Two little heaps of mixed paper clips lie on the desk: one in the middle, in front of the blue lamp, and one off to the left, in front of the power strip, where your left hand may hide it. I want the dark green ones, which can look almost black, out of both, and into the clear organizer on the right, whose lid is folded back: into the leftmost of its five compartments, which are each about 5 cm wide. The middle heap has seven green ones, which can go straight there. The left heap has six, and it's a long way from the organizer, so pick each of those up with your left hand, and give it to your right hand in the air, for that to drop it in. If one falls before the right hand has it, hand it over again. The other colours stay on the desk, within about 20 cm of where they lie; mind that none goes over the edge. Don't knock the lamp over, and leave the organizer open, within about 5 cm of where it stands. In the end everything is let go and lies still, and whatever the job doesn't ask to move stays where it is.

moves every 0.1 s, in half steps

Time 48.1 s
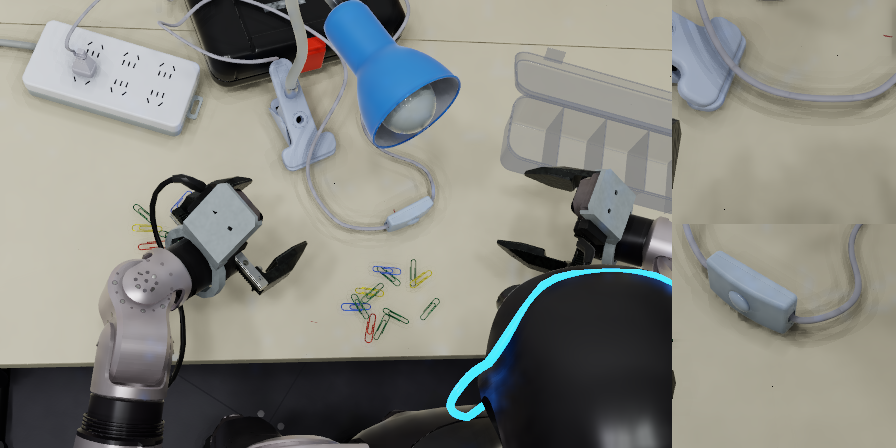C569 R573694322420545541541491591082e614675258 L510692317569538561566501425082e477676244

R487498492498486491500 L488498501494508512500
R472496483498474481500 L476496501489518526500
R460496477498464474500 L466494501485524534500
R458498474497462472500 L464496499482524533500
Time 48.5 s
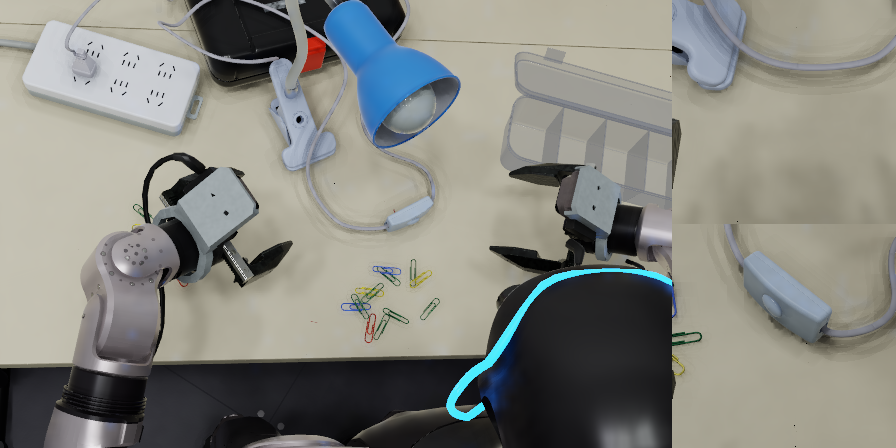C569 R568693320420553529526488596082e615672262 L507691317569551551556506417082e473671249

R460500473497462472500 L464498499482522533500
R461502472496462471500 L463498501482522536500
R461502472496462471500 L463498501482522536500
R462502473496464471500 L460498500482522536500
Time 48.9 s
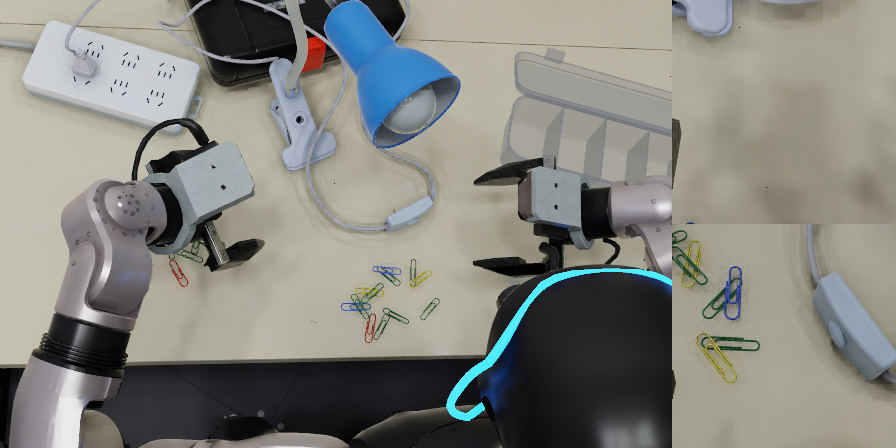C569 R560692315425565510501487599082e613668270 L501689317563569535541508409082e469662257

R464502475496464471500 L460500500482520536500
R464502475496464471500 L460500500482522536500
R462502473496462471500 L458498501482522536500
R462502473496464471500 L457500500483522538500
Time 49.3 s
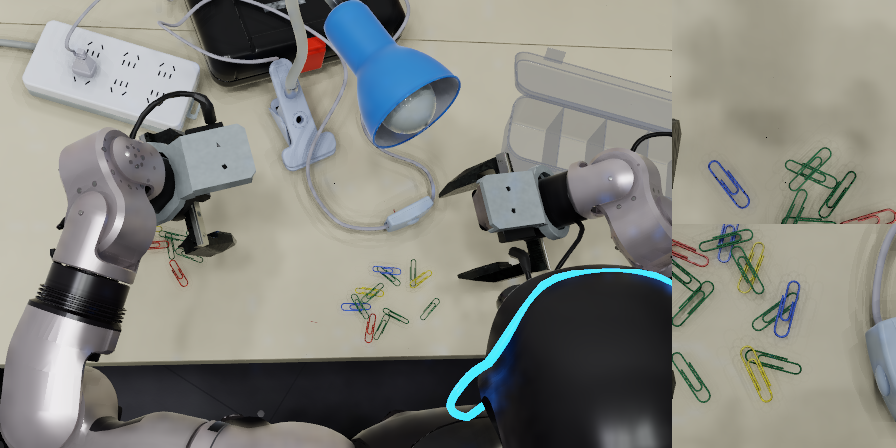C569 R553691311436577492476490597082e609664279 L496688317552583519525506403082e468655264

R465502477495466474500e470462550 L457500500485520536500e502454529
R474504482496472478500e474460542 L462500499486518531500e501458524
R480504483496478481500 L466500498488514524500
R487504490496486488500 L482504496491508512500
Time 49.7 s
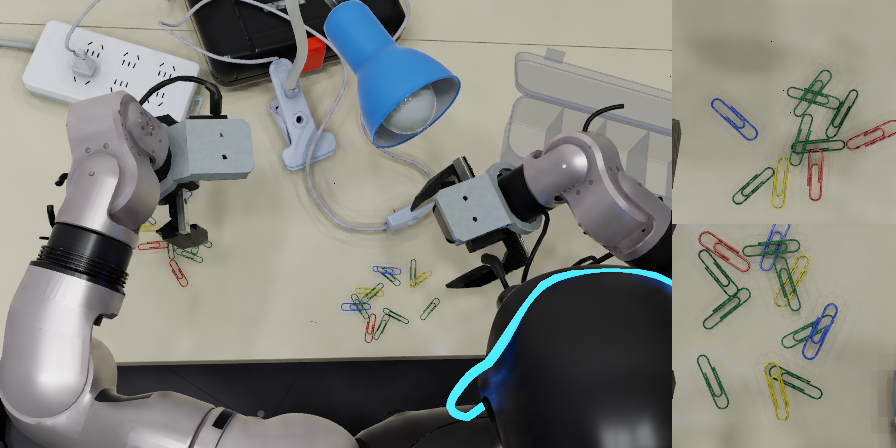C569 R548691308449584482459495591082e605658286 L491688317539592507512502401082e469649269

R487500492498490491500 L481498502495504514500
R490498497498490491500 L484492505497506512500
R485494496500488490500e484468522 L483490508498506514500e504472512
R486494498502488489500e484464522 L482492506497506512500e503470510
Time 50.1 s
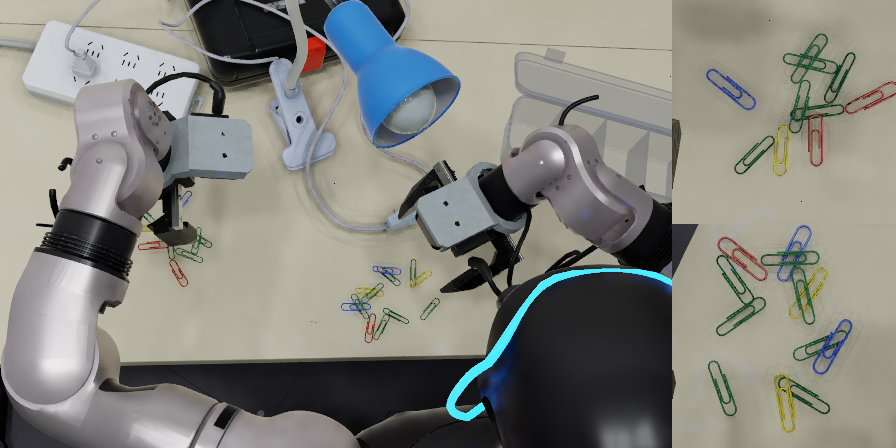C569 R546691306454586478453498588082e602657289 L489688317532595502508500400082e470647270

R487498492498488491500 L484496502496506511500
R488500494498490494500 L487500500494506509500
R492496499500494497500 L491496504499502506500
R495494504e495484506 L493492508
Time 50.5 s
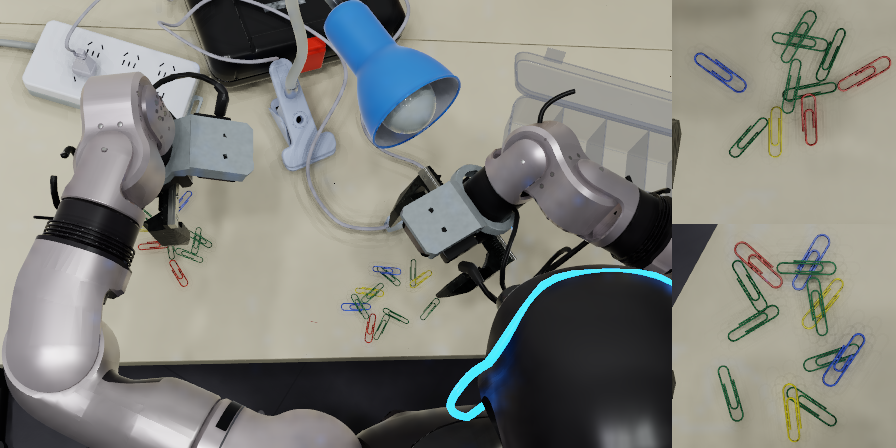C569 R544691305460588474447501585082e600653291 L487688316527596498503497400082e470645272

R498494507 L496492508
R496494505 L496490508
R498494507 L496490508
R498492507 L498492507
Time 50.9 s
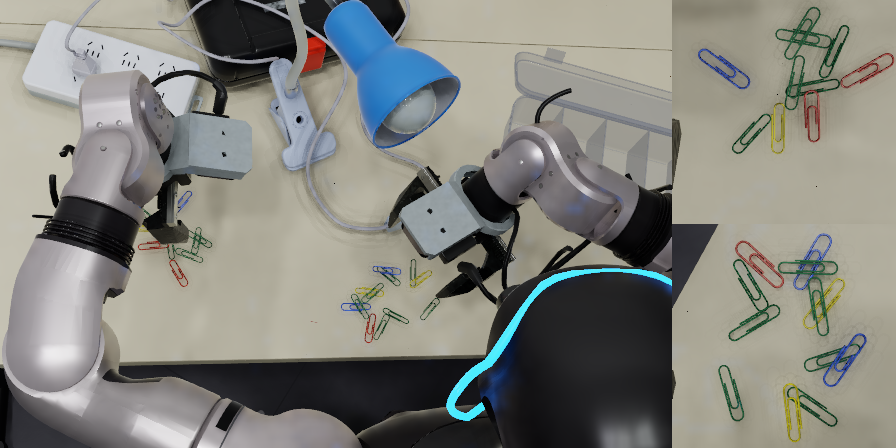C569 R544691305461588474447501585082e600652291 L487688317526596498504497400082e470645272

R498494507 L498494504
R498496504 L500496503
R500496503 L500496503
hold
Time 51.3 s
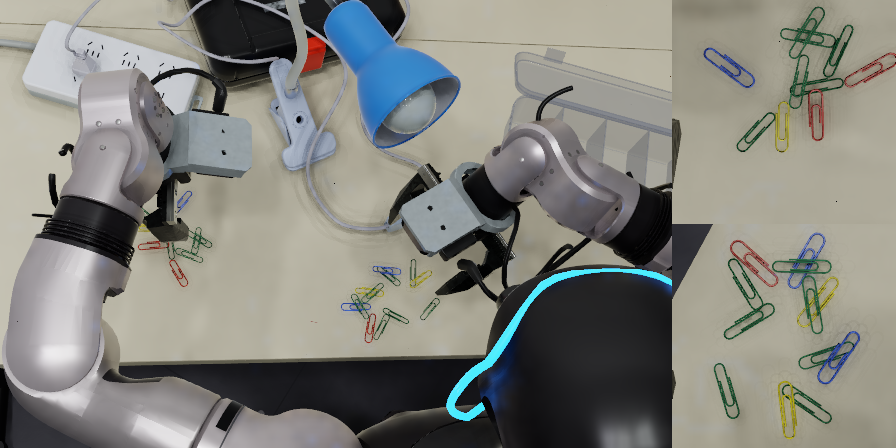C569 R544691305460588475447501585082e600652292 L487687317526596499504498400082e470645272

hold
hold
hold
R513512490507494490460
R526526481517486480460
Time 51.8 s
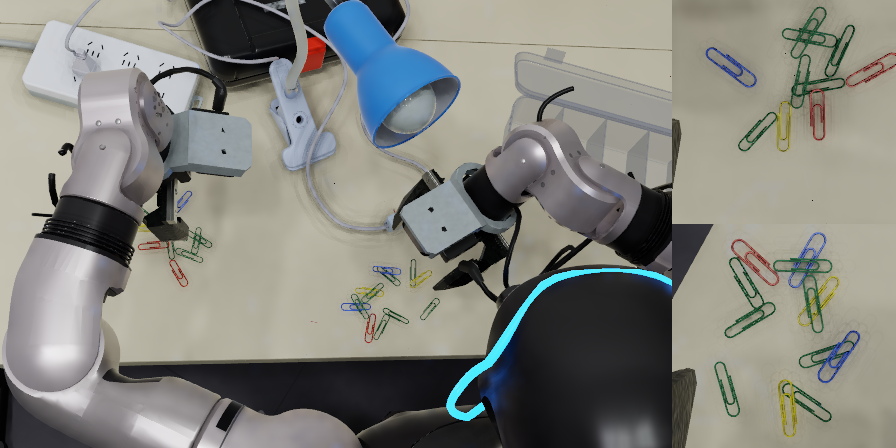C569 R545691305462589476446500584060e600651291 L487687317527596499504498400082e470645272

R535538473523480470460
R538542471524480469466
R538544474524480469479
R538544474526480468491e498482504
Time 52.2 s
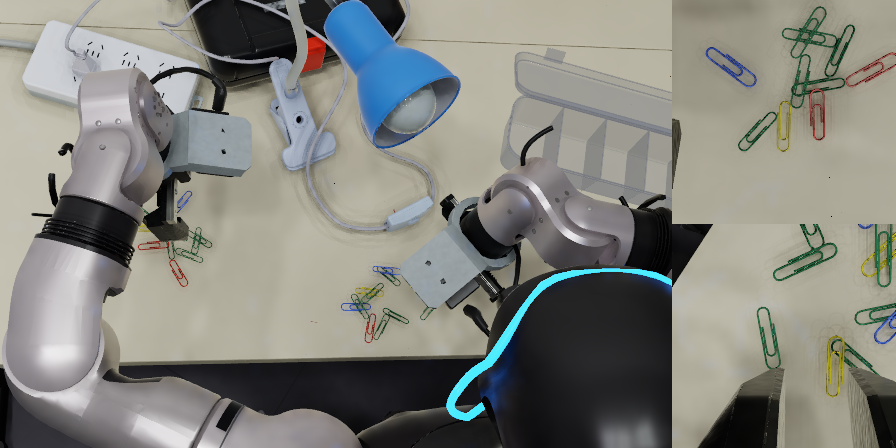C569 R551697300481597486436498577018e601650291 L487687317526596499504498400082e470645272

R531546482524480469500e487486510
R526548485520484473500
R520546490514488479500
R512536496511492484500
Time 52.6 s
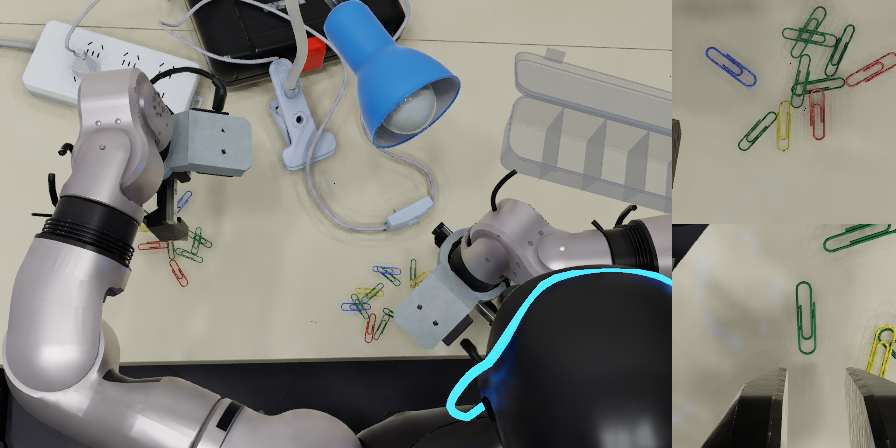C569 R554704298495600496428499570017e599649293 L487687317526596499504498400082e470645272

R507528502507496490500
R502526503504498495500
R504524505504498495500
R502524503
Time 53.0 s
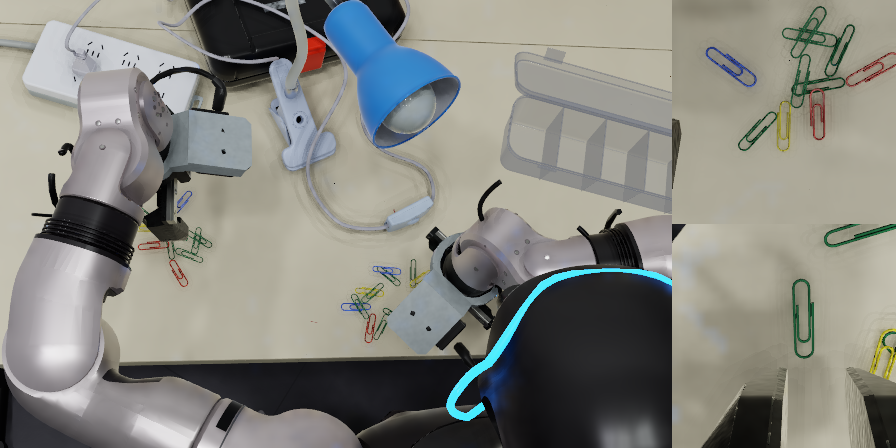C569 R554707299498600499427499569017e597650293 L487687317526596499504498400082e470645272

R503524500
R503522500
R503516498
R503510498
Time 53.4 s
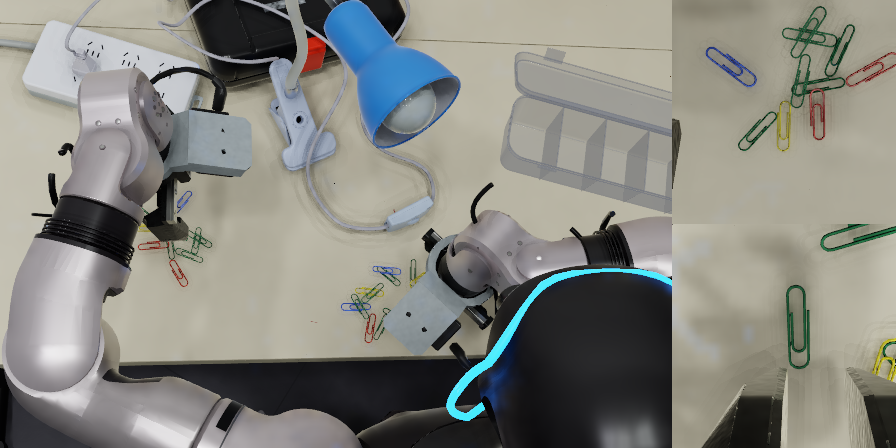C569 R554709299499600500427499569017e596651293 L487687317526596499504498400082e470645272

R505508496
R503508498
R505508496
R503506498
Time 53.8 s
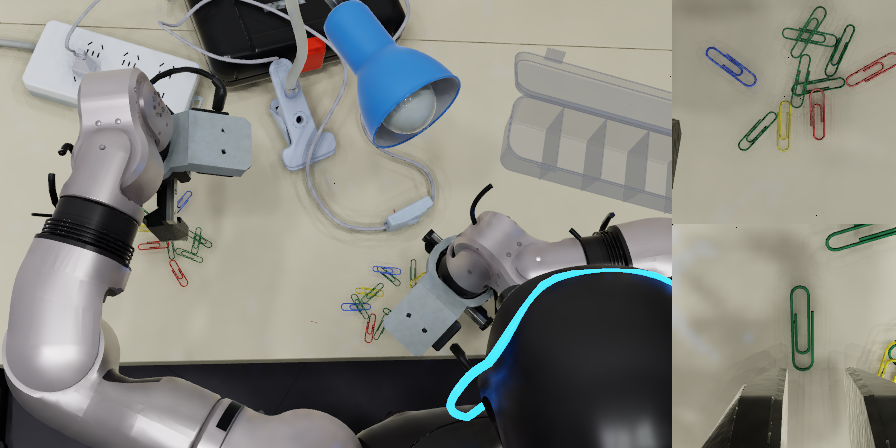C569 R554710299499600499427500568017e596651293 L487687317526596499504498400082e470645272

R500502497
hold
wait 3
R500510497502498499500
R500518497
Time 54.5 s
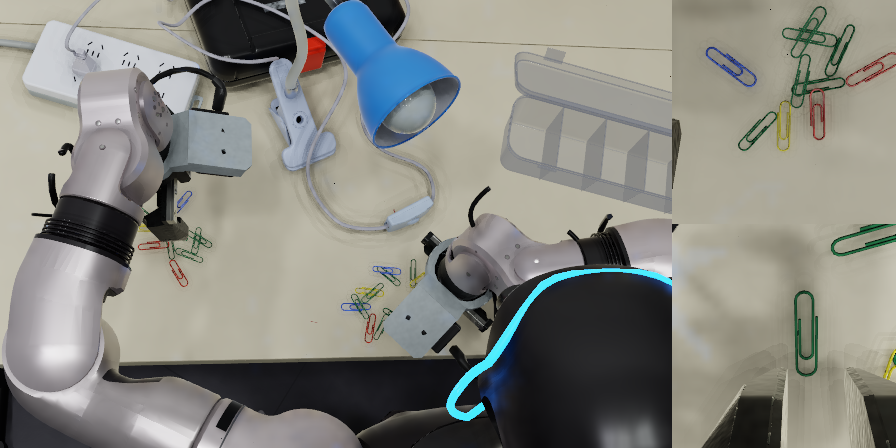C569 R554711299500600500426500568017e596652293 L487687317526596499504498400082e470645272

R502522496
R502520499500498500500
R502518499
R500512500
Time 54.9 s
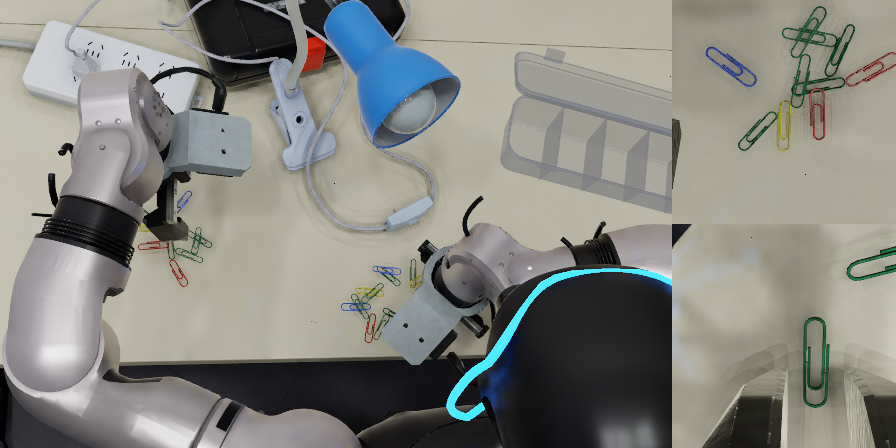C569 R554714298500600500426500567017e596654293 L487687317526596499504498400082e470645272

R501506502
hold
hold
R501502502
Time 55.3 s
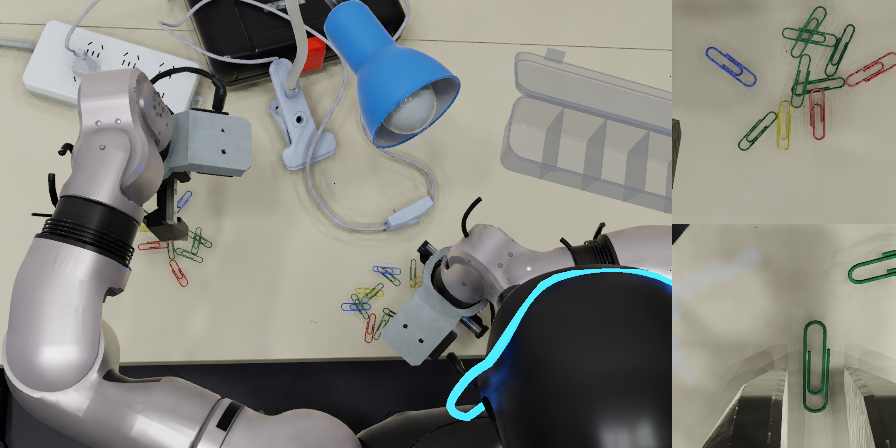C569 R554715298500600500426500567017e596654293 L487687317526596499504498400082e470645272

hold
R500506500
R500508500
R500508500
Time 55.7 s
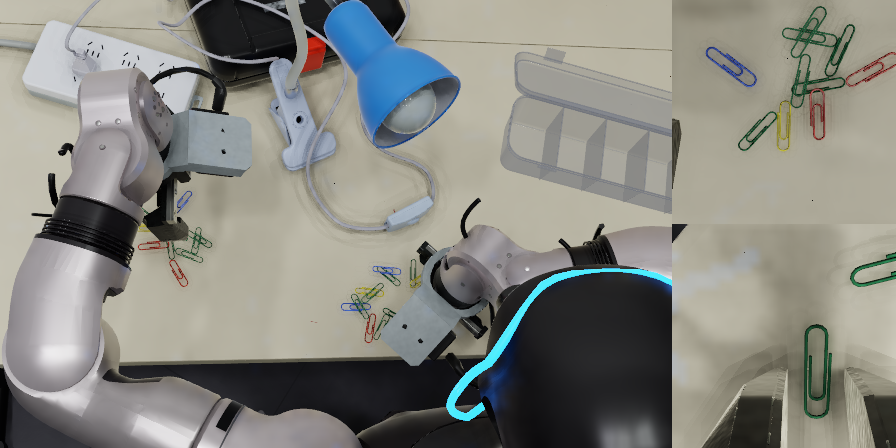C569 R555716298500600500426500567017e596654293 L487687317526596499504498400082e470645272

R500508500
R500506500
R500506500
R499504498
R499504498
R498504497
R498504497
R498504497
R499504498
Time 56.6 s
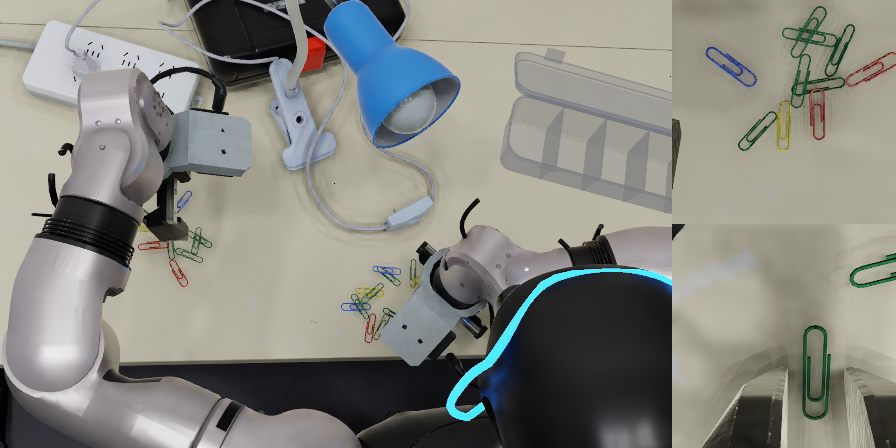C569 R555716298500600500425500567017e596655293 L487687317526596499504498400082e470645272

R498504497500500500490
R498504497500500500490
R499504498501500502495
R499504498
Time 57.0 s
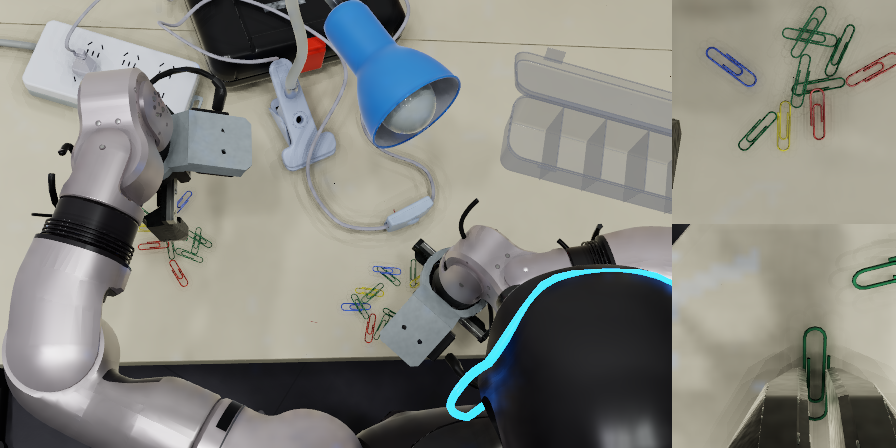C569 R555716298500600500425501567007e595655293 L487687317526596499504498400082e470645272

R500504500
R500506500
R500494500500500500507
R500484500
R500466500500500500490
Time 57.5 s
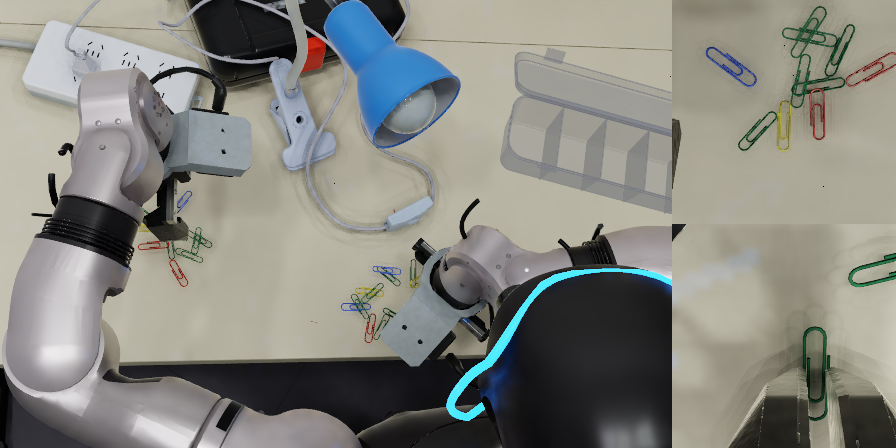C569 R555715298500600500425500566007e596654293 L487687317526596499504498400082e470645272

R500448500
R497438500498500501495
R498436497498500501495
R498456497498502501495
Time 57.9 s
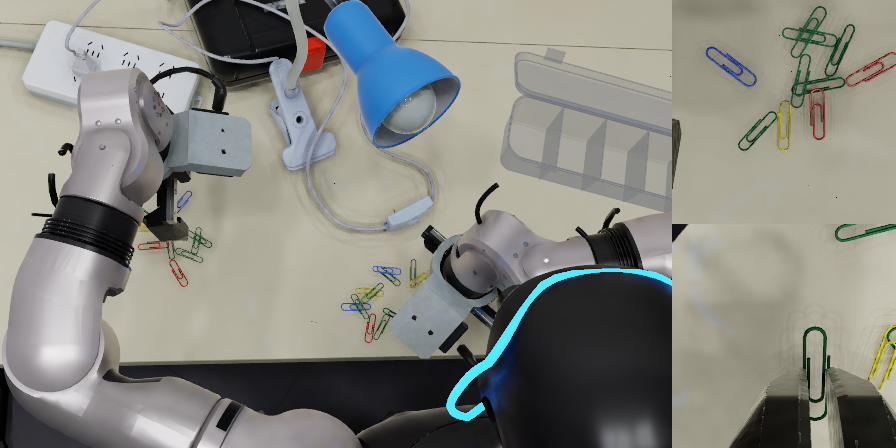C569 R555705298500600500425500566006e596649294 L487687317526596499504498400082e470645272

R498478497
R499492498
R498494501
R498494501
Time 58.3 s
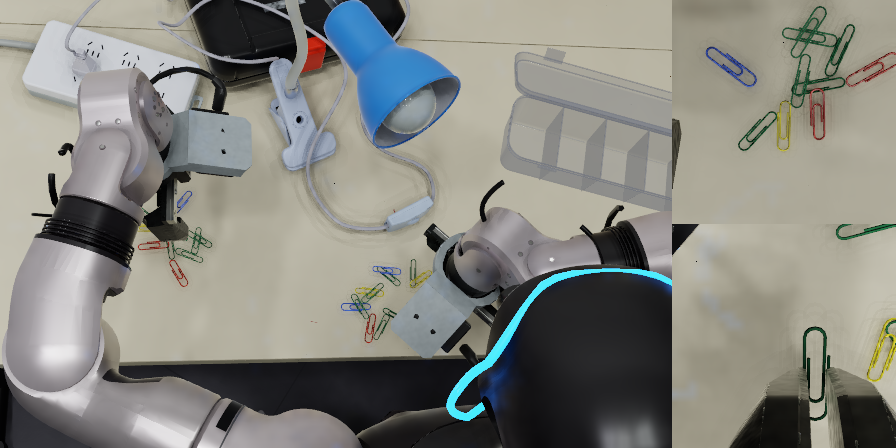C569 R555704298500600500426500567006e597648294 L487687317526596499504498400082e470645272

R498496501
R498496501
hold
hold
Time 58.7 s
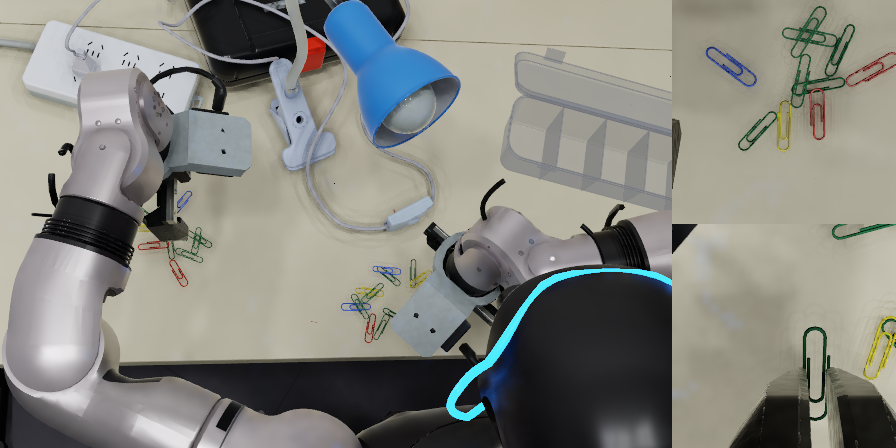C569 R554703298500600500426500567006e597647294 L487687317526596499504498400082e470645272

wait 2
R516492525508492497495
R531484552515486494495
R530486550514486495495
R531490552514484492495
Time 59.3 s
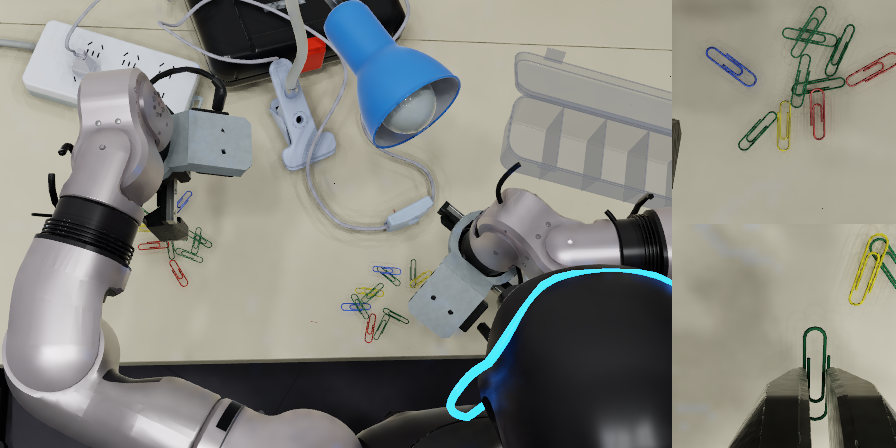C569 R558701305502600506422497562006e600644292 L487687317526596499504498400082e470645272

R536488558517484492495
R539486561518482491495
R541484564518482491495
R541484567518480491495
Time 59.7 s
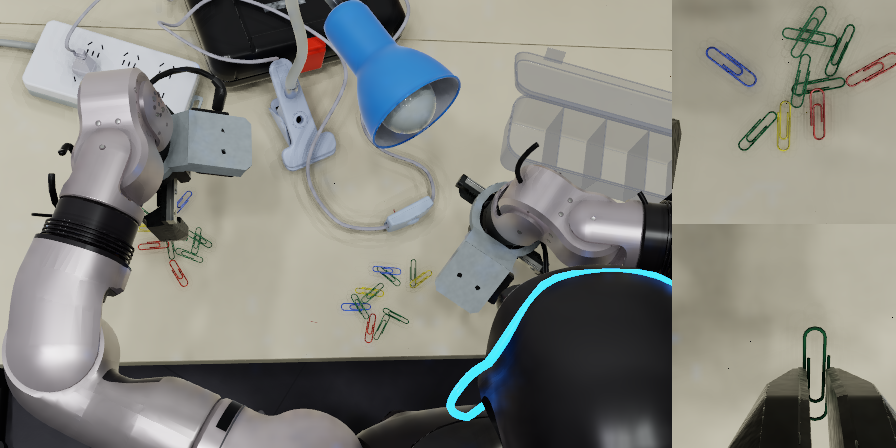C569 R565698315505598517416495554006e603640291 L487687317526596499504498400082e470645272

R542484566518482491495
R541484567518482491495
R543484570518482491495
R543484567518484491495
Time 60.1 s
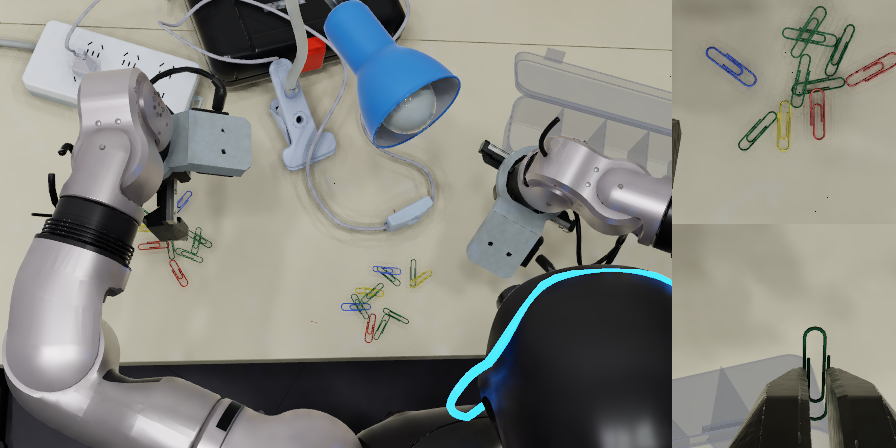C569 R571695326507596528410493544006e605638289 L487687317526596499504498400082e470645272

R543488563516486491495
R539490558514488492495
R537490552512490493495
R529492541509492496495
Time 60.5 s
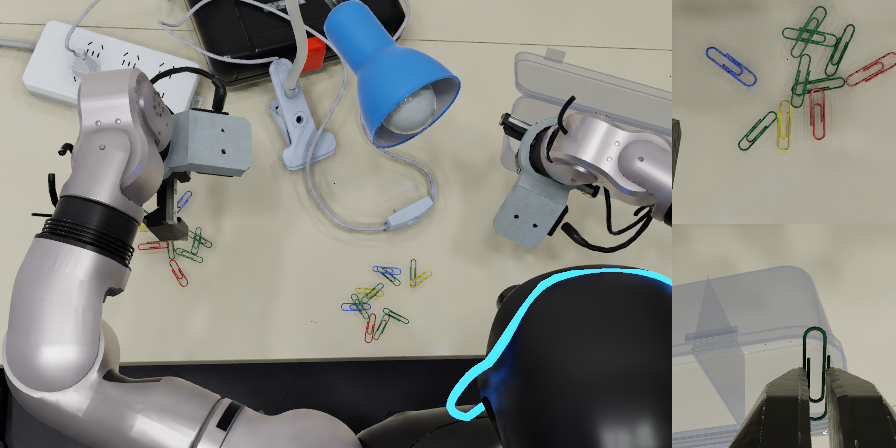C569 R577693335508593536407493536006e606637289 L487687317526596499504498400082e470645272

R524496535505496496495
R522500529
R518500524
R516500521
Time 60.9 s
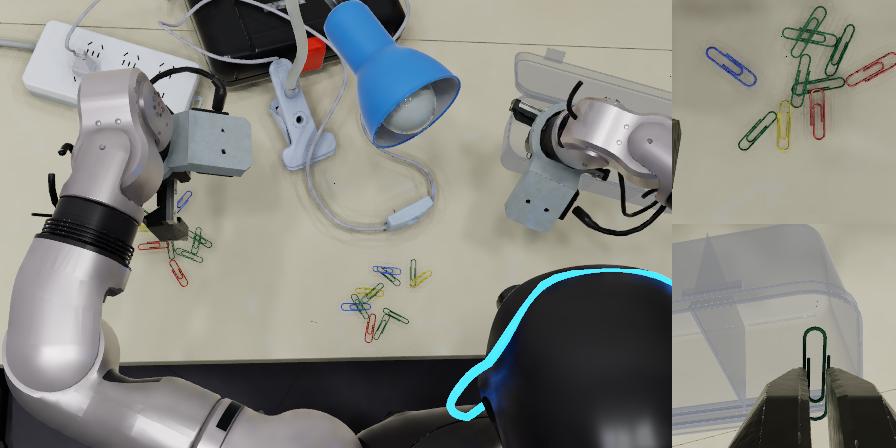C569 R580693340508593537407494535006e605637290 L487687317526596499504498400082e470645272

R514500519
R513500518
R516500518
R512498516
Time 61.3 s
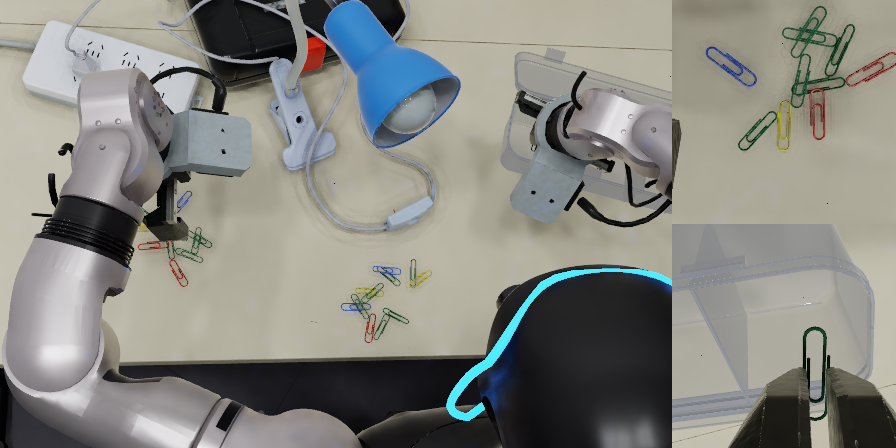C569 R582693342508593537407494535006e604637290 L487687317526596499504498400082e470645272

R508498511
R506498508
R504498505
R504498505
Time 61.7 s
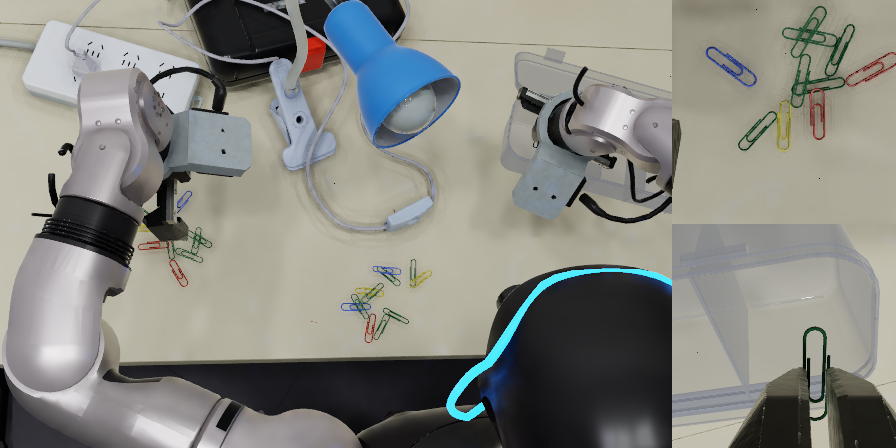C569 R582693343508593537407494535006e603637291 L487687317526596499504498400082e470645272

R504498502
R504498502
R502500503
hold
R510518517
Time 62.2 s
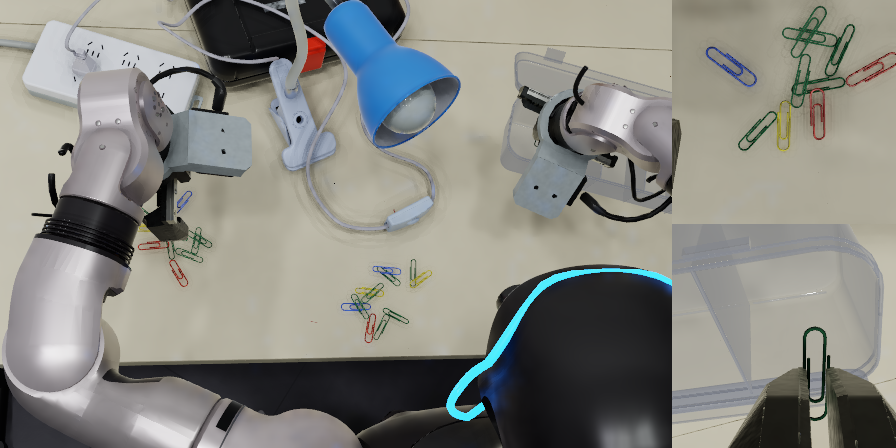C569 R583693344508592538407494535006e603638291 L487687317526596499504498400082e470645272

R516534525
R520544530
R523536520500500497495
R517532512
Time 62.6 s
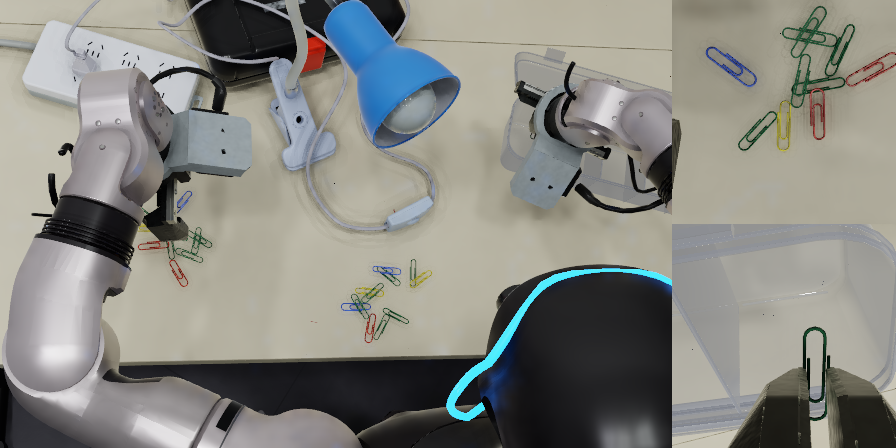C569 R584699348508592539406493534006e599641293 L487687317526596499504498400082e470645272

R514532505
R508532501
R510528500
R509524498
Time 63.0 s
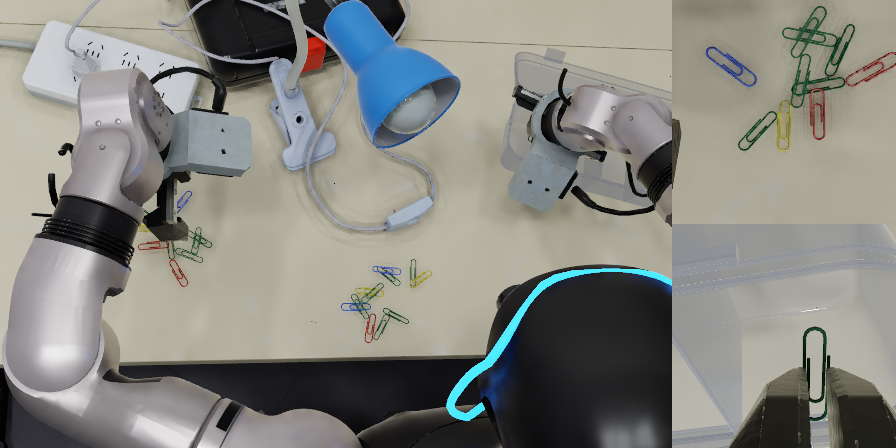C569 R585703349508592539406493534006e597643294 L487687317526596499504498400082e470645272

R509524498
R506524498
R507524500
R508518497
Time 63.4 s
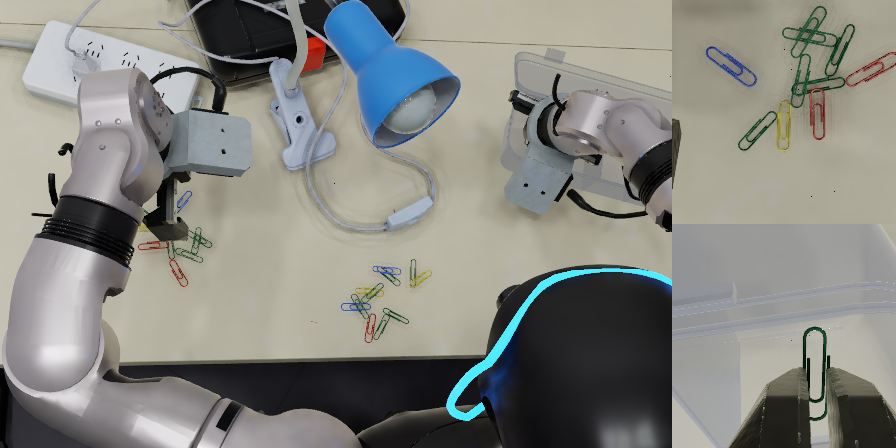C569 R585706350508592539406493534006e596645294 L487687317526596499504498400082e470645272

R508512497
R506508495
R506508495
R506508495
R506508495
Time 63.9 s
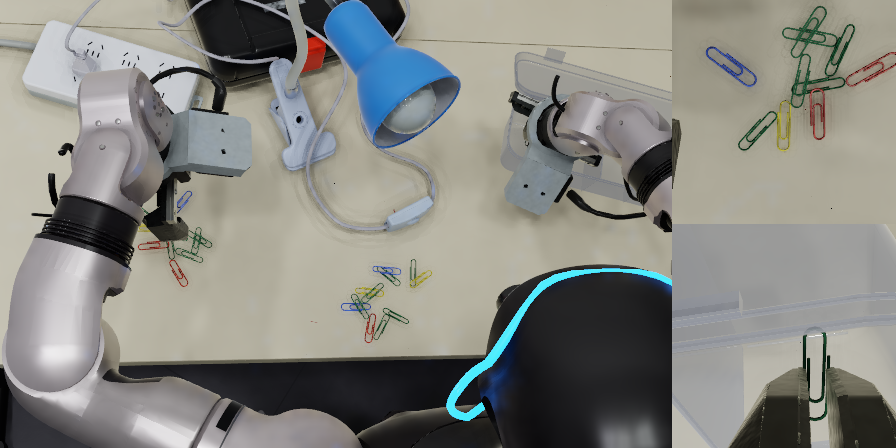C569 R586707350508592539406494534006e596646294 L487687317526596499504498400082e470645272

R505506496
R503504498
hold
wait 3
R499500498501500502514
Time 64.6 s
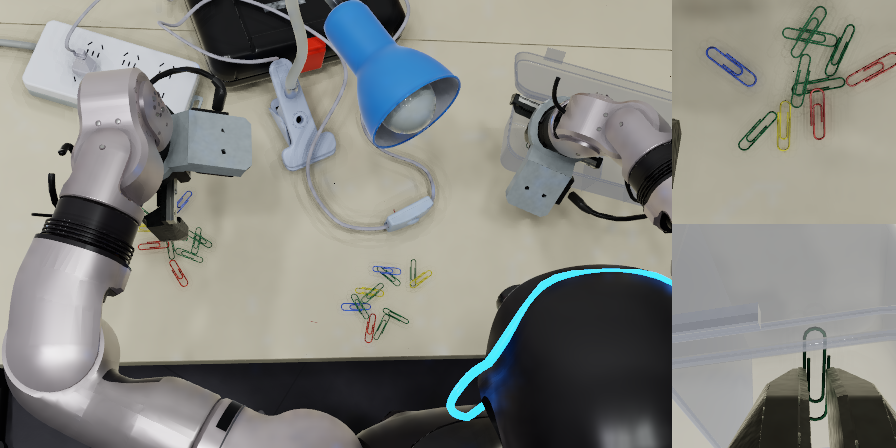C569 R586707349508592539406494535006e596646294 L487687317526596499504498400082e470645272

R500500500501500502510
R498500501501500502506
hold
hold
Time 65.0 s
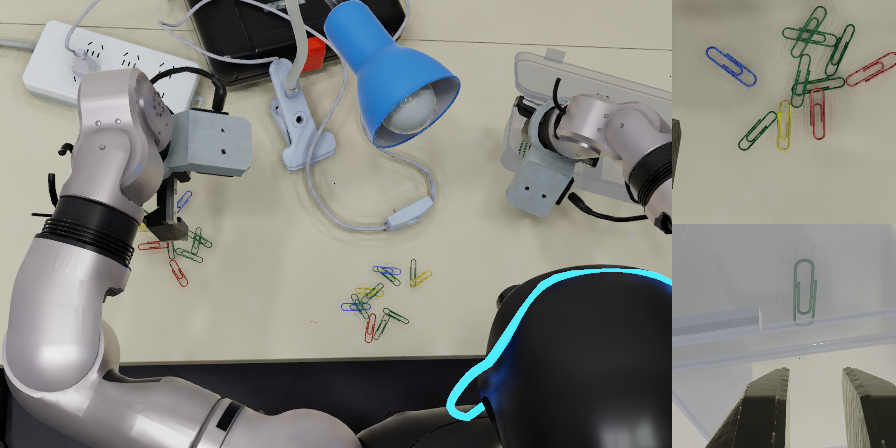C569 R586707349508592539406494535015e597645294 L487687317526596499504498400082e470645272

hold
R492460493
R488422487
R466424468
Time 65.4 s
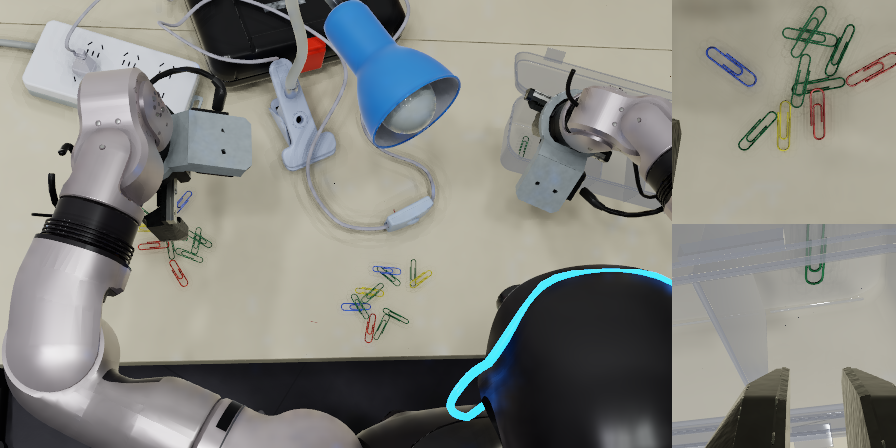C569 R587700348510591539407495536015e600642293 L487687317526596499504498400082e470645272

R443452451
R433474438
R448478461
R453488458492492503500
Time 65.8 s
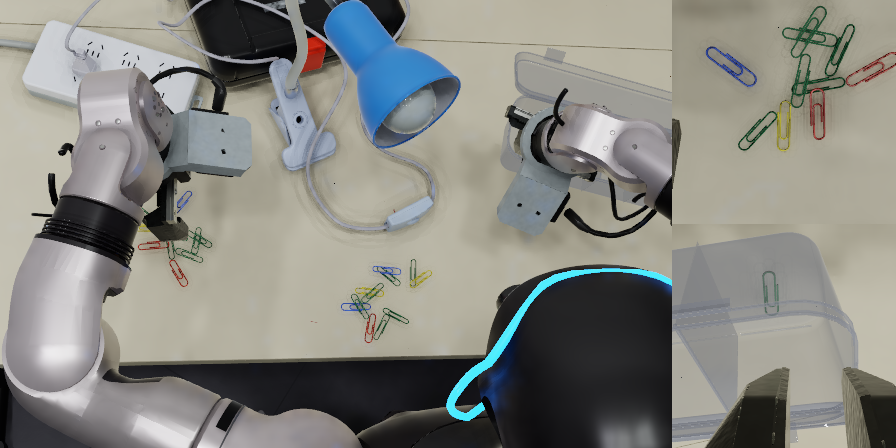C569 R579696339509592538406495534015e604638290 L487687317526596499504498400082e470645272

R456496448482486503500
R448500434478482504500
R447504430476480505500
R447508427476478505500
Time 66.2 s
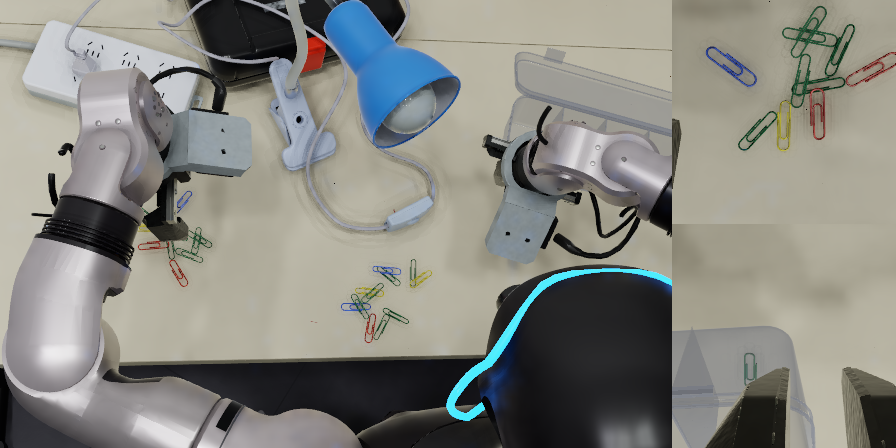C569 R572697329505596526403498526015e603638290 L487687317526596499504498400082e470645272

R450510427476480505500
R443512431475478504500
R438514434475478504500
R435514437474478505500
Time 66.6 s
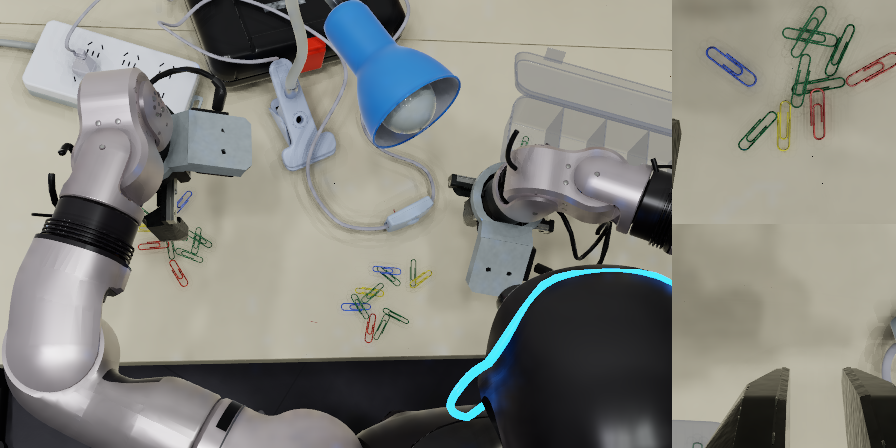C569 R563699317502599513401500513015e600639292 L487687317526596499504498400082e470645272

R439518446475482504500
R443522458480486503500
R450524467484490502500
R463518478488494501500
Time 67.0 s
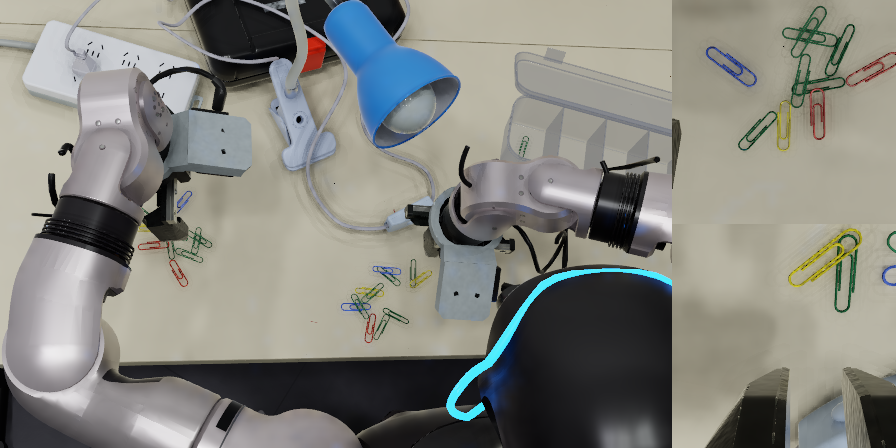C569 R553703310500600502400500503015e594642295 L487687317526596499504498400082e470645272

R478510484491496502500
R490514493
R493520498
R492522499
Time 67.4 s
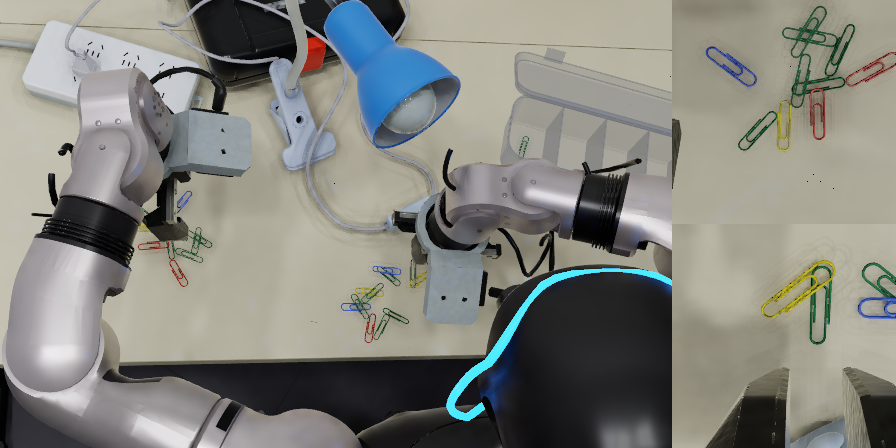C569 R551706309500600499400500503015e592644296 L487687317526596499504498400082e470645272

R494518502
R496516501
R494518499
R494518499
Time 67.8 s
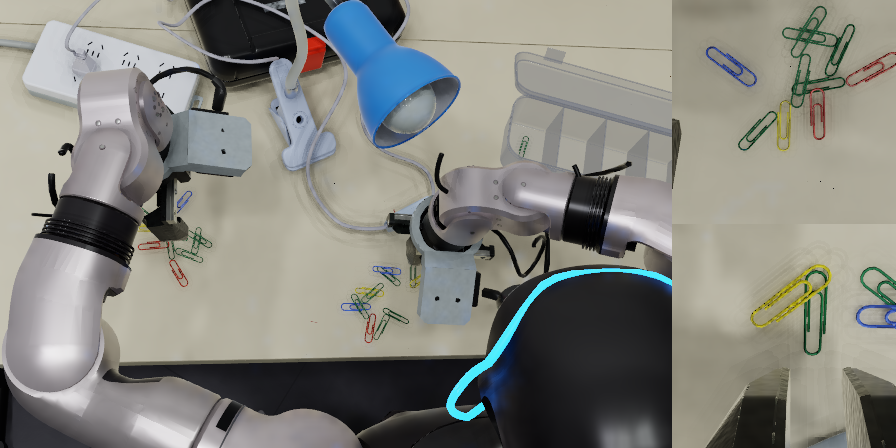C569 R551709310500600499400500503015e590646296 L487687317526596499504498400082e470645272

R494514499
R496506498
R496502498
R498502497
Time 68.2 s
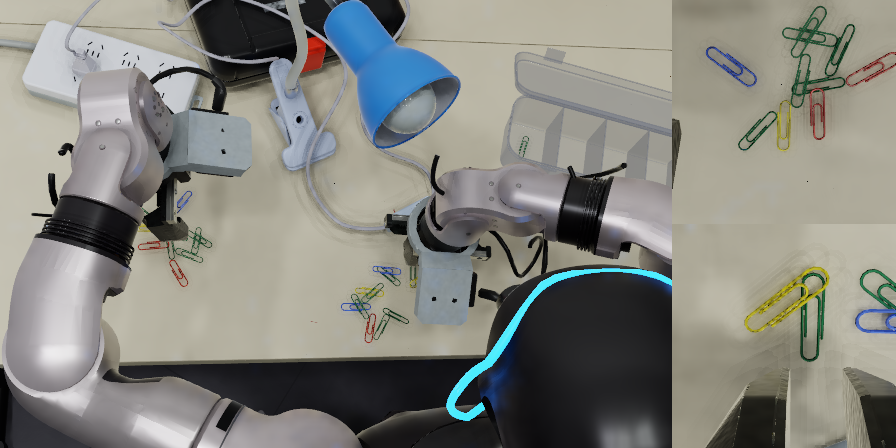C569 R550710310500600500400500503015e590646296 L487687317526596499504498400082e470645272

R498502497
R496500495
R498500497
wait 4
R500516500
R501534502
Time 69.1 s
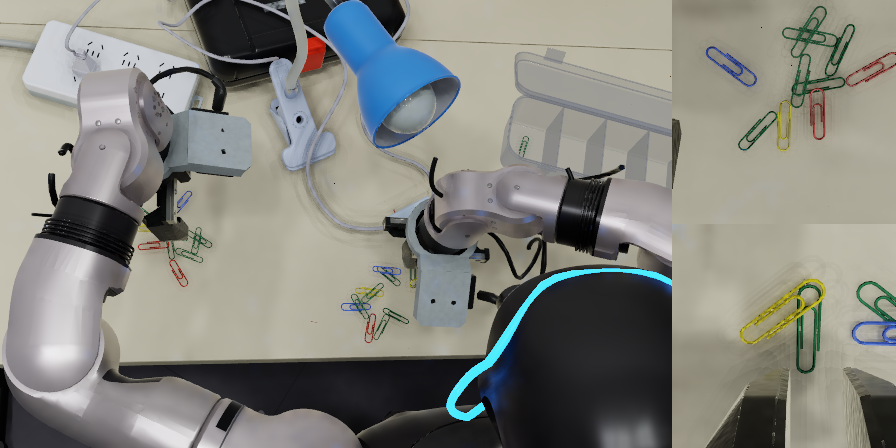C569 R550712309499600499400499502015e590647296 L487687317526596499504498400082e470645272

R502530503
R505518504
R505506504
R503504500
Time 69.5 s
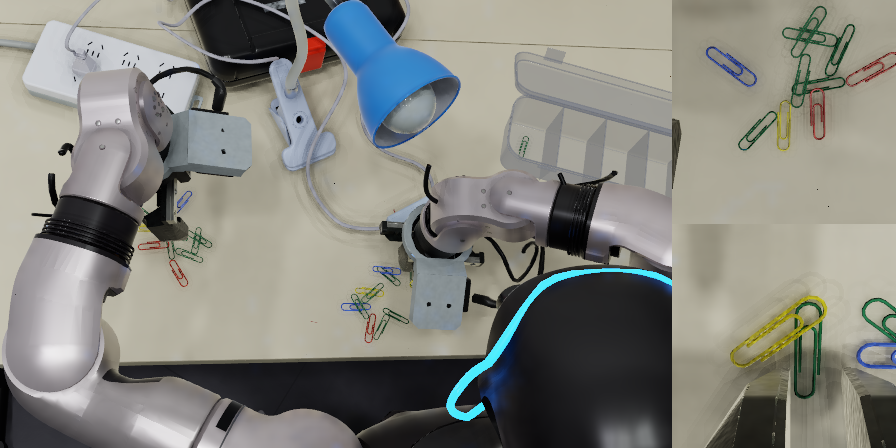C569 R550715310499600499400499503015e589649296 L487687317526596499504498400082e470645272

R503502500
R503502500
R503506500
R503508500
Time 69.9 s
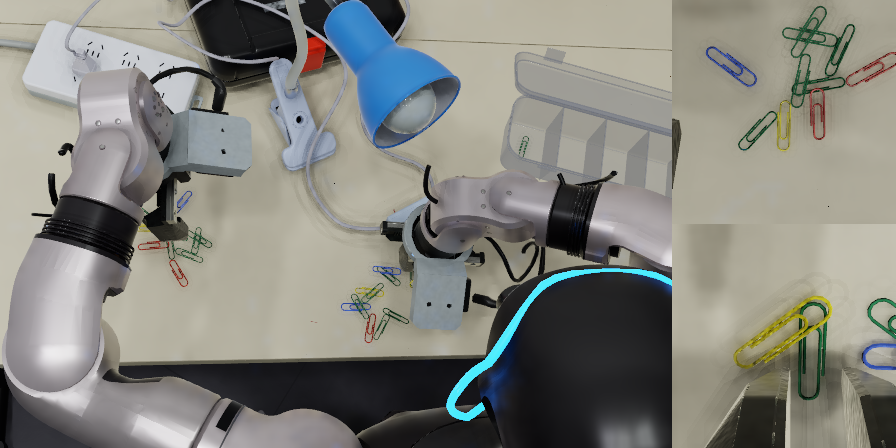C569 R550715310499600499400499503015e589649296 L487687317526596499504498400082e470645272

R500508500
R500508500
R500506500
R500506500
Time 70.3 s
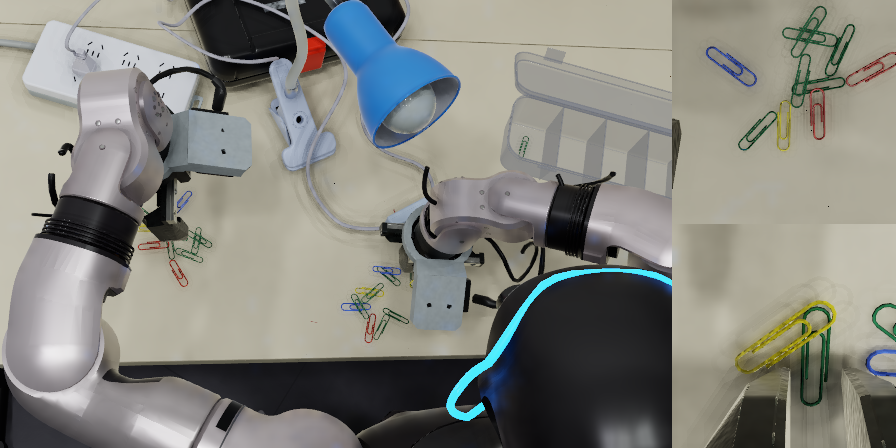C569 R550716310500600499400500502015e589650296 L487687317526596499504498400082e470645272

R500506500500502500492
R500506500500502500492
R500506497
R498506497
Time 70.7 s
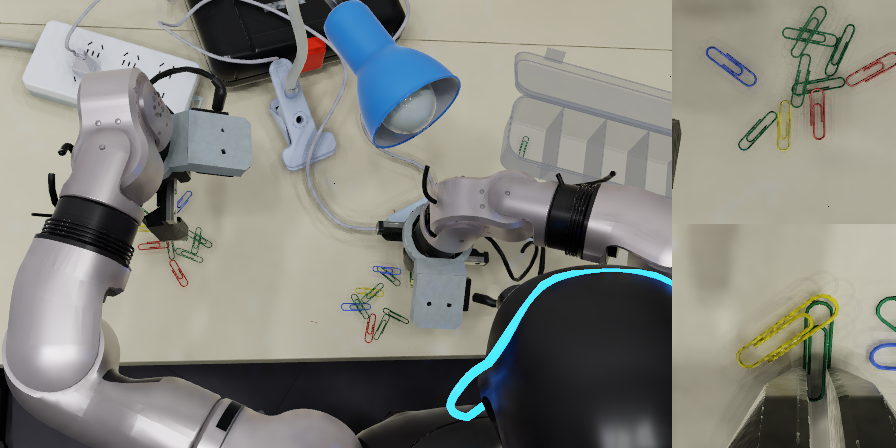C569 R550716310500600500400500502007e589649296 L487687317526596499504498400082e470645272

R498506497
R499506496
R499494496
R499484496
R500466497507502502494
R497448500515502506494
R494436502522500506495
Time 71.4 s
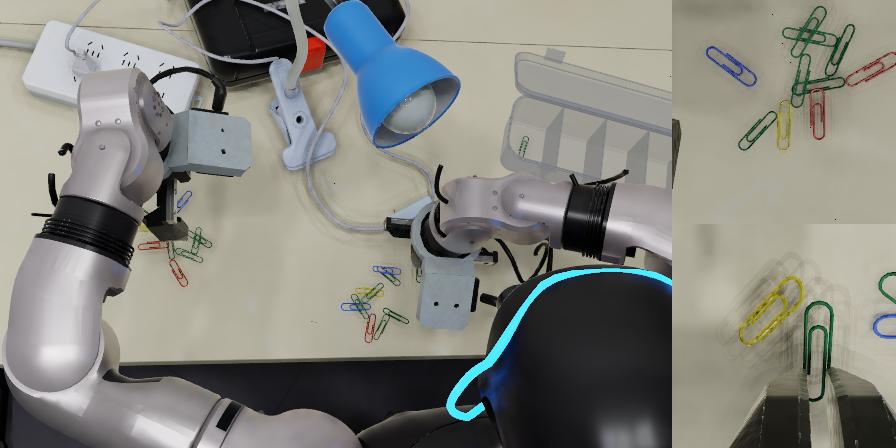C569 R551711310499600504400499504006e592647295 L487687317526596499504498400082e470645272

R493434500525498506495
R493454500516498505495
R494476499508500504495
R494490502
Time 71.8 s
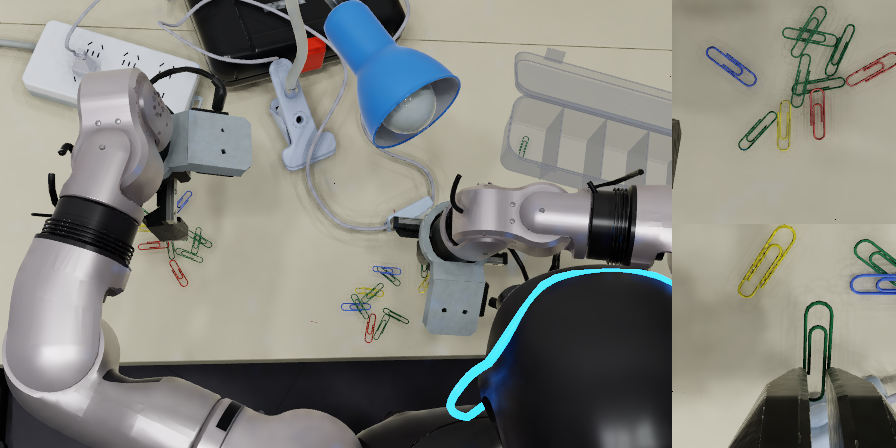C569 R551704310497599512400497503006e595643295 L487687317526596499504498400082e470645272

R496492505
R498494504
R498494504
R498494504
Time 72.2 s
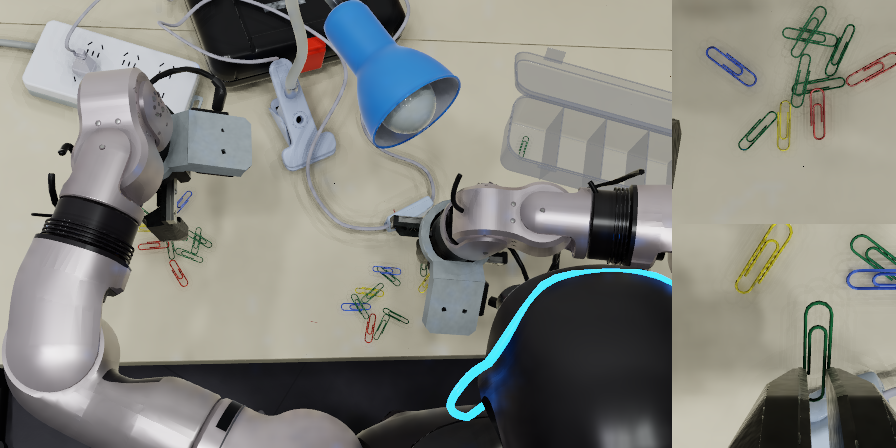C569 R551704310497599512400496503006e595643295 L487687317526596499504498400082e470645272

R500496503
hold
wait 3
R520490520505498496495
R539482541508496494495
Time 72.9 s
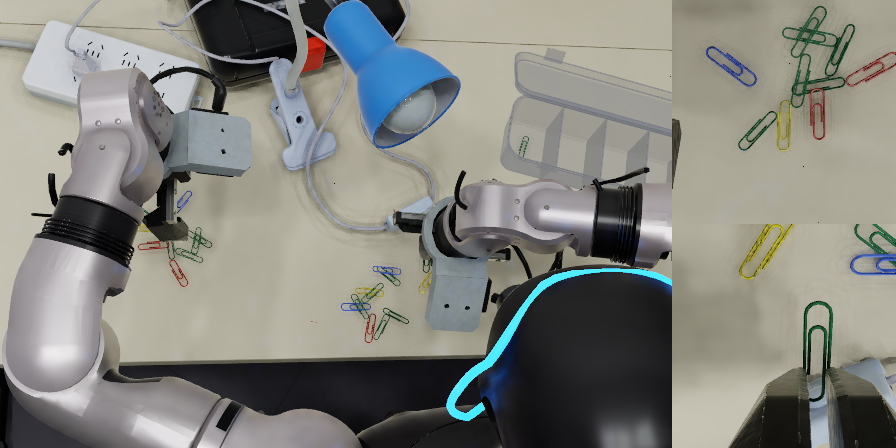C569 R552702312497599514400497503006e595642295 L487687317526596499504498400082e470645272

R537482539508494494495
R541484544508494494495
R547484549510494493495
R553482553510494493495
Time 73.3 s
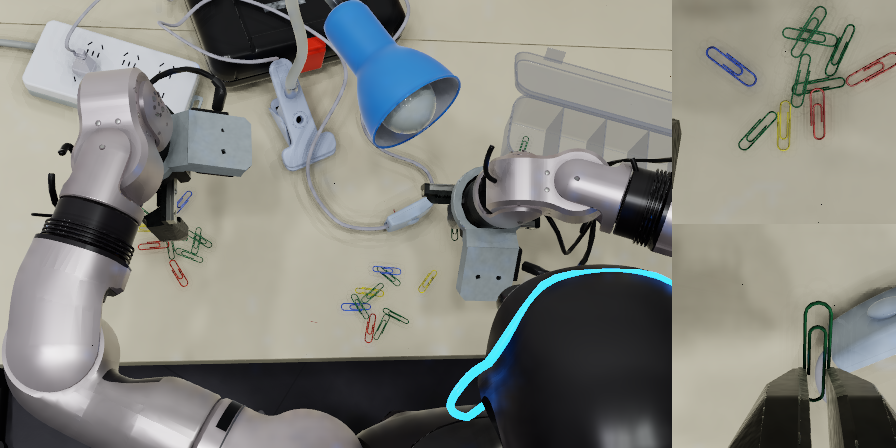C569 R559699320500598520400500499006e598638293 L487687317526596499504498400082e470645272

R553482553510494493495
R555482556510494493495
R554482555510494493495
R558484557510494490495
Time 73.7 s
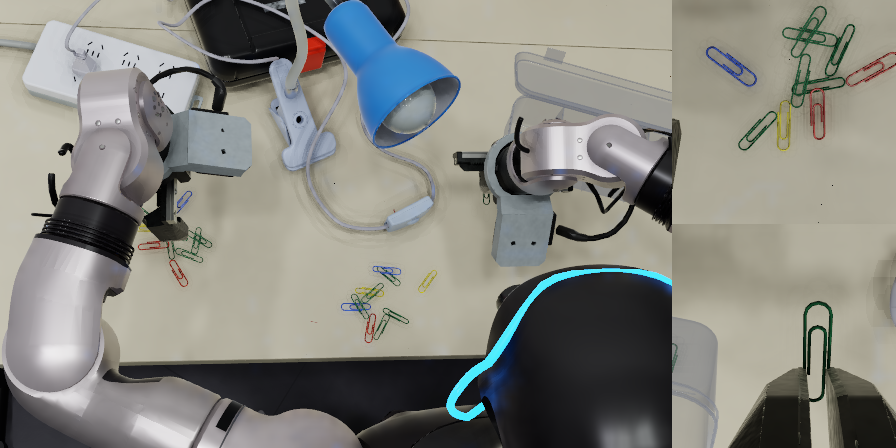C569 R567695329502597526400503495006e600636292 L487687317526596499504498400082e470645272

R560486560510494490495
R558488557510496490495
R556496558511496492495
R559502561511494492495
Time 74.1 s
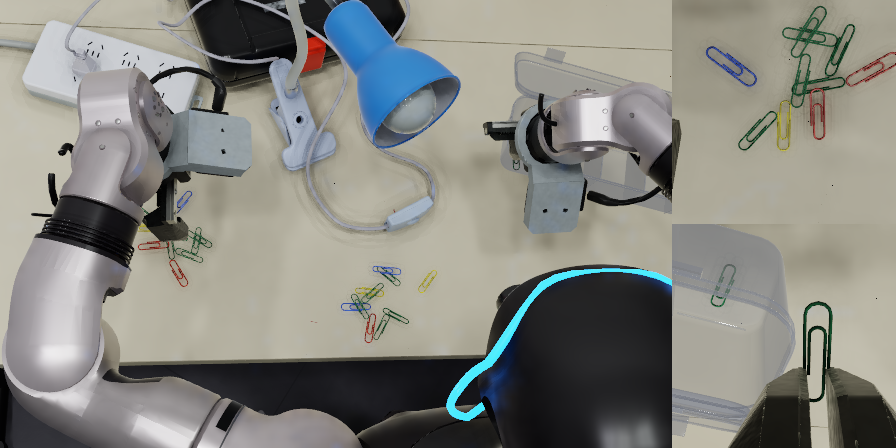C569 R576693339504595532401507491006e598636293 L487687317526596499504498400082e470645272

R557504559510496490495
R555524549507498490495
R546536538506498491495
R540542530507500492495
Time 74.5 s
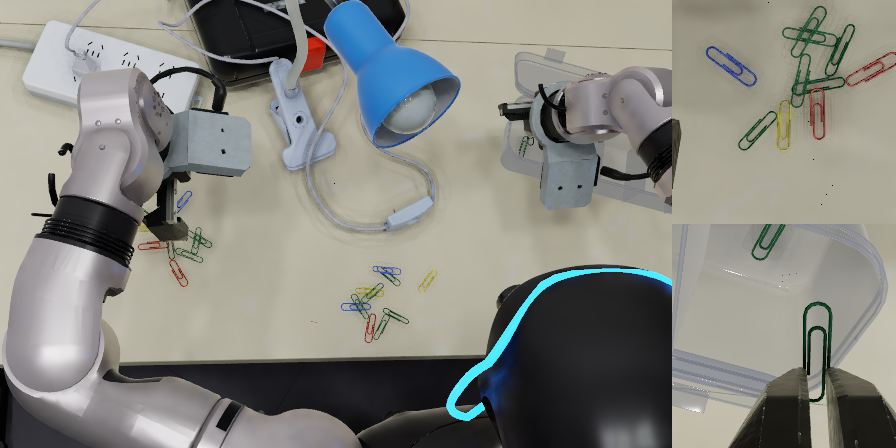C569 R582697347505593537401510488006e594638295 L487687317526596499504498400082e470645272

R536534521504500492495
R526528515504502495495
R519526508
R518526504
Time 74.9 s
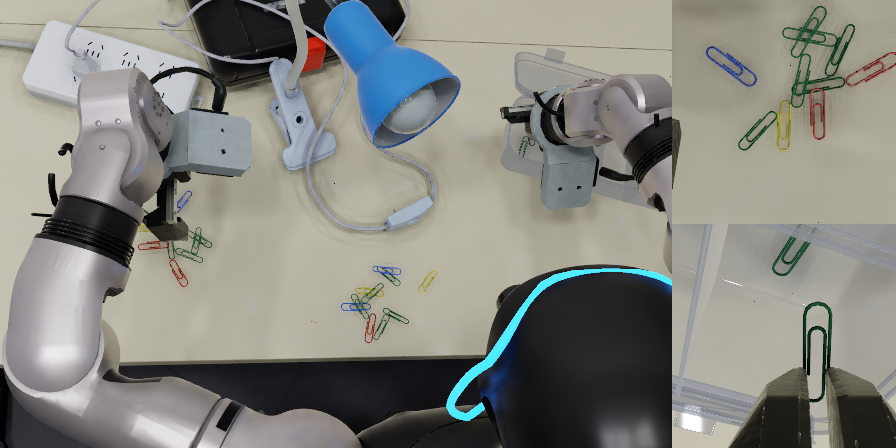C569 R584702349505592538401511488006e592642296 L487687317526596499504498400082e470645272

R515524504
R515520504
R515520504
R517520502
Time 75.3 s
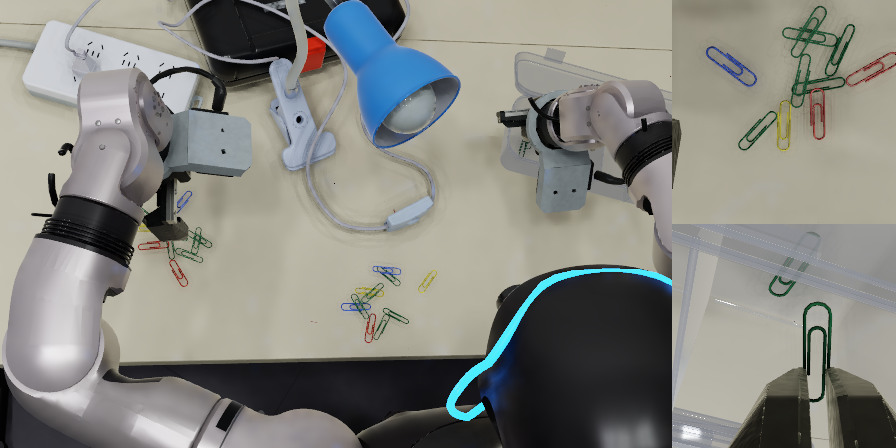C569 R584705350505592538401510488006e591644296 L487687317526596499504498400082e470645272

R517518502
R517510502
R516506501501502494495
R514504499
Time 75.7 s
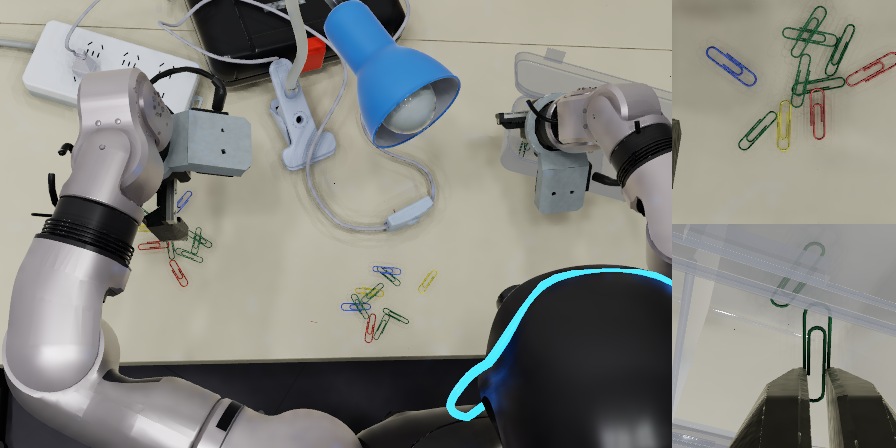C569 R584707350505592539401511489006e590645296 L487687317526596499504498400082e470645272

R512504499
R512504499
R513504500
R512502499
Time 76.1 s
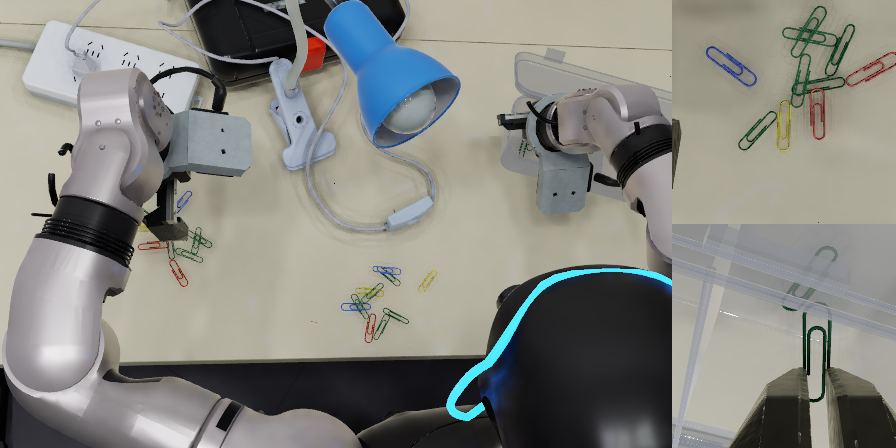C569 R585707350507592539401512489006e590645296 L487687317526596499504498400082e470645272

R507502500
hold
hold
hold
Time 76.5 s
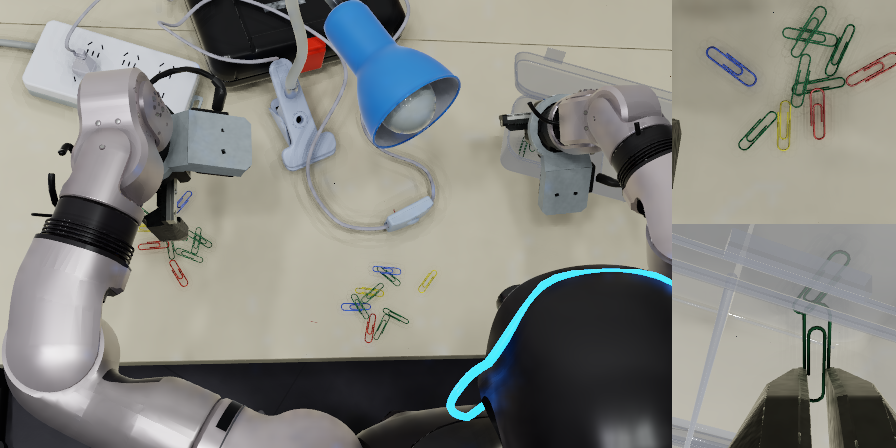C569 R586707350508592539401513489006e590645296 L487687317526596499504498400082e470645272

hold
R500500500500500500514
R500500500500500500510
R500500500500500500507
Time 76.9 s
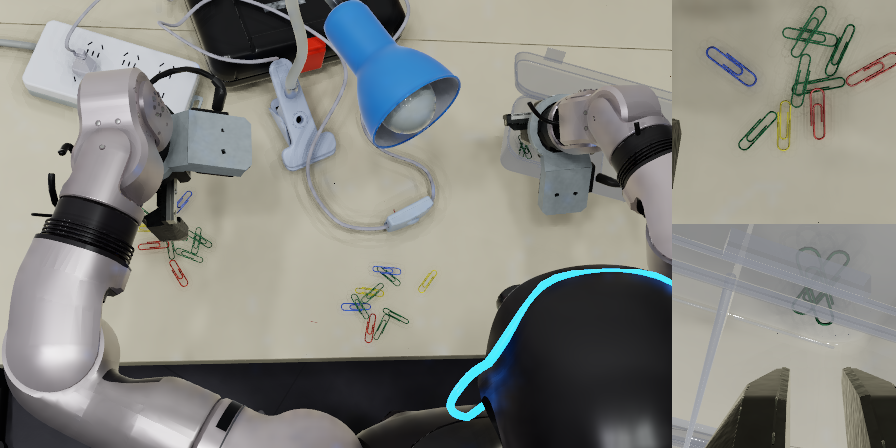C569 R586707350508592539401513489015e590645296 L487687317526596499504498400082e470645272

hold
hold
hold
R495462494
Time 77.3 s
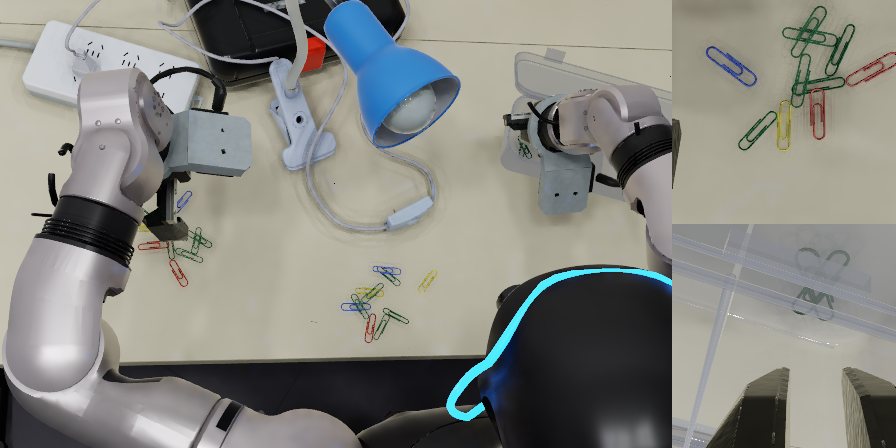C569 R587707350509592539401514490015e591644296 L487687317526596499504498400082e470645272

R490426487
R469424466493486500500
R447446447487470500500
R455474451487472500500
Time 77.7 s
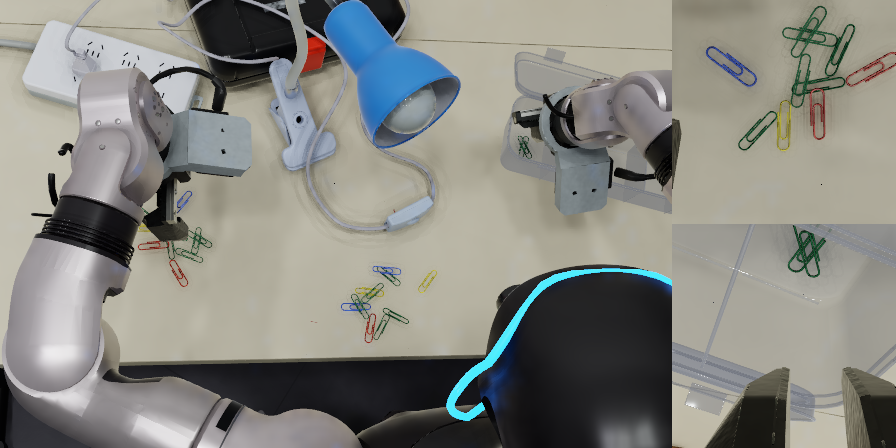C569 R584696345508593536403515481015e596637294 L487687317526596499504498400082e470645272

R455486447487470500500
R448494441487466500500
R454494449488472501500
R450496447488470501507
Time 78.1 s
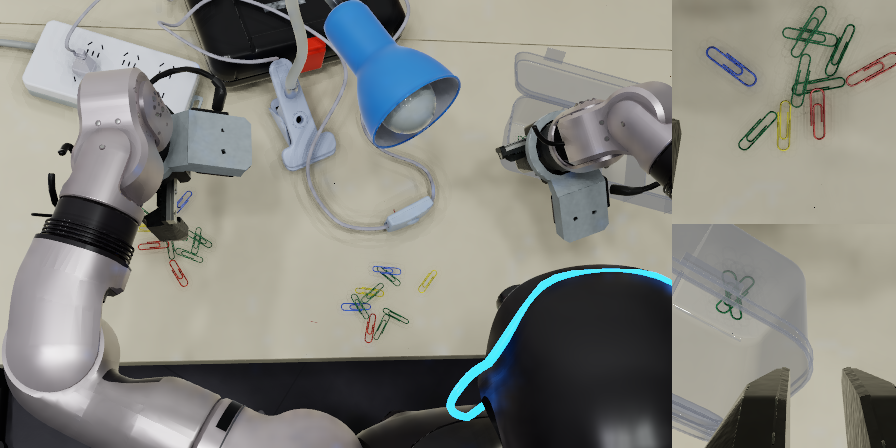C569 R578696335504596529408514464017e598634293 L487687317526596499504498400082e470645272

R448498441487468500507
R455498451490472500500
R453500448490470500500
R449500443487466500500
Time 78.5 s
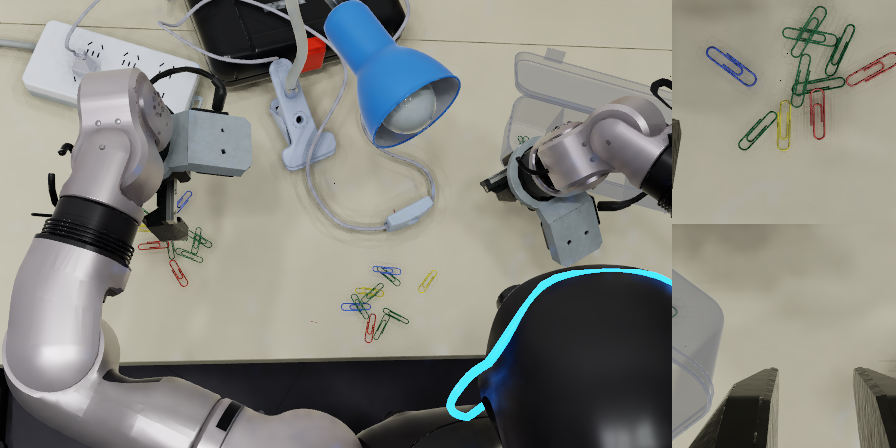C569 R572697326501597523415513449022e598633293 L487687317526596499504498400082e470645272

R453498451490470500500
R452502446488470501500
R451504442488468501500
R454502449490472500500
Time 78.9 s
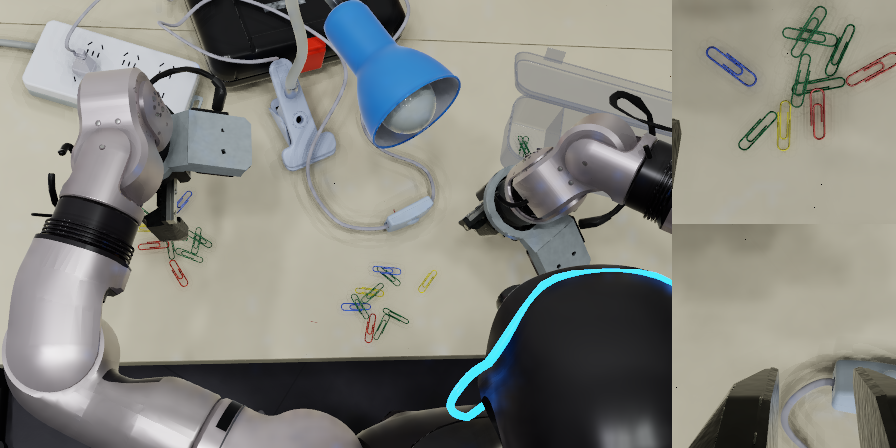C569 R565698317500599515426510434022e596633293 L487687317526596499504498400082e470645272

R452502446488470501495
R451504442487466500494e476512511
R457502450490470500500
R455506447487470500500
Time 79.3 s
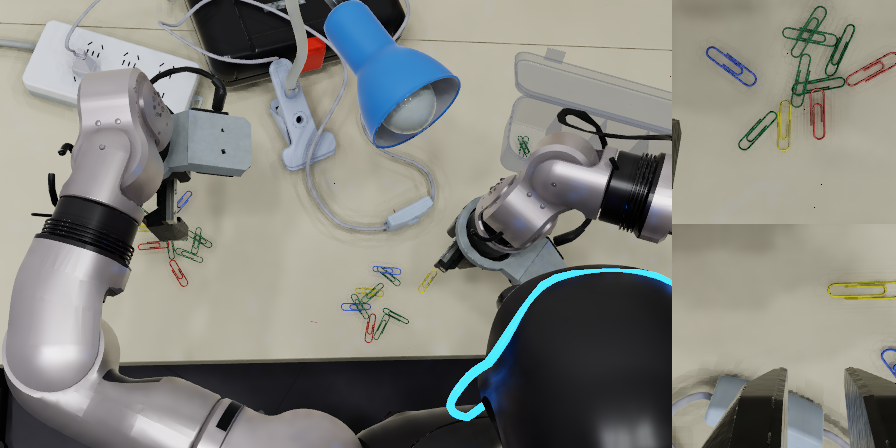C569 R558700308499600509438506422017e592634295 L487687317526596499504498400082e470645272

R453510441484468499500
R457510447487472500500
R464512452490480500500
R465514457491486502500
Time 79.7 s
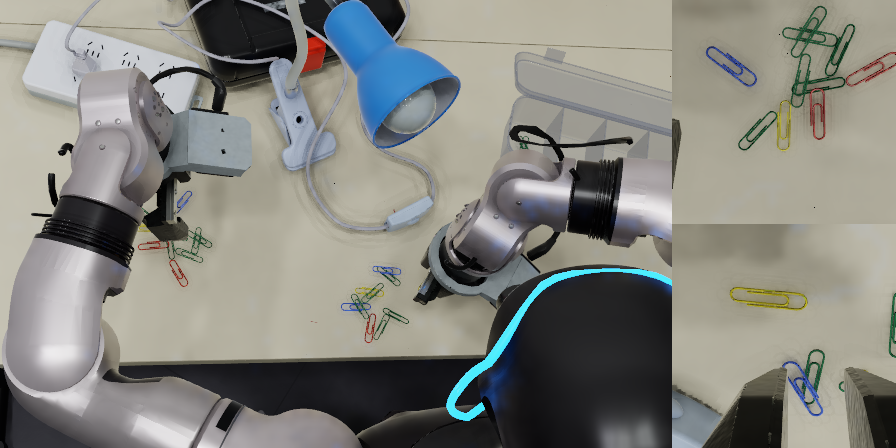C569 R552702301500600503451503413017e587636296 L487687317526596499504498400082e470645272

R465518457491488502500
R473516465494490502500
R480518477497494502500
R485518486
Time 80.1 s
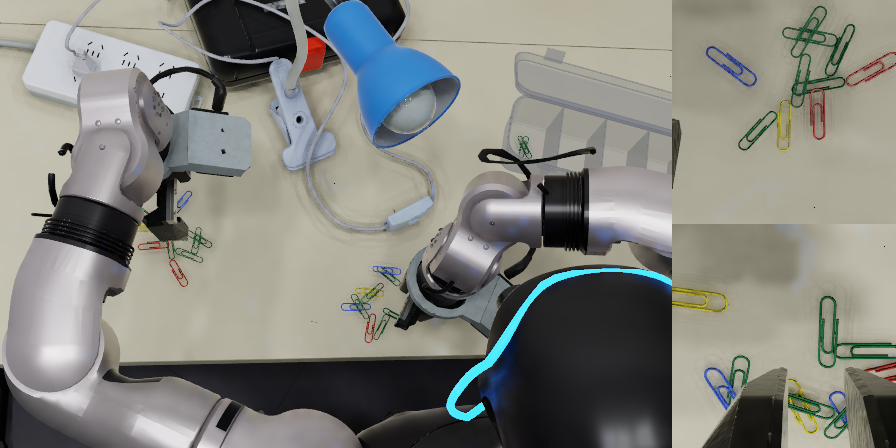C569 R548705296500600500455500411017e583639297 L487687317526596499504498400082e470645272

R488518494
R490516497
R492516499
R490514497
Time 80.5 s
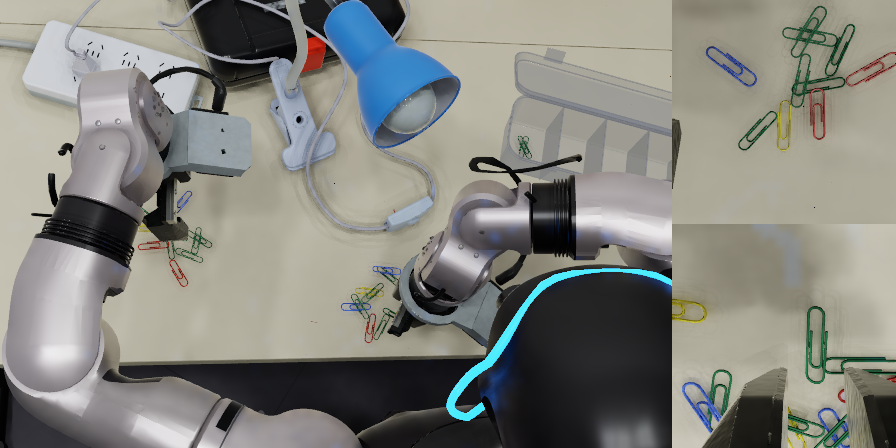C569 R547708295500600500456500410017e582641297 L487687317526596499504498400082e470645272

R490514497
R492510496
R493504498
R495500496
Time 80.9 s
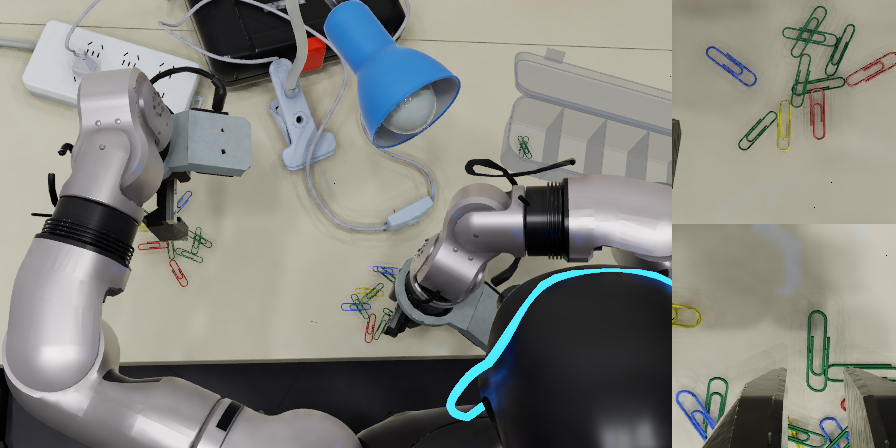C569 R547710295500600500455500411017e581642297 L487687317526596499504498400082e470645272

R495500496
R494498495
R494498495
R496498495
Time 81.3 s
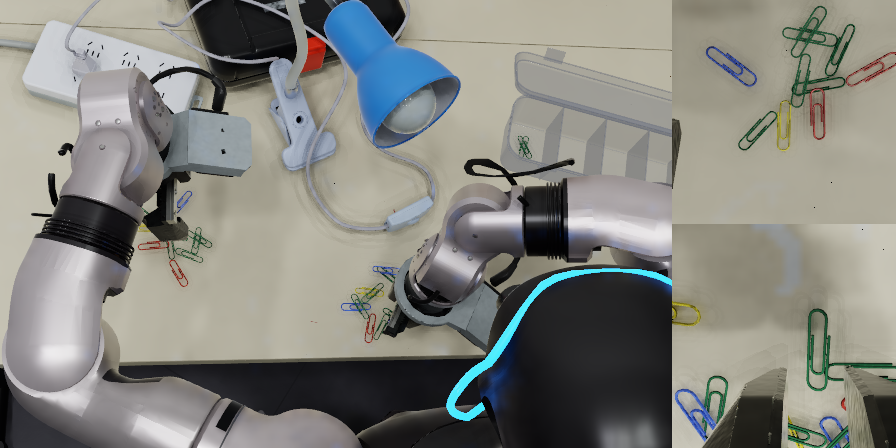C569 R546710295500600500456500410017e581643297 L487687317526596499504498400082e470645272

R496498495
hold
hold
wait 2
R502518499
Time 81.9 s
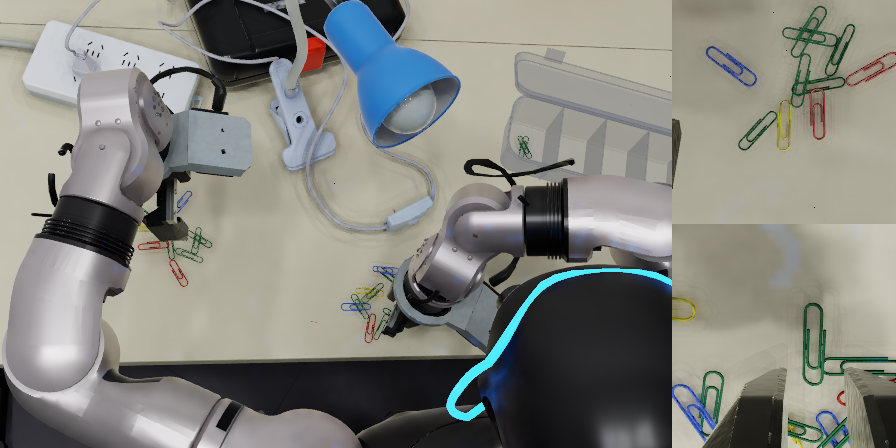C569 R546710295499600499455499411017e581643297 L487687317526596499504498400082e470645272

R503536498499502498500
R503532500
R502516506
R504506505
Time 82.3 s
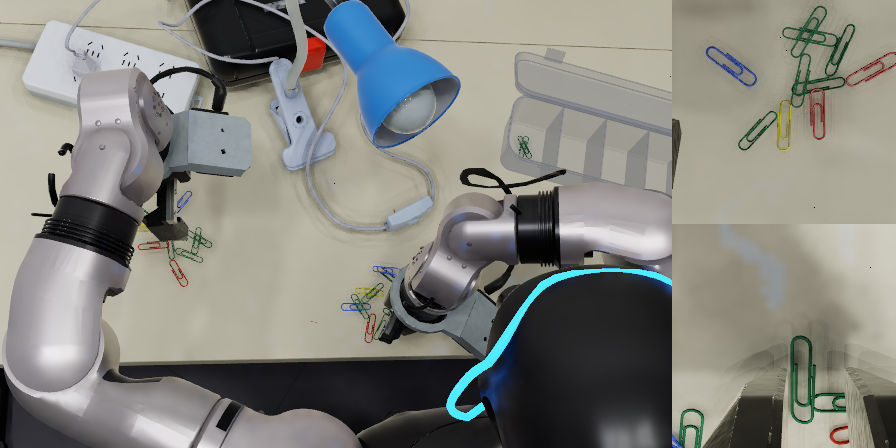C569 R546714294499600499455498411017e581646297 L487687317526596499504498400082e470645272

R502504503
R501504502
hold
R501506502
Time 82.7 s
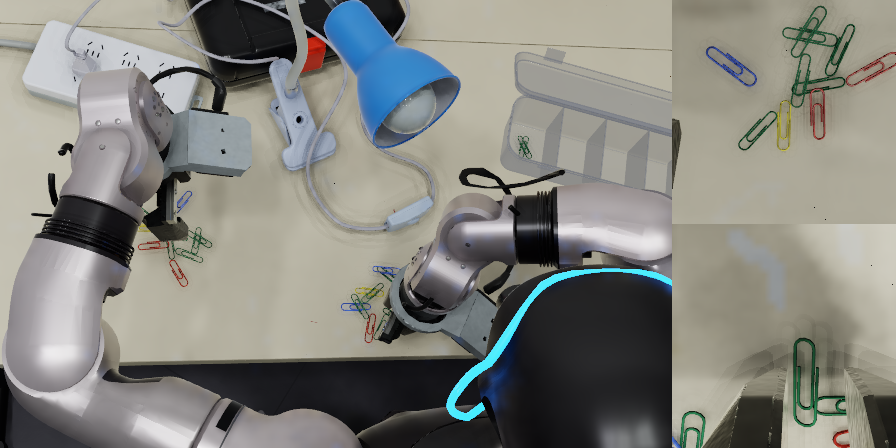C569 R546715294500600499455499411017e581646297 L487687317526596499504498400082e470645272

R503508500
R500508500
R500508500
R500506500
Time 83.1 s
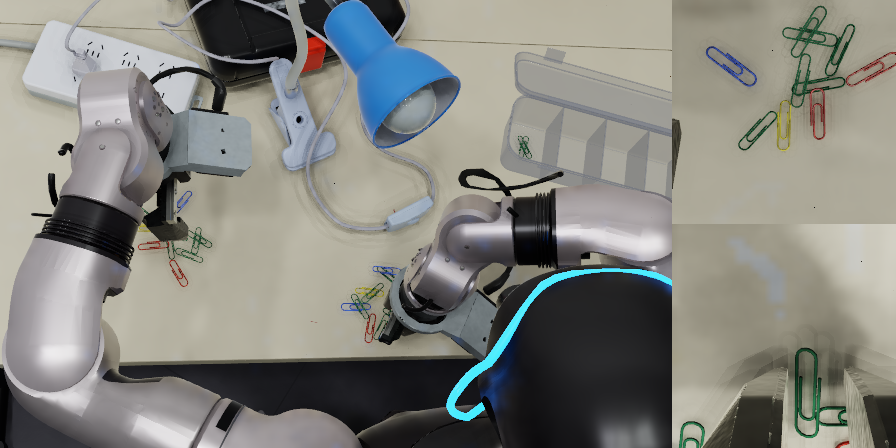C569 R546716294500600499455499411017e581647297 L487687317526596499504498400082e470645272

R500506500
R500504500500500500490
R500504500500500500491
R499504496
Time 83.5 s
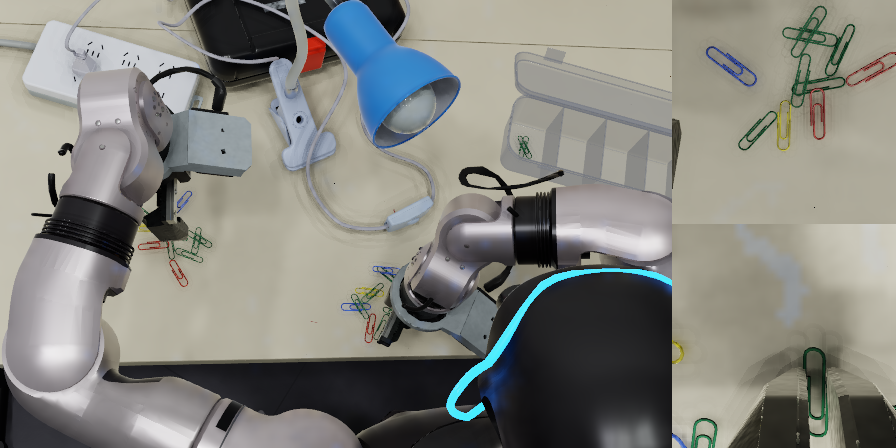C569 R547716295501600500456501410007e581647297 L487687317526596499504498400082e470645272

R498504494
R498506494
R498506494
R498494494
R498484494
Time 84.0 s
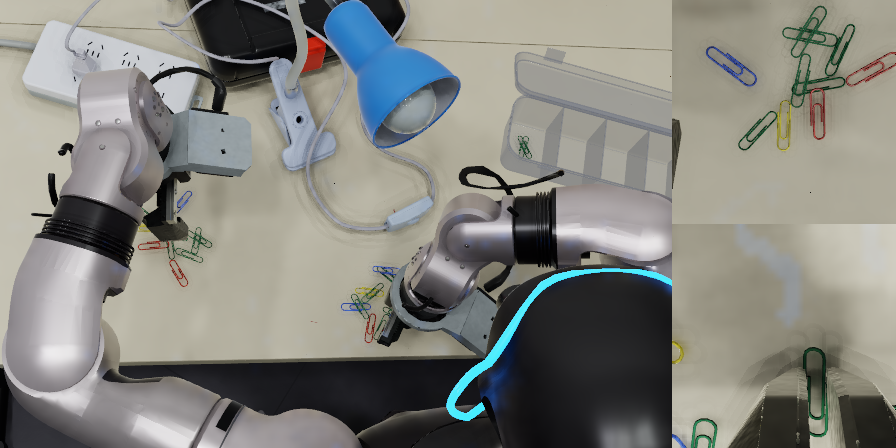C569 R547716295500600500455500411007e581646297 L487687317526596499504498400082e470645272

R498464494498500501494
R499448498498500501494
R498438497498500501495
R498436494498500501495
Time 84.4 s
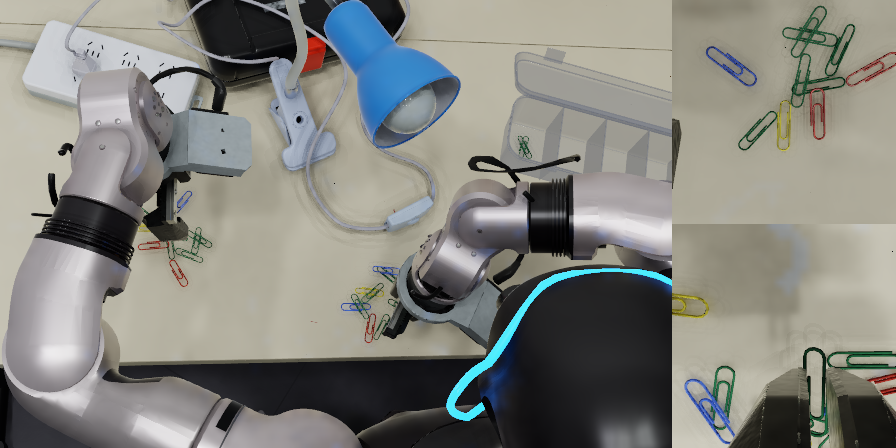C569 R547707296500600500454500411006e582641297 L487687317526596499504498400082e470645272

R498456494498500501495
R498478494
R496494495
R497496500
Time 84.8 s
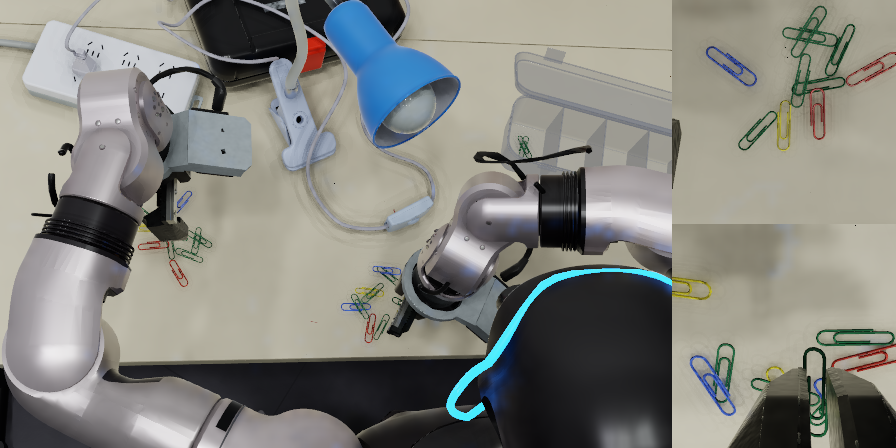C569 R547704295500600499454499411006e582638297 L487687317526596499504498400082e470645272

R498496501
R497496500
R498496501
hold
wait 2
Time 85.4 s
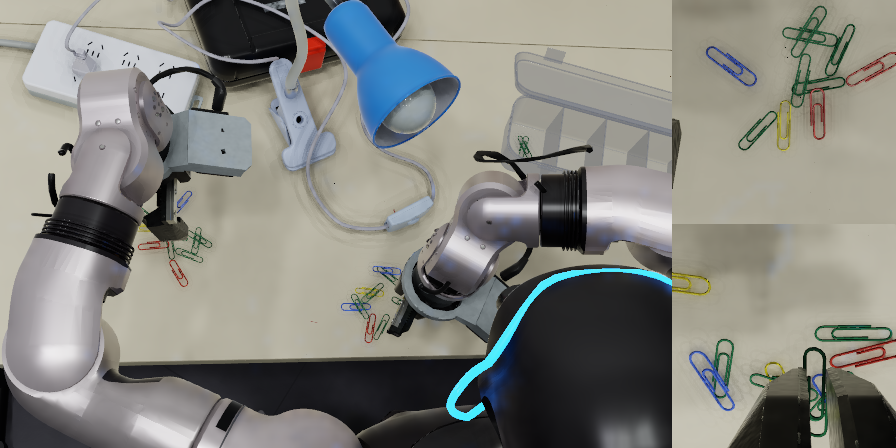C569 R546703295499600499455499411006e583637297 L487687317526596499504498400082e470645272

hold
R518494524506512501495
R535486546510526503495
R534488545510524503495
R533488548512524503495
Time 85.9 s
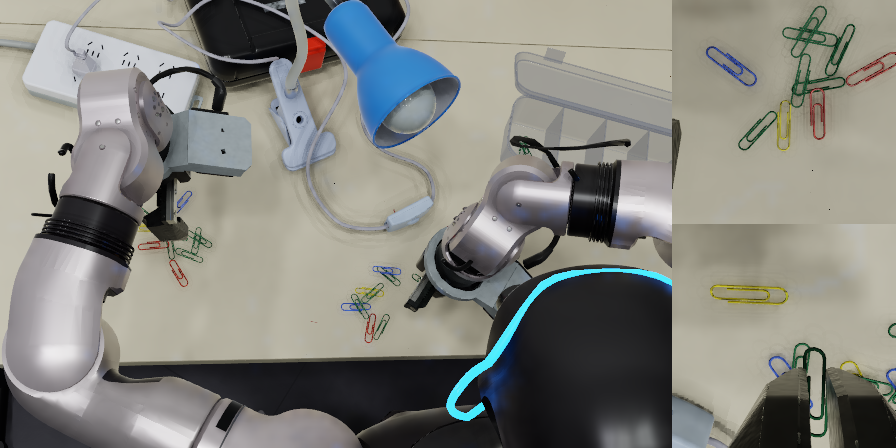C569 R552701301499600503444502417006e588636296 L487687317526596499504498400082e470645272

R537486555515528504495
R537486552514526502495
R535488553514526502495
R540486560515528504495
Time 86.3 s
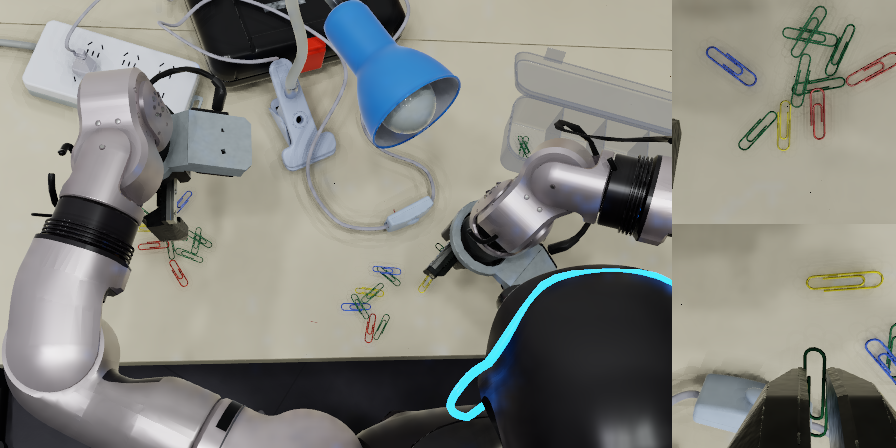C569 R557699308498600509434506426007e593635295 L487687317526596499504498400082e470645272

R537488555514526505495
R537488555512526503495
R542488559514530502495
R540490553514528502495
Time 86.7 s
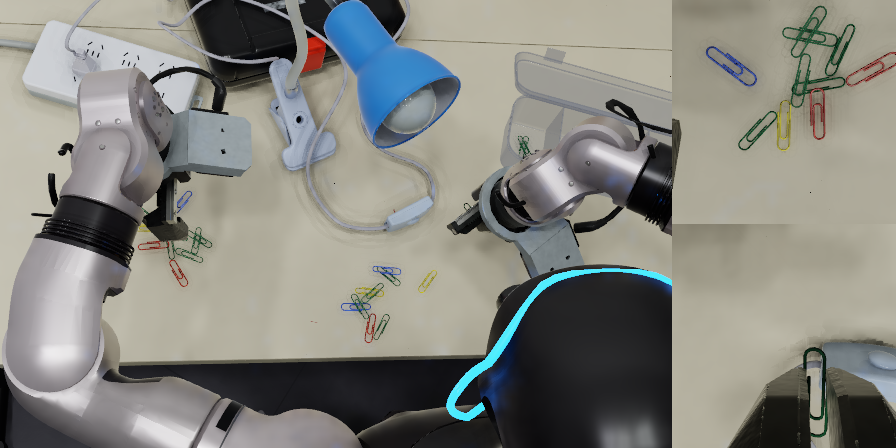C569 R565696319499598519420510441007e598633293 L487687317526596499504498400082e470645272

R541490554514528502495
R543490560515530504495
R541490554512528503495
R544492555512530503495
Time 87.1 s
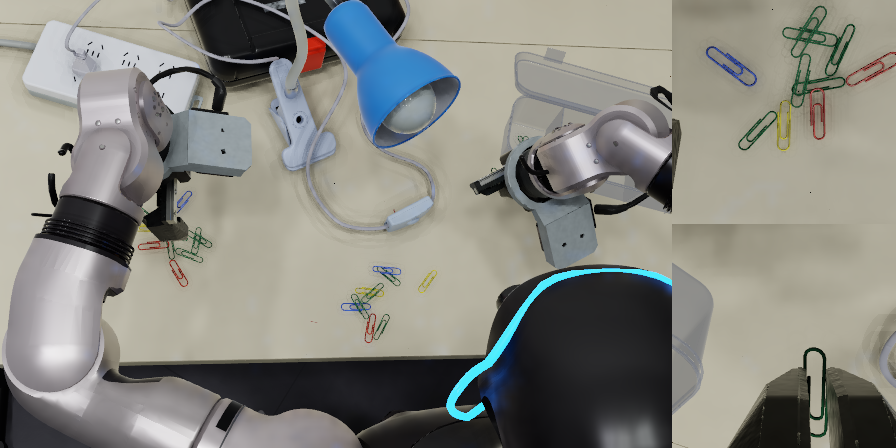C569 R571694328500597526411512455007e600633292 L487687317526596499504498400082e470645272

R547492559512532503495
R544494555511528502495
R548498557513528500495
R550504560514530502495
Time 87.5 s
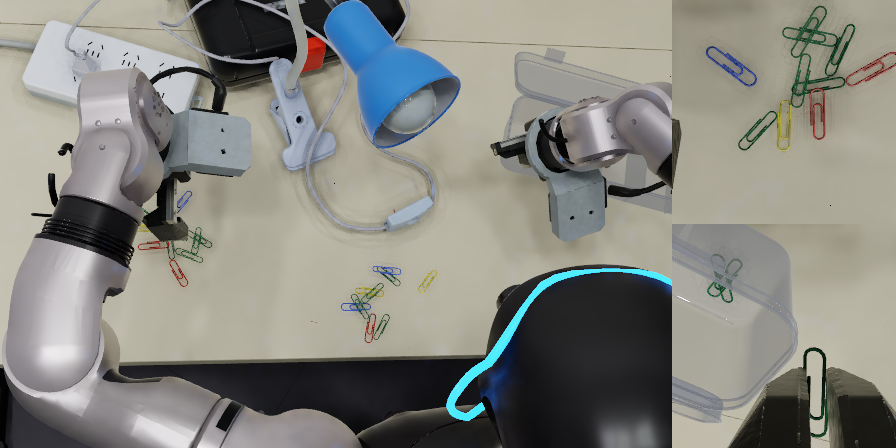C569 R577693337502595532405512472007e600634292 L487687317526596499504498400082e470645272

R546506551513528500495
R541522544512524499495
R535536536509518498495
R534542535506516498495
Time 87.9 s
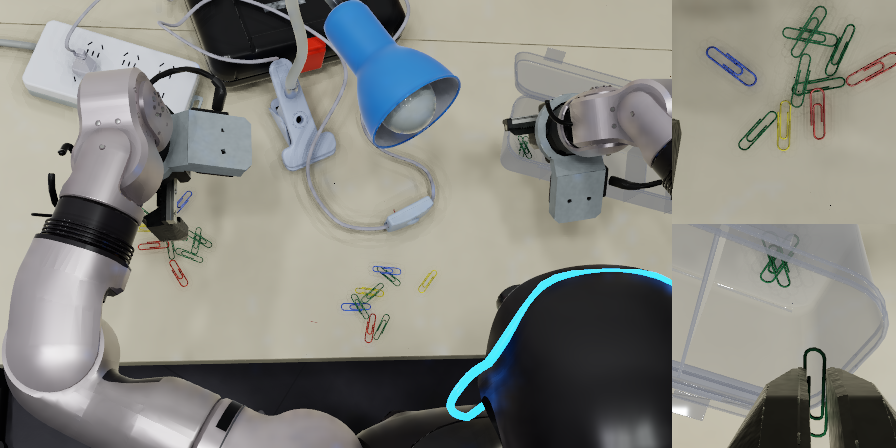C569 R583697344505593537402511485007e598637293 L487687317526596499504498400082e470645272

R529528528506512498495
R523526518505506496495
R520528510
R515530506
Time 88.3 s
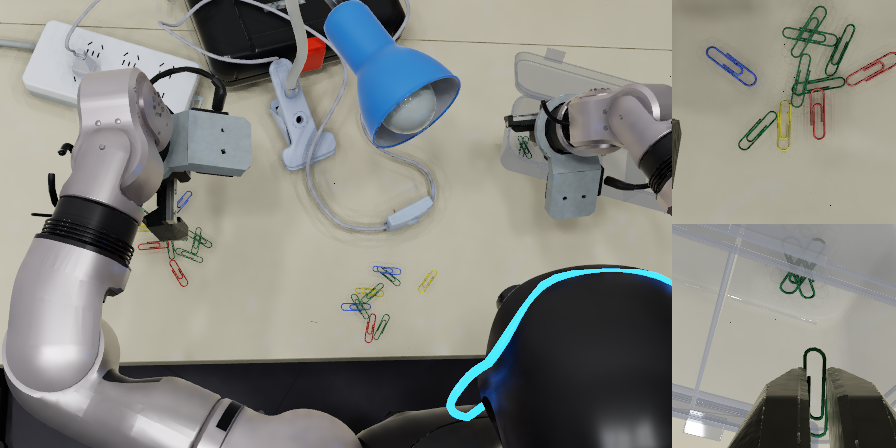C569 R585702347506592538401511488007e596641294 L487687317526596499504498400082e470645272

R512524506
R512520506
R514520505
R514520505
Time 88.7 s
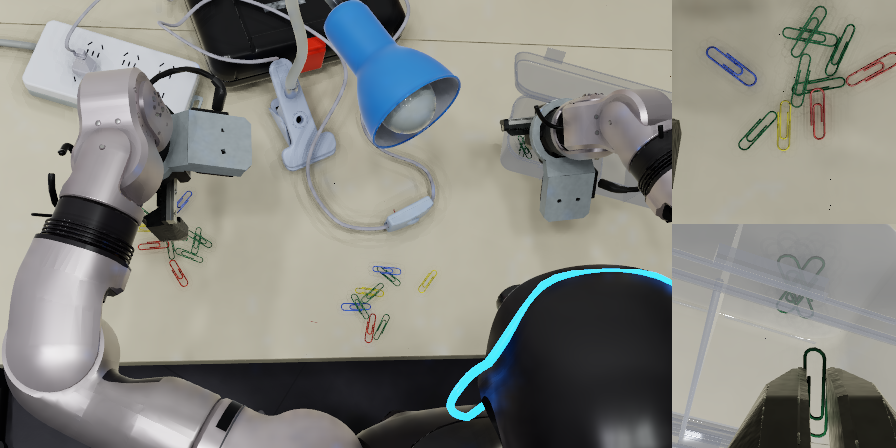C569 R585705347506592538401511489007e595643295 L487687317526596499504498400082e470645272

R514520505
R512514503
R514508502
R513504500
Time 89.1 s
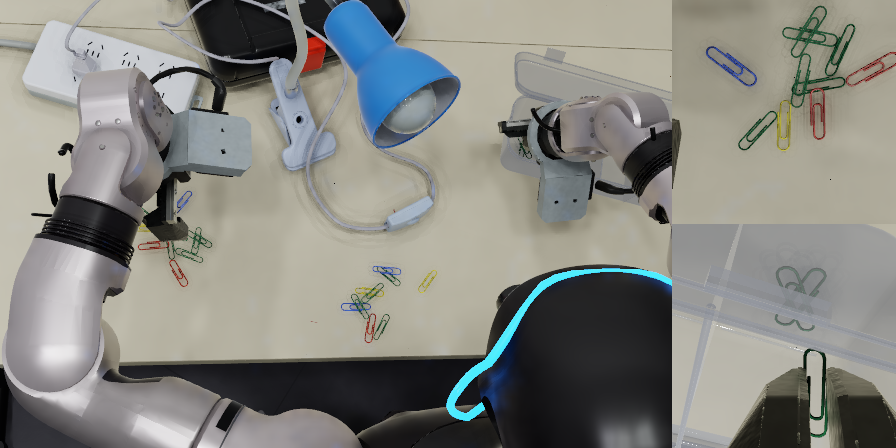C569 R585707348506592538401511489007e594644295 L487687317526596499504498400082e470645272

R513504500
R513504500
R512504499
R510504500
R506502501
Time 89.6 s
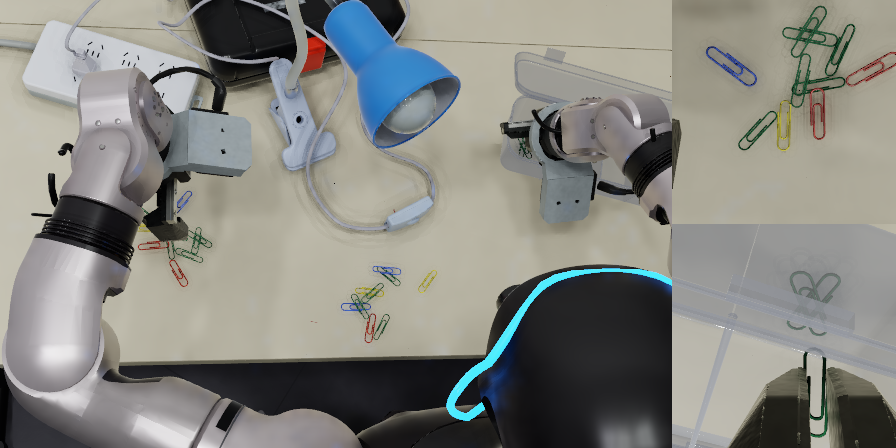C569 R586707348507592539401512489007e594644295 L487687317526596499504498400082e470645272

hold
hold
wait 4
R500500500500500500514
R500500500500500500510
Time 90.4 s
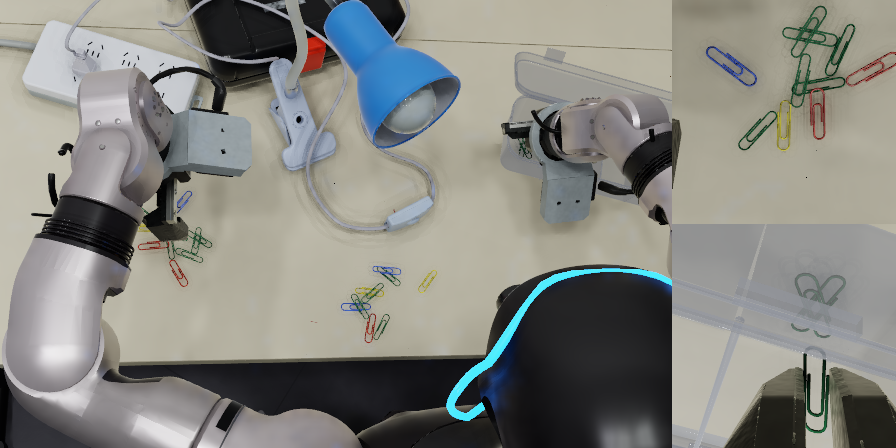C569 R586707348508592539401513489012e594644295 L487687317526596499504498400082e470645272

R500500500500500500506
hold
hold
hold
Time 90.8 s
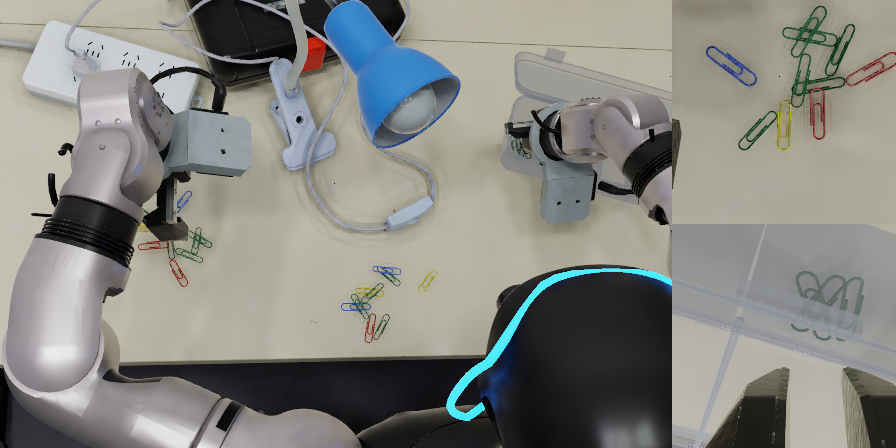C569 R586707348508592539401513489015e595643295 L487687317526596499504498400082e470645272

R498466497
R494430492
R470426470494506505500
R448446451490512510500
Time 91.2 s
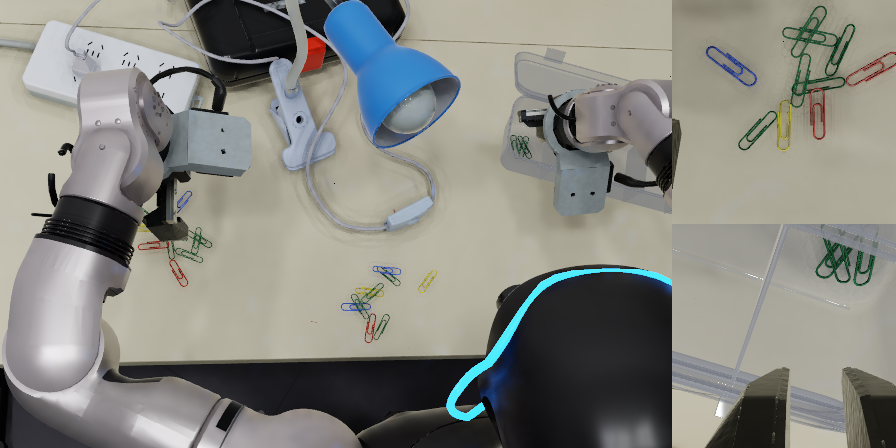C569 R586698345511592537401515492015e597639294 L487687317526596499504498400082e470645272

R442468446488514511500
R436478445490516513500
R434486442488518511500
R435492441488518514500
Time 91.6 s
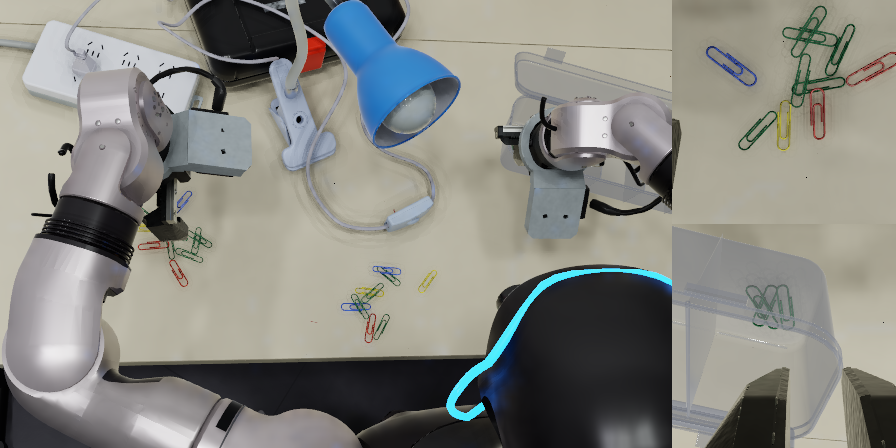C569 R577696336510595530401511501015e600637292 L487687317526596499504498400082e470645272

R439500436487520512506
R441504432487522512506
R443504435487522512500
R442504433487522512500
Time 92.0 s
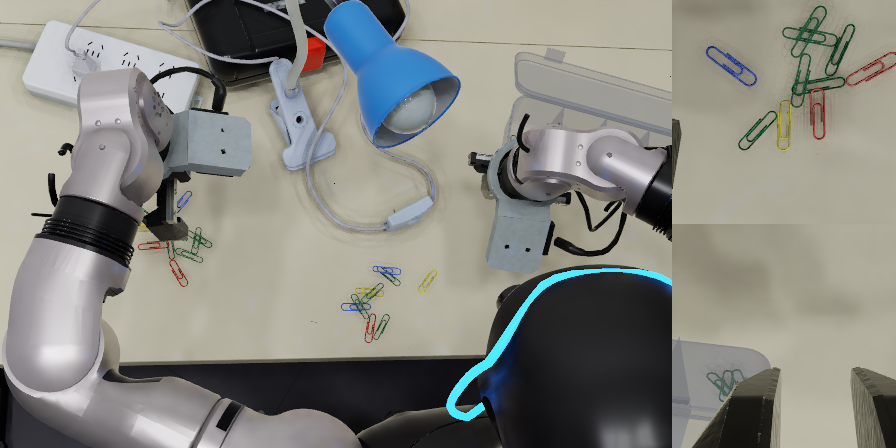C569 R569697325509597522401506514021e601638292 L487687317526596499504498400082e470645272

R442504433487522512500
R441506435487520512500
R442506433487520512492
R443506431486520511492
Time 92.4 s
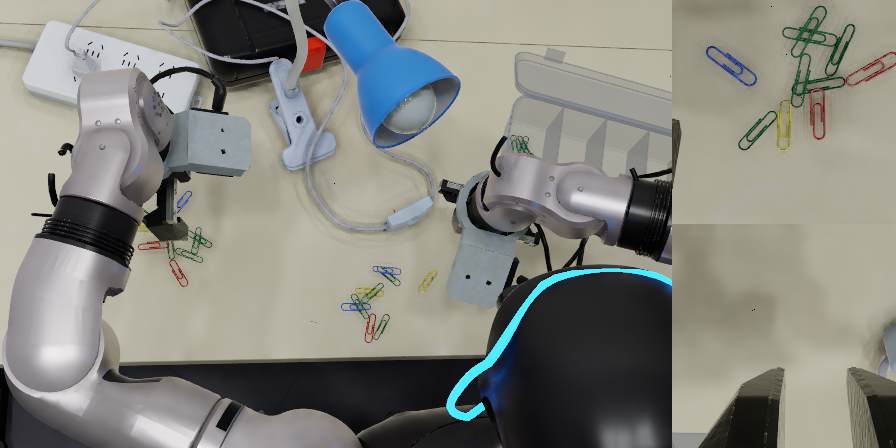C569 R560699314507599513403503526016e599641293 L487687317526596499504498400082e470645272

R447506433486520511495
R445508434486522511500
R445512434486522511500
R449510439487520510500e464508512
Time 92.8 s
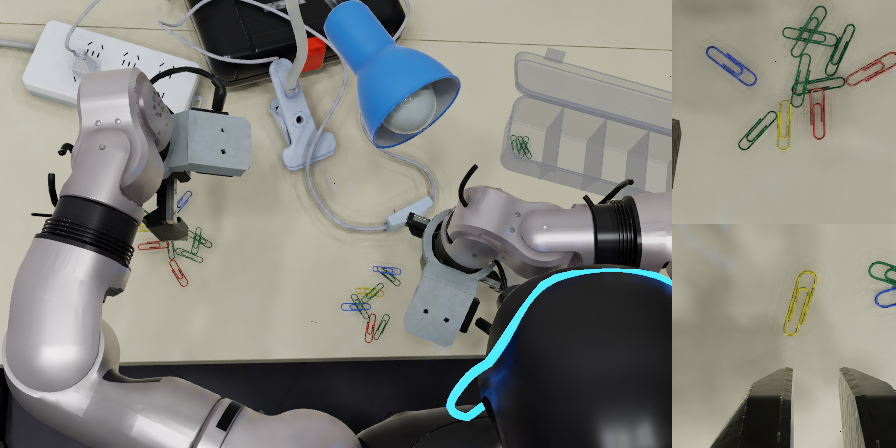C569 R551701303503600504407501537014e594644295 L487687317526596499504498400082e470645272

R456514445490516507500e463506511
R465518454494512505500
R470520460495508504500
R474514469495506504500
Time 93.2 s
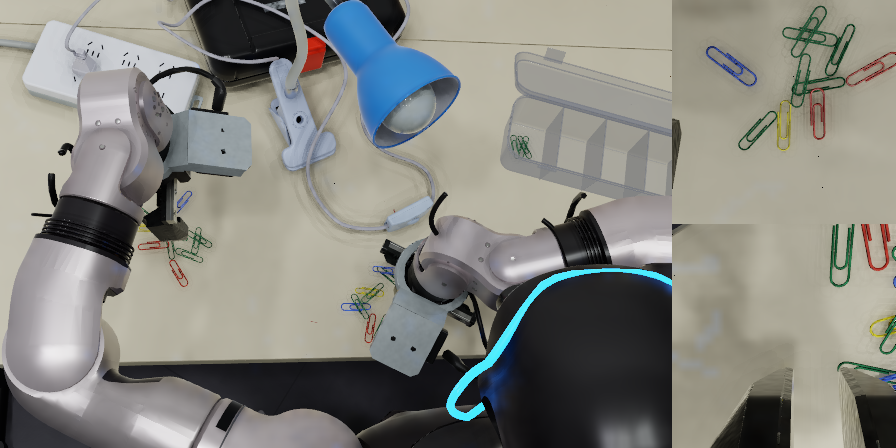C569 R545704296501600501410501544014e588646296 L487687317526596499504498400082e470645272

R484508479
R489510488
R492514493
R491518494
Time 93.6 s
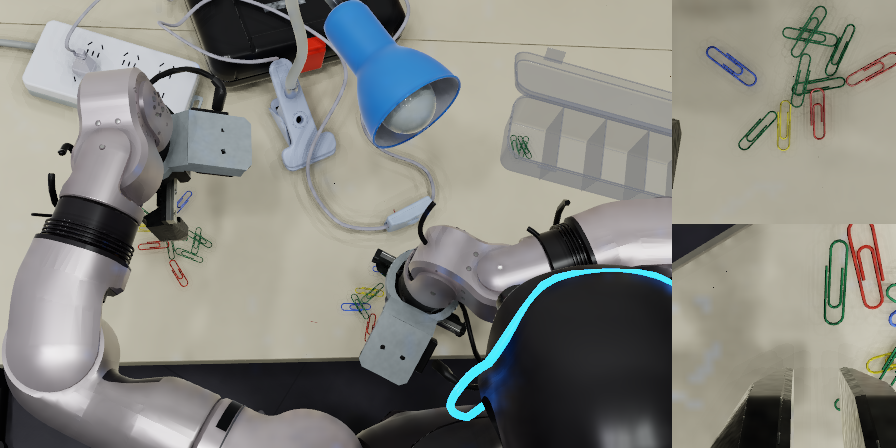C569 R544707295501600500411501545014e586648297 L487687317526596499504498400082e470645272

R492516499
R492514499
R490514497
R490514497
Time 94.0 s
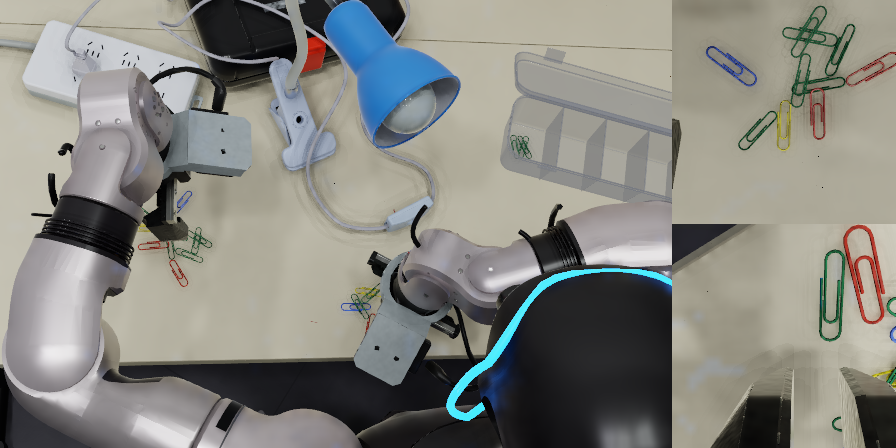C569 R543710295501600500411501546014e585650296 L487687317526596499504498400082e470645272

R492508496
R495502496
R494498495
R494498495
R494498495
R494498495
R494498495
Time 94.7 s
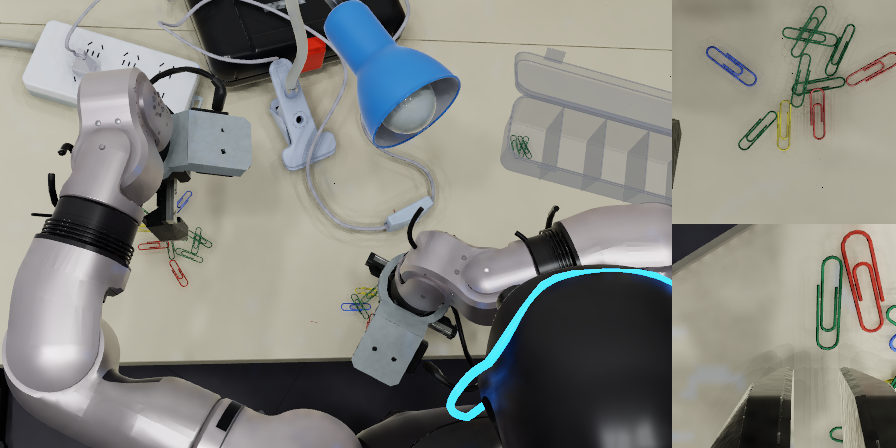C569 R543711295501600500411501545014e585650296 L487687317526596499504498400082e470645272

R495498496
R496498498
hold
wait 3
R497516500
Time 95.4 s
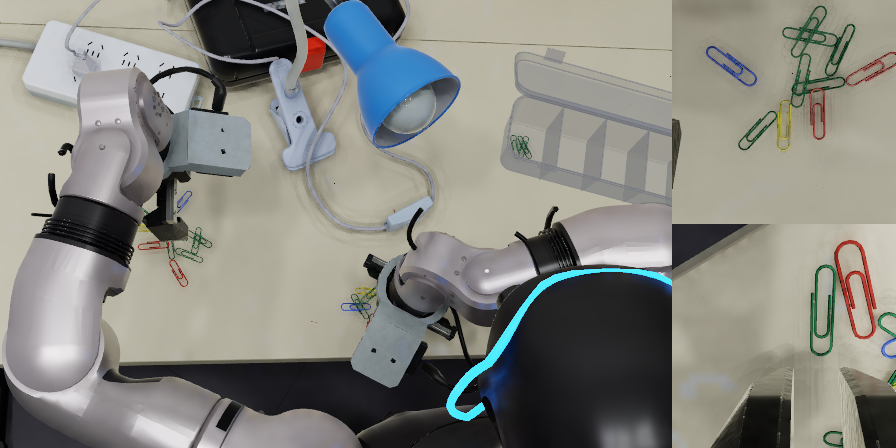C569 R542711294500600499410500545014e585651296 L487687317526596499504498400082e470645272

R496534498
R498532501
R504518505
R504506505
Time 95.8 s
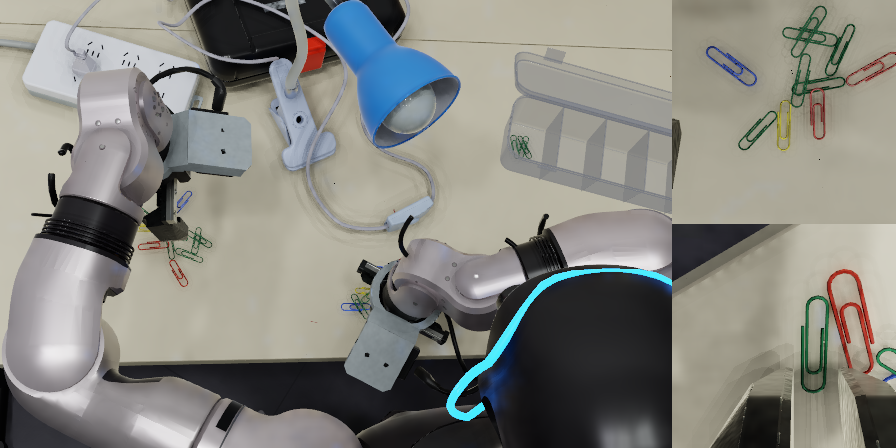C569 R541714294499600499410500545014e584653296 L487687317526596499504498400082e470645272

R504504502
R504504502
R503504500
R503506500
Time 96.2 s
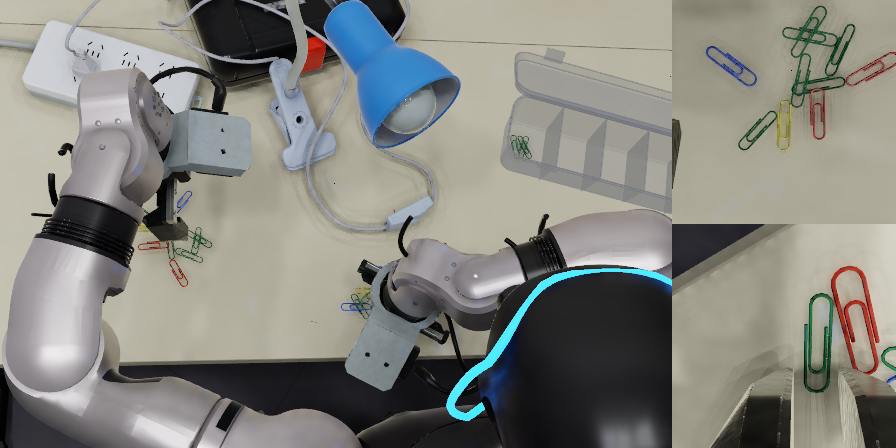C569 R542715294500600500411500545014e584653296 L487687317526596499504498400082e470645272

R500508500
R500508500
R500508500
R501506502
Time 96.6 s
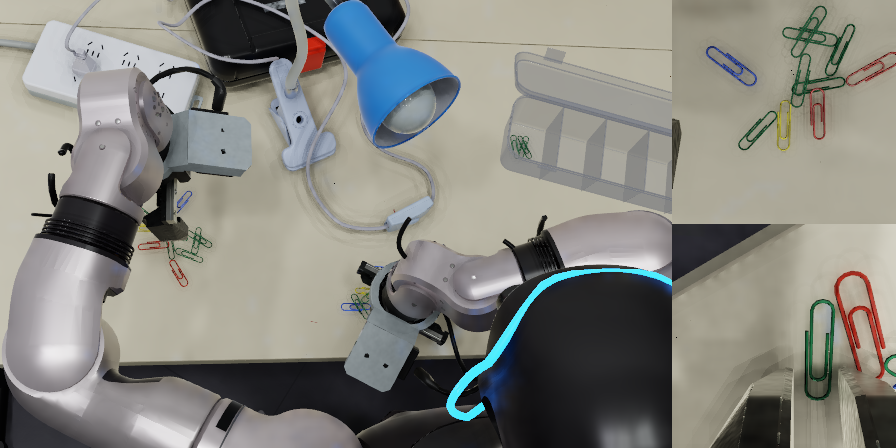C569 R542716294500600500410500544014e583654296 L487687317526596499504498400082e470645272

R500506500
R500506497500500500494
R500504497500500500494
R499504498
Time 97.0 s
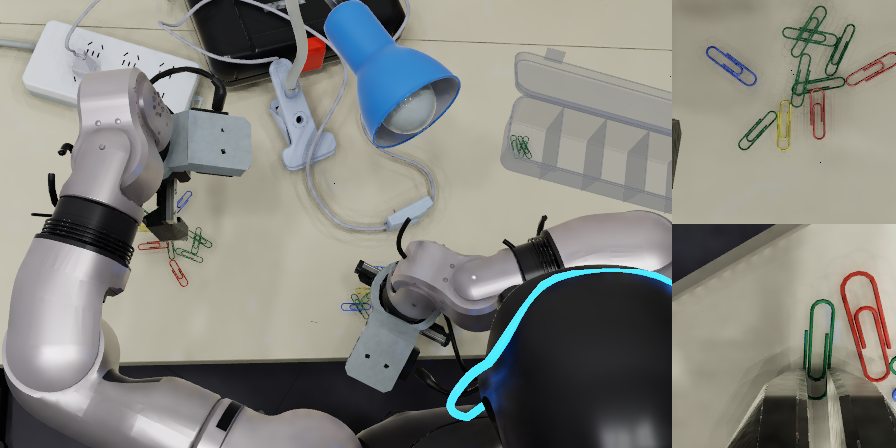C569 R542716294501600499410501544007e583654296 L487687317526596499504498400082e470645272

R499506498
R499504498
R499504498
R500494500
R498484501
R500464500501500502494
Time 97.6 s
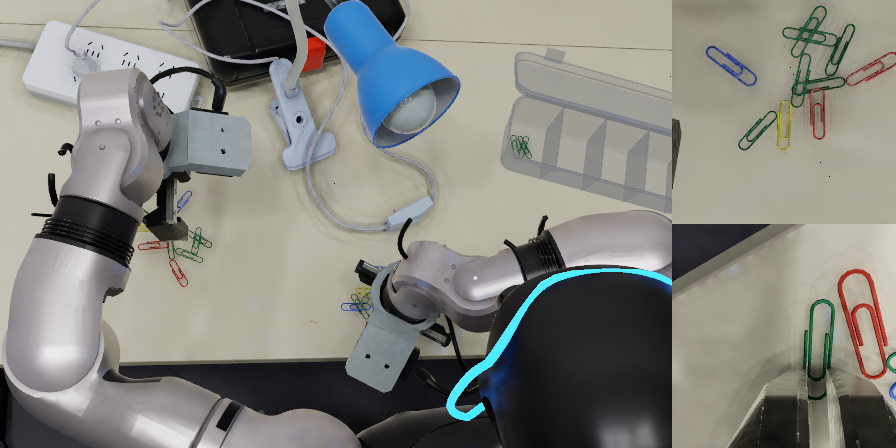C569 R542715294500600500410500544007e584654296 L487687317526596499504498400082e470645272

R498448501500500500494
R497438500498500501495
R498436497498500501495
R500456497498502501495
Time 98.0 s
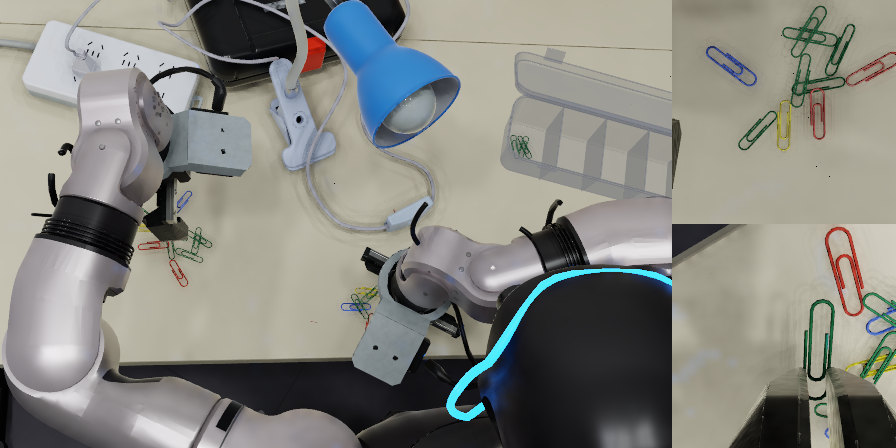C569 R542705295500600500410500544006e585648297 L487687317526596499504498400082e470645272

R499476498
R499492498
R498494501
R500494503
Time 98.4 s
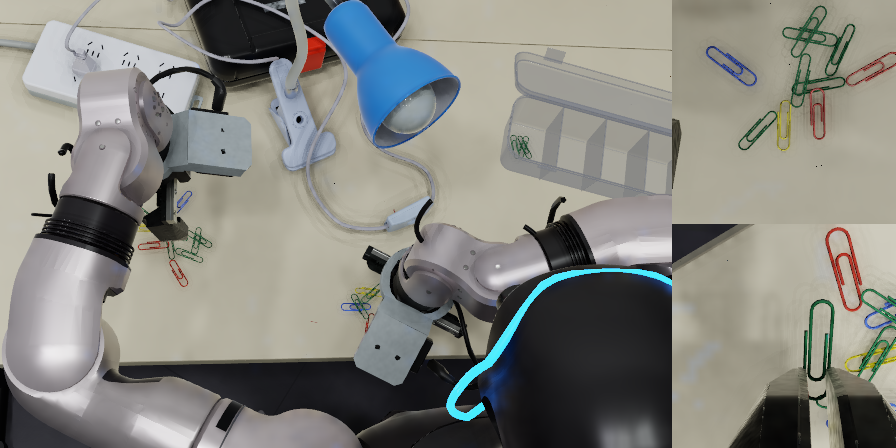C569 R542704294500600500410500544006e585647297 L487687317526596499504498400082e470645272

R500494503
R498496501
hold
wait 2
R520494523504502499495
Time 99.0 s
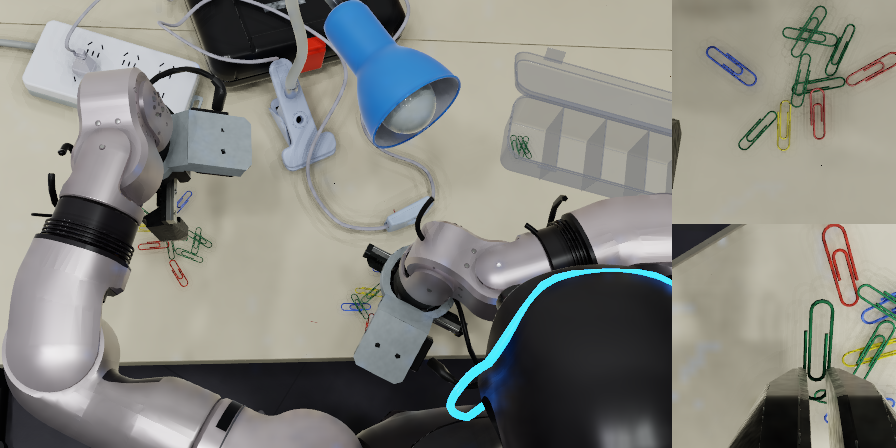C569 R542703295500600500411500545006e586646297 L487687317526596499504498400082e470645272

R538488547512504499495
R541486551512504499495
R541488551512502499495
R545488556513504498495
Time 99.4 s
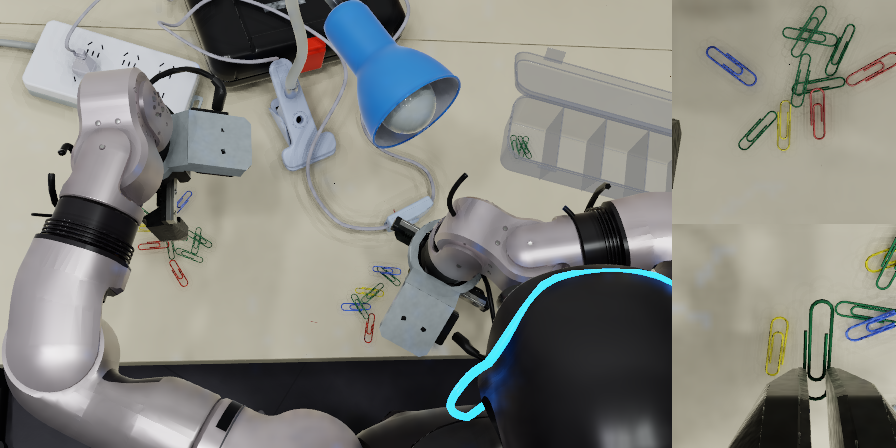C569 R549701303500600506412498547006e592643295 L487687317526596499504498400082e470645272

R551486564516506498495
R551486564516504498495
R553486567515504496495
R553484567515504496495
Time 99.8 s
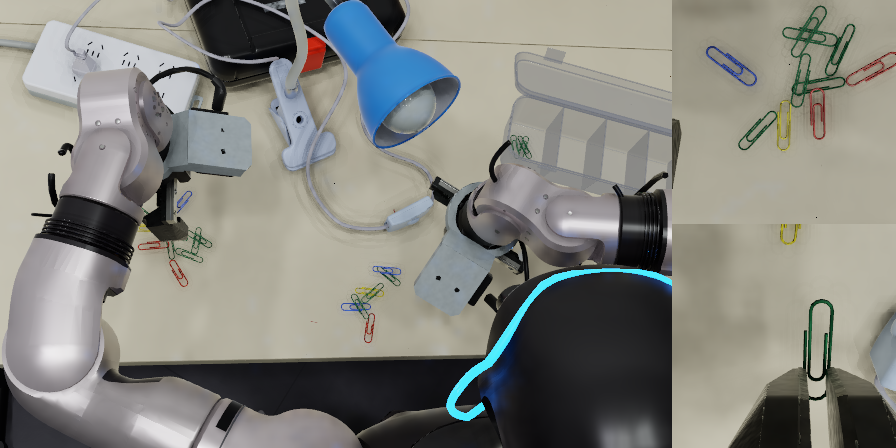C569 R558698314502599514414494550006e599640293 L487687317526596499504498400082e470645272

R553486567516506498495
R556486568516506498495
R555486569515506496495
R555486569515506496495
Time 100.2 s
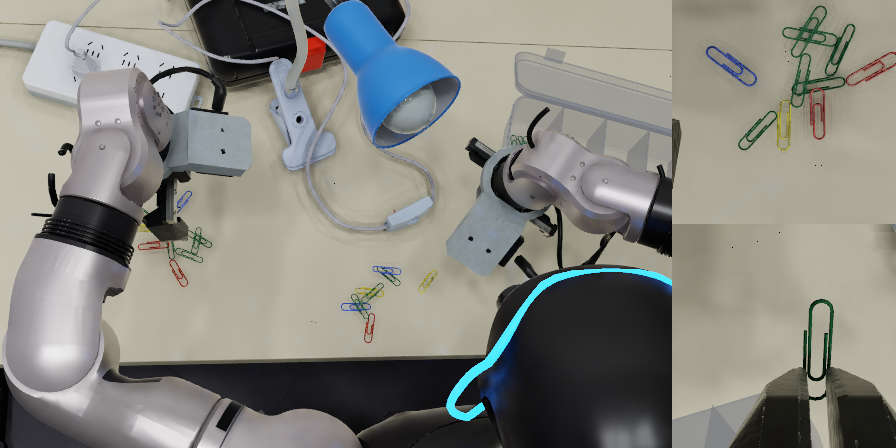C569 R567695325503597522415491552006e603638291 L487687317526596499504498400082e470645272

R556486571516508498495
R560488570516508498495
R560492570515508496495
R561496571516508495495
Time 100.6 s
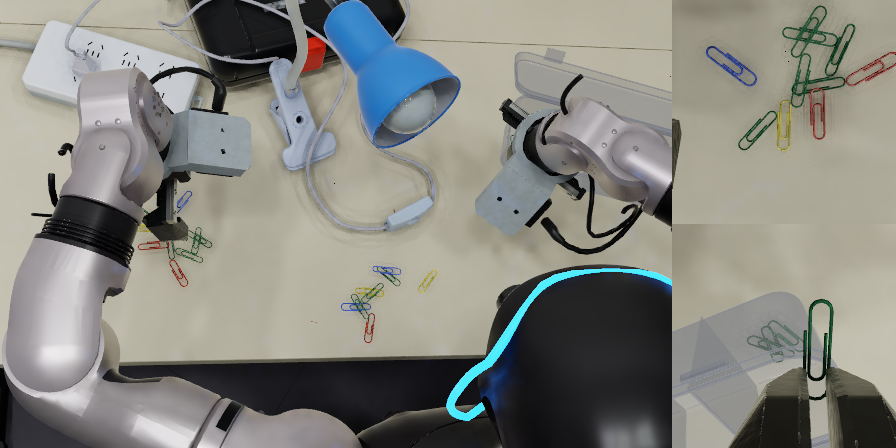C569 R576693336505595531417486555006e604638290 L487687317526596499504498400082e470645272

R561498571516508495495
R554520562512506496495
R549536548508506497495
R542542539506506498495
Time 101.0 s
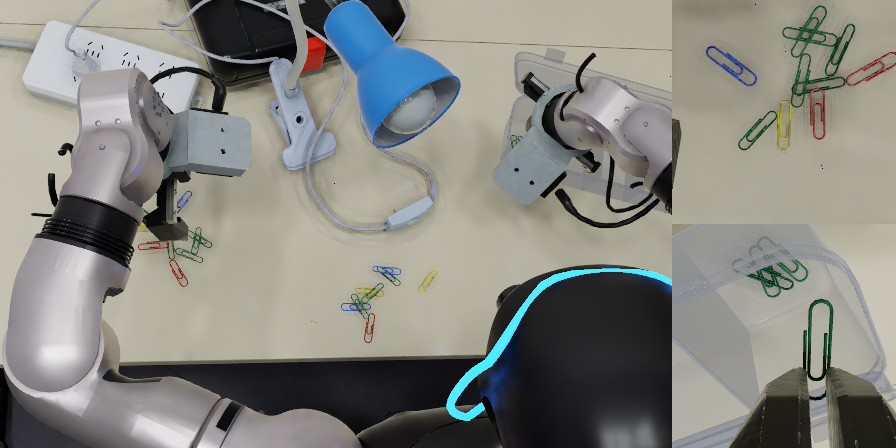C569 R582697346506593537419483556006e602640292 L487687317526596499504498400082e470645272

R537530529505504496495
R526530518
R520528510
R516528505
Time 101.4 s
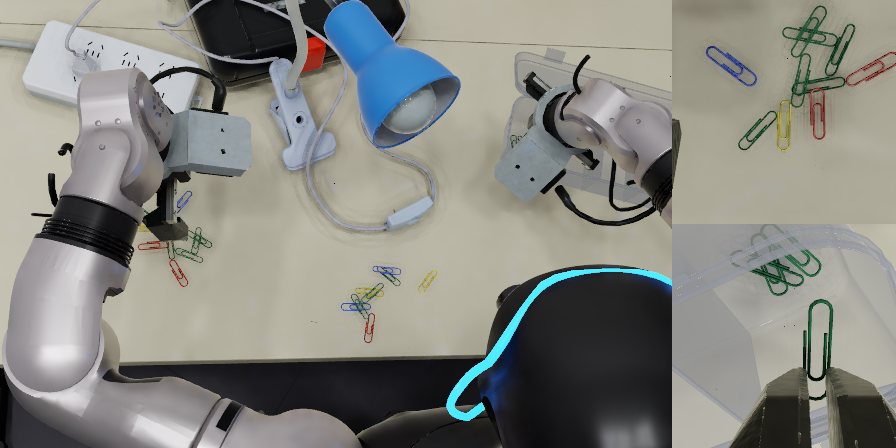C569 R585702349507592539419482556006e599644293 L487687317526596499504498400082e470645272

R515524504
R515522504
R514520502
R514520502
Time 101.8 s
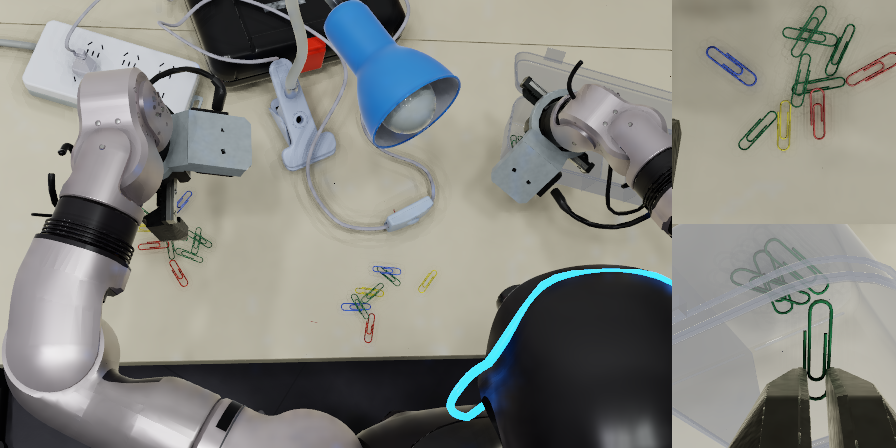C569 R585705350506592539419482556006e598646293 L487687317526596499504498400082e470645272

R514520502
R514514502
R514508502
R514504499
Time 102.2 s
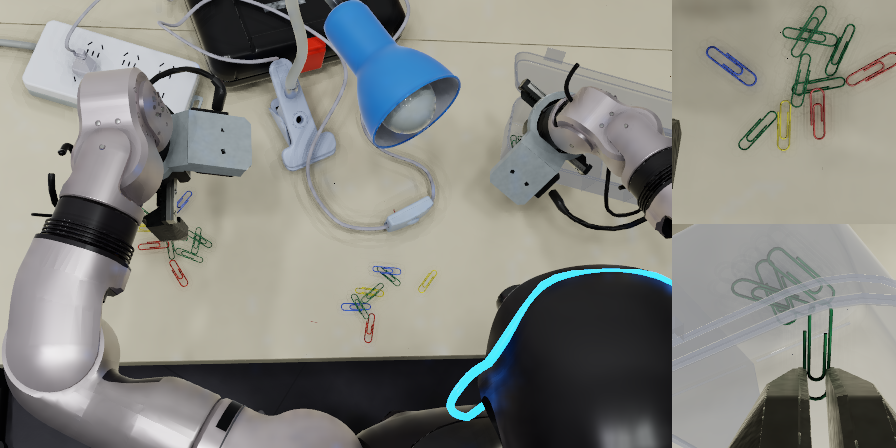C569 R585707350506592539419482556006e597647293 L487687317526596499504498400082e470645272

R512504499
R512504499
R513504500
R512502499
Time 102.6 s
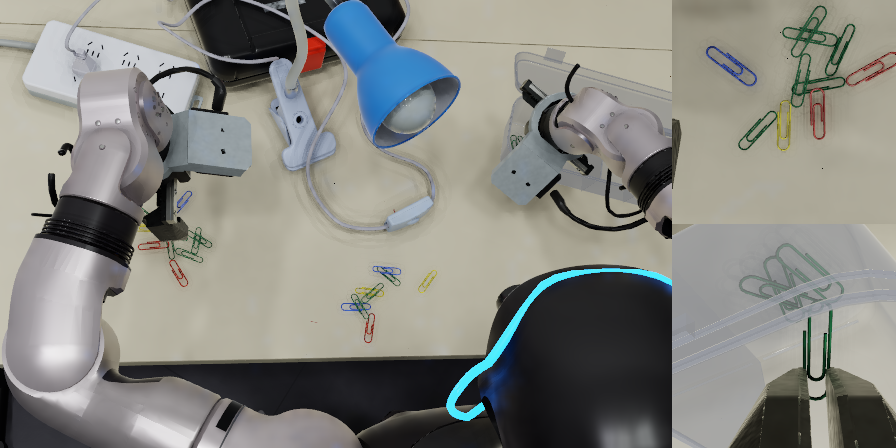C569 R586707350508592539419483557006e597647293 L487687317526596499504498400082e470645272

R507502500
hold
hold
hold
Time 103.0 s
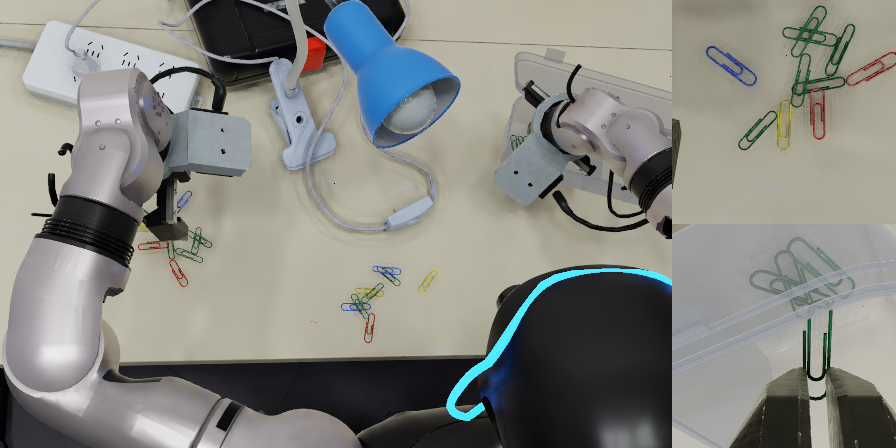C569 R587707350508592539419483557006e597647293 L487687317526596499504498400082e470645272

hold
R497500500500500500514
R497500500500500500510
R500500500500500500507
hold
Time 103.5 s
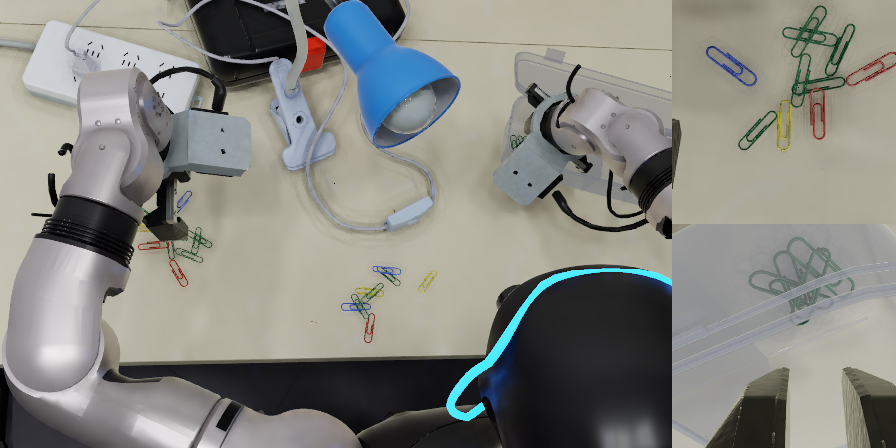C569 R587707350508592539419483557015e597647293 L487687317526596499504498400082e470645272

hold
hold
R495466496
R491430492
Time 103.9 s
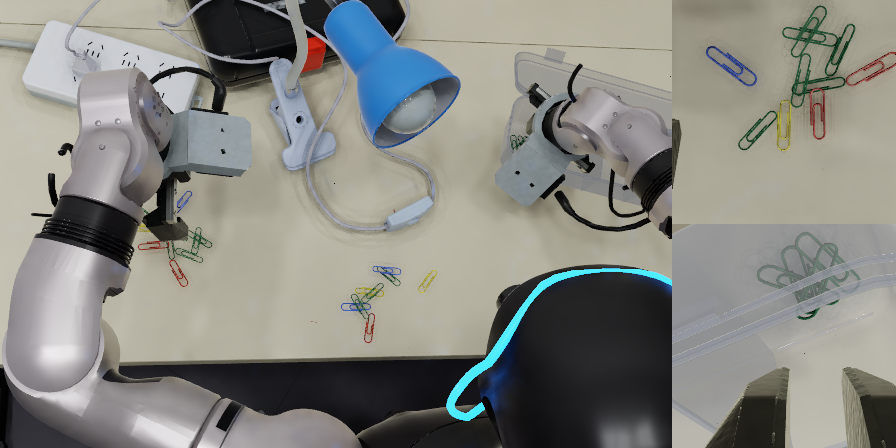C569 R587706350509592538419484557015e598646293 L487687317526596499504498400082e470645272

R471426474498504504500
R446444458493506508500
R441466452489506508500
R437478447489506508500
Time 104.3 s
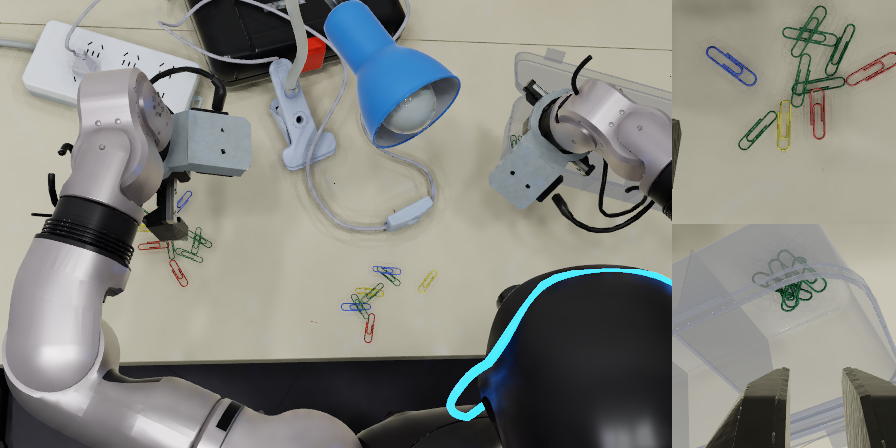C569 R581696343509594533421487560015e602640291 L487687317526596499504498400082e470645272

R441486445489508508500
R444490442489508508500
R441494439489506508506
R445498437489508508506
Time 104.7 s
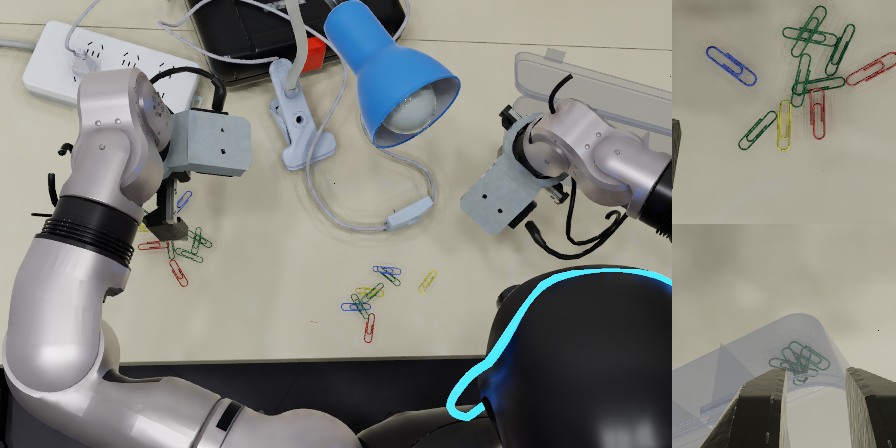C569 R573696332508596525425489565019e602639291 L486687317526596499504498400082e470645272

R447500440489508508500
R445504437488506507500
R445506434486508508500
R447508437486508508500
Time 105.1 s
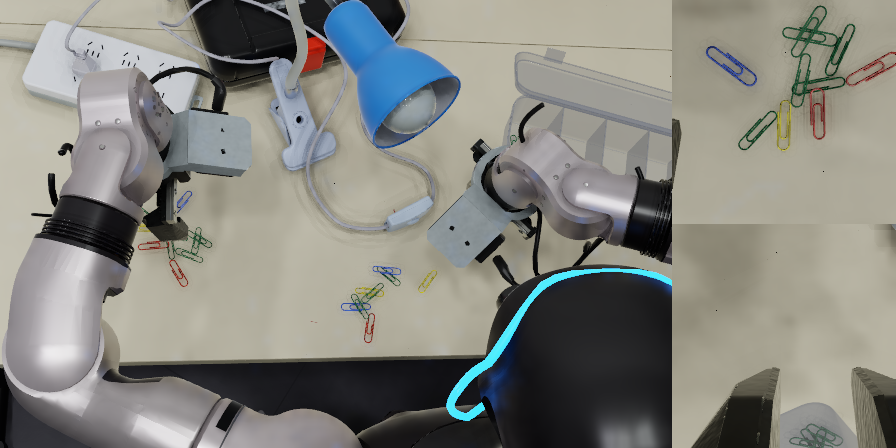C569 R564697322506598517428492568021e600640293 L486687317526596499504498400082e470645272

R446508438486508508492
R441508439488508507492
R441508442488508507495
R439508446485510506500
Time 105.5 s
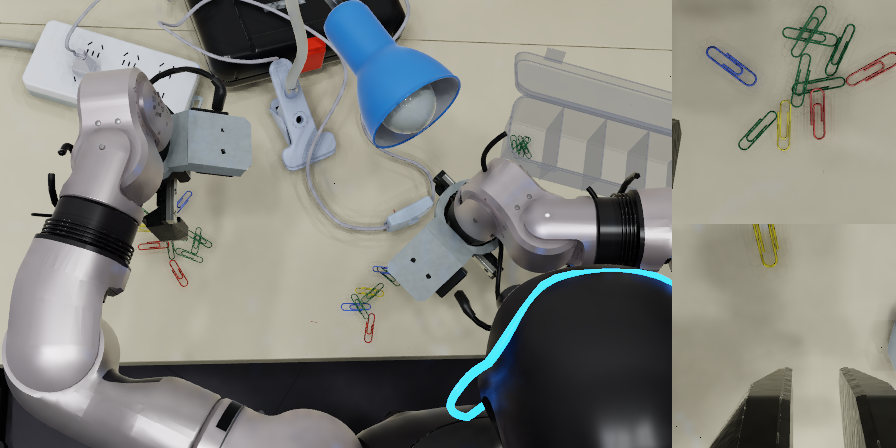C569 R555699312504599511430495571014e595642295 L486687317526596499504498400082e470645272

R436510448485510506500
R438508454486508508500
R446514465491508504500
R454518475494508505500
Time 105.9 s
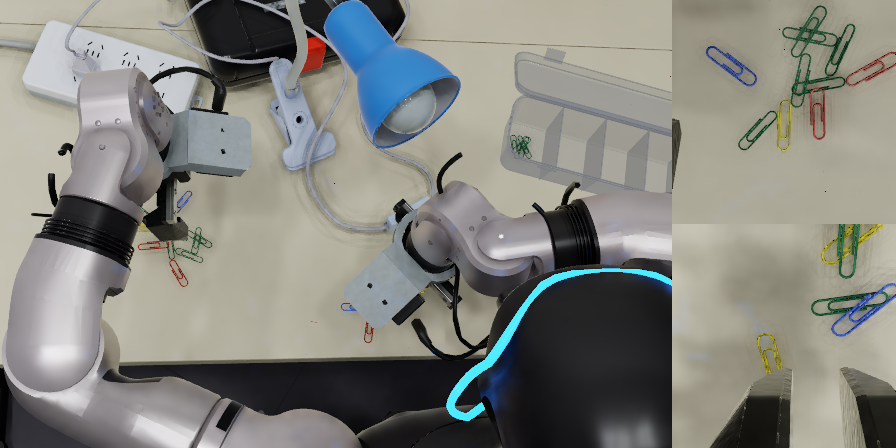C569 R544702303502600501432500574014e585646297 L486687317526596499504498400082e470645272

R459520479495506504500
R469516486498506504500
R477516492
R487518500
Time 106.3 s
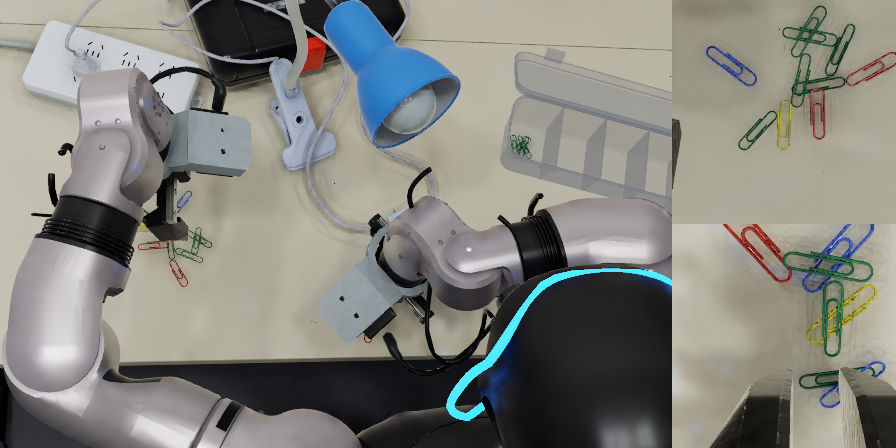C569 R539706300501600500434501575014e580650297 L486687317526596499504498400082e470645272

R491518502
R492516503
R492516503
R492516503
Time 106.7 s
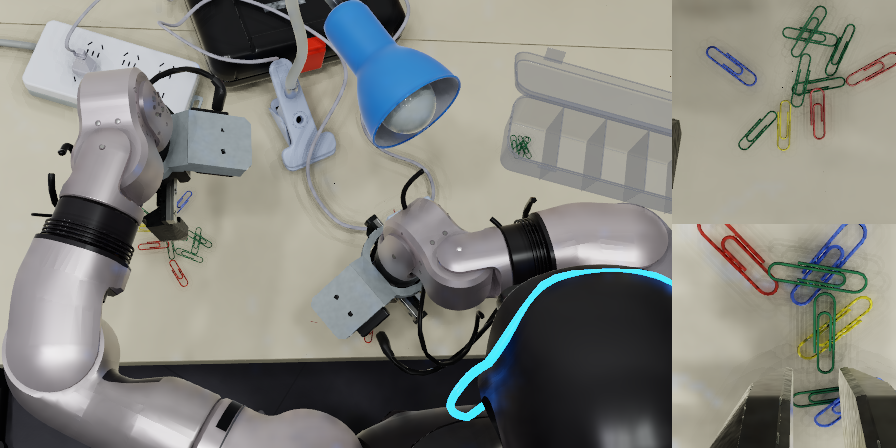C569 R539709301501600500436501577014e579652296 L486687317526596499504498400082e470645272

R492514503
R493508500
R494504499
R494500499
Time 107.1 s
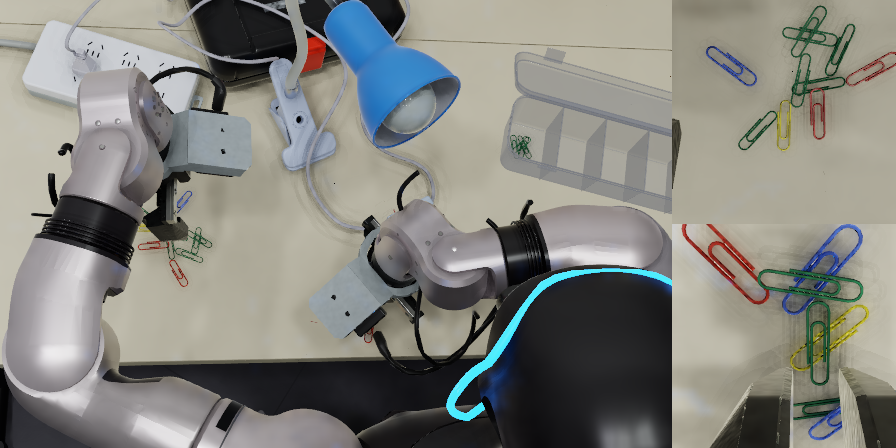C569 R538710302501600500436501577014e579653296 L486687317526596499504498400082e470645272

R494500499
R494498499
R496498498
R496498498
R496498498
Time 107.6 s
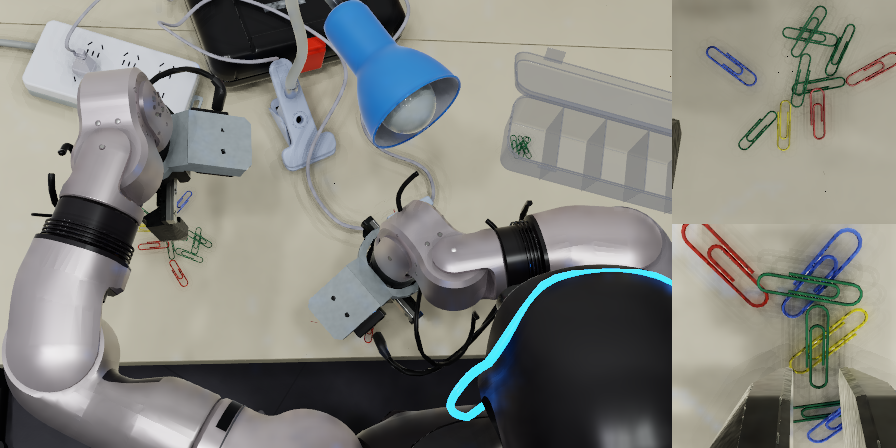C569 R538710302501600500435500576014e579653296 L486687317526596499504498400082e470645272

hold
hold
hold
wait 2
R501510502500486500500
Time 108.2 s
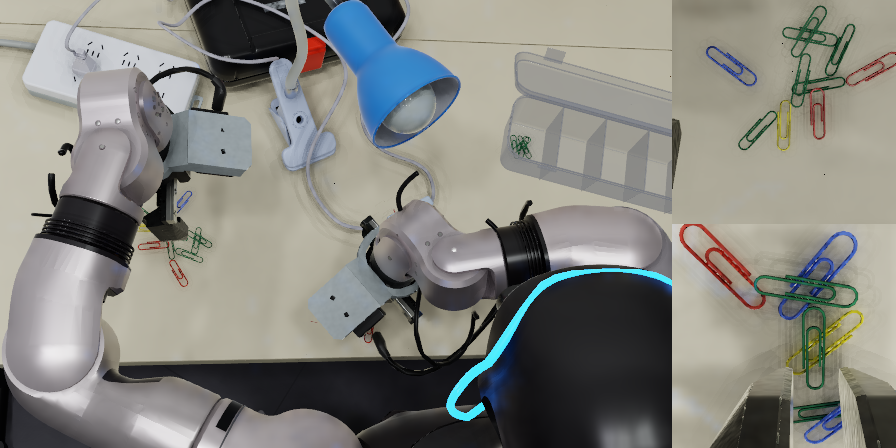C569 R538710302500600500435500576014e579653296 L486687317526596499504498400082e470645272

R502518503500472500500
R505524504499476498500
R506522505500488497500
R504516502
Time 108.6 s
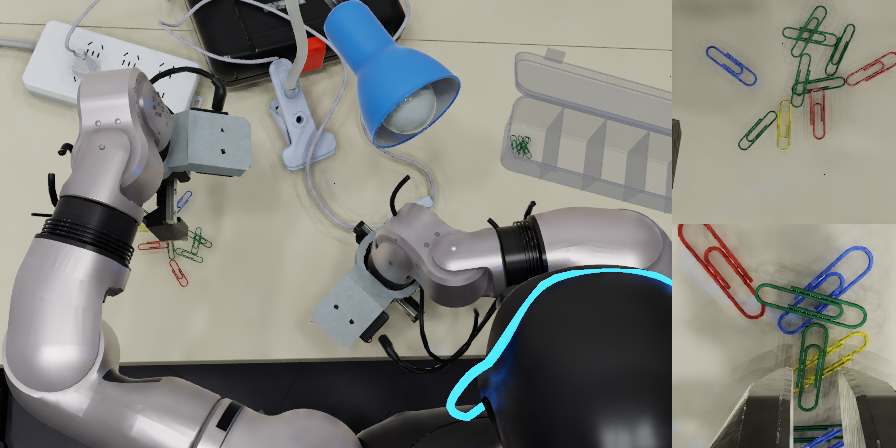C569 R538713302499600500426500568014e579654296 L486687317526596499504498400082e470645272

R503510500
R504506502
R504504502
R504504502
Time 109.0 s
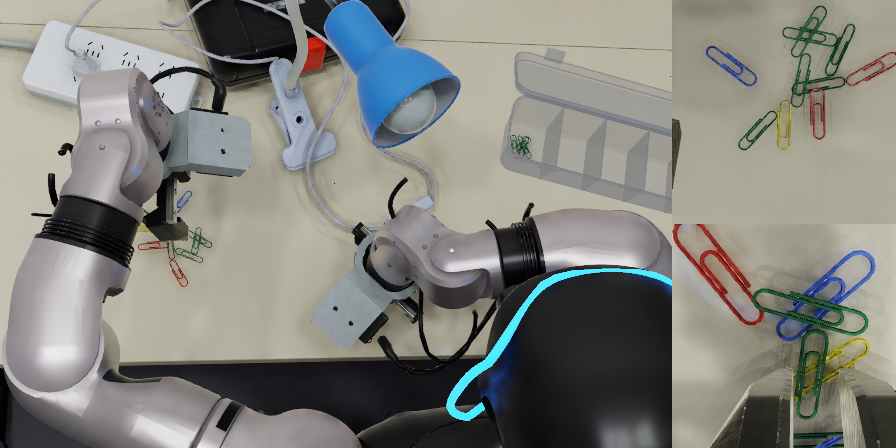C569 R538714302499600500426499568014e579654296 L486687317526596499504498400082e470645272

R503504500
R503506500
R503508500
R503510500
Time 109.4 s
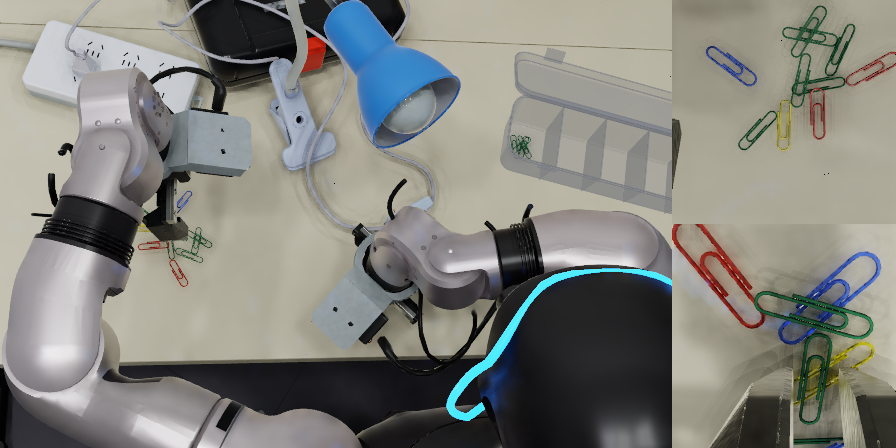C569 R538715302500600500426500568014e579655296 L486687317526596499504498400082e470645272

R501510502
R501508502
R502506499
R500506497497500500494
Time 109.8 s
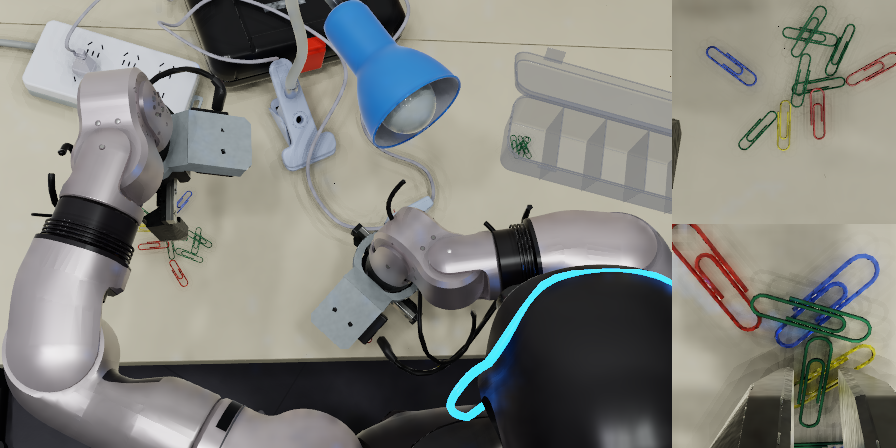C569 R538715302500600501426499567012e579655295 L486687317526596499504498400082e470645272

R502506496497500500494
R503506498
R503504498
R505504496
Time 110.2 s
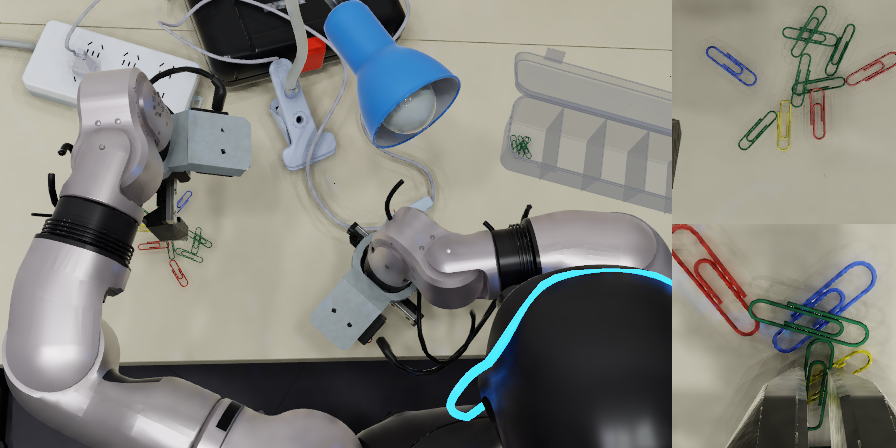C569 R537715302499600500425500566007e579655295 L486687317526596499504498400082e470645272

R503504498
R503496498
R504486499
R504468499499502498494
R503450500500502500494
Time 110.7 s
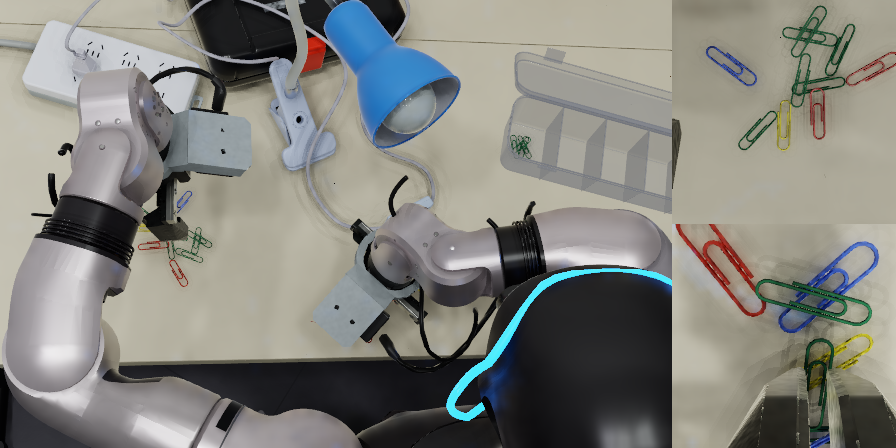C569 R538713302500600500426500567007e579653296 L486687317526596499504498400082e470645272

R499438498500502500495
R500436497498502501495
R499456498498500501495
R499478498
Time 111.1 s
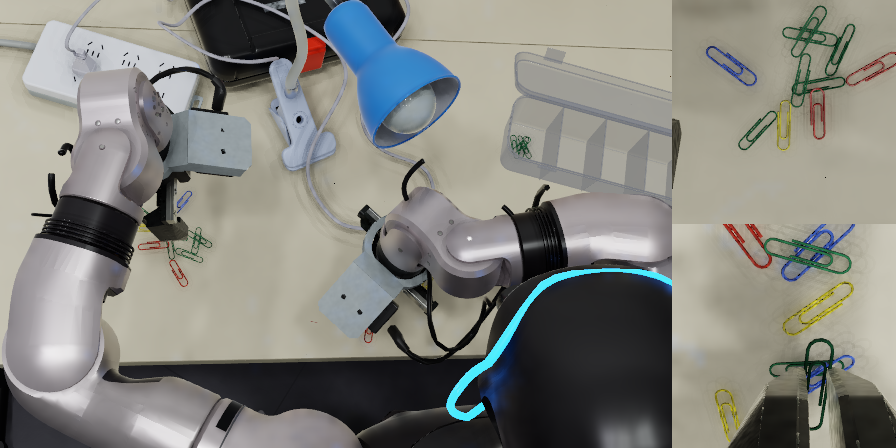C569 R538704302500600500426500568007e580648297 L486687317526596499504498400082e470645272

R499492498
R500494500
R500494500
R498494501
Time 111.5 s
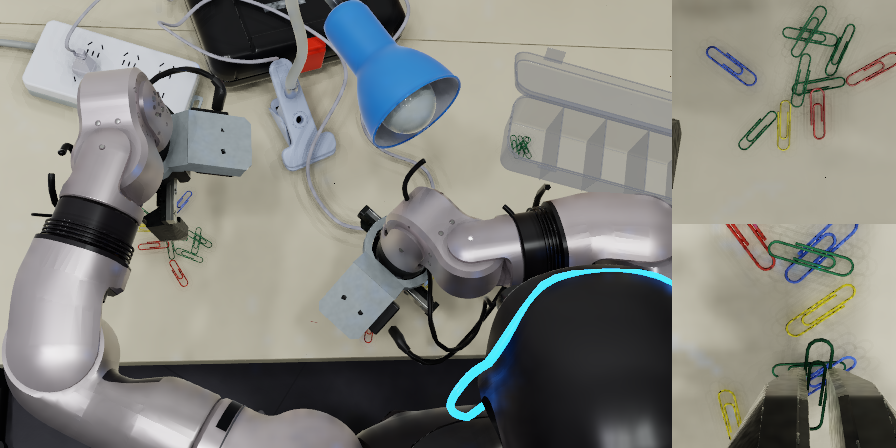C569 R538704302500600500426500567007e580648297 L486687317526596499504498400082e470645272

R498496501
hold
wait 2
R525494516505494496495
R550488533511486494495
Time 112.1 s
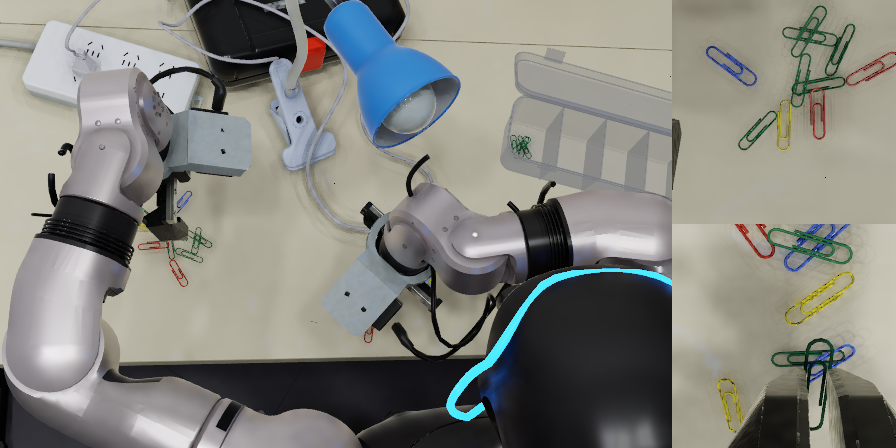C569 R540702304500600501426500567007e582647297 L486687317526596499504498400082e470645272

R554488532511482494495
R553490530510478493495
R555490533511474492495
R561488541513476490495
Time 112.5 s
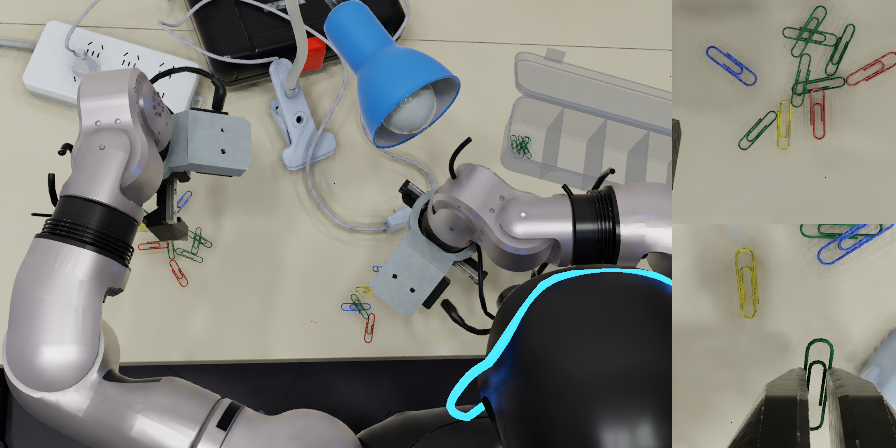C569 R551700311504600508419498559007e591642296 L486687317526596499504498400082e470645272

R559488545513474490495
R557486549511474492495
R556486551511474492495
R553486557513476490495
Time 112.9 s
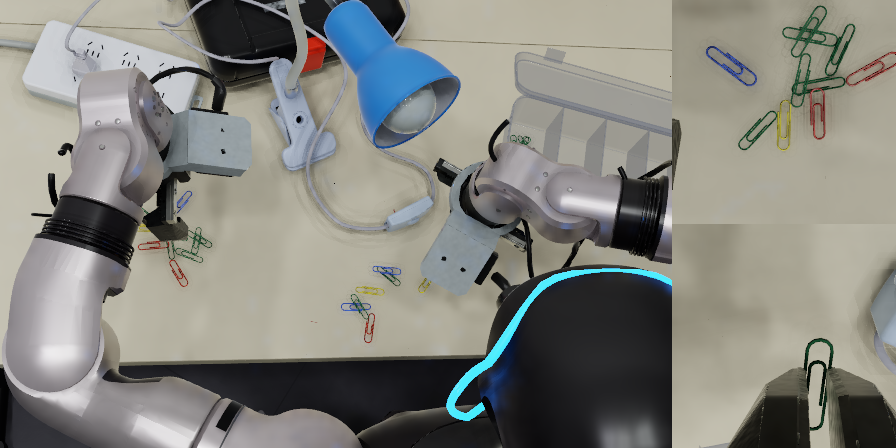C569 R560697319506599516411498546007e598638294 L486687317526596499504498400082e470645272

R550486563513474490495
R548486564513476490495
R553488563513476490495
R557490565513476490495
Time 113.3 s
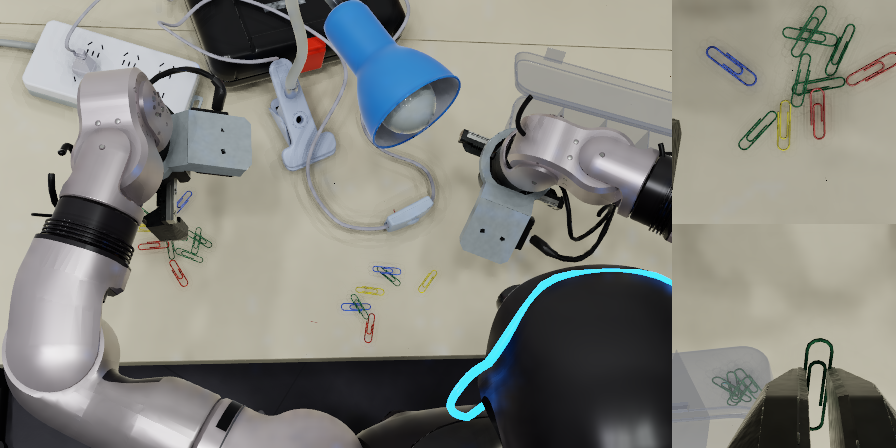C569 R568694329507597525405499532007e600636292 L486687317526596499504498400082e470645272

R555492563513478490495
R559496561513478490495
R564498562513478490495
R565500559512480489495
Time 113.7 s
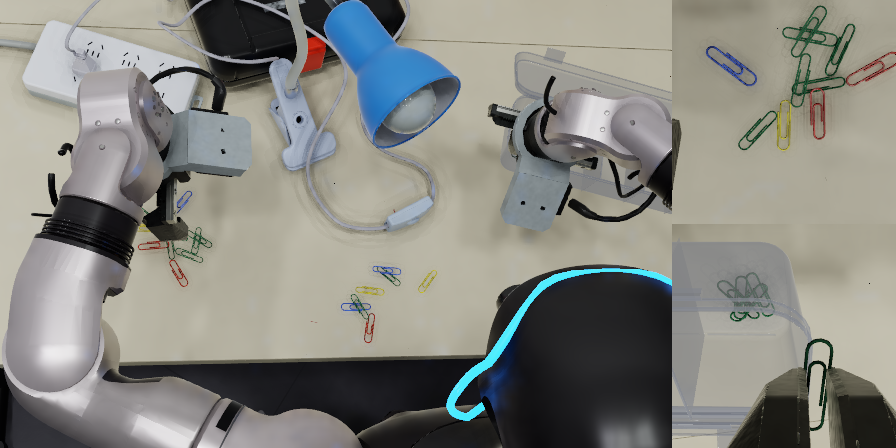C569 R577693340507594533402500519007e600636292 L486687317526596499504498400082e470645272

R559520548510484490495
R546536538507488492495
R542544529505492494495
R536536521502496493495
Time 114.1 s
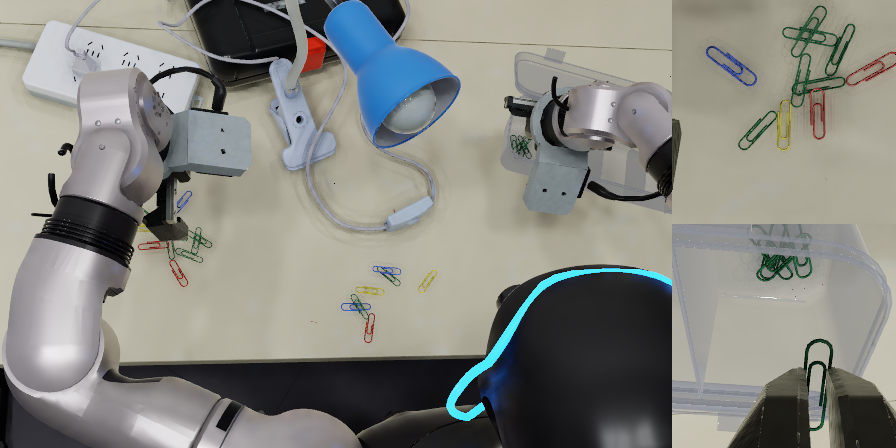C569 R583698347506592538401502511007e598639294 L486687317526596499504498400082e470645272

R528532511
R519530506
R515530504
R515524504
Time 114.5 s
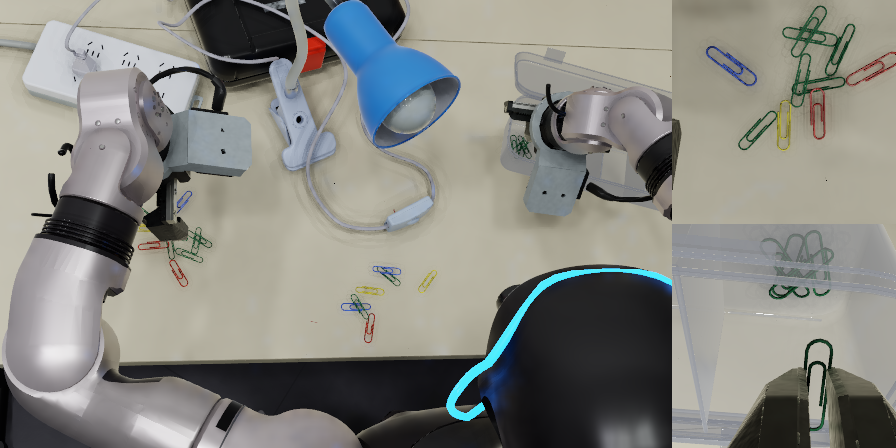C569 R584703348506592539401502510007e596642294 L486687317526596499504498400082e470645272

R514522502
R516522501
R513522500
R514520502
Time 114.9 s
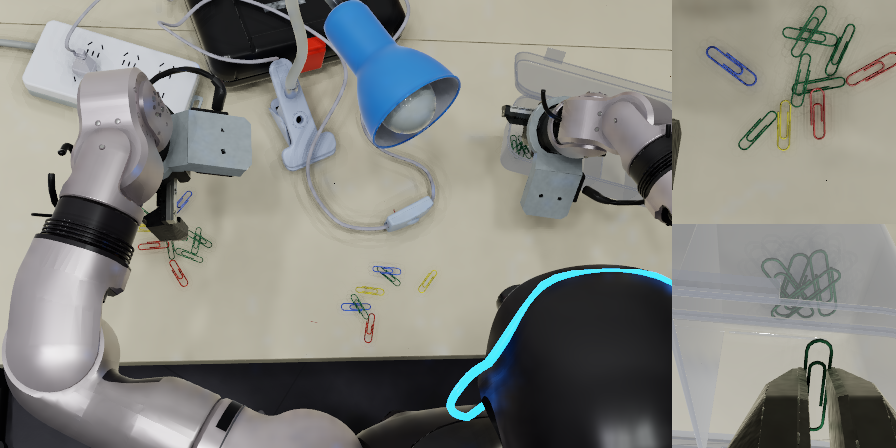C569 R584706348506592539401502510007e595643295 L486687317526596499504498400082e470645272

R513514500
R513510500
R513506498
R514506499
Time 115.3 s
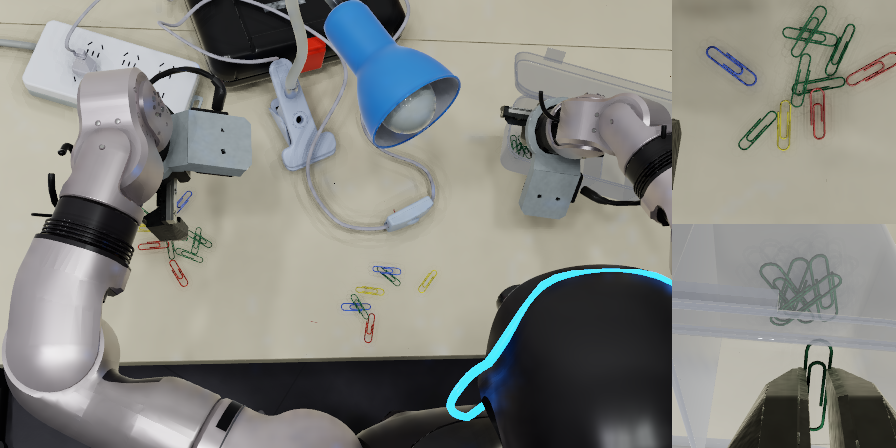C569 R585706349506592539401502510007e595644295 L486687317526596499504498400082e470645272

R513506498
R513506498
R509504498
R507502500
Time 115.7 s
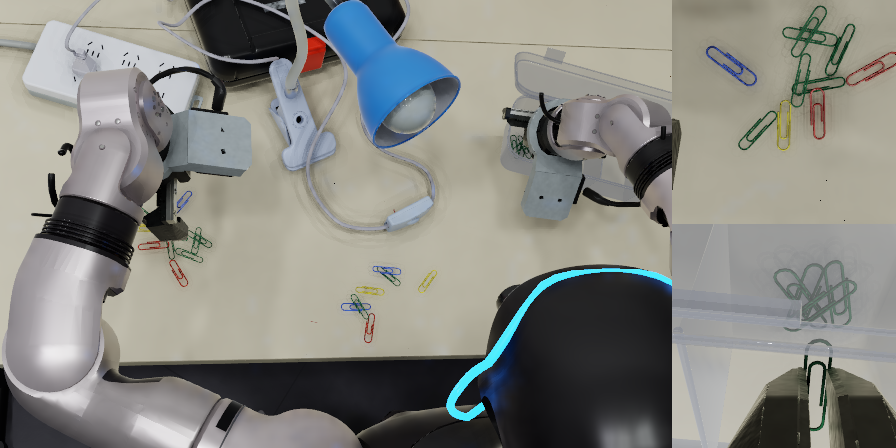C569 R586707349508592539401504511007e595644295 L486687317526596499504498400082e470645272

R504502499
hold
hold
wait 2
R500498500500500500514
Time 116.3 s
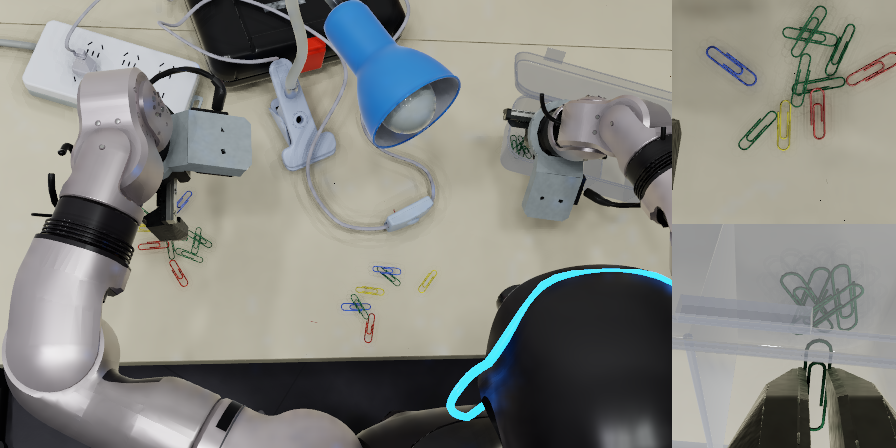C569 R586707348508592539401504511007e595644295 L486687317526596499504498400082e470645272

R500498500500500500510
R500500500500500500506
hold
hold
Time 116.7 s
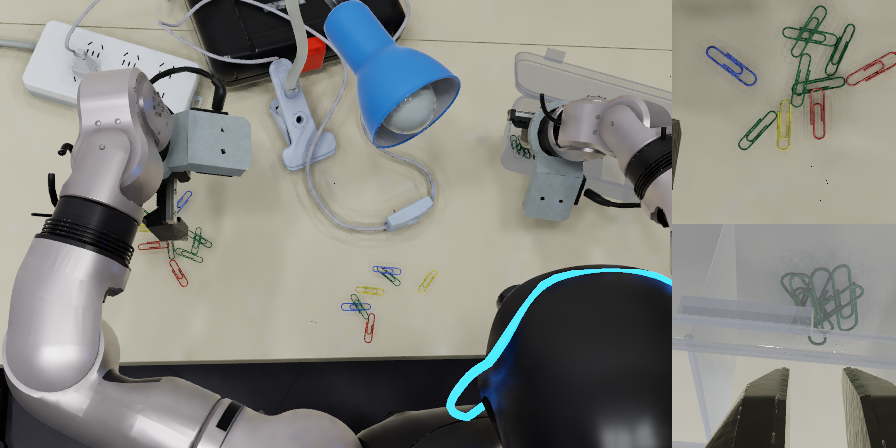C569 R586707348508592539401504511015e595644295 L486687317526596499504498400082e470645272

hold
R495464496
R491428492
R467426472494492502500
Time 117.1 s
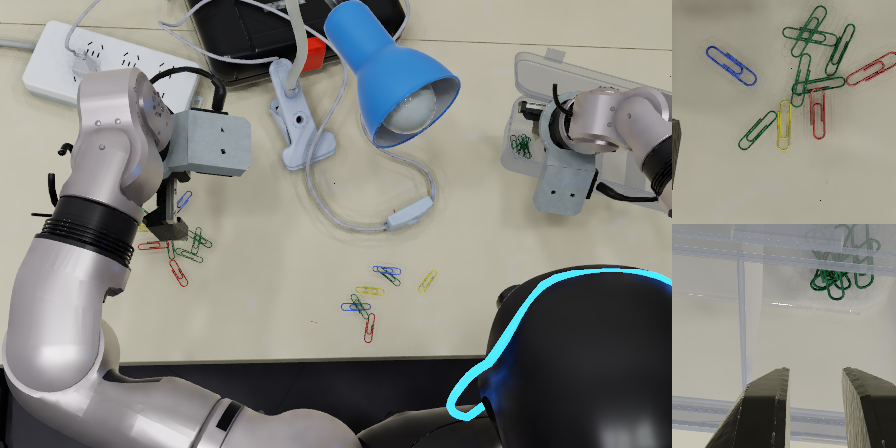C569 R587700348510592539401506512015e597640294 L486687317526596499504498400082e470645272

R442450453488482504500
R437472447487480502500
R435484444487478502500
R431494442485478504500
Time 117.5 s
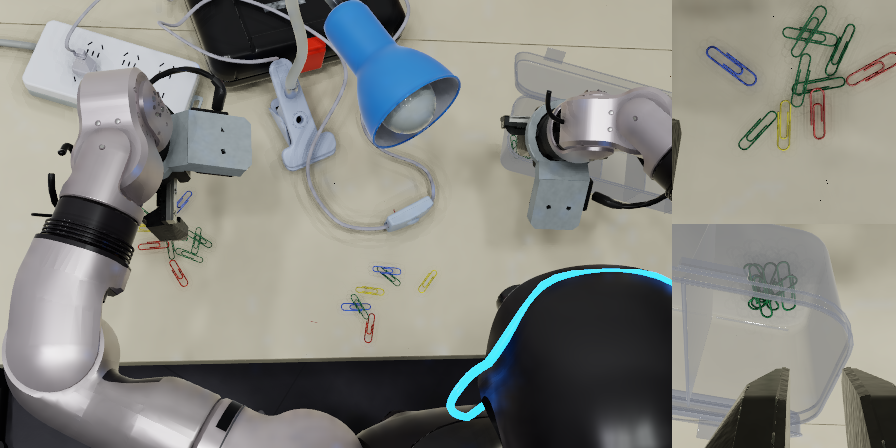C569 R578696339507594532400507500015e599636292 L486687317526596499504498400082e470645272

R431498442485478504500
R433500441485478504507
R430500440487476502507
R431502442487476502505
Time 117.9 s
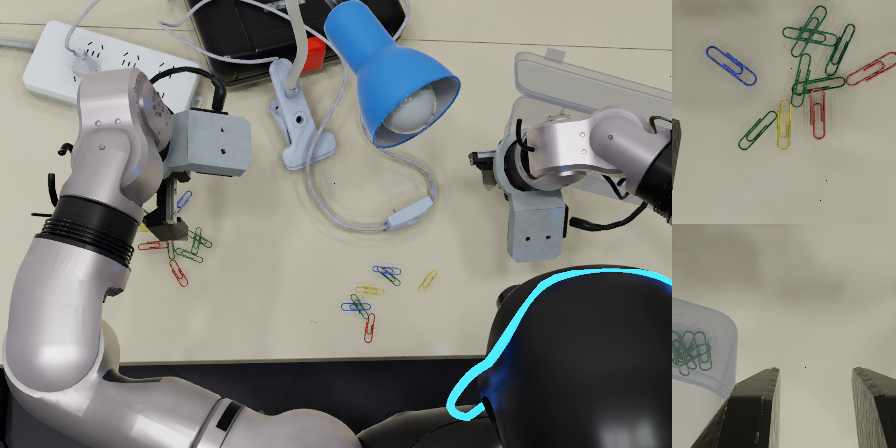C569 R569697328503597524401507486021e598635293 L486687317526596499504498400082e470645272

R433504441486476501500
R433504438484476502500
R433504438485478504500
R433504438485478504494e476514511
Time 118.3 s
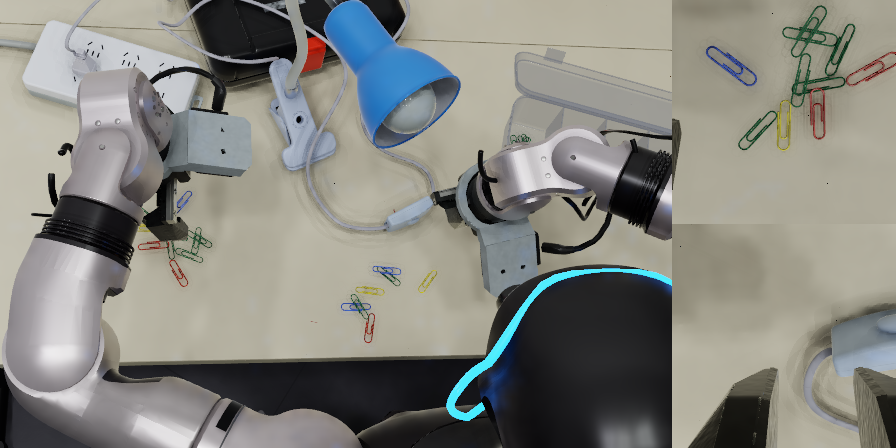C569 R559698318502599516404506473021e594635294 L486687317526596499504498400082e470645272

R433506438484478502494e471518512
R434506439484478502500
R436508438484478502500
R437512437484478502500
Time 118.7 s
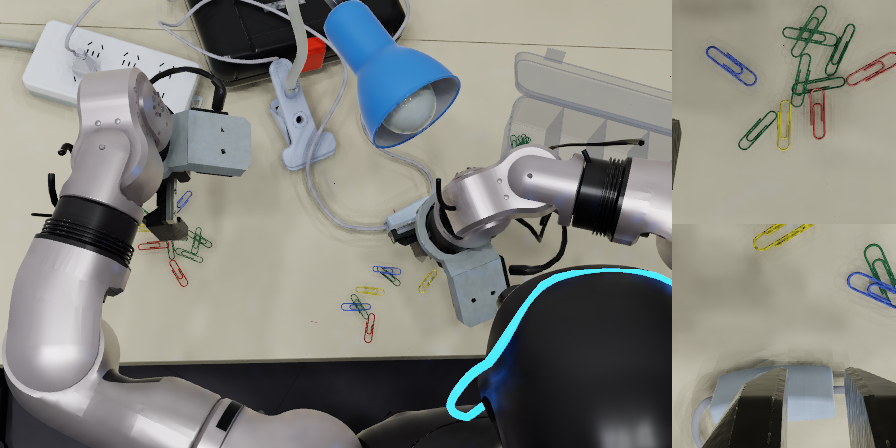C569 R550700310501600509408505462017e589638296 L486687317526596499504498400082e470645272

R439514439482478503500
R445516444487484502500
R452518453490490503500
R459518463492496503500
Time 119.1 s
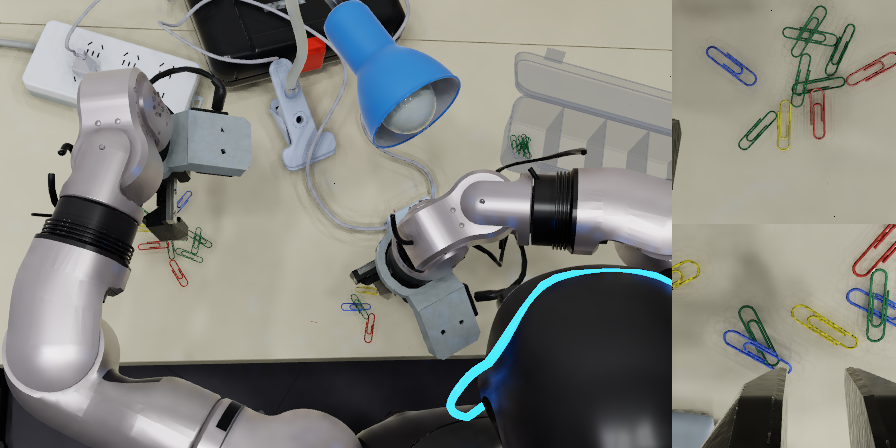C569 R540703300501600502413501450017e581641297 L486687317526596499504498400082e470645272

R466514468492496503500
R480508480
R486512488
R490516493
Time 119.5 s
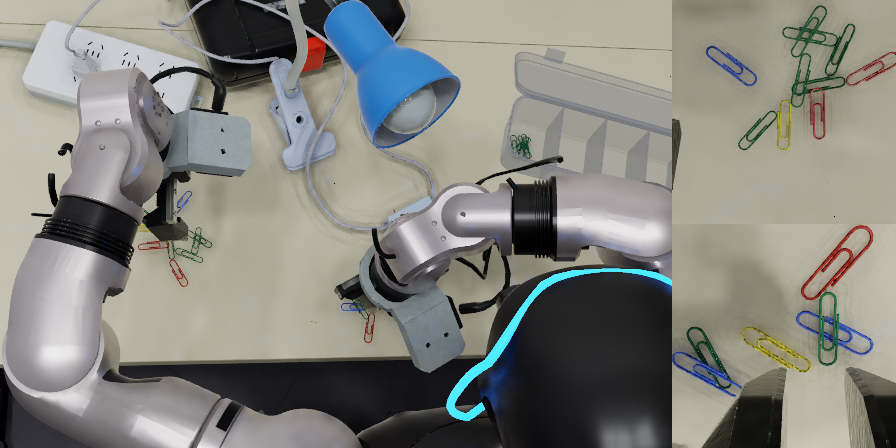C569 R537706297500600500414500450017e578643297 L486687317526596499504498400082e470645272

R488518494
R490518497
R489516496
R489516496
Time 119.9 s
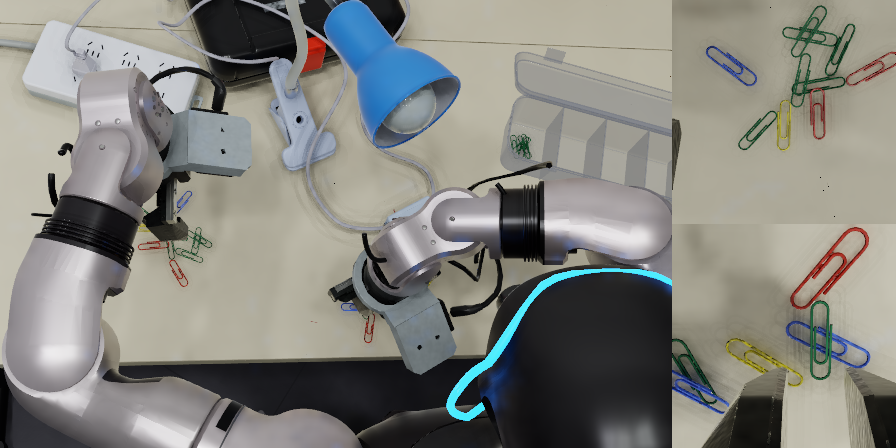C569 R536709297500600500413500450017e577645297 L486687317526596499504498400082e470645272

R489516496
R492510496
R494504495
R495500494
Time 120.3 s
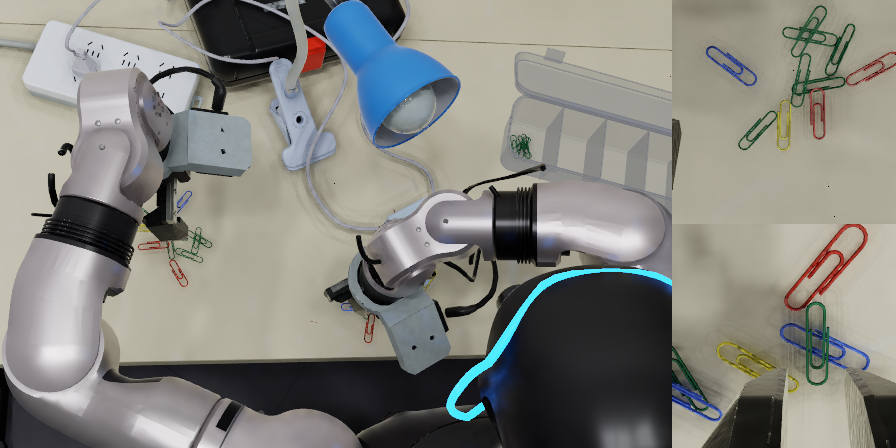C569 R535710297500600500413500450017e576646297 L486687317526596499504498400082e470645272

R494500492
R494500492
R495500494
R495500494
R496500495
hold
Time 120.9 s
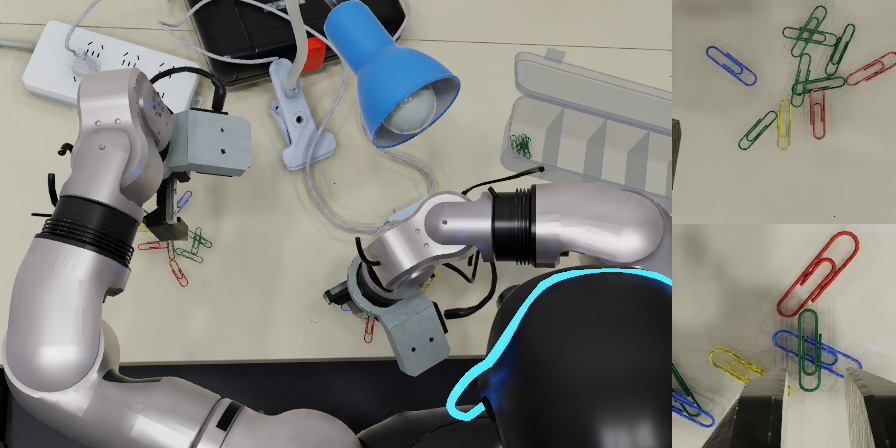C569 R535710297500600499413499450017e576646297 L486687317526596499504498400082e470645272

hold
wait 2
R498510507
R495518514500496500500
R498522514
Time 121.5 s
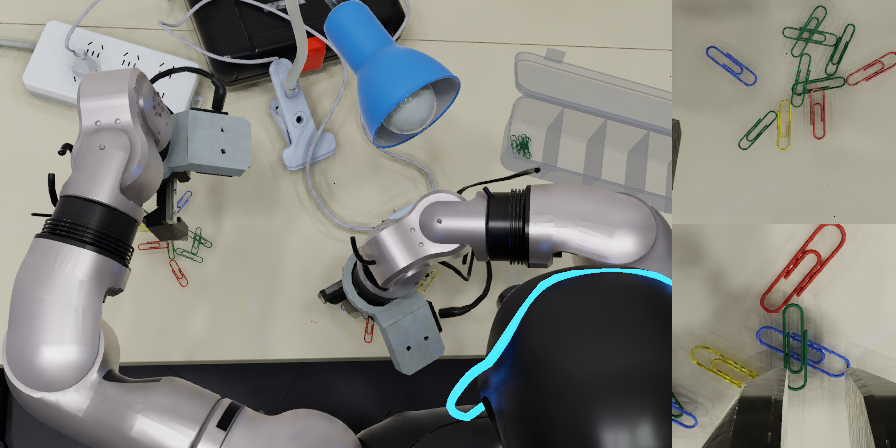C569 R534712297498600499414498449017e575647297 L486687317526596499504498400082e470645272

R504520509
R508514504
R506508501
R504506502
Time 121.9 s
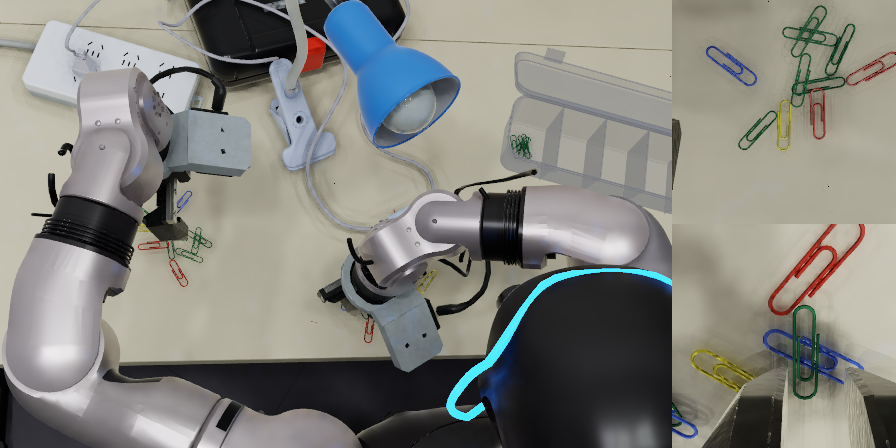C569 R534714298498600499414498448017e574649297 L486687317526596499504498400082e470645272

R504504502
R504504499
R504502499
R504506499
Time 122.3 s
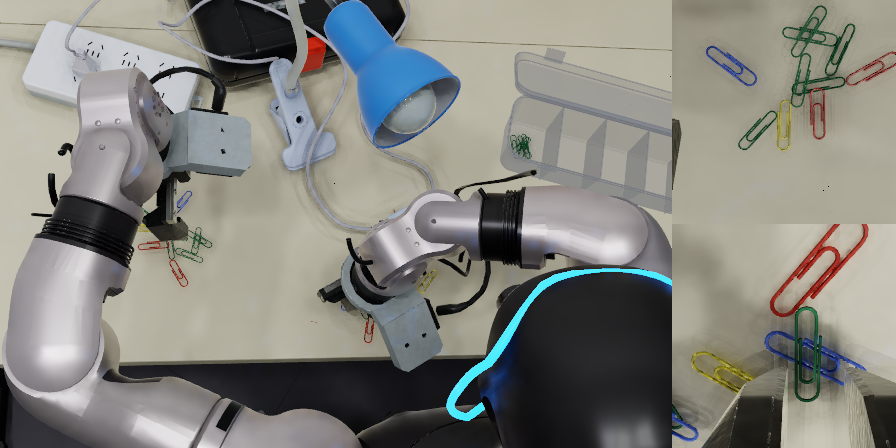C569 R534714298499600499414498448017e574649297 L486687317526596499504498400082e470645272

R504508502
R501510502
R500510500
R500508500
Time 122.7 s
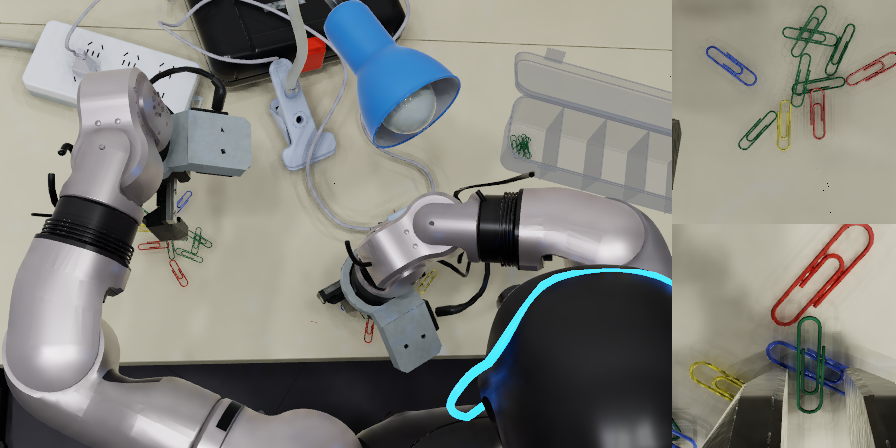C569 R534715298499600499414499448017e574649296 L486687317526596499504498400082e470645272

R502506499
R502504499502500499490
R502504499502500499490
R504504499500500497495
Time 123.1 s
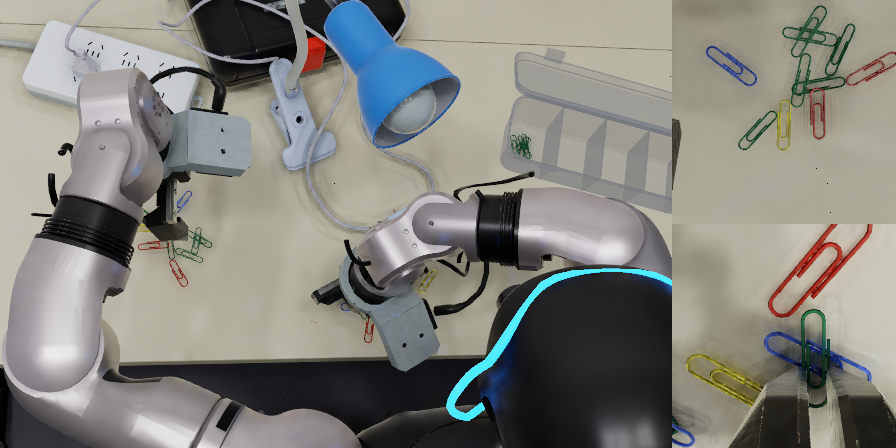C569 R534715299498600500414498449007e574649296 L486687317526596499504498400082e470645272

R506506498
R505506496
R505504496
R505496496499500498507
R505486496
R506466498499500498490
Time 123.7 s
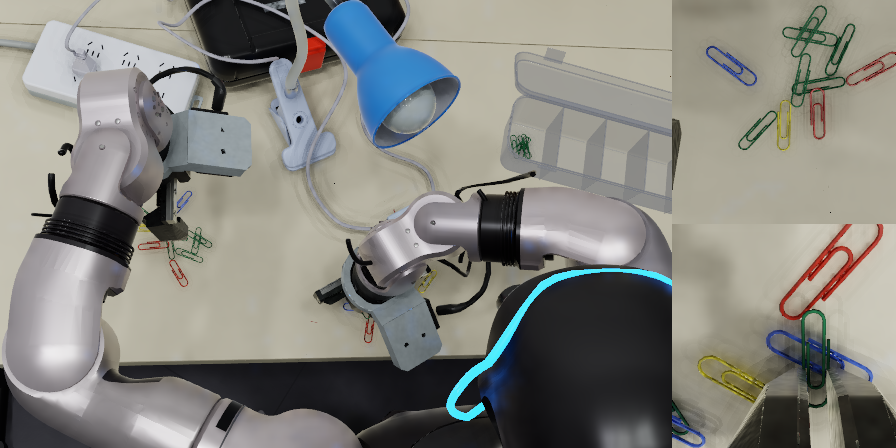C569 R535715299500600500414500449007e574649297 L486687317526596499504498400082e470645272

R499450498
R495438496
R496436495
R498456497
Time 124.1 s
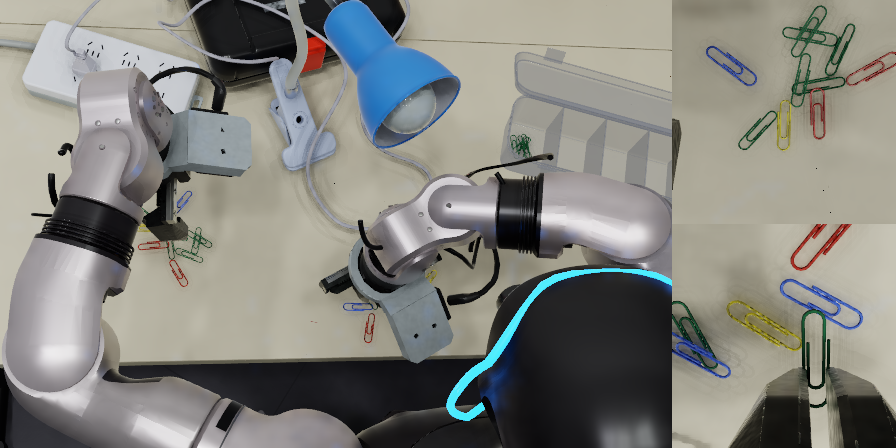C569 R535705299500600500414500449006e576643297 L486687317526596499504498400082e470645272

R496478495
R496492495
R498494497
R496494498
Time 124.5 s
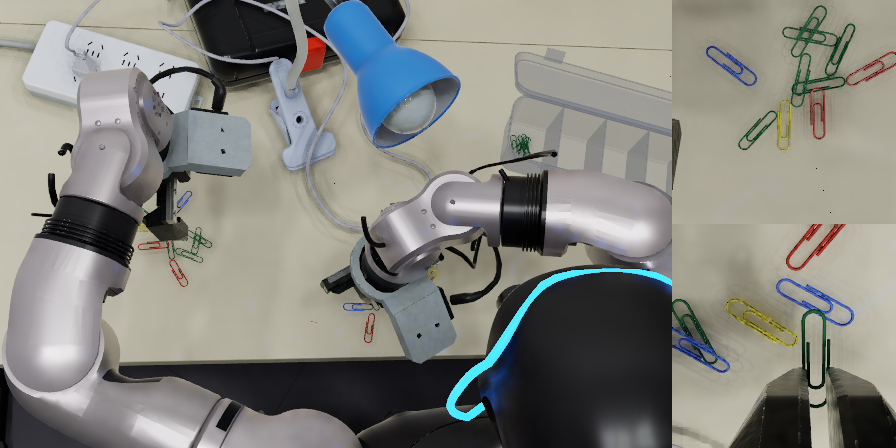C569 R535704299500600499414499449006e576642297 L486687317526596499504498400082e470645272

R497494500
R498494501
hold
hold
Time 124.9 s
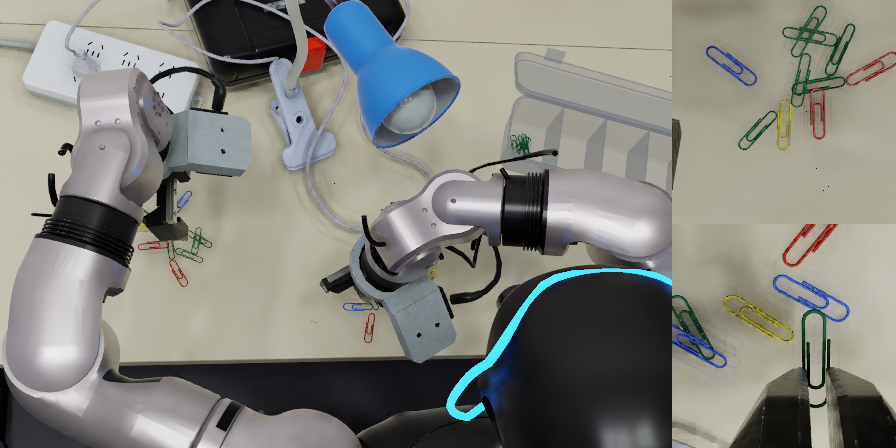C569 R534703299499600499414499449006e577642297 L486687317526596499504498400082e470645272

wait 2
R521494522507508500495
R544488542514514499495
R548488547517514500495
R548488547519514498495
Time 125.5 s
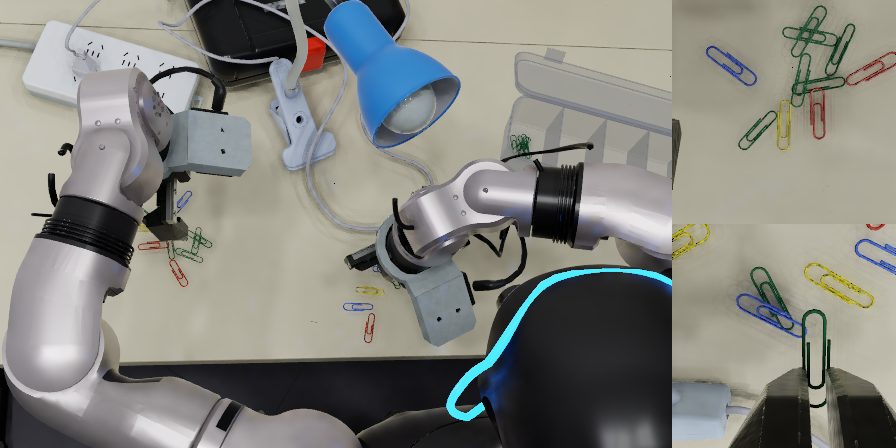C569 R541701305500600506410502456006e583640297 L486687317526596499504498400082e470645272

R550488550519516498495
R559486558522518499495
R561486557522516499495
R561486557523516498495
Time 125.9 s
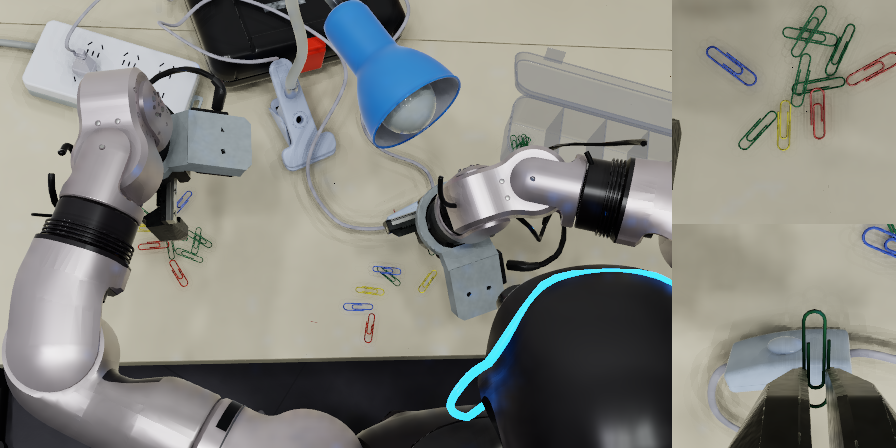C569 R551698314501598517406507468006e591637296 L486687317526596499504498400082e470645272

R561486557523518498495
R559488558522518499495
R561488561522518499495
R560488560520518497495
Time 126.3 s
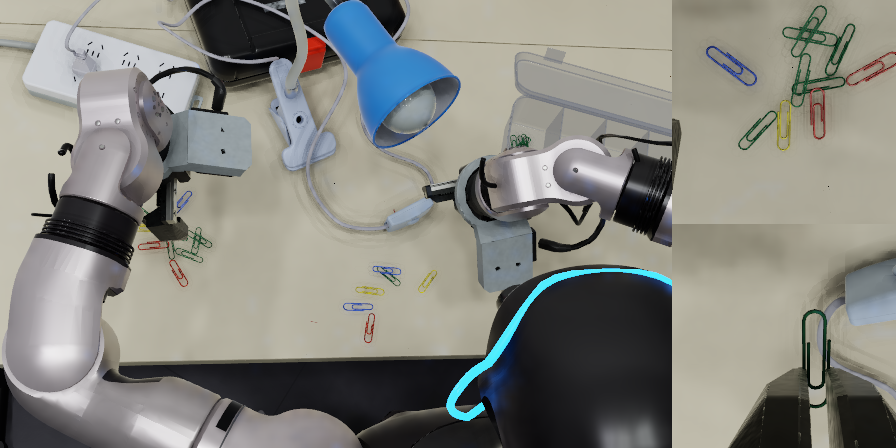C569 R561696324503596529403510479006e597636294 L486687317526596499504498400082e470645272

R564490562518516497495
R564492562515514496495
R567492562515512496495
R567496562509508496495
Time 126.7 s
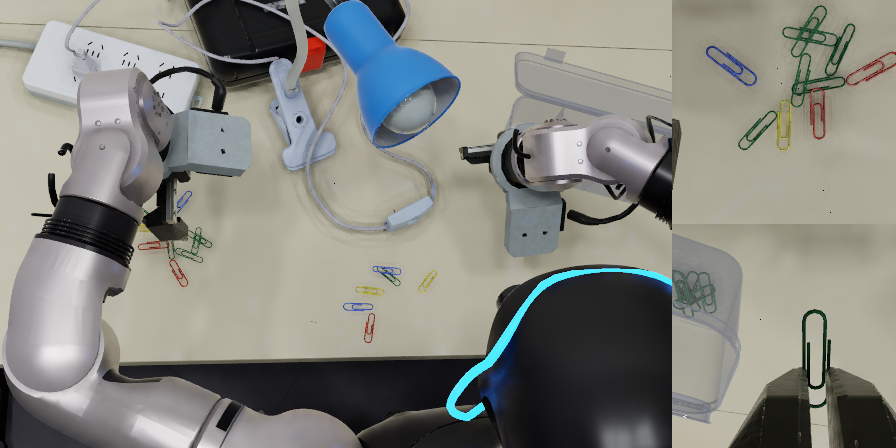C569 R570693334506593537401511488006e599635292 L486687317526596499504498400082e470645272

R570498563505504496495
R570502563
R563518557
R556532548
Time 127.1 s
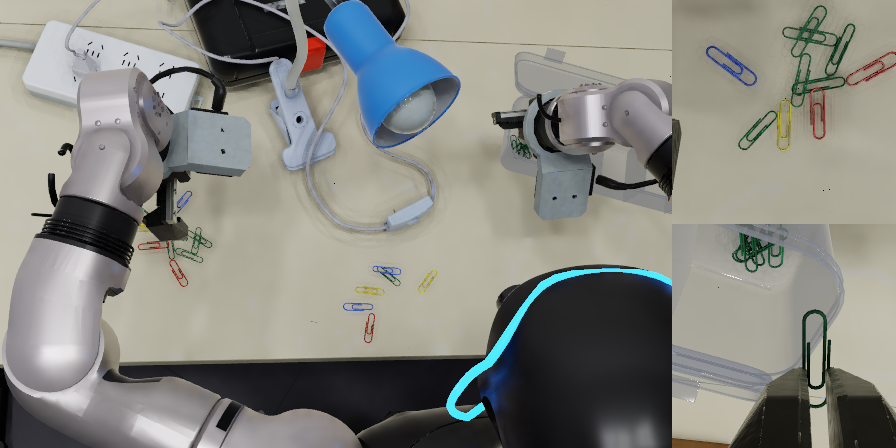C569 R579695345505592539401510488006e597636294 L486687317526596499504498400082e470645272

R551538537
R545534526500502493495
R535532516500502493495
R527530510500502493495
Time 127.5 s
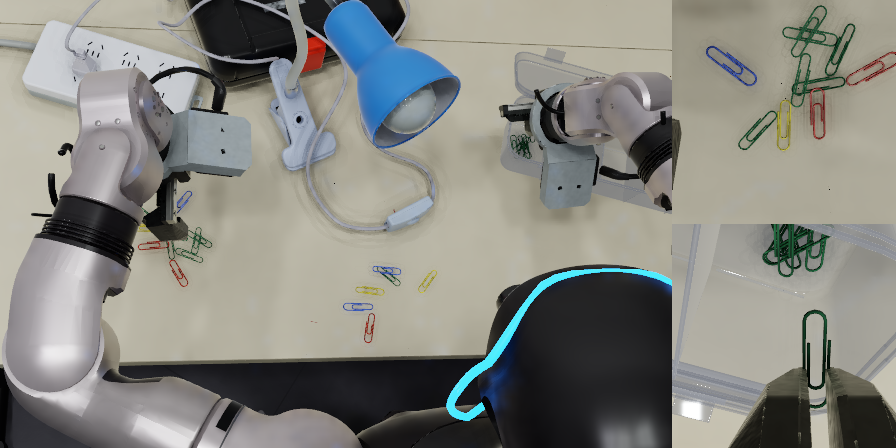C569 R583700349505592538401511488006e593640295 L486687317526596499504498400082e470645272

R522530503
R518524504
R518522504
R518520504
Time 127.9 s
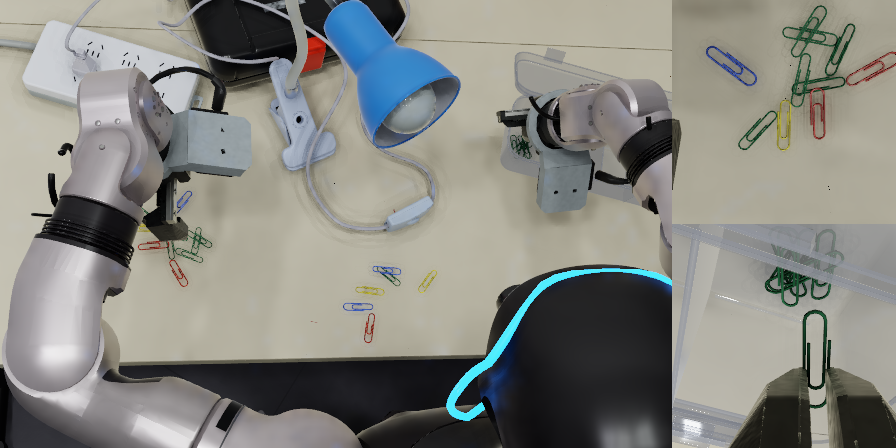C569 R584704349505592538401511488006e591643296 L486687317526596499504498400082e470645272

R518520504
R520520503
R517516502
R518508501
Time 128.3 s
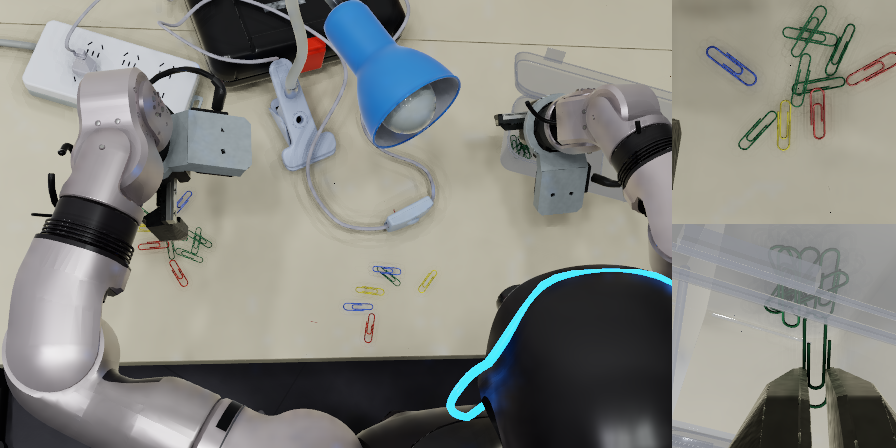C569 R584707350505592538401511489006e590644296 L486687317526596499504498400082e470645272

R516504501
R517504500
R517504500
R517504500
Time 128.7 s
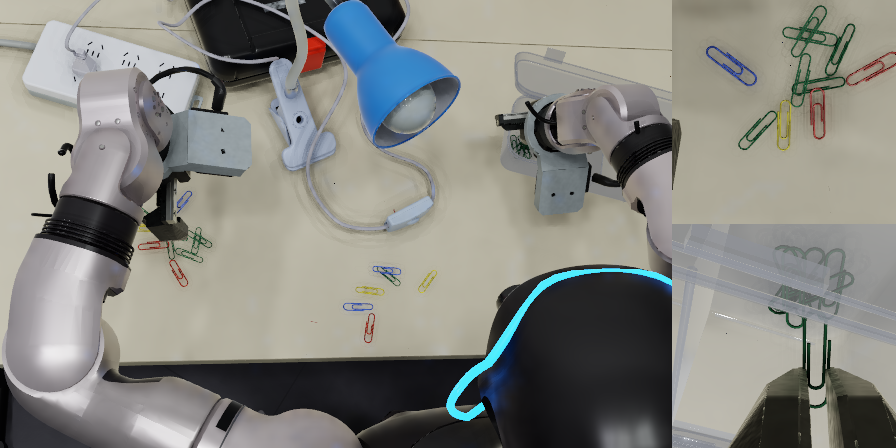C569 R585707350506592538401511489006e590645296 L486687317526596499504498400082e470645272

R514502499
R507502500
R504500499
hold
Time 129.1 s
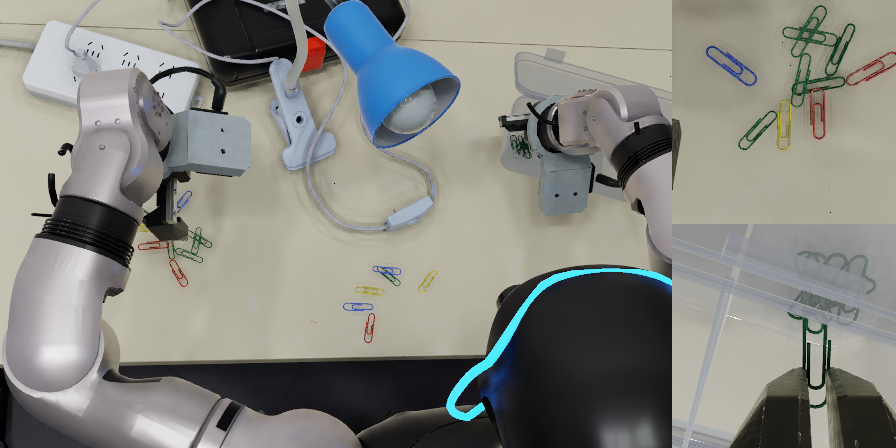C569 R586707350508592539401513489006e590645296 L486687317526596499504498400082e470645272

hold
hold
hold
R500500500500500503514
R500500500500500503510
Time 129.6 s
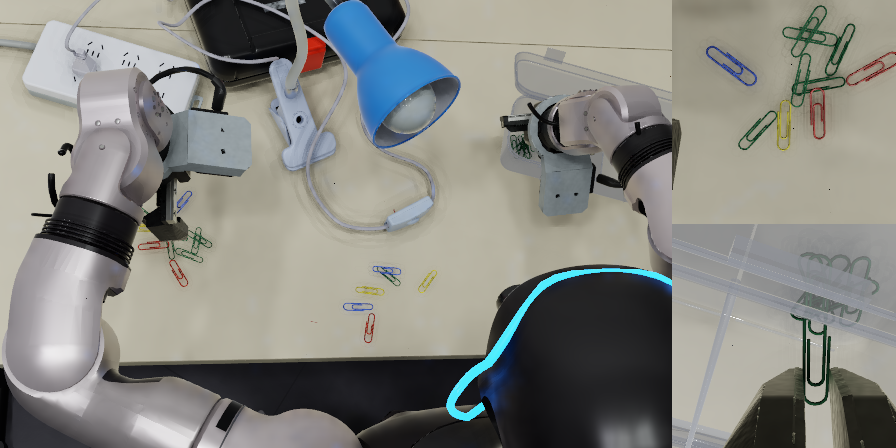C569 R586707350508592538401513489012e590645296 L486687317526596499504498400082e470645272

R498500501500500500506
hold
hold
hold
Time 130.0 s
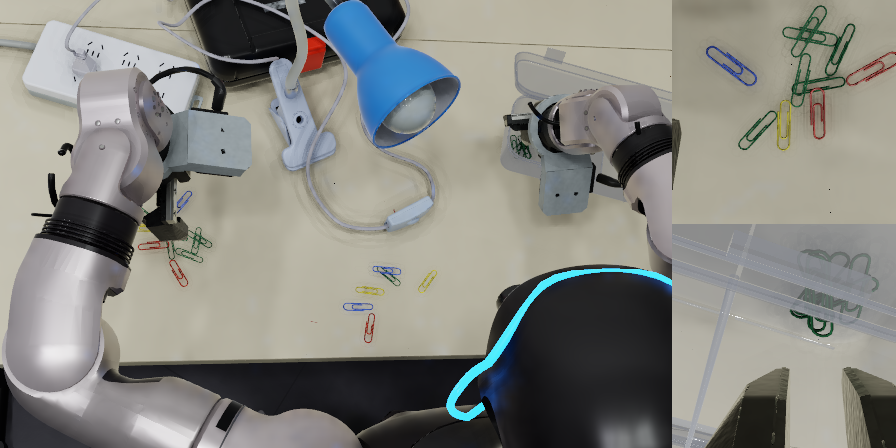C569 R586707350508592539401513489015e590644296 L486687317526596499504498400082e470645272

R494468495
R491432492
R468428471492490503500
R445448454485480504500
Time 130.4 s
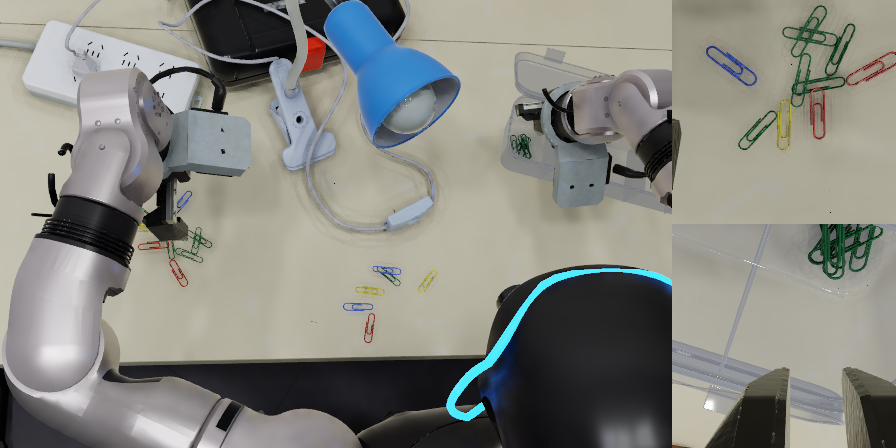C569 R587699349510592539402515489015e593639295 L486687317526596499504498400082e470645272

R443470448482478503500
R438482444482476503485
R433492441482476503485
R434498442484476505495
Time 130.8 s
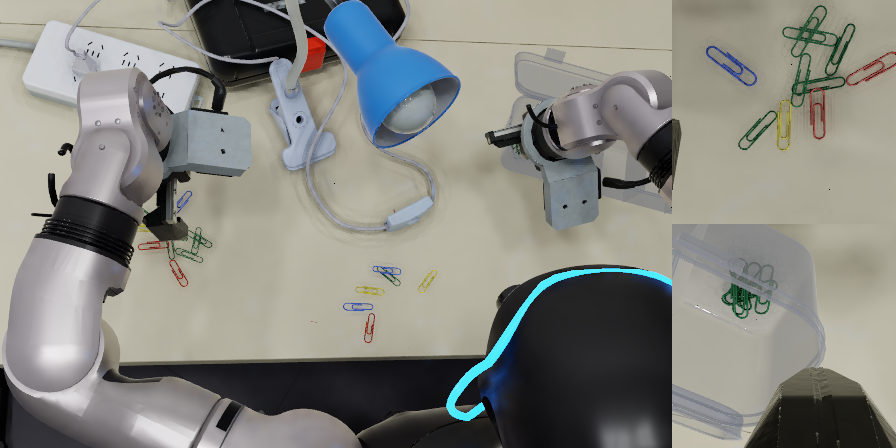C569 R577696338505596528405513473000e595635294 L486687317526596499504498400082e470645272

R433500441484476505500
R434502439482476503500
R434504442484478502500
R433506441482476503500
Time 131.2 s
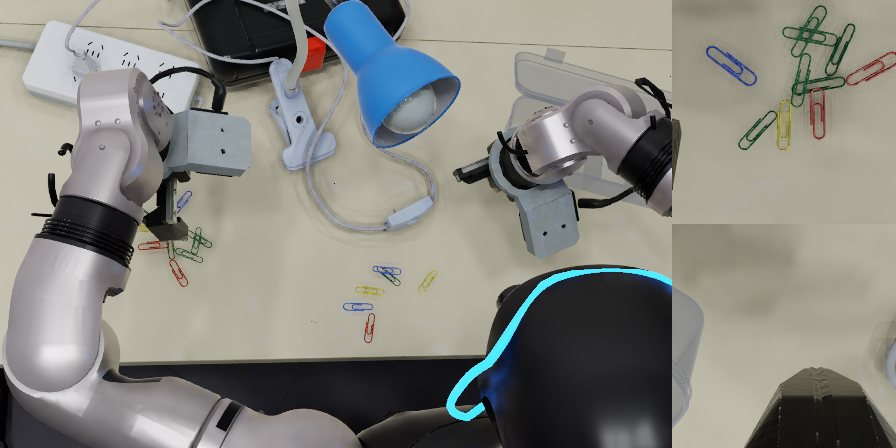C569 R569697329503598519409511461000e594634295 L486687317526596499504498400082e470645272

R433508438482476503500
R438508441484478505500
R438510441482478503500
R435512441482476503500
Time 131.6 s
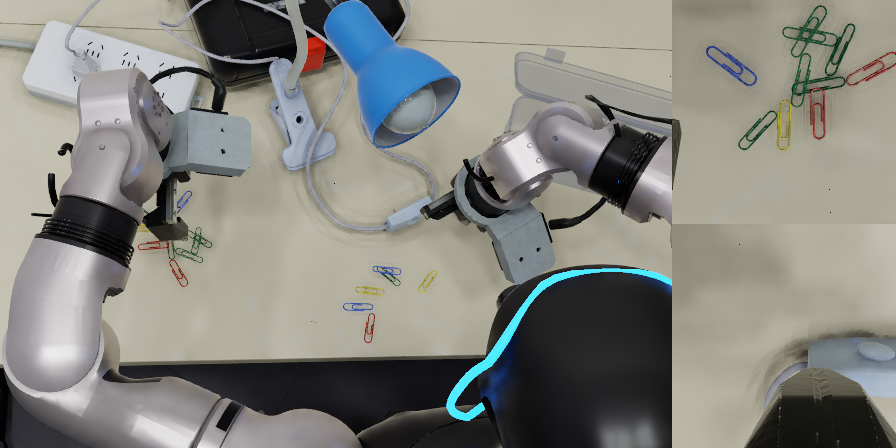C569 R558700318501600509416505447000e589635296 L486687317526596499504498400082e470645272

R439514443484478502500
R448516451487484502500
R454520459490488503500
R459520466491492504500
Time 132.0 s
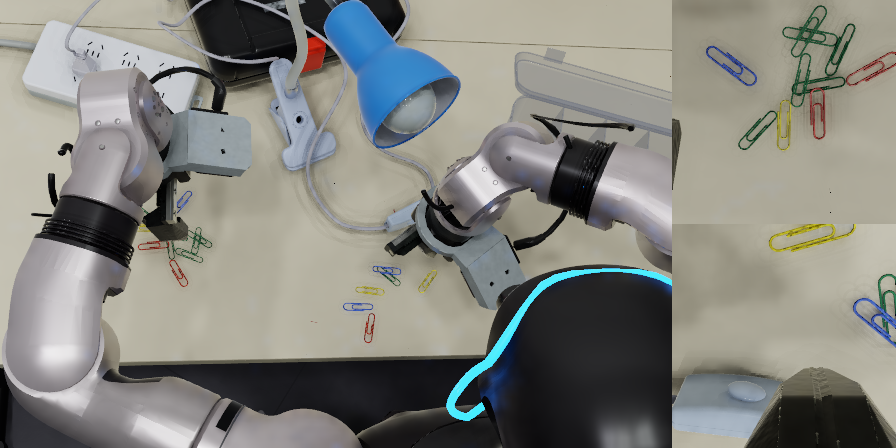C569 R551703311501600502421502438000e584637297 L486687317526596499504498400082e470645272

R467518472492494503500
R478518484495498504500
R484518492
R489518498
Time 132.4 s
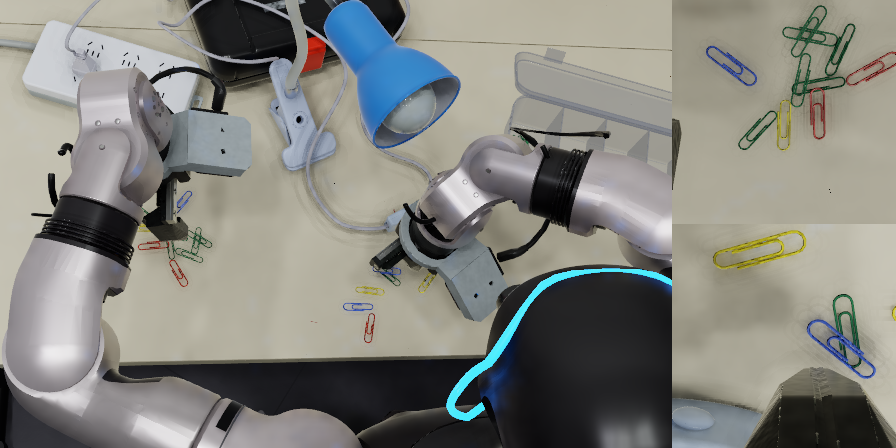C569 R547707308500600500423500436000e581640297 L486687317526596499504498400082e470645272

R489516498
R490516500
R490514500
R490514500
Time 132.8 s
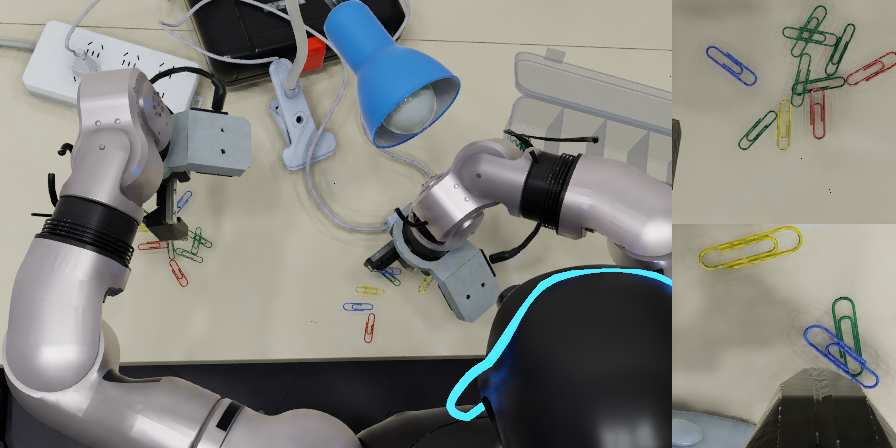C569 R546710309500600500423500437000e580642297 L486687317526596499504498400082e470645272

R490508497
R492502496
R494500495
R494498495e502510499
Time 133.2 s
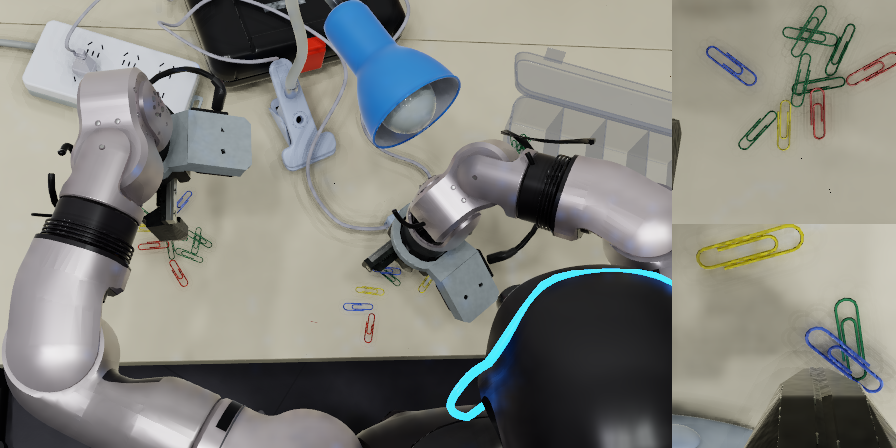C569 R546711309500600500423500437000e579643297 L486687317526596499504498400082e470645272

R494498495
R492496496
R494496499
hold
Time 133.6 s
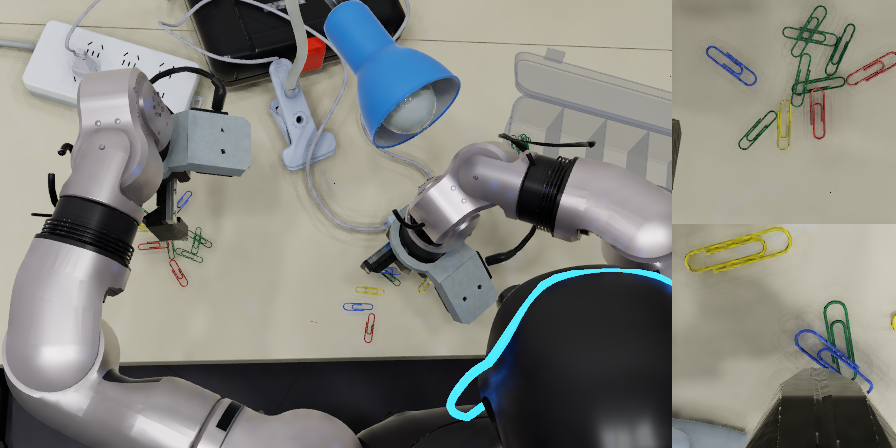C569 R546710308499600499423499437000e580644297 L486687317526596499504498400082e470645272

hold
hold
hold
hold
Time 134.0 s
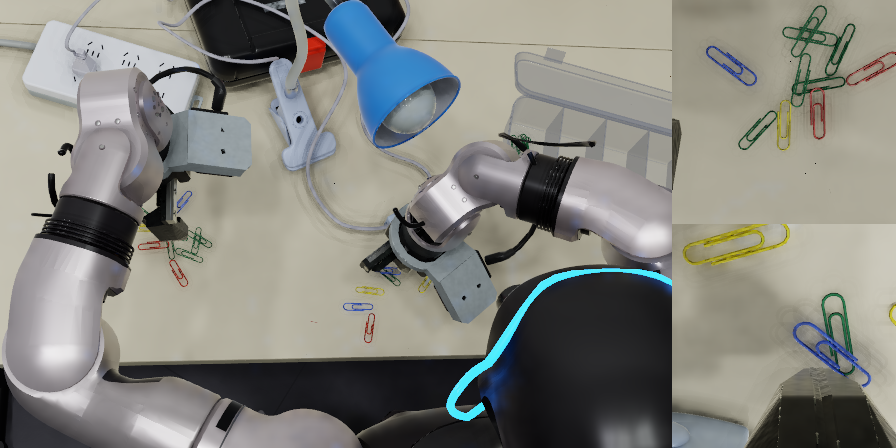C569 R545710308499600500423499437000e580644297 L486687317526596499504498400082e470645272

hold
R502518499
R503532500
R502528503
R501514504
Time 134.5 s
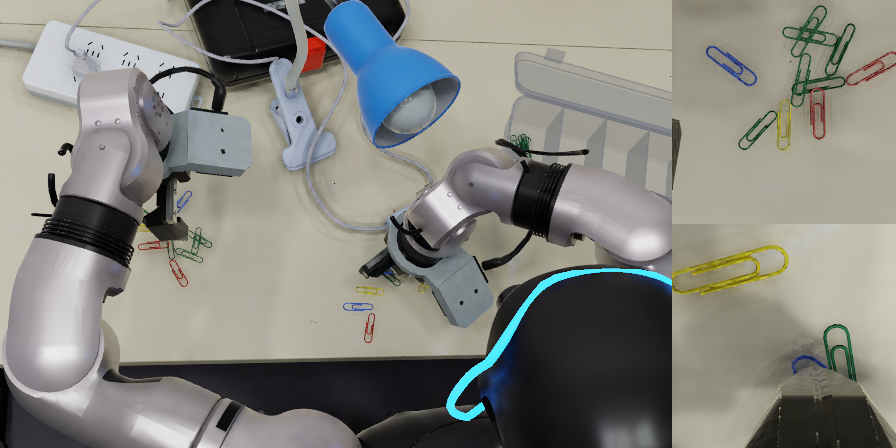C569 R546714308499600499423498437000e580646297 L486687317526596499504498400082e470645272

R502506503
R500504500
R500508500
R500510500
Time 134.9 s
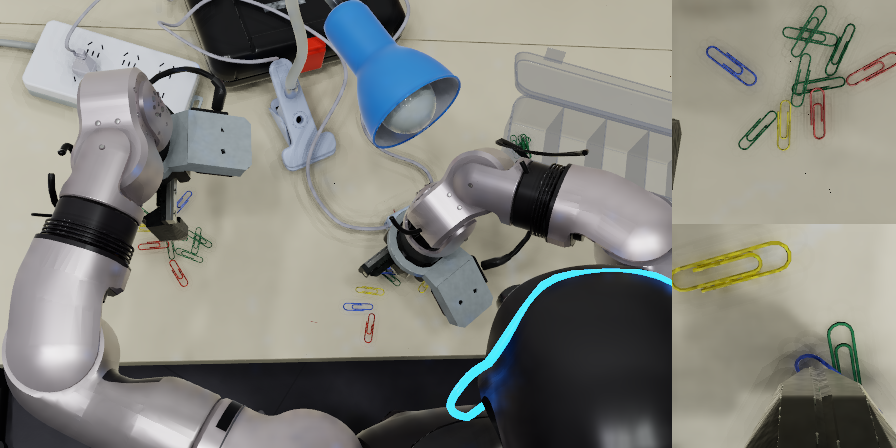C569 R546715308498600499423498437000e579647297 L486687317526596499504498400082e470645272

R500512500
R500510500
R502510499
R502508499
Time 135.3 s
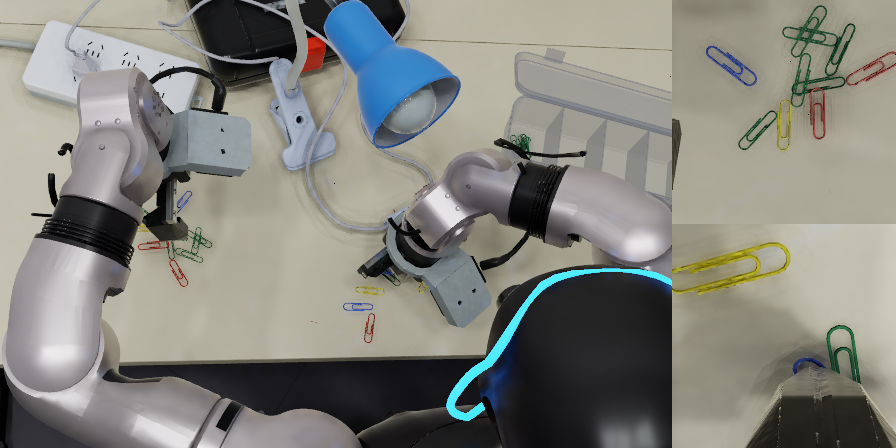C569 R546715308498600499423498436000e579647297 L486687317526596499504498400082e470645272

R510508503
R515506506
R520506510
R525508514
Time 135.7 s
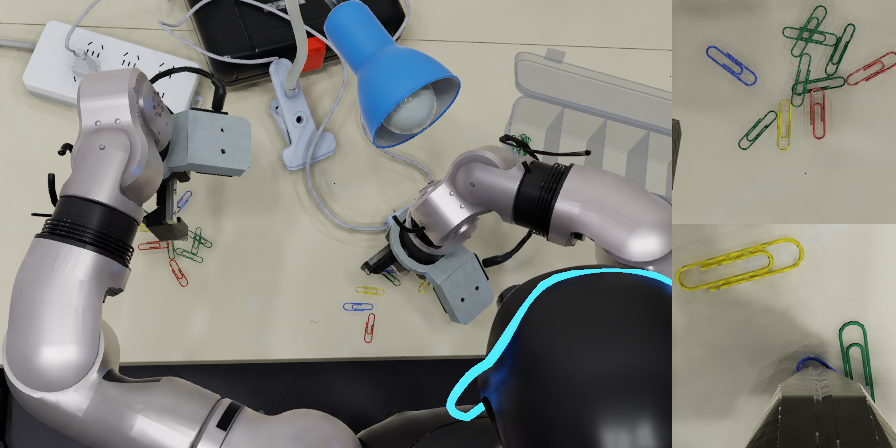C569 R546715309497600499423497437000e580647297 L486687317526596499504498400082e470645272

R528508514
R530506513
R530506513
R528506511
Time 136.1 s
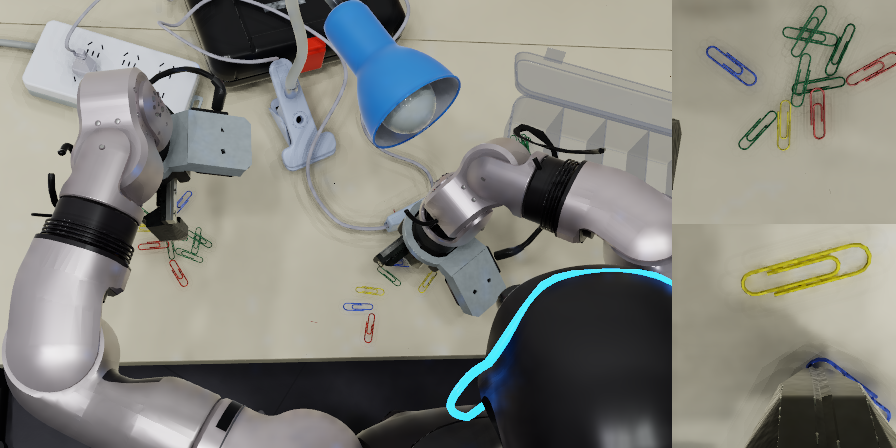C569 R550715311497600499423497437000e582647297 L486687317526596499504498400082e470645272

R520506507
R516506505
R508492501
R508476501
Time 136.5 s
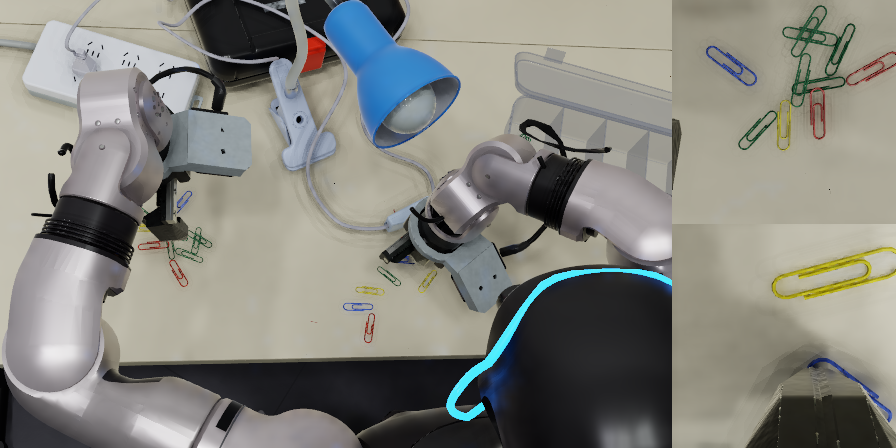C569 R552715313498600500422498437000e582646297 L486687317526596499504498400082e470645272

R487460482499484496516
R457450463499468498516
R455470464498470501512
R470492477498480501500
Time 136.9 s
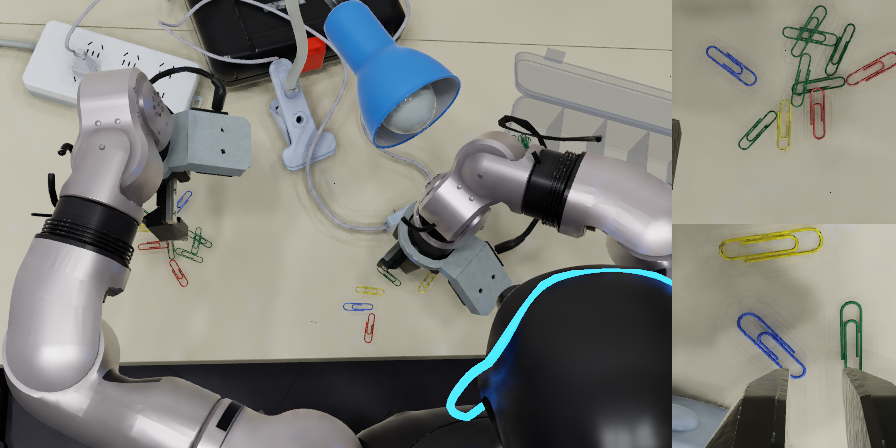C569 R547709308499600499432499427016e580642297 L486687317526596499504498400082e470645272

R483506490500490500500
R485510496500490500500
R486510498500492500500
R490508500
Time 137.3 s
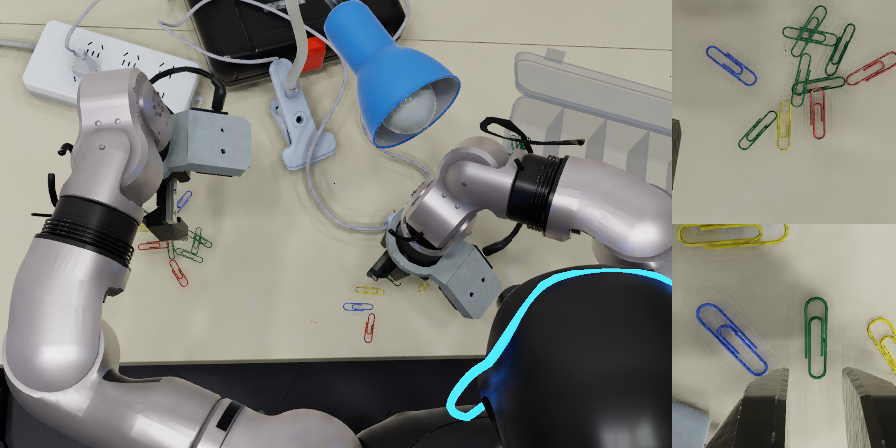C569 R544710307499600499436499423016e577643297 L486687317526596499504498400082e470645272

R494504499
hold
hold
hold
R500520500
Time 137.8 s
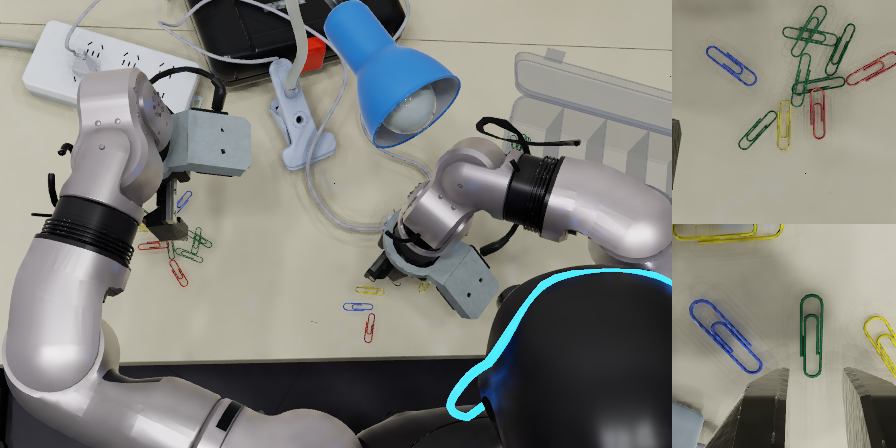C569 R544711307499600499437499423016e577644297 L486687317526596499504498400082e470645272

R498536501
R501530504
R502516506
R504504505
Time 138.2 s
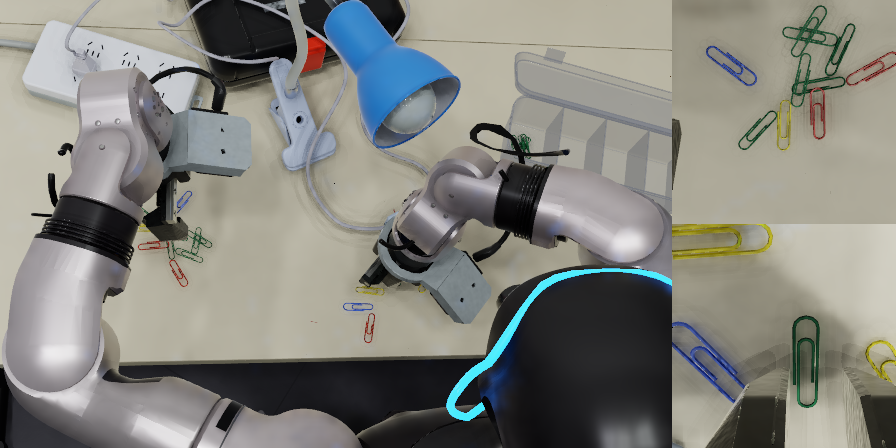C569 R543715307499600499437498422016e576646297 L486687317526596499504498400082e470645272

R502504503
R501502502
R503502500
R503506500
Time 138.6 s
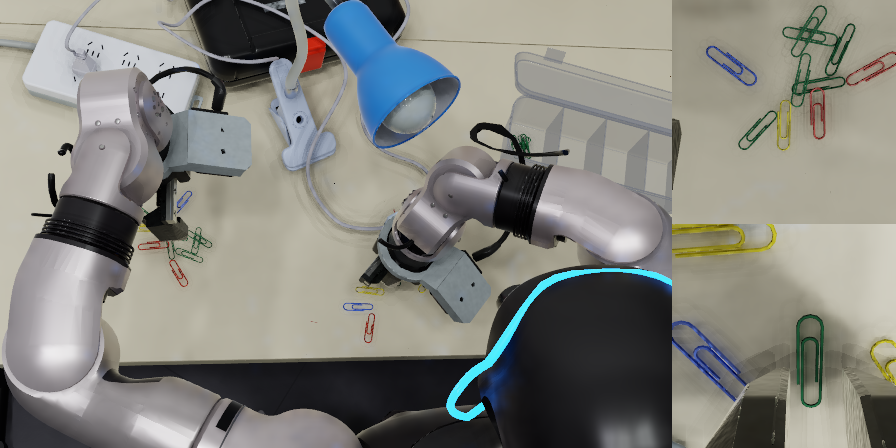C569 R543715307499600499437498423016e576647297 L486687317526596499504498400082e470645272

R503510500
R504510502
R501508502
R501506502
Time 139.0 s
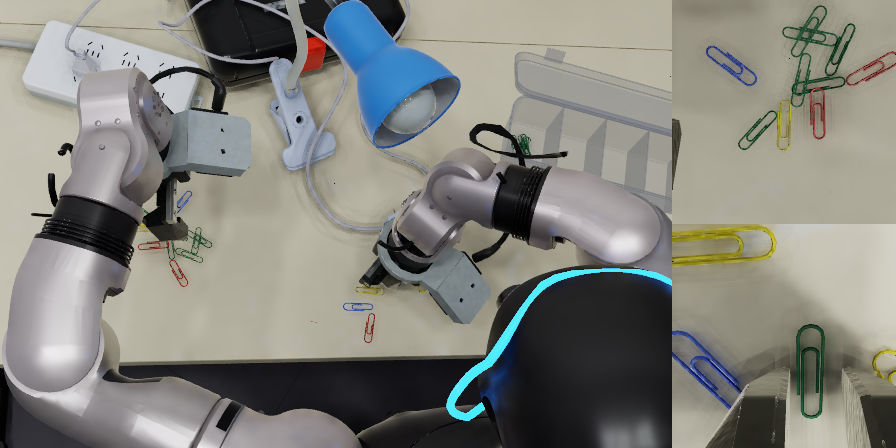C569 R543716307499600498437498422016e576647297 L486687317526596499504498400082e470645272

R503506500
R503506500502498499491
R503506500502498499491
R502506499
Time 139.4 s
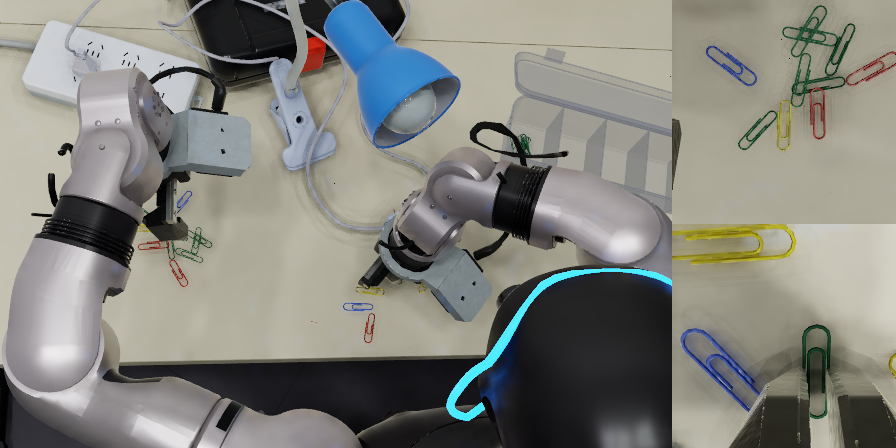C569 R544716308500600500437500422007e576647297 L486687317526596499504498400082e470645272

R499506496
R499506496
R499506496
R498494497498500501507
R498484497
R500464497506502501490
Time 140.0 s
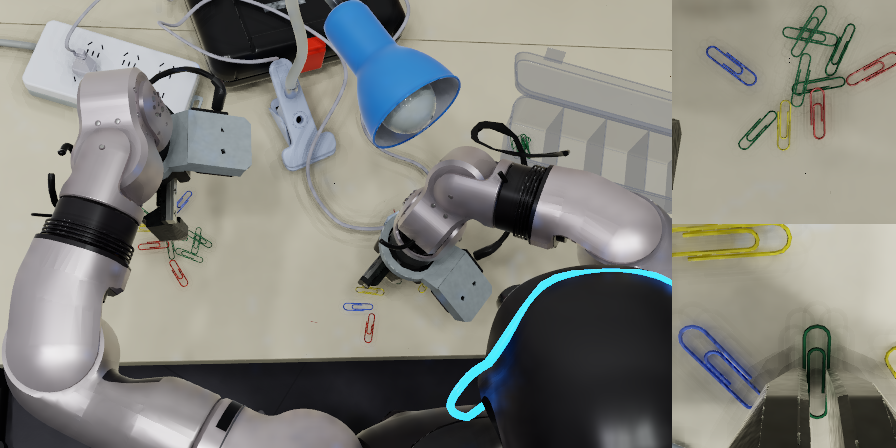C569 R544715308499600500437500422006e577646297 L486687317526596499504498400082e470645272

R500448500514500502494
R495438496519500506495
R492436493520498507495
R492458493515500506495
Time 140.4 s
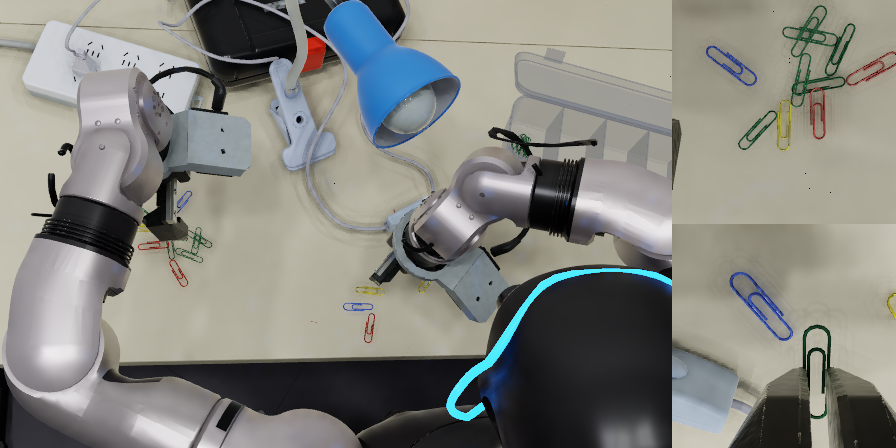C569 R545705308498599511437508423006e581640297 L486687317526596499504498400082e470645272

R492480493505500504495
R492494496
R496494501
R494494499
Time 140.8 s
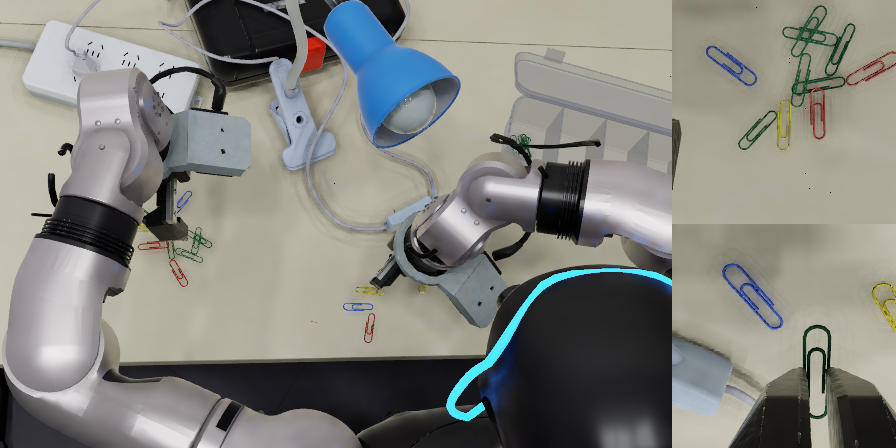C569 R544704307497599512437508423006e582639297 L486687317526596499504498400082e470645272

R494494499
R497496500
hold
hold
hold
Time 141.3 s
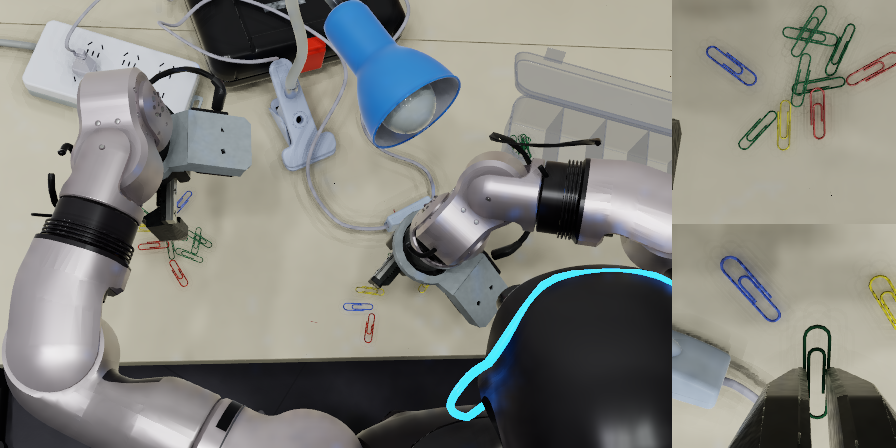C569 R544703307497599512437508423006e583639297 L486687317526596499504498400082e470645272

R519492518505514504495 L494510502501510504460
R539486538508530507495 L486518505502520506460
R552482549509542508495 L482524506503526510460
R552484549509544508495 L481528504503528510466
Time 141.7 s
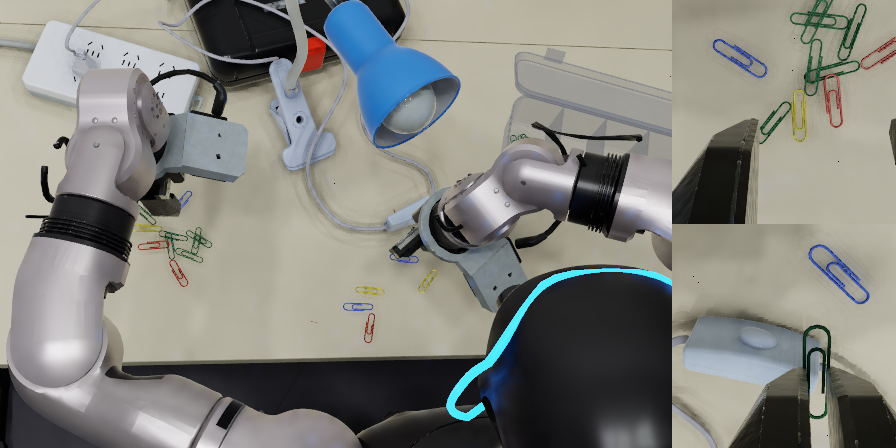C569 R551700314496598518424509436006e589637296 L485690318523597498494500400031e471645273

R552484546509544508495 L481528504501528512479e504492509
R552484549509544508495 L479528506501528512491e506490511
R552484549509544508495 L480530503500528510500
R552486549507544510495 L482532499499526508500
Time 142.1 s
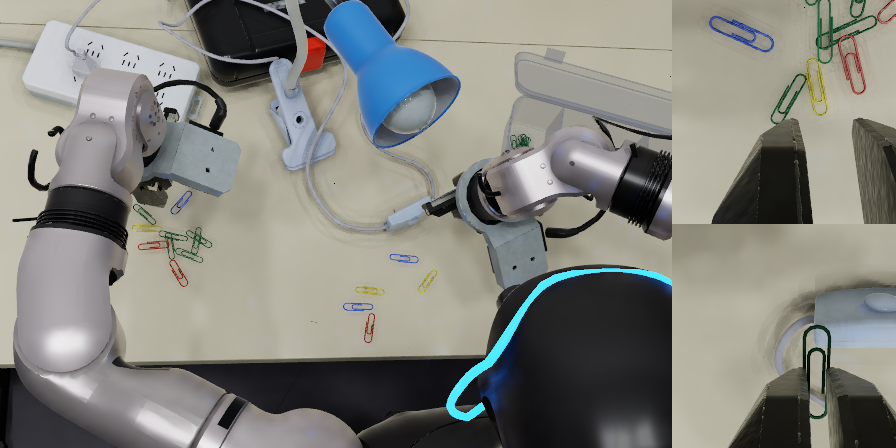C569 R558698321497597524411508455006e595636294 L481693319517598497480501402016e471645274

R557486552509546508495 L484528505502528509500
R557486552509546508495 L481528504503528510500
R555488553510546510495 L482528506503528510500
R558488554510548510495 L482528503501528512500e511498514
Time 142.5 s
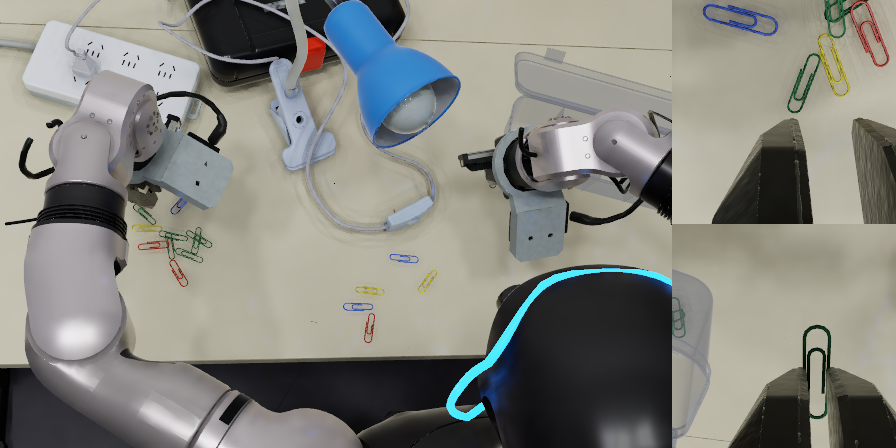C569 R569694332500595531401505484006e600635292 L479698321511599497462502408016e473646277

R559492555510548510495 L482530503501528512500e512496516
R559492555509548508495 L481530502501528512500
R561500557509548508495 L486534501500528510500
R561506557512548509495 L485530504501528512500
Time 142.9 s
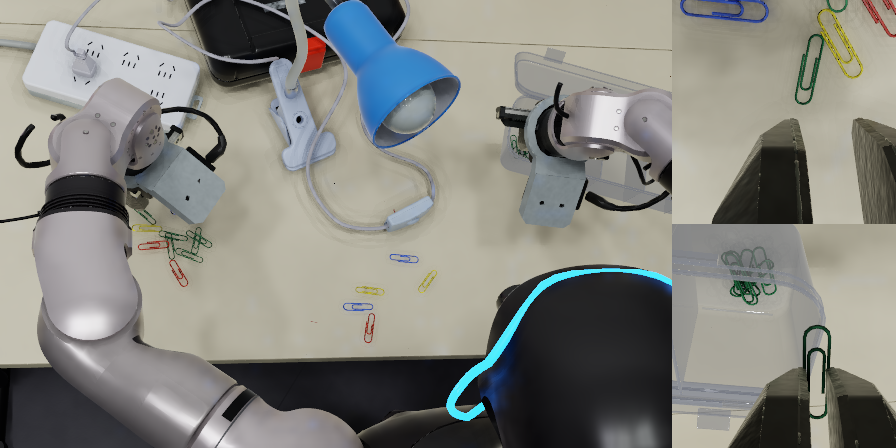C569 R578693341504593536401500511006e601637292 L476703322505600497447501415016e475647279

R549528548509540508495 L489528506502522509500
R542538539506530505495 L489526506500516507500
R533540530505522504495 L492522503499510506500
R530524520504516499495 L493514500498506504500
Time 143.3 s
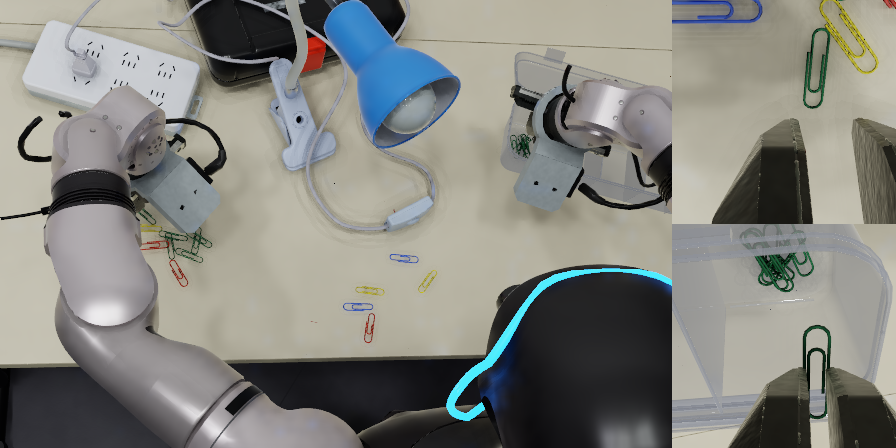C569 R583699348506592538404494528006e599641293 L475707323502600498440499420016e477649281

R523524510503508498495 L493512500500504503500
R515526504 L496512501
R514530502 L496512501500504503500
R514526502 L497512500
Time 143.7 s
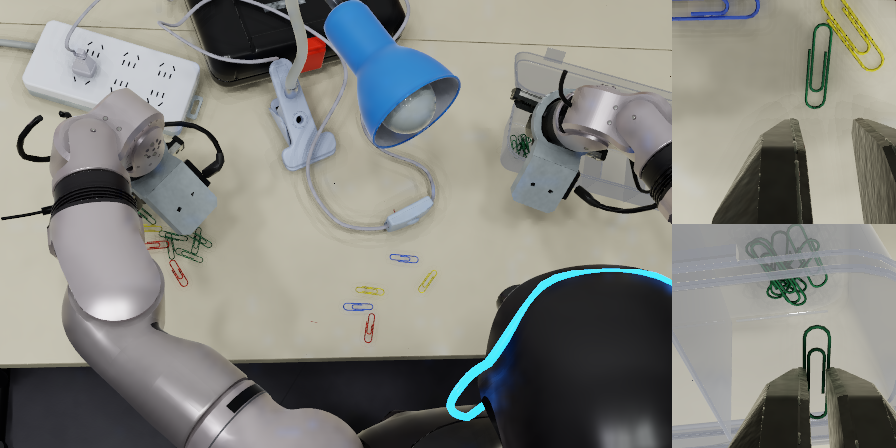C569 R584702349506592539405494529006e598643294 L474709324501600498439499421016e478649282

R514524502 L497510500
R514522502 L497510500
R514522502 L497510500500504503500
R514522502 L497508500
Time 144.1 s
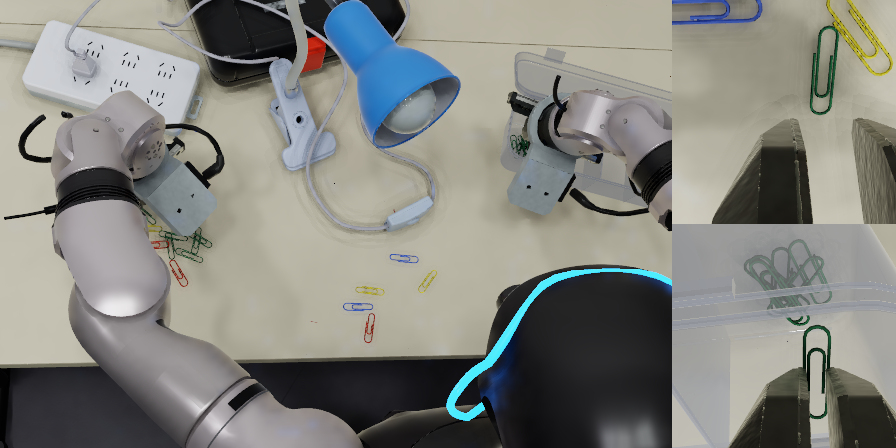C569 R584705349506592539405493529006e597645294 L474710324501600499438500422016e479650283

R514518499 L496506498
R513512498 L498504497
R513506498 L498504497
R512506499 L499504498
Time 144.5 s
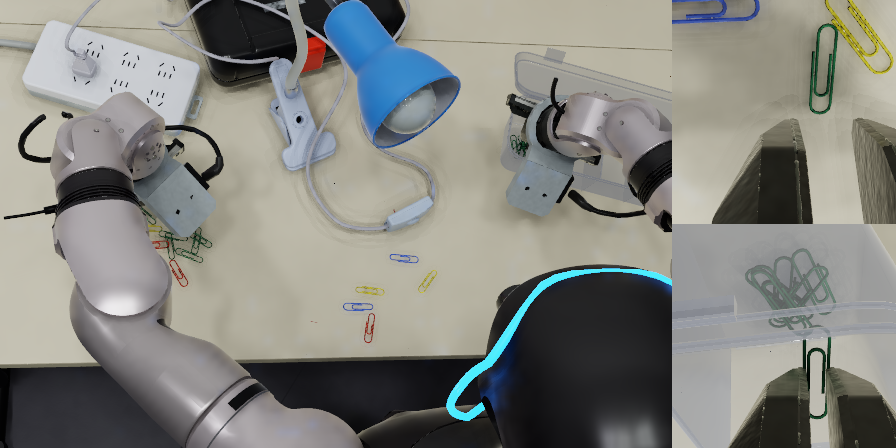C569 R585706349506592539405493530006e596646294 L474711324500600499437499422016e479650283

R512506499 L498502497
R513506498
R508506497
R506504498
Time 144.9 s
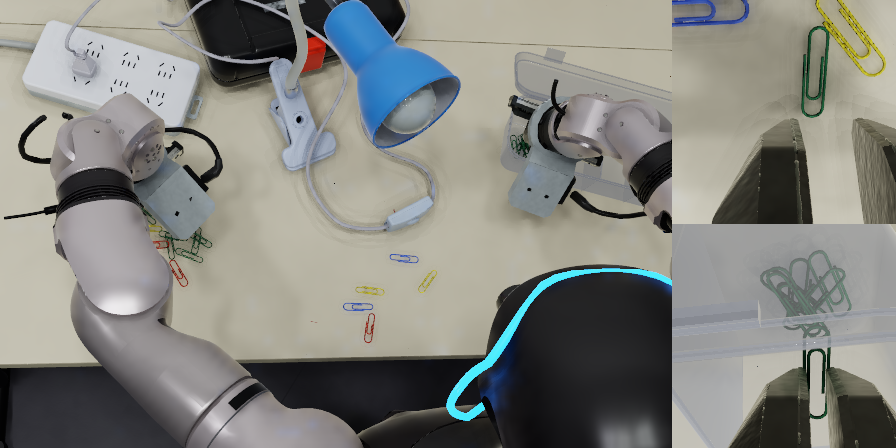C569 R586707349507592539405495530006e596646294 L474711324500600498437498422016e479650283

hold
hold
hold
R500500500499500498514 L503510500
R500500500500500500510 L503518500
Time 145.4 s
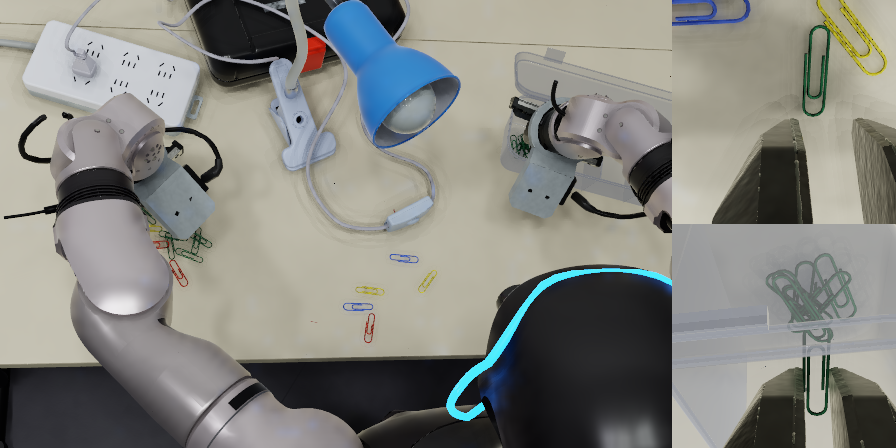C569 R586707349507592539405495530008e596646294 L474711324500600498437499422016e479650283

R500498500500500500506 L503524500
L499524496
L498522494
L498516494
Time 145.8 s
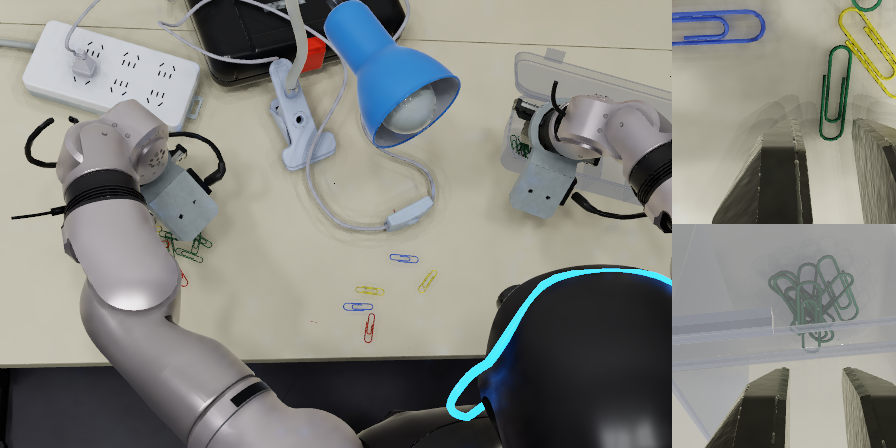C569 R586707349508592539405495530015e596646294 L475714324500600499437500422016e481652284

L499512496
L499508496
L498508494
L498506494
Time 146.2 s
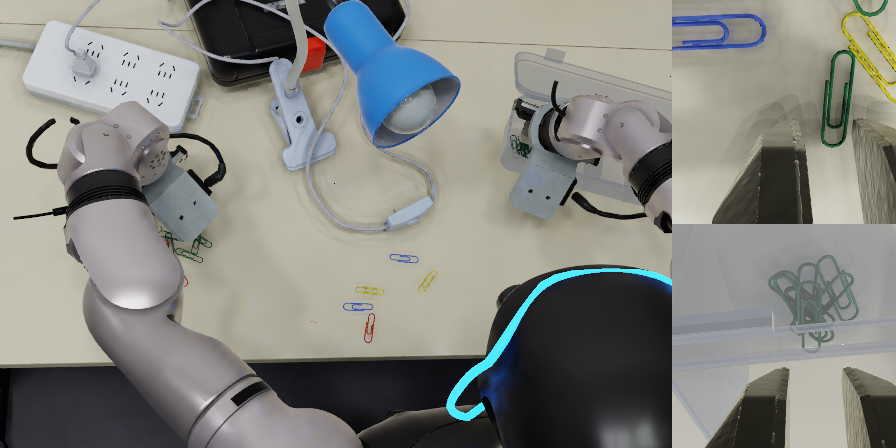C569 R586707349508592539405495530015e596646294 L475715324500600499437500422016e481652285

L499508496
L498508497
L498510497
L499508498
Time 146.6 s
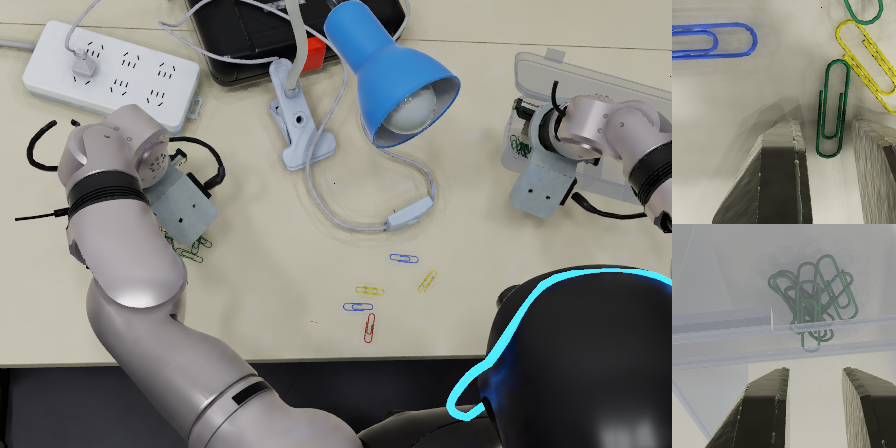C569 R586707349508592539405495530015e596646294 L475716324500600499437499422016e482653285

L500508500
L500508500
L502508499
L502508496
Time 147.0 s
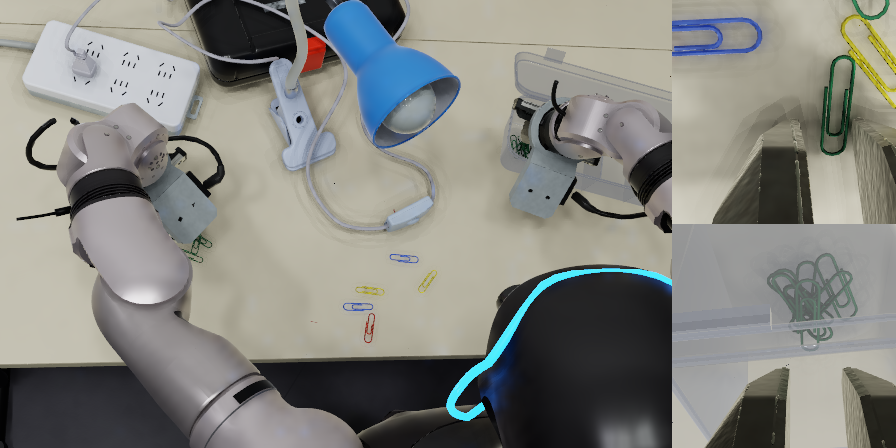C569 R586707349507592539405495530015e596646294 L474716324500600499437499422016e483653286

L502508496
L499508496
L499508496
L501508494
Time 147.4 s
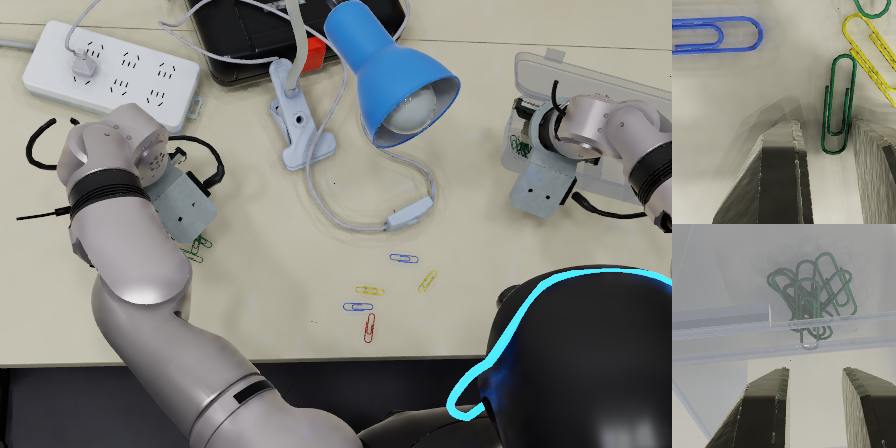C569 R586707349507592539405495530015e596646294 L474716324500600499437500422016e483653286

L501508494
L501508494497500500490
L499508496498498501490
L502508496
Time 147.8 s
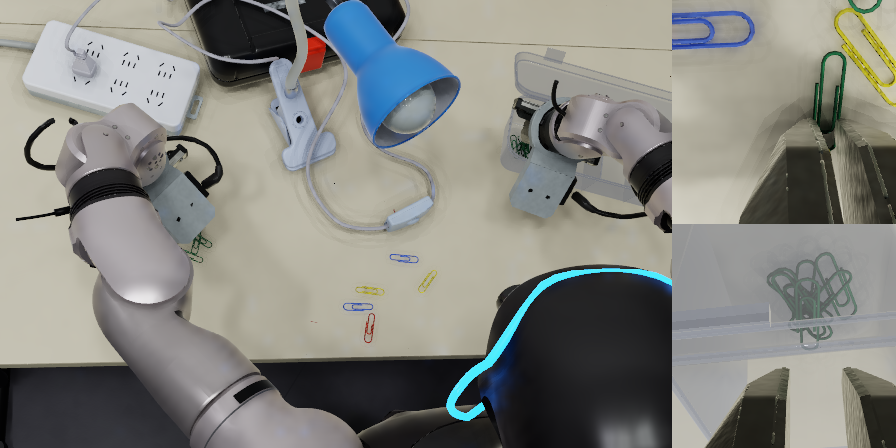C569 R586707349507592539405495530015e596646294 L474716324499600499437499422006e483653286

L505508496
L502508496
L502508496
L502496496
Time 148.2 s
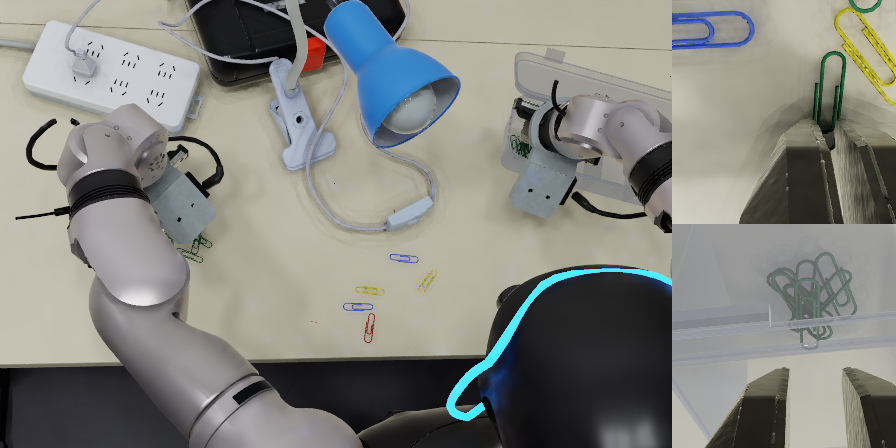C569 R586707349507592539405495530015e596646294 L474716324499600499437499422006e482653285

L505484496
L505464496498500497494
L507450502500500497494
L508440504502500496495
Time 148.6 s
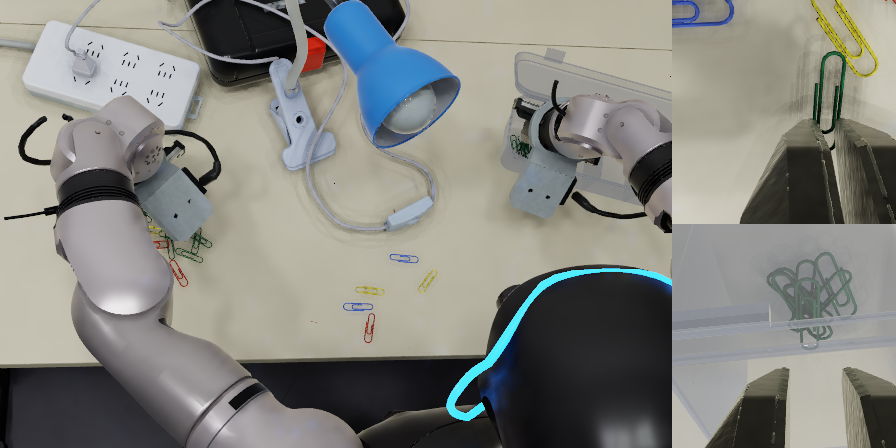C569 R586707349507592539405495530015e596646294 L473710323498600497437497422006e479650283

L509436506
L510456507
L510478507
L508492504
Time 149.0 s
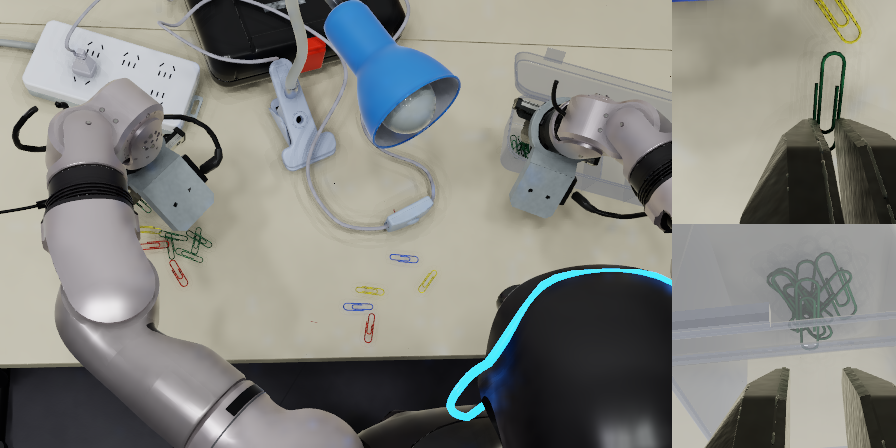C569 R586707349507592539405495530015e596646294 L473704323499600497437497422006e477647282

L508494507
L506494505
L502496503
L504496505
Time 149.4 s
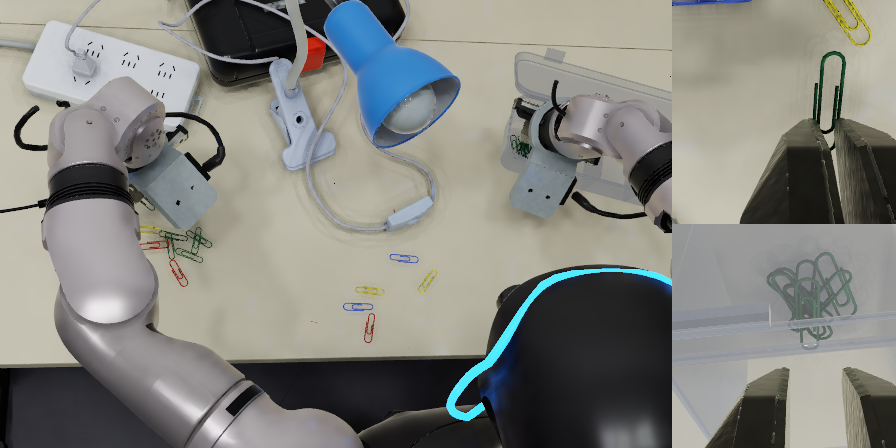C569 R586707349507592539405495530015e596646294 L474704324500600498437498422006e477647282

L500498503
hold
hold
hold
R496472498 L511500494498496494495
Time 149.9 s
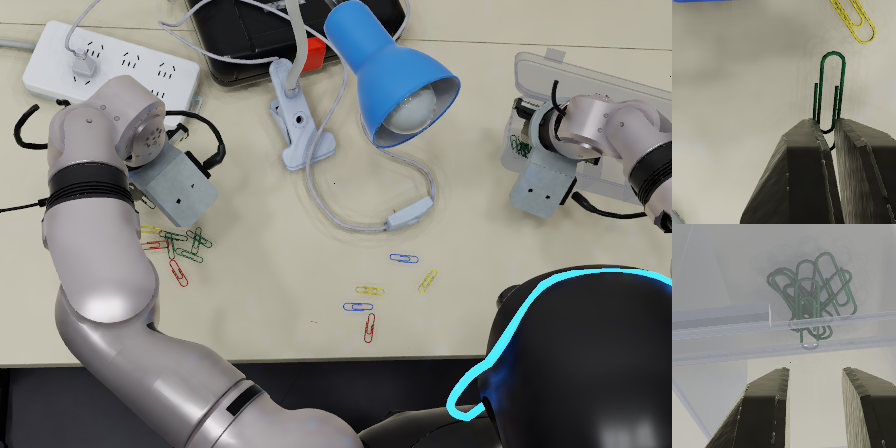C569 R586707349508592539405496530015e597645294 L475703324501600498437499422006e477647282

R491442494 L519498488495490486495
R488438491 L519498486494490485495
R469456478488508514500 L522498483493488480495
R456470468480516523500 L524498479493486478495
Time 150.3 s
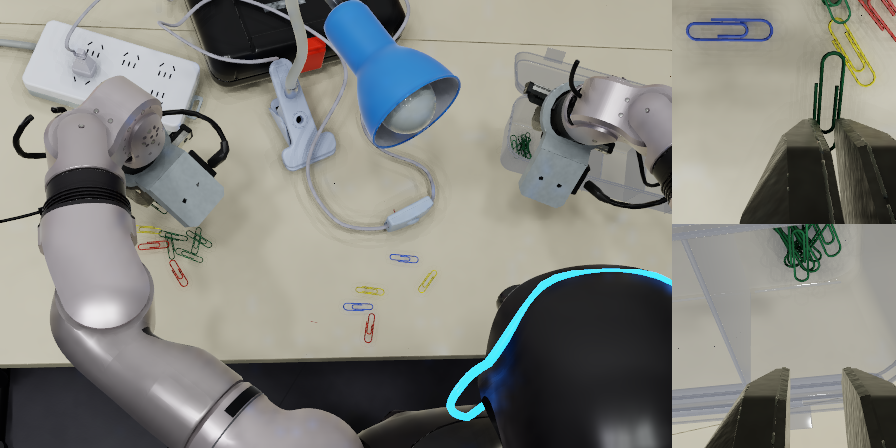C569 R585697348507593537406494533015e599641293 L478703321510599495442502419006e476647281

R442478463474522532505 L530498477492482476495
R437486460475524534505 L534496479491482474495
R435492457475524534500 L536496481492482473495
R434498452474524535500 L534494479492482473495
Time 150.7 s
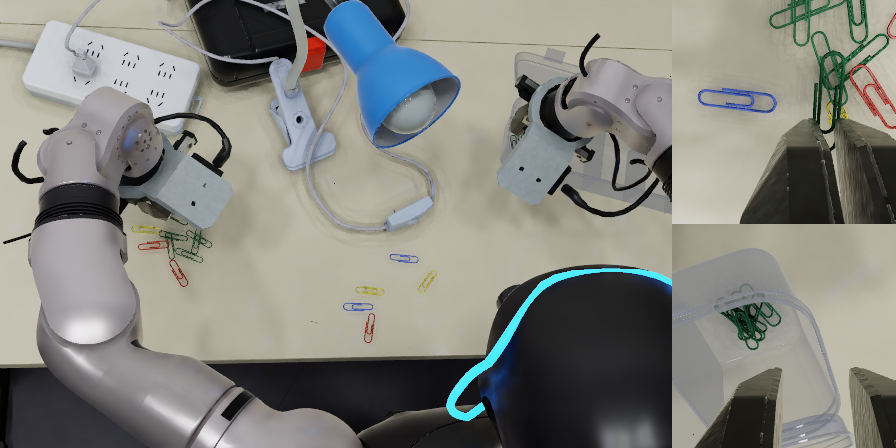C569 R575694341495597523414484548020e599640293 L483703318525596492452505413006e474648278

R437502450474524535500 L533494478492482473495e488490484
R437502450474524535500 L534494479492484473495e489488486
R440502450474526535500 L532500476490484473495
R439502449474524535500 L534502475488484474495
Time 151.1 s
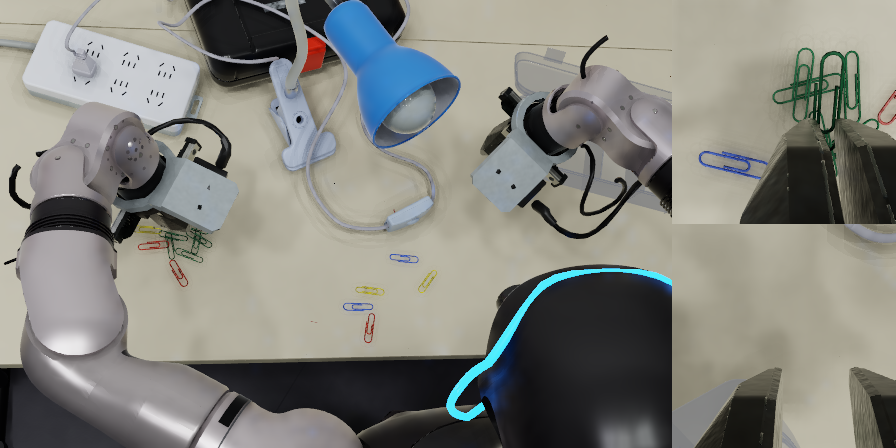C569 R566694334480597511426477563020e602641292 L489701314541591491461508408006e472646275

R440502447474524535500 L534500475488482474495
R439500449474524535500 L532498476491482474495
R437500447474524535500 L533498478491482474495
R439498449474526535500 L534496479492482473495
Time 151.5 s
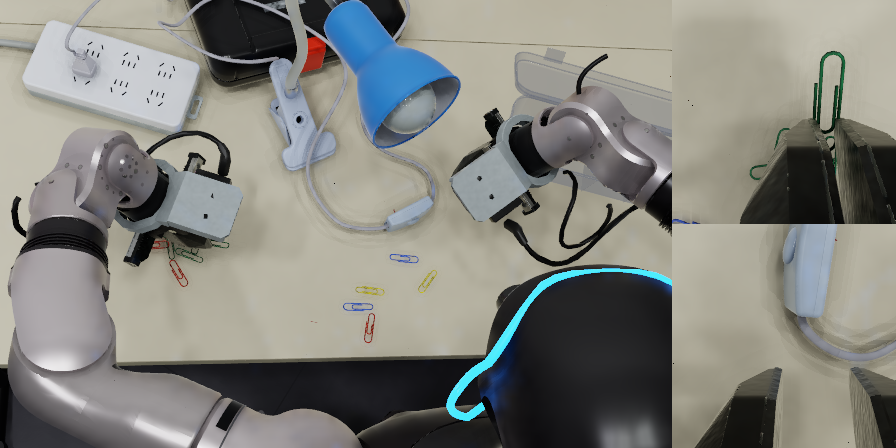C569 R557695325463593502441475577020e604643290 L495701310554583491472508404006e470647272

R439498449475526534500 L537496482492482473495
R439498449475524534500e511530492 L535496483492482473495
R439500449474524535500e508534491 L536496485492482473495
R437496453475524534500 L535496483491482474495
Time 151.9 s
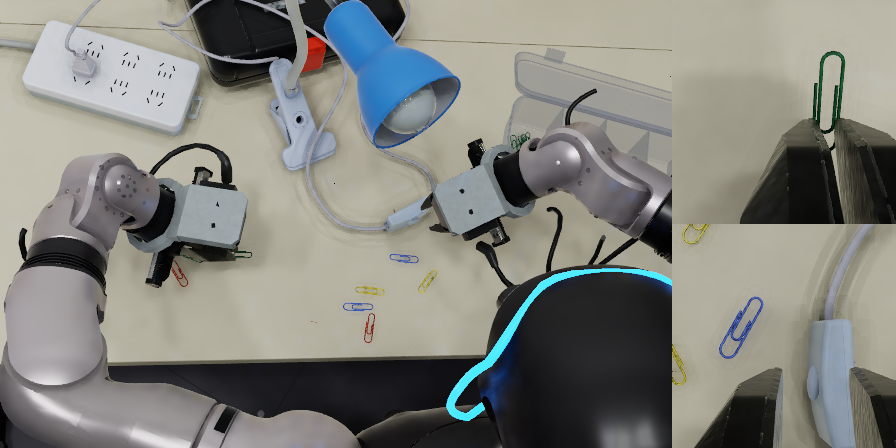C569 R549696318448586496456478587020e606647289 L500701307566575493482507402006e469647269

R433492455475524534500 L536498485490482473495
R432496453475522534500 L536500485491482472495
R432498456474524535500 L534502489492482473495
R431498459474524535500 L538502491492484473495
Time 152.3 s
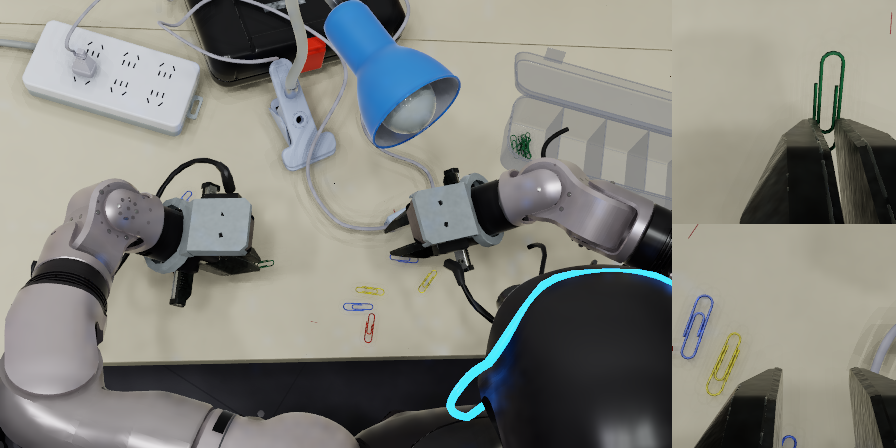C569 R538696310431572494475485596020e606653288 L507701305578562497494503400006e468649267

R434498469477522532500 L536504495493486478495
R440498477482518529500 L535506496493488480495
R448498484484514525500 L528506497495490486495
R468498491489510516500 L516506495496494491495
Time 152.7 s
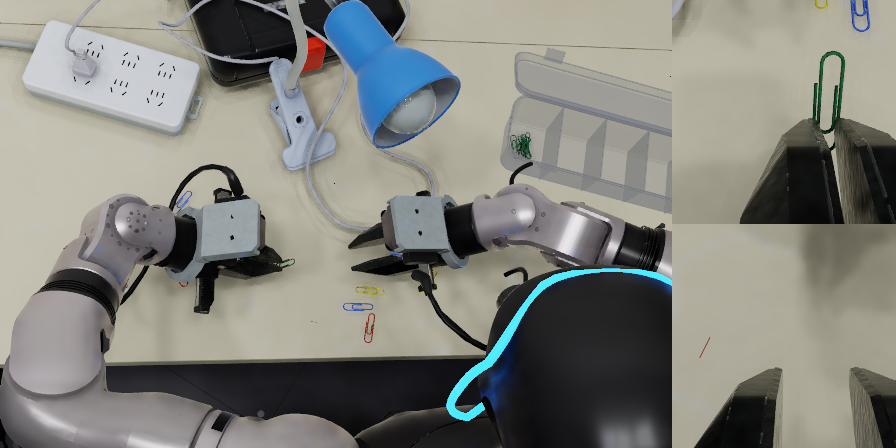C569 R529697307421561494487493599020e603659287 L512702305584554501501501400006e468651267

R474498495491508514500 L515508494495496494495
R475498496492508513500 L514508495496498495495
R471498494491508514500 L514508495
R475496496491508512500 L512508493496498498495
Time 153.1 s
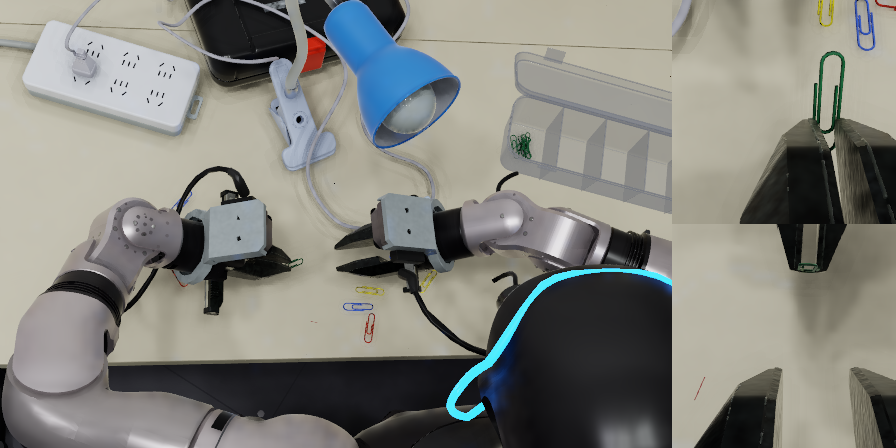C569 R525698307418557496492496600020e602661287 L514702305586552502503500400006e469652267

R476496495491506512500 L512508493
R478498494491506512500 L512510493496498498495
R478498494492506513500 L512510493495498496495
R482496493494504512500 L508508491
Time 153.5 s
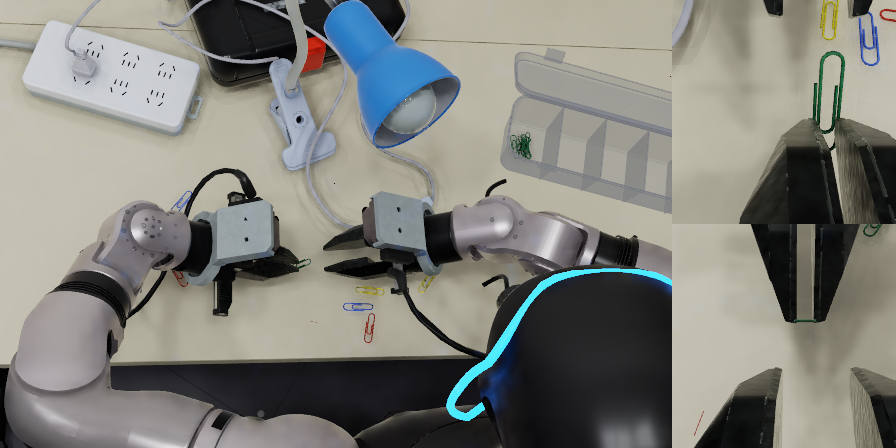C569 R522698307416554497496499600020e600664287 L517703305586551503504500400006e469653267

R488494494496502508500 L504506492
R491494494496500505500 L502506493
R492494493 L500506493
R492494493 L500506493
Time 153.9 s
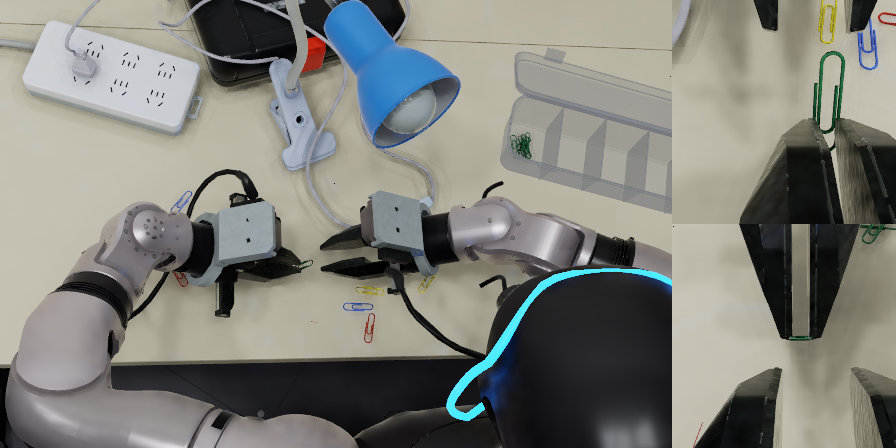C569 R522698307415553497497500600020e600664287 L517703305586550503504499400006e469653267

R494494495 L500504493
R495496494 L499502496
R496496495
R498496497
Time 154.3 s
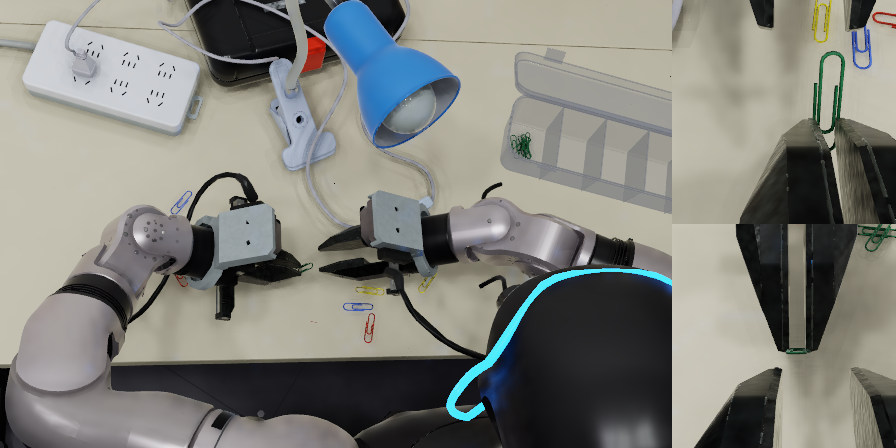C569 R521698306414551497497501600020e600665286 L517703305587550503504498400006e469653267

hold
Re499508496
Re499508496
hold
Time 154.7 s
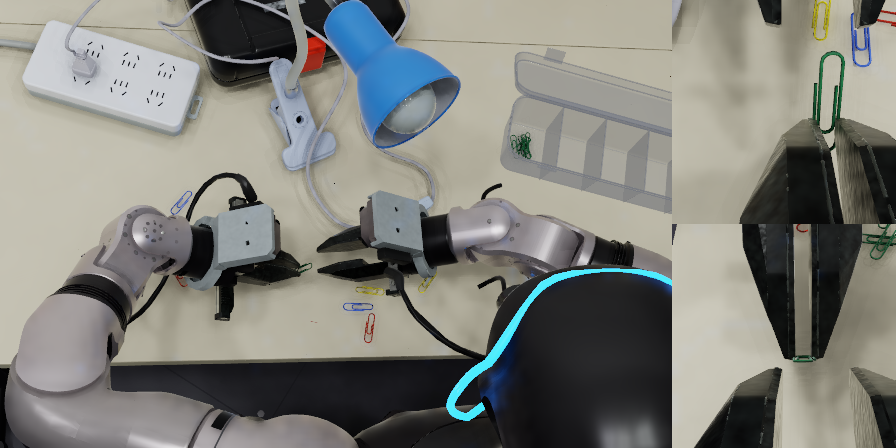C569 R521697306414550496497502600020e600665286 L517703304587550503504498400006e469653267

hold
hold
hold
R495506496
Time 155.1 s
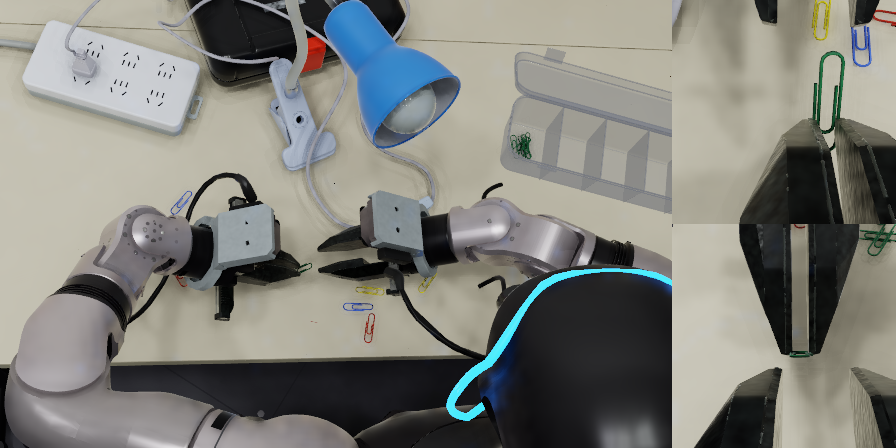C569 R521698306414551497497501600020e599666286 L517703304587550503504498400006e469653267

R488508494
R485510494
R491512494
R493514498
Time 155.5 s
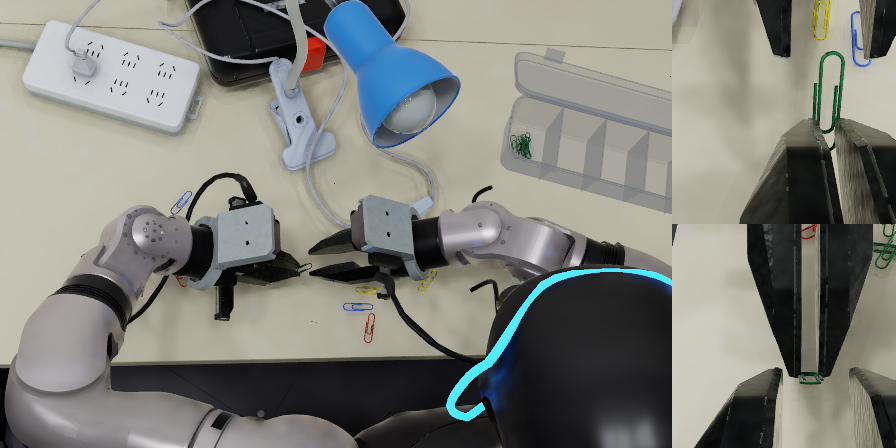C569 R519698305414550496496500600020e598666286 L517703304587550503504498400006e469653267

R490514497
R490514497
R494512499
R496510501
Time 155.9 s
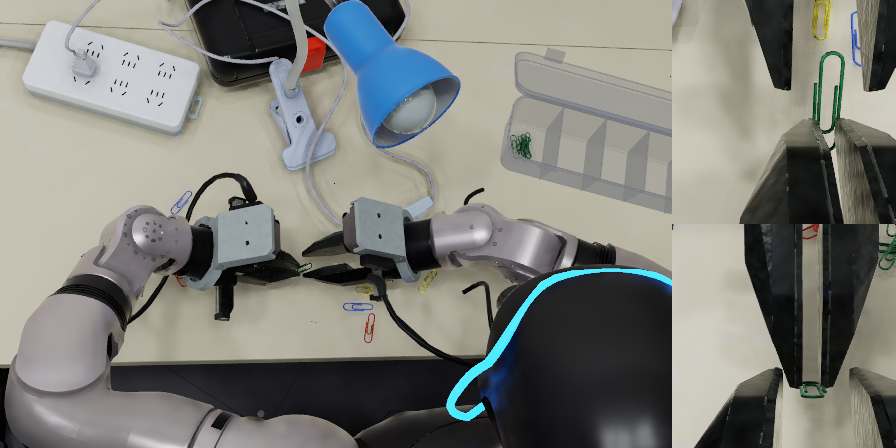C569 R517699305414551497496501600020e596667286 L517703304587550503504498400006e469653267

R497508500
R499506498
R499504498500500500481
R499504498500500500481
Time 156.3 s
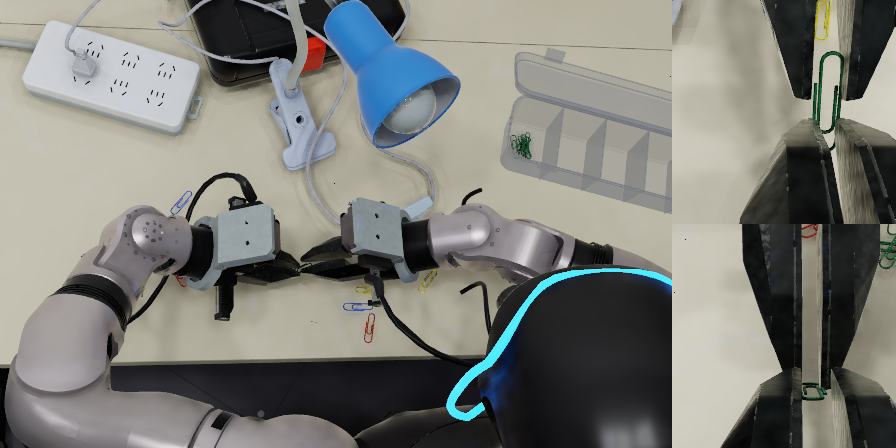C569 R517700305414551496496501600008e596667286 L517703305586550503504498400006e469653267

R499504498500502500492
R500502500500502500495
R500502500500500500495
R500502500500500500495
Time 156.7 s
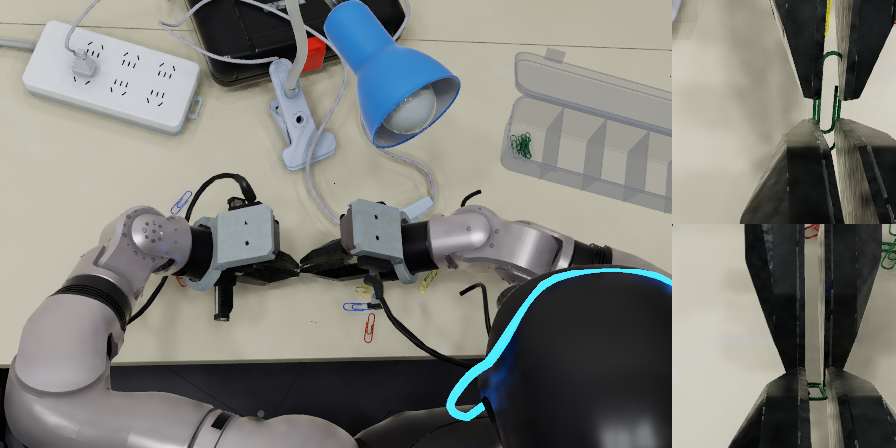C569 R517700305414551496496501600006e596668286 L517704304586550503505498400006e469653267

hold
hold
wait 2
L503500500502500499518
L503500500502500499518
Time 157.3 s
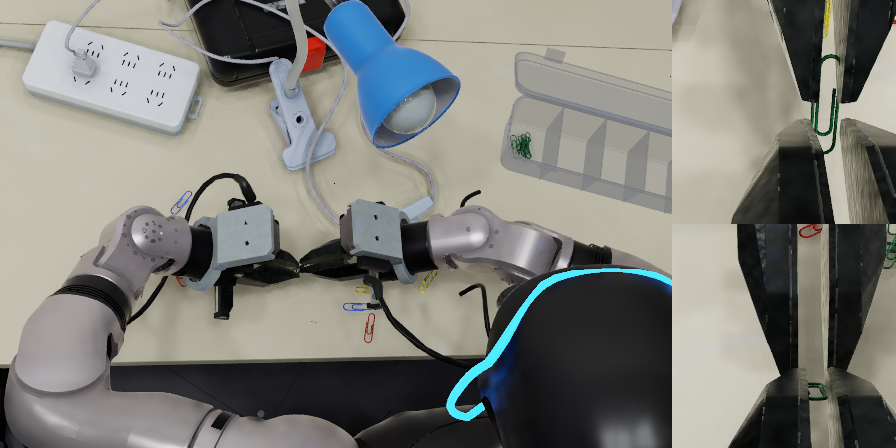C569 R517700305414551497497500600006e596668286 L517703304587550503504498400015e469653267

L503500500500500500513
hold
hold
hold
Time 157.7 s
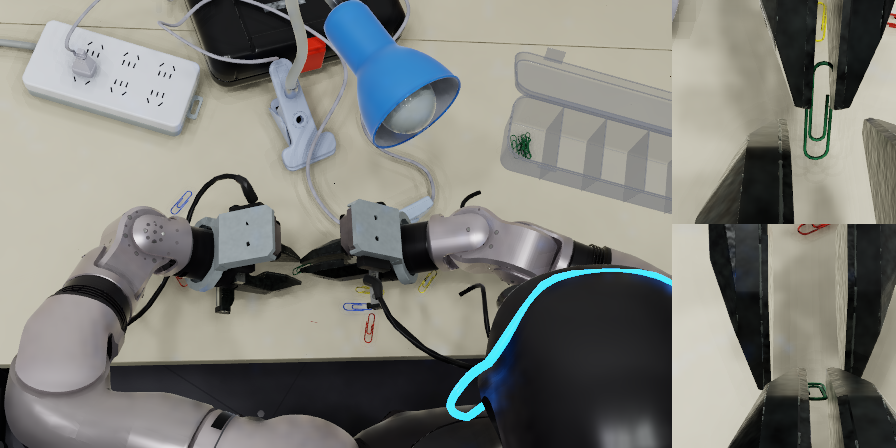C569 R517700305414551497497501600006e596668286 L517703304587550502504498400022e469653267

hold
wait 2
R527486510 L486494501501502504500
R555476516 L473488500502504509500
R555472516 L470488500503504510500
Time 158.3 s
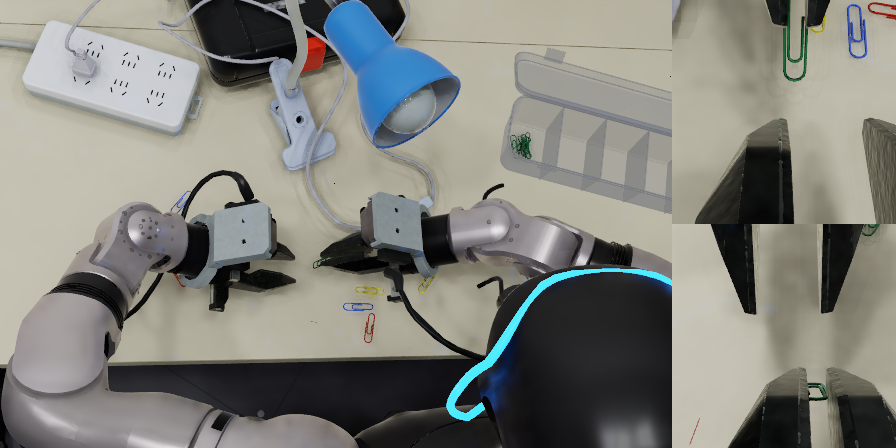C569 R522700307415553498497500600006e600666286 L516703304586551502503498400022e469652267

R548472521 L471490502502504513500
R553478530 L474492502502504513500
R565482543 L474492502504504515500
R566484548500502500495 L475494504503506518500
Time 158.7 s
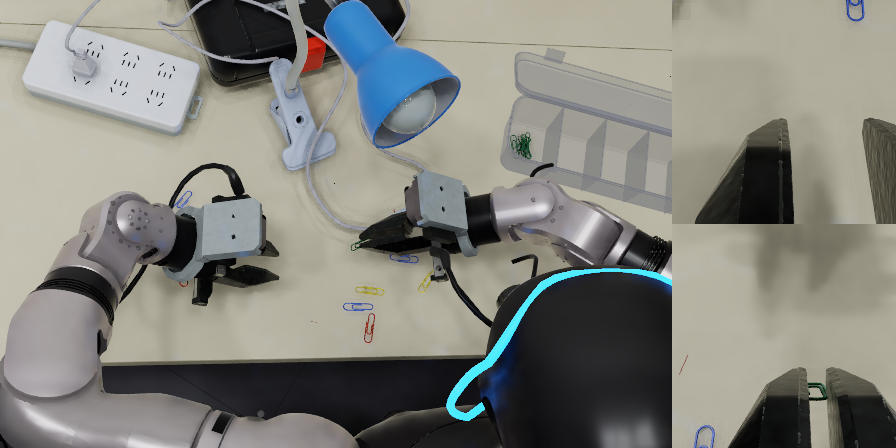C569 R533696312414552496496501600006e606662284 L511701305581559500500500400022e468649266

R566484551502502499495 L475496504504508522500
R559484548502504496495 L478498504503506520500
R557484549510506483495 L474500502504506525492
R558484547516506471495 L471502504503508528492
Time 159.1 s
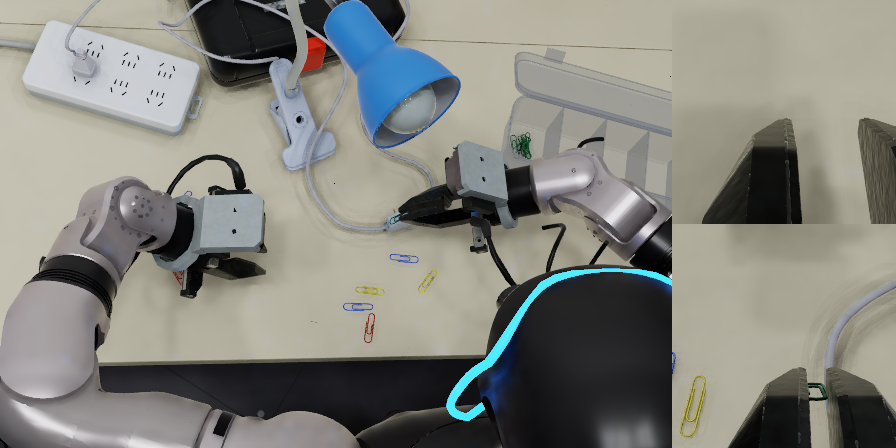C569 R543694319417556499498499600006e608658284 L507700306573568499495503400017e468646267

R563488547515508461495 L468502504504510532493
R563494543514510459495 L466504505502510533500
R563496543513510458495 L465506504502510533500
R564496545515510456495 L465506504502510533500
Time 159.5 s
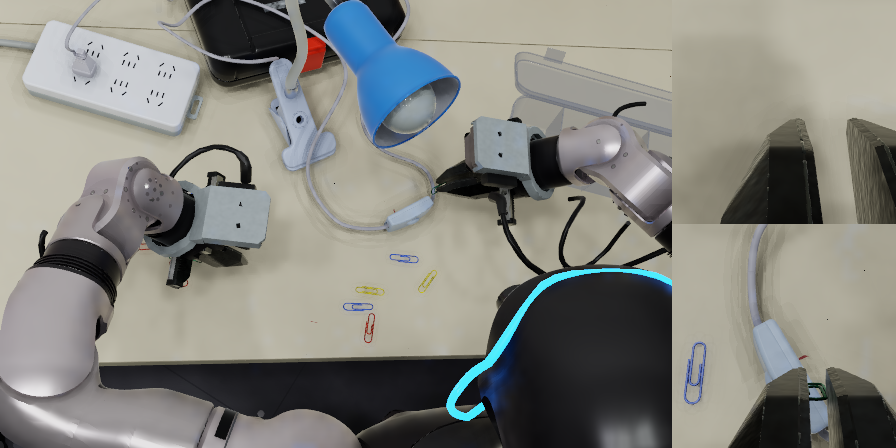C569 R553692327433574508500490599006e609650286 L502700307559581496488504401013e468643267

R565496546515510456495 L465506504502508533500
R569498548516512458495 L465506507504508532500
R572498549517512457495 L465508507504508532500
R572496549516512455495 L465508507505510534500
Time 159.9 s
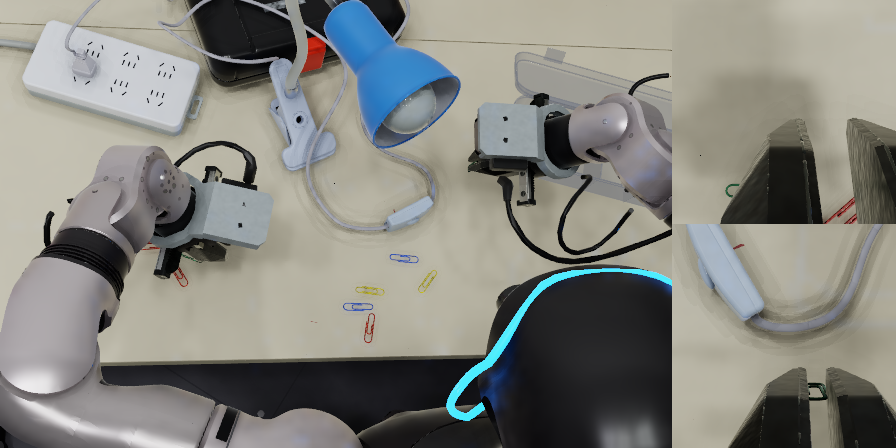C569 R562691333453587517499481598006e608645288 L497701308543590496481504402013e468642268

R572496549516512455495 L468508507504510535500
R572498549516512455495 L468508507504510535500
R569500548517512457495 L469510508504510532500
R572500549517512457495 L468510507504510532500
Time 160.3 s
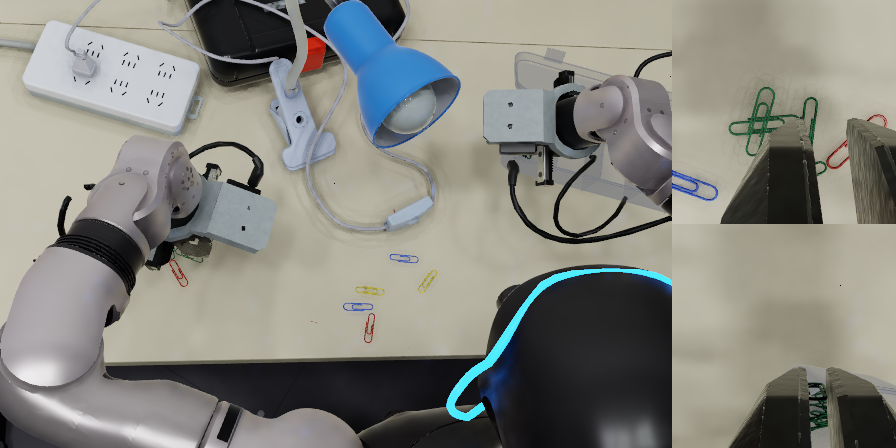C569 R571691339474593525498473596006e606642289 L493702309527596496475503403013e469641270

R572506549517512457495 L472514509504510532500
R571512547519510456495 L474516509505510534500
R559526541515510461495 L477520510504508529500
R549532535516508468495 L480520507502506523500
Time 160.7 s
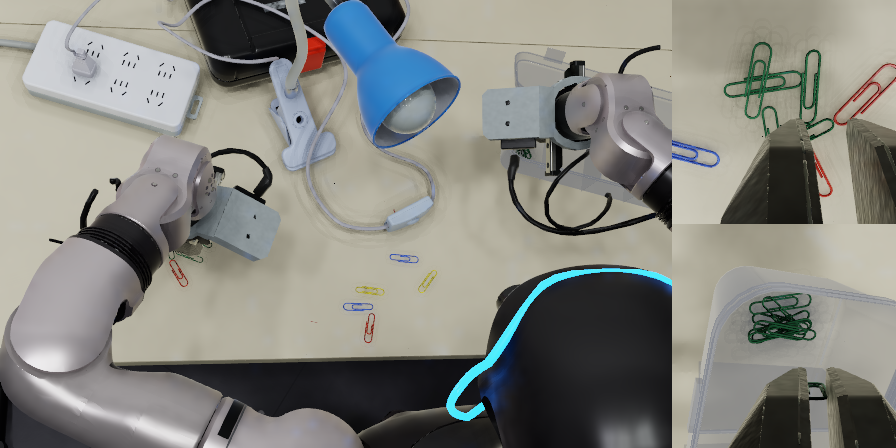C569 R581695346499594535494465594006e602643291 L489705311509600497468500405013e470642272

R539532528512508476495e485528506 L484518509503504518500
R534532519508506484495 L489516508502502513500
R522522516507504492495 L489514508503502508500
R516512515508504497495 L490514507
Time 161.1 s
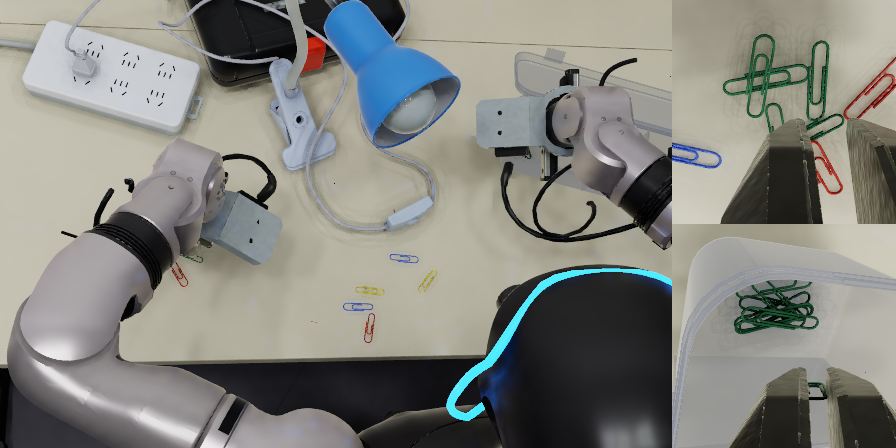C569 R585702348507593537493463593006e600647292 L488708312503600498466499406013e471643274

R513510510506502498495 L491512504
R512510509 L494512502501500504500
R512510509 L494510502
R510510510 L494510502
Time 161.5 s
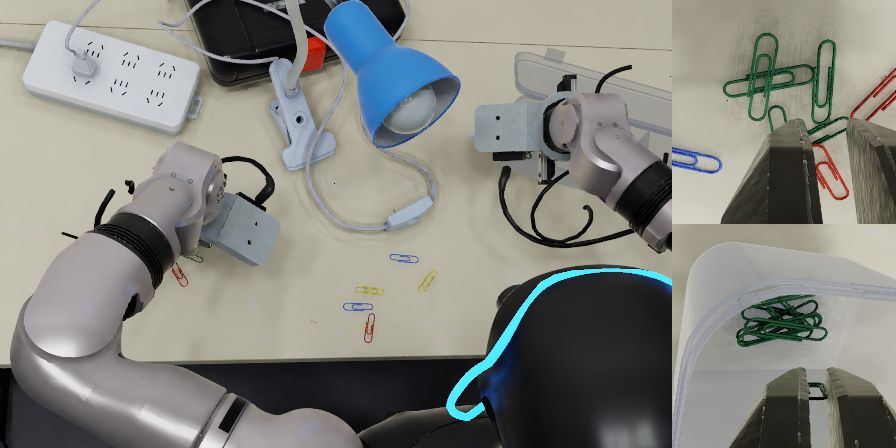C569 R585705349507592538493463593006e600649292 L488709312502600498465499406013e471644274

R510510510 L492510503
R510504510 L492508503
R512498509 L494504502
R510494507 L496502501
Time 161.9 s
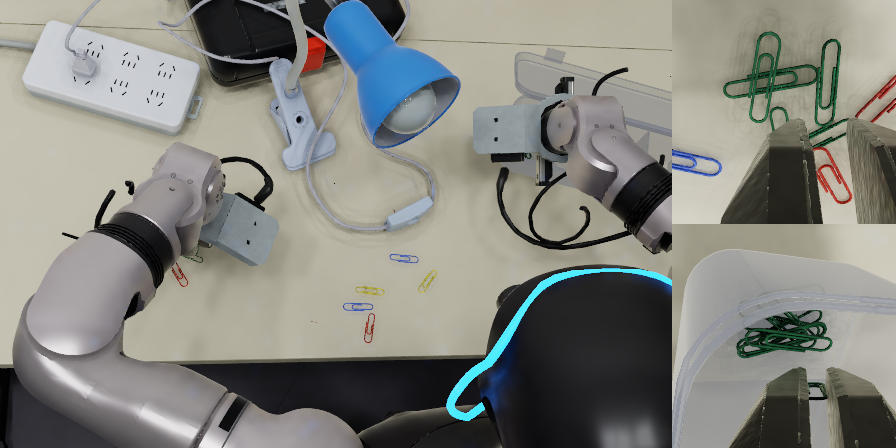C569 R585706349507592538493463592006e599650292 L488710312502600498466499406013e471644274

R509496506 L496502501
R509496506 L496502501
R510494507
R509496506
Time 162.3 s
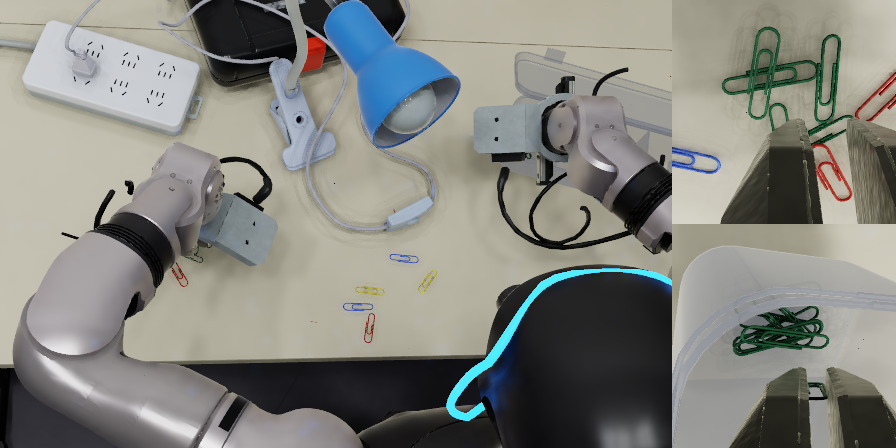C569 R586706349508592538493462592006e599650292 L487710312501600498466499406013e471644274

R506496505
R502496503
hold
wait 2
R498498501500500500514 L499518498
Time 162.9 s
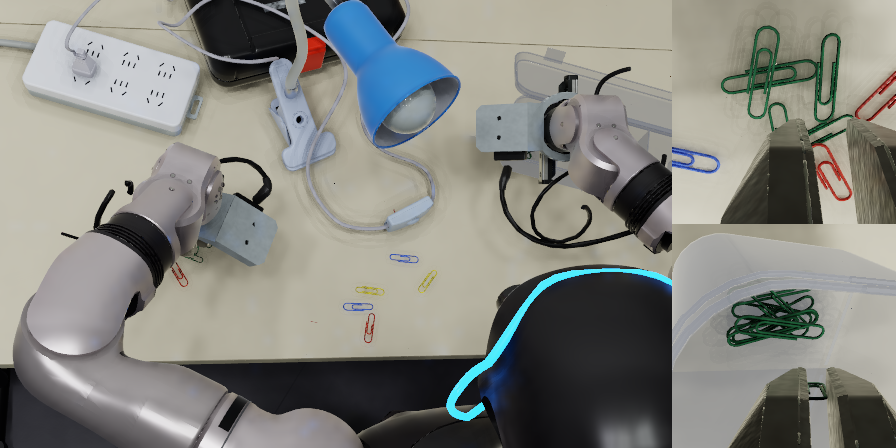C569 R586706350508592539494462592007e599650292 L487711312501600498466499406013e471645274

R500498500500500500510 L495534496498498501500
R500500500500500500507 L496530498
L496514501
hold
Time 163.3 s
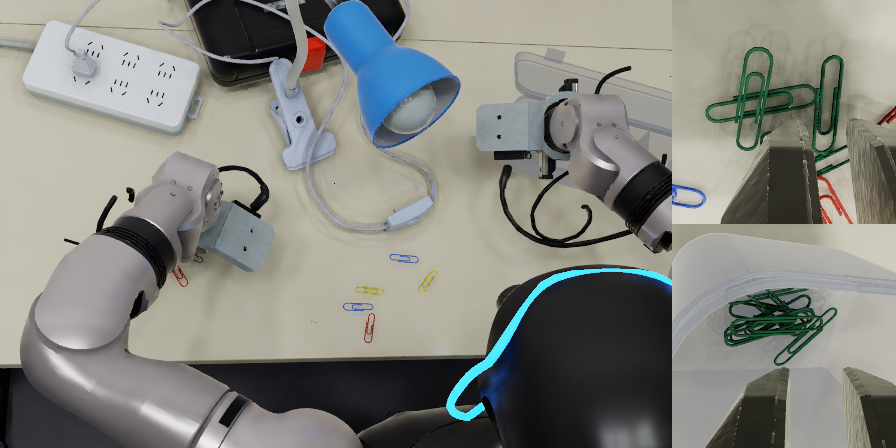C569 R586706350508592539494461592016e599650292 L487715312500600497467498406013e472647275

hold
hold
hold
L500504500
L500508500
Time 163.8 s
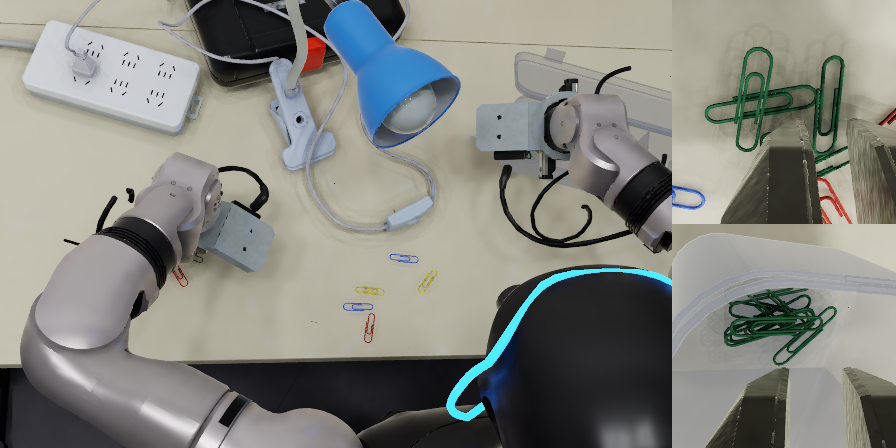C569 R586706350508592539494461592016e599650292 L487715312500600497467498406013e472647275

L500508500
L500508500
L500506500
L500504500
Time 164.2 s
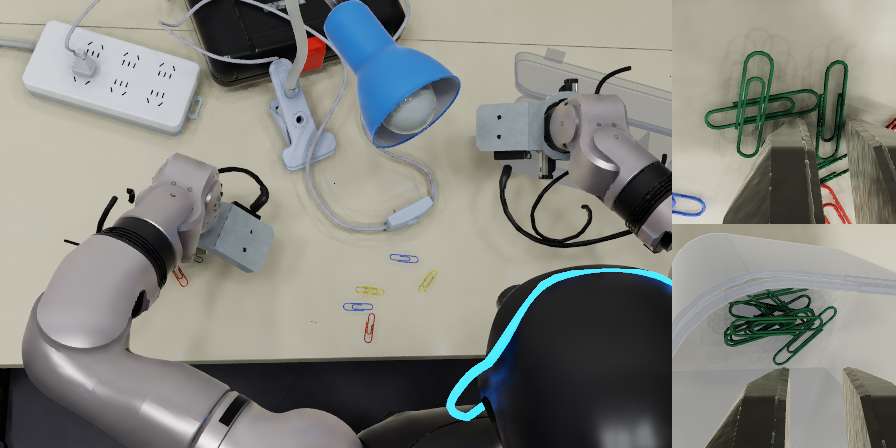C569 R586706350508592539494461592016e599650292 L487716312501600497466498406012e472647275

L499504498501500502494
L499504498500500500494
L499504496
L499504496
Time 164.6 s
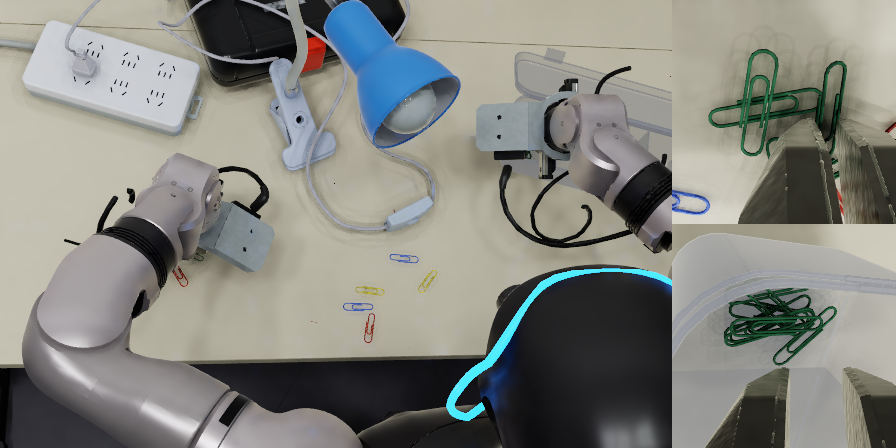C569 R586706350508592539494461592016e599650292 L487716312500600498466498406007e472647275

L499504496
L500504497
L500494497
L499484496
L499468496500498500494
L500458500502498499494
L505458504502498499494
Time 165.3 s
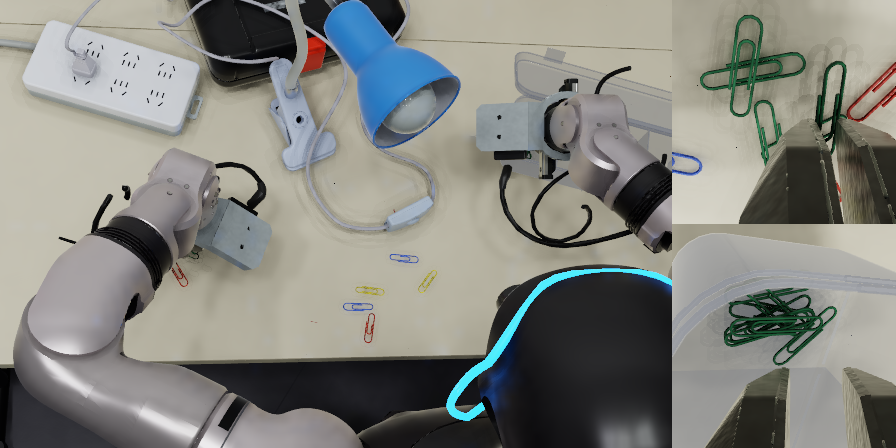C569 R586706350508592539494461592016e599650292 L486711312499600498467498406006e471645274

L507464502
L504470502
L502474503
L502476503
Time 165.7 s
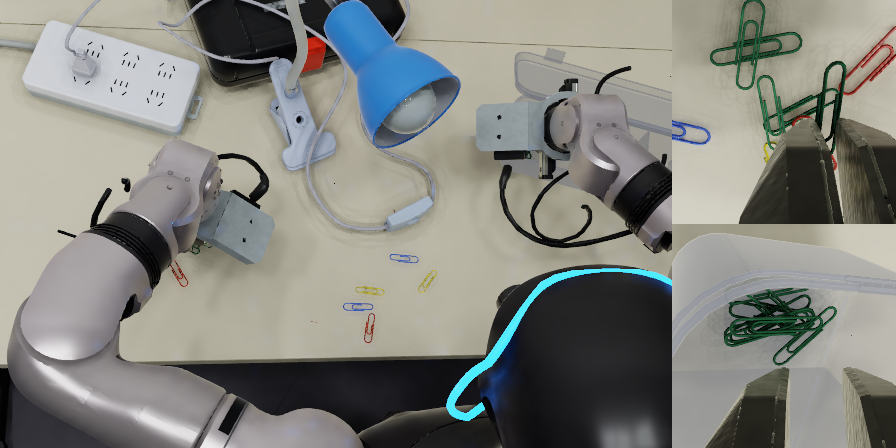C569 R586706350508592539494461592016e599650292 L486707312499600498467497406006e471643273

L504476502
L504476502
L505478504
L502486503
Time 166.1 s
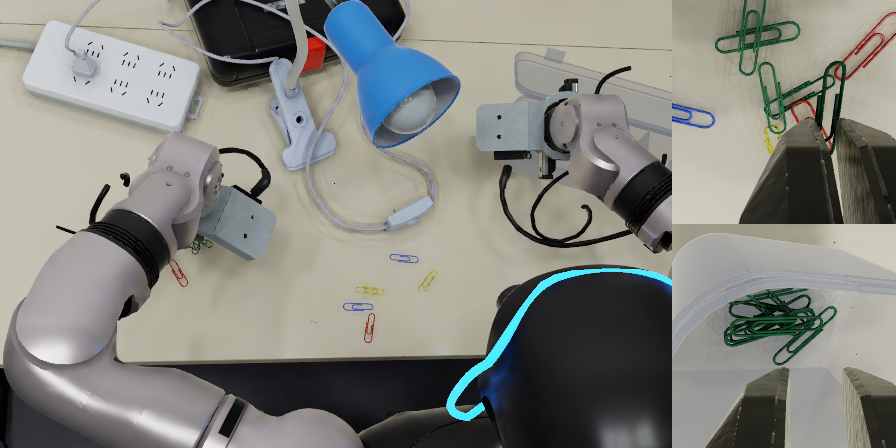C569 R586706350508592539494461592016e599650292 L486704312499600498467497406006e471642273

L502490503
L502492503
L502494503
L502494503
L502494503
L502494503
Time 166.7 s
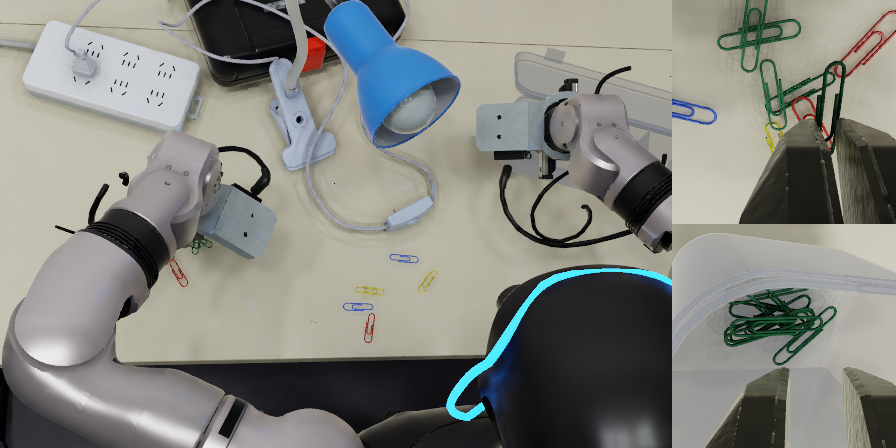C569 R586706350508592539494461592016e599650292 L486704312500600498467498406006e470641273

L502496503
hold
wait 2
R495470496 L508498497498498491494
R488442491 L515496494497496482494
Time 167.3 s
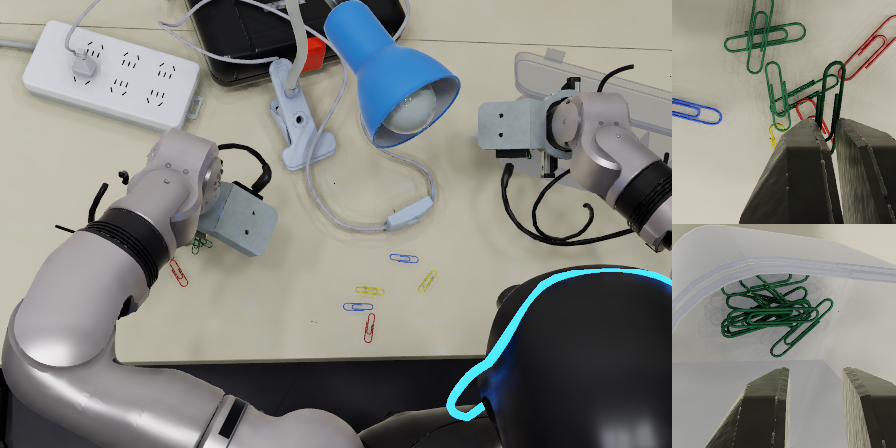C569 R587705350509592539494461592016e599650292 L487703312501600498468498405006e470641273

R488438491 L517496492498494481494
R468456477494496515500 L520498490498492477495
R453470465487494530500 L523498488495492474495
R437476457486494541500 L528498487494492469494
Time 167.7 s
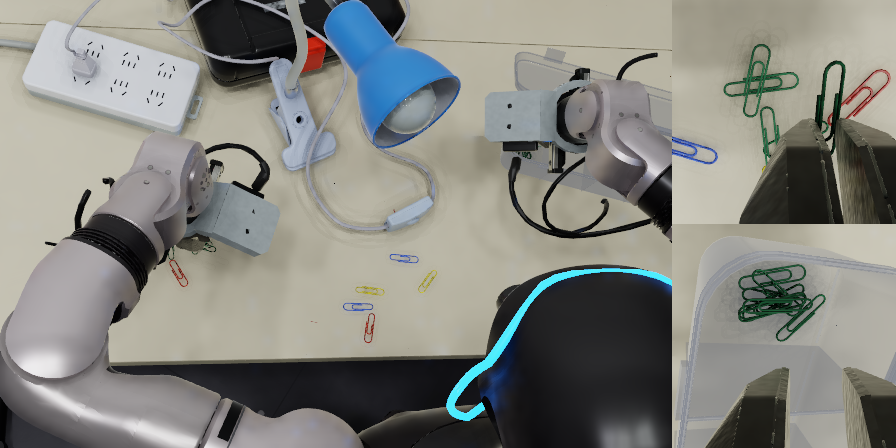C569 R582696346500593536497464593016e603645291 L491702310516599496472501404006e469641271

R427484453485492544500 L529496488496490468495
R427492447484490545500 L529494488496490468494
R430494447484490545500 L529494488496490468495
R430494447487490545500 L529494488496490468494
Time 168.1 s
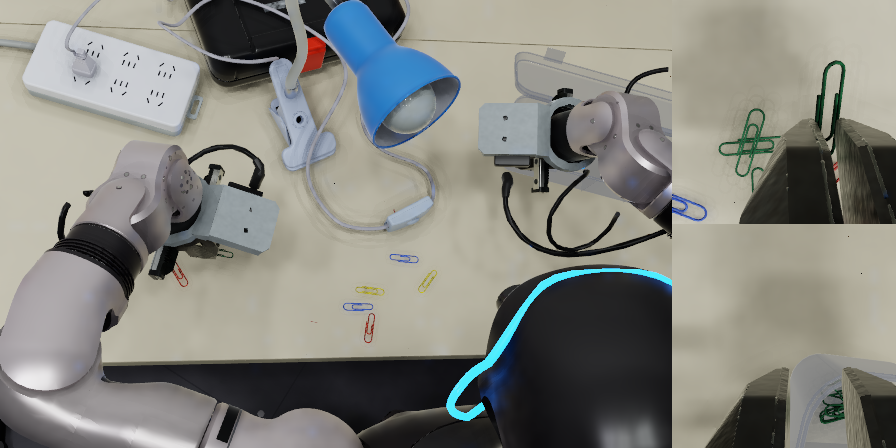C569 R571695337475593526500473596016e607646288 L495702308534594495479502402006e468641269

R427492447487490545500 L529496488496490468494
R432492446487492545500 L530496490496490468495
R430490447487492545500 L530496490496490468495
R432490446487492545500 L528496491496490468495
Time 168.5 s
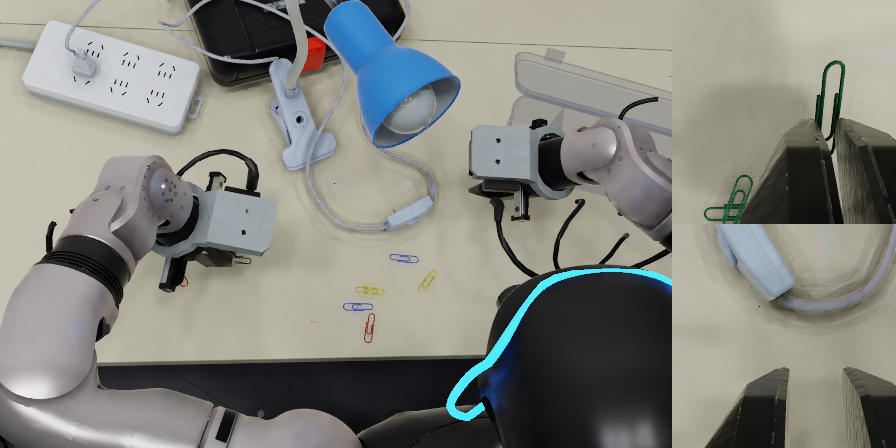C569 R561696328452586516502483598016e610650285 L500701306550586495485503401006e468642267

R432490446487490545500 L528496491496490468495
R433490445487490545500 L530498493497490470495
R432490446487490545500 L531498494496490468495
R429490446486490548500 L532500496496490468495
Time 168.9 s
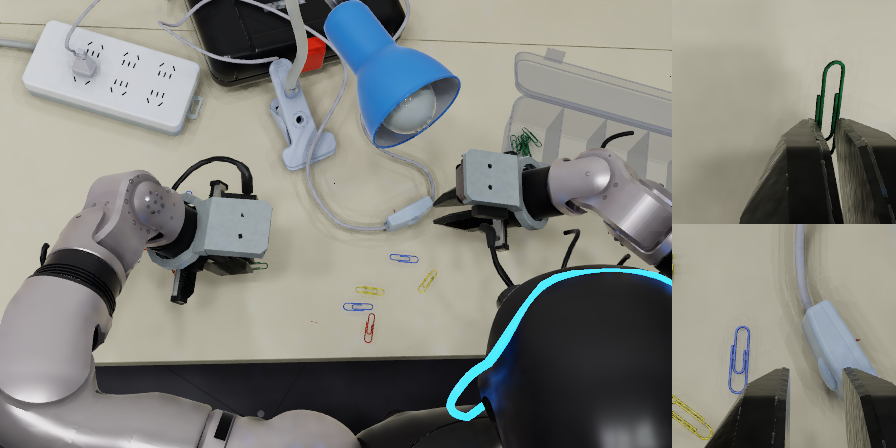C569 R550696318432573506501492600016e611655282 L505701304565576496491502400006e467644266

R427488447486490548500 L533500498496488468495
R427488450487492545500 L532502499496488468495
R425490451488492544500e482556483 L530504500496488468495
R425494457492494529500e475550494 L528504501498492471495
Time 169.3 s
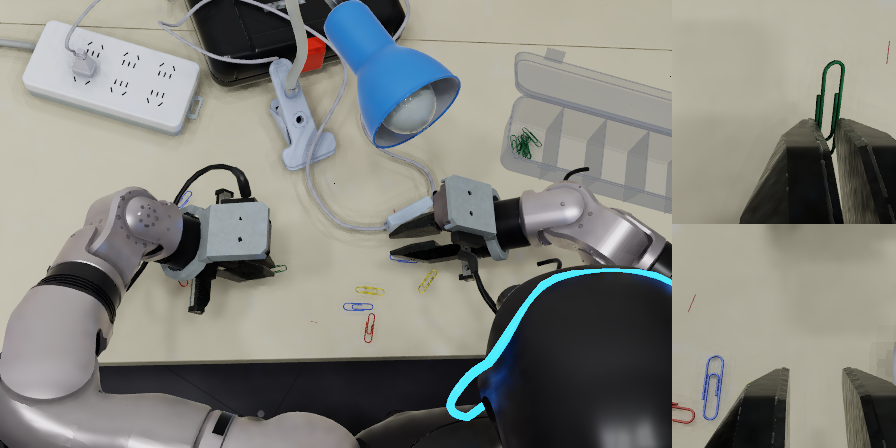C569 R538697310416554497498501600016e609663280 L511702304578563498498500400006e468648266

R430494470499498516500 L524504502499492478495
R444496479 L520502503500494483495
R454500479 L516504501498496487495
R462502483 L514504499497496490495
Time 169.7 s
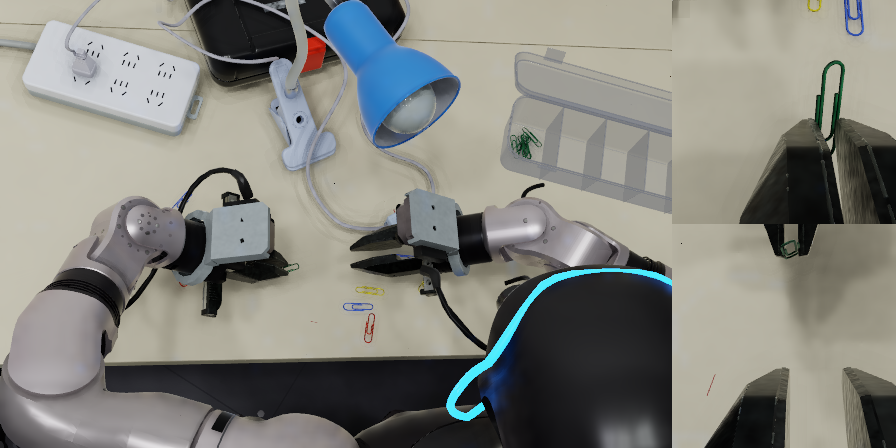C569 R528697307414551498498501600016e604668281 L514702304583556501501500400006e468651267

R466502488 L513504498498496491495
R471502492 L512504499498496491495
R478504494 L512504499498498494495
R481502494 L509504498498498494495
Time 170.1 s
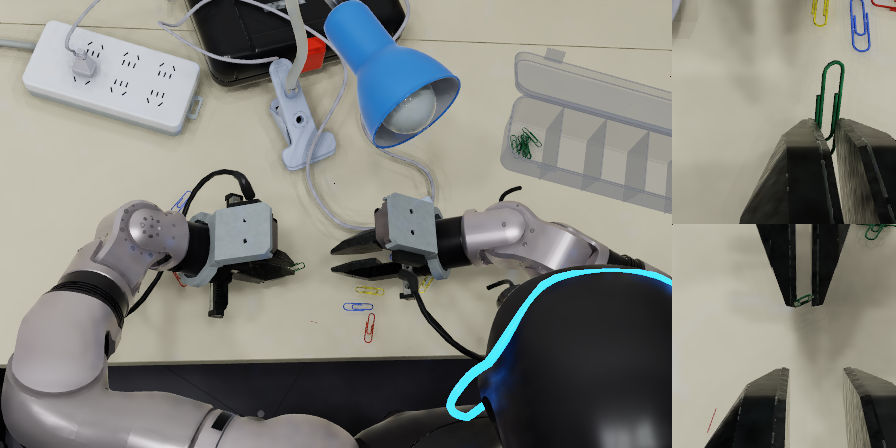C569 R524697306414551498498501600016e601669282 L515703305585553502503499400006e469652267

R480500493 L508504497498498494495
R480500493 L510504497498498494495
R481500494 L509504498498498494495
R488500494 L506504498
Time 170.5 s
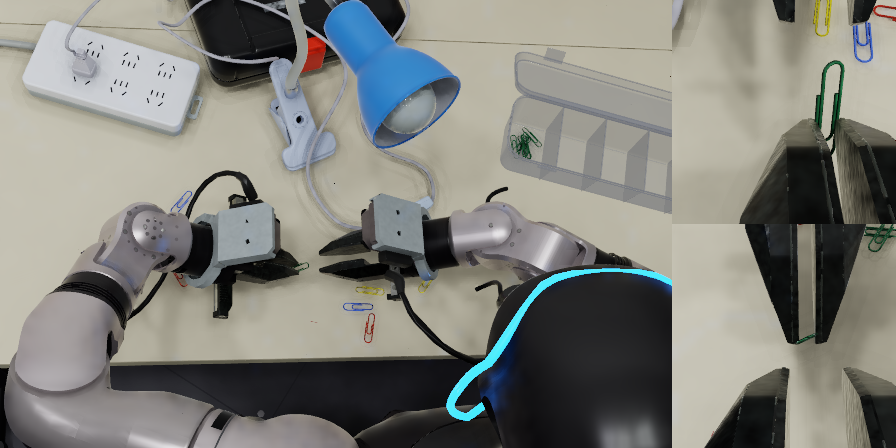C569 R521698306414551498498501600016e599670283 L517703305586551502503499400006e469653267

R492498493 L503504498
R495496494 L502502496
R495496494 L502502496
R495496494 L502502496
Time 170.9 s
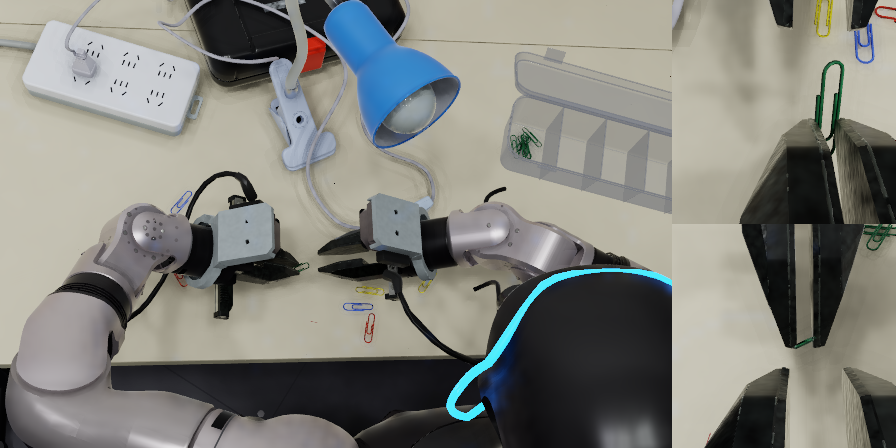C569 R521698306414551498498501600016e599670283 L517703305586551502504498400006e469653267

R495496494 L502500496
R495496494
R496496495
R499498496
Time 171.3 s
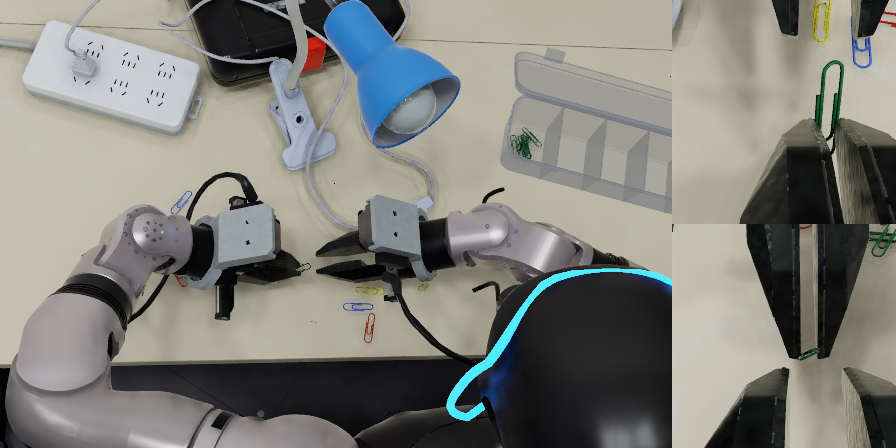C569 R521698305414551497498501600016e599670283 L517703305587550502504498400006e469653267

R500498497
hold
hold
hold
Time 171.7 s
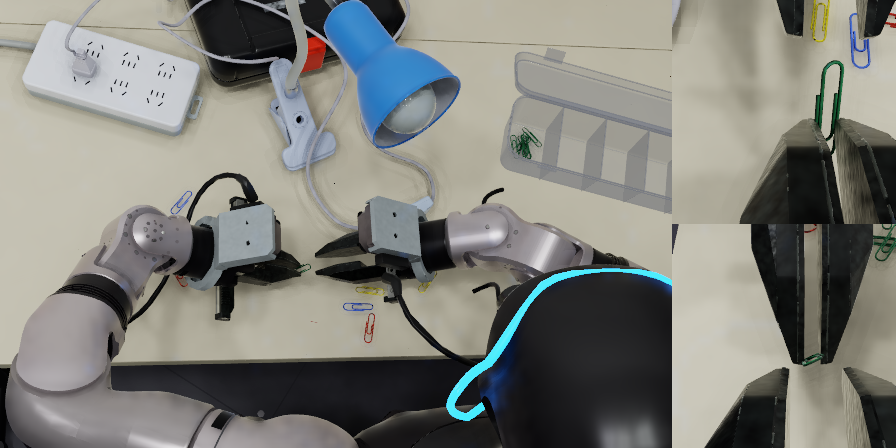C569 R520698305414550497497501600016e598670283 L517703304587550502504498400006e469653267

hold
R496506501
R488510501
R484512499
R490508500
R491506502
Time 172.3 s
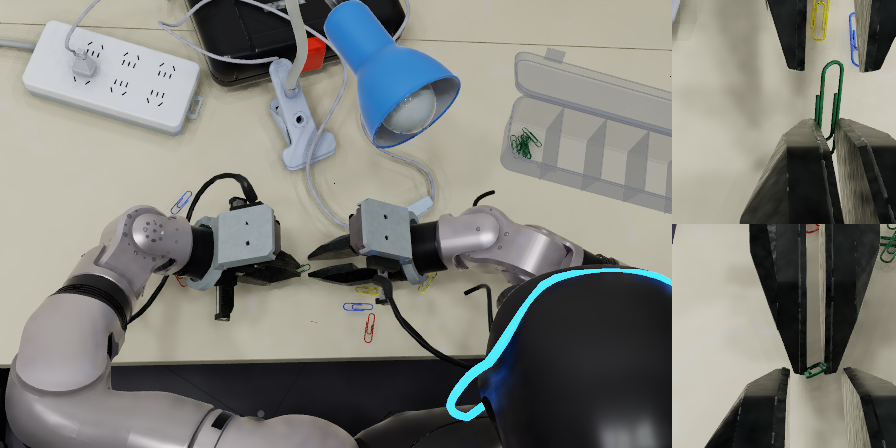C569 R519699305414551497497501600016e597671283 L517703304587550502504498400006e469653267

R488508501
R488508501
R491504502
R492502503
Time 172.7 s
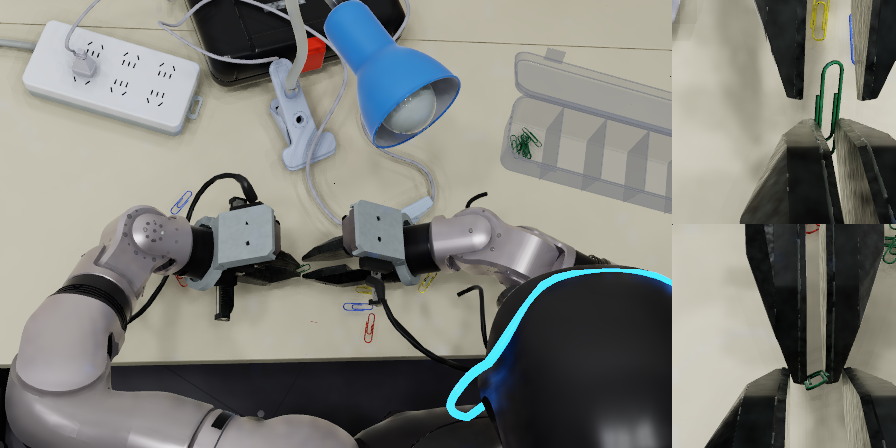C569 R517700305414551497497502600016e596671284 L517703304587550502504498400006e469653267

R494502502
R496500501
R498500501500498500485
R497498500500498500485
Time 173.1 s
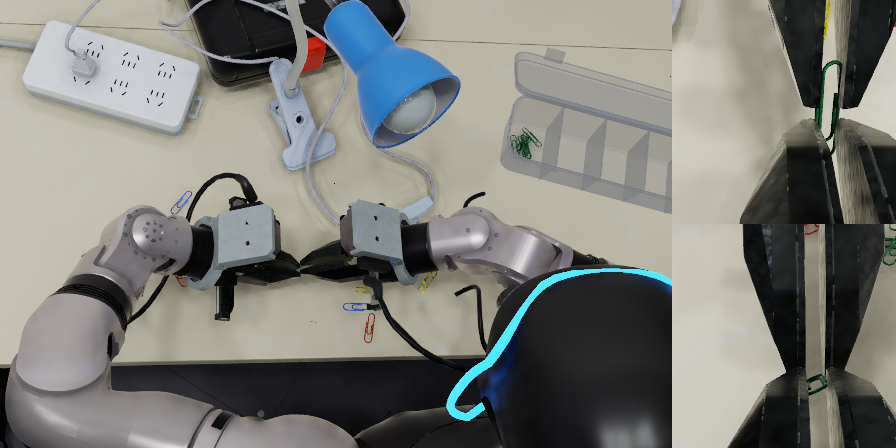C569 R517700305414551497497501600006e595672284 L517703305587550503504498400006e469653267

R498500501500500500495
R497500500500500500495
R497500500500500500495
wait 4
L500500500500500500518
L500500500500500500518
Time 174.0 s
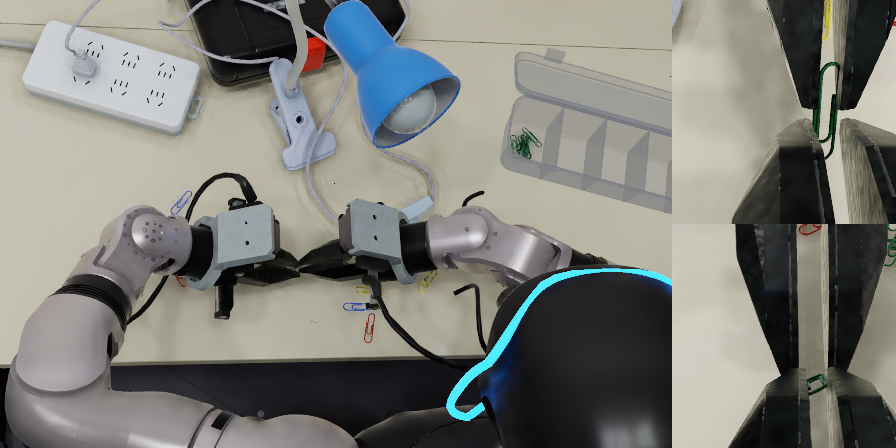C569 R516700305414551497497501600006e595671284 L517703305587550503504498400015e469653267

L500500500500500500513
hold
hold
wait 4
R528488507 L488494501501500504500
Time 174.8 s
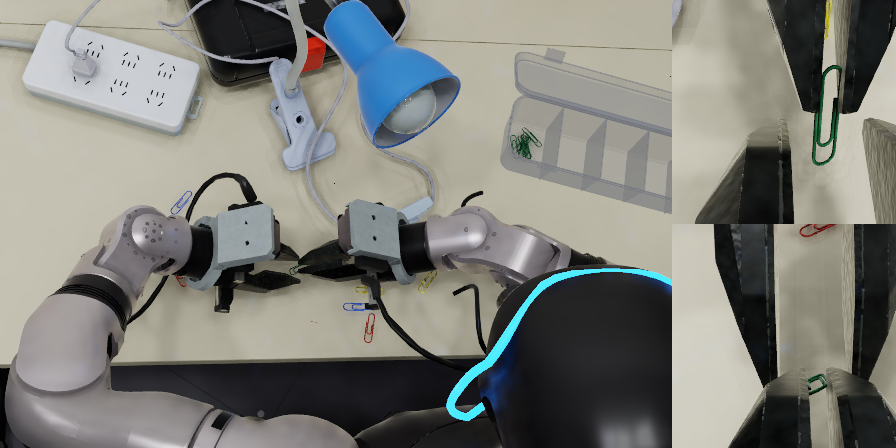C569 R517701305414551497497501600006e596671284 L517703304586550503504498400022e469653267

R555476516 L474488502502502509500
R555472516 L471486502502502509500
R549472518 L474490505501502512500
R553478530 L473490508502502513500
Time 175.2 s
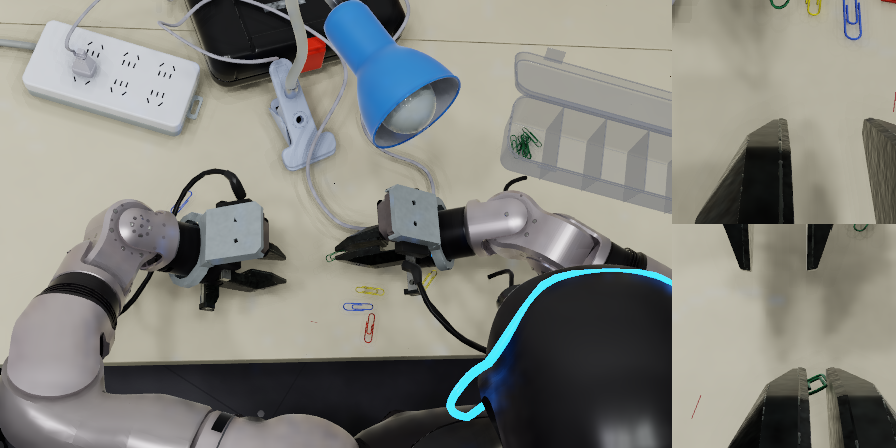C569 R527697309415552497497501600006e602667283 L512702304584555501503498400022e468650266

R564482542 L472490509502502516500
R565484546501502502495 L473494508502502519500
R566482548502502499495 L474496509502504523500
R559482545 L476498508501504522500
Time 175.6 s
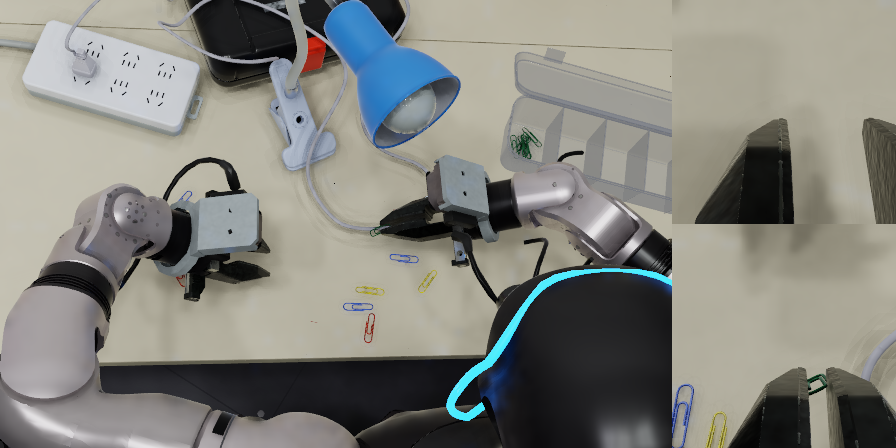C569 R538695316415553497497501600006e606663283 L508700306578563500500500400022e468647266

R557486545508504484495 L474500509502504526485
R557488545514508472495 L470502510502504529485
R563490547515510461495 L467502512502504533485
R563496540513508460495 L464504512502504533493
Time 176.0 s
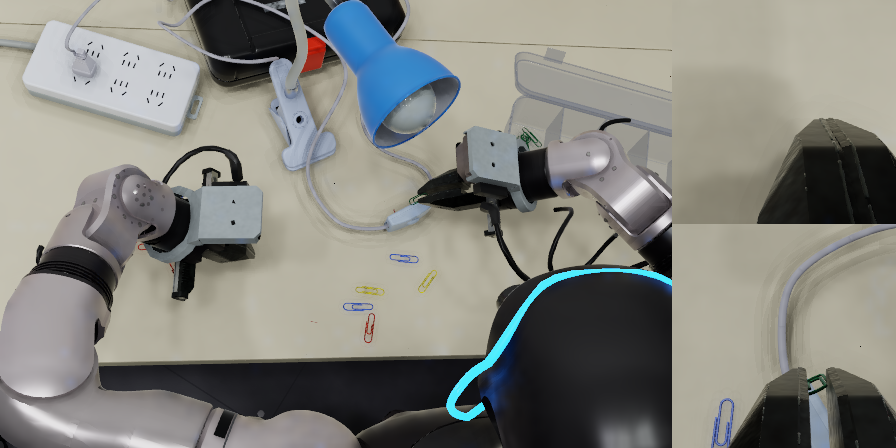C569 R548692323425565504499494600006e608657284 L504700307566575499497501400000e468645267

R563496540513508458495 L464504512502504533500
R564498542513510458495 L464504512502506533500
R567500545515512456495 L462504513501506534500
R567500545513512458495 L462504513502504536500
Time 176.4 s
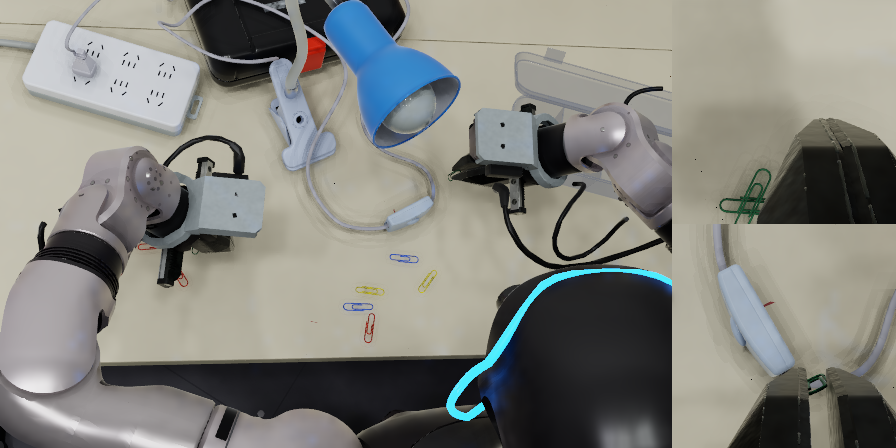C569 R557691330443581512500485599006e608651286 L498701309551586497493501400000e468643268

R569500545515512456495 L465506514504504535500
R571498547515512456495 L465506514502506533500
R572500546516512458495 L465506517502506533500
R572500546516512458495 L466506515502506533500
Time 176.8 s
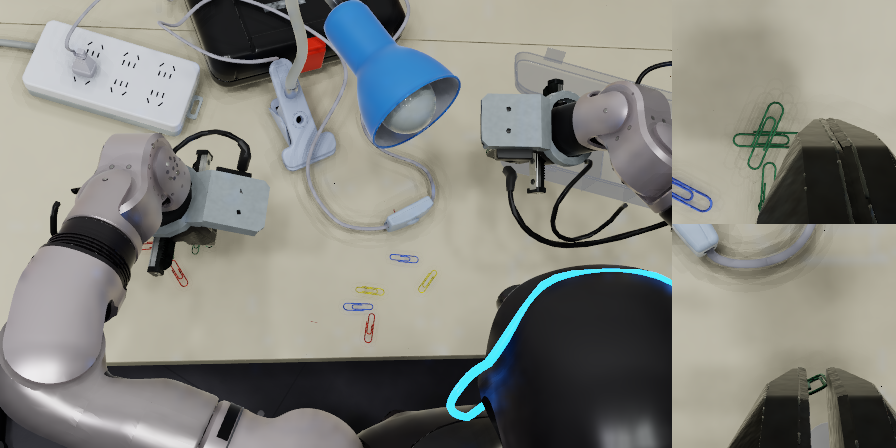C569 R567690337465591522499476597006e607646288 L493702311535594496488501401000e469642270

R571502547516512458495 L465506517504504535500
R571502547516512455495 L465508517504504535500
R569512545516512455495 L468510517504506535500
R571518544516512455495 L470514517504506535500
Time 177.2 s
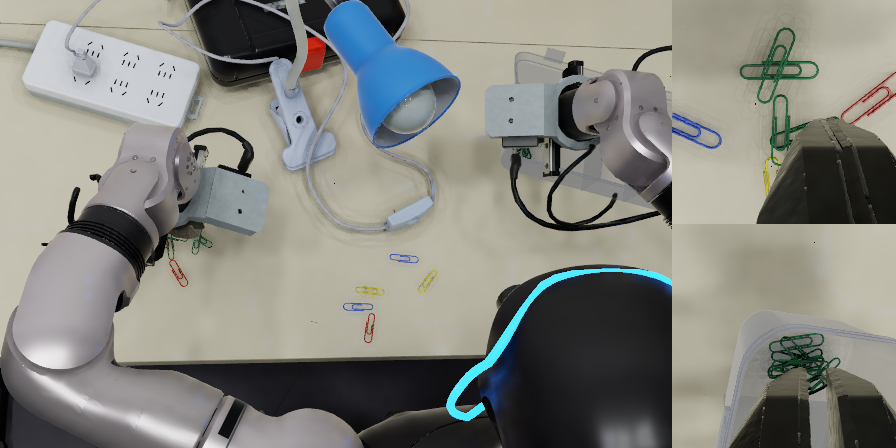C569 R577692344489594531496468595006e604644290 L488704313516599496485499401000e470642273

R562532539515510464495 L475518516504504529500
R548536531514508469495 L479518516505502524500
R538536524510508477495 L482514516504502519500
R528534514506506485495 L486514515504502512500
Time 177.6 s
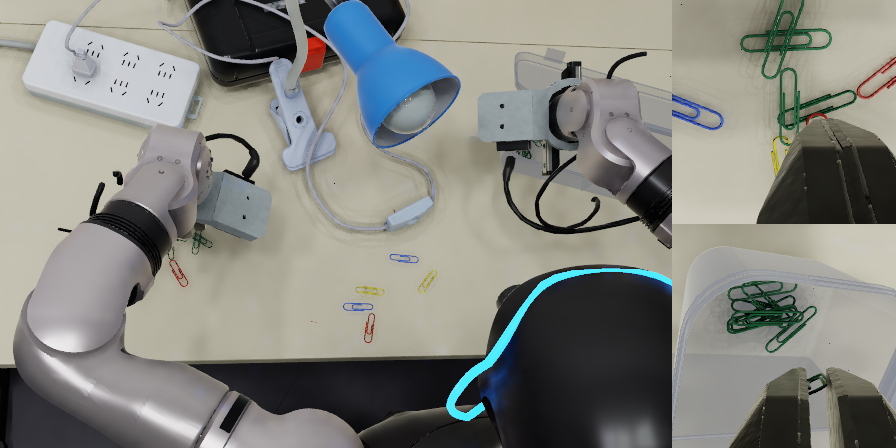C569 R583698348504593537493463593006e601646292 L486707314505600496482497402000e472643275

R524530512504506492495 L490512513503500508500
R518524507502504496495 L490508513504498505500
R513520508 L493508510
R514518505 L493508510
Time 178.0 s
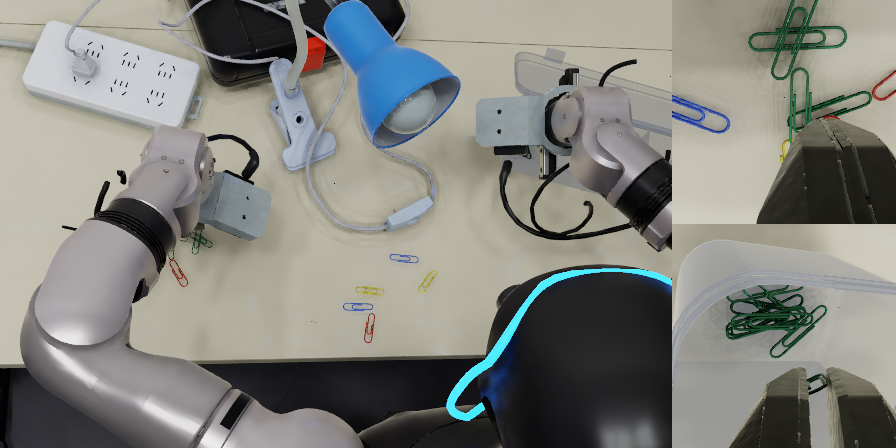C569 R585703349507592538494463593006e600649292 L486709315502600497482497402000e473644276

R512518506 L493508510
R514516505 L493508508504500505500
R512516506 L494506509
R512510503 L493502508
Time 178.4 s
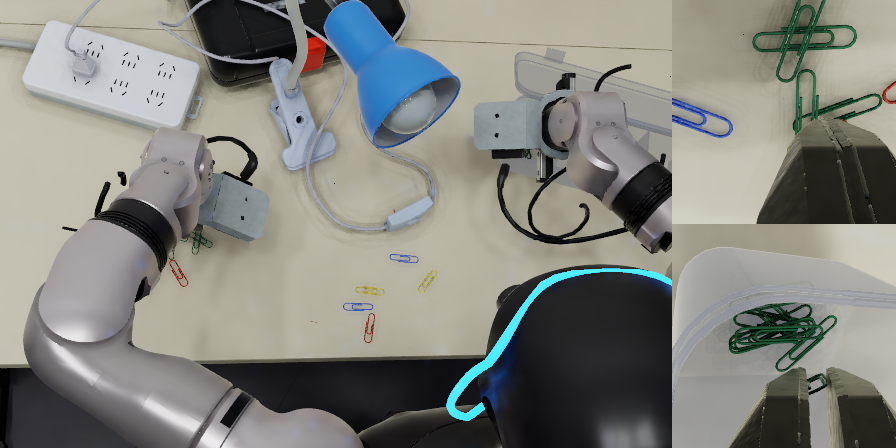C569 R585705349507592538494463593006e599651292 L485710315502600497482497402000e473645277

R511504504 L496500508
R512502503 L493498508
R512502503 L495498506
R510500503 L495498506
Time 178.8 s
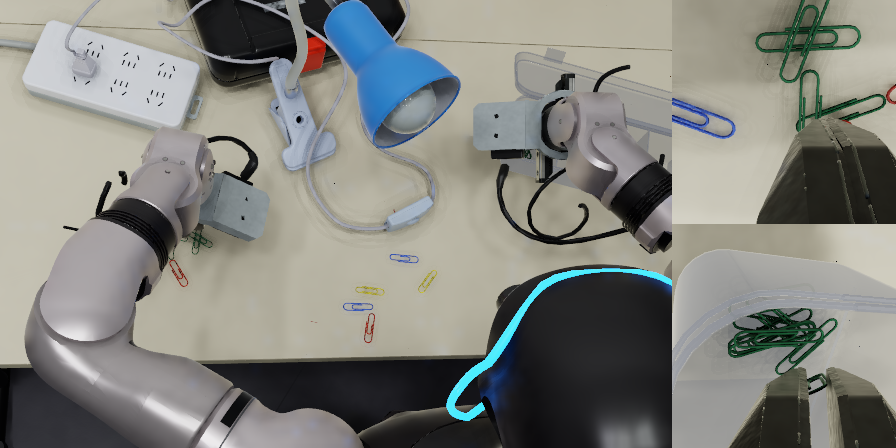C569 R585706350507592538494462592006e599651292 L485711316501600497482498402000e473645277

R510500503 L496498505
R508502501 L498498504
R506500501
hold
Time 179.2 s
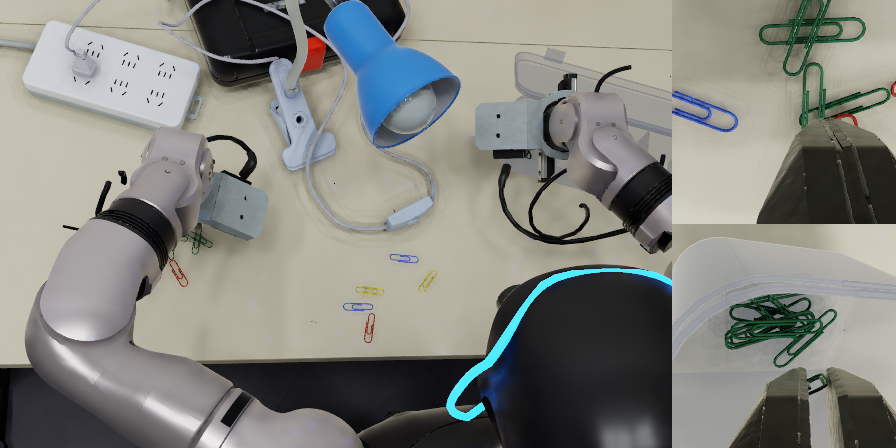C569 R586706350508592538494462592006e599651292 L485711316500600498482498402000e473645277

hold
hold
R500500500500500500514 L501516502
R500500500500500500510 L500532503
R500500500502500499507 L497530500
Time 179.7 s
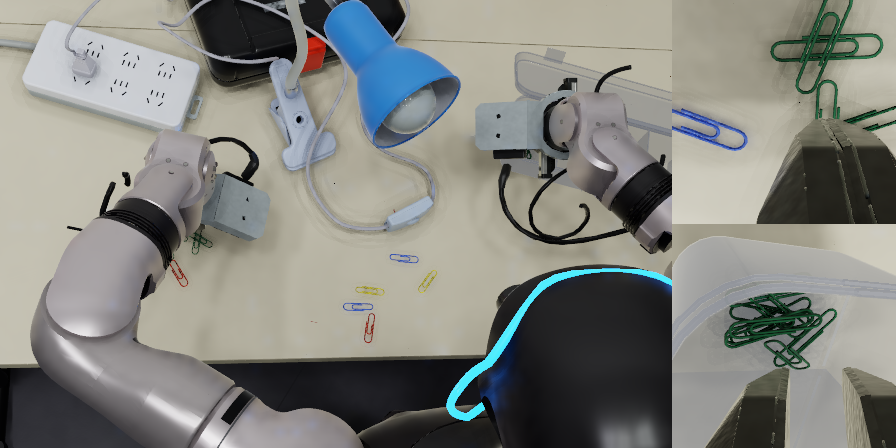C569 R586706350508592538494462592016e599651292 L485713317501600499482499402000e474646278

L496516498
L496506498
L498504497
L498508497
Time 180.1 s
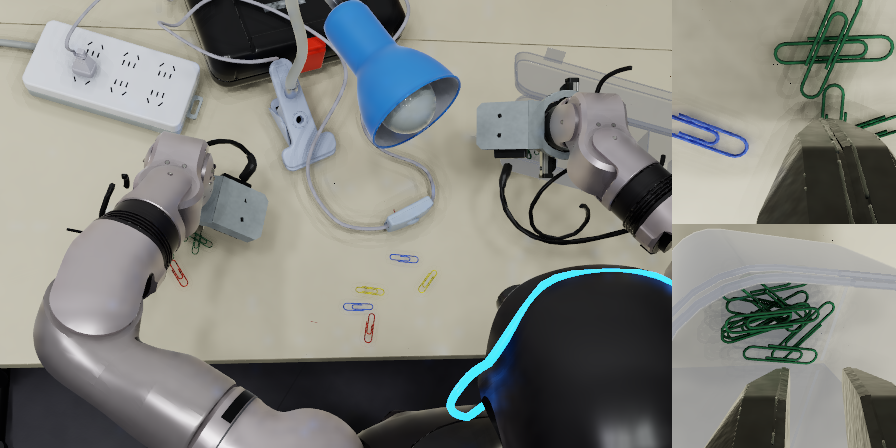C569 R587706350509592539495462592016e599651292 L485714317500600499482499402000e474647278

L499512496
L498512497
L498510497
L498508497
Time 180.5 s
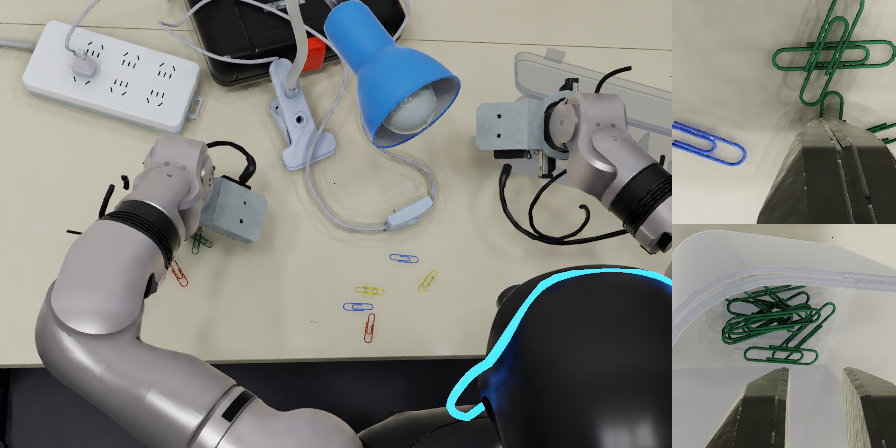C569 R587706350509592539494461592016e599651292 L485715317500600499482499402000e474648278

L499508496
L494506502
L488506507
L484506512
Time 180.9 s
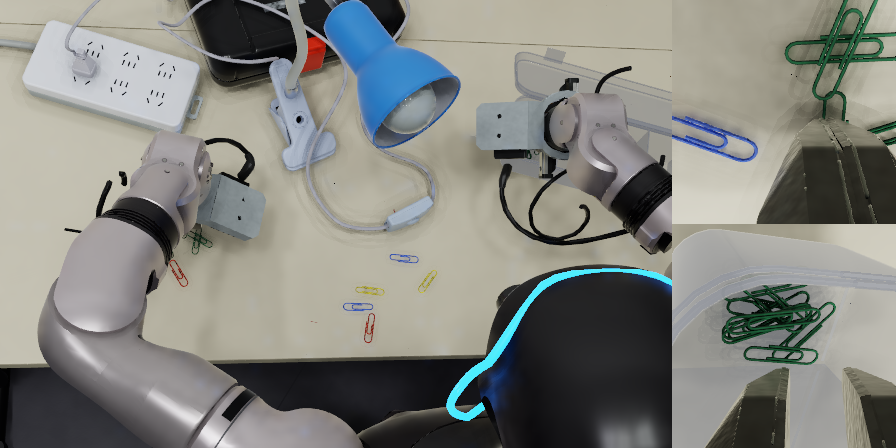C569 R587706350509592539494461592016e599651292 L484715318501600499481499402000e475648279

L481506512
L478506511
L478506511
L478506511
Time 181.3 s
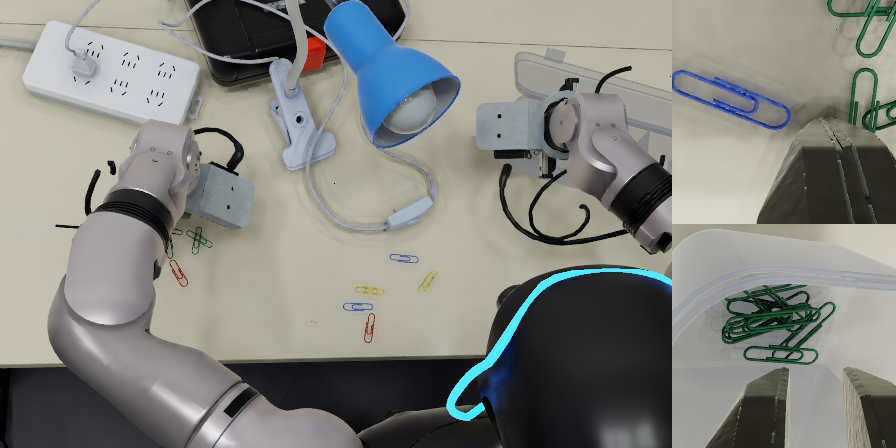C569 R587706350509592539494461592016e599651292 L481716321501600499481499402000e476649280

L481504512
L480502513
L480502513
L486502508
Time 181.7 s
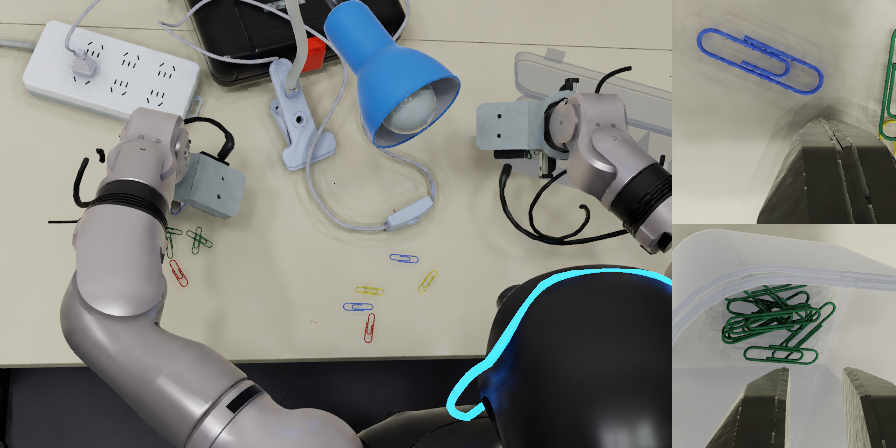C569 R587706350509592539494461592016e599651292 L479716324501600499481499402000e478650282

L491504502
L496488498
L498474497
L495458494498500501516
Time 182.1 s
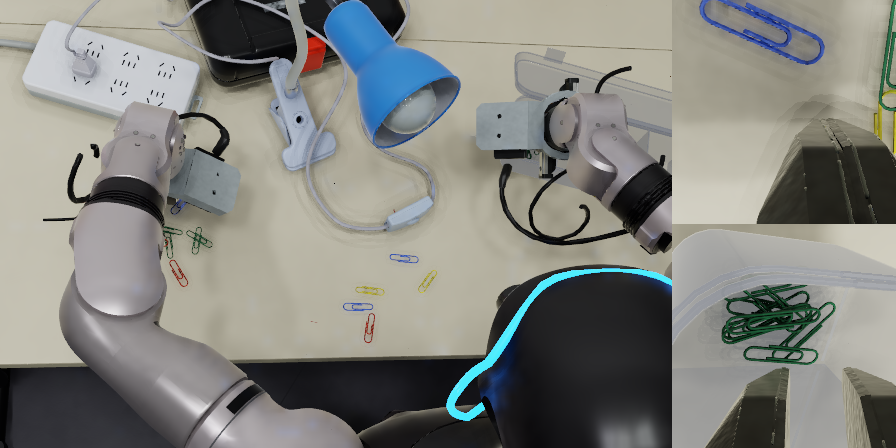C569 R587706350509592539494461592016e599651292 L477713324500600498482498402001e477649282

L494452495500500500516
L495456494499500498512
L498464494
L499486498
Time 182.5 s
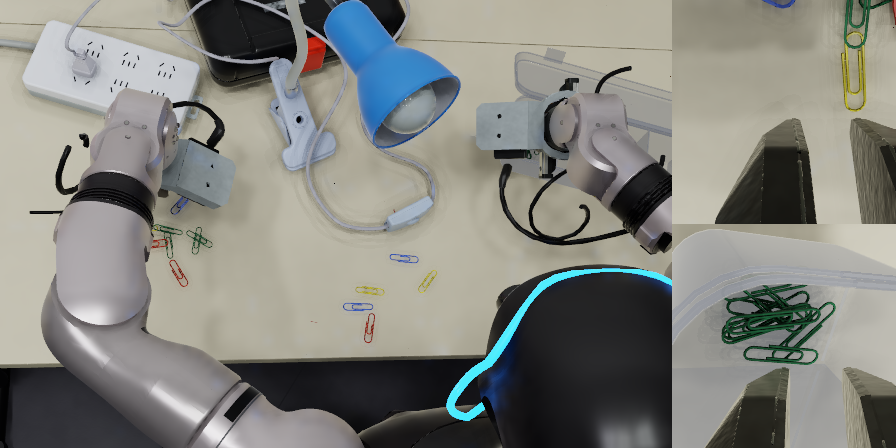C569 R587706350509592539494461592016e599651292 L476707323499600498481498402015e475645280

L500502503
L499512506
L498516504
L498516504
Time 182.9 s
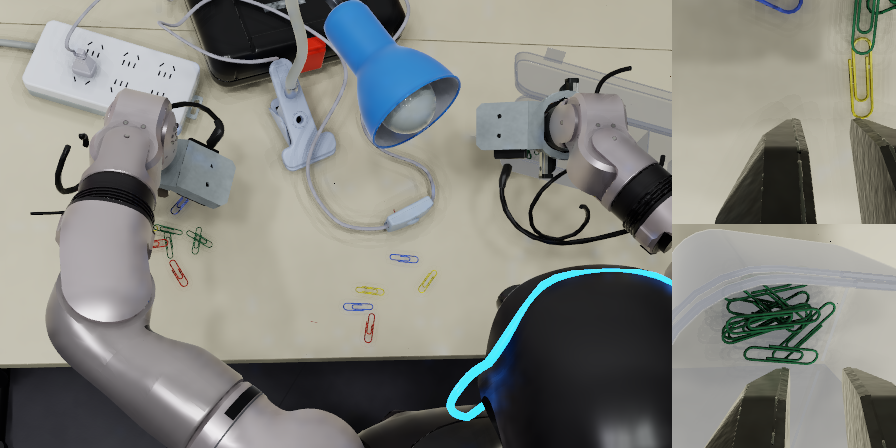C569 R587706350509592539494461592016e599651292 L476709323500600498481497402015e476646281

L496516505
L497512502
L496506501
L496502498
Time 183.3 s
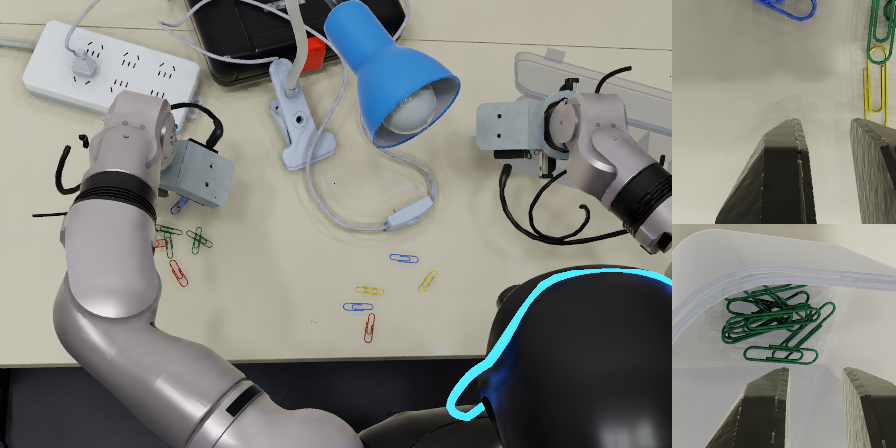C569 R587706350509592539494461592016e599651292 L476710324500600498481498402015e477647282

L498502497
hold
hold
hold
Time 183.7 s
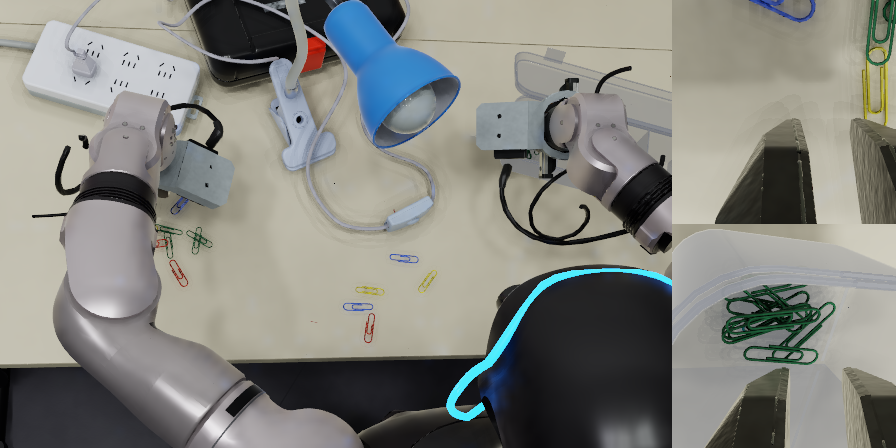C569 R587706350509592539494461592016e599651292 L476710324500600498481498402015e477647281

hold
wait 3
L497506490500498500485
L496510481502498499485
L496512475502498499494
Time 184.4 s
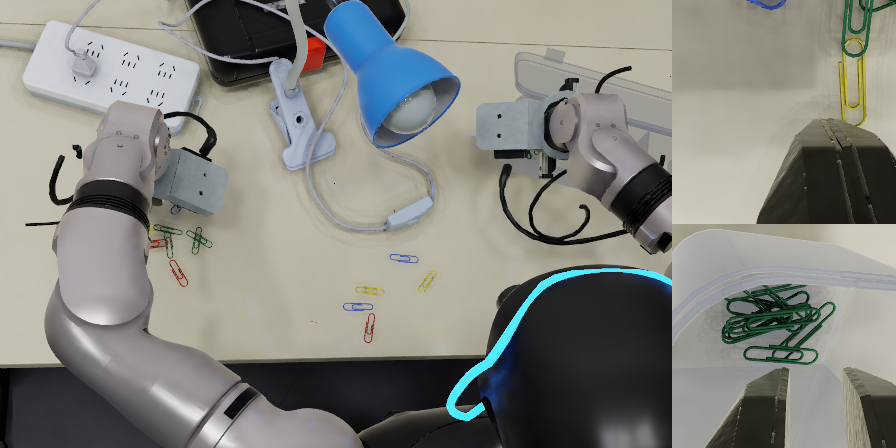C569 R587706350509592539494461592016e599651292 L474712321500600498483498402000e475647280

L499510478
L503514488
L505518496
L503514500
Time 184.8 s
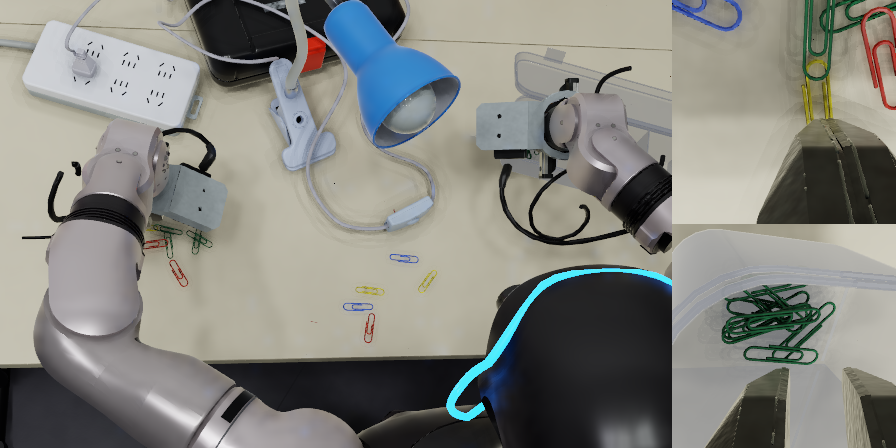C569 R587706350509592539494461592016e599651292 L475714319501600498482498402000e474648278

L502508503
hold
hold
L503506500
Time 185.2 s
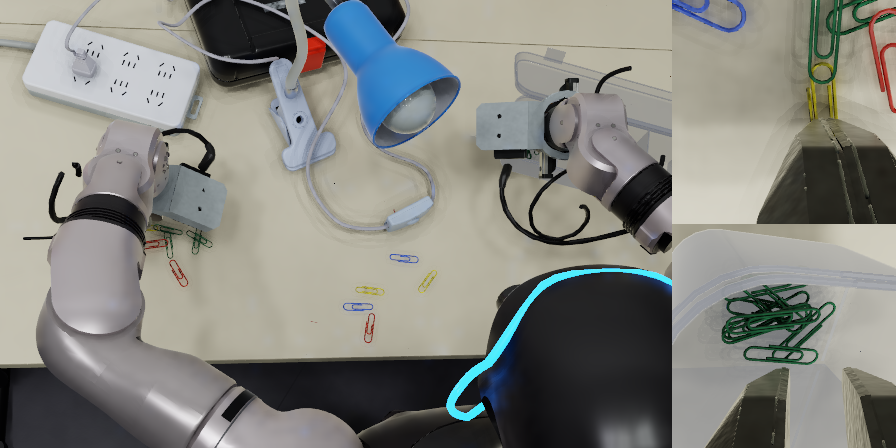C569 R587706350509592539494461592016e599651292 L475715319500600498483498402000e474648278

L503510500
L502510499
L500508500
L500508500
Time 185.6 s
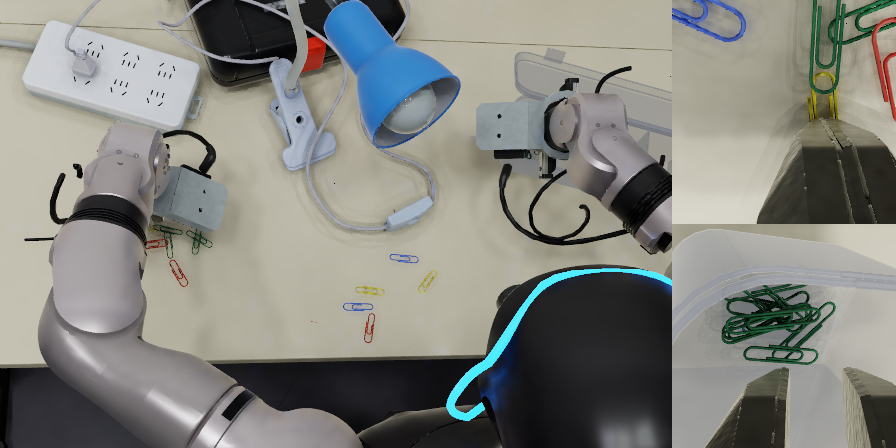C569 R587706350509592539494461592016e599651292 L475715319501600498482498402000e475649278

L500506500
L493506500
L486506501
L480506503
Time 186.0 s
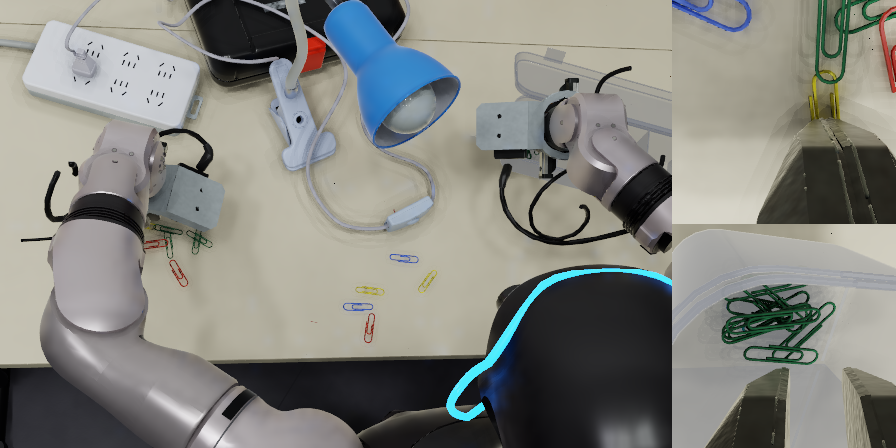C569 R587706350509592539494461592016e599651292 L474715320501600499482499402000e475649279

L476506501
L473506498
L472506496
L479506496
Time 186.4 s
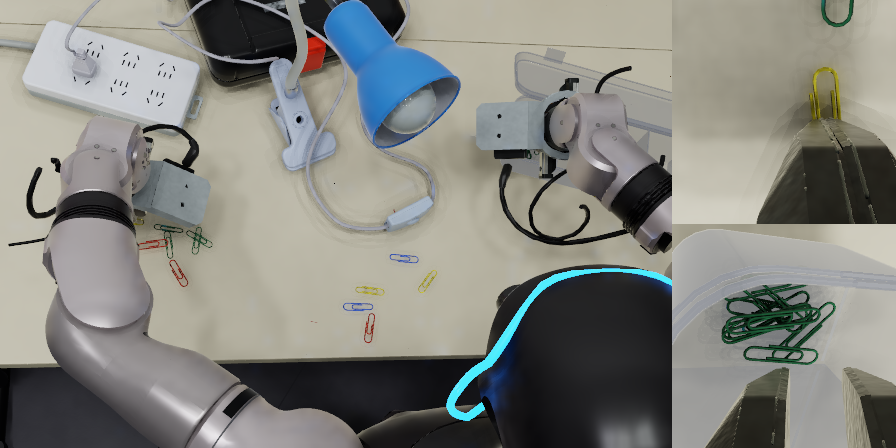C569 R587706350509592539494461592016e599651292 L471715321502600500482500402000e476650279

L488506494
L492490493
L495476494
L519462488497498502514
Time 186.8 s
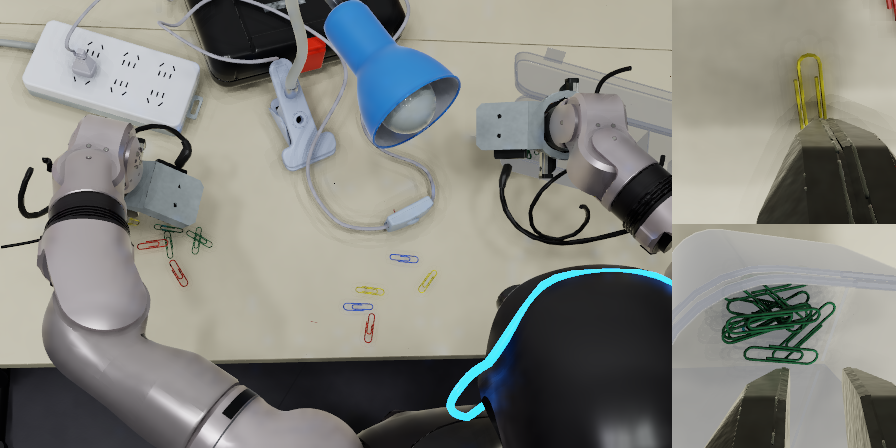C569 R587706350509592539494461592016e599651292 L469713320500600498483498402001e475648279

L546454491500498500513
L557462489500500500509
L556474495
L543480497
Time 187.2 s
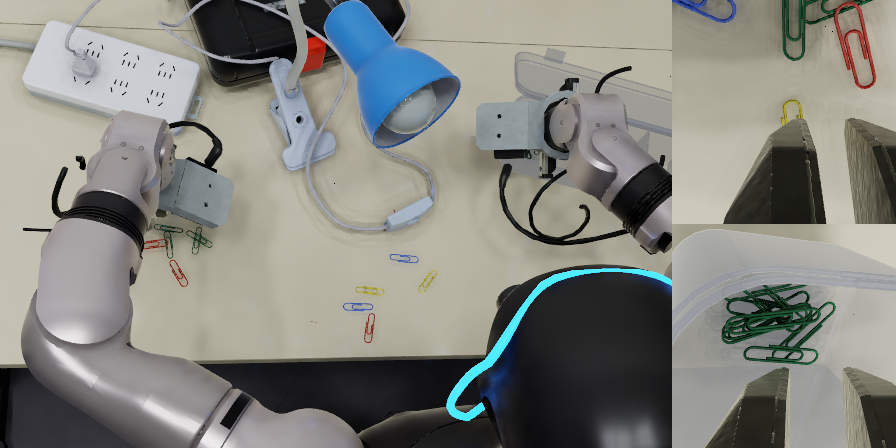C569 R587706350509592539494461592016e599651292 L477708318499600497482497402012e473644276

L532484499
L520496503
L510504507
L504510509
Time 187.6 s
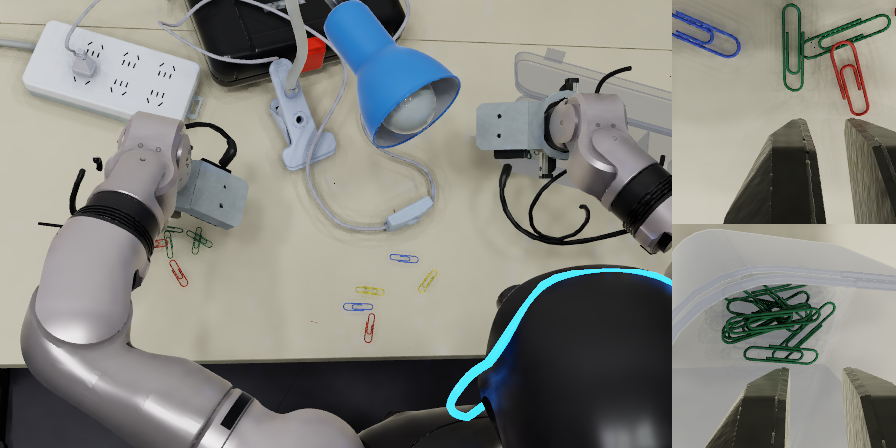C569 R587706350509592539494461592016e599651292 L479708317499600497482497402012e473644277

L503514508
L502514509
L503514508
L502510506
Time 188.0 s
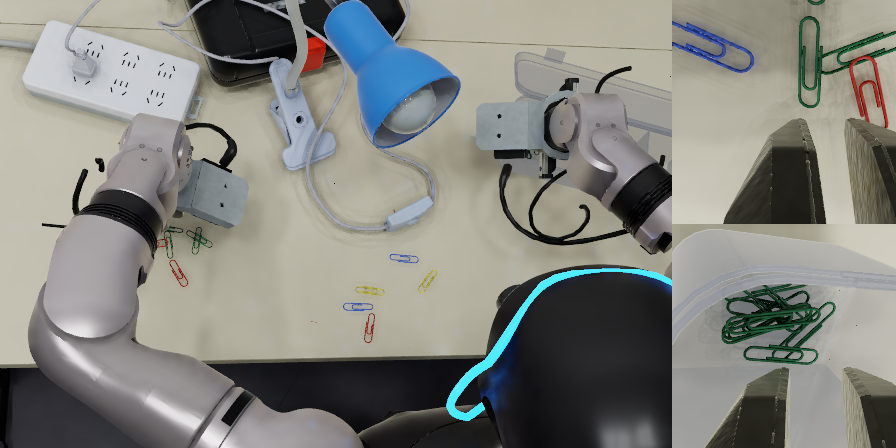C569 R587706350509592539494461592016e599651292 L480710318500600498483498401012e474645278

L500504503
hold
hold
hold
L501506502500510500510
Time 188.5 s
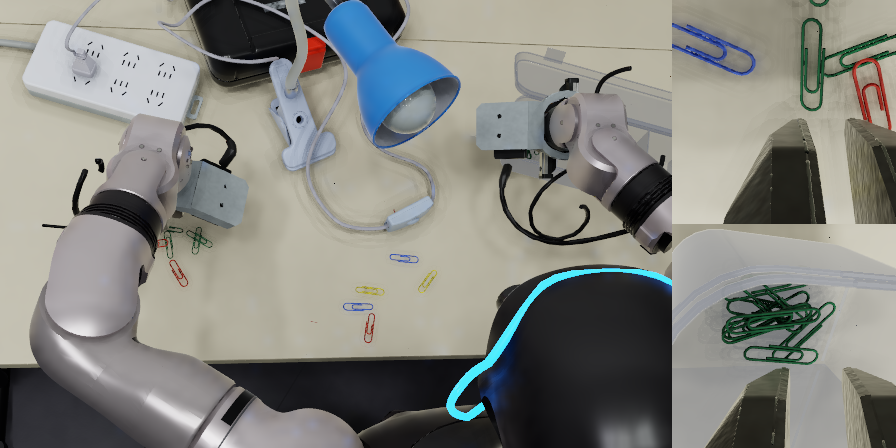C569 R587706350509592539494461592016e599651292 L480711319500600498482498402014e474646278

L501514504500518500510
L501522504500516500500
L501528502500508500495
L500520500500502500494
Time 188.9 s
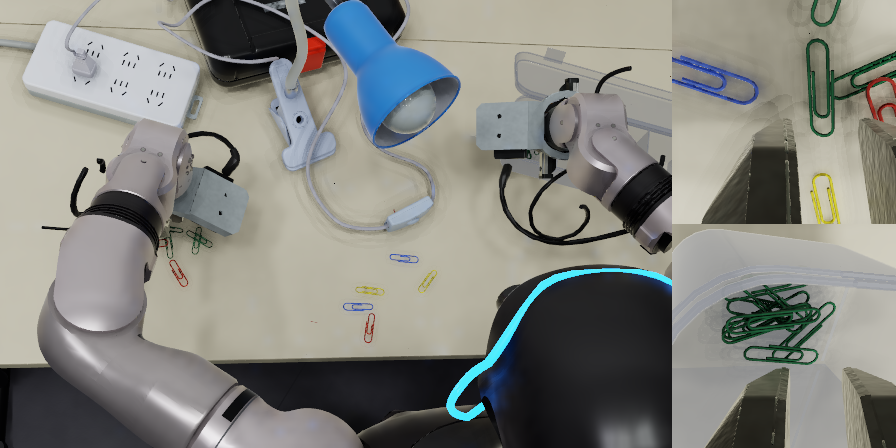C569 R587706350509592539494461592016e599651292 L480714319500600497475498403018e475647279

L498510501
hold
hold
L500502500
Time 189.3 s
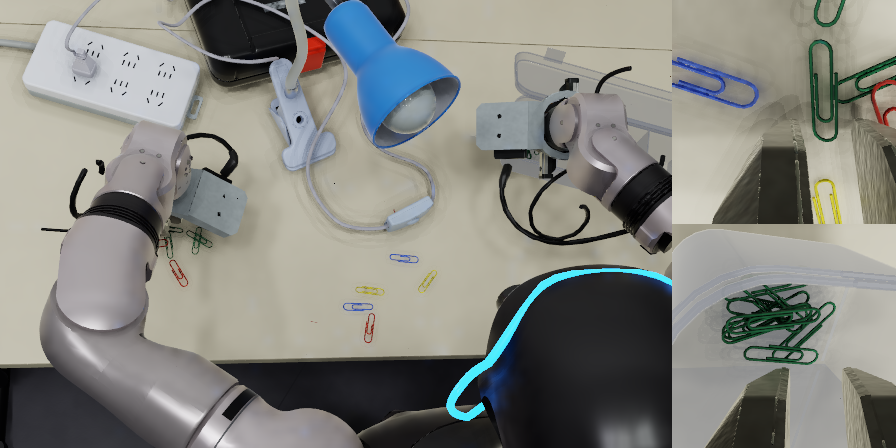C569 R587706350509592539494461592016e599651292 L480715319500600498475498403016e475648279

hold
L502506499
L500508500
L500508500
L500506500
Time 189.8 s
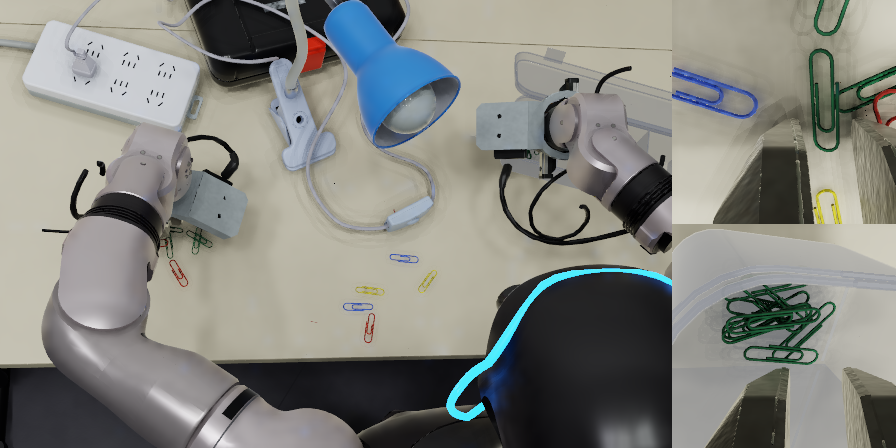C569 R587706350509592539494461592016e599651292 L480716319501600498475498403016e475648279

L500506500
L500506500
L500506500500500500491
L500506497500500500491
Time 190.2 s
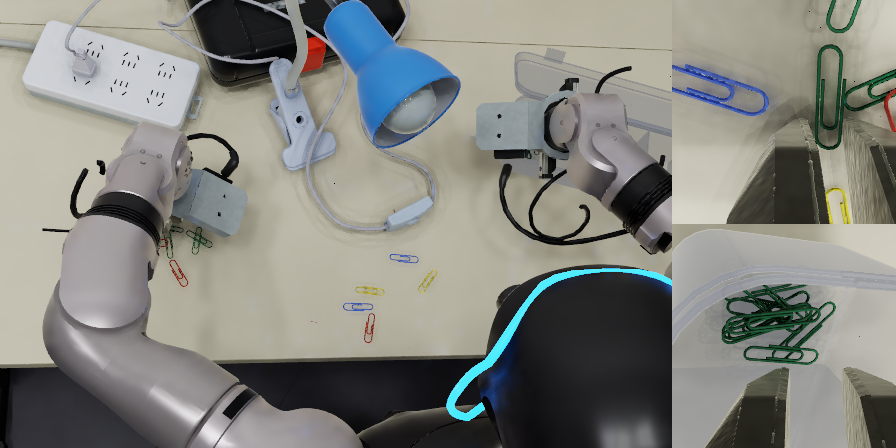C569 R587706350509592539494461592016e599651292 L480716320501600498475499403009e475649279

L501506494
L502506496
L499506496
L499506496
L499494496
L499484496
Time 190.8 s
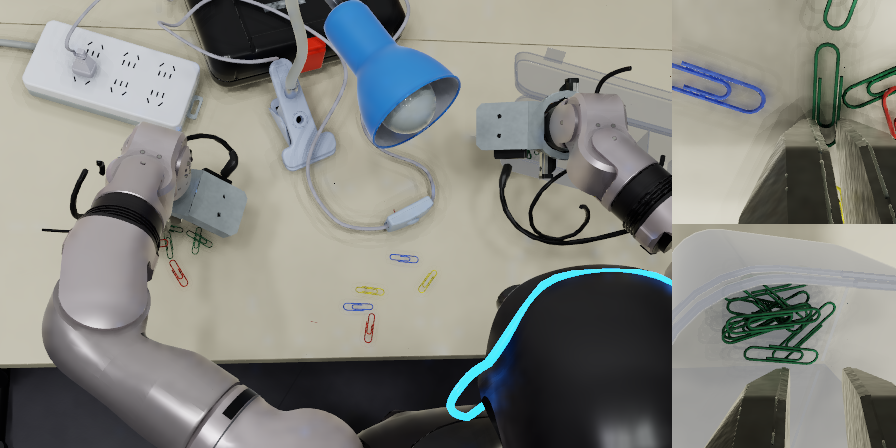C569 R587706350509592539494461592016e599651292 L480716319500600498475498403006e475648279

L499466496500500500494
L501448502500500500494
L502438503502500499494
L507436502
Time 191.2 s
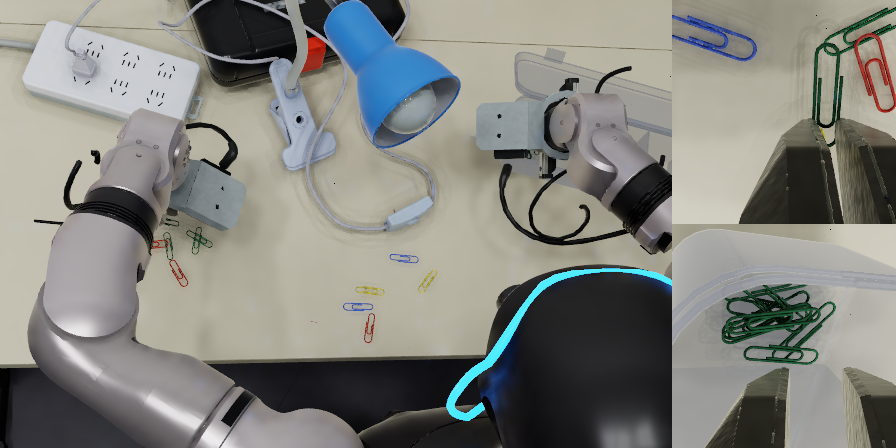C569 R587706350509592539494461592016e599651292 L479709319499600498474498403006e474645278

L506456501
L507478502
L507492502
L504494505
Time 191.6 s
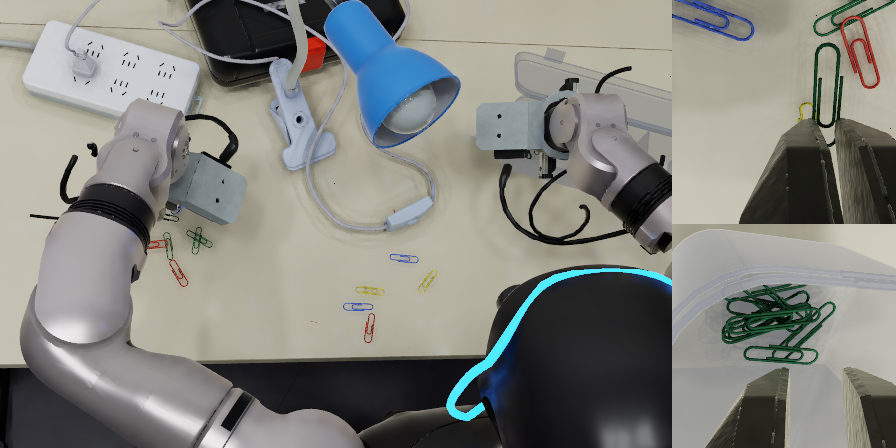C569 R587706350509592539494461592016e599651292 L479704319499600498474498403006e473642277

L504494505
L504494505
L505494504
L502496503
hold
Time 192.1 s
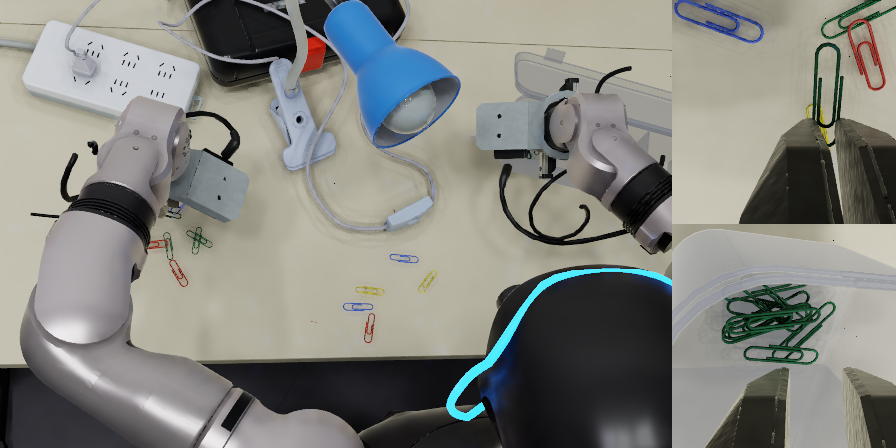C569 R587706350509592539494461592016e599651292 L479704319500600498475498403006e473642277

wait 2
R495470496 L510498493498498491494
R490442493 L520498487497496482494
R487436492 L522498486498494481495
R467454480495496516500 L527500482498494477495
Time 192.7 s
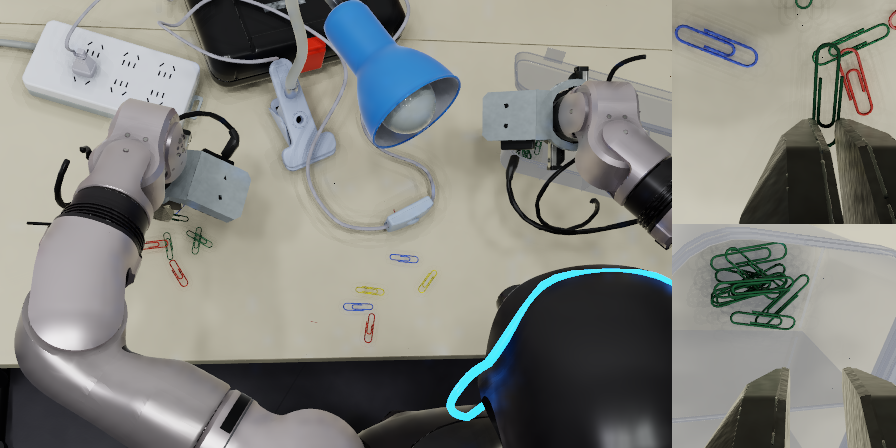C569 R586698349509592539494462592016e601647292 L482703318508600498478499402006e472642275

R449468466488494531500 L528498481498494474495
R436474458485492544500 L533498480497494470495
R427484453484490545500 L537496479496494468494
R427492450484490545500 L537496479496494468495
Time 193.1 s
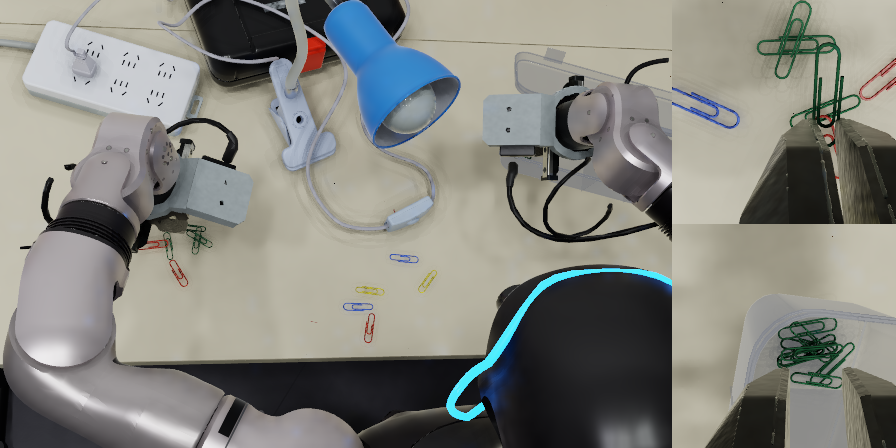C569 R577695342488594531499469595016e605646289 L487702314525597496482501402006e470642272

R426492448487490545500 L537496479496492468495
R427492447487492545500 L537496479498492467495
R429490449487492545500 L537494479498492467495
R429490449487492545500 L537494479498494467495
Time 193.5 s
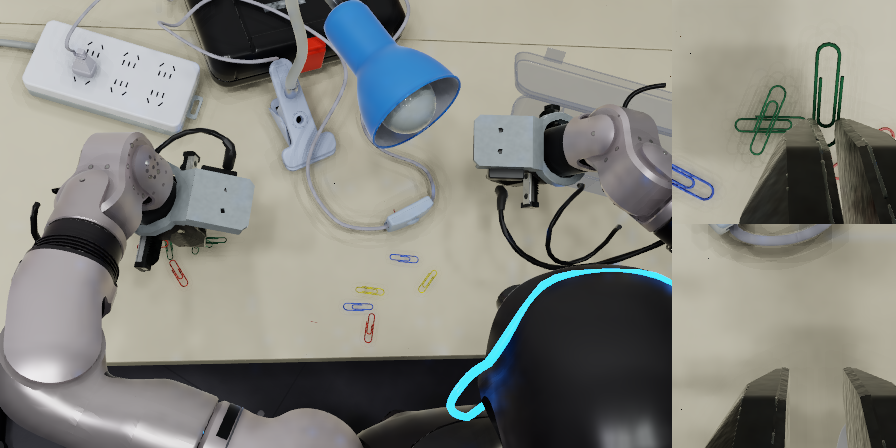C569 R566696332464591521502479598016e608649286 L493702311542591496488502401006e469642270

R429488449488490547500 L538494481498494467495
R429488449488490547500 L538496481498492467495
R430486447488490547500 L537496482498492467495
R430488447488492547500 L538496484496492468495
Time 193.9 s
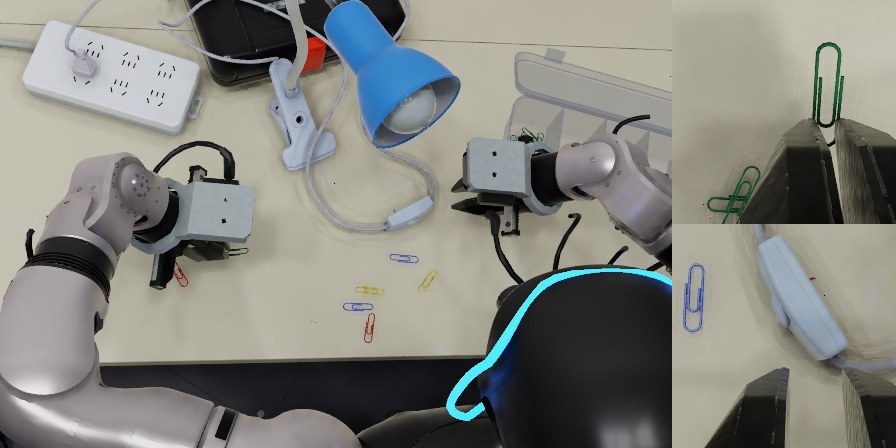C569 R556696323442580511502488599016e611654283 L499701307559581497493501400006e468643267

R429488446488490547500 L539496485498492467495
R427486450488490547500 L539498485498492467495
R427486450488490547500 L539500485498492467495
R425488451487492545500 L540502490499492468495
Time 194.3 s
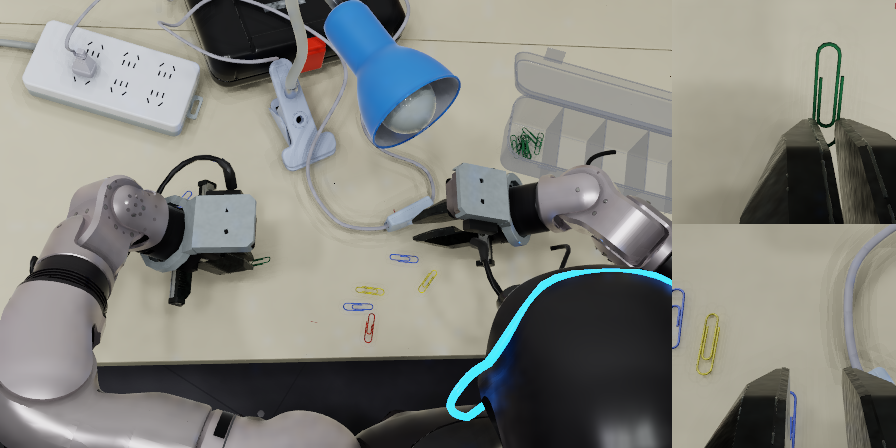C569 R545697314423564502500497600016e610661280 L505701305572569499498501400006e468646266

R425490451487492545500e480556483 L541504494498492467495
R423490458493494530500e472548493 L538504497497494472495
R428492471499498516500 L530504500499494478495
R443496481 L522504499499494486495
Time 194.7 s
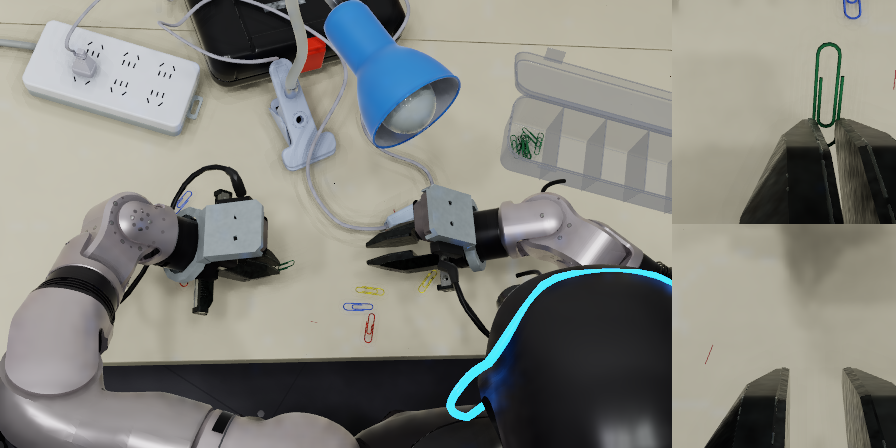C569 R532697308414551497498501600016e606668279 L512702304582557500501500400006e468649267

R453500481 L518506497499496488495
R461502485 L516506498498496491495
R464500489 L516506498498498491495
R470500493 L513506498498498494495
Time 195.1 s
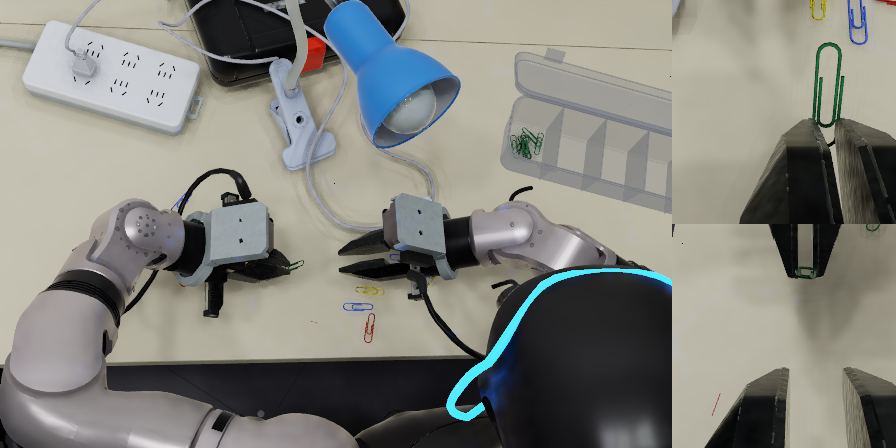C569 R526697306414551497498501600016e602670281 L514702305584554502502500400006e468651267

R476500495 L512506496498498494495
R479500496 L510506497496498495495
R478498494 L510506497496498495495
R478498494 L510506497496498495495
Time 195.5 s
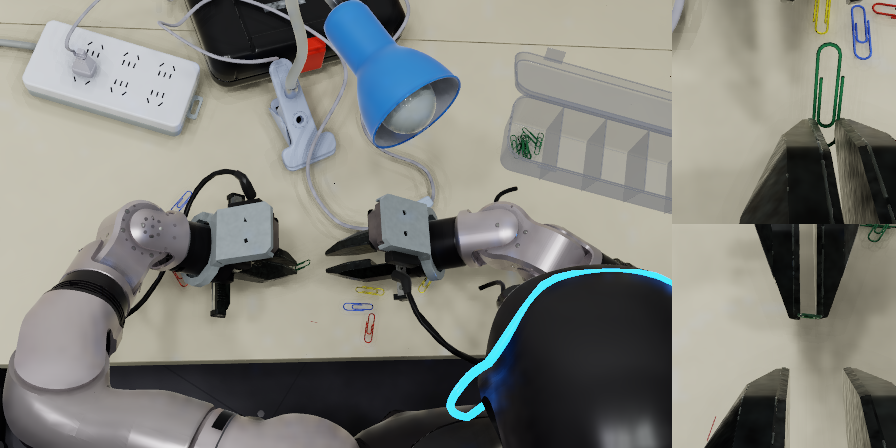C569 R523698306414552498498501600016e599671282 L516703305586552502503499400006e469652267

R479498496 L509506496
R486498495 L506508495
R491498494 L504506495
R494496495 L502506493
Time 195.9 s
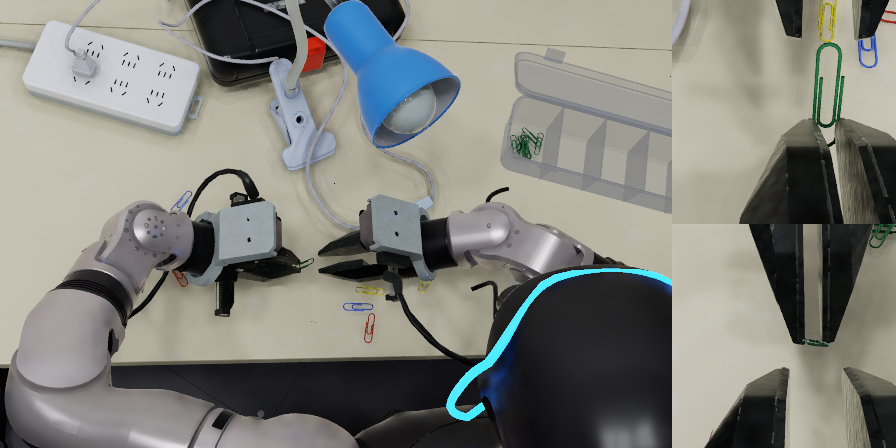C569 R521698306415552498498501600016e598672282 L517703305586551503503499400006e469652268

R494494495 L500506493
R494494495 L500506493
R494494495 L501506494
R494494495 L501504494
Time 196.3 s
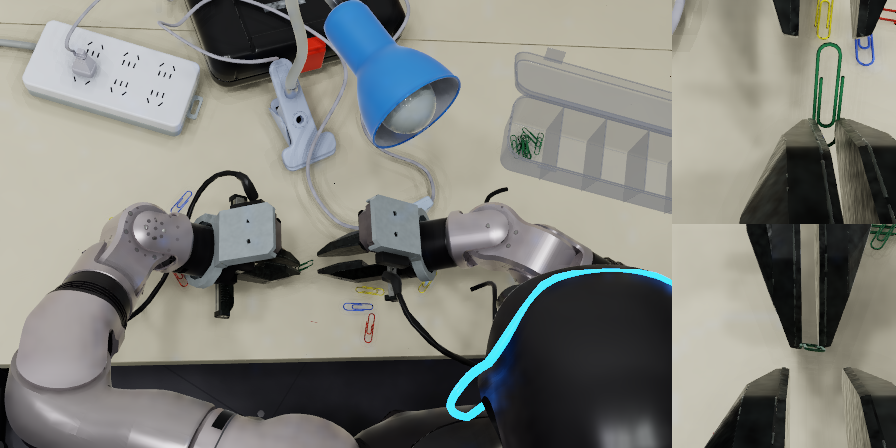C569 R521698306414552498498501600016e598672282 L517703305586551502504499400006e469653267

R496496495 L502502496
R498496497
hold
hold
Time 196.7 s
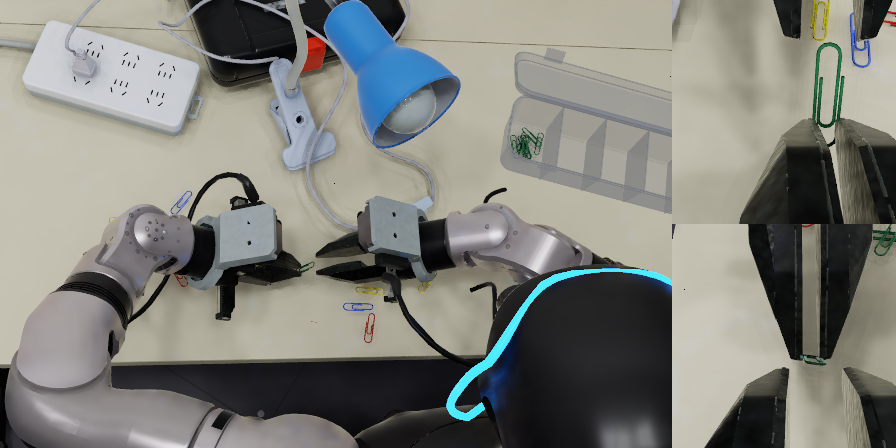C569 R520698305414551497497501600016e598672282 L517703304586551502504498400006e469653267

hold
R494502499
R490504500
R486506501
R487512502
R491510502
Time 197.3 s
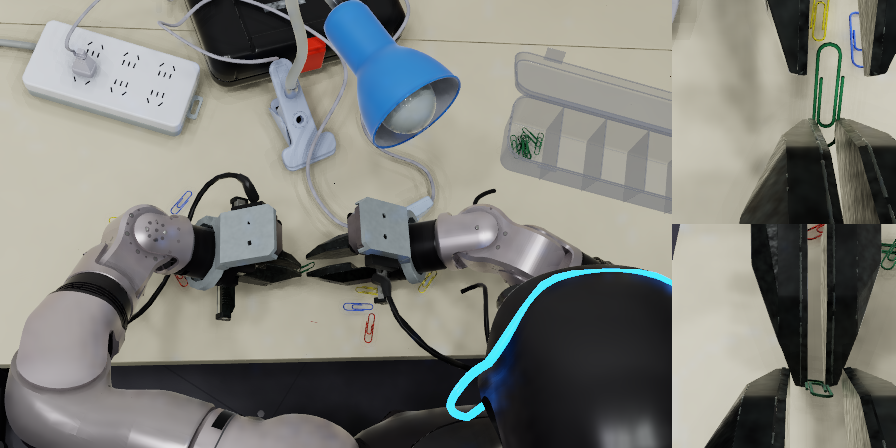C569 R518698305414551497497501600016e596672283 L517703304586551502504498400006e469653267

R495510504
R497506502
R497504502
hold
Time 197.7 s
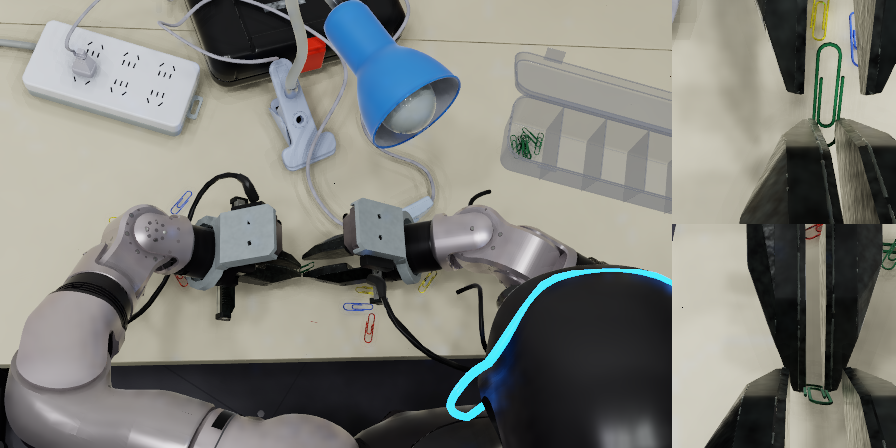C569 R517699305414551497497501600016e595673283 L517703304586551502504498400006e469653267

R501504502500500500485
R501504502500500500485
R501502502500500500495
R500502500500500500495
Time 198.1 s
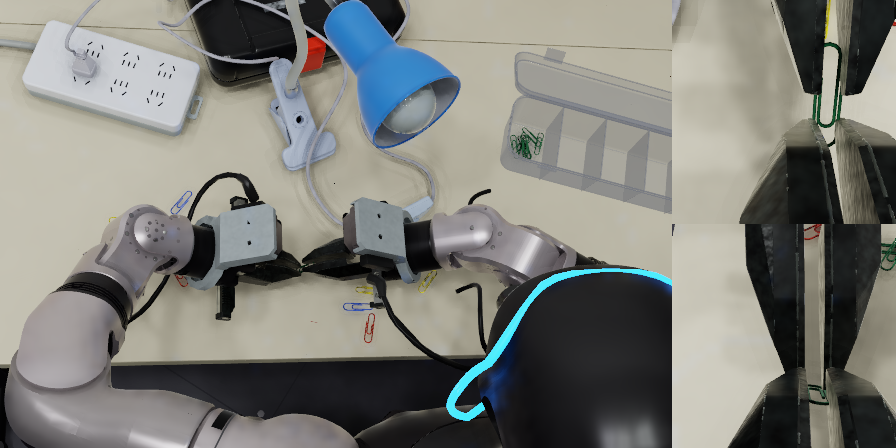C569 R517699305414550497497501600006e595673283 L517703305586551502504498400006e469653267

R500502500500500500495
hold
hold
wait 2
L500500500502500499517
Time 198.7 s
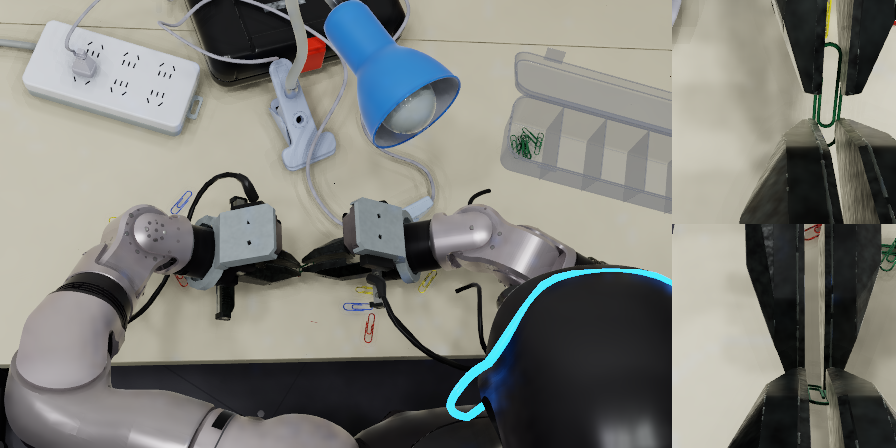C569 R517699305414550497497501600006e595673283 L517703305586551503504498400006e469653267

L500500500502500499517
L500500500502500499514
hold
hold
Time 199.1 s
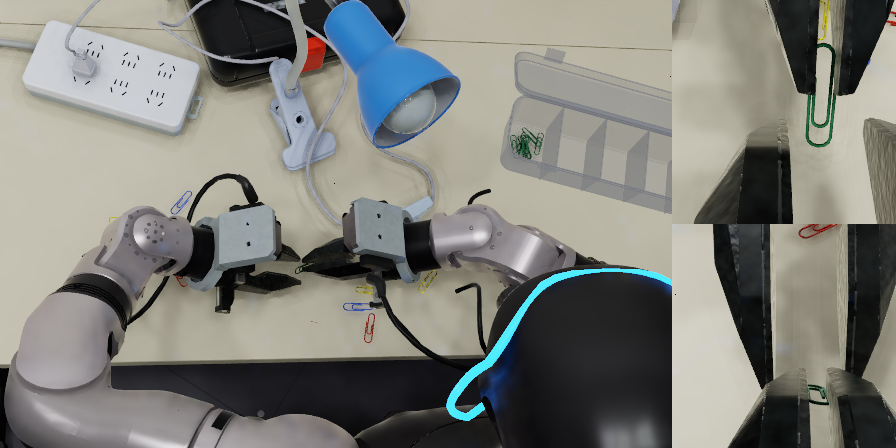C569 R517699305414551497497501600006e596672283 L517703304586550503504498400022e469653267

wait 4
R526490508 L481492502501504502500
R555480516 L463484501504506505500
R562472519 L455478504505506506500
R558470527 L463482508510512510500
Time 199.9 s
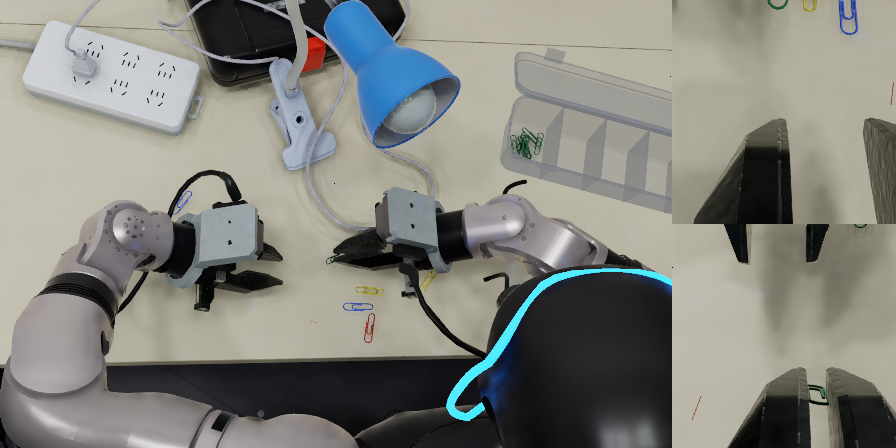C569 R526698308415552497497501600006e601670282 L512702304585553500500500400022e468651267

R557474535 L474488509511518512500
R566478548 L476494508514522515500
R548482537 L484498505510516513500
R547482539503502498495 L481498504511518514477
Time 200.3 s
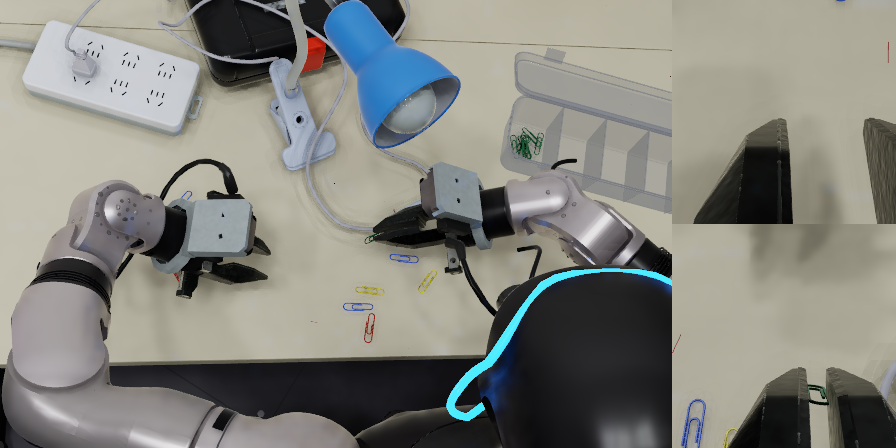C569 R536696313414552496497502600006e605666281 L508701305581558494489505401017e469651268

R554482545506502491495 L479498506513522518477
R556484548507504490495 L476498508513522518489
R558484547512506479495 L473498508516526521500
R559486548515508466495 L469498508517530522500
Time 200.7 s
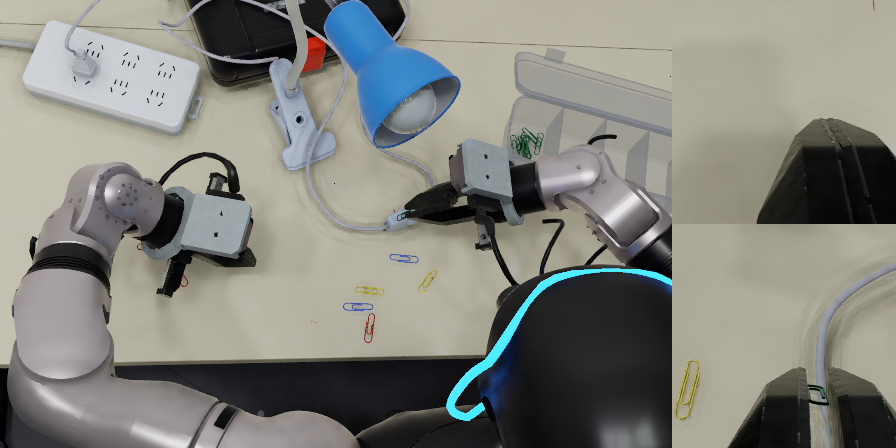C569 R543694319418557498498499600006e607663282 L505701305575566488476510403000e470650270

R567486552517510457495 L463498511520534527500
R565492546516508455495 L463500511520534527500
R568494547516510455495 L461502512520534527500
R569494548516510455495 L463502511520534527500
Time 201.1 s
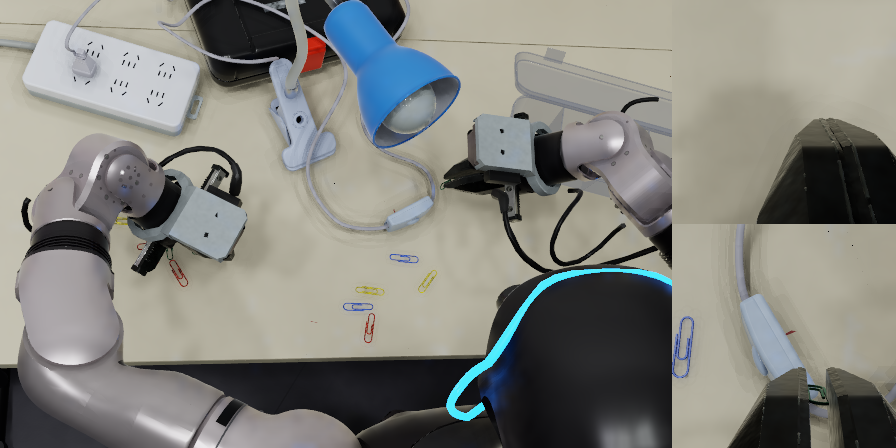C569 R554692327435575508500489599006e608655285 L499701307561577482455515412000e471650273

R571494551518512454495 L463500511520534527500
R573494553517512452495 L463500511520534527500
R574496552517512452495 L464502512520536527500
R575496553518514454495 L463502511519536528500
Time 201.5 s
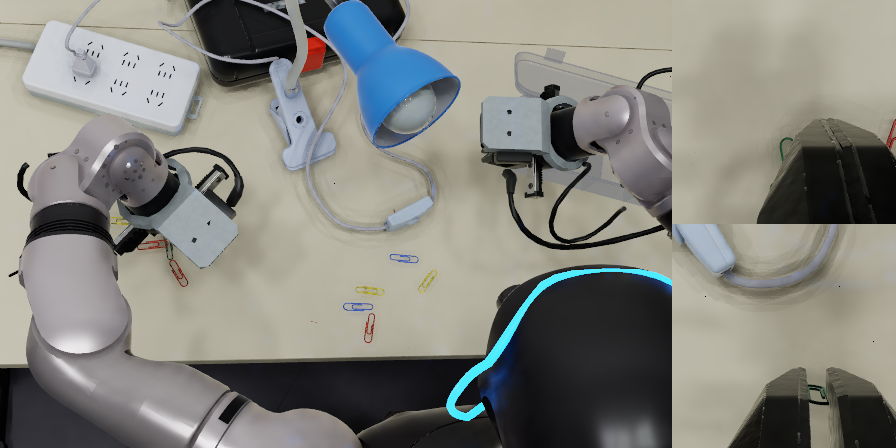C569 R566691336461590520500478598006e607649288 L492701309542589481433517428000e473648276

R574498552518512454495 L461502512520536530500e508478514
R575496553519512453495 L461502512520534527500e506478511
R574504552519512453495 L460508507519534528500
R573508550519512453495 L457512503517534530500
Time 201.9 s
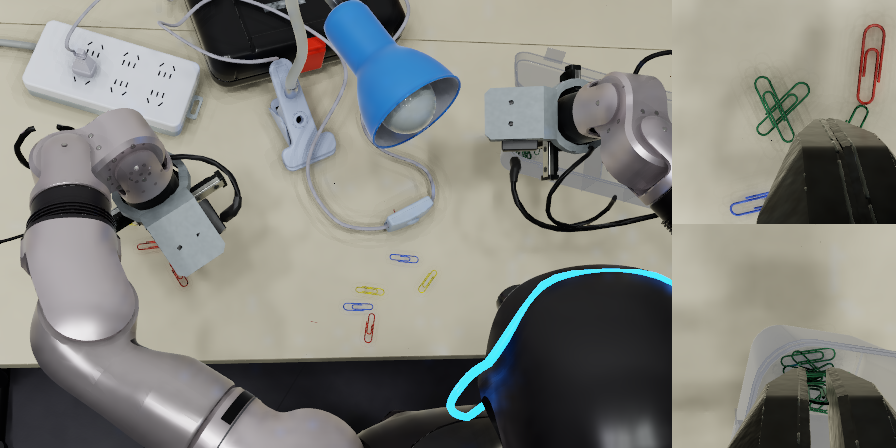C569 R576693343486594530496469595007e604646290 L486702310525596486418513445000e474646278

R568526547519512456495 L460508507518536531500
R560538543519512458495 L464506512519536528500
R542528529514508472495 L476502511514524519500
R533532518508506484495 L478504511512520516500
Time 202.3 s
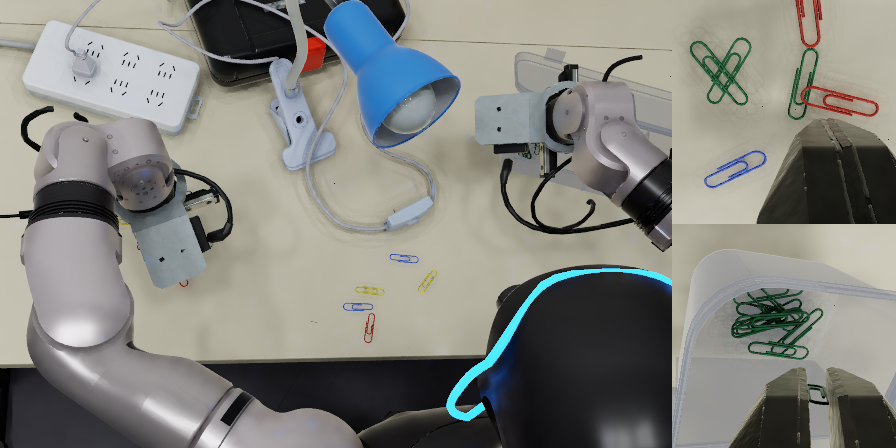C569 R583699348506593537493463593007e601649292 L481704312509599492408505462000e473645277

R525534514505506494495 L482506509512518516500
R520538513503504498495 L482508509512518516500
R515526514 L487506510511516512500
R516510511 L488510511509508508500
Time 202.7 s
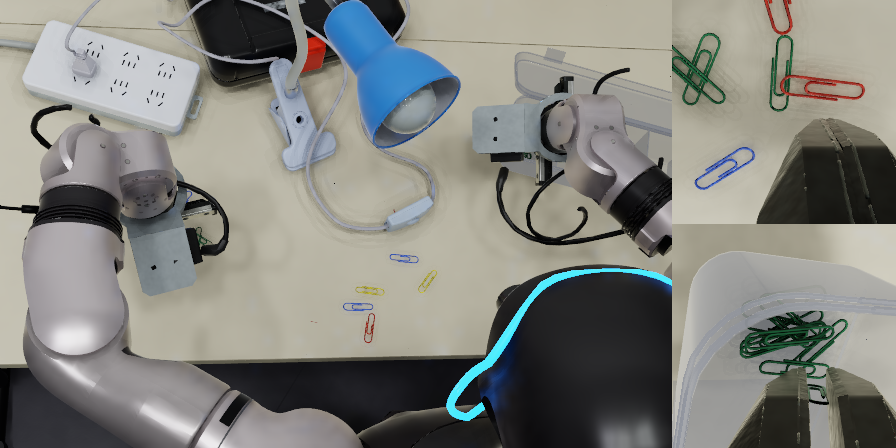C569 R585706349507593537494463593007e599652292 L479705312502600496404501472000e473646276

R513500510 L490514510505504506500
R512494509 L493516510
R510494507 L494514512
R509494506 L490514510
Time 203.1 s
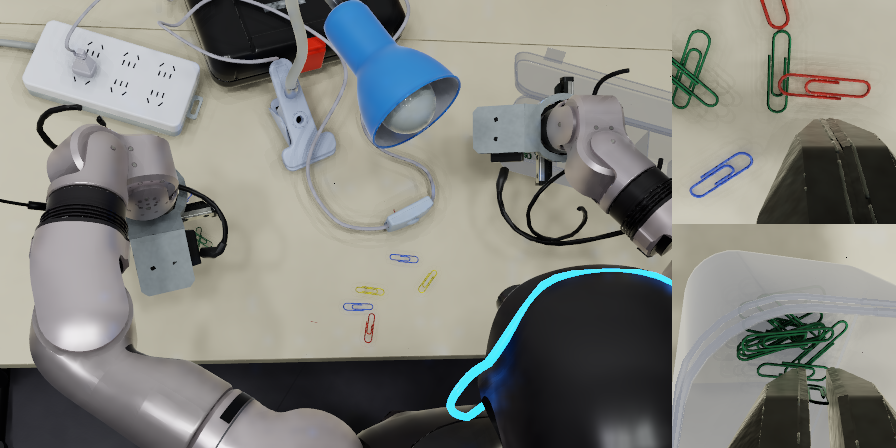C569 R585707349507592537494463593007e599652292 L479708313501600497404500474000e473647277

R509494506 L490514507
R509494506 L492514506
R506494505 L494508505
R505496504 L495502504
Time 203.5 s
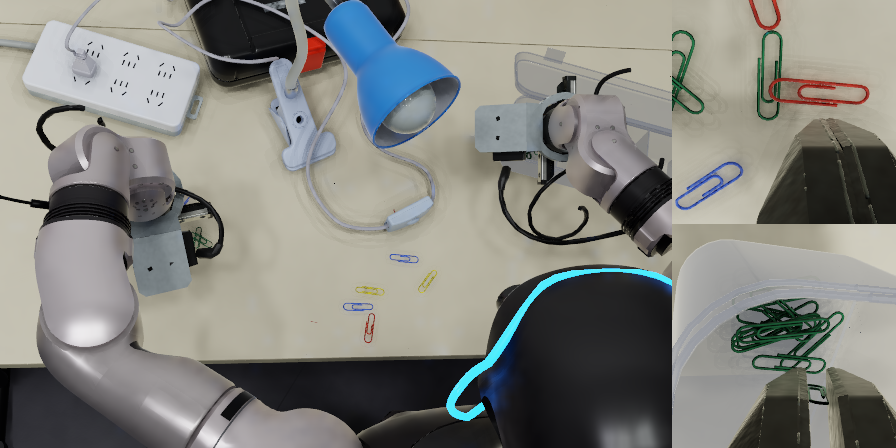C569 R586706349508592538494462592007e599652292 L478711314500600497404500473000e474648278

R502496503 L495498504
R500496503 L498498504
R500496503 L498498504
L498498504
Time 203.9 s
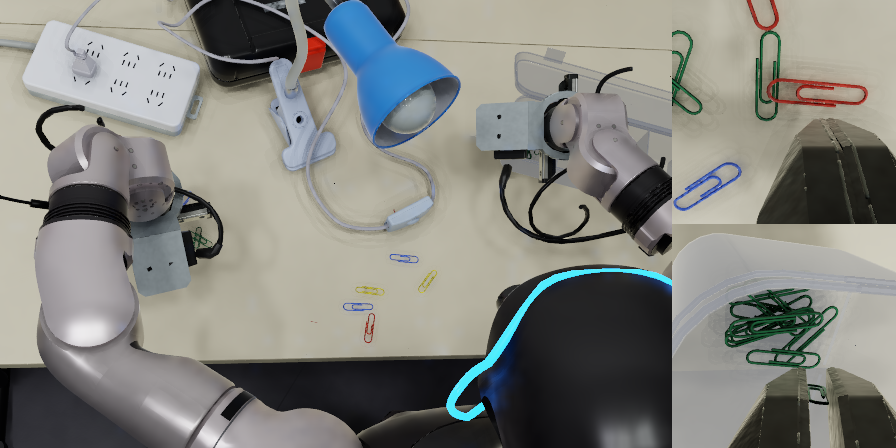C569 R586706350508592538494462592007e599652292 L478711314500600497404500473000e474648278

L498498504
L498498504
hold
hold
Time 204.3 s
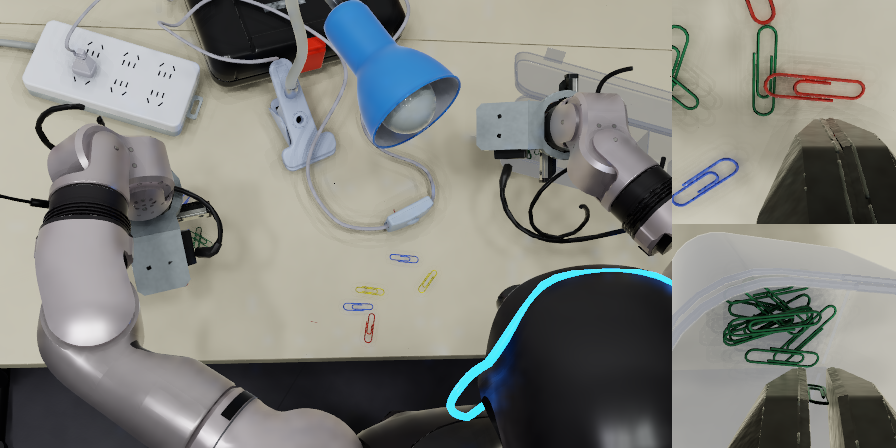C569 R587706350508592539494462592007e599652292 L478710314500600498404499473000e474649278

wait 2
R499500498500500500514 L502516499
R499500498500500500510 L502532496
R500500500500500500506 L499530496
L496516498
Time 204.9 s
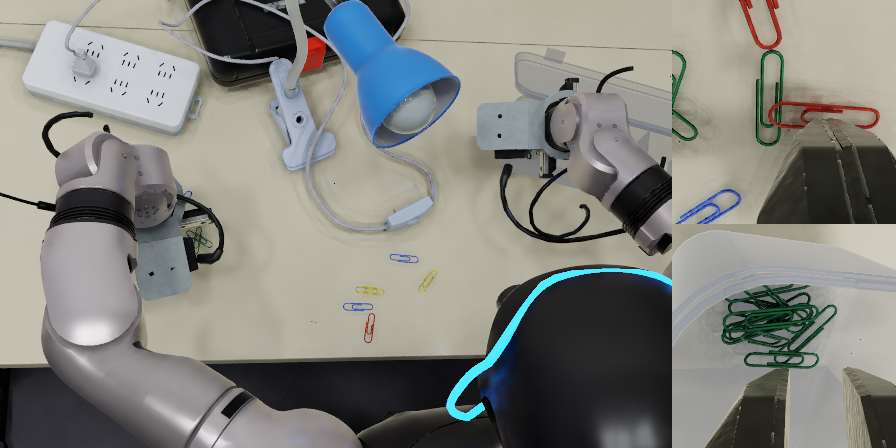C569 R587706350508592538494462592016e599652292 L478714314500600498403500474000e475650278

L497506500
L499504498
L500506497
L499510496
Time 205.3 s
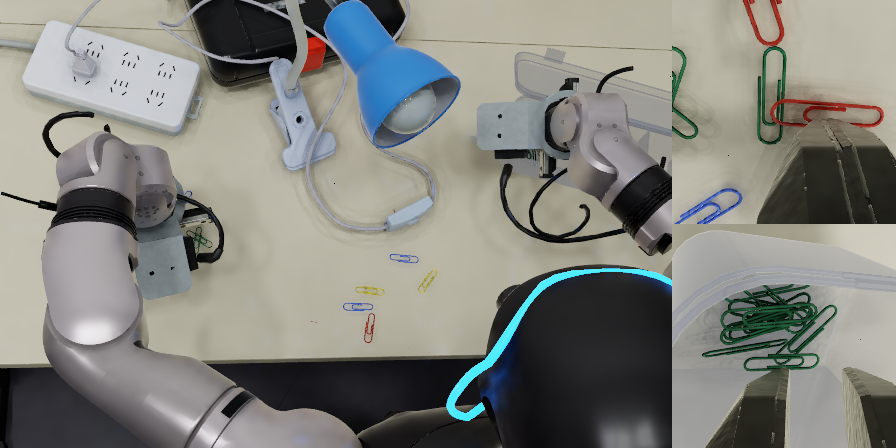C569 R587706350508592538494462592016e599652292 L478715314500600498404500474000e475650278

L498512497
L498512497
L498510497
L499508496
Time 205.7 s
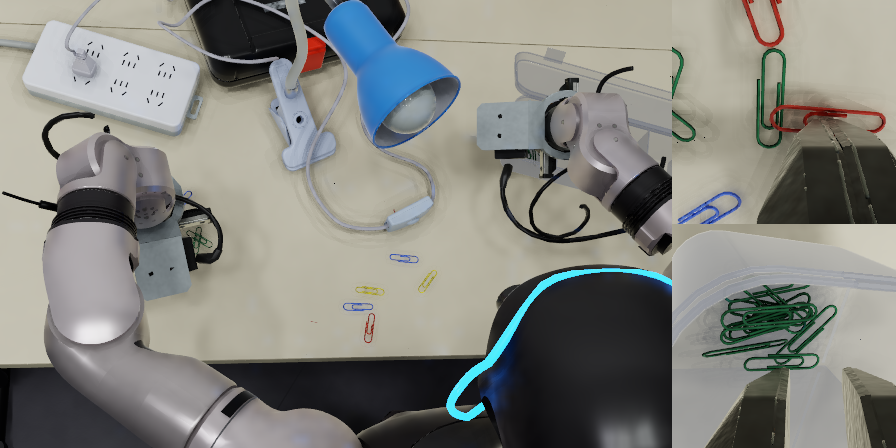C569 R587706350508592538494462592016e599652292 L478715315501600499404500474000e475651278

L492508493
L483506490
L476508488
L470508487
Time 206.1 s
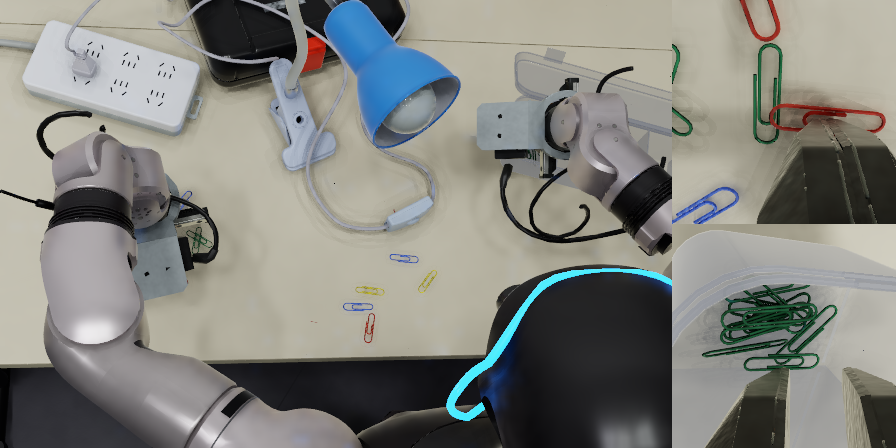C569 R587706350509592538494462592016e599652292 L477715315503600500403503474000e475650278

L465508487498500507500
L462508483498500507500
L475506484
L484506485
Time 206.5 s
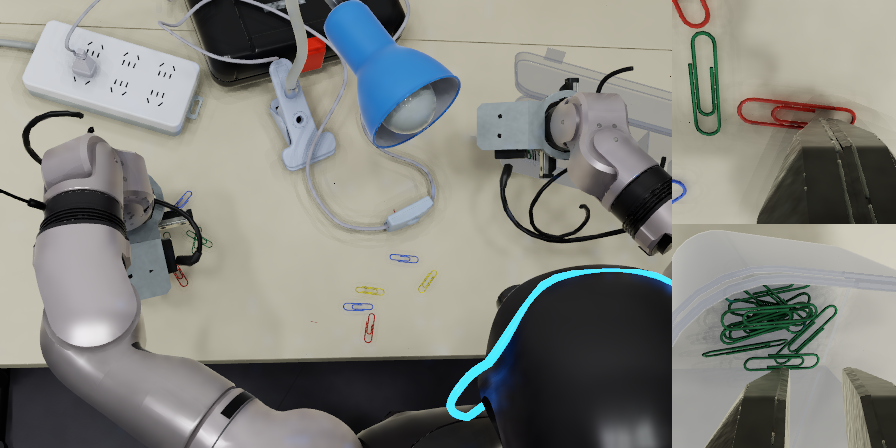C569 R587706350509592538494462592016e599652292 L473715315501600501403501474000e475650278

L489492486494500502500
L490476487
L516462491496502501516
L536460495497502500516
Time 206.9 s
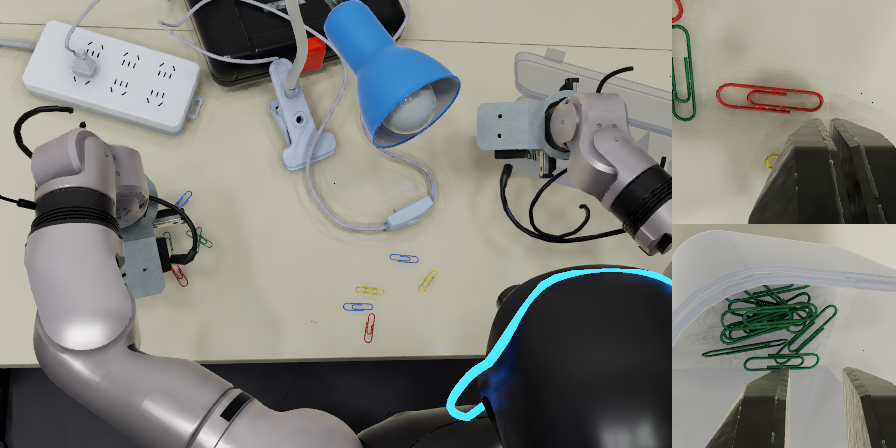C569 R587706350509592538494462592016e599652292 L473711313498600499403498474008e474648277

L542470499498502497512
L541478504
L534484502499502498500
L534486502
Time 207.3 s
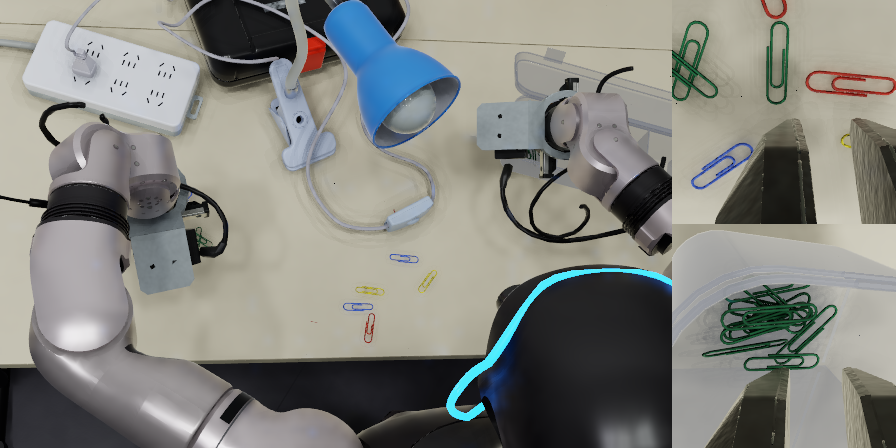C569 R587706350509592538494462592016e599652292 L479707314499600498403499475015e473647277

L526490501
L514502502
L506512501
L501518502
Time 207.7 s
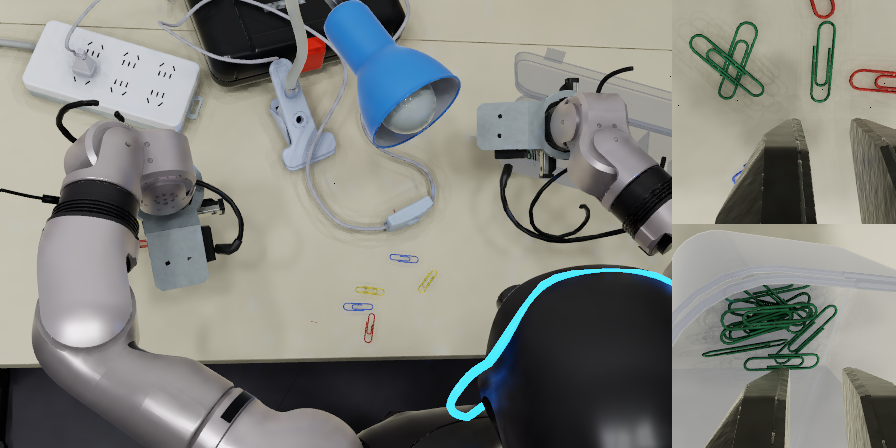C569 R587706350509592538494462592016e599652292 L482707315500600498403500477015e474647278

L496520501
L497518502
L497516502
L497512500
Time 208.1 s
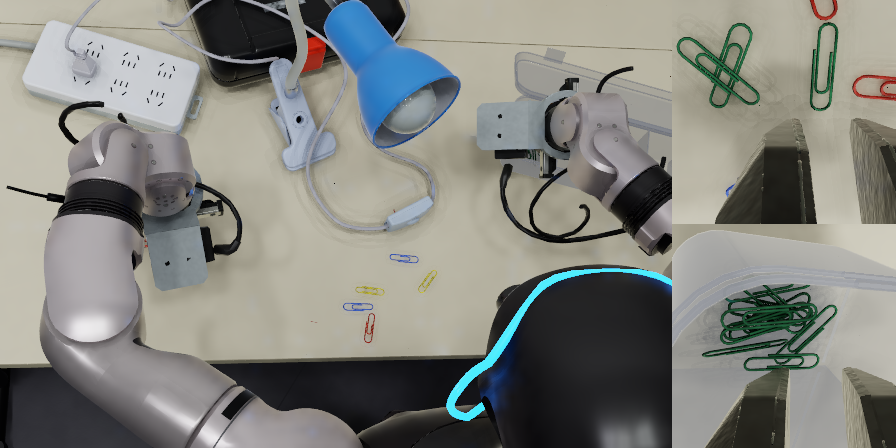C569 R587706350509592538494462592016e599652292 L482710316500600499403499476015e475648279

L498506497
L500504497
L500502497
hold
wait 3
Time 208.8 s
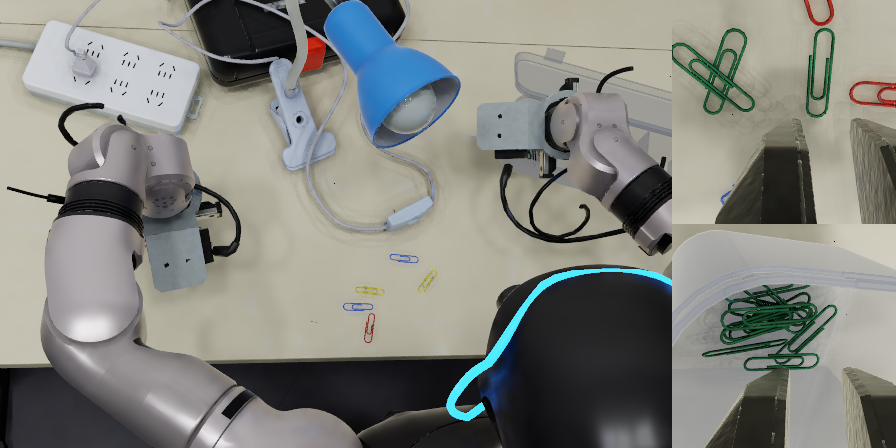C569 R587706350509592538494462592016e599652292 L482710315500600498403499476015e475649279

hold
L502518499
L505536496500502500500
L502530499
L497514502
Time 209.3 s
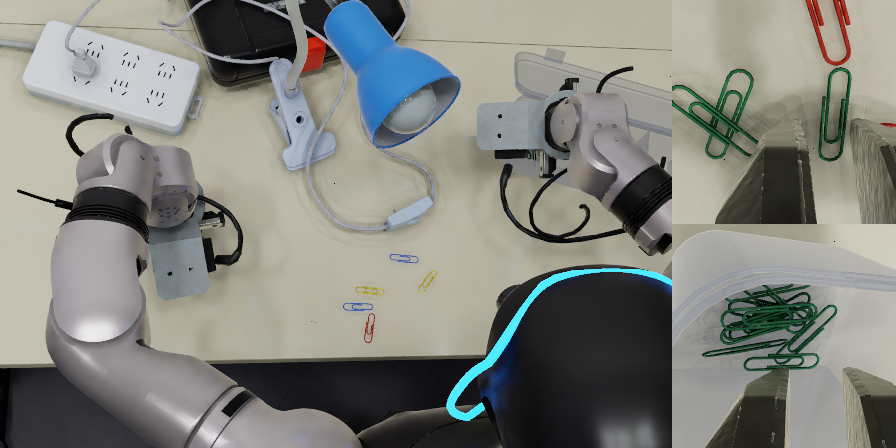C569 R587706350509592538494462592016e599652292 L483715314500600498403500477015e475651279

L498504504
hold
hold
hold
L498504501
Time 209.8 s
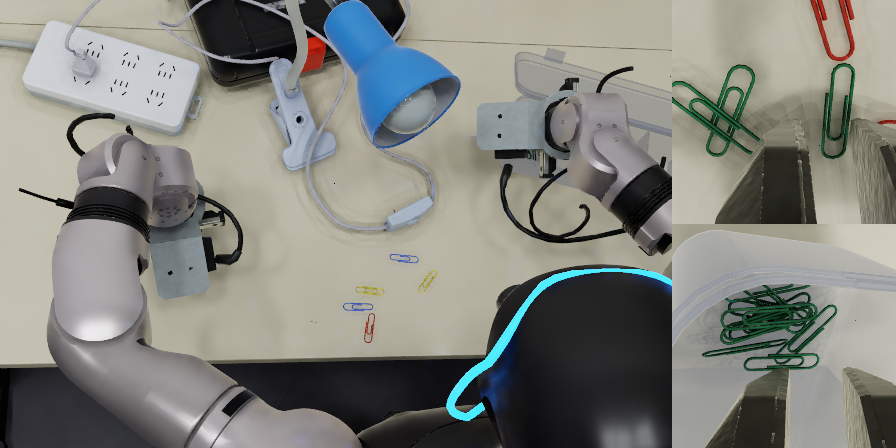C569 R587706350509592538494462592016e599652292 L483715315500600498403500477015e476651279

L498508501
L500508500
L499508498
L499506498
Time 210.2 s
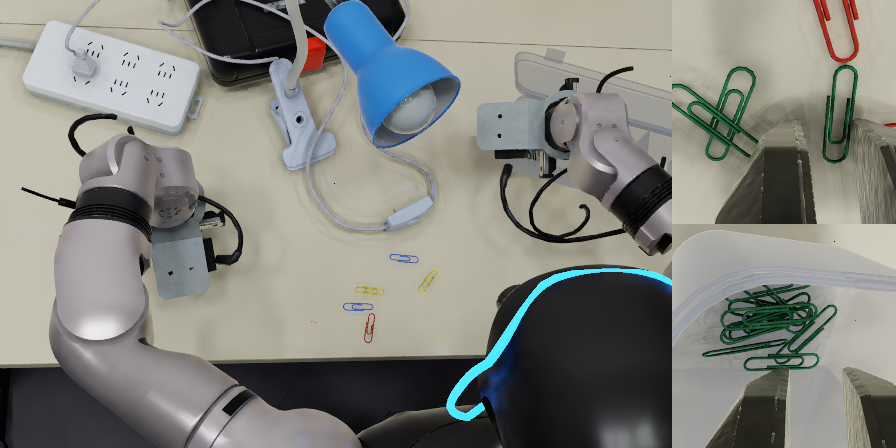C569 R587706350509592538494462592016e599652292 L483716315500600498403500477015e476651279

L499506498
L499506498498500501491
L499506496498500501491
L502504496
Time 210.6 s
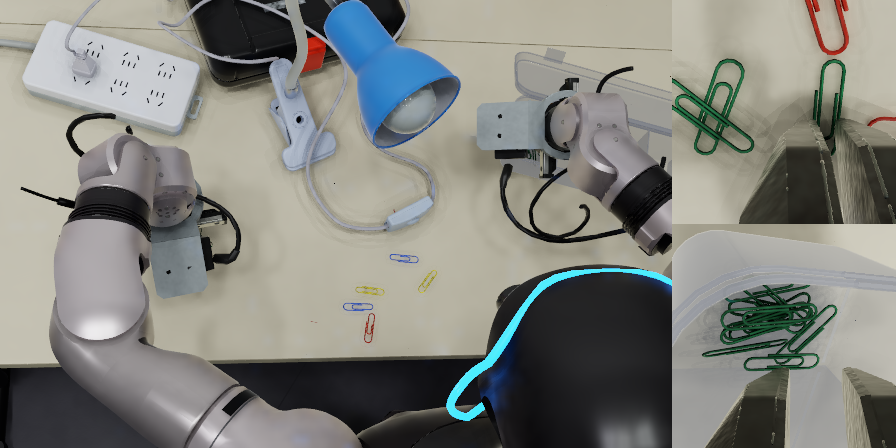C569 R587706350509592538494462592016e599652292 L482716316499600499403499477006e476651279

L505504496
L502506496
L502506496
L502494496
L502484496
L502464496499500498494
L502448499500500500494
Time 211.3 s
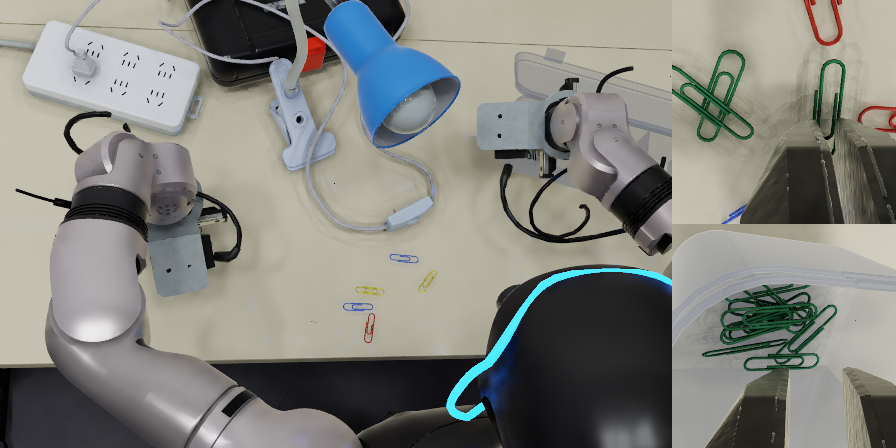C569 R587706350509592538494462592016e599652292 L482713315499600499403499476006e475650279

L502438499499502498495
L506438498
L505458496
L504480495
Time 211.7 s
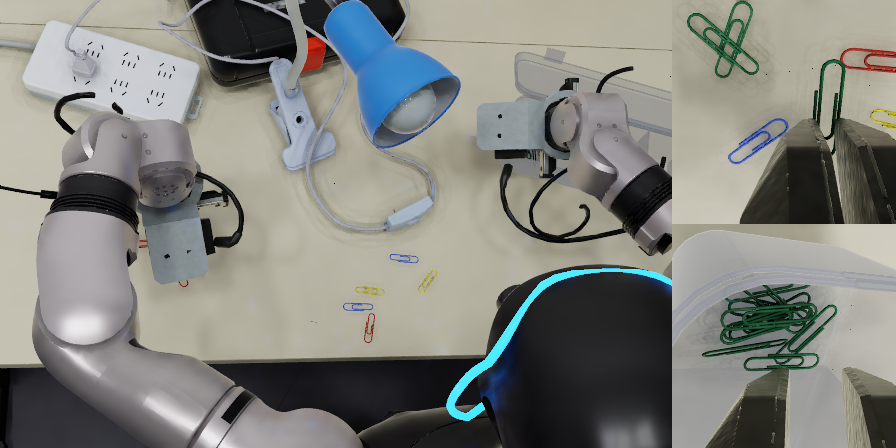C569 R587706350509592538494462592016e599652292 L482704316499600498403499476006e474646278

L503494498
L500496500
L500496500
L501496502
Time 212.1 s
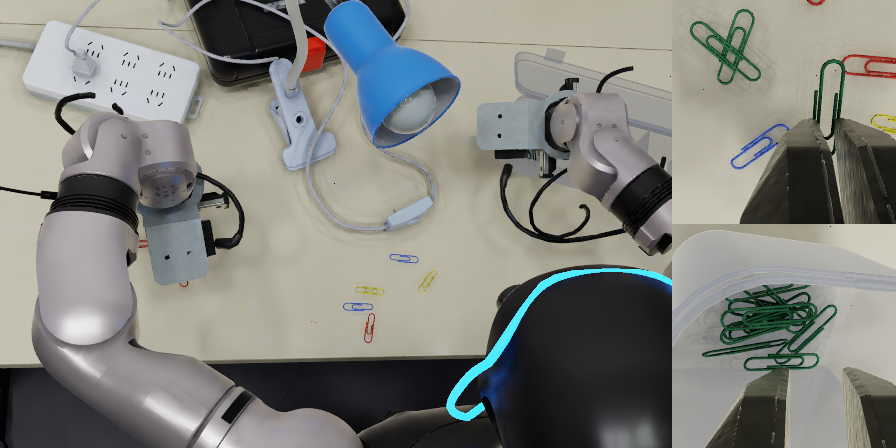C569 R587706350509592538494462592016e599652292 L482704315499600498403499477006e474645278

L501496502
hold
hold
hold
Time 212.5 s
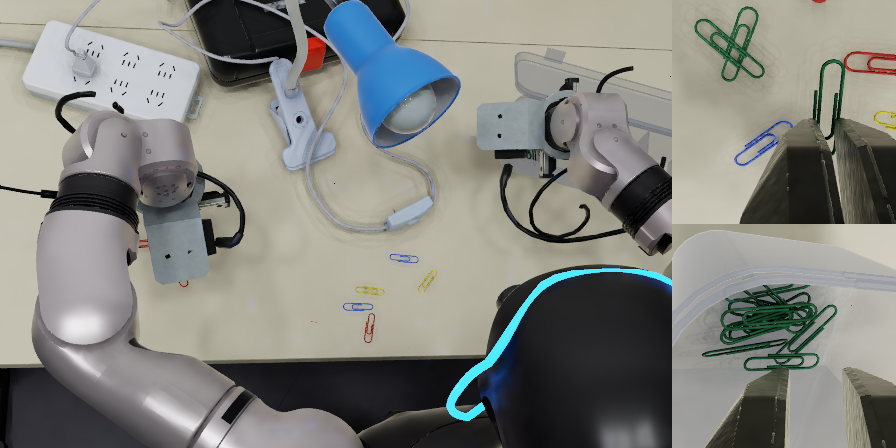C569 R587706350509592538494462592016e599652292 L483704315500600498403499477006e474645278

hold
R494472495 L508498494495488494495
R488442491 L516496491489478486495
R488440491 L518496491490476483495
R470458477494498515500 L523498490487474480495
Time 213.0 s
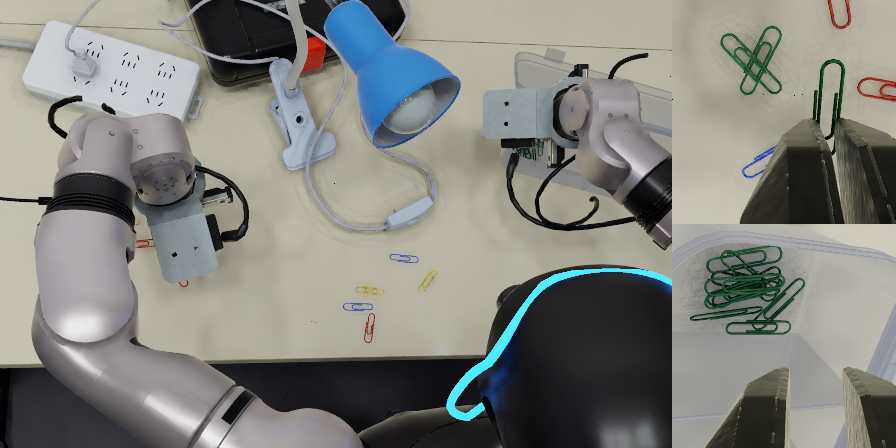C569 R585698349508592539494462592016e601648292 L485703314507599493406505468006e474645278

R454472462487494530500 L527498490485470476495
R438480454484494542505 L530496487481464474495
R430488450484492545505 L532496486481464474495
R429498446484492545500 L534496485480464473495
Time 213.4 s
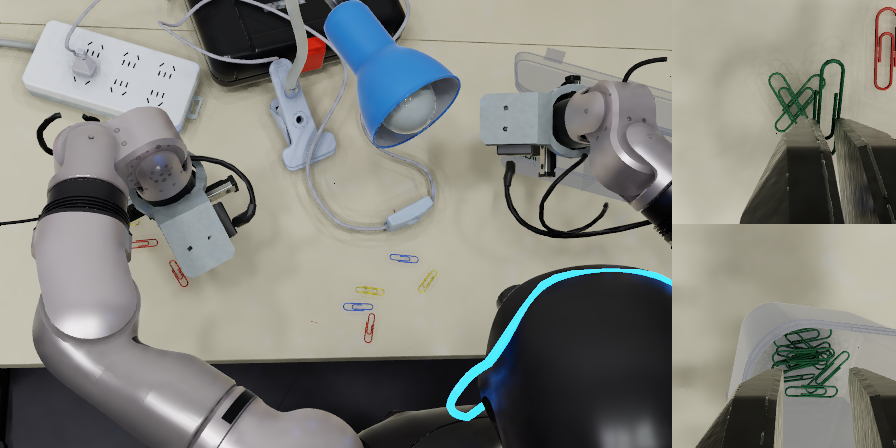C569 R576695342488594531498469595019e605647290 L490702311523596486415512449006e474646278

R433496445484492545500 L531496484480462473495
R432496446485492546500 L531496484480462473495
R432494446485492546500 L531496484480462473495
R432494446487492545500 L534498485480462473495
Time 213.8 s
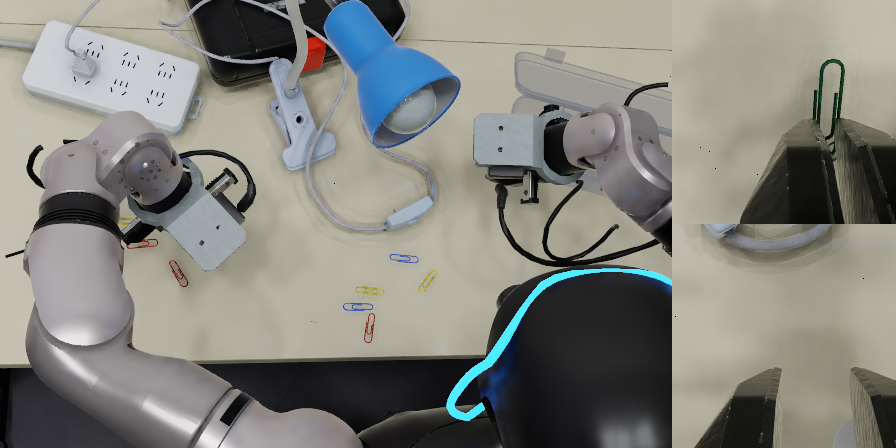C569 R566695333463591521501478598020e608651286 L495701309541590482431517430006e473646276

R432492446487492545500 L535498486480462473495
R433492445487492545500 L533498488480462473495
R433492445485492546500 L533496488480464473495
R433492445485492546500 L533498488480464473495
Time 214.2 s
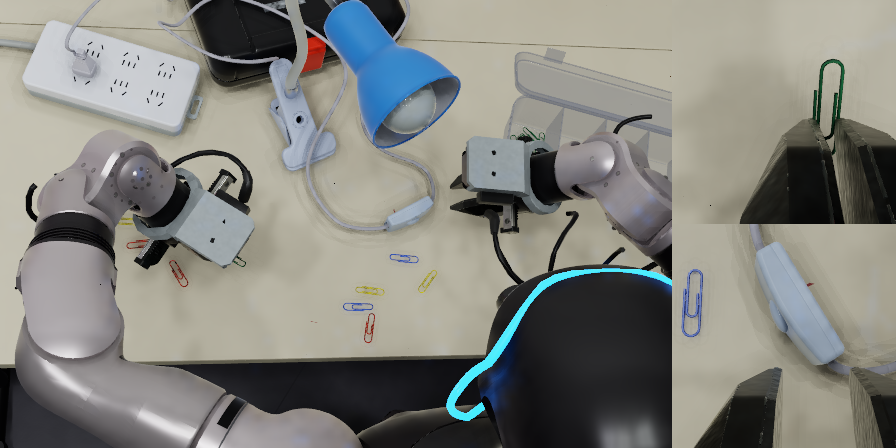C569 R557696324444582512502486599020e610655283 L499701307556581482448517416006e471647274

R433490445485492546500 L534498489480464473495
R431490445487490545500 L536500491480462473495
R432490446487490545500 L535502493480462473495
R427492447487492545500 L535504493478462474495
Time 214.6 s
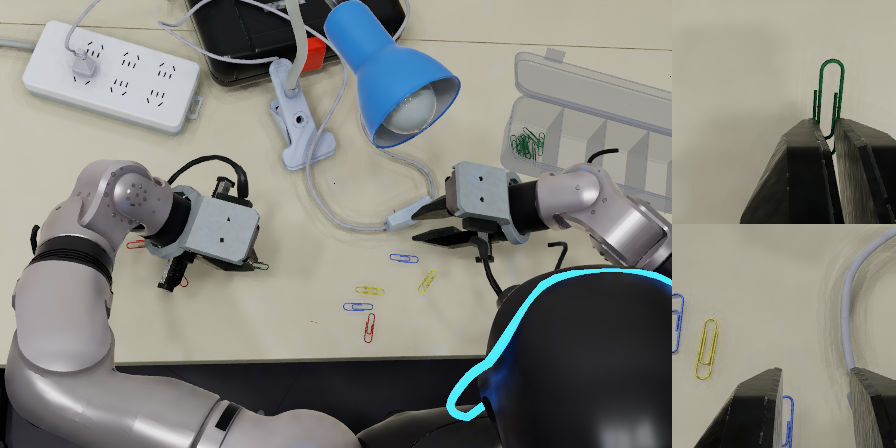C569 R544696314423564502499496600020e609663280 L506701305572568488473512405006e470648271

R427494450485492544500e480556477 L535506496480464473495
R425496457490494530500 L530506497482468476495
R433498471496498515500 L524506499486472481495
R448504477 L520504500488478484495
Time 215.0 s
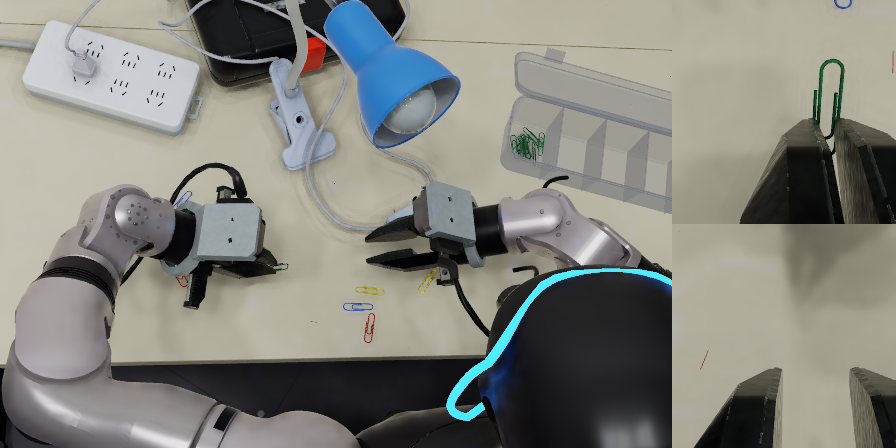C569 R532696308414551497497501600020e605670279 L511702304582557496492505400006e469650269

R455506474 L516504498489482488495
R461504482 L516506498491486492495
R468504487 L518508497492490493495
R473504490 L516508498494492495495
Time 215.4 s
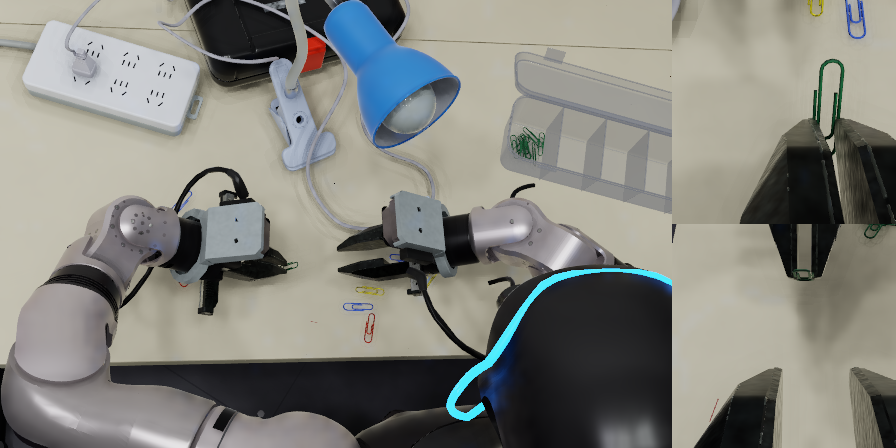C569 R525697306414551497497501600020e601672280 L513702305585553501500502400006e469650268

R480506493 L515508496494494495495
R480504493 L515508496495496496495
R481502492 L515508496495496496495
R481502492 L513508498496496495495
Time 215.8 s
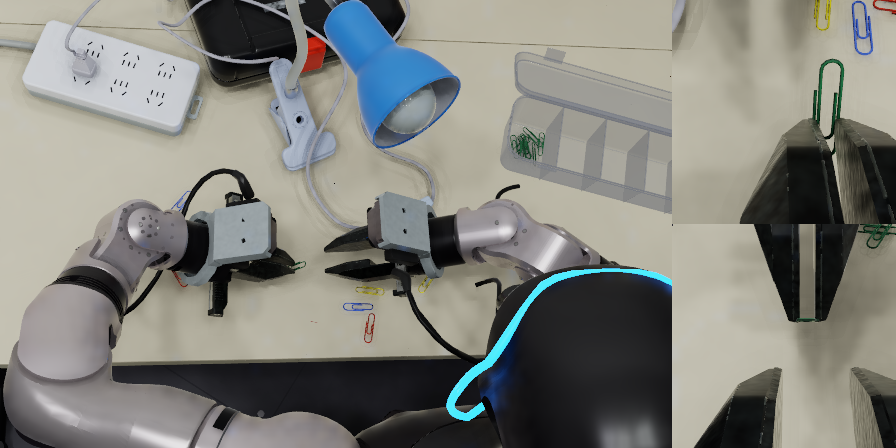C569 R522697306414551497497501600020e598673281 L516703305586552502502500400006e469651268

R481502492 L512506496496496495495
R487502492 L509506496
R494500492 L505504496
R497500492 L504504495
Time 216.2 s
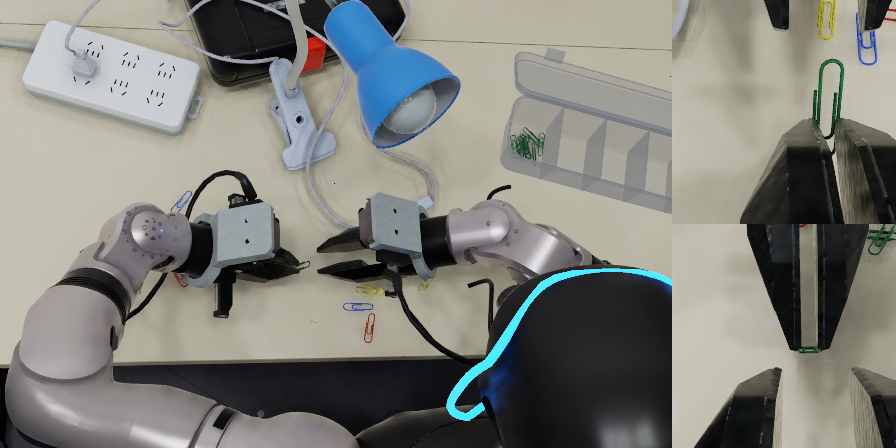C569 R521698306414551497497501600020e597673281 L517703305586550503504500400006e469651268

R497498492 L504504495
R497498492 L502504496
R497498492 L502502496
R497498492
R498500494
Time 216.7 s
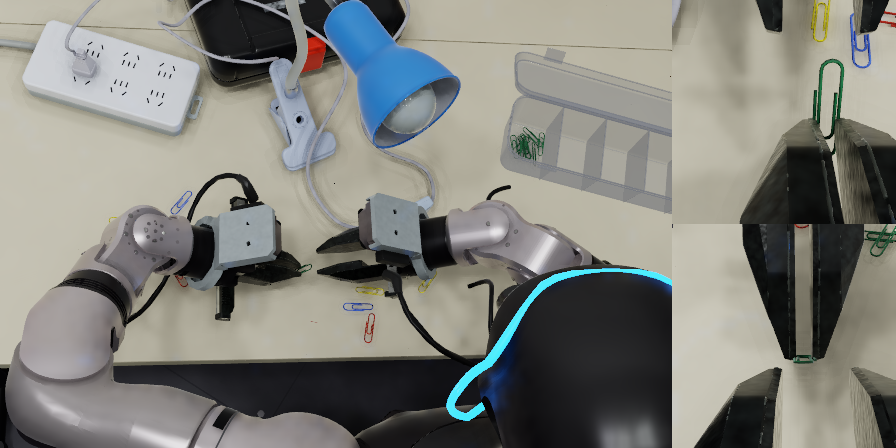C569 R521698306414551497497501600020e597673281 L517703304587550502504499400006e469652268

R499500496
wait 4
R493504498
R489508498
R488512501
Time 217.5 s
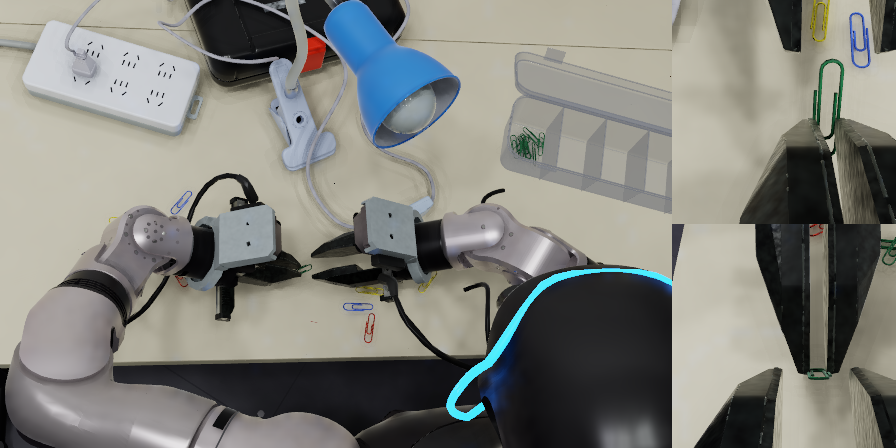C569 R519698304414550496496502600020e596674281 L517703304587550502504499400006e469652268

R490514503
R489514506
R491510504
R494508505
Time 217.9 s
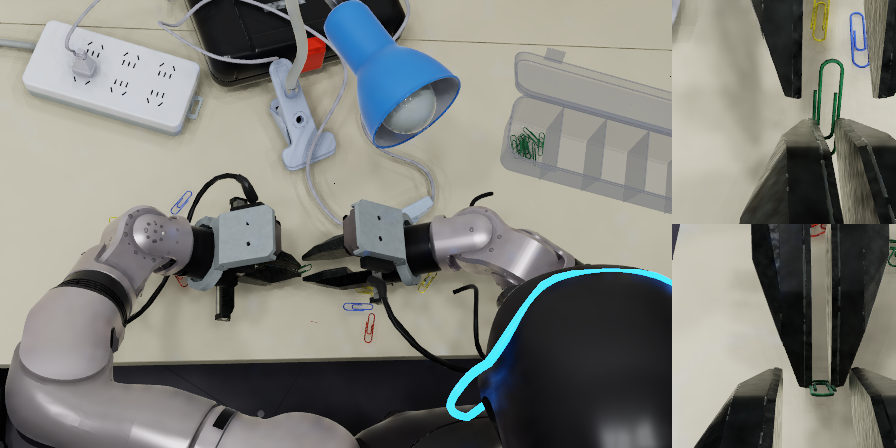C569 R517700304414550496497503600020e594675281 L517703304587550502504499400006e469652268

R495506504
R498504504
R499502506
R501500504503500500481
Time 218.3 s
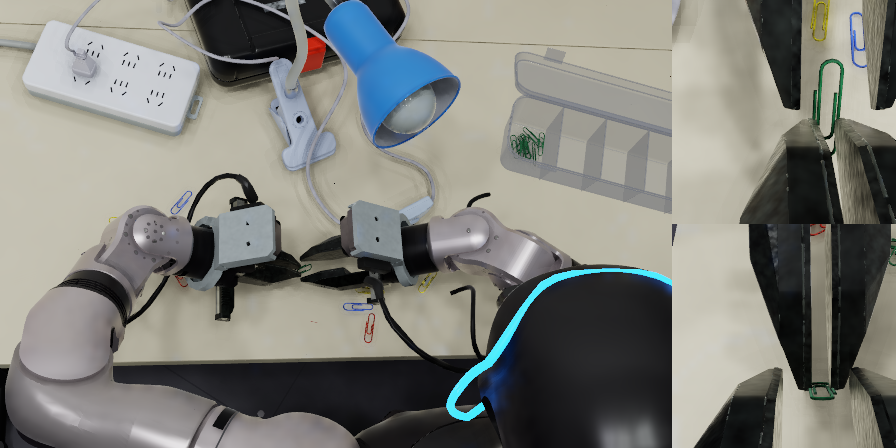C569 R517700304414550496497502600014e594675281 L517703304587550502504498400006e469652268

R501500504503500500481
R500500503503500500492
R500500503502500499495
R498500501502500499495
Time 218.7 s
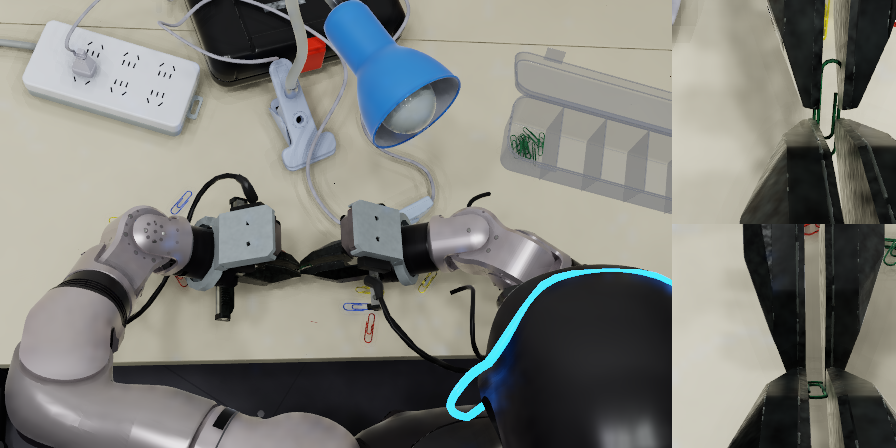C569 R517700305414551497497501600006e594675281 L517703304587550503504499400006e469652268

R501500502502500499495
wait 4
L500500500500500500518
L500500500500500500518
L500500500500500500513
hold
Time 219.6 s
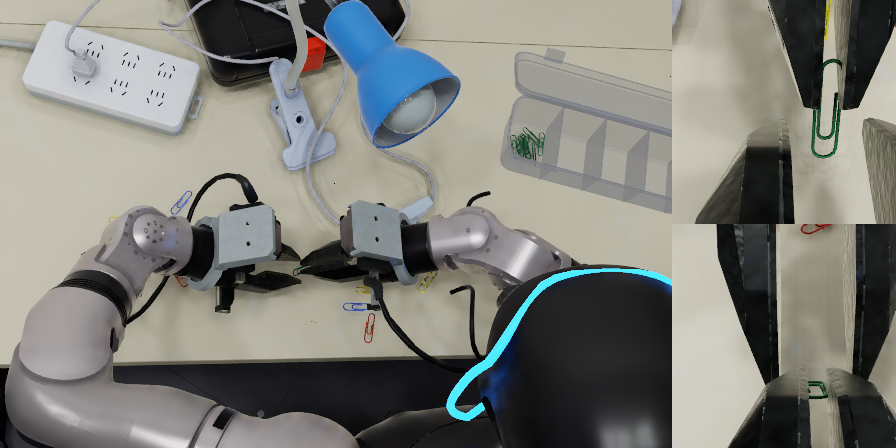C569 R517700305414551497497501600006e594675281 L517703304587550503504499400022e469651268

hold
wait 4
R526488508 L484494499496496505500
R552478516 L470486500493490508500
R555472516 L470484500493490508500
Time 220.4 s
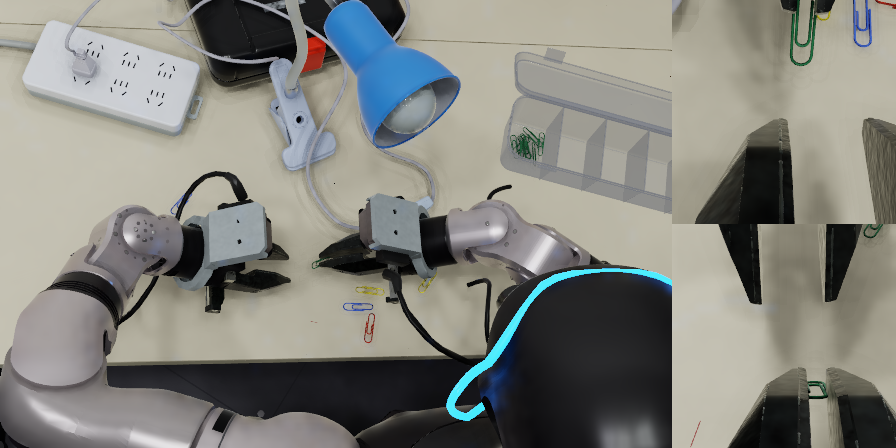C569 R523699307415553498497500600006e598673281 L513702304584553505508497400022e468649267

R551474521 L480486503493488508500
R554478529 L484492502491486512500
R564484542 L484494502488482514500
R565484546498502501495 L486498501486480515495
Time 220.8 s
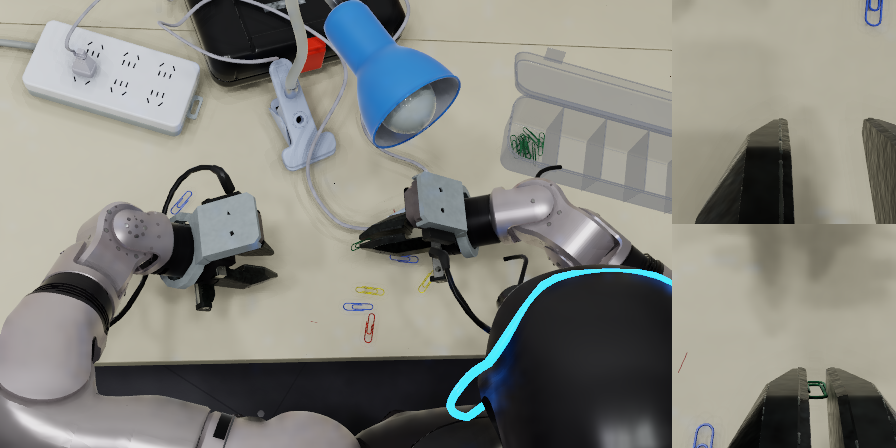C569 R533696312415552497496501600006e603669281 L510700305580560509517493402021e467645265

R566482551500502500495 L486500501485478516495
R561484547502502499495 L486502501485480516500
R558486544506506485495 L484502502483478518500
R558488544511508472495 L480504503481474522500
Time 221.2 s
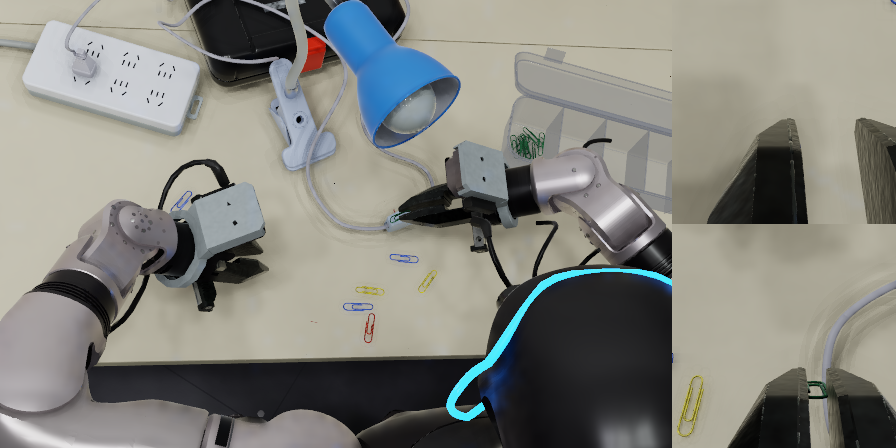C569 R543694320417557499498498600007e606665282 L507700306571569514530488406018e467641263

R562490546514510462495 L475504504481470524500
R560494543513508460495 L475506504479470526500
R561498541513510458495 L475504504479470526500
R564498542513510458495 L475504506479470526500
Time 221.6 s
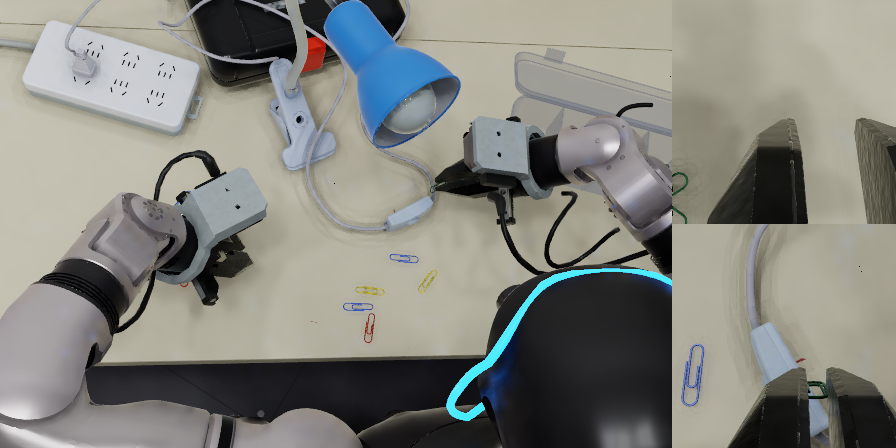C569 R553691327433574508500489599007e608657285 L503700307557580517549484414018e467638263

R568500544513512458495 L473504508479470526500
R567498545513510458495 L473506508479470526500
R568498547513512458495 L478504507481470524500
R571500547515512456495 L475504506481468524500
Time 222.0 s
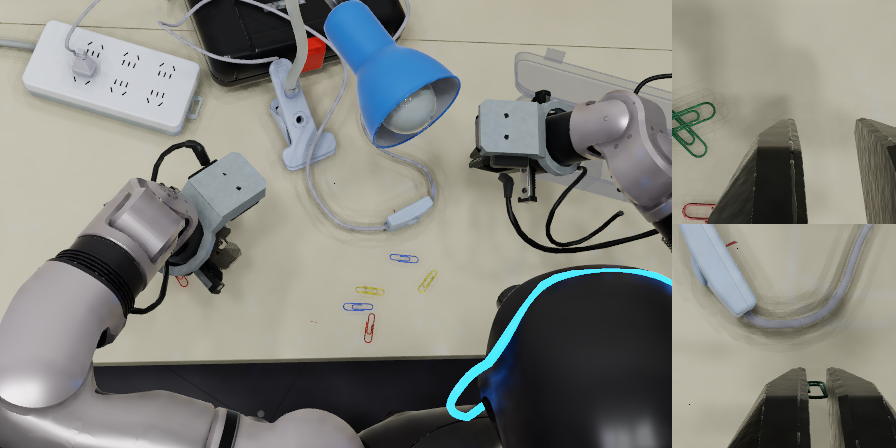C569 R562691334454587517499480598007e607651287 L499701308541590516565483426018e468637267

R572502546515514456495 L476504508481468524500
R573500547516514458495 L474506509479468526500
R573502547516514458495 L473508510480468527500
R572504546516512458495 L473508510480468527500
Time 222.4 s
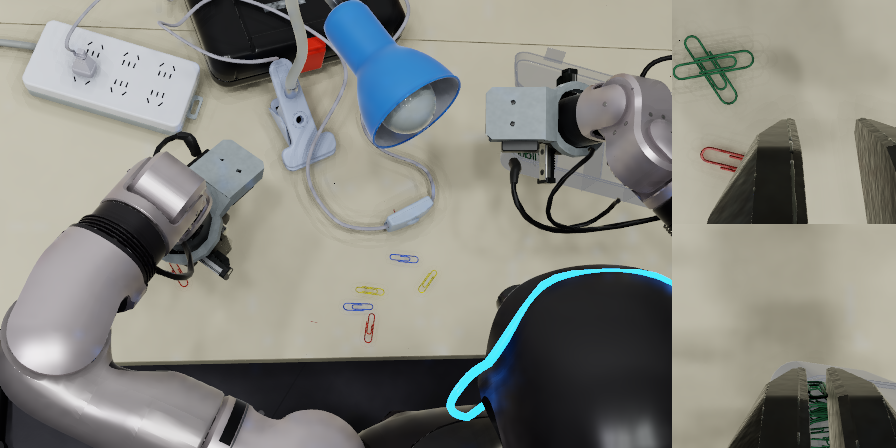C569 R572691340474593526499472596007e606648289 L495702310526596512578486439018e470638272

R569510545515512456495 L474508509482468526500
R568516544515512456495 L476508511482468526500
R559530538514510462495 L481512512484472522500
R550538530514510469495 L486512511486476518500
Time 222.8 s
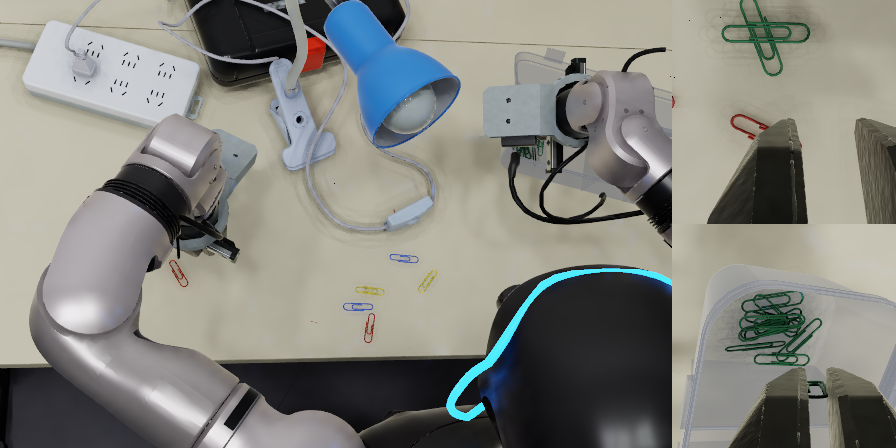C569 R581694346498594534495466594007e603647291 L492705311510599504589493455018e475640279

R538538524510508477495 L486512508488480517500
R528524514506506485495 L491506504494486512500
R523520510504506492495 L494508505498492507500
R519522506 L495510506
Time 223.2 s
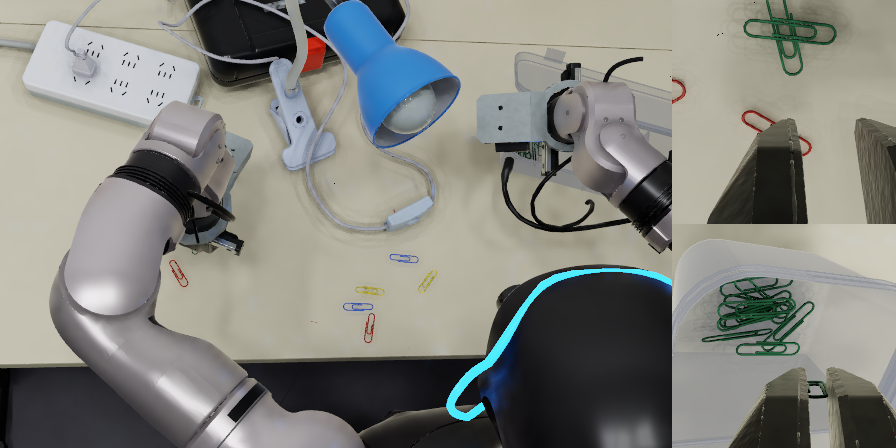C569 R584700349507592539493462592007e601650292 L491707312503600500593497464018e477642283

R518524507 L493514508498498504500
R514520505 L494514509
R514518505 L494512509499498506500
R514518505 L493510508501498504500
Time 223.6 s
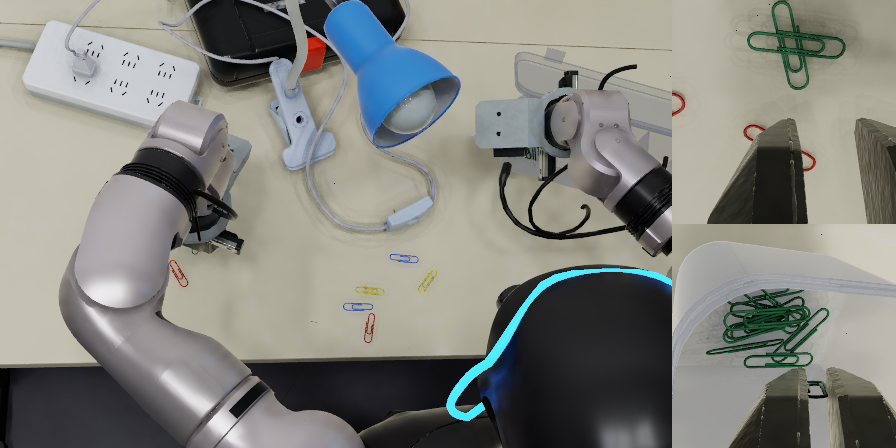C569 R585703349507592539494462592007e600652291 L491709312503600498594497465018e479643284

R512518506 L495510506501498504500
R514516505 L493510508
R512510503 L495508506
R512504503 L495504506
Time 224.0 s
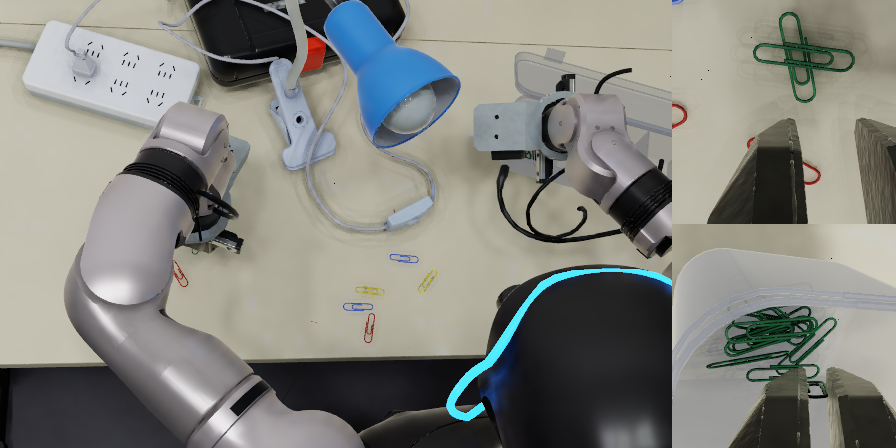C569 R585705350507592539494462592007e599653291 L491710313502600498594497466018e479644284

R510502503 L495500504
R511502502 L495500504
R511502502 L495500504
R511502502 L495500504
R510500503 L496500505
R506500501 L498498504
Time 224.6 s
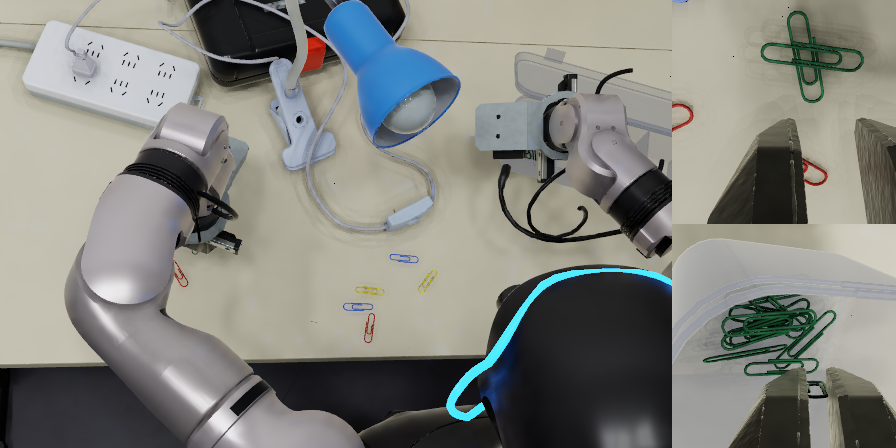C569 R586706350508592539494461592007e599653291 L490711313501600498594499466018e479644284

hold
hold
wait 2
R500500500500500500514 L500500500498544501506
R500500500500500500510 L500500500500586500506
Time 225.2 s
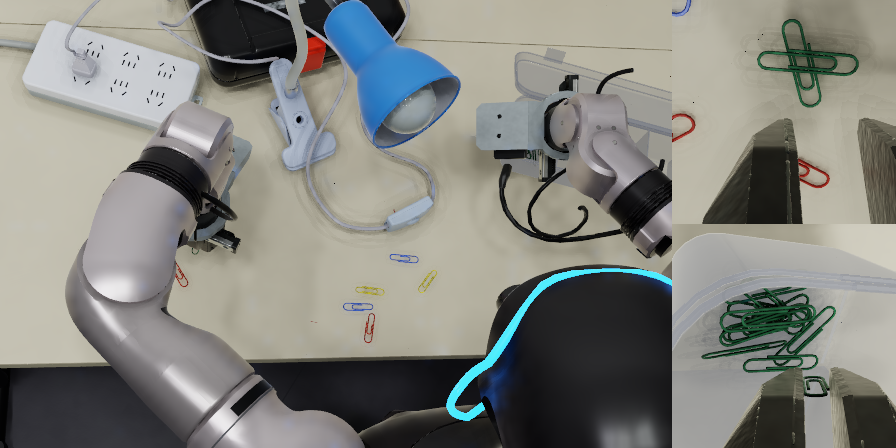C569 R586706350508592539495461592012e599653291 L490710314502600498589497454021e479643284

R500500500500500500506 L494502499501620504500
L492504496501626504500
L496506495498630504500
L497506492498630504500
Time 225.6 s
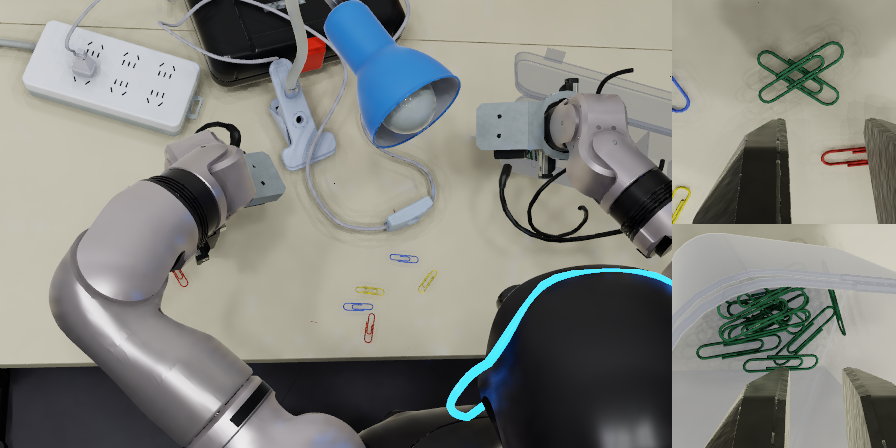C569 R586706350508592539494461592016e599653291 L490710314501600499536499407023e478638282

L498506494498630504495
L500506493498630501495
L500490500498598501500e488500484
L498476507498564501500e492498489
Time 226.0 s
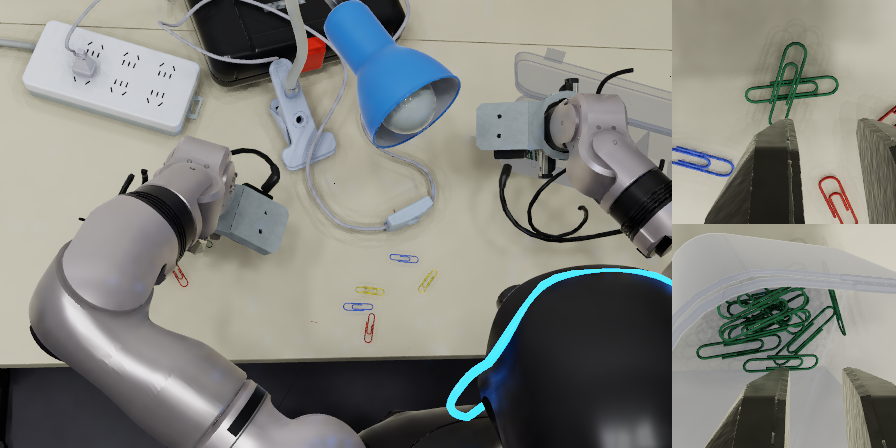C569 R586706350508592539494461592016e599653291 L490710314501600498474498403019e476636280

L499468516501536502500
L501476514500520500500
L498496511502512499500
L499510508502508499500
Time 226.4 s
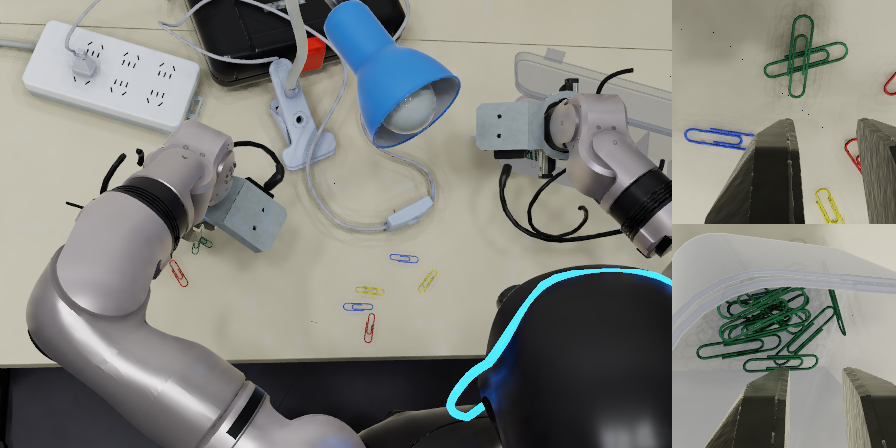C569 R586706350508592539494461592016e599653291 L489706316500600498458498409019e475636280

L500516507502508499500
L500518507500508500500
L498518507500508500500
L498518507500506500500
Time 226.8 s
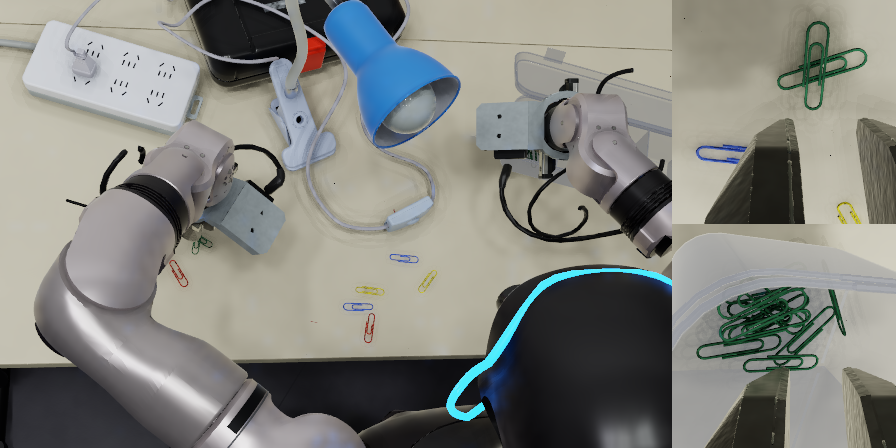C569 R586706350508592539494461592016e599653291 L489709317500600498454498411019e476638281

L498516504500504500500
L500510503
L500506500
L499504498
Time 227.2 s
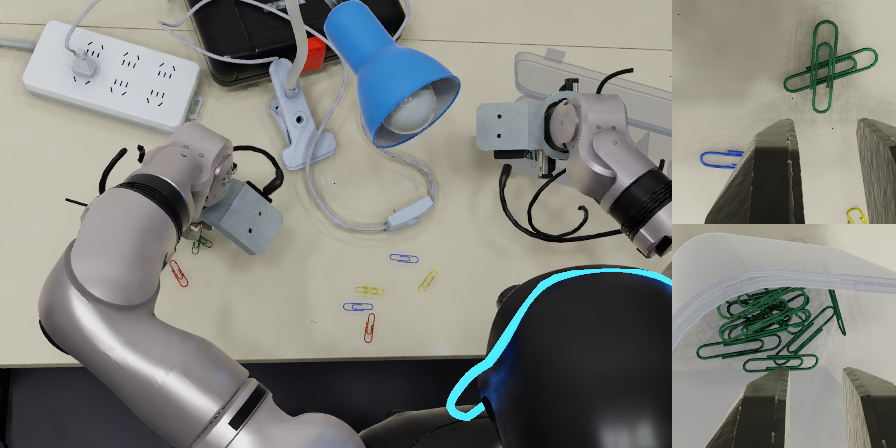C569 R586706350508592539494461592016e599653291 L489710317500600498452498412019e477638281

L499504498
L499504498
L500504497
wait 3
L503518500
L504536499500502500500
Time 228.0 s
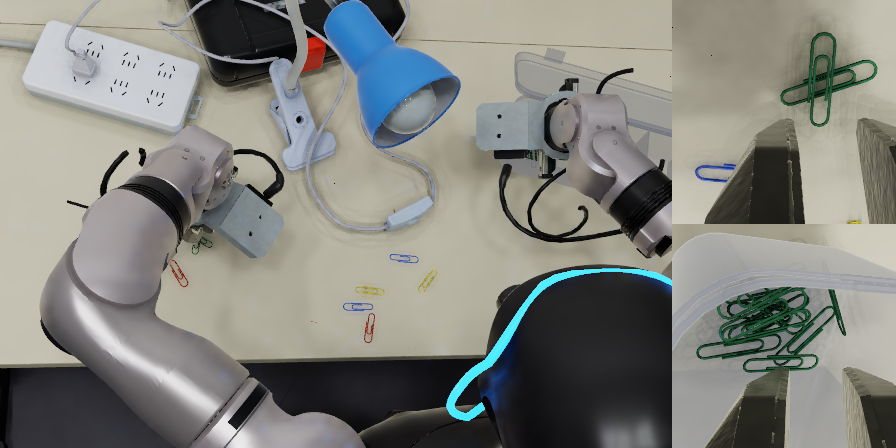C569 R587706350508592539494461592016e599653291 L489711317500600498452498412019e477639282

L501530502
L497512502
L497502502
hold
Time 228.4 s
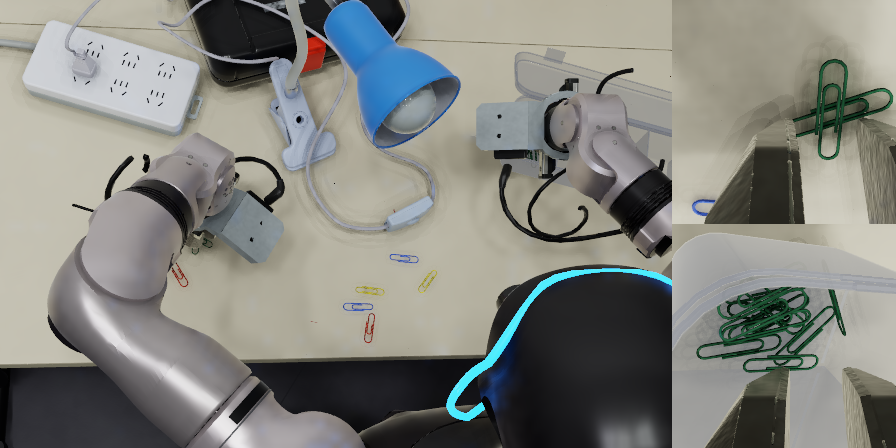C569 R587706350508592539494461592016e599653291 L490715317500600498452498412019e477641283

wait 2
L497504500
L497508500
L498508501
L498508501
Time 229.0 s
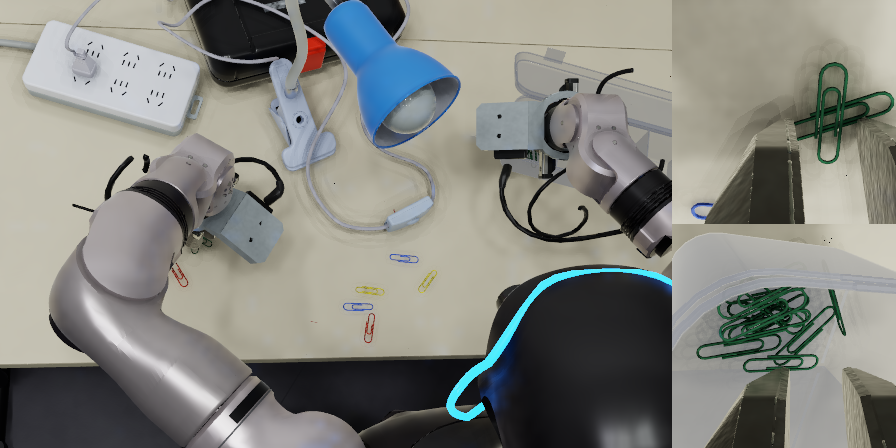C569 R587706350508592539494461592016e599653291 L489716317500600498452498413019e478642283

L499508498
L499508498
L500508497500500500488
L499508496500500500488
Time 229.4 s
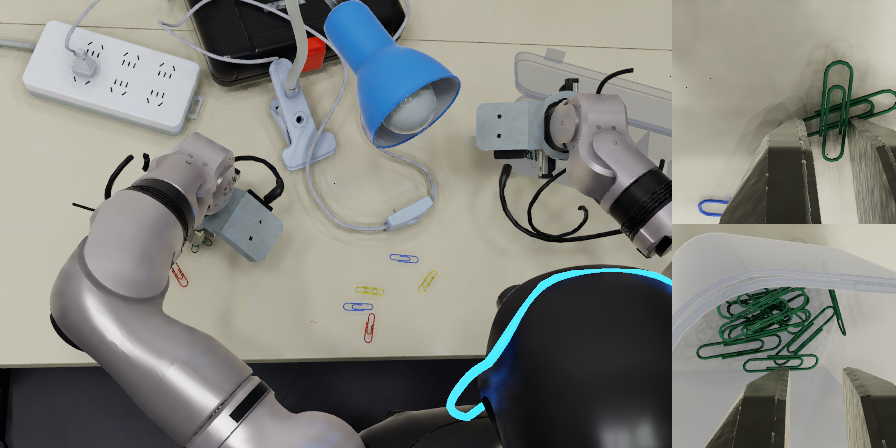C569 R587706350508592539494461592016e599653291 L489716318500600499452499413010e478642283

L498508494497500500493
L500506493
L500506493
L500506493
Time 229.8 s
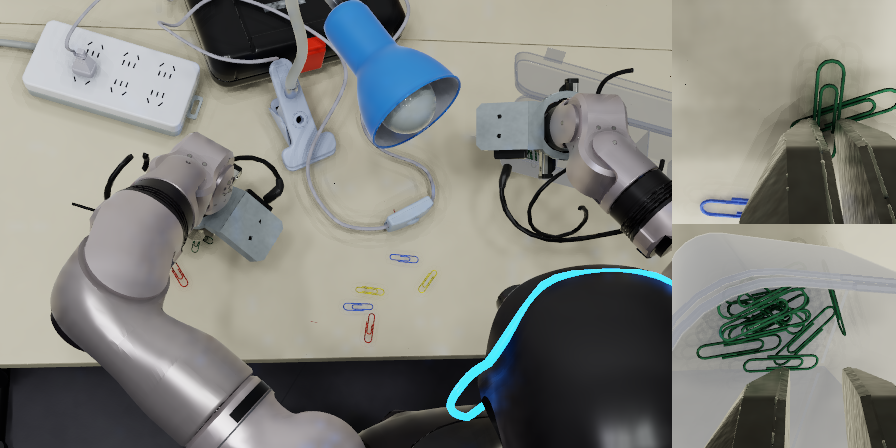C569 R587706350508592539494461592016e599653291 L489716318500600499451499413006e478641283

L500496493
L500484493
L500466493498500501494
L500450497500500500494
L503442500502498499495
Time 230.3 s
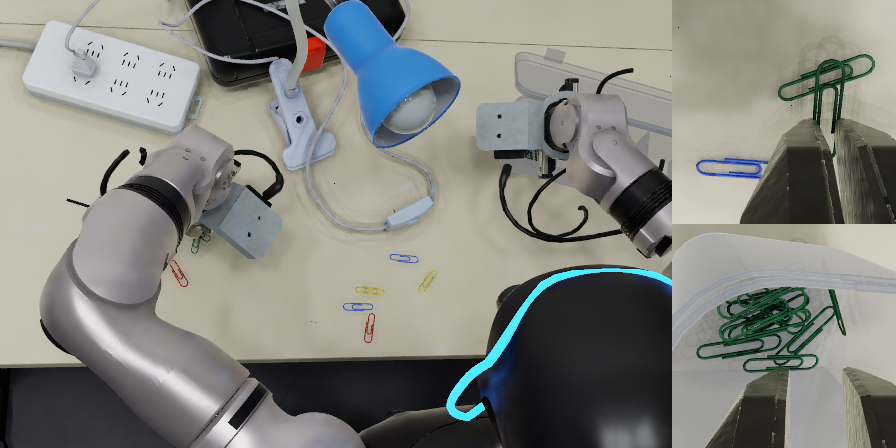C569 R587706350509592539494461592016e599653291 L488710317499600498451498413006e476638281

L504440499
L507458500
L507478500
L506494501
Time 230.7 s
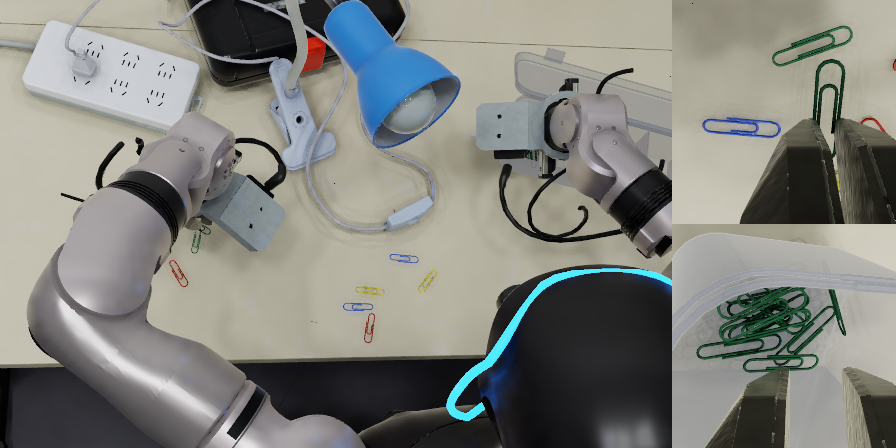C569 R587706350509592539494461592016e599653291 L489704317499600498451498413006e475635280

L505494504
L505494504
L502496503
hold
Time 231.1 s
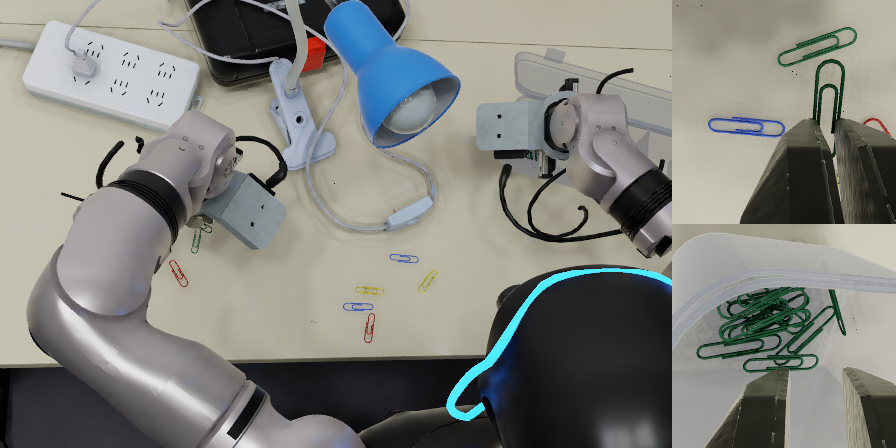C569 R587706350509592539494461592016e600653291 L489704317500600498452498412006e475635279

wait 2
R495470496 L508498494497496490495
R490442493 L516496488494492479495
R487434492 L516496485493490478495
R463452478495496514500 L520498483494490475495
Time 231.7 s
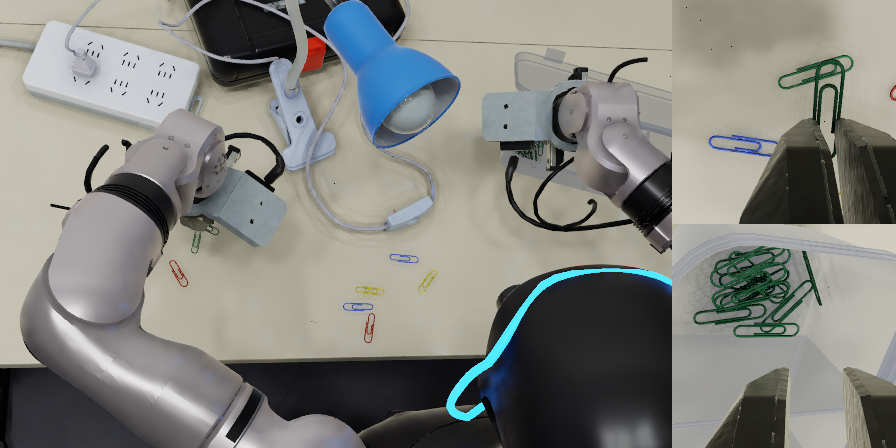C569 R585698349509592538495462592016e601650291 L491703315510599496456501410006e474635278

R447468463489494526500 L520498480492488473495
R446474465490494527500 L518498484495490476495
R440482460490494530505 L521496484495490476495
R437490453490494533505 L522496483492488473495
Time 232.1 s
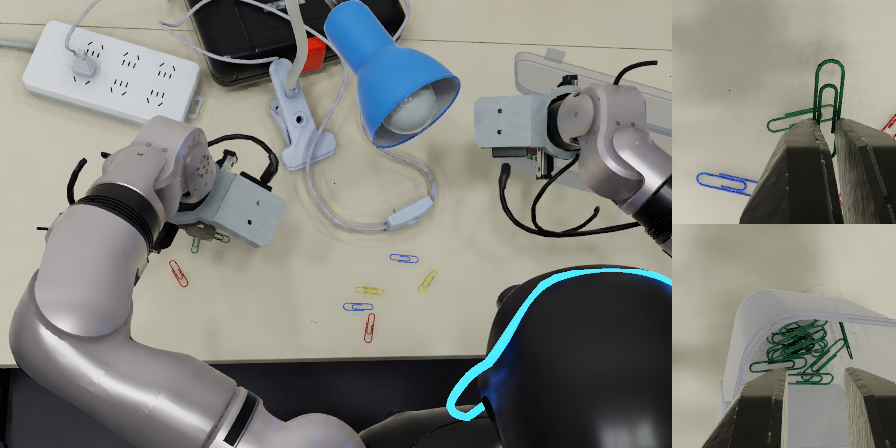C569 R577695342494594533497467594018e604649290 L494702313524597494463503407006e473636276

R443492458490496530500 L520498483494490475495
R440492457491496532500 L522498483494490475495
R437492453491496534500 L522498483495488474495
R443492455491494532500 L521498484495488476495
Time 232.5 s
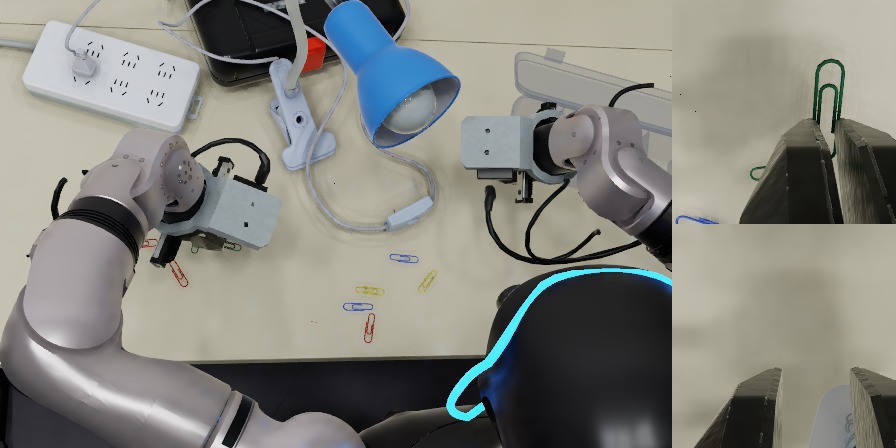C569 R567696334476594526500474596020e606651288 L497701310538592493470505405006e471636273

R443490455493494530500 L522498483494488475495
R439490453491494532500 L525496484494488472495
R445492457492496529500 L522498483494490475495
R441490455491494532500 L522498486494490475495
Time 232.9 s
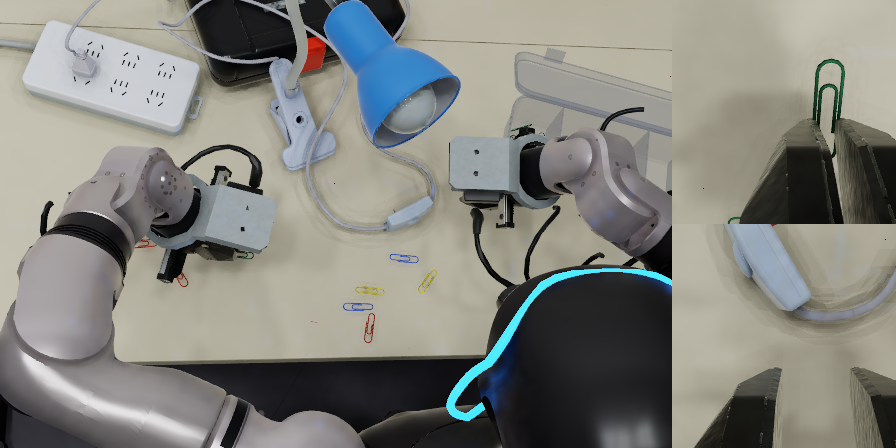C569 R559696327463590520501478598020e607654286 L500701308549587493477505403006e470637272

R439492449491494534500 L525498486494488472495
R445492454490494530500 L522498489494488475495
R442490456491494532500 L523498490495488474495
R437492453490494533500 L526500491494488472495
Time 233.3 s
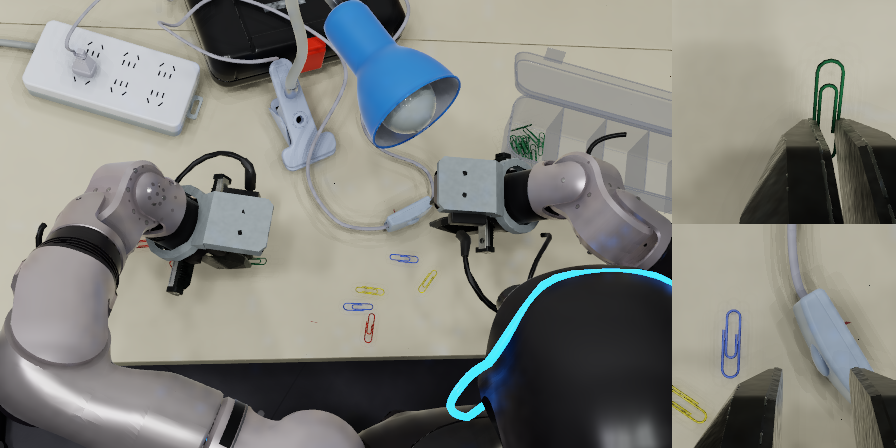C569 R549696318445583513502486599020e607660284 L504701305563577494485504401006e469639271

R443494455492494529500 L524502492495490476495
R440492457493494530500 L526502495495488476495
R436494455491494532500 L528504494494488472495
R441494459490494530500 L524504495494488475495
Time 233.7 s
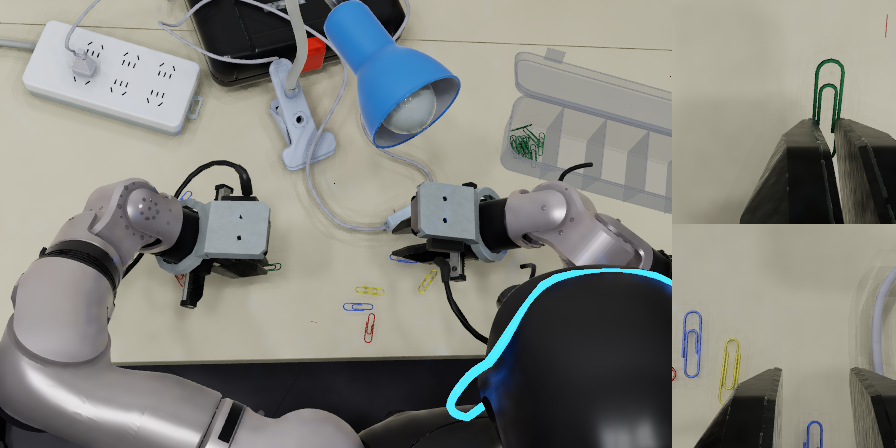C569 R539697310432573507501492600020e604667281 L509701304574567496493502400006e469642270

R442494469492494529500 L524502499496488475495
R442498476493494528500 L523502500496490478495
R442500476492494526500 L523506498494490479495
R458502481494496519500 L516504501496492485495
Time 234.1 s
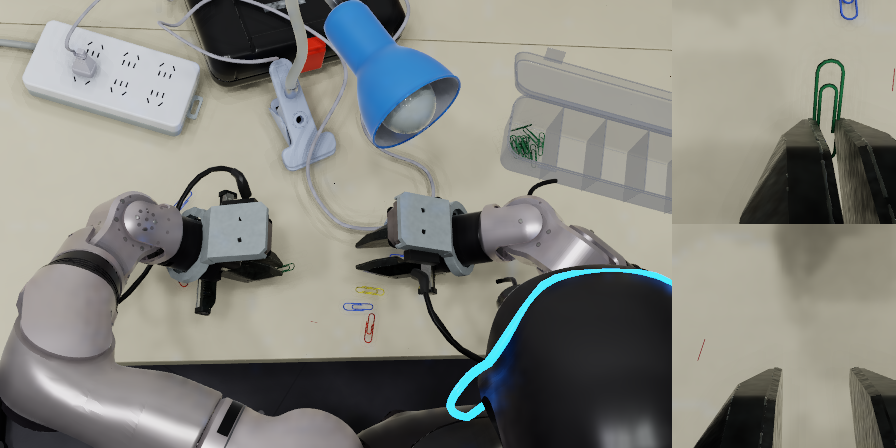C569 R530697307422562502500496600020e601673280 L512702304581558499499500400006e470645271

R465502487495496516500e477524490 L514504499498494487495
R468502491495496514500 L516506498497496490495
R472500496497496512500 L516506498498496491495
R479500498497498510500 L513506498498496494495
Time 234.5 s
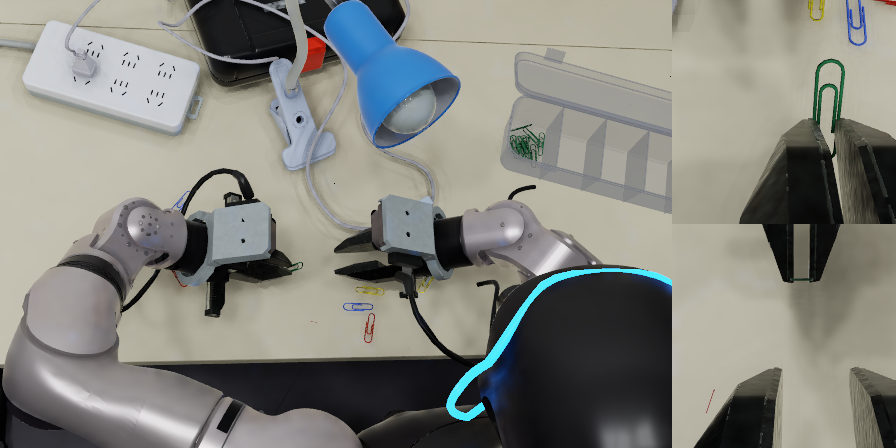C569 R525697306418557500499499600020e597676279 L515703305584554501501500400006e470647271

R478500494497496510500 L512504496498496494495
R478500491496496511500 L512504496497498492495
R480500490497496510500 L512506496497498492495
R480500490497496510500 L512506496497498492495
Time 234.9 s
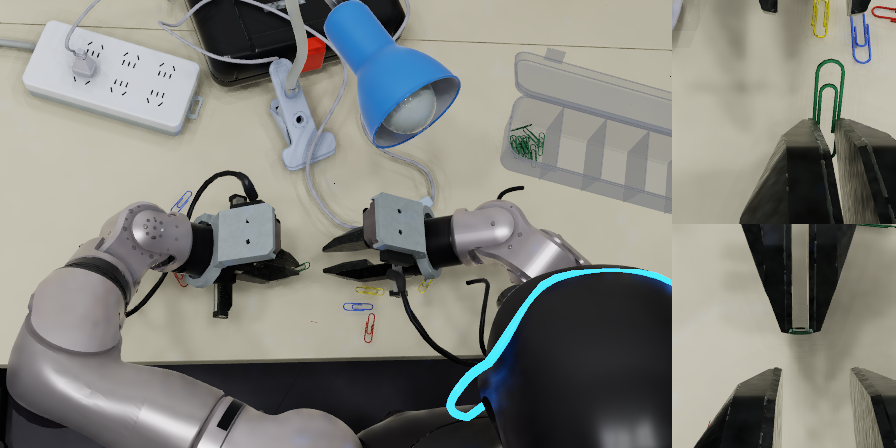C569 R522698306415553498498500600020e595677279 L517703305586551502503499400006e470648272

R486498491498496507500 L505504496
R491498492 L502502496
R496498491 L502502496
R494496489 L502504496
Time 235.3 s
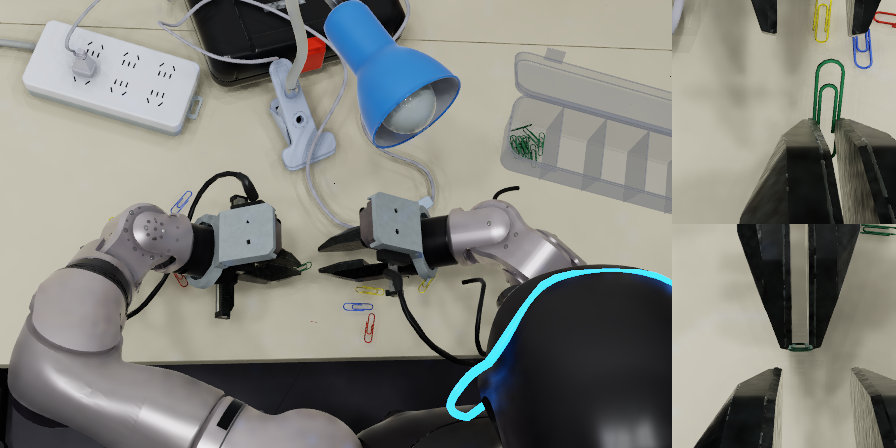C569 R521698306414552498498501600020e595677278 L517703305586550502503499400006e470648272

R494496489 L502504496
R496496491 L502502496
R496498495
R498498497
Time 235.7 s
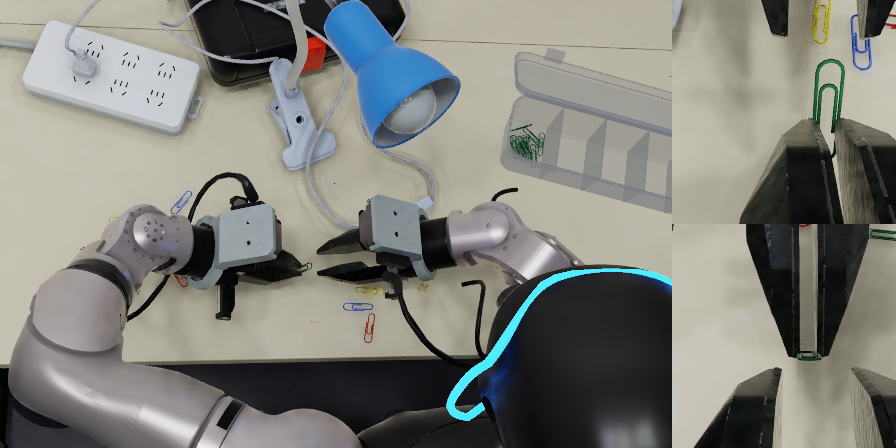C569 R521698305414551497497501600020e594677278 L517703305587550502504498400006e470648272

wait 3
R494504499
R489508498
R486510501
R488512504
R488512504
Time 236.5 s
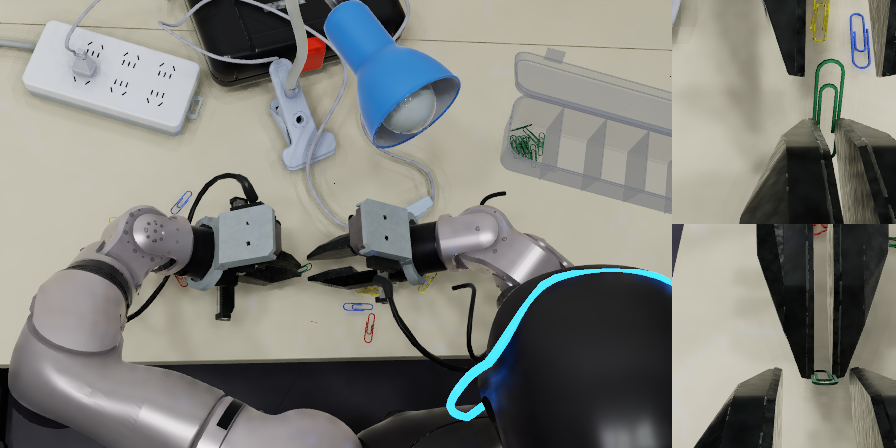C569 R518699304414550495496502600020e593678278 L517703304587550502504498400006e470648272

R491510504
R494506505
R495504506
R496502505
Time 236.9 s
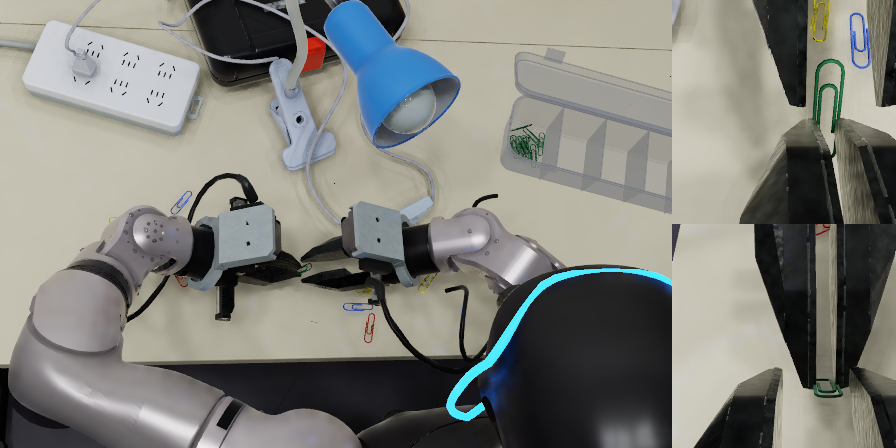C569 R517700304414550495496503600020e592678278 L517703304587550502504498400006e470648272

R499500506
R500500507503502498481
R500500507503502498481
R501500504502500499492
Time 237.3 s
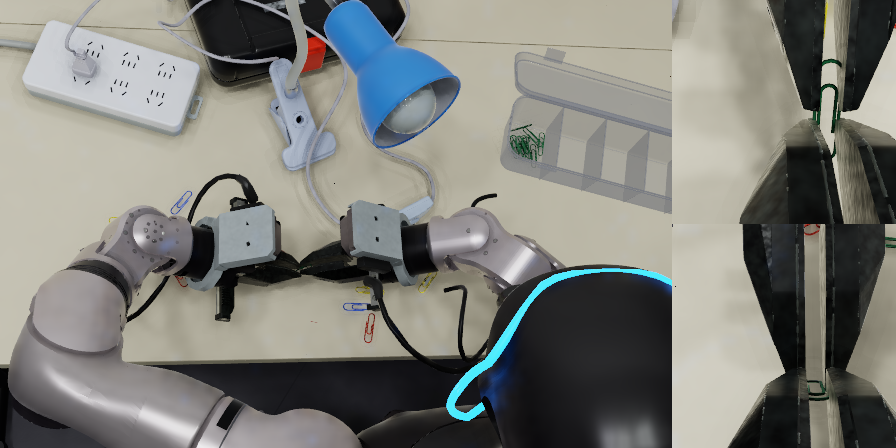C569 R517700305414551497497502600006e591678278 L517703304587550502503498400006e470648272

R500500503502500499495
R501500502502500499495
R501500502502500499495
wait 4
L500500500500500500518
L500500500500500500518
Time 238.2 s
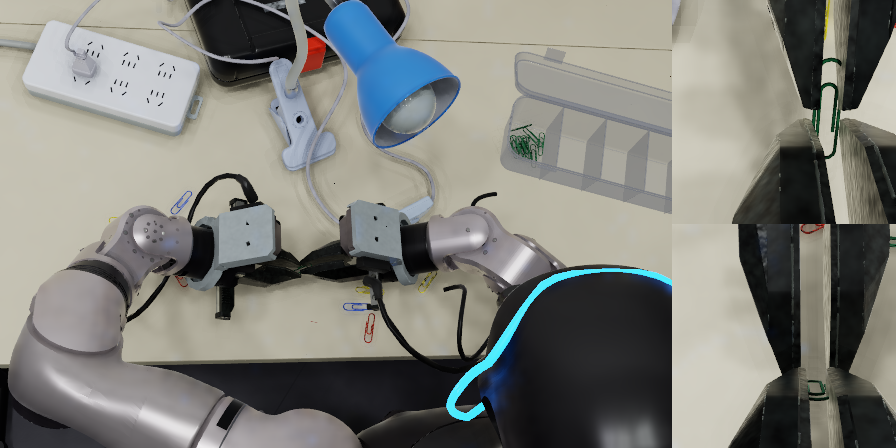C569 R517700305414551497497501600006e591678279 L517703304587550502504498400015e470648272

L500500500500500500513
hold
hold
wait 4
R526488508 L483492500502506503500
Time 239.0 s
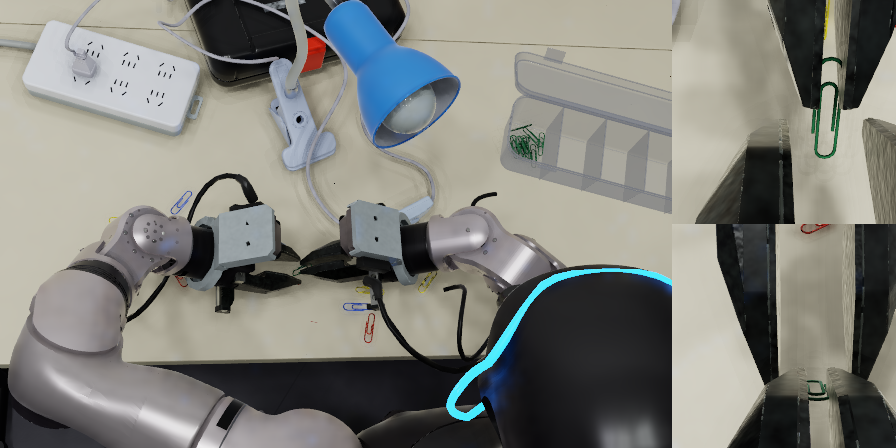C569 R517700305414551497497501600007e592678279 L517703304587550502503498400022e470648272

R552478516 L467484500506510505500
R555474516 L467482502508512507500
R552476523 L478484507512516506500
R557480532 L485490506514522509500
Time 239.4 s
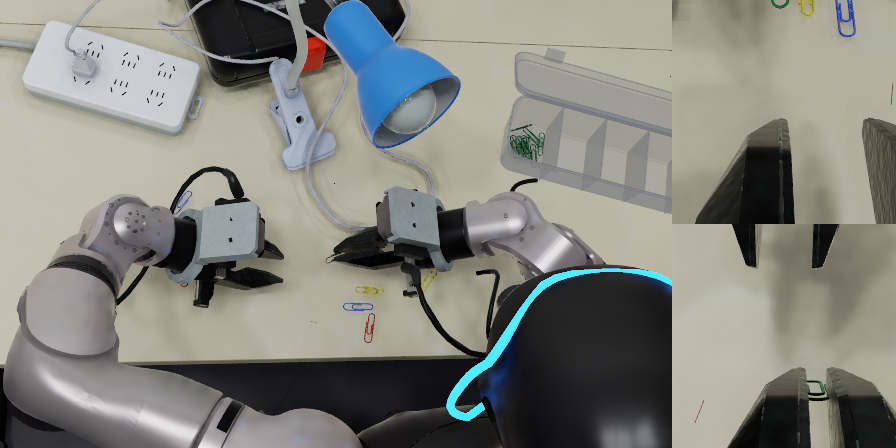C569 R527697308415552497496500600007e598675279 L512701304585553498496502400022e470647272

R568484544 L485494506516526511500
R569484548 L488496507515528514494
R569484551500502500495 L486496508516528515494
R563486547500504497495 L486496508515526514500
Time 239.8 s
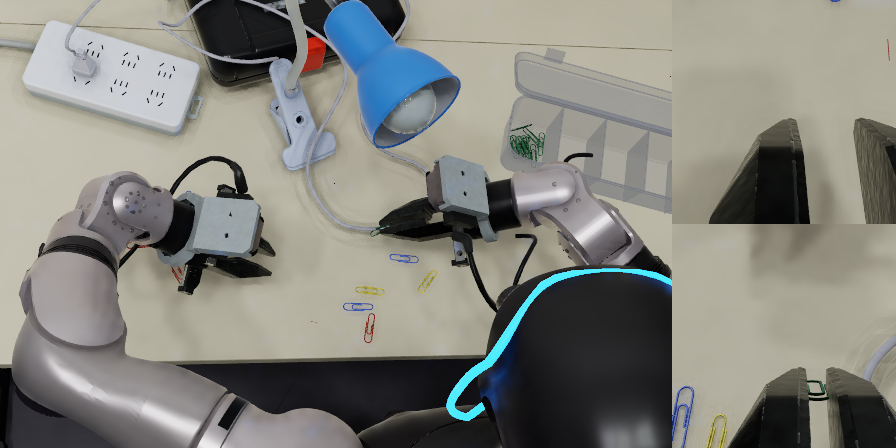C569 R538695316415553496496500600007e603671280 L509701305579560490480509402017e471647274

R559486545506506485495 L484498509518530514500
R560488543511508472495 L483498510520534517500
R563490547514510462495 L480498513524538519500
R564496545513510458495 L478498511523540520500
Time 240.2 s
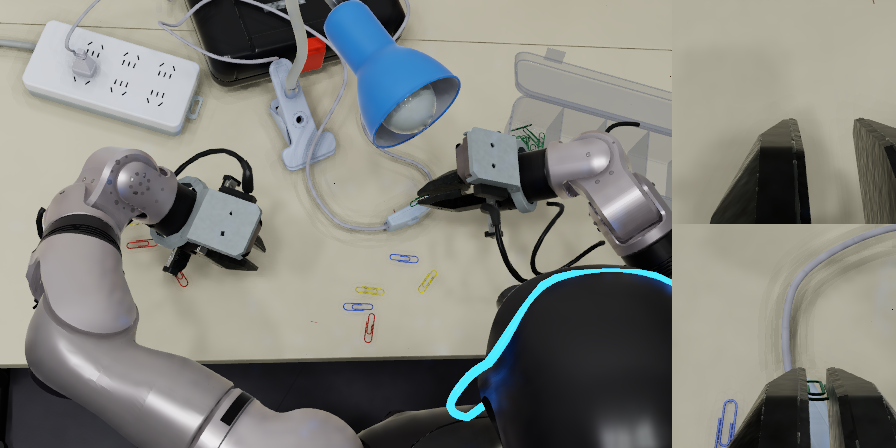C569 R548692323424565503499494600007e605665283 L506701306570569482460517410017e473647277

R563498543513510458495 L480500513522540519500
R567498545513512458495 L478498514523540520500
R569498545513512458495 L476498515524538519500
R569498545513514458495 L476498515524540519500
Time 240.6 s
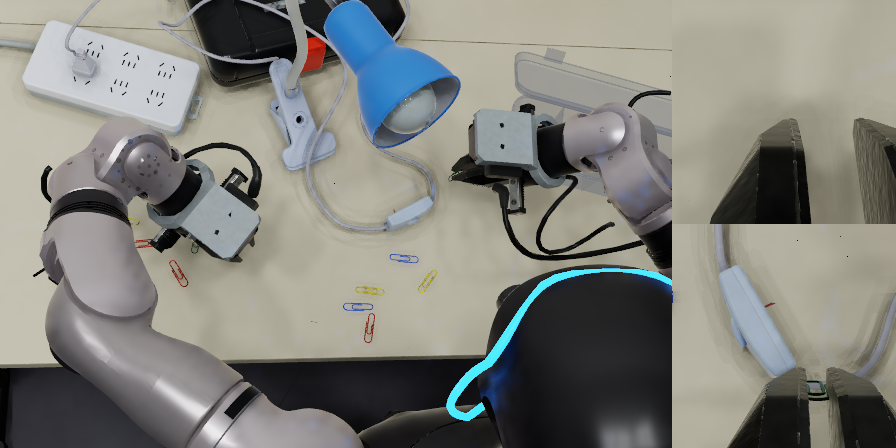C569 R557691330443581512499485599007e606658286 L502701308557578476438522424017e476648281

R571500547513514458495 L479500516523540520500
R571500547514514459495 L479500516523540520500
R573500547516512458495 L476500515523538520500
R575498546515514456495 L478502514523538520500
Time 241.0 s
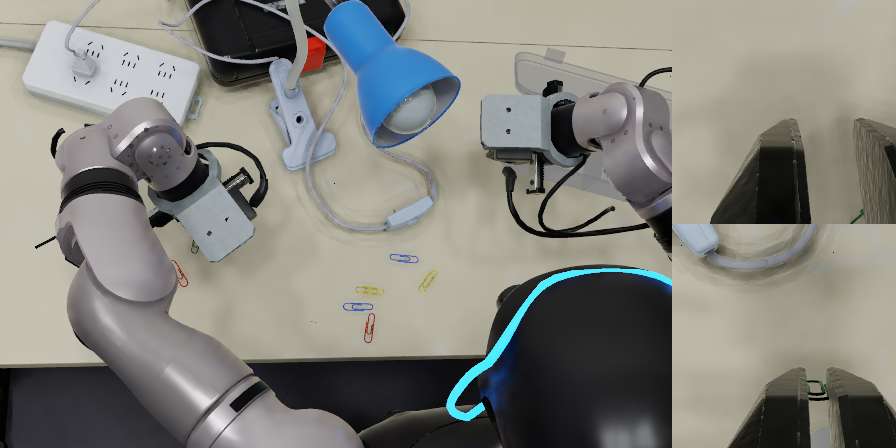C569 R567691337465591522499476597007e606653288 L499701311543587475421523444017e480648284

R575500549515514456495 L478502514523540520500
R575502549516514458495 L478502514523540520500
R572510546517512457495 L478502514523540520500
R571514544517512457495 L478502514523540520500
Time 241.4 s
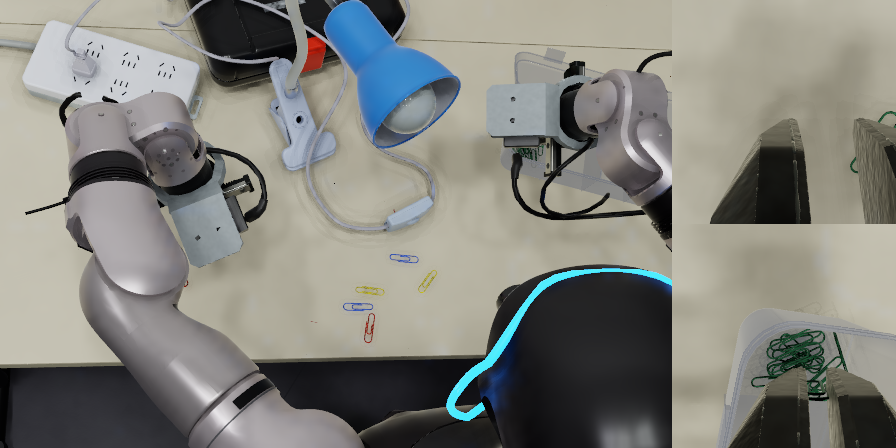C569 R578692344489594531497468595007e603650290 L495702313528594479408519466017e481648286

R563534540517512460495 L479504516523540520500
R557548535515512464495 L481506514521540522500
R542558526510508477495 L485506514520538520500
R535556516506508488495 L489504516520534517500
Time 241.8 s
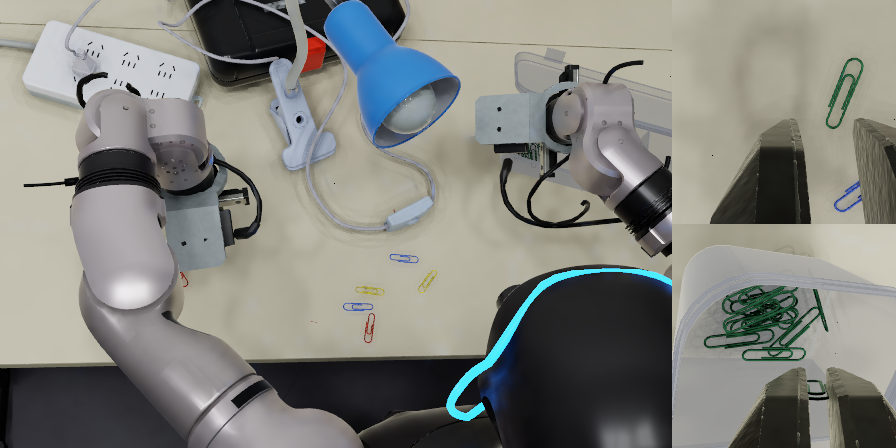C569 R583700349506592538493463592007e600653291 L492704314514598485402512485017e481649285

R527546512502506496495 L494504515518528514500
R520526510 L497500512512518509500
R518512507 L498504511514524512500e495496496
R517504502 L497510512516532515500e491498492
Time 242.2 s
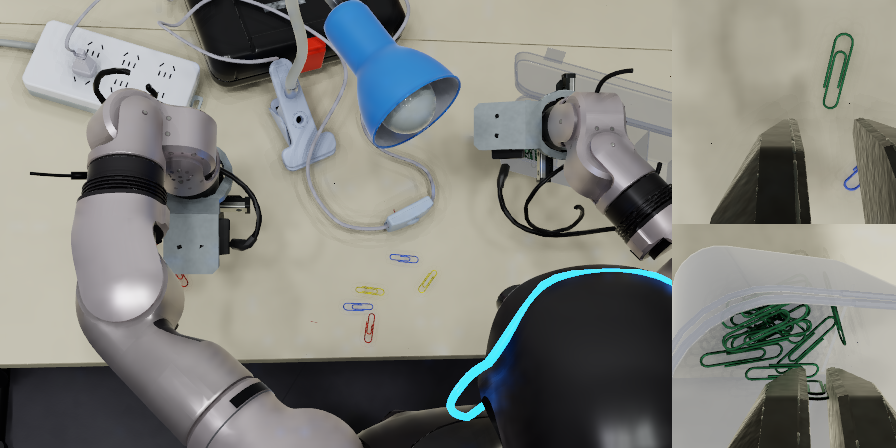C569 R585706350507592538494462592007e599656291 L491705316506599492400507502017e480650284

R513502500 L493516510516528515500
R511500502 L496518511510516510500
R512500503 L498514511506508505500
R512500503 L500512513505506504500
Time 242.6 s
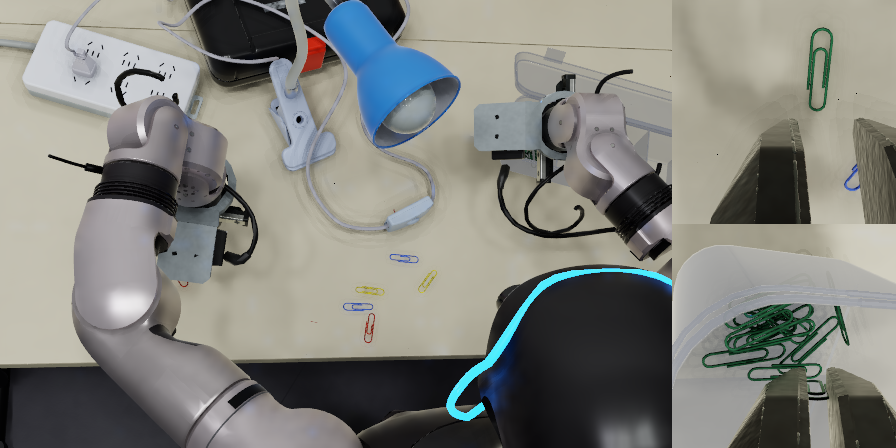C569 R586706350508592538494462592007e599656291 L490708317501600497401501512017e479651283

R511498502 L498514511504504502500
R507498502 L498514511504504502500e502488506
R506500501 L499510508e501482504
L497506502
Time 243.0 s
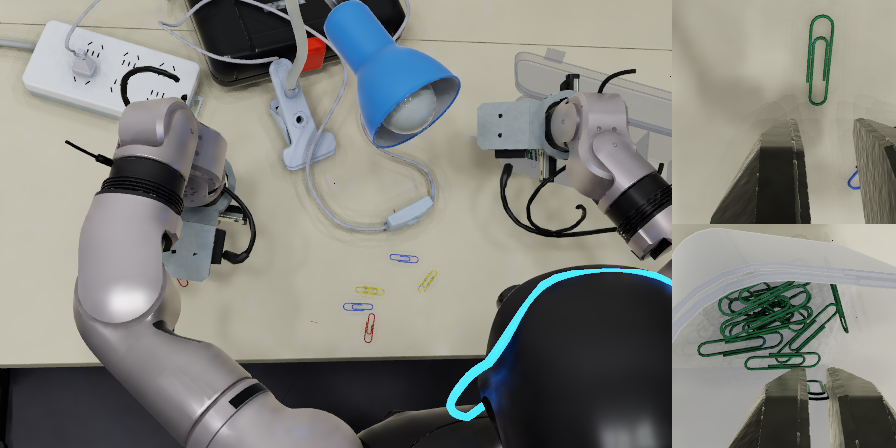C569 R587706350509592538495462592007e599656291 L490710318500600498401501513017e480651284

L500506500
hold
L502498503
L501496504
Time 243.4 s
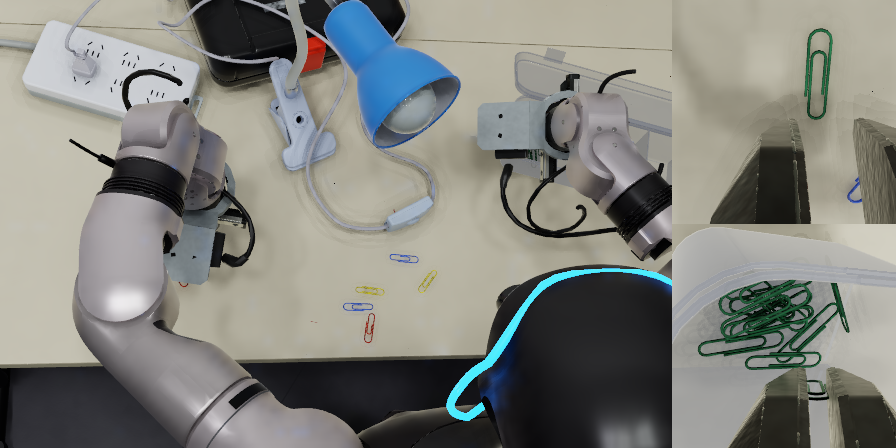C569 R587706350509592538495462592007e599656291 L490711318500600498401500513017e480650284

L501498504
hold
hold
hold
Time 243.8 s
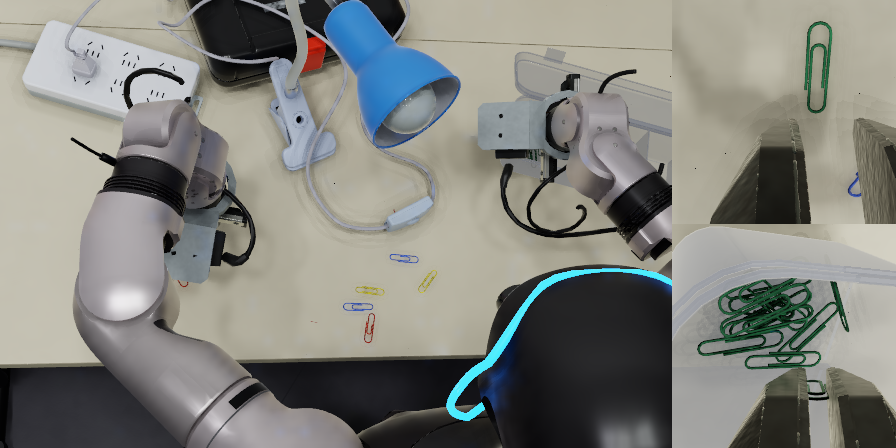C569 R587706350509592538495462592007e599656291 L490711318500600498401500514017e480650284

R498498501500500500514 L502516499
R500500500500500500510 L502534496
R500500500500500500506 L501532494
L498518497
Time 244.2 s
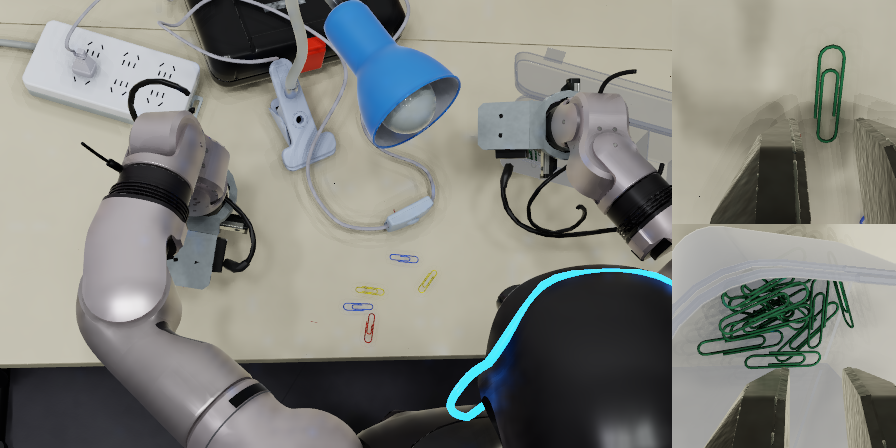C569 R587706350509592538495462592016e599656291 L490714318500600499401500514017e480652283

L499506498
L499504498
L500504497e500488503
L499504496e500486503
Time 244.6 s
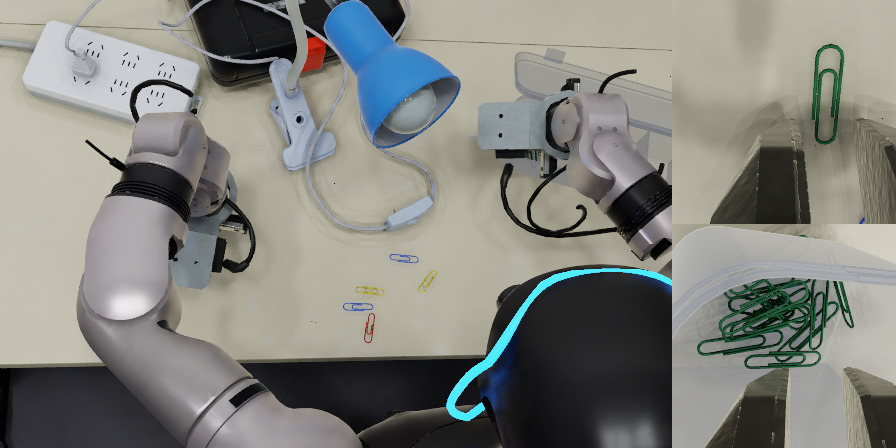C569 R587706350509592538495462592016e599656291 L490715318499600499401499514017e480652284

L499508496
L502510496
L500508500
L497508500
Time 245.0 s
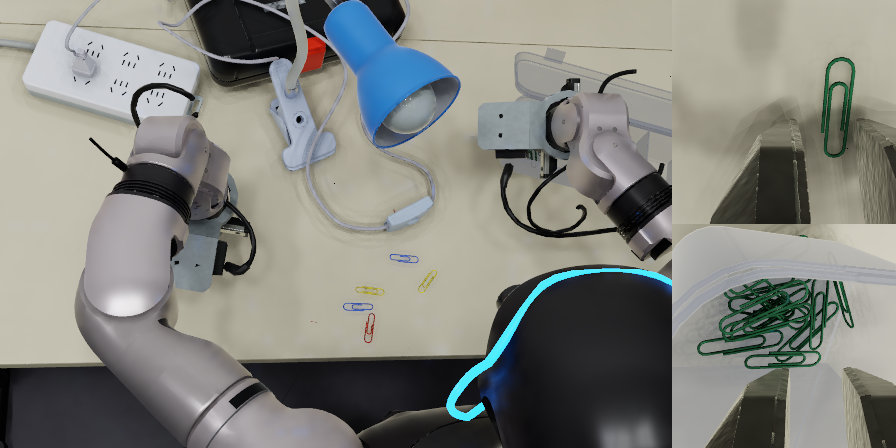C569 R587706350509592538495462592016e599656291 L490716317500600498401501514017e480651284

L496506501
L497506500
L497506500500500503490
L497506500500500503490
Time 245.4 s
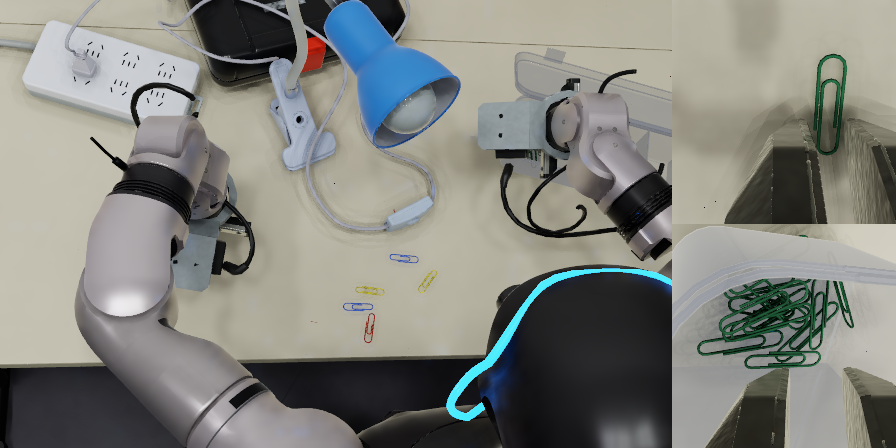C569 R587706350509592538495462592016e599656291 L490716318499600499401499514009e480651284

L502504499500500500495
L503504498
L503506498
L503506498
L503494498
L503484498
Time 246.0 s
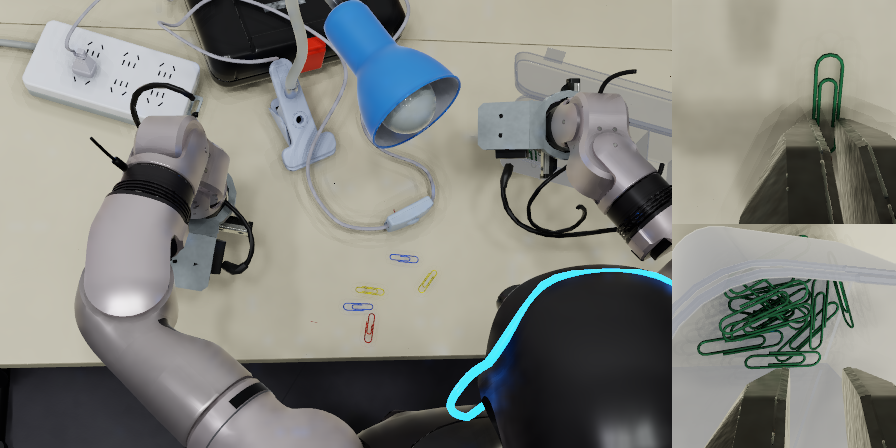C569 R587706350509592538495462592016e599656291 L490716318499600499401499514006e480651284

L502468496499498498494
L500458500499498498494
L504458502500500497495e496464501
L504466502e497466502
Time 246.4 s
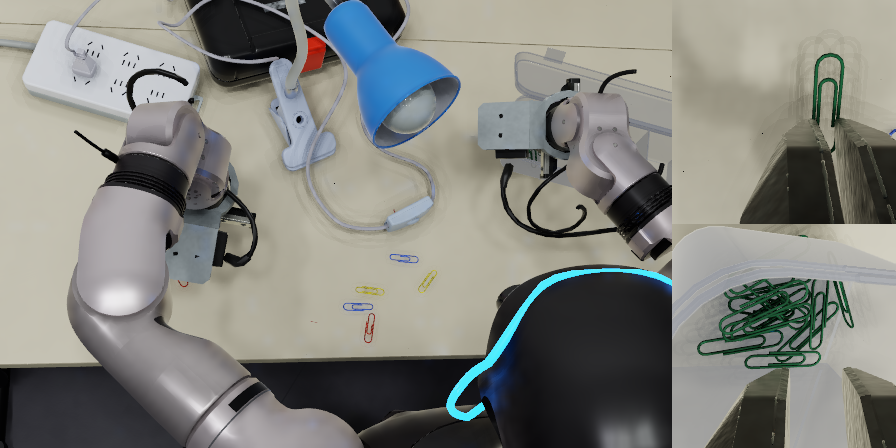C569 R587706350509592538495462592016e599656291 L490709318499600499401499514006e479647284

L498476497
L501484494
L500482497
L499480498
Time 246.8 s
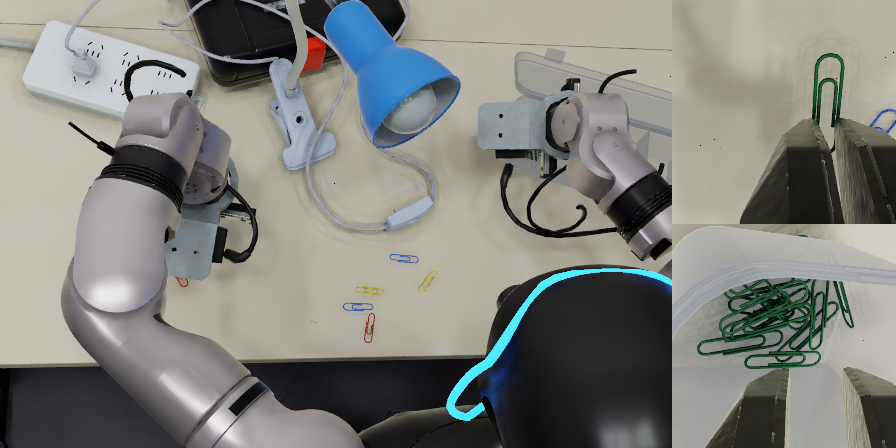C569 R587706350509592538495462592016e599656291 L490706318499600499401500514006e479644284

L499480498
L500482500
L500488500
L500492500e501484502
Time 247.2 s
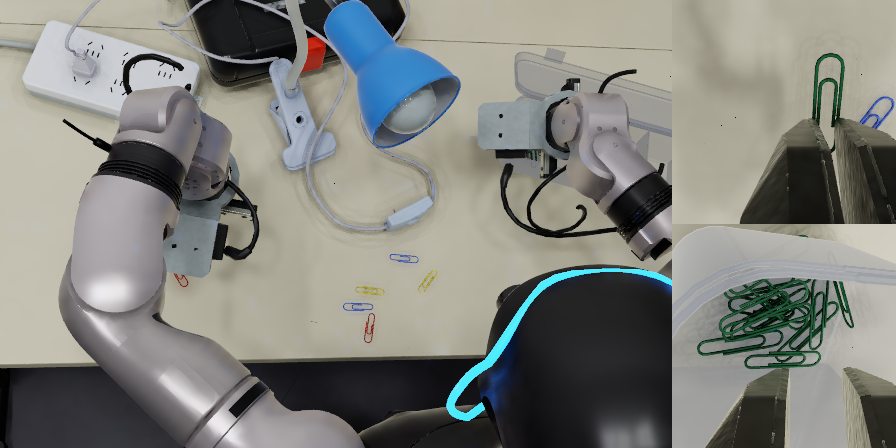C569 R587706350509592538495462592016e599656291 L490704318499600499401500515006e478643284

L498496501e501486502
L499498498
hold
hold
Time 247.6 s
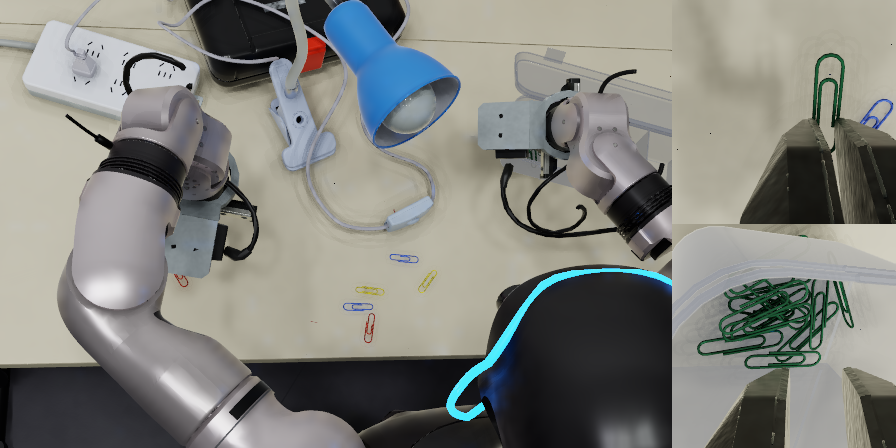C569 R587706350509592538495462592016e599656291 L490704317500600498401500515006e478642284

hold
hold
hold
hold
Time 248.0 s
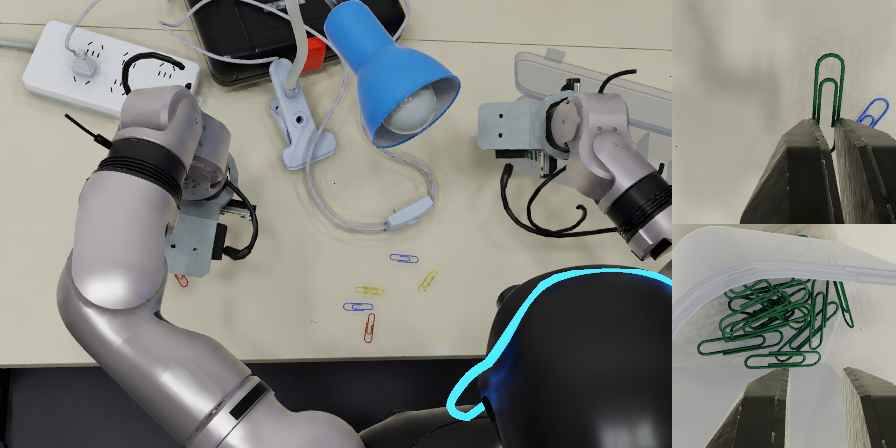C569 R587706350509592538495462592016e599655291 L490704317499600499401500514006e479641284

hold
R495474496 L506498495492486493495
R490450493 L512496489485474486495
R476440485499498506500 L516496485480464483495
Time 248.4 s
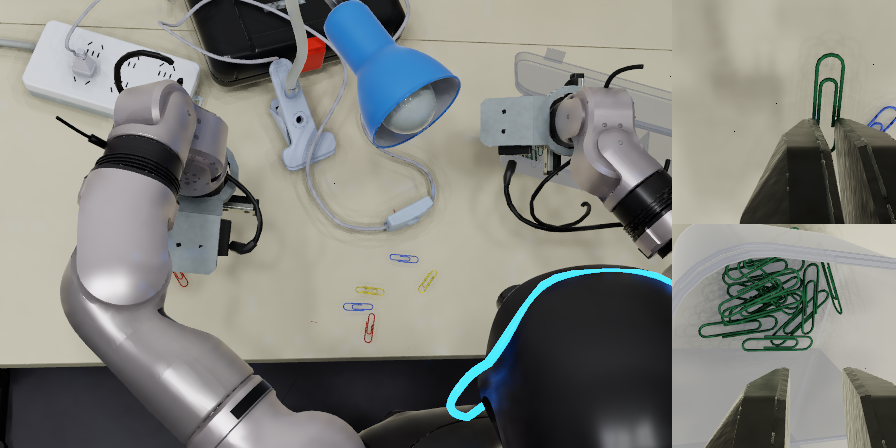C569 R586701349508592538495462592016e600654291 L491703317504600494400504505006e479641284

R465448477497496512500 L518496481477462480495
R452464466492496523505 L520496480477462480495
R441472462490496530505 L520496480477460480495
R437482457488494531500 L520498480477462480495
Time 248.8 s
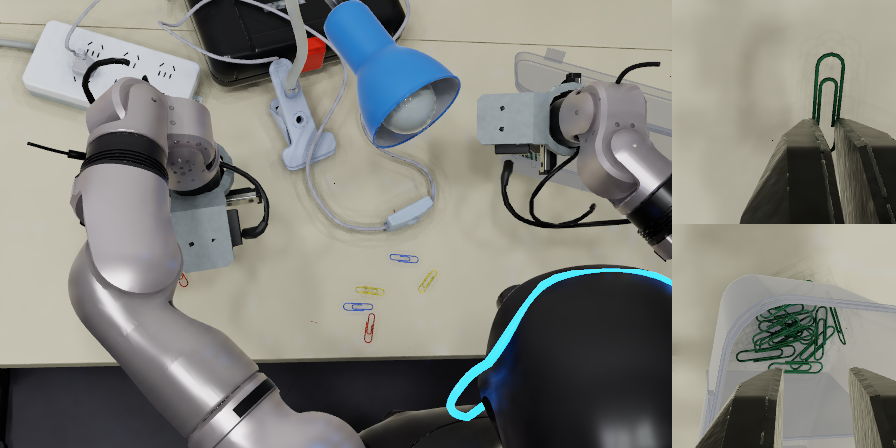C569 R578695344496594535497465594019e603651290 L494702313517597484403514481006e480641285

R438492451488494531500 L520498483477460480495
R439498449488494531500 L519498486477460480495
R439496449490496533500 L519496486479460478495
R440496450490496533500 L519496486479460478495
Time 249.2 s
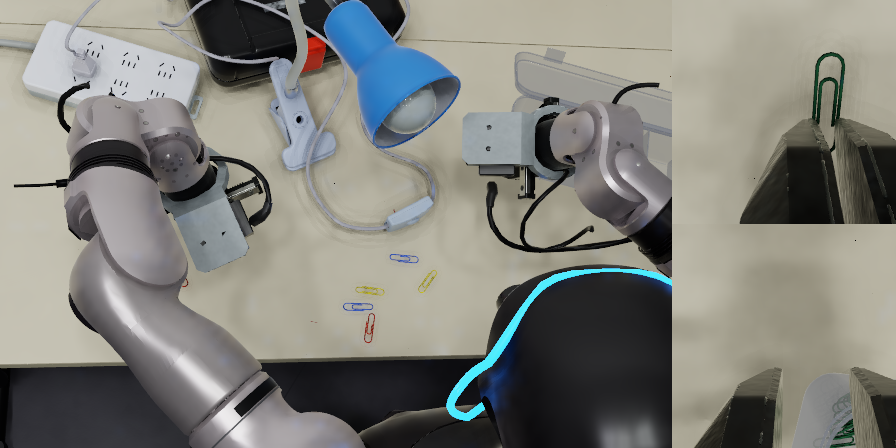C569 R568695335478594527499472596020e605654288 L497702310533592477412521457006e481642285

R443494451490496533500 L519496486480460480495
R443494451490494533500 L520498483477460480495
R439496449490494533500 L520500483476460481495
R437496450490494533500 L521500484477460480495
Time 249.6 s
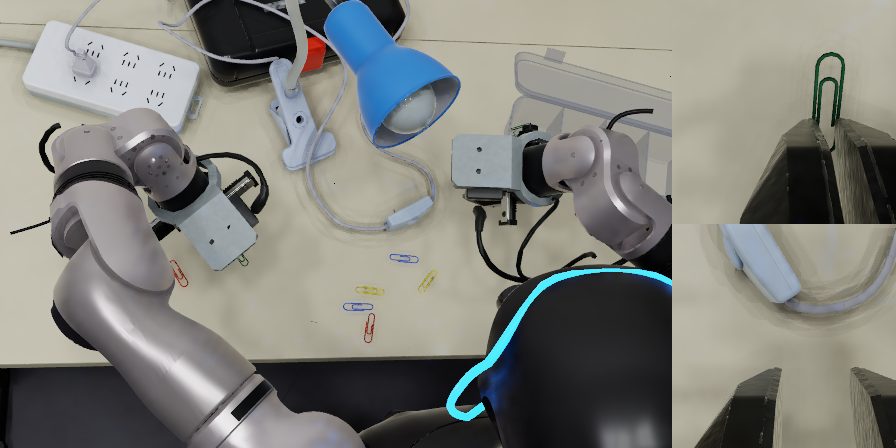C569 R560695328463590521501477597020e606658286 L500701308547585476425523438006e479642284

R439496449488494531500 L521500484477460480495
R440496447488494531500 L521502484477460480495
R440496447490494533500 L523502488476462481495
R439498449490494533500 L523504490476462481495
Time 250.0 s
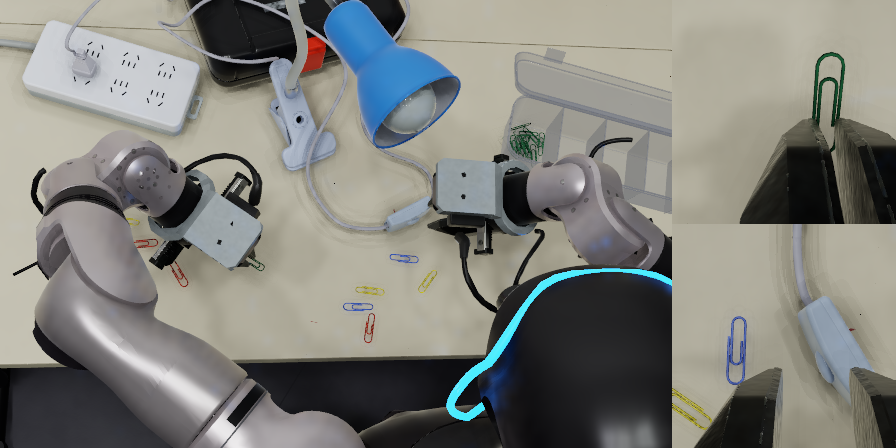C569 R549695318445582513502485599020e605665283 L505700306563574478447521418006e476642280

R438496451490494533500 L523504490477462480495
R437498453488494531500 L524506492478460481495
R438500454488494531500 L524506495478460481495
R436502458488494531500 L524508495476460481495
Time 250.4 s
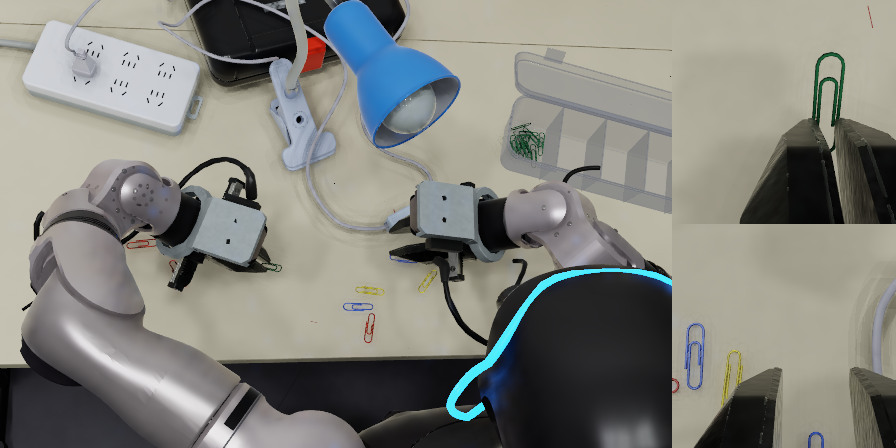C569 R538696310430572506501492600020e602672280 L509701304575564486470515406006e474643278

R435502464490492530500 L522508496477462480495
R455500477494494522500 L516506498485474486495
R461504482493496518500 L514506499487476490495
R462506483492496516500 L512508499487478490495
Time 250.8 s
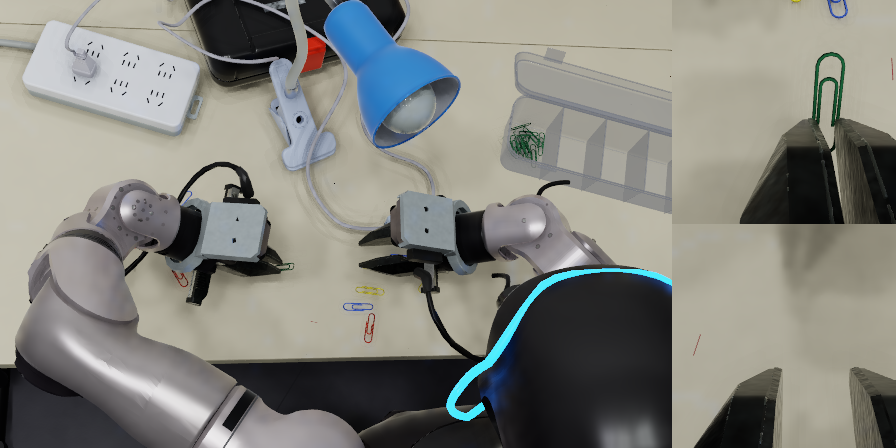C569 R530696307422562503500495600020e598676278 L512701304582557493487508401006e473644277

R458506481490494517500 L512508496484476489495
R471508484494496512500 L509508498488484491495
R474506485496496511500 L512506499492488493495
R476506485494496509500 L512508499494490495495
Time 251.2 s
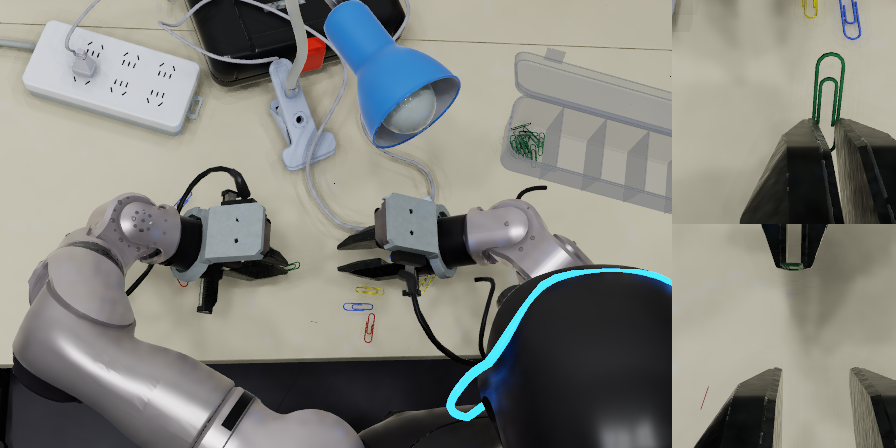C569 R526697306418557501499498600020e595678277 L513702305585553498496503400006e472644276

R476506488494496509500 L515508496494490495495
R479506488494496509500 L514508495492492496495
R479506488494496509500 L514510495493492498495
R478504487494494509500 L514510495493492498495
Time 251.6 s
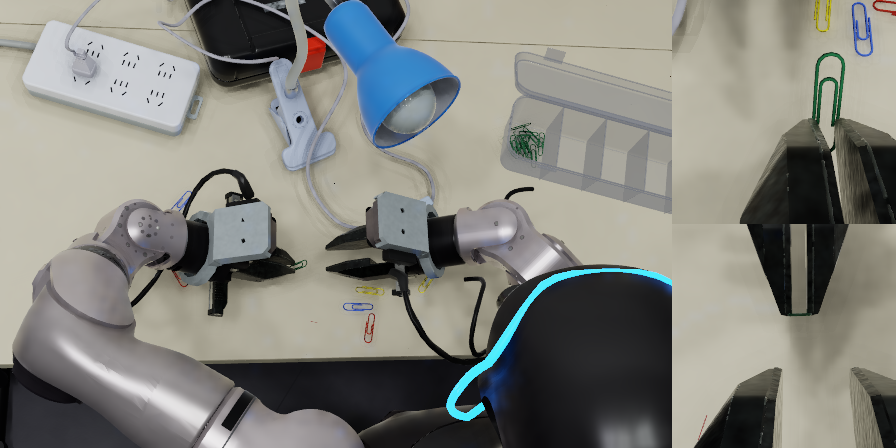C569 R523697307415553499499499600020e593679276 L516703305586551502502500400006e472645276

R480504487496494508500 L511508494495496496495
R488504487496496505500 L506506495
R492502486 L502506496
R492500486 L502504496
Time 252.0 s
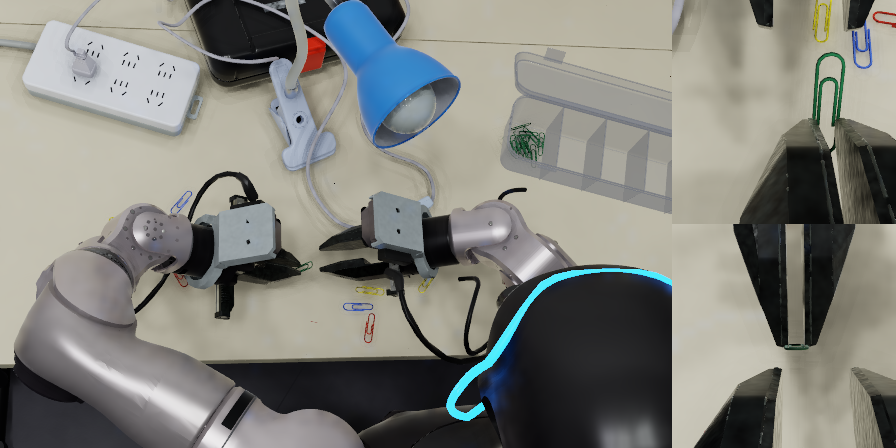C569 R521698307414551499499500600020e592680276 L517703305586550502504499400006e472645276

R492500486 L502504496
R492500486 L503502498
R496500488
R497498492
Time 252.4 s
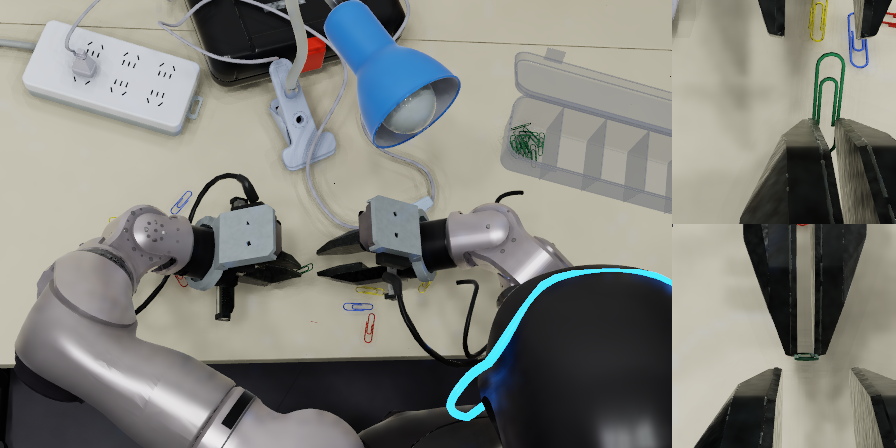C569 R521698305414551497497501600020e592680276 L517703304586550502503498400006e472645276

R499498496
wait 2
R494504499
R490508500
R488510501
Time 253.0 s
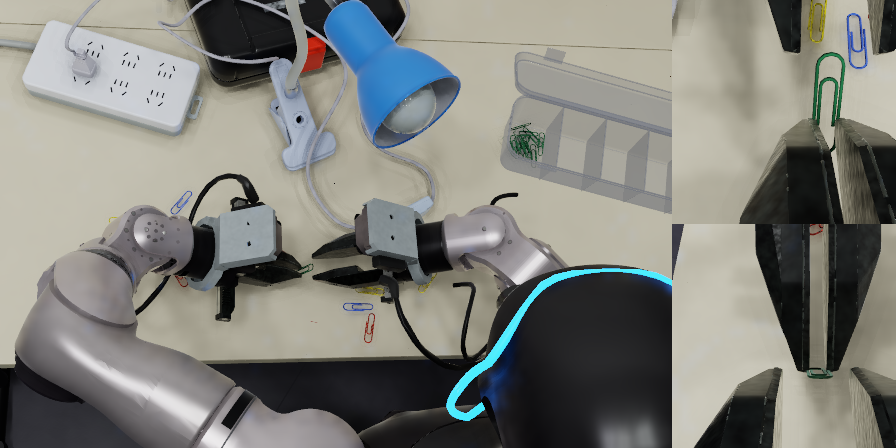C569 R519698304413550496496502600020e591680276 L517703304587550502503498400006e472645276

R491512504
R488510504
R491508504
R494506505
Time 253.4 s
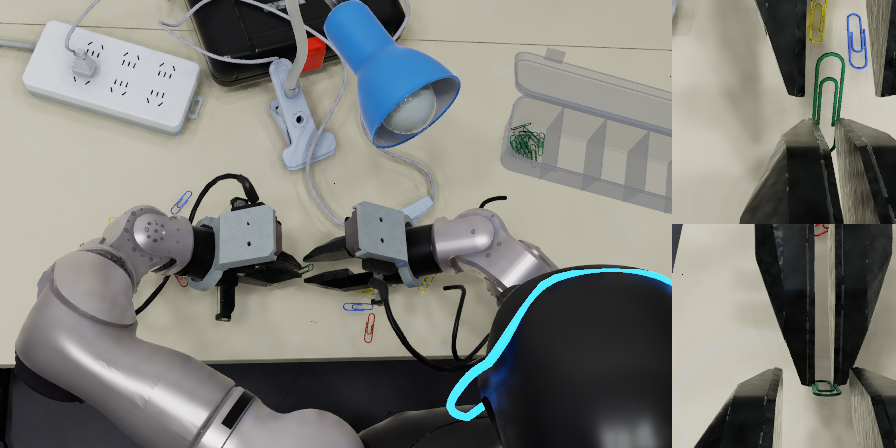C569 R518700304413550496497503600020e590681276 L517703304587550502503498400006e472645276

R496504505
R496500505
R498500504
R499500506503500498481
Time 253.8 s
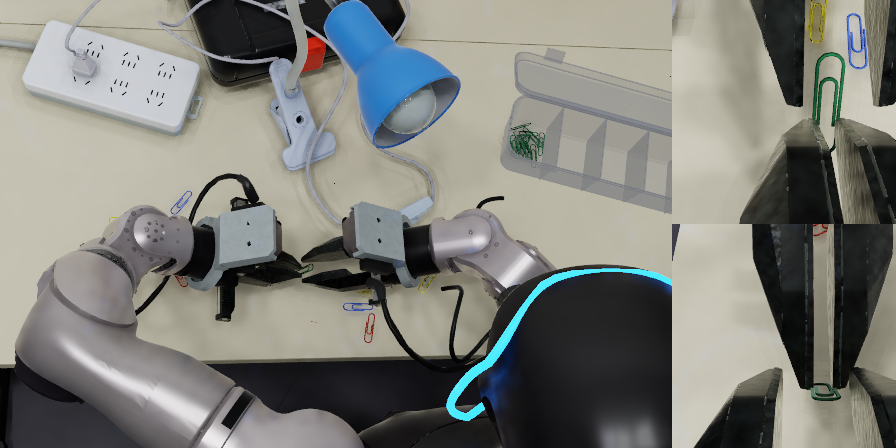C569 R517700304414550496497502600015e590681276 L517703304587550502503498400006e472645276

R501500504503500498481
R501500504502500499492
R500500503502500499495
R500500503502500499495
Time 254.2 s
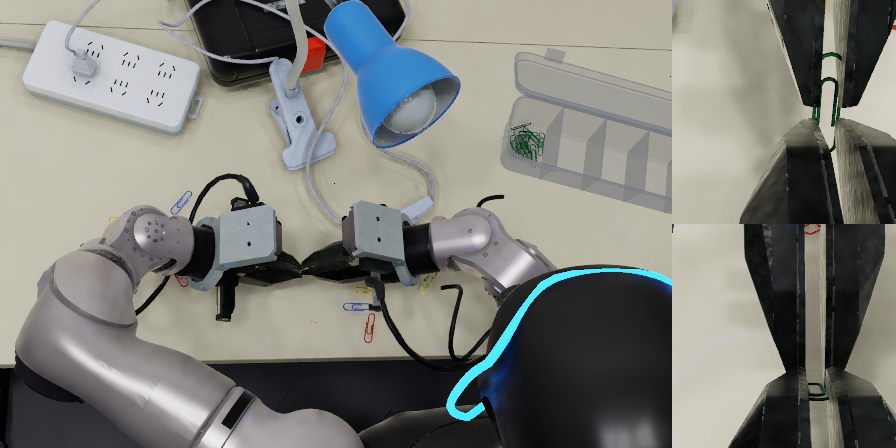C569 R517700305414551497497502600006e590681276 L517703304587550502503498400006e472645276

R500500503502500499495
hold
hold
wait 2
L499500498500500500518
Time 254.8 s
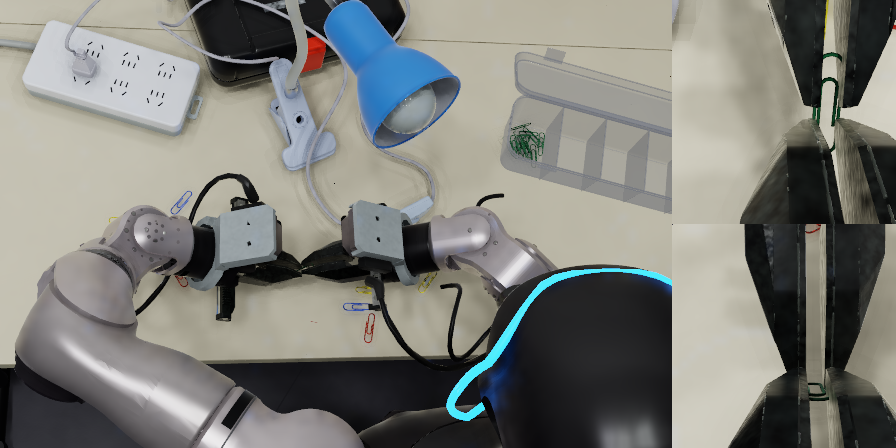C569 R517700305414551497497501600006e589681276 L517703304587550502503498400007e472645276

L499500498500500500518
L500500500500500500513
hold
hold
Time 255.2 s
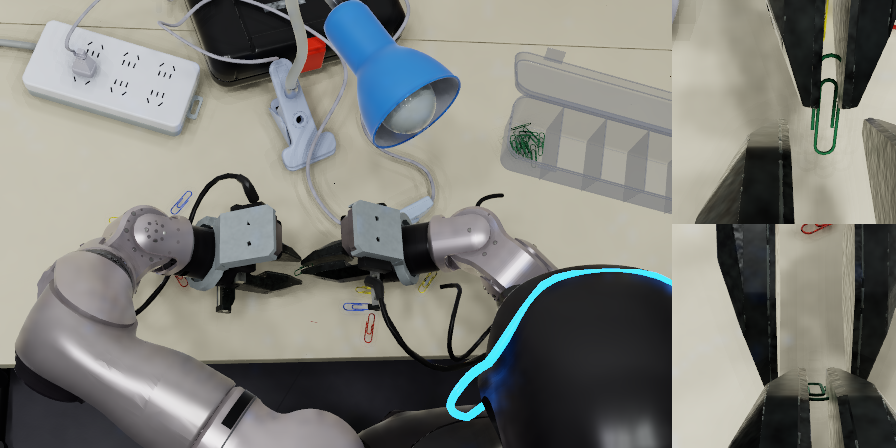C569 R517700305414551497497501600006e590680276 L517703304587550502503498400022e472645276

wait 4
R528488507 L493498500500500503500
R554478515 L487494500
R554472515 L487494500
R554474522 L486494501501500504500
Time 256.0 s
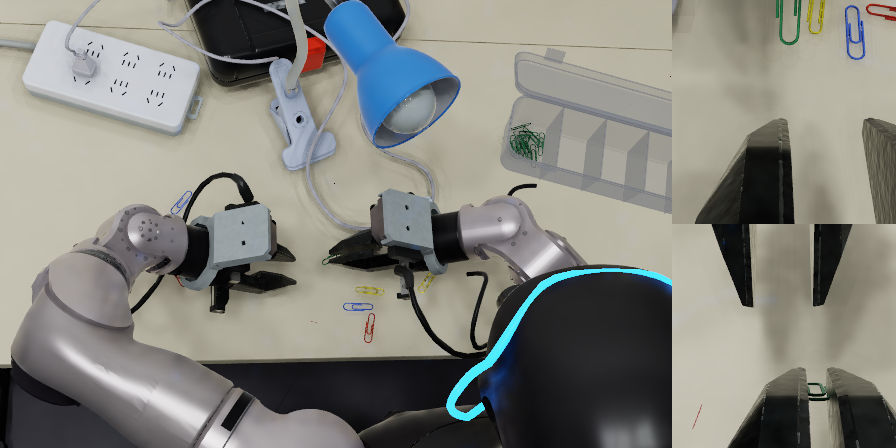C569 R524698307415553498497500600007e594679277 L516703304586551502503498400022e472645275

R558480531 L487494502
R567482542 L487492502499498506500
R565482546 L484494499
R567482549502502499495 L484494499499500506500
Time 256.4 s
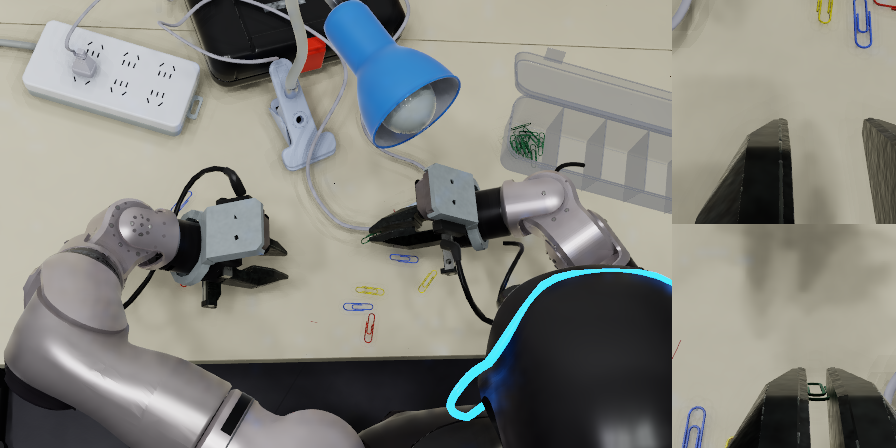C569 R536695314415552497497501600007e600675278 L513701305585553503504499400022e471643274

R562484546 L486498498
R558484544506504485495 L483494500499500506500
R557486542511506474495 L480494500498500507500
R561488544514508462495 L476492501499500508500
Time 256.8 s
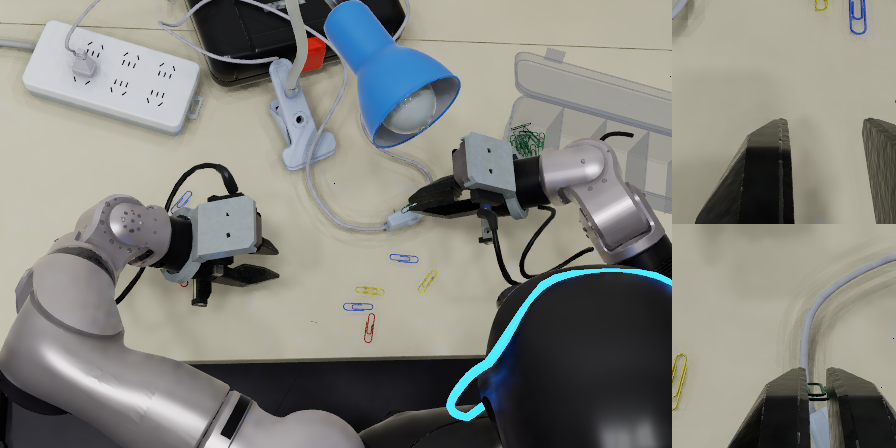C569 R546693321420561501498496600007e603669281 L511700305584555502504498400022e471641273

R563494543514510459495 L477494500499500508500
R561494541514510459495 L475496504500500507505
R564496542516510458495 L475498504499500508505
R564496542515510456495 L475496506499500508506
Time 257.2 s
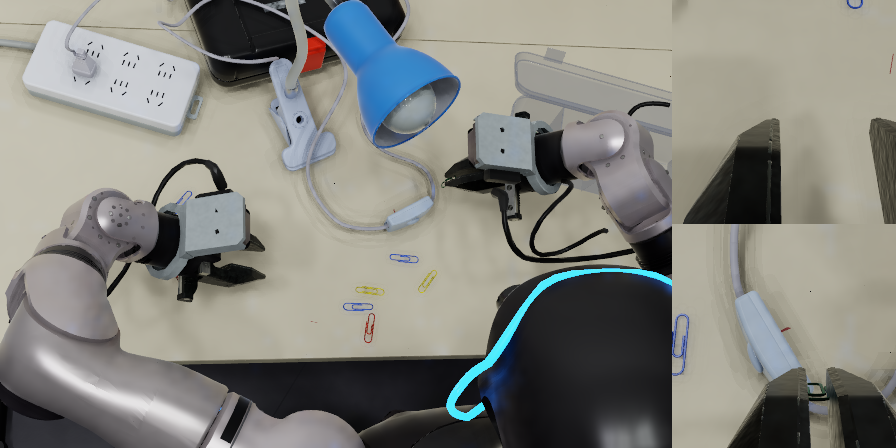C569 R555692328438578510500487599007e605662284 L507699305581558502503498400027e470640272

R567496545515510456495 L473494508500500507500
R568496547513512458495 L472494509500498507505
R569498545514512459495 L473492510500498507500
R569498545516512458495 L476490511502498506505
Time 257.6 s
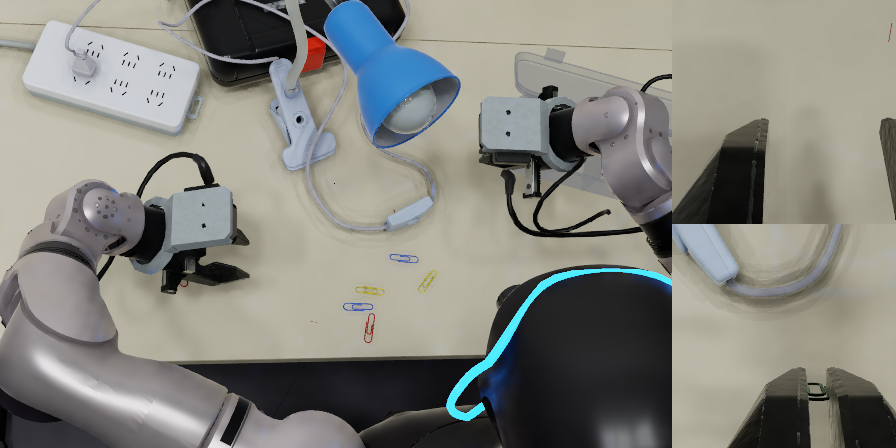C569 R564691335456588518500480598007e605657287 L503698305579561501503497400032e470640272

R571498547516512458495 L476492511502498506500
R571498547516512458495 L477494510501498504505
R573500547515512456495 L478492511501498504500
R572508546516510455495 L480492513501498504506
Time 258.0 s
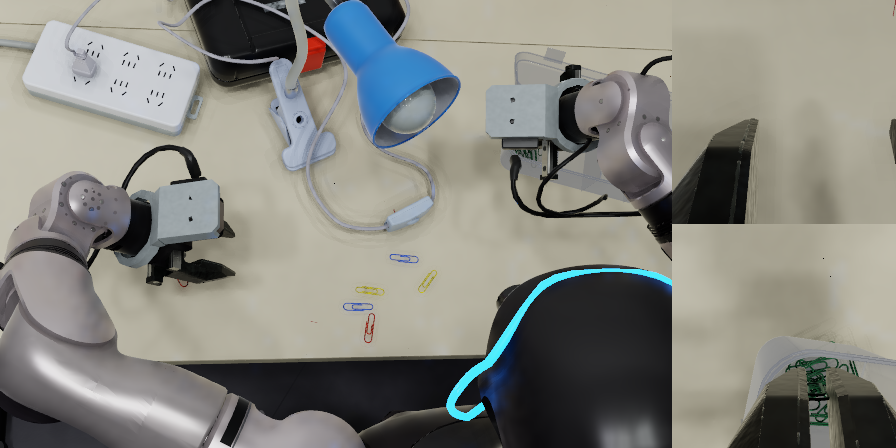C569 R576691343483594529498470595007e604653289 L499697306577563501503497400039e470639272

R571514544517512457495 L482494509501500504500
R558530537517510462495 L483494510502498506506
R546534531513508470495 L486494511
R535534523510506477495 L486496508
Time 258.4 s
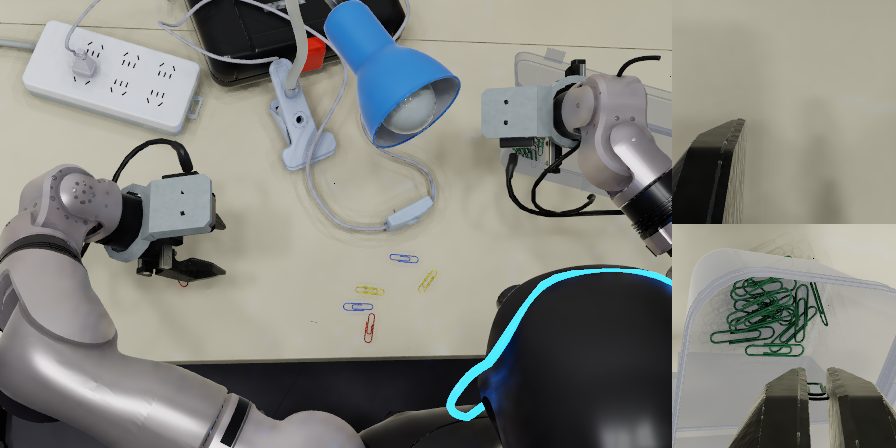C569 R582696348502593536495464593007e601653291 L497697307576565501503498400045e470639272

R529534516506506485495 L488496507
R523528510504504492495 L492496506501500502500
R516522508 L495496506
R515518506 L495498506
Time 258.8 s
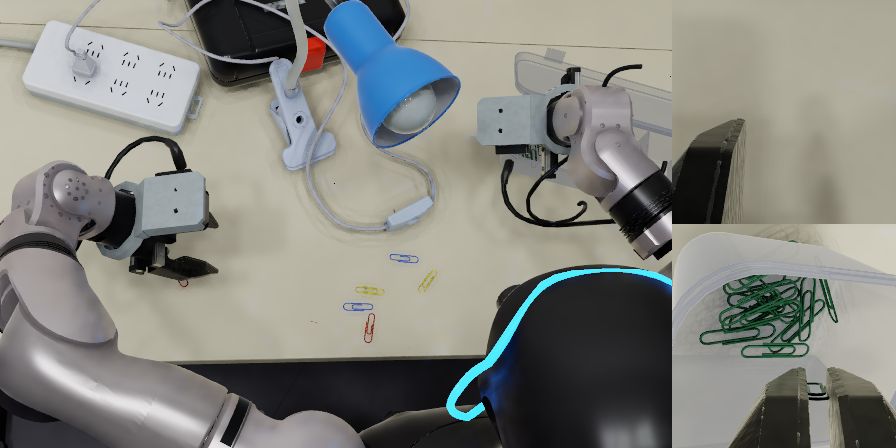C569 R585702349508592538494462592007e600656291 L495696308575566501503497400045e470639272

R514516505 L495496506
R514514505 L495498506501498502500
R511514504 L495498506
R511514504 L495498504
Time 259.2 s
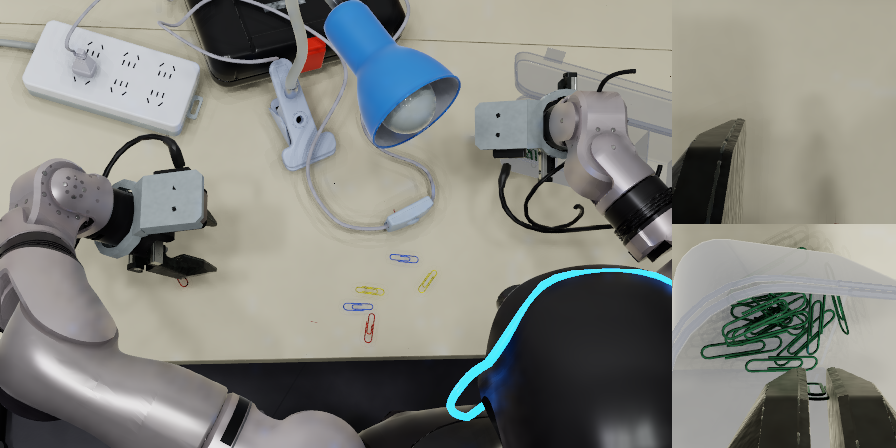C569 R586705350508592538494462592007e599657290 L495696308575566501503497400045e470639272

R511508504 L495498504
R512504503 L496498505
R510500503 L496498505
R508498501 L496498505
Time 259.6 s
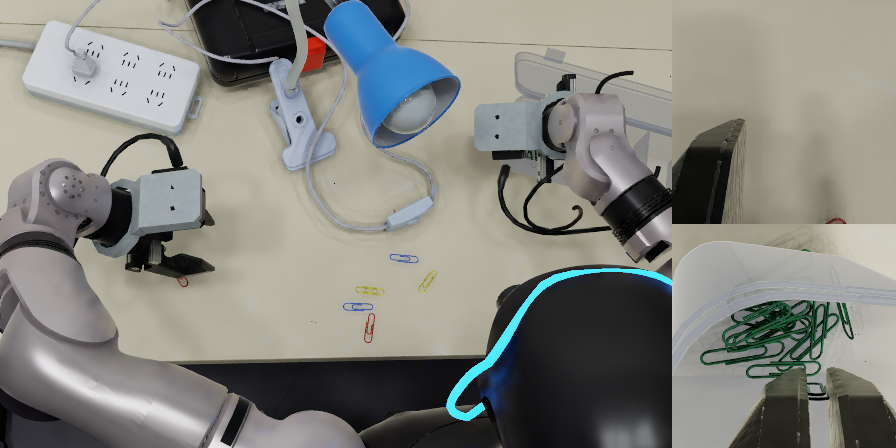C569 R586706350508592538494462592007e599657290 L495696308575566501504497400045e470639272

R508498501
R508498501
R508498501
R507498502
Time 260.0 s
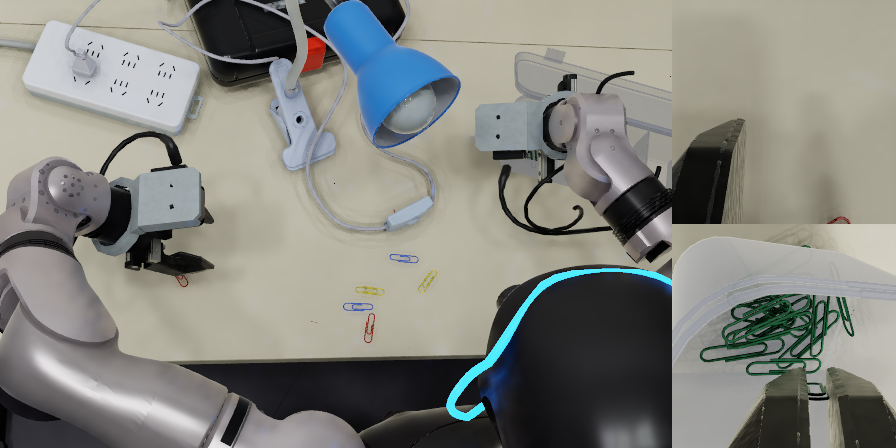C569 R586706350508592538494462592007e599657290 L494696308575566502504498400045e470639272

R506500501
hold
hold
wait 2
R498498501500500500514
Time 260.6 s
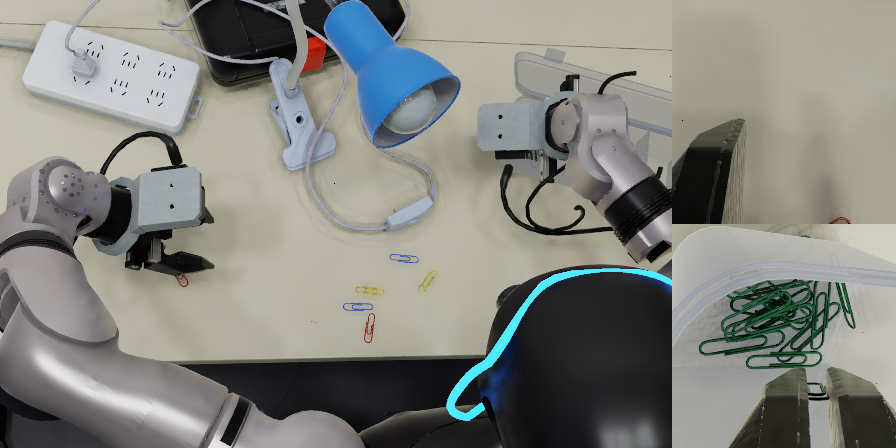C569 R587706350509592538494462592007e599657290 L494696308575566502504498400045e470639272

R498498501500500500510
R500500500500500500506
hold
hold
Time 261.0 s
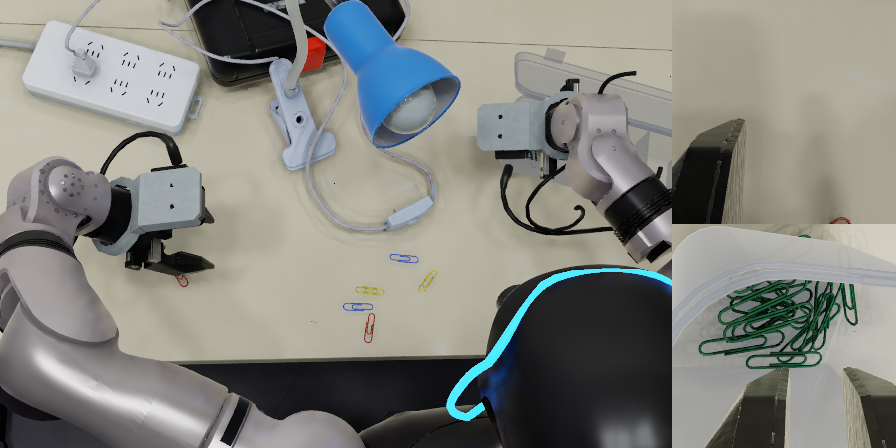C569 R587706350509592538494462592016e599657290 L494696308575566502504498400045e470639272

hold
R495466496
R488432491
R472410483501500502511
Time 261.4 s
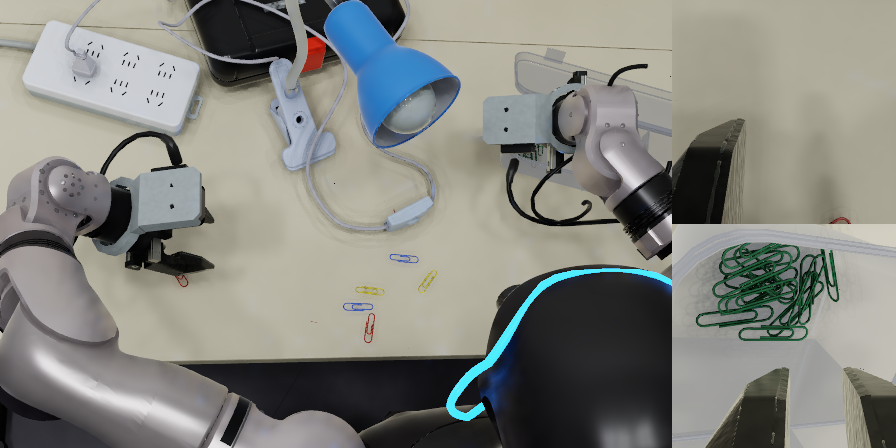C569 R586699349509592538494462592017e600654291 L494696308575566502504498400045e470639272

R455412474501500502511
R446430468500500500538
R448444467499500498533
R468470477499502498520
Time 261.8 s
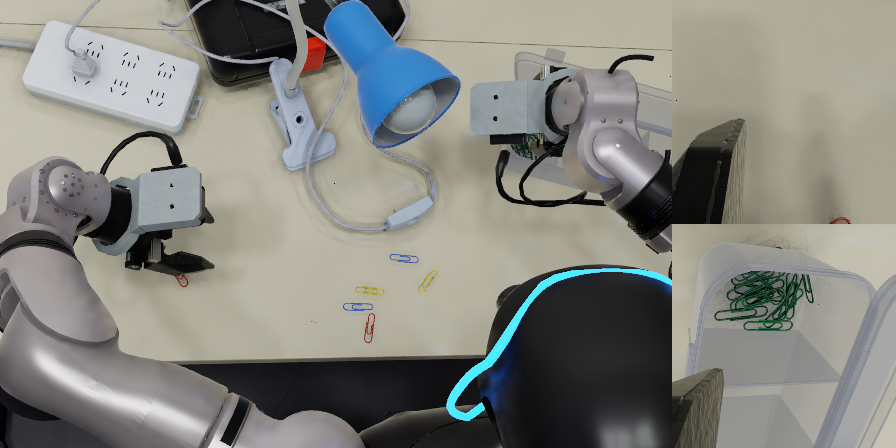C569 R578687345509592539494462592055e600649292 L494696308575566502504498400045e470639272

R483488488
R498498497
hold
hold
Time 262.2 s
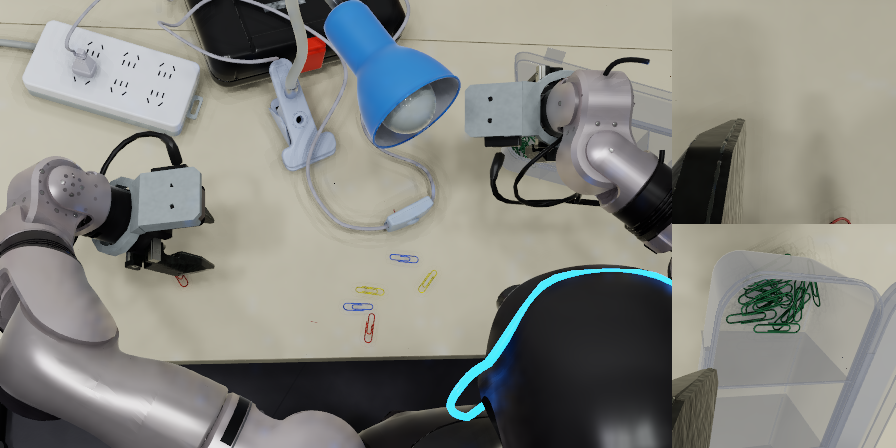C569 R577686343509592538495462592057e600648292 L494696308575566502504498400045e470639272

hold
hold
hold
hold
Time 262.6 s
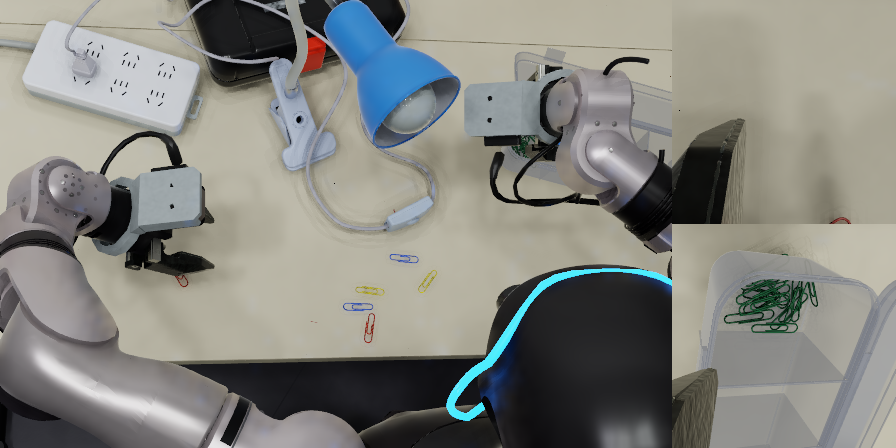C569 R577686344509592538494462592057e600648292 L494696308575566502504498400045e470639272

hold
hold
hold
hold
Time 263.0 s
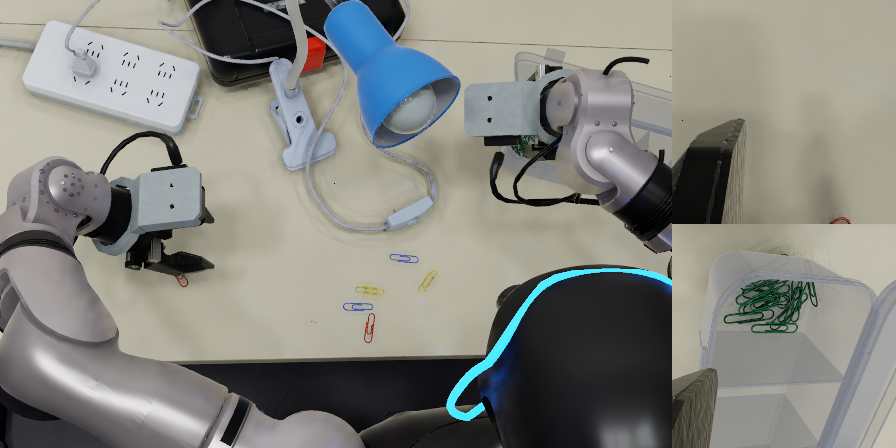C569 R577686344509592538494462592057e600648292 L494696308575566502504498400045e470639272

hold
hold
hold
hold
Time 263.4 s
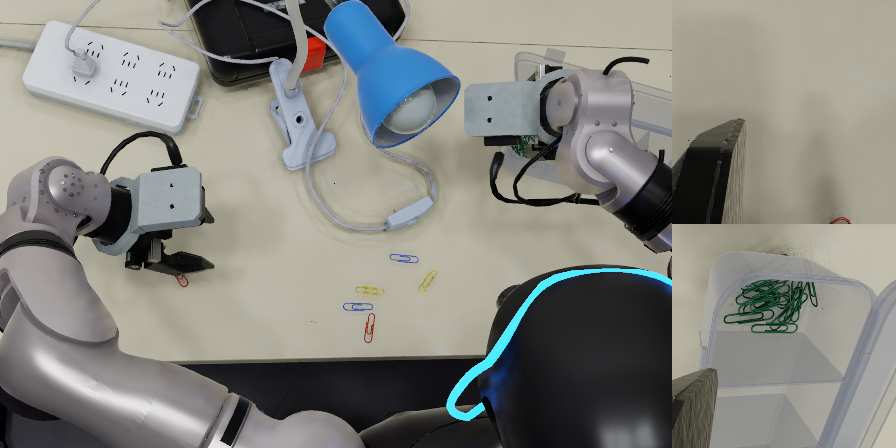C569 R577686344509592538494462592057e599648292 L494696308575566502504498400045e470639272

done
